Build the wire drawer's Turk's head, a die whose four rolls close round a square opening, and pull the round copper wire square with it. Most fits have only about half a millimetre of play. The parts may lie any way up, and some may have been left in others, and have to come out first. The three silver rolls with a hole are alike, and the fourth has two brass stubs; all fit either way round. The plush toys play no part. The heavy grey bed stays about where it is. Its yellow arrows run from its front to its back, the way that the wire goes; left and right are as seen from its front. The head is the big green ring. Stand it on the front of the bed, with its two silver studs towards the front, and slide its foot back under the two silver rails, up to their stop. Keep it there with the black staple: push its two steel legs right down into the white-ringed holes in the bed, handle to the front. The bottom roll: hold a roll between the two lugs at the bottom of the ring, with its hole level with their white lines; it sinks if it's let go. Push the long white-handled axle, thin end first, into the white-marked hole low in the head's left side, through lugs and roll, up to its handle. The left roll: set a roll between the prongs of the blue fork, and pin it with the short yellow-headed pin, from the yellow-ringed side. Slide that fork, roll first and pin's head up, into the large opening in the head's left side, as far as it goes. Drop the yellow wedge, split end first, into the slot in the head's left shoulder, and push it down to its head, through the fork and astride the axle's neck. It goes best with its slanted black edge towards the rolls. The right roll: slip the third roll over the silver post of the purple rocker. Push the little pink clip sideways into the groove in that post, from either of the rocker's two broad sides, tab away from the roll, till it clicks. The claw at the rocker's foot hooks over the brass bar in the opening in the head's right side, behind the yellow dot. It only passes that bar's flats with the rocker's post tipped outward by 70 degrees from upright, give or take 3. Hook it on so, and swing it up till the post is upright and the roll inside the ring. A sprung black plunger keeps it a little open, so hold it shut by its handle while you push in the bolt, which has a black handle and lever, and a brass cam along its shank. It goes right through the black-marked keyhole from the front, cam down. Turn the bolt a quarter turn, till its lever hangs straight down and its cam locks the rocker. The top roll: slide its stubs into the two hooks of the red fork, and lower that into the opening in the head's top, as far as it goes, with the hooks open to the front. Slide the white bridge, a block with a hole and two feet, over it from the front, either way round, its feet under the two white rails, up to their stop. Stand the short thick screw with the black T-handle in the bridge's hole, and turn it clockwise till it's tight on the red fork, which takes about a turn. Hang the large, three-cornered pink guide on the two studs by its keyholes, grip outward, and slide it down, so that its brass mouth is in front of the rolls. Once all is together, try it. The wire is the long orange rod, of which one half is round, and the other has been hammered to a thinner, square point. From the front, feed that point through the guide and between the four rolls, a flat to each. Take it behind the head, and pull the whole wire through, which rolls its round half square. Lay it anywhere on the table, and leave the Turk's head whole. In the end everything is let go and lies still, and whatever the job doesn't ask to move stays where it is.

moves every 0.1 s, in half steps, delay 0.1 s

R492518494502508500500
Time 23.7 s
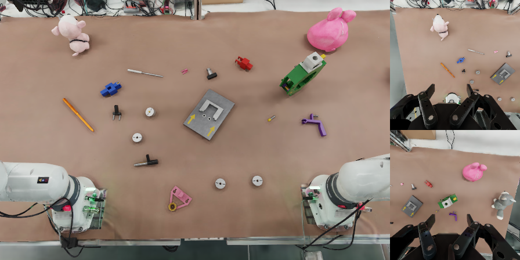C569 R638638415500600499599500514083e638589298 L380634396496600492600505508083e376587283

R486534491504516498500
R475560483508528498500
R465574471510536496500
R469566463510532496500
R470566455510534494500
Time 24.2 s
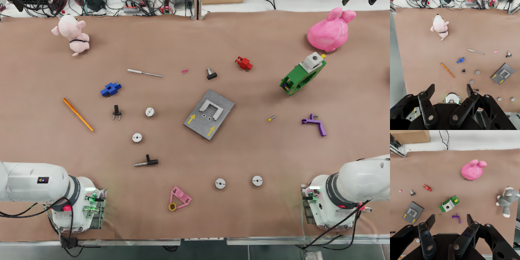C569 R634647416500600501600500501083e638588296 L380634396496600492600505508083e376587283

R472568453512538492500
R478558459510534492500
R477564459512534492500
R477568461512536492500
R481560465512532492500
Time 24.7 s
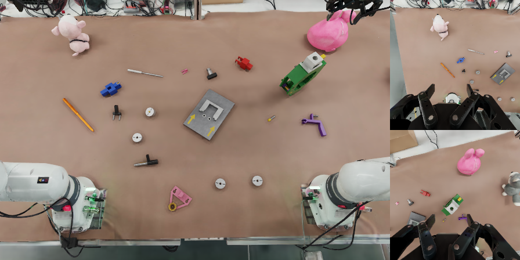C569 R628660411502600505598499479083e637587288 L380634396496600492600505508083e376587283

R479564463512534492500
R477566463512536492500
R481556467512532492500
R479560465512534492500
R479564465514536492500
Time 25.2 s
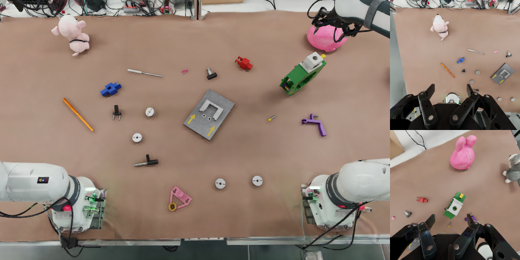C569 R622675406507599508590497457083e635586284 L380634396496600492600505508083e376587283

R481556469512532492500
R479560467512534492500
R477564467514536492500
R481554473512532492500
R481558473512532494500
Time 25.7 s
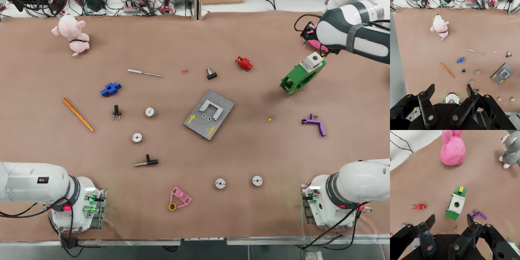C569 R616689401513599511578497437083e634586283 L380634396496600492600505508083e376587283

R481556475512532494500
R483554479512532494500
R490540486510522494500
R490534492508518496500
R492530496508516496500
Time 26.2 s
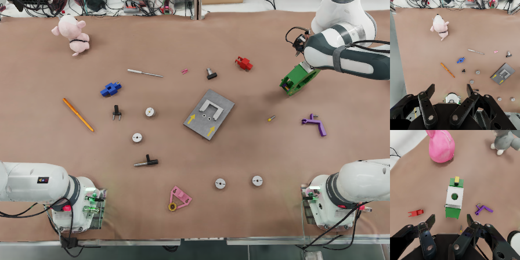C569 R612698397517598513567498425083e633587283 L380634396496600492600505508083e376587283

R494530498508516496500
R494528498508514496500
R494526498506512496500
R496522500506510496500
R496518500506510496500
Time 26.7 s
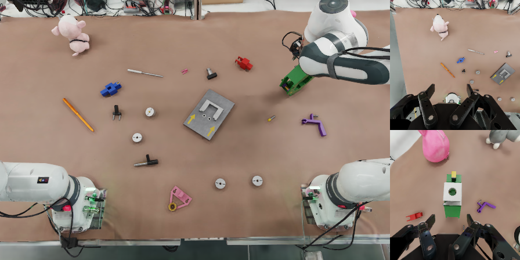C569 R610703395519597513559499419083e632587285 L380634396496600492600505508083e376587283

R496518500506510496500
R496518500506510498500
R500512502506506498500
R502508504506504498500
R504504506
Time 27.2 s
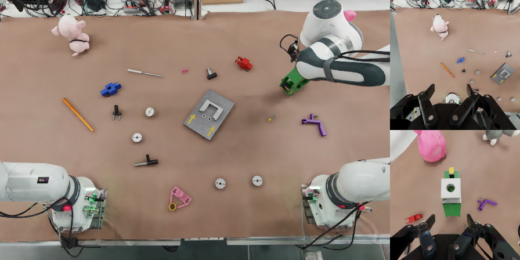C569 R609706394520597513555500417083e632587286 L380634396496600492600505508083e376587283

R504502506
R504502506
R504502506
R504502506
R504502504
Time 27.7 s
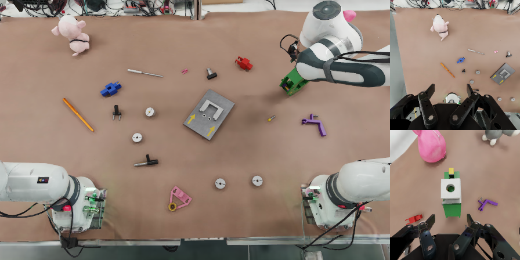C569 R609706395521597514555501416083e632587286 L380634396496600492600505508083e376587283

hold
hold
hold
hold
hold
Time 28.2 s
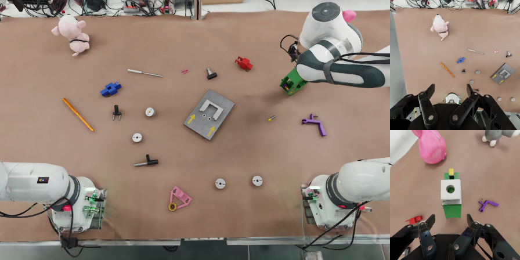C569 R610706395521596515555501416083e632587286 L380634396496600492600505508083e376587283

R502514502
R506530504
R510548506
R512556506
R512552506
R510544508
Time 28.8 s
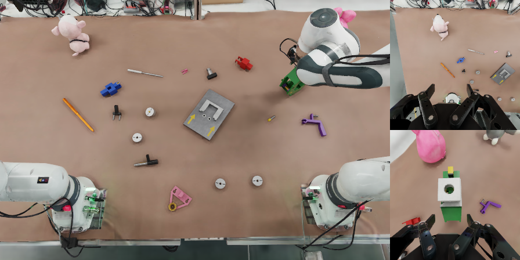C569 R611713396522596516555501416083e632588290 L380634396496600492600505508083e376587283

R508534508
R506526506
R506520504
R506518504
R508518504
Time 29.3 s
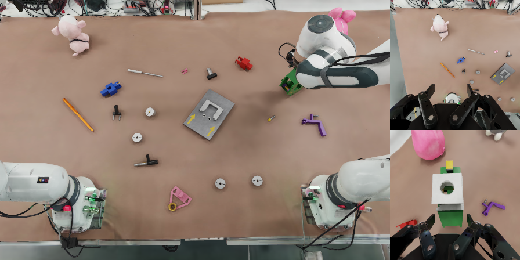C569 R612719396521596515555501416083e632588295 L380634396496600492600505508083e376587283

R508518504
R508516504
R506512504
R506506504
R506502502
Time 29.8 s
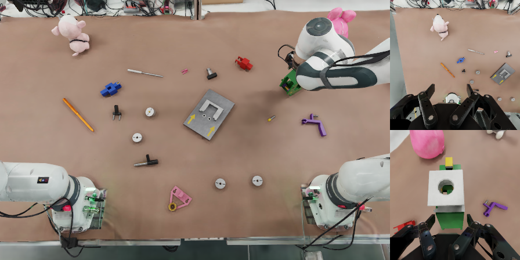C569 R612721397521597515555501416083e632589297 L380634396496600492600505508083e376587283

R506500502
R506498502
R506498502
R506498502
R506498502
R506498502
R506498502
R504498502
hold
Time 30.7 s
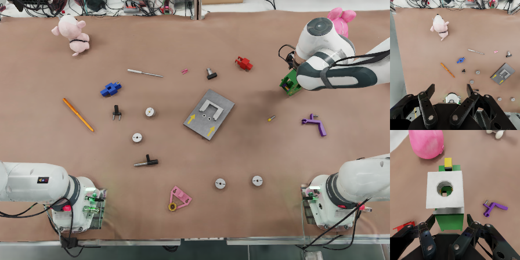C569 R613721397521597515554501416083e632589297 L380634396496600492600505508083e376587283

hold
R496500500
R496500498
hold
hold
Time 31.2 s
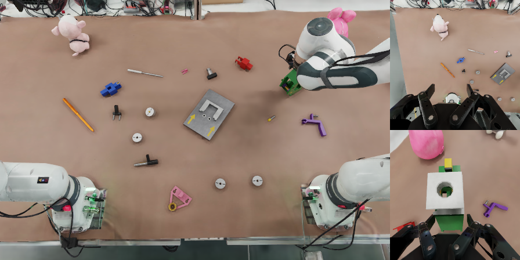C569 R613721397521596515554501416083e632589297 L380634396496600492600505508083e376587283

hold
hold
R500500500498500500460
R500500500498500500460
R500500500498500500460
R500500500498500500460
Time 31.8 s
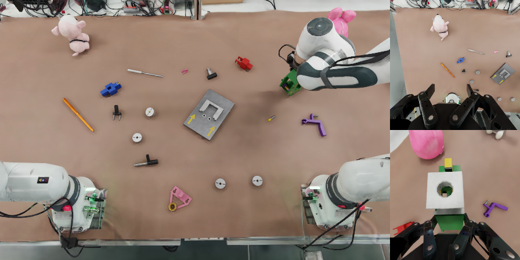C569 R613721397521596515554501416058e632589297 L380634396496600492600505508083e376587283

R500500500498500500460
R500500500498500500460
R500500500498500500460
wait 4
R500492500
R500484500
R500476498
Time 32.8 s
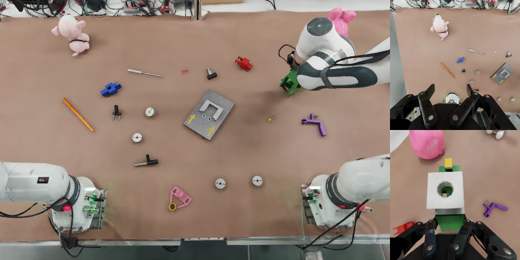C569 R613721397521597515555501416059e632589297 L380634396496600492600505508083e376587283

R498468498
R498462498
R498454500
R498456500
R498458502
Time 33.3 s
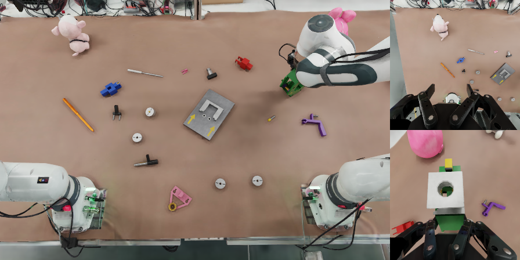C569 R613720397521597512554499416059e632589297 L380634396496600492600505508083e376587283

R498458502506498498490
R498458504506498498490
R498460504506498498490
R500460504508500500490
R500460504508500500490
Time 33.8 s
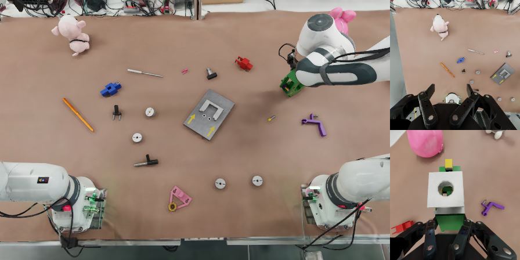C569 R613720396521597512555498416059e632589297 L380634396496600492600505508083e376587283

R500460504508500500490
R500460504508500500490
R500460504508500500490
R500460504508500500490
R500462504506500500490
R500468500
R500480498
R500492496
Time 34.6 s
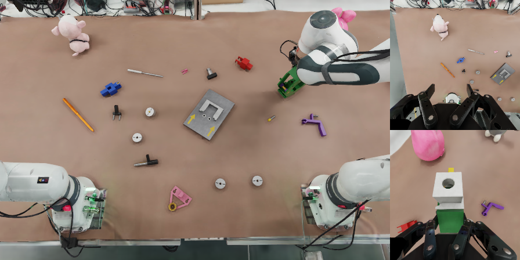C569 R613716397521597514554500416058e632588294 L380634396496600492600505508083e376587283

R502498498
hold
R502496500
R502496502
R502496502
R502496502
R502496502
R502496502
R502496502
R502496502
R498496498504500496490
R494498496506500494490
R488502490508500490490
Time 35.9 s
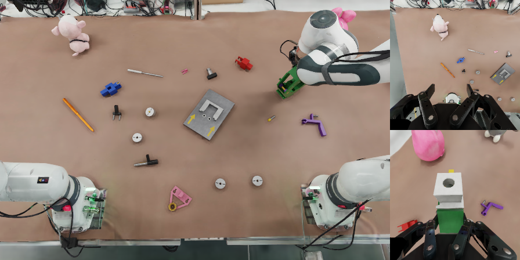C569 R613716397521597514555500416058e632588293 L380634396496600492600505508083e376587283

R482504487511500486490
R477506485513500482490
R477508483513502482490
R479506485513502482490
R484506487513502482490
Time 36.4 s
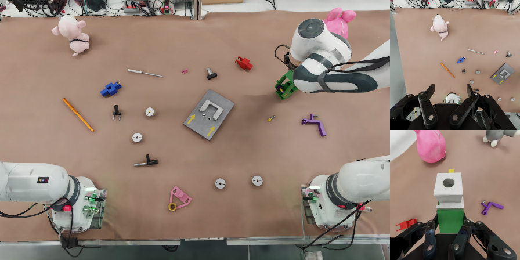C569 R609717394528594519555500417058e631588292 L380634396496600492600505508083e376587283

R486506489513502482490
R486508491513500484490
R484508493513500484490
R484510493513500484490
R488508496510502488490
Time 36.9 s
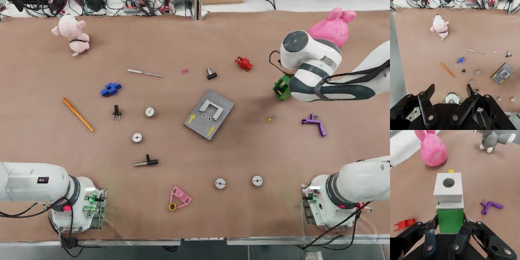C569 R606717391536590524555500417058e630588292 L380634396496600492600505508083e376587283

R488510498510500488490
R488512500510500488490
R490512502508500488490
R486516501508500488490
R484516501510500488490
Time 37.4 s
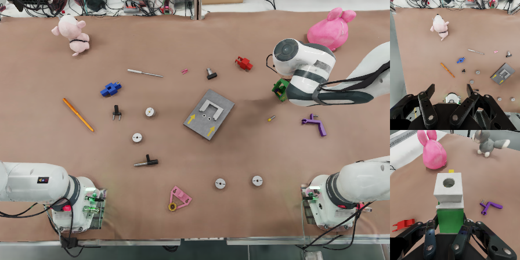C569 R604718390541587527555501417058e629588292 L380634396496600492600505508083e376587283

R486514505508500490490
R488512506506500492490
R492510510506500494490
R494506512506500494490
R495506514506500494490
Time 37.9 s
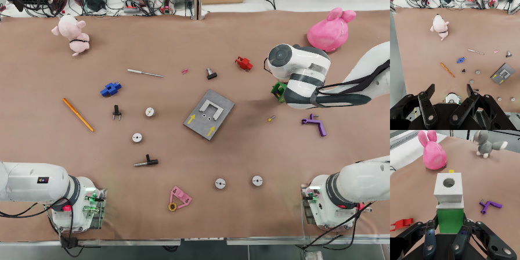C569 R603719388543585529555501416058e628589293 L380634396496600492600505508083e376587283

R494506512504500494490
R494506512504500494490
R492506512504500496490
R492506512504498496490
R492506512504498496490
R492506512504498496490
R492506512504498496490
R492506512504498496490
R492506512
R492506510
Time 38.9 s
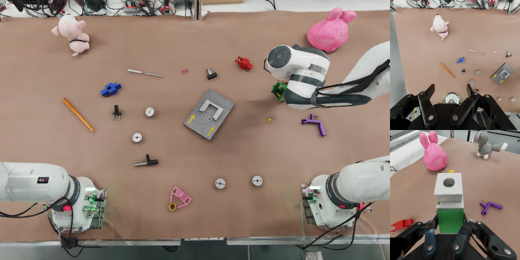C569 R603719389544584530556501417058e628589293 L380634396496600492600505508083e376587283

R494504506
R498502504
hold
hold
hold
R498502502500502498523
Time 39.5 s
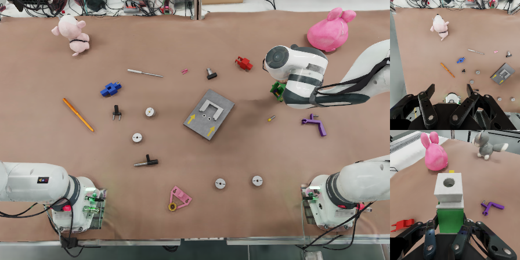C569 R603719390545584531555501417058e628589295 L380634396496600492600505508083e376587283

R498502502500502498523
R500502502500500500523
R500504498500500500518
R502516488496500502506
R503524480494502502500
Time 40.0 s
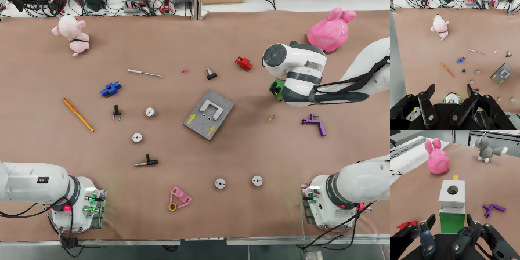C569 R602716393546582533556502417081e628589295 L380634396496600492600505508083e376587283

R501526478494502504500
R501526476494502504500
R501526476494500504500
R501528476494500504500
R501528476494500504500
R501528476494500504500
R501528476494500504500
R501528476494500504500
R497520474494500504500
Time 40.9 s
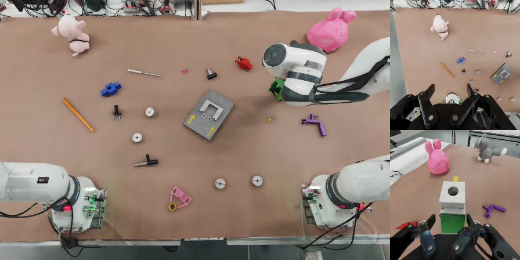C569 R603717392547582533555501417081e627589295 L380634396496600492600505508083e376587283

R491510476494500504500
R485494479496502504500
R479478479496502504500
R477454477496502506500
R477432475494502508500
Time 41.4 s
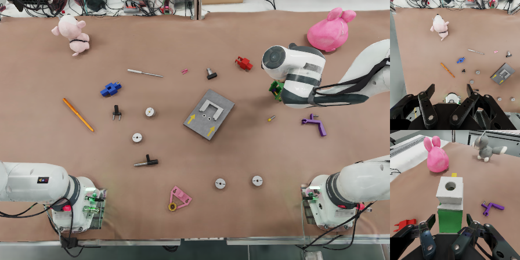C569 R600717390545583532555502417081e628589292 L380634396496600492600505508083e376587283

R496406488485502519500
R514386503477500529500
R533392523473500537500
R547404534471500541500
R549432538470500545500
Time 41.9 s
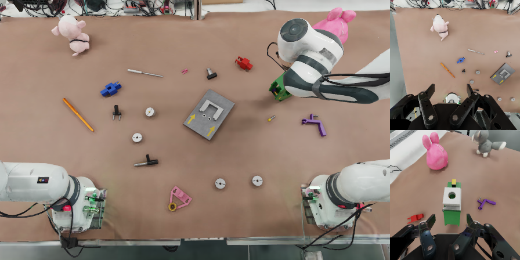C569 R602699390531593521554501416081e630587282 L380634396496600492600505508083e376587283

R543454538468498545500
R531478533473498539500
R519492527479498531500
R507506524483498525500
R499512520485498523500
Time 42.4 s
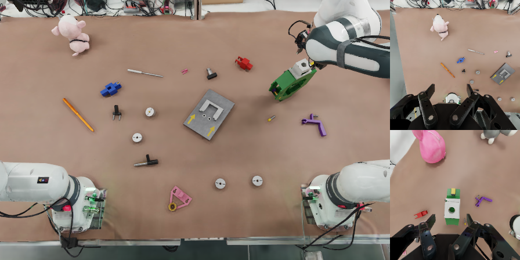C569 R610692395511599508553501415081e634586281 L380634396496600492600505508083e376587283

R501510522485498521500
R503508524485498521500
R503504522489498516500
R499504518490498512500
R497504514494498510500
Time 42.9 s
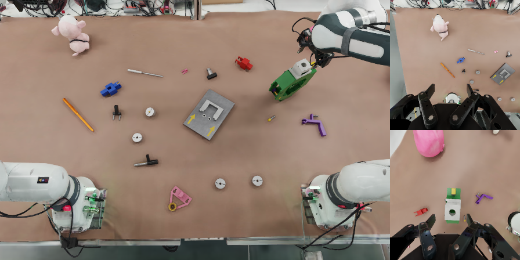C569 R611693396504600503553500415081e635587284 L380634396496600492600505508083e376587283

R492502510494498508500
R492502510494498508500
R492500510494498508500
R492502512496498508500
R492502512496498508500
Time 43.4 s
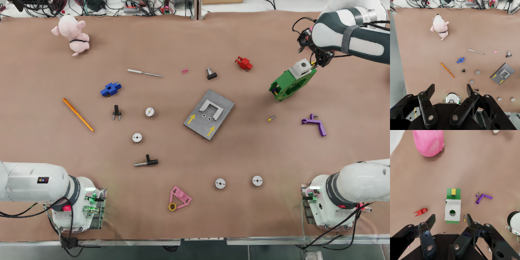C569 R611693396504600502553500415081e635587285 L380634396496600492600505508083e376587283

R492502512496498508500
R492502512496498508500
R492502512496498508500
R492502512496498508500
R496502510496498506500
R500502508
R502502504
hold
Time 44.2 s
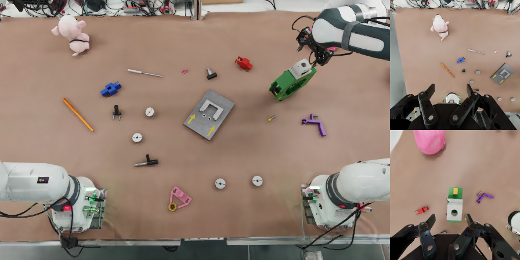C569 R610694398501600501554501416081e634587286 L380634396496600492600505508083e376587283

hold
hold
hold
R500510500498506502500
R500520502500510500500
R500534504500514500500
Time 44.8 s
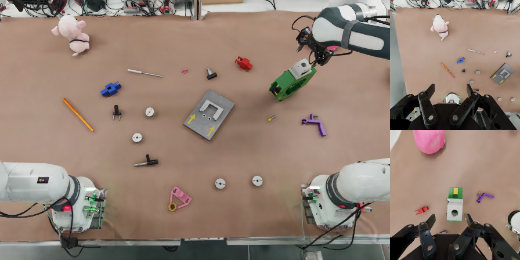C569 R610694398500600500554500416081e634587288 L380634396496600492600505508083e376587283

R500544504500516500500
R498538506502514500500
R498538506504510500500
R498534504504508500500
R498530502504508500500
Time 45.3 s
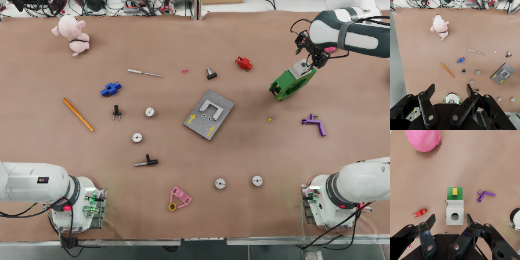C569 R610700398500600498550499413081e634588291 L380634396496600492600505508083e376587283

R496526504504506500500
R494522508506506500500
R494518508506506498500
R492514512506506498500
R491512514504506498500
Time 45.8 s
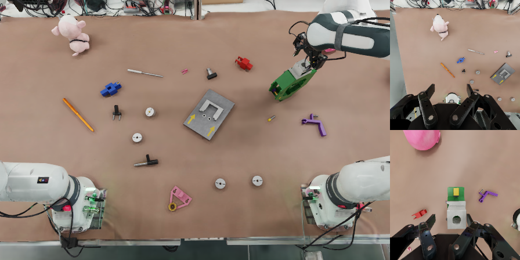C569 R610703399499600498549499413081e634588293 L380634396496600492600505508083e376587283

R490508512504504498500
R492506512504504498500
R492504510506504498460
R492504508506504498460
R492504506506504498460
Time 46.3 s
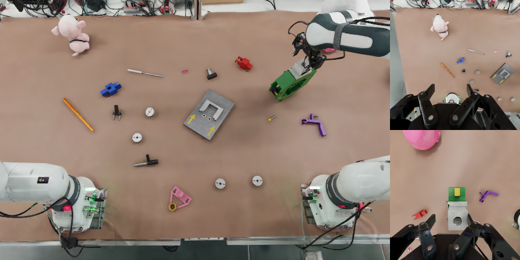C569 R610704400499600498549499413073e634588294 L380634396496600492600505508083e376587283

R492504506506504498460
R494504506504504498460
R494504506504504498460
R494504506504504498460
R494504506504504498460
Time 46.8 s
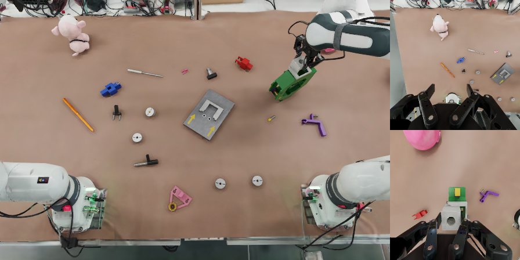C569 R610704400499600498549499413048e634588295 L380634396496600492600505508083e376587283

R492504506504504498490
R494504506504504498490
R496504504
R496504502
R496504502
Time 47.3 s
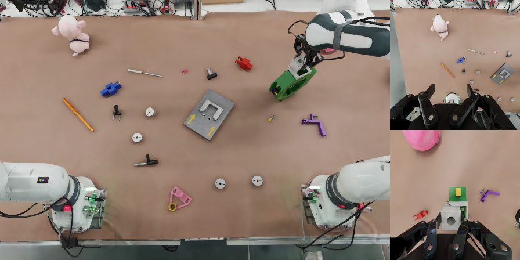C569 R609704401499600499547500412048e634588295 L380634396496600492600505508083e376587283

R496504502
R496504502
R496504502
R496504502
R498504500
R498504498
R500504498
R500504498
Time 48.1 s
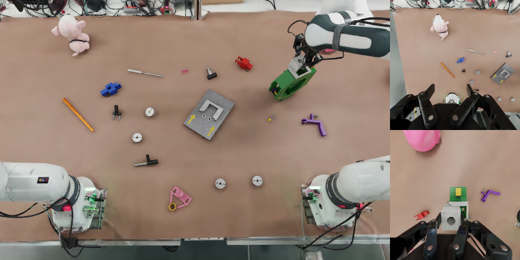C569 R609704401500600500547500412048e634588295 L380634396496600492600505508083e376587283

R500504498
R500504498
R502504498
R502504498
R502504498
R502504498
R500502498
R500498500
R498498502
R498498504
R496498506
R494498510
R493498514
R491498518
R489498522
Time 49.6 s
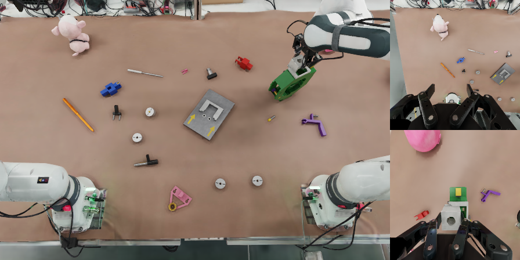C569 R608703401500600500547500412048e634588295 L380634396496600492600505508083e376587283

R489498524
R489498526
R485498529
R483498531
R479496533
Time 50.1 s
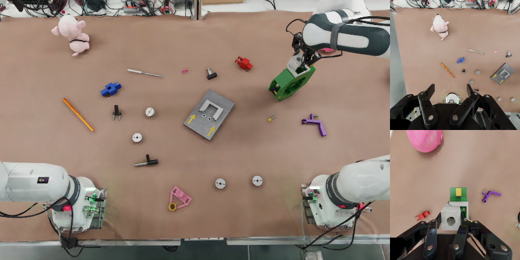C569 R608704403501600500547500412048e633589297 L380634396496600492600505508083e376587283

R479496531
R481496529
R485496525
R487496520
R487496520
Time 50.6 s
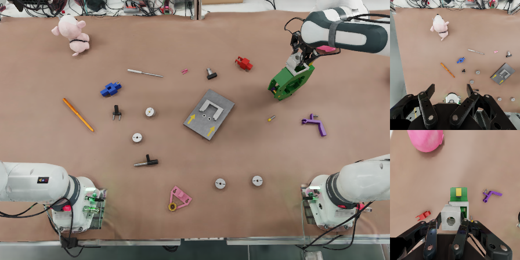C569 R607704405501600499547499412048e633589298 L380634396496600492600505508083e376587283

R487496518
R487496518
R487496518
R487496518
R487496518
R487496518
R487496518
R489496518
R489496518
R494498508
R498500502500500500490
R500500500
R502500496
R504500492
R506500488
R507498484
R509498480500500502490
R511498478
R513498474
R515498471
R513498474
R511498478
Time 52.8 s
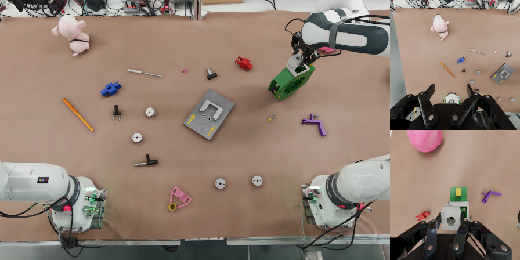C569 R608704403502600500547499412048e633589297 L380634396496600492600505508083e376587283

R509498482
R509498482
R507498484
R505498486
R504498490
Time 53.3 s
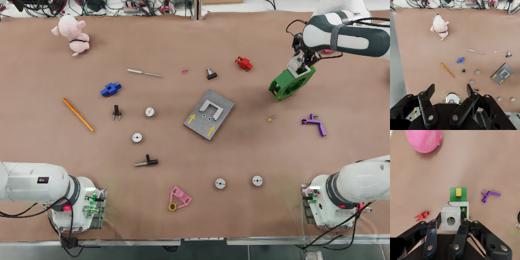C569 R608704402502600500547500412048e633589296 L380634396496600492600505508083e376587283

R504498490
R502498492
R502498492
R502498492
R502498492
R502498492
R502498492
R502498492
R502498492
R502498494
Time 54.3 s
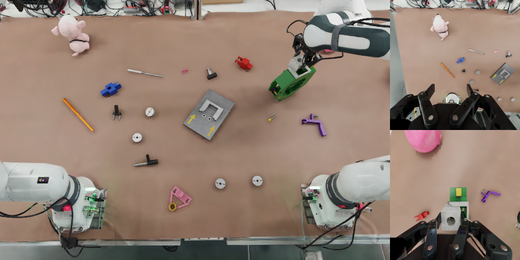C569 R609704402500600500547500412048e634588295 L380634396496600492600505508083e376587283

R502498494
R500498496
R500498496
R500498496
R500498496
R500498496
R500498496
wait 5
R500498498500500500514
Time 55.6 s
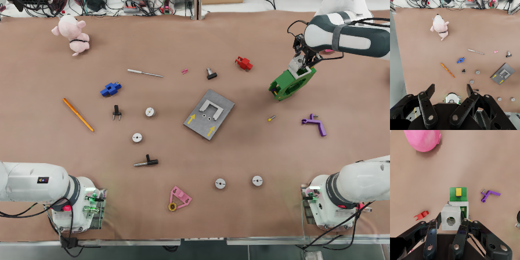C569 R609704401500600500547500412048e634588295 L380634396496600492600505508083e376587283

R500498498500500500512
R500498498500500500512
R500498500500500500508
R496492510
R496492512
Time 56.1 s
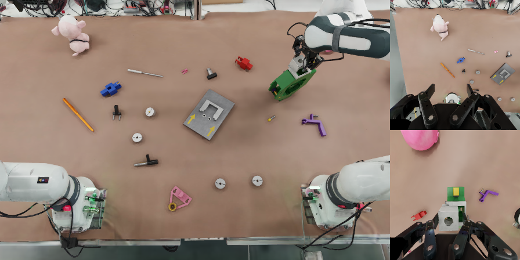C569 R609705399501600498547498412060e634588294 L380634396496600492600505508083e376587283

R496492512
R496492512
R496492512
R496492512
R496494512
R496496512
R496498512
R496500510
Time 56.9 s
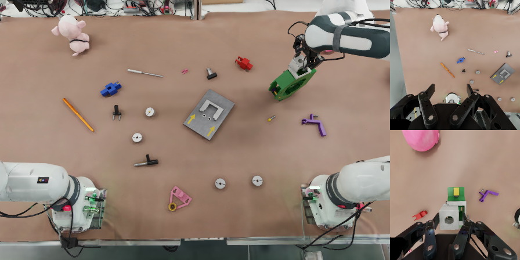C569 R609703400500600499547499412059e634588294 L380634396496600492600505508083e376587283

R496500510
R496500510
R496500510
R496500510
R496500510
R496500510
R496500510
R498502508
R498502506
R498504504
R498504504
R498504504
R498504504
R498504504
R498504504
R498504504
R498504504
R500504502
R500504502
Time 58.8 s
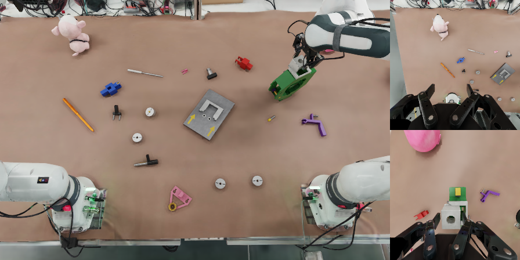C569 R609703401500600500547500412059e634588294 L380634396496600492600505508083e376587283

hold
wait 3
R498500504
R498502506
R496502508
R494502508
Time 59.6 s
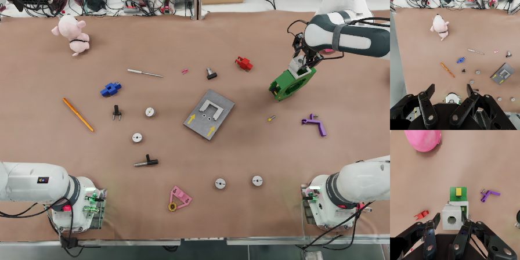C569 R609703401500600500547500412059e634588295 L380634396496600492600505508083e376587283

R494502510
R494502510
R494502510
R494502510
R494502510500502500500
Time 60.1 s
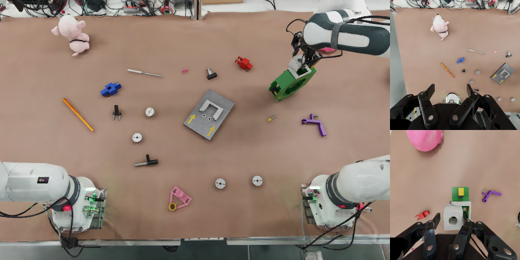C569 R608704403500600500547500412059e634589297 L380634396496600492600505508083e376587283

R494502510
R494502510
R492502510
R492502510
R492502510
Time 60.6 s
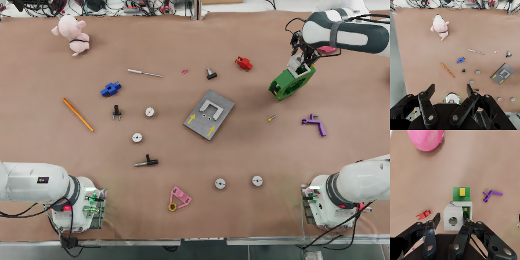C569 R607704405499600500548500412059e633589298 L380634396496600492600505508083e376587283

R492502510
R492502512
R494502508
R496502506
R498500504
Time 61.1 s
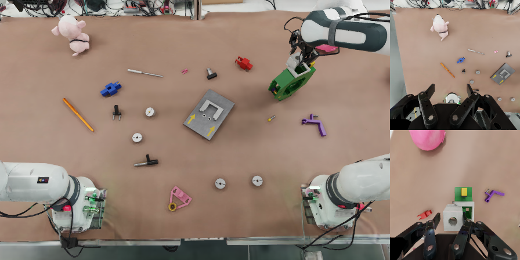C569 R606704406499600500548500412059e633590300 L380634396496600492600505508083e376587283

hold
hold
hold
R498498500502504498460
R498498500502504498460
R500500500502502498460
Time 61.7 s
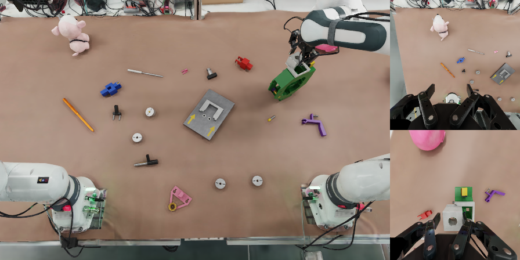C569 R606704406499600500547501412049e633590300 L380634396496600492600505508083e376587283

R500500500500502498460
R502500500500502498460
R502500500500502498460
hold
hold
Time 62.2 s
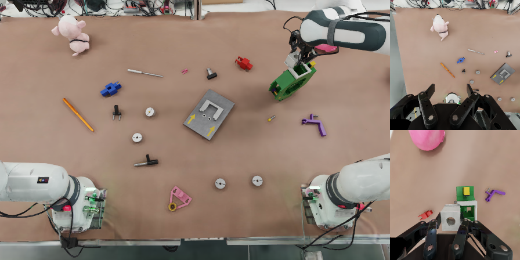C569 R605704407499600500546501411049e633590300 L380634396496600492600505508083e376587283

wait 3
R502498500
R500498502
R500498504
R498498508
R498498508
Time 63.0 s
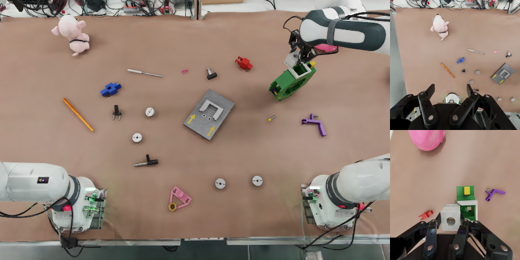C569 R605704407499600500546501411049e633590301 L380634396496600492600505508083e376587283

R500498510
R500498510
R502498506
R504498504
R506498500
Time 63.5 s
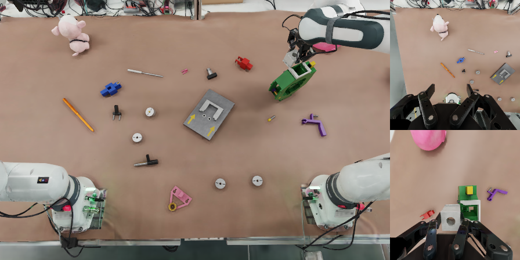C569 R604704409498600501546501411049e633590302 L380634396496600492600505508083e376587283

R506498498
R506496498
R506496498
R506496498
R506496498
R508498498
R508498498
R506498498
R506498498
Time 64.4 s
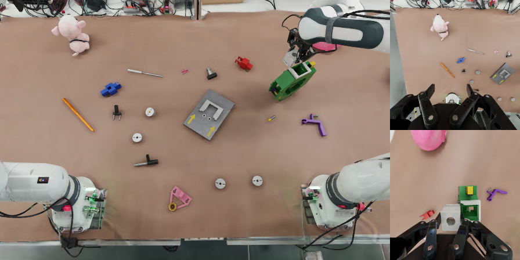C569 R604704409499600500546501411049e633591302 L380634396496600492600505508083e376587283

R506498498
R504498498
hold
hold
hold
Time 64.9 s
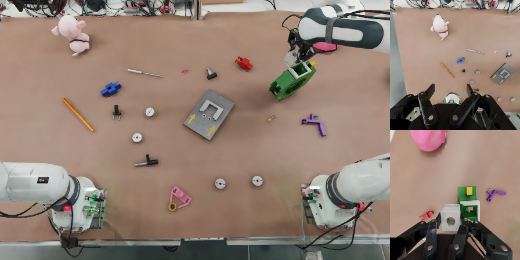C569 R605704409500600500546500411049e633591302 L380634396496600492600505508083e376587283

R496496506502498500490
R492494512502496500490
R481488519500482500490
R471486523500470502490
R465488519498456502490
R464494513498448502490
R466500507498446502490
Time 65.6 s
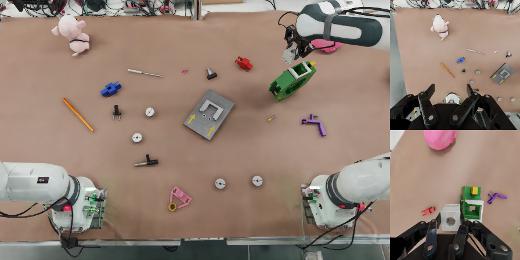C569 R601701411500600501557501418049e632591303 L380634396496600492600505508083e376587283

R470502503498444502490
R470504501498442502490
R472506499498442502490
R472508499498442504490
R470510499498442504490
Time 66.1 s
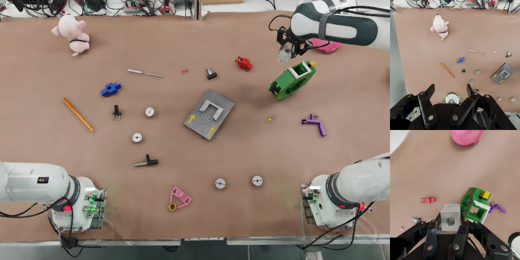C569 R595701410500600500583500445049e631592305 L380634396496600492600505508083e376587283

R470512499498442504490
R468514499498442504490
R468518499498442504490
R468522499498442504490
R468528501500444504490
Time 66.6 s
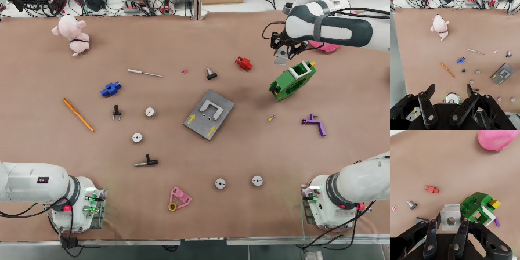C569 R590703409499600498597500477049e630592306 L380634396496600492600505508083e376587283

R466532503500444504490
R466534505500442504490
R466534507502442504490
R466536507502442504490
R466536507502442506490
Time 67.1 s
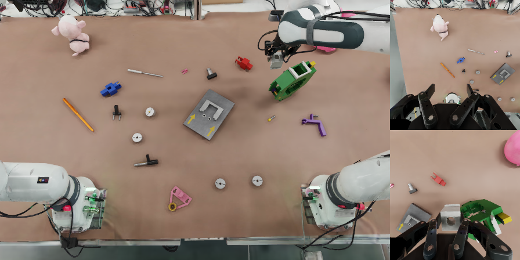C569 R585708408500600496599501511049e629594309 L380634396496600492600505508083e376587283

R466534507502442506490
R468534507502442506490
R468534507502442504490
R466534507502442504490
R466536507502442506490
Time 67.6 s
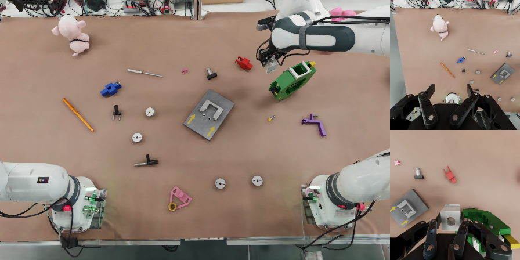C569 R580713407500600495590502544049e628595312 L380634396496600492600505508083e376587283

R464536507502442506490
R466536507502442506490
R466536507502442506490
R466538507502442506490
R466540507502442506490
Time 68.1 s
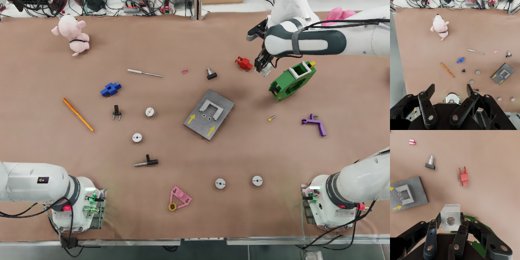C569 R575718406500600495572503570049e627597315 L380634396496600492600505508083e376587283

R466544505500442506490
R466548505500442506490
R464552505500444506490
R464556507502444506490
R464558505502442506490
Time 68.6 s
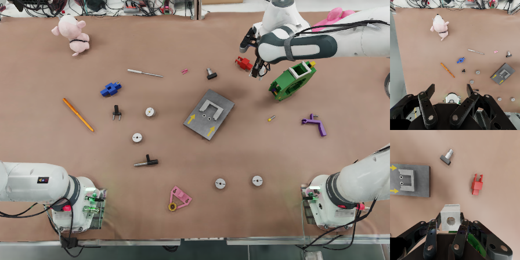C569 R570726405502600494541505591049e625601321 L380634396496600492600505508083e376587283

R464560505500442506490
R462562503500442506490
R462564505500442506490
R462564505500446508490
R464560503500450508490
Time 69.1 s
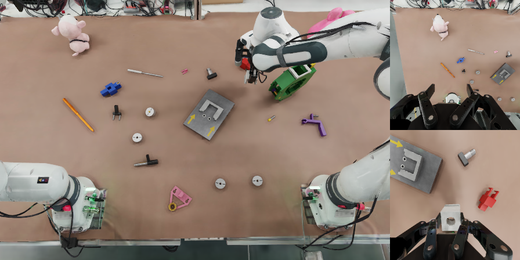C569 R565737404503600494507505600049e624606327 L380634396496600492600505508083e376587283

R468552503500458508490
R474542505500464506490
R476534505500470506490
R478528505500476506490
R480526505502478506490
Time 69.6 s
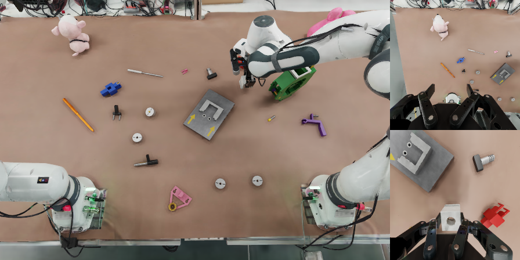C569 R562744404503600494487507599049e623610332 L380634396496600492600505508083e376587283

R480524505502480506490
R482524503502480506490
R482524503500480506490
R484520503500484506490
R484514503500490506490
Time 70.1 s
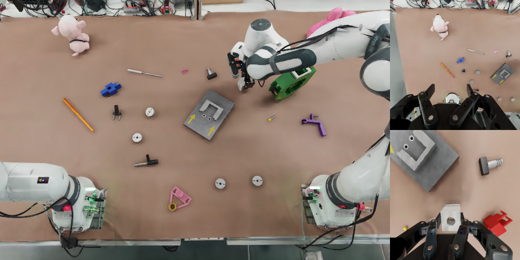C569 R560747404504600494479506598049e622612333 L380634396496600492600505508083e376587283

R486510505500492506490
R488508502502494506490
R488506502502494506490
R488506502502494504490
R490506500500494504490
R490506500500494504490
R492506500500494504490
R492506500500494504490
R492506500500494504490
R492506500500494504490
R492506500500494504490
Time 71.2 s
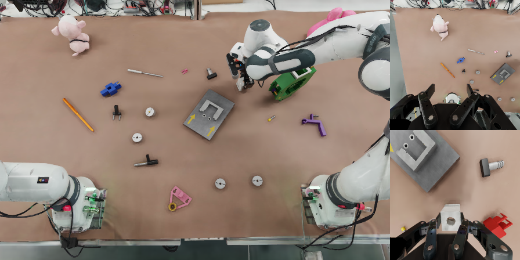C569 R560748404504600494477506597049e622613334 L380634396496600492600505508083e376587283

R492506500500496504490
R492506500
R494504500
R496502500
hold
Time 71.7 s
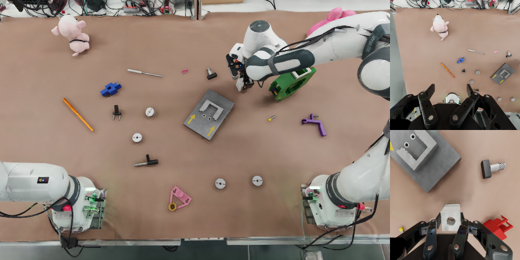C569 R559749404503600495475506597049e622613335 L380634396496600492600505508083e376587283

hold
hold
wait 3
R500506498
R500514498
R500520498
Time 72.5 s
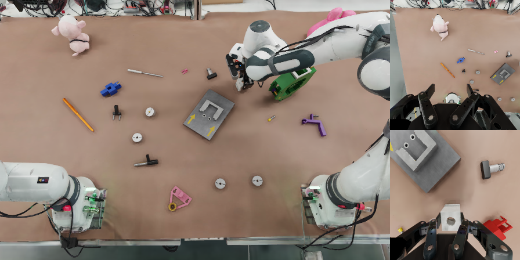C569 R559749404502600495475506597049e622614335 L380634396496600492600505508083e376587283

R500524498
R502522500
R504518504
R506512506
R506510508
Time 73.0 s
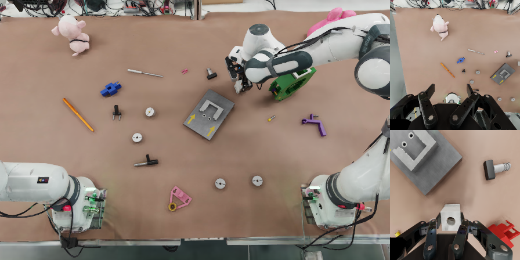C569 R558753403501600494475506597049e622615336 L380634396496600492600505508083e376587283

R508506508504500498523
R508504508504500498523
R508504508504500498523
R510502506502500496518
R510502506502500496505
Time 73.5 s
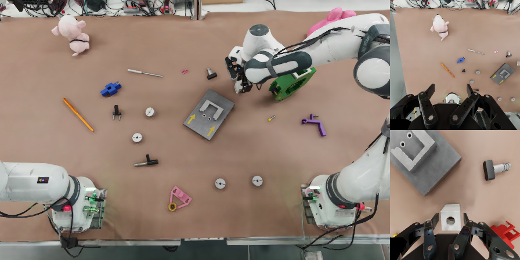C569 R557753404500600494475506597072e622616337 L380634396496600492600505508083e376587283

R510504506
R510504506
R510504506
R510504504
R510504506
R510502504
R508502504
R506502502
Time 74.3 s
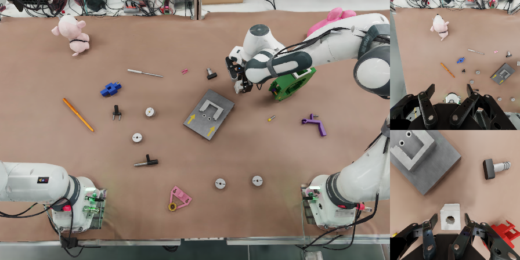C569 R558754404500600494475506597072e622616337 L380634396496600492600505508083e376587283

R506502502
R506494504
R506486504
R506472504
R508458502
R516428497500510496510
R522400491500520496510
R531382485498536496510
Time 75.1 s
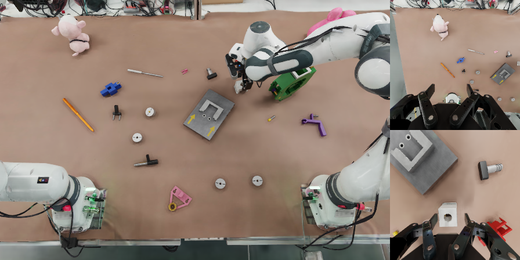C569 R558748407500600496477504597081e622613334 L380634396496600492600505508083e376587283

R541376478498548496500
R547386472498554496500
R551398466496558496500
R553410462496560496500
R553416462496560496500
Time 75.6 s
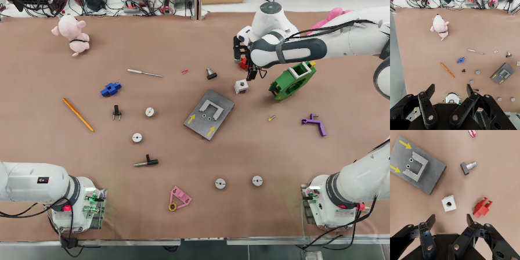C569 R563728408500600496507504600082e625604325 L380634396496600492600505508083e376587283

R553420464496560496500
R553422464496560498500
R553426466498560498500
R553430468498560498500
R553436468498560496500
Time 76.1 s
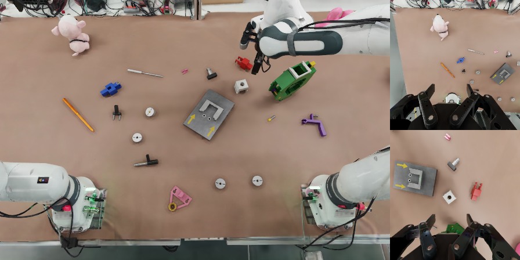C569 R569715407499600497540504591082e627597316 L380634396496600492600505508083e376587283

R551442466496560496500
R549450466496562498500
R549456468498562498500
R549462468498562498500
R549464468498560498500
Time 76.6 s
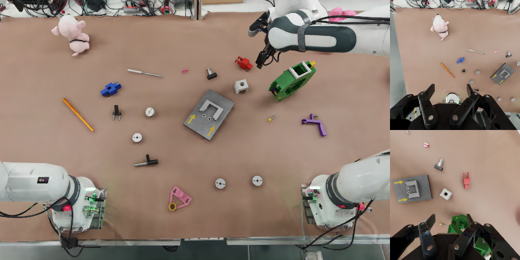C569 R575707406499600497567503574082e628594309 L380634396496600492600505508083e376587283

R549466466496560500500
R547464466496560500500
R547464468496562500500
R547464468498562500500
R547464468498560500500
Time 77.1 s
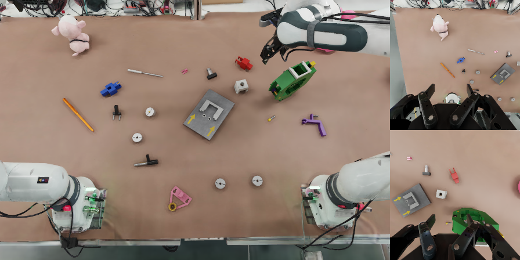C569 R583701405498600498590502543082e630591303 L380634396496600492600505508083e376587283

R547464466498560500500
R545464466498560500500
R545464466498562500500
R545466466496562500500
R545466466496562500500
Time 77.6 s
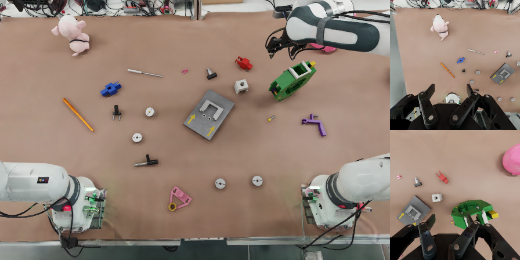C569 R589697404498600499599502514082e631590299 L380634396496600492600505508083e376587283

R543470466496560500500
R543472468498560502500
R541480467498560502500
R543486466498562502500
R543494466498562502500
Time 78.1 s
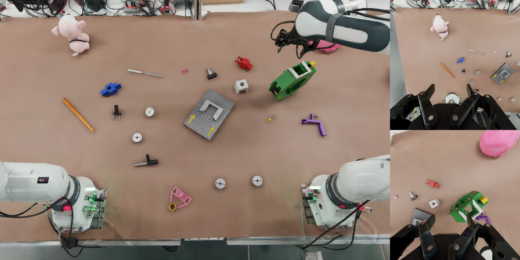C569 R596693403499600500598501479082e632588294 L380634396496600492600505508083e376587283

R543500466498562502500
R541506469498560502500
R539508471500560502500
R539514473500560502500
R539516475502560502500
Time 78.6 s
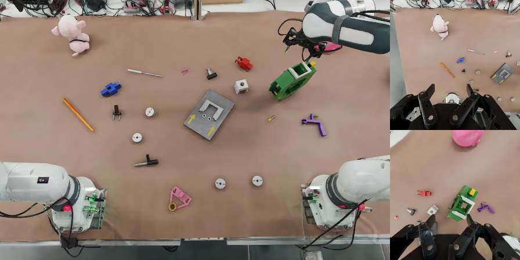C569 R603694401500600499582500443082e633588292 L380634396496600492600505508083e376587283

R537520477502560502500
R535522477502554502500
R529518477502546502500
R525516479502538502500
R521512479502532502500
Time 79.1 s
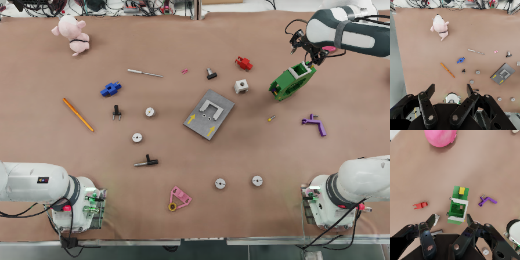C569 R608699400500600500564500424082e633588291 L380634396496600492600505508083e376587283

R519510481502528502500
R519510481502526500500
R519510481502526500500
R519510483502524500500
R515506483502520500500
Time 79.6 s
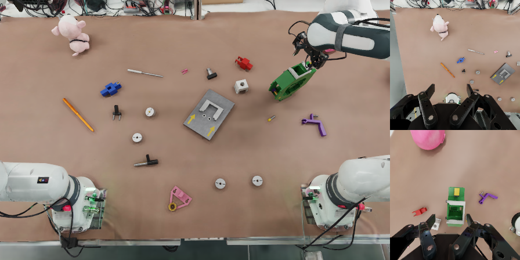C569 R610702399500600500553500415082e633588291 L380634396496600492600505508083e376587283

R513502486502514500500
R511500486502510500500
R510498488502508500500
R510498488502508500500
R510498488502508500500
R509498486502508500500
R509498486502508500500
R509498486502508500500
R509498486502508500500
R509498486502508500500
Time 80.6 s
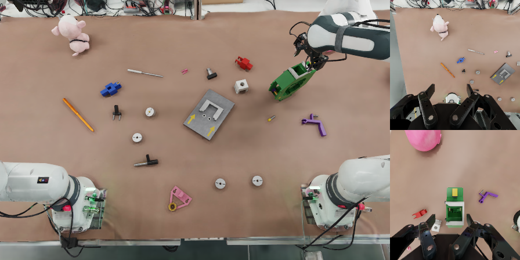C569 R611703399500600500550500413082e633588291 L380634396496600492600505508083e376587283

R510496488502506500500
R508494490
R504494494
R500496496
hold
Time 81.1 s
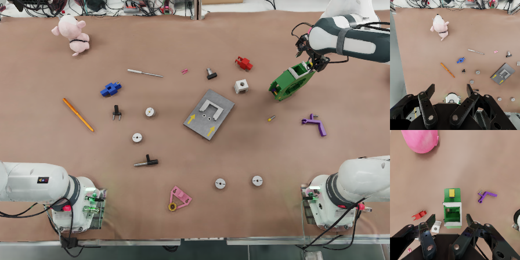C569 R612702397500600501548501412082e633587289 L380634396496600492600505508083e376587283

hold
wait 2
R498516500
R498534500
R498550500
R498560500
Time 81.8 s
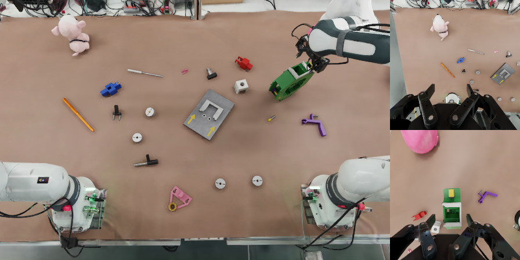C569 R612704397500600502547502412082e633587290 L380634396496600492600505508083e376587283

R496560504
R496554506
R494548508
R496540510
R496534510
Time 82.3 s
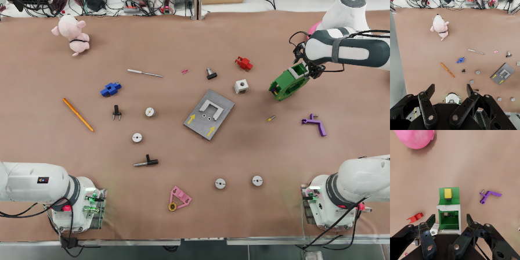C569 R612713396499600502547502412082e634588293 L380634396496600492600505508083e376587283

R496532510
R498530510
R498530508
R498528508
R500524508
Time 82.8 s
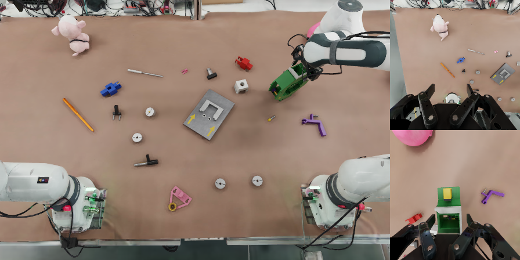C569 R612716396498600501546502411082e634588295 L380634396496600492600505508083e376587283

R500518510
R500514510
R500512510
R500512510
R500512510
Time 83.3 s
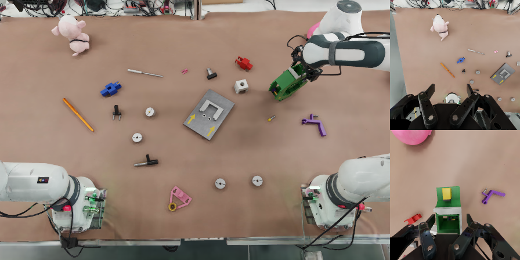C569 R612717396498600501546502411082e634589296 L380634396496600492600505508083e376587283

R498512510
R496508508
R496504508
R494498508
R496496508
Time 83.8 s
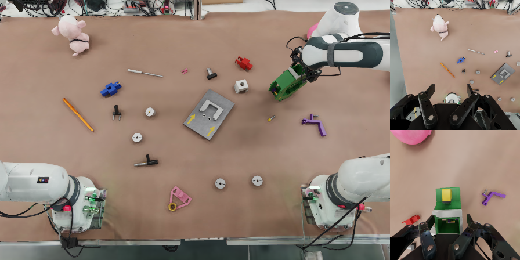C569 R612719396499600501547501412082e634589297 L380634396496600492600505508083e376587283

R496496506
R496496506
R496498506
R496498506
R496498506
R496498506
R496498506
R496498504
R496498502
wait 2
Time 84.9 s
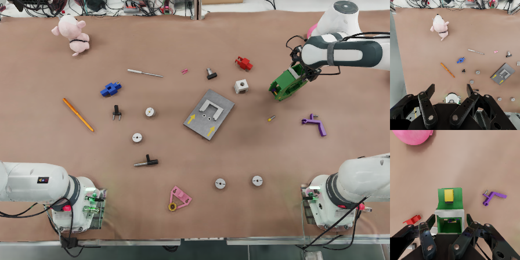C569 R612718397499600501547501412082e634589298 L380634396496600492600505508083e376587283

hold
hold
R500498498498500500460
R500500498498500500460
R500500498498500500460
R500500496498500500460
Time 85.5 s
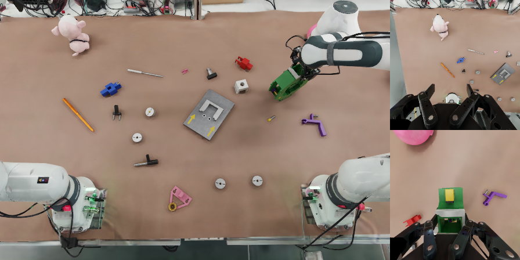C569 R612718397499600501547501412059e634589298 L380634396496600492600505508083e376587283

R500500498498500500460
R500500498498500500460
R500500498498500500460
hold
hold
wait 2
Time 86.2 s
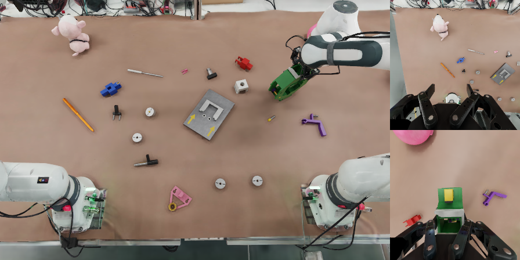C569 R612718397500600501547501412059e634589298 L380634396496600492600505508083e376587283

R500492496
R500486496
R496468494500498500490
R492450492500496500490
R467436485502482500490
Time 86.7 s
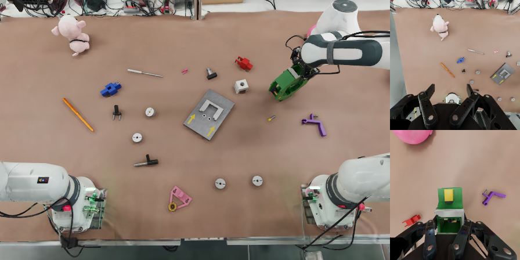C569 R612718396500600499548499412059e634589298 L380634396496600492600505508083e376587283

R443422482504468502490
R448424488506470504490
R437426482508464504490
R429430477508460506490
R445440480508466506490
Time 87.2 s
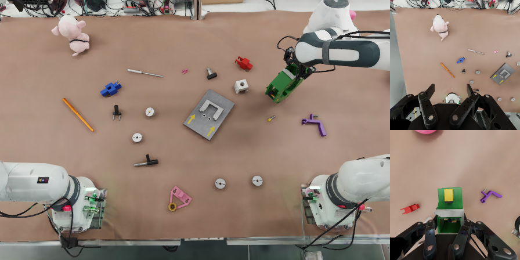C569 R602713393502600498563497422059e632589295 L380634396496600492600505508083e376587283

R435442476506464506490
R429442473506458506490
R445446480506466506490
R435444476506462508490
R427442475506458508490
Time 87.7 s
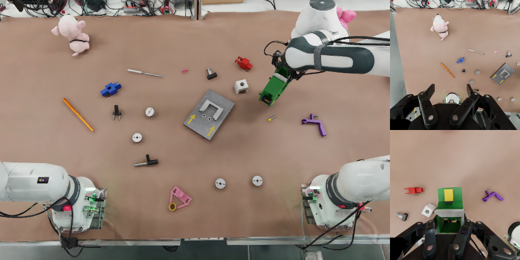C569 R591711388502600498578497438059e630588292 L380634396496600492600505508083e376587283

R443446482506466508490
R433446478506464506490
R427448477504458506490
R443450482504466506490
R435452480504462508490
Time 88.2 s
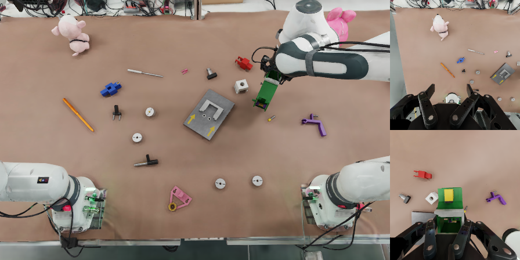C569 R579708383502600498591497458059e629588291 L380634396496600492600505508083e376587283

R427454479504458508490
R443458486504466508490
R431460482504464508490
R421460479504458508490
R437462486504466508490
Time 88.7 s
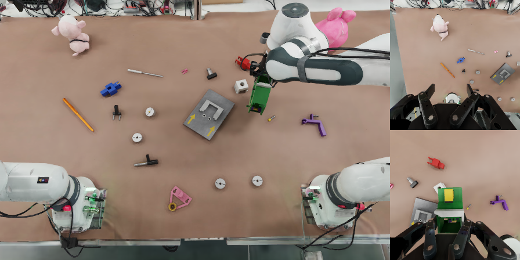C569 R569707379502600498597498476059e627588290 L380634396496600492600505508083e376587283

R427464485502462508490
R421466483502458506490
R438466492502466506490
R428466491502462506490
R422466489504456506490
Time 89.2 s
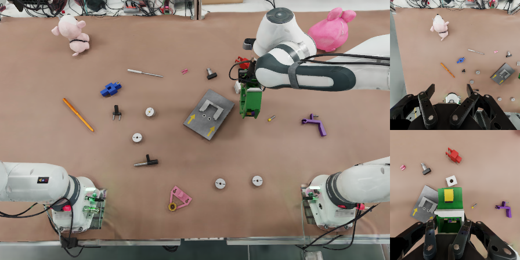C569 R556706373501600498600499500059e625589291 L380634396496600492600505508083e376587283

R440466496504464504490
R430466493504460504490
R424466489504456504490
R440468496504464504490
R430468493504460504490
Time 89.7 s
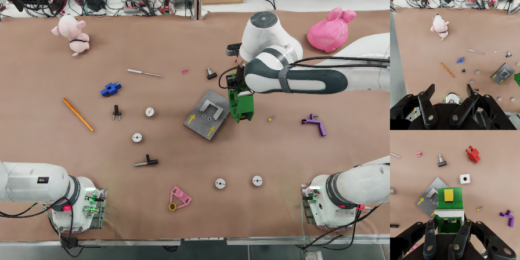C569 R544706368501600497597500523059e623590294 L380634396496600492600505508083e376587283

R424470491504454504490
R440470498506464504490
R428472493504460504490
R422474489504456504490
R438474494504464504490
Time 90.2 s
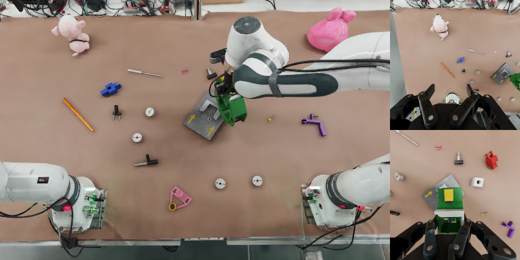C569 R534706364501600498590500545059e620592298 L380634396496600492600505508083e376587283

R426476491504460506490
R420478489504454504490
R436474496504462504490
R430476493504464504490
R432476492502464506490
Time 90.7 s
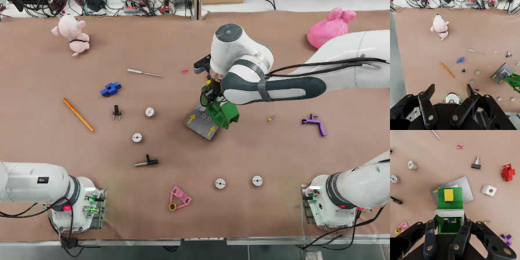C569 R523708360502600498579500561059e616594303 L380634396496600492600505508083e376587283

R434476494504464504490
R448474498502472504490
R452474500504474504490
R458472502504476506490
R460472501504478506490
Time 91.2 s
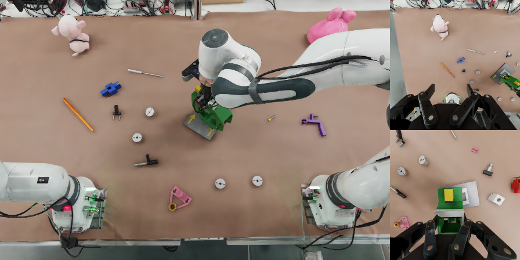C569 R515710357502600498567500574059e612597307 L380634396496600492600505508083e376587283

R462470501504480506490
R464470501504482506490
R464470501504482504490
R466470501504482504490
R466470501504482504490
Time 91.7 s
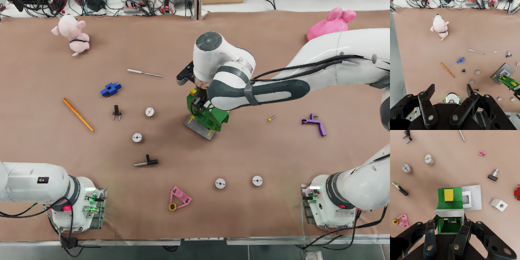C569 R511711356502600498561500579059e610599309 L380634396496600492600505508083e376587283

R470468503502484506490
R476466505502488506490
R482464507504490506490
R484464507504492504490
R486462507504492504490
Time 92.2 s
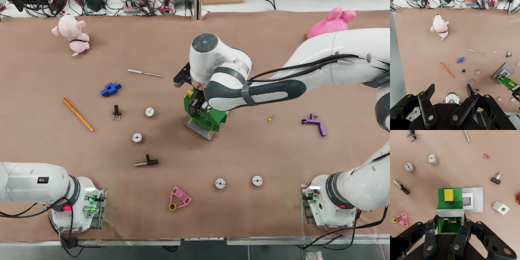C569 R509712355502600498558501581059e609600310 L380634396496600492600505508083e376587283

R486462507504492504490
R484464507504494506490
R484464507504494506490
R484464507504494506490
R484464507504494506490
R484464507504494506490
R484464507504494506490
R486468505504494504490
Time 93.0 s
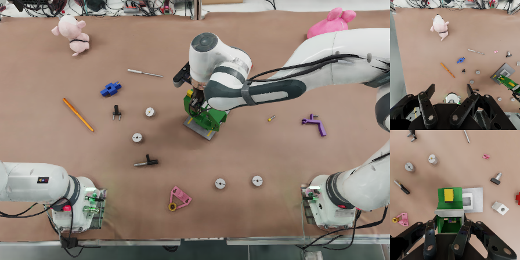C569 R508710356501600498558501582059e609600310 L380634396496600492600505508083e376587283

R494474502502496504490
R502484500
R510490500
R512492500
R510492500
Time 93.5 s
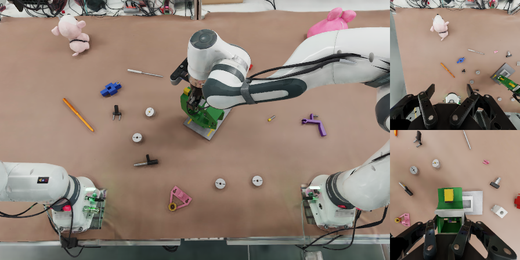C569 R506708356499600499556501583059e609600310 L380634396496600492600505508083e376587283

R512492500
R510492500
R512492500
R512492500
R512492500
R510492500
R510492500
R510492500
R510494498
R510494498
R510494498
R510496496
R508498496
R508498496
R508500494
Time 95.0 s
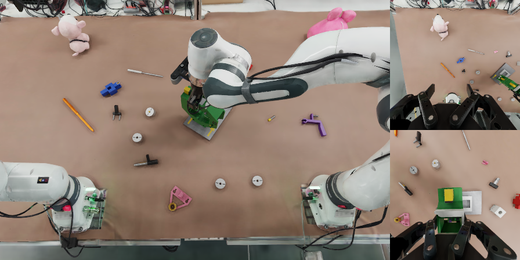C569 R506707357500600499556501583059e609600310 L380634396496600492600505508083e376587283

R508500494
R504500498
R500502500
R504504498
R506506496
R508510494
R512512492
R512512494
R508508494
R506504496
R504502498
R504502498
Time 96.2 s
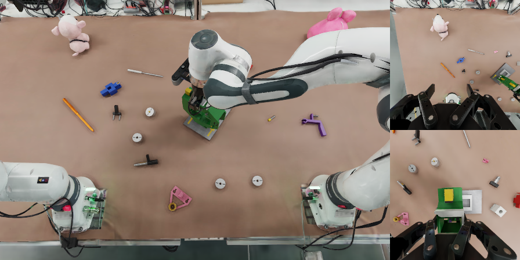C569 R508708356501600499556501583059e609600310 L380634396496600492600505508083e376587283

R502502496
R502502496
R502502496
R502502496
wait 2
R500506498
R500508498
R500516498
R502520500
R500518500
R500520502
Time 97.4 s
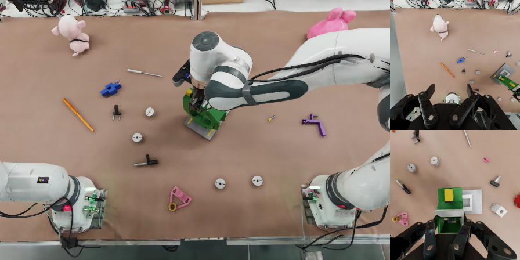C569 R508710356500600499556501583059e610599310 L380634396496600492600505508083e376587283

R498520504
R496520504
R496522506
R494526506
R494526506
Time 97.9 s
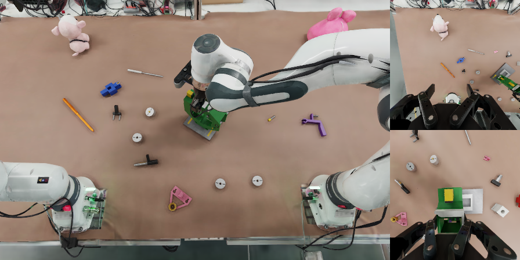C569 R509712356500600499556501583059e610599310 L380634396496600492600505508083e376587283

R492522506
R490520506
R490516506
R490514506
R490514506
R490514506
R490514506
R490514506
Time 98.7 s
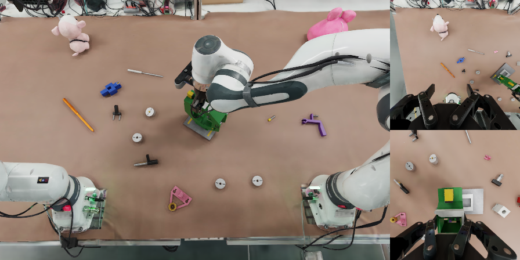C569 R509713356499600498556502583059e610600310 L380634396496600492600505508083e376587283

R492510504
R494506502
R494504502
R494504502
R494504502
R494504502
R494504502
R494504502
R496504502
R496504502
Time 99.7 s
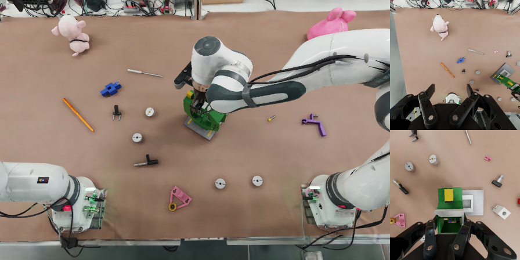C569 R508714356499600499556501583059e609600311 L380634396496600492600505508083e376587283

R498504502
R498504500
R498502502
R498500502
R498502502
R498504502
R498504502
R498504502
R498504502
R498504502
R498504502
R498504502
R498504500
R500504500
R500504498
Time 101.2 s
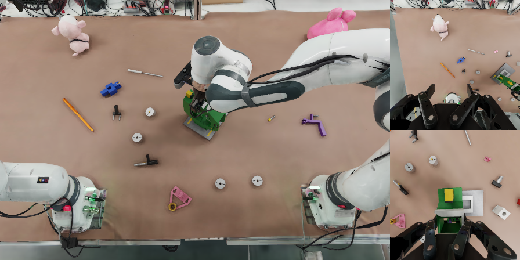C569 R508714357499600499556501583059e609600311 L380634396496600492600505508083e376587283

R502504498
R502504496
R502504496
R502504496
R502504496498500500523
R502504496498500500523
R502504496498500500523
R502506496498500500518
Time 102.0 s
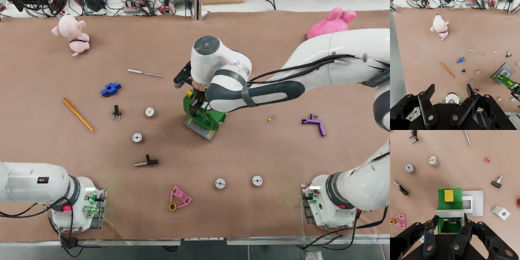C569 R507713357498600500556501583076e609601311 L380634396496600492600505508083e376587283

R506510494498500498506
R508512492
R508512492
R508510492
R508510492
R508510492
R508510492
R508510492
R508510492
R508508494
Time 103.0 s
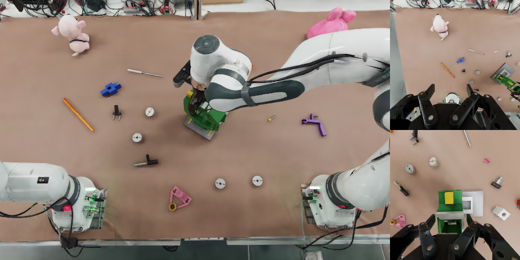C569 R507714357498600499556501583082e609601311 L380634396496600492600505508083e376587283

R508498494
R508488496
R506472496
R506458496
R506436496
R506420494
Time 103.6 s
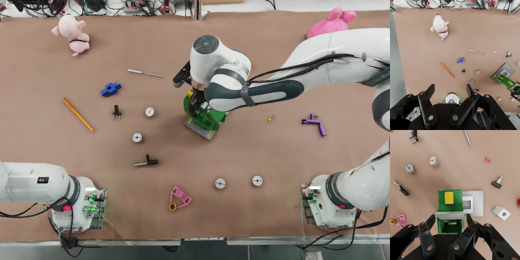C569 R507712358499600499556501583082e609600310 L380634396496600492600505508083e376587283

R506386488500508498500
R505360482498514496500
R501340476500526492500
R497330470502534490500
R493338462504542490500
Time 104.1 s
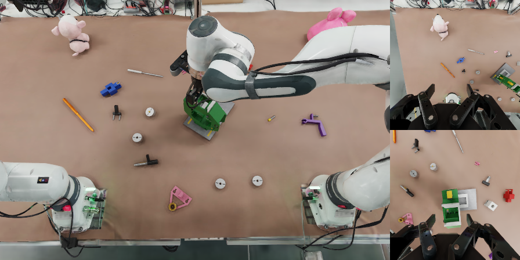C569 R508693358503600502563496578082e610597306 L380634396496600492600505508083e376587283

R489350460506546488500
R489380464508548488460
R491404472512548488460
R491444480516546487460
R489476484518546487470
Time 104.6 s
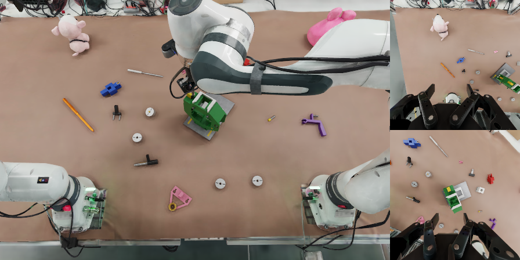C569 R507667350513599508584485551051e608596301 L380634396496600492600505508083e376587283

R488512486520546487485
R488532486520546487494
R490544486522544489500
R492546486524542491500
R493544486528542493500
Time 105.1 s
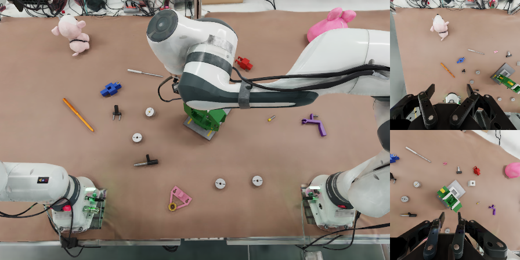C569 R505673347524596517594473520035e602599300 L380634396496600492600505508083e376587283

R497542486530540493500
R499542486534540495500
R501544486534538495500
R504558488536536497500
R506570490538536499500
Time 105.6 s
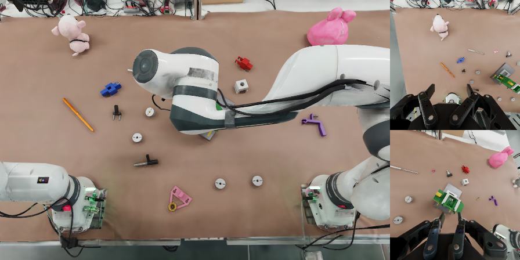C569 R503682344532590530595470488035e596603300 L380634396496600492600505508083e376587283

R506582492534530501500
R504592494530524503500
R500594496528520503500
R502568502518512503500
R500568502518510503500
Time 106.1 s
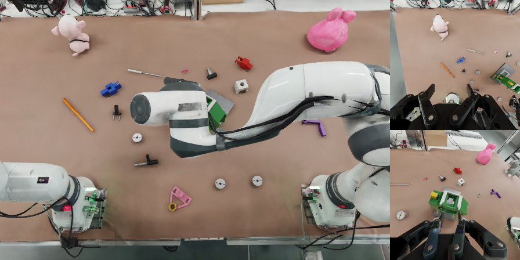C569 R503697342537583540591475467035e591606299 L380634396496600492600505508083e376587283

R498572502518510505500
R498582500520512505500
R500568498516508505500
R498574498516508505500
R498576500516508505500
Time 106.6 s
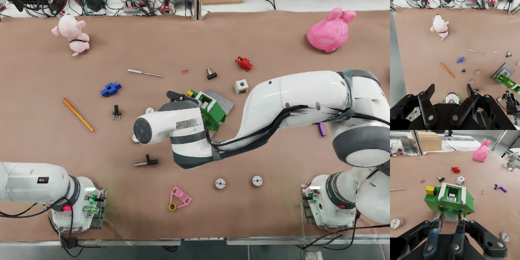C569 R502712342539579548588483456035e585611299 L380634396496600492600505508083e376587283

R498584500518508507500
R498568500514506505500
R498572498514506505500
R498576498514506505500
R496584500516506505500
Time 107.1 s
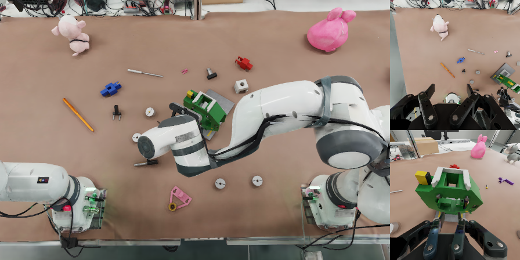C569 R502727341539575554586492449035e579617299 L380634396496600492600505508083e376587283

R498568500512504504500
R498570502510504504500
R496566506508504506500
R494562508508502506500
R492548508506502504500
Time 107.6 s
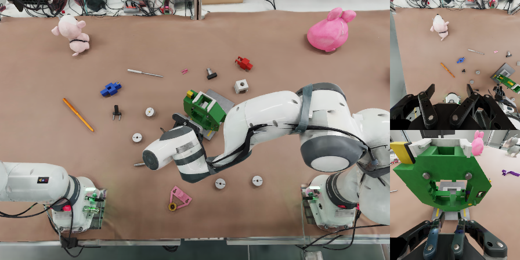C569 R502741341539571558584498446035e574624299 L380634396496600492600505508083e376587283

R496540512
R497530514
R499526518502500502500
R499522516
R501518516
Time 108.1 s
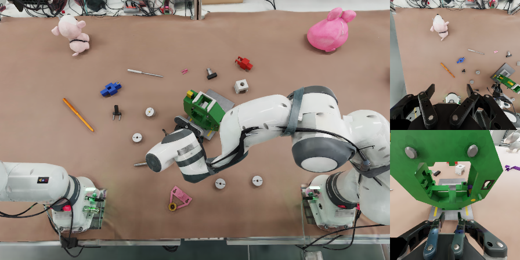C569 R503747343539570559583500445035e572627300 L380634396496600492600505508083e376587283

R501516514
R503514514
R503514514
R505512514
R502510510
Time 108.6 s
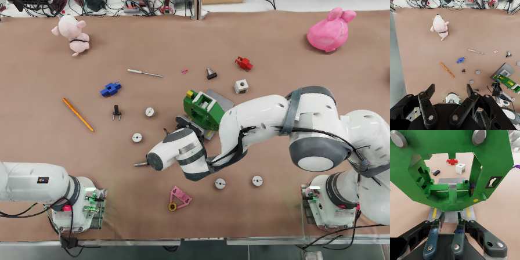C569 R504750345539570560583501445035e572629300 L380634396496600492600505508083e376587283

R502506508
R500504504
R500502504
R500502504
R500502504
R500502504
R500502504
R500502504
R502502504
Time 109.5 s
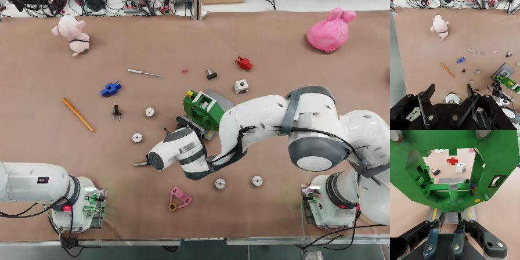C569 R504751345539570560583501445035e572629301 L380634396496600492600505508083e376587283

hold
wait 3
R506500504
R508500508
R510498510
R512498512
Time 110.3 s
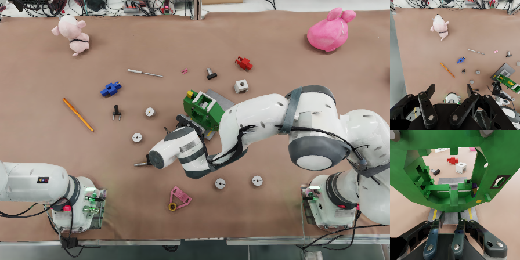C569 R504751347539570560583501445035e572629301 L380634396496600492600505508083e376587283

R512496512
R512494512
R514492513
R519490517
R523490523
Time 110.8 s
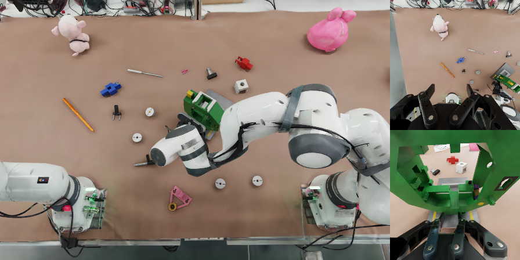C569 R505752348538571559583502445035e572629302 L380634396496600492600505508083e376587283

R529488529
R531486535
R533484537
R535484539
R537484537
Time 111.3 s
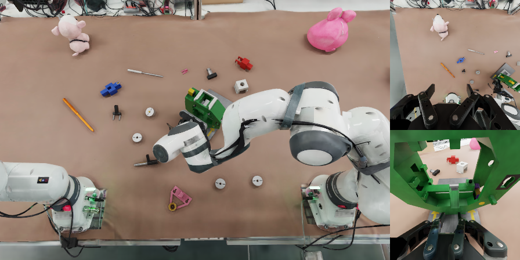C569 R506752351538571559583502445035e573628304 L380634396496600492600505508083e376587283

R539484537
R537484537
R535484535
R533484531e516474495
R531484527e514476493
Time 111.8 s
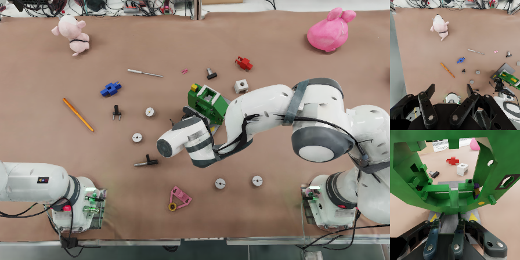C569 R509752356538571559583502444035e575627305 L380634396496600492600505508083e376587283

R531484525
R531482523
R529482521
R525482517
R522484513
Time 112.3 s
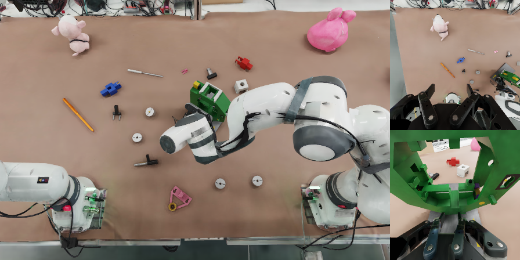C569 R511752360537571559583502445035e576626306 L380634396496600492600505508083e376587283

R520484511
R520484509
R518484509
R518484507
R514484505
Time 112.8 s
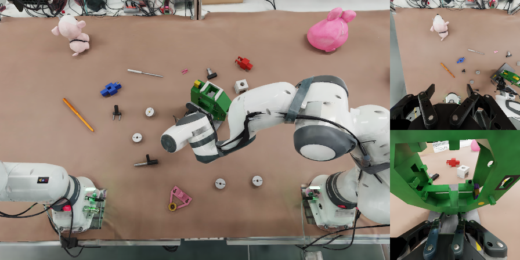C569 R512752361538571559584502445035e576625306 L380634396496600492600505508083e376587283

R514486503
R512486504
R512486504
R512486504
R512486504
R512486504
R512486502
R510490502
R506492498
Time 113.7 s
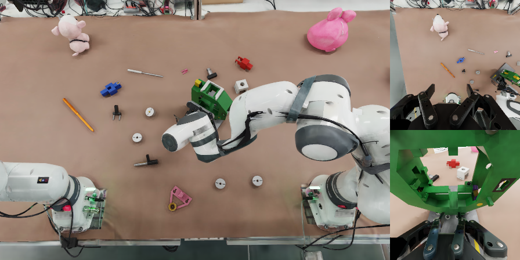C569 R513751361538571560584501445035e577624306 L380634396496600492600505508083e376587283

R504496498
R504498498
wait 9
R500494492 L506526496496500500500
R495492486 L512550494490502500500
R489486480 L518578489486502499500
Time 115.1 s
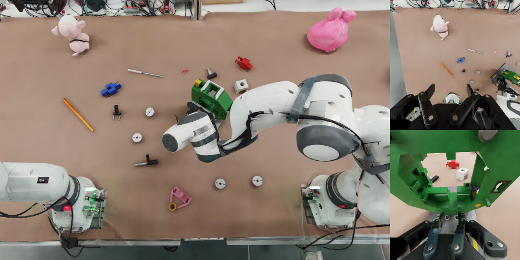C569 R514750361539570560584501445035e577623305 L380635395495599491600505508083e376587284

R483482475 L524598489482504499500
R477482469 L528606491482504497500
R477488471 L526582495488502496500
R481472467494496504515 L526580495488502496500
R485456465492492504514 L530582493488502496500
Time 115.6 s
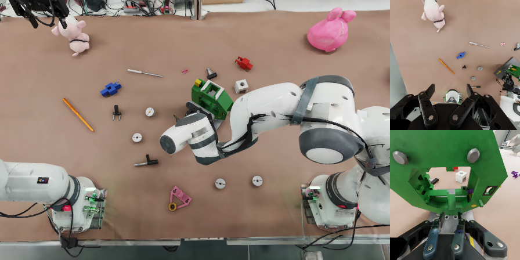C569 R514746359540569561584500445035e578621303 L382651393494598480600507505083e377588287

R491438460490490504514 L532590489486502495500
R493446462492492504500 L530576493490502494500
R503438462490490504500 L530580493488500494460
R511434466486488505500 L530584493488500494460
R517426465484486505500 L534592491486500495460
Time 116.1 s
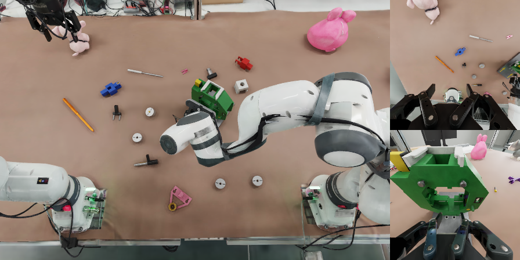C569 R514735356537570561586499449050e583614300 L385664391494596472600507503074e377589291

R511440472486488505500 L530576493488500494471
R511436472486484507500 L530580493488500494485
R511436468484482507500 L532584493488500494500
R513430466482480507500 L534592489486500495500
R507444470484484509500 L530576491488500496500
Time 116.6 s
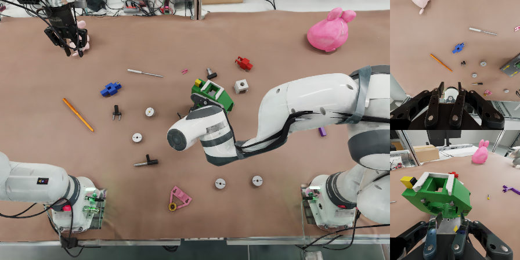C569 R520721353534574559589494455050e594603296 L388678390495593463600506500038e378590297

R509438470484482509500 L530580491488500496500
R511436468484480509500 L532584491488500496500
R515428463482478507500 L534592489486498495500
R507442470486482508500 L530576491488498494500
R511438468484478509500 L530580491486498495500
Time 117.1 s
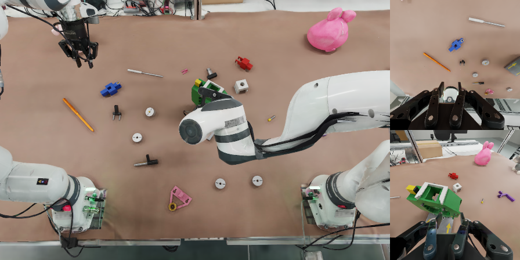C569 R527707349529579554593490465050e608594289 L392694387494589454600505497038e379594305

R515438465482476509500 L532584491486498497500
R523434463480472507500 L534592491486498497500
R513444472486478507500 L532576493488498496500
R517450469486476508500 L532580493488498496500
R519460467484472509500 L534582493486498497500
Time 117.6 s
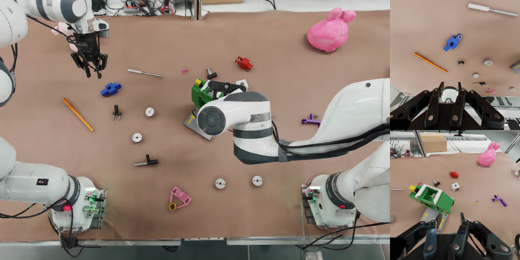C569 R534696344522585548597487478050e622588280 L395709385493584446600505495038e380598314

R525464465482468509500 L536588493484498495500
R517470475486476508500 L532572497488498496500
R521466475488476508500 L532576501488498496500
R521464473486474507500 L534580501486498497500
R523460467482470507500 L536588499484498495500
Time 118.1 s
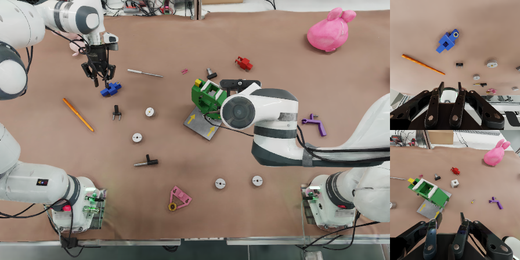C569 R541691340517589542599486492050e634586273 L398721382493579440600504493038e381604322

R513464474486474508500 L532574501488496496500
R513462472488474508500 L534578501486498497500
R517462469486472508500 L534582501486498497500
R523460465484470509500 L538590499484498495500
R515464473488476508500 L534572501488498496500
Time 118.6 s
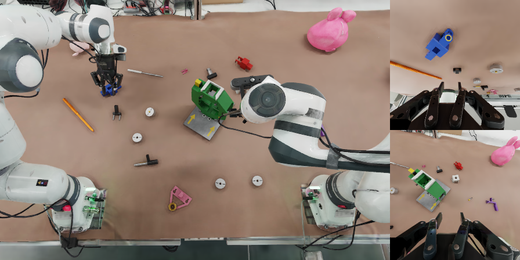C569 R550686334510594532599486510050e648587266 L401737380492573432600502491038e383613332

R529462469484472507500 L528548503492496496500
R541462461480466505500 L520522507496496496500
R531468467484470505500 L516504507498496496500
R537486465484470505500 L514494505
R541508463482468505500 L514494501
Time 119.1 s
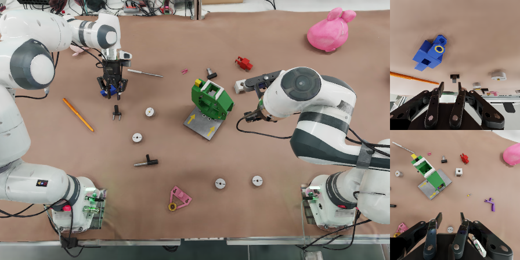C569 R559682329504598521595490528050e661590263 L403743381492571430600502491038e384619337

R535516465484470505500 L514496499
R535530469484472505500e546518488 L514496497
R533540471484472505500e542518490 L512496498
R533544473486472505500 L510498498
R517532483492480506500 L510498498
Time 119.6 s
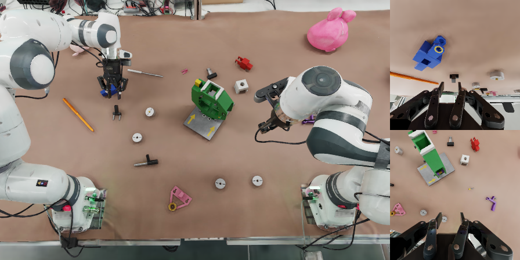C569 R571692322503600507588494547050e670593262 L404743381493571430600501491038e384619337

R506528490494484508500 L508498498
R498522494496486510500 L508498498
R494520496498488508500 L508498498
R492516500498490508500 L508498500
R488510502500492508500 L506500500
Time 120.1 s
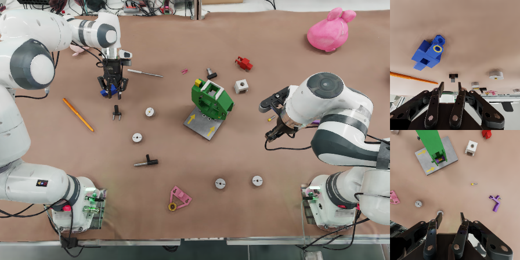C569 R576700319503600501584497554050e673595262 L404743380494570429600500492038e384619337

R484504505502494508500
R482500507502494508500
R482498507502494508500
R482498507502496508500
R482498509502496508500
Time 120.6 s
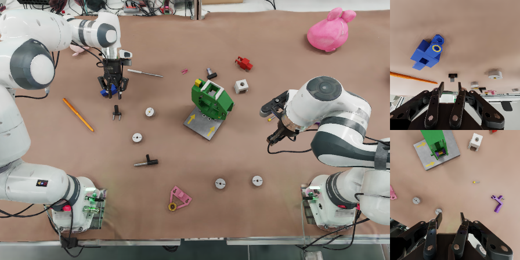C569 R578704317503600498582498557050e674595263 L405743380494570429600500492038e384619337

R478494509504498508500
R476488511504498508500
R474484513504498508500
R475482515504500508500
R475482515506500508500
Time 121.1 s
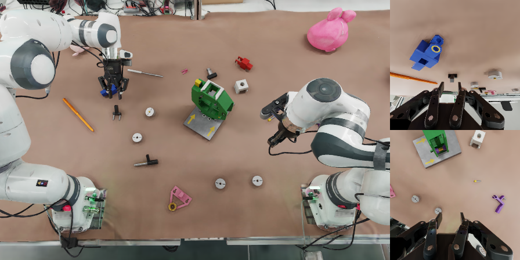C569 R579706317503600497581499559050e674595263 L405743380494570429600500492038e384619337

R473482515506500508500
R473480515506500508500
R475480515506500508500
R475480515506500508500
R475480515506500508500
R475480515506500508500
R475480515506500508500
R478482513504500506500
R484486509
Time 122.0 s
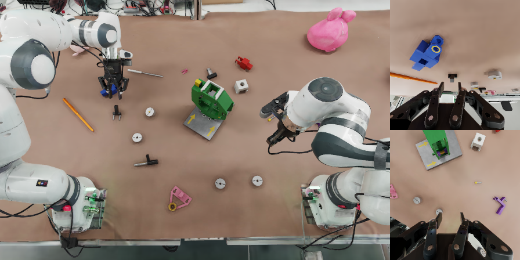C569 R577705318500600499581501559050e674595263 L405743381494570429600500492038e384619337

R490490506
R492494504
R492494504
R494494504
R494496502
R496496502
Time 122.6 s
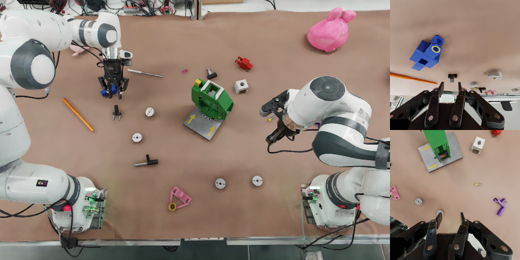C569 R576704318499600499581501559050e675595263 L405743381494570429600500492038e384619337

R496498502
R496498502
R496498502
R496498502
R496498502
R496498502
R496498502
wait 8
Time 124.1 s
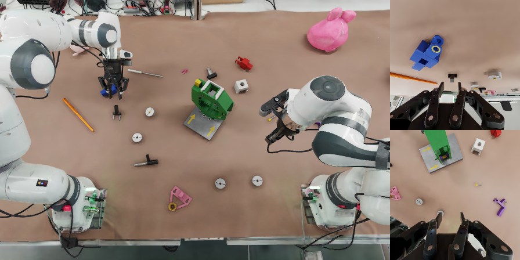C569 R575703318499600500581501559050e674595263 L405743381495570429600500492038e384619337

hold
hold
hold
hold
hold
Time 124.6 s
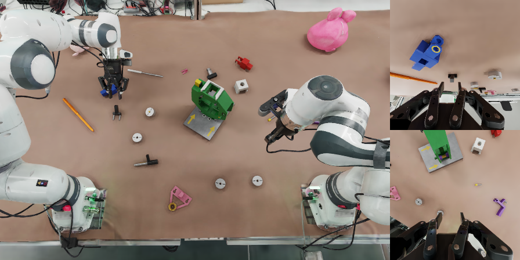C569 R575703318499600499581501559050e674595264 L405743381495570429600500492038e384619337

hold
L498512488502498500500
L497522476
L495536464502496500500
L496542458
L497538460
L497532464
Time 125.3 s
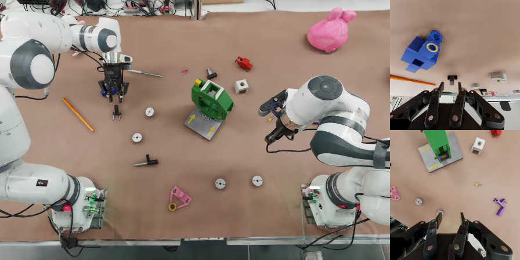C569 R575703318500600499581501559050e673595264 L404747377495570428600500494038e384619337

L497526470
L497520476
L499516480
L499514482
L499512482
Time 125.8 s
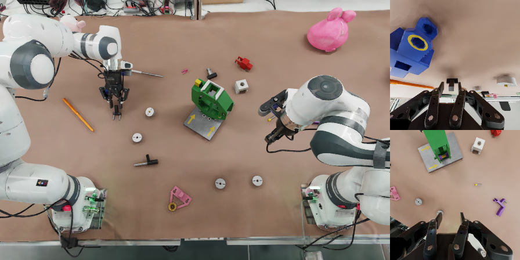C569 R575703318500600499581501559050e673595264 L404752372495569428600500494038e384619338

L499512482
L499510484
L500506488
L498502492
L498500494
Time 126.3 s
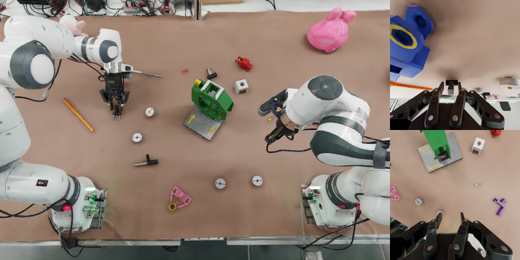C569 R575703318500600499581501559050e673595264 L404754370495569428600500494038e384619338

L498500494506498500500
L498500494
L500500494
L498498494
L498498496
L498498496
L498498496
L498498496
L498496494
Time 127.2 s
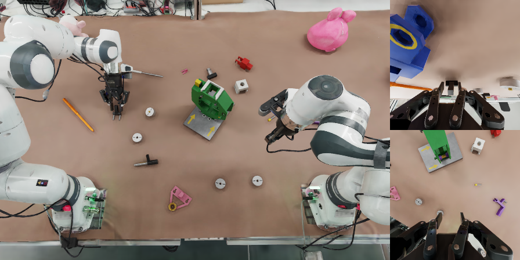C569 R575703318499600499581501559050e674595264 L404755370496570428600501495038e384619337

L498496494
L498494494
L498494496
L498496496
L498496498
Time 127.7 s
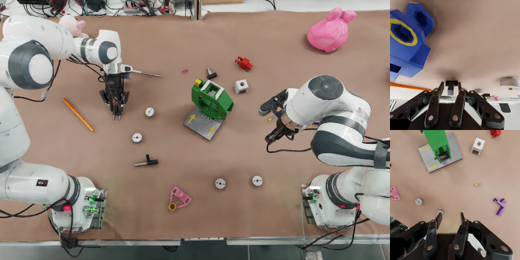C569 R575703318499600499581501559050e674595263 L404754370496571429600501495038e384618337

L498496498
hold
hold
hold
hold
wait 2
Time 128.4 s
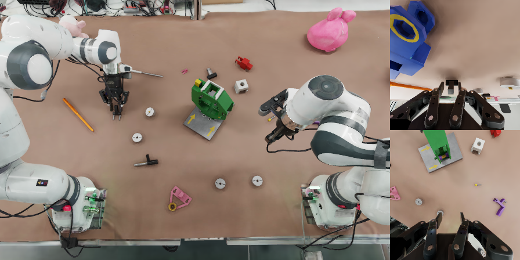C569 R575703318499600499581501559050e674595263 L404754369496571430600500495038e384618336

hold
hold
hold
hold
L500502500500500500462
L500502500500500500462
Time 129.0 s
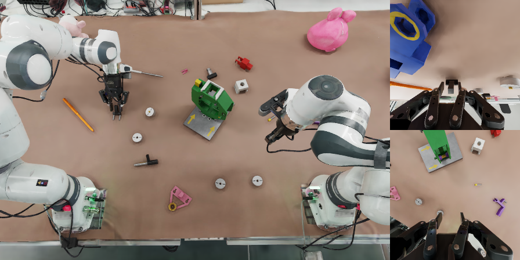C569 R575703318499600499581501559050e674595263 L404754369496571430600500495037e384617336

L500502500500500500464
L500502500500500500479
L500500500500502500486
L500500500500502500486
L500500500500502500486
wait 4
L500494500
L500486500
L506468500
L510450498502502502490
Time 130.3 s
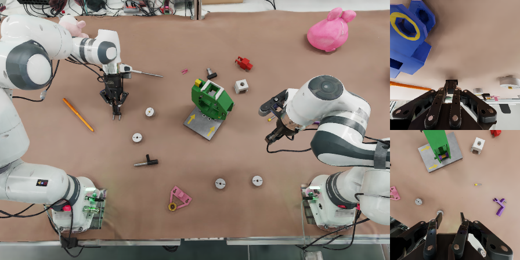C569 R575703318500600499581501559050e674595263 L404753370496572430600500495013e384616335

L536442493510506504490
L562438486518508505490
L575444481522510507490
L585454479528510509490
L587464479532510509490
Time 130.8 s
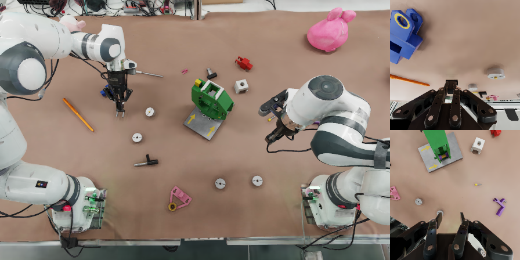C569 R575703318500600499581501559050e674595263 L414744369492578438599502490013e387609328

L583472483534510509490
L580476485534510509490
L578478487536512509490
L568482492536512509490
L570484493538514507490
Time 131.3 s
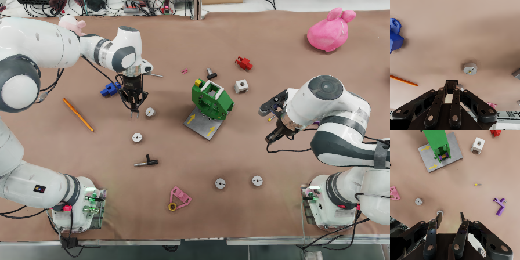C569 R575703318500600499581501559050e674595263 L431741366489588454599506486013e392602317

L574486493540514507490
L566488496536514505490
L572488495538514505490
L574490497540514503490
L566490500536512501490
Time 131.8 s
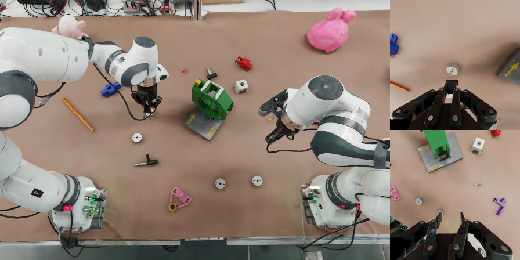C569 R575703318500600499581501559050e674595263 L447739364486596476597509480013e396598309

L572490497538512499490
L576488499540514497490
L566488502536512497490
L572488497536514493490
L578486499540514491490
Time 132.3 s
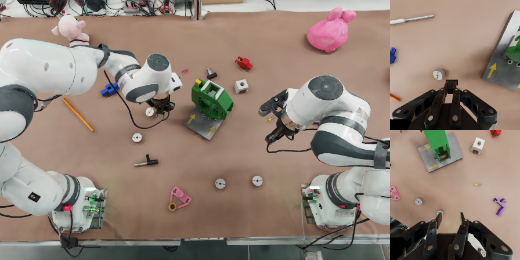C569 R575703318500600499581501559050e674595263 L461739362488599499596511474013e399596304

L564488502534512493490
L570488499536512491490
L576488503538514489490
L562490508532512489490
L566494504530512487490
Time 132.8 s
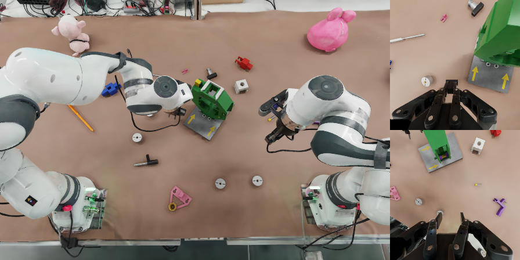C569 R575703318499600499581501559050e674595263 L477737360497597523594510467013e402596300

L570498505531514485490
L574502507533514483490
L580508505533516483490
L582514505529516483490
L584518509529516481490
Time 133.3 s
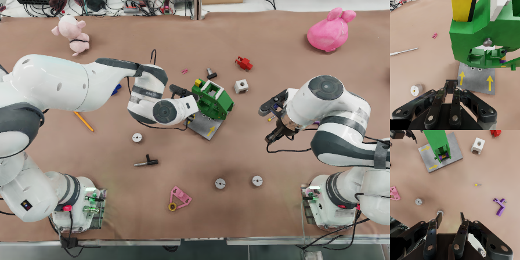C569 R575703318499600499581501559050e674595263 L487736357511591541591507460013e405597298

L587518515527514481490
L589520519527514479490
L587520521525514479490
L583518523523514481490
L575516525519512485490
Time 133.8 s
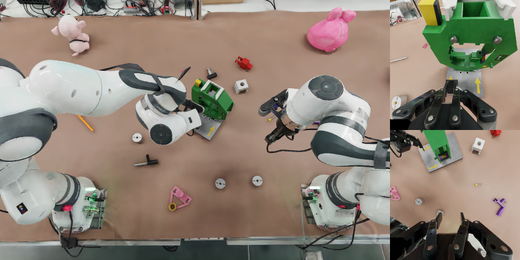C569 R575703318499600499581501559050e674595263 L498738355526582551587503452013e411599298

L567514530520508487490
L561512530518506487490
L557510528516506487490
L555508524516506487490
L555508522514506488490
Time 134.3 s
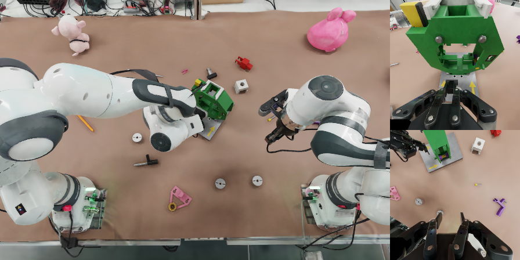C569 R575703318499600499581501559050e674595263 L503739355533577555585501448013e414601299

L555508520514506488490
L553506520514506490490
L547506520512504492490
L543504520510502492490
L539502521508502494490
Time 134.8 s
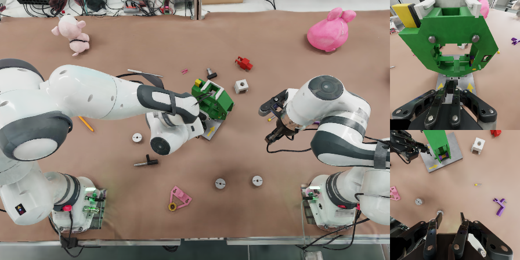C569 R575703318499600499581501559050e674595263 L506740355536574557584501446013e416603300

L537502523508502494490
L537502523508502494490
L537502521506502494490
L537502521506502494490
L537504521506502494490
L535504521506502494490
L535504521506502494490
L535504521506502494490
L535504521506502494490
L535504521506502494490
L531506519506500496490
L522506511
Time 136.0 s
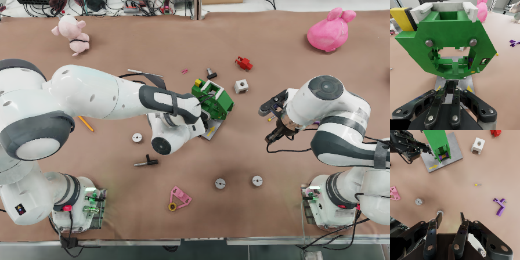C569 R575703318499600499581501559050e674595263 L508740357538572558584500445013e417603300

L512506506
L506500504
L502496502
L502494502
L500494502
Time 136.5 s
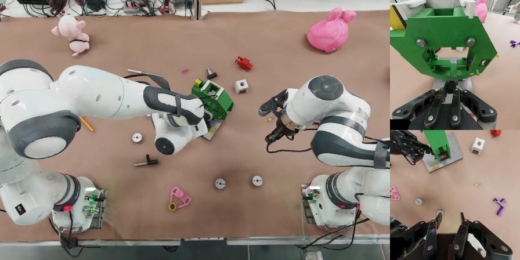C569 R575703318499600499581501559050e674595263 L510741358538572559584501445013e419605301

L500494502
L500494502
L500494502
L500494502
L500494502
L500496500
L500496500
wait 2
L498498502
L498500504
L500502504
L500506506498500500490
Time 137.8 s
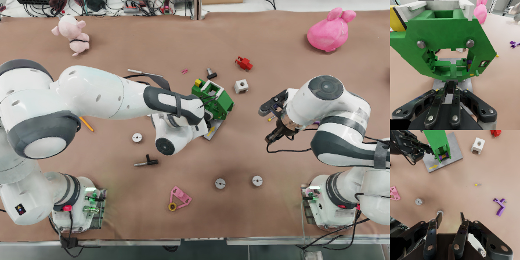C569 R575703318499600499581501559050e674595263 L511741358538571559584501445013e419605301

L502508508
L502512508
L502516510
L502518510
L500522508
L500522506
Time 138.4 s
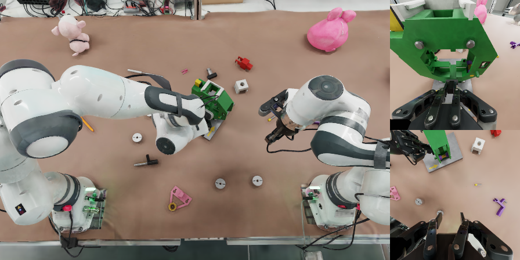C569 R575703318499600499581501559050e674595263 L511741359538571559584500445013e419606302

L498524506
L498526504
L498520506
L500516504
L500512504
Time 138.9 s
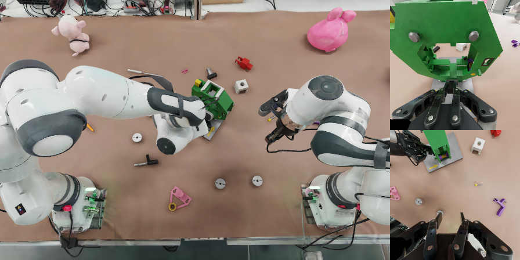C569 R575703318499600499581501559050e674595263 L511744359538571559584500445013e421607303

L498510502
L498510502
L498510502
L498510502
L498510502
L498510502
L500508500
L500506500
hold
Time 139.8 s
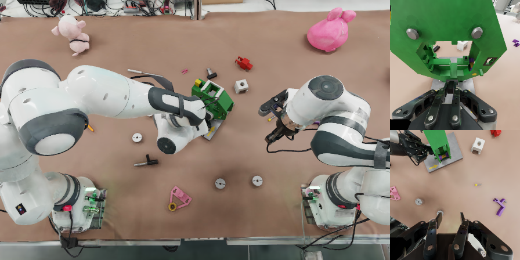C569 R575703318499600499581501559050e674595263 L511745360538571559584500446013e421608304

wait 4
L500502498500500500490
L500504498502498500490
L500510498
L500516498
L500514498
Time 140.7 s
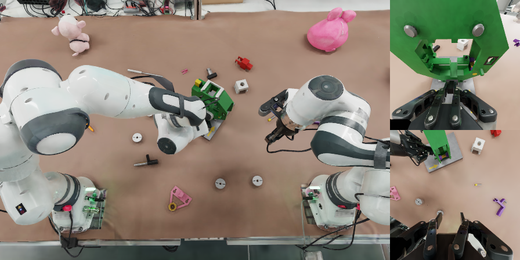C569 R575703318499600499581501559050e674595263 L511746360538571559584500446013e422608304

L500512498
L500508498
L500504498
hold
hold
L500502498502500500514
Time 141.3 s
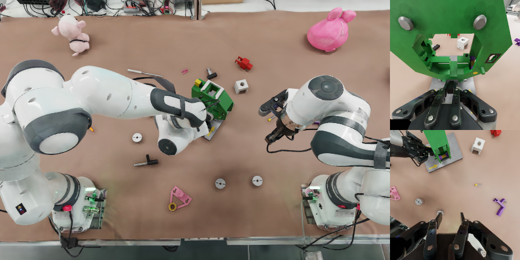C569 R575703318499600499581501559050e674595263 L511747360537571559584500446013e422609304

L500502498502500500514
L500502498502500500514
L498502500502500500506
hold
L498498502
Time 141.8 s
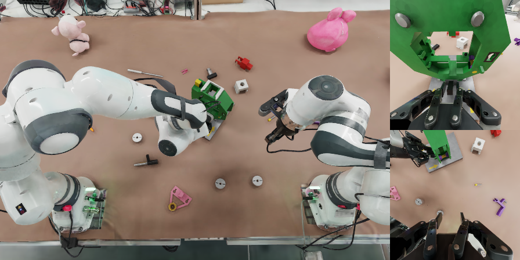C569 R575703318499600499581501559050e674595263 L512748359538571560584501446027e422609304

L498498502
L498496502
L498496502
L498496502
L498496502
L498496502
hold
L496492496
L492488492
L487478484
L481468477
L457450470502500506512
L431432466506500512512
L407424479511500524511
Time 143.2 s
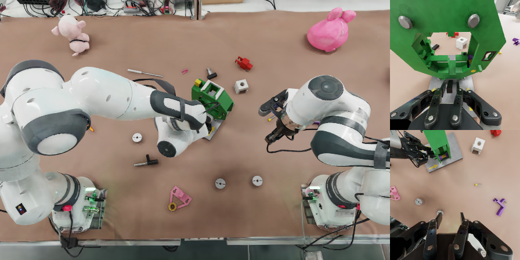C569 R575703318499600499581501559050e674595263 L510746357538571560584501445039e420607303

L392422492513502534500
L400434500513502532500
L402440508509502536500
L402446512507502540500
L406448515504504544500
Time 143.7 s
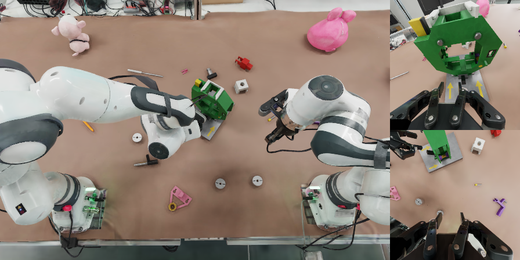C569 R575703318499600499581501559050e674595263 L497736358526572564580520444039e412599297

L413446517502504544500
L420448515498506542500
L426448513493508540500
L438452512489510538500
L444454514485510537500
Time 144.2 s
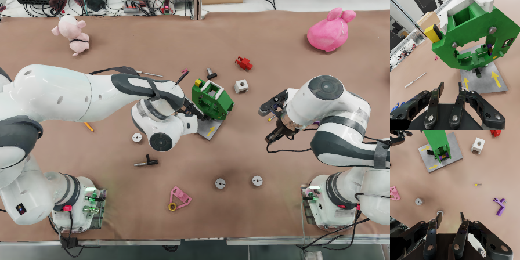C569 R575703318499600499581501559050e674595263 L487730362512576564571538441039e405595293

L454456514483512533500
L462456513481514531500
L470456513479516529500
L479456515477516527500
L483454517477518523500
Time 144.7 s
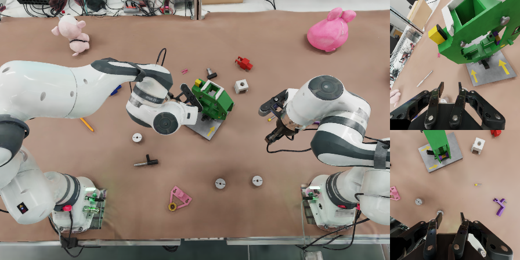C569 R575703318499600499581501559050e674595263 L481724365499584554556545431039e401593292

L487456518475520521500
L489456516473524519500
L489456516471526517500
L491454516470528513500
L491454516468528511500
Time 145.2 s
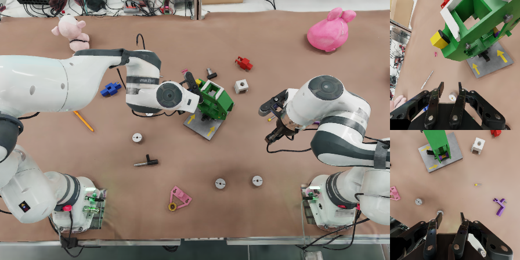C569 R575703318499600499581501559050e674595263 L479719368494591541542540419039e398592292

L493452514468530507500
L493452514468532505500
L495452514468536501500
L497452514466536497500
L503452516466540491500
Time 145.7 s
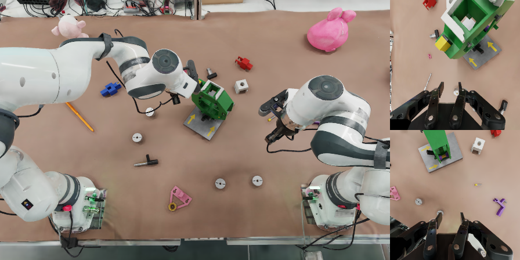C569 R575703318499600499581501559050e674595263 L477713372495597522522523405039e396592293

L509452518466540487500
L519452519467542483500
L527454519469544479500
L539458521473544475500
L547462522473544473500
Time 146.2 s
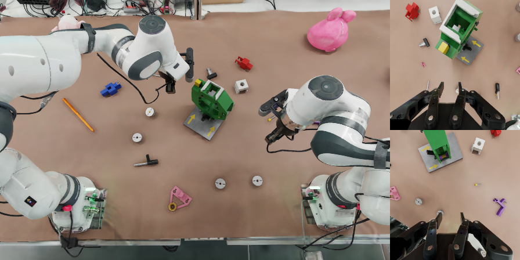C569 R575703318499600499581501559050e674595263 L478705375505600503498503400039e395592295

L553468526475544469500
L557470528477544467500
L561470532481544463500
L563468532482544459500
L565468530486540458500
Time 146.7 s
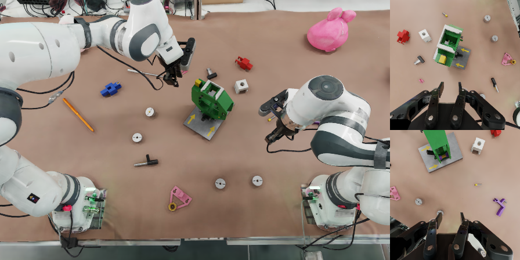C569 R575703318499600499581501559050e674595263 L484700378520597487472493404039e396594301

L563470528489536460500
L557472524493530464500
L553474520493524468500
L549476518495520470500
L543476516495516474500
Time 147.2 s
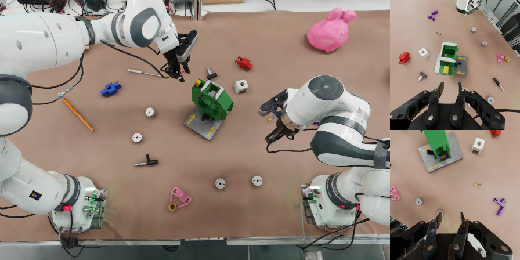C569 R575703318499600499581501559050e674595263 L491697381531592478455494411039e397597307

L541478517497514474500
L539478517497514476500
L539478517497514474500
L533480515497512478500
L528482513497508480500
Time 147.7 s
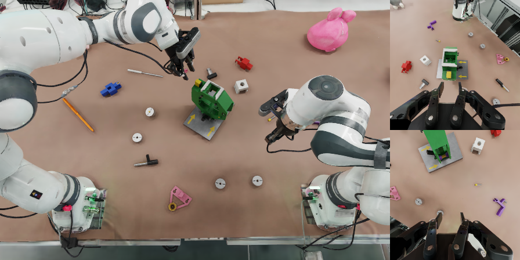C569 R575703318499600499581501559050e674595263 L495695382537589474448497414039e398599310

L522484513497506484500
L520484511497504486500
L520484509497504486500
L518484509499504486500
L518484509499504486500
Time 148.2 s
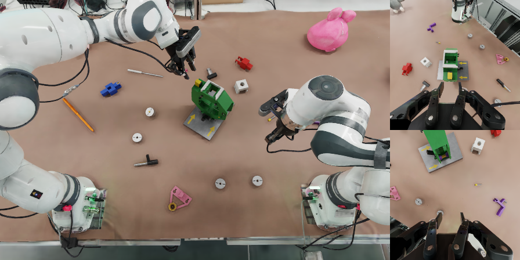C569 R575703318499600499581501559050e674595263 L495695382537589473447497415039e398599311

L518486509499504486500
L518486509499502486500
L518486509497502486500
L518486509497502486500
L516486509499502486500
L516486509499502486500
L518486509499502486500
L518486509499502486500
L516486509499502486500
L516486509499502486500
L516486509499502486500
L516486509499502486500
L516486509499502486500
L514488509500502490500
L510492510500502492500
L510496506
L508498504
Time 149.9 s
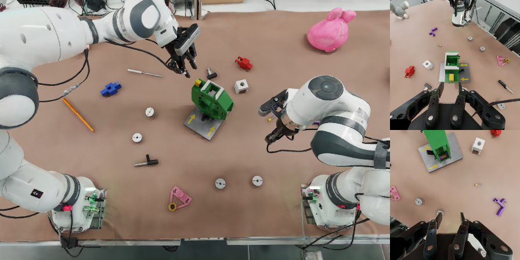C569 R575703318499600499581501559050e674595263 L496693383541587473446499416039e397600311

L508500502
L506498502
L506498502
L512512498
L520528491
L528542487
L532550487
L528550487
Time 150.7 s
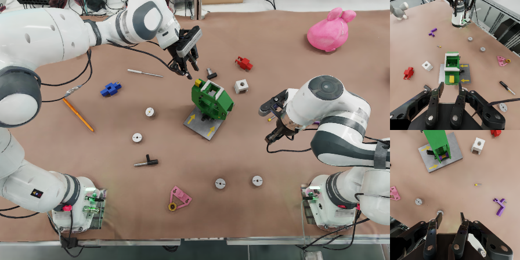C569 R575703318499600499581501559050e674595263 L499697382542586472446499416039e398601313

L524544487
L518536487
L516528489
L512522490
L512522490
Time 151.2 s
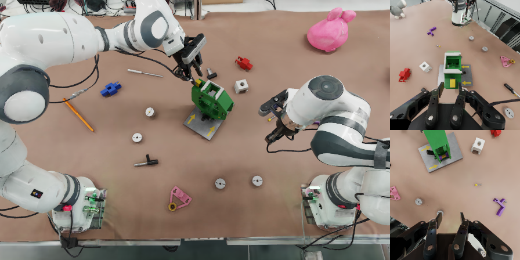C569 R575703318499600499581501559050e674595263 L503704381542586471446498416039e400603315

L510522488
L512522488
L510520490
L508516492
L504510492
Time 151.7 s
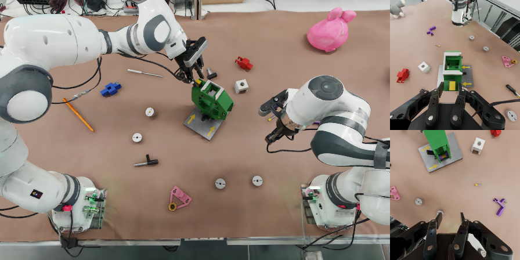C569 R575703318499600499581501559050e674595263 L504706380542586471446498416039e401604316

L504508494
L502506494
L502506494
L502506494
L502506494
L502506494
L502506492
L500502494
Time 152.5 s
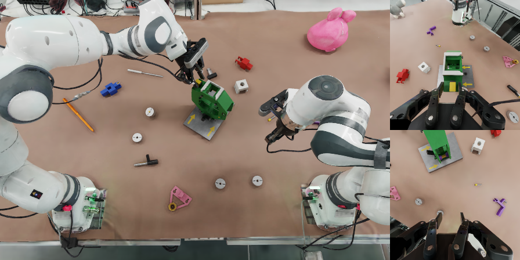C569 R575703318499600499581501559050e674595263 L505707380543586472446499416039e402604316

L498500496
L494496500
L494496500
L494496500
L494496500502498500461
L494496500502498500461
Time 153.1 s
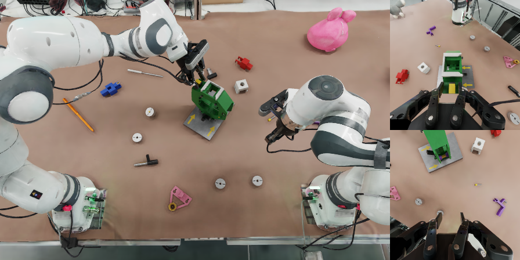C569 R575703318499600499581501559050e674595263 L505707379543586472446500416037e402604316

L492496500502500500462
L492496498502500502477
L494494500502500500484
L494494500502500500485
L494494500502500502485
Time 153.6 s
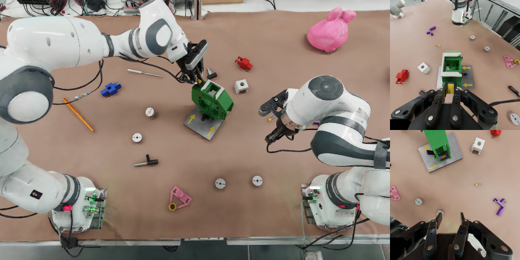C569 R575703318499600499581501559050e674595263 L505708379543586472446500416015e402604316

L494494500
L494494500
L494494500
L494494500
L494492500
L494488500
L494480500
L494474500
L494464500
L494456500
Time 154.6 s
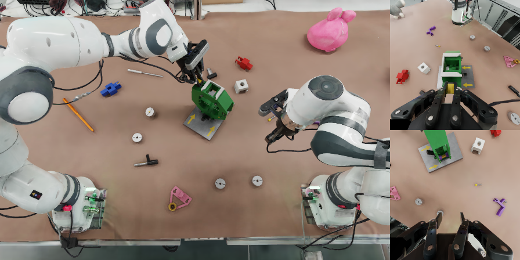C569 R575703318499600499581501559050e674595263 L505707379543586472445500416015e402603315

L494448500
L494446502
L494444502
L494444502
L494442502
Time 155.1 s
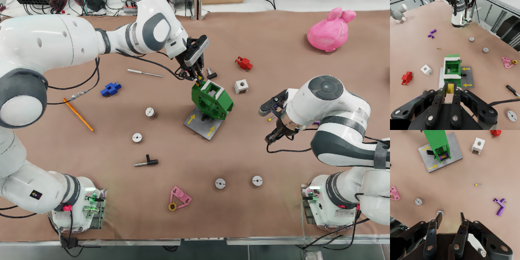C569 R575703318499600499581501559050e674595263 L505699379544586473445502417015e400601312

L494442504496496504490
L494440504496496504490
L494440504496496504490
L494440504
L494442504
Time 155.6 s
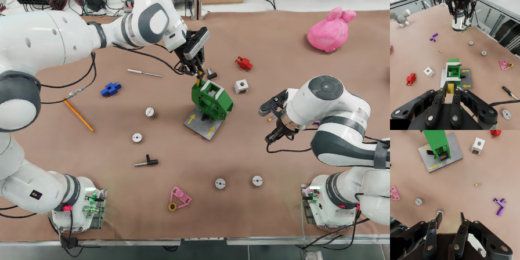C569 R575703318499600499581501559050e674595263 L506690378544585473445502416015e399599310

L492442504498498506490
L492444506498498506490
L490444506498498506490
L488446508498498506490
L486460508498498508490
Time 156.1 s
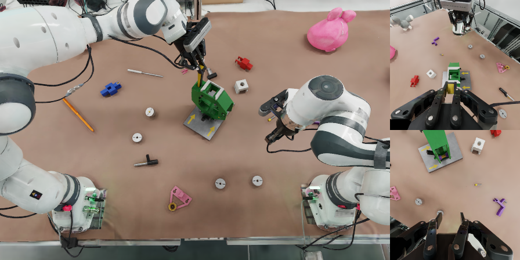C569 R575703318499600499581501559050e674595263 L507680378546585473445503416015e398598308

L484476507498498508490
L482490507498498508490
L482498507498498510490
L482498507498498510490
L482498507498498510490
L482498507498498510490
L482498507498498510490
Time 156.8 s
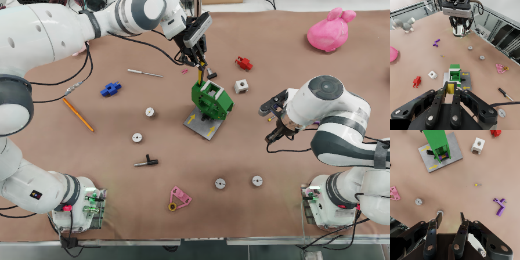C569 R575703318499600499581501559050e674595263 L507677378545585473445503416015e398598307

L486496507498498506490
L492496506
L496500504
hold
hold
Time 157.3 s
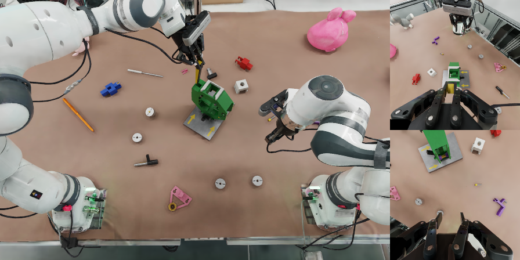C569 R575703318499600499581501559050e674595263 L505677379543586473446501416015e398598307

hold
hold
hold
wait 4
L502494500
L502488500
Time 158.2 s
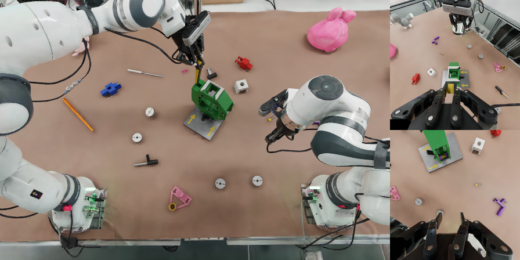C569 R575703318499600499581501559050e674595263 L505677379543586473446500416015e397597307

L493476486506500510490
L487466474513502518490
L476480455521504527490
L470494437527504533490
L461520423531506537490
L455542418533506539490
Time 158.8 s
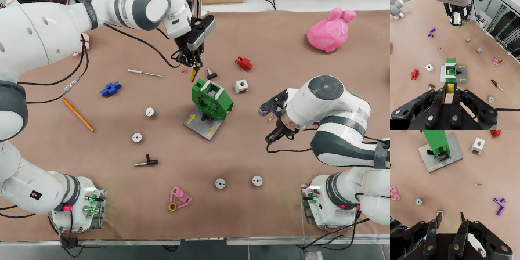C569 R575703318499600499581501559050e674595263 L502675373526595482444500417015e398595302

L453558422535506537490
L453568428533504535490
L460558441527504527490
L460560447525504523490
L460564451527504523490
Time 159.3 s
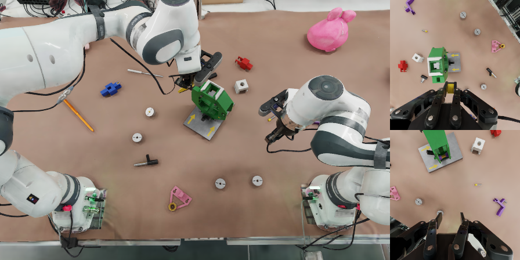C569 R575703318499600499581501559050e674595263 L496687361502600499441501420015e398592294

L462562453525504523490
L464566445525506523490
L464566443525506525490
L466562447525506523490
L468566447525506523490
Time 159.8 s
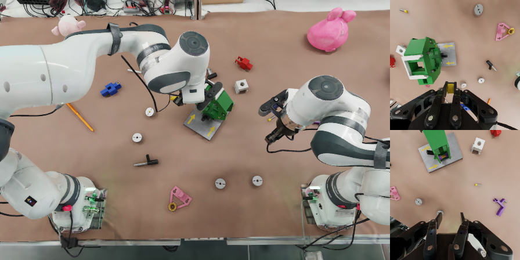C569 R575703318499600499581501559050e674595263 L490699353484597515439502421015e399592291

L468570447523506525490
L472570449521506523490
L472578449519506525490
L472584449519506527490
L472588449519506527490
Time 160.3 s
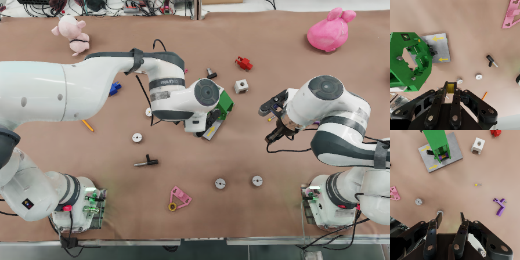C569 R575703318499600499581501559050e674595263 L485711345469590531436504423015e404594291

L474592449517506527490
L476594451517506527490
L474596453517506527490
L481574465513504520490
L483574467511504520490
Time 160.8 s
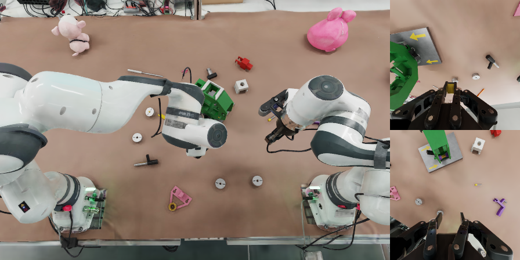C569 R575703318499600499581501559050e674595263 L480727336456580542434503425015e413599294

L483574469513504522490
L481578471515504523490
L487570472511504520490
L491568474509504518490
L491560482509504516490
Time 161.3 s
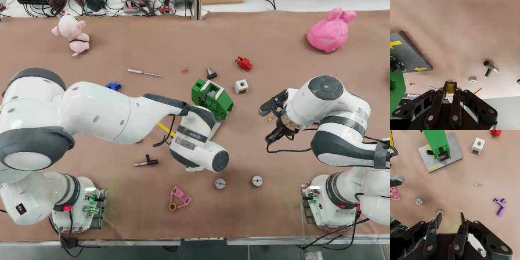C569 R575703318499600499581501559050e674595263 L477739331449571548432502426015e423606296

L492550488508502514490
L492542488506502512490
L494536490506502512490
L494530490506504510490
L494526492504504510490
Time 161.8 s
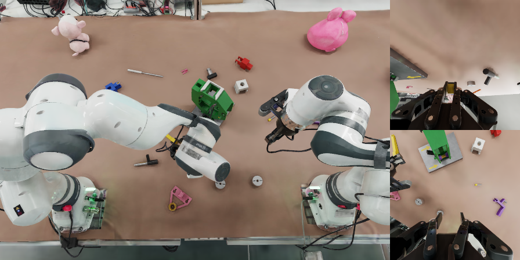C569 R575703318499600499581501559050e674595263 L476746329445566551432501427015e430612298

L494524492504504508490
L492524492504504508490
L492524492504502508490
L492520494504502508490
L494516496502502508490
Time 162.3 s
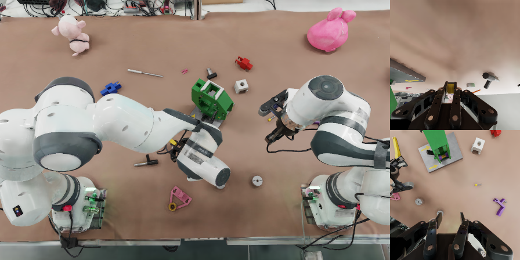C569 R575703318499600499581501559050e674595263 L475749327444564553432501427015e432615298

L494510498502504506490
L494508498502504506490
L494506498502504506490
L494504498
L494506498
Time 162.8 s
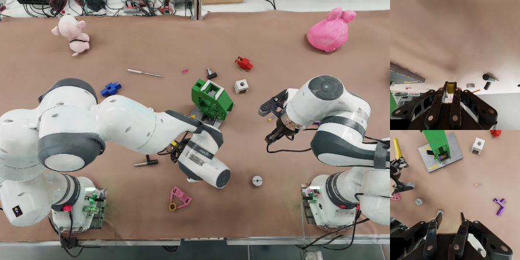C569 R575703318499600499581501559050e674595263 L476750327444563553432501427015e433616297

L494506498
L494506498
L494506498
L494506498
L494506496
L496506496
hold
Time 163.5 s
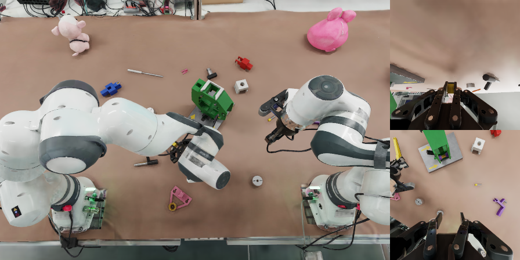C569 R575703318499600499581501559050e674595263 L475751327443562555431501428015e434616297

hold
hold
hold
hold
hold
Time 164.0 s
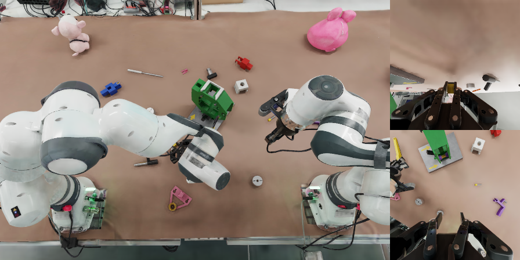C569 R575703318499600499581501559050e674595263 L475751327443561555431500428015e435617296

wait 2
L500506500
L500512500
L500520500
L500526500
L502524500
L504522500
L506518500
L508516502
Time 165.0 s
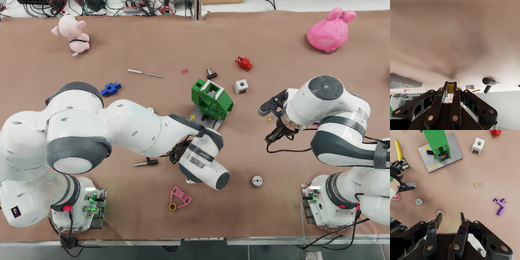C569 R575703318499600499581501559050e674595263 L474754327442561554431498427015e436619297

L508512502502502496524
L508510502502502496524
L508508502502500496524
L508506502502500496515
L506506502
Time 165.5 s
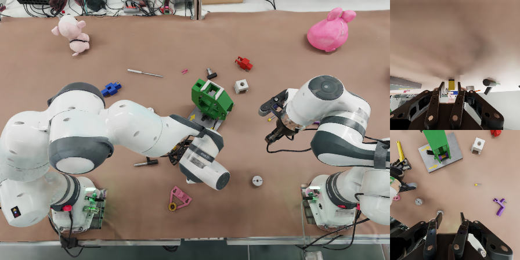C569 R575703318499600499581501559050e674595263 L474755327442561554431498428039e437620297

L506508500
L504508500
L504508500
L504508500
L504508500
L504508500
L506506500
L504506500
L504504500
L508498496
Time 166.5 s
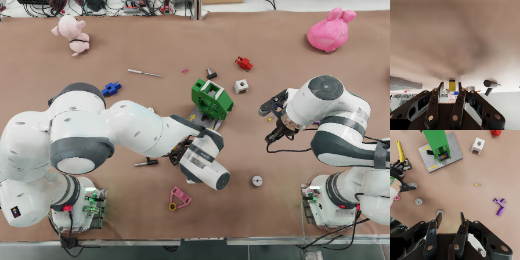C569 R575703318499600499581501559050e674595263 L475755327442561554431499428039e437620297

L512494492
L519484483
L525476475500500496500
L541468459494496490529
L552462444487492484529
L544462444488490486527
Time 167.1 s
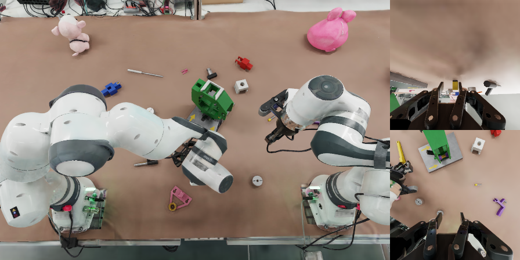C569 R575703318499600499581501559050e674595263 L480754325445563555430501429046e437620296

L548464440481488479515
L552468436475486473500
L542472442475486475500
L544470442473484471500
L548470438471482469500
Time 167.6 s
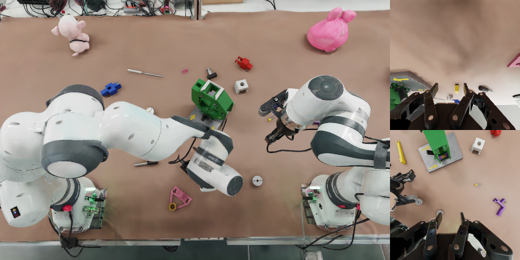C569 R575703318499600499581501559050e674595263 L493751314454576546433504426068e435617295

L540472445475484473500
L544470442473484473500
L548470436473484469500
L540474443475486473500
L542470440475484471500
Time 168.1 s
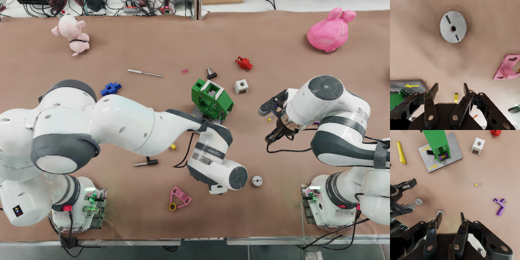C569 R575703318499600499581501559050e674595263 L506749305468589531438505421068e432614297

L544470436473484471500
L536470443475484475500
L536468443475484473500
L534468445475484473500
L532470447477486473500
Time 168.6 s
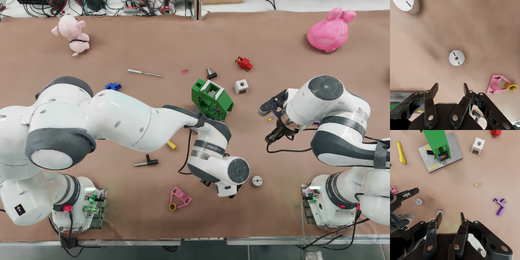C569 R575703318499600499581501559050e674595263 L518747296483597516444504417068e431613298

L513472462483488483500
L507472466485488485500
L505472468486488487500
L505472468486490487500
L503472472488490488500
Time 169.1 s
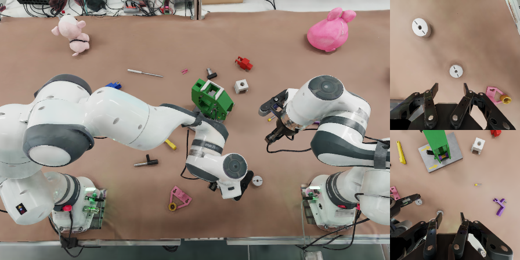C569 R575703318499600499581501559050e674595263 L524746290493599508447503415068e430613300

L499472474488490490500
L497474476488490492500
L495474478490490492500
L495476480490492492500
L495476480490492492500
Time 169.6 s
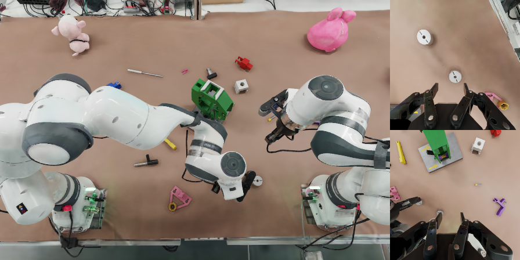C569 R575703318499600499581501559050e674595263 L528745287498600504449503414068e429613300

L491478482490492494500
L488478486492492496500
L484480491494492498500
L484480491494492498500
L484480491494494498500
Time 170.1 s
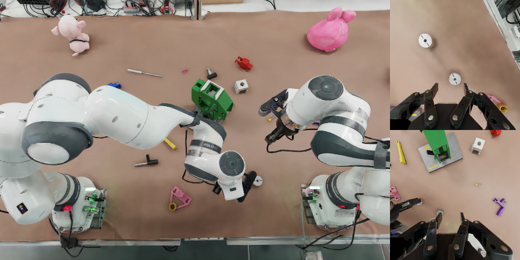C569 R575703318499600499581501559050e674595263 L529745286500600503449503414068e429613300

L484480491494494498500
L484480491494494498500
L482480491494494500500
L482480493494494500500
L482480493494494500500
L482480493494494500500
L482480491494494500500
L482480491494494500500
L484480495
L484482497
L486482497
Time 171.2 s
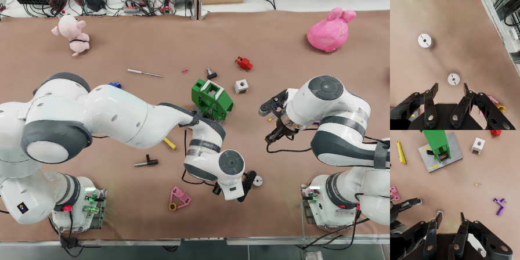C569 R575703318499600499581501559050e674595263 L528744286500600501450501413068e429613301

L486482497
L486482497
L486482499
L486482499
L486484499
L488486498
L490488498
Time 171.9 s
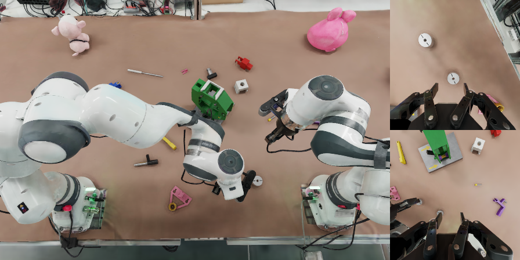C569 R575703318499600499581501559050e674595263 L528743285500600501451501413068e428612301

L492490498
L492490498
L492490498
L492490498
L492490498
L492490498
L494490500
L496492500
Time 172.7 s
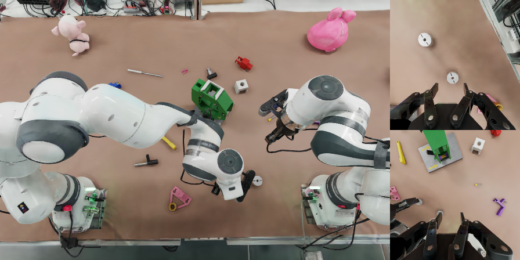C569 R575703318499600499581501559050e674595263 L527743285500600500452500412068e427611300

L498494500
hold
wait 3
L502518500
L500536500
L502556502
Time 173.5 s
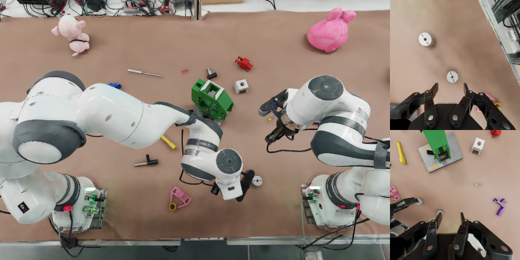C569 R575703318499600499581501559050e674595263 L526742285500600500452500412068e427611300

L504568504
L510570504
L514568501
L518562501
L520554501
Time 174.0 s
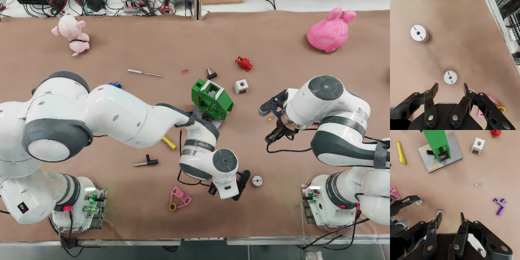C569 R575703318499600499581501559050e674595263 L524749285500600498452498412068e429613302

L522548503506500498500
L522544505506500498500
L524542505506500498500
L524542505506500498500
L524540505506500498500
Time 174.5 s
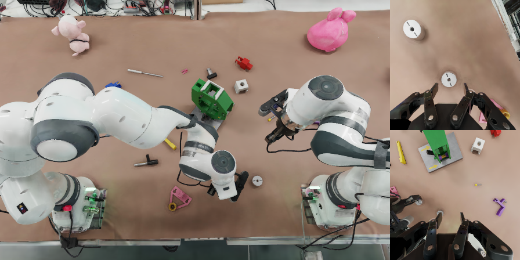C569 R575703318499600499581501559050e674595263 L524754285500600497453498412068e431615302

L524536505506502498500
L524532505506502498500
L524528505506502498500
L524526507506502498500
L524526507506502500500
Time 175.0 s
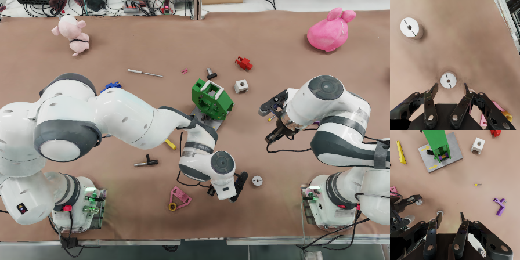C569 R575703318499600499581501559050e674595263 L524755285500600497453498412068e432617303

L524526507506502500500
L524526507506502500500
L524526507506502500500
L522526505506502500500
L520524503
L516518501
L512510506
L510504508
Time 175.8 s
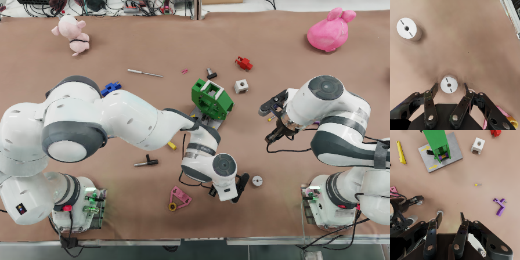C569 R575703318499600499581501559050e674595263 L525759284500600498452499412068e433619303

L508500508
L508500508
L506500508
L506502506
L506502506
L506502506
L506502506
L506502506
L504502506
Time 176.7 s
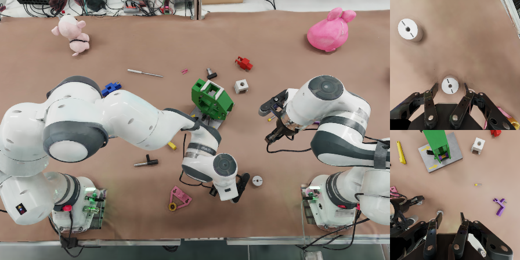C569 R575703318499600499581501559050e674595263 L526758285501600499452500412068e434619303

L502502504
hold
hold
hold
L500500502502498500460
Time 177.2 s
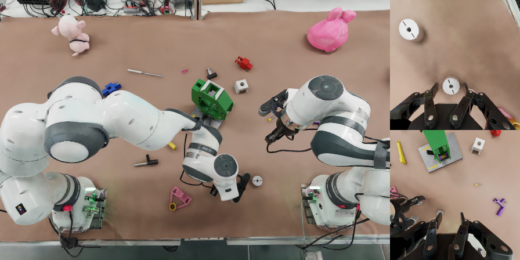C569 R575703318499600499581501559050e674595263 L526759285501600500452500412068e434619303

L500500500502500500460
L500500500500500500460
L500500500500500500460
L496496500500500500460
L498496500500500500460
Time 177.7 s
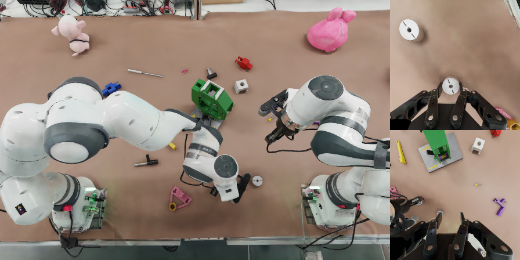C569 R575703318499600499581501559050e674595263 L527759285501600500452501412044e434619302

L498496500500500500460
L498496500
L498496500
L498496500
L498496500
L498488500
L498480500
L496464504498498500490
L494448506
L487424516494490500490
L479404529490484502490
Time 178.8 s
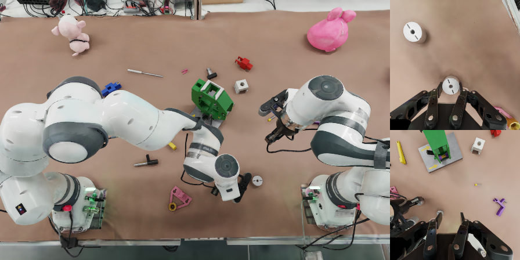C569 R575703318499600499581501559050e674595263 L528755286501600501453501412044e432618303

L473406531488484502490
L463404535486482503490
L455406534482482501490
L449408534480480501490
L445404534480478499490
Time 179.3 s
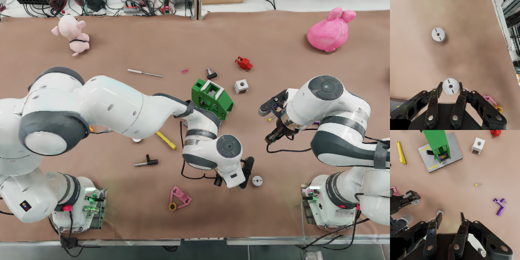C569 R575703318499600499581501559050e674595263 L527740294501600493467494406044e424611305

L441404534478478499490
L441404530478478497490
L441402528478478495490
L443402526480476493490
L445410522482478493490
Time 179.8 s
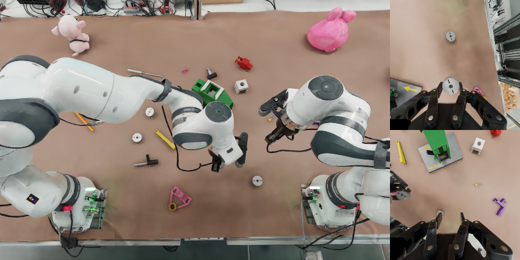C569 R575703318499600499581501559050e674595263 L522725300505598481482482403044e412603305

L445410520482478489490
L447408518480476487490
L451424516484480489490
L453424522488478486490
L457422522485476483490
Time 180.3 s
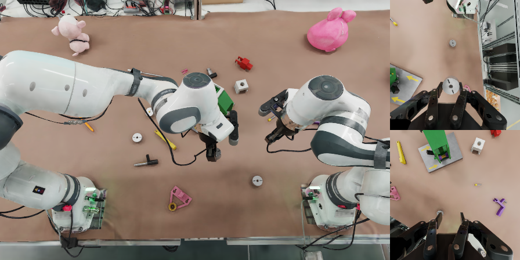C569 R575703318499600499581501559050e674595263 L517708305516593468496469405044e401595298

L461418521485474479490
L459416527489474476490
R486488503494504504500 L463418533493472474490
R474476505488510508500 L467416535495470472490
R450454510479518515500 L471416541497468468490
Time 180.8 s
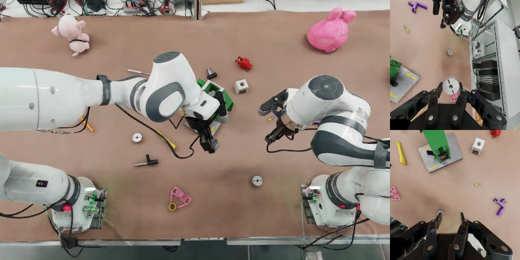C569 R574702319498600499582502558050e674595264 L515690308537583459507453412044e393589280

R432440510469524519500 L474412545497466464490
R418430515463528521500 L478412551499466460490
R411430519459528522500 L482412551500466458490
R409432523459528520494 L486414553504466456490
R407434525459526520494 L486414555504466456490
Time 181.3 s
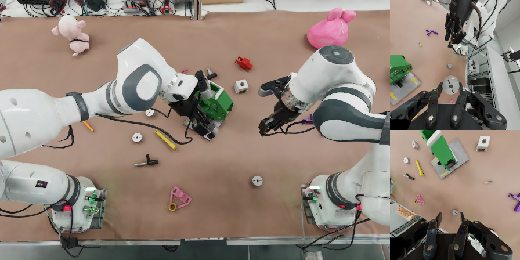C569 R562689320480596480588526539050e672593270 L514674316563570465514446417044e389588263

R409438525461526519494 L485440541507476468490
R411438525463524519500 L483468529507484480490
R431456521472518513500 L485486517508490488490
R433454520474518513500 L488496512508494492490
R429450519473520515500 L488496512506494492490
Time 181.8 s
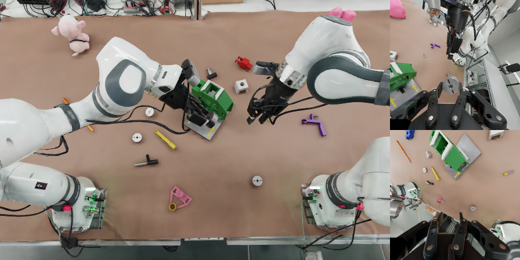C569 R549677324465587465588543519044e666590277 L513667320572563471515444418044e387589256

R439458516476518513500 L490496512506494492490
R435454520473520515500 L490496512506494492490
R429450523471522517500 L490496512506494492490
R439460520474520513500 L490496512506494492490
R437458524476520513500 L490496512506494492490
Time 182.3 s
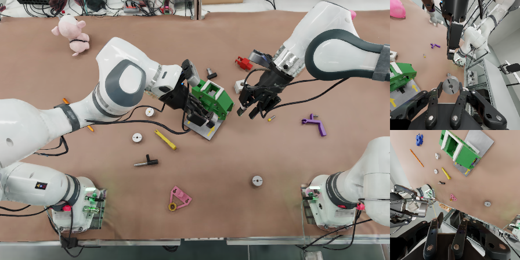C569 R539667325451576456584554500044e662589281 L514667320573562471515444418044e387589256

R437458522476520513500 L488498510506494494490
R437458522476518513500 L490498506506496496490
R453472520482514509500 L494498502
R459478520484512507500
R461482517486512507500
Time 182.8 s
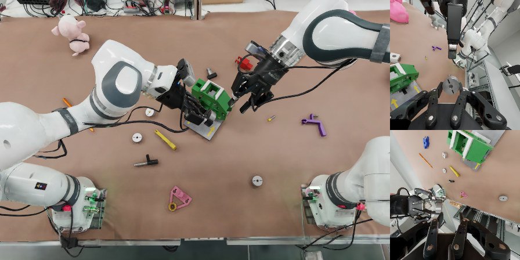C569 R531660327442566452580559485044e659589283 L512667321575561474515446417044e386589254

R461482517486512507500
R465484517488510506500
R467486519490510506500
R469488519492510506500
R471490517492510504500
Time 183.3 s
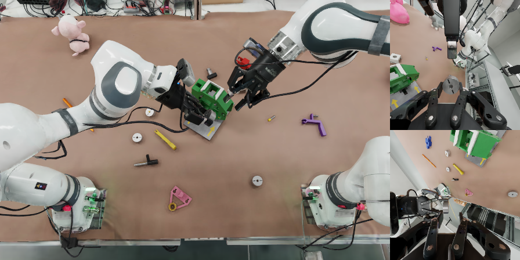C569 R527657328438561451577560478044e657588284 L512667322575561474515446417044e386589254

R471490517492510504500e470494499
R473492517494508504500
R477498519496506502500
R481504519
R483506517
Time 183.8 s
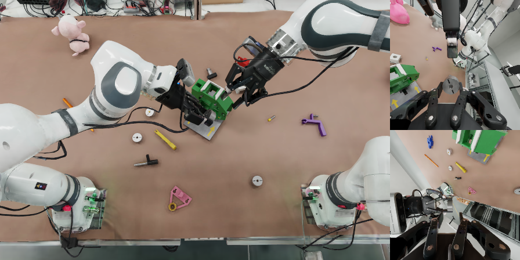C569 R525654328435558450575561474044e656588284 L512666322575561475515446417044e386589254

R485506517
R487504514
R487504514
R488506512
R490504510
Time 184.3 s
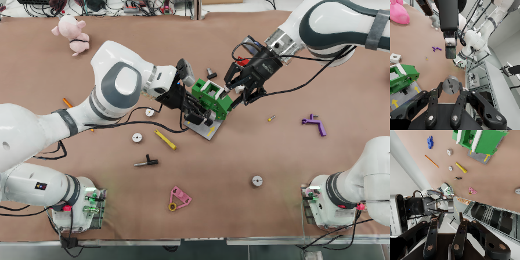C569 R524654329435557450575561473044e655588285 L512666322575561475515446417044e386589254

R492504510
R492504510
R494504510
R494504510
R494504508
R492504508
R492504508
R492504508
R492504508
R492504510
R494504508
R496504508
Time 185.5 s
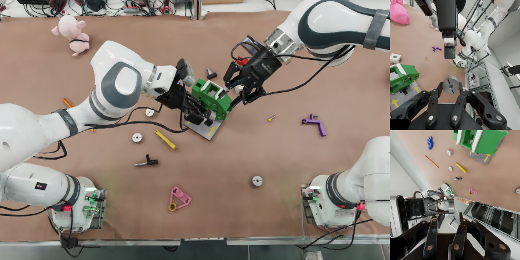C569 R523654329435557451574561472044e654588284 L512666322575561475515446417044e386589254

R498502506
R498502504
hold
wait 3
R486510495
R473518485504498498500
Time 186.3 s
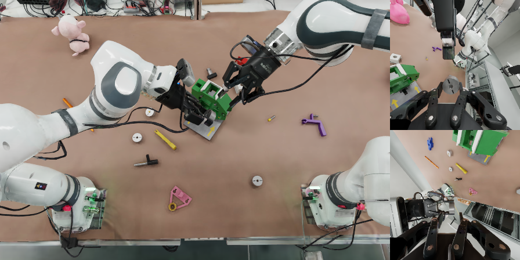C569 R523655329434557451574561472044e653588284 L512666322575561475515446417044e386589254

R475516485
R471522485
R470520489
R472520491
R474518491
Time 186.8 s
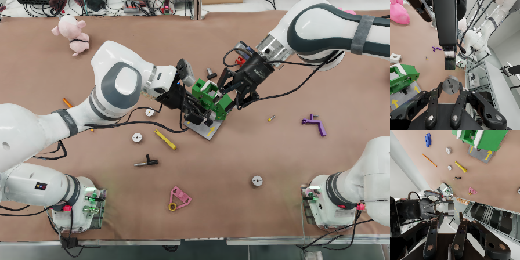C569 R519658326436559450576559473044e650587284 L512666322575561475515446417044e386589254

R480514493
R482512493
R482512493
R482512493
R482514491
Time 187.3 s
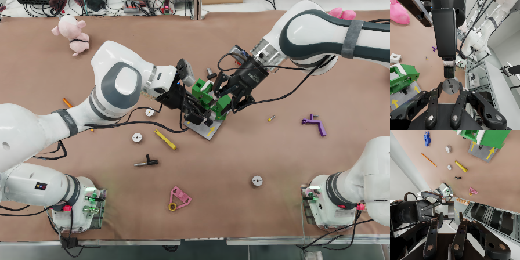C569 R516660324436559450576559473044e647587285 L512666322575561475515446417044e386589254

R486514493
R490512494
R494508496
R496504498
R496504498
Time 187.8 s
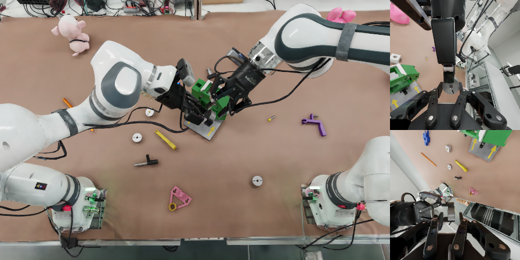C569 R515661324437559450576559473044e646587285 L512666322575561475515446417044e386589254

R496502498
R496502498
R496504498
R496504498
R496504498
R496504498
R496504498
R498504496
R502502496
R504500498
R506496500
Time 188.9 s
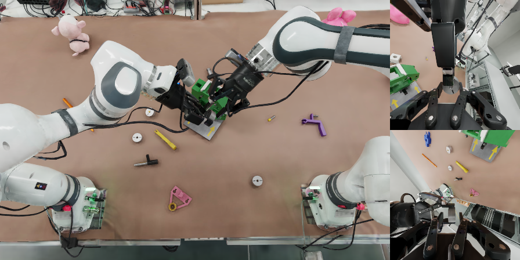C569 R513663323436560451576560474044e646587285 L512666322575561475515446417044e386589254

R506494500
R506494500
R508494500
R508492500498502502500
R508492498
R508492498
R506492496
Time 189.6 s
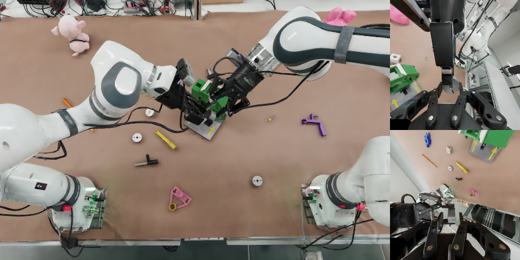C569 R514662324436559452575560473044e646587285 L512666322575561475515446417044e386589254

R506492496
R506494496
R506494496
R506494496
R506494496
R506492496
R504494496
R504494498
R502496498
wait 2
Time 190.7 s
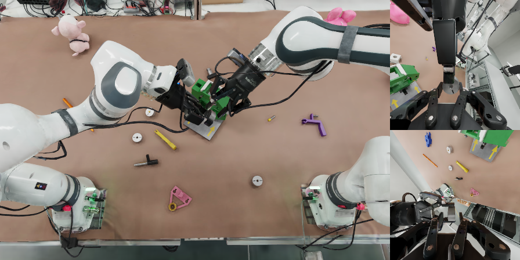C569 R514662323435559452575560473044e647587285 L512666322575561475515446417044e386589254

hold
R502500500500500498460
R502500500500500498460
R502500500500500498460
R502500500500500498472
R502500500500500498480
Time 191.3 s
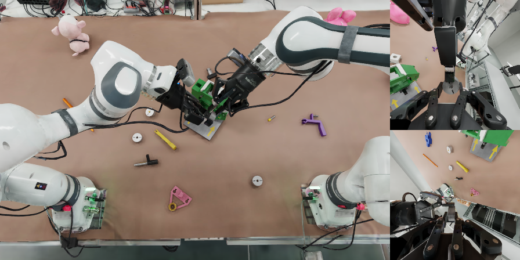C569 R514662323435559452575561473020e647587285 L512666322575561475515446417044e386589254

R502500500500500498480
R502500500500500498480
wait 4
L500500500500500500524
L500500500500500500524
L500500500500500500524
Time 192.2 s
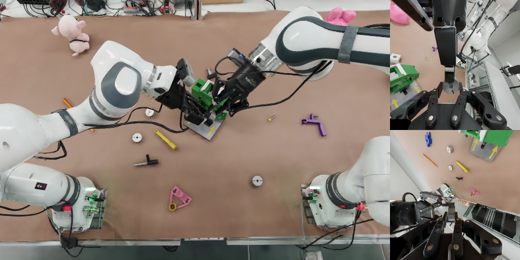C569 R514662323435559452575560473020e647587285 L512666322575561475515446417050e386589254

L500500500500500500518
L500500500500500500506
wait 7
L488490504
L474480509
L462470511
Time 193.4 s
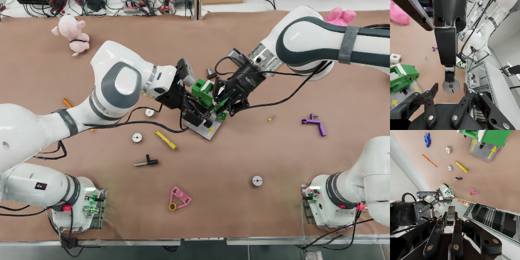C569 R514662323435559452575560472020e648587285 L512666322575561475515446417068e386589253

L452464512
L446464510
L442468508502500506500
L430480513503496516500
L421490519501492524500
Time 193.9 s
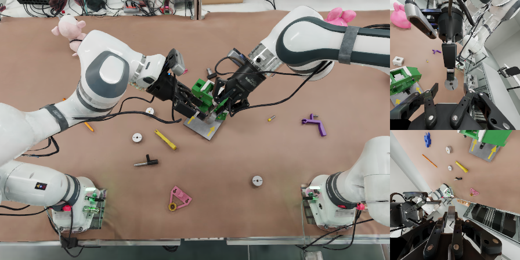C569 R514662323435559452575560473020e648587285 L506658326577558475514445417068e384590249

L407494525501486530500
L397494532501482534500
L395496534501480536500
L393496536501480536500
L391496536501480538500
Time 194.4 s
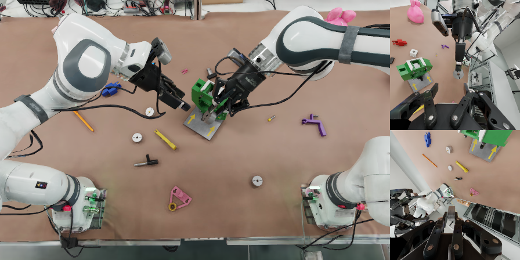C569 R514661323435559452575560473020e648587285 L492655332569570481530449420068e382593242

L395496536501480536500
R498510506504504496490 L395494538501480536500
R498518510508506492490 L395490540501478536500
R498524512512508490490 L399488540501480536500
R495536518515514483490 L399486542501478536500
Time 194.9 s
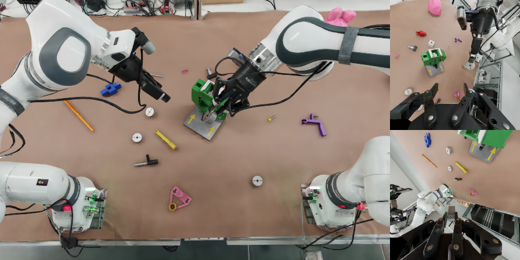C569 R515662324436561452576560474020e648587285 L476655337558581488547456424068e383595237

R493548520519518477490 L397484542501478538500
R495554522521520475490 L401484542501478536500
R495566526525522473490 L427488531501484528500
R495576532529524469490 L453492518501490518500
R495584538531526467490 L468496509501496514500
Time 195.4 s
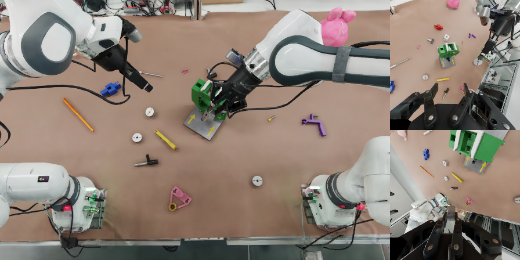C569 R514669327442574466581553476020e646587283 L463652344545589494562465430068e386596235

R493588540533528465490 L474500505500496512500
R494590542533528465490 L476500505500496510500
R494590542533528465490 L478498505500496510500
R492588542533528467490 L478498505500498510500
R492586544533526467490 L478498505500498510500
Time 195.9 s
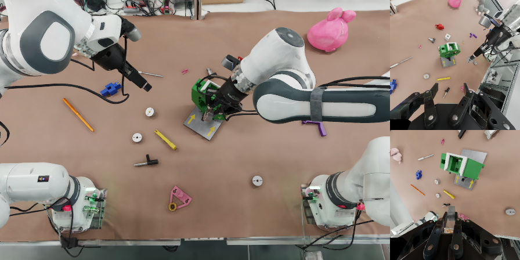C569 R514684334460591494589537474020e638586282 L462652344544590495562465430068e386596235

R490584542533526469490 L478498505500498510500
R488582542531526469490 L478500505500498510500
R484580543531526471490 L478500505500498510500
R480580543531526471490 L482498505500498508500
R480582543531524469490 L482498505500498508500
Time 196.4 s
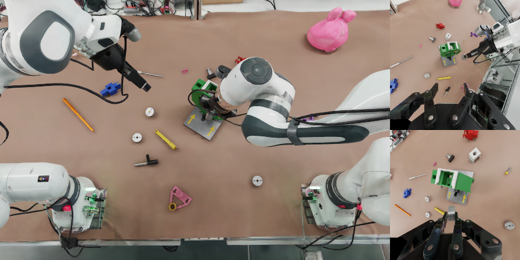C569 R515697340481596520591525468020e626588283 L461652344543590495563466430068e386596235

R479582541531524467490 L484498505500498506500
R479582539531524467490 L488498504
R477580537531524467490 L490498504
R477582533531524469490 L490500502
R477584531531524469490 L490500502
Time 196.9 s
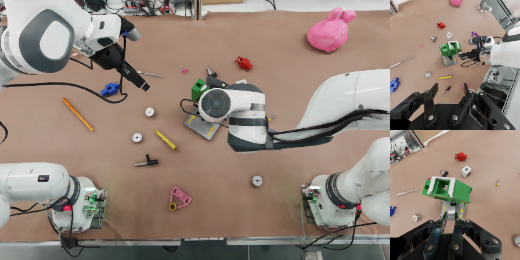C569 R515710348506591541590512459020e611592287 L460652344542591495563467430068e387596235

R477564521521518477490 L490500502
R479562519521516479490 L490500502
R483554521521514479490 L490500502
R489552522521514481490e423554517 L492498502
R489542514515510485490e441544516 L496498502
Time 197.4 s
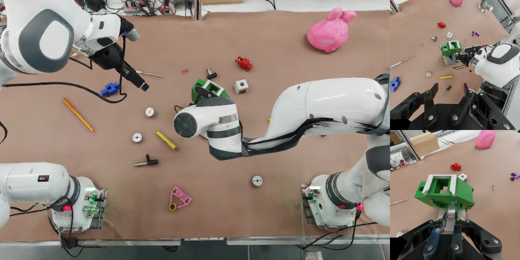C569 R514718352522583552588506452020e597599290 L460652345541591495564467430068e387596235

R488542510512510488490
R490540506510510490490
R490538506510508490490
R492538504510508490490
R492538502510508490490
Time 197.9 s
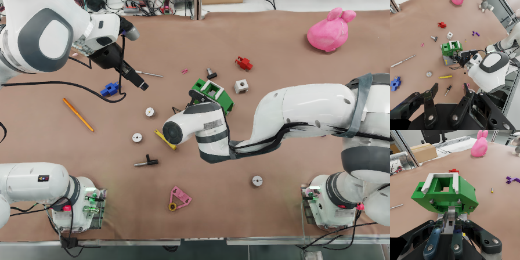C569 R513723355532576557585503448020e588606291 L459652345541591495564468430068e387596235

R492538500510508492490
R492538500510506492490
R492532498508504494490
R494528498506502496490
R496522496
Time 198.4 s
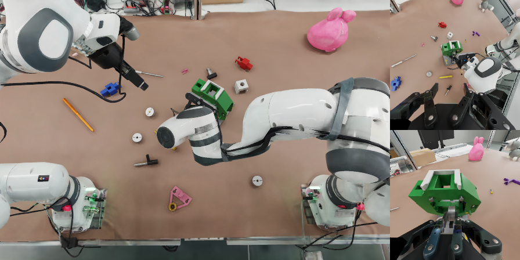C569 R512726356537572559584502445020e584610292 L459652345540591495564468430068e387596235

R498518496
R500518494
R500518494
R500518494
R500518494
R500518494
R500518494
R500514496
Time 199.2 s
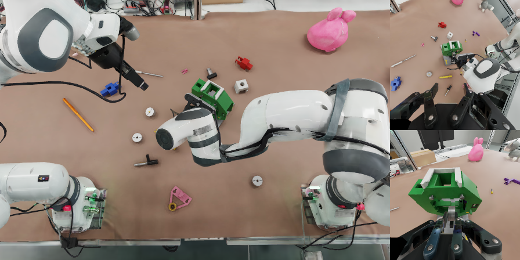C569 R512727355538571560584502445020e583611292 L459652345540591495564468430068e387596235

R498508498
hold
hold
R500496502
R500496500
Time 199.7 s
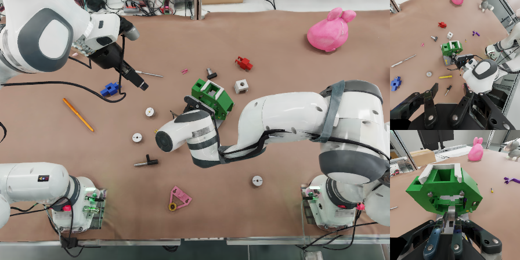C569 R512728355538570560583502445020e582612292 L459652345540591495564468430068e387596235

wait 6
R502498502496502500490
R502500502
R504502504
R506506506
R508508508
R510510510
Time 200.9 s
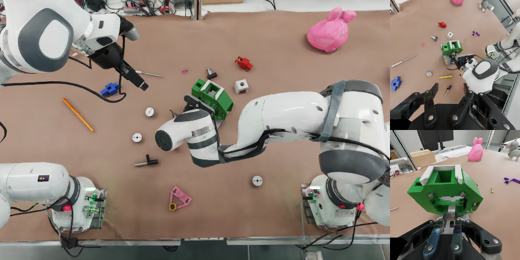C569 R512728356538570560583502444020e582612292 L459652345540591495564468430068e387596235

R510512510
R510512510
R510514510
R508516510
R510514510
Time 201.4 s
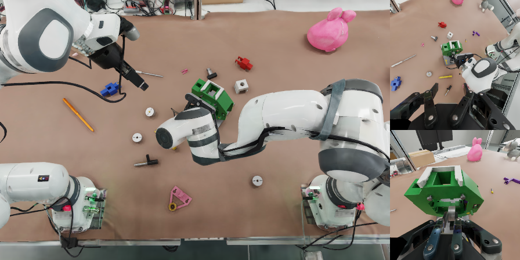C569 R513728357539570559582502443020e582612293 L459652345540591495564468430068e387596235

R510514510
R506512510
R504512508
R502512508496496502490
R500512506496496502490
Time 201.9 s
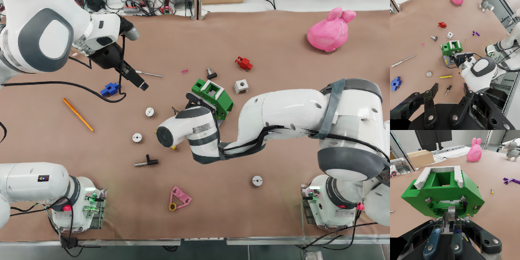C569 R514729358540570559582502443020e582612293 L459652345540591495564468430068e387596235

R500512506496496502490
R500512506496496502490
R500512506496496502490
R502512506496496502490
R506510504
R508506502
R508502502
R508500500
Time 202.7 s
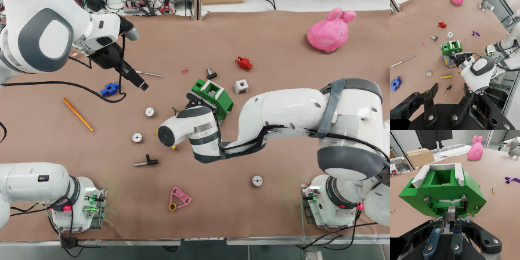C569 R514730359539571559582502443020e582612293 L459652345540591495564468430068e387596235

R508500498
R508500496
R508498498
R508498498
R506498498
R506498500
R504498500
R504498500
R504498500
R504498502
R504498502
R506498504
R508500506
R510500510
R508498508
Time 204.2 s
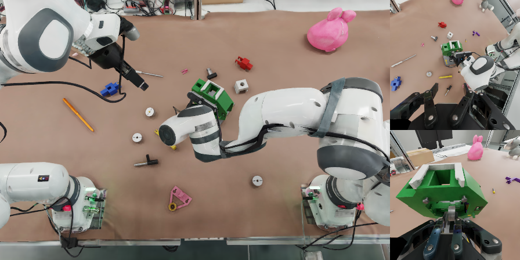C569 R515731360539571559582502443020e582612294 L459652345540591495564468430068e387596235

R506498504
R504496500
R504496498
R504496498
R504496498
R504496498
R504496498
R504494498
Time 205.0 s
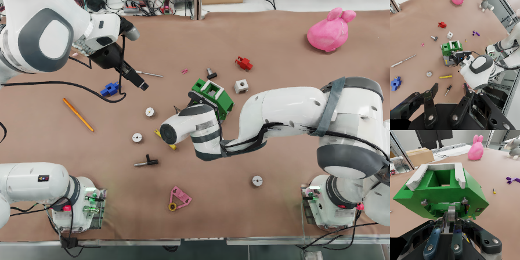C569 R515731361538571559583502444020e582612294 L459652345540591495564468430068e387596235

R504494500
R504494500
R502494500
hold
hold
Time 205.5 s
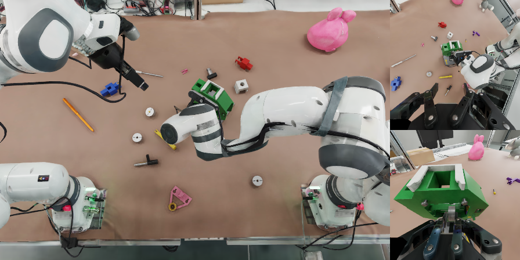C569 R515730361538572559583502444020e583611294 L459652345540591495564468430068e387596235

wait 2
R504500502
R506500504498502500490
R508502510
R512504514
R513504516
R513504516
R510504510
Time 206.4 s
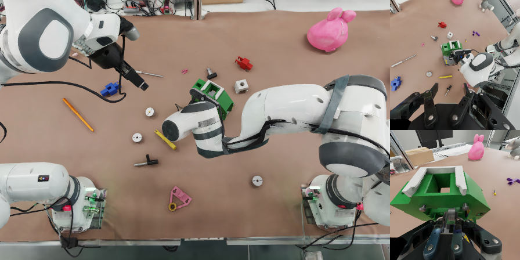C569 R517731363538572558583501444020e583611295 L459652345540591495564468430068e387596235

R508504510
R510504510
R508502508
R506502506
R504500502
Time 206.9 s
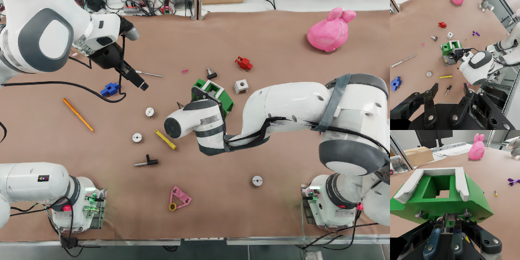C569 R518731365538572558583501444020e583611296 L459652345540591495564468430068e387596235

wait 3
L493516516502504502500
L485534533502510504500
L476554551504516508500
L470572563504522508500
L468582569504526508500
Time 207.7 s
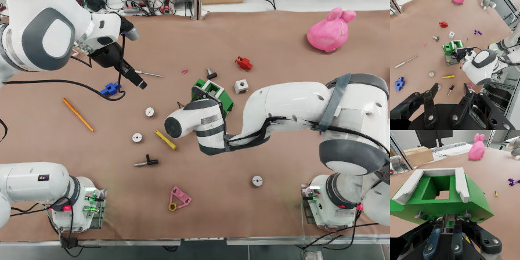C569 R518731365538572558583501444020e584611296 L456656350537593496563472427068e388595239

L469584571504528508500
L471584571504528508500
L472582569504528508500
L472580567504528508466
L472578567504528508466
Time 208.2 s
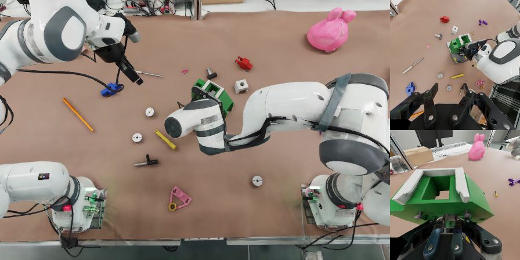C569 R518731365538572558583501444020e584611296 L450670362531595495553478418066e388590252

L474576567504528506468
L476574569504530506483
L477574571504530506500
L479574571504530506500
L479576573504528506500
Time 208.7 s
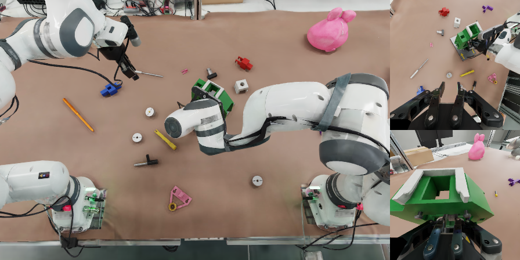C569 R518731365538572558583501444020e584611296 L443682374525597494542484411034e387588267

L479578571504528506500
L481578571504528506500
L481578571502528506500
L481578571502530506500
L481578571504530506500
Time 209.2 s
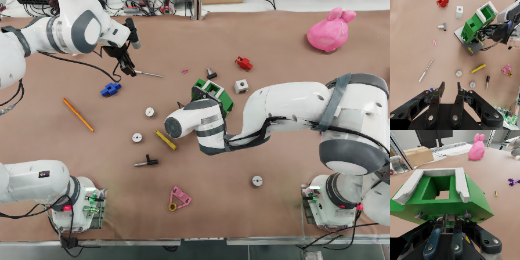C569 R518731365538572558583501444020e584611296 L438694385519598495531489406034e385588281

L481578571504528506500
L481580571504528506500
L480580569504528506500
L478580569504528506500
L479582571502528506500
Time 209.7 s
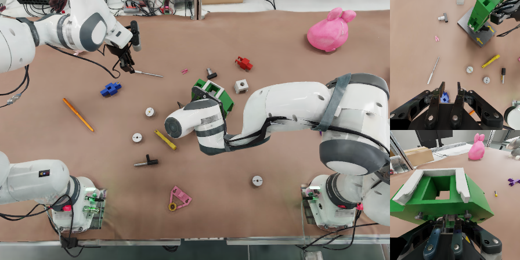C569 R518731365538572558583501444020e584611296 L433706397513599496518494402034e382591298

L477582571502528506500
L479582571502528506500
L481584571504530506500
L480586569504530506500
L482586569504530506500
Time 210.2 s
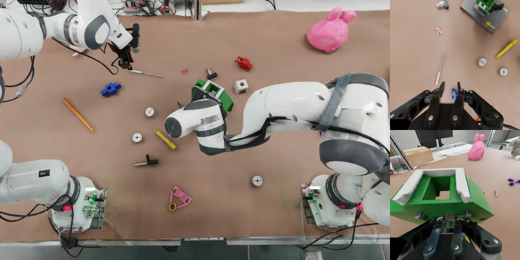C569 R518731365538572558583501444020e584611296 L425720411507600498503498400034e378598314

L484586569504528508500
L486582565504528508500
L496566548502522506500
L497558540502520504500
L499550536502520504500
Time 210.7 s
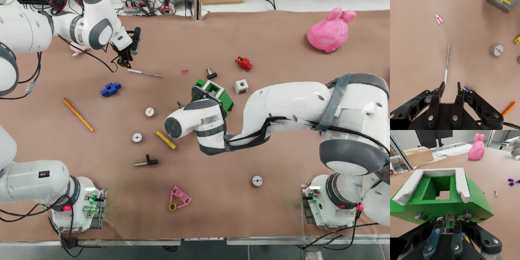C569 R518731365538572558583501444020e584611296 L421731421503600500491500400034e376606325

L497546532504518506500
L497542528502518506500
L501540522502516504500
L503538520502514504500
L503536518502514504500
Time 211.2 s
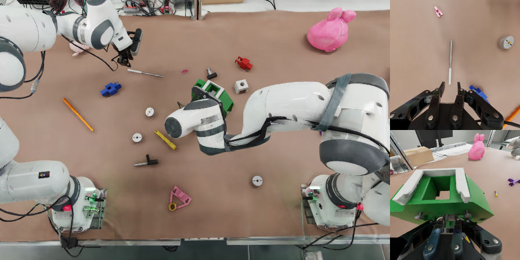C569 R518731365538572558583501444020e584611296 L419736426502600501486502401034e376610330

L503534516502512504500
L505534514500512504500
L505532514500512504500
L504528510500512502500
L506524506500510502500
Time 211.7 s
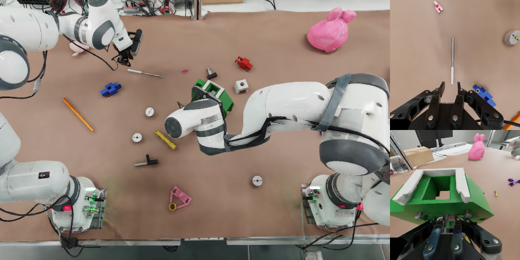C569 R518731365538572558583501444020e584611296 L418738429501600502483502401034e376612332

L506522502500510502500
L506520500500508502500
L506520500500508502500
L506520500500508502500
L508520500500508502500
L508520500500508502500
L508520498500508502500
L508520498500508502500
L508520498500508502500
L508520498500508502500
L508520498500508502500
L506518500500508502500
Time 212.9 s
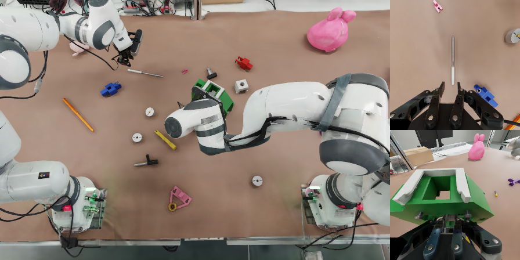C569 R518731365538572558583501444020e584611296 L418739429501600502481502402034e376613333

L504512500
L502506502
hold
L498498504
hold
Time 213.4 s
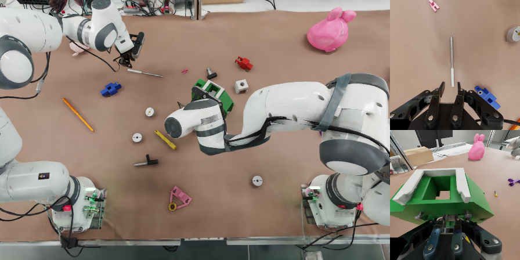C569 R518731365538572558583501444020e584611296 L419741429500600502479502402034e377614334

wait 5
L498518498
L498534500498498502500
L498552500
L500560504498496500500
L502556506498494498500
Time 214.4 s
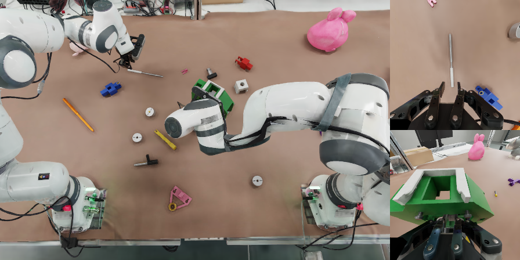C569 R518731365538572558583501444020e584611296 L418746429499600501478501403034e377616335

L502548506500494498500
L502536506500494500500
L502526504
L504518504500494500500
L504516504502494500500
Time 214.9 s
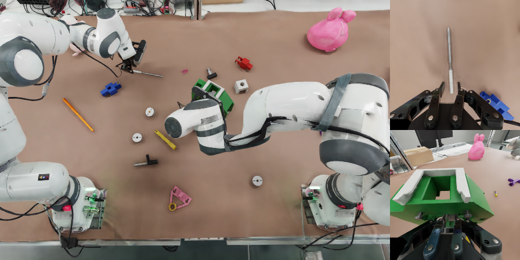C569 R518731365538572558583501444020e584611296 L418754429499600500478500403034e378621339

L502516504502494500500
L502518502502494500500
L502516502502492500500
L504510502502492500500
L504504502500492500500
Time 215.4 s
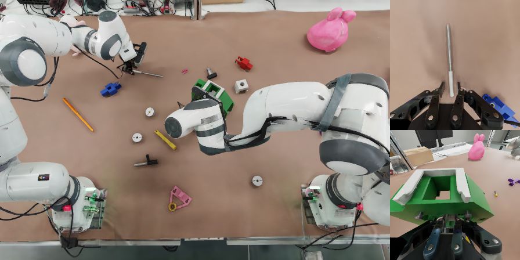C569 R518731365538572558583501444020e584611296 L418757429499600500477500403034e378622340

L504498502500492500500
L502496502500492500500
L502498500500492500500
L502498498500492500500
L502498496500492500500
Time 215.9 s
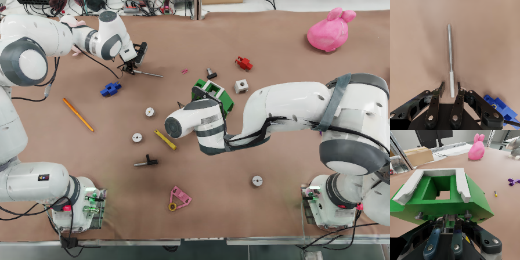C569 R518731365538572558583501444020e584611296 L418758430500600501477501403034e378623340

L502498496500492500500
L502498496500492500500
L502498496500492500500
L502498496500492500500
hold
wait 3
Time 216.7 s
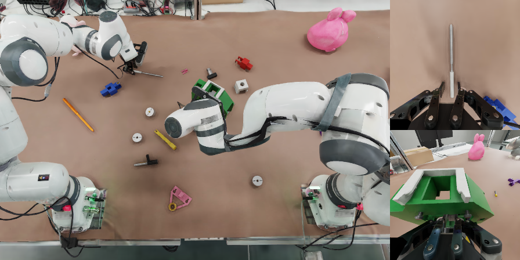C569 R518731365538572558583501444020e584611296 L418758430499600501481501402034e378623340

hold
hold
L500498498500502500466
L500498498500502500466
L500498498500502500468
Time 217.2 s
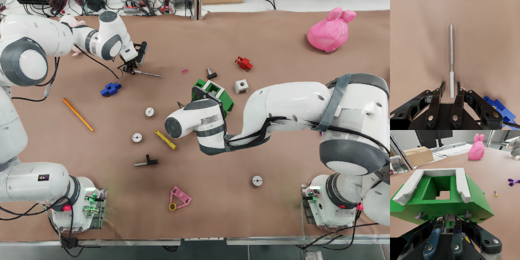C569 R518731365538572558583501444020e584611296 L418758430499600501481501402017e378623340

L500498498500500500482
L500498496500500500491
L500498496500500500491
L500498496500500500490
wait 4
L500492498
L500484498
L506468494498502500490
L510454492
L535438477494510502490
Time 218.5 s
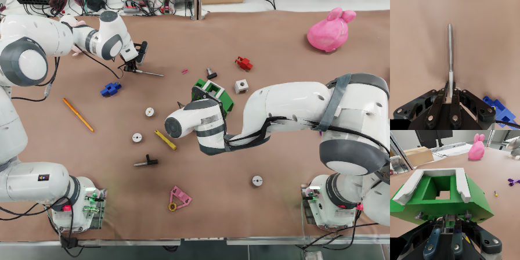C569 R518731365538572558583501444020e584611296 L420756430500600501480501402009e379622340

L557428460488516504490
L572434449484520505490
L580444447484522505491
L578454453484522505491
L579462459484522505490
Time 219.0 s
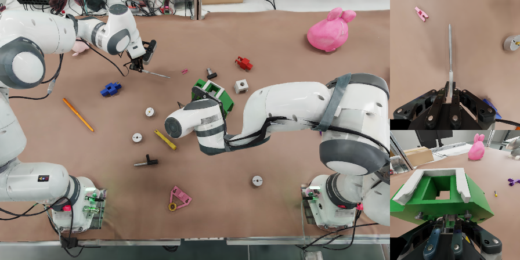C569 R518731365538572558583501444020e584611296 L433746422496600495470494405009e383618336

L579464463484522503491
L579464467484524503491
L581464467482524503491
L581466469482526501491
L579470471482524501491
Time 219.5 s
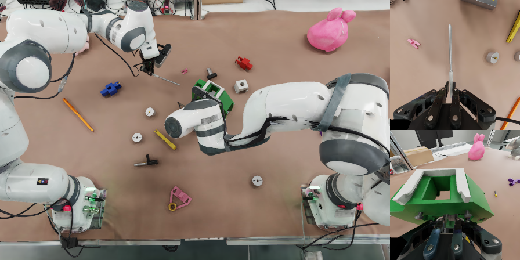C569 R518731365538572558583501444020e584611296 L446740414491599489461487409009e388617335

L563482484486518499491
L558488488486516497491
L550494490486516497491
L546494492486514497491
L544494494486514495491
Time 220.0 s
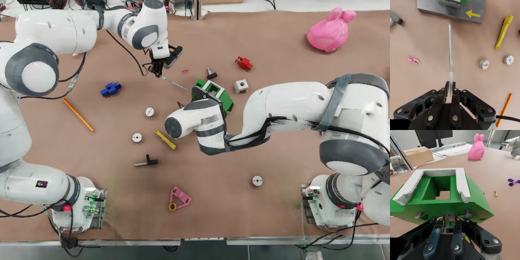C569 R518731365538572558583501444020e584611296 L456736408487598485453481414009e393618335

L540494497486512495491
L536496497488512494491
L532498497488510494491
L532498497488510494491
L530496497488510494490
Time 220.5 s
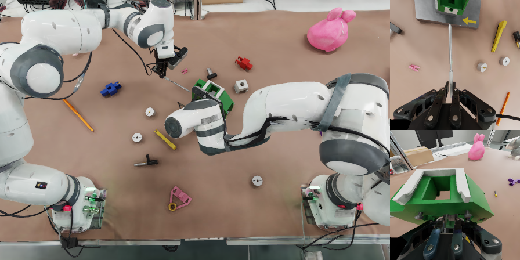C569 R518731365538572558583501444020e584611296 L460734406486598484450479416009e395620335

L530496497488510494490
L526498499490508494490
L520500501490508494490
L516502503490506494490
L514502503490506494490
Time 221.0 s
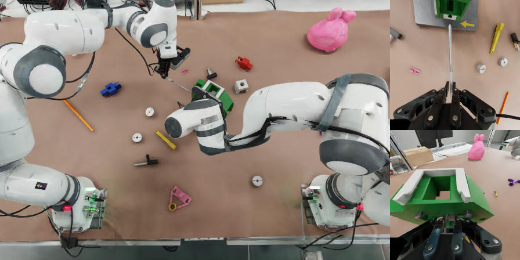C569 R518731365538572558583501444020e584611296 L463734405485597483449477417009e397620335

L514502503492506494490
L514502503492506494490
L514502503492506494490
L514502503492506494490
L514502503492506494490
L514502503492506494490
L514500503492504494490
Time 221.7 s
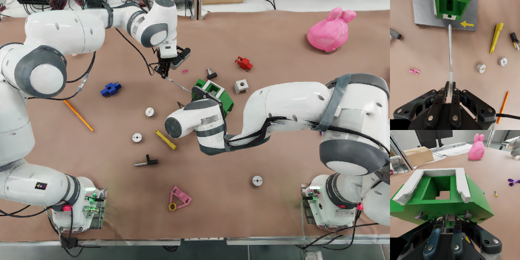C569 R518731365538572558583501444020e584611296 L463734406485597482447477418009e397621336

L512500502494502494490
L510500500494500496490
L508498496
L506496496
L506496496
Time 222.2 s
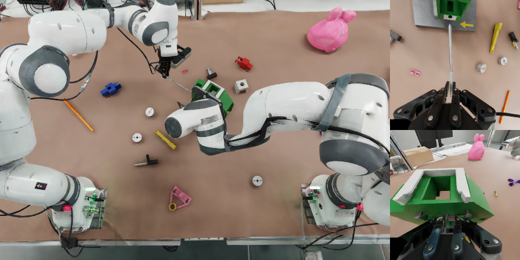C569 R518731365538572558583501444020e584611296 L463734406485597480446476419009e397623337

L506494496
L506496494
L506496494
L506496494
L506496494
L506496494
L504496496
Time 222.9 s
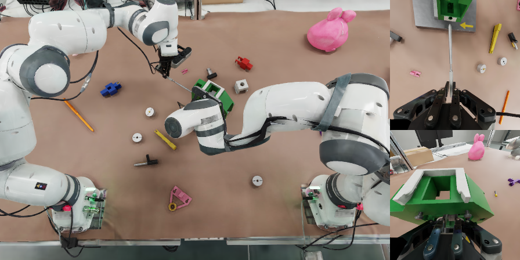C569 R518731365538572558583501444020e584611296 L464734406486597479446475419009e398623337

hold
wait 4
L500500498
L502502494500500502490
L506502492
L508504490500500504490
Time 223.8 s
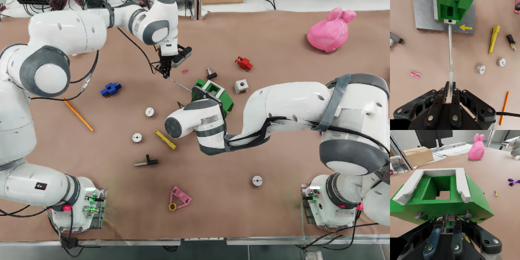C569 R518731365538572558583501444020e584611296 L465734406487597479446475420009e398623337

L506504494
L502504496
L498504502
L496504504
L496504504
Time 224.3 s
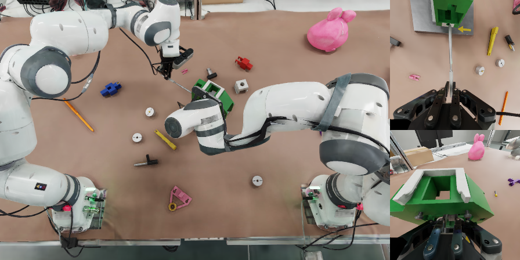C569 R518731365538572558583501444020e584611296 L466734404486597478445474421009e399623337

L496504504
L496504504
L496504504
L498502504
hold
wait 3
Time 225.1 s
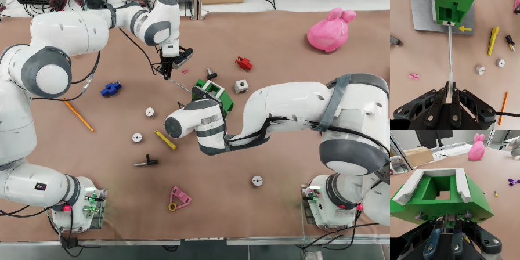C569 R518731365538572558583501444020e584611296 L466734404486597478446474420009e399624337

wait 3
L496502502
L496500502
L498502502500500502490
L498502502500500504490
hold
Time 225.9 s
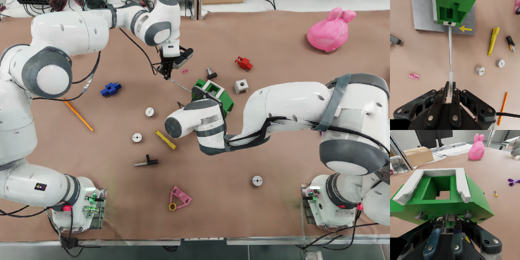C569 R518731365538572558583501444020e584611296 L466734404485596478447473419009e399624337

L500502502498502504490
hold
L498502504
L500502504
hold
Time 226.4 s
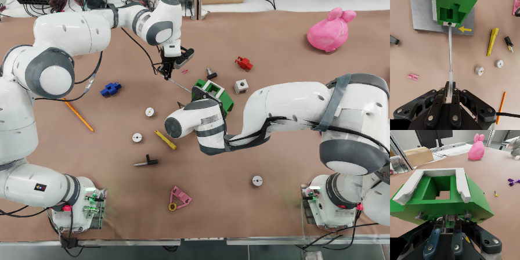C569 R518731365538572558583501444020e584611296 L466734404484596477447472420009e400625337

L502500500
L504500498
L506500498
L506500496
L506500496
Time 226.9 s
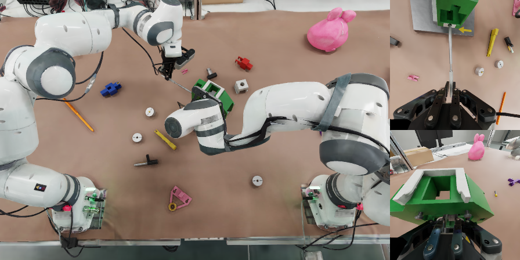C569 R518731365538572558583501444020e584611296 L467735404484596477447472420009e400625337

L506500496
L506500496
L506500496
L506502496
L504502498
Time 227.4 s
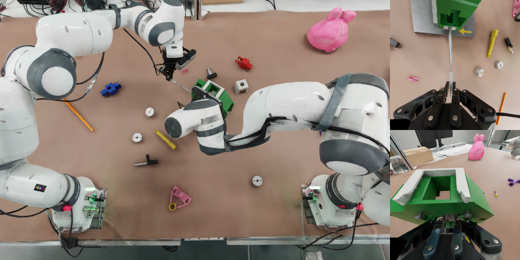C569 R518731365538572558583501444020e584611296 L468734403484596477447472420009e401625337

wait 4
L504502496
L508502494
L519502485
L527502479
L535502475
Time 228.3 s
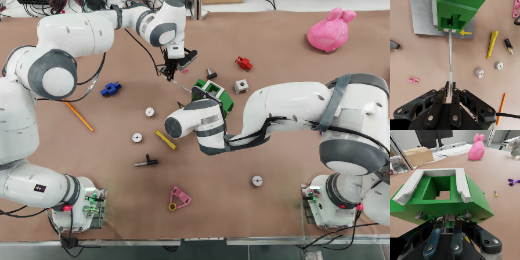C569 R518731365538572558583501444020e584611296 L470734401483596477447472420009e402625337

L537502475
L537500475
L537500477
L535500477
L535500477
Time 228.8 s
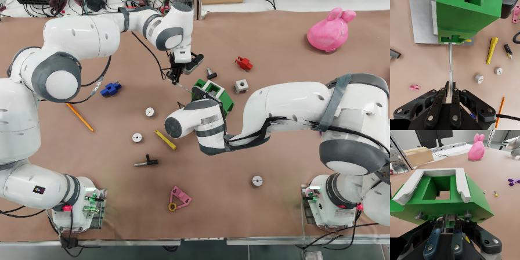C569 R518731365538572558583501444020e584611296 L476735397483596478447472420009e405626336

L533500479
L531500481
L529500481
L521500485
L520500487
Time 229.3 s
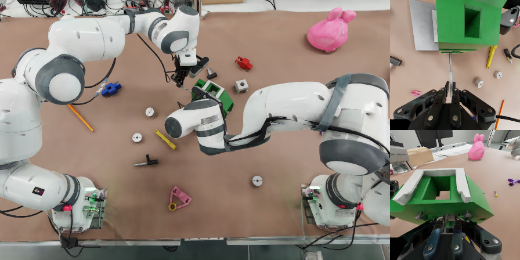C569 R518731365538572558583501444020e584611296 L481735394482596478447472420009e407626335

L520500487
L521500485
L523500485
L521500485
L516500489
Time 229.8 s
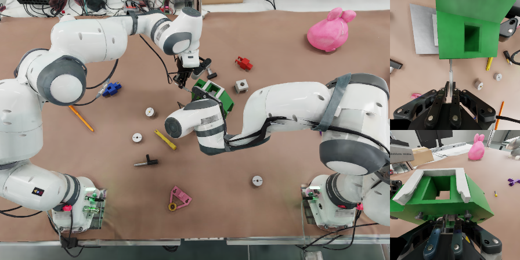C569 R518731365538572558583501444020e584611296 L484735392482596478447472420009e408627335

L510500492
L508500496
L506500496
L506500496
L506500496
L506500496
L506500496
L506500496
L506500496
L506500496
L504500496
L504500498
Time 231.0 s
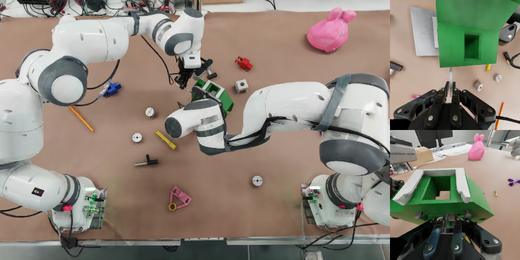C569 R518731365538572558583501444020e584611296 L485735392482596478447472420009e409627335

L504500498
L504500498
L504500498
L504500498
L504500498
L504500498
L504500498
L504500498
R500502500 L504500498
L504500498
R500504500 L504500498
hold
R500504500
R500504500
R500504500
R500504500
R500504500
R500504500
R500504500
R500504500
R500504500
R500504500
R500504500
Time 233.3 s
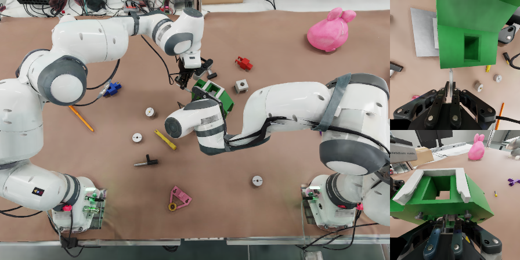C569 R518731365538572558583501444020e584611296 L485735392483596477447472420009e409627335

R500504500
R500504500
R500504500
R500504500
R500504500
R502502500
R502498500
R502498500500500500514
R502498500500500500508
R502498500500500500508
hold
L496500502
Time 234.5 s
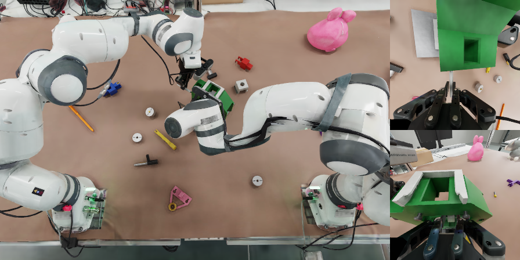C569 R519731365539571558582501443029e584611295 L486735391484596477447472420009e409627335

R496504500 L492498504
R496504500 L492498504
R496504500 L492498504
R496504500 L492498504
R496504500 L492498504
R496504500 L492498504
R496504500 L492498504
R496504500 L492498504
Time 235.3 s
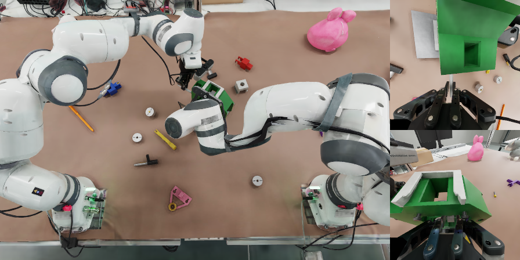C569 R519731365539572558582501443027e584611295 L486735391484596477447472420009e409627335

R496504500 L492498504
R492494494 L496496502500500504490
R488486488 L500496498500500506490
R485478483 L508496494500500506490
R483474479 L516496489500500506490
R481470479 L519496485500500506491
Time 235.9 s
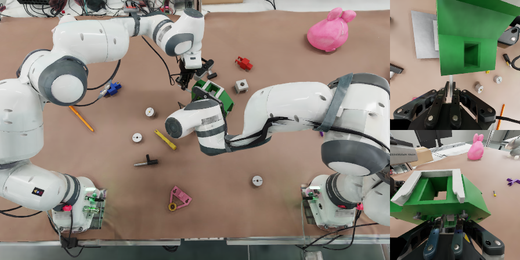C569 R519731364538572557582501443028e584610295 L487735391484596477447472420009e409627335

R483470483 L516496487500498506491
R484470487 L516498487
R486470489 L516498487
R484470487 L517498485
R484470487 L521500483
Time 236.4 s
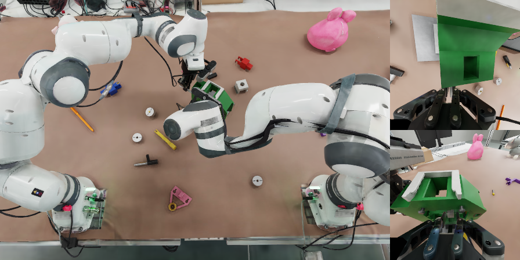C569 R518728362538573557582502443028e585609294 L489734389483596478447472420009e410628334

R484470489 L519500485
R484474491 L516500487
R486478495 L512500490
R486480497 L510500492
R486482499 L508500492
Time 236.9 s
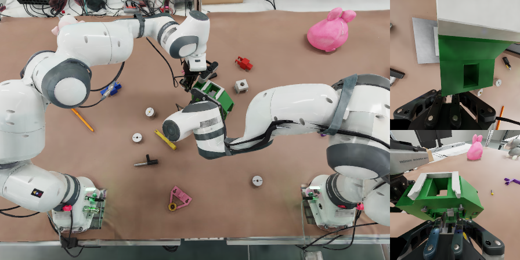C569 R517727360538573557582502443028e585609293 L491734388483596477447472420009e411628334

R486482499 L508500494
R486482499 L508500494
R486482499 L508500494
R486482499 L508500494
R486482499 L508500494
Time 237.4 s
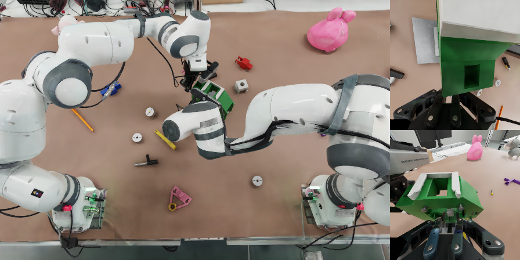C569 R517727360538573557582502443028e585609293 L491734388483596477447471420009e412628334

R486486499 L508500494
R490492500 L508500494
R494496502 L508500494
R496498502 L508500494
L502500498
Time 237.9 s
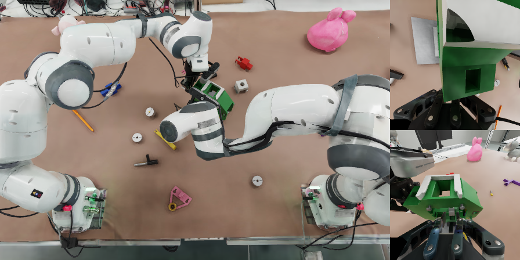C569 R516725360538572558583502444028e585609293 L491734387481595477448470420009e413629334

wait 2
R500504502
R500504502
R500504502
R500504502
R500504502
R500504502
R500504502
R500504502 L500500500500500500491
R500504502 L498500502
L498500502500500502514
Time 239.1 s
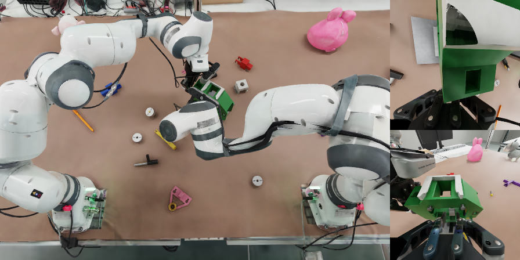C569 R516725360538572558583501444028e585609293 L491734387481595477448470420009e413629334

L498500502500500502510
L498500502500500502510
L492500506
L483502515
L479502519
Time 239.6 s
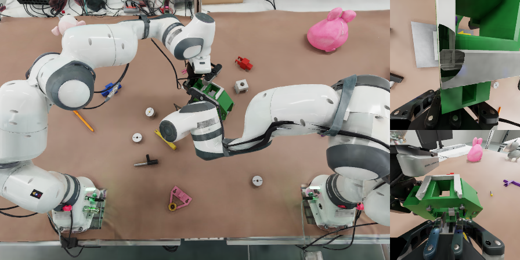C569 R516725360538572558583501444028e585609293 L493734385481595477448470420019e413629334

L479502519
L479502519
L479502519
L479502519
L481502517
L484502513
L490502508
L496494506
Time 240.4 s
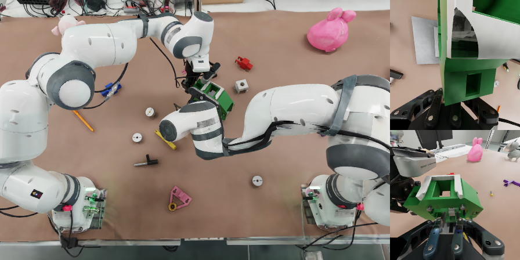C569 R516725360538572558583501444028e585609293 L491734387480595477450470419019e413630334

L500486506
L500468510
L500454512502502498500
L472458509504494492524
L442468504506484488524
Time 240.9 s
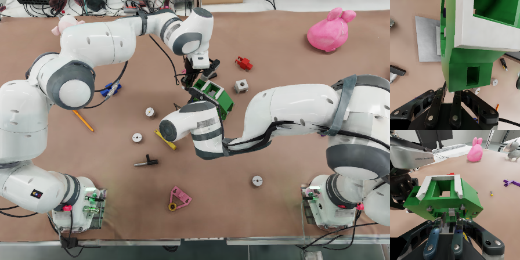C569 R516725360538572558583501444028e585609293 L491731390481595478451471418020e411628334

L424476497506480488522
L403486483505474486510
L395492472507470486500
L391498464507468486500
L412496459506474490500
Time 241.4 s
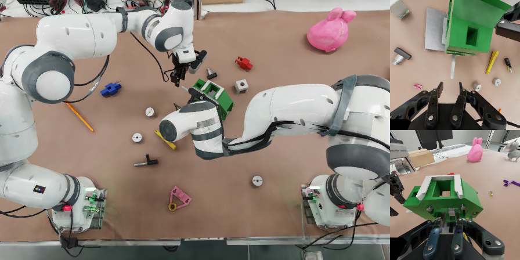C569 R516725360538572558583501444028e585609293 L478730395492598480461478411043e401619332

L410498457508474490500
L411498461508472488500
L403502463509468486500
L417498465508474490500
L411498465508472490500
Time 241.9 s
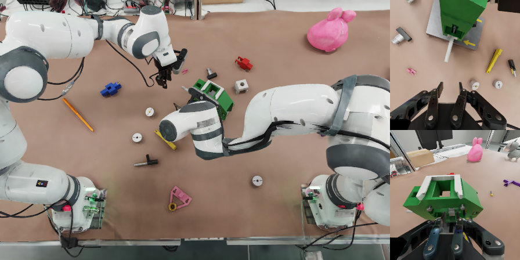C569 R516725360538572558583501444028e585609293 L463732394502599483474484405043e391609327

L409498465508472488500
L401500468509468486500
L415498469508476490500
L409498469510478490500
L407498471510476490500
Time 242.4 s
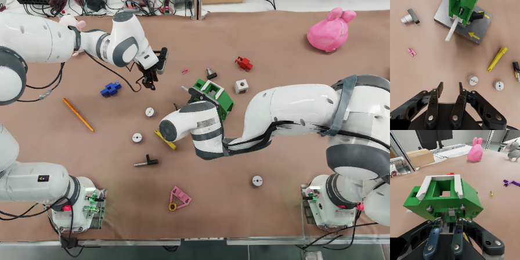C569 R516725360538572558583501444028e585609293 L449734393512598487490488401043e383603320

L399500472512472488500
L415500473510478492500
L409500473512478492500
L407500473512476490500
L397502474514472490500
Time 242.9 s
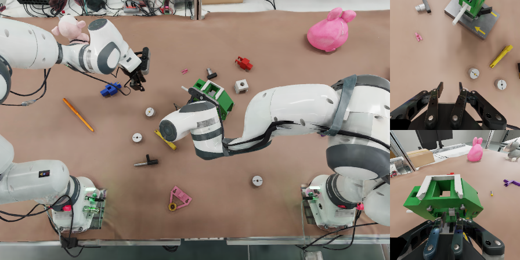C569 R515725360538572558583501444028e585609293 L437736393522597493505492400043e378599315

L409500473512478494500
L403502473512478496500
L401500476512476494500
L391502476512472492500
L407502475510478498500
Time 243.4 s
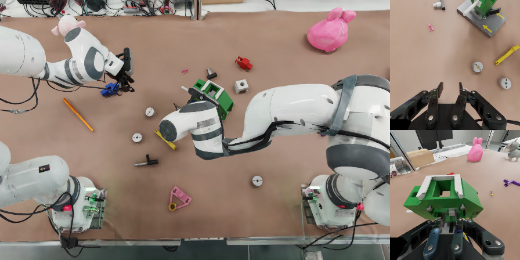C569 R515725360538572558583501444028e585609293 L422737393531595502520495402043e374596311

L401504474510476498500
L401504476512474498500
L391506474512470496500
L405504471510478500500
L399506472508476500500
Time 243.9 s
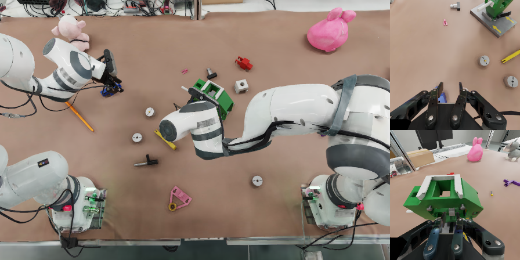C569 R515725360538572558583501444028e585609293 L408739394538592511535497406043e370595309

L397506474510474500500
L391506472510472498500
L407506469508478502500
L415506467506480502500
L427506469504482502500
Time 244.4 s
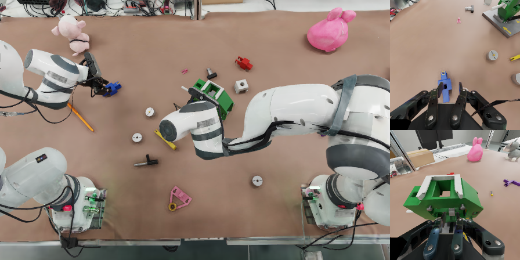C569 R515725360538572558583501444028e585609293 L394741394541589521549498413043e365595308

L433506468504482502500
L439506468502486502500
L447506466502488504500
L455506466502490504500
L461506465502492502500
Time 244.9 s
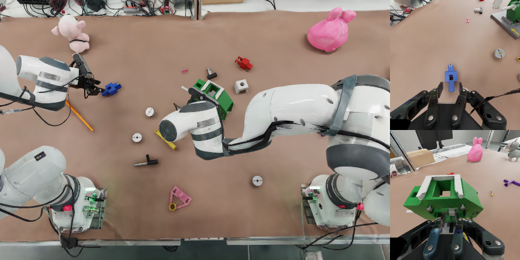C569 R515725360538572558583501444028e585609293 L386741395541587527556499417043e363595307

L463506465500492502500
L463508465500492502500
L461508465500492502500
L467508465500494504500
L473508467500496504500
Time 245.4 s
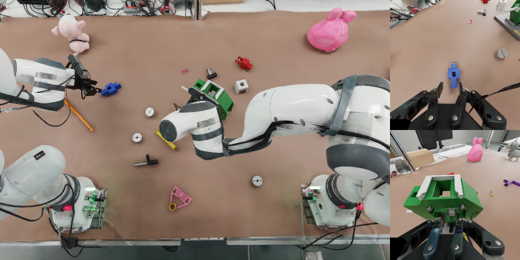C569 R515725360538572558583501444028e585609293 L383741395541586529559499419043e362595306

L479508467
L481508467
L481508467
L481508467
L481508467
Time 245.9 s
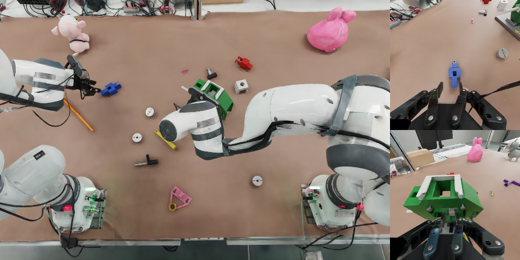C569 R515725360538572558583501444028e585609293 L382741394541586530560499420043e361595306

L481506469
L485500477
L490494486
L492490494
L494490496
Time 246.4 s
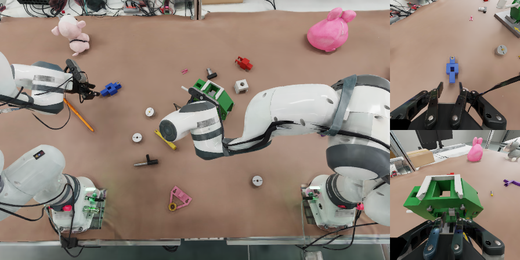C569 R515725360538572558583501444028e585609293 L380743391541586529560499420043e361595306

L494490496
L494492496
L494492494
L494492494
L494492494
L494492496
L494492496
L496492496
L496494496
L498494496
L498494496
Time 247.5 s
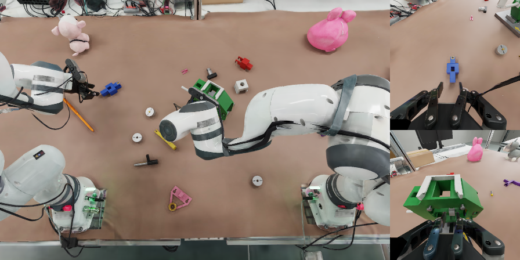C569 R515725360538572558583501444028e585609293 L380743391540587530560500420043e362595305

L498494496
L498494496
L498494496
L498494498
L498496498
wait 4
L508514506
L516528509
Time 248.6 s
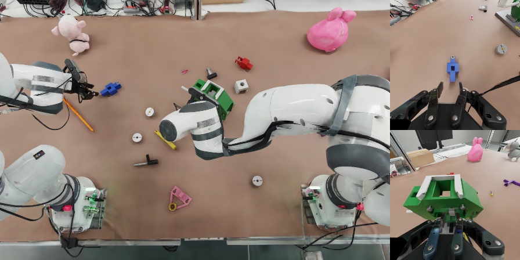C569 R515725360538572558583501444028e585609293 L379742391540587530560500420043e362595305

L523546515
L527558521
L529564525
L527562533
L523558535
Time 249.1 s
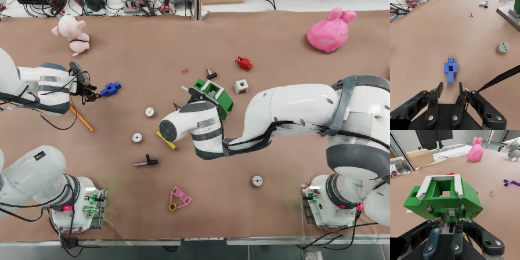C569 R515725360538572558583501444028e585609293 L382747390538587530560502420043e360597309

L519552533
L515546529
L515542527
L513538526
L515538525
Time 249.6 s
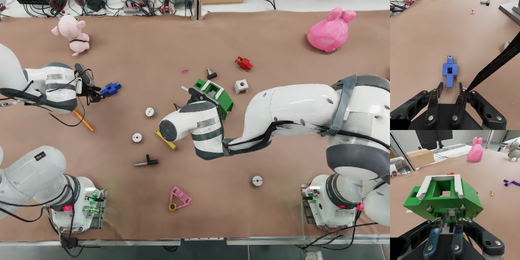C569 R515725360538572558583501444028e585609293 L385752392539587530560501420043e355601315

L513536524
L511532522
L507528520
L505524520
L503522518
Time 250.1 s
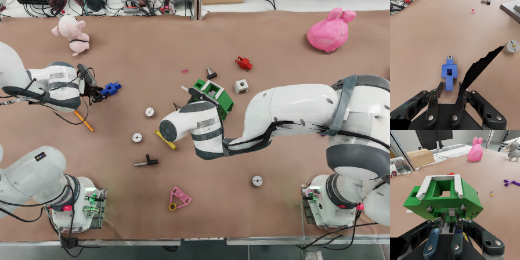C569 R516725360538572558583501444028e585609293 L386754393539587530560501420043e354603317

L503522516
L503522516
L503522516
L503522516
L505522516
L505522516
L505522514
L504520510
L504520508
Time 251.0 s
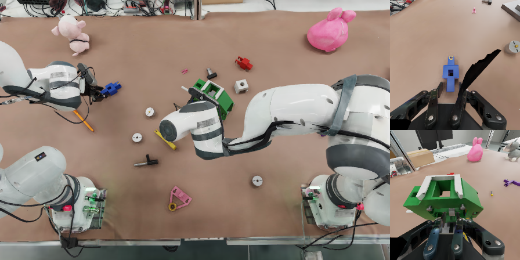C569 R516725360538572558583501444028e585609293 L386754394539587530560501420043e354604318

L504518508
L504518508
L504516508
L504516508
L504516508
L504516508
L504516508
L504516508
L502514506
L500508504
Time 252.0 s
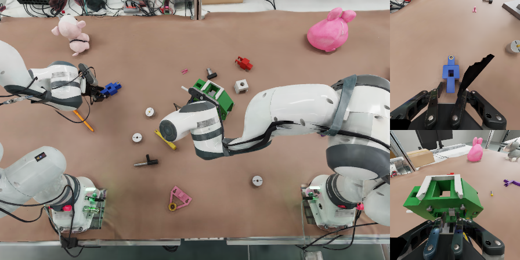C569 R516725360538572558583501444028e585609293 L386756395539587530560500420043e353605319

L500504504
hold
hold
hold
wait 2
L500498500500500500460
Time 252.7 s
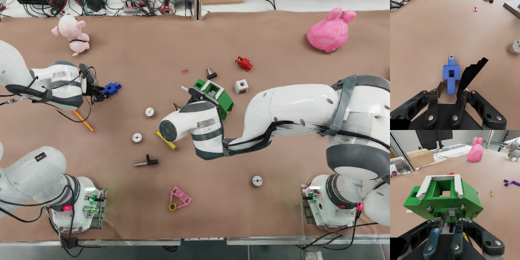C569 R515725360538572558583501444028e585609293 L386757396539587530560500420043e352606321

L500498500500500500460
L500498500500500500460
L500498500500500500474
L500498498500500500480
L500498498500500500480
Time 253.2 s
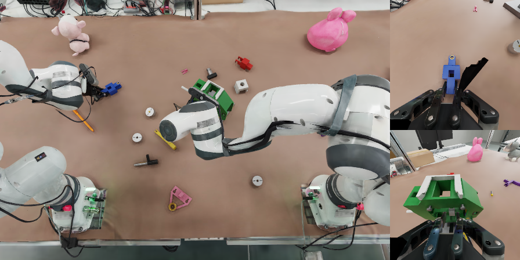C569 R515725360538572558583501444028e585609293 L386757396539587530560500420020e352606321

L500498498500500500480
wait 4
R506502490500500500540
R509506480500500500540
R522512453500500500539 L500492498
R534516433498500502527 L500486498
R539514425498498502515 L500482498
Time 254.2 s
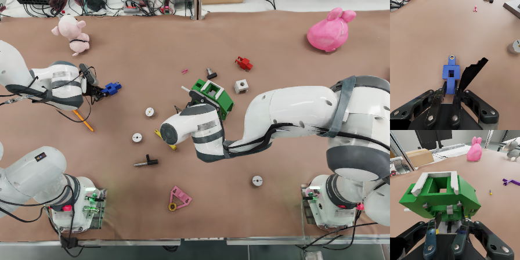C569 R517728356539572558582501443065e586608292 L386757396539587530560500420020e352606320

R551510418488496504500 L504468500
R557508418478492507500 L510452500
R556504430474492509500 L512448500500502500490
R558502438468494509500 L540440497498506500490
R556500444462494509500 L564440492498510500490
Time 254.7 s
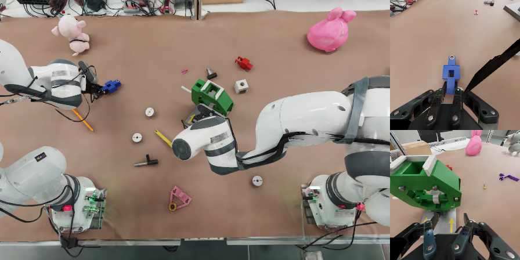C569 R524732343533577554585500447067e592603289 L387753398539587531560501420020e355604319

R550500450460492507500 L578442487496512500490
R546500454460490507500 L588446487496512500490
R542500454462490509500 L590450487496512500490
R542502452462490509500 L590452489496514500490
R533498461470492507500 L566464488496510502490
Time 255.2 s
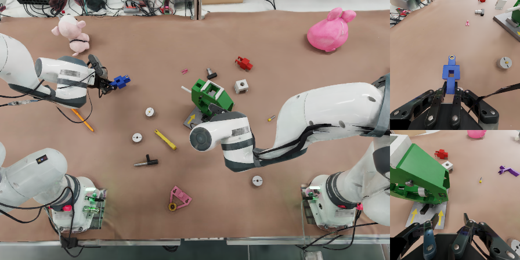C569 R531734336526589538588495453067e601597289 L403745400542586528554501416020e363600316

R533496461470492507500 L566464490496510502490
R531496459468492507500 L568464492498510502490
R532498455466490509500 L580460493498512500490
R527496465472492507500 L564464496498508500490
R527496465472492509500 L566462500498508500490
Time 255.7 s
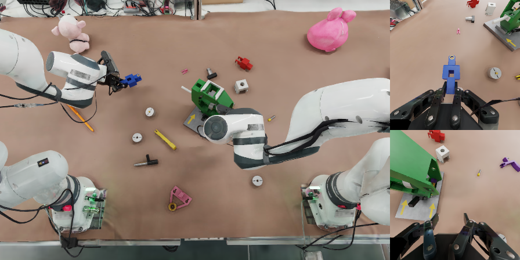C569 R537736331521595524590491458067e607594289 L417741399543587524549500413020e369599315

R527496463470490509500 L570460503498508500490
R531496459466490511500 L582458507498510500490
R525494467474492509500 L566464506498508500490
R525492469474492509500 L568462506498508500490
R525494463472490511500 L566462508498510502490
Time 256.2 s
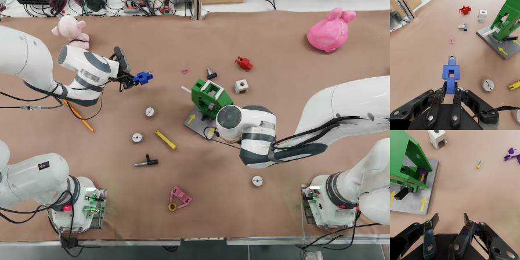C569 R542738325516598510593488464067e612592289 L432736400545587522543500410020e374598315

R527496459468488511500 L574460509498510502490
R521494469474492511500 L560464506498508500490
R523494469474492511500 L564464506498508500490
R523494467472492511500 L566464506496508502490
R525496461468490513500 L576460507496510502490
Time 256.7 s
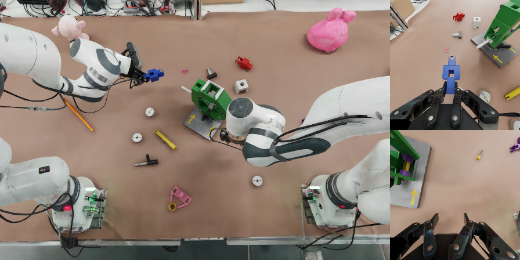C569 R547739320512599494595487471067e615591288 L445731402546587519537501407020e378598315

R519494471476492511500 L560466506496508500490
R519494471476490511500 L564466506496508500490
R521492467474490513500 L566466506496508502490
R523494461468490513500 L574466509496510502490
R519490467474492511500 L560472508496506502490
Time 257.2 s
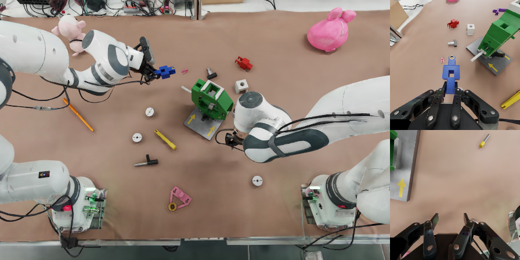C569 R551741315508598481597487477067e616590288 L458726403547587517532501405020e383598315

R521490467472492511500 L564474508496508502490
R521490465470490511500 L568476510496508502490
R525490459466490513500 L579474513496510502490
R517488469474492511500 L563482514496506500490
R517490469472492511500 L567484516494508500490
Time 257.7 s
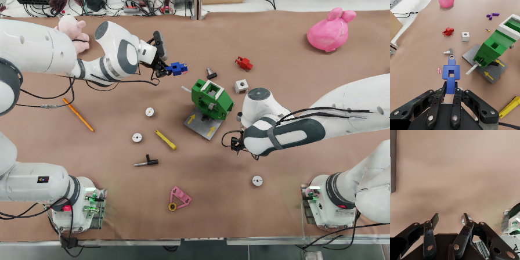C569 R557743309506594466598488484067e617590289 L471719403548587514526501403020e387599314

R517492465470492513500 L571488517494508502490
R519494461466490513500 L581484519494510502490
R513496472472494513500 L567490520496506502490
R513498472470494513500 L569490520496506502490
R513502468468492513500 L571490519496508502490
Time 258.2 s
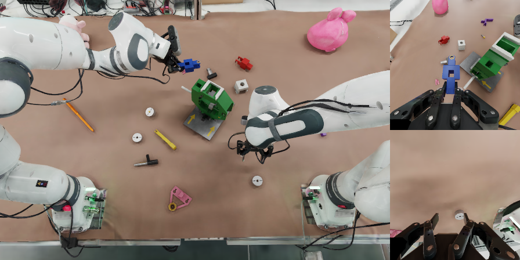C569 R563743304504588452599491491067e617590291 L486714404549586511520501402020e392602317

R515504463464492513500 L581484521496508502490
R507504472470494513500 L565488520496506502490
R505504472470494513500 L567488522496506502490
R505502470469494515500 L569488522496508504490
R505500466465492515500 L575486523496508504490
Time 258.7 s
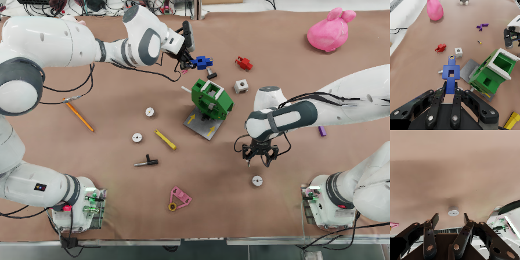C569 R569745298504579439600493498067e615592295 L500710405551586507513500401020e397605320

R499500474469496515500 L563490524496506504490
R488498486478498513500 L557494524496504504490
R478496497484500511500 L547498524496502504490
R470492499488502510500 L541500525496502506490
R468488499490502510500 L535500523496502506490
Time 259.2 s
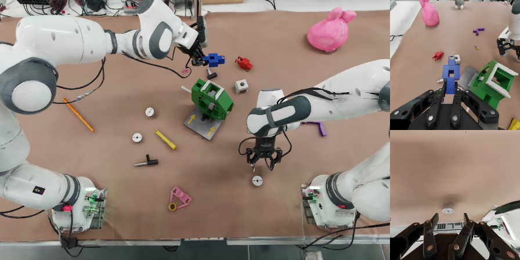C569 R572746295505573432600495502067e613594298 L512706406551586504508500400020e401609323

R470488499492502510500 L527502523498500506490
R472488499492502510500 L521504521
R472488499492502510500 L515506519498500506490
R472488499492502510500 L513506518498500506490
R472488499492502510500 L513504520498500506490
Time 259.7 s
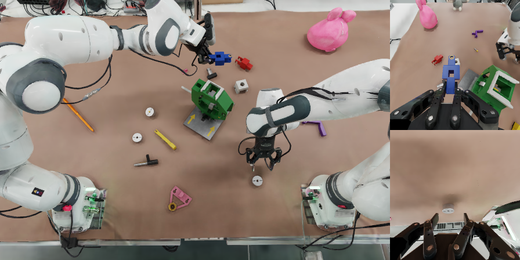C569 R572746295505573432600495502067e612594298 L517704407551586502506500400020e404612324

R472488499492502510500 L511504520498498506490
R476490499492502508500 L507506518498498506490
R484496501494502504500 L501510518498496506490
R492500500 L497512516498496506490
R496504498 L493512516498496506490
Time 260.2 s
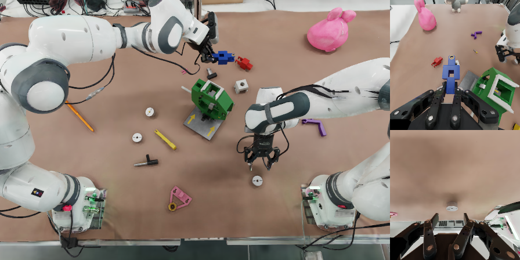C569 R569744295501571430600500501067e612594298 L520703407552586502504499400020e405613325

R498504496 L493512516498496506490
R498502496 L493510516498496506490
R498502498 L493510516498496506490
R498502498 L491510516498496506490
R498502498 L491510514498496506490
R498502498 L491512514498496506490
R498502498 L491512514498496506490
R498502498 L491512514498496506490
L491512514498496506490
L491510514498496506490
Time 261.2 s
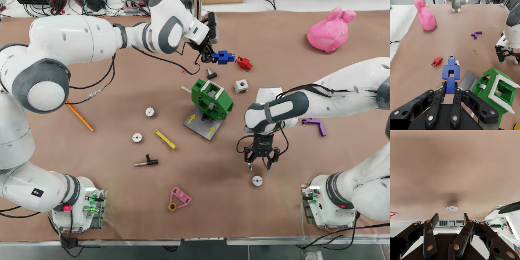C569 R569744295501571429600500501067e612594299 L520704408551586502504499400020e405613325

L493508514498496506490
L496506510
L498504506
L500502504
L500502504
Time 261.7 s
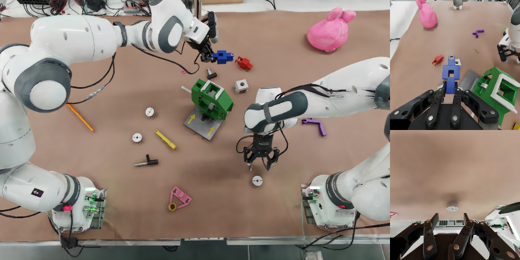C569 R569745295501571429600500501067e612594299 L519704409550587502506499400020e405614326

L500502504
L498502504
L498502504
L498502504
L498502504
L498502504
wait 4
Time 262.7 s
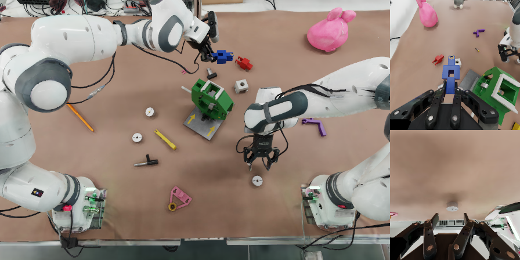C569 R569745295501571429600500501067e612594299 L519705409549587502506499400020e406615326

hold
hold
R500512488
R501524476
R503540464
R507550460500498500500
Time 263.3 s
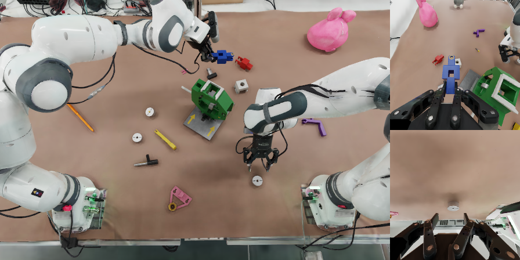C569 R568745293500570428600500500067e611595300 L519705409549587502506499400020e406615326

R511552462
R511548468
R509542474
R507536478
R507530482504496500500
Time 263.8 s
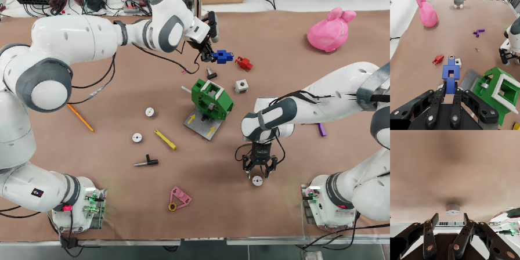C569 R568752287500568427600500500067e606598302 L519705409549587502506499400020e406615326

R509526484506496500500
R509526484506496500500
R509526484
R509524484
R510520488
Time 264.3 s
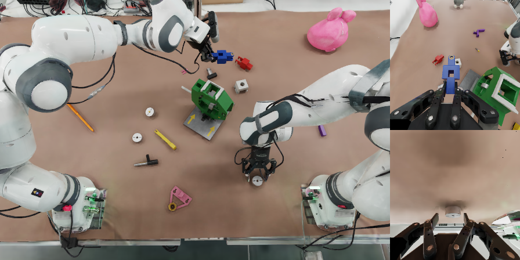C569 R568754285500569427600500501067e604599303 L519705409549587502506499400020e406615326

R510516494
R510514496
R510514498
R510512498
R510512498
R510512498
R510512498
R510512498
R510512496
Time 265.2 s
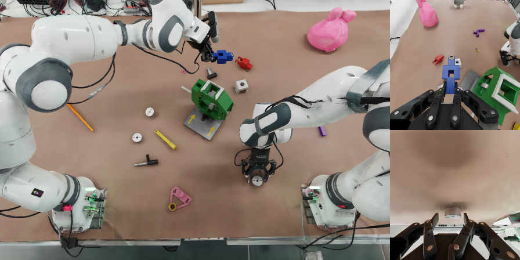C569 R568755284501569428600500501067e604599303 L519705409549587502506499400020e406615326

R508508496
R504504498
hold
hold
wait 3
R502500502500502500460
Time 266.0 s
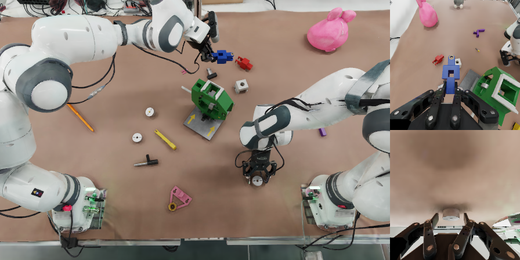C569 R569756283501570429600500502067e603599302 L519705409549587502506499400020e406615326

R502500502500502500460
R502500502500500500460
R502500502500500500460
R502500502500500500460
R502500502500500500460
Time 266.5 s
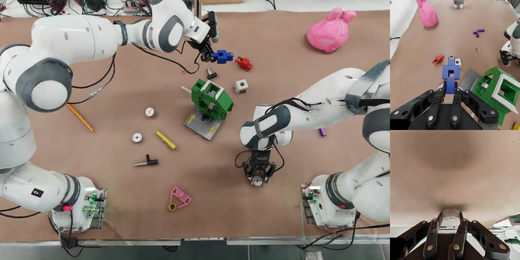C569 R569756283501570429600500502044e603599302 L519705409549587502506499400020e406615326

R502500502500500500460
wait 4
R502492502
R502486502
R500468506
R500450510500502500490
R495424536500512500490
R490402560498522498490
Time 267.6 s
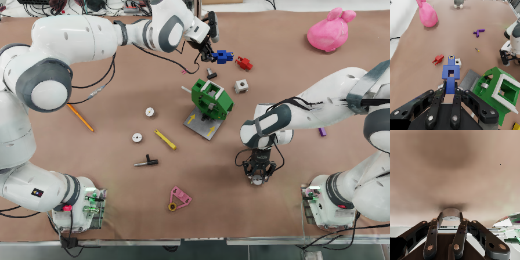C569 R568754285499570429600501500044e606598301 L519705409549587502506499400020e406615326

R491400578498528496490
R493406586498530496490
R495416588498530496490
R498440560498520494490
R496446560498520494490
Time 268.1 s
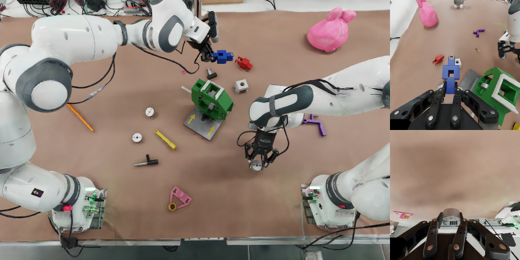C569 R565741300484570431598503480044e615593298 L519705409549587502506499400020e406615326

R492446564498520492490
R489440576498524492490
R494448562498518492490
R494446568496520494490
R495444572496522494490
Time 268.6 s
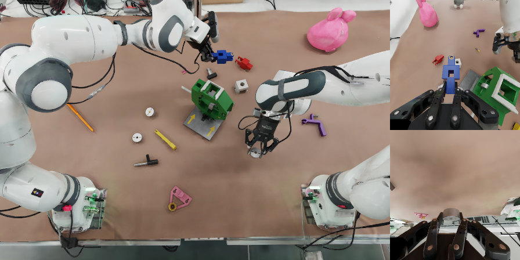C569 R563736312475570434594503467044e619592298 L519705409549587502506499400020e406615326

R493442582496526492490
R494450564496520494490
R492448566496522494490
R491448570496524494490
R487446583496530494490
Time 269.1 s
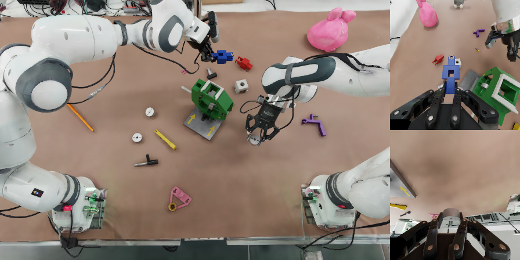C569 R561730325466571438588502453044e622591299 L519705409549587502506499400020e406615326

R488452564496522496490
R486450567494524498490
R483448571494528498490
R479444583494532498490
R482452565494526498490
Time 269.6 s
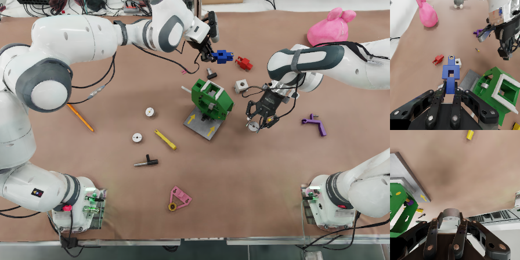C569 R559725338457571445580502440044e624591300 L519705409549587502506499400020e406615326

R482450567492526498490
R481450573492528498490
R479448585492532498490
R482456567492524498490
R483458571492526498490
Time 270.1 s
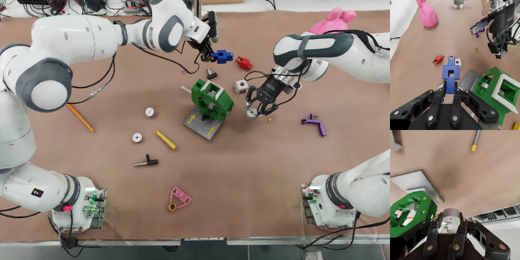C569 R557719352448571452569502428044e625591301 L519705409549587502506499400020e406615326

R481458575492528498490
R479456587492532498490
R483466571494524498490
R483468577494524498490
R481470583494528498490
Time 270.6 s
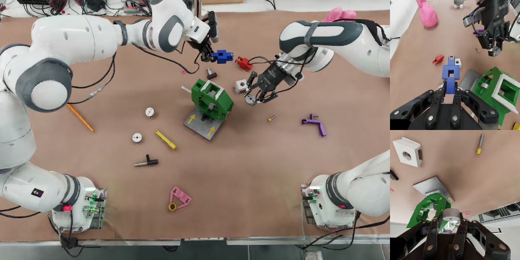C569 R555713362442571459558501419044e625591302 L519705409549587502506499400020e406615326

R477468597494532498490
R481474579494526498490
R481476583494526496490
R479476589494530496490
R478472601496534498490
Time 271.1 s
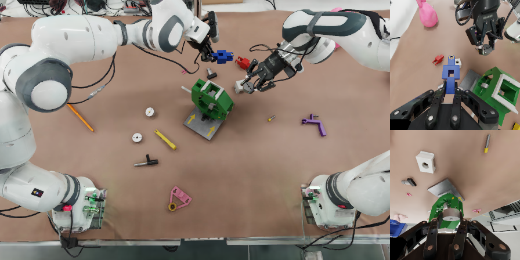C569 R552709377436570470543500410044e625592304 L519705409549587502506499400020e406615326

R481478579496526498490
R483478583496526498490
R481478589494530498490
R477476597494532498490
R481480581494526500490
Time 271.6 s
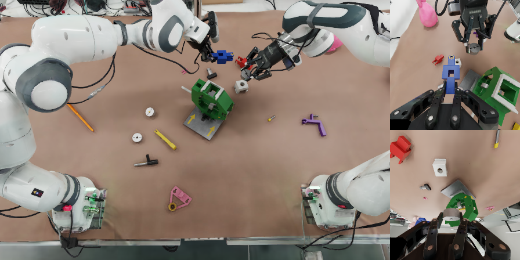C569 R550706391432571482527501404044e623594307 L519705409549587502506499400020e406615326

R481482575494522500490
R482486567494520500490
R484486565496520500490
R486486559496518500490
R486486551496516500490
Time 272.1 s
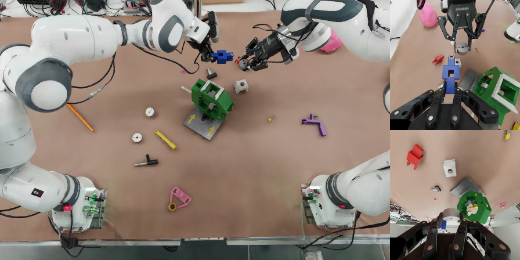C569 R548704401430571489516501401044e621595309 L519705409549587502506499400020e406615326

R488486542494514500490
R487488538494512500490
R487488536494512500490
R487488538496512500490
R487488538496512500490
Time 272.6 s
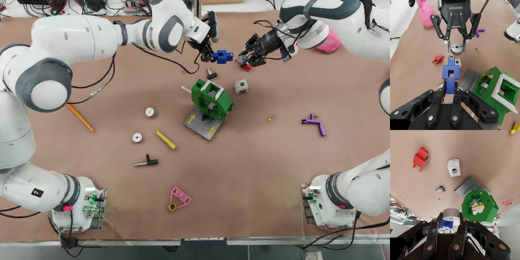C569 R547704405430571493511500401044e620596311 L519705409549587502506499400020e406615326

R489488530496510500490
R489488524496506502490
R489490518496504502490
R491490516496504502490
R491490516496504500490
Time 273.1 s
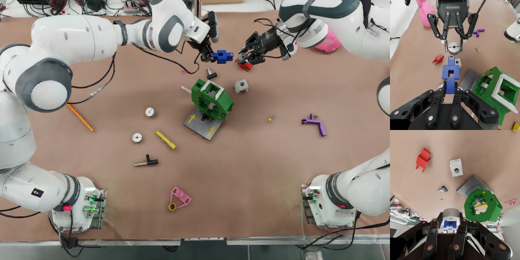C569 R547703407430571495508500400044e620597311 L519705409549587502506499400020e406615326

R491490516
R491488516
R491490516
R491490516
R491490514
R491490514
R491490514
R491490514
R491490514
R492492512
R494496508
R496500502
hold
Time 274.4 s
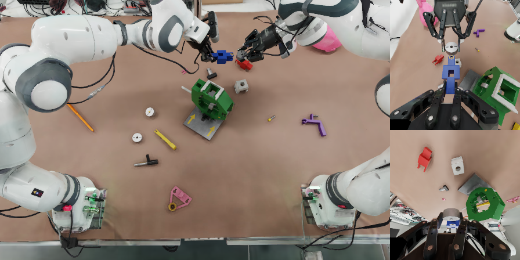C569 R546702409430571496505499400044e619597312 L519705409549587502506499400020e406615326

hold
R502498496
R504498496
R504498496
R504498496
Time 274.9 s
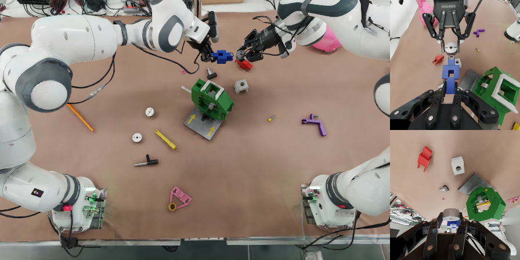C569 R545702410429571495505499400044e619597312 L519705409549587502506499400020e406615326

R502498494
R502498494
R502498494
R502498492498500502490
R500498490496502502490
R498498490496502502490
R494498490
R492498490
R490498490
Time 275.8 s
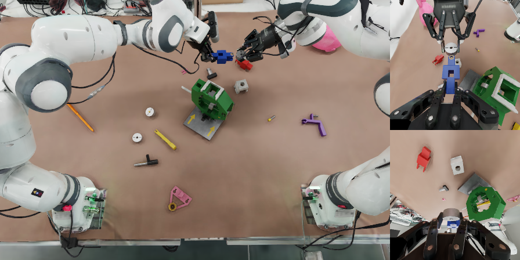C569 R545702409429571495504498400044e619597312 L519705409549587502506499400020e406615326

R488498492
R488498494
R486498497
R486498499
R482498499
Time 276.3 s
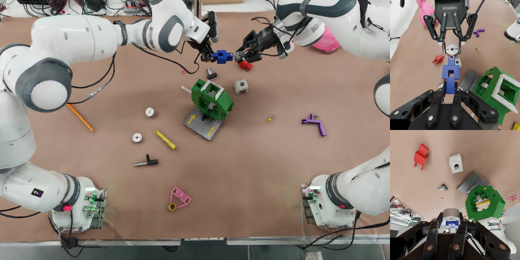C569 R543702408429570494505497400044e619597312 L519705409549587502506499400020e406615326

R478500501
R482500501
R486502503
R488500502
R490500502
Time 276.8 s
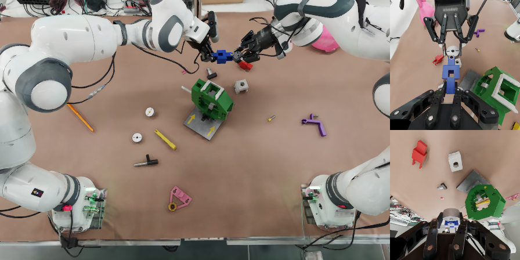C569 R542702408429570494505496400044e619598313 L519705409549587502506499400020e406615326

R492500502
R492500502
R492500504
R494500502
hold
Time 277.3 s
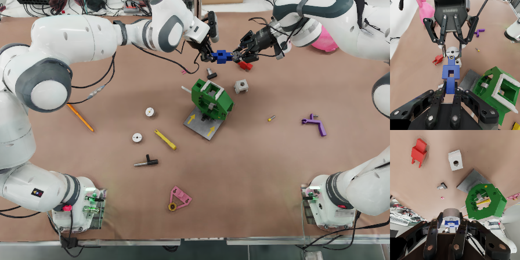C569 R541702408429570494505497400044e618598313 L519705409549587502506499400020e406615326

hold
hold
R502500502
R502500502
R504500502
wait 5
R498500498500500502490
R494500498
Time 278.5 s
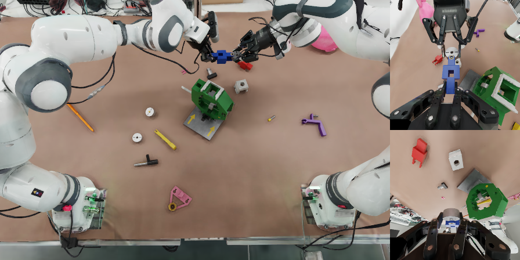C569 R540702409429570495504497400044e618598313 L519705409549587502506499400020e406615326

R488500496
R484498497
R480500497
R480500499
R478500501
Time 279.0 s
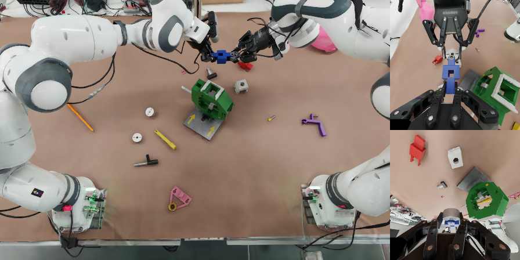C569 R538702408428569495504497400044e617598313 L519705409549587502506499400020e406615326

R478500503
R482500503
R486500505
R492500504
R494500504
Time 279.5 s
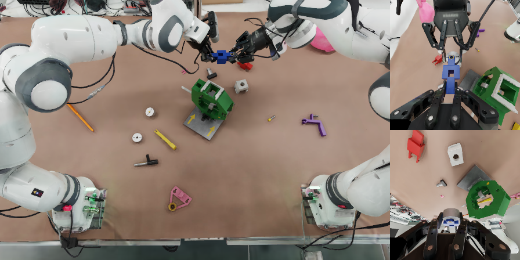C569 R536702408428569495504497400044e616598313 L519705409549587502506499400020e406615326

R494500504
R494500502
R494500502
R494500502
R494500502
R494500502
R496500502
R496500502
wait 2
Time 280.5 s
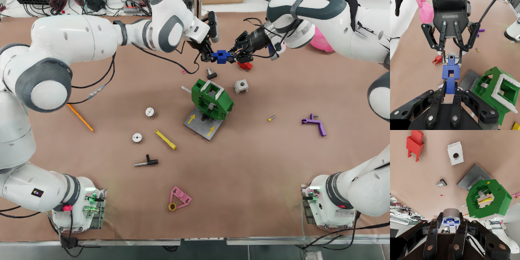C569 R535702408428569495504497400044e616598313 L519705409549587502506499400020e406615326

R504500502
R504500502
R504498502498500500524
R502500500498500500524
R502500500498500500524
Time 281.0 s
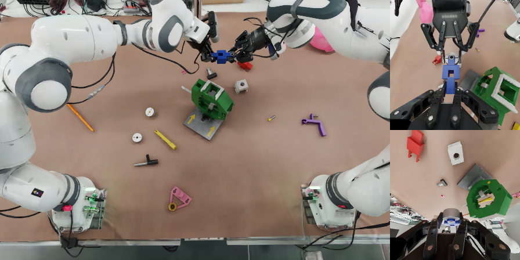C569 R535702408428569495503497400046e616598313 L519705409549587502506499400020e406615326

R500500498500500500519
R500500496500498500507
R500502496
R502502496
R502502496
R502502496
R502502496
R502502496
R502502496
R502502496
R502502496
R508496496
R514492497
R522482497
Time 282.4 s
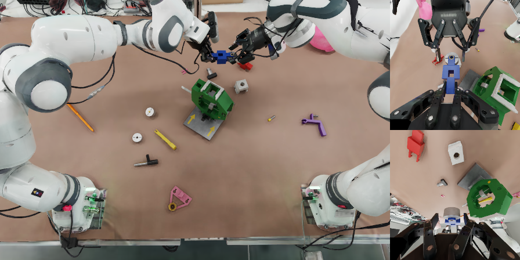C569 R535702409428569496503497400068e617598313 L519705409549587502506499400020e406615326

R532472497
R551462484502494496500
R569454473504490490500
R580470449507482482500
R585490427507478476500
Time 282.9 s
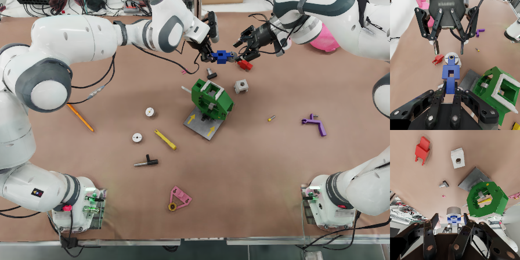C569 R541699410429571495505498400068e619597312 L519705409549587502506499400020e406615326

R579506417507478476500
R573520411509478476500
R573530409511476474500
R571536415513476474500
R569542417515476473466
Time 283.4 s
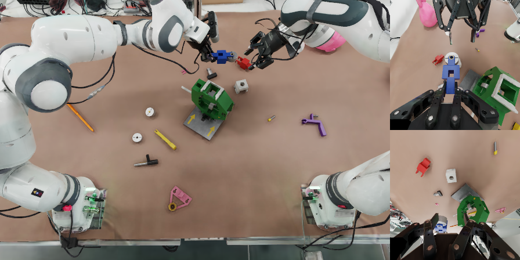C569 R554702399442581490519501402068e624593305 L519705409549587502506499400020e406615326

R567546420515474473466
R567548420515474473467
R552532438513480482482
R550532440513480484500
R556536438515478481500
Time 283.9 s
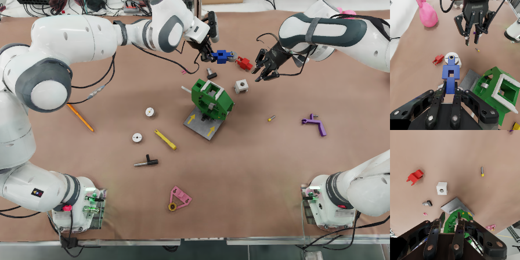C569 R564712387457589488533503406034e627590299 L519705409549587502506499400020e406615326

R564544430515476477500
R548530440513480482500
R546532438513480484500
R548534436513478482500
R556544432515476479500
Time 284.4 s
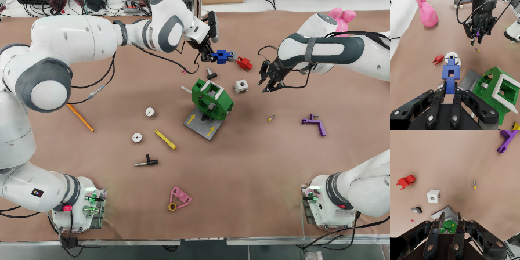C569 R573720379470595489544504410034e629589296 L519705409549587502506499400020e406615326

R546532442513480484500
R544536440513482484500
R546540440513480484500
R548546438513480482500
R538538445511484486500
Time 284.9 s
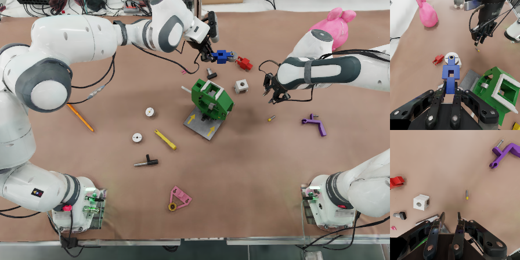C569 R582730370482598492555503417034e630589294 L519705409549587502506499400020e406615326

R532532451510486488500
R526526457510488490500
R525524463510490490500
R521522465508492492500
R517518469508492492500
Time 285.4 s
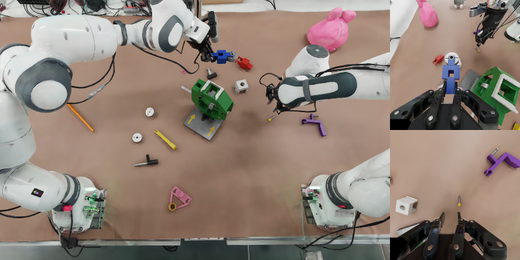C569 R587737364490599494561502421034e629589294 L519705409549587502506499400020e406615326

R513514474506494494500
R511512478506494494500
R509512480506494496500
R509514480506494496500
R509516480506496494500
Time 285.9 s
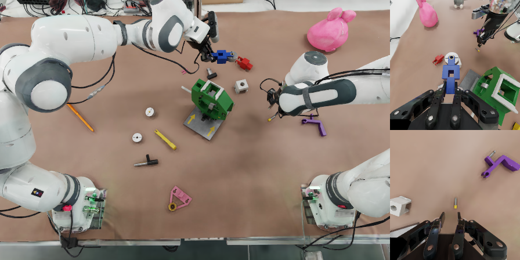C569 R589739362493600495564501423034e629589294 L519705409549587502506499400020e406615326

R507512482506496496500
R505510486504498496500
R502506488
R502504492
R502504492
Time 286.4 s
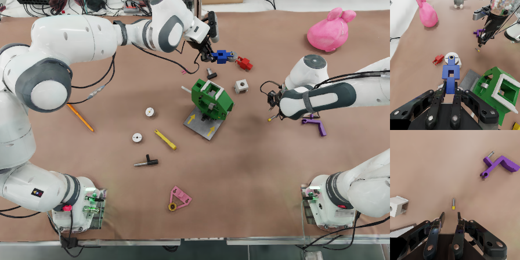C569 R590741360494600496565501424034e629589294 L519705409549587502506499400020e406615326

R502504492
R502504492
R502504492
R500504492
R500502494
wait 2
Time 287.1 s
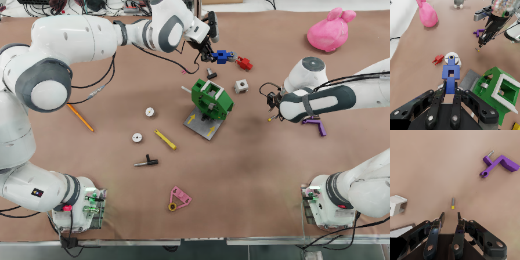C569 R589741359495600497565501424034e629589294 L519705409549587502506499400020e406615326

R504498502
R504498502
R504498500
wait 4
R500514498500504500500
R498532498500508500500
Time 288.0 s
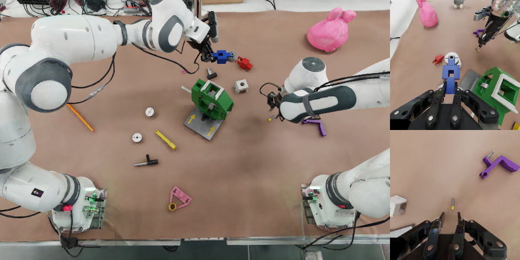C569 R590741359495600497565501424034e628589294 L519705409549587502506499400020e406615326

R498550498500512500500
R498562498498512500500
R496562500498512500500
R494558500498508500500
R490548502
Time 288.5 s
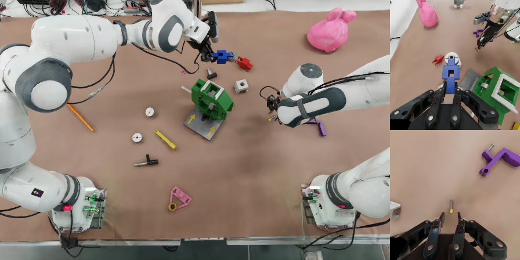C569 R591748359496600499560501420034e624590298 L519705409549587502506499400020e406615326

R488538502
R486530505
R486526507
R488526508
R488528508
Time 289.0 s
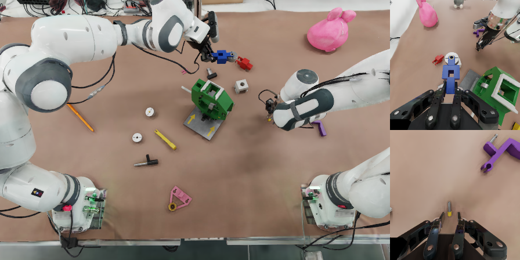C569 R591754358496600499559501419034e620593303 L519705409549587502506499400020e406615326

R490526508
R492520508
R492514508
R494510510
R492508510
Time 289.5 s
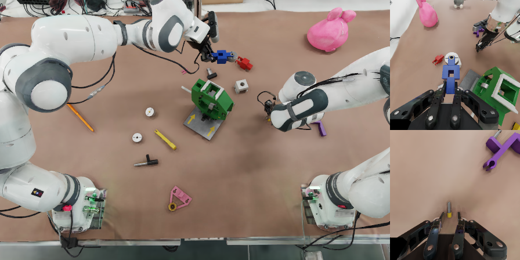C569 R590756358497600499559501419034e618594305 L519705409549587502506499400020e406615326

R492508508
R492508508
R494508506
R494508506
R494508506
R494508506
R494508506
R494508506
R496506506
R498504504
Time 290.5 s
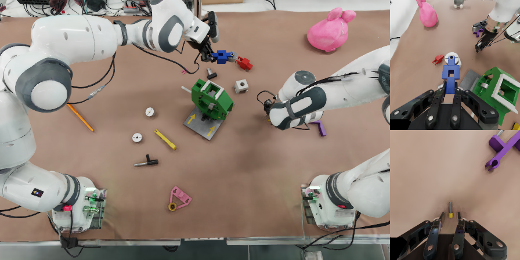C569 R590757359495600498559501419034e617595306 L519705409549587502506499400020e406615326

hold
hold
hold
R498498496
R500498496
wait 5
R500498498498502500465
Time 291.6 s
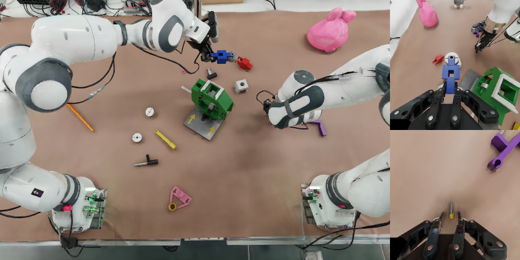C569 R589758359495600498559501419034e617595307 L519705409549587502506499400020e406615326

R500498498498502500465
R500498498498500500466
R500498498498500500481
R500498498498500500490
R500498498498500500490
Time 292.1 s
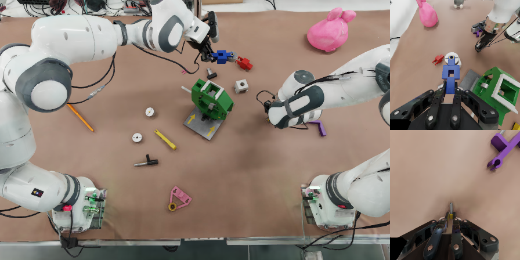C569 R589758359495600498559501419010e617595307 L519705409549587502506499400020e406615326

R500498498498500500490
hold
hold
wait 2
R500490498
R500482500
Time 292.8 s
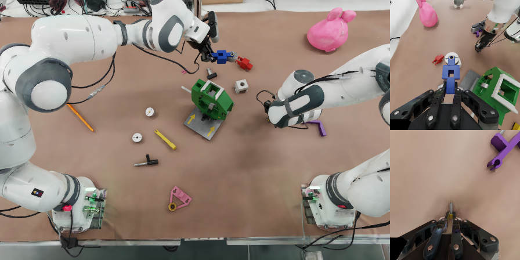C569 R589758359495600497559500419010e617595306 L519705409549587502506499400020e406615326

R498466500
R496450504500502504490
R489418514498504510490
R481390525497506518490
R467368539493512530490
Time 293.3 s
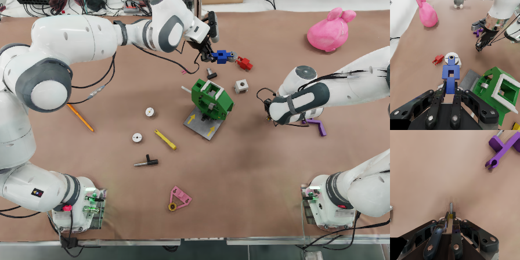C569 R587750360492599494558500419010e622592302 L519705409549587502506499400020e406615326

R458356550489514538490
R452358556488516544490
R450366560486516547490
R450384560486516545490
R450396562486516545490
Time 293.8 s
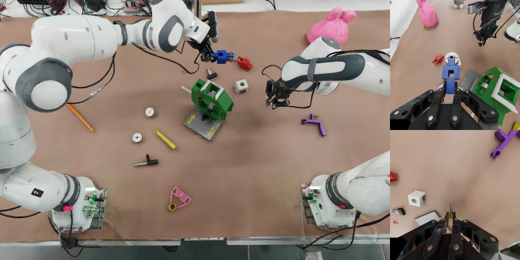C569 R578727368466593488550507413010e631588293 L519705409549587502506499400020e406615326

R450412564484518543490
R450424564484518543490
R452432566482518543490
R452442570481516541490
R455450574481516541490
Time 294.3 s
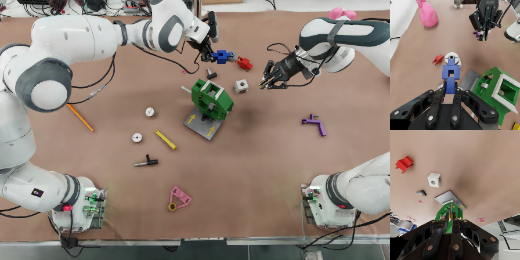C569 R565705378434573484536512407010e633588294 L519705409549587502506499400020e406615326

R455454576481516539490
R455456576479516539490
R455456574479516539490
R455460574479516539490
R455466572479516539490
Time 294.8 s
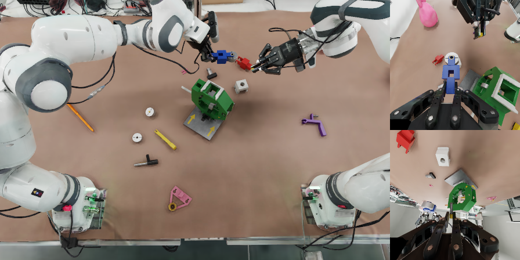C569 R554691389413548485523510403010e630591303 L519705409549587502506499400020e406615326

R455478572479516539490
R454490570479516539490
R472508553483512525490
R474518547485510521490
R474518543485508521490
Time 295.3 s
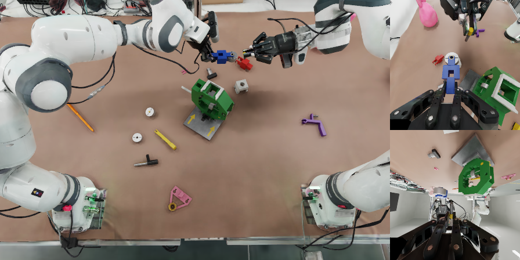C569 R546684399403522490512505401010e626596312 L519705409549587502506499400020e406615326

R471514541485508521490
R479520533487506514490
R483526529488506510490
R485528527488504508490
R487526522488504508490
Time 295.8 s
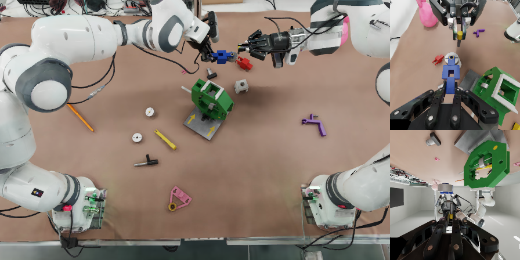C569 R541682404401508494507501400010e624600318 L519705409549587502506499400020e406615326

R487528520490504508490
R489530520490504506490
R489530520490504506490
R487530518490502506490
R491530514490502504490
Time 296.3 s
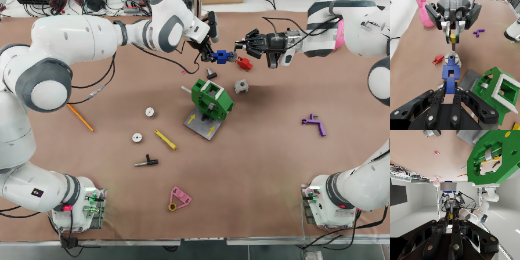C569 R538681408400500496504499400010e622602322 L519705409549587502506499400020e406615326

R494530510492500500490
R498530508492500496490
R500528506494500496490
R502528504494500496490
R502528502494500496490
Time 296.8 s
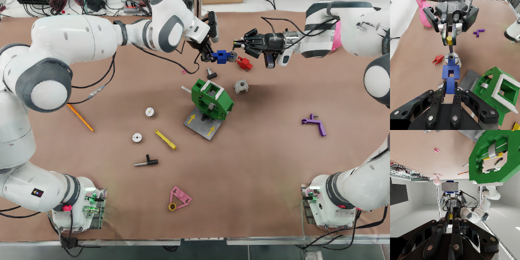C569 R538682409400498497503498400010e622603323 L519705409549587502506499400020e406615326

R502530502494500496490
R500530502494500494490
R500530502494498494490
R500530502494498494490
R500530502494498494490
R500532500492498494490
R500532500492498494490
R500530500494498494490
R500524500494498496490
R500520500494498496490
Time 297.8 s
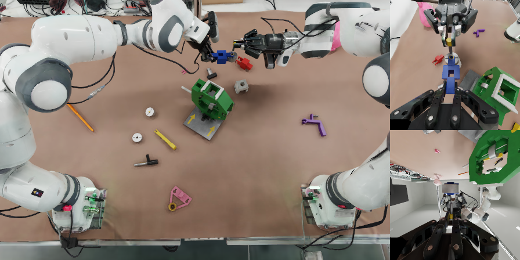C569 R538683409400498497503498400010e622604324 L519705409549587502506499400020e406615326

R500520500494500496490
R502520500494500496490
R502520500494500496490
R502520500494500496490
R502520500494500496490
R500520500494500496490
R500518500494500496490
R500512500496500496490
R500508500
R500504500
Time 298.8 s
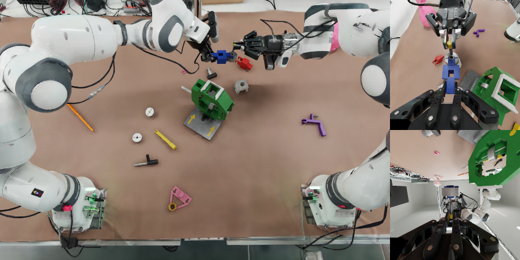C569 R538685409400498497503497400010e621605325 L519705409549587502506499400020e406615326

R500504500
R500504500
R500504500
R500504500
R500504500
R500504500
R500504500
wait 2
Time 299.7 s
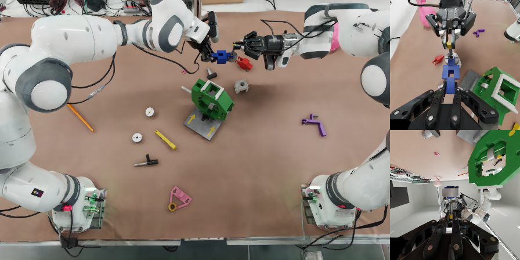C569 R538685409400499497503495400010e621605325 L519705409549587502506499400020e406615326

hold
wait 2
R500502498500494500490
R500502498500492500490
R500506500500492500490
R502508502500494502490
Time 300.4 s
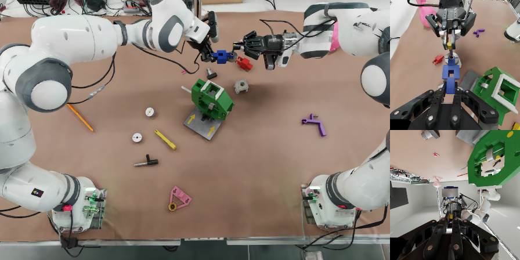C569 R538685409400500496504495400010e621605325 L519705409549587502506499400020e406615326

R502514502
R504516500
R504516498
R504514498
R504512498
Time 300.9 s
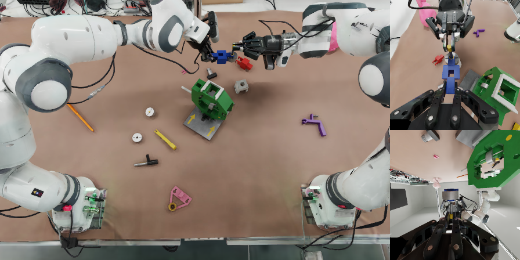C569 R537687409400501495505494400010e621606326 L519705409549587502506499400020e406615326

R504512498
R504514498
R504518498
R504514498502496504490
R504510498502496504490
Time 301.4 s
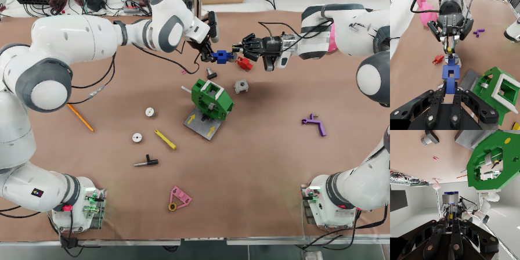C569 R537689409400501495505493400010e620606327 L519705409549587502506499400020e406615326

R504506498504496504490
R504502498504496506490
R504502498504498506490
R504502498504498506490
R504502498504498506490
R504502498504498506490
R504502498504498506490
R504502498
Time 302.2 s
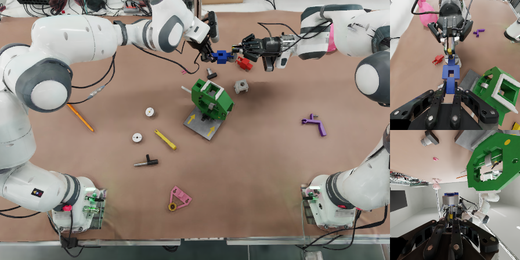C569 R538690409400501494506494400010e620607328 L519705409549587502506499400020e406615326

hold
hold
hold
hold
hold
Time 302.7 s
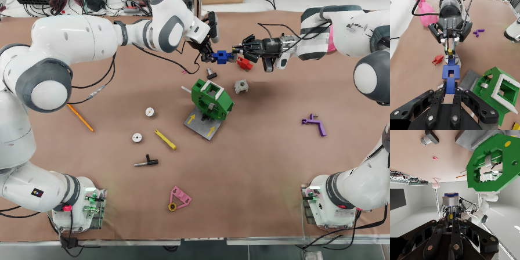C569 R538690409400499494506495400010e620608328 L519705409549587502506499400020e406615326

R502502500
R502504498500498502490
R502510498
R502516498
R502516498
R500522498
R500524498
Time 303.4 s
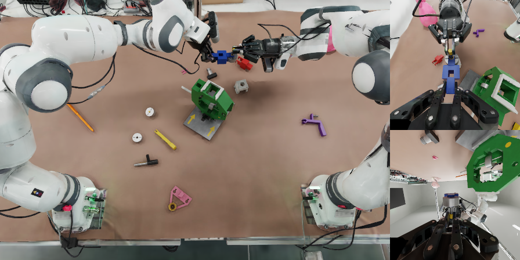C569 R538692409400498493507496400010e620609330 L519705409549587502506499400020e406615326

R500520498
R502514498
R502508498
R502504498
hold
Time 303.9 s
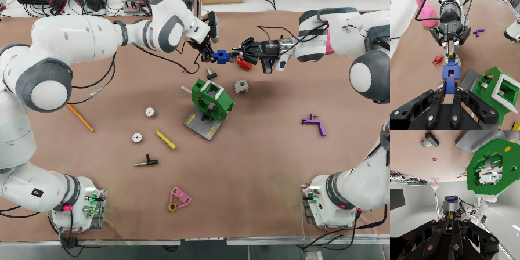C569 R538694408400498493507495400010e620610331 L519705409549587502506499400020e406615326

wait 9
R502502498500500500515
R502502498500500500515
R502502498500500500515
R500500498500500500507
R498494500 L508500490
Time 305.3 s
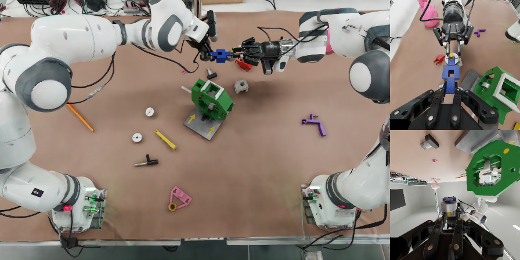C569 R538695408400498493507495400025e620610331 L518705411549587503507499400020e405615327

R496492500 L511500486
R496492500 L511500486
R496492500 L511500486
R496492500 L511500486
R496492500 L510500488
R496492500 L506502490
R496492500 L502502494
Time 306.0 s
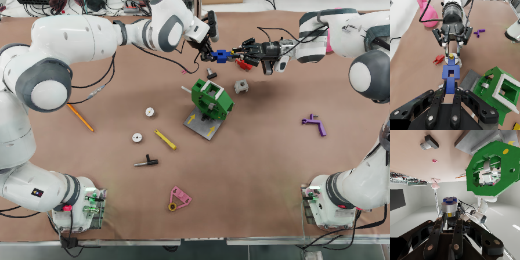C569 R539695408400498493507495400025e620610331 L519705410549587502506499400020e406615326

R496492502
R496494502
R496496502
hold
hold
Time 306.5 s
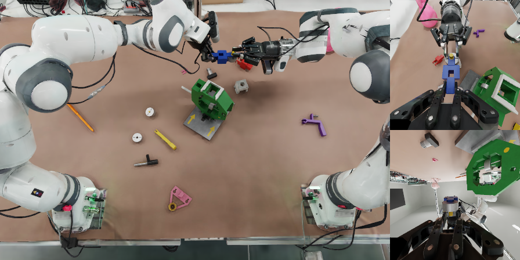C569 R538694408400498492508496400025e620610331 L519705409549587502506499400020e406615326

hold
hold
hold
hold
hold
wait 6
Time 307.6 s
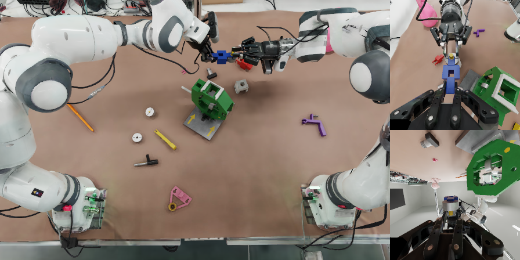C569 R538694408400498493507495400025e620610331 L519705409549587502506499400020e406615326

hold
R512500502
R524500501
R536500503
R544500500
R548498498
R550496494
R538494491 L480492493500504500490
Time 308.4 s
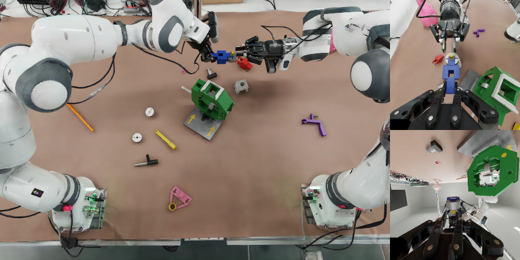C569 R543695410400500494506496400025e621610331 L519705409549587502506499400020e405614326

R526494489 L457486486
R515494485 L431480476500510500490
R509496484 L409472469502512500490
R509496484 L401470464502514500490
R509496484 L396472460504516502490
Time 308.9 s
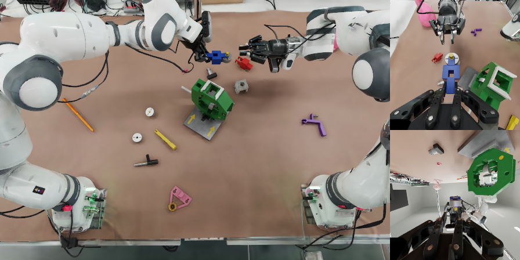C569 R546695411400500494506496400025e622610331 L512703408550586500503498400020e401611325

R509496484 L394476456504516502490
R509496484 L400480456504516502490
R510496488 L400488458504518502490
R510498492 L400494460504520502490
R508498496 L405496463504522500490
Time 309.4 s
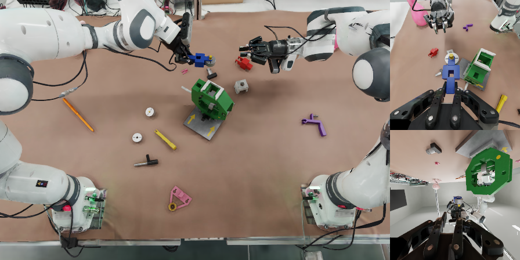C569 R546695409400499493508495400025e622610331 L492701401550587495492498400020e390602317

R504498498 L407510465504526500490
L409522467504530500490
L415530471504530500490
L423542475504532498490
L431550478506536498490
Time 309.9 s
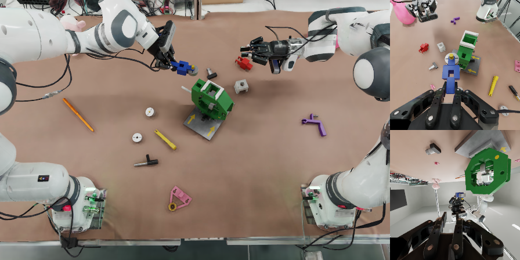C569 R547694409400498493507495400025e622610331 L476706396548587486475499403020e385598314

L443546482506532496490
L476558493504530496490
L502570504504528496490
L522578513502526496490
L525566519502520498490
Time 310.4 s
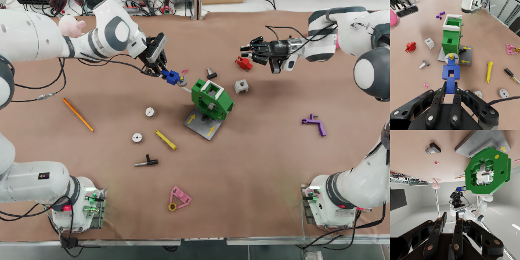C569 R547694409400498493508495400025e623610331 L468717392546586479458500409020e383600317

L531558531504516498490
L533550537506514498490
L531544537506514500490
L529540535506512500490
L525536533506510502490
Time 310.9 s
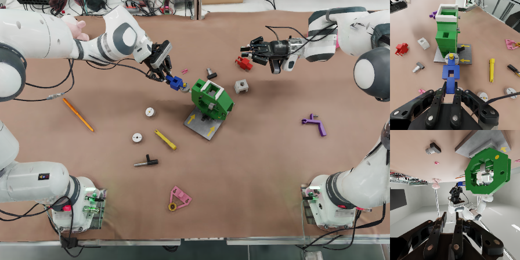C569 R547694409400498493508495400025e623610331 L472724393546585475452500412020e383606325

L521534533506510502490
L517532531508508502490
L515530531508508502490
L515530529508508502490
L513528528506508502490
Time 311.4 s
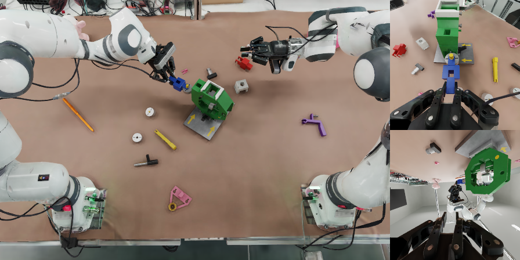C569 R547694409400498493508495400025e623610331 L475728394546585474450501414020e384609329

L511524528506506502490
L509520526506506502490
L507518526506506504490
L505516524506506504490
L505514524506506504490
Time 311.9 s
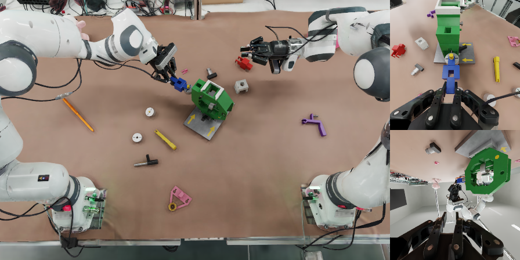C569 R547694409400498492508495400025e623610331 L476729395546585474449501414020e384611330

L505514522506504504490
L503514522506504504490
L503514520506504504490
L503514520506504504490
L503514520506504504490
L503514520506504504490
L503514520506504504490
L505512520
L507510514
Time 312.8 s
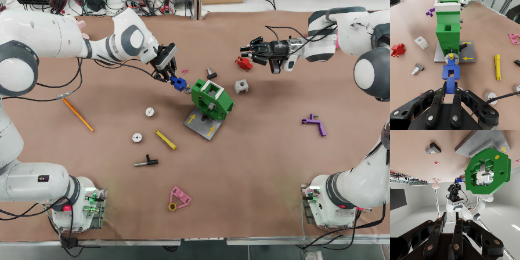C569 R547694409400498493508495400025e623610331 L476730396544586475448502415020e385611330

L504506510
L502504506
L500502504
hold
hold
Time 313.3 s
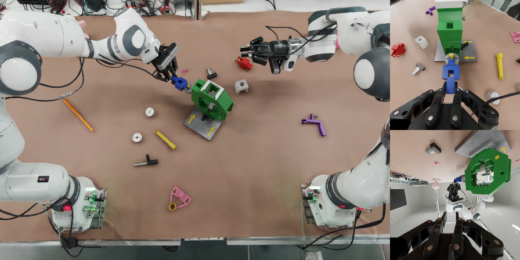C569 R547694409400499493507495400025e623610331 L476731397544586475447502415020e386612331

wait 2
L502502500
L504502496
L508502494
L510502494
L510502492
L510502490
L510502490
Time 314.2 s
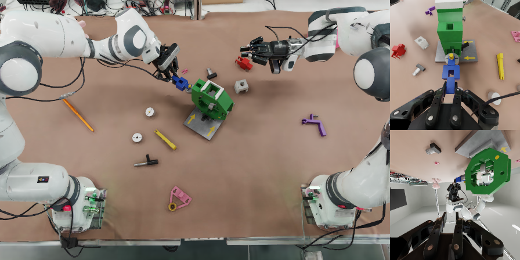C569 R547694409400499493507495400025e623610331 L478731397544587476447503416020e386612331

L512502490
L512502488
L512502488
L512502488
L512502488
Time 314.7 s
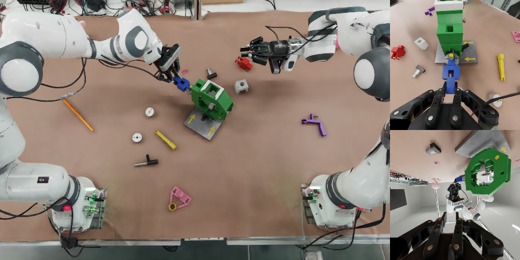C569 R547694409400499493507495400025e623610331 L479731396544587476446504416020e387612331

L511502486
L511502486
L511502486
L511502486
L511502484
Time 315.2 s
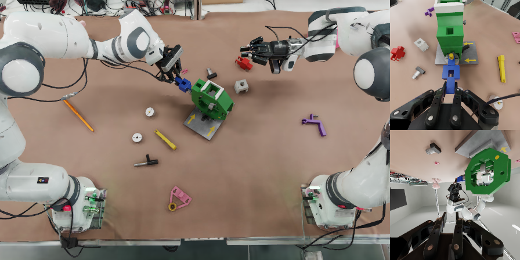C569 R547694409400499493507495400025e623610331 L481731395543587476446504416020e388612331

L513504484
L515504481
L513504482
L509504484
L505504486
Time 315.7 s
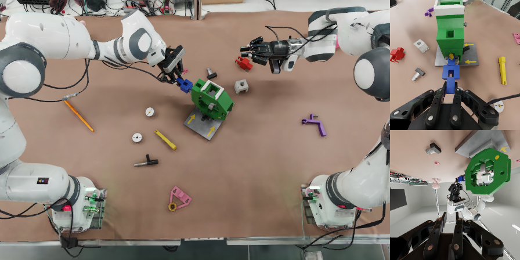C569 R547694409400499493507495400025e623610331 L483731394543587476446504416020e389612331

L504504488
L504504488
L504504488
L504504488
L504502490
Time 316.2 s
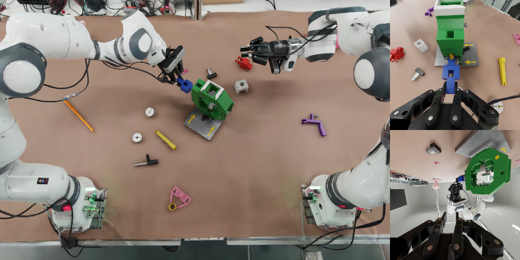C569 R547694409400499493507495400025e623610331 L483731394543587476447503415020e389612331

L504502490
L504502490
L504502490
L504502490
L504502490
L502502494
L498502496
L496500500
L492500502
L490500506
L486500510500500502490
L484500509500500498490
L484502505498502496490
L484502505
L484502505
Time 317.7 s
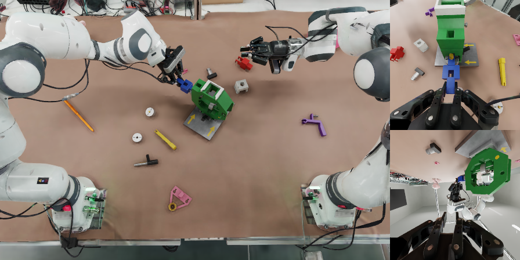C569 R547694409400499493507495400025e623610331 L483731394544586475448502415020e388613331

L484500507
L486500507
L486500505
L488500502
L490500502
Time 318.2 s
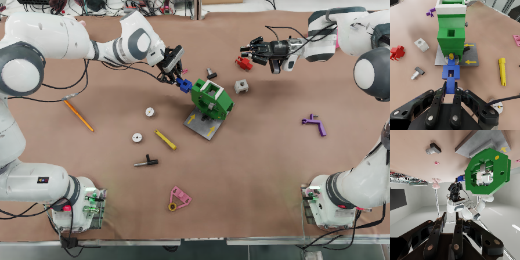C569 R547694409400499493507495400025e623610331 L482731394544586475448502415020e387613332

L490498502
L490498502
L490498502
L490498502
L490498502
L490498502
L492498500
L496498498
hold
L504498496
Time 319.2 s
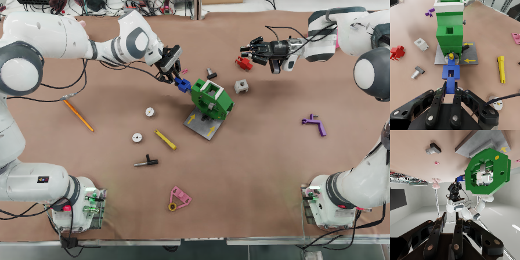C569 R547694409400499493507495400025e623610331 L480731395544586475447503415020e387613332

L506498496
L506498498
L506498498
L504498498
L504498498
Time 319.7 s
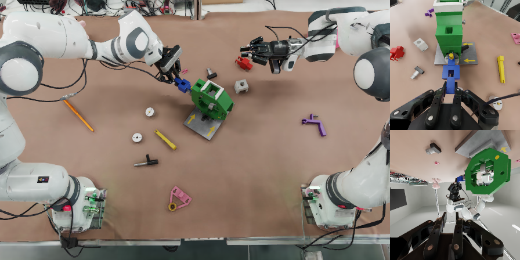C569 R547694409400499493507495400025e623610331 L480731395544586474446503416020e387613332

L504498498
L504498498
L504498498
L504498498
L508498498
L510498496
L512498496
L514498495
L514498495
L514498495
L514498495
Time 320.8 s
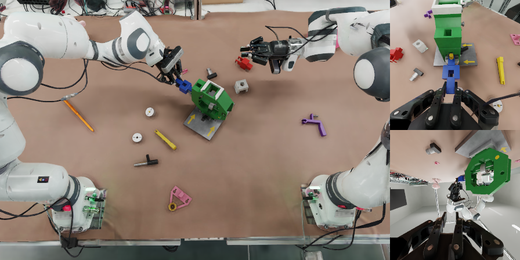C569 R547694409400499493507495400025e623610331 L482731393544586474445503416020e387613332

L516498495
L514498497
L512498498
L512498498
L512498498
L512498498
L512498498
L512498498
L512498498
L512498498
L508500498
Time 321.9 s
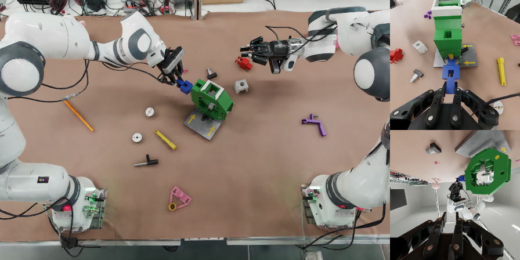C569 R547694409400499493507495400025e623610331 L484731392545586474446503416020e388613332

L496500504
L484500511
L481500515
L479500515
L484500511
L488500506
L498500502
L506498496
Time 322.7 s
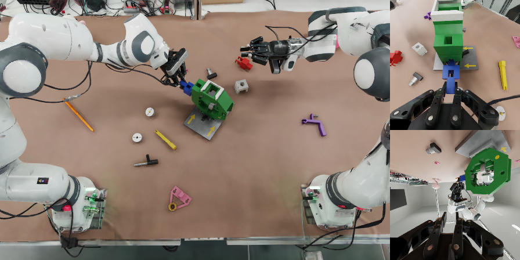C569 R547694409400498493507495400025e623610331 L487731391545586474446503416020e389613331

L510498492
L510498494
L506498496
L502500498
L500500500
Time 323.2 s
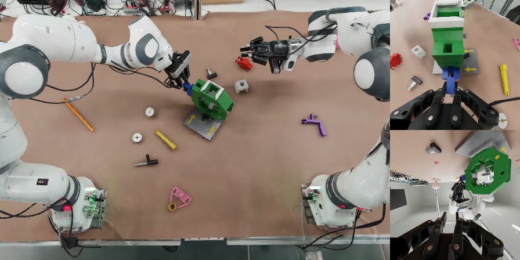C569 R547694409400498493507495400025e623610331 L491731388545586474446503416020e391613331

L500500500
L498500502
L494500504
L490500506
L488500508
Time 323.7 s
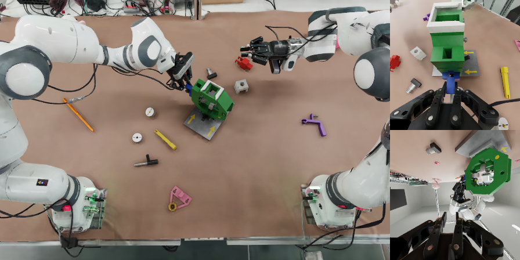C569 R547694409400498493507495400025e623610331 L493731386545586474446503416020e392613331

L486500508
L486500508
L486500508
L486500508
L486500508
L488500508
L490500506
L494498504
L496498502
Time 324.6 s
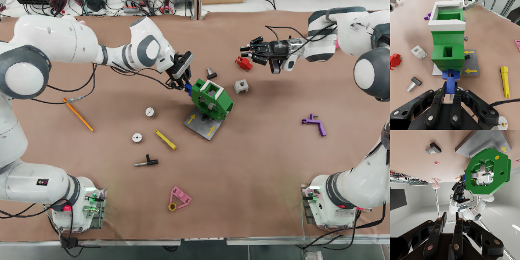C569 R547694409400498493507495400025e623610331 L492731387545586474447503415020e391613331

L496498502
L496498502
L496498502
L496498502
L496498502
L496498502
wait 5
L500500500502500502523
L500500500502500502523
L500500500502500502523
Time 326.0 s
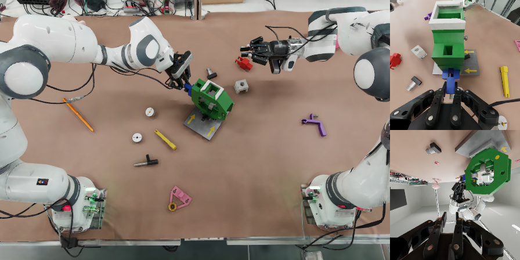C569 R547694409400498493507495400025e623610331 L491731387545586474447502415028e391613331

L500500500502500502515
hold
hold
hold
hold
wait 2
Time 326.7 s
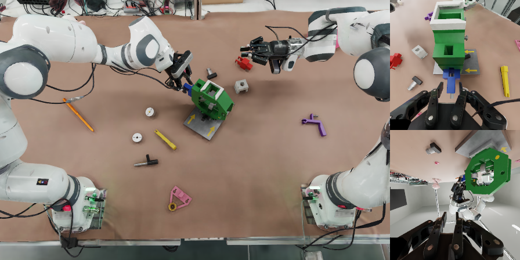C569 R547694409400498493507495400025e623610331 L491731388545586475447503415043e391613331

hold
hold
hold
L496502500
L496502500
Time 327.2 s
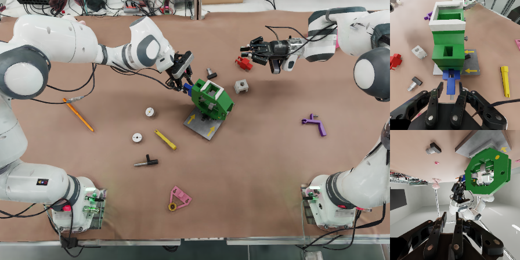C569 R547694409400498493507495400025e623610331 L492731387545586475447503415043e391613331

hold
L484500509
L475498515
L475498515
L471496515
L470494513
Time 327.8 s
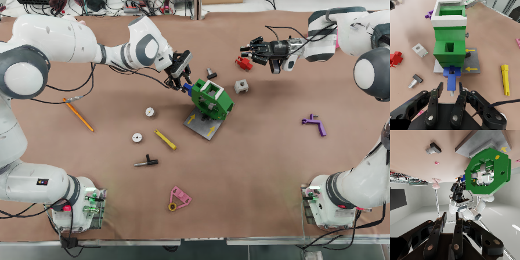C569 R547694409400498493507495400025e623610331 L490731390544586476448503414043e391613330

L470494513
L474494507
L476494505498506498500
L476494505498506498500
L476494505498506498500
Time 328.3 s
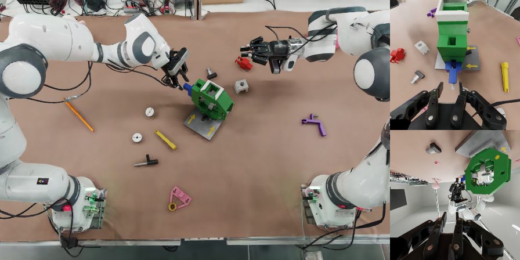C569 R547694409400498493507495400025e623610331 L487731392544587477450503414043e389612331

L474494507498506498500
L476494505498508498500
L482496503498508498500
L486496501498508496500
L492496500498508496500
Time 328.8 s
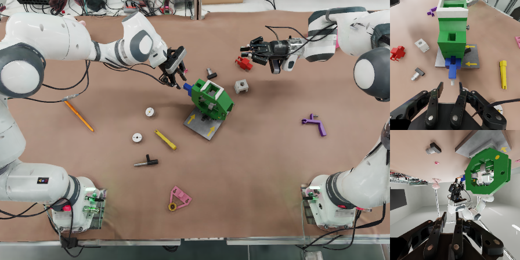C569 R547694409400498493507495400025e623610331 L484731393544587477450502413043e388612330

L492496500500508496500
L494496500500508496500
L494496500500508496500
L494494500498506496500
L494496500498506496500
L494496500498506496500
L494494500498506496500
L494494500498506496500
L494494500498506496500
L494494500498506496500
L494494500498506496460
L494494500500506496460
L498494502500504496461
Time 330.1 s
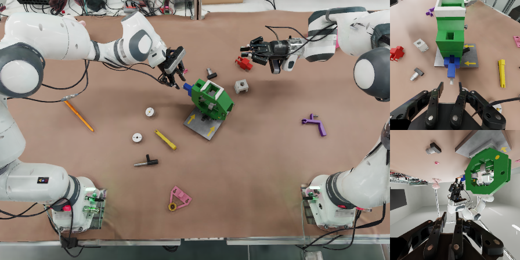C569 R547694409400498493507495400025e623610331 L483731393543587475448502415026e388612331

L504496502500502496476
L508496500500502496489
L510496498
L510496498
L510496498
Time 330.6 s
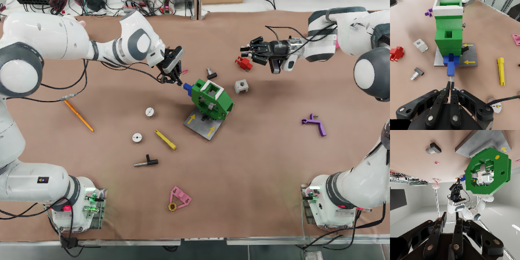C569 R547694409400498493507495400025e623610331 L482731393543587476447503415001e387612330

L510496498
L510496498
L508496498
L508498500
L514498495
L520498491
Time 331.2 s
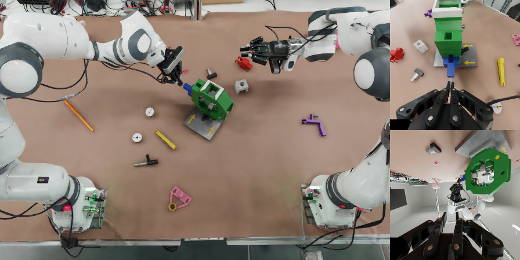C569 R547694409400498493507495400025e623610331 L483730393544587475446503416001e388612330

L528500487
L529500485
L526504487
L524506487
L524508489498494500499
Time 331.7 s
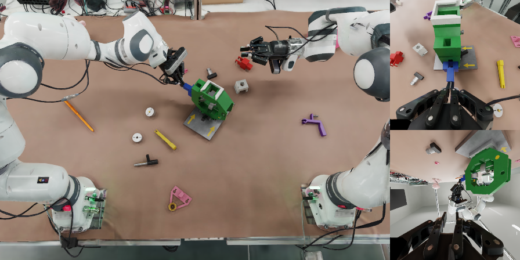C569 R547694409400498493507495400025e623610331 L486729391544586475445504417001e388612330

L528508487498494500499
L526508489498494500499
L524508491498492500499
L524508493498492500499
L524508493498492500499
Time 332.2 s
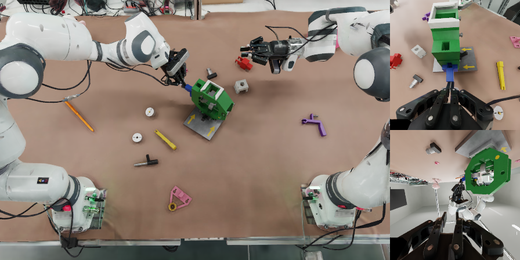C569 R547694409400498493507495400025e623610331 L487729389544586474444503417001e389612330

L524508493498492500499
L524508493498490500499
L520510495498490500499
L518510497498490500499
L516510497498490500499
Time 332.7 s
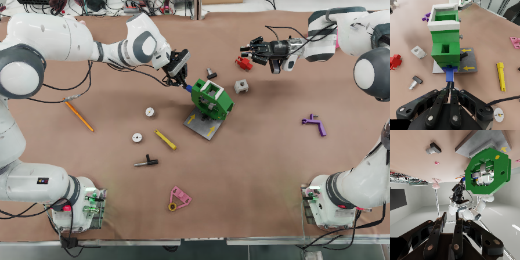C569 R547694409400498493507495400025e623610331 L488729388544586474444503417001e389612330

L516510497498490500499
L516510497498492500499
L516510499498492500499
L516510497498492500499
L516510497498492500499
L516510497498492500499
L516510497498492500499
L516510499498492500499
L514510499498492500499
L510510500498494500499
L506510500
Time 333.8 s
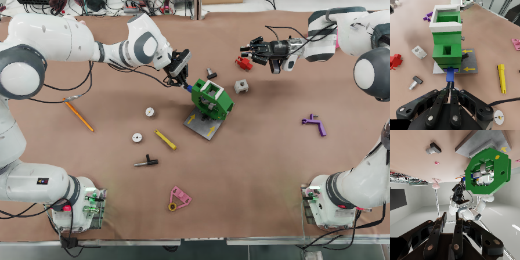C569 R547694409400498493507495400025e623610331 L490729388544586474446503416001e390612330

L504510502
L504510502
L504510502
L504510502
L504510502
L504510502
L504508502
L502504502
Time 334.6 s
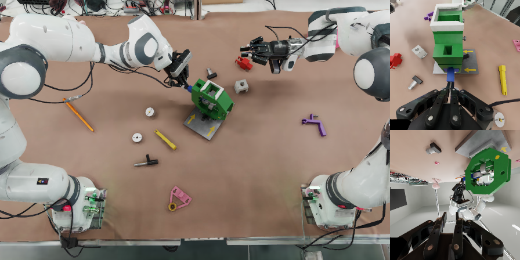C569 R547694409400498493507495400025e623610331 L490730388544586475447502415001e390612330

hold
hold
L502496502
hold
hold
L502496502
L502496502
L502496502
L500496502
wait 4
L492496500
L486494501
L464492497502502504538
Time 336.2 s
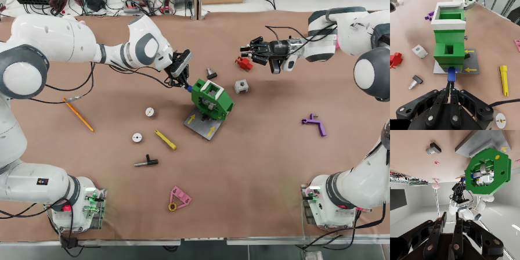C569 R547694409400498493507495400025e623610331 L491730388545586475447502415001e390612330

L442490494504502506538
L417494479508504512536
L396496458513506518525
L394500448515508519513
L392504436519510521500
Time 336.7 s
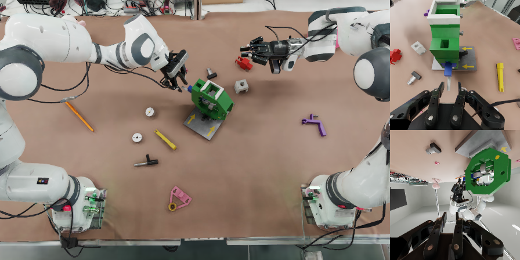C569 R547694409400498493507495400025e623610331 L483730386541588477448502415040e389608326

L389508430521510523500
L391510428521512525500
L397514420525512529500
L405514413527514533500
L419514419525514531500
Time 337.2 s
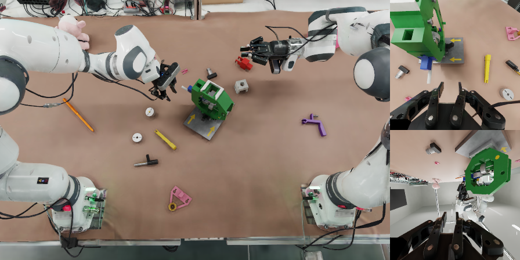C569 R547694409400498493507495400025e623610331 L472732376531593483446503416040e388600315

L433512410527512533500
L441512408527510535500
L447512418525508533500
L453510416527510533500
L455510416529510533500
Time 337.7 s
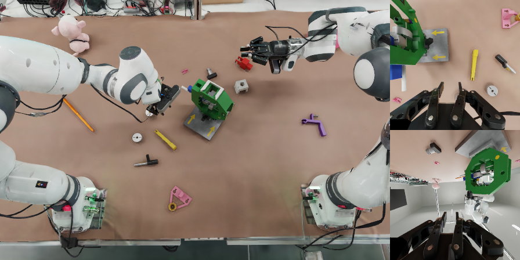C569 R547694409400498493507495400025e623610331 L466735359512599494441503420040e392594302

L458508431525510529500
L465508427525510529500
L471508425525510529500
L474506441521508523500
L486506436521510525500
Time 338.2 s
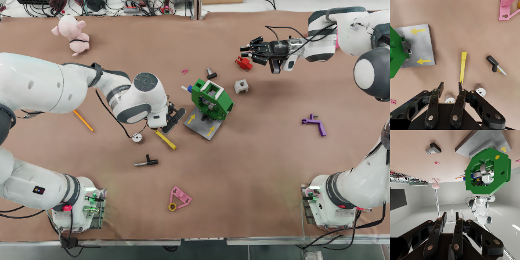C569 R547694409400498493507495400025e623610331 L466737344496600507438503422040e394592295

L494506436523510527500
L492504448521510525500
L514504447519510523500
L528506451519510523500
L538508457517510523500
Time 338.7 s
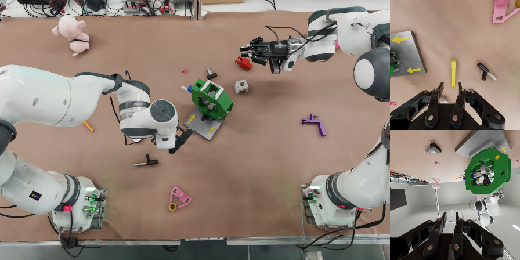C569 R547694409400498493507495400025e623610331 L468738332483597517435502424040e398592292

L535512467513508518500
L537518475508508514500
L531520485508508512500
L528520491506506512500
L526518491506506512500
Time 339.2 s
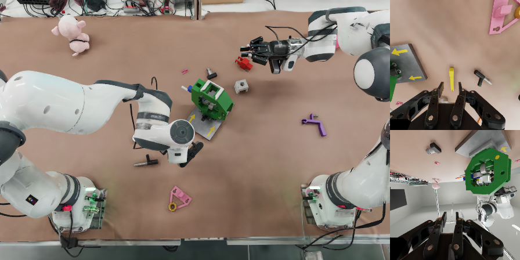C569 R547694409400498493507495400025e623610331 L475738324476594523434502425040e403594293

L524516493506506510500
L520514497508508510500
L516512499508508508500
L516512499506508508500
L514512499506506508500
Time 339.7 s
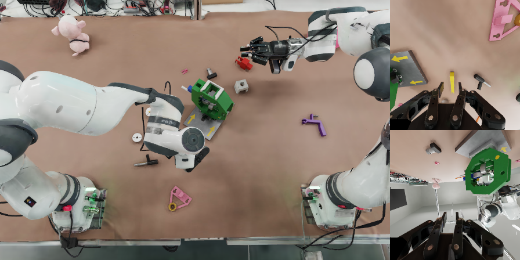C569 R547694409400498493507495400025e623610331 L478739322473593524433500425040e407596295

L512510502506506508500
L508510504506506506500
L506510508506506504500
L502510510506506504500
L498508512506506504500
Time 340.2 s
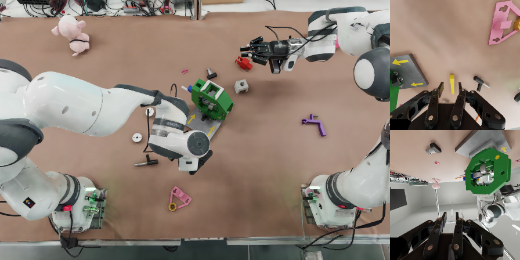C569 R547694409400498493507495400025e623610331 L481740320472593525433500425040e409597296

L498508512506506504500
L498508512506508504500
L498508512506508504500
L498508510506506504500
L498508510504506504500
L498508510504506504500
L498508510504506504500
L498508510504506504500
L498508510504506504500
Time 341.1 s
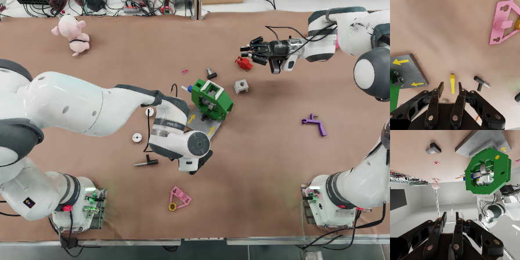C569 R547694409400498493507495400025e623610331 L481740320472592526433500426040e409598296

L498508508504506504500
L500506506
L500504504
L500500504
L498500504
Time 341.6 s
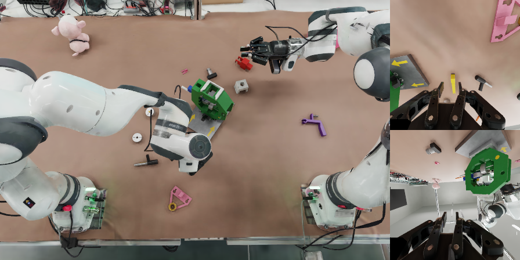C569 R547694409400498493507495400025e623610331 L481741321471592528431500427040e410598297

L498498504
L498498504
L498498504
L498498504
L498500504
L498500504
L498500504
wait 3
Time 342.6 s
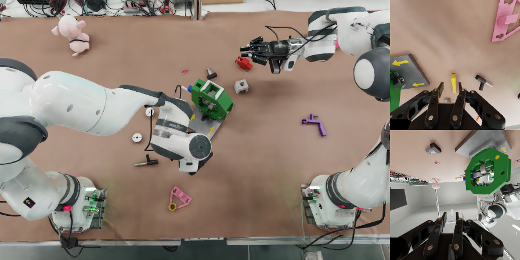C569 R547694409400498493507495400025e623610331 L481741322471591528431500428040e410599298

hold
hold
hold
hold
L492516502
L486532507500498498500
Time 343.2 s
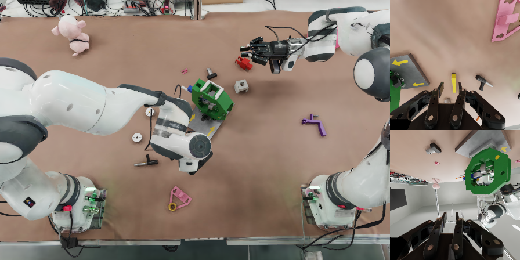C569 R547694409400498493507495400025e623610331 L481741322471591528431500428040e411599299

L478548511
L476558511498496498500
L476556511
L482550509
L486540507
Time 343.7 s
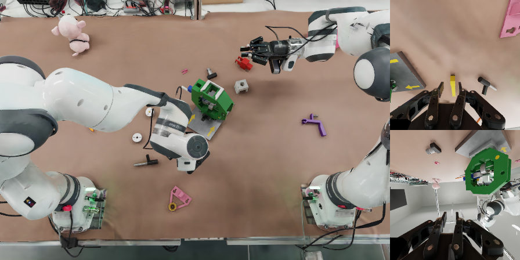C569 R547694409400498493507495400025e623610331 L477749324470591528432500427040e413602302

L490530506
L492524506
L492520506
L492520506
L492520504
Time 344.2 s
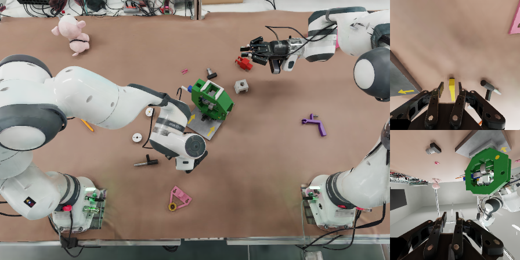C569 R547694409400498493507495400025e623610331 L476753325470591528432500426040e414604305

L492518502
L494514500
L496510500
L498506500
hold
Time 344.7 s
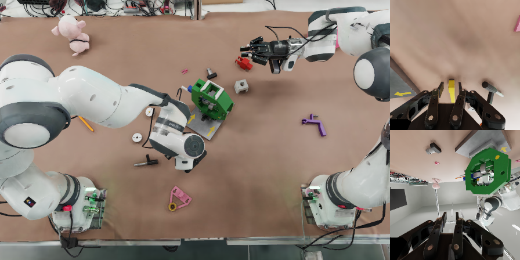C569 R547694409400498493507495400025e623610331 L475755326470591528432500426040e415605306

hold
hold
L496502500
L496500498
L496498496
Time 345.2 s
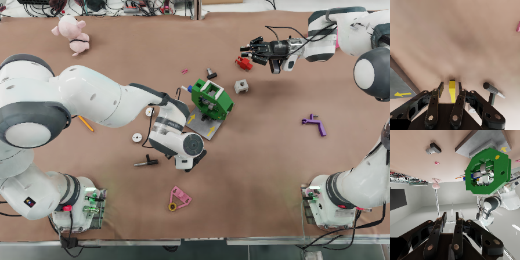C569 R547694409400498493507495400025e623610331 L475756326471592527433500426040e415605306

L498496496
L498496496
L498496498
L498496498
L498494498
L498494500
L498494500
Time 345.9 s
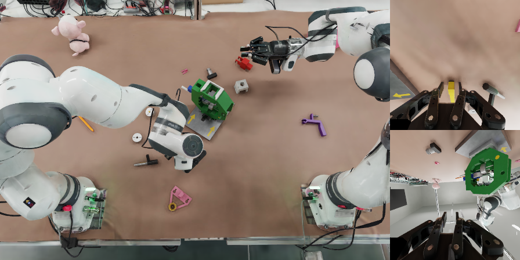C569 R547694409400498493507495400025e623610331 L475757325471592527432500426040e415605306

L498494502
L498494502
L498494502502500500460
L498494502502500500460
L498494502502500500462
L498494502502500500477
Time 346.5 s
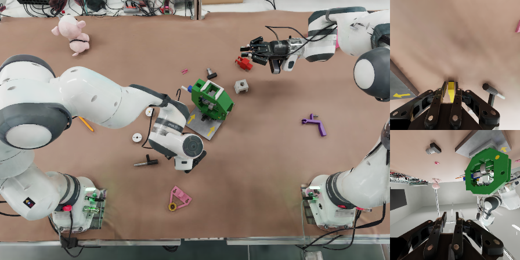C569 R547694409400498493507495400025e622610331 L475757325471592527432500426016e415605306

L498494502502500500484
L498494502502500500485
L498494502502500500484
L498494502
L498494502
L498494502
L498494502
R493486482506504496500 L498494502
R485470467512508490500 L496494502
R478454445519514485500 L496488502
R475436425525518481500 L496484502
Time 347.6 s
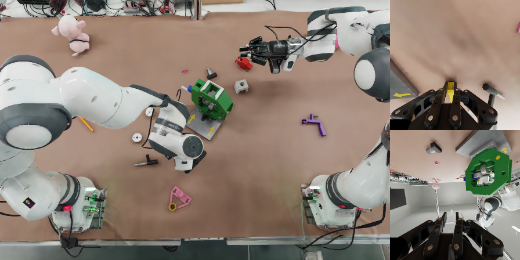C569 R545694408400501493507498400025e623608329 L475756326471592528433501426015e415605306

R479426413527520481500 L498480502
R483420407527522481500 L496470502
R487422406527524481500 L492462500498500500490
R489428406525524483500 L490454498
R484424395529524481500 L472426507490498494490
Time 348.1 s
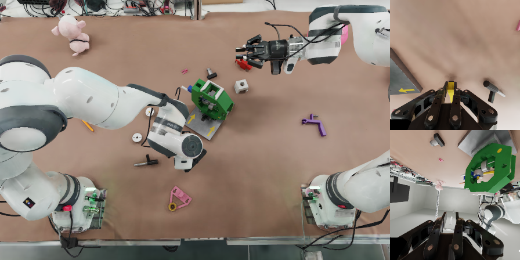C569 R538681396401515504498516401025e627593305 L476753327472591530432504426015e412602302

R480418383533526477500 L457402516482498489490
R477412375537526475500 L445386530477498481490
R479406367539526473500 L436380544477500477490
R483404365541526473500 L436386548481500475490
R487408368541526473500 L442394544481500475490
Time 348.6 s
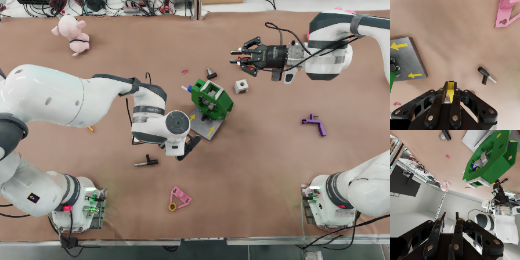C569 R530667380406526521489535407025e638586280 L471737332481596519435502424015e400593293

R508438402533512477500 L453402538483500475490
R528470439525498479500 L465408535481502475490
R539496479514496488500 L479436525487502480490
R546512498509492486500 L487438528483502479490
R544514500509488484500 L495436528477502477490
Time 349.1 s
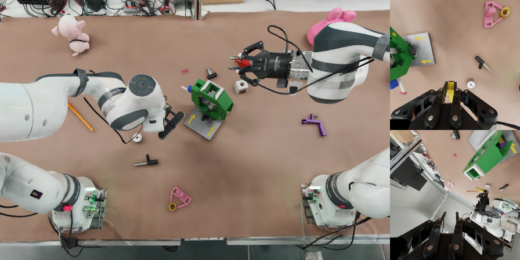C569 R529656366410533530491553416025e649588263 L463719341497599510437505423015e387587274

R540508495509484484500 L499434530475502475490
R542500488509480484500 L515426537473502471490
R545496484511478482500 L531420539471502467490
R543494484509480484500 L541428531471504469490
R547492484511478484500 L547428534471504467490
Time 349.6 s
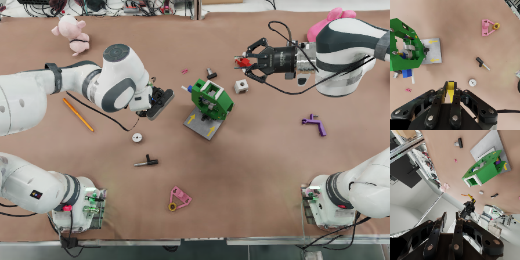C569 R534656366411541521509559420025e650588262 L461707349513599497440505420015e383587271

R549492482511476482500 L553426538469504465490
R545492484511478484500e509508464 L553436534471506467490
R546490486511478484500e505508466 L556436542471506465490
R546488488513476482500 L560438548469504461490
R540488491511480484500 L558448548471504465490
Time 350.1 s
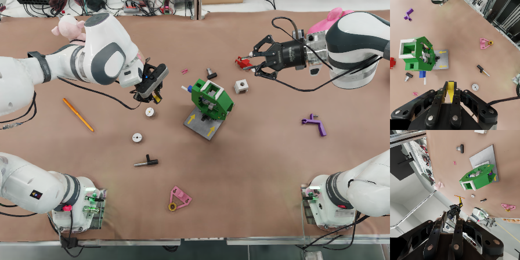C569 R540656365414550510528563427025e652589260 L466694355530594484442505419015e381587275

R540486493511478482500 L562446558469504463490
R542488492513476480500 L568442562469504459490
R538488493511480482500 L566448558471506463490
R538488495511480482500 L578456561473506461490
R538490495513478482500 L590460561473506461490
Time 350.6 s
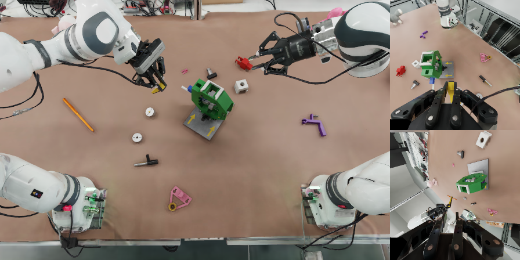C569 R546655364419559501545564438025e651589259 L472684363546584471444502417015e383588284

R538490495513478482500 L596464559473504461490
R538490497513478482500 L604470560473504461490
R538490497513476482500 L608472560473504459490
R538492499513474482500 L612472562474504457490
R528494501511480486500 L590480553481504465490
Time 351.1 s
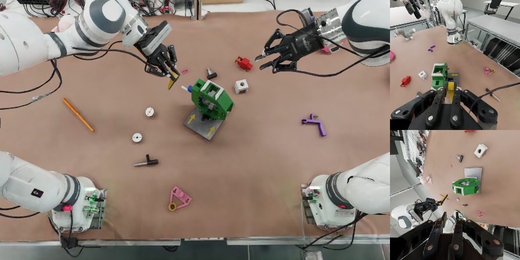C569 R551653362426567495559562448025e651589259 L484679369559572462446500416015e388591296

R526496503512482488500 L586484549483504469490
R524500505510484488500 L584486543485504471490
R524502505510484488500 L583482537485504471490
R522502507510484488500 L579484535487504470490
R520502507508486490500 L571486531487504472490
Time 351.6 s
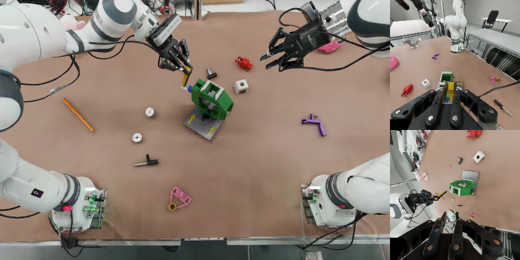C569 R555652362431572492568560459025e651589259 L497678374566561457446498416015e392596307

R518502507506488490500 L561486530489504474490
R516502505506490492500 L553486528491504476490
R520502505508488490500 L543486524493504478490
R524500505510484488500 L535486521493504480490
R526498505509482486500 L529484519495504480490
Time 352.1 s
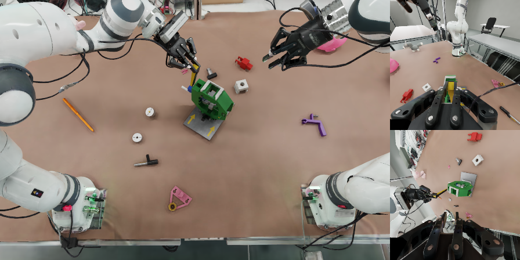C569 R557652362435575490573558465025e650588260 L502678376568557455446498416015e395599311

R528498505509482486500 L525484517495502482490
R524498507510484488500 L525486517495502482490
R518500507508488490500 L523486515495502482490
R512502508504492494500 L523486515495502482490
R510504506502494494500 L523486515495502482490
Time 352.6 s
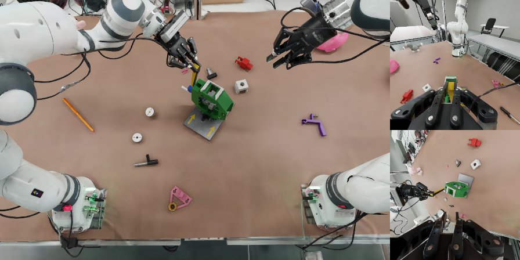C569 R560651362440579488578555472025e650588261 L502678376569557454446498416015e395599312

R510504506502496496500 L523486515495502482490
R510504508502496496500 L523486515495502482490
R510502506504496496500 L519492515497504486490
R510502506504496496500 L514496513498502490490
R510502506504496496500 L510498510500502494490
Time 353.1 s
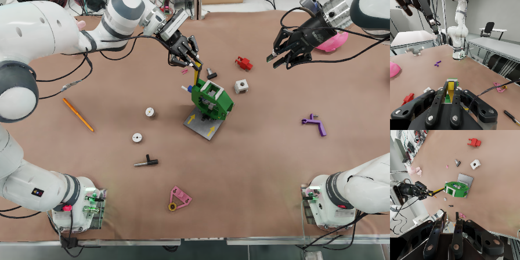C569 R560651362440579488579555473025e650588261 L504676378572552453445500416015e395600314

R510502506 L506498504
R508502506 L504496500
R508502506 L504494498
R508502506 L502494498
R508502506 L502496498
R508502506 L502496498
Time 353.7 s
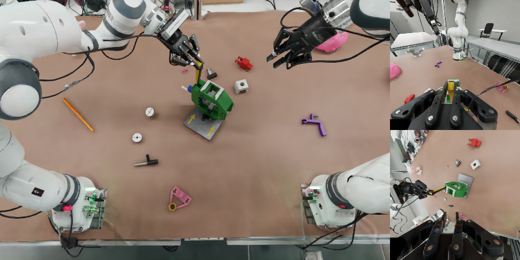C569 R560651362440579488579555473025e650588261 L505676379572551453445500416015e395601315

R508502504 L502496500
R504502502 L502496500
R502502502
hold
hold
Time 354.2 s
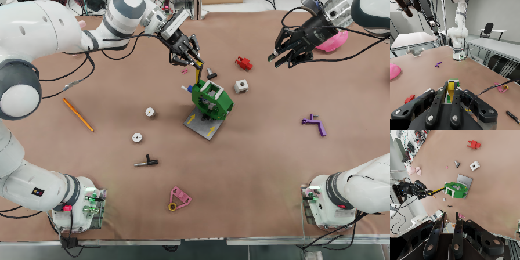C569 R561651362441580488580555475025e649588261 L505676379572551453445501416015e395601315

hold
hold
hold
hold
hold
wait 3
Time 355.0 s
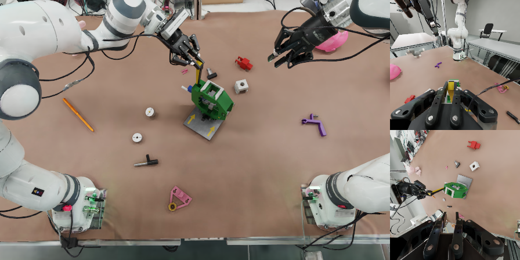C569 R561651362442581488580554475025e649588261 L505676378572550453445501417015e395601315

L500502498
L500504498
L500508498
L500510500
L500512500
L500514500
L500514500
L500514500
L500514500
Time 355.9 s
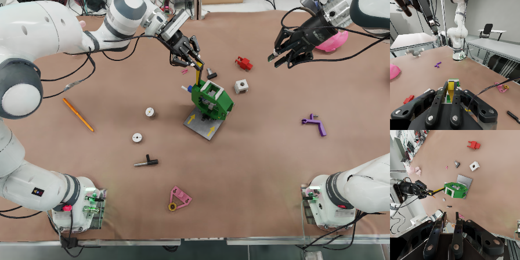C569 R561651362442581488580554475025e649588261 L505678378572550452444501417015e396602316

L500514500
L500516500
L500520500
L500516500
L500514502
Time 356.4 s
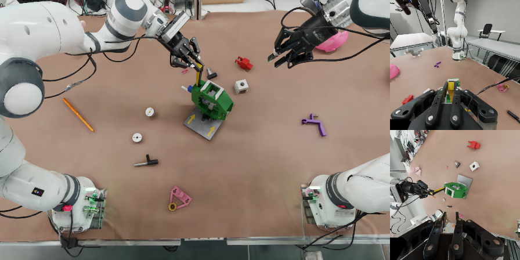C569 R561651362442581488580554475025e649588261 L505680378572550452444501417015e396602317

L500510502
L498508500
L498508500
L498508500
L498508500
L500508500
L500508500
L500508500
L498508500
L498506500
L498506500
hold
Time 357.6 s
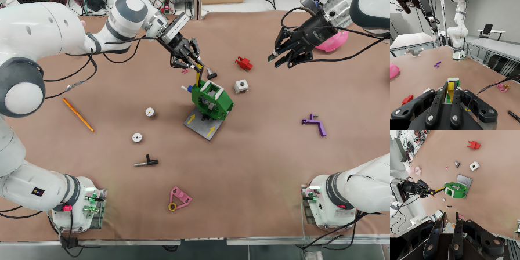C569 R561651362442581488580554475025e649588261 L505681379572550452444500417015e396603317

hold
hold
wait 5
L498504498
L498510498
L498522500
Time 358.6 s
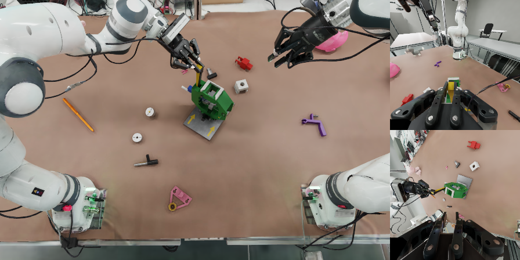C569 R561651362442581488580554475025e649588261 L505682379572550453445501417015e396603317

L498532500
L500538500
L500544500
L502546502
L502548502
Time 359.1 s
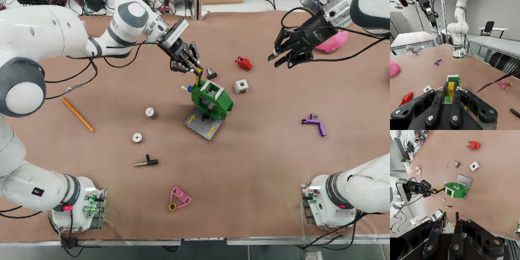C569 R561651362442581488580554475025e649588261 L505687378572551454445502416016e396603318

L502550502
L502552502
L502540500
L502538500
L502534500
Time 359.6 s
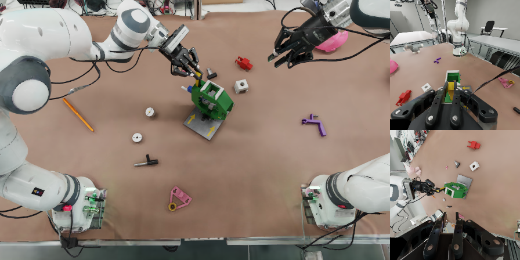C569 R561651362442581488580554475025e649588261 L504694379572551454445502416016e397605320

L502532500
L502524500
L502524500
L502524500
L502526500
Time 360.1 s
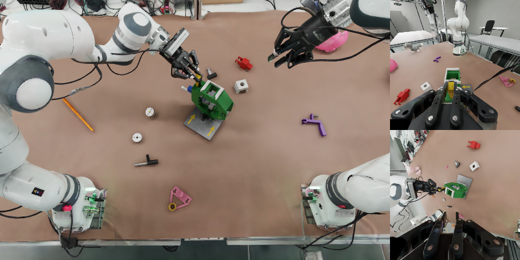C569 R561651362442581488580554475025e649588261 L504697379572551454445502416015e398607321

L502530500
L502526500
L502520500
L502516500
L502514500
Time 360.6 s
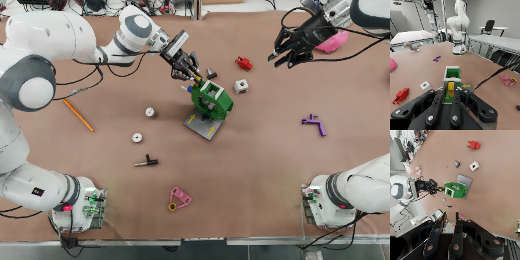C569 R561651362442581488580554475025e649588261 L504700379572551454445502416015e398607322

L502512500
L502508500
L502506500
hold
hold
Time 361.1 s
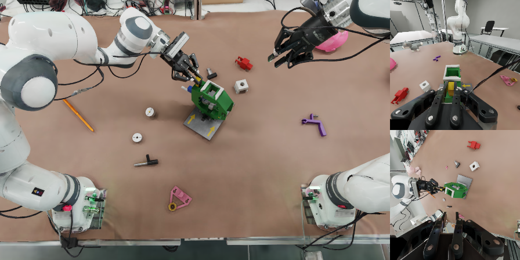C569 R561651362442581488580554475025e649588261 L504702379573551453445501416015e398608323

hold
L502496500
L502494500
L502494500
L502494500
L502494500
L502494500
L500498500
L500500500
L500500500500500500524
L500500500500500500524
L500500500500500500524
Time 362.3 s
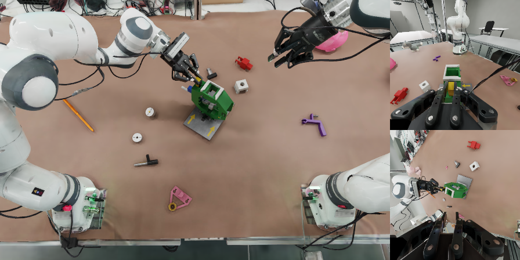C569 R561651362442581488580554475025e649588261 L505702379573550453445501416020e398608323

L498500500500500502516
hold
L496502502
L496502500
L496504500
L496504500
L496504500
L496504500
L496502500
L496502500
L496502500
L496502500
L496502500
L496486500
L496470500
L496456500
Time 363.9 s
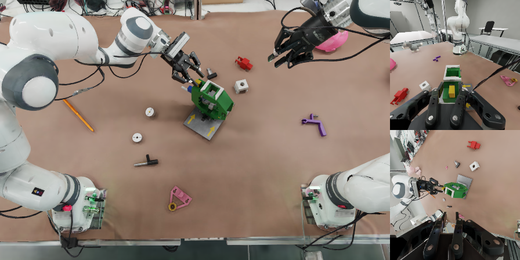C569 R561651362442581488580554475025e649588261 L505702379573550453445501416040e398608323

L496444496
L492454492
L490468490
L488482488
L488490488
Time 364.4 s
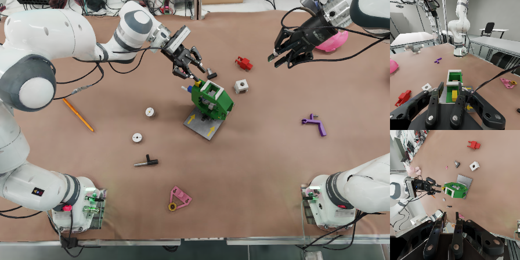C569 R561651362442581488580554475025e649588261 L506695380573550453446501416040e398607322

L488494488
L488494488
L488494488
L488492490
L490492490
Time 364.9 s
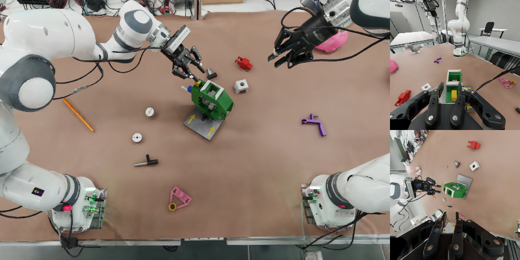C569 R561651362442581488580554475025e649588261 L506695380572550453445501416040e398607322

L492496490
L492500490
L494502492
L494502492
L494502494
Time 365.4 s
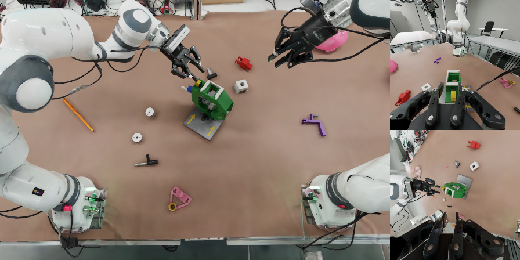C569 R561651362442581488580554475025e649588261 L505694379572551453445501416040e398606321

L494502494
L494502494
L496502494
L496502492
L496500494
L496500494
L496500496
L496500496
L498500496
L498500496
L498500496
L498500496
L498500496
L498500496
L498500496
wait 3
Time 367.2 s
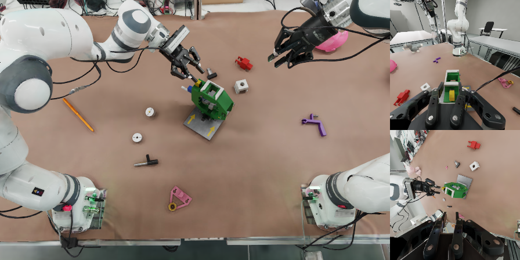C569 R561651362442581488580554475025e649588261 L504694378572551453445500417040e397606321

hold
hold
L502502502502498498462
L502502502502498498462
L502500502502498498464
L502500504502500498478
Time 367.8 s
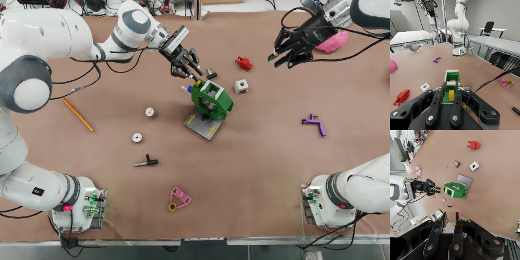C569 R561651362442581488580554475025e649588261 L504694378572551453445500416009e397606321

L502500504502500498492
L502500504
L502500504
L504500504
L504500504
L504500504
L504500504
L504500504
L502508504
L502516504
L502524504
L502528502
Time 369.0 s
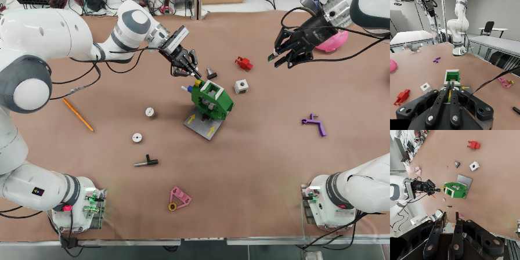C569 R561651362442581488580554475025e649588261 L504695378572551453445501416002e397606321

L504528502
L506530504
L506530506
L508530506
L508528506
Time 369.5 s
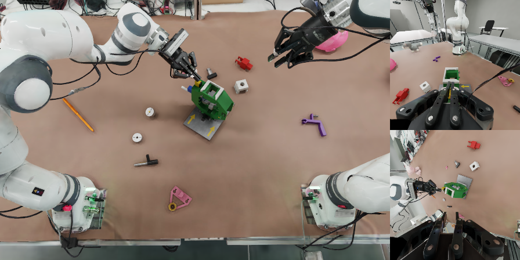C569 R561651362442581488580554475025e649588261 L503698378572552453445501416002e397606321

L508526506
L508520506
L508516506
L508512506
L508512506
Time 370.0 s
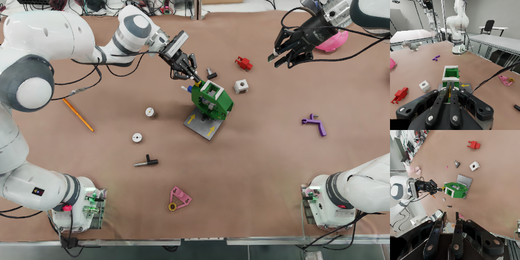C569 R561651362442581488580554475025e649588261 L503700378572552453445501417002e397607322

L508510506
L508506506
L508506506
L508506506
L508506506
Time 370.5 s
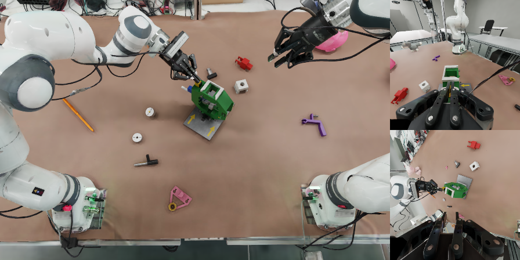C569 R561651362442581488580554475025e649588261 L504700378572551453445501417002e398607322

L506506506
L504506504
L502506504
L500506502
L500506502
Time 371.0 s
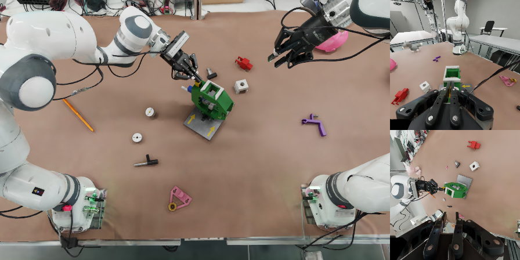C569 R561651362442581488580554475025e649588261 L505700379572551453445501416002e398608323

L500506502
L500506502
L500506502
L500506502
L500506502
L500506502
L498506502
R516516495500498498514 L496498504
R534534493500496494514 L492490504
R554554488500492490514 L490484506
R571572483499488486500 L488478506
R577578481501488486500 L488474506
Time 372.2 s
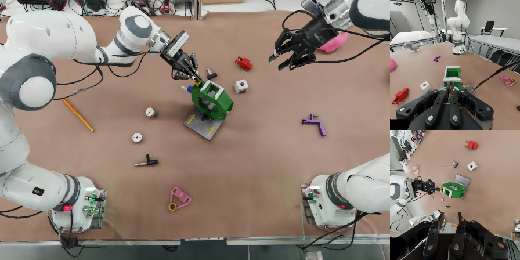C569 R566656362445582486582551476038e649588261 L504700379573551454445501416002e398608323

R581578479501488486500 L490474502
R583578479501488486500 L492476500
R583574477503486486500 L492478496
R583572475503486486500 L492478494
R583572473503486486500 L492478494
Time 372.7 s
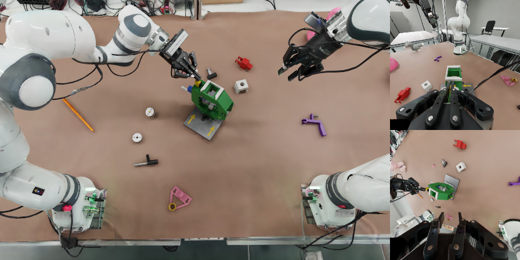C569 R578670360453586482588544481039e650588261 L504700380573551454446502416002e397608323

R581570473503488486500 L492478494
R583570473503488486500 L492478494
R583572473503488486500 L492478494
R581570475504488488500 L492480494
R581572477506488488500 L490484494
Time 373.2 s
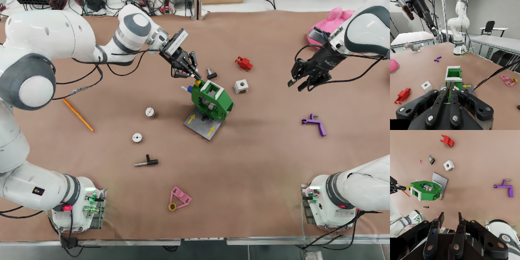C569 R590682357461589478592537486039e650588261 L504699380573550454445502416002e397608323

R581574479506486488500 L490488494
R579574481508486488500 L492492494
R579574481506488488500 L492496494
R579576483505488486500 L492498494
R579576483505488486500 L492498494
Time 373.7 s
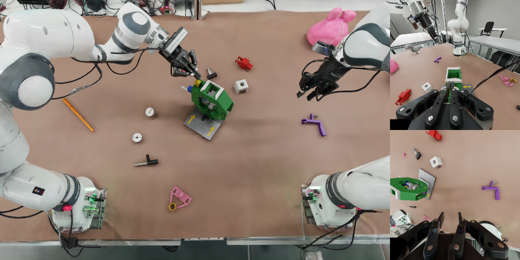C569 R605695354470592476595529493039e649588261 L504697380573550453445503417002e397607323

R580578485505486486500 L492498494
R580580485503486486500 L492498494
R580580485503486486500 L494500494
R580580485503486486500 L494502494
R580580485503486486500 L496504492
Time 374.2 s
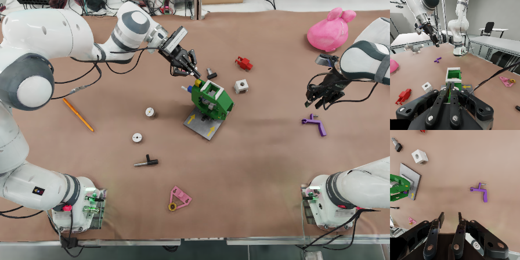C569 R618708351480595475598521499039e648588263 L504696381573550453445502416002e397607323

R579578483501486486500 L496506492
R579578483501486486500 L496506492
R579580483502486488500 L496506492
R579578483502486488500 L496506492
R579580481502486488500 L496506494
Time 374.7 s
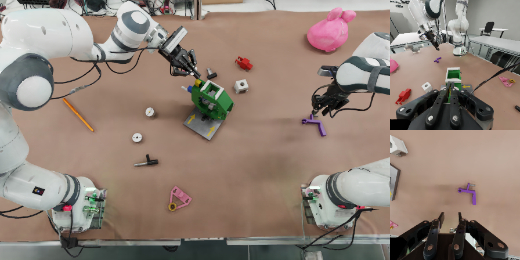C569 R629719349488596474599513505039e646587268 L503697380573550453445501416002e397607322

R579578481501486486500 L498504496
R575574481502486488500
R557556484502488490500
R549550484502490492500
R544542486502490494500
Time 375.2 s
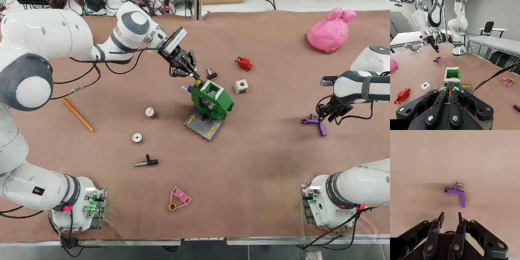C569 R642732347498596474599505511039e644586276 L503697380572550453445501417002e397607322

R540538487502490494500
R538536487502492494500
R534532487502492496500
R530528487502492496500
R526524487502492498500
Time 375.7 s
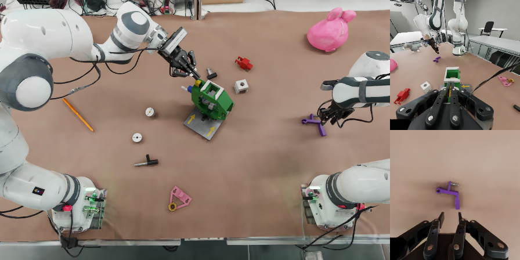C569 R646737346501596474599502513039e643586281 L503697380572550453445501417002e397607322

R524522487502492498500
R524522487502494498500
R524522487502494498500
R520518487502494498500
R516514489502494500500
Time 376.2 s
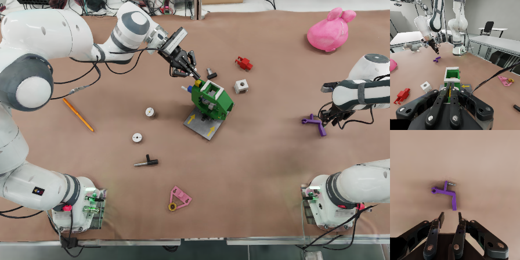C569 R649740346503596474599501514039e643586284 L503697380572551453445501417002e397607322

R512510490502494500500
R510508490
R510506490
R510506490
R510506490
R510506490
R510506490
R508506490
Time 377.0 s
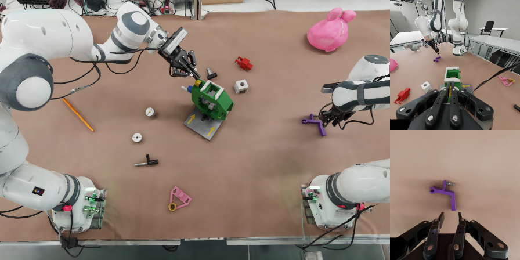C569 R650740345504596474599500516039e643587285 L503697380572551453445501416002e397607322

R504504492
hold
hold
hold
hold
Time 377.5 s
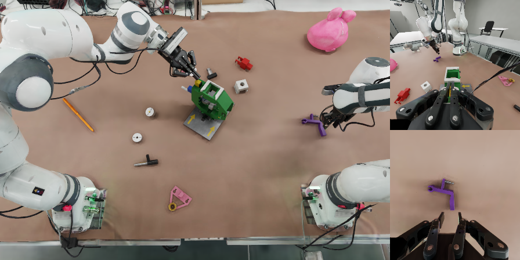C569 R651741344504597474599500517039e643586285 L503697380572551453445501416002e397607322

hold
hold
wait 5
R500514496
R500530492
R501548486
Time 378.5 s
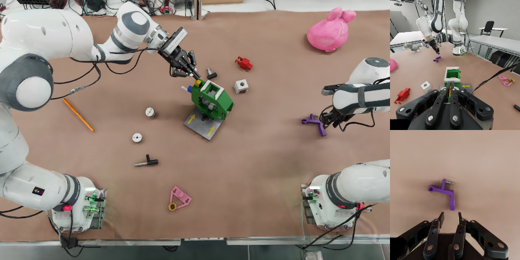C569 R651742344504597475599500517039e643587285 L503697380572551453445501416002e397607322

R503558484
R507560486
R510558490
R510552494
R508546494
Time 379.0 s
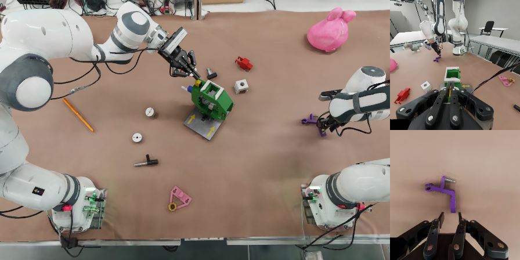C569 R650749342504597476598500518039e642587291 L503697380572551453445501416002e397607322

R508540496
R506536496
R504534496
R504534496
R504530496
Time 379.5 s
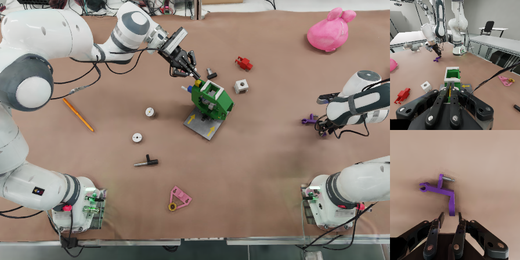C569 R651753341505597476598500518039e641589297 L503697380572551453445501416002e397607322

R502526496
R502520498
R502516500
R500514500
R500514500
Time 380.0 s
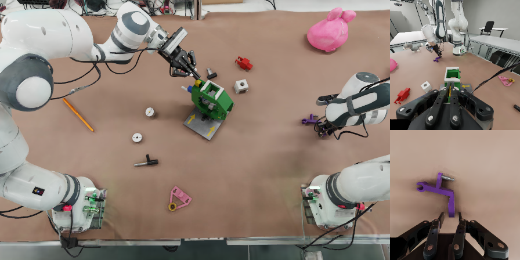C569 R651755340505597476598500519039e641589299 L503697380572551453445501416002e397607322

R500514500
R500514500
R500514500
R502514502
R502512504
R502508506
R500504508
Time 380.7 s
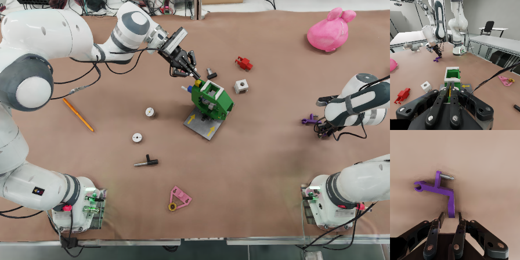C569 R651756339504597475599501517039e641590301 L503697380572551453445501416002e397607322

R500500508
R500500508
R498500504
hold
hold
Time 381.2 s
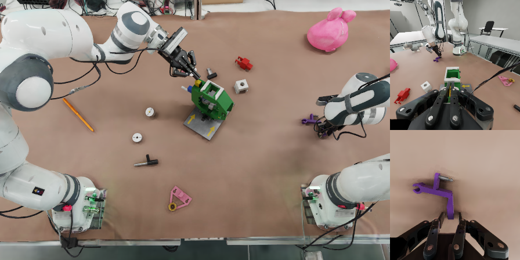C569 R652757340504597475599500517039e641590302 L503697380572551453445501416002e397607322

hold
R498500500500500500461
R498498500500500500461
R500498500500500500461
R500498500500500500477
R500498500500500500483
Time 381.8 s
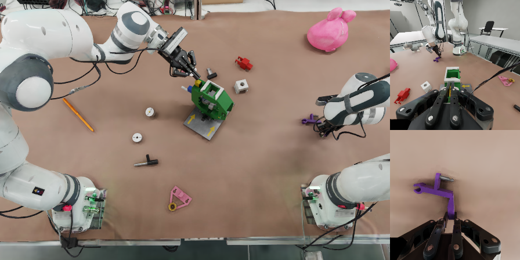C569 R651757340504597475599500517016e640590302 L503697380572551453445501416002e397607322

R500498500500500500483
R500498500500500500483
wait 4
L486496491502496508540
L471492481505492516540
R502492500 L447490464507488528540
R500484500 L426486449511486540540
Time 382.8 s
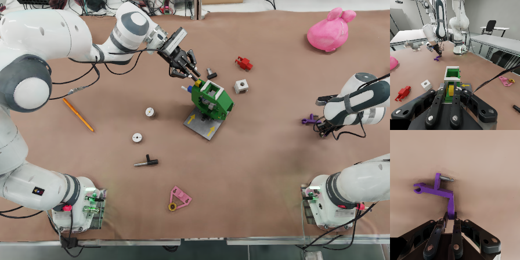C569 R651756340504597475599500517016e640590302 L501697379571555456448499415026e396604318

R500484498 L434486454511488532540
R496466498498498498490 L426490449511488536530
R490450496498496498490 L418502447511486540519
R492452496 L433508460509488532508
R474438495496488492490 L433514460509488532500
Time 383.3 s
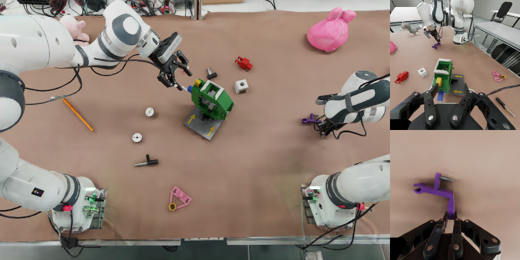C569 R651754341504596473598501518016e640589300 L491696372562570465456494411068e392595305

R460428491492480486490 L430520458511488534500
R456432490491480484490 L437522464509490530500
R444434492491474480490 L432526458509488532500
R442438492489470476490 L426532457511486536500
R454448492491474476490 L435530462509488532500
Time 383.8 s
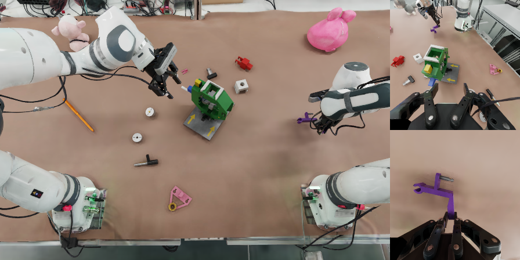C569 R641743339513593467595498532016e639587289 L479701364547584474466491407068e388590293

R452450496493472474490 L434532458511488532500
R450450498493470470490 L430534454511488534500
R462456499495474472490 L441530460509490530500
R456456500497472470490 L438530456509488532500
R454456502499470468490 L434532456511488534500
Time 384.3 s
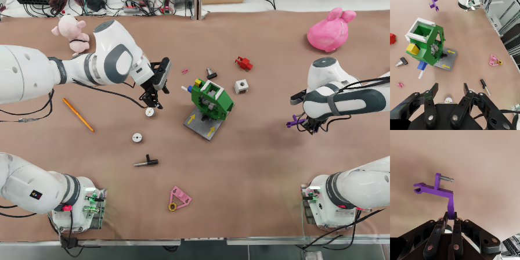C569 R628736337530589465587490549016e636587286 L467709357531593482476490404068e386588284

R464462503499472470490 L443526462511488530500
R460462505501472468490 L441530460511488530500
R456466508501470468490 L434534458511488534500
R462472509503472470490 L441532462509490530500
R458476512505472468490 L441540464509490530500
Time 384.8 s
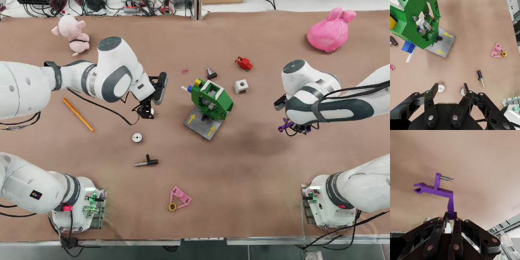C569 R618729335548582470574480564016e631587286 L456717349512599489486491401068e384587278

R458480512507472468490 L439546466511488530500
R458482514507472468490 L439552468511488530500
R454484514509472470490 L437558468511488530500
R455486516511472470490 L437560470511488530500
R453486516513472470490 L439564472509488532500
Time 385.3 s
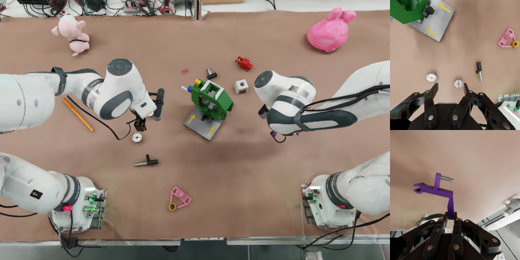C569 R608726333564575481558470576016e625588289 L445727342493600496495495400068e385587277

R469490517511480476490 L459548483507492522500
R467490517513478478490 L465554485505494520500
R465488519515476477490 L468566487505494520500
R457484518517472475490 L461580481505492524500
R465488517515480479490 L475566485501492516500
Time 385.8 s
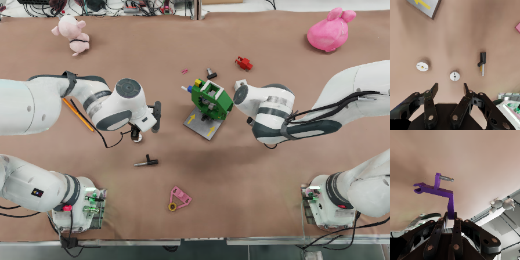C569 R600724333574567493542461582016e618591292 L435736337477597502502502400068e387588279

R451486516519474477490 L494546492496496508500
R441484518523468475490 L504526504
R427480517527460471490 L506512512
R414480513529456471490 L507504516
R408482511533454475490 L508504514
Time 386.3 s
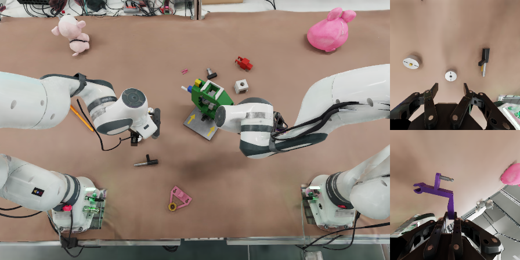C569 R589720332581556515519450584016e609594294 L433742334474597500504501400068e389588284

R406482513535454477490 L508504514
R408482515537454481490 L508504514
R408482515537454485490 L508504514
R406482513538454489490 L508504514
R406480513538454491490 L508504512
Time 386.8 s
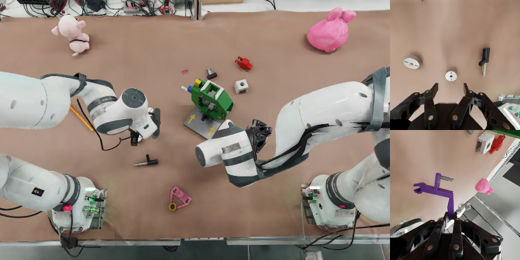C569 R574718332578541547488435575016e598600293 L433741335474597500503501400068e389588284

R406482511540454495490 L508506508
R404484509540454497490 L506506504
R404490507540454501490 L504504502
R404494507538454503490 L502504500
R404498505538452507490
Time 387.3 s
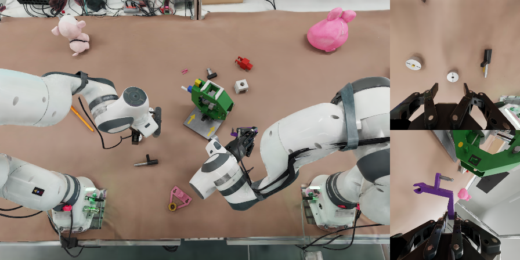C569 R560715331564527572468424557016e589604289 L434742336474597500503501400068e390589286

R404500505538452509490
R404502503536452513490e458538494
R404504501537452515490e458538494
R404506499535452519490
R404508497533452521490
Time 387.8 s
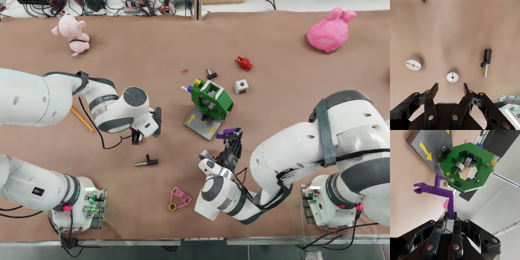C569 R543716331536511592458413527016e581611285 L434742336474597500503501400068e390589286

R410510495529454521490
R418508497525458521490
R430508499521462519490
R450502502517474515490
R458502502513476516490
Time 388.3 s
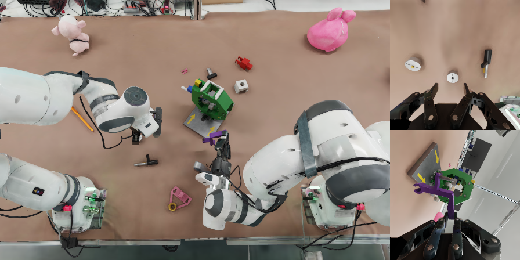C569 R531718330516502599461408508016e577616283 L434742336474597500503501400068e390589287

R460500501513478516490
R460500501511478516490
R464502499510480514490
R466502499510480514490
R466502499510480514490
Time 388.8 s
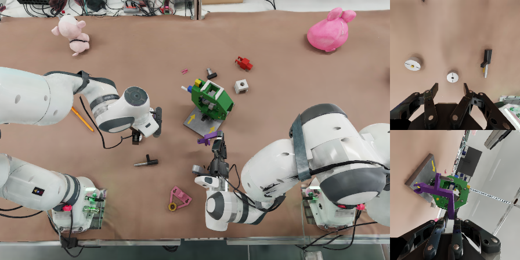C569 R526719330506497600465406500016e574618282 L434742336474597499503500400068e390589287

R466504499510480514490
R472502499508482512490
R478500499506486510490
R482498499504488510490
R484496499504490510490
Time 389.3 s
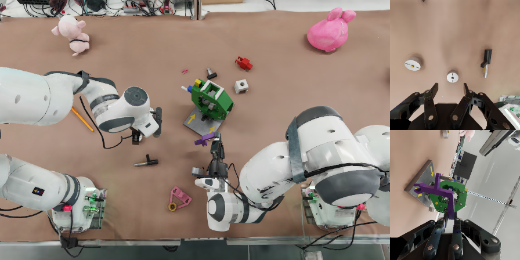C569 R524720329501495600467406496016e573620282 L434742336474597499503500400068e390589287

R484494501504490510490
R484494501504490508490
R484496501504490508490
R484496501504490508490
R484496501504490508490
R484496501504492508490
R486496501504492508490
R490498500502492508490
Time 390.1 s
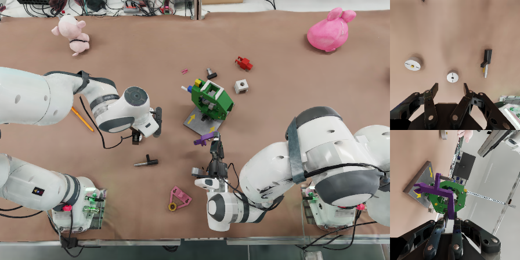C569 R523720329500494600468405494016e573620282 L434742336474597499503500400068e390589287

R490498498502494506490
R490498498502494506490
R492498498502494506490
R492498500502494506490
R492498500502494506490
R492498500502494504490
R492498500502494504490
R492498500502494504490
R492498500502494504490
R492498500502494504490
R494500500500496504490
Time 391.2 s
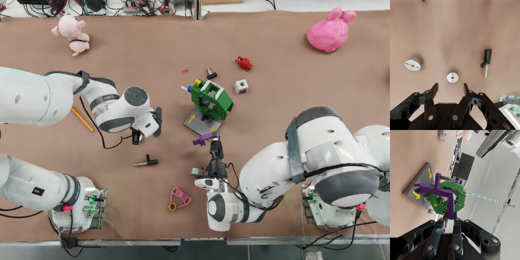C569 R522720329499493600469405493016e573620282 L434742336474597499503500400068e390589287

hold
hold
hold
hold
L496514500502496500500
L492532500502492500500
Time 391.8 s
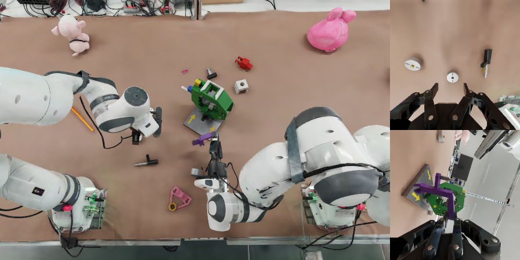C569 R521720329498493600470405493016e573620282 L434742336474597500503501400068e390589287

L488550496500488500500
L486566493496488498500
L490574490494490496500
L492572488492492494500
L496566488492494494500
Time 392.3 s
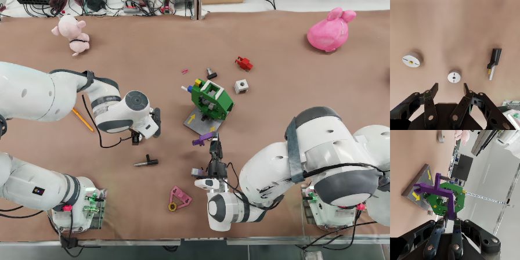C569 R522720329498493600471405493016e573620282 L431748337472596502509504401068e391590292

L498556490492496494500
L502548494494496494500
L502542496496498494500
L504542496496498494500
L504542496494498494500
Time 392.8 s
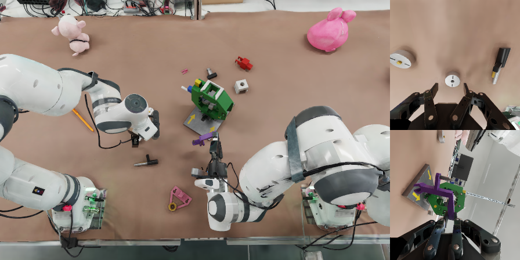C569 R522720329498493600471405493016e573620282 L430753336472596500511504401068e392592298

L506540494494498496500
L506534494494498496500
L510530494494500496500
L512526494496500494500
L512524496496500494500
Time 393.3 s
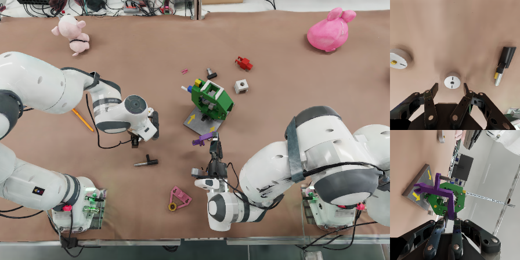C569 R522720329498493600471405493016e573620282 L429755336472596500511503401068e393593301

L510522496496500496500
L508522494496498496500
L508522494496498496500
L508522494496500496500
L508522494494500496500
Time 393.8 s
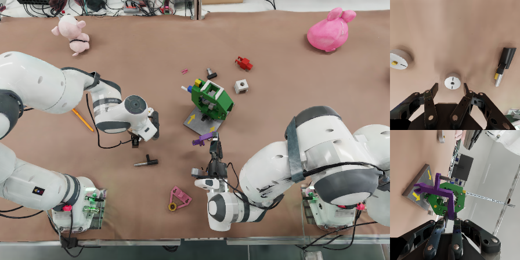C569 R522720329498493600471405493016e573620282 L429755337472596500511503401068e393594301

L508522494494500496500
L508522494494500496500
L508522494494500496500
L508522494494500496500
L508522494494500496500
L508522494496500496500
L508518496
L506510498
L504504500
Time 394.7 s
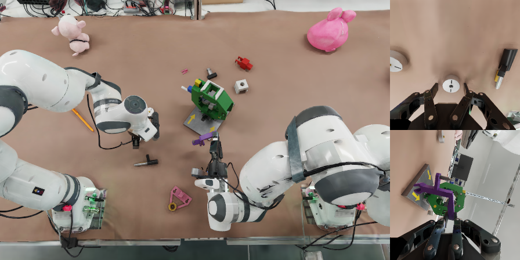C569 R522720330498493600471405493016e573620282 L430758336474597498512501401068e393595304

L504498502
L504498502
L502498502
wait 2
L502498500500502500460
L502498500500502500460
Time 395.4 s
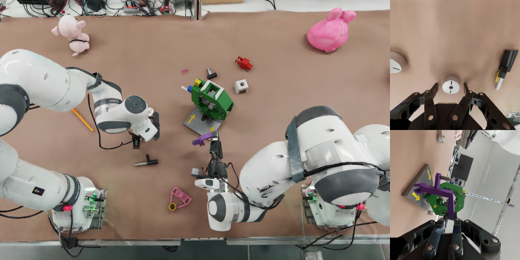C569 R522720329498493600471405493016e573620282 L430758336474597498512501401067e394595304

L502498500500502500460
L502498500500502500460
L498502498500500500460
L498500498500500500460
L498500498500500500460
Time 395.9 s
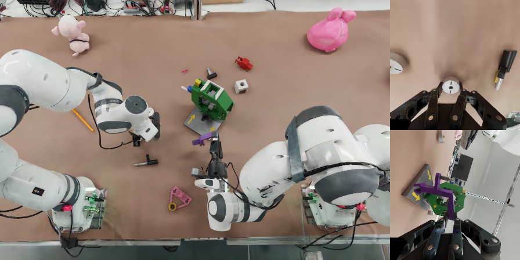C569 R522720329498493600471405493016e573620282 L430758336474597498511501401044e394595304

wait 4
L498494498
L498486498
L500470498
L504454498
L526426493500498500490
L544400492
L570384487504496502490
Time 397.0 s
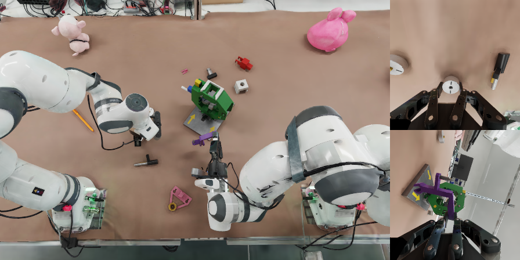C569 R522720329498493600471405493016e573620282 L434754335475597495513498401044e394594300

L586378485506496502490
L589392479504496502490
L587410477
L581426475500496500490
L579438473498492500490
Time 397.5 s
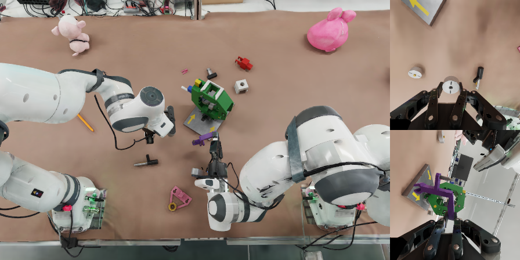C569 R522720329498494600471405493016e573620282 L451738333476597498513501401044e393590289

L581444473498490500490
L585446471498488500490
L591450467496488500490
L597454464494488500490
L597458462492488500490
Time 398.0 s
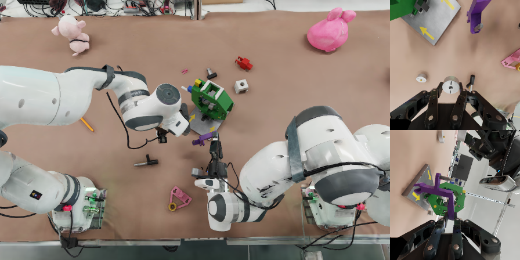C569 R522720329498494600471405493016e573620282 L466729331476597500517504401044e396591289

L601466462492488500490
L601470462492488500490
L597474464492490500490
L575480471492492500490
L565486478494492502490
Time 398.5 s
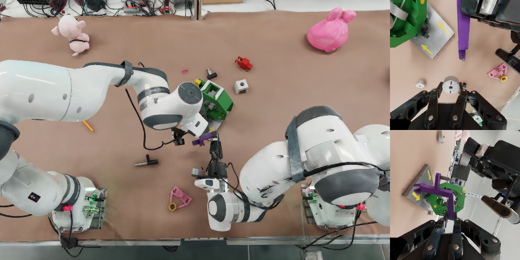C569 R522720329498494600471405493016e573620282 L481725327477597497521502402044e400593293

L555488482496494502490
L549488482498494502490
L545488484
L538488487
L532486489
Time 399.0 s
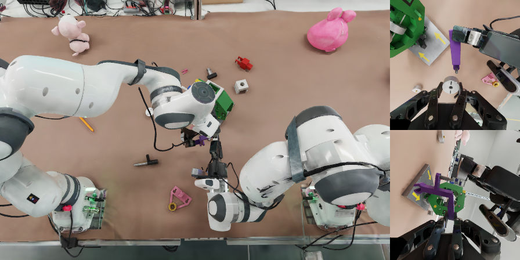C569 R522720329498494600471405493016e573620282 L490724325478597494524500403044e405596298

L528486489
L528486489500496504490
L526486489
L526486491
L520486493
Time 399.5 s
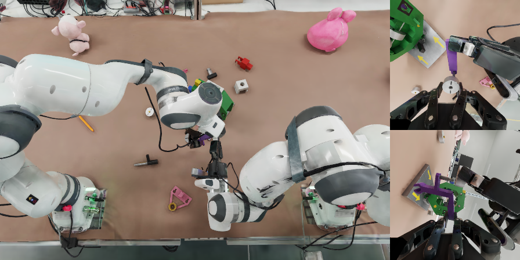C569 R522720329498494600471405493016e573620282 L494724324478597494525500403044e407598300

L514488493
L508486494
L506486494
L506486494
L506484494
L506486494
L506486494
L506486494
L506486494
L506486494
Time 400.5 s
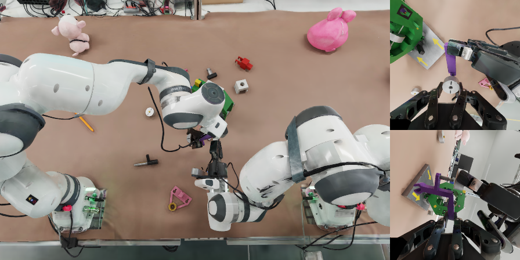C569 R522720329498493600471405493016e573620282 L495724324478597494525499403044e408599300

L506486494
L504490496
L502496498
hold
hold
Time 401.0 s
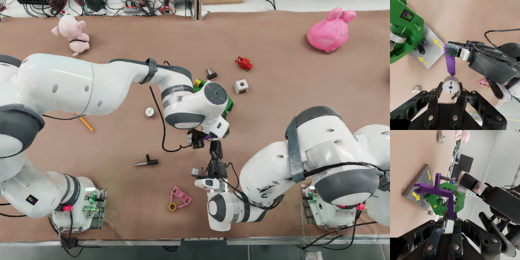C569 R522720329498493600471405493016e573620282 L496723323477597494525500403044e408599300

hold
L500500498
L502502498500502500490
L502504498
L504506498502504500490
L502508500
L504510498
L504512498
L504512498
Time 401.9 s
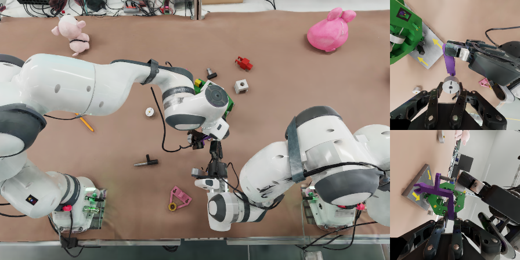C569 R522720329498493600471405493016e573620282 L496724323476597495524501403044e409599301

L506514500
L506516500
L508518500
L508520500
L508520500
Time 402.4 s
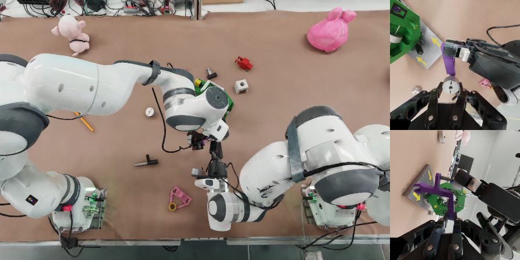C569 R521720330498494600470405494016e573620282 L495726323475597496524502403044e409600302

R502496500 L508518500
R502494498 L508516500
R502494498 L508516500
R502494498 L508516500
R502494498 L506514500
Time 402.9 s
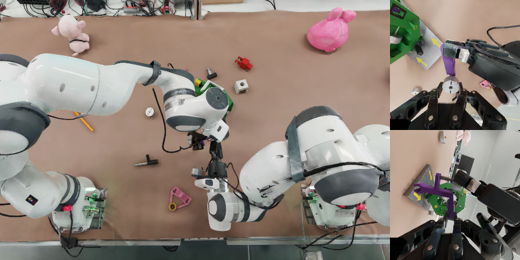C569 R521721330498494600470405494016e573620282 L496727323476597496523502403044e410600302

R502494500 L500508500
R502496500
L500492502
L498488502
L498488502
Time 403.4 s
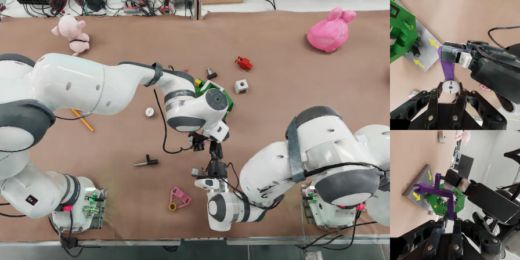C569 R521720329498493600470405493016e573620282 L496730323476597495524500403044e411601304

L498488502
L498488502
L498488500
L498488500
L498488500
L498492500
L498494500
L500500500
L500506500
L500506500
L500512500
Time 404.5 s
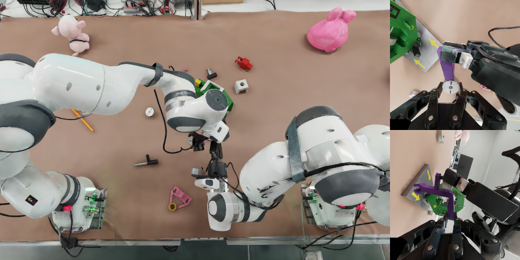C569 R522720330498493600471405493016e573620282 L497730323476597495524501403044e411601304

L500518500
L500518500
L500516500
L500512500
L500508500
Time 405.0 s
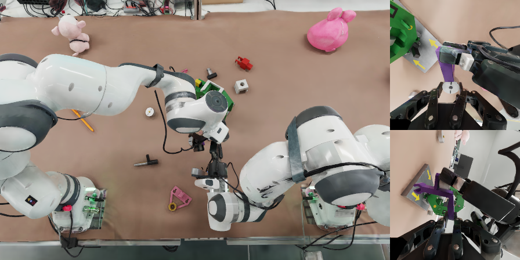C569 R522720330498493600471405493016e573620282 L497731323476597496523501403044e412602304

L500504500
hold
hold
hold
L498500500500500498514
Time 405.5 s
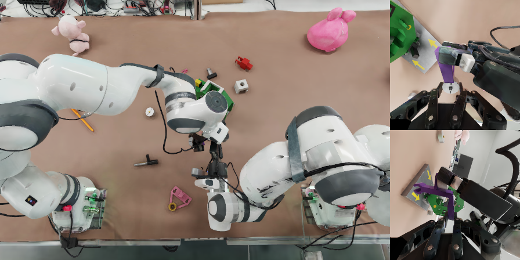C569 R522720330498493600471405493016e573620282 L497732323476597495524501403044e412602304

L498500500500500498514
L498500500500500498514
L496498500498500500509
L492498500
L492498500
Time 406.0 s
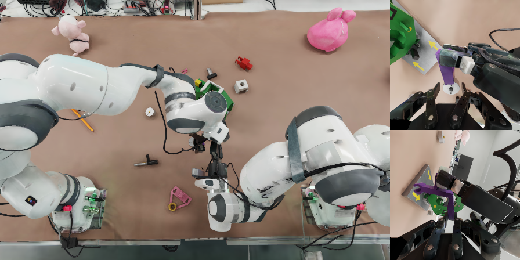C569 R522720330498493600471405493016e573620282 L498732323478597496524501403058e411601304

L492498500
L492498500
L492498500
L490498500
L492498500
L492498498
L492498498
L494490498
L494482500
L496466502
L496450504
L471428523500498500500
L445414538500498496500
L424418549500496494500
L406430557500496494500
L400444556500496492500
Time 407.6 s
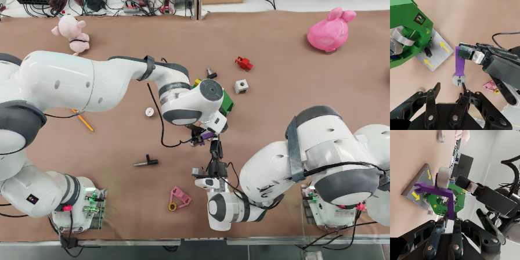C569 R522720330498493600471405493016e573620282 L493722333480598497527503404058e406598300

L423464531500498492500
L431472533500498492500
L435476536500498490500
L432474548500498488500
L441476540500498490500
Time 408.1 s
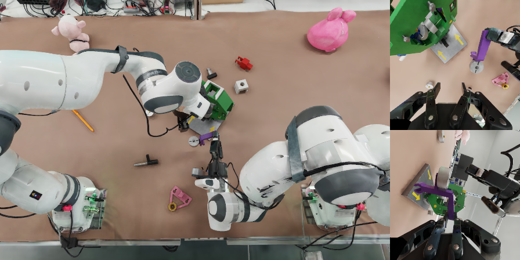C569 R522720330498494600471405493016e573620282 L481718343485599499530503405058e398593295

L446480548500498490474
L452484554502496488474
L454486566501496486476
L462490549500498490490
L468494553500498490500
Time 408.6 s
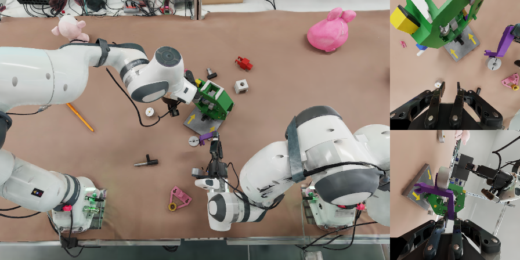C569 R522720330498494600471405493016e573620282 L474717355490600501533504406032e394591293

L476498559500496488500
L481504571501496486500
L486506557500498488500
L488512562498498488500
L492516568498498488500
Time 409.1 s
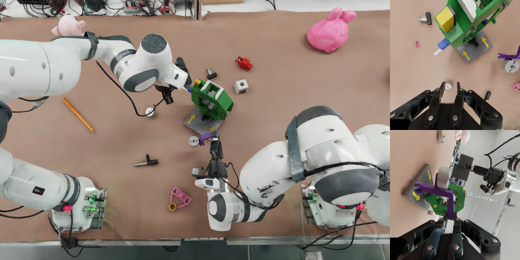C569 R522720330498494600471405493016e573620282 L469717369496600505537506407031e393592296

L495518582497496486500
L499516570498498488500
L501516576498498488500
L503516580499498486500
L501516592499498486500
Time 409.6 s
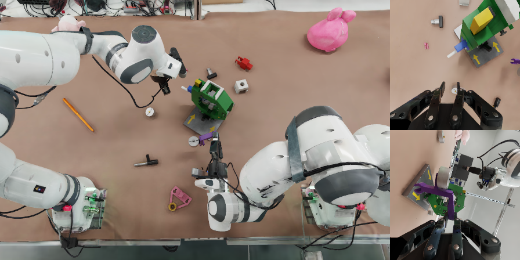C569 R522720329498494600471405493016e573620282 L467719382502600507542505409031e392594303

L501514574500500488500
L507520578500498488500
L517524581500498488500
L521528591499498486500
L521524575500500490500
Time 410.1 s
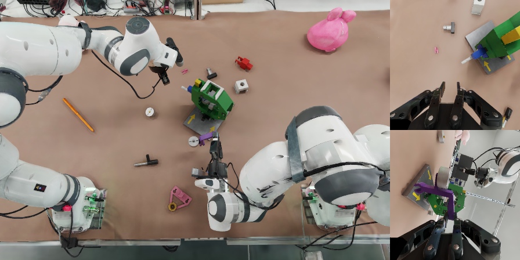C569 R522720329498494600471405493016e573620282 L466722396509599509546504411031e392598311

L525530579500500490500
L533536581500500490500
L539538589502500490500
L533532575502500492500
L537538577504500492500
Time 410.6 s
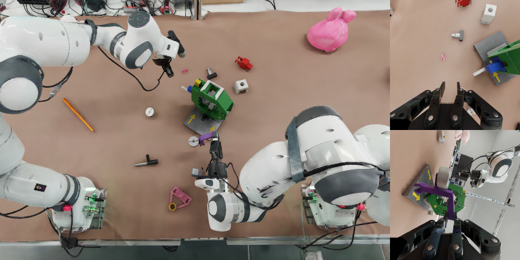C569 R522720329498494600471405493016e573620282 L471728408514598510549502413031e394605321

L541540579504500492500
L545542582504500492500
L541536571504502494500
L540534565504502496500
L538530557504502496500
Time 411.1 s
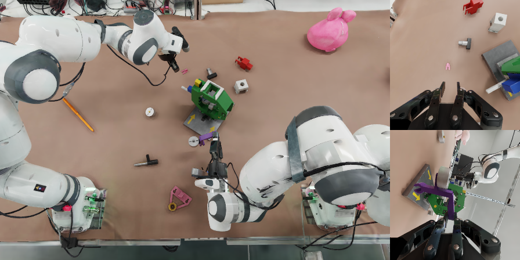C569 R522720329498494600471405493016e573620282 L476734419519597512551501414031e397614330

L536524551
L532520547
L525518541502500498500
L521516535
L517514531
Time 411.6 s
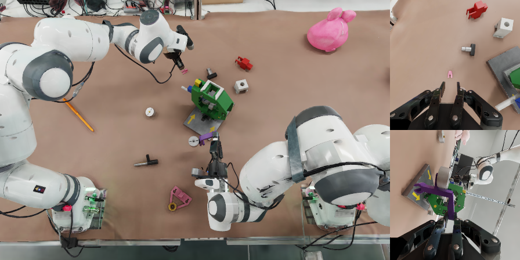C569 R522720330498493600471405493016e573620282 L481738425521597513551500414031e400621334

L515512529
L515510527502500500500
L513510526
L511508522
L507506518
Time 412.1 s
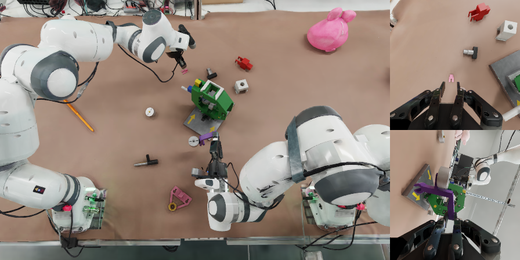C569 R522720329498493600471405493016e573620282 L484740428522597514551500414031e401624336

L505504516
L503502514
L500500512
L500500512
L500500510
L500500510
L500502510
L500500510
L500500510
L500502510
L500502510
L500500510
L505518514
L509534516
L513550520500502502500
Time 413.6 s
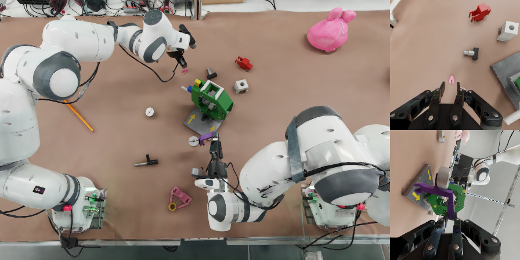C569 R522720329498493600471405493016e573620282 L484741428522597514551500414031e402625337

L517558521
L519554523
L517546523
L515536523
L511528522
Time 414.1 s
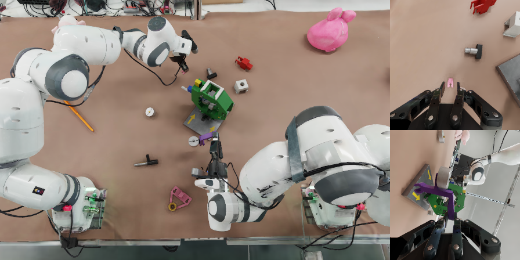C569 R522720329498493600471405493016e573620282 L486750429522597513551500414031e404631340

L509520522
L509518520
L509518518
L509520518
L509516518
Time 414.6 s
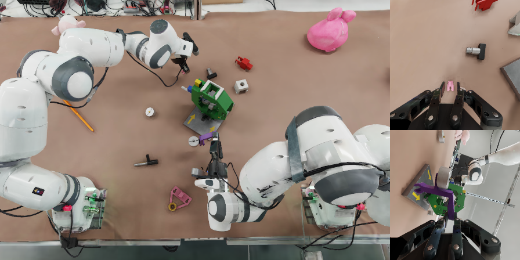C569 R522720329498493600471405493016e573620282 L487755430522597513551500414031e405635341

L507512516
L505506516
L503502516
L503500514
L503500514
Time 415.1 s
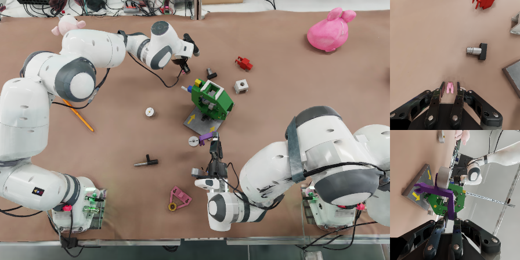C569 R522720329498493600471405493016e573620282 L487756430522597513550500414031e406637342

L503502514
L502502512
L502502512
L502502512
L500502512
L501502514
L500502512
L502502510
L502502508
L502502508
L502502508
L502502508
L500502508
L500502508
L500502508
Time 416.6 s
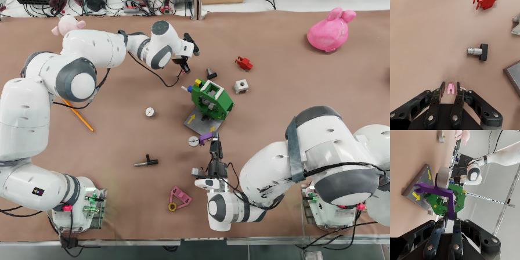C569 R522720329498493600471405493016e573620282 L488756431522597513550501414031e406637342

L500500506
L502500506
L500500504
L500500504
L500500504
L500502504
L500502504
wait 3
L500500502500502500468
L500500502500502500468
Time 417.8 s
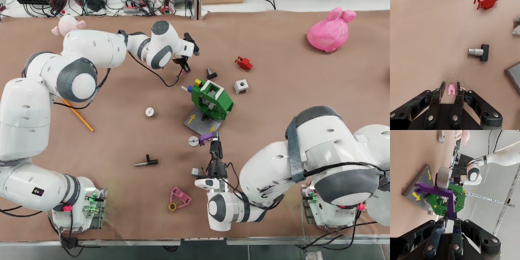C569 R522720329498493600471405493016e573620282 L488756432522597514550501414029e406638342

L500500500500502500470
L500500500500502500485
L500500500498502500493
L500500498498502500493
L500500498498502500493
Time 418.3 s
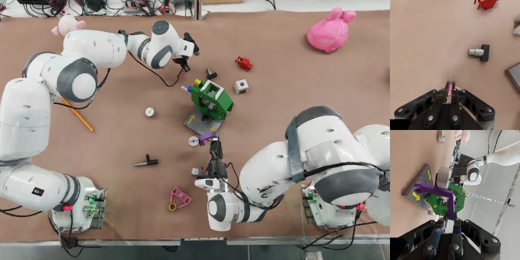C569 R522720329498493600471405493016e573620282 L488756432522597514550501414007e407638342

hold
hold
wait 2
L500492496
L500484496
L502468496
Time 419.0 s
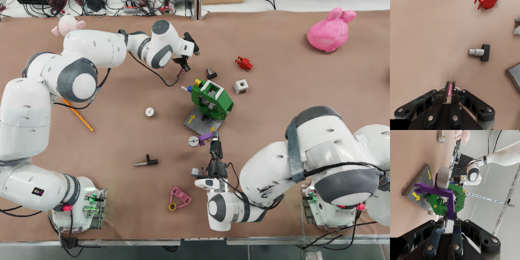C569 R522720329498493600471405493016e573620282 L488756432521597514550501414007e407638342

L500454492
L499422478500508500493
L497392464500514500493
L496368438498524500493
L489356414498530500493
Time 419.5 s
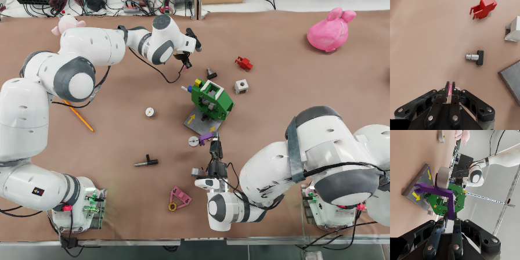C569 R522720329498493600471405493016e573620282 L491747432523596514547502412007e406634340

L484356395498536502493
L480362381498540502493
L479370371496542502493
L481378365496544500493
L481386361496546500493
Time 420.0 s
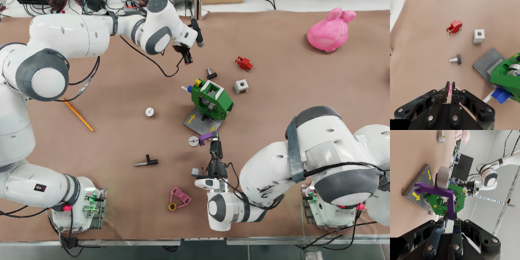C569 R522720329498493600471405493016e573620282 L494722419525596509525503403007e399618332

L481392359498548500493
L481416363498546502493
L479438369498544502493
L480462389498536502493
L480476391498536500493
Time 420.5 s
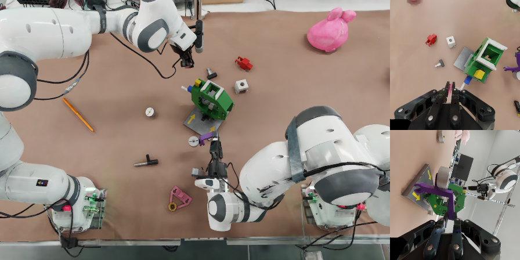C569 R522720329498493600471405493016e573620282 L496703397526596501493502400007e392604320

L482482391500538500493
L482486401500532500493
L480486399500534500493
L480484393500536502493
L479484405500532502493
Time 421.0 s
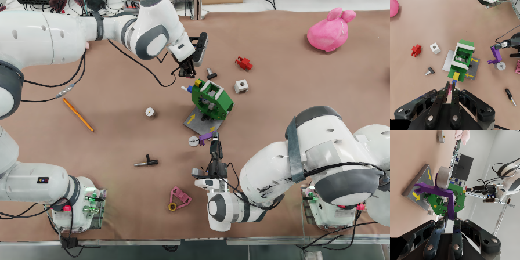C569 R522720329498493600471405493016e573620282 L498700383527596495472503404007e391600314

L478484401500532502493
L478484397502534502493
L477486409502530502493
L477488405502532502493
L476488401502534502493
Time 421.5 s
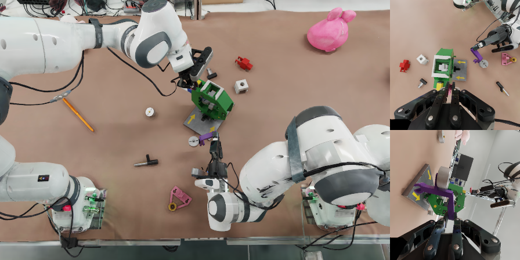C569 R522720329498493600471405493016e573620282 L500696366526596488450503414007e390595306

L477490413502530502493
L477496409504532502493
L477502405504536502493
L475508415504530504493
L475524417504530504493
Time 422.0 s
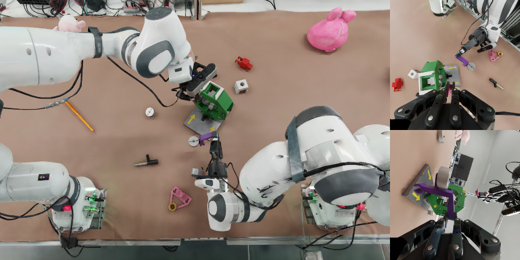C569 R522720329498493600471405493016e573620282 L502694350523596483430504428007e391592299

L477538417504530502493
L479546419502530502493
L481556417502530502493
L485562418504530500493
L491566418504530500493
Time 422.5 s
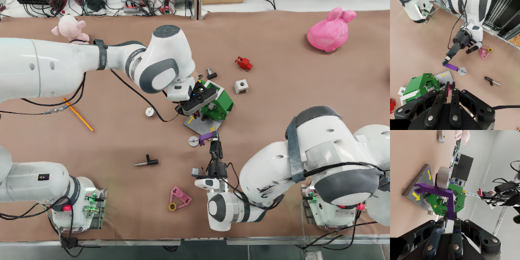C569 R522720329498493600471405493016e573620282 L501700336517596479417503445007e392592296

L493574420504530498493
L495580422502530498493
L495582430502528498493
L494570448502522498493
L496566458500518498493
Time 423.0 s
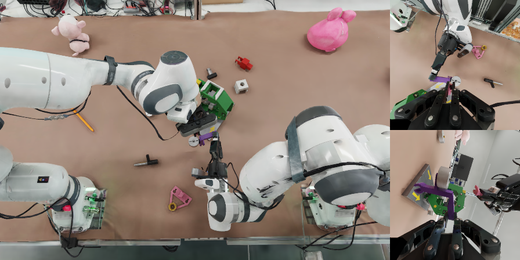C569 R522720329498493600471405493016e573620282 L502710324514597478409504459007e394592296

L495562466500516498493
L495558472500514498493
L495556474500512498493
L493550478500510500493
L491544482502508500493
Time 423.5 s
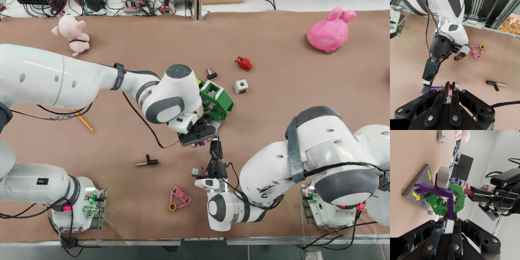C569 R522720329498493600471405493016e573620282 L502717318512596476405504468007e395594302

L491540484502508500493
L492538486502506500493
L490536486502506500493
L490536486
L490532490
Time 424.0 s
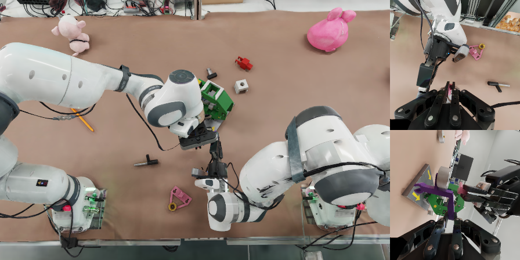C569 R522720329498493600471405493016e573620282 L503721315511596475404504472007e396596305

L488528492
L488524494
L488520496
L488520496
L488520496
L488520496
L488520496
L488520498
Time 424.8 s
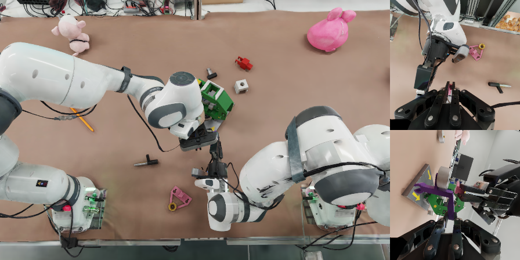C569 R522720329498493600471405493016e573620282 L503722315511596475404504473007e397597306

L488518496
L490512498
L494506500
L496504502
L496504502
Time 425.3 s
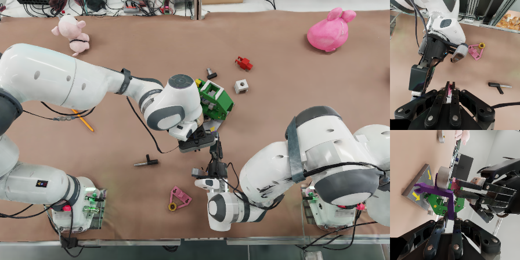C569 R522720329498493600471405493016e573620282 L502724314511596475404504473007e397597306

L496504502
L496504500
L496504500
L496504500
L496502500
L496502500
L496502500
L496502500
L496502500
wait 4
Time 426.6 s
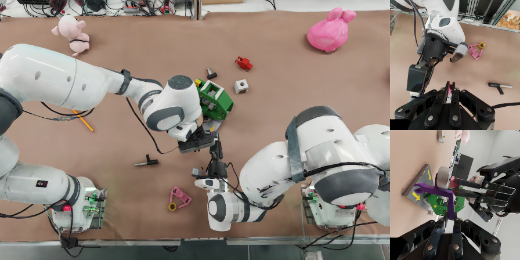C569 R522720329498493600471405493016e573620282 L502725314511596475404504473007e397597306

hold
L498500504502502498493
L498502504
L496504506
L494506506500502500493
L494508508
L496508508
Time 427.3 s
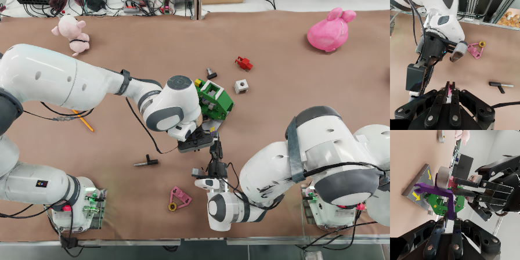C569 R522720329498493600471405493016e573620282 L501725315511596476404505474007e397597306

L496508510
L498506508
L500506504
L502504502
L504504498
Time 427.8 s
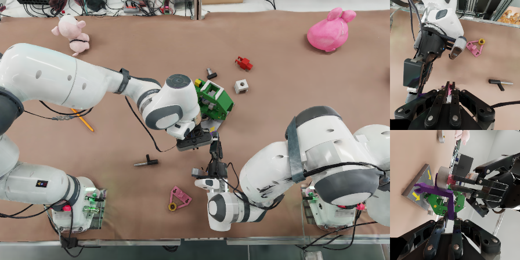C569 R522720329498493600471405493016e573620282 L500726317511597477404505474007e397597306

L504504498
L504504498
L504504498
L504504498
L504504498
L504502498
L504502498
L504500500
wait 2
L504500502
L502502502
L502502506498500498493
L500502508
L500502510
R500496498 L498502512
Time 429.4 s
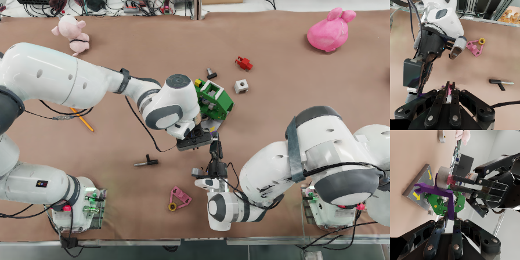C569 R522720330498494600470405493016e573620282 L500726317511597477403505474007e397597307

R500496498 L497502514
R500496496 L497502516
R500496496 L495502518
R500496496 L495502520
R500496496 L493502518
R500496496 L493502516
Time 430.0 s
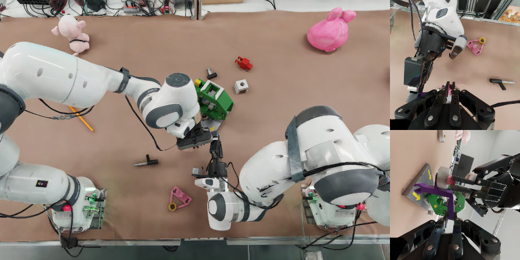C569 R522720330498494600470405493016e573620282 L501726318512596476404506474007e397597307

R500496494 L495502514
R498496494 L494502512
R498496494 L494502512
R498496494 L494502512
R498496494 L494502512
R498496494 L494502512
R498496494 L494502508
R498496494 L496502504
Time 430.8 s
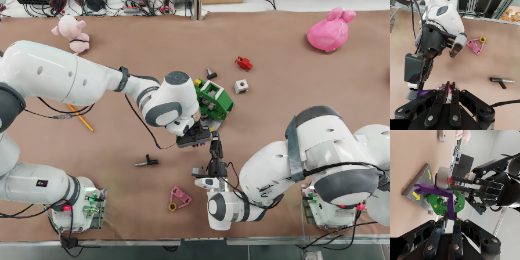C569 R522720330498494600470405493016e573620282 L500727320513596476404506474007e396598308

R498496494
R498496496 L496500498
R500496496 L496500498
R500496496
R500496496
R500496496
R500496498
R500496498
R500496498
R500496500
R500496500 L498498500500502500515
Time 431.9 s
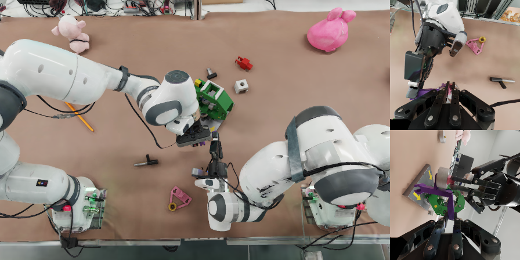C569 R522720330498494600470405494016e573620282 L500727320512596475404506474007e396598309

R500496500 L498498500500502500515
R500496500 L498498500500500500515
L498498498498500500505
R502498506 L500498494
R502500506 L502498492
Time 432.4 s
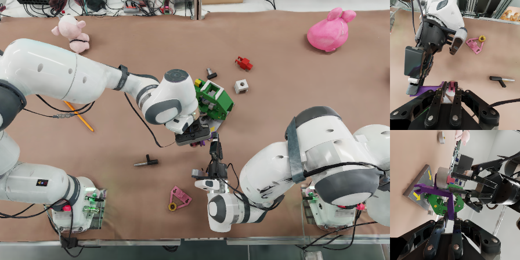C569 R522720329497494600470405493016e573620282 L500727321512596475404506474021e396598309

R502500506 L502498492
R502500506 L502498492
R502500506 L502498490
R502500506 L502498490
R502500506 L502498492
R502500506 L502498490
R502500506 L502498490
R500500506 L500488492
R500500504 L498476494
L496466496
L496458496
R500506500 L496452498
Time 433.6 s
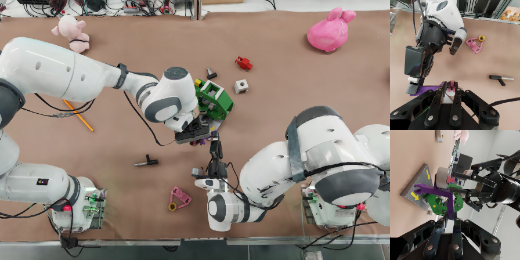C569 R522719329498492600472404492016e573620282 L499726322513596475403506475021e395598310

R500512500 L496446496
R502514498 L498442494
R502516498 L496440492
R502516500 L496450488
R502516500 L495460486
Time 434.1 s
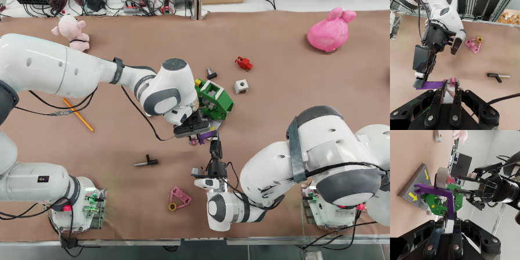C569 R521718329498492600472404492016e574619282 L499720325513595473403506476021e393597309

R502516500 L495470482
R502516500 L497474480
R502516500 L497476480
R502516500 L497476480
R502516500 L497476480
R502514500 L497476480
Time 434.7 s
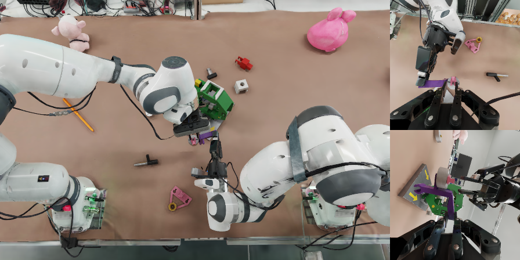C569 R521718329498493600472404492016e573619282 L499719325513595473403506476021e393596307

R502512500 L495478486
R502508500 L494484494506496502500
R500504500 L492490502506498502500
L492496504506498502500
L494498502
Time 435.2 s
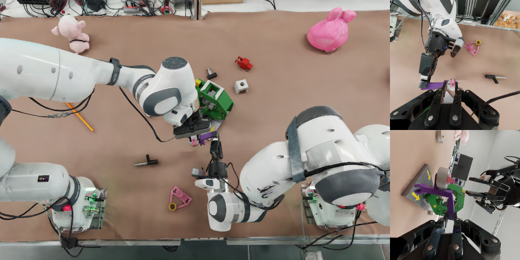C569 R522720329498493600471404493016e573620282 L499716323512596474403505476021e393595304

L496498502
L496498502
L498498502
L498498502
L498498502
L498498502
L498498502
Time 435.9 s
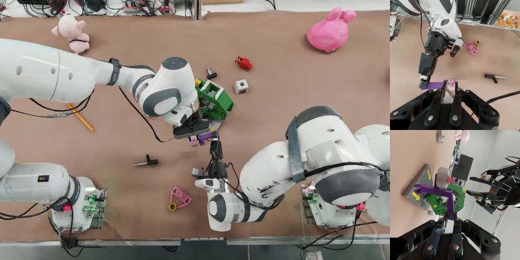C569 R522720329498493600471405493016e573620282 L499716323512596474403505476021e393594303

L498498502
hold
hold
hold
hold
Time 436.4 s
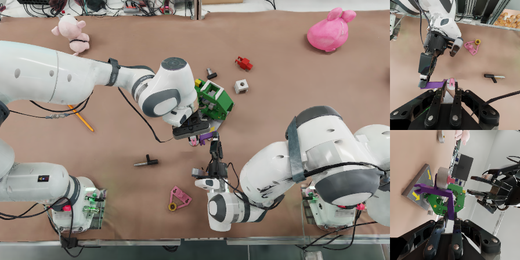C569 R522720329498493600471405493016e573620282 L498716323511596475403505475021e393594301

hold
L504502500
hold
L502492508504494500500
L501480516510488502500
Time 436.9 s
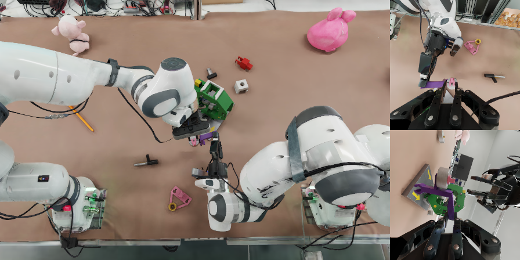C569 R522720329498493600471405493016e573620282 L498716323512596476403506475021e393593299

L495462532520476501500
L490448544530466503500
L482438553538460503500
L474434555542458502500
L472432555544458498500
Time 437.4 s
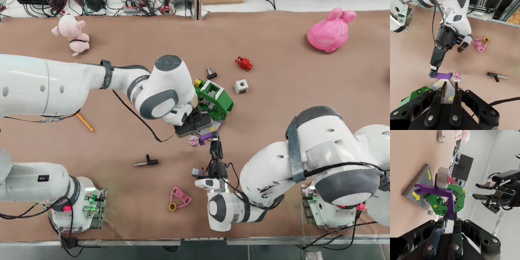C569 R522720329498493600471405493016e573620282 L500707330518598491409513460021e393590286

L470434555544458496500
L470436557542458490500
L474436555540460489500
L476436553537460483500
L480436549535462479500
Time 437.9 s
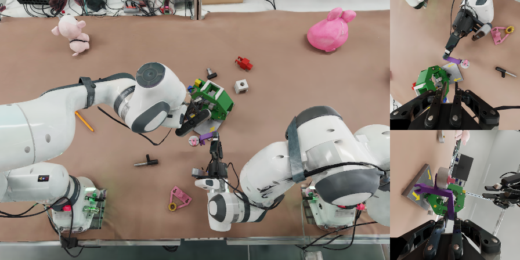C569 R522720329498493600471405493016e573620282 L498697339523596518421529446021e394589262

L482436547531464475500
L482436543529466473500
L473452529517468481500
L466470513506470490500
R524492507502502506490 L454478506494464494500
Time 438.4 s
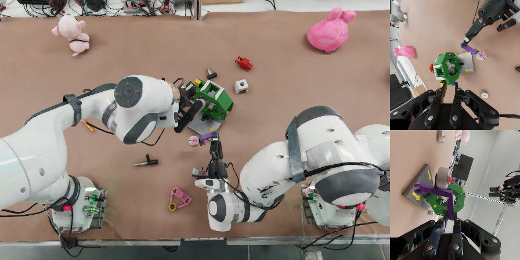C569 R522720329498493600471405493016e573620282 L495686349531586541439551439021e393592247

R547484514502506512490 L446480502488460494500
R575476523505510520490 L446482498484460497500
R599468528505514526490 L448484496486464499500
R613458530505516530490 L452486494486466499500
R593458525505512524490 L464492493488474500500
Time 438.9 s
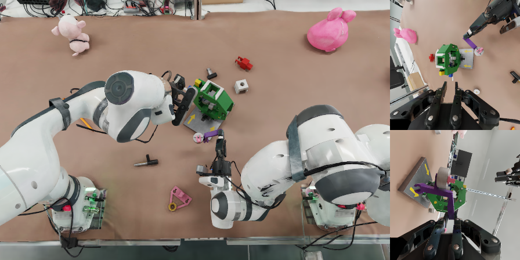C569 R531719332504492600479402493016e574619283 L486681351525587543458550424021e392595239

R595456525505514528490 L462494493488474500500
R599458526505516530490 L458492496486470499500
R605460526507518534490 L456492500486468499500
R611466528507520540490 L446488502484464499500
R613470528510522544490 L438484504482458499500
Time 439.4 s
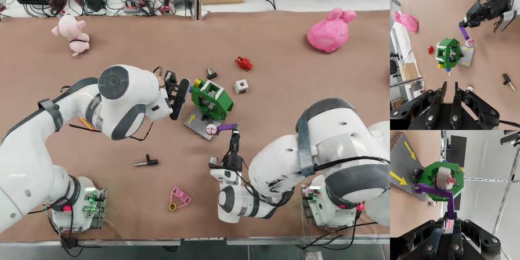C569 R545716337514491599495400491016e578615285 L479679352520589541472546416021e392598234

R605480524510526548490 L452488502486468501500
R595490523510526550490 L470492499490478502500
R585498519510528552490 L486496497494488502500
R579506515510528552490 L494500494494492502500
R573512513510528554490 L496502496494494502500
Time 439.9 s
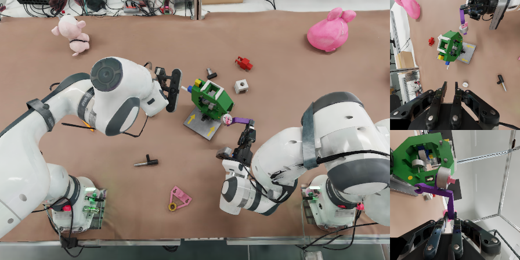C569 R560716341532491594522404483016e579613287 L474677353516590541483543411021e392599231

R568518512508530554490 L496502494494496502500
R560522510508530554490 L496502494494496502500
R554526508508530554490 L496502494494496502500
R540536503508530554490 L496502494494496502500
R528544497508532554490 L496502494494496502500
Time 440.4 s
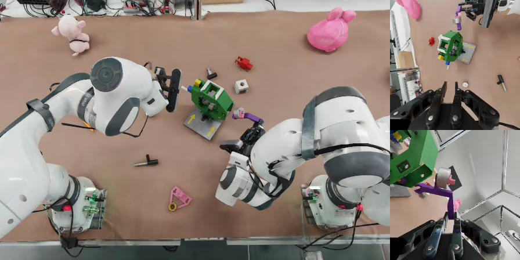C569 R569721343546498589545415474016e580614290 L474677353516590541483543411021e392600231

R508558490508532552490 L496502494494496502500
R495566486508530548490 L498500496494496502500
R493558486507524536490
R491556484507520528490 L500496502
R491550484505518522490 L500496504
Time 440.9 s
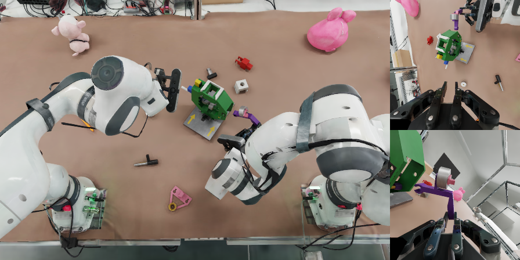C569 R568731342557510581564432463016e578616293 L473678352514591538484540410021e393600231

R491544484505518520490 L500498504
R493536486503516518490 L502498502
R495530486503514514490
R498524488502512512490
R500522488502512512490
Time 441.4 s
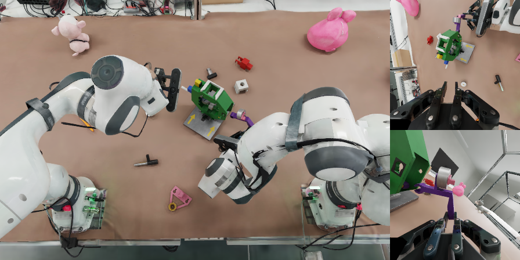C569 R564737341560514578568439459016e575621294 L473678352514591538484540410021e393600231

R502522488502512512490
R502522488502512512490
R504518488502510510490
R508514490502510506490
R510510490502508504490
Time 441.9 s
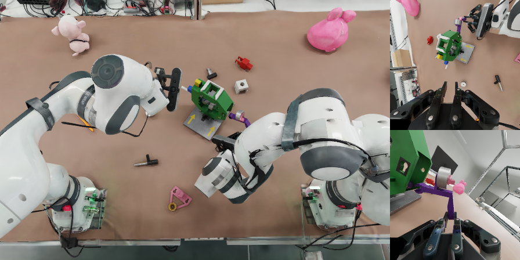C569 R562739341562516577569442457016e574623295 L473678352514591538485540410021e393600231

R512508490502508504490
R512504490502508504490
R512504492502508504490
R512502492500508504490
R512502492500506502490
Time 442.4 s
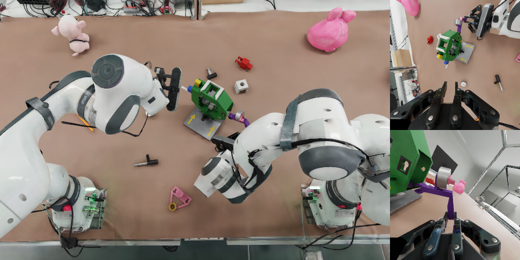C569 R562740340562517577569443457016e573623295 L473678352514591538485540410021e393600231

R514502492500506502490
R514502492500506502490
R514502492500506502490
R514502492500506502490
R514502492500506502490
R512502492502506502490
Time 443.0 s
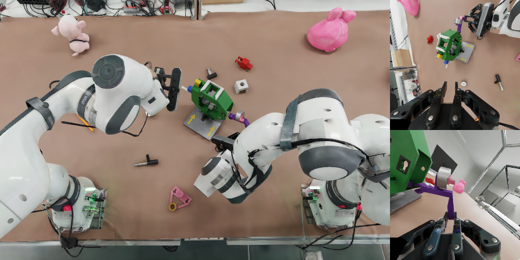C569 R563740340563517576569443456016e573623295 L473678352513591538484540410021e393599231

R508502494
R506500498
hold
hold
hold
hold
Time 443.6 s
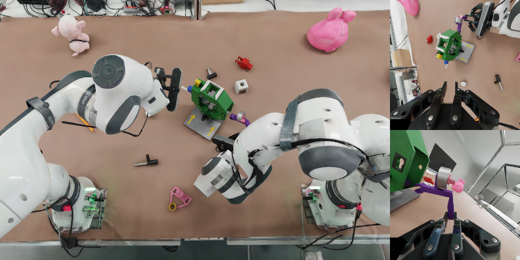C569 R563740339563517575569443455016e573623295 L473678352514591538484540410021e393599231

hold
hold
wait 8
R498500496498500500490 L518504497498504498500
R496500494 L538508491494508494500
R496500496496500500490 L565516484490514492500
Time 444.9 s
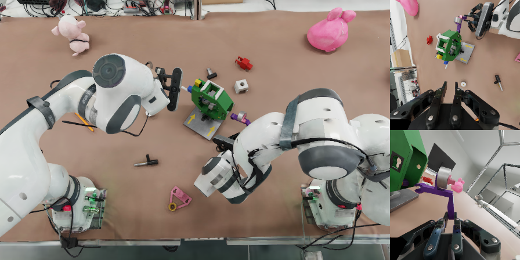C569 R564740339564517575569443454016e573623295 L474678351514592538484540410021e393598234

R494500498 L587524479484518489500
R494500500 L585524479484518489500
R494502502 L585524481482520487500
R494502502 L577522483482518487500
R494502504 L570518485484518489500
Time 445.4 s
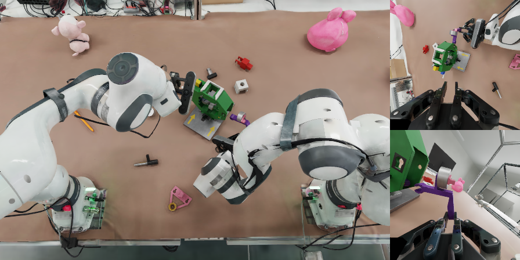C569 R563740339564517575569444454016e573623295 L488681348522593529478533408021e393594243

R494502504 L562516486488518490500
R494504504 L546512490492514492500
R492504504 L528508495496512496500
R492504506 L514504497498508498500
R490506508 L506502498500508500500
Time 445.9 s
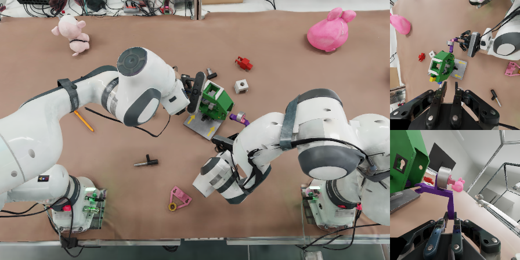C569 R563740339564518575569444454016e573624295 L495683346527594522475529407021e394591252

R488506510 L504500498502508500500
R488506510 L504502498502508500500
R486504512 L502502498502506500500
R486504512 L502502498502506500500
R487504514 L502502498502506500500
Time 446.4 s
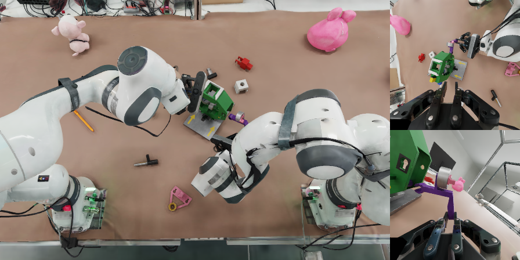C569 R561741339565518574569445454016e572625296 L495683346527594522475529407021e394591252

R485504515496498496490 L502502498502506500500
R485504517496498494490 L502502498502506500500
R485502517496498494490 L502502498502506500500
R485502519498498496490
R485502519
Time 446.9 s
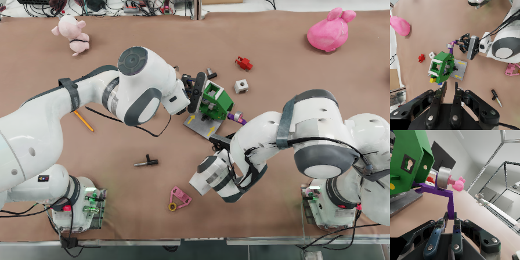C569 R560742340565519574569444453016e572626296 L496683346528594522473529408021e394591252

R485502519498496496490
R487502518498496496490
R489500516498496494490
R491500516498496494490
R491498516498496494490
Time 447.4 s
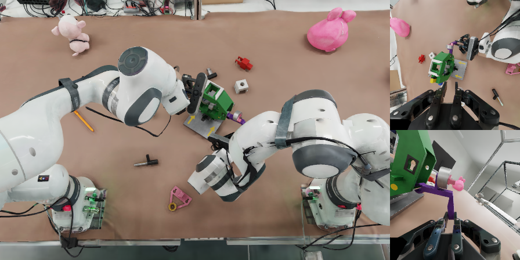C569 R559743340566519573568444453016e571627296 L496683346528594522472530409021e394591252

R491498514498496496490
R491498514498494496490
R493498514498494496490
R493498514498494496490
R493498514498494496490
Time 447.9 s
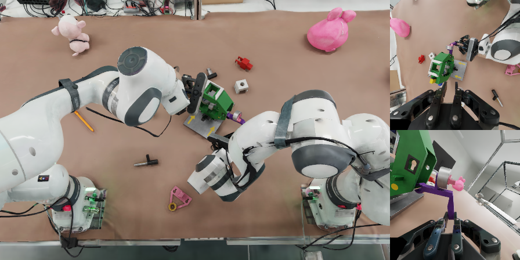C569 R559743340566519573568444453016e571627296 L496684346528594521473529408021e394591252

R493498514498494496490
R493498514498494496490
R493498514498494496490
R490498512
R492500508
R492500504
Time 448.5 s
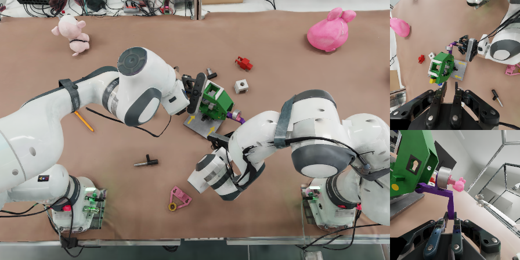C569 R559742342565518573567442454016e571627297 L496684346528594521473529408021e394591252

R492500504
R492500504
R494502502
R496502502
hold
hold
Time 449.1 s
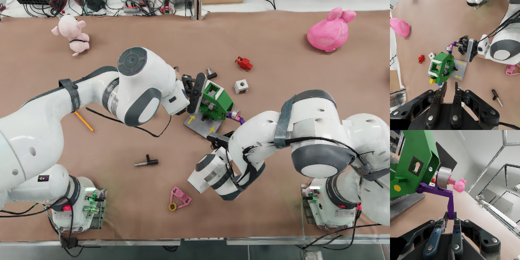C569 R558742342565518574568442455016e571627296 L496684346528594521473529408021e394591252

hold
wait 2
R496502502
R494502504
R492504506
R492504506
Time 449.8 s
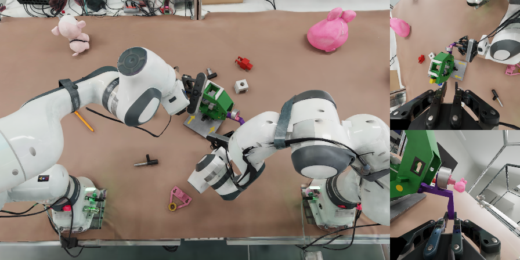C569 R558743343564518575568442456016e571627296 L496684346528594521473529408021e394591252

R490506506
R490508506
R492508504
R494508504
R496506504
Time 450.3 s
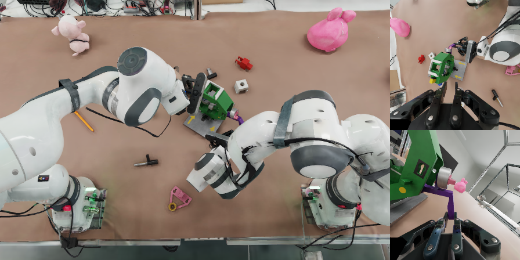C569 R556743344564518575569442456016e571628296 L496684346528594521473529408021e394591252

R498506504
R498504502
R500504502
R498504500
R498504498
R496504498
R496504496
R496504496
R496506496
R494506494
R494504494
R494504494
R494504494
R494504494
R496504496
R496504496
R496504498
R496504498
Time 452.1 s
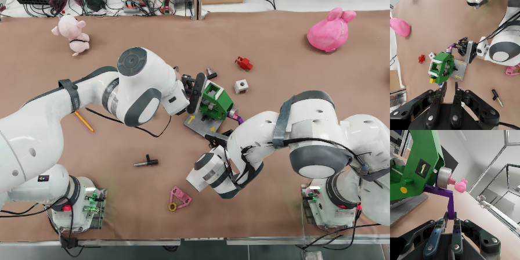C569 R556743344564518575569442456016e571628296 L496684346528594522473529408021e394591252

R496502500
hold
R496500500
R496500502
R494500502
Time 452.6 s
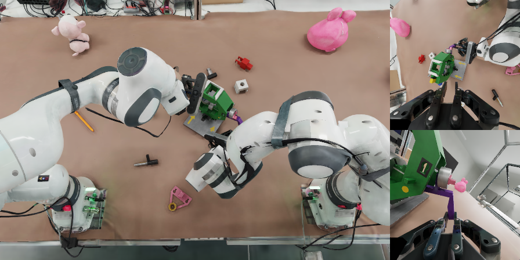C569 R555744344564518575569442456016e570629297 L496684346528594522473529408021e394591252

R494500502
R496500502
hold
hold
hold
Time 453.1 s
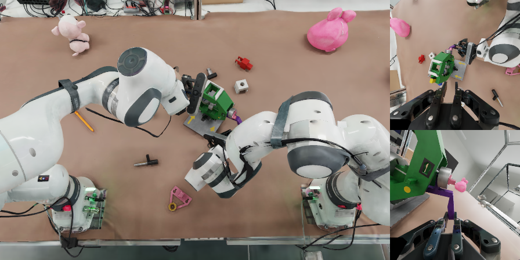C569 R555745345564519574569442455016e570630297 L496684346528594522473529408021e394591252

hold
R498498500
R494498500502502498490
R490502504
R486504507
R488504506
R492500504
R496500502
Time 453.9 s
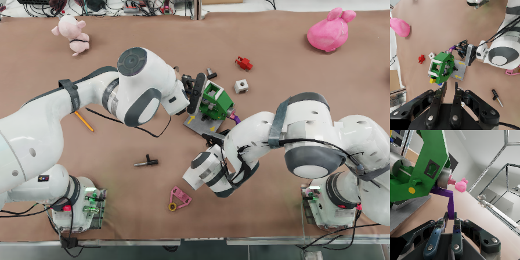C569 R553745345565518574568442455016e569631297 L496684346528594522473529408021e394591252

hold
hold
hold
R502492500498500494490
R504486498494500488490
R504478496489500482490
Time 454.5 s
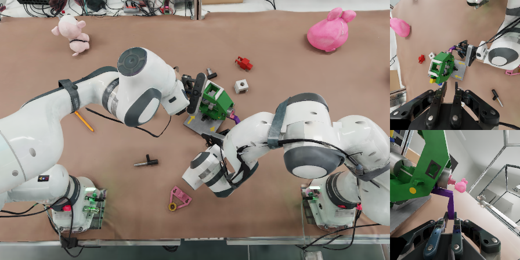C569 R553745345565517574566440455016e569632297 L496684346528594522473529408021e394591252

R506472496483500477490
R504468496481500475490
R502466494477502473490
R500466494477502475490
R500466494475504475490
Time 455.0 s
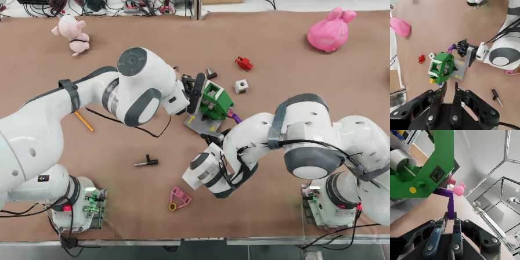C569 R554739346567511574555426462016e569631296 L496684346528594522473529408021e394591252

R498466496475504477490
R498468496475504477490
R496466498475504477490
R496460498477506475490
R494454500477506475490
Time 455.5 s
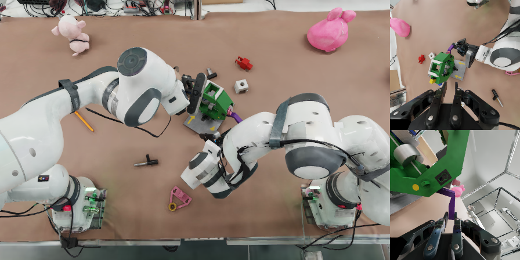C569 R554736345568509573542414471017e569631296 L496684346528594522473529408021e394591252

R492450500479506475490
R492460502479504479490
R494464502479504481490
R492466504481504483490
R492468504481504483490
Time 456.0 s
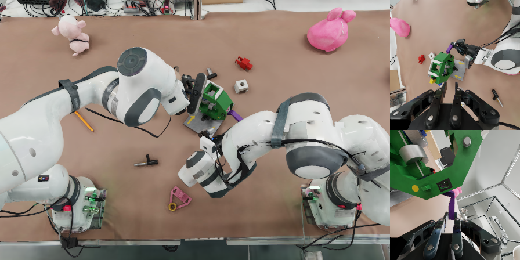C569 R552729346570504571525405481017e569631296 L496684346528594522473529408021e394591252

R492470504483504485490
R492470506483504485490
R490472506483502485490
R490474508483502485490
R492476508483502485490
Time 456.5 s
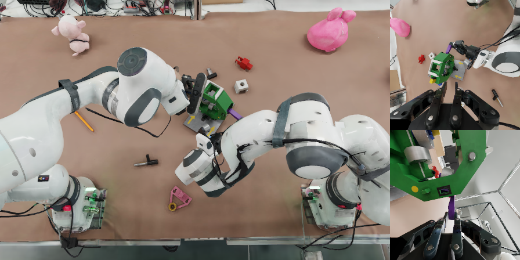C569 R551725347572502570512401490016e569630296 L496684346528594522473529408021e394591252

R492476510485500485490
R492478510485500485490
R492480510485500485490
R494484508490500490490
R498490506494502496490
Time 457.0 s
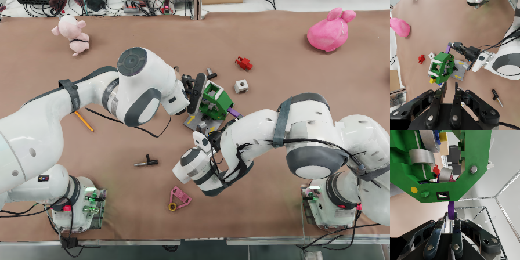C569 R549722348572499570501400498016e569630296 L496684346528594522473529408021e394591252

R500494504
R502496504
R502498502
R502498502
R502498502
R502498502
R502498502
R502498502
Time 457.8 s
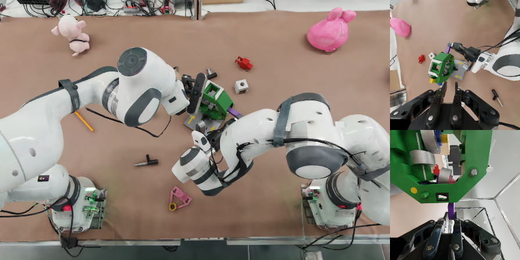C569 R548721348572500570500400499016e569630297 L496684346528594522473529408021e394591252

R502498502
R502498502
R504498502
R502498502
hold
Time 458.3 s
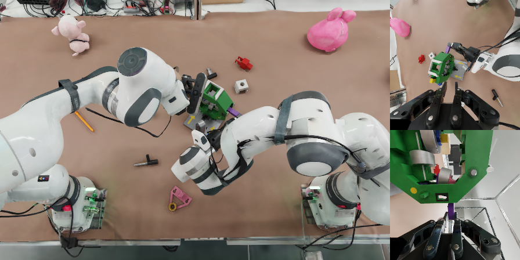C569 R548721348572501569501400500016e570630298 L496684346528594522473529408021e394591252

R502498502500500500516
R502498502500500500516
R502498502500500500516
R504500502500500500509
R504502500
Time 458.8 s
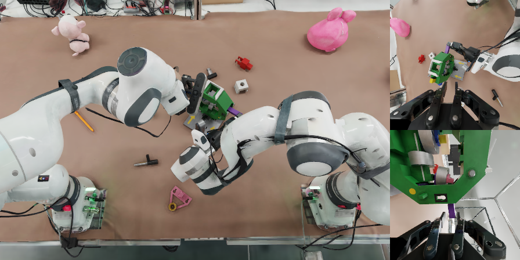C569 R548721348572500569501400499032e570630298 L496684346528594522473529408021e394591252

R506502500
R504502500
R504502500
R504504500
R504504500
R504502500
R504504500
R504504500
R504504500
R504504500
R504504500
R504504500
R504502500
R504502500
R504504500
R504504500
R504502500
R504502500
R504502500
R504502500
R504504500
R500504494
R494504488
R483498477
R475492465
R489464466498500502500
R507438474496502504500
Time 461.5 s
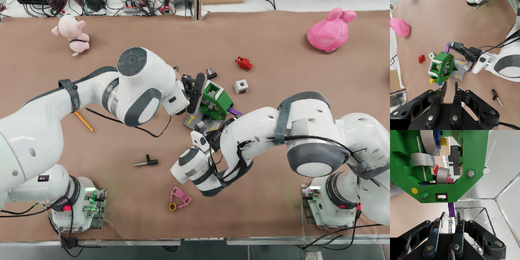C569 R546720346571500570501400500032e571629297 L496684346528594522473529408021e394591252

R521430481494504506500
R544418492492504508500
R560414498490506510500
R570414503488504510500
R560440500488504510500
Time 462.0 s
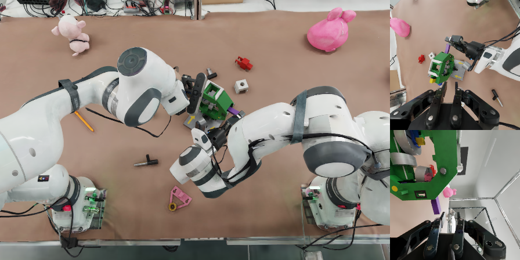C569 R550706346572504569504400501032e577619296 L496684346528594522473529408021e394591252

R560442500488502510500
R562440500486502512500
R566434500486502512500
R554448498488502510500
R558444498486504512500
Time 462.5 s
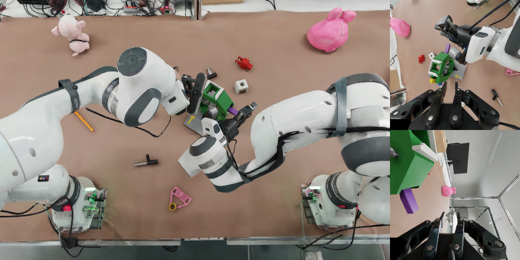C569 R559694349572510569509401505032e590605294 L496684346528594522473529408021e394591252

R560442498485504515500
R564436500485504517500
R552450498487502514500
R558448500483502521500 L492512494492498502511
R562450502477504527500 L482524491484496503511
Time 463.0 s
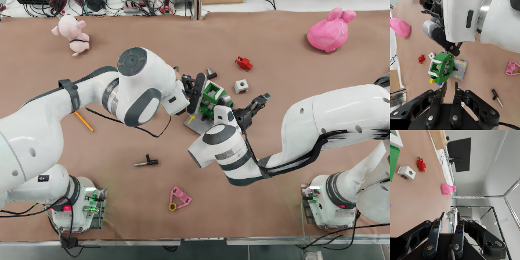C569 R566684351572518567515402510032e604595289 L495684346528594521473529408022e394591252

R558454502477504527500 L480528491484496503510
R558456504475504533500 L469544485474494505500
R556464504473504537500 L463562475466492507500
R548478502475504533500 L469560475466494505500
R542488502475504535500 L469568475462492505500
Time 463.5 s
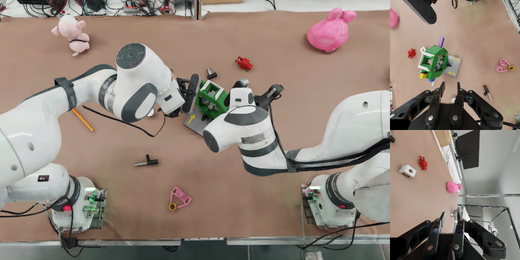C569 R576675354569539562532408523032e623588278 L487690342521597510475515404032e393590254

R534500501473506537500 L469576473456492506500
R524506499475504533500 L477570477460492505500
R504534496475504533500 L475572479458492508500
R486564493473504533500 L473574479458490510500
R476574489475504531500 L473568483462492509500
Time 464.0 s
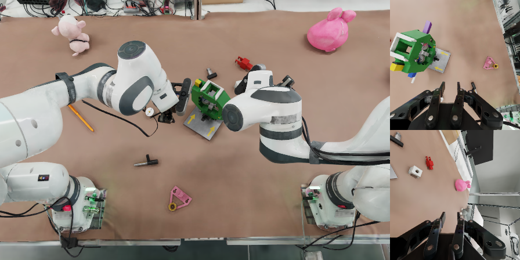C569 R580677355561558554548419533032e634586272 L478702337515598489481492402032e393589263

R468582489479504527500 L472568487464494511500
R460586489481506523500 L472566487464496513500
R452594488483506523500 L469568485465496515500
R460574491487508516500 L484552493472498511500
R458576492489508516500 L488550492472498509500
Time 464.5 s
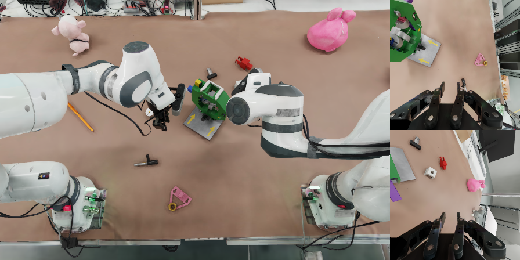C569 R575691354554569548556428541032e633586275 L470713332507596471488472405032e392588276

R452580490489510516500 L486550491470498511500
R444590488489510518500 L480554489469496515500
R454570490491510514500 L490542496474498509500
R466546493492510510500 L488550494470498511500
R474522497494510508500 L480560491467498515500
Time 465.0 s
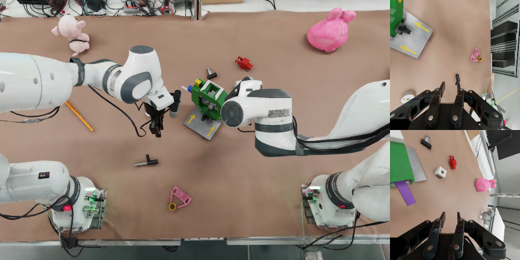C569 R570704353551574545559432544032e627587280 L463721329499591458494458410032e390590291

R476506499496508510500 L482556493469498515500
R478502499498508510500 L484564489467498515500
R480502499498508510500 L486566487467498515500
R482502499498508508500 L488564486469500517500
R482502499498508508500 L500550492476500511500
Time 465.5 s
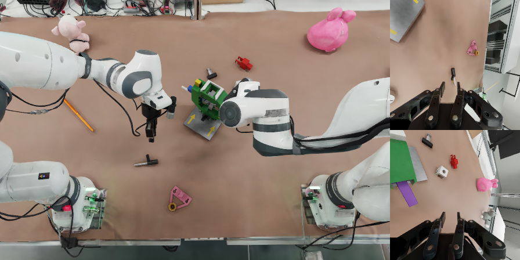C569 R570704353551574544559433544032e625587281 L455729325490582443502443418032e388595306

R482502499498508508500 L504544496480502509500
R482502499498508508500 L504540498484502509500
R482502499498508508500 L500536500486504510500
R482502497496508508500 L502536502488504508500
R486504499498506506500 L504534504490504506500
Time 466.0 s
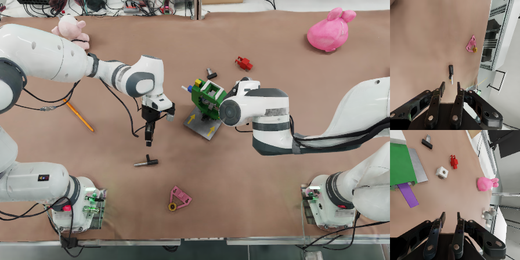C569 R569704353550575543562434543032e625587281 L451735322484573434508434425032e388602318

R492504498 L506532504490504506500
R494506496 L506532504490504506500
R496506496 L506532504490504504500
R496506496 L506532504492504504500
R496504496 L508530506494504502500
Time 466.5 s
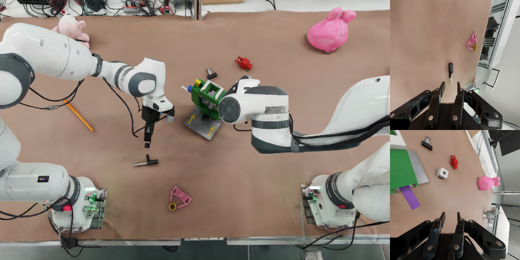C569 R568704353550576542563435542032e625587281 L449738321481569430511431429032e388605322

R496504496 L512526508
R496504496 L514522507
R496504496 L514518507
R496502496 L514518507
R496502496 L514518509
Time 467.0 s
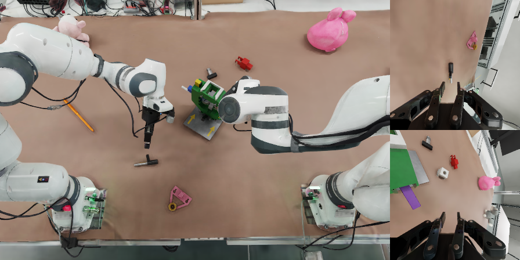C569 R568705353549576542564435542032e625587281 L448739321481568429512430430032e388606324

L514518509
L512518510
L512518508
L512518508
L512520508
L512520508
L512520508
L512520508
L512520508
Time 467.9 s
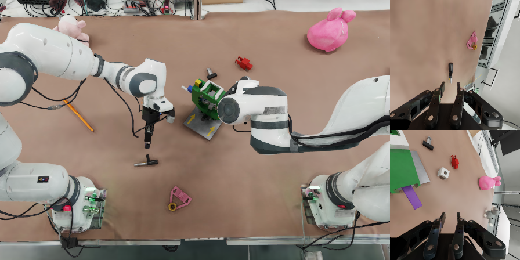C569 R567705353549576542564436542032e625588282 L448739322480568429512430429032e389607325

L514518505
L514514501
L510508498
L506504498
L504500498
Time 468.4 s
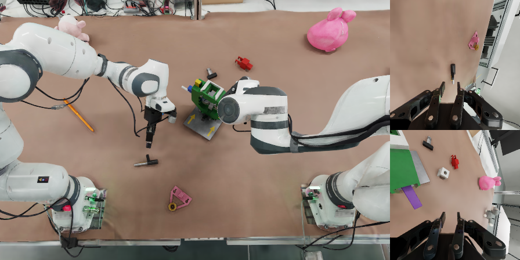C569 R567705353549576542564436542032e625588282 L450741322480567429511429430032e389609327

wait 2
L499510486
L497522474
L493534460
L490542454502502498500
L490542454
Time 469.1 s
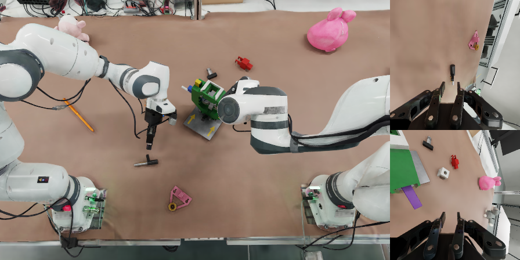C569 R567705353549576542564436542032e625588282 L450744319479567429510429430032e389610328

L489536460
L489530468
L489526474
L489524478
L491522480
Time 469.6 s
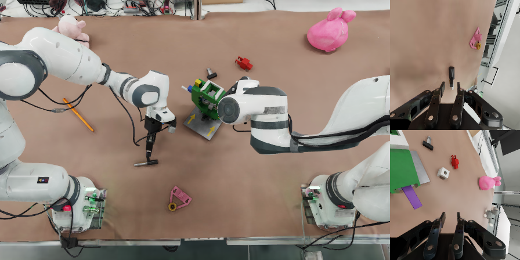C569 R567705353549576542564436542032e625588282 L449748314479567429509429430032e390611329

L491522480
L491522480
L489520482
L490518486
L492514490
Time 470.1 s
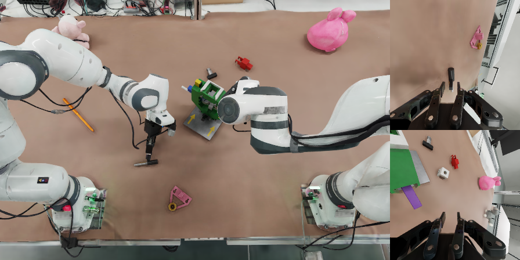C569 R567705353549576542564436542032e625588282 L448750312479567429509429430032e390612330

L492512492
L492510494
L492510494
L492510494
L492510494
L492510494
L492508494
L492506496
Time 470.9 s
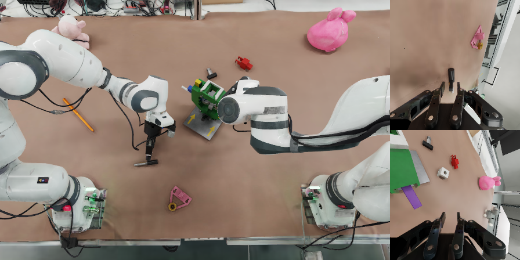C569 R567705353549576542564436542032e625588282 L448751311479567429509429430032e390612330

L494502500
L496498502
L498496504
L498496504
L498496504
L498496504
L498496504
L498496504
L498496504
L498496504
L498496504502500500467
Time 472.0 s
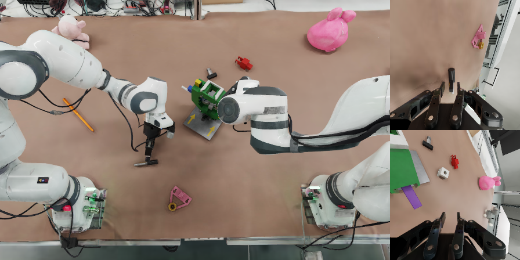C569 R567705353549576542564436542032e625588282 L447752310480568429509429430032e390612330

L498496504502500500467
L498496504502500500469
L498496502500500500484
L498498500500500500490
L498498500500500500490
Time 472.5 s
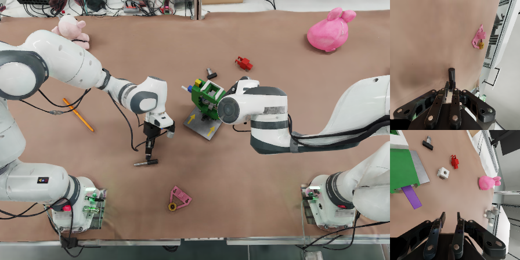C569 R567705353549576542564436542032e625588282 L448752311480568430509430429009e390611330

L498498498500500500490
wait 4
R488484504498504506512
R474468507496510512512
R456446512495516522511 L498492498
R447430518493520528500 L498486500
R453434520495518526500 L500484500
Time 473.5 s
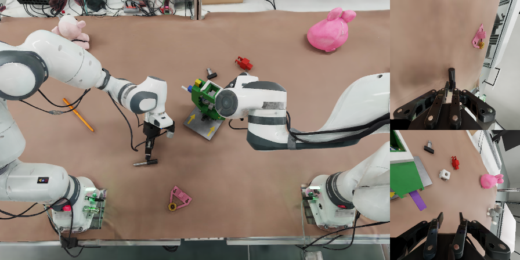C569 R562701353546580537570441540043e625587282 L447752311480568430509430429009e390611329

R451426522493520530500 L498466500500500502490
R445422522493524534500 L496450500502500504490
R439418522491526538500 L486424508510500512490
R433416526491528540500 L479402519519498519490
R433420526491530540500 L471392529529498527490
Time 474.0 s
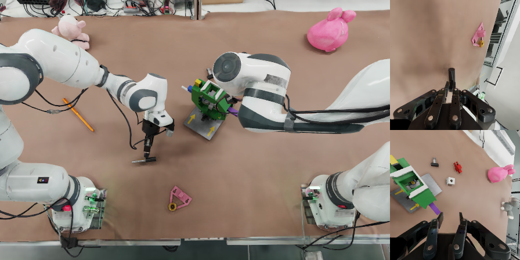C569 R548688355531592525588462528043e626587282 L446745314475571434511435425009e390605322

R431426527493530540500 L467392535537496531490
R429432529494532542500 L469400535543496530490
R425436529496532542500 L471410535545496530490
R421438533496534544500 L473416537547498528490
R419438535496534544500 L475422539549498528490
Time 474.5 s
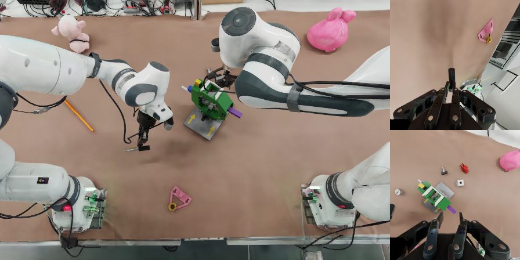C569 R536676357513598516598485513043e626587283 L442730321464580451522457413009e391594303

R417440537494534544500 L479424541549498526490
R417442539494534542500 L483426541551496524490
R415448541494534542500 L487428540551496520490
R415452541496534542500 L491428540551496516490
R415458541496534542500 L499432538553496514490
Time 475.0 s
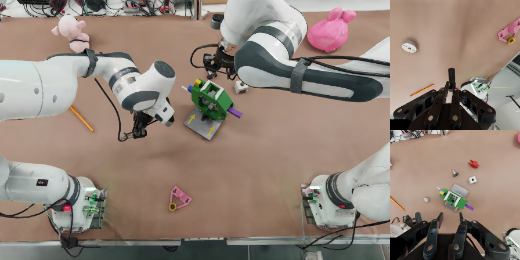C569 R519664361486599509599514491043e625588285 L439715330453586480529494404009e391589282

R417460541496534542500 L505436538552496512490
R419464541494534544500 L513440536554494508490
R419466541494536544500 L521446535554494506490
R447476536497526530500 L525448537554496500490
R473484529501516518500 L529452539554496498490
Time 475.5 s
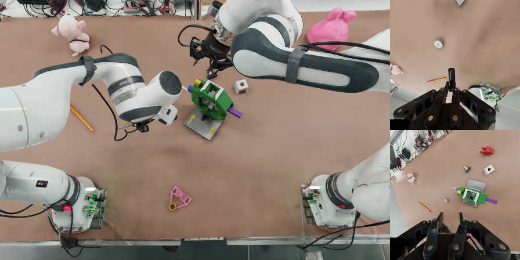C569 R505659364465593508589536472043e624588287 L441706336449586506532525409009e391588268

R491488524502510510500 L529452541554496494490
R497488520502506506500 L529450541556496492490
R499490520502506506500 L531448541554498488490
R499490520504504504500 L531448541554498486490
R499490520504504504500 L531446541553500482490
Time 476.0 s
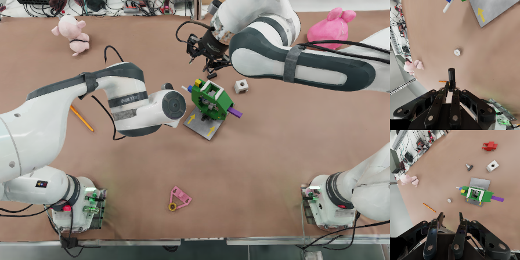C569 R502659364462592509587539468043e623588287 L447697343452581533536553423010e390589256

R501490520504504504500 L529444541553500480490
R501490520504504504500 L529444541553500478490
R501490520504504504500 L529442539551502476490
R501490520504504504500 L531442539551502472490
R501490520504504504500 L531442541549504470490
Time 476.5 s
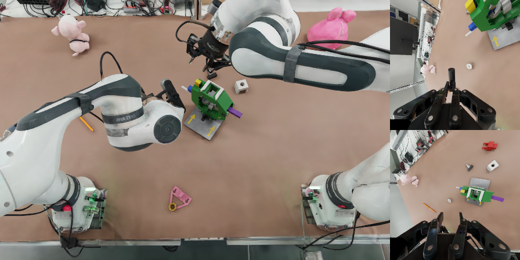C569 R502658365462592509586539468043e623588287 L454688350465572560546569445010e389594241

R501492518 L537446541547504468490
R503496514 L543448538545504466490
R502498508 L553454538543506464490
L559458540543506464490
L565462540541508463490
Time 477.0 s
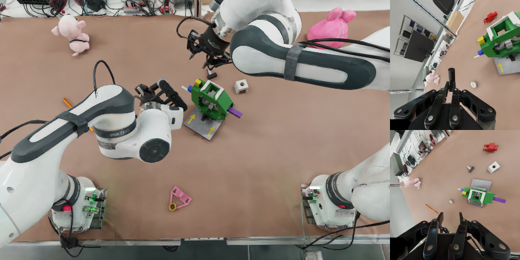C569 R502657367461591511585541467043e623588288 L463680356483559579561569462010e391601229

L571464539539508461490
L577466537537510459490
L581464537534512457490
L583466535532512457490
L579468533529512461490
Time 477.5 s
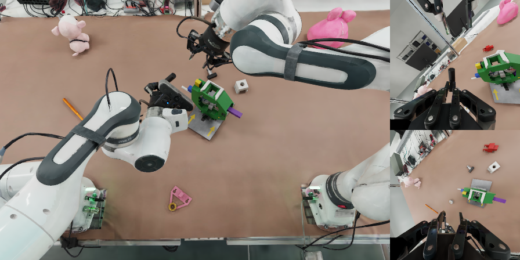C569 R502657367460591511585541467043e623588288 L477677361503545589576557469010e402611220

L567470528525510469490
L561472522521508475490
L557472518517508477490
L557474514515506479490
L554474512511506482490
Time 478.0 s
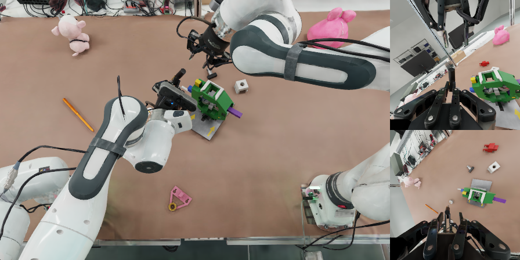C569 R502657367460591511585541467043e623588288 L484676364514534593582548470010e414625214

L552476512509506484490
L550478510507506486490
L548478510507504486490
L548480510507504484490
L548480510505504484490
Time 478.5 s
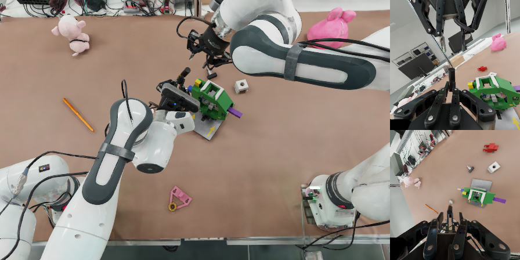C569 R502657367461591511585541467043e623588288 L488676364518530594584545469010e418632212

L542480508505504486490
L536480509504502490490
L532480507504502490490
L530480505502502490490
L530482505502502490490
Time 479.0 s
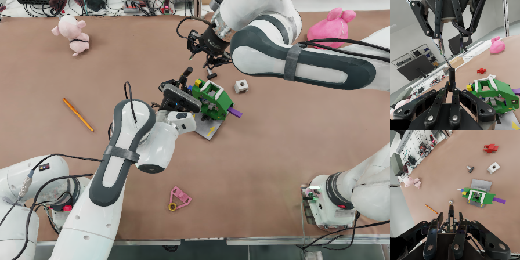C569 R502657367461591511585541467043e623588288 L490675365519528594584544469010e420635212

L530482505502500490490
L528482505502500490490
L528482507502500490490
L528482507502500490490
L528482507502500490490
L528482505502500490490
L528482505502500490490
L524484505502502492490
L520488505502500494490
L518488505
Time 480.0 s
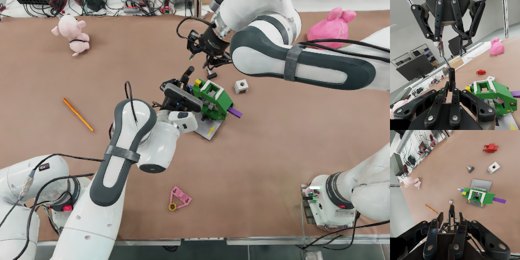C569 R502658367461591511585541467043e623588288 L491675365520528594585543469010e421636212

L518488505
L518488503
L518488503
L518488503
L518488503
L518488503
L514490503
L510494504
L504496504
hold
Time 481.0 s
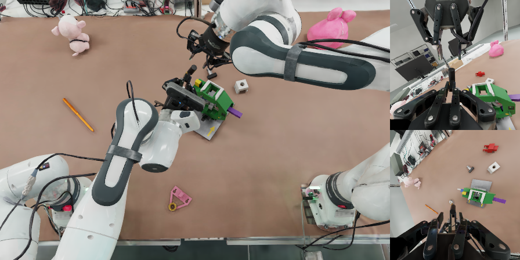C569 R502658367461591511585541467043e623588288 L494673365521527594586541469009e422636213

hold
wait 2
R494518502504502500500
R488534504506504498500
R488534502506504498500
R484538501
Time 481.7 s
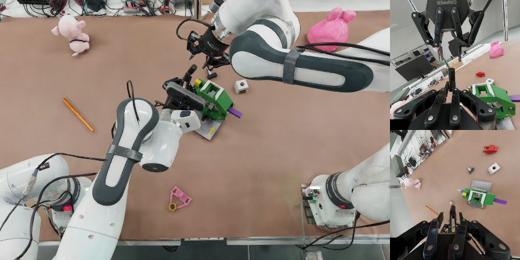C569 R502660367462591514585541467043e623588288 L494673365521527594586541469009e422636213

R482538505502502500500
R480538509502502500500
R480536511
R482528509
R482524507
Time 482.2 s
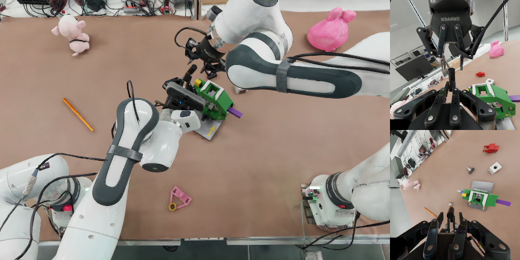C569 R500666368462591516585541467043e621589288 L494673365521527594586541469009e422636213

R484522507
R484522507
R484524509
R484522509
R486518507
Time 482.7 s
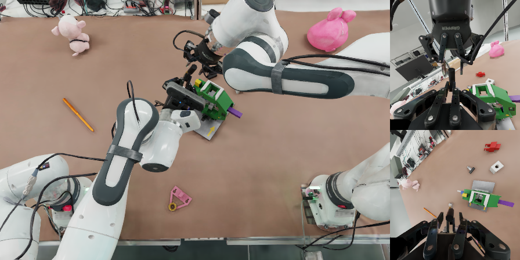C569 R499669368462591516585541467043e620589289 L494673366521527594586541469009e422636213

R488514506
R488508504
R490506504
R490506504
R490506504
R490506504
R490506504
R490506506
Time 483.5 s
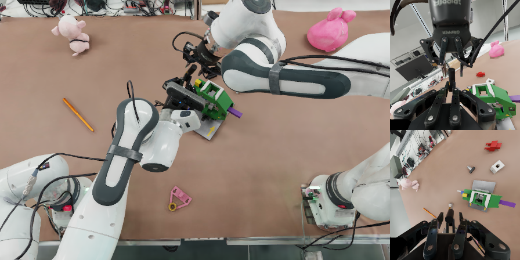C569 R498670368462591516585541467043e619590290 L494673366521527594586541469009e422636213

R492504506
R494500506
R494498506
R494496506
R494496506
R496496504
R496496504
R496496504
R496496504
R496496504
R496498504
R496498504
R498498504
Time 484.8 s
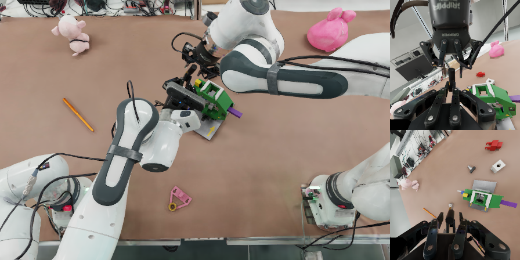C569 R498670368462591516585541467043e619590291 L494673366521527594586541469009e422636213

hold
hold
hold
R500500502500502500460
R500500502500502500460
R500500502500500498460
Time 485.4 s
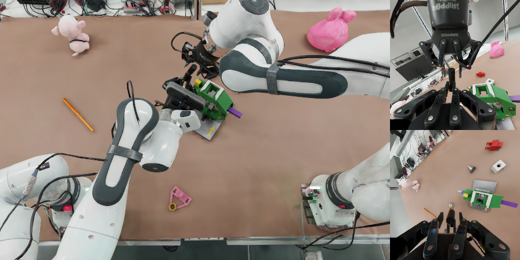C569 R497670369462591516585542466028e619590291 L494673366521527594586541469009e422636213

R500500500500500500472
R502502500500500498480
R502502500500500498480
R502502500500500498480
hold
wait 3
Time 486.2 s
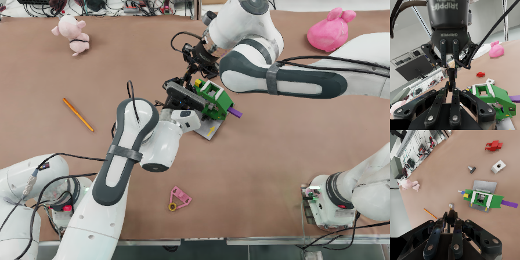C569 R497670369462591517585542467020e618590291 L494673366521527594586541469009e422636213

L498502500500500500523
L500502500500500500523
L500502500500500500523
L500502500500500500514
R500496500
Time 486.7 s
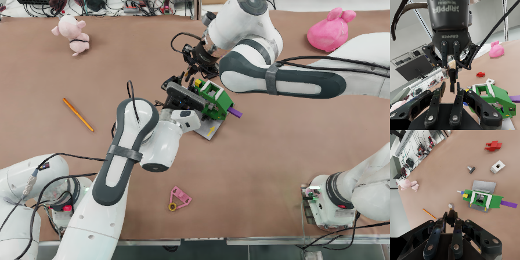C569 R498671369463591516585541466020e618590291 L494673366521527594586541470032e422636213

R500494498
R500494498
R500496498
hold
hold
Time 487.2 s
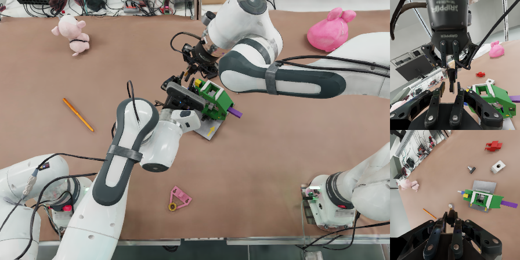C569 R497670369462591516585541467020e618590291 L494673366521527594586541470033e421636212

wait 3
L495498484
L491492468
L488488452
L482486441
L478488437
L474492437
L464502455484502505500
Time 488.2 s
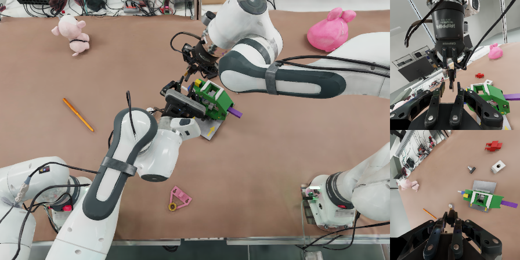C569 R497670369462591516585541467020e618590291 L494669358521523595586541471033e414635208

L457510474474502509500
L443522486459504516500
L434538492445506520500
L430556493433508522500
L430574489425512527500
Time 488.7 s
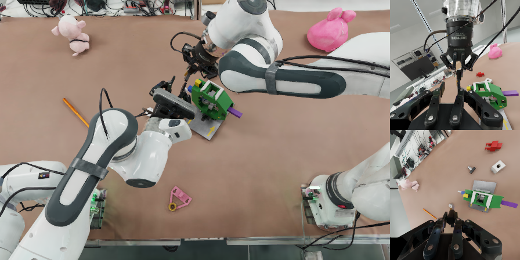C569 R497670369462591516585541467020e618590291 L484661354520532593586540468033e397622211

L433588484421514529500
L439594480421516529500
L443592478425516529500
L445584476431516529500
L447572478437516528500
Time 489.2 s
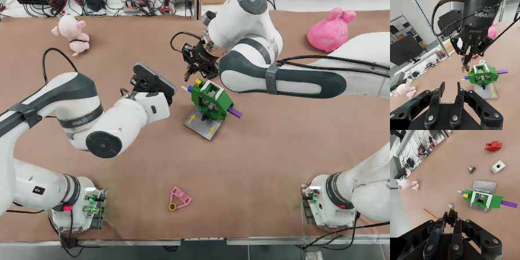C569 R497670369462591516585541467020e618590291 L472665354519564574581532452033e373599229

L447558478441518528500
L449546482443518526500
L451542484443518526500
R520496495502496494490 L454540488441518526500
R540492491505494486490 L454542490441518526500
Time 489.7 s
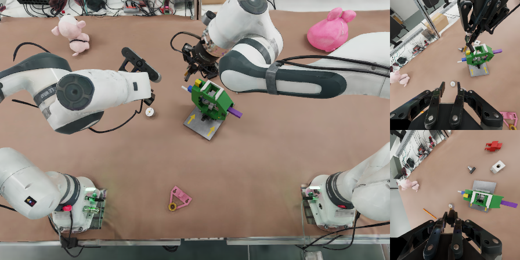C569 R498670369463591516585541466020e619590290 L457669350514588544575520437033e358594243

R563488484509488472490 L456540492441518526500
R581486479515482461490 L456540494443516526500
R583488473516480455490 L458538496443516526500
R577490471516478455490 L458536496441518526500
R567496470516478455490 L476534501457516520500
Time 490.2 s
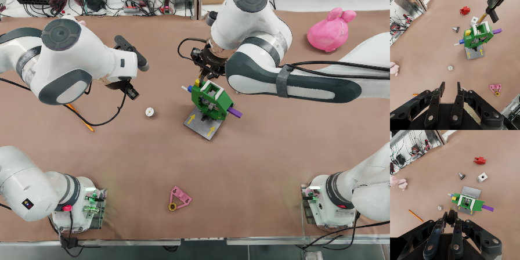C569 R512668365483597519595521477020e622589287 L445671348505599514571506429033e357592251

R555502472516478455490 L494532506471514515500
R535504481513482468490 L508530506482510511500
R523506483511484470490 L512530500486510510500
R520504487511484472490 L510526498488510508500
R518504487511484472490 L508526498488510508500
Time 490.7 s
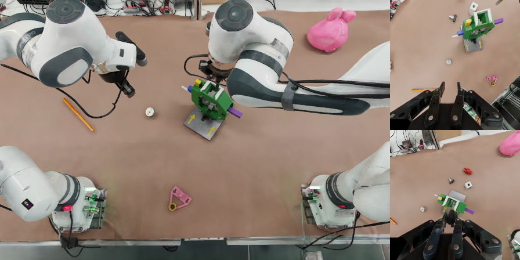C569 R522669359504597526599499486020e623588284 L443671348503600505569502428033e359590255

R506502492509486480490 L508526500488510508500
R500504494507488482490 L506526502490510508500
R496506496507488482490 L506526502490510508500
R496508494507488480490 L506526502490510508500
R492512494507488480490 L506526502490510508500
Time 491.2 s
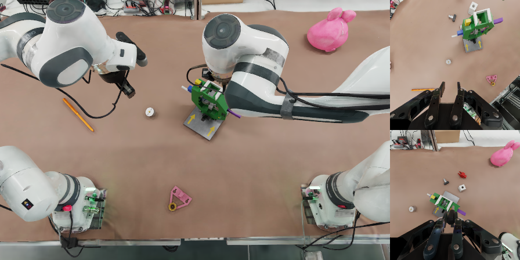C569 R526670357514594530599488491020e623588284 L443671348503600505569502428033e359590256

R488514494507488480490 L506526502490510508500
R484512499505490484490 L506526502490510508500
R480510503504492490490 L508526504490508508500
R478506507502494494490 L506522504492504506500
R480504509502496496490 L506516504494502504500
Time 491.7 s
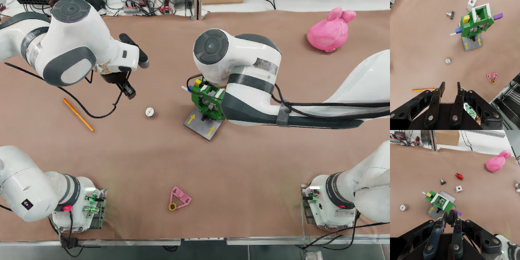C569 R527671354520592533598480495020e621588284 L444673348500600502567501425033e361589257

R480502509502496496490 L502510502
R480504509502496496490 L500506500
R480504509502494498490 L498506498
R478504509502494498490 L498506498
R478504509502494498490 L498506498
R478504509502494498490 L498506498
R478504509502494498490 L498506498
R478504509502494498490 L498506498
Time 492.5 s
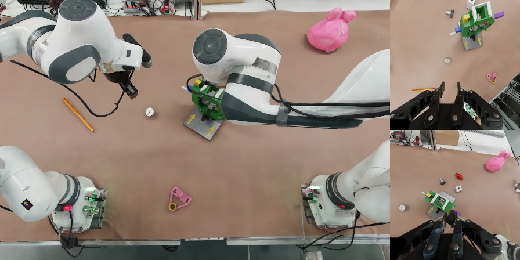C569 R527671355521592533598480495020e621589284 L444674349500600501566501425033e362589259

R480506507 L498506498
R484506507 L498506498
R492504504 L500504500
R496500504
hold
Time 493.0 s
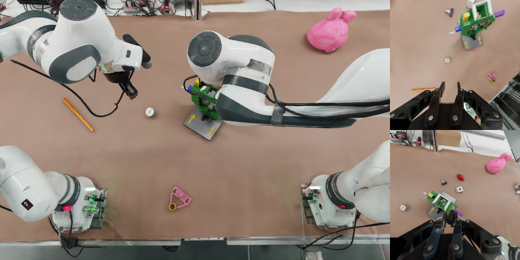C569 R525672355521592534598479496020e619589285 L444674348499600501566501425033e362588259

hold
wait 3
R506510490505494484490
R509520478509488470490
R511530466513484460490
R504538458512482456490
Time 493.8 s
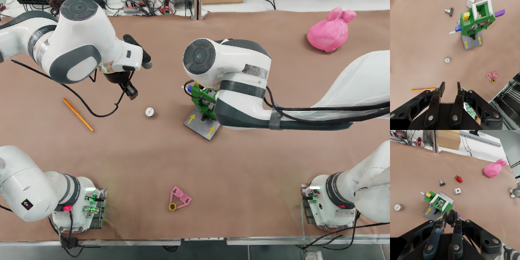C569 R527672354527588538596471499020e617590286 L444675348499600500566501425033e362588260

R504540458512482454490
R507538460512482454490
R507536462514484453490
R507534464514484453490
R507534462514482451490
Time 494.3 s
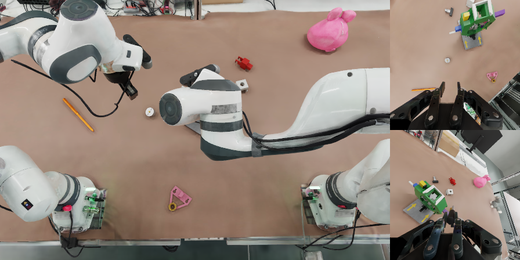C569 R528679347546573550582443507020e607594287 L444675348499600500566501425033e362588260

R507534462514482451490
R503538460514482451490
R499540460514482451490
R488546458514482451490
R480552457512482450490
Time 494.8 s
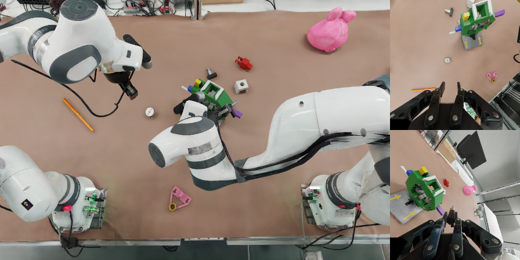C569 R529687338559549564557419509020e593602287 L444675348499600500566501425033e363588260

R468558455512482450490 L522494501500508498506
R460562455514482449490 L544486502500516496506
R456562458512482454490 L570484503500526494506
R457560460512484456490 L588486507502532492500
R461550465511488464490 L590490511502530494500
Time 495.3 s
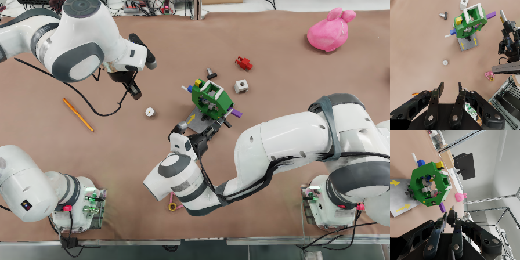C569 R523699330560525576530405507020e577616284 L451672348502600500557499418040e364588263

R459548467511490464490 L595498513502532494500
R455550470511490464490 L597502513502534494500
R455546472511490466490 L591504513502532492500
R470560489509492472490 L592510511502532492500
R486572508509494478490 L592516511502532492500
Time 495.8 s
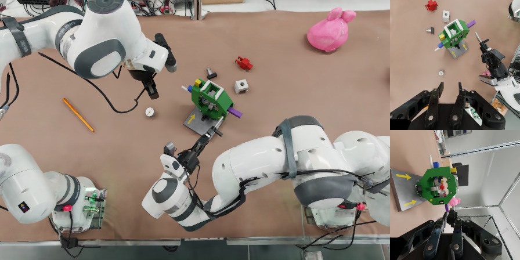C569 R515709325557508582509400503020e566632280 L468672349507600499539497408040e372587270

R499574524507496482490 L590520509502532492500
R513564538505498486490 L592526509502532492500
R520554541502500492490 L596530509502532492500
R522546541 L594532509502532492500
R515528529 L596532509502532492500
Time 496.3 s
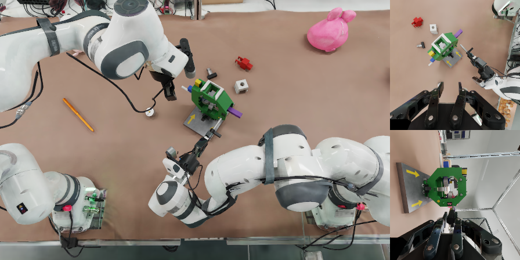C569 R517722330557501582501400500020e561643280 L484676350512599498518495402040e381587278

R509514520 L596532511502534492500
R506506510 L594530509502532492500
R504504504 L596532509502532492500
R504504502 L598532508502534492500
R504502502 L596530509502532490500
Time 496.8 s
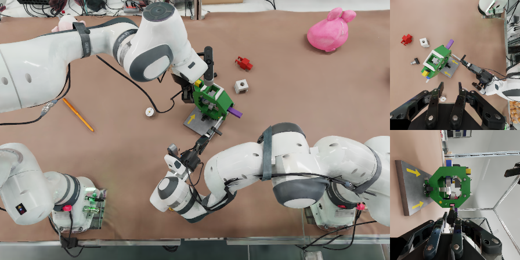C569 R518723332558501582501400500020e561644282 L500683350516599495497495400040e393590285

R504502502 L596534511502532490500
R504502502 L596538511502532490500
R504502502 L594540509502532490500
R504502502 L594546509502530490500
R504502502 L592550509500530490500
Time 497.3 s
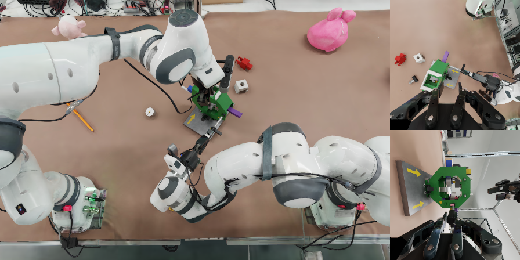C569 R517724332557502582501400501020e561644282 L516691351519598492475496403040e405595293

R506500502 L590552509500530490500
R506498502 L590554511500528490500
R504496502 L588556511500528490500
R504494502 L584552511500526490500
R504494502 L564538512500518490500
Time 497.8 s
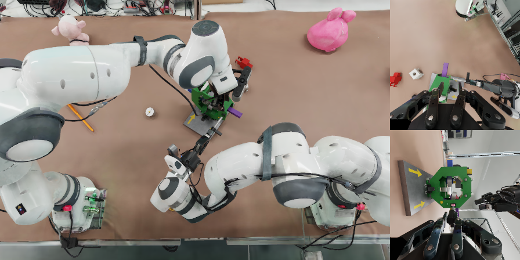C569 R518724332557502582501400501020e561644282 L531702351521597488457498410040e416603300

R504494502 L554530512500514490500
R504494502 L544524510500512492500
R504494502 L540518509500512492500
R504494502 L536514509500510492500
R502494502 L532512509500508492500
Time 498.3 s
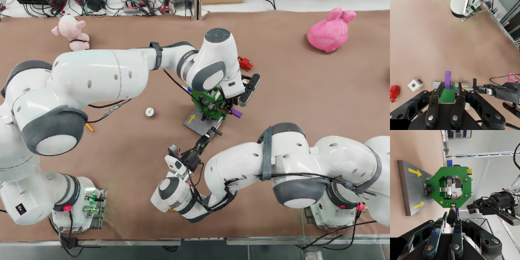C569 R518724332557501582502400501020e561644282 L538709351522597486449499414040e423609304

R502494500 L526510509498506494500
L524508509498506494500
L522506507498504494500
L520506507498504494500
L518504505498504494500
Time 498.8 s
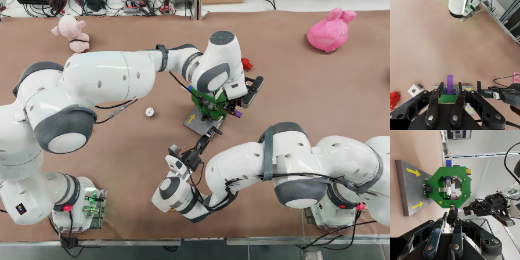C569 R518724332556501583502400500020e562642281 L542712352522596485446500416040e425613306

L516500505500504494500
L512496506
L508492506
L506490506
L506490506
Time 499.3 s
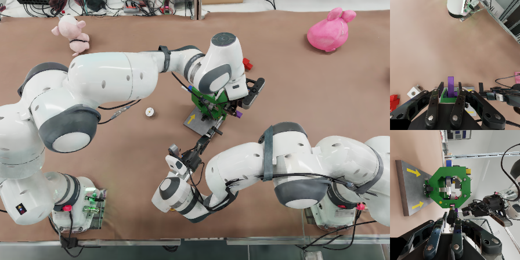C569 R518724332556501583502400500020e562642281 L543713352523596485444500417040e426614307

L506490506
L506490506
L506492506
L504492506
L502494506
L502494506
L502494504
L504494504
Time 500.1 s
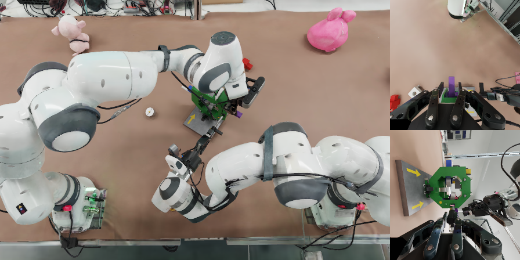C569 R518724332556501583502400500020e562642281 L544713352524596484444500417040e426614307

L504494504
L502496504
L502496504
L502496504
L502496504
L502496504
L502496504
L502496504
L500498502
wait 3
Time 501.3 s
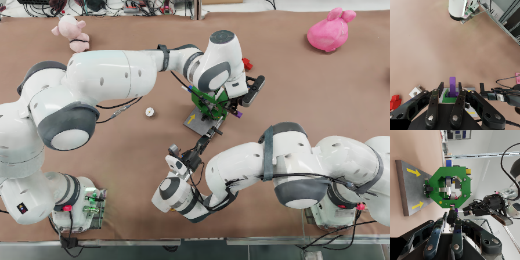C569 R518724332556501583502400500020e562642281 L544712353525596484444501417040e426615308

L502516498
L506532496
L508544494
L508548494
L508544494
L506534494502500500500
L504520496
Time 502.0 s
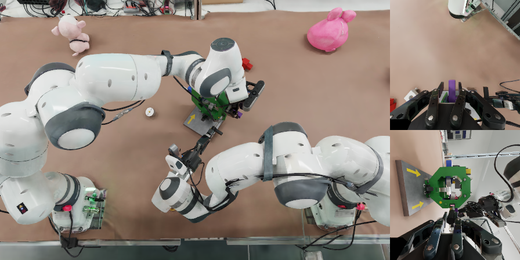C569 R518724332556501583502400500020e562642281 L546720351525595484445500417040e428617309

L502514496
L500514496
L500516496
L502520496
L502518496
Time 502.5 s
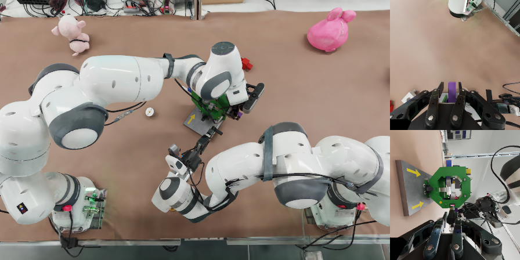C569 R518724332556501583502400500020e562642281 L547722351526595484445501417040e429618310

L500512496
L500506498
hold
hold
hold
L498500498504502502460
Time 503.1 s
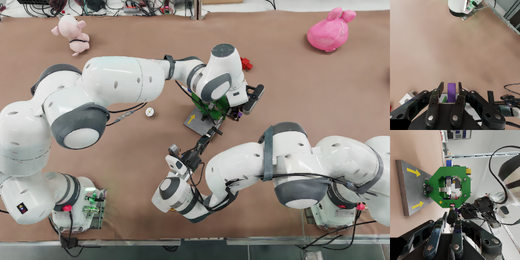C569 R518724332556501583502400500020e562642281 L547724351526595483445501417040e429619310

L498500498504502502460
L498502500502500502462
L496502500502500502476
L496502502502500502480
L496502502502500502480
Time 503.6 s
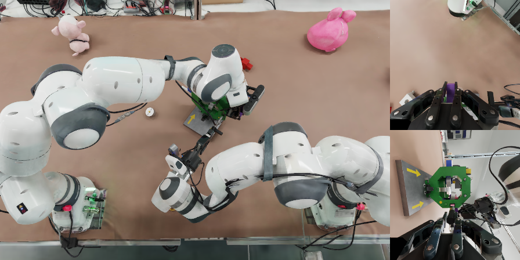C569 R518724332556501583502400500020e562642281 L547724350526595484444501417020e429619310

L496502502502500502480
L496502502
L496502502
L496502502
L496502502
L494498504500500496490
L492494506496500492490
L488488508491500484490
L484484509485500479490
L480480511483500473490
L476478511483500473490
L476478511485500475490
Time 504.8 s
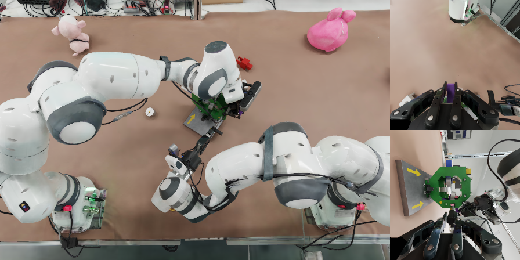C569 R518724332556501583502400500020e562642281 L547723352533592478444500417020e427619313

L474480509487500476490
L478486507491498482490
L482490505494498488490
L484492503498498492490
L486494503
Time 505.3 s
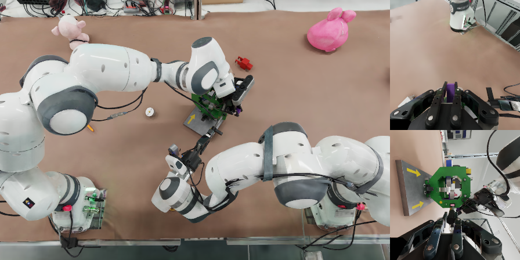C569 R518724332556501583502400500020e562642281 L545721353542586472444500417020e422617316

L486494503
L486494503
L486494503
L486494503
L486494503
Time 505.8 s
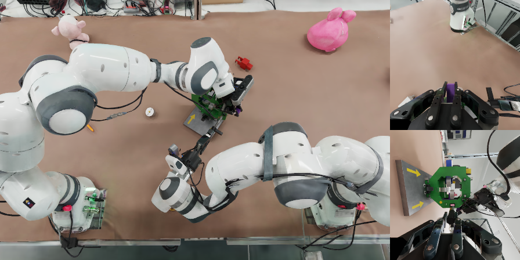C569 R518724332556501583502400500020e562642281 L545721353543586472444501417020e421617317

L488496502
L488496500
L490496500
L490498500
L490498500
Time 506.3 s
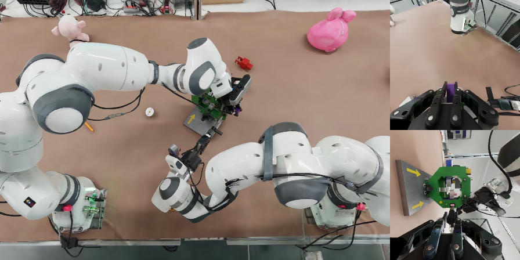C569 R518724332556501583502400500020e562642281 L545720353545585472445502417020e420616317

L490498500
L490498500
L490498500
L490498500
L492498502
L494500500
L496500500
hold
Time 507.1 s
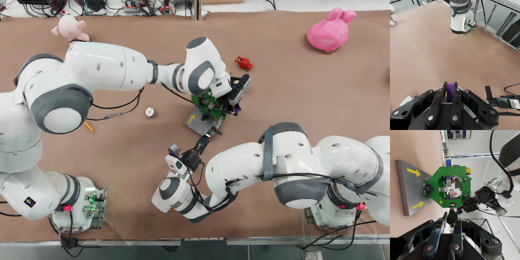C569 R518724332556501583502400500020e562642281 L544720353545585473445502417019e420615316

hold
hold
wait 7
R498500502500500498490
R498500504498498498490
R500500506
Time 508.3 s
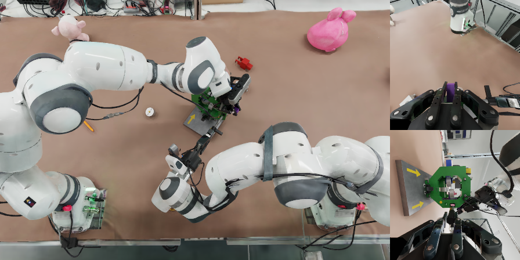C569 R518724332556501583502400500020e562642281 L543719353545585472445502417019e420615316

R502500508 L500504500
R504500512 L500504500
R507500514 L500504500
R507500516 L500504500
R509500516 L500504500
R511500518 L502504500
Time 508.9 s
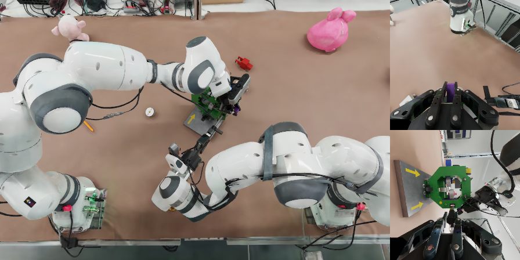C569 R518724333557501582502400500020e562642282 L543719353545585472445502417019e420615316

R513500518 L502504500
R515498519 L502504500
R515498521 L502504500
R513496520 L502504500
R511494516 L502504500
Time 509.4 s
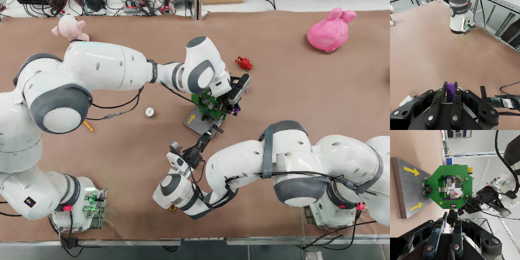C569 R519725335557501582501400501020e562642282 L543719353545585472445502417020e420615316

R511492516 L502504500
R510492514 L502504500
R510490512 L502504500
R510492512 L502504500
R510492512 L502504500
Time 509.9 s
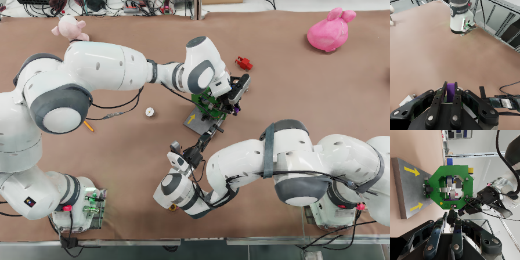C569 R520725335556502583502400502020e562641283 L543719353545585472445502417020e420615316

R508492512 L502504500
R508492512 L502504500
R508492512 L502504500
R508492512 L502504500
R508492512 L502504500
R508492512 L502504500
R508492512 L502504500
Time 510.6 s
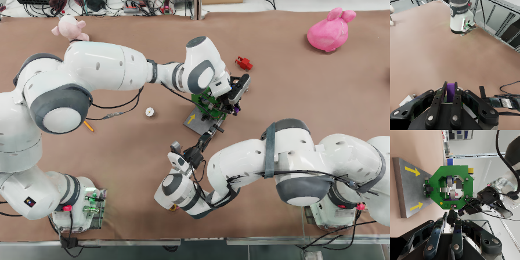C569 R520725335556503583502400502020e562640283 L543719353545585472445502417020e420615316

R508494512 L502504500
R508494512 L502504500
R508494512 L502504500
R508494512 L502504500
R504494508 L502504500
R502496504 L502504500
R500496498502500498490 L502504500
R496498494 L502504500
R494498490500500500490 L502504500
R489500484 L502504500
R490496486502500498490 L502504500
R490492486 L502504500
R490492486 L502504500
R490492486 L502504500
R490492486 L502504500
R490492486 L502504500
R490492486 L502504500
R490498490 L502504500
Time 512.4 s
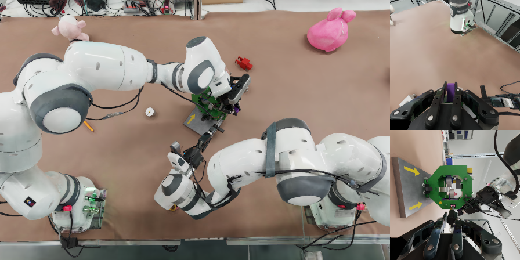C569 R520723334556502583501400502020e563640283 L543719353545585472445502417020e420615316

R490502494 L502504500
R490506498 L502504500
R492506500 L502504500
R492506500 L502504500
R492508500 L502504500
R492508500 L502504500
R492508500 L502504500
R492508500 L502504500
R492508500 L502504500
R494508500 L502504500
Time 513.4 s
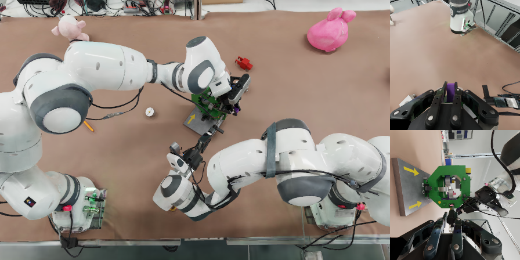C569 R519722334556503583501400502020e563640283 L543719353545585472445502417020e420615316

R494508500 L502504500
R496506500 L502504500
R498504500 L502504500
L502504500
L502504500
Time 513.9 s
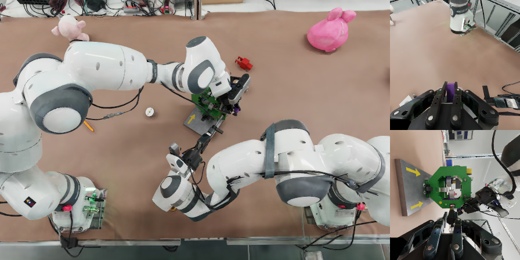C569 R519723334556502583501400502020e562641282 L543719353545585472445502417020e420615316

L502504500
R500500502 L502504500
R500502504502500498490 L502504500
R502502506 L502504500
R504500510 L502504500
R506500512 L502504500
R507498514 L502504500
R509498516 L502504500
R509500516 L502504500
R511500518 L502504500
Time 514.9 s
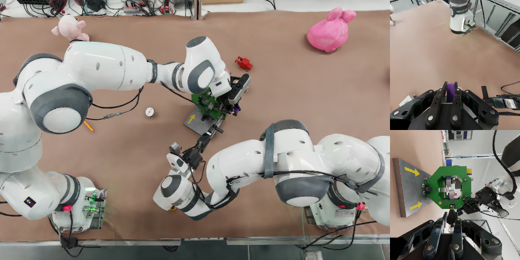C569 R519723334556501583500400501020e562641283 L543719353545585472445502417020e420615316

R513500520 L502504500
R513500518 L502504500
R513502516 L502504500
R510502514 L502504500
R510500512 L502504500
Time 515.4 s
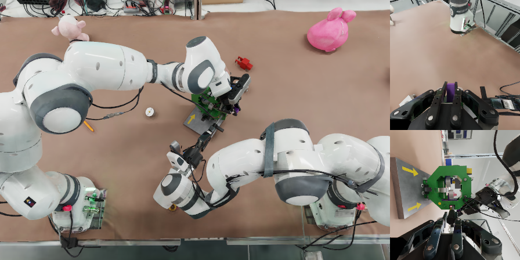C569 R520723336556501583500400501020e562641283 L543719353545585472445501417020e420615316

R510500512 L502504500
R510500512 L502504500
R510500512 L502504500
R510500512 L502504500
R508500512 L502504500
R506498510 L502504500
R504498506 L502504500
L502504500
L502504500
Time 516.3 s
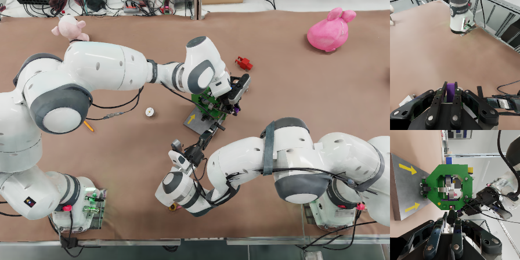C569 R521724337556500583499400501020e562641284 L543719353545585472445501417020e420615316

L502504500
L502504500
L502504500
L502504500
L502504500
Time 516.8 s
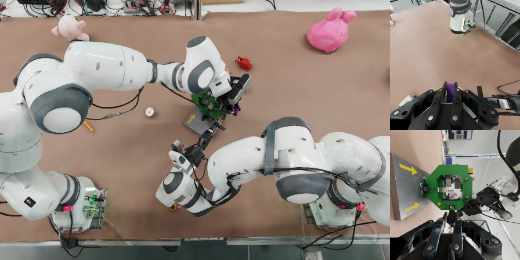C569 R521724337555501583499400502020e563640284 L543719353544585472445501417019e420615316

L502504500
L502504500
L502504500
L502504500
R500500502 L502504500
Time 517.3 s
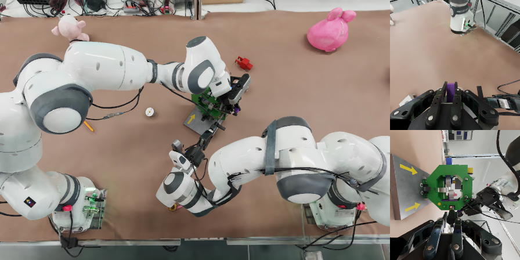C569 R521724337555501583500400501020e563639284 L543719353544585472445501417020e420615316

R502500506 L502504500
R506500512 L502504500
R511500516 L502504500
R513502520 L502504500
R515502521 L502504500
R517502521 L502504500
R517502517 L500504500
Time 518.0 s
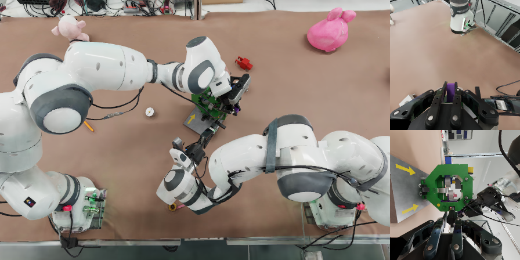C569 R522723340556502583501400502020e563638285 L543719353544585472445501417020e420615316

R512502512 L500504500
R508502506 L500504500
R506502502 L500504500
R506502502 L500504500
R506502502
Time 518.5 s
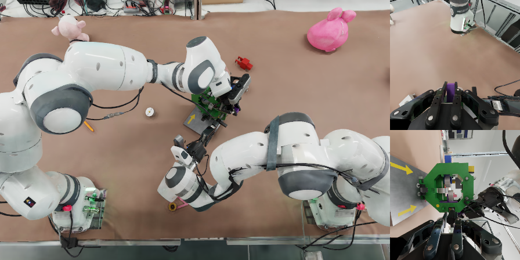C569 R523723341556502583501400502020e564637286 L543719353544585472445501417020e420615316

R506502502
R506502502
R506502502
R504502502
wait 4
R504502502
R506502506502498500490
R510502514
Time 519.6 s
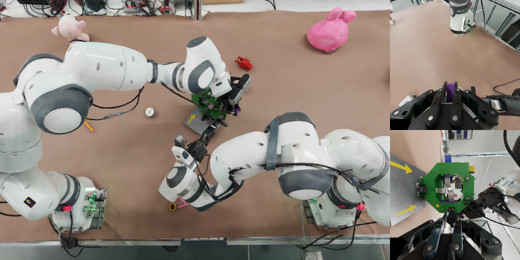C569 R524724342555501583500400501020e564637286 L543720353544585472445501417019e420615316

R515502519
R511500516
R511500516
R510500514
R508500514
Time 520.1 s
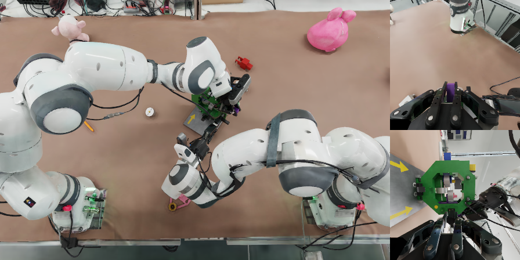C569 R526724345555501583500400501020e565636288 L543720353544585472445501417019e420615316

R510500514
R511500516
R511500516
R508500512
R504500506
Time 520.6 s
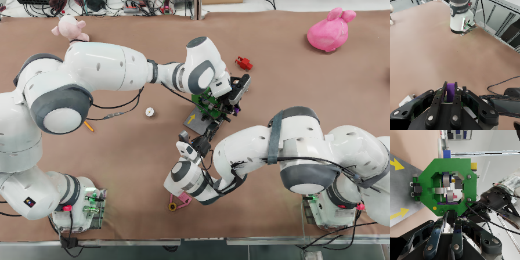C569 R528724348555501584500400501020e565635289 L544720353544585472445501417019e420615316

hold
hold
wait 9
R502500502504500508490
R502500502508500514490
R502500502517500523490
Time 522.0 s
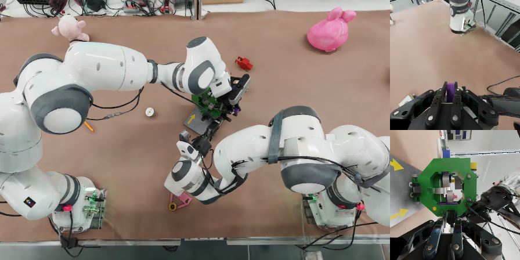C569 R528724348555501584502400500020e566635289 L544720353544585472445501417020e420615316

R502500502521500531490
R502502502525500537490
R502502500527500539490
R502502500527500539490
R502502500527500539490
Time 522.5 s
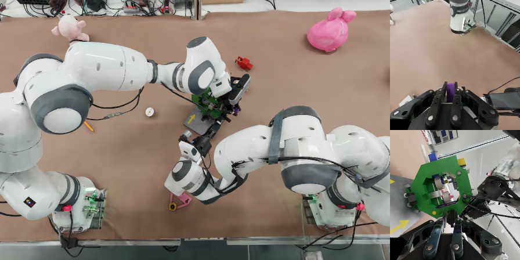C569 R528724348554501584526405484020e566634289 L544720353544585472445501417020e420615316

R502502500527500541490
R500502500527502541490
R500502500527502541490
R500502500527502541490
R500502500527502541490
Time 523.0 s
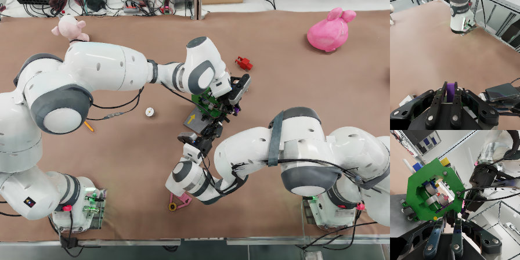C569 R528724348553500585550420468020e565634288 L544720353544585472445502416020e420615316

R500502500527502541490
R500502500527502541490
R500502500527502541490
R500502500527502541490
R500502500527502541490
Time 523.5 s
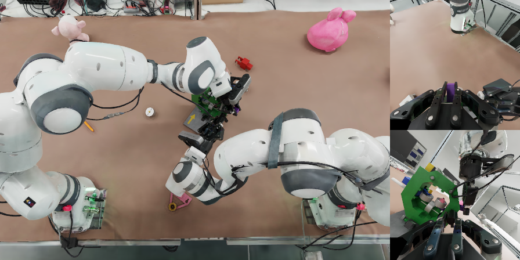C569 R528724348553499585569443456020e565634287 L544720353544585472445502416020e420615316

R500502500525504541490
R500502500525504541490
R500502500527504541490
R500502500528504543490
R500502500528504543490
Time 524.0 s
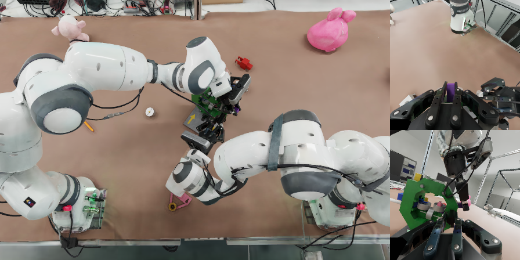C569 R528724348553498585581472449020e565634285 L544720353544585472445502416020e420615316

R500502500527504541490
R500502500525504541490
R498502500525504541490
R498502500519504529490
R498502500511504518490e495508480
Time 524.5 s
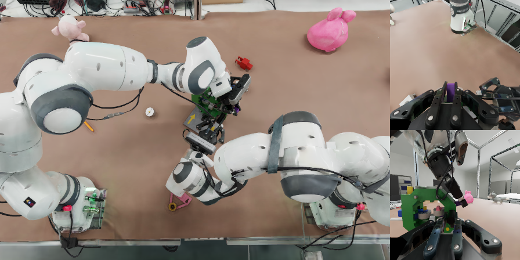C569 R528724348553498585585500447020e565634284 L544720353545585472445502416020e420615316

R498502500504504510490e495508482
R498502500504504508490
R498502500502504506490
R498502500502504506490
R498502500502504506490
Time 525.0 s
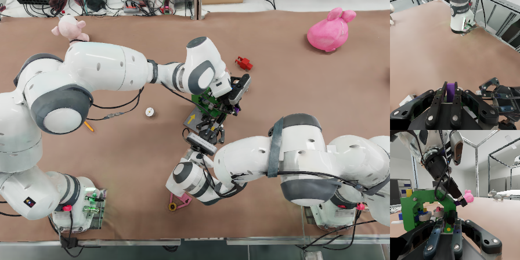C569 R528724348553498585585504447020e565634283 L544720353544585472445502416020e420615316

R498502500502504506490
R498502500502504506490
R498502500502504506490
R498502500502504506490
R498502500502504504490
R498502500500504504490
hold
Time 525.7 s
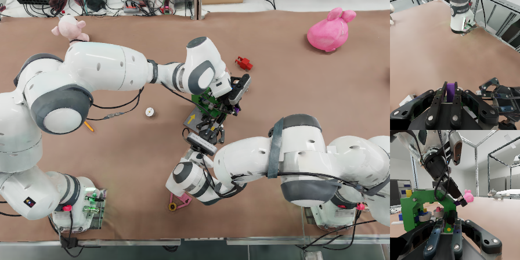C569 R528724348553498585585506447020e565634282 L544720353544585472445502416020e420615316

hold
hold
R498502500500504502514
R498504500500504502513
R498504500502502502513
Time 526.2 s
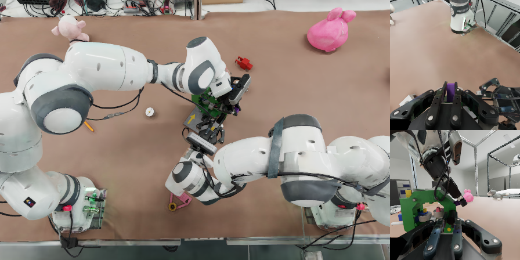C569 R528724348554498584584506446023e565634282 L544720353544585472445502416020e420615316

R498504496500502500508
R493508486
R491510480
R491510478
R491510478
R491510478
R491510478
R491510478
R491510478
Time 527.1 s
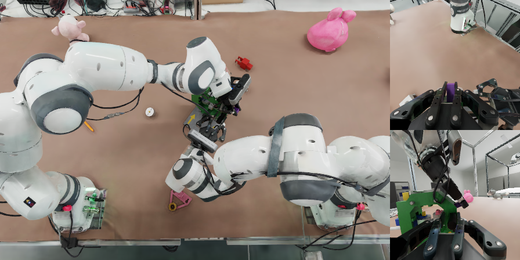C569 R529723350555497584584508446033e565634283 L544720353544585472445502416020e420615316

R493508482
R496506488 L498502500500502500517
R498504494 L498502500500502500517
R500504498 L498502500500502500517
R500504498 L506496498500502498509
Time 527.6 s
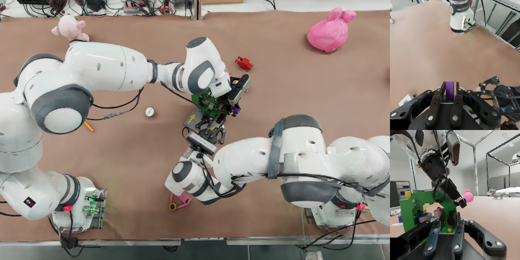C569 R528724348554498584584508446033e565634282 L542721353543586472445501416032e420615316

R500504498 L514484493
R500504498 L514484493
R498504498 L514484493
R498504498 L514484493
L514484493
L514484493
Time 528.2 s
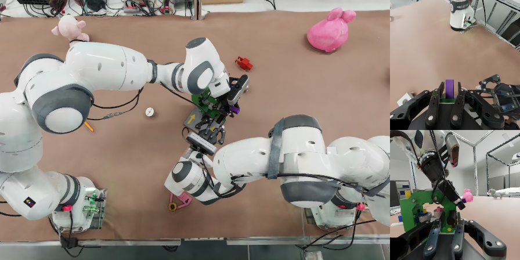C569 R528724348554499584584508446033e565635282 L542722354543586472445500416037e420616317

L514484495
R494500488 L512486498
R487500478 L508488502
R481498469 L504492504
R477498463 L504492504
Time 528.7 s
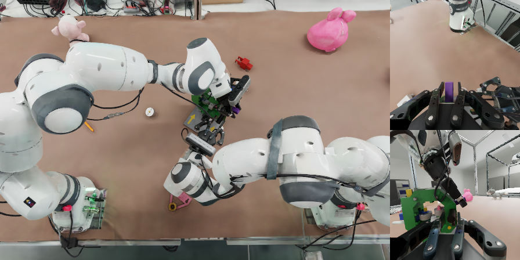C569 R527725346555499584584507446033e564636281 L543721352543586472445501417037e420616316

R475496461 L504492504
R473496459e491522462 L504492504
R481496473e493516464 L500486506
R487496484 L498480508
R494494498 L490468510
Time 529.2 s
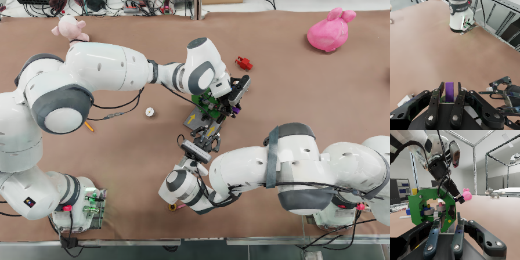C569 R523725339555500584584506445033e563638278 L543720353544586472445501417037e420615316

R498494504 L482458513
R500494508 L466436513500498502531
R500492506 L454416514500496504531
R498494504e501500478 L456422510500494504530
R498494502e501500474 L444420504500490506518
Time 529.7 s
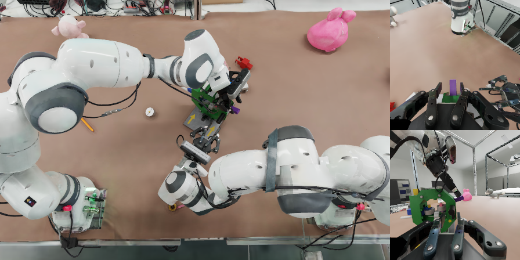C569 R523725339555499583583506445033e563639276 L542713356544585473445502417055e417613315

R496496500 L434424500500484510507
R494498500 L424422497500480512500
R494502502 L434440494500484512500
R496504504 L424440497501482514500
R496504506 L418442499501480514500
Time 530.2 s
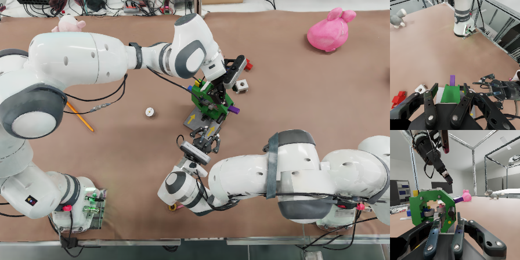C569 R523724339555498583583506445033e563639273 L534698358543587476450501413068e410604309

R496504506e501500480 L410438501503476516500
R496502506e501500478 L424450499502480512500
R496500504 L416452499503478514500
R496500502 L406456499503474514500
R496502502 L396454502503472516500
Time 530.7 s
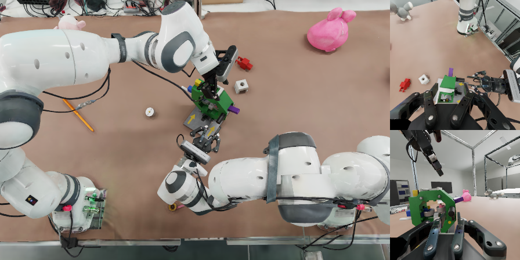C569 R523724339556498583583507445033e563639272 L523689359540590482460500408068e403597302

R498504504 L412464499503476514500
R498502506 L406482499503476514500
R498502506e501500478 L400500500503472516500
R498502506e501500476 L390516502503468518500
R496500504 L410514501503474514500
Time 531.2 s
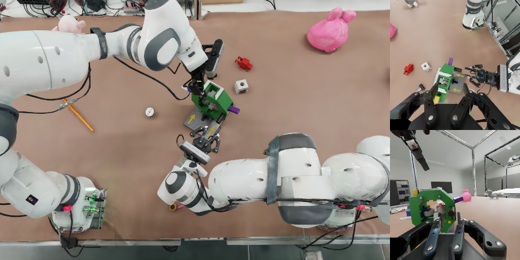C569 R523725339556498583583506444033e563639271 L511686361535593488471498404068e397593295

L408514503504472512500
L406514505506470512500
R500504506 L396518508507468514500
R500504508 L414512503506474510500
R500502506e501500480 L412512503506472510500
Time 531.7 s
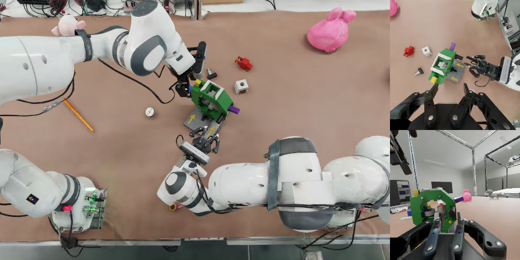C569 R522725339555498583583507445033e563640269 L494690363527596494487497401068e392590289

Re503500478 L406514505506470510500
L396518508506468512500
L414514505506474510500
L418522503506474510500
R504502504 L420532503508474510500
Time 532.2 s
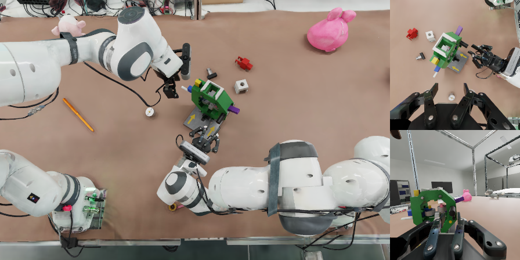C569 R522725339555498583583507445033e563640267 L481695365520598499500499400068e388588285

R504500504 L414544505508472510500
R504500504e503498482 L430534503506478506500
R504500502e503498480 L432540502506478506500
R504498500 L434548502506478506500
R504498498 L430560505506476508500
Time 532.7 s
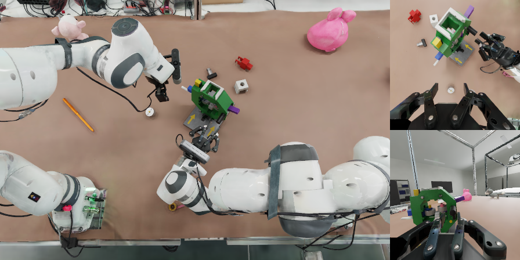C569 R522725339555499583583507445033e563640265 L470704366514599503512501401068e387588283

R506500498 L444546502506482506500
R506500500 L446552504504482504500
R506500502 L448560506504482504500
R506500502 L442574508506480506500
R506500502e503498482 L456562508504482504500
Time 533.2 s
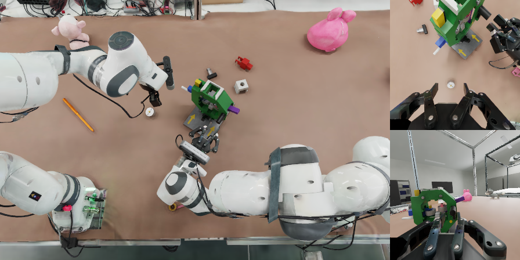C569 R522725339555498584583507445033e563641264 L460714366508599506520504402068e387588285

R506500502e503498480 L458568508504482504500
R504496500 L460572509502482504500
R502496498 L456578512504482504500
L464568509502486502500
L470564509502486502500
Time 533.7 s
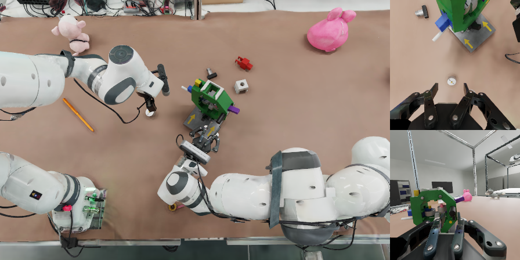C569 R522724339555498584584507445033e563640262 L452727367504600508527507404068e389589290

L474554507502488502500
Re501504486 L478548507502488502500
Re501504484 L480542507502490500500
L482536507502490500500
R498500496 L484530505504490498500
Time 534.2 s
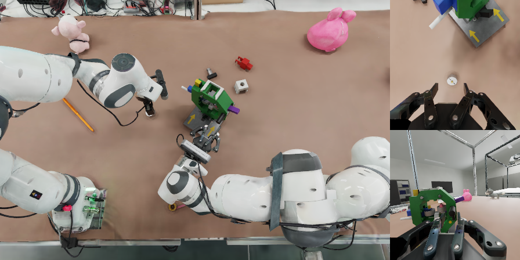C569 R523724340555499584583507445033e564640261 L449735368501600508530507405068e391591296

L486526505504490498500
L486524503502492498500
L486522503502492498500
L488522502502492500500
Re501506484 L490518502502492498500
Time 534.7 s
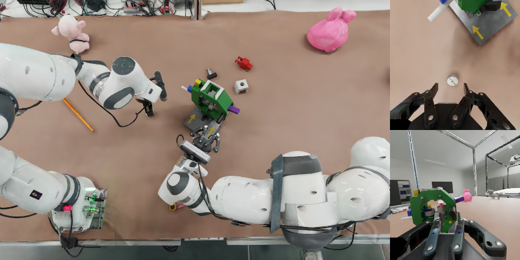C569 R523725339555498584584507446033e564641259 L447739368501600509532508405068e392592299

Re501506484 L492514500502492498500
L494510500502494498500
L496506500502494498500
L496504502502494498500
L496504502502494498500
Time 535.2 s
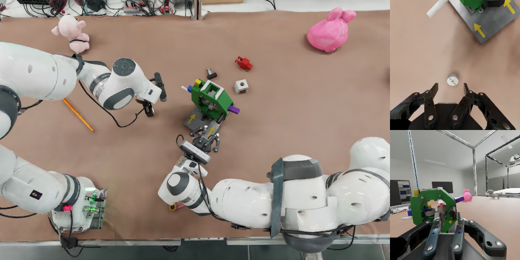C569 R522725339555498584584507446033e564641258 L447740368500600508532508406068e392593300

L496504502502494498500
L496504502502494498500
L496504502502494498500
L496504500
L498504498
L500504496
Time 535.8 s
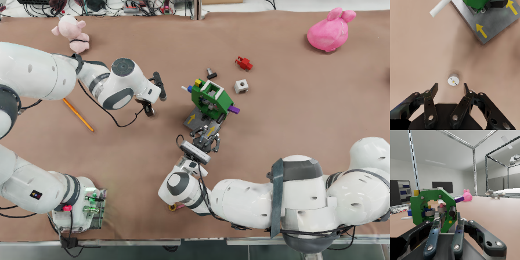C569 R522725339555498584584507446033e564642258 L446740369501600509534508406068e392593300

L502502496
L502500496
hold
hold
hold
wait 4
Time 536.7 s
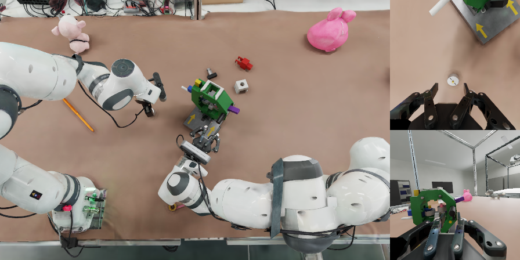C569 R522725339555498584584507446033e564642258 L447741368501600509535508407068e392593300

hold
hold
L500516502502502500500
L500534502502504498500
L502552502500506498500
L502562502498506498500
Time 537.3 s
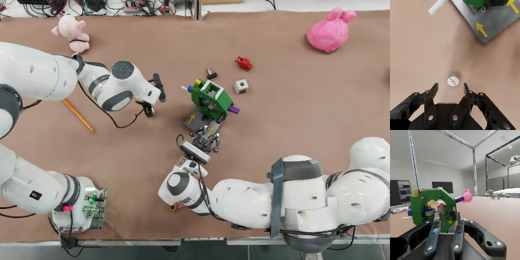C569 R522725339555498584584507446033e564642258 L446742368501599511534509406068e392594301

L504562504
L506554508
L508544510
L510532514500502500500
L511526516
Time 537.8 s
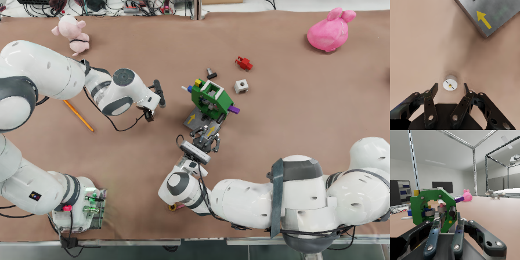C569 R522725339555498584584507446033e564642258 L446752367502600509531508405068e396597308

L511522516
L509522516
L509524516
L509522516
L509518516
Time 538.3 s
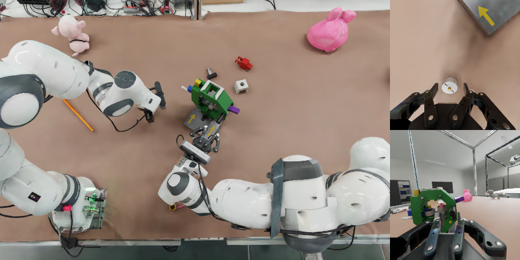C569 R522725339555498584584507446033e564642258 L446755368503600510531508405068e398599311

L509512516
L508508514
L508504514
L508504514
L508504514
L508504512
L506504512
L506504512
L506504512
L506504512
L506504512
L506506512
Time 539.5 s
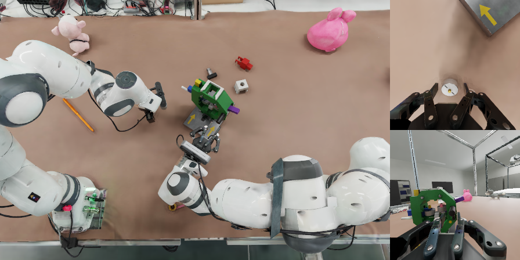C569 R522725339555498584584507446033e564642258 L446756368503599510531508405068e398600312

L504506508
L500504504
hold
hold
hold
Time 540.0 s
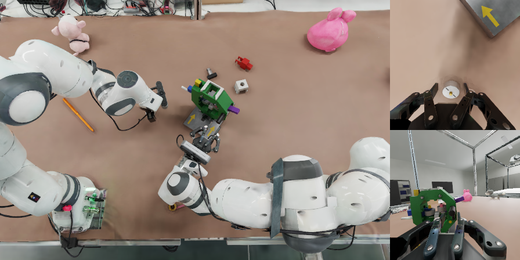C569 R522725339555498584584507446033e564642258 L447757369503599510531508405068e399601313

hold
L498500500500500502460
L498500500500500502460
L498500500500500502460
L500500500500500500460
L500500500500500500460
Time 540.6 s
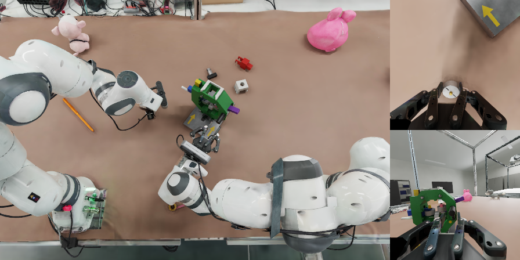C569 R522725339555498584584507446033e564642258 L447757370503599510531509405043e399601313

L500500500500500500460
L500500500500500500460
hold
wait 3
R504478506492502496513
R506458512484506493513
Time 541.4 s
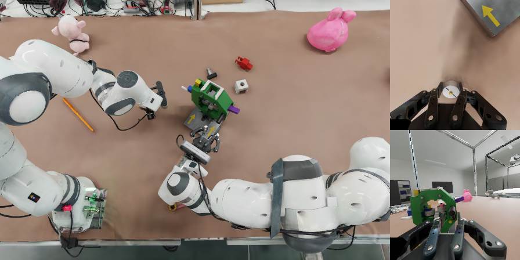C569 R522725339555498584584506445033e564641258 L447757370503599510531509405043e399601313

R515432521474508487513 L500492500
R523412527465512483500 L500482500
R527422523468510487500 L500480498
R535420525463510485500 L500470498
R539422525459510481500 L498462496
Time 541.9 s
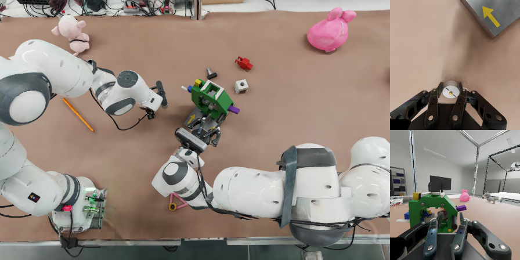C569 R522713343559507580580491441046e567631263 L447757370503599510531509405043e399601312

R541424527453510480500 L498452496
R543426528449510482500 L496444494
R543428530447510484500 L492450494
R543430528445508484500 L492460492
R541434529445508486500 L490470488
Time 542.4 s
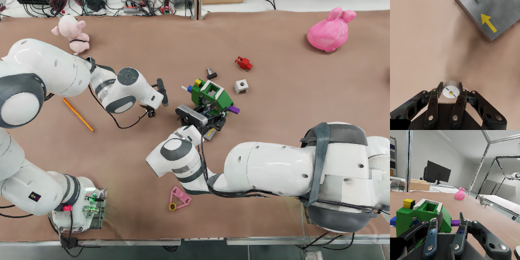C569 R527698350566522572574465443046e575618271 L448752371502599511531510405043e397599311

R541438527444506488500 L490478486
R539442527444504490500 L489482484
R537442527444504492500 L489482484
R535444527444502494500 L489482484
R531446529444502496500 L489482484
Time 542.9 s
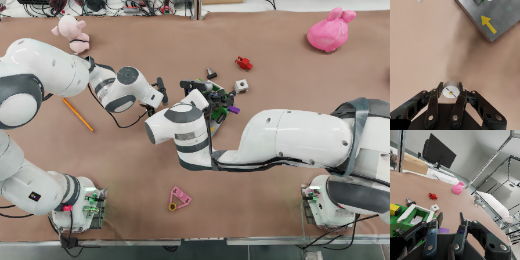C569 R533686357571541558569442457046e584608279 L448752371502599511531510405043e397599310

R529450529446500498500 L489482484
R527454529446500500500 L490482486
R527464531446498502500 L490482490
R527474531446498504500 L492486494
R527486533446496506500 L496494496
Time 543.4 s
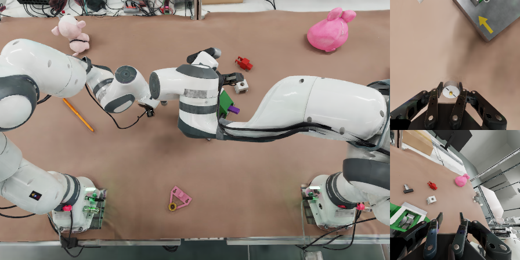C569 R539676366569561538570431483046e591602286 L447749370503599510531509405044e395597308

R527496535446494510500
R525504537448492514500
R523508541449490518500 L502504502
R524510543451488522500 L504504502
R526510543453488524500 L504502502
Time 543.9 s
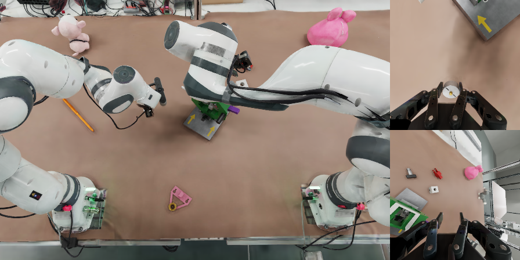C569 R545676373563575519575435507046e596601293 L446749369502599510531509405044e395597307

R526510545457486528500 L504504502
R526510547459484531500 L504504504
R526510547461482533500 L504504504
R530510549463482537500 L504504504
R532512549469480539500 L504504504
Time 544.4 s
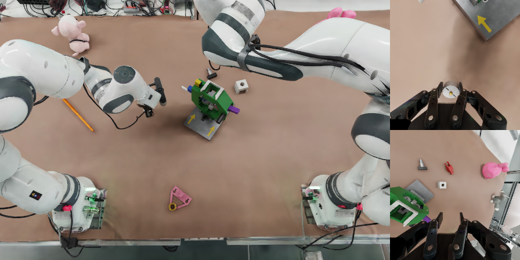C569 R551678384544590500585459533046e603599300 L446749369502599510531509405044e395597307

R534514549473480541500 L504504504
R536516547478478543500 L504504504
R538518545482478547500 L504504504
R538522547488476548500 L504504504
R540526547494476548500 L504504504
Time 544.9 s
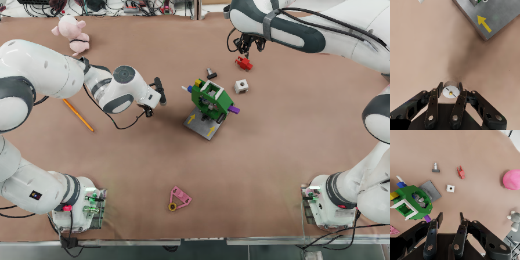C569 R557680397517598491587489549046e610596303 L446749369502599510531509405044e395597307

R540542545500476546500 L504502504
R539558541504478544500 L504502504
R529554525503482532500 L504502504
R527564519507484528500 L504504502
R521570521511484528500 L504504502
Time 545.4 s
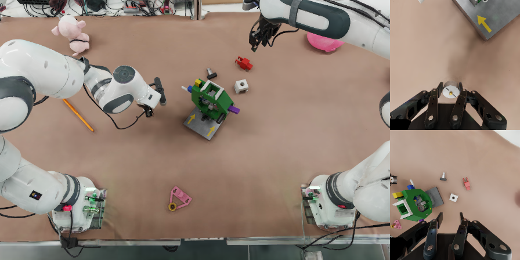C569 R564687407494600493580509559046e617594304 L446749369502599510531509405044e395597307

R521576523513484528500 L504502504
R527582525515486525500 L504504504
R531586525517486523500 L504504504
R529588529519486523500 L504504502
R521568517515490515500 L504504502
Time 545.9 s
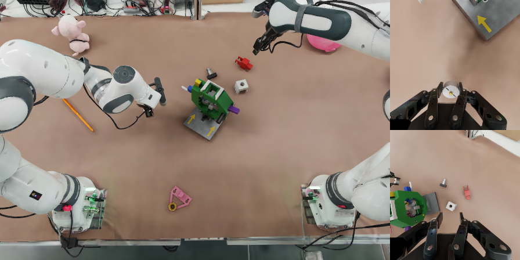C569 R568701415475597504571516568046e619594306 L446749369502599510531509405044e395597307

R519574519514490511500 L504504502
R515578523518490511500 L504504502
R513584528518490511500e491518534 L504504502
R519596529520492507500e488524542 L504504502
R521602531520492507500 L504502502
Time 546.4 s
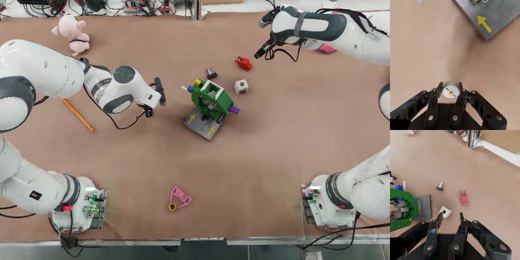C569 R571713420466593514566513574046e619596309 L446749369502599510531509405044e395597307

R519588525518492505500 L504504502
R517588523516492503500 L504504502
R513582522516494503500 L504504502
R511576520516494503500 L504504502
R508560514510496502500 L502504502
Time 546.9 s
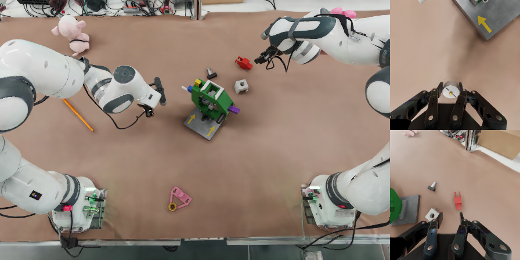C569 R575726424462589523563507577046e617600316 L447749369502599510531509405044e395597307

R506552512508496500500 L502504502
R502544512506496500500
R499540514508496502500
R499538514506498502500
R499538514
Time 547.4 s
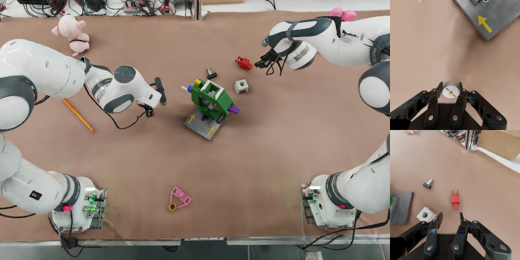C569 R577734426460588527561503579046e616603321 L447749369502599510531509405044e395597308

R499536514504498500500
R497534514
R497534514506498500500
R497532514
R498528510
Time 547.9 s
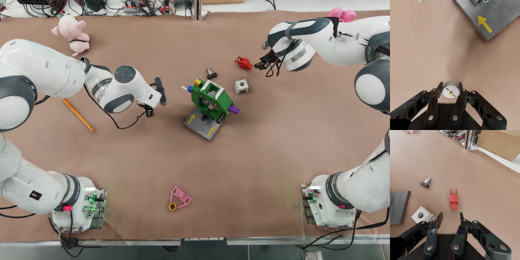C569 R577738427460587529561502579046e616605323 L447749369503599510531509405044e395597308

R496522510
R496518508
R494514508
R494514506
R496514506
R496516504
R496516504
R496516504
R496516504
R496516504
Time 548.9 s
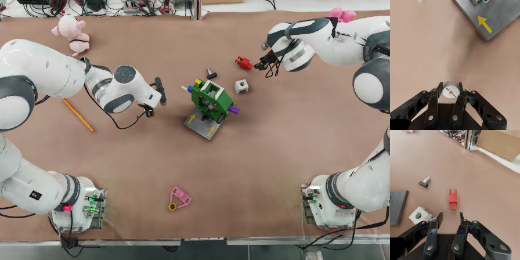C569 R577739427460587530561501579046e616606324 L447749370503599510531509405044e395597308

R498514506
R498510506
R498506504
hold
hold
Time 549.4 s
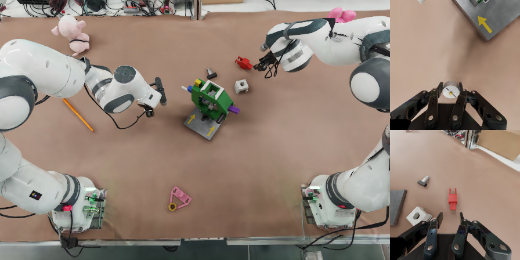C569 R577741428460587530561501579046e615607325 L447749369503599510531509405044e395597308

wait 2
R494512506
R488528510
R481544517
R479552521
R481552521
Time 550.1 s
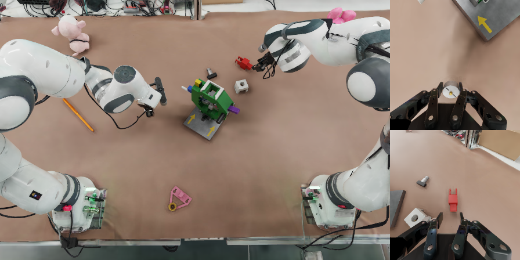C569 R575744429460587530561501580046e614610328 L447749369503599510531509405044e395597308

R483544521
R487534518
R489524516
R491518514
R490516510
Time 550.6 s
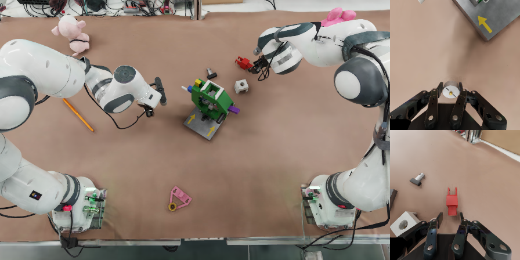C569 R572752431460587529561501579046e611616333 L447749370503599510531509405044e395597308

R490516510
R490516508
R492514508
R496510506
R498504504
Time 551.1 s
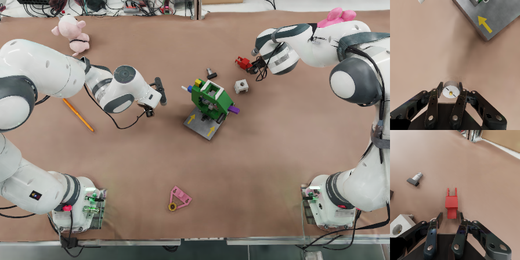C569 R570754432460587529561501579046e610618334 L447749370503599510531509405044e395597308

hold
hold
hold
R500498502500498502460
R500500500500498502460
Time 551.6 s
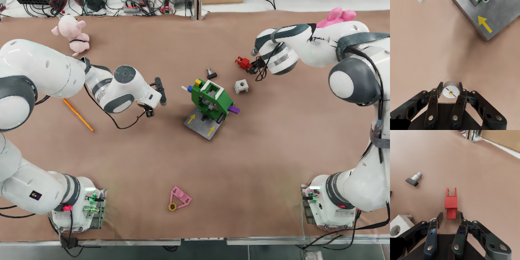C569 R570754433460587530561501580046e610618335 L447749370503599510531509405044e395597308

R500500500500498500460
R498500500500498500469
R498500498500500500476
R498500498500500500476
R498500498500500500475
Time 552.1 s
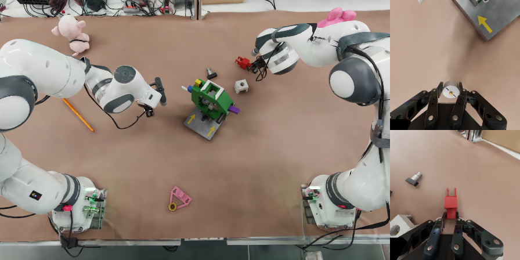C569 R571754433459586530560501580024e611618334 L447749370503599510531509405044e395597308

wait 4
R500492500
R500486500
R500470496498500500490
R498454494496500500490
R495430480488504498490 L496494496496492500490
R493412464478508499490 L492490492494482500490
R488404440468512497490 L488482486488468500490
R489402420462514497490 L481474483482456501490
R491408406458516496490 L485464479480450499490
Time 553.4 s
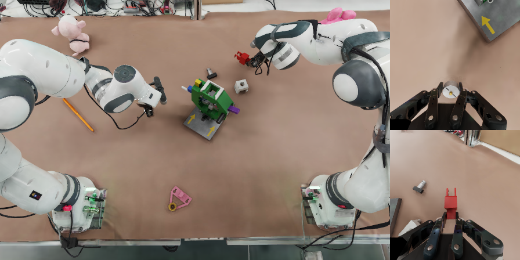C569 R567744433460588525563507577024e610613329 L446750369502600508538507408044e395597307

R494414400454518494490 L489456474480448499490
R505438418464514493490 L493460476484462499490
R507440420464516493490 L495460472484462501490
R507442418460516491490 L499460470482458499490
R511452428466514491490 L499466472484464499490
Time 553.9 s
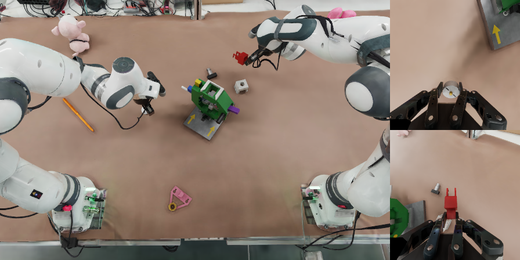C569 R563729420462592506570524567024e611604319 L444746367501600498563498422044e393595305

R505444426462516491490 L503464472482462499490
R503436424460518491490 L503462470480458499490
R506448436466514491490 L505464474482466499490
R504442434464516489490 L507462472480462499490
R503440428460518487490 L509458468478458499490
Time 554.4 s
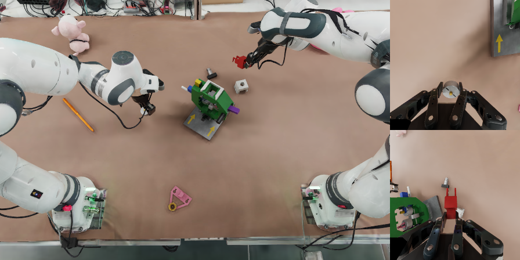C569 R560721411462592492575536556024e613601316 L444743365501600491577493436044e392594303

R501438418451520486490 L513456464474452499490
R499436416449522486490 L517452461474450499490
R501438416449522486490 L521452461472448497490
R503444418449522484490 L525452461472448497490
R503446418449522484490 L529452459470448497490
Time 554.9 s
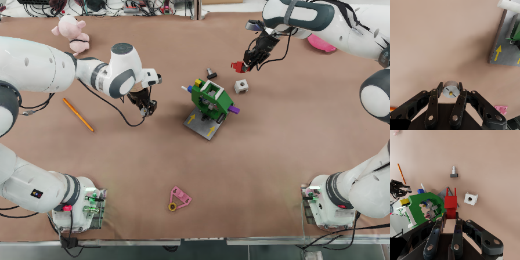C569 R555711397462587470581547536024e614600314 L445738361504598479592488462044e392593301

R503446418449522484490 L535450459470450499490
R499444418449522486490 L543450458468450499490
R497444420450524488490 L549450458468450497490
R495442420448526488490 L554450456466450497490
R495442422448526488490 L554452456466452497490
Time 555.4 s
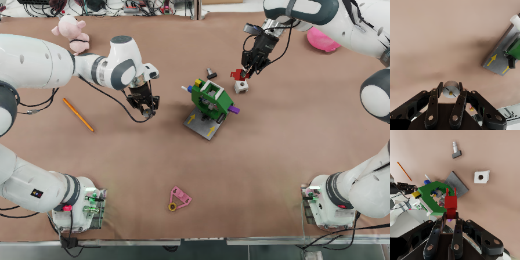C569 R551702383461577450586550512024e614600314 L449733356510593466599487494044e391593301

R495442420448524488490 L557452458464452497490
R493442420448524488490 L559452458464452497490
R493442420446524488490 L561454460462452497490
R493442418446524488490 L561454460462454497490
R495446416446524488490 L563456462460454497490
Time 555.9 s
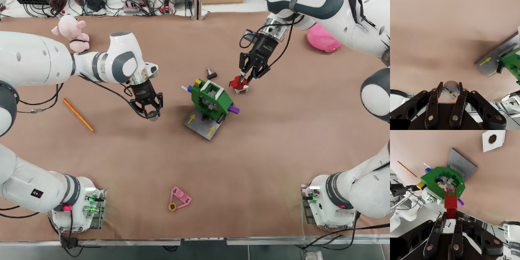C569 R546692369455559433587547482024e615600314 L457726350521586453596492528044e391593301

R495450412445522486490 L565458464458456498490
R495454408443522486490 L565458464456456496490
R495456406444522488490 L567458466456456496490
R497458404444522488490 L567458466456458496490
R499460404446522488490 L569456465454458496490
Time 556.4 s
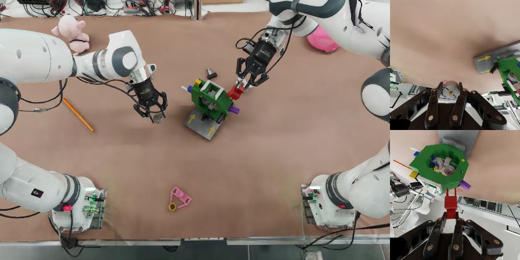C569 R541686356447538424584535459024e615599314 L464721344533575443584504554044e391594303

R499462404444522488490 L569452465454460496490
R496462402444522488490 L569450467452460496490
R496466402444522488490 L569450469452460494490
R496468402444522488490 L569448469452462494490
R496472402444520488490 L571448469450462494490
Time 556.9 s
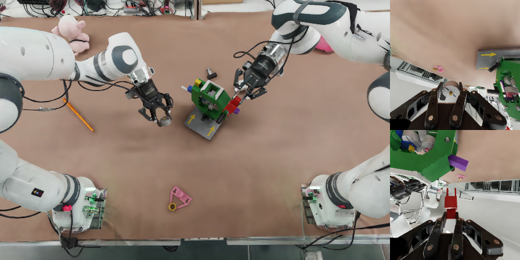C569 R536683343437516424578517439024e616598312 L472716338546561436568521570044e392595305

R496474400444520488490 L573448469450464492490
R503476422458512490490 L579446469450464492490
R510478442472506491490 L583446469450466492490
R515476463482502493490 L587444467448466492490
R513474476486500495490 L589444467448468490490
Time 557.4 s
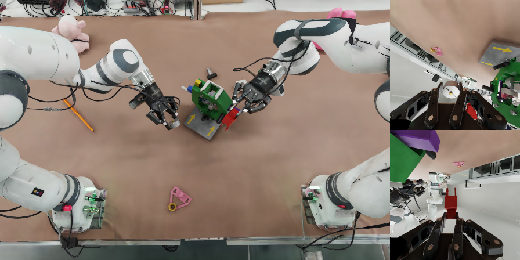C569 R534683333431503428572503431024e618596309 L483711333560544433552542574044e393597308

R513476478488500494490 L593444467446468490490
R513478478490498494490 L593444465446468488490
R513478478490498494490 L595444465446470488490
R513480478490498494490 L595444465446470488490
R515480477490498492490 L597442464444472488490
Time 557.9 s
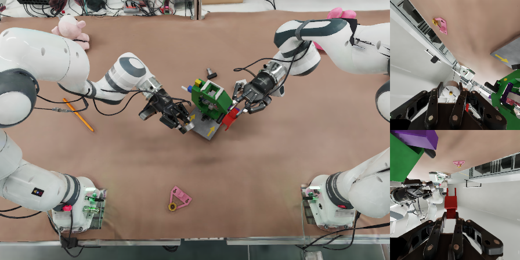C569 R534682333431503428572503431024e618596309 L498705327572523435540563566044e396599312

R515480477490498492490 L599442466443472486490
R515480477490498492490 L597442466445476486490
R515480477490498494490 L591446471451478486490
R515480477490498494490 L579452477459482485490
R513482478490498494490 L570454485465484485490
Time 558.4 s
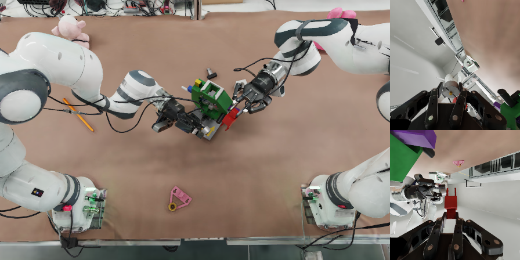C569 R534682333431502428572501431024e618596309 L512700320580503441535579550043e399603315

R513484482492498494490 L560456492470486487490
R511486482492498496490 L554456498474486487490
R511488484494498496490 L550456502478488487490
R511488484494498496490 L546458504482488487490
R511488484494498496490 L544458504484490489490
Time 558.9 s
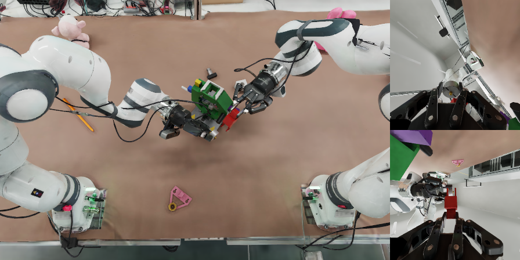C569 R534681333431502428572501431024e619595308 L518698317583495444534584543043e402605317

R511488484494498496490 L544460504484490489490
R511488484494498496490 L542460504484490489490
R511490484494498496490 L542460506484490489490
R509490486494498496490 L536462507488492488490
R508492490 L532464509490492488490
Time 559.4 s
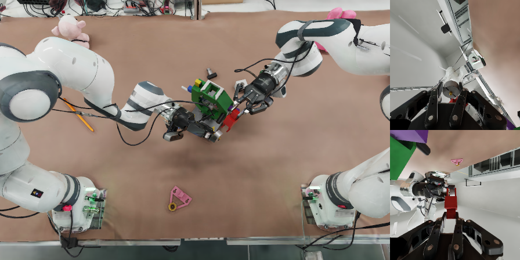C569 R535680331431501428572499431024e619595308 L522697316584491446534586538043e403606318

R508496494 L526464511492492488490
R506498494 L524464513492492488490
R506498494 L524464513492492488490
R506498496 L524464513492492488490
R506498496 L524464513492492488490
R506498496 L524464511492492490490
R506498496 L522464511492492490490
R506498496 L518472509494494490490
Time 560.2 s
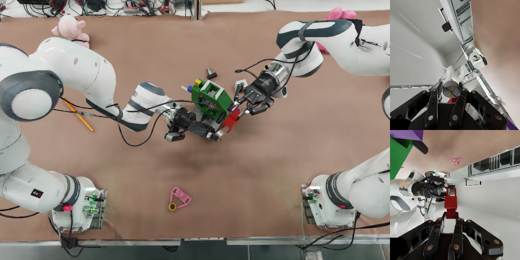C569 R535680331431501428572498431024e620595307 L524695316584489448535586537043e404607318

R506498496 L514476509496494492490
R504500496 L514478509496494492490
R504500496 L514478509496494492490
R504500498 L514478509496494492490
R504500498 L514478509496494492490
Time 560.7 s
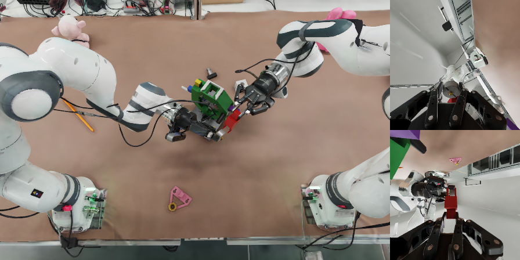C569 R535680331431501428572497431024e620595307 L524695316584488448535586537043e404607318

L514478509496494492490
R504502498 L510482508498496494490
R502502498 L506488506
R502502498 L500494504
L498496504
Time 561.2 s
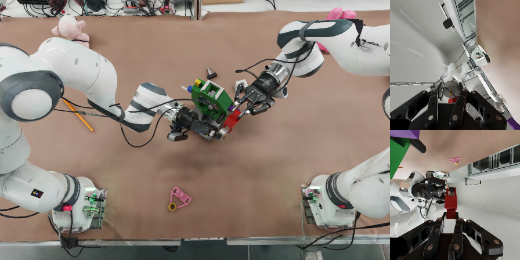C569 R535679331431501428572497431024e620595307 L526693317585485449536586536043e404607318

L498498504
L498498504
L498498504
L498498504
L498498504
L498498504
L498498502
hold
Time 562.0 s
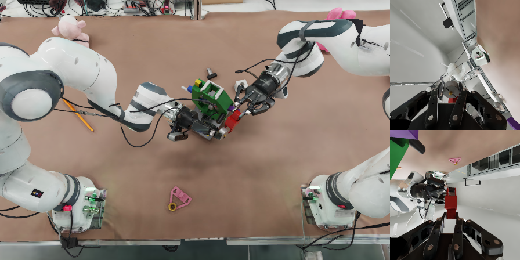C569 R536680330431501427573497431024e620594307 L526693317585485450536586536043e404607319

hold
hold
hold
L500500500500500500490
L502500502498500500490
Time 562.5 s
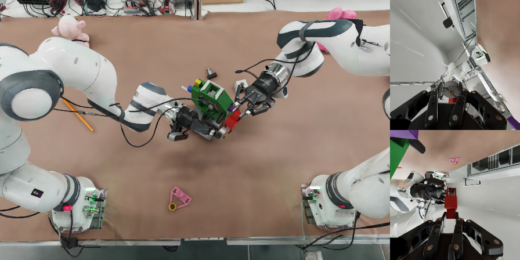C569 R536680330431501427573497431024e620594307 L526692317585485450537586536043e404607319

L504502504
L506504506
L508506508
L508506508
L510508510
L512510512
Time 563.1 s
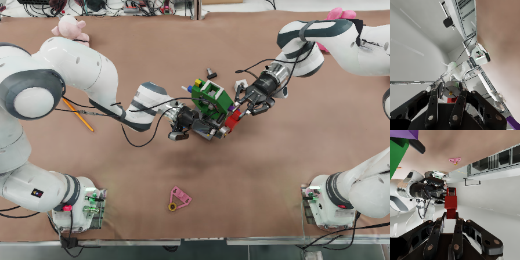C569 R536680330431501427573497431024e620594307 L527693318585484450537586535043e404608320

L510508508
L506508506
L504506504
L504506504
L504506504
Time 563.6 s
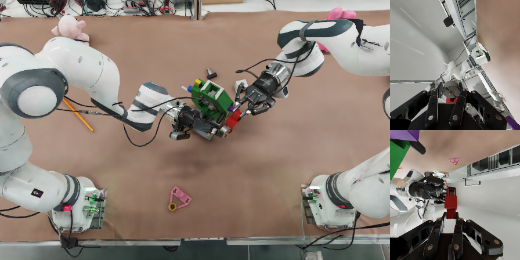C569 R536680331431501427573497431024e620594307 L528693319585483451537586535043e405609321

L504506504
L504506504
L504506504
L504506502
L504506502
L502504502
L502504502
L502504502
L502504502
L502504502
L502504502
L502504502
L502504502
L502504500
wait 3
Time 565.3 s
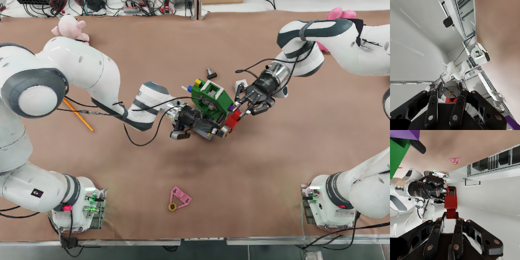C569 R536680330431501427573497431024e620594307 L528694319585484450537586536043e405609321

hold
hold
hold
hold
R502502504 L496498500
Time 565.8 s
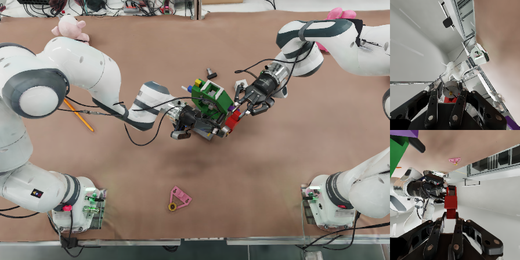C569 R535679330432501427573498432024e620594307 L528694320585485450536586536043e405610321

R504502504 L496496498
R504502504 L496496498
R504502504 L496498498500500496490
R504502504 L498502500504498494490
R504502504 L502504502506498490490
R504502504 L504508504508498488490
R504502502 L506508506508498488490
R502502502 L506510506506498490490
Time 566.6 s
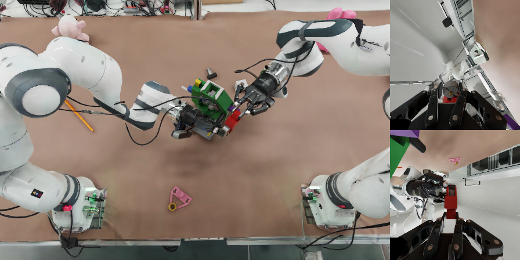C569 R535679330431501427573498431024e620594307 L529695321585484450537585537043e406611322

L504506502504500492490
L502506502504500494490
L502506500504500494490
L500504498504500494490
L498504496504500494490
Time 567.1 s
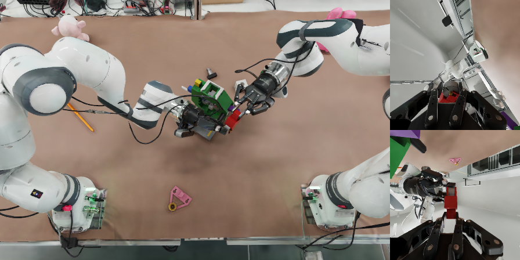C569 R535679331431501427573498431024e620594307 L531697323586483451538584537043e407613324

L496502494504500494490
L494500492506500494490
L494500490506500494490
L494500490506500496490
L494500490504500496490
L494500490504500496490
L494500490504500496490
L494500490504500496490
L494500490504500496490
L494500490504500496490
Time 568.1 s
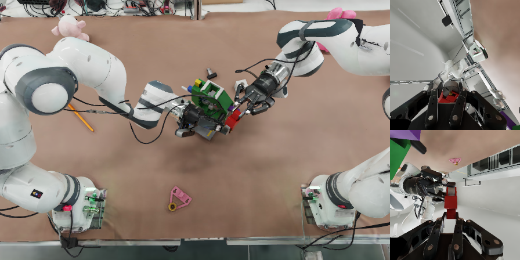C569 R536680331431501428572497431024e620595307 L532697323586483451539584538043e407614325

L494498492
L494498492
L494498494
L494498494
L494500496
L496500498502502496490
L500504502
L504506506
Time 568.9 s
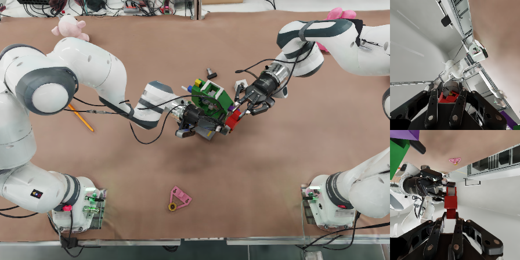C569 R536680331431501427572497431024e620595307 L532697323585482451540583539043e407614325

L502506506
L504508508
L506508510
L504506508
L504506506
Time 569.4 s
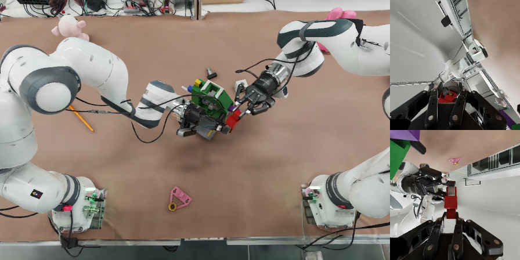C569 R536680331431501428572497431024e620595307 L533698324585482451541582540043e408616326

L502506504
L502504502
L500504502
hold
hold
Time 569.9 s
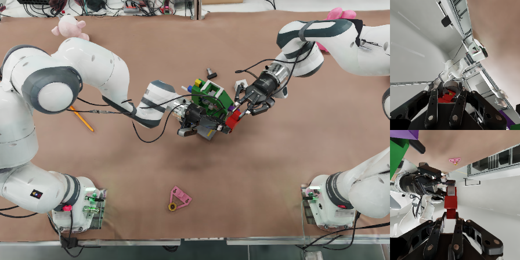C569 R536680330431501427573497431024e620595307 L533698325585481450541582540043e409617327

hold
hold
hold
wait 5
L500502502500500500515
L500502500500500500515
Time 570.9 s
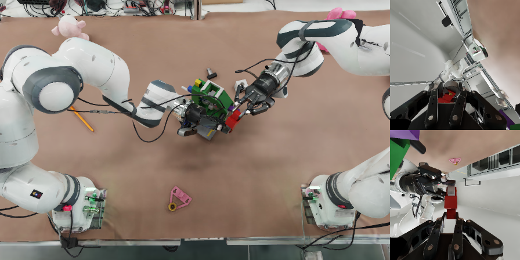C569 R536680331431501427573497431024e620595307 L533698325585481450541582539043e409617327

L500502500500500500515
L500502498500500500509
L502498492
L503494486
L503492486
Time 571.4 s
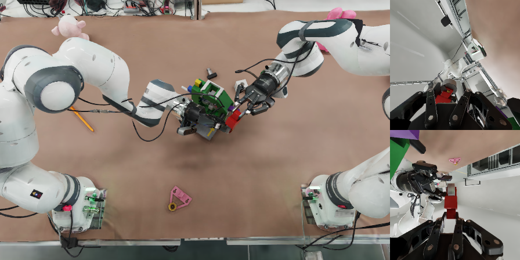C569 R536680331431501427573497431024e620595307 L533699327585482451541582540058e408617328

L503492486
L501492484
L501494484
L501494484
L501494486
L501494486
L496496488
L490496492
L478498501
L466500507
L447498528496496504500
L433496542492490508500
L439494534492492508500
L435482536489488514500
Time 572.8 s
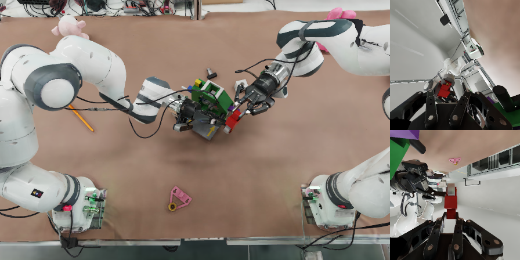C569 R536680331431501427573497431024e620595307 L527701334587482454539583541058e406617328

L433472540485484521500
L437466538485482523500
L434460546483478527500
L434462552481472529500
L440466548483472529500
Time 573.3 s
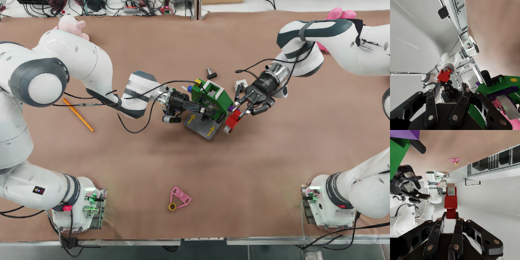C569 R536680331431501427573497431024e620595307 L517699345592487463528589536058e399612326

L438468550481470529500
L436470554481470531500
L440472550481472527500
L436470552481470527500
L434470556479468527500
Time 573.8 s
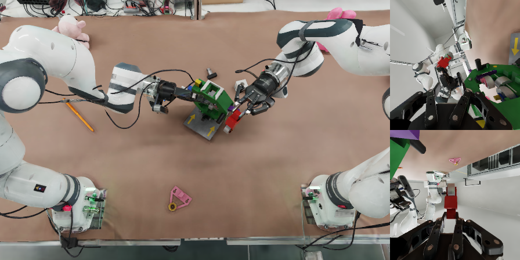C569 R536680331431501427573497431024e620595307 L507695358597498477509595531058e393603318

L438474550481470527500
L434472552481468527500
L432472554481468527500
L436474548481470523500
L434472550481468523500
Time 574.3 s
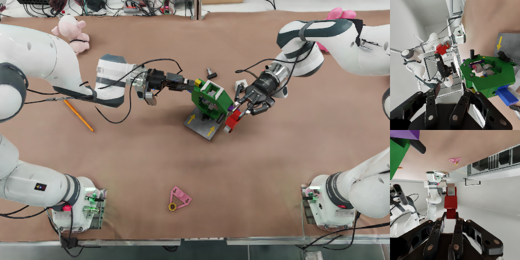C569 R536680331431501427573497431024e620595307 L499693370599510490493597523058e389597310

L432474554479466525500
L436476548481468523500
R494490510504498498490 L434472550481468523500
R489480522506498496490 L432474550481468523500
R485476529508496494490 L436476544481472523500
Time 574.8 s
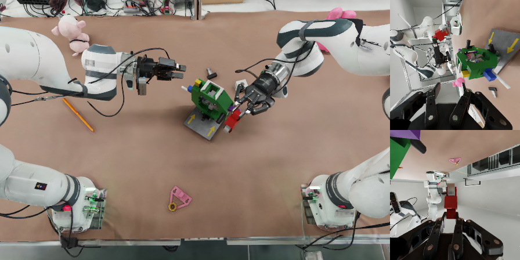C569 R535679331431502427573498431024e620595307 L488689384597524506475596510058e386593302

R476468545512494490490 L434476546481472523500
R468464559515490483490 L432476548481472525500
R466466563517490481490 L436478548483474523500
R459474574521490479490 L451482528493486518500
R453486582521490477490 L464488505501496514500
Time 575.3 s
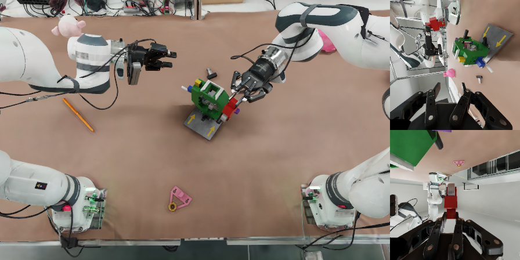C569 R531671341435512425575501434024e619595308 L478686395591537517463593498058e385591297

R453498578519490479490 L474494491504502512500
R449510584521488477490 L475498485512508514500
R445520588521488477490 L473496481519514515500
R447524584519488477490 L473492481523516515500
R445534586521488477490 L471490481526518513500
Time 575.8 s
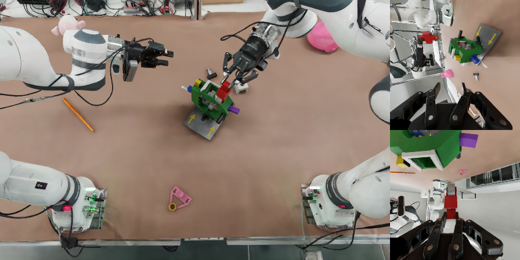C569 R524669355441528425579503439024e614599312 L476687394590542513457590508058e384590295

R447542584521488477490 L471490479528520513500
R449546578519488479490 L473490477526520511500
R460538555513492484490 L479490481518514507500
R471528535508494488490 L477490479522518509500
R483518517502496490490 L473490475528524511500
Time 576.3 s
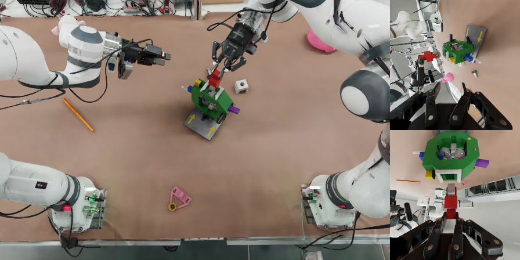C569 R518673366447540426582504443024e608606320 L473687393588546510453585524058e383590294

R490508506500498492490 L469490473535528515500
R494504502500498492490 L467488471537532515500
R496502500500498492490 L467488469539532515500
R496502498498498492490 L467486469539534515500
R496504498498500492490 L469488471536532513500
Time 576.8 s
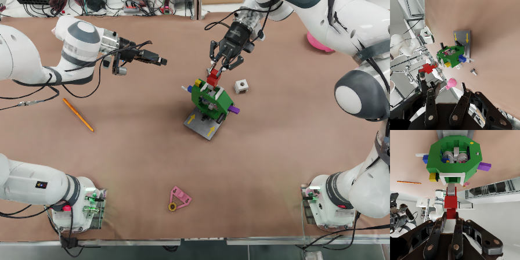C569 R517674368448542426583504444024e606608321 L469688390585553503454571553058e383589293

R496504498498500492490 L469488471532530511500
R496506498498500492490 L473488475528526509500
R496506498500500494490 L475490475526524509500
R496506498500498494490 L475490475526524509500
R496506498500498494490 L475488475524524509500
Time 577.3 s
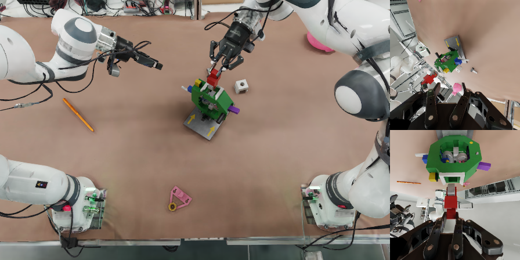C569 R517674368448542426583503444024e606608321 L466688388581558498460558571058e382589291

R496506498500498494490 L479488479518518505500
R496506498500498494490 L483486483510510504500
R496506498500498494490 L487488484506504502500
R496504500500500494490 L489488484
R496504500 L489488484
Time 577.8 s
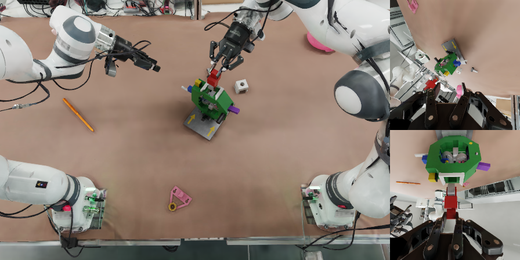C569 R517675367449542425583502444024e606608321 L464689387579561496465551579058e382589290

R498504502 L489488484
R500502502 L489488484
R500502504 L489488484
R500502504 L489490484
R500502504 L491496484
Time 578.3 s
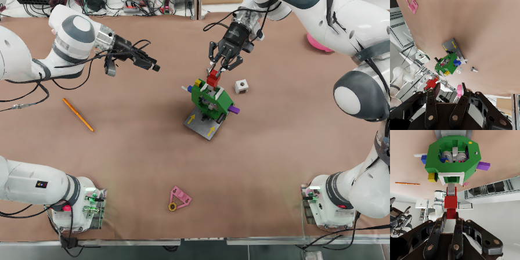C569 R516675367449543425583501444024e606608321 L464687387579561496466550579058e382588289

R500502504 L493500486
R500502504 L498504492
R500502504 L500504496
L500506498
L502506500
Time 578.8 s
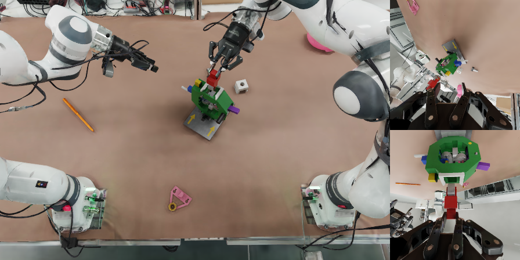C569 R516675368449543425583501444024e605609321 L463686385579561497465549580058e381588287

L502506500
L502504500
L502504500
L502504500
L502504500
L502504500
L502504500
L494506494510512504500
L488506488520524507500
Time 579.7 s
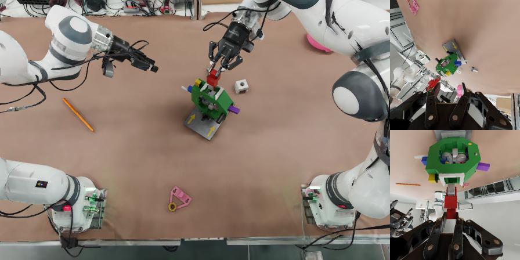C569 R516675368449543425583501444024e605609321 L462687385579561496466548581058e381588287

L482504487528532511500
L480500487530536511500
L480496487532538511500
L480494487532540511500
L480494487532540509500
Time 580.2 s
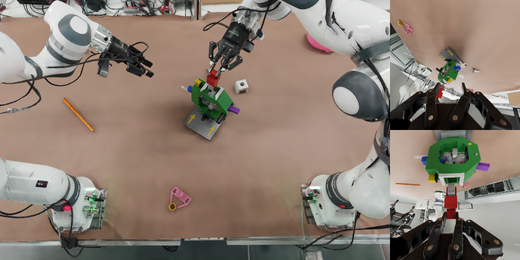C569 R516675368449543425583501444024e605609321 L458689382573568492481532593058e381588286

L480494487532540509500
L480496489532540509500
L480496487532542509500
L479496485530542509500
L479496485530542509500
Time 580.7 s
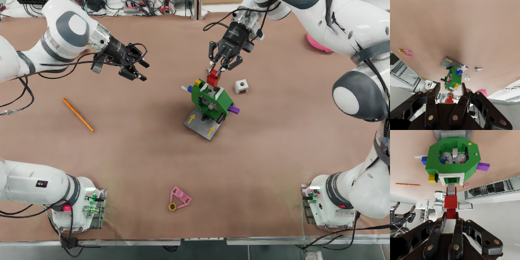C569 R516675368449543425583501444024e605609321 L453689379564576487508509599058e381587283

L479496485530542509500
L479498483530544509500
L479498481528544509500
L479500481528544509500
L481498481528546509500
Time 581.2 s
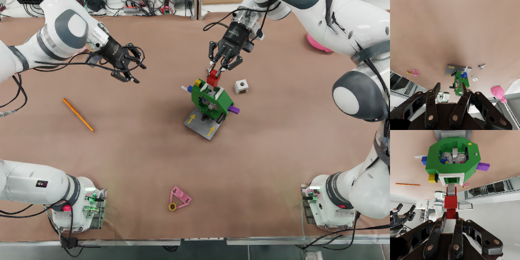C569 R516675368449543425583501444024e605609321 L448689376555582485536493593058e380587280

L481498481528546509500
L481498479526546509500
L481498479526546509500
L481498479526546509500
L483498479526548509500
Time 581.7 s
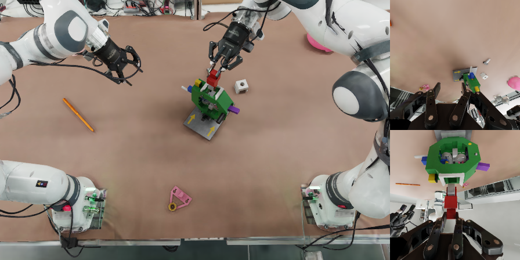C569 R516675368449543425583501444024e605609321 L443690373544588485562482576058e380587276

L483498479524548509500
L483498479524548509500
L483500481524548509500
L483500481524548509500
L485498481522550509500
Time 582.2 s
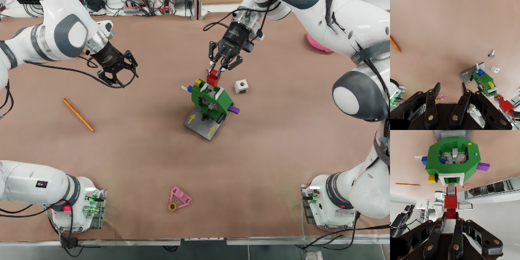C569 R516675368449543425583501444024e605609321 L437691370533593485583479551058e380587271

L485498483522550509500
L485498485522550509500
L485498485522550509500
L485500485522550509500
L485500485522550509500
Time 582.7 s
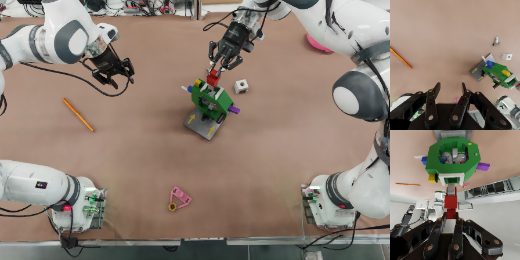C569 R516675368449543425583501444024e605609321 L432691366521597487596481520058e379587267

L485500485522550509500
L485498485520550509500
L486498487520552511500
L486498487520552511500
L490498488518550509500
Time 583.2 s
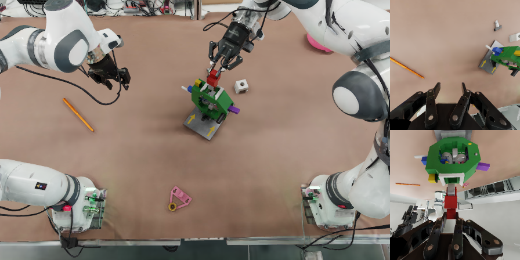C569 R516675368449543425583501444024e605609321 L427692363509599492599490486058e378587261

L492498488516544507500
L496496490514538507500
L496496492512534506500
L498496494512534506500
L498496494512534506500
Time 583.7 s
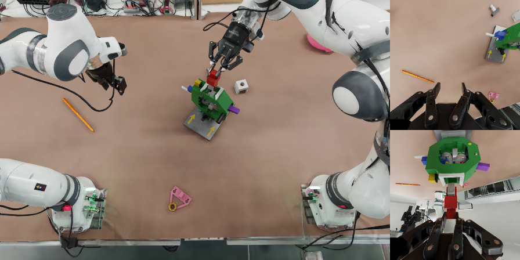C569 R516675368449543425583501444024e605609321 L423692361501600496593498463058e377588257

L502496496510528504500
L508496498508518502500
L512494502508510498500
L514494505506508498500
L514494505506506496500
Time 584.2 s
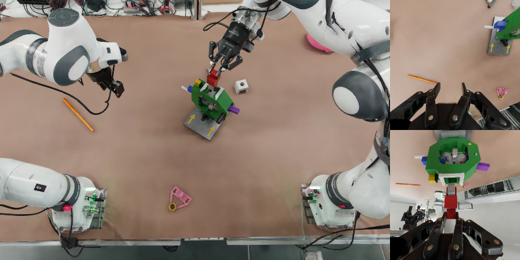C569 R516675368449543425583501444024e605609321 L421693360498600498589501454058e376588255

L514494505506506496500
L514494505506504496500
L514494505506504496500
L514494503506504496500
L514494503506504496500
L514494503504504496500
L516494505504504496500
L516494505504504496500
L516494505504504496500
L516494505504504496500
L516494505504504496500
L514494503504504498500
L508496504
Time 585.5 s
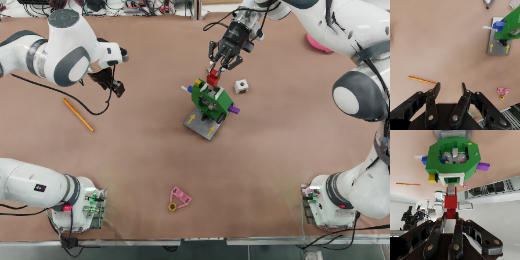C569 R516675368449543425583501444024e605609321 L423692360498600500588501452058e376588255

L504496502
L500496502
L498496502
L498496502
R502502498 L498496502
R502504498498498500490
R502508498
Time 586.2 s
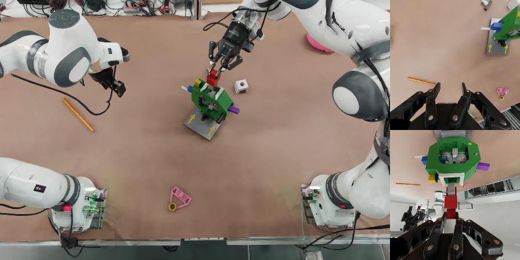C569 R516675368449543425583501444024e605609321 L423692360499600500588501452058e375588255

R502512498
R500516500
R500520500
R498522502
R498524502
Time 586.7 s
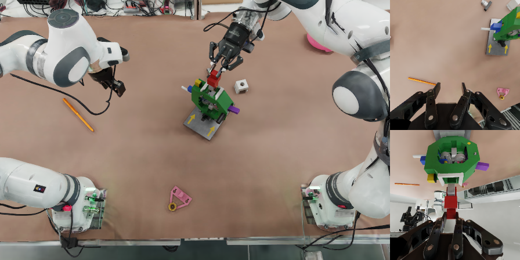C569 R517675367450542425583500444024e605609321 L423692360499600500588501452058e375588254

R498524502
R498524502
R498524502
R498524502
R496524502
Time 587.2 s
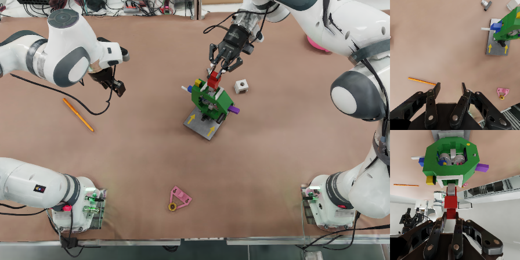C569 R517678367450542424583499444024e605610322 L423692360499600500588501452058e375588254

R496526504
R496526504
R496526504
R496526504
R496526504
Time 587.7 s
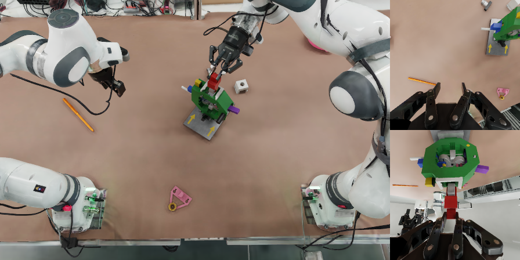C569 R517679367450542424583499445024e604610322 L423692360499600500588501452058e375588254

R494528504
R494528506
R494530506
R494530506
R494532506
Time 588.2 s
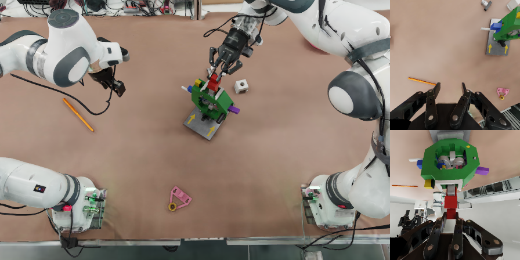C569 R517681367450541424583499445024e604611323 L423692360499600500588501452058e375588254

R494534504
R494530504
R494526504
R492520504
R492518504
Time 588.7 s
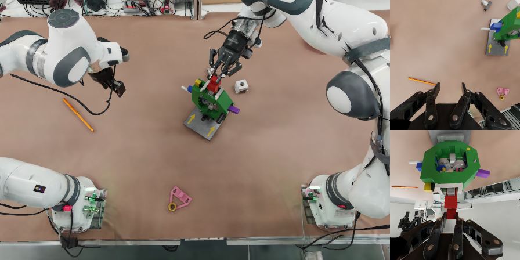C569 R517684367450541424583499445024e603611323 L423692360499600500588501452058e375588254

R492516504
R492516504
R492516504
R494516504
R494516504
R494516504
R494516504
R494516504
R494516504
R496516504
R496516504
R496516504
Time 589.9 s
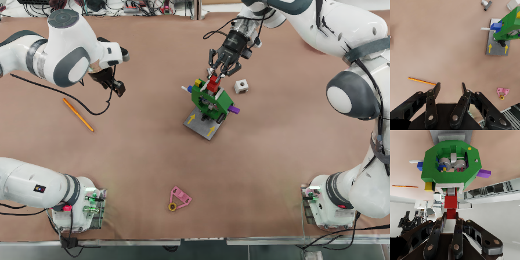C569 R517684367450541424583500445024e603611323 L423692360499600500588501452058e375588254

R498516504
R498512504
R498506502
R498500502
R500496500
R500490500500500500490
R506480494
R506478498
R504478502502498500490
R504478502
R504478500
R504478500
R504478500
R504478500
R504478500
R504478500
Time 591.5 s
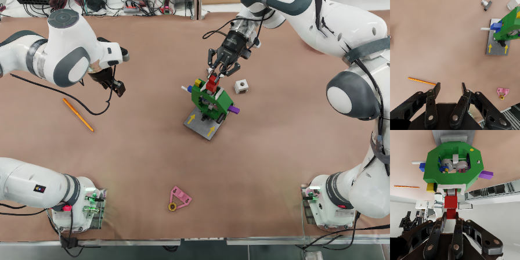C569 R516684368449542425583501444024e603611323 L423692360499600500588501452058e375588254

R504482500
R506490498
R508498498
R508504496496498496490
R508506496496498494490
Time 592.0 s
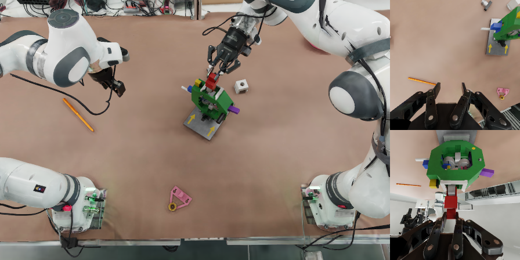C569 R515681368448543426583503444024e604610323 L423692360499600500588501452058e375588254

R508506496496498494490
R508506496496498494490
R508506496496498494490
R508506496496498494490
R508506496496498496490
R508506498
R506506500
R506506502
R506506502
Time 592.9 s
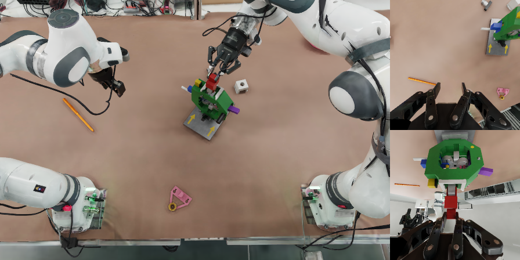C569 R516681367449542425583502445024e604610323 L423692360499600500588501452058e375588254

R506506502
R504506502
R502504502
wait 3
R500502502504500496490
R500502500506500496490
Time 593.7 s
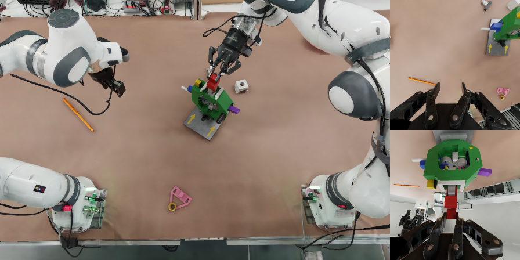C569 R517682367450542425583501445024e604611323 L423692360499600500588501452058e375588254

R498506500508500496490
R496510498510502496490
R494508498508502496490
R494506498508502498490
R494502500506502498490
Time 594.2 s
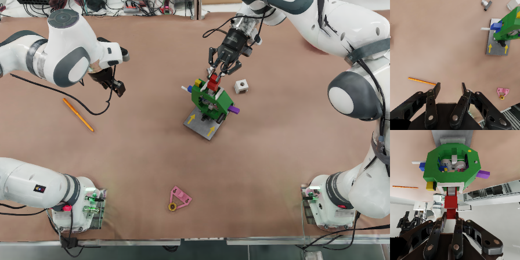C569 R517683367452545425584500446024e604611323 L423692360499600500588501452058e375588254

R496502500506504498490
R496500500506504500490
R496500500506504500490
R496500500506504500490
R496500500506504500490
R496500500506504500490
hold
R500500494
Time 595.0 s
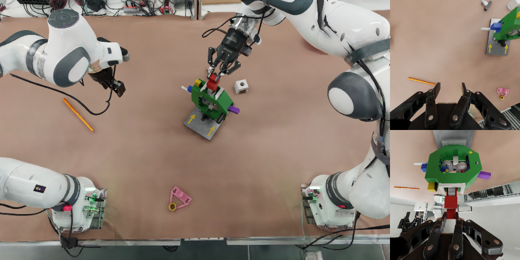C569 R516683368451547427583501445024e604610322 L423692360499600500588501452058e375588254

R502500492
R504500494
R502502494
R502502496
R502502496
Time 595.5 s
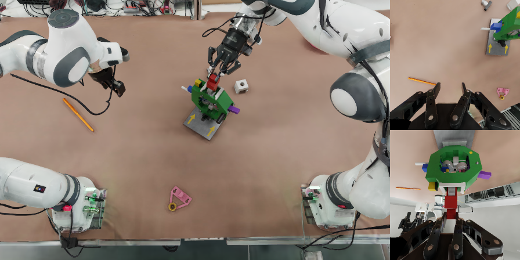C569 R516683368450548427583502444024e604609321 L423692360499600500588501452058e375588254

R502502496
R500502496
R500502496
R500502496
R500502494498498500490
R500502494496498502490
R500502494
R500502494
R500500494
R500500496
R500500496
R500500496
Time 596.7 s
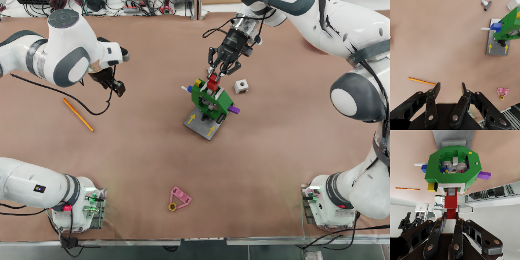C569 R516683368450547427583501444024e604609321 L423692360499600500588501452058e375588254

R498498496
R498498496
R498498496
R498498496
R498498496
R498498496
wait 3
R498500504
R498500504
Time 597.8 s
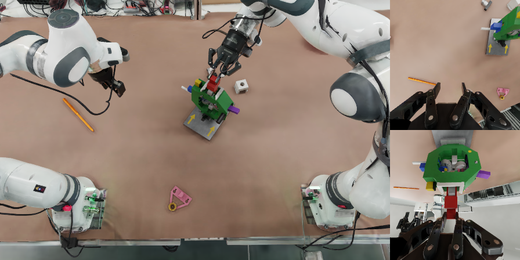C569 R516683367451547426584501445024e604609321 L423692360499600500588501452058e375588254

R498500504
R498498504
R498498504
R498498504
R498498504
R498498506
R496500506
R496502504
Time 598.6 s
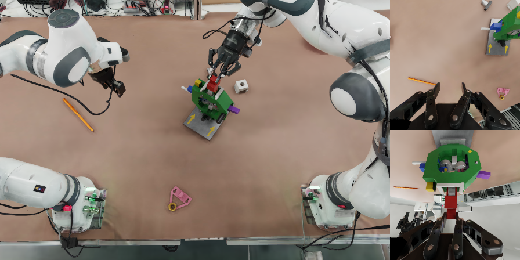C569 R517684367451546426584501445024e604610321 L423692360499600500588501452058e375588254

R496506504
R496508504
R496508504
R496512504
R496516504
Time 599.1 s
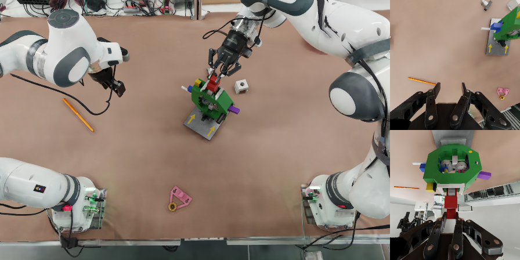C569 R517684367450545426583502445024e604610322 L423692360499600500588501452058e375588254

R498516502
R498514504
R498510504
R498506504
R498506504
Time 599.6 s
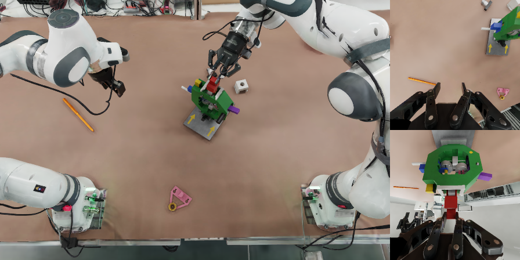C569 R516686367450545426583502445024e603611322 L423692360499600500588501452058e375588254

R498506504
R498506504
R498506504
R498506504
R498506504
R498504502
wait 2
R500494502
R500494502
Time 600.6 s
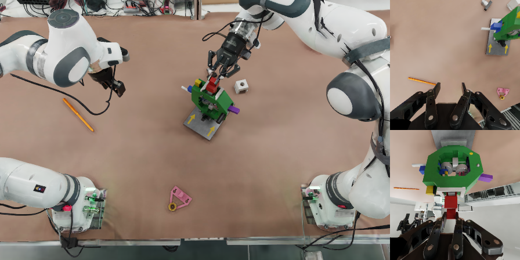C569 R516687367450545426583501445024e603611323 L423692360499600500588501452058e375588254

R500494500
R502496500
R502496500
R502500500
R502504500
R502512500
R502518500
R502520500
R502520498
R502520498
R502518498
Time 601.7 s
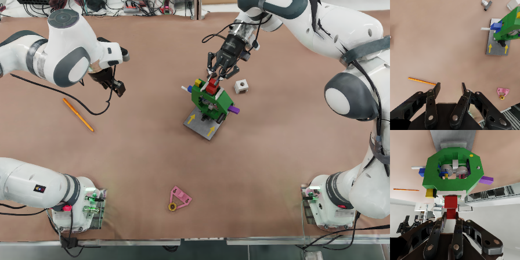C569 R516690367450545426583501445024e602612323 L423692360499600500588501452058e375588254

R502512498
R504508500
R504502500
hold
hold
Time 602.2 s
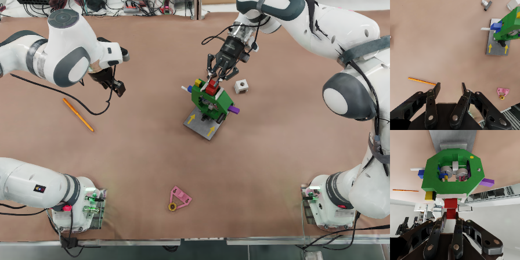C569 R516692367451545426583501445024e602613324 L423692360499600500588501452058e375588254

hold
hold
hold
hold
hold
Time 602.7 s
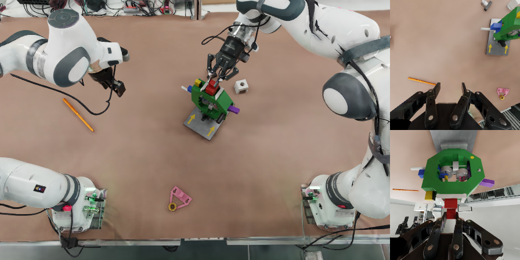C569 R516692367451545426584501445024e602613324 L423692360499600500588501452058e375588254

hold
hold
hold
hold
hold
hold
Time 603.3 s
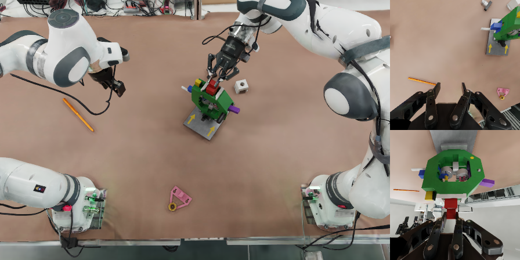C569 R516692368450546426583502445024e602612323 L423692360499600500588501452058e375588254

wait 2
R502504498
R502508500498498500490
R502516500
R502524500
R502528500
R500532502
R500536502
R500540502
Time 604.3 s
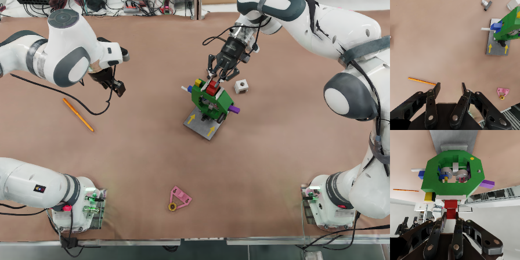C569 R517693367450546426583502445024e602612323 L423692360499600500588501452058e375588254

R500542502
R500540502
R500538502
R500536502
R500536502
R500536502
R500536502
R500536502
R500536502
R500536502
R500536502
R500536502
R500536502
R500536502
R500532502
R500526502
R500522502
R500516502
R500512502
R500506502
R500502500498500500490
R500496500
R500492500
R500486500
R500486502
R500486502496498500490
R500486502
R500486502
R500486502
R500486502
R500486502
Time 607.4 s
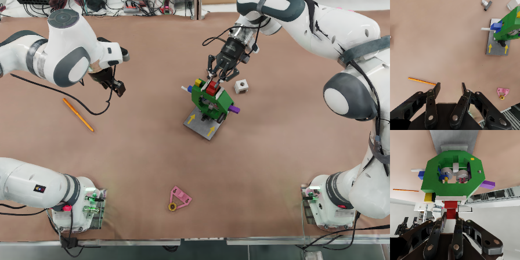C569 R516693367450546426584503445024e602612324 L423692360499600500588501452058e375588254

R498488502
R498494502
R496500502
R496502502
R494502502
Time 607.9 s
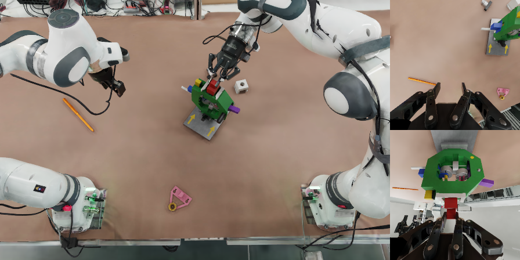C569 R517691367451545425584503446024e602613324 L423692360499600500588501452058e375588255

R494502502
R496502502
R496502502
R496502502
R494502502
R494502502
R496502502
R496502500
R496502500
R496504500
R496506500
R496508500
R496512500
R496514500
R496518500
R496520500
R496522502
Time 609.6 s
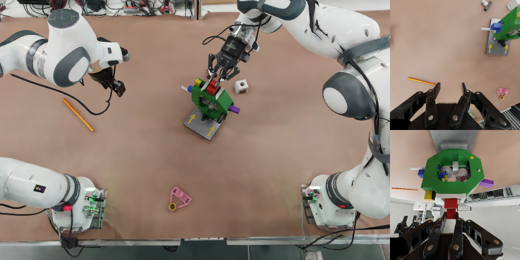C569 R517692367451545425584502446024e602613324 L423692360499600500588501452058e375588255

R496524502
R496526502
R498526502
R498524502
R498522502
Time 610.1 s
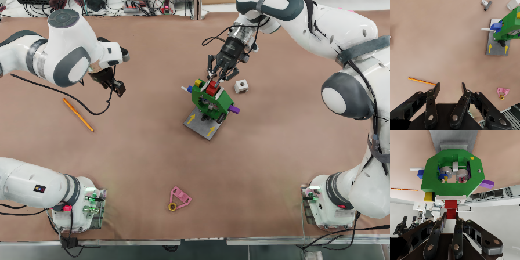C569 R516693367451544425584502446024e602614325 L423692360499600500588501452058e375588255

R498522502
R498522502
R498522502
R500520504
R500520502
R500520502
R500520502
R500520502
R500520502
R500520502
R500520502
R500520502
R500514502
R500508502
R500504502
R500498502
R500492500500500500490
R500486500
R500486500
R500486500504500498490
R500486500
R500486500
R500486500
R500486500
R500486500
R500488498
R500490498
R500492496
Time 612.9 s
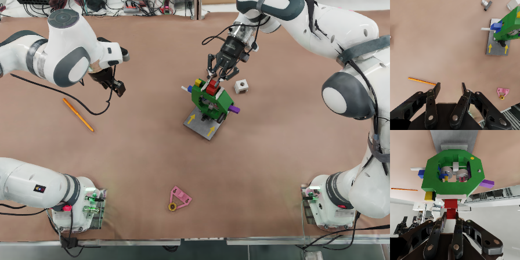C569 R516692368452545425585502447024e602613324 L423692360499600500588501452058e375588255

R500496496
hold
hold
hold
hold
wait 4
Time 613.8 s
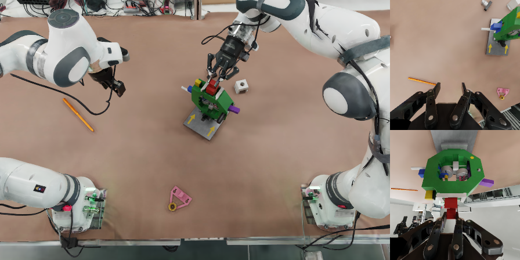C569 R516691367452546425585502447024e602613324 L423692360499600500588501452058e375588255

hold
hold
hold
hold
hold
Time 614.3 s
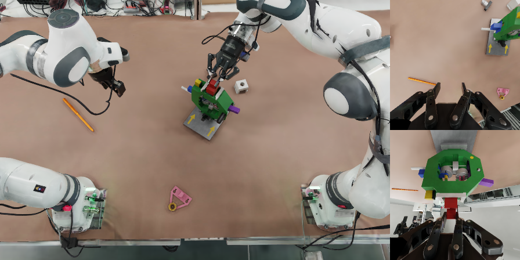C569 R516691367452546426584502446024e602612324 L423692360499600500588501452058e375588255

hold
R500502500
R500504500
R500508500
R500510500
R500514500
R500516500
R500518500
R500520500
R500524500
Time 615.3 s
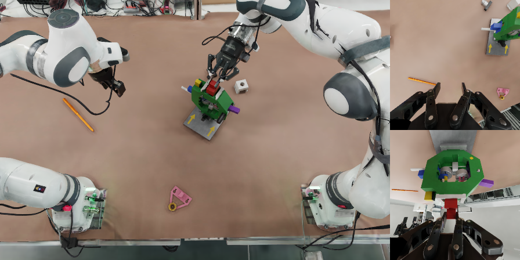C569 R516692367451546426584501446024e602612324 L423692360499600500588501452058e375588255

R500526502
R500524502
R500524502
R500524502
R500524502
R500524502
R500524502
R500522502
R502520502
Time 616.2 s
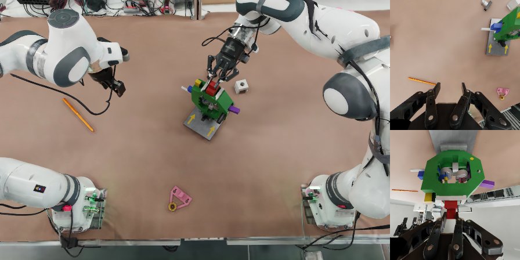C569 R516693367451546426584502446024e602613324 L423692360499600500588501452058e375588255

R502518502
R502518502
R502518502
R502518502
R502518502
R502518502
R502518502
R502518502
R502518502
R502514502
R502512502
R502508502502498498490
R500504502
R500500500
R500496500504498498490
R500492500504498496490
R500488500506498496490
R500488500506498496490
R500488500506498496490
R500488500506498496490
R500488500506498496490
R500488500
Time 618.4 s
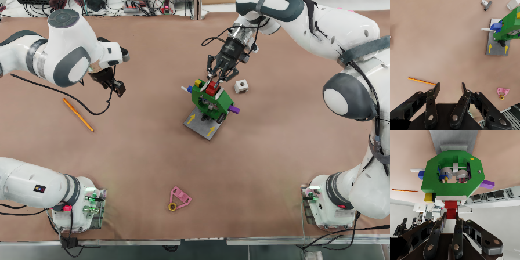C569 R516693367452547426584502446024e602612323 L423692360499600500588501452058e375588255

R500490502
R500490502
R500490502
R500490502
R500490502
R500490502
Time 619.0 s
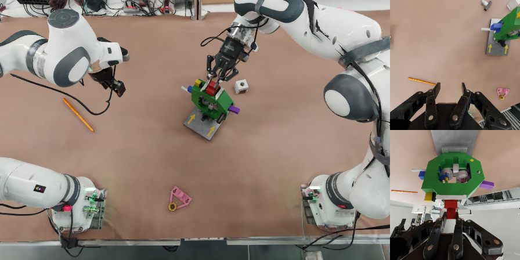C569 R516693367453550427585502447024e602612322 L423692360499600500588501452058e375588255

R500492502
R500494502
R500496500
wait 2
R500498500496500502490
R500500500
R500502502494500504490
R500502502494500504490
R500506502494500504490
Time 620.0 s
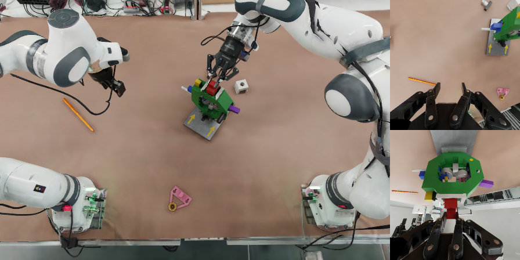C569 R516692367453550427584502446024e602612322 L423692360499600500588501452058e375588255

R498508502494500504490
R498512500494500504490
R498514500494500504490
R498516500494500504490
R498518500494500504490
R498520502494500504490
R498522502494500504490
R498522502494500504490
R498522500494500504490
R498520500494500504490
R498520500496500504490
R498520500496500504490
R498520500496500504490
R498520500496500504490
R498520500496500504490
R498520500496500504490
R500516500
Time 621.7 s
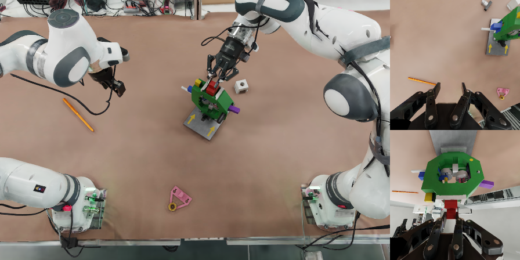C569 R516693367452548427584501446024e602612323 L423692360499600500588501452058e375588255

R500514502
R500514500
R500514500
R500512500
R500512500
R500512500
R500512500
R500512500
R500512500
R500512500
R500512500
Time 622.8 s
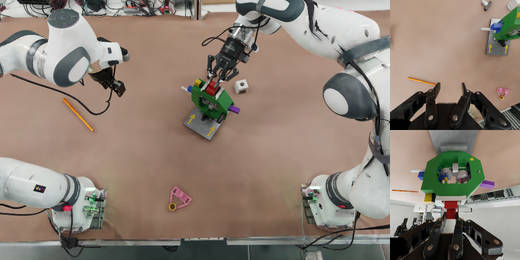C569 R516693367451547426584501445024e602613323 L423692360499600500588501452058e375588255

R498512500
R500508500
R500504500
R500498500
R500494500
R498494498504498498490
R498494498508498496490
R498498498508498496490
R498500498508498496490
R498504498508498496490
R498506498508498496490
R498510498508498496490
R498512498508498496490
R498512498508498496490
R498512498508498496490
R498512498508498496490
R498512498508498496490
R498512498508498496490
R500512500506498496490
R500512500506500496490
R500512500506500496490
R500512500506500496490
R500512500506500496490
R500512500506500496490
R500512500506500496490
R500512500506500496490
R500506500504500498490
R500502500
R500496500502500500490
R500492500500500500490
R500492502498500502490
R500490502496500502490
R502490502494500504490
R502488504492500504490
R502488504492500504490
R500488502492500504490
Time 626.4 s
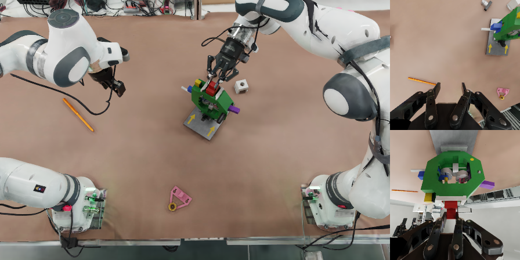C569 R516693367452547426584502446024e602612323 L423692360499600500588501452058e375588255

R500488502492500504490
R500488502492500504490
R500488502492500504490
R500488502494500504490
R500488502494500504490
R500488502494498502490
R500490502
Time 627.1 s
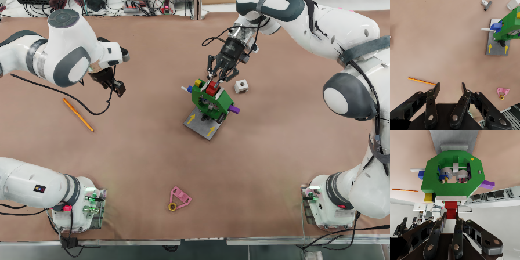C569 R516693367451546426584502446024e602613324 L423692360499600500588501452058e375588255

R500490502
R500490502
R500490502
R500490502
R498490500
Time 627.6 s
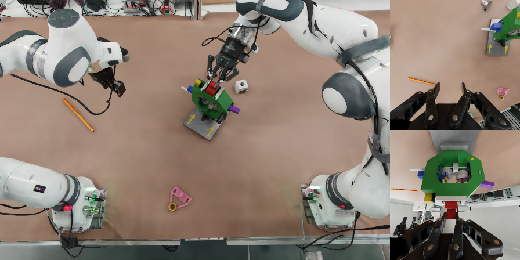C569 R516693367452545425585502447024e602614325 L423692360499600500588501452058e375588255

R498490500
R498490500
R498490498
R498490498
R498490498
R498490500
R498490500
R498490500
R498490500
R498490500
R498490500
R498490500
R498490500
R498490500
R498490500
R498490500
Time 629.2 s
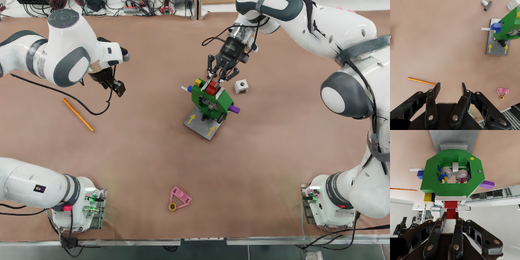C569 R517693367452544424585502447024e602614325 L423692360499600500588501452058e375588255

R498494500
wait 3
R496502500
R496502500
R496506500
R496508500
R496512500
R498514500
R498518500
R496520500
R496520500
R498518500
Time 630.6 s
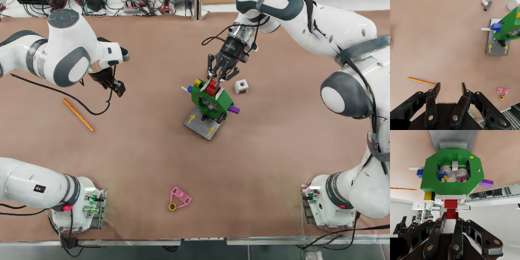C569 R517692367452543424585501447024e602614325 L423692360499600500588501452058e375588255

R498518500
R498516500
R498516500
R498516500
R498516500
R498516500
R498514500
R500512500
R500512500
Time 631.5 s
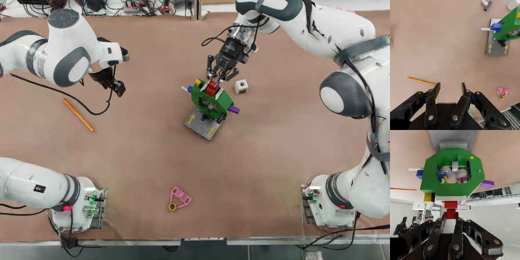C569 R516693367452543424585501447024e601615326 L423692360499600500588501452058e375588255

R500512500
R500512500
R500512500
R500512500
R500510500
R500508500
hold
R500488500
R500484500
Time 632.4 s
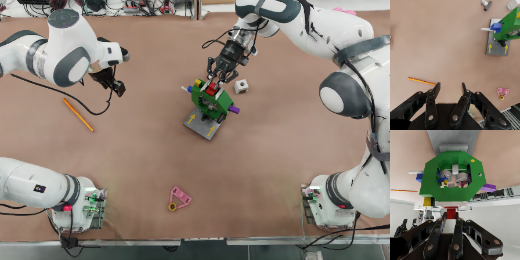C569 R516696367451543425584501446024e601615326 L423692360499600500588501452058e375588255

R500484500
R500490500500498502490
R500496500
R500498500
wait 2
R500502500
R500504500
R500506500
R500508500
R500508500
R500508500
R500508500
R500508500
R500508500
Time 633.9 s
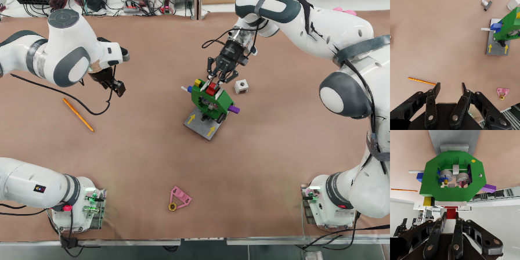C569 R516697367451543425584502446024e601615326 L423692360499600500588501452058e375588255

R500508500
R500508500
R500506500
hold
hold
hold
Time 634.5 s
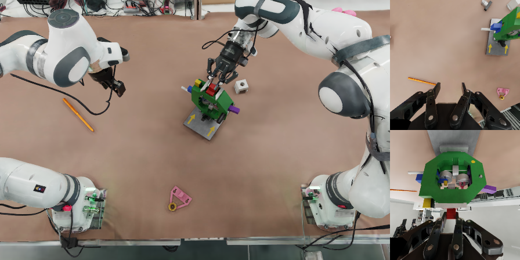C569 R516698367451543424584502446024e601616326 L423692360499600500588501452058e375588255

hold
hold
R500498502500500500514
R500498502500500500512
R500498502500500500512
R500498500500500500507
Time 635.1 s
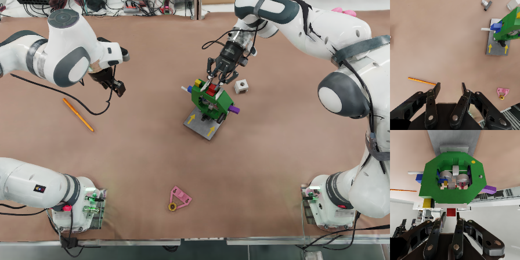C569 R516698367451543424585503447036e601616326 L423692360499600500588501452058e375588255

hold
R502494498
R502492498
R502492498
R502492498
R502492498
R502492498
R502492498
R502494496
R506488506
R511486516
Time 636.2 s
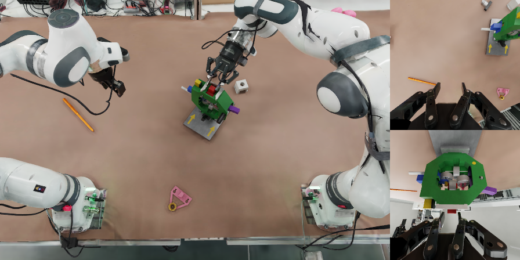C569 R516698368451543424585503447036e601616327 L423692360499600500588501452058e375588255

R515482521
R517484523
R515488521
R508494514
R506498512
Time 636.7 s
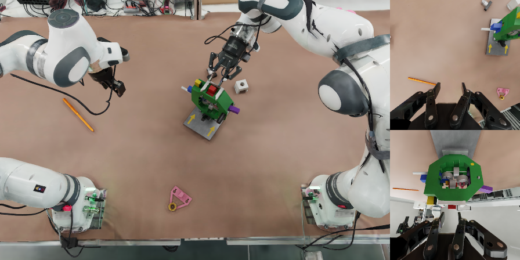C569 R519694371450543425584504447036e602616328 L423692360499600500588501452058e375588255

R506498512
R509498516
R511500518
R509504516
R506508510
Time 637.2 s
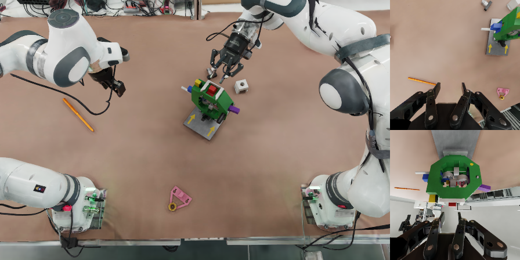C569 R520692373450543425584504446036e603616328 L423692360499600500588501452058e375588255

R502510506
R500512504
R500512504
R500512504
R500512504
R500512504
R502510504
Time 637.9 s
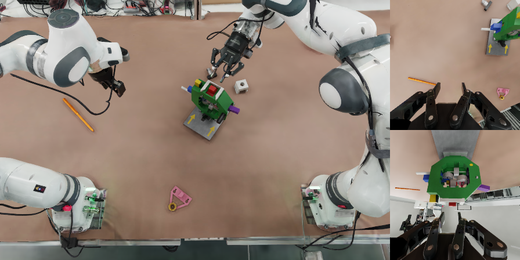C569 R520693374450543425584503446036e603617329 L423692360499600500588501452058e375588255

R502508502
R504506502
R504502500
R504500500
R504500500
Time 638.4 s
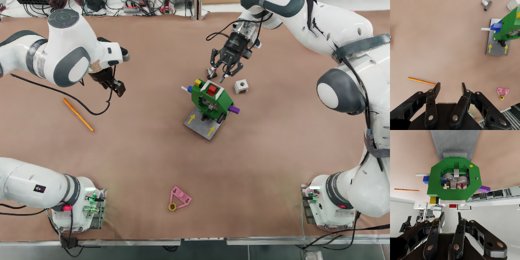C569 R520694374451543424584502446036e602618329 L423692360499600500588501452058e375588255

R504500500
R504500500
R504500500
R504500500
R504500498
R504502498
R504502498
hold
R510510504506496498538
R516520509514490495538
R527534519526484495537
R535546529536478495525
R537558537542474496513
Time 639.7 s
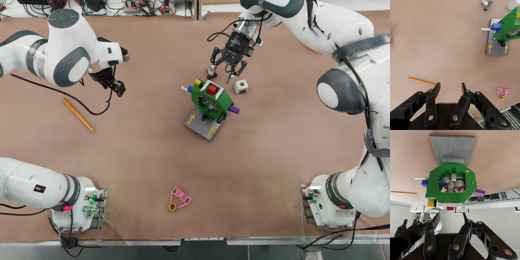C569 R525697376457551425588503452073e602618329 L423692360499600500588501452058e375588255

R537562539546472494500
R537566539548470494500
R535564539548470494500
R537562537548468494500
R539560537546468494500
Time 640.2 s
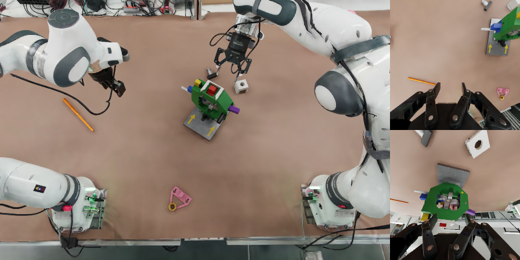C569 R532707383471570434594508467073e600618328 L423692360499600500588501452058e375588255

R543558532546468494500
R547558530546470494500
R551556524546470496500
R553552520544468496500
R555548516544468496500
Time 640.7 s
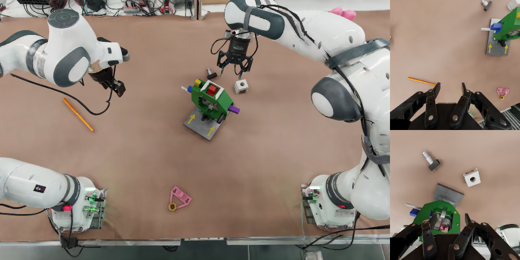C569 R540720393489588455599508490073e597616323 L423692360499600500588501452058e375588255

R557546516544468494500
R557544514544468494500
R558544512542468494500
R556542508540470497500
R552536506534472497500
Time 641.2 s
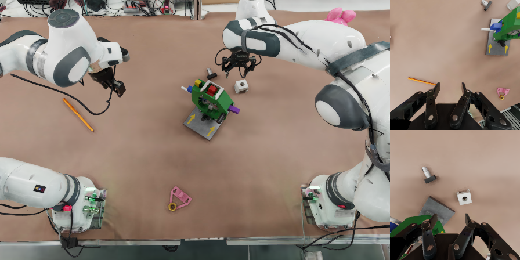C569 R548730400500598479600502509073e596612317 L423692360499600500588501452058e375588255

R546528500530474497500
R536514493520482499500
R530508491518484499500
R528504493516484499500
R528504495516484499500
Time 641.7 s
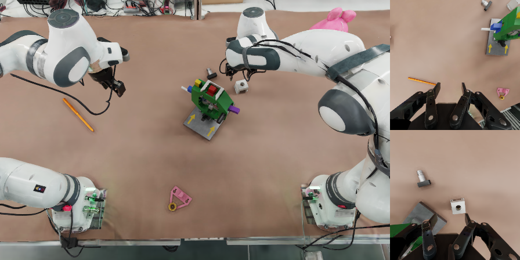C569 R553736403504600492598498518073e596610314 L423692360499600500588501452058e375588255

R526504493514486499500
R526504491512486500500
R524504491512486500500
R524504491514486499500
R520500489510490500500
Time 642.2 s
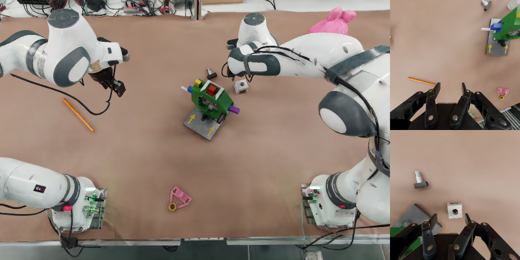C569 R555738405506600500597494523073e595609313 L423692360499600500588501452058e375588255

R517496485506492500500
R515490483504492502500
R513488486504494502500
R513488486504494502500
R513490484504494502500
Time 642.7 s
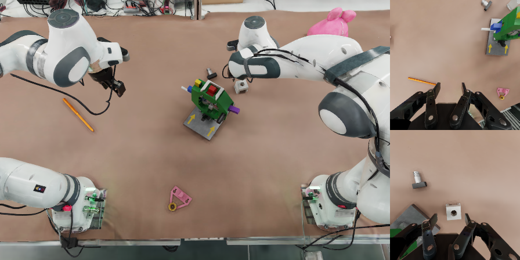C569 R556739405506600502597494524073e595609313 L423692360499600500588501452058e375588255

R513490484504494502500
R511490484502494502500
R511490484502494502500
R511490484502494502500
R511490484502494502500
R511490484502494502500
R511490484502494502500
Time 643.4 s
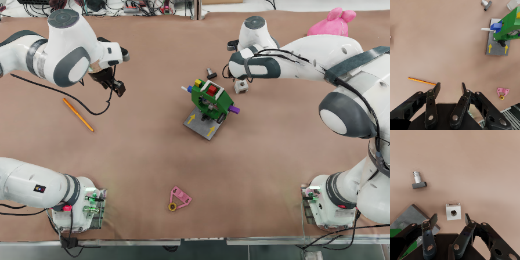C569 R556739405506600502597494525073e596609312 L423692360499600500588501452058e375588255

R511492484
R509494486
R508498490
R504500496
hold
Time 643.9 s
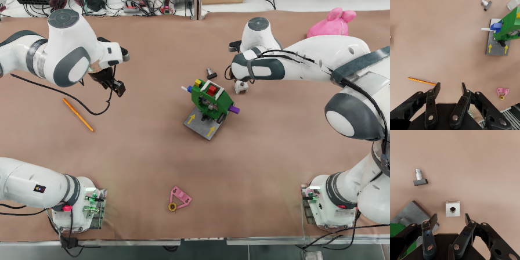C569 R557737403505600503596495526073e597607310 L423692360499600500588501452058e375588255

R500504504
R500504506
R500504506
R500504506
R500504506
R500504506
R498504504
R498504504
R500522506498500502500
R500540506496500504500
R500558508496502508500
R496568506494502510500
R492564504492504510500
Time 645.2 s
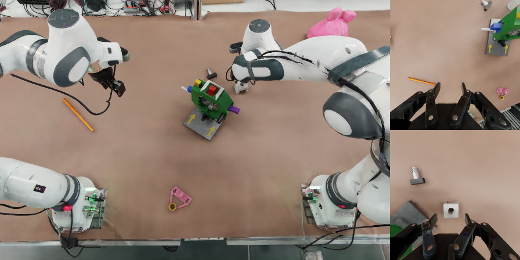C569 R559742403504600503596495528073e596608312 L423692360499600500588501452058e375588255

R490556502494504510500
R484544503494504508500
R480534503496504508500
R478528503496504508500
R478526505496502508500
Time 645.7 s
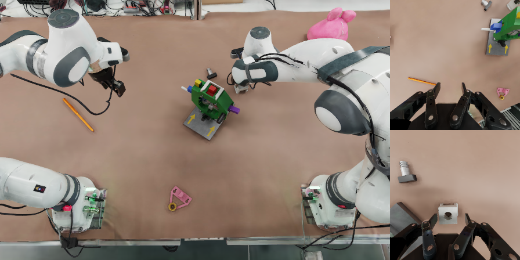C569 R560750403503600501596497527073e594612315 L423692360499600500588501452058e375588255

R480526505496502508500
R480526507496504508500
R480524507496504508500
R480520507496504508500
R480514505498504508500
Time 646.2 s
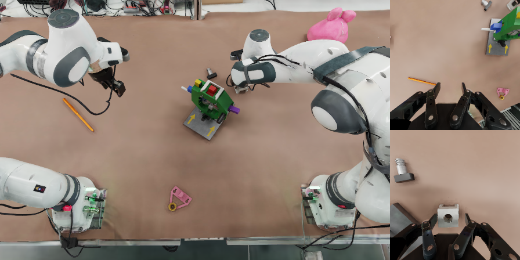C569 R560753403503600501596497527073e593613316 L423692360499600500588501452058e375588255

R480510505498504506500
R480508503496504506500
R482508503496504506500
R482508503496504506500
R482508503496504506500
R482508503496504506500
R482508503496504506500
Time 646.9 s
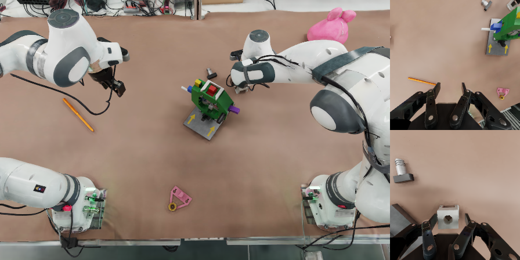C569 R560753404502600501596498527073e593614317 L423692360499600500588501452058e375588255

R486508503496502506500
R490506500
R496504500
hold
R498498496
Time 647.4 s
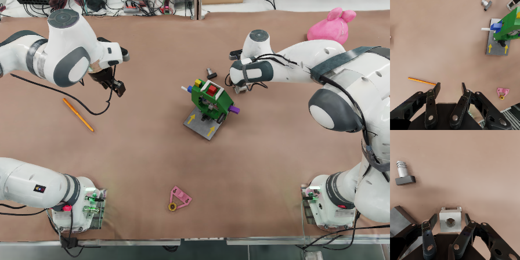C569 R558755404500600501597500526073e593615318 L423692360499600500588501452058e375588255

R498498496
R498498496
R498498496
R498498496
R498498496
R500498496
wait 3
R500498496498500500460
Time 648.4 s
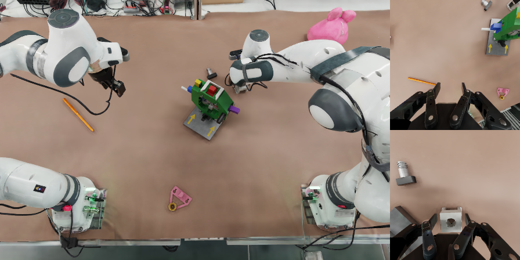C569 R558755404499600500597500526073e593615318 L423692360499600500588501452058e375588255

R500498498500500500460
R500498498500500500460
R500498498500500500460
R500498498500500500460
R500498498500500500460
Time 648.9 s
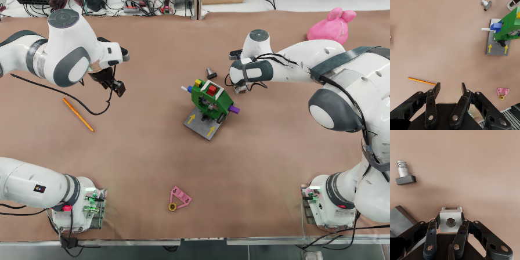C569 R558755404499600500597500526050e593615318 L423692360499600500588501452058e375588255

R500498498500500500460
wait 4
R500490498
R500484498
R500468498
R500452496
R496420492500504500490
R496392488500506498490
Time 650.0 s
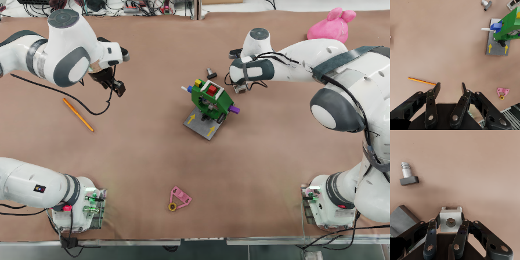C569 R557752404498600500596502526050e594613317 L423692360499600500588501452058e375588255

R491366478502510496490
R487352470502514496490
R481348463502518494490
R480350457502520494490
R480356455504522494490
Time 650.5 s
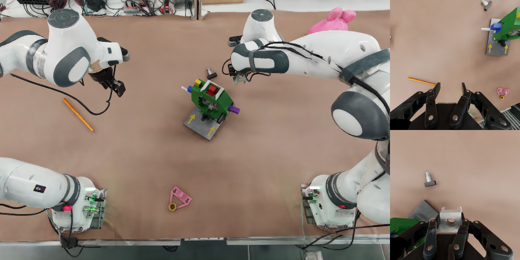C569 R551726400497600498598503519050e601603308 L423692360499600500588501452058e375588255

R480358455504524494490
R476362455504526494490
R472364455504526494490
R460374449504532494490
R450384442504536494490
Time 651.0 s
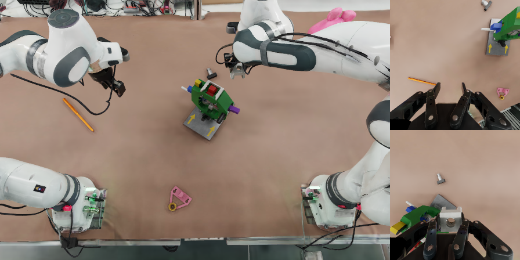C569 R543700390497600498600503505050e610595299 L423692360499600500588501452058e375588255

R440398434506542494490
R433408430506544494490
R429414426506546494490
R427416427506548494490
R432450434506546492490
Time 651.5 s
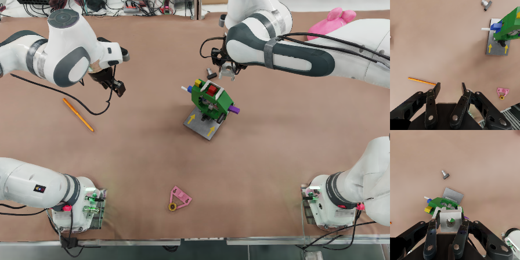C569 R528683374497600497598503479050e613592294 L423692360499600500588501452058e375588255

R438482442508542492490
R448510454508538492490
R457540464508534492490
R459562473508530494490
R461572479510528494490
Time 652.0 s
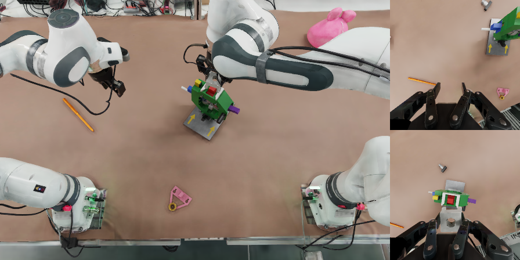C569 R516682361498600497591500459050e611593291 L423692360499600500588501452058e375588255

R470562489510522496490
R476556493508518498490
R480548497508514500490
R482542499506514500490
R484540497506512502490
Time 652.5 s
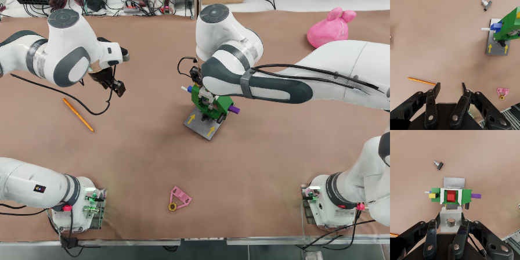C569 R512692358500600498587499451050e606594291 L423692360499600500588501452058e375588255

R484536497506512502490e492504506
R484532497506510502490
R488528498504510502490
R492524506506510500490
R494524508506510500490
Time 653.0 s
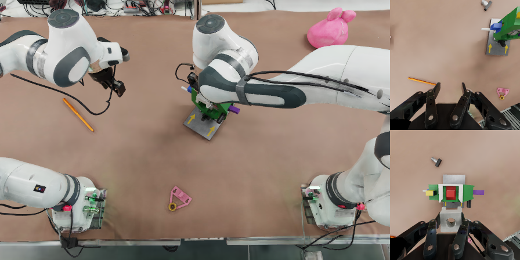C569 R510697355500600498586499449050e605595291 L423692360499600500588501452058e375588255

R492524506506508500490
R492520508506508500490
R492516508506506502490
R494512510506506502490
R496510510506506502490
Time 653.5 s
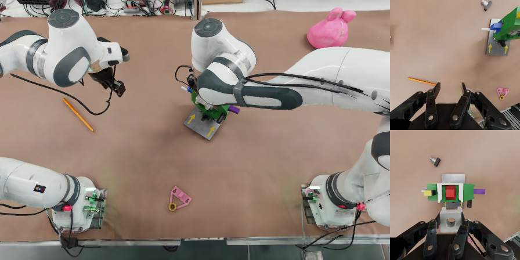C569 R509699355500600498585499447050e604596291 L423692360499600500588501452058e375588255

R496508510506506502490
R496508508506506502490
R496508508506506500490
R498508508506506500490
R498508508506506500490
R498508508506506500490
R498508510506506500490
R498508508506506500490
R498508508506504500490
R498508510506504500490
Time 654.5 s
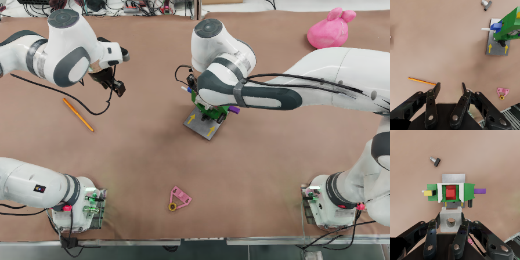C569 R509699355500600498584499446050e604596291 L423692360499600500588501452058e375588255

R498506510506502500490
R500506510506502500490
R498508510508504500490
R498510512510504500490
R503510516510504500490
R507510520508504498490
R509508522508504498490
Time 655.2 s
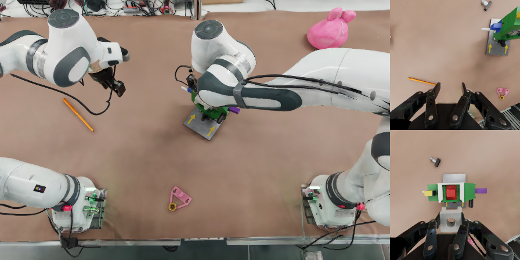C569 R509700355499600499584500445050e604596292 L423692360499600500588501452058e375588255

R511508526508502498490
R513508530508502498490
R513508530508502498490
R511508526508502498490
R507506522508500498490
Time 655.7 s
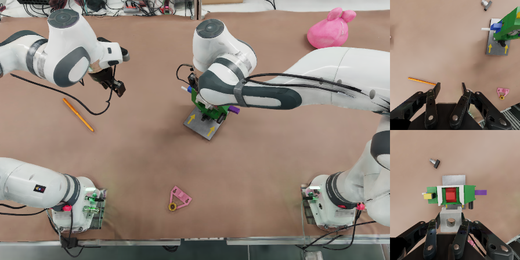C569 R510700357500600499583500444050e604596292 L423692360499600500588501452058e375588255

R505506520508500500490
R505506518508500500490
R505506518508500498490
R507506516506500498490
R507504516506500498490
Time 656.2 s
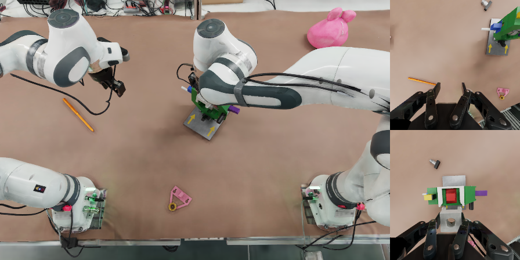C569 R510700358499600500583501444050e604596292 L423692360499600500588501452058e375588255

R507504516506500498490
R507504516506500498490
R507504516506500498490
R505504514506500498490
R502504510
R500504506
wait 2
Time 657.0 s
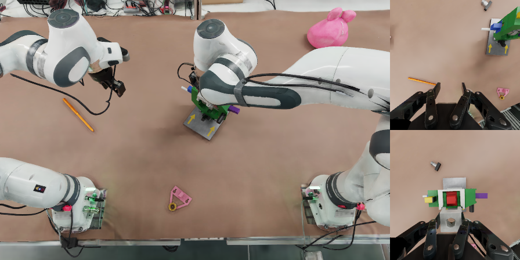C569 R511701359500600502583501445050e603596292 L423692360499600500588501452058e375588255

hold
hold
hold
hold
hold
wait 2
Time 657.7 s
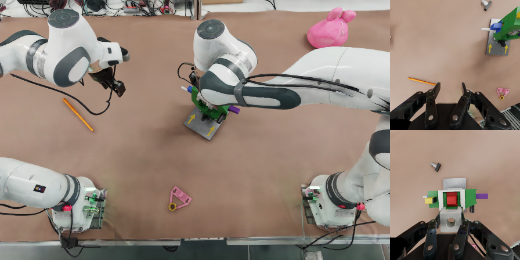C569 R511701360500600502583501444050e603596292 L423692360499600500588501452058e375588255

R500500500
R502500504
R506500508
R508500512
R511500518
R511500516
R511500516
R508502514
R508502512
R508502512
R508502512
R508502512
R508502512
R508502512
R508502512
R508502512
R508502512
R508502512
R508502512
R506502510
R502502506
R500502502
R498502500502500500490
R494502496
R492502494
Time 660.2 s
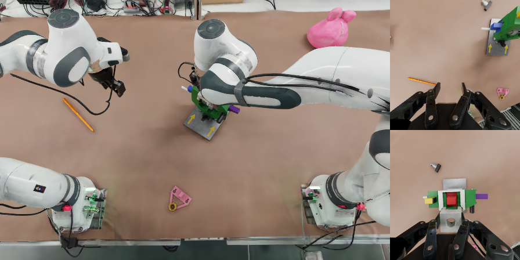C569 R511701360500600503583501444050e603596292 L423692360499600500588501452058e375588255

R494500494
R494498494500500502490
R496496494498500502490
R496494494496498502490
R496494494
R496494494
R496494494
R496494494
R496494494
R496494494
R496494494
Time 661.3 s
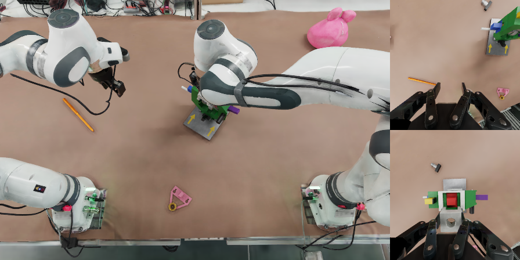C569 R511701360500600503583501444050e603596292 L423692360499600500588501452058e375588255

R496494494
R498494494
R498494494
R498494494
R498496494
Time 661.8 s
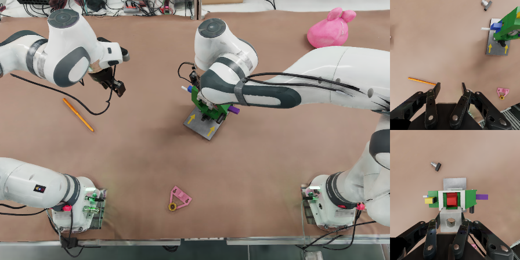C569 R511701360499600501583501445050e604596292 L423692360499600500588501452058e375588255

R498496494
R498496496
R500496496
R500496496
R500496496
R500496496
R500496496
R500498496
R500498496
hold
hold
hold
R502502496
R502502498
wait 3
R504504500
R504504500
R506506504
R508508506
R510508508
R510508510
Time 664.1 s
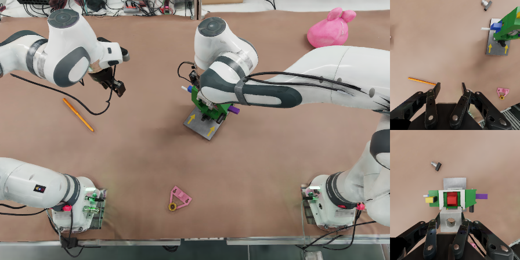C569 R511700360499600501583501445050e604596292 L423692360499600500588501452058e375588255

R512508514
R515508517
R515508517
R513508516
R512508514
R512508514
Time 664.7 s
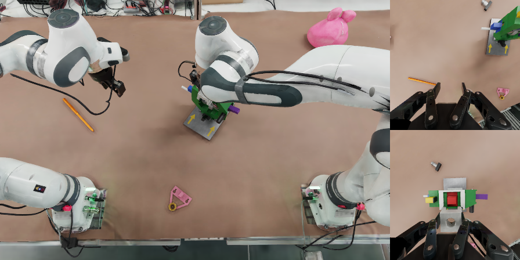C569 R511700360499600501583501445050e604596292 L423692360499600500588501452058e375588255

R512508514
R512508514
R512508514
R512508514
R512508514
R512508514
R512508514
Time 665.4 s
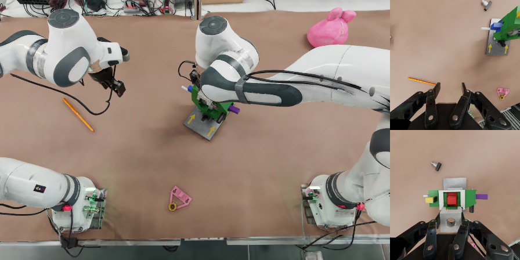C569 R511700360499600500583501445050e604596292 L423692360499600500588501452058e375588255

R512508514
R512508514
R510506510
R506506504
R504506500502504498490
R500506496
R500506496
R500508496
R502508496500504498490
R502510496
R502510496
R502510496
R500510496
R498508496
R498508496
R498508496
R498508496
R498506496
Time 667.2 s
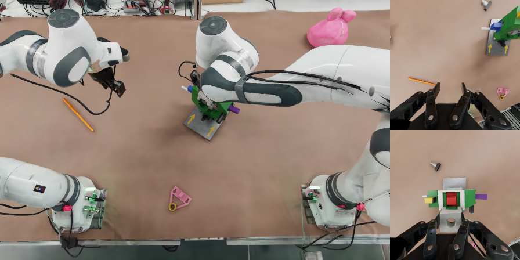C569 R512701360499600500583501444050e604596293 L423692360499600500588501452058e375588255

R498504498
R498502498
R498502498
R498502498
R498502498
R498502498
R498502498
R498502498
R498502498
R498502498
hold
R498502500
R500502504
R502502506502498500490
R504502508
R506502512
R509502516
R511502520
R513502522
R515502525
R517502527
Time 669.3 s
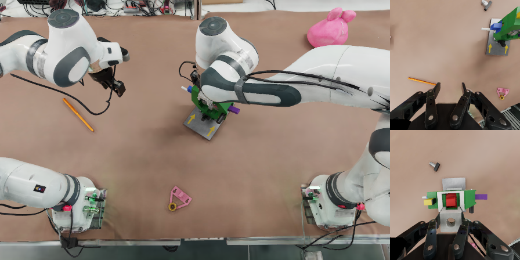C569 R512701361500600500582501443050e604596293 L423692360499600500588501452058e375588255

R519502529
R519502529
R515502525502494498490
R513502522502494498490
R511502518502494498490
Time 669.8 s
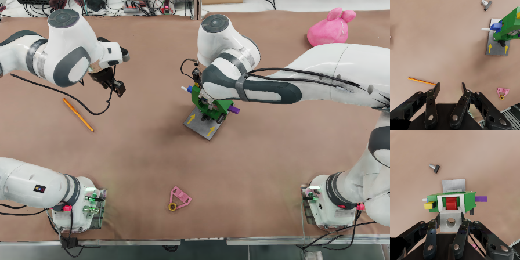C569 R513701363500600500581501442050e604596293 L423692360499600500588501452058e375588255

R511502518502494498490
R511502518502494498490
R511502518502494498490
R511502518502494498490
R511502518502494498490
R511502516
R506502512
R502502506
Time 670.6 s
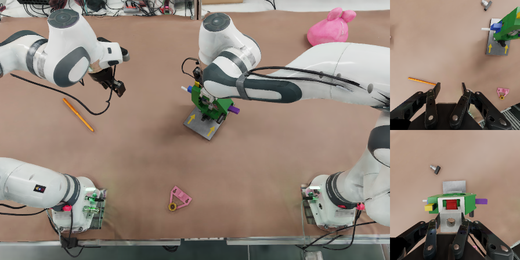C569 R515701365500600501583501444050e604596294 L423692360499600500588501452058e375588255

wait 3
R502502506
R506502512
R509502516
R511502520
R513502522
R513502522
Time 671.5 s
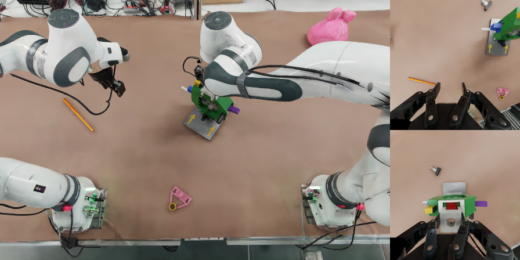C569 R516701367500600501583501444050e604596294 L423692360499600500588501452058e375588255

R511502518
R508502514
R508504514
R509504516
R511504518
R511504520
R511504518
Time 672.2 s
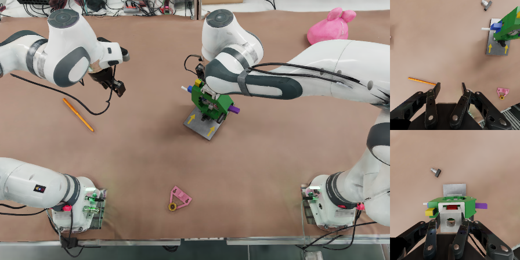C569 R517701369500600501583501444050e604596294 L423692360499600500588501452058e375588255

R506502512
R502502506
R500502504
R500502502
R500502502
R500502502
R500502502
R500502502
R500502502
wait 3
R500502502500500500514
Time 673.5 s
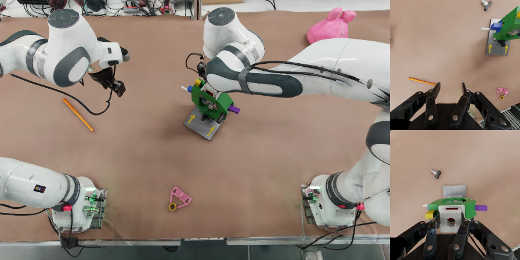C569 R518701370500600502583501444050e604596295 L423692360499600500588501452058e375588255

R500502502500500500513
R500502502500500500513
R500502502500500500510
R494492496
R488486490
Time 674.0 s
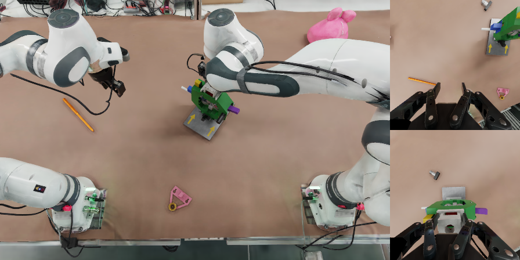C569 R519703371502600501583499444063e603597295 L423692360499600500588501452058e375588255

R488486488
R488486488
R488486488
R488486488
R488486490
R490486490
R494488492
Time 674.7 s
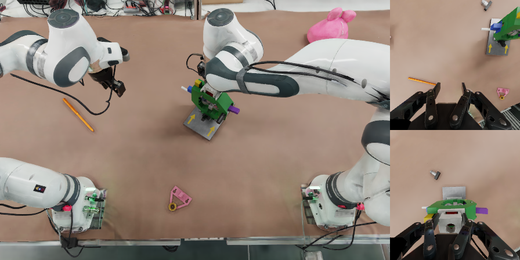C569 R518703371502600502583500445063e603597295 L423692360499600500588501452058e375588255

R496482492
R498476492
R498460494
R500450494
R508434512494508508500
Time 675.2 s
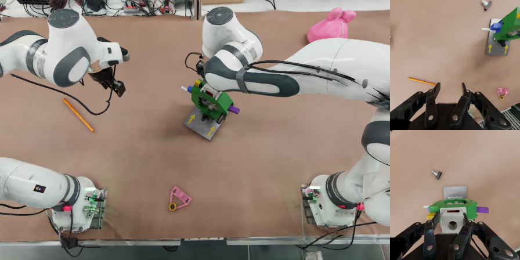C569 R517701371501600502583500445063e603597295 L423692360499600500588501452058e375588255

R519424531488514512500
R528444557483522521500
R531468575479526527500
R529488571481524525500
R524516567481522523500
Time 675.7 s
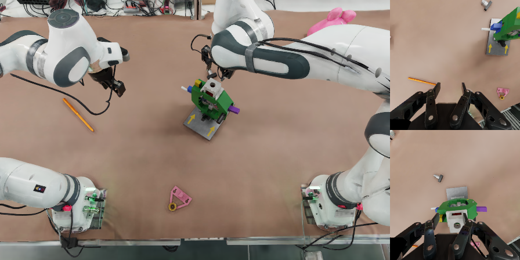C569 R522692381490599495576504436063e605597299 L423692360499600500588501452058e375588255

R514536566481522521500
R508548568481522521500
R509558574483522521477
R509562578485522521477
R509562578485524523478
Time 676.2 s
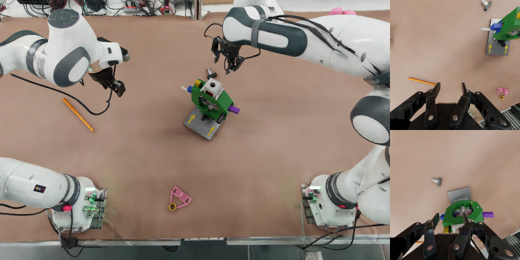C569 R527701393477596485567504425048e604601306 L423692360499600500588501452058e375588255

R502542560489518518492
R500542558489518518500
R498542560489518518500
R500548564487520522500
R500538554489516518500
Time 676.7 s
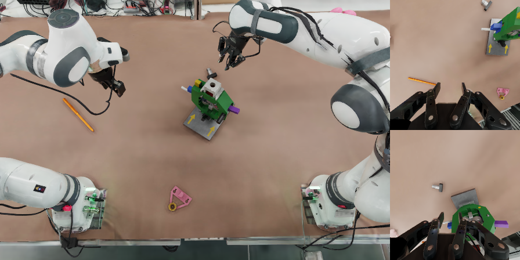C569 R530711403467592481558504419040e601607314 L423692360499600500588501452058e375588255

R502546554489516516500
R500552552489516516500
R498560554487518518500
R498546542489514516500
R502552544489512516500
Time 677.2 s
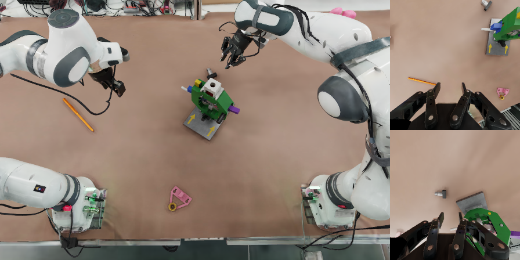C569 R533723413456588479548503412040e599615324 L423692360499600500588501452058e375588255

R500554544489514516500
R500558546489514516500
R497546540491512514500
R497542536491510514500
R493534532493510514500
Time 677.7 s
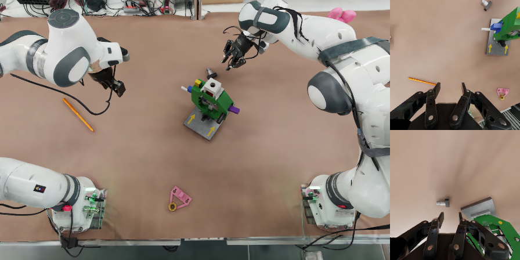C569 R535735420450584478542501409040e599624332 L423692360499600500588501452058e375588255

R493528528492508512500
R493524524494508512500
R493518522494506510500
R493512518496506510500
R493506518496506510500
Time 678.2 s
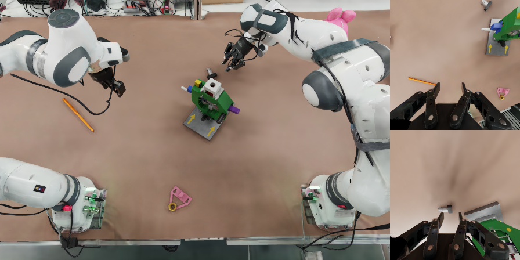C569 R535742423446581477539500408040e600630337 L423692360499600500588501452058e375588255

R493504516496506510500
R493504516496506510500
R493506516496506508500
R492502512496504508500
R492496510496504508500e514508513
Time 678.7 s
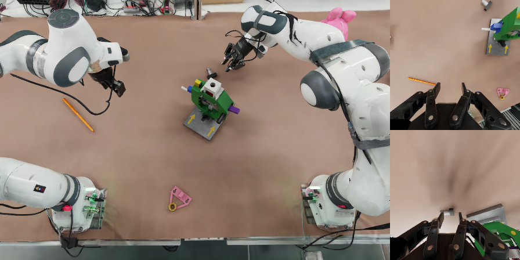C569 R536745425445580477537499407040e600633339 L423692360499600500588501452058e375588255

R492492508496504508500
R494488508498504506500
R496488508
R496490506
R496490504
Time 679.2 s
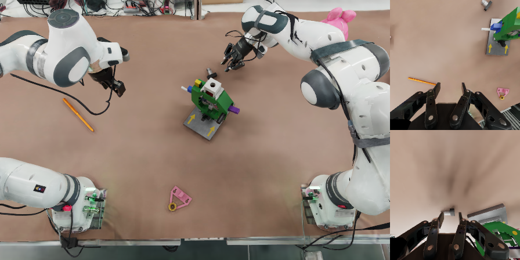C569 R535745425443579477537499407040e601634340 L423692360499600500588501452058e375588255

R498492504
R498492506
R500492506
R500492506
R500492504
R500492504
R498494504
R498494504
R500494504
R500494504
R500494504
R490506500498502504500
R480518497
R470534495
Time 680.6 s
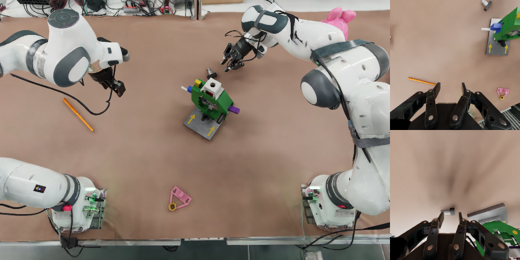C569 R534745425443578476537499407040e601635340 L423692360499600500588501452058e375588255

R464542495
R464542499
R468536501502502502500
R472528503
R476520505
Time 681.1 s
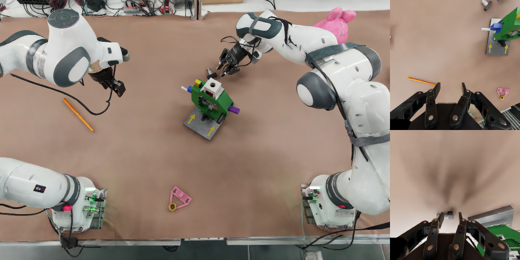C569 R529752422443578475538498408040e599639341 L423692360499600500588501452058e375588255

R478516507
R478514507
R478514505
R478516505
R482514505
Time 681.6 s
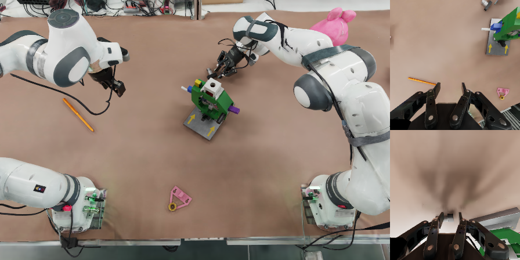C569 R527755421443578475539498408040e598641342 L423692360499600500588501452058e375588255

R486510507
R488504506
R490500508
R490500508
R490500508
R490500508
R492500506
R492500506
R492500506
R492500506
R492500506
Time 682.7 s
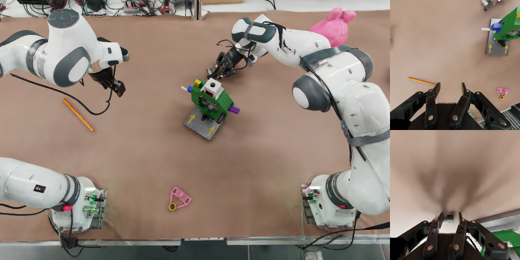C569 R526756421443578475538499408040e598642342 L423692360499600500588501452058e375588255

R494502504
R496502502
hold
hold
hold
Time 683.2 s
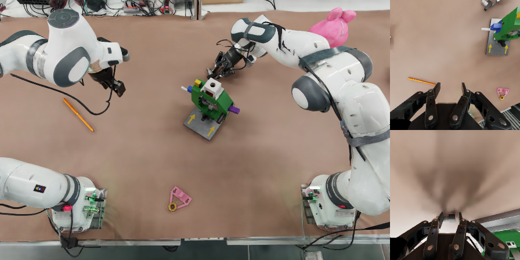C569 R524756422442578476537500407040e597642341 L423692360499600500588501452058e375588255

hold
hold
hold
hold
hold
hold
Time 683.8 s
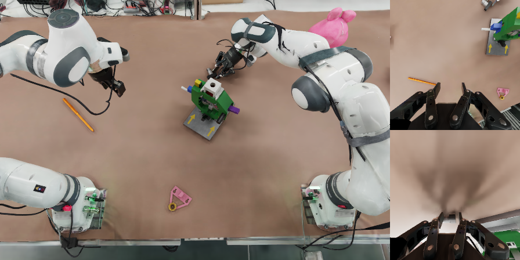C569 R525756422442578477537500407040e597642341 L423692360499600500588501452058e375588255

R500500498498500502460
R500500500498500502460
R502500500500500500460
R502500500500498500475
R502500500500498500482
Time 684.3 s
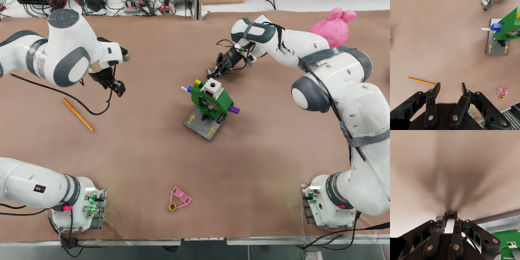C569 R525756422442578477537500407018e597642341 L423692360499600500588501452058e375588255

R502500500500498500482
R502500500500498500482
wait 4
L520492507500502496500
L541486515500504492500
R502494498 L567474522499508486500
R502488498 L589466529499512482500
R500486498 L591466533497514482500
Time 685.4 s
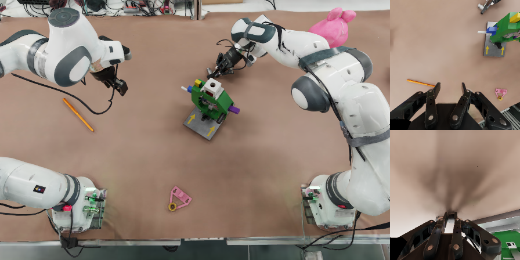C569 R525756422442578477537500407018e597642341 L428690361502600502587500451058e375588255

R502472494 L595468539497516482500
R502462490500496496490 L598470541497516480500
R503454486500496496490 L594472541495516482500
R507446468502488488490 L596472541495518482500
R512444452503482480490 L598468541495518482500
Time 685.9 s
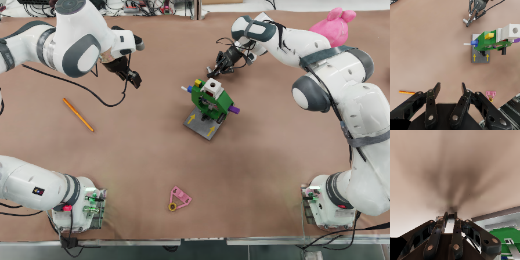C569 R524752422442578476540501408018e597640340 L444683366512599502583491445058e377587262

R516446441503480478490 L593470539497518482500
R520452431503478474490 L596468541497518480500
R525458427503476472490 L600468540497518480500
R529466429503478472490 L593468539497516482500
R532466431505478472490 L597468539497518482500
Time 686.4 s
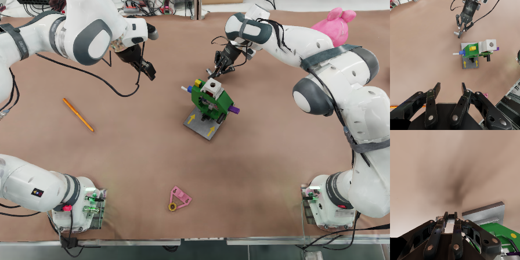C569 R525745414458586471555498417018e594633335 L459677371522597501577483439058e379587271

R536466433505478472490 L600466540497518480500
R536466437505480474490 L597468539499518480500
R538464439505478474490 L600468540499518480500
R540462439507478474490 L602468540499518480500
R540464443507478474490 L597468539499518482500
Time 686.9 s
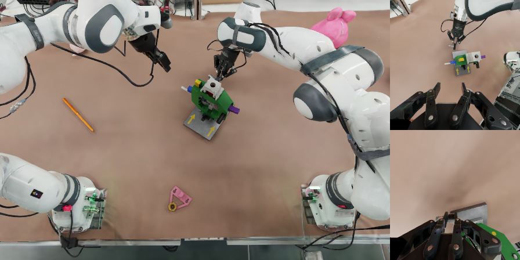C569 R529741405477592469568493427018e591627328 L475671376532595499570476433058e383587278

R544458440507476472490 L557470526498512490500
R550454436509472468490 L516474513498506496500
R554448438511468466490 L472470497496500504500
R554444440513466466490 L439462484496496510500
R542454450509476476490 L439464484498496510500
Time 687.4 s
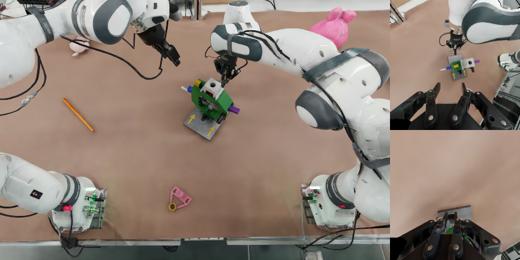C569 R536735398501596473580483442018e589621320 L479668378534594497568473432058e384587282

R542454454509476476490 L423458481501492514500
R549452458511474474490 L409458475501490516500
R545462466509480478490 L419470477501492516500
R543456464509476476490 L437482484502494512500
R547452464511472474490 L460494489502496508500
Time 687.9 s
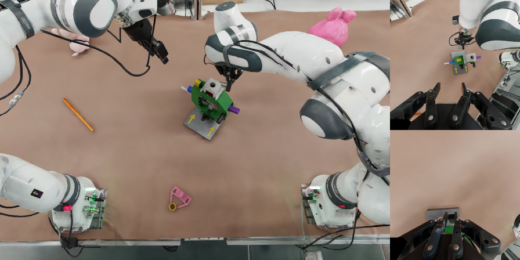C569 R540728394518596480585475453018e588617314 L470661375530595497572476435058e382587277

R551448466513466470490 L472502493502498508500
R551446464515462469490 L476504497500498508500
R549444466515460469490 L478502499502498506500
R547446468515458469490 L480500499502498506500
R545444472515458469490 L480498501502498506500
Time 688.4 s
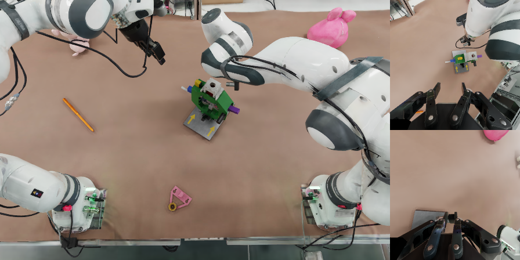C569 R547720391539592495587461469018e587612306 L468661374529596498573476435058e381587275

R543442476515456469490 L480498501502500506500
R539440481513456470490 L480498501502500506500
R537438483513456472490e541452459 L480498501502500506500
R531436485513456472490e543452460 L480498501502500506500
R527434485513454472490 L480498501502500506500
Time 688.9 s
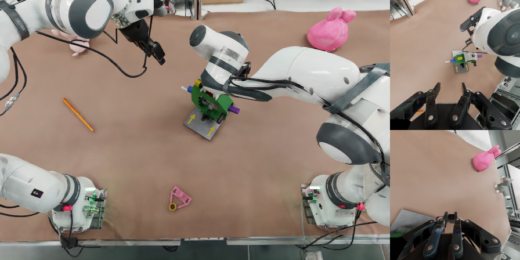C569 R553709391558579519582444487018e589607298 L468661374529596498573477435058e381587274

R519434483513454474490 L482498499
R513434482513454474490 L486496497
R507432482513454474490 L492496496
R505432484515452473490 L496498496
R499432484515452473490 L496500496
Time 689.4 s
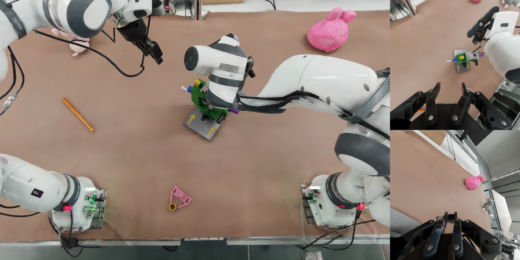C569 R554696392563564544571429501018e594602292 L466661374527596499573478435058e380587274

R495432484515452473490 L498502496
R489434482513452474490 L498502496
R483434481513452474490 L498502496
R477436479513450476490 L498500498
R473440477513450476490 L498500498
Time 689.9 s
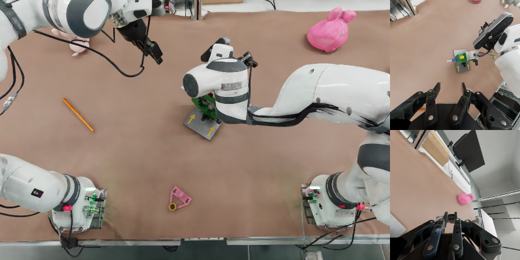C569 R551683392558546567555417509018e599597287 L466661374527596498573478435058e380587274

R469448473513450476490
R465456469513450476490
R459466463515448475490
R453472460515448475490
R446482454513446478490
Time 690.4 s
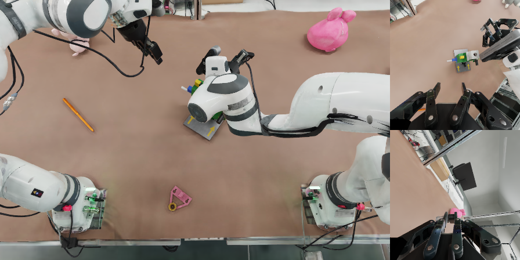C569 R543674390544528585538408511018e604594284 L466661374527596499573479435058e380587274

R442486452513446478490
R438494446513446480490
R436500442511444480490
R432510434511444480490
R429516430511444482490
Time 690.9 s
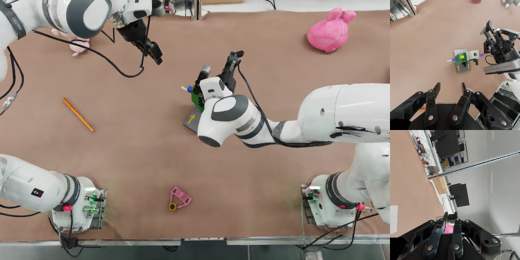C569 R532671385520512597519402508018e607593282 L466661374527596499573479435058e380587274

R431522424509446484490
R437526424508450488490
R450526432504456490490
R460526439502462494490
R470526445500468496490
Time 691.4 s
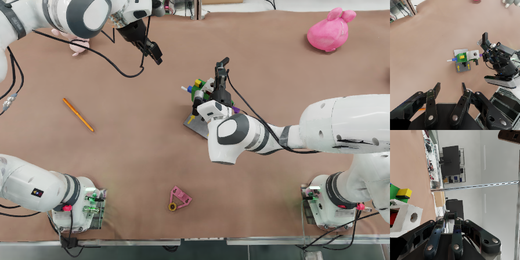C569 R521673376498503600507400503018e607592280 L466661374527596499573479435058e380587274

R474524451500472498490
R478522453498474498490
R480522457498478498490
R482522459498478498490
R483520461498480500490
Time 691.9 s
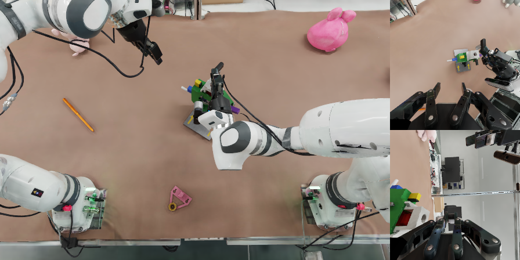C569 R517676372488500599502400500018e607592280 L466661374527596499573479435058e380587274

R483522461496480500490
R483522463496480500490
R485520467496484500490
R489518470496486500490
R491516472496488502490
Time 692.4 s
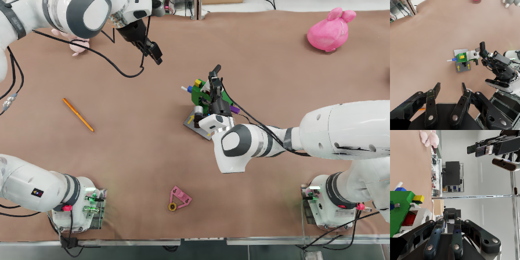C569 R515677370483499599501400499018e607592279 L466661374527596499573479435058e380587274

R493516472496488502490
R493516474496488502490
R493516474496488502490
R493516474496488502490
R493516474496488502490
R493514474496488502490
R495512478494490502490
R499506484496494500490
R500500490
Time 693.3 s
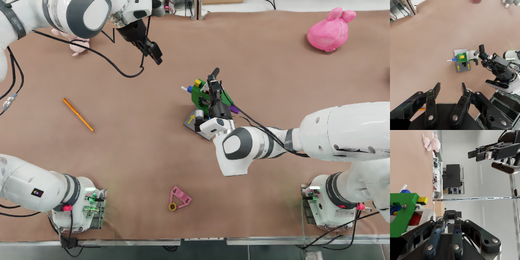C569 R514679368480500598501400500018e607592279 L466661374527596499573479435058e380587274

R500498492
R502498492
R502498492
R502498492
R502498492
R502498492
R502498492
R502498494
R502498496
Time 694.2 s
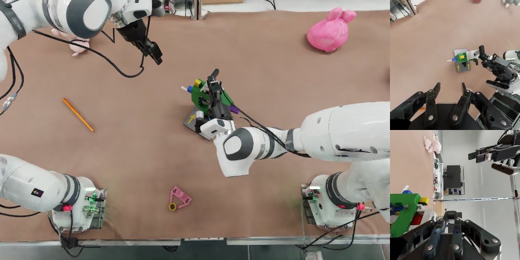C569 R514679367478501598501400501018e608592279 L466661374527596499573479435058e380587274

hold
hold
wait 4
R498504500500498500490
R496506500
R498510500
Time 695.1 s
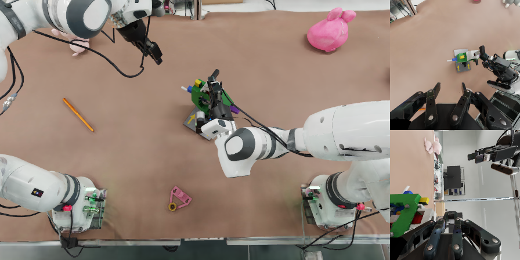C569 R514679366477501597501400501018e609592279 L466661374527596499573479435058e380587274

R498512502
R498514502
R498516502
R498518502
R496522504
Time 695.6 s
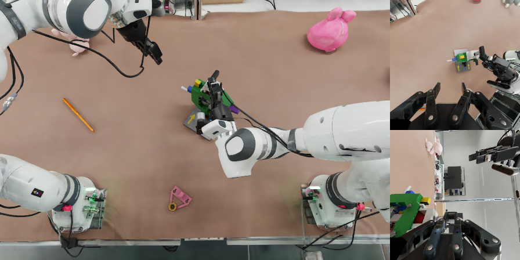C569 R515680366477502597501400502018e609592279 L466661374527596499573479435058e380587274

R496526504
R494522504
R494518504
R492514506
R494512506
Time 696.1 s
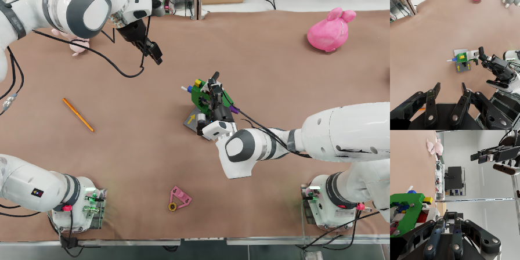C569 R515681366477502597501400502018e608592279 L466661374527596499573479435058e380587274

R494512506
R494512506
R494512506
R494512506
R494512506
R494512506
R496510506
R498502504
R498496504
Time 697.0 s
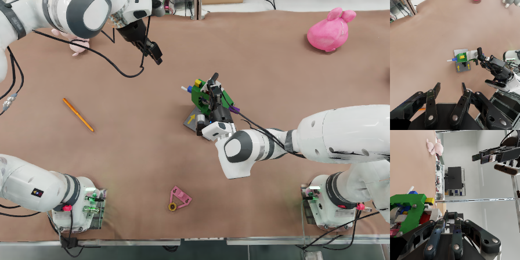C569 R514684366476501597501400502018e606593279 L466661374527596499573479435058e380587274

R498490502
R498488504
R498486504
R498490502
R498494502
R500500502
R500506502
R500506502
R500506502
R500506502
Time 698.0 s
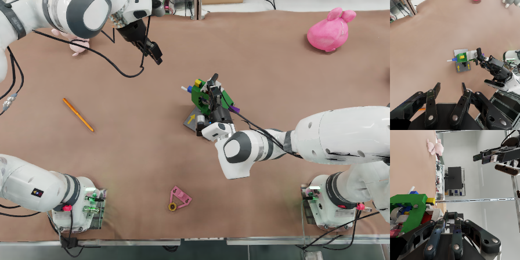C569 R514685366476501597502400501018e604594278 L466661374527596499573479435058e380587274

R500506502
R500506502
R500506502
R502506502
R502506502
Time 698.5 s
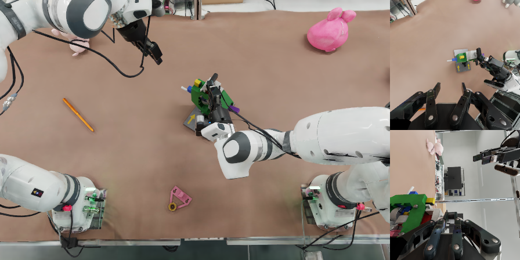C569 R514685366477500597502400500018e604594278 L466661374527596499573479435058e380587273

R502506502
R502506502
R502506502
R502506502
R502506502
R502506502
R502504502498500500490 L482490493500496504500
R500502502 L464480487500494506500
R500502502498500500514 L439464480500492512500
R500502502498500500508 L417454471499488516500
R500502502498500500508 L415452469499488516500
L437464474498490512500
R498492500 L461480483498494508500
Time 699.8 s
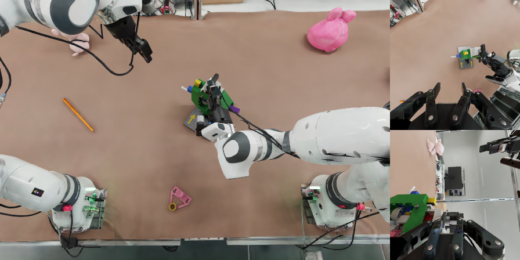C569 R514685367477500597502400501025e603594278 L455654371520598500578484439058e378587268

R502494500 L478496489
R502496500 L486506495
R502496500 L488508494
R502496500 L488508494
R502496500 L488508494
R502496500 L488508494
R504494492 L488506496
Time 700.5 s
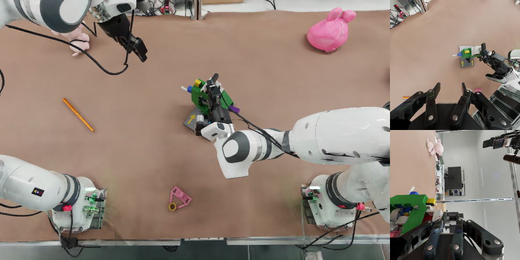C569 R513685367477500597502400501025e603594278 L454653370520598501578485440058e377587266

R505494486 L490506496
R509484472494496496514 L494504498
R513472460488494492514 L496502498
R517454463477490483514 L496502498
R523434473469486475500 L496502498
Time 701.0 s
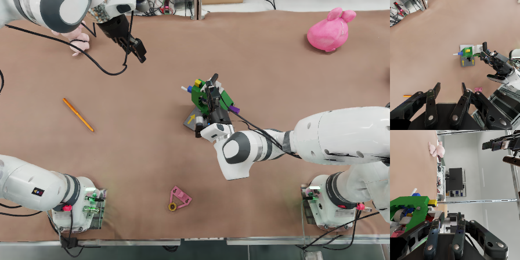C569 R512685364474505596499400505039e609593280 L453653370519598500579485440058e377587266

R528426487463484471500 L496502498
R534424499459484471500
R536436503457484472500
R532448499459484471500
R526464497461482471500
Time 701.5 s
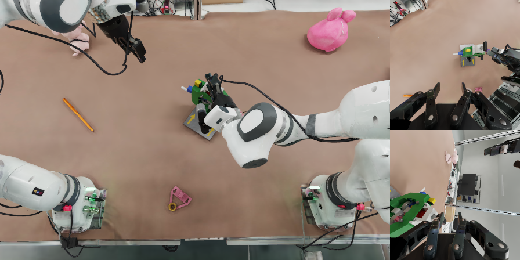C569 R513673364467534588480406529039e630587285 L453653370518598500579485440058e377587266

R518474497461482469500
R510480500463482471500
R504484504465482473500
R502488504469482475500
R502492504469482475500
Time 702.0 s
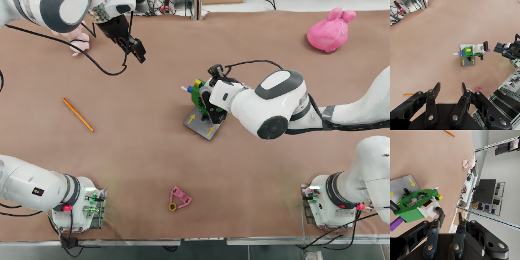C569 R515670365467560573461421547039e641587289 L453653370518598499579485440058e377587266

R502492502469482475500
R502492498469482475500
R500492496467480475500
R500494494467480475500
R504498496465480471500
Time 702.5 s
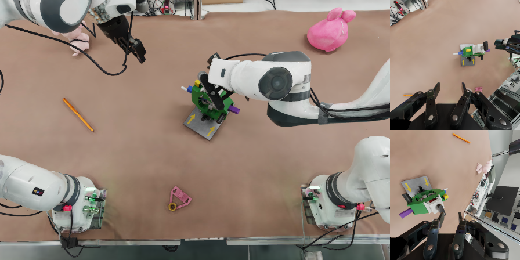C569 R515668368470578555446439557039e641587291 L453654370518598499579485440058e377587266

R506502496465480469500
R504508496463480467500
R500514498463480467500e430500495
R496524500463480465500e403502479
R492530502465480465500
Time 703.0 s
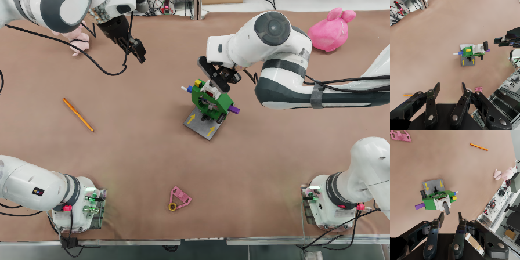C569 R517669368477592533432461562039e637588293 L453654370518598499579485440058e377587266

R490536504469480465500
R488536504473480467500
R488528502481484473500
R490524500485486477500
R494522498487488480500
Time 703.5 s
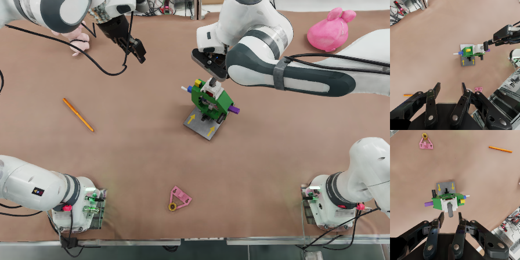C569 R517675370491599511421486560039e617590288 L453653370518598500579485440058e377587266

R498520496485488483500
R502518496483490485500
R500518492482490487500
R498516490484490487500
R496512488488490490500
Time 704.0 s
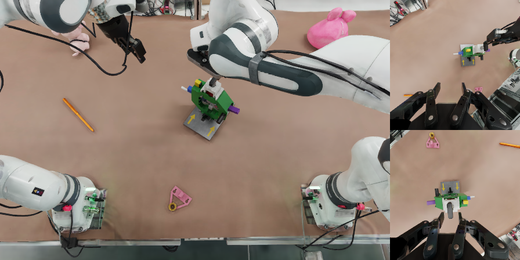C569 R517679371498600504419497558039e606594286 L453653370518598500579485440058e377587266

R493506486492492492500
R493502484492492494500
R495498480492494496500
R497498482492494498500e496502504
R497498482492494498500
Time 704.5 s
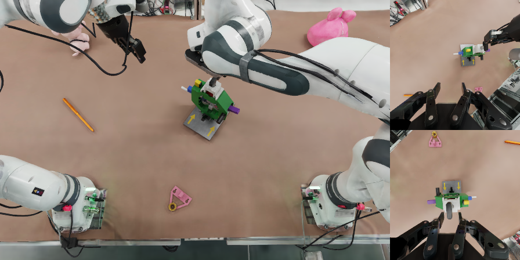C569 R517680372501600503418499557039e602595286 L453653370518598500579485440058e377587266

R499498480492494498500
R499498480494494498500
R499496480494494498500
R499496480494494498500
R499496480494494498500
R501496480494494498500
R501496480494494498500
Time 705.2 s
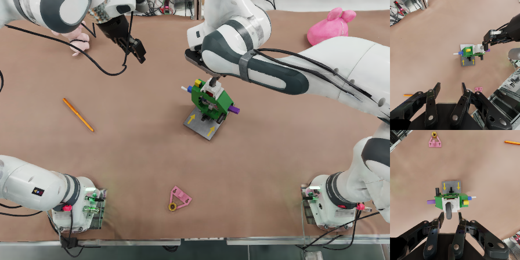C569 R516680372501600502418499557039e602596286 L453653370518598500579485440058e377587266

R499496482494496498500
R501496482494496498500
R501496484494496498500
R501498484494496498500
R499498484494496498500
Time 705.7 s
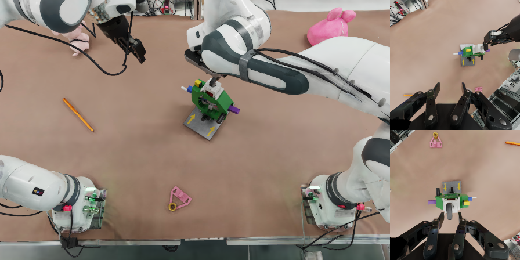C569 R517680371501600502417500556039e602596286 L453653370518598500579485440058e377587266

R499498486496496498500
R499498486496496500500
R499498486
R499498486
R501506486494496500500
R501514484494496500500
R503520484494496500500
R505526484494496500500
R505528486
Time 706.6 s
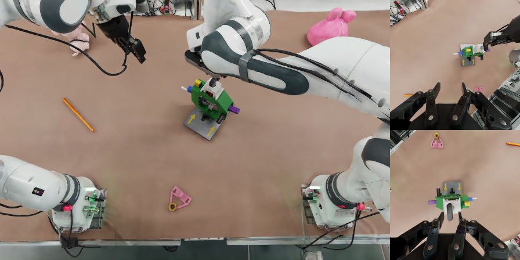C569 R517681371502600501417501555039e602596286 L453653370518598500579485440058e377587266

R504528488
R500528490
R500528492
R498522492
R498518494
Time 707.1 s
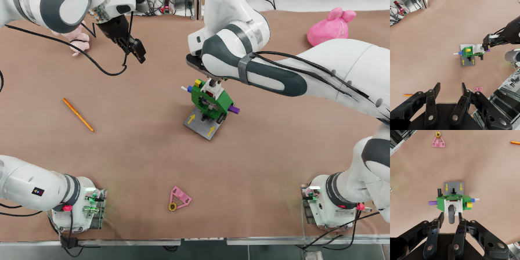C569 R518684370502600500417502555039e602596286 L453653370518598500579485440058e377587266

R496512494
R496510494
R496510494
R496510494
R496510494
R496510494
R498510496
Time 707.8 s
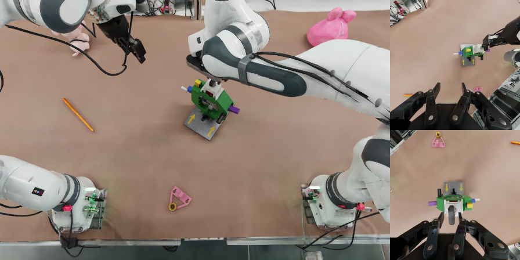C569 R518685370502600500416502555039e602596286 L453653370518598500579485440058e377587266

R498508496
R500504498
hold
hold
hold
R498500498500500502460
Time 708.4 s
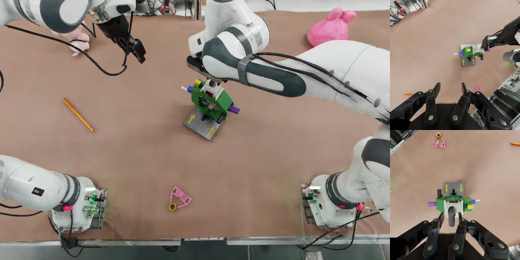C569 R518686369501600499416501554039e602596286 L453653370518598500579485440058e377587266

R498500498500500502460
R500500498500500500461
R500500496500500500476
R500500496500500500484
R500500496500500500484
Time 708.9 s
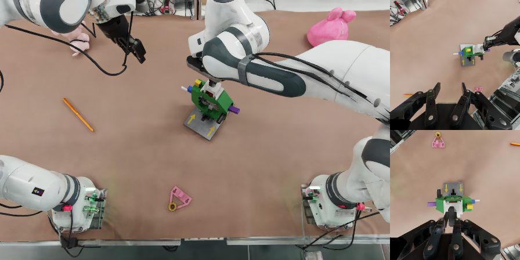C569 R517686369501600499416501554016e602596286 L453653370518598500579485440058e377587266

R500500496500500500484
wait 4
R502500498500516500490
R504500500500532500490
R504500500500546500490
R504500500498552500490
R502500502498558500490
R502500504500562500490
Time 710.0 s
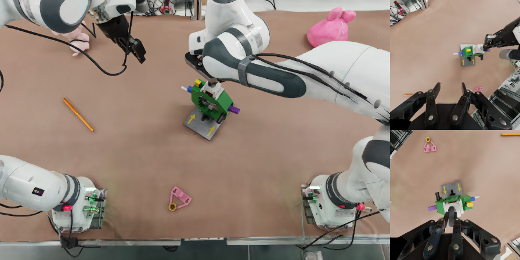C569 R517686369500600499429501570016e602596286 L453653370518598500579485440058e377587266

R502500504500576498490
R500502504500588498490
R500502506500596498490e492504496
R500502506502600498490e494504496
R502502506502602498490
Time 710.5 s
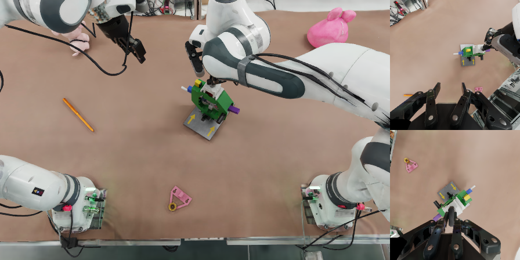C569 R517686369499600498478501597016e601596284 L453653370518598500579485440058e377587266

R502500506502602498490
R502500508500602498490
R502502508500604498490
R502502510502604498490
R502502508502604496490e484508489
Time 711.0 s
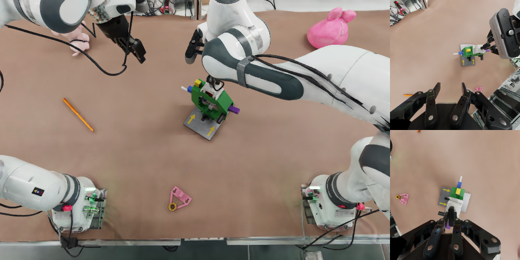C569 R517687369498600498542503591016e600596283 L453653370518598500579485440058e377587266

R502500508502602496490e486508489
R504500510502602498490
R504500510502602498490
R504502510502604498490
R504502510502604496490
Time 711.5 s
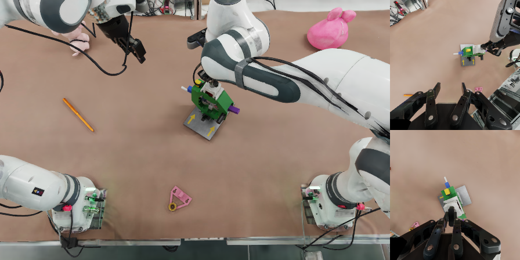C569 R517687368497600499588503547016e599597281 L453653370518598500579485440058e377587266

R504502510502604496490
R506500510502602494490
R506500508502602494490e471518479
R508500508500602494490e471518481
R508502506500604494490
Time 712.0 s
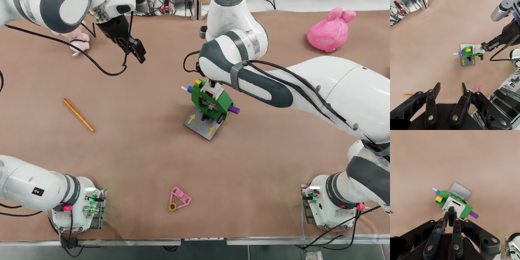C569 R517687368496600501599504484016e595599277 L453653370518598500579485440058e377587266

R508500506500604494490
R508502506500604494490
R508502506500602492490
R508502504500602492490
R508500504502572490490
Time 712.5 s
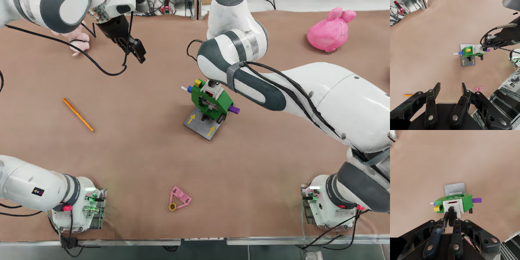C569 R517687369496600500573504431016e592601275 L453653370518598500579485440058e377587266

R508500504502544490490
R508500504502522490490e482514493
R508500504500512492490e486510499
R510500504500508494490
R510500504500506494490
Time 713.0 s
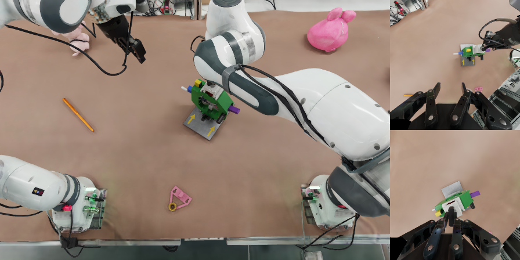C569 R517687368497600502555503417016e590603272 L453653370518598500579485440058e377587266

R510500504500506494490
R510500504500506494490
R510500504500506494490
R510500504500506494490
R510500504500506494490
R510500504500504494490
R508500506500502494490
R508500506502500494490
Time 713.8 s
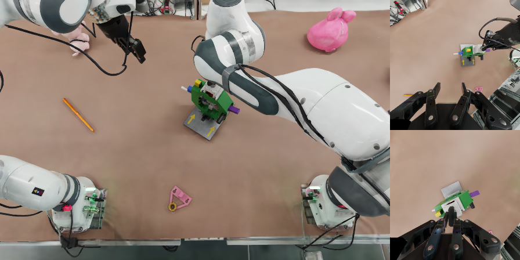C569 R517687368497600501553502416016e590603272 L453653370518598500579485440058e377587266

R506500506
R508500506
R508500504500530496490
R508500504500560496490
R508502504500584496490
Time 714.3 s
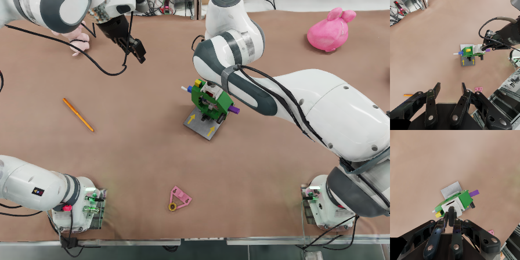C569 R517687368498600501543502410016e588604272 L453653370518598500579485440058e377587266

R508502504500592494490
R508502504500596494490
R508502502502598494490
R508502502502568494490
R508502500502538496490
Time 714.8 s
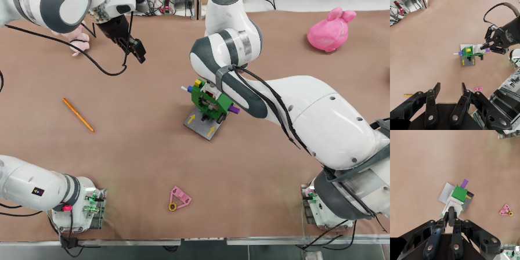C569 R517688369499600501489500401016e584607270 L453653370518598500579485440058e377587266

R508500500502516496540
R508500500500506498540
R508500500500504498540
R506500502500502500540
R504498502500502500532
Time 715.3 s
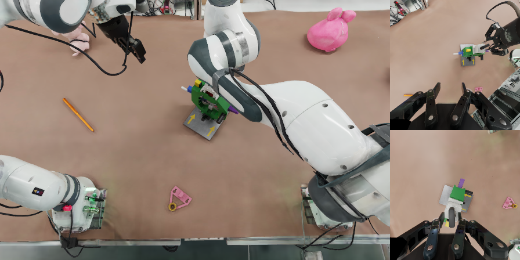C569 R517688369501600501478501402049e582609268 L453653370518598500579485440058e377587266

R502498500500502500520
R502498500500502500508
hold
hold
hold
hold
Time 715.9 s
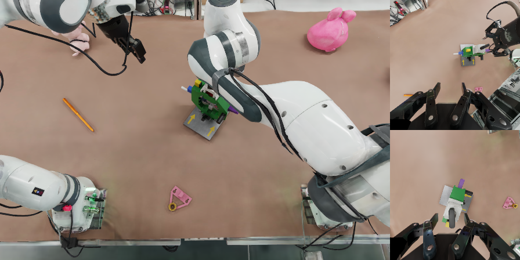C569 R518688369501600501478501403069e582609268 L453653370518598500579485440058e377587266

hold
hold
hold
R498500498500478500500
R498500498500458500500
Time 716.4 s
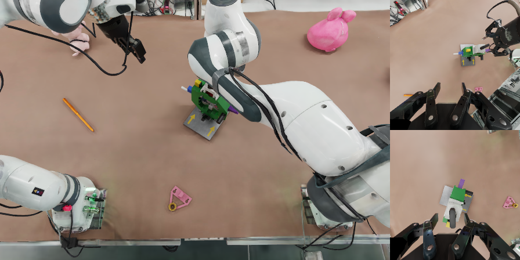C569 R518688369501600501478501402069e582609268 L453653370518598500579485440058e377587266

R500498500500426500500e527472519
R500498502500404500500e537464527
R500498504500390502500
R498498500498386502500
R498496500496382504500
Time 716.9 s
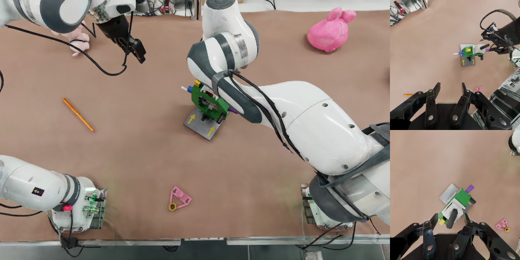C569 R518688369503600503525502403069e583608269 L453653370518598500579485440058e377587266

R498494498494382504500
R496492496494380506500
R496490496496380506500
R494490496496380506500
R494490494496380506500
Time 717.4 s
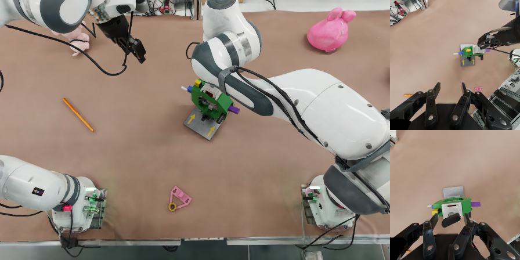C569 R519689370502600502587499451069e589603275 L453653370518598500579485440058e377587266

R492490494496380506500e568456556
R492488496498378506500e568458554
R492486496498378508500
R490480494498378508500
R492478494498380508500
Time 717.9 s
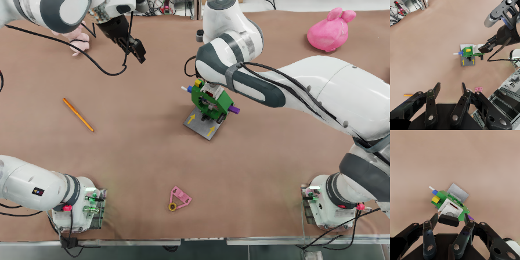C569 R519690370502600500599498515069e594600280 L453653370518598500579485440058e377587266

R490478494500380508500
R490480494500378508500
R490480496500378508500
R490478496502378508500
R492476498502380508500e549478530
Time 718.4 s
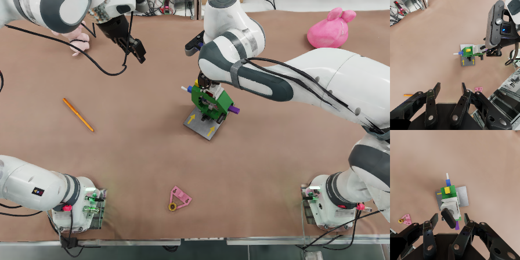C569 R519691370502600498563500578069e597598284 L453653370518598500579485440058e377587266

R490474498502414508500
R490472496502448510500
R490468500504472510500
R490468500506482508500
R490470498506486508500
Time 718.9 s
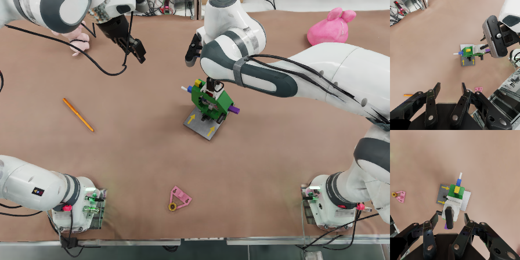C569 R519691370502600496528503596069e600597287 L453653370518598500579485440058e377587266

R490472498506488508500
R490472500506488508500
R492472500506488508500
R492472500506488506500
R492474500506490506500
R492474498506490508500
R492472498506490508500
R492472498506490508500
R492472498504490508500
R492474498504490508500
R492474498504490506500
R492474498504490506500
R492474498504490506500
R492474498504490506500
R492474498504490506500
R492474498504492508500
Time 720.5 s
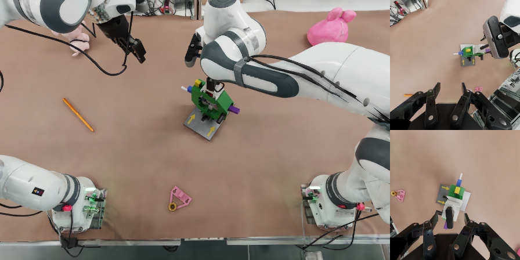C569 R518690370502600498525502597069e601596287 L453653370518598500579485440058e377587266

R496480498502494506500
R500490498
hold
R502504502
R502506502
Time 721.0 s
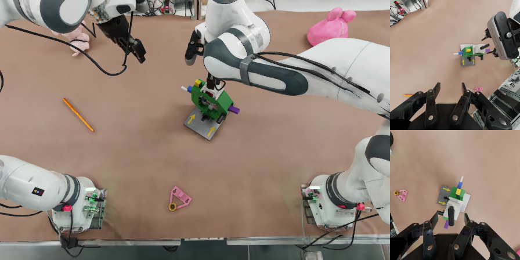C569 R518687369499600498523502597069e603595288 L453653370518598500579485440058e377587266

R502506502
R502504502
R500504500
R496504500
R498504500502498500460
R498504500502498500460
R498504502504498500460
R500504502502500500460
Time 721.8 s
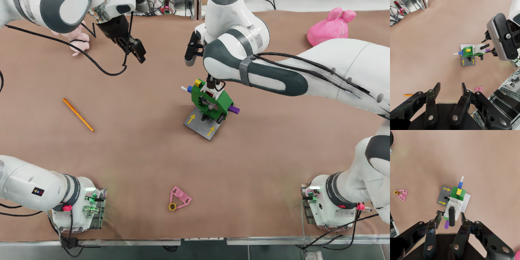C569 R517687369499600499522502598038e603595288 L453653370518598500579485440058e377587266

R500504502502500500461
R500504502502500500471
R500504502502500500481
R500504502502500500484
R500504502502500500484
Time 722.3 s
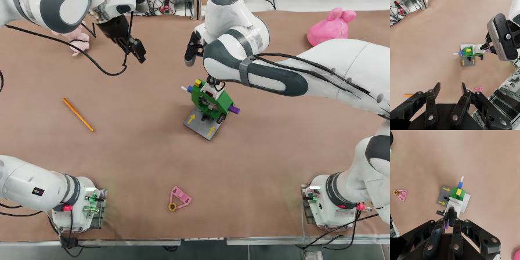C569 R517687369499600499522501598016e603595288 L453653370518598500579485440058e377587266

R500504502502500500484
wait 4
R502504504500516500490
R504504506500532500490
R506504508500546500490
R508504512500554500490
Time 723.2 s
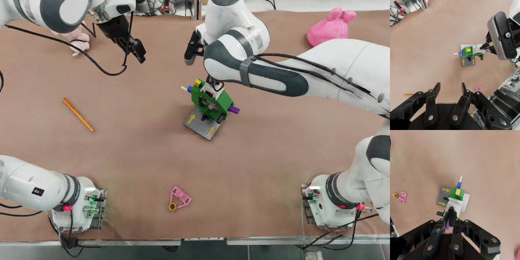C569 R517687369499600499529501596016e603595288 L453653370518598500579485440058e377587266

R508504512500558498490
R506504510500560498490
R504504508500572498490
R504504508500586498490
R504504508500594498490
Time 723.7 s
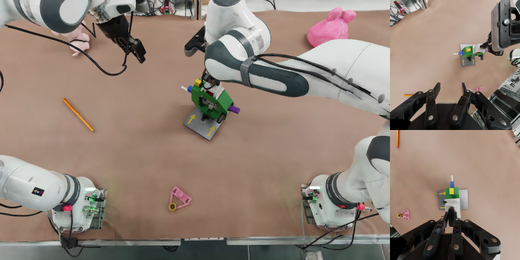C569 R518687370498600500567501575016e603595287 L453653370518598500579485440058e377587266

R502504508498598498490e486506495
R502506508498600498490e484508497
R504504510498600498490
R504504510498600498490
R504504510498600498490
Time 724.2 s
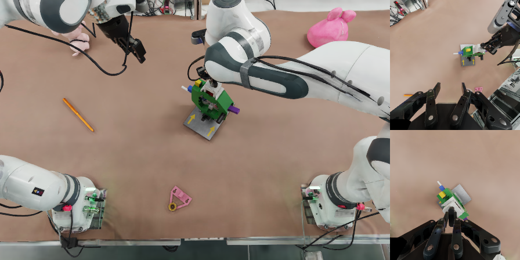C569 R518688369498600501598502522016e603595286 L453653370518598500579485440058e377587266

R504504508498602498490
R502504506498602498490
R502504506498602498490
R504504506496600498490
R504504506496600498490
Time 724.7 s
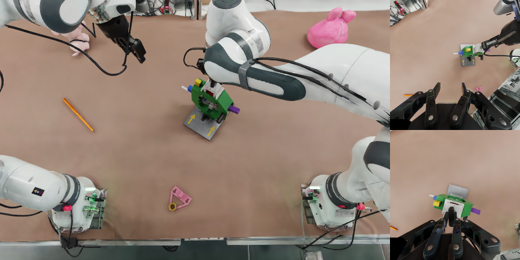C569 R518688369498600502594503465016e602595285 L453653370518598500579485440058e377587266

R504504506496600498490
R502504506496602496490
R502504504498602496490e470516487
R502504504498602494490e468516487
R504504504498602494490
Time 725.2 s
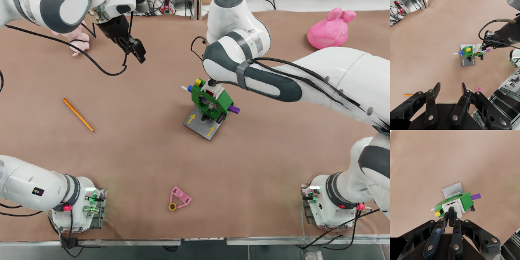C569 R518688369497600502550503413016e600596283 L453653370518598500579485440058e377587266

R504504506498600494490
R502504504496602494490
R504504504496576494490
R504504504496550494490
R504504504498530494490
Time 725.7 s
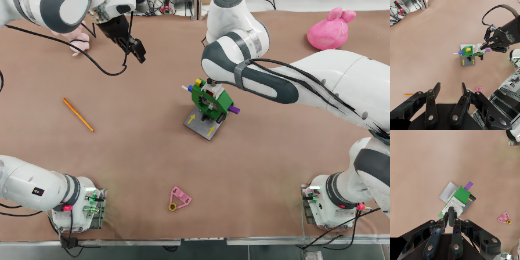C569 R518688370498600502505502400016e599597281 L453653370518598500579485440058e377587266

R504504504498522494490
R504504504498520494490
R504504504498518494490
R504504504498516494490
R504504504498516494490
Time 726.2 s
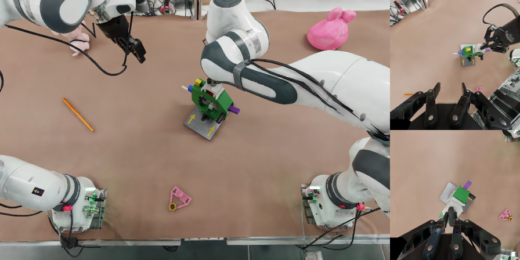C569 R518688370498600502502502400016e598597281 L453653370518598500579485440058e377587266

R504504504498516494490
R504504504498516494490
R504504504498516494490
R504504504498516494490
R504504504498514494490
R504504504500510494490
R504504504502506496490
R504504504
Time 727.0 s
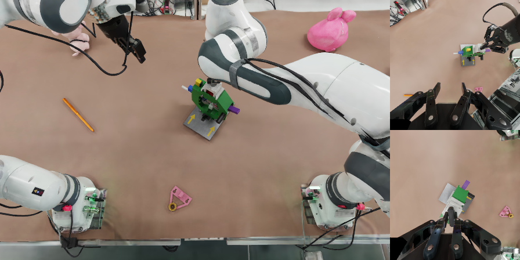C569 R518688369500600500496500400017e595599280 L453653370518598500579485440058e377587266

R504504504
R504504504
R504504506
R502504504502484498519
R500504500502468498519
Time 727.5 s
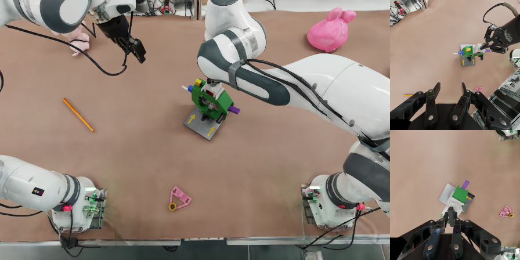C569 R518688369500600501496501400017e595599280 L453653370518598500579485440058e377587266

R500504502502468498519 L507516484498500502500
R500502502502472498512 L515534465494500506500
R498492500502478500500 L524552447490500510500
R496482498500480502500 L532562435488500512500
R494472498500482502500 L533566429487498514500
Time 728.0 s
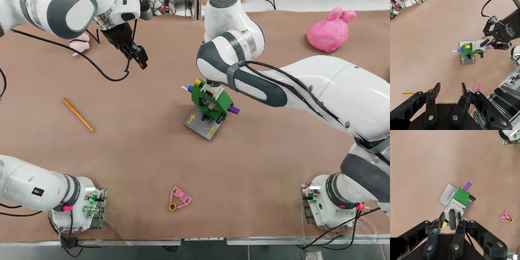C569 R518690370502600501501501400036e594599280 L455659364515599496578486439058e378587265

R494472498500482502500 L524548449490498510500
R494466496500482502500 L522548451488496512500
R494462496500482502500 L522552451488496512500
R494460494500482502500 L528560443487496514500
R492464494500482502500 L524550455488496512500
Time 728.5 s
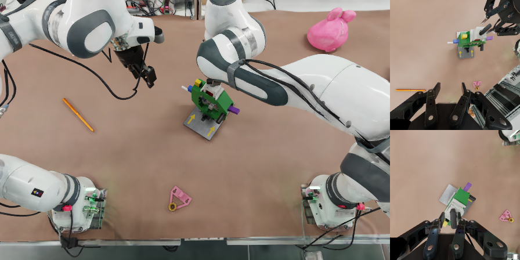C569 R519688370502600501502501400036e594599280 L458668354509599490579487440058e379587265

R492462492500482502500 L528552455487498514479
R494460492500482502500 L530556453487498514479
R494458492500482502500 L534564445485498517481
R494462490500484504500 L528552457487498514495
R494466490498484504500 L530554455487498514500
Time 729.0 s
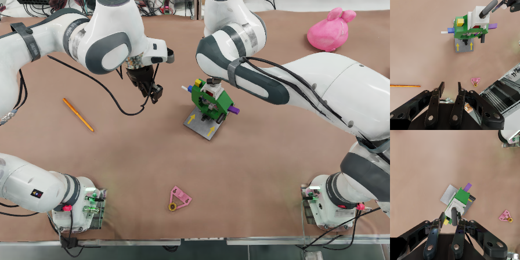C569 R518685371502600502502502400036e594599280 L463679343502599483580488441037e381587267

R494472488498484504500 L530556453487498516500
R493474486498484504500 L532564445485498517500
R493476486498484504500 L526550457487498514500
R493476486498484504500 L528552455487498514500
R493476486498484504500 L530554453487498516500
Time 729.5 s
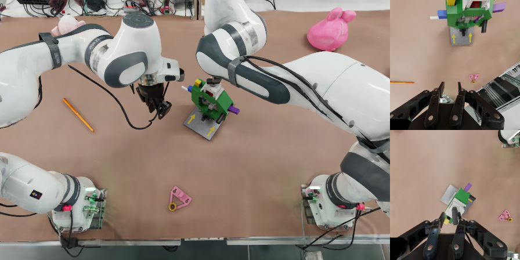C569 R519684371502600502502502400036e595599280 L466688334496597477580489441037e384587271

R493476486498484504500 L534562443487498518500
R493478486498484504500 L528550455489498516500
R494482488498488504500 L528554455489498516500
R496490492498492502500 L530556455489498516500
R498498494 L534564449487498516500
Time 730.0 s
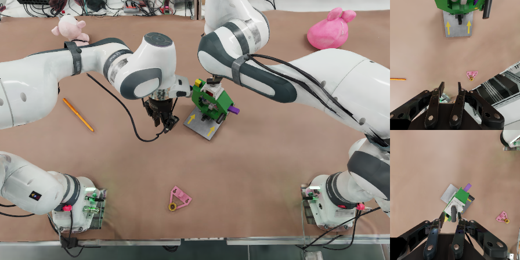C569 R518681370501600502508502400036e597598280 L471698323488594469581491442037e388588277

R498502496 L531552461491500514500
R498504498 L535554461491500514500
R498504498 L537558459491500516500
L540562453489500518500
L539550467493500514500
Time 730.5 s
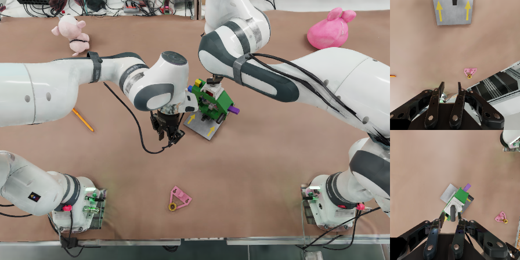C569 R518681369501600502509501400036e597597280 L474708312482590461582492443037e393589284

L541554467491502514500
L543558464491502516500
L544564456491502518500
L541554467493502514500
L543558464493502514500
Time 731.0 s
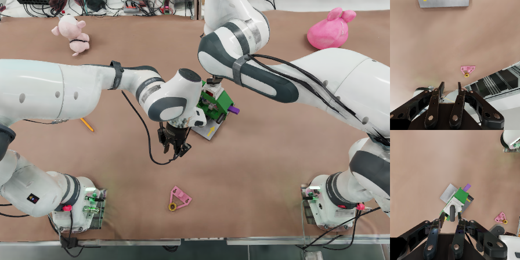C569 R518681369501600501510501400036e597597280 L478717302475586455582494443037e401593292

L543560462491502516500
L544566454491502518500
L539554467493502514500
L541558463493502514500
L543562460493502516500
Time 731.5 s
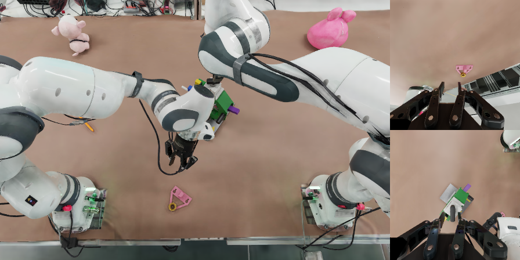C569 R518681369501600501510501400036e598597281 L482727293470580449582495443037e409599300

L544564456493502516500
L541556463493502514500
L537554469493502514500
L533548477494502512500
L529542481496502512500
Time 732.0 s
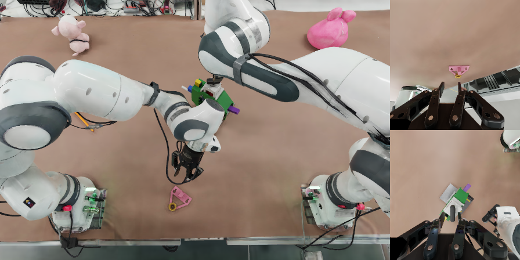C569 R518681369501600501510501400036e598597281 L486735285465576445582497443037e417606306

L525538485498502512500
L524532489498502510500
L520528493500502510500
L518526495500502510500
L516524497500502510500
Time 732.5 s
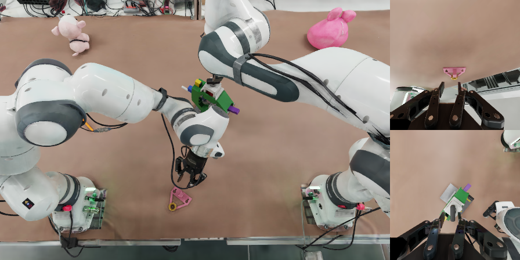C569 R518681369501600501510501400036e598597281 L489740280463572442583497444037e422612309

L514524497500502510500
L514524497500504510500
L512522502502504510500
L510518504502504508500
L508514508504502508500
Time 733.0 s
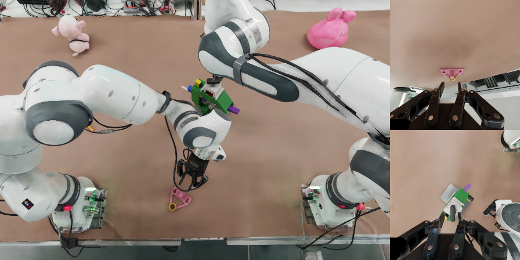C569 R518681369501600501510501400036e598597281 L490742278462571441583497444037e424614310

L506512510504502508500
L506510512504502508500
L506510512504504508500
L506510510504504508500
L504510510504504508500
L504512510504502508500
L504512510504502508500
L504512510504502508500
L504512510502504506500
L504512508502504506500
L506510506502502506500
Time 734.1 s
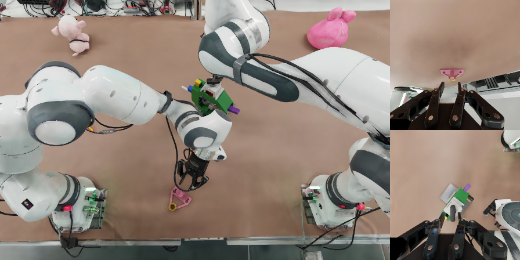C569 R518681369501600501510501400036e598597281 L490742279461571441583498444037e424614310

L506510506502502506500
L504508506502502506500
L504506506
L504506506
L504506506
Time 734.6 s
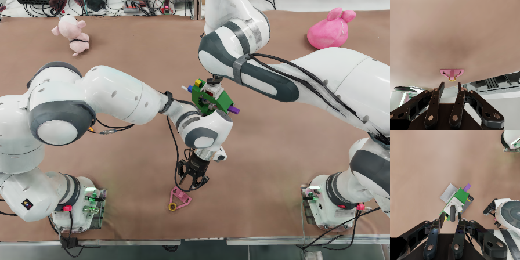C569 R518681369501600501510501400036e598597281 L490742279461571441583499444037e425615310

L504508506
L504508506
L504506504
L502504502
hold
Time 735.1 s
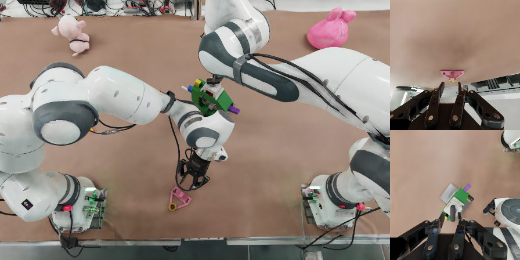C569 R518681369501600501510501400036e598597281 L491743279460570442582500443037e426616311

hold
hold
L496514494500502500500
L489526484500504500500
L483540475500506500500
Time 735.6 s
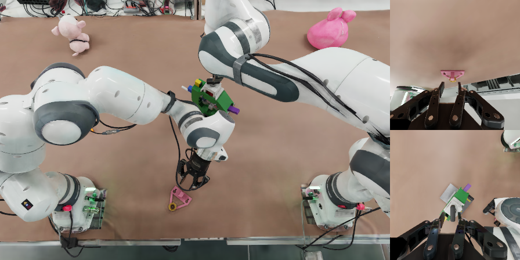C569 R518681369501600501510501400036e598597281 L490744279458570442582501442037e427617311

L481546471
L481546471500504498500
L481540475
L481532481
L482524487
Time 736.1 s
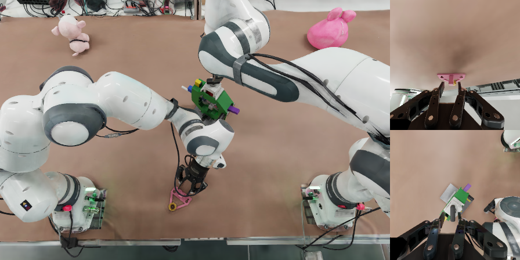C569 R518681369501600501510501400036e598597281 L488750274456569443580501440037e429620311

L484520489
L484518491
L484518489
L484520489
L486518489
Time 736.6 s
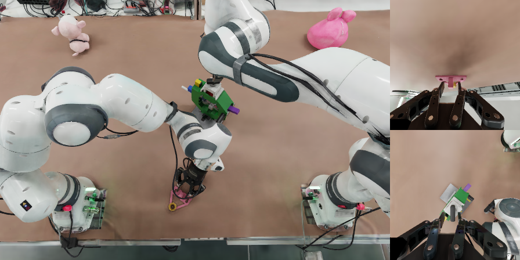C569 R518681369501600501510501400036e598597281 L486753272456569443580501440037e430621311

L488514492
L490510494
L492508498
L494506498
L494506498
L494506498
L494506498
L494506498
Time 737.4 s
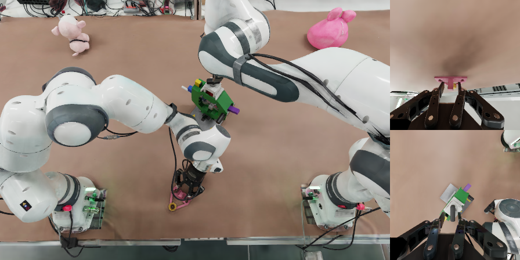C569 R518681369501600501510501400036e598597281 L486754271456569443580501440037e430621311

L492504498
L492502500
L494498502
L496494502
L496494504
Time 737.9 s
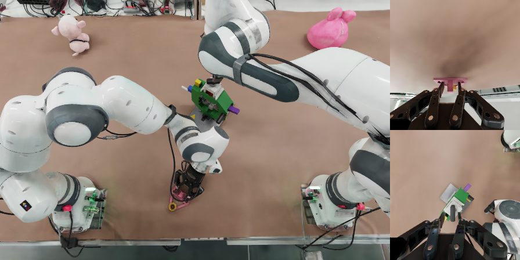C569 R518681369501600501510501400036e598597281 L485755271457570443580501440037e430621311

L496494504
L496494504502502498463
L496494504502502498463
L496494502502502498465
L496492502502502498479
L496494502500502498486
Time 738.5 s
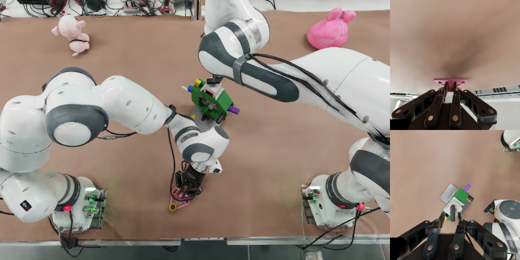C569 R518681369501600501510501400036e598597281 L485756271457570443580501440014e430621311

L496494502500500498486
L496494502500500498486
L496494502
L496494502
L496494502
L496494502
R494498504498500508500 L496494502
R490496508497500516500 L496494502
R484490513493500530500 L498486502
R478486513490498542500 L498480500
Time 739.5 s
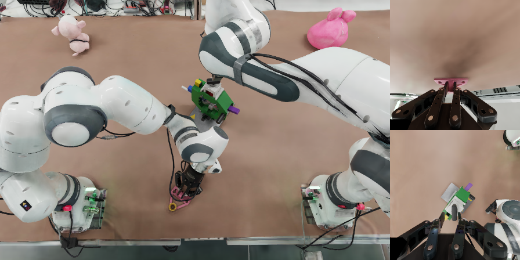C569 R517681371497600503509504400036e600596282 L485755271457571444580501440014e429619311

R478478513488498552500 L502464502500502498490
R480474513488496556500 L504450504502502498490
R486468510490498556500 L509438526510500492490
R488462508492498556500 L514430546519500485490
R490470498492498542500 L509442540516500487490
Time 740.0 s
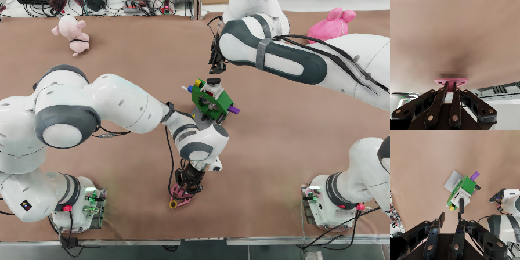C569 R514677378468595502506504400036e611592286 L487750275460575448580501440014e426615308

R494466498494500542500 L510448552523500485490
R494460506496502544500 L512456560527500481490
R494464506497502538500 L512470550523500483490
R504458508499502540500 L514468560527500483490
R510452514502506544500 L517466571531500481490
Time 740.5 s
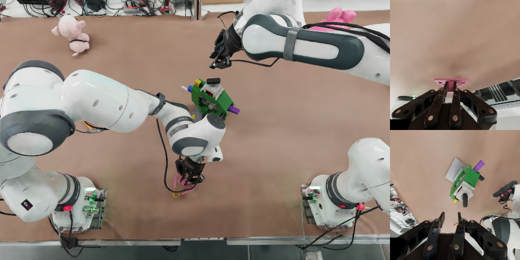C569 R514673380449586504500505400036e626589292 L489742285470586459580500440014e418605302

R510456510501504536500 L516472559527498485490
R522450509503506538500 L516466567531496483490
R535442515505508538500 L519464573535496481490
R533448517507506532500e597508519 L516470561529496485490
R547446518509510534500e605512512 L516466565531496483490
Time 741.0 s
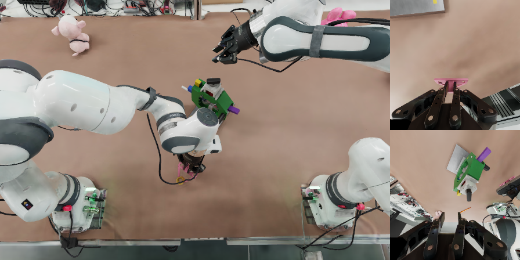C569 R518668384433574510491506401036e642589298 L493737298482595476580500440014e411599296

R555442522511514536500 L521462573533496481490
R549450518509512530500 L520470561527496483490
R534460507507506522500 L520466565529494483490
R518468501505502514500 L523462571533494481490
R508474502504500508500 L520468559529494483490
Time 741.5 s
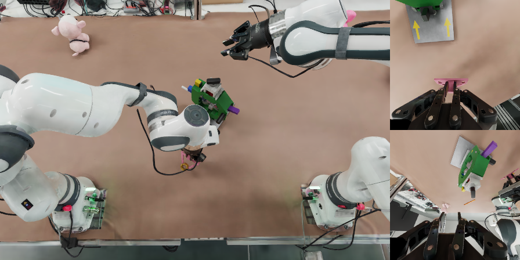C569 R524663386425563518483507402036e655591300 L496732311495600494580501440014e406595291

R504478504504500506500 L522464563531494481490
R506482508 L525462569533494479490
R506482510 L524468557527494483490
R508482510 L526464561529494481490
R508482510 L531460569531494479490
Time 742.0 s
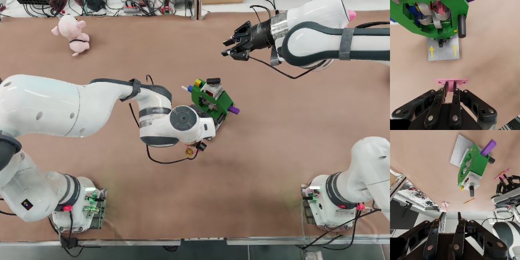C569 R524663386424563518483508402036e656592301 L498727322506599511581502441014e402592288

R508482510 L528466555527494481490
R508482510 L528464559527494481490
R508482510 L528462565529496479490
R506484508 L533458573531494477490
R504488504 L533456575531494475490
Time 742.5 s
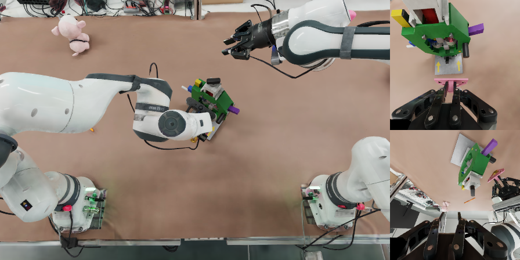C569 R525661387424562519482509402036e657592300 L502721336520593531581502442014e400592288

R500492502 L533458573531494477490
R498494500 L535458571529494477490
R498496500 L538458567527494479490
R498496500 L542458563523494479490
R498496500 L542462559521494481490
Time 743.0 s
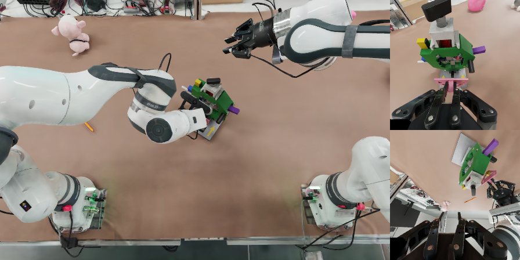C569 R525661387423561519482509402036e657592300 L503717346530584546582503443014e399592289

R498496500 L540470545515494485490
R498496500 L537474541514496488490
R498496500 L537478539514496488490
R498496500 L537478541514496488490
L537478541512494490490
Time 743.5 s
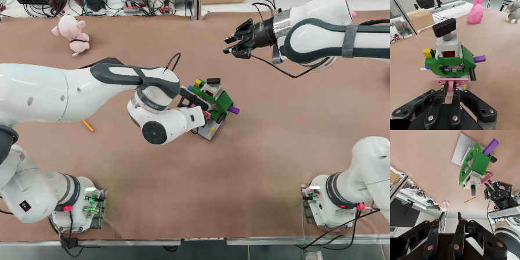C569 R525661387423561519483509402036e657592300 L504714351535578552582502443014e399592289

L537480541512494490490
L538480543514494490490
L537482541512494490490
L537486535510494492490
L537488531508494492490
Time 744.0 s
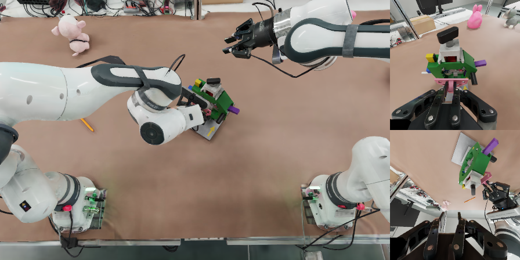C569 R525660387423561519483509402036e657592300 L505712353537575554582501443014e398592289

L535490529508494494490
L535490529508494494490
L535492527506496494490
L535492527506496494490
L535492527506496494490
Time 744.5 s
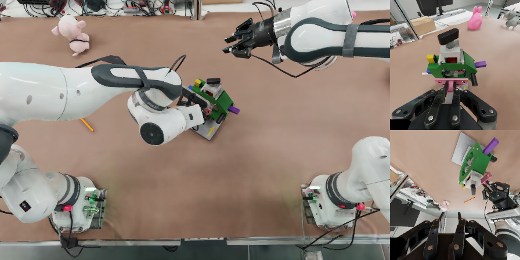C569 R525660387423561519483509402036e657592300 L505712354537575555582502443014e398592289

L535492527506496494490
L535492525506494494490
L535492525506494494490
L535492525506494494490
L535492525506494494490
L535492527506494494490
L500500500500500500490
L500500500500500500490
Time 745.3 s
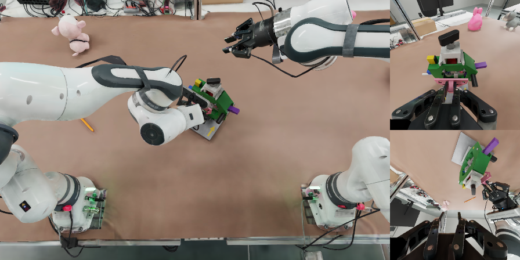C569 R525660387423561519483509402036e657592300 L506711354537574556583502444014e399592289

hold
L502496506
L506490508
L506490508
L506490508
L506490506
L508490506
L508490506
L508490506
L508490506
L508490506
L508490506
L508490506
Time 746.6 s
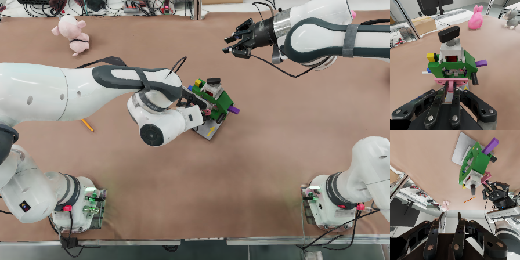C569 R525660387423561519483509402036e657592300 L504713353536575555582502443014e399592289

L506490506
L506492506
L502496504
hold
hold
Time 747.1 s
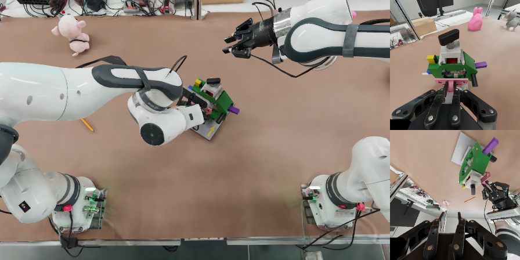C569 R525660387423561519483509402036e657592300 L505712354537574556583502444014e399592289

hold
R502500502 L508496506
L514496507502500498490
L518496511
L520498511502498498490
L520502513
L523506515502498498490
L520510513
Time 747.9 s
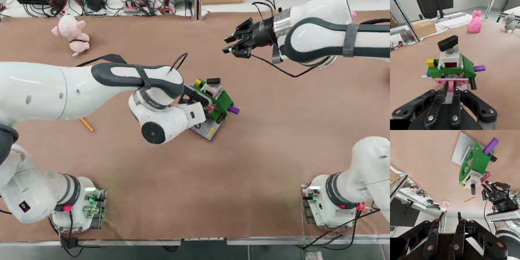C569 R525660387423561519483509402036e657592300 L508709355538573557583501444014e399592289

L516514511
L514518509
L512520508
L512520508
L512518508
L512518508
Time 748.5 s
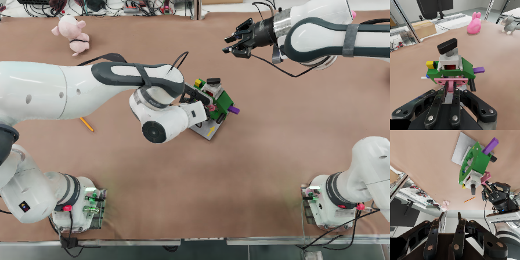C569 R525660387423561519483509402036e657592300 L508708356538573557583501444014e399592289

L510518506
L508514506
L508512506
L506510506
L506510506
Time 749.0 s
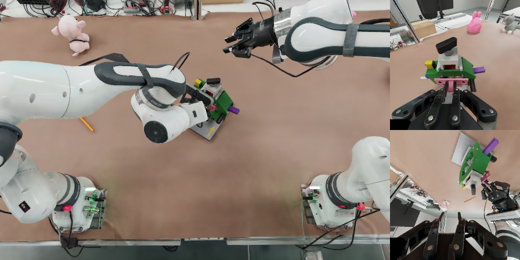C569 R525660387423561519483509402036e657592300 L509709356538573557583501444014e400592290

L506510504
L506510504
L506510504
L506510504
L506510504
L506510504
L506508502
L504504500
L504502500
hold
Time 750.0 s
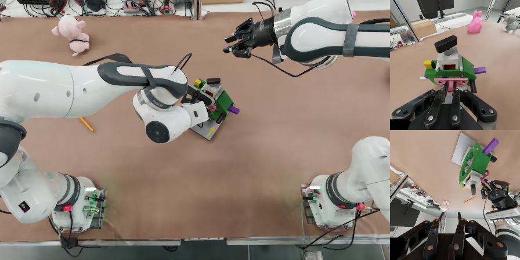C569 R525660387423561519483509402036e657592300 L510711357538573557583501444014e401593291

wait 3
L502500500502496500490
L502500502504494500490
L504500504504494500490
L506500504
L506500506
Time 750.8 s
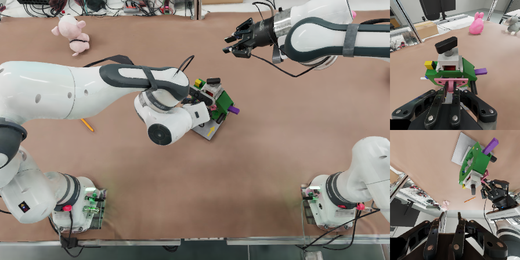C569 R525660387423561519483509402036e657592300 L510710357536572560584502446014e402593291

L506502510
L504502510
L504502510
L504502512
L505502514
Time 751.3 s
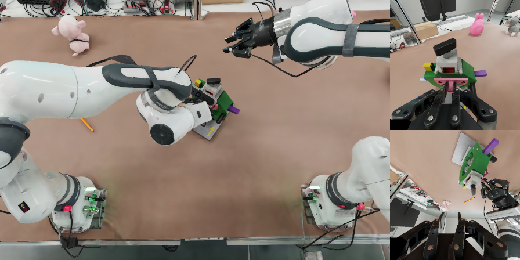C569 R525660387423561519483509402036e657592300 L511710358536571560585502447014e403593292

L505502516
L505504518
L505502518
L503502518
L501500516
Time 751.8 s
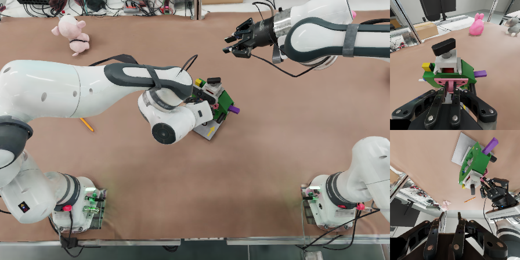C569 R525660387423561519483509402036e657592300 L512711359536571560585502447014e403594292

L501500516
L501498516
L501498516
L501498516
L501498516
L501498516
L501498516
L501498516
L501498516
L501498516
L500498512
L498498506
L496498502
L494498496
L494498492500500500490
L492498486
L490498488
L488498490
L486496491498500502490
L482496493
L482496493
L482496493
L482496493
L482496493
L482496493
L484496493
L486494493
L490492492
L494494488
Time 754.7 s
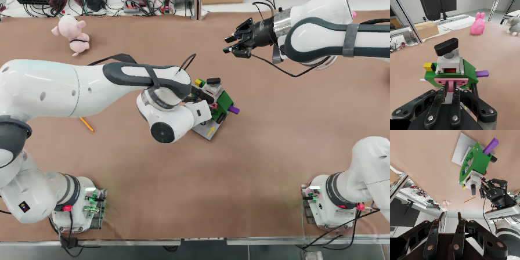C569 R525660387423561519483509402036e657592300 L511711360536572560585502447014e403594292

L495496486
L495498486
L496498488
L496498488
L496498488
L496498488
L496498488
L496498488
L498496492
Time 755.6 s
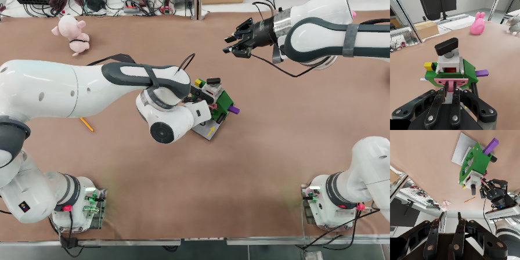C569 R525660387423561519483509402036e657592300 L510711359536572560585502447014e402593292

L498496496
hold
hold
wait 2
L502502500500500502490
hold
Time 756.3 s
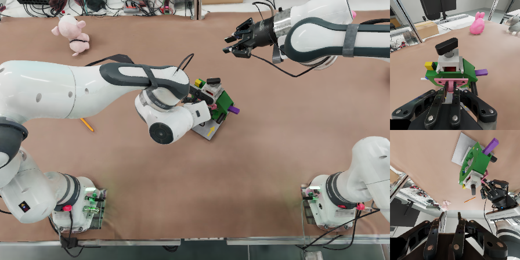C569 R525660387423561519483509402036e657592300 L510710358536572559585502447014e402593291

L504502504
L506502506
L508502508
L510502512
L512502514
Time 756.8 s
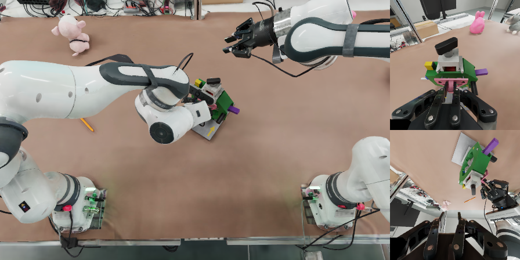C569 R525660387423561519483509402036e657592300 L510710358535573559585503447014e402593291

L515502515
L519502517
L521502521
L523504519
L521506515
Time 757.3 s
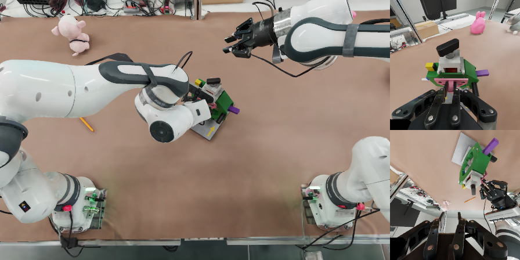C569 R525660387423561519483509402036e657592300 L510710360535572560585503447014e402593292

L520508511
L520510509
L520510509
L520510509
L520510509
L518512509
L518512509
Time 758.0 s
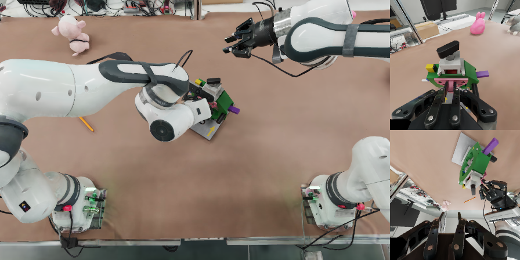C569 R525660387423561519483509402036e657592300 L511710360535572560585503447014e402593292

L514510507
L512506510
L510502510
L508500510
L504500508
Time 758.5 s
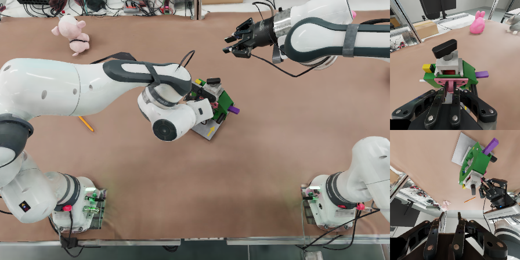C569 R525660387423561519483509402036e657592300 L512711360535573559585502447014e403594293

L502500506
L502500506
L502500506
L502500504
L502500504
L502500504
L502500504
L502500504
L502500504
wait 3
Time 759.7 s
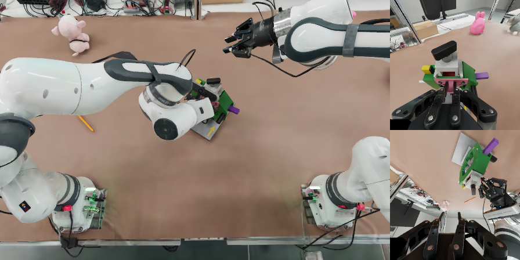C569 R525660387423561519483509402036e657592300 L513711361535573559585502447014e404594294

hold
L498504500
L498506500
L500508500
L500512500
L502508500
L502506500
hold
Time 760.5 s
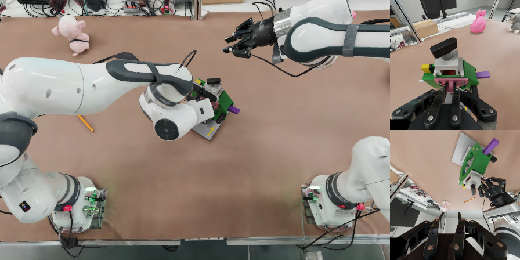C569 R525660387423561519483509402036e657592300 L512712361534573559585503447014e404595294

hold
hold
hold
L502500500
L502502498
L502506498
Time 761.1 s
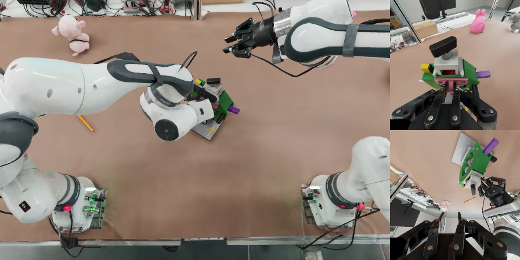C569 R525660387423561519483509402036e657592300 L512713361535573559584504446014e405595294

L502508498
L502506498
L502504498
hold
hold
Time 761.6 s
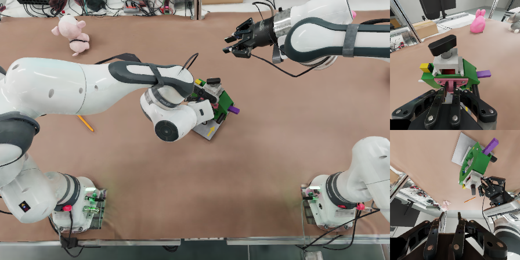C569 R525660387423561519483509402036e657592300 L512713361535572560584504447014e405595295

hold
hold
hold
hold
hold
L500502498500500500514
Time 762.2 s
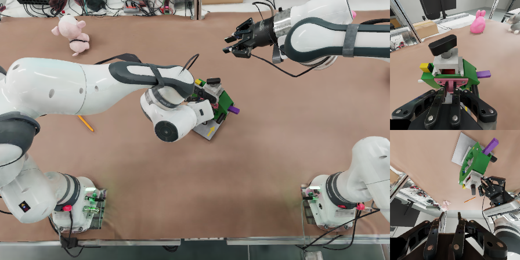C569 R525660387423561519483509402036e657592300 L513714361535572560585503447014e405595295

L500502498500500500508
L500502498500500500508
hold
hold
hold
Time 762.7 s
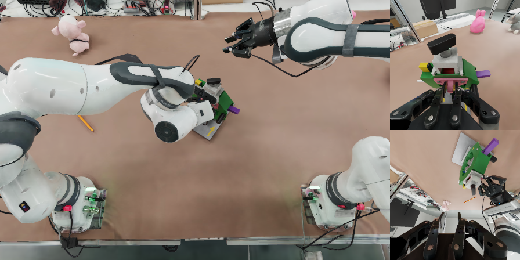C569 R525660387423561519483509402036e657592300 L513714361535572560585503447022e405595294

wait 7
L496492496
L494488492
L487478484
L481468477
L455452476498496502516
L429442475496494504516
L402448490494490506515
L384458506494488508500
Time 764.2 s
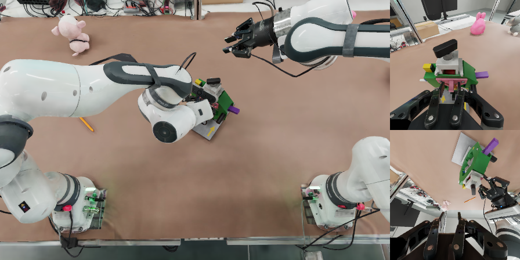C569 R525660387423561519483509402036e657592300 L510709360534572560586502449038e401593291

L375470521492486510500
L400484514490490508500
L406490515488492508500
L406492515488490506500
L399492522488488508500
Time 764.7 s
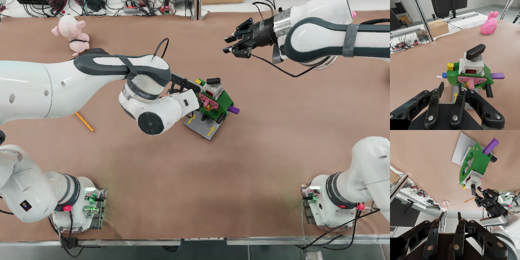C569 R525660387423561519483509402036e657592300 L495705365527574561590504456038e394590287

L416492513490492506500
L414490511490492506500
L410490511488492504500
L398490516486490507500
L416490509488492504500
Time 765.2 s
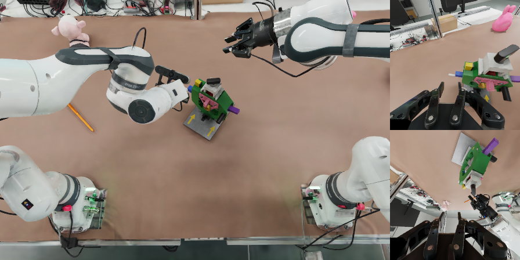C569 R525660387423561519483509402036e657592300 L480705372519578560593505464038e389588285

L414490511490492504500
L412490509490490502500
L402492512488488504500
L420492505488492502500
L416492507488492502500
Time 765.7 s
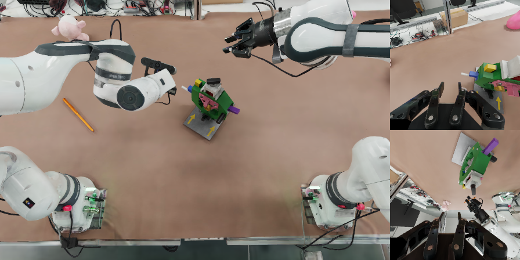C569 R525660387423561519483509402036e657592300 L466705378512581557596506472038e384588282

L412492507488492502500
L400492510488490502500
L420492503490492500500
L418492503490492500500
L416494503488490500500
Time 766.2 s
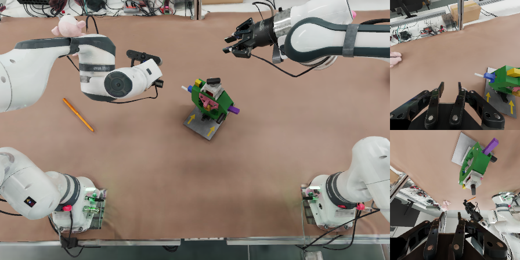C569 R525660387423561519483509402036e657592300 L453705383506584554597507479038e380587281

L404496505486488501500
L422494501488492500500
L418498501488490500500
L414500501488488500500
L404504503486486501500
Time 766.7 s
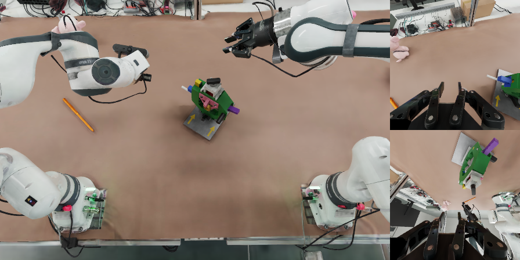C569 R525660387423561519483509402036e657592300 L440706388501587550599507487038e377587280

L422502499488490500500
L420504497488490500500
L416506495486488499500
L404510497484484499500
L424504493488488498500
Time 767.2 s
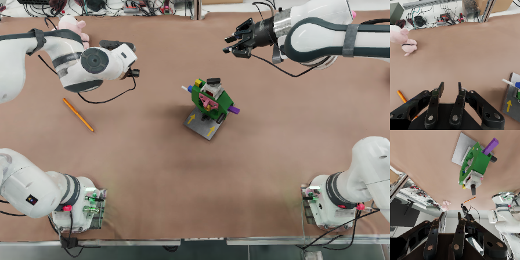C569 R525660387423561519483509402036e657592300 L425708392495590544600507497038e376587280

L422506493488488498500
L420508489486488497500
L408512489484486497500
L428508489486490497500
L423508487486488495500
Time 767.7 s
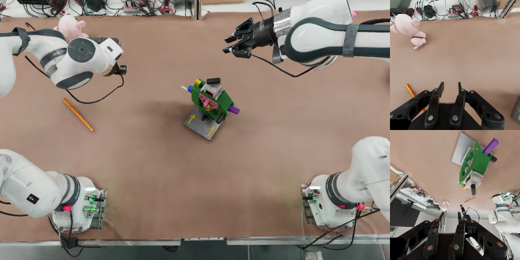C569 R525660387423561519483509402036e657592300 L412710394491592538600507506038e374587281

L423510485486486495500
L411514483484484495500
L431510482488490494500
L429512481488488492500
L427514479488486490500
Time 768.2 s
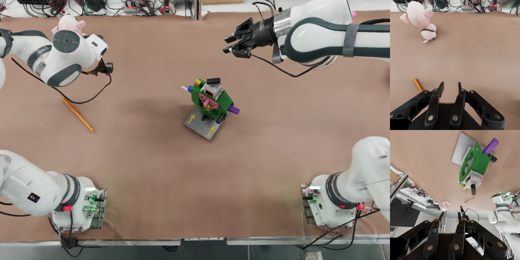C569 R525660387423561519483509402036e657592300 L396713395489595531598507517038e372587281

L415516477486484491500
L435512480488490490500
L433514476488488490500
L431516474488486488500
L419520471486484489500
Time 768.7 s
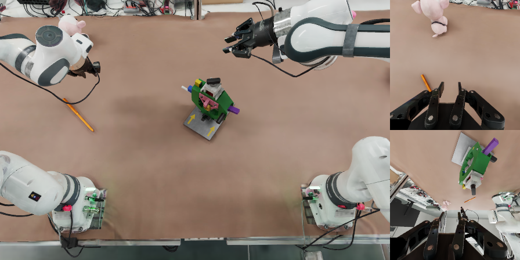C569 R525660387423561519483509402036e657592300 L384715394488596524596505526038e370587281

L437516476490488490500
L435520472490488488500
L437524468490484486500
L427530463488482486500
L443526470490486488500
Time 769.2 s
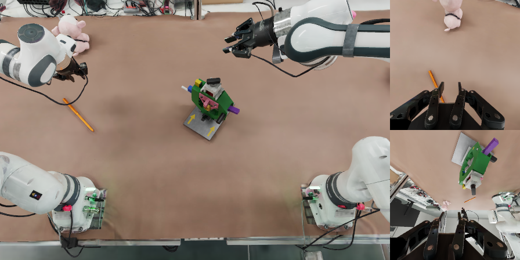C569 R525660387423561519483509402036e657592300 L370718391490598518593503537038e368587281

L445534464490484486500
L449544460489480484500
L442552452489476482500
L442562444491474482500
L448566442493472482500
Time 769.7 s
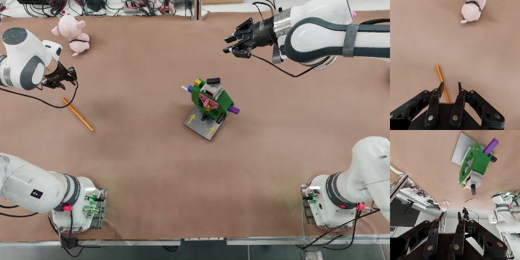C569 R525660387423561519483509402036e657592300 L358724384494599510586500551038e367588283

L458564443495474482500
L475548459497482486500
L485544465500486488500
L493538470502486488500
L497538468502488488500
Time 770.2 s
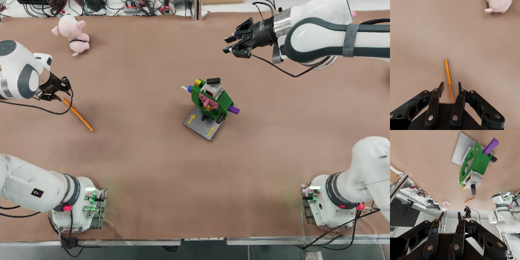C569 R525660387423561519483509402036e657592300 L351733376500600506577496564038e367588286

L495536470502490490500
L495532472502492492500
L495528476504494494500
L495524480504494494500
L495522480504494494500
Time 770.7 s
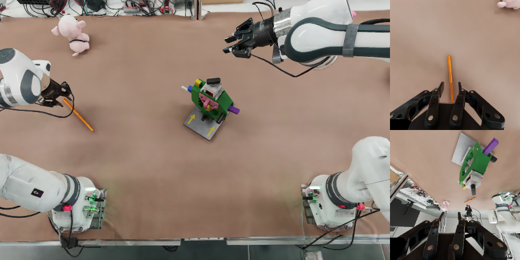C569 R525660387423561519483509402036e657592300 L351738372503600505571494570038e368588289

L495522480502494494500
L495522480502496494500
L495518484502498494500
L496514488
L496510490
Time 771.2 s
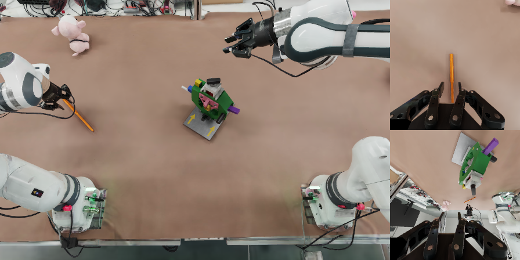C569 R525660387423561519483509402036e657592300 L351740370505600505569493572038e368589290

L498508492
L498506492
L498506492
L498506492
L498506492
L498506492
L498506492
L496504494
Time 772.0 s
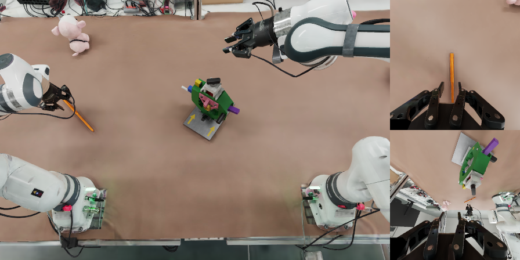C569 R525660387423561519483509402036e657592300 L351741369506600506569492572038e368589291

L496502496
hold
hold
hold
L500518502498502504500
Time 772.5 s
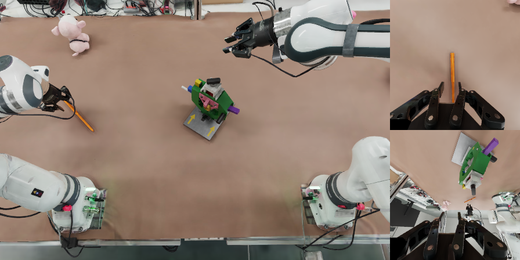C569 R525660387423561519483509402036e657592300 L350741369506600506569491572038e368589291

L502534506492500508500
L504552508490500510500
L508562512488500512500
L507560518488502512500
L505554518490502510500
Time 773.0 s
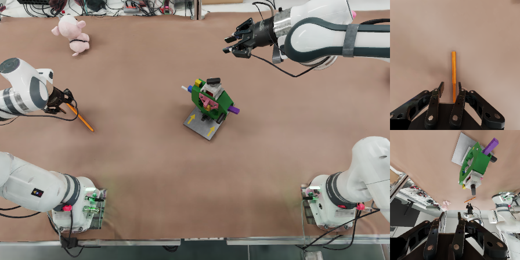C569 R525660387423561519483509402036e657592300 L351748368503600502569497573038e372591298

L503544520492502508500
L503534518496502504500
L503526516
L503522514
L502520512
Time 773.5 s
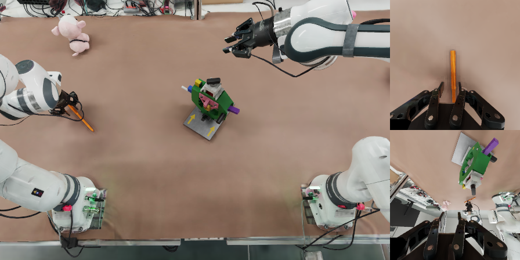C569 R525660387423561519483509402036e657592300 L351754369499600499569501572038e377594308

L502520512
L502518512
L503512514
L503508514
L505504514
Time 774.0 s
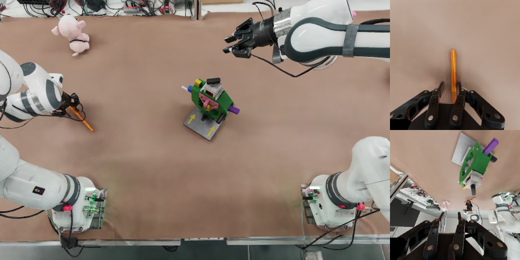C569 R525660387423561519483509402036e657592300 L350757368499600499569501572038e377596311

L505502514
L507502514
L506502512
L506502512
L504502512
L504502512
L504502512
L506502512
L506502512
L504502510
L504502508
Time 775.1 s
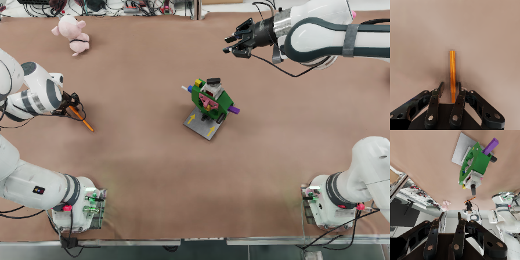C569 R525660387423561519483509402036e657592300 L351757369499600499569501572038e377596312

L502502508
L502500506
L502500506
L504500504
L504500504
L504500504
L504500504
L504500504
L504502502
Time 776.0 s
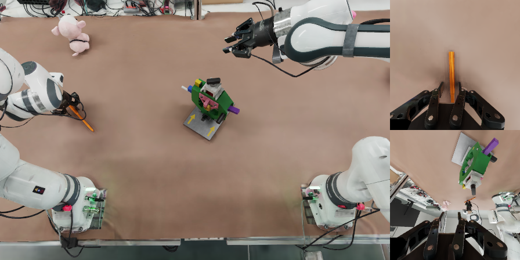C569 R525660387423561519483509402036e657592300 L351757370499600500569501572038e377597312

L502502500
hold
hold
hold
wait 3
L502500500498500500462
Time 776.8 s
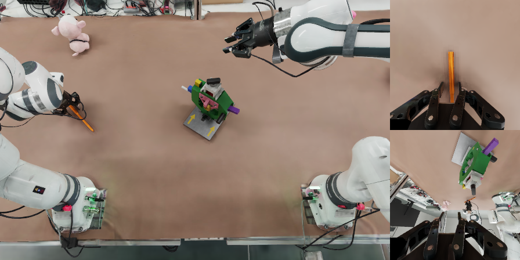C569 R525660387423561519483509402036e657592300 L351758370499600499569501572038e377597312

L502500500500500500462
L500498500500500500464
L500500500500500500478
L500500500500500500488
L500500500500500500488
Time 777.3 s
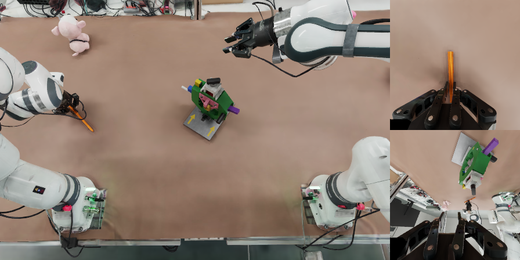C569 R525660387423561519483509402036e657592300 L351758370500600499569501572012e377597312

L500500500500500500488
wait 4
L500492500
L500484500
L506468498498498500490
L510450496496496500490
L540440487488490500490
L571434477482482497490
L575442477484482497490
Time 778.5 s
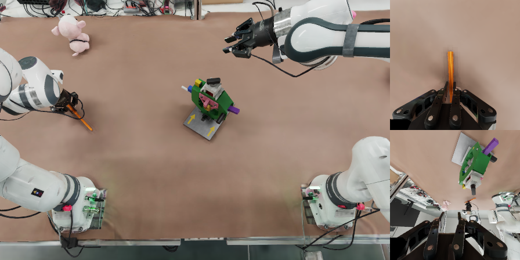C569 R525660387423561519483509402036e657592300 L352754369499600493568506574012e378595310

L583452473480480497490
L581460467476478499490
L567468470478480501490
L571468471476478501490
L579468469474476501490
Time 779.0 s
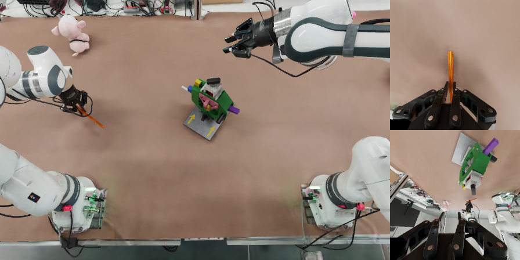C569 R525660387423561519483509402036e657592300 L368748364504597476558517580012e380593304

L573470473476478501490
L581470475476476499490
L585472473474474499490
L573476475476476501490
L573480475474474503490
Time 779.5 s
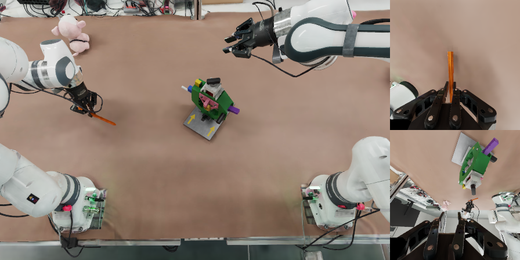C569 R525660387423561519483509402036e657592300 L383743359512591461548529583012e382593304

L575482475470474503490
L565488478472476505490
L569490477470476507490
L573490477470474507490
L563492480472478507490
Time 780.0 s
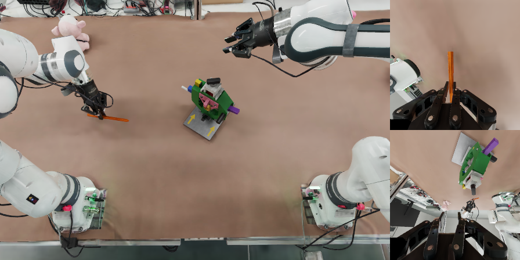C569 R525660387423561519483509402036e657592300 L398739353521582447537543582012e386595307

L567490478470478507490
L571488475468476507490
L561488478472478507490
L565488478470476507490
L569486475468474507490
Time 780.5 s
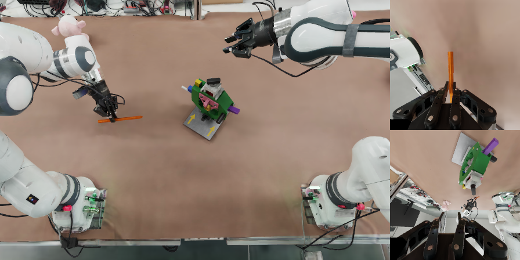C569 R525660387423561519483509402036e657592300 L411737349529573438529555578012e390598311

L561488478472478509490
L563488476470478509490
L569486473468476509490
L559488476470478507490
L563488476468478507490
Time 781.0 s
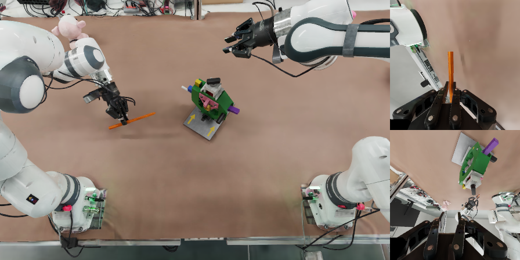C569 R525660387423561519483509402036e657592300 L428733344541559430520569569012e394601315

L567488474466476507490
L557488478468478509490
L561488476468478509490
L565486474466478509490
L557486476468480507490
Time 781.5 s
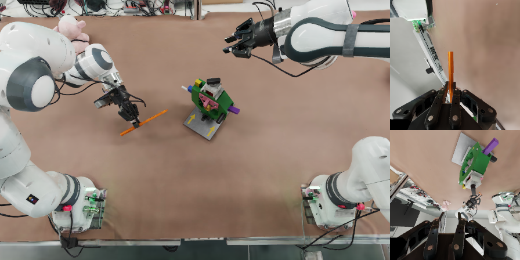C569 R525660387423561519483509402036e657592300 L442730340551545427513580558012e397604319

L561486474466478507490
L565486474464476507490
L555488476466480507490
L559488472466480507490
L565486470464478507490
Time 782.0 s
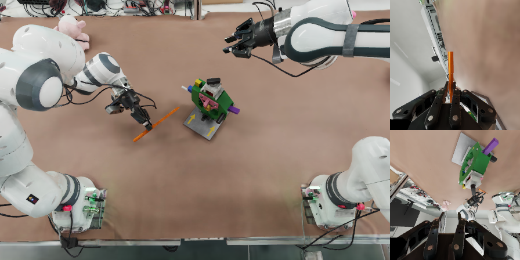C569 R525660387423561519483509402036e657592300 L456727336562530428508589544012e400607321

L557486472466480509490
R494508488504498494500 L559486466464480507490
R487514476506494488500 L563486464462480507490
R485518473507494486500 L553488464466482507490
R479532461513492476500 L557488460464480507490
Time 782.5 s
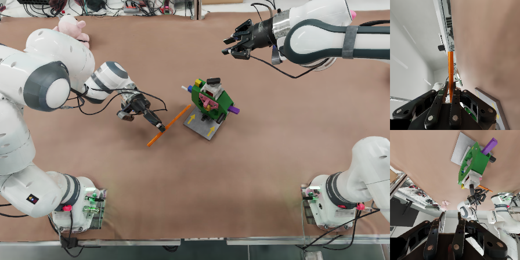C569 R524660385423561518485510402036e657591299 L470724333571517432506595530012e402610323

R476546453517492465500 L561484458462478507490
R478552459517494463500 L551486460464482507490
R474564457518496457500 L554486456462482507490
R472574457518494455500 L561484458460480507490
R479572467515496459500 L553488460464484507490
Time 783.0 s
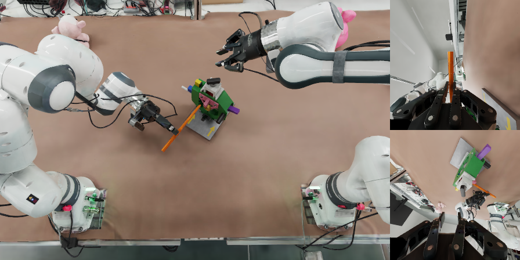C569 R518663373431569519495522403036e652589293 L484721329580504440505599513012e405612324

R477576463516494457500 L529494463474492509490
R477576459516494455500 L505500470482498509490
R483568467515496459500 L491502478486500510490
R479568463515496459500 L487502480488500510490
R475570463516494455500 L485502481490502510490
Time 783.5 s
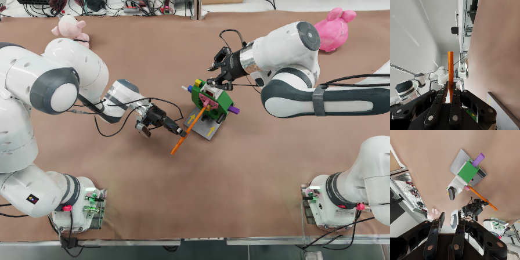C569 R512671361444580524507533406036e642587287 L491719327584498445506600504012e407613324

R479562475515496459500 L485502481490502510490
R473564473515496459500 L485502481490502510490
R471566473518496457500 L485502481490502510490
R475562481517498461500 L485502481490502510490
R469564475517498459500 L485502481490502510490
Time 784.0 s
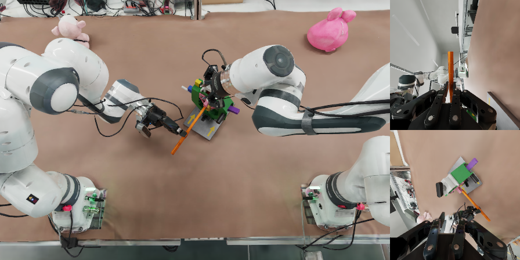C569 R506679348461587530523541412036e634587285 L491719327584498446505600503012e407613324

R467568471518496457500 L487502482492502508490
R471560481517498461500 L490498486496502506490
R465564473519496459500 L492496490
R463566467520496457500 L494494494
R469560475521498461500 L496494494
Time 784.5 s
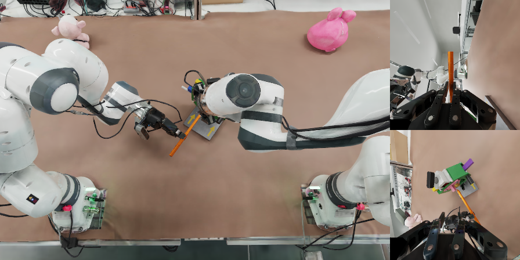C569 R501686338476590536538543418036e624588283 L490720325584498446502600499012e407613324

R465562469521496461500 L496494496
R463564467522496457500 L496494496
R469558477521498463500 L496494496
R463560471523496461500 L496494494
R461564467525496459500 L496494494
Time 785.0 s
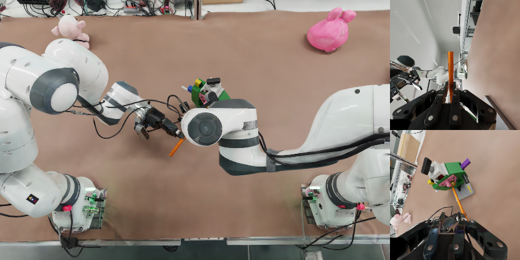C569 R495693327490589545552543426036e612591280 L490720325584498446502600499012e407613324

R467558477523498463500 L496494494
R461560469523496461500 L496494494
R459562467525494459500 L496492494
R465556475523496463500 L498494494
R463558471525494461500 L498494494
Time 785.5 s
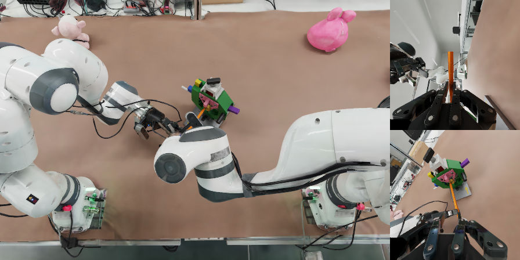C569 R489699317504584554564539434036e598598276 L490720325584498446502600499012e407612324

R465558473523492461500 L498496494
R467556475523492461500 L498498496
R474546489519496469500 L496500496
R478542495517496473500 L498500496
R482538501515498475500 L498500496
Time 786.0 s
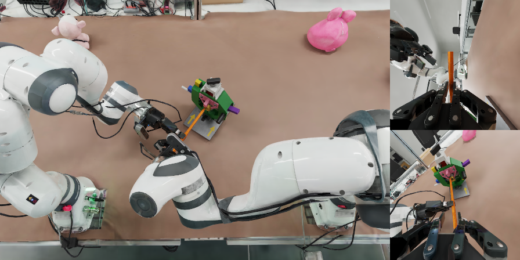C569 R484705309513578562573535441036e586606271 L490720325584498445502600499012e406612323

R488536500513498476500 L498500496
R490534500513498476500 L498500496
R492534502513498478500 L498500496
R492534502513498480500
R494534504511500482500
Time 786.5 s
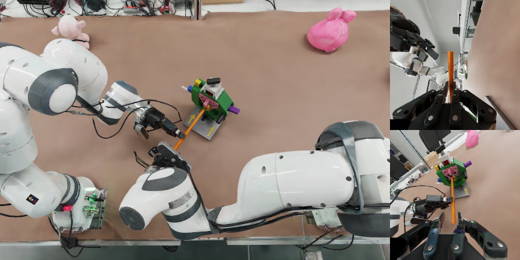C569 R481707305517573566577531445036e580612267 L490720325584498445502600499012e406612323

R496532504511500482500
R496530506511500482500
R500528510509500484500
R503526514509502486500 L498504500
R505526518508502488500
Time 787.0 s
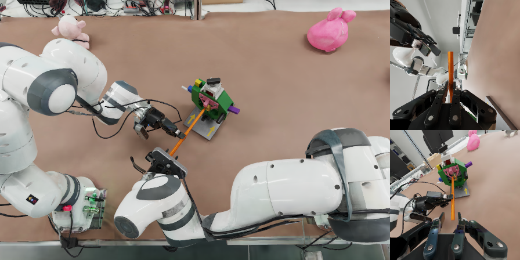C569 R479709303519571568579530447036e577615266 L490719324584499445501600500012e406611323

R507524520508502488500
R509524520508502488500
R509524520508502488500
R509524520508502488500
R509524520508502488500
R509524520508502488500
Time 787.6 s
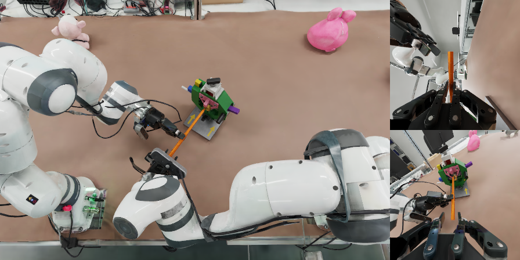C569 R479709303519571568579529447036e576616265 L489720324583499445501600500012e406611323

R509524520508502488500
R505524516506502490500
R500518512504502494500
R498510508
R498500506
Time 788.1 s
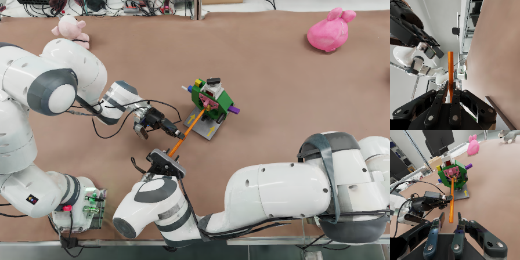C569 R480712304523568570580527447036e574619265 L489720324583499445501600500012e406611323

R500496506
R502496506
R502498506
R504498506
R504498506
R504498504
R504498504
R504498504
R504498504
R507512518500500502500
R509524530502502504500
R509524528
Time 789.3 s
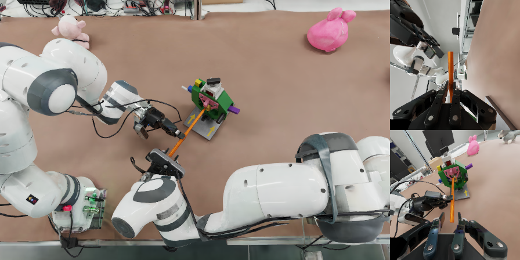C569 R480712306524567570580527447036e574620265 L489720324583499445501600500012e406611323

R509532530
R509534528502500506500
R509534526502500508500
R511532524502500508500
R509526516500500508500
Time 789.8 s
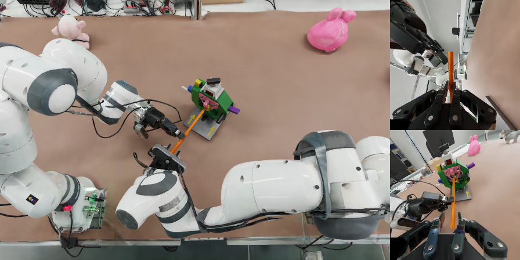C569 R481716311524566571580528447036e573621266 L489720324583499445501600500012e406611323

R508522514500502508500e510490490
R508520514500502508500e508492488
R510520512500502506500
R514524507498502506500
R514524501496502506500
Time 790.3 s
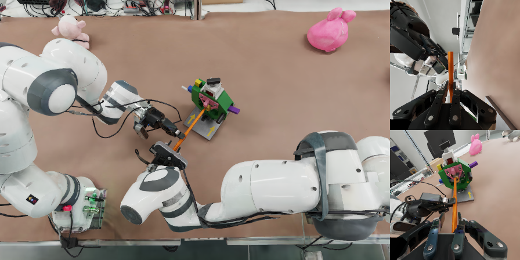C569 R481718315522565573581530449036e573621266 L489720324583499445501600500012e406611323

R512520500496504506500
R512514496496504506500
R510512494496504506500
R510512492496504506500
R510512492496504506500
R510512492496504506500
R510512492496504506500
R510512492496504506500
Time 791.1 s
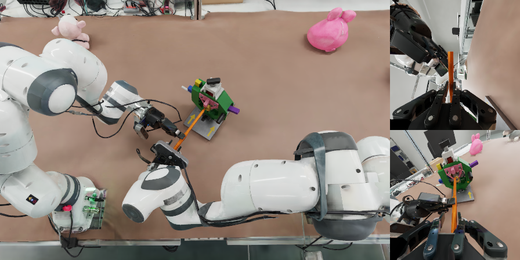C569 R481719315522565573581530449036e573621266 L489720324583499445501600500012e406611323

R510510492496504504500
R510506494
R508500496
R506498498
R504498498
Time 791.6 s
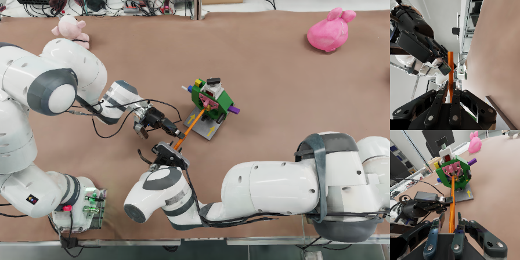C569 R482721315522566572579531447036e573621265 L489720325583499445501600500012e406611323

R504498498
R504498498
R504498496
R504498496
R504496496
R504496498
R504496500
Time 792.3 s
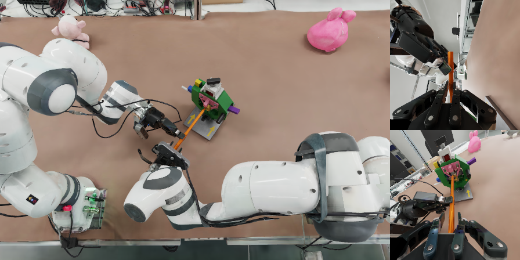C569 R482721314522567571579530447036e573620265 L489720325583499445501600500012e406611323

hold
hold
hold
hold
hold
R500500500500500500464
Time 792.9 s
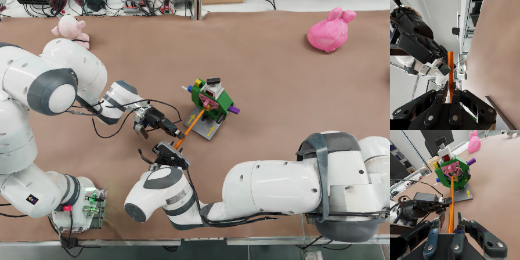C569 R482721314522567571579530447036e574620265 L489720324583499445501600500012e406611323

R498500500500500500464
R498500500500500500465
R498500500500500500480
R500500500500500500486
R500500500500500500486
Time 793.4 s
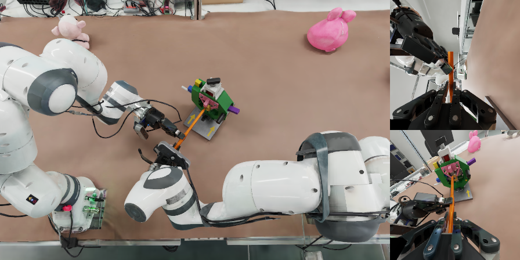C569 R482721314522567571579530447013e574620265 L489720324583499445501600500012e406612323

R500500500500500500486
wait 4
L500498500500500500527
L500498500500500500527
L500498500500500500527
L500498498500500500517
L500500498500500500505
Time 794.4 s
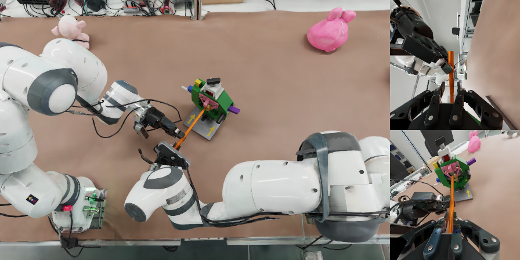C569 R482721314522567571579530447013e574620265 L490720325583499445501600500039e406612323

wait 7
L484500509
L471500517
L459500525
L451498532
L449498534
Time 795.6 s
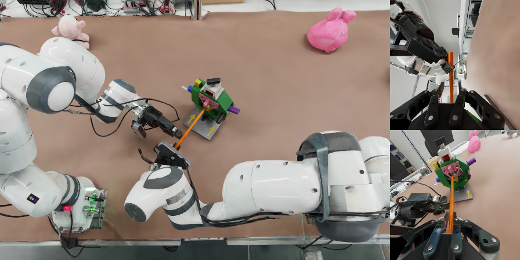C569 R482721314522567571579530447013e574620265 L486720326583499445501600500038e405612324

L451498534
Re501500486 L464496549500496498500
Re501502484 L476494563500492498500
L485494581500488500500
L489494590498484500500
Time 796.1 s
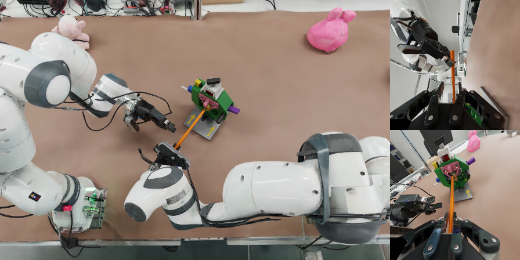C569 R482720314522567571578531446013e574620265 L479719336585499448501600501038e400612326

L491492596498482500500
R500504504 L494490602496480498500
R498504504 L498490606496478498500
R498504502 L500490608496476498500
Re499506484 L502492610496476498500
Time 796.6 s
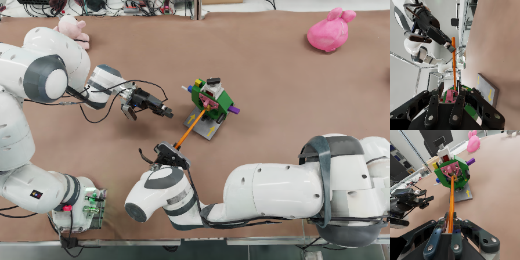C569 R483720314522567571578531446013e574620263 L476717353590500456500600501038e397613329

R498502500e499506482 L502492604498478498500
R496502500 L501492596498480498500
R496502500 L503494584498480498500
R496506498 L506496560496484498500
R496518500 L507498540496488498500
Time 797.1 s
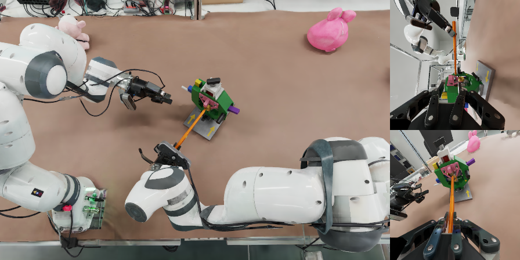C569 R483720314522567571578531446013e575620262 L474716367594500465500600501038e395615331

R496526502498498496490 L509500526498492498500
R496526502 L511500522498492498500
R496528504e488522486 L509498520498492498500
R496526504500498494490e488522486 L509498520498492498500
R496524504500498494490 L509498518498492498500
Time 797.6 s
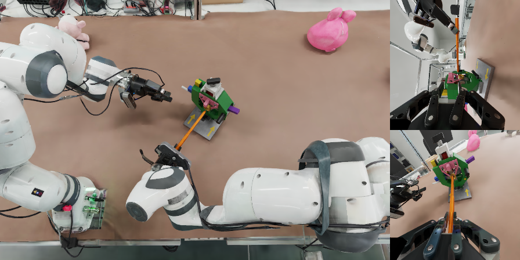C569 R483724314523568570579529446013e574621261 L474716368594500465500600501038e395615332

R494524500500498494490 L509498518498492498500
R492524500 L509498518498492498500
R492524500 L509498518498492498500
R490518502 L509498518498492498500
R490514502 L507500514
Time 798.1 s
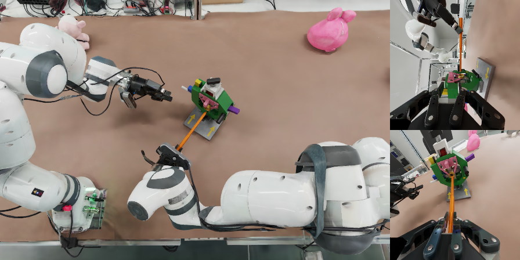C569 R484727314524568569580528446013e573622260 L475716369594499467501600501038e395615332

R490510502 L506502508
R490506502 L504502502
R490506502 L504500500
R488504502 L504500500
R488504502 L504498500
R488504502 L504498500
R488504502 L504498500
R490504502 L504498500
R490502502 L504498500
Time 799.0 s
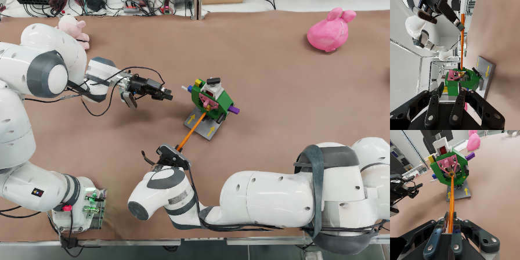C569 R484728314523568570580527446013e572623260 L475716370595499469501600500038e395616332

R494502502 L504498500
R496500500
hold
hold
hold
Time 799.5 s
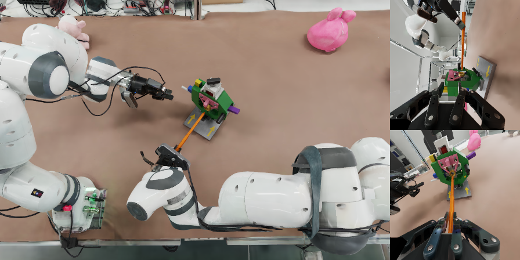C569 R483728314523568570580528447013e572624260 L476716370595499468501600500038e396616332

hold
R500500502498500494490
R500500502496500490490
R502498504493500484490
R504498504491500480490
R511500516493502486490
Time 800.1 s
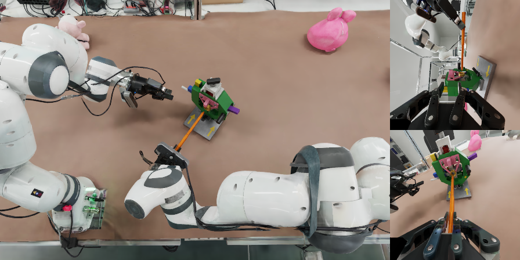C569 R483728315527568568582521447013e571625261 L475716370595499469501600500038e396616332

R517500525496502492490
R525502531
R529500529
R529500525
R525498515
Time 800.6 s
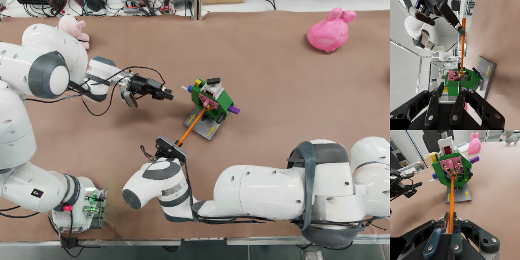C569 R485729320530568567582517445013e570626263 L475716370595499469501600500038e396616332

R522494511
R522492511
R523490515
R525490519
R525490521
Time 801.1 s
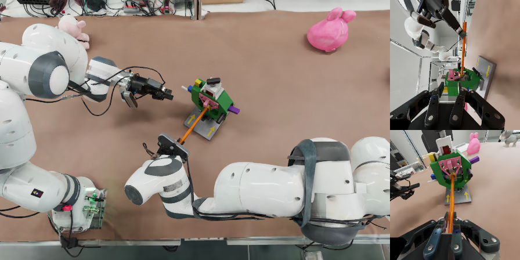C569 R487729322531568566581517444013e570626264 L475716370595499469501600500038e396616332

R523490517
R518490511
R516490505
R514490503
R514490503
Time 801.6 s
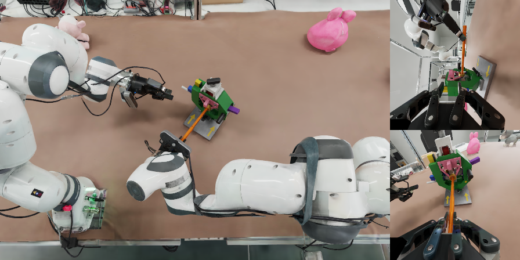C569 R488729324531569566581516444013e571625264 L475716370595499469501600500038e396616332

R514490503
R514490503
R512490504
R512494500
R510498498
R506500496
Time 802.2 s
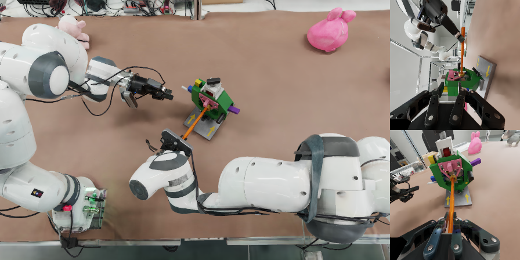C569 R489728325529569566582517446013e572622265 L475716370595499469501600500038e396616332

R504502498
R502502498
hold
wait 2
R502502500
R504502500504502502490
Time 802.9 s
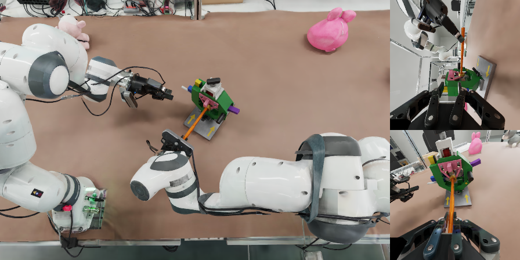C569 R489728325529569566583516446013e572622265 L475716370595499469501600500038e396616332

R506502504
R506502506
R508502508
R508500512
R513498518
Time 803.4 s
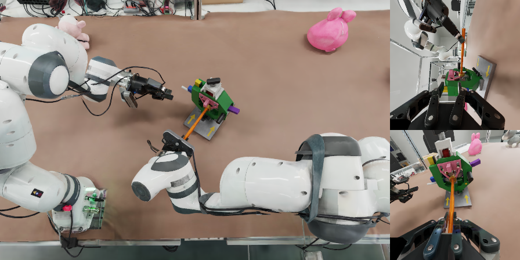C569 R490729325529568567583517446013e573622265 L475716371595499469501600500038e396616332

R515498523
R513498522
R513498524
R513498522
R513498524
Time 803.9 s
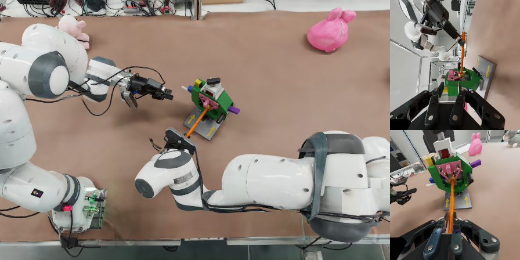C569 R492729328529568567583517447013e573620266 L475716371595499469501600500038e396616332

R513496526
R513496526
R511496520
R509496516
R506496512
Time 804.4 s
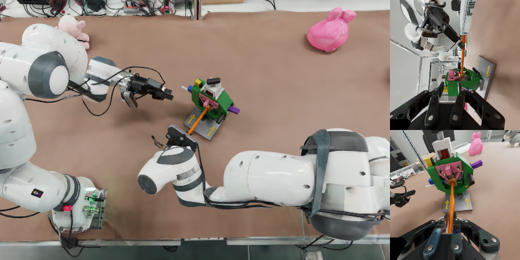C569 R494729330529568567583517447013e574619266 L475716370595499469501600500038e396616332

R504496510
R504496508
R504496508
R504496508
R502496508
R502496508
R502496508
R502496508
R502496508
R502496506
R502498504
hold
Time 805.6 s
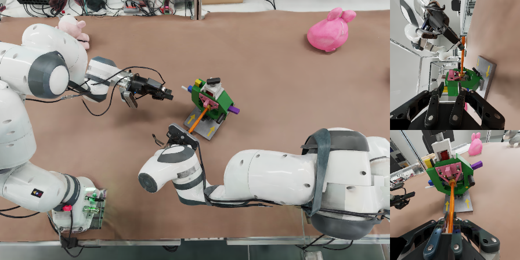C569 R494728332529568567582518446013e574619267 L475716370595499469501600500038e396616332

hold
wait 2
R504500506
R510500514500500502490
R519500527
R527500539
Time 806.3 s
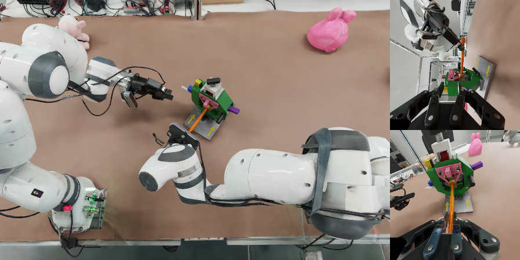C569 R495729333529568567582518446013e575618267 L475716370595499469501600500038e396616332

R532498547
R534498549
R534498549
R532500547
R521500529
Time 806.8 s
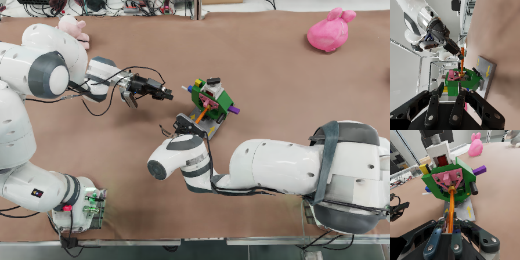C569 R501728342529568567582519445013e577616269 L475716370595499469501600500038e396616332

R519500527
R517500523
R517500523
R513500520
R513500518
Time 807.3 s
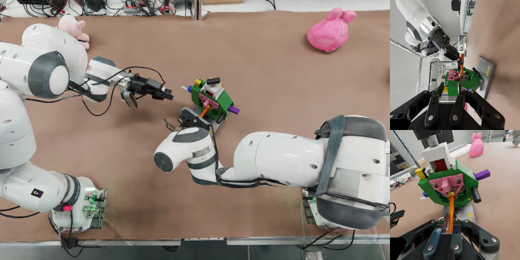C569 R505728347529568567582519445013e578613271 L475716370595499469501600500038e396616332

R511500516
R511500516
R511500516
R513500518
R511500516
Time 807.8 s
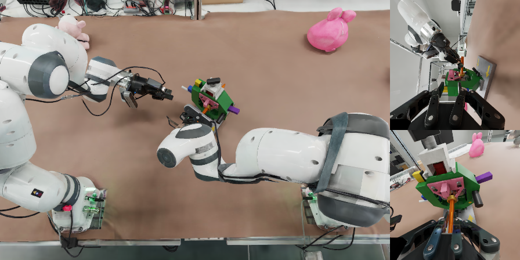C569 R507728350529568567582519445013e579613272 L475716370595499469501600500038e396616332

R508500512
R504500506
hold
hold
hold
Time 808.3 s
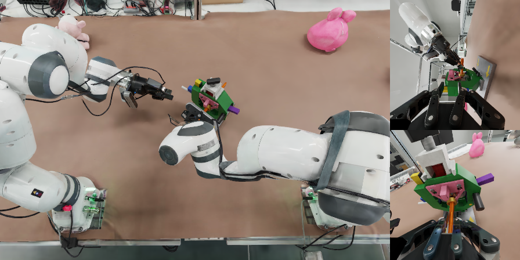C569 R507728352529568567581520445013e579612273 L475716370595499469501600500038e396616332

R500500500500498498515
R500500500500498498515
R500500500500498498515
R500500500500498498508
hold
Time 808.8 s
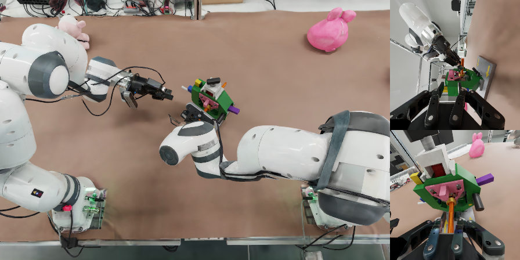C569 R508728352529568568582519446028e579612273 L475716370595499469501600500038e396616332

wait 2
R496500498
R496500498
R496500498
R496500498
R496500498
hold
R494494494
R492490490
R489480482
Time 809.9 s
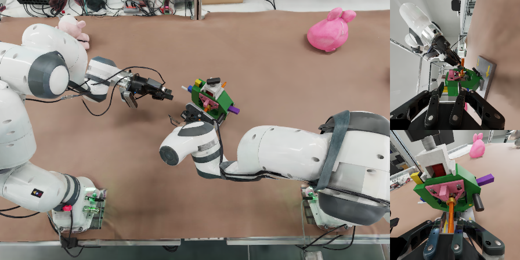C569 R508728351529568568582519446028e580612273 L475716370595499469501600500038e396616332

R487472474
R491454468500502500505
R497438464498502500505
R523410475494502500505
R548390490490502502500
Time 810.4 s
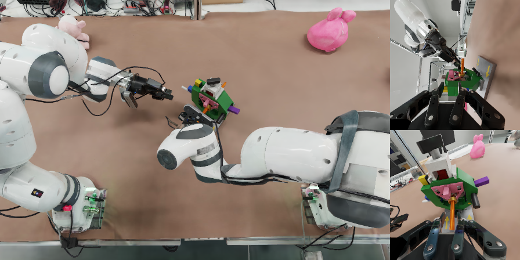C569 R506722347527568568583519447033e583608273 L475716370595499469501600500038e396616332

R576378505486502505500
R597374519484502507500
R609378524480500507500
R611384524478500507500
R609390526476500507500
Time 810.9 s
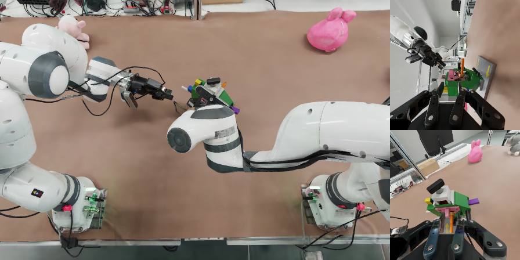C569 R519697351525575561582518445033e604595279 L475716370595499469501600500038e396616332

R605392530474498509500
R593414539470498511500
R584434547468498513500
R568456546468500513500
R558476548463500515500
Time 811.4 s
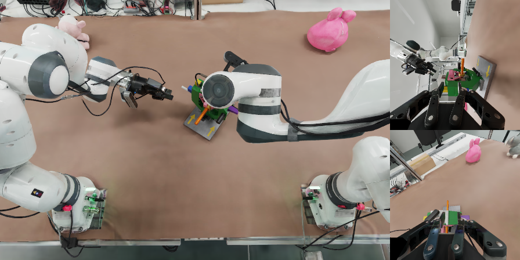C569 R534681359520584550582514445033e627588286 L475716370595499469501600500038e396616332

R546488550459500518500
R529494541465500515500
R516512551465500517500
R502524558461500519500
R492522548469500515500e450502500
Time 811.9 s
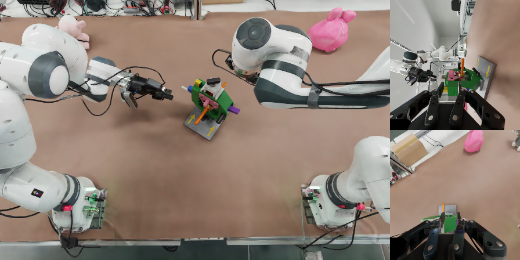C569 R544680369510596527582507444033e636587291 L475716370595499469501600500038e396616332

R478536553476502511500
R460554549482502507500
R446574548484502505500
R452560546492504502500
R452564550494504500500
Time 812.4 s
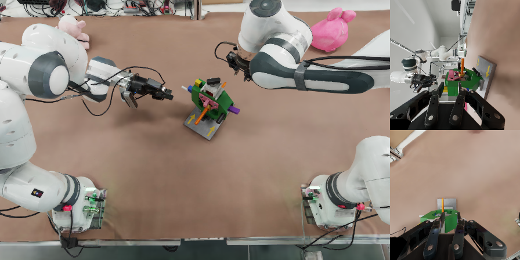C569 R542690374503599511583504444033e627589291 L475716370595499469501600500038e396616332

R448566548492504502500
R448568546490504504500
R456554546494504502500
R458550544
R455544534498502502500
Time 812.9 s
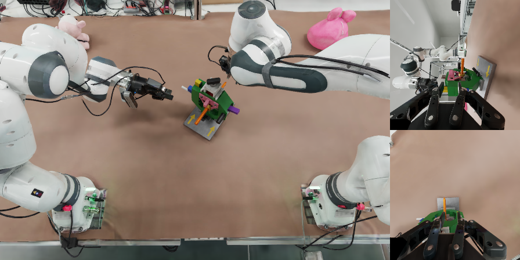C569 R538701379502600506583501444033e611592291 L475716370595499469501600500038e396616332

R455538528
R459534525496502504500
R463530525496504504500
R465524525498504504500
R469522525
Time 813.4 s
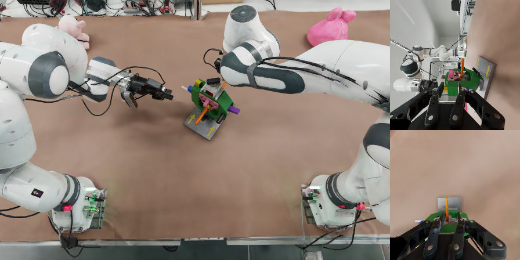C569 R534707380501600503583501444033e604596292 L475716370595499469501600500038e396616332

R469522521498502504500
R467522521
R467522521
R471516521e473520515
R473512519e477518515
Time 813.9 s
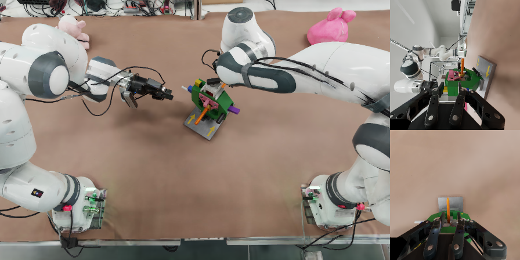C569 R532710381501600502583500444033e601598293 L475716370595499469501600500038e396616332

R477508519
R481506519
R481504519
R481504517
R481504515
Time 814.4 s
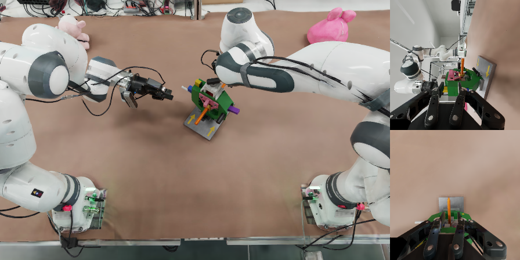C569 R532711382500600502583501445033e600598294 L475716370595499469501600500038e396616332

R481504515
R481504515
R481504515
R481504517
R483506515
R486508510
R490506506
R490504504
R492502504
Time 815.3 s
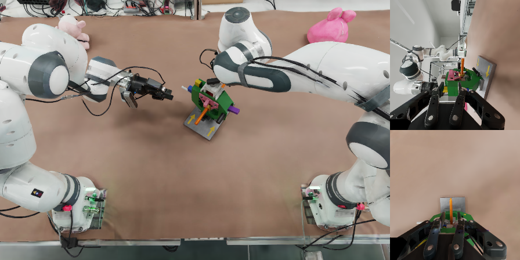C569 R530711383501600503583501444033e599599294 L475716370595499469501600500038e396616332

R492502504
R492504504
R492504504
R492504504
R492504504
R492504502
R492502504
R494502502
R496500502
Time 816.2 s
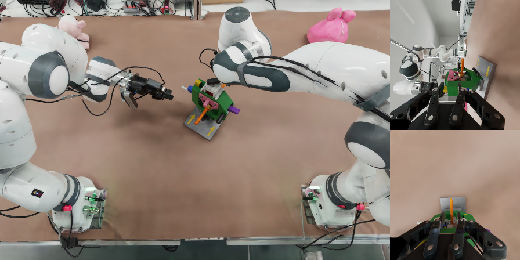C569 R530711383500600503582501443033e598599294 L475716370595499469501600500038e396616332

hold
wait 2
R496518500
R496534500502500502500
R496552502
R500560500
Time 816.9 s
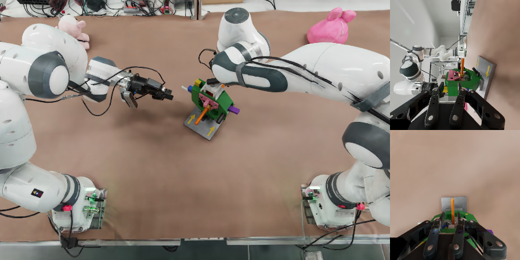C569 R529713384499600503582502443033e597600295 L475716370595499469501600500038e396616332

R504558498
R506550498502498500500
R506538496
R506528494
R506522492
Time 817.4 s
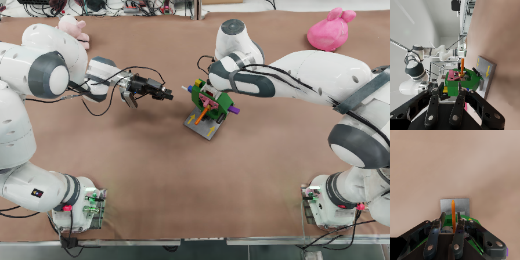C569 R528723384499600504582503443033e592604296 L475716370595499469501600500038e396616332

R506520492
R506520494
R508522494
R508518494
R508512494
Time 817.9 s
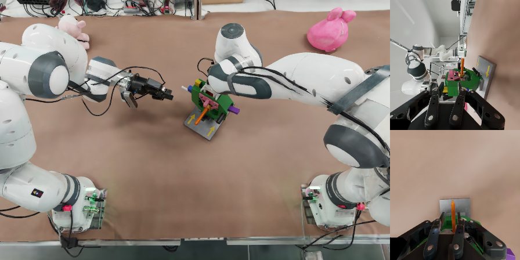C569 R528726384499600504582503443033e591605296 L475716370595499469501600500038e396616332

R506506492
R506504492
R506502492
R506500492
R504500494
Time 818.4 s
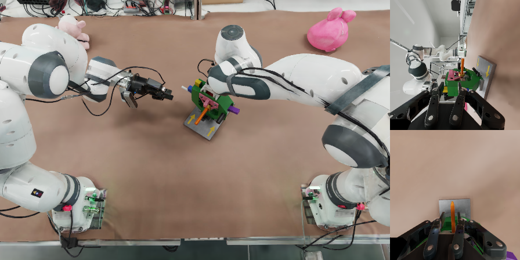C569 R528728384499600504582503443033e590605296 L475716370595499469501600500038e396616332

R504500494
R504500494
R504500494
R504500494
R504498494
R504498494
R502496494
R502496494
R502494494
R502494494498500502500
R502494492
R502494492
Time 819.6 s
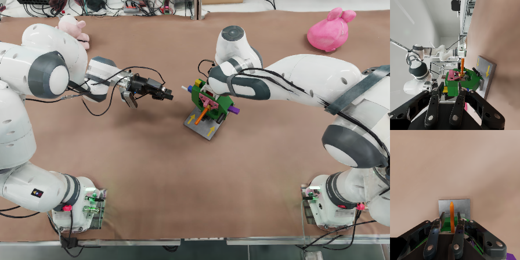C569 R529728384499600504582503444033e590605296 L475716370595499469501600500038e396616332

R502494494
R502494494
R502494494
R502494494
R502494494
R502492494
R502492494
R502494494
R502496496
R502496496
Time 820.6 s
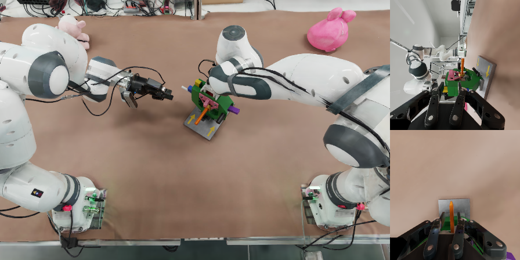C569 R529728384499600504582503443033e591605296 L475716370595499469501600500038e396616332

R500498496
R500498498
R500498498
R500496498
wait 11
R502500500498498500466
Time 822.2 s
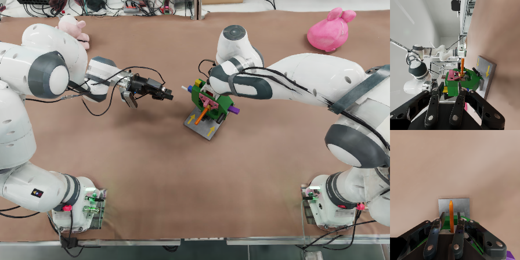C569 R529727383498600504582504443033e591604296 L475716370595499469501600500038e396616332

R502500500498498500466
R502500500498500500467
R500500500498500500482
R500500498498500500490
R500500498498500500490
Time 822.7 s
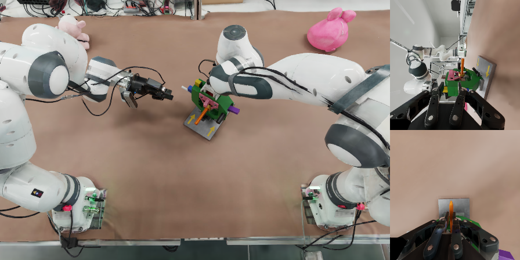C569 R529727383498600503583504444010e592604296 L475716370595499469501600500038e396616332

R500500498498500500490
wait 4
R502500502
R504500506
R508500512
R511500518
R515500523
R515500525
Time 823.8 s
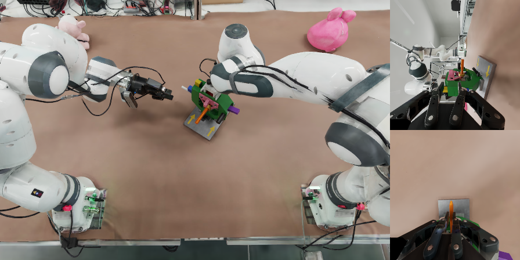C569 R530727385497600503582504443010e592604297 L475716370595499469501600500038e396616332

R517500529
R519500533
R525500539
R530502545
R532502551
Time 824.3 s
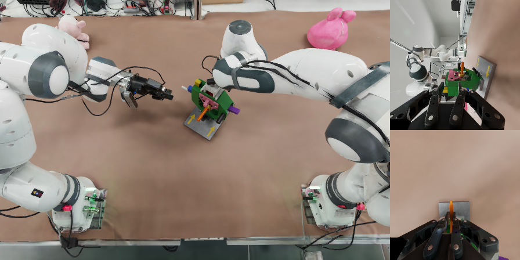C569 R532727388496600502582505443009e593605299 L475716370595499469501600500038e396616332

R534502555500498494490
R538504561502498492490
R540504565502498492490
R540504567502500492490
R542504569502500494490
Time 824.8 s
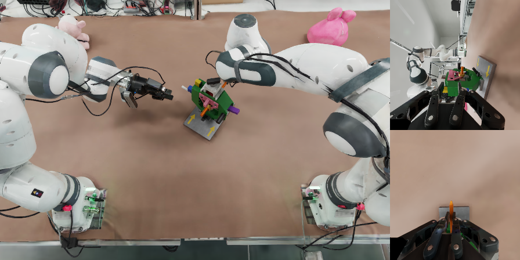C569 R537727394496600502582504443009e593606302 L475716370595499469501600500038e396616332

R543506571502498494490
R543506571502498492490
R540506569502498492490
R541508571504498492490
R541508571504498492490
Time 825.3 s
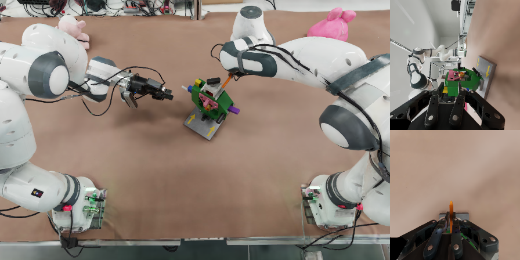C569 R542726402496600501582504443009e593607306 L475716370595499469501600500038e396616332

R541508571502498492490
R538510567502498492490
R532512561502498492490
R526514555502498492490
R520514549502496494490
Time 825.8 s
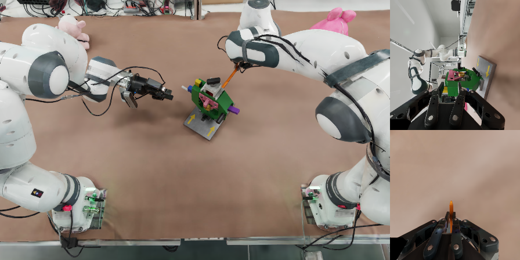C569 R549726411497600501582503443009e593609310 L475716370595499469501600500038e396616332

R514512544502498494490
R505512536
R501510532
R501510532
R501510532
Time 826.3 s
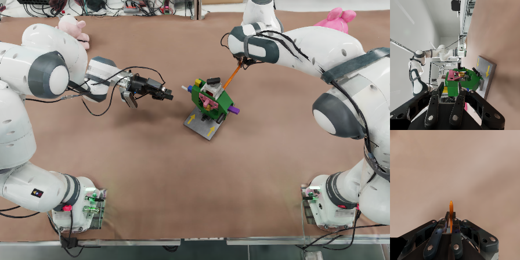C569 R552726415498600501583502444009e593611313 L475716370595499469501600500038e396616332

R503510534
R505510536
R501510530
R499512526
R495512520
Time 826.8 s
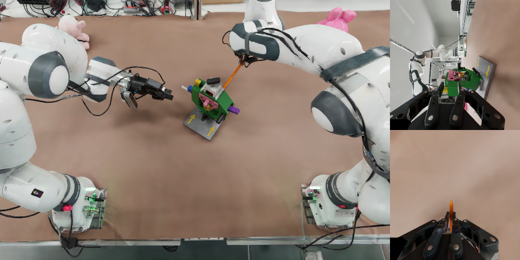C569 R554726418498600501582502444009e593612314 L475716370595499469501600500038e396616332

R493512518
R493510516
R493510516
R493510516
R493510516
R493510516
R495510516
R499508514
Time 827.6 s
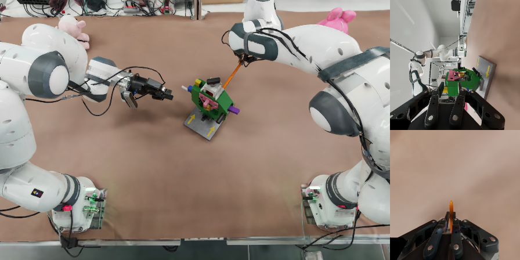C569 R553727419499600501583502444009e592613315 L475716370595499469501600500038e396616332

R502506510
R504500506
R504496500
R502494498
R502492496
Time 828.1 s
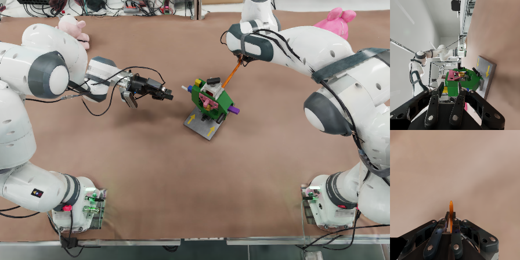C569 R553728421500600502583501444009e591615316 L475716370595499469501600500038e396616332

R502494496
R504494496
R504494496
R504494496
R504494496
R504494496
R504496494
R502496494
R500496494
R500496492
R515516485498494500490
R531534479498488500490
R549556472498480500490
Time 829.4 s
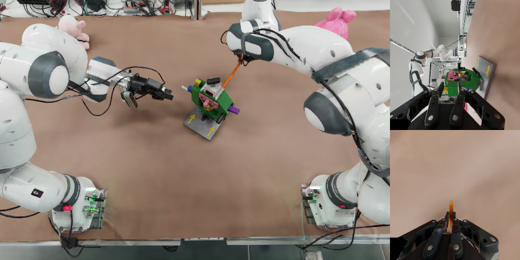C569 R554729420501600501584500445009e591615316 L475716370595499469501600500038e396616332

R561570470500478502490
R565576468502476504491
R547558470502482504490
R543556468502480504491
R537552469502480504491
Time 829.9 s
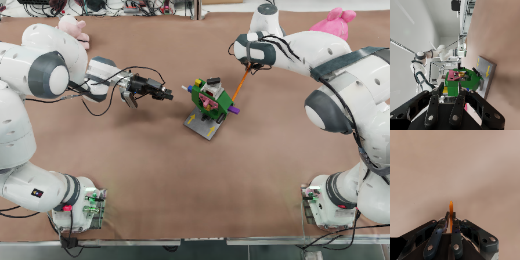C569 R565740417501600500589499455009e592615317 L475716370595499469501600500038e396616332

R537552469502480504490
R527540473502486504491
R521536477502488504491
R513534482502490504491
R509534484502490504491
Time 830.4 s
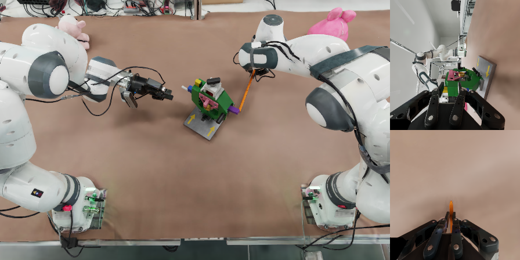C569 R571749414501600500593499464009e593616319 L475716370595499469501600500038e396616332

R505530486502492504490
R504528490504494502491
R502526492504496502490
R500524492
R500526490
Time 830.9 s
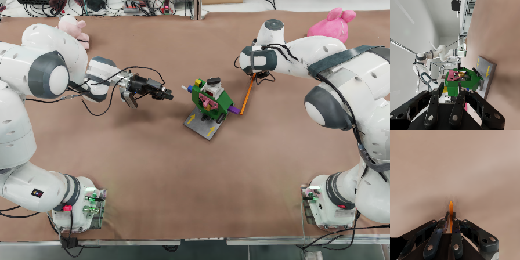C569 R573753413501600499594499465009e592617320 L475716370595499469501600500038e396616332

R500522492
R500518492
R500514494
R498514494
R498516494
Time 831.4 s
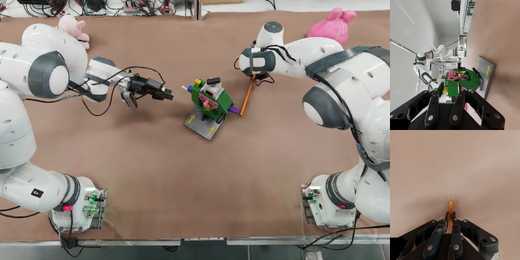C569 R573755413500600499594499465009e592618321 L475716370595499469501600500038e396616332

R498516494
R498516494
R498514494
R498514494
R500512494
R502508494
R502502494
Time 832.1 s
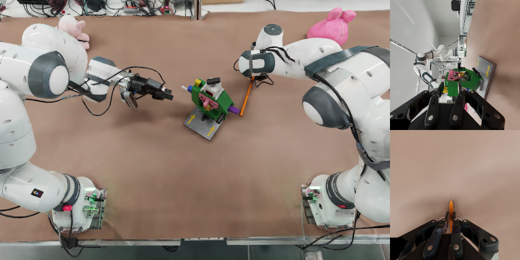C569 R572757412500600501594501466010e592618321 L475716370595499469501600500038e396616332

R502498496
R502496496
R502496496
R502496496
R502496496
R502496496
R502496496
R502496496
R502496496
R502496498
hold
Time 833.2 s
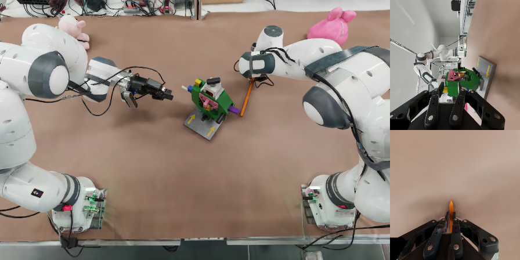C569 R573758412500600501594501467009e592618321 L475716370595499469501600500038e396616332

hold
R498496502
R498496502
R498496502500498500524
R498496502500498500524
R498496502500500500524
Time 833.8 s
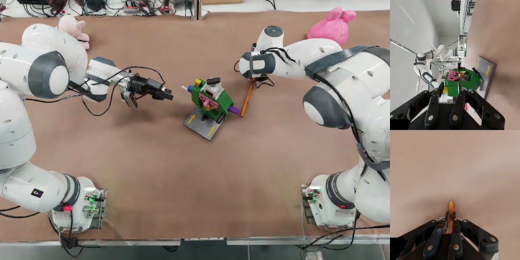C569 R573758412500600501594501467018e592618321 L475716370595499469501600500038e396616332

R498496502500500500515
R498496502
R498496502
R498496502
R498496502
R498496502
R498496502
hold
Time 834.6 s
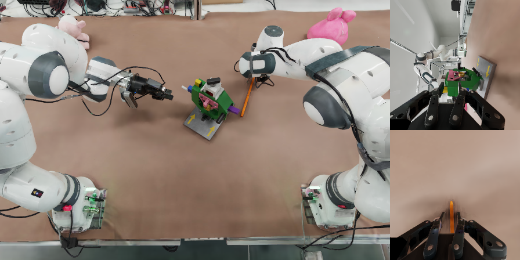C569 R573757412499600501594501467033e592618321 L475716370595499469501600500038e396616332

hold
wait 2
R500480500
R500458500
R502440500
R504426496
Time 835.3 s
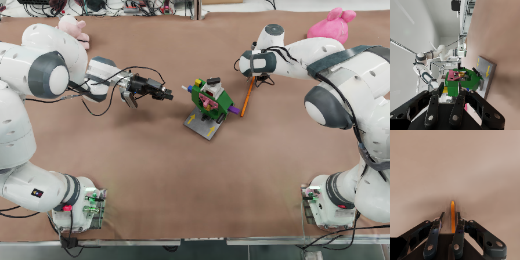C569 R572754413499600502595502468033e593616320 L475716370595499469501600500038e396616332

R504422494
R506424490
R506426488
R507430486
R507452486
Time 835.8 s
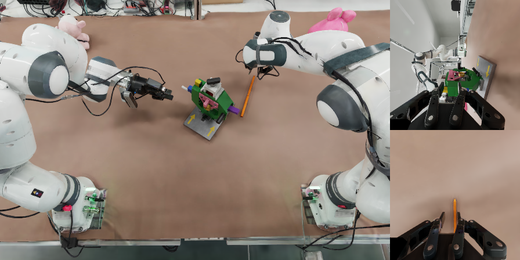C569 R572739413498600501595502468033e597610316 L475716370595499469501600500038e396616332

R508472488
R508490490
R508500492
R508504494500504494500
R508502494
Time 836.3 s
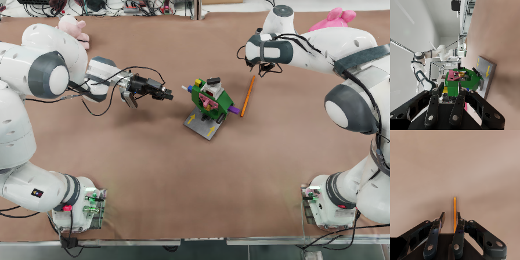C569 R572736412498600501595502468033e599607314 L475716370595499469501600500038e396616332

R506500496
R504500498
R504500500
R504500500
R504500500
R504500500
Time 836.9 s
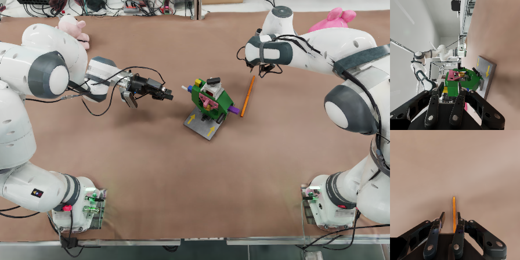C569 R572736412499600501594502467033e599607313 L475716370595499469501600500038e396616332

hold
hold
hold
hold
hold
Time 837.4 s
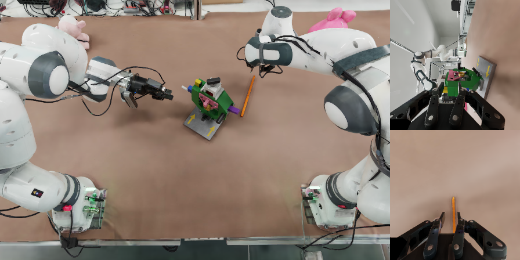C569 R572736412500600501594501467033e599607313 L475716370595499469501600500038e396615332

R499486486500500500540 L488494504500500500540
R499470470500500500540 L474486509500500500540
R494450448498498502540 L454478514500500500540
R491434430498498504537 L439470518498502500532
R491432428498500504524 L434468514498504500520
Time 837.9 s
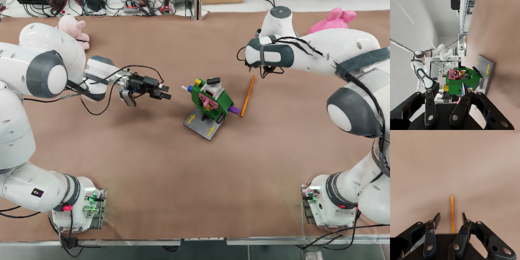C569 R572732408502600501594499467070e601604309 L472714373595499470501600501074e394615331

R491428422498500506512 L452474508498504500509
R493430424 L472484499
R493436430 L488492492
R494452448 L494498488496506500500
R494460456 L494500488496506500500
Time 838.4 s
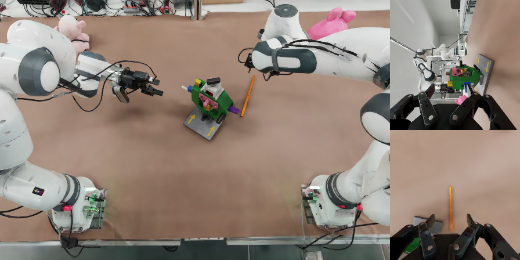C569 R571722397502600501594499467083e609596301 L467711375596500471501600501083e391613331

R497464462 L494500490498506500500
R495468468 L494498490498506498500
R493468470 L494498490
R491470474 L494500490
R493472478 L494500492
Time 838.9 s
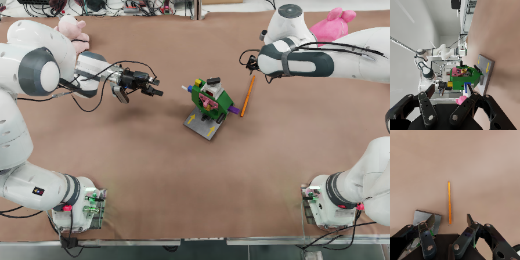C569 R571717391501600501594499467083e617592298 L467711375596499470501600501083e391613331

R493474480 L494500492
R493474482 L494500492
R493474482 L494500492
R493476486 L494500492
R494480490 L494502494
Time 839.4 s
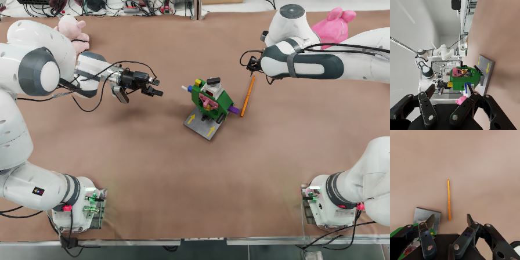C569 R571714388501600500594499467083e621591296 L467711374595499470501600501083e391613331

R494484494 L494504498
R494486498 L496504502
R494488498 L496504502
R494488500 L498504502
R494490498 L498504502
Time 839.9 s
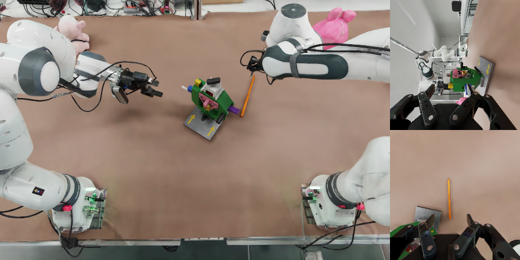C569 R571713387500600500594500467083e623590296 L466710373595499468502600500083e391613331

R494490500 L498504504
R496490500 L498504504
R496490500 L498504504
R496490500 L498504504
R496492500 L498504504
R496492500 L498504504
R496492500 L500504504
R496494498 L500504504
R496494498 L502504502
R496494498 L502504502
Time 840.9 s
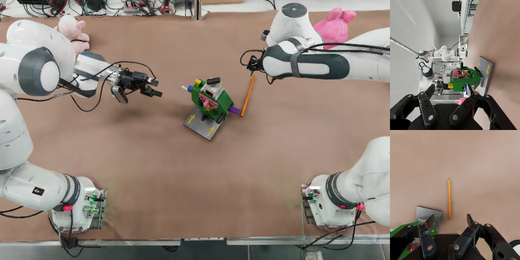C569 R571713387500600501594500467083e623590295 L466710373595499468502600500083e391613331

R498496498 L502504502
L502504502
L502504502
hold
hold
hold
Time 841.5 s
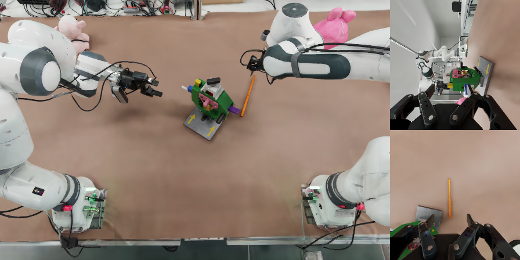C569 R571712387499600501594501467083e623590295 L466711374595498468502600500083e391614331

hold
hold
hold
hold
hold
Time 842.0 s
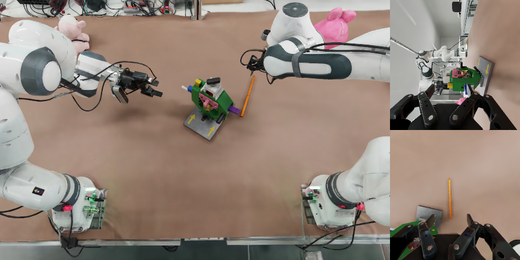C569 R571712387499600501594501467083e624590295 L466711374595498468502600500083e391614331

hold
hold
hold
hold
hold
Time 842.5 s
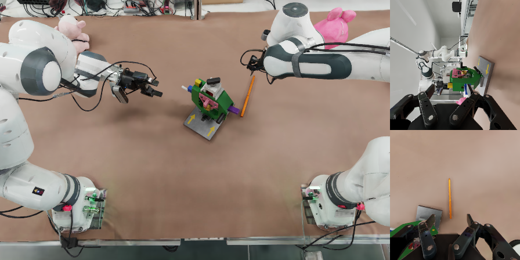C569 R571712387499600501594501467083e624590295 L466711374595498468502600500083e391614331

hold
hold
hold
hold
hold
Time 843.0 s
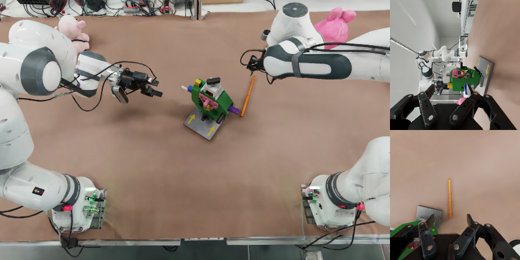C569 R571712387499600501594501467083e624590295 L466711374595498468502600500083e391614331

done
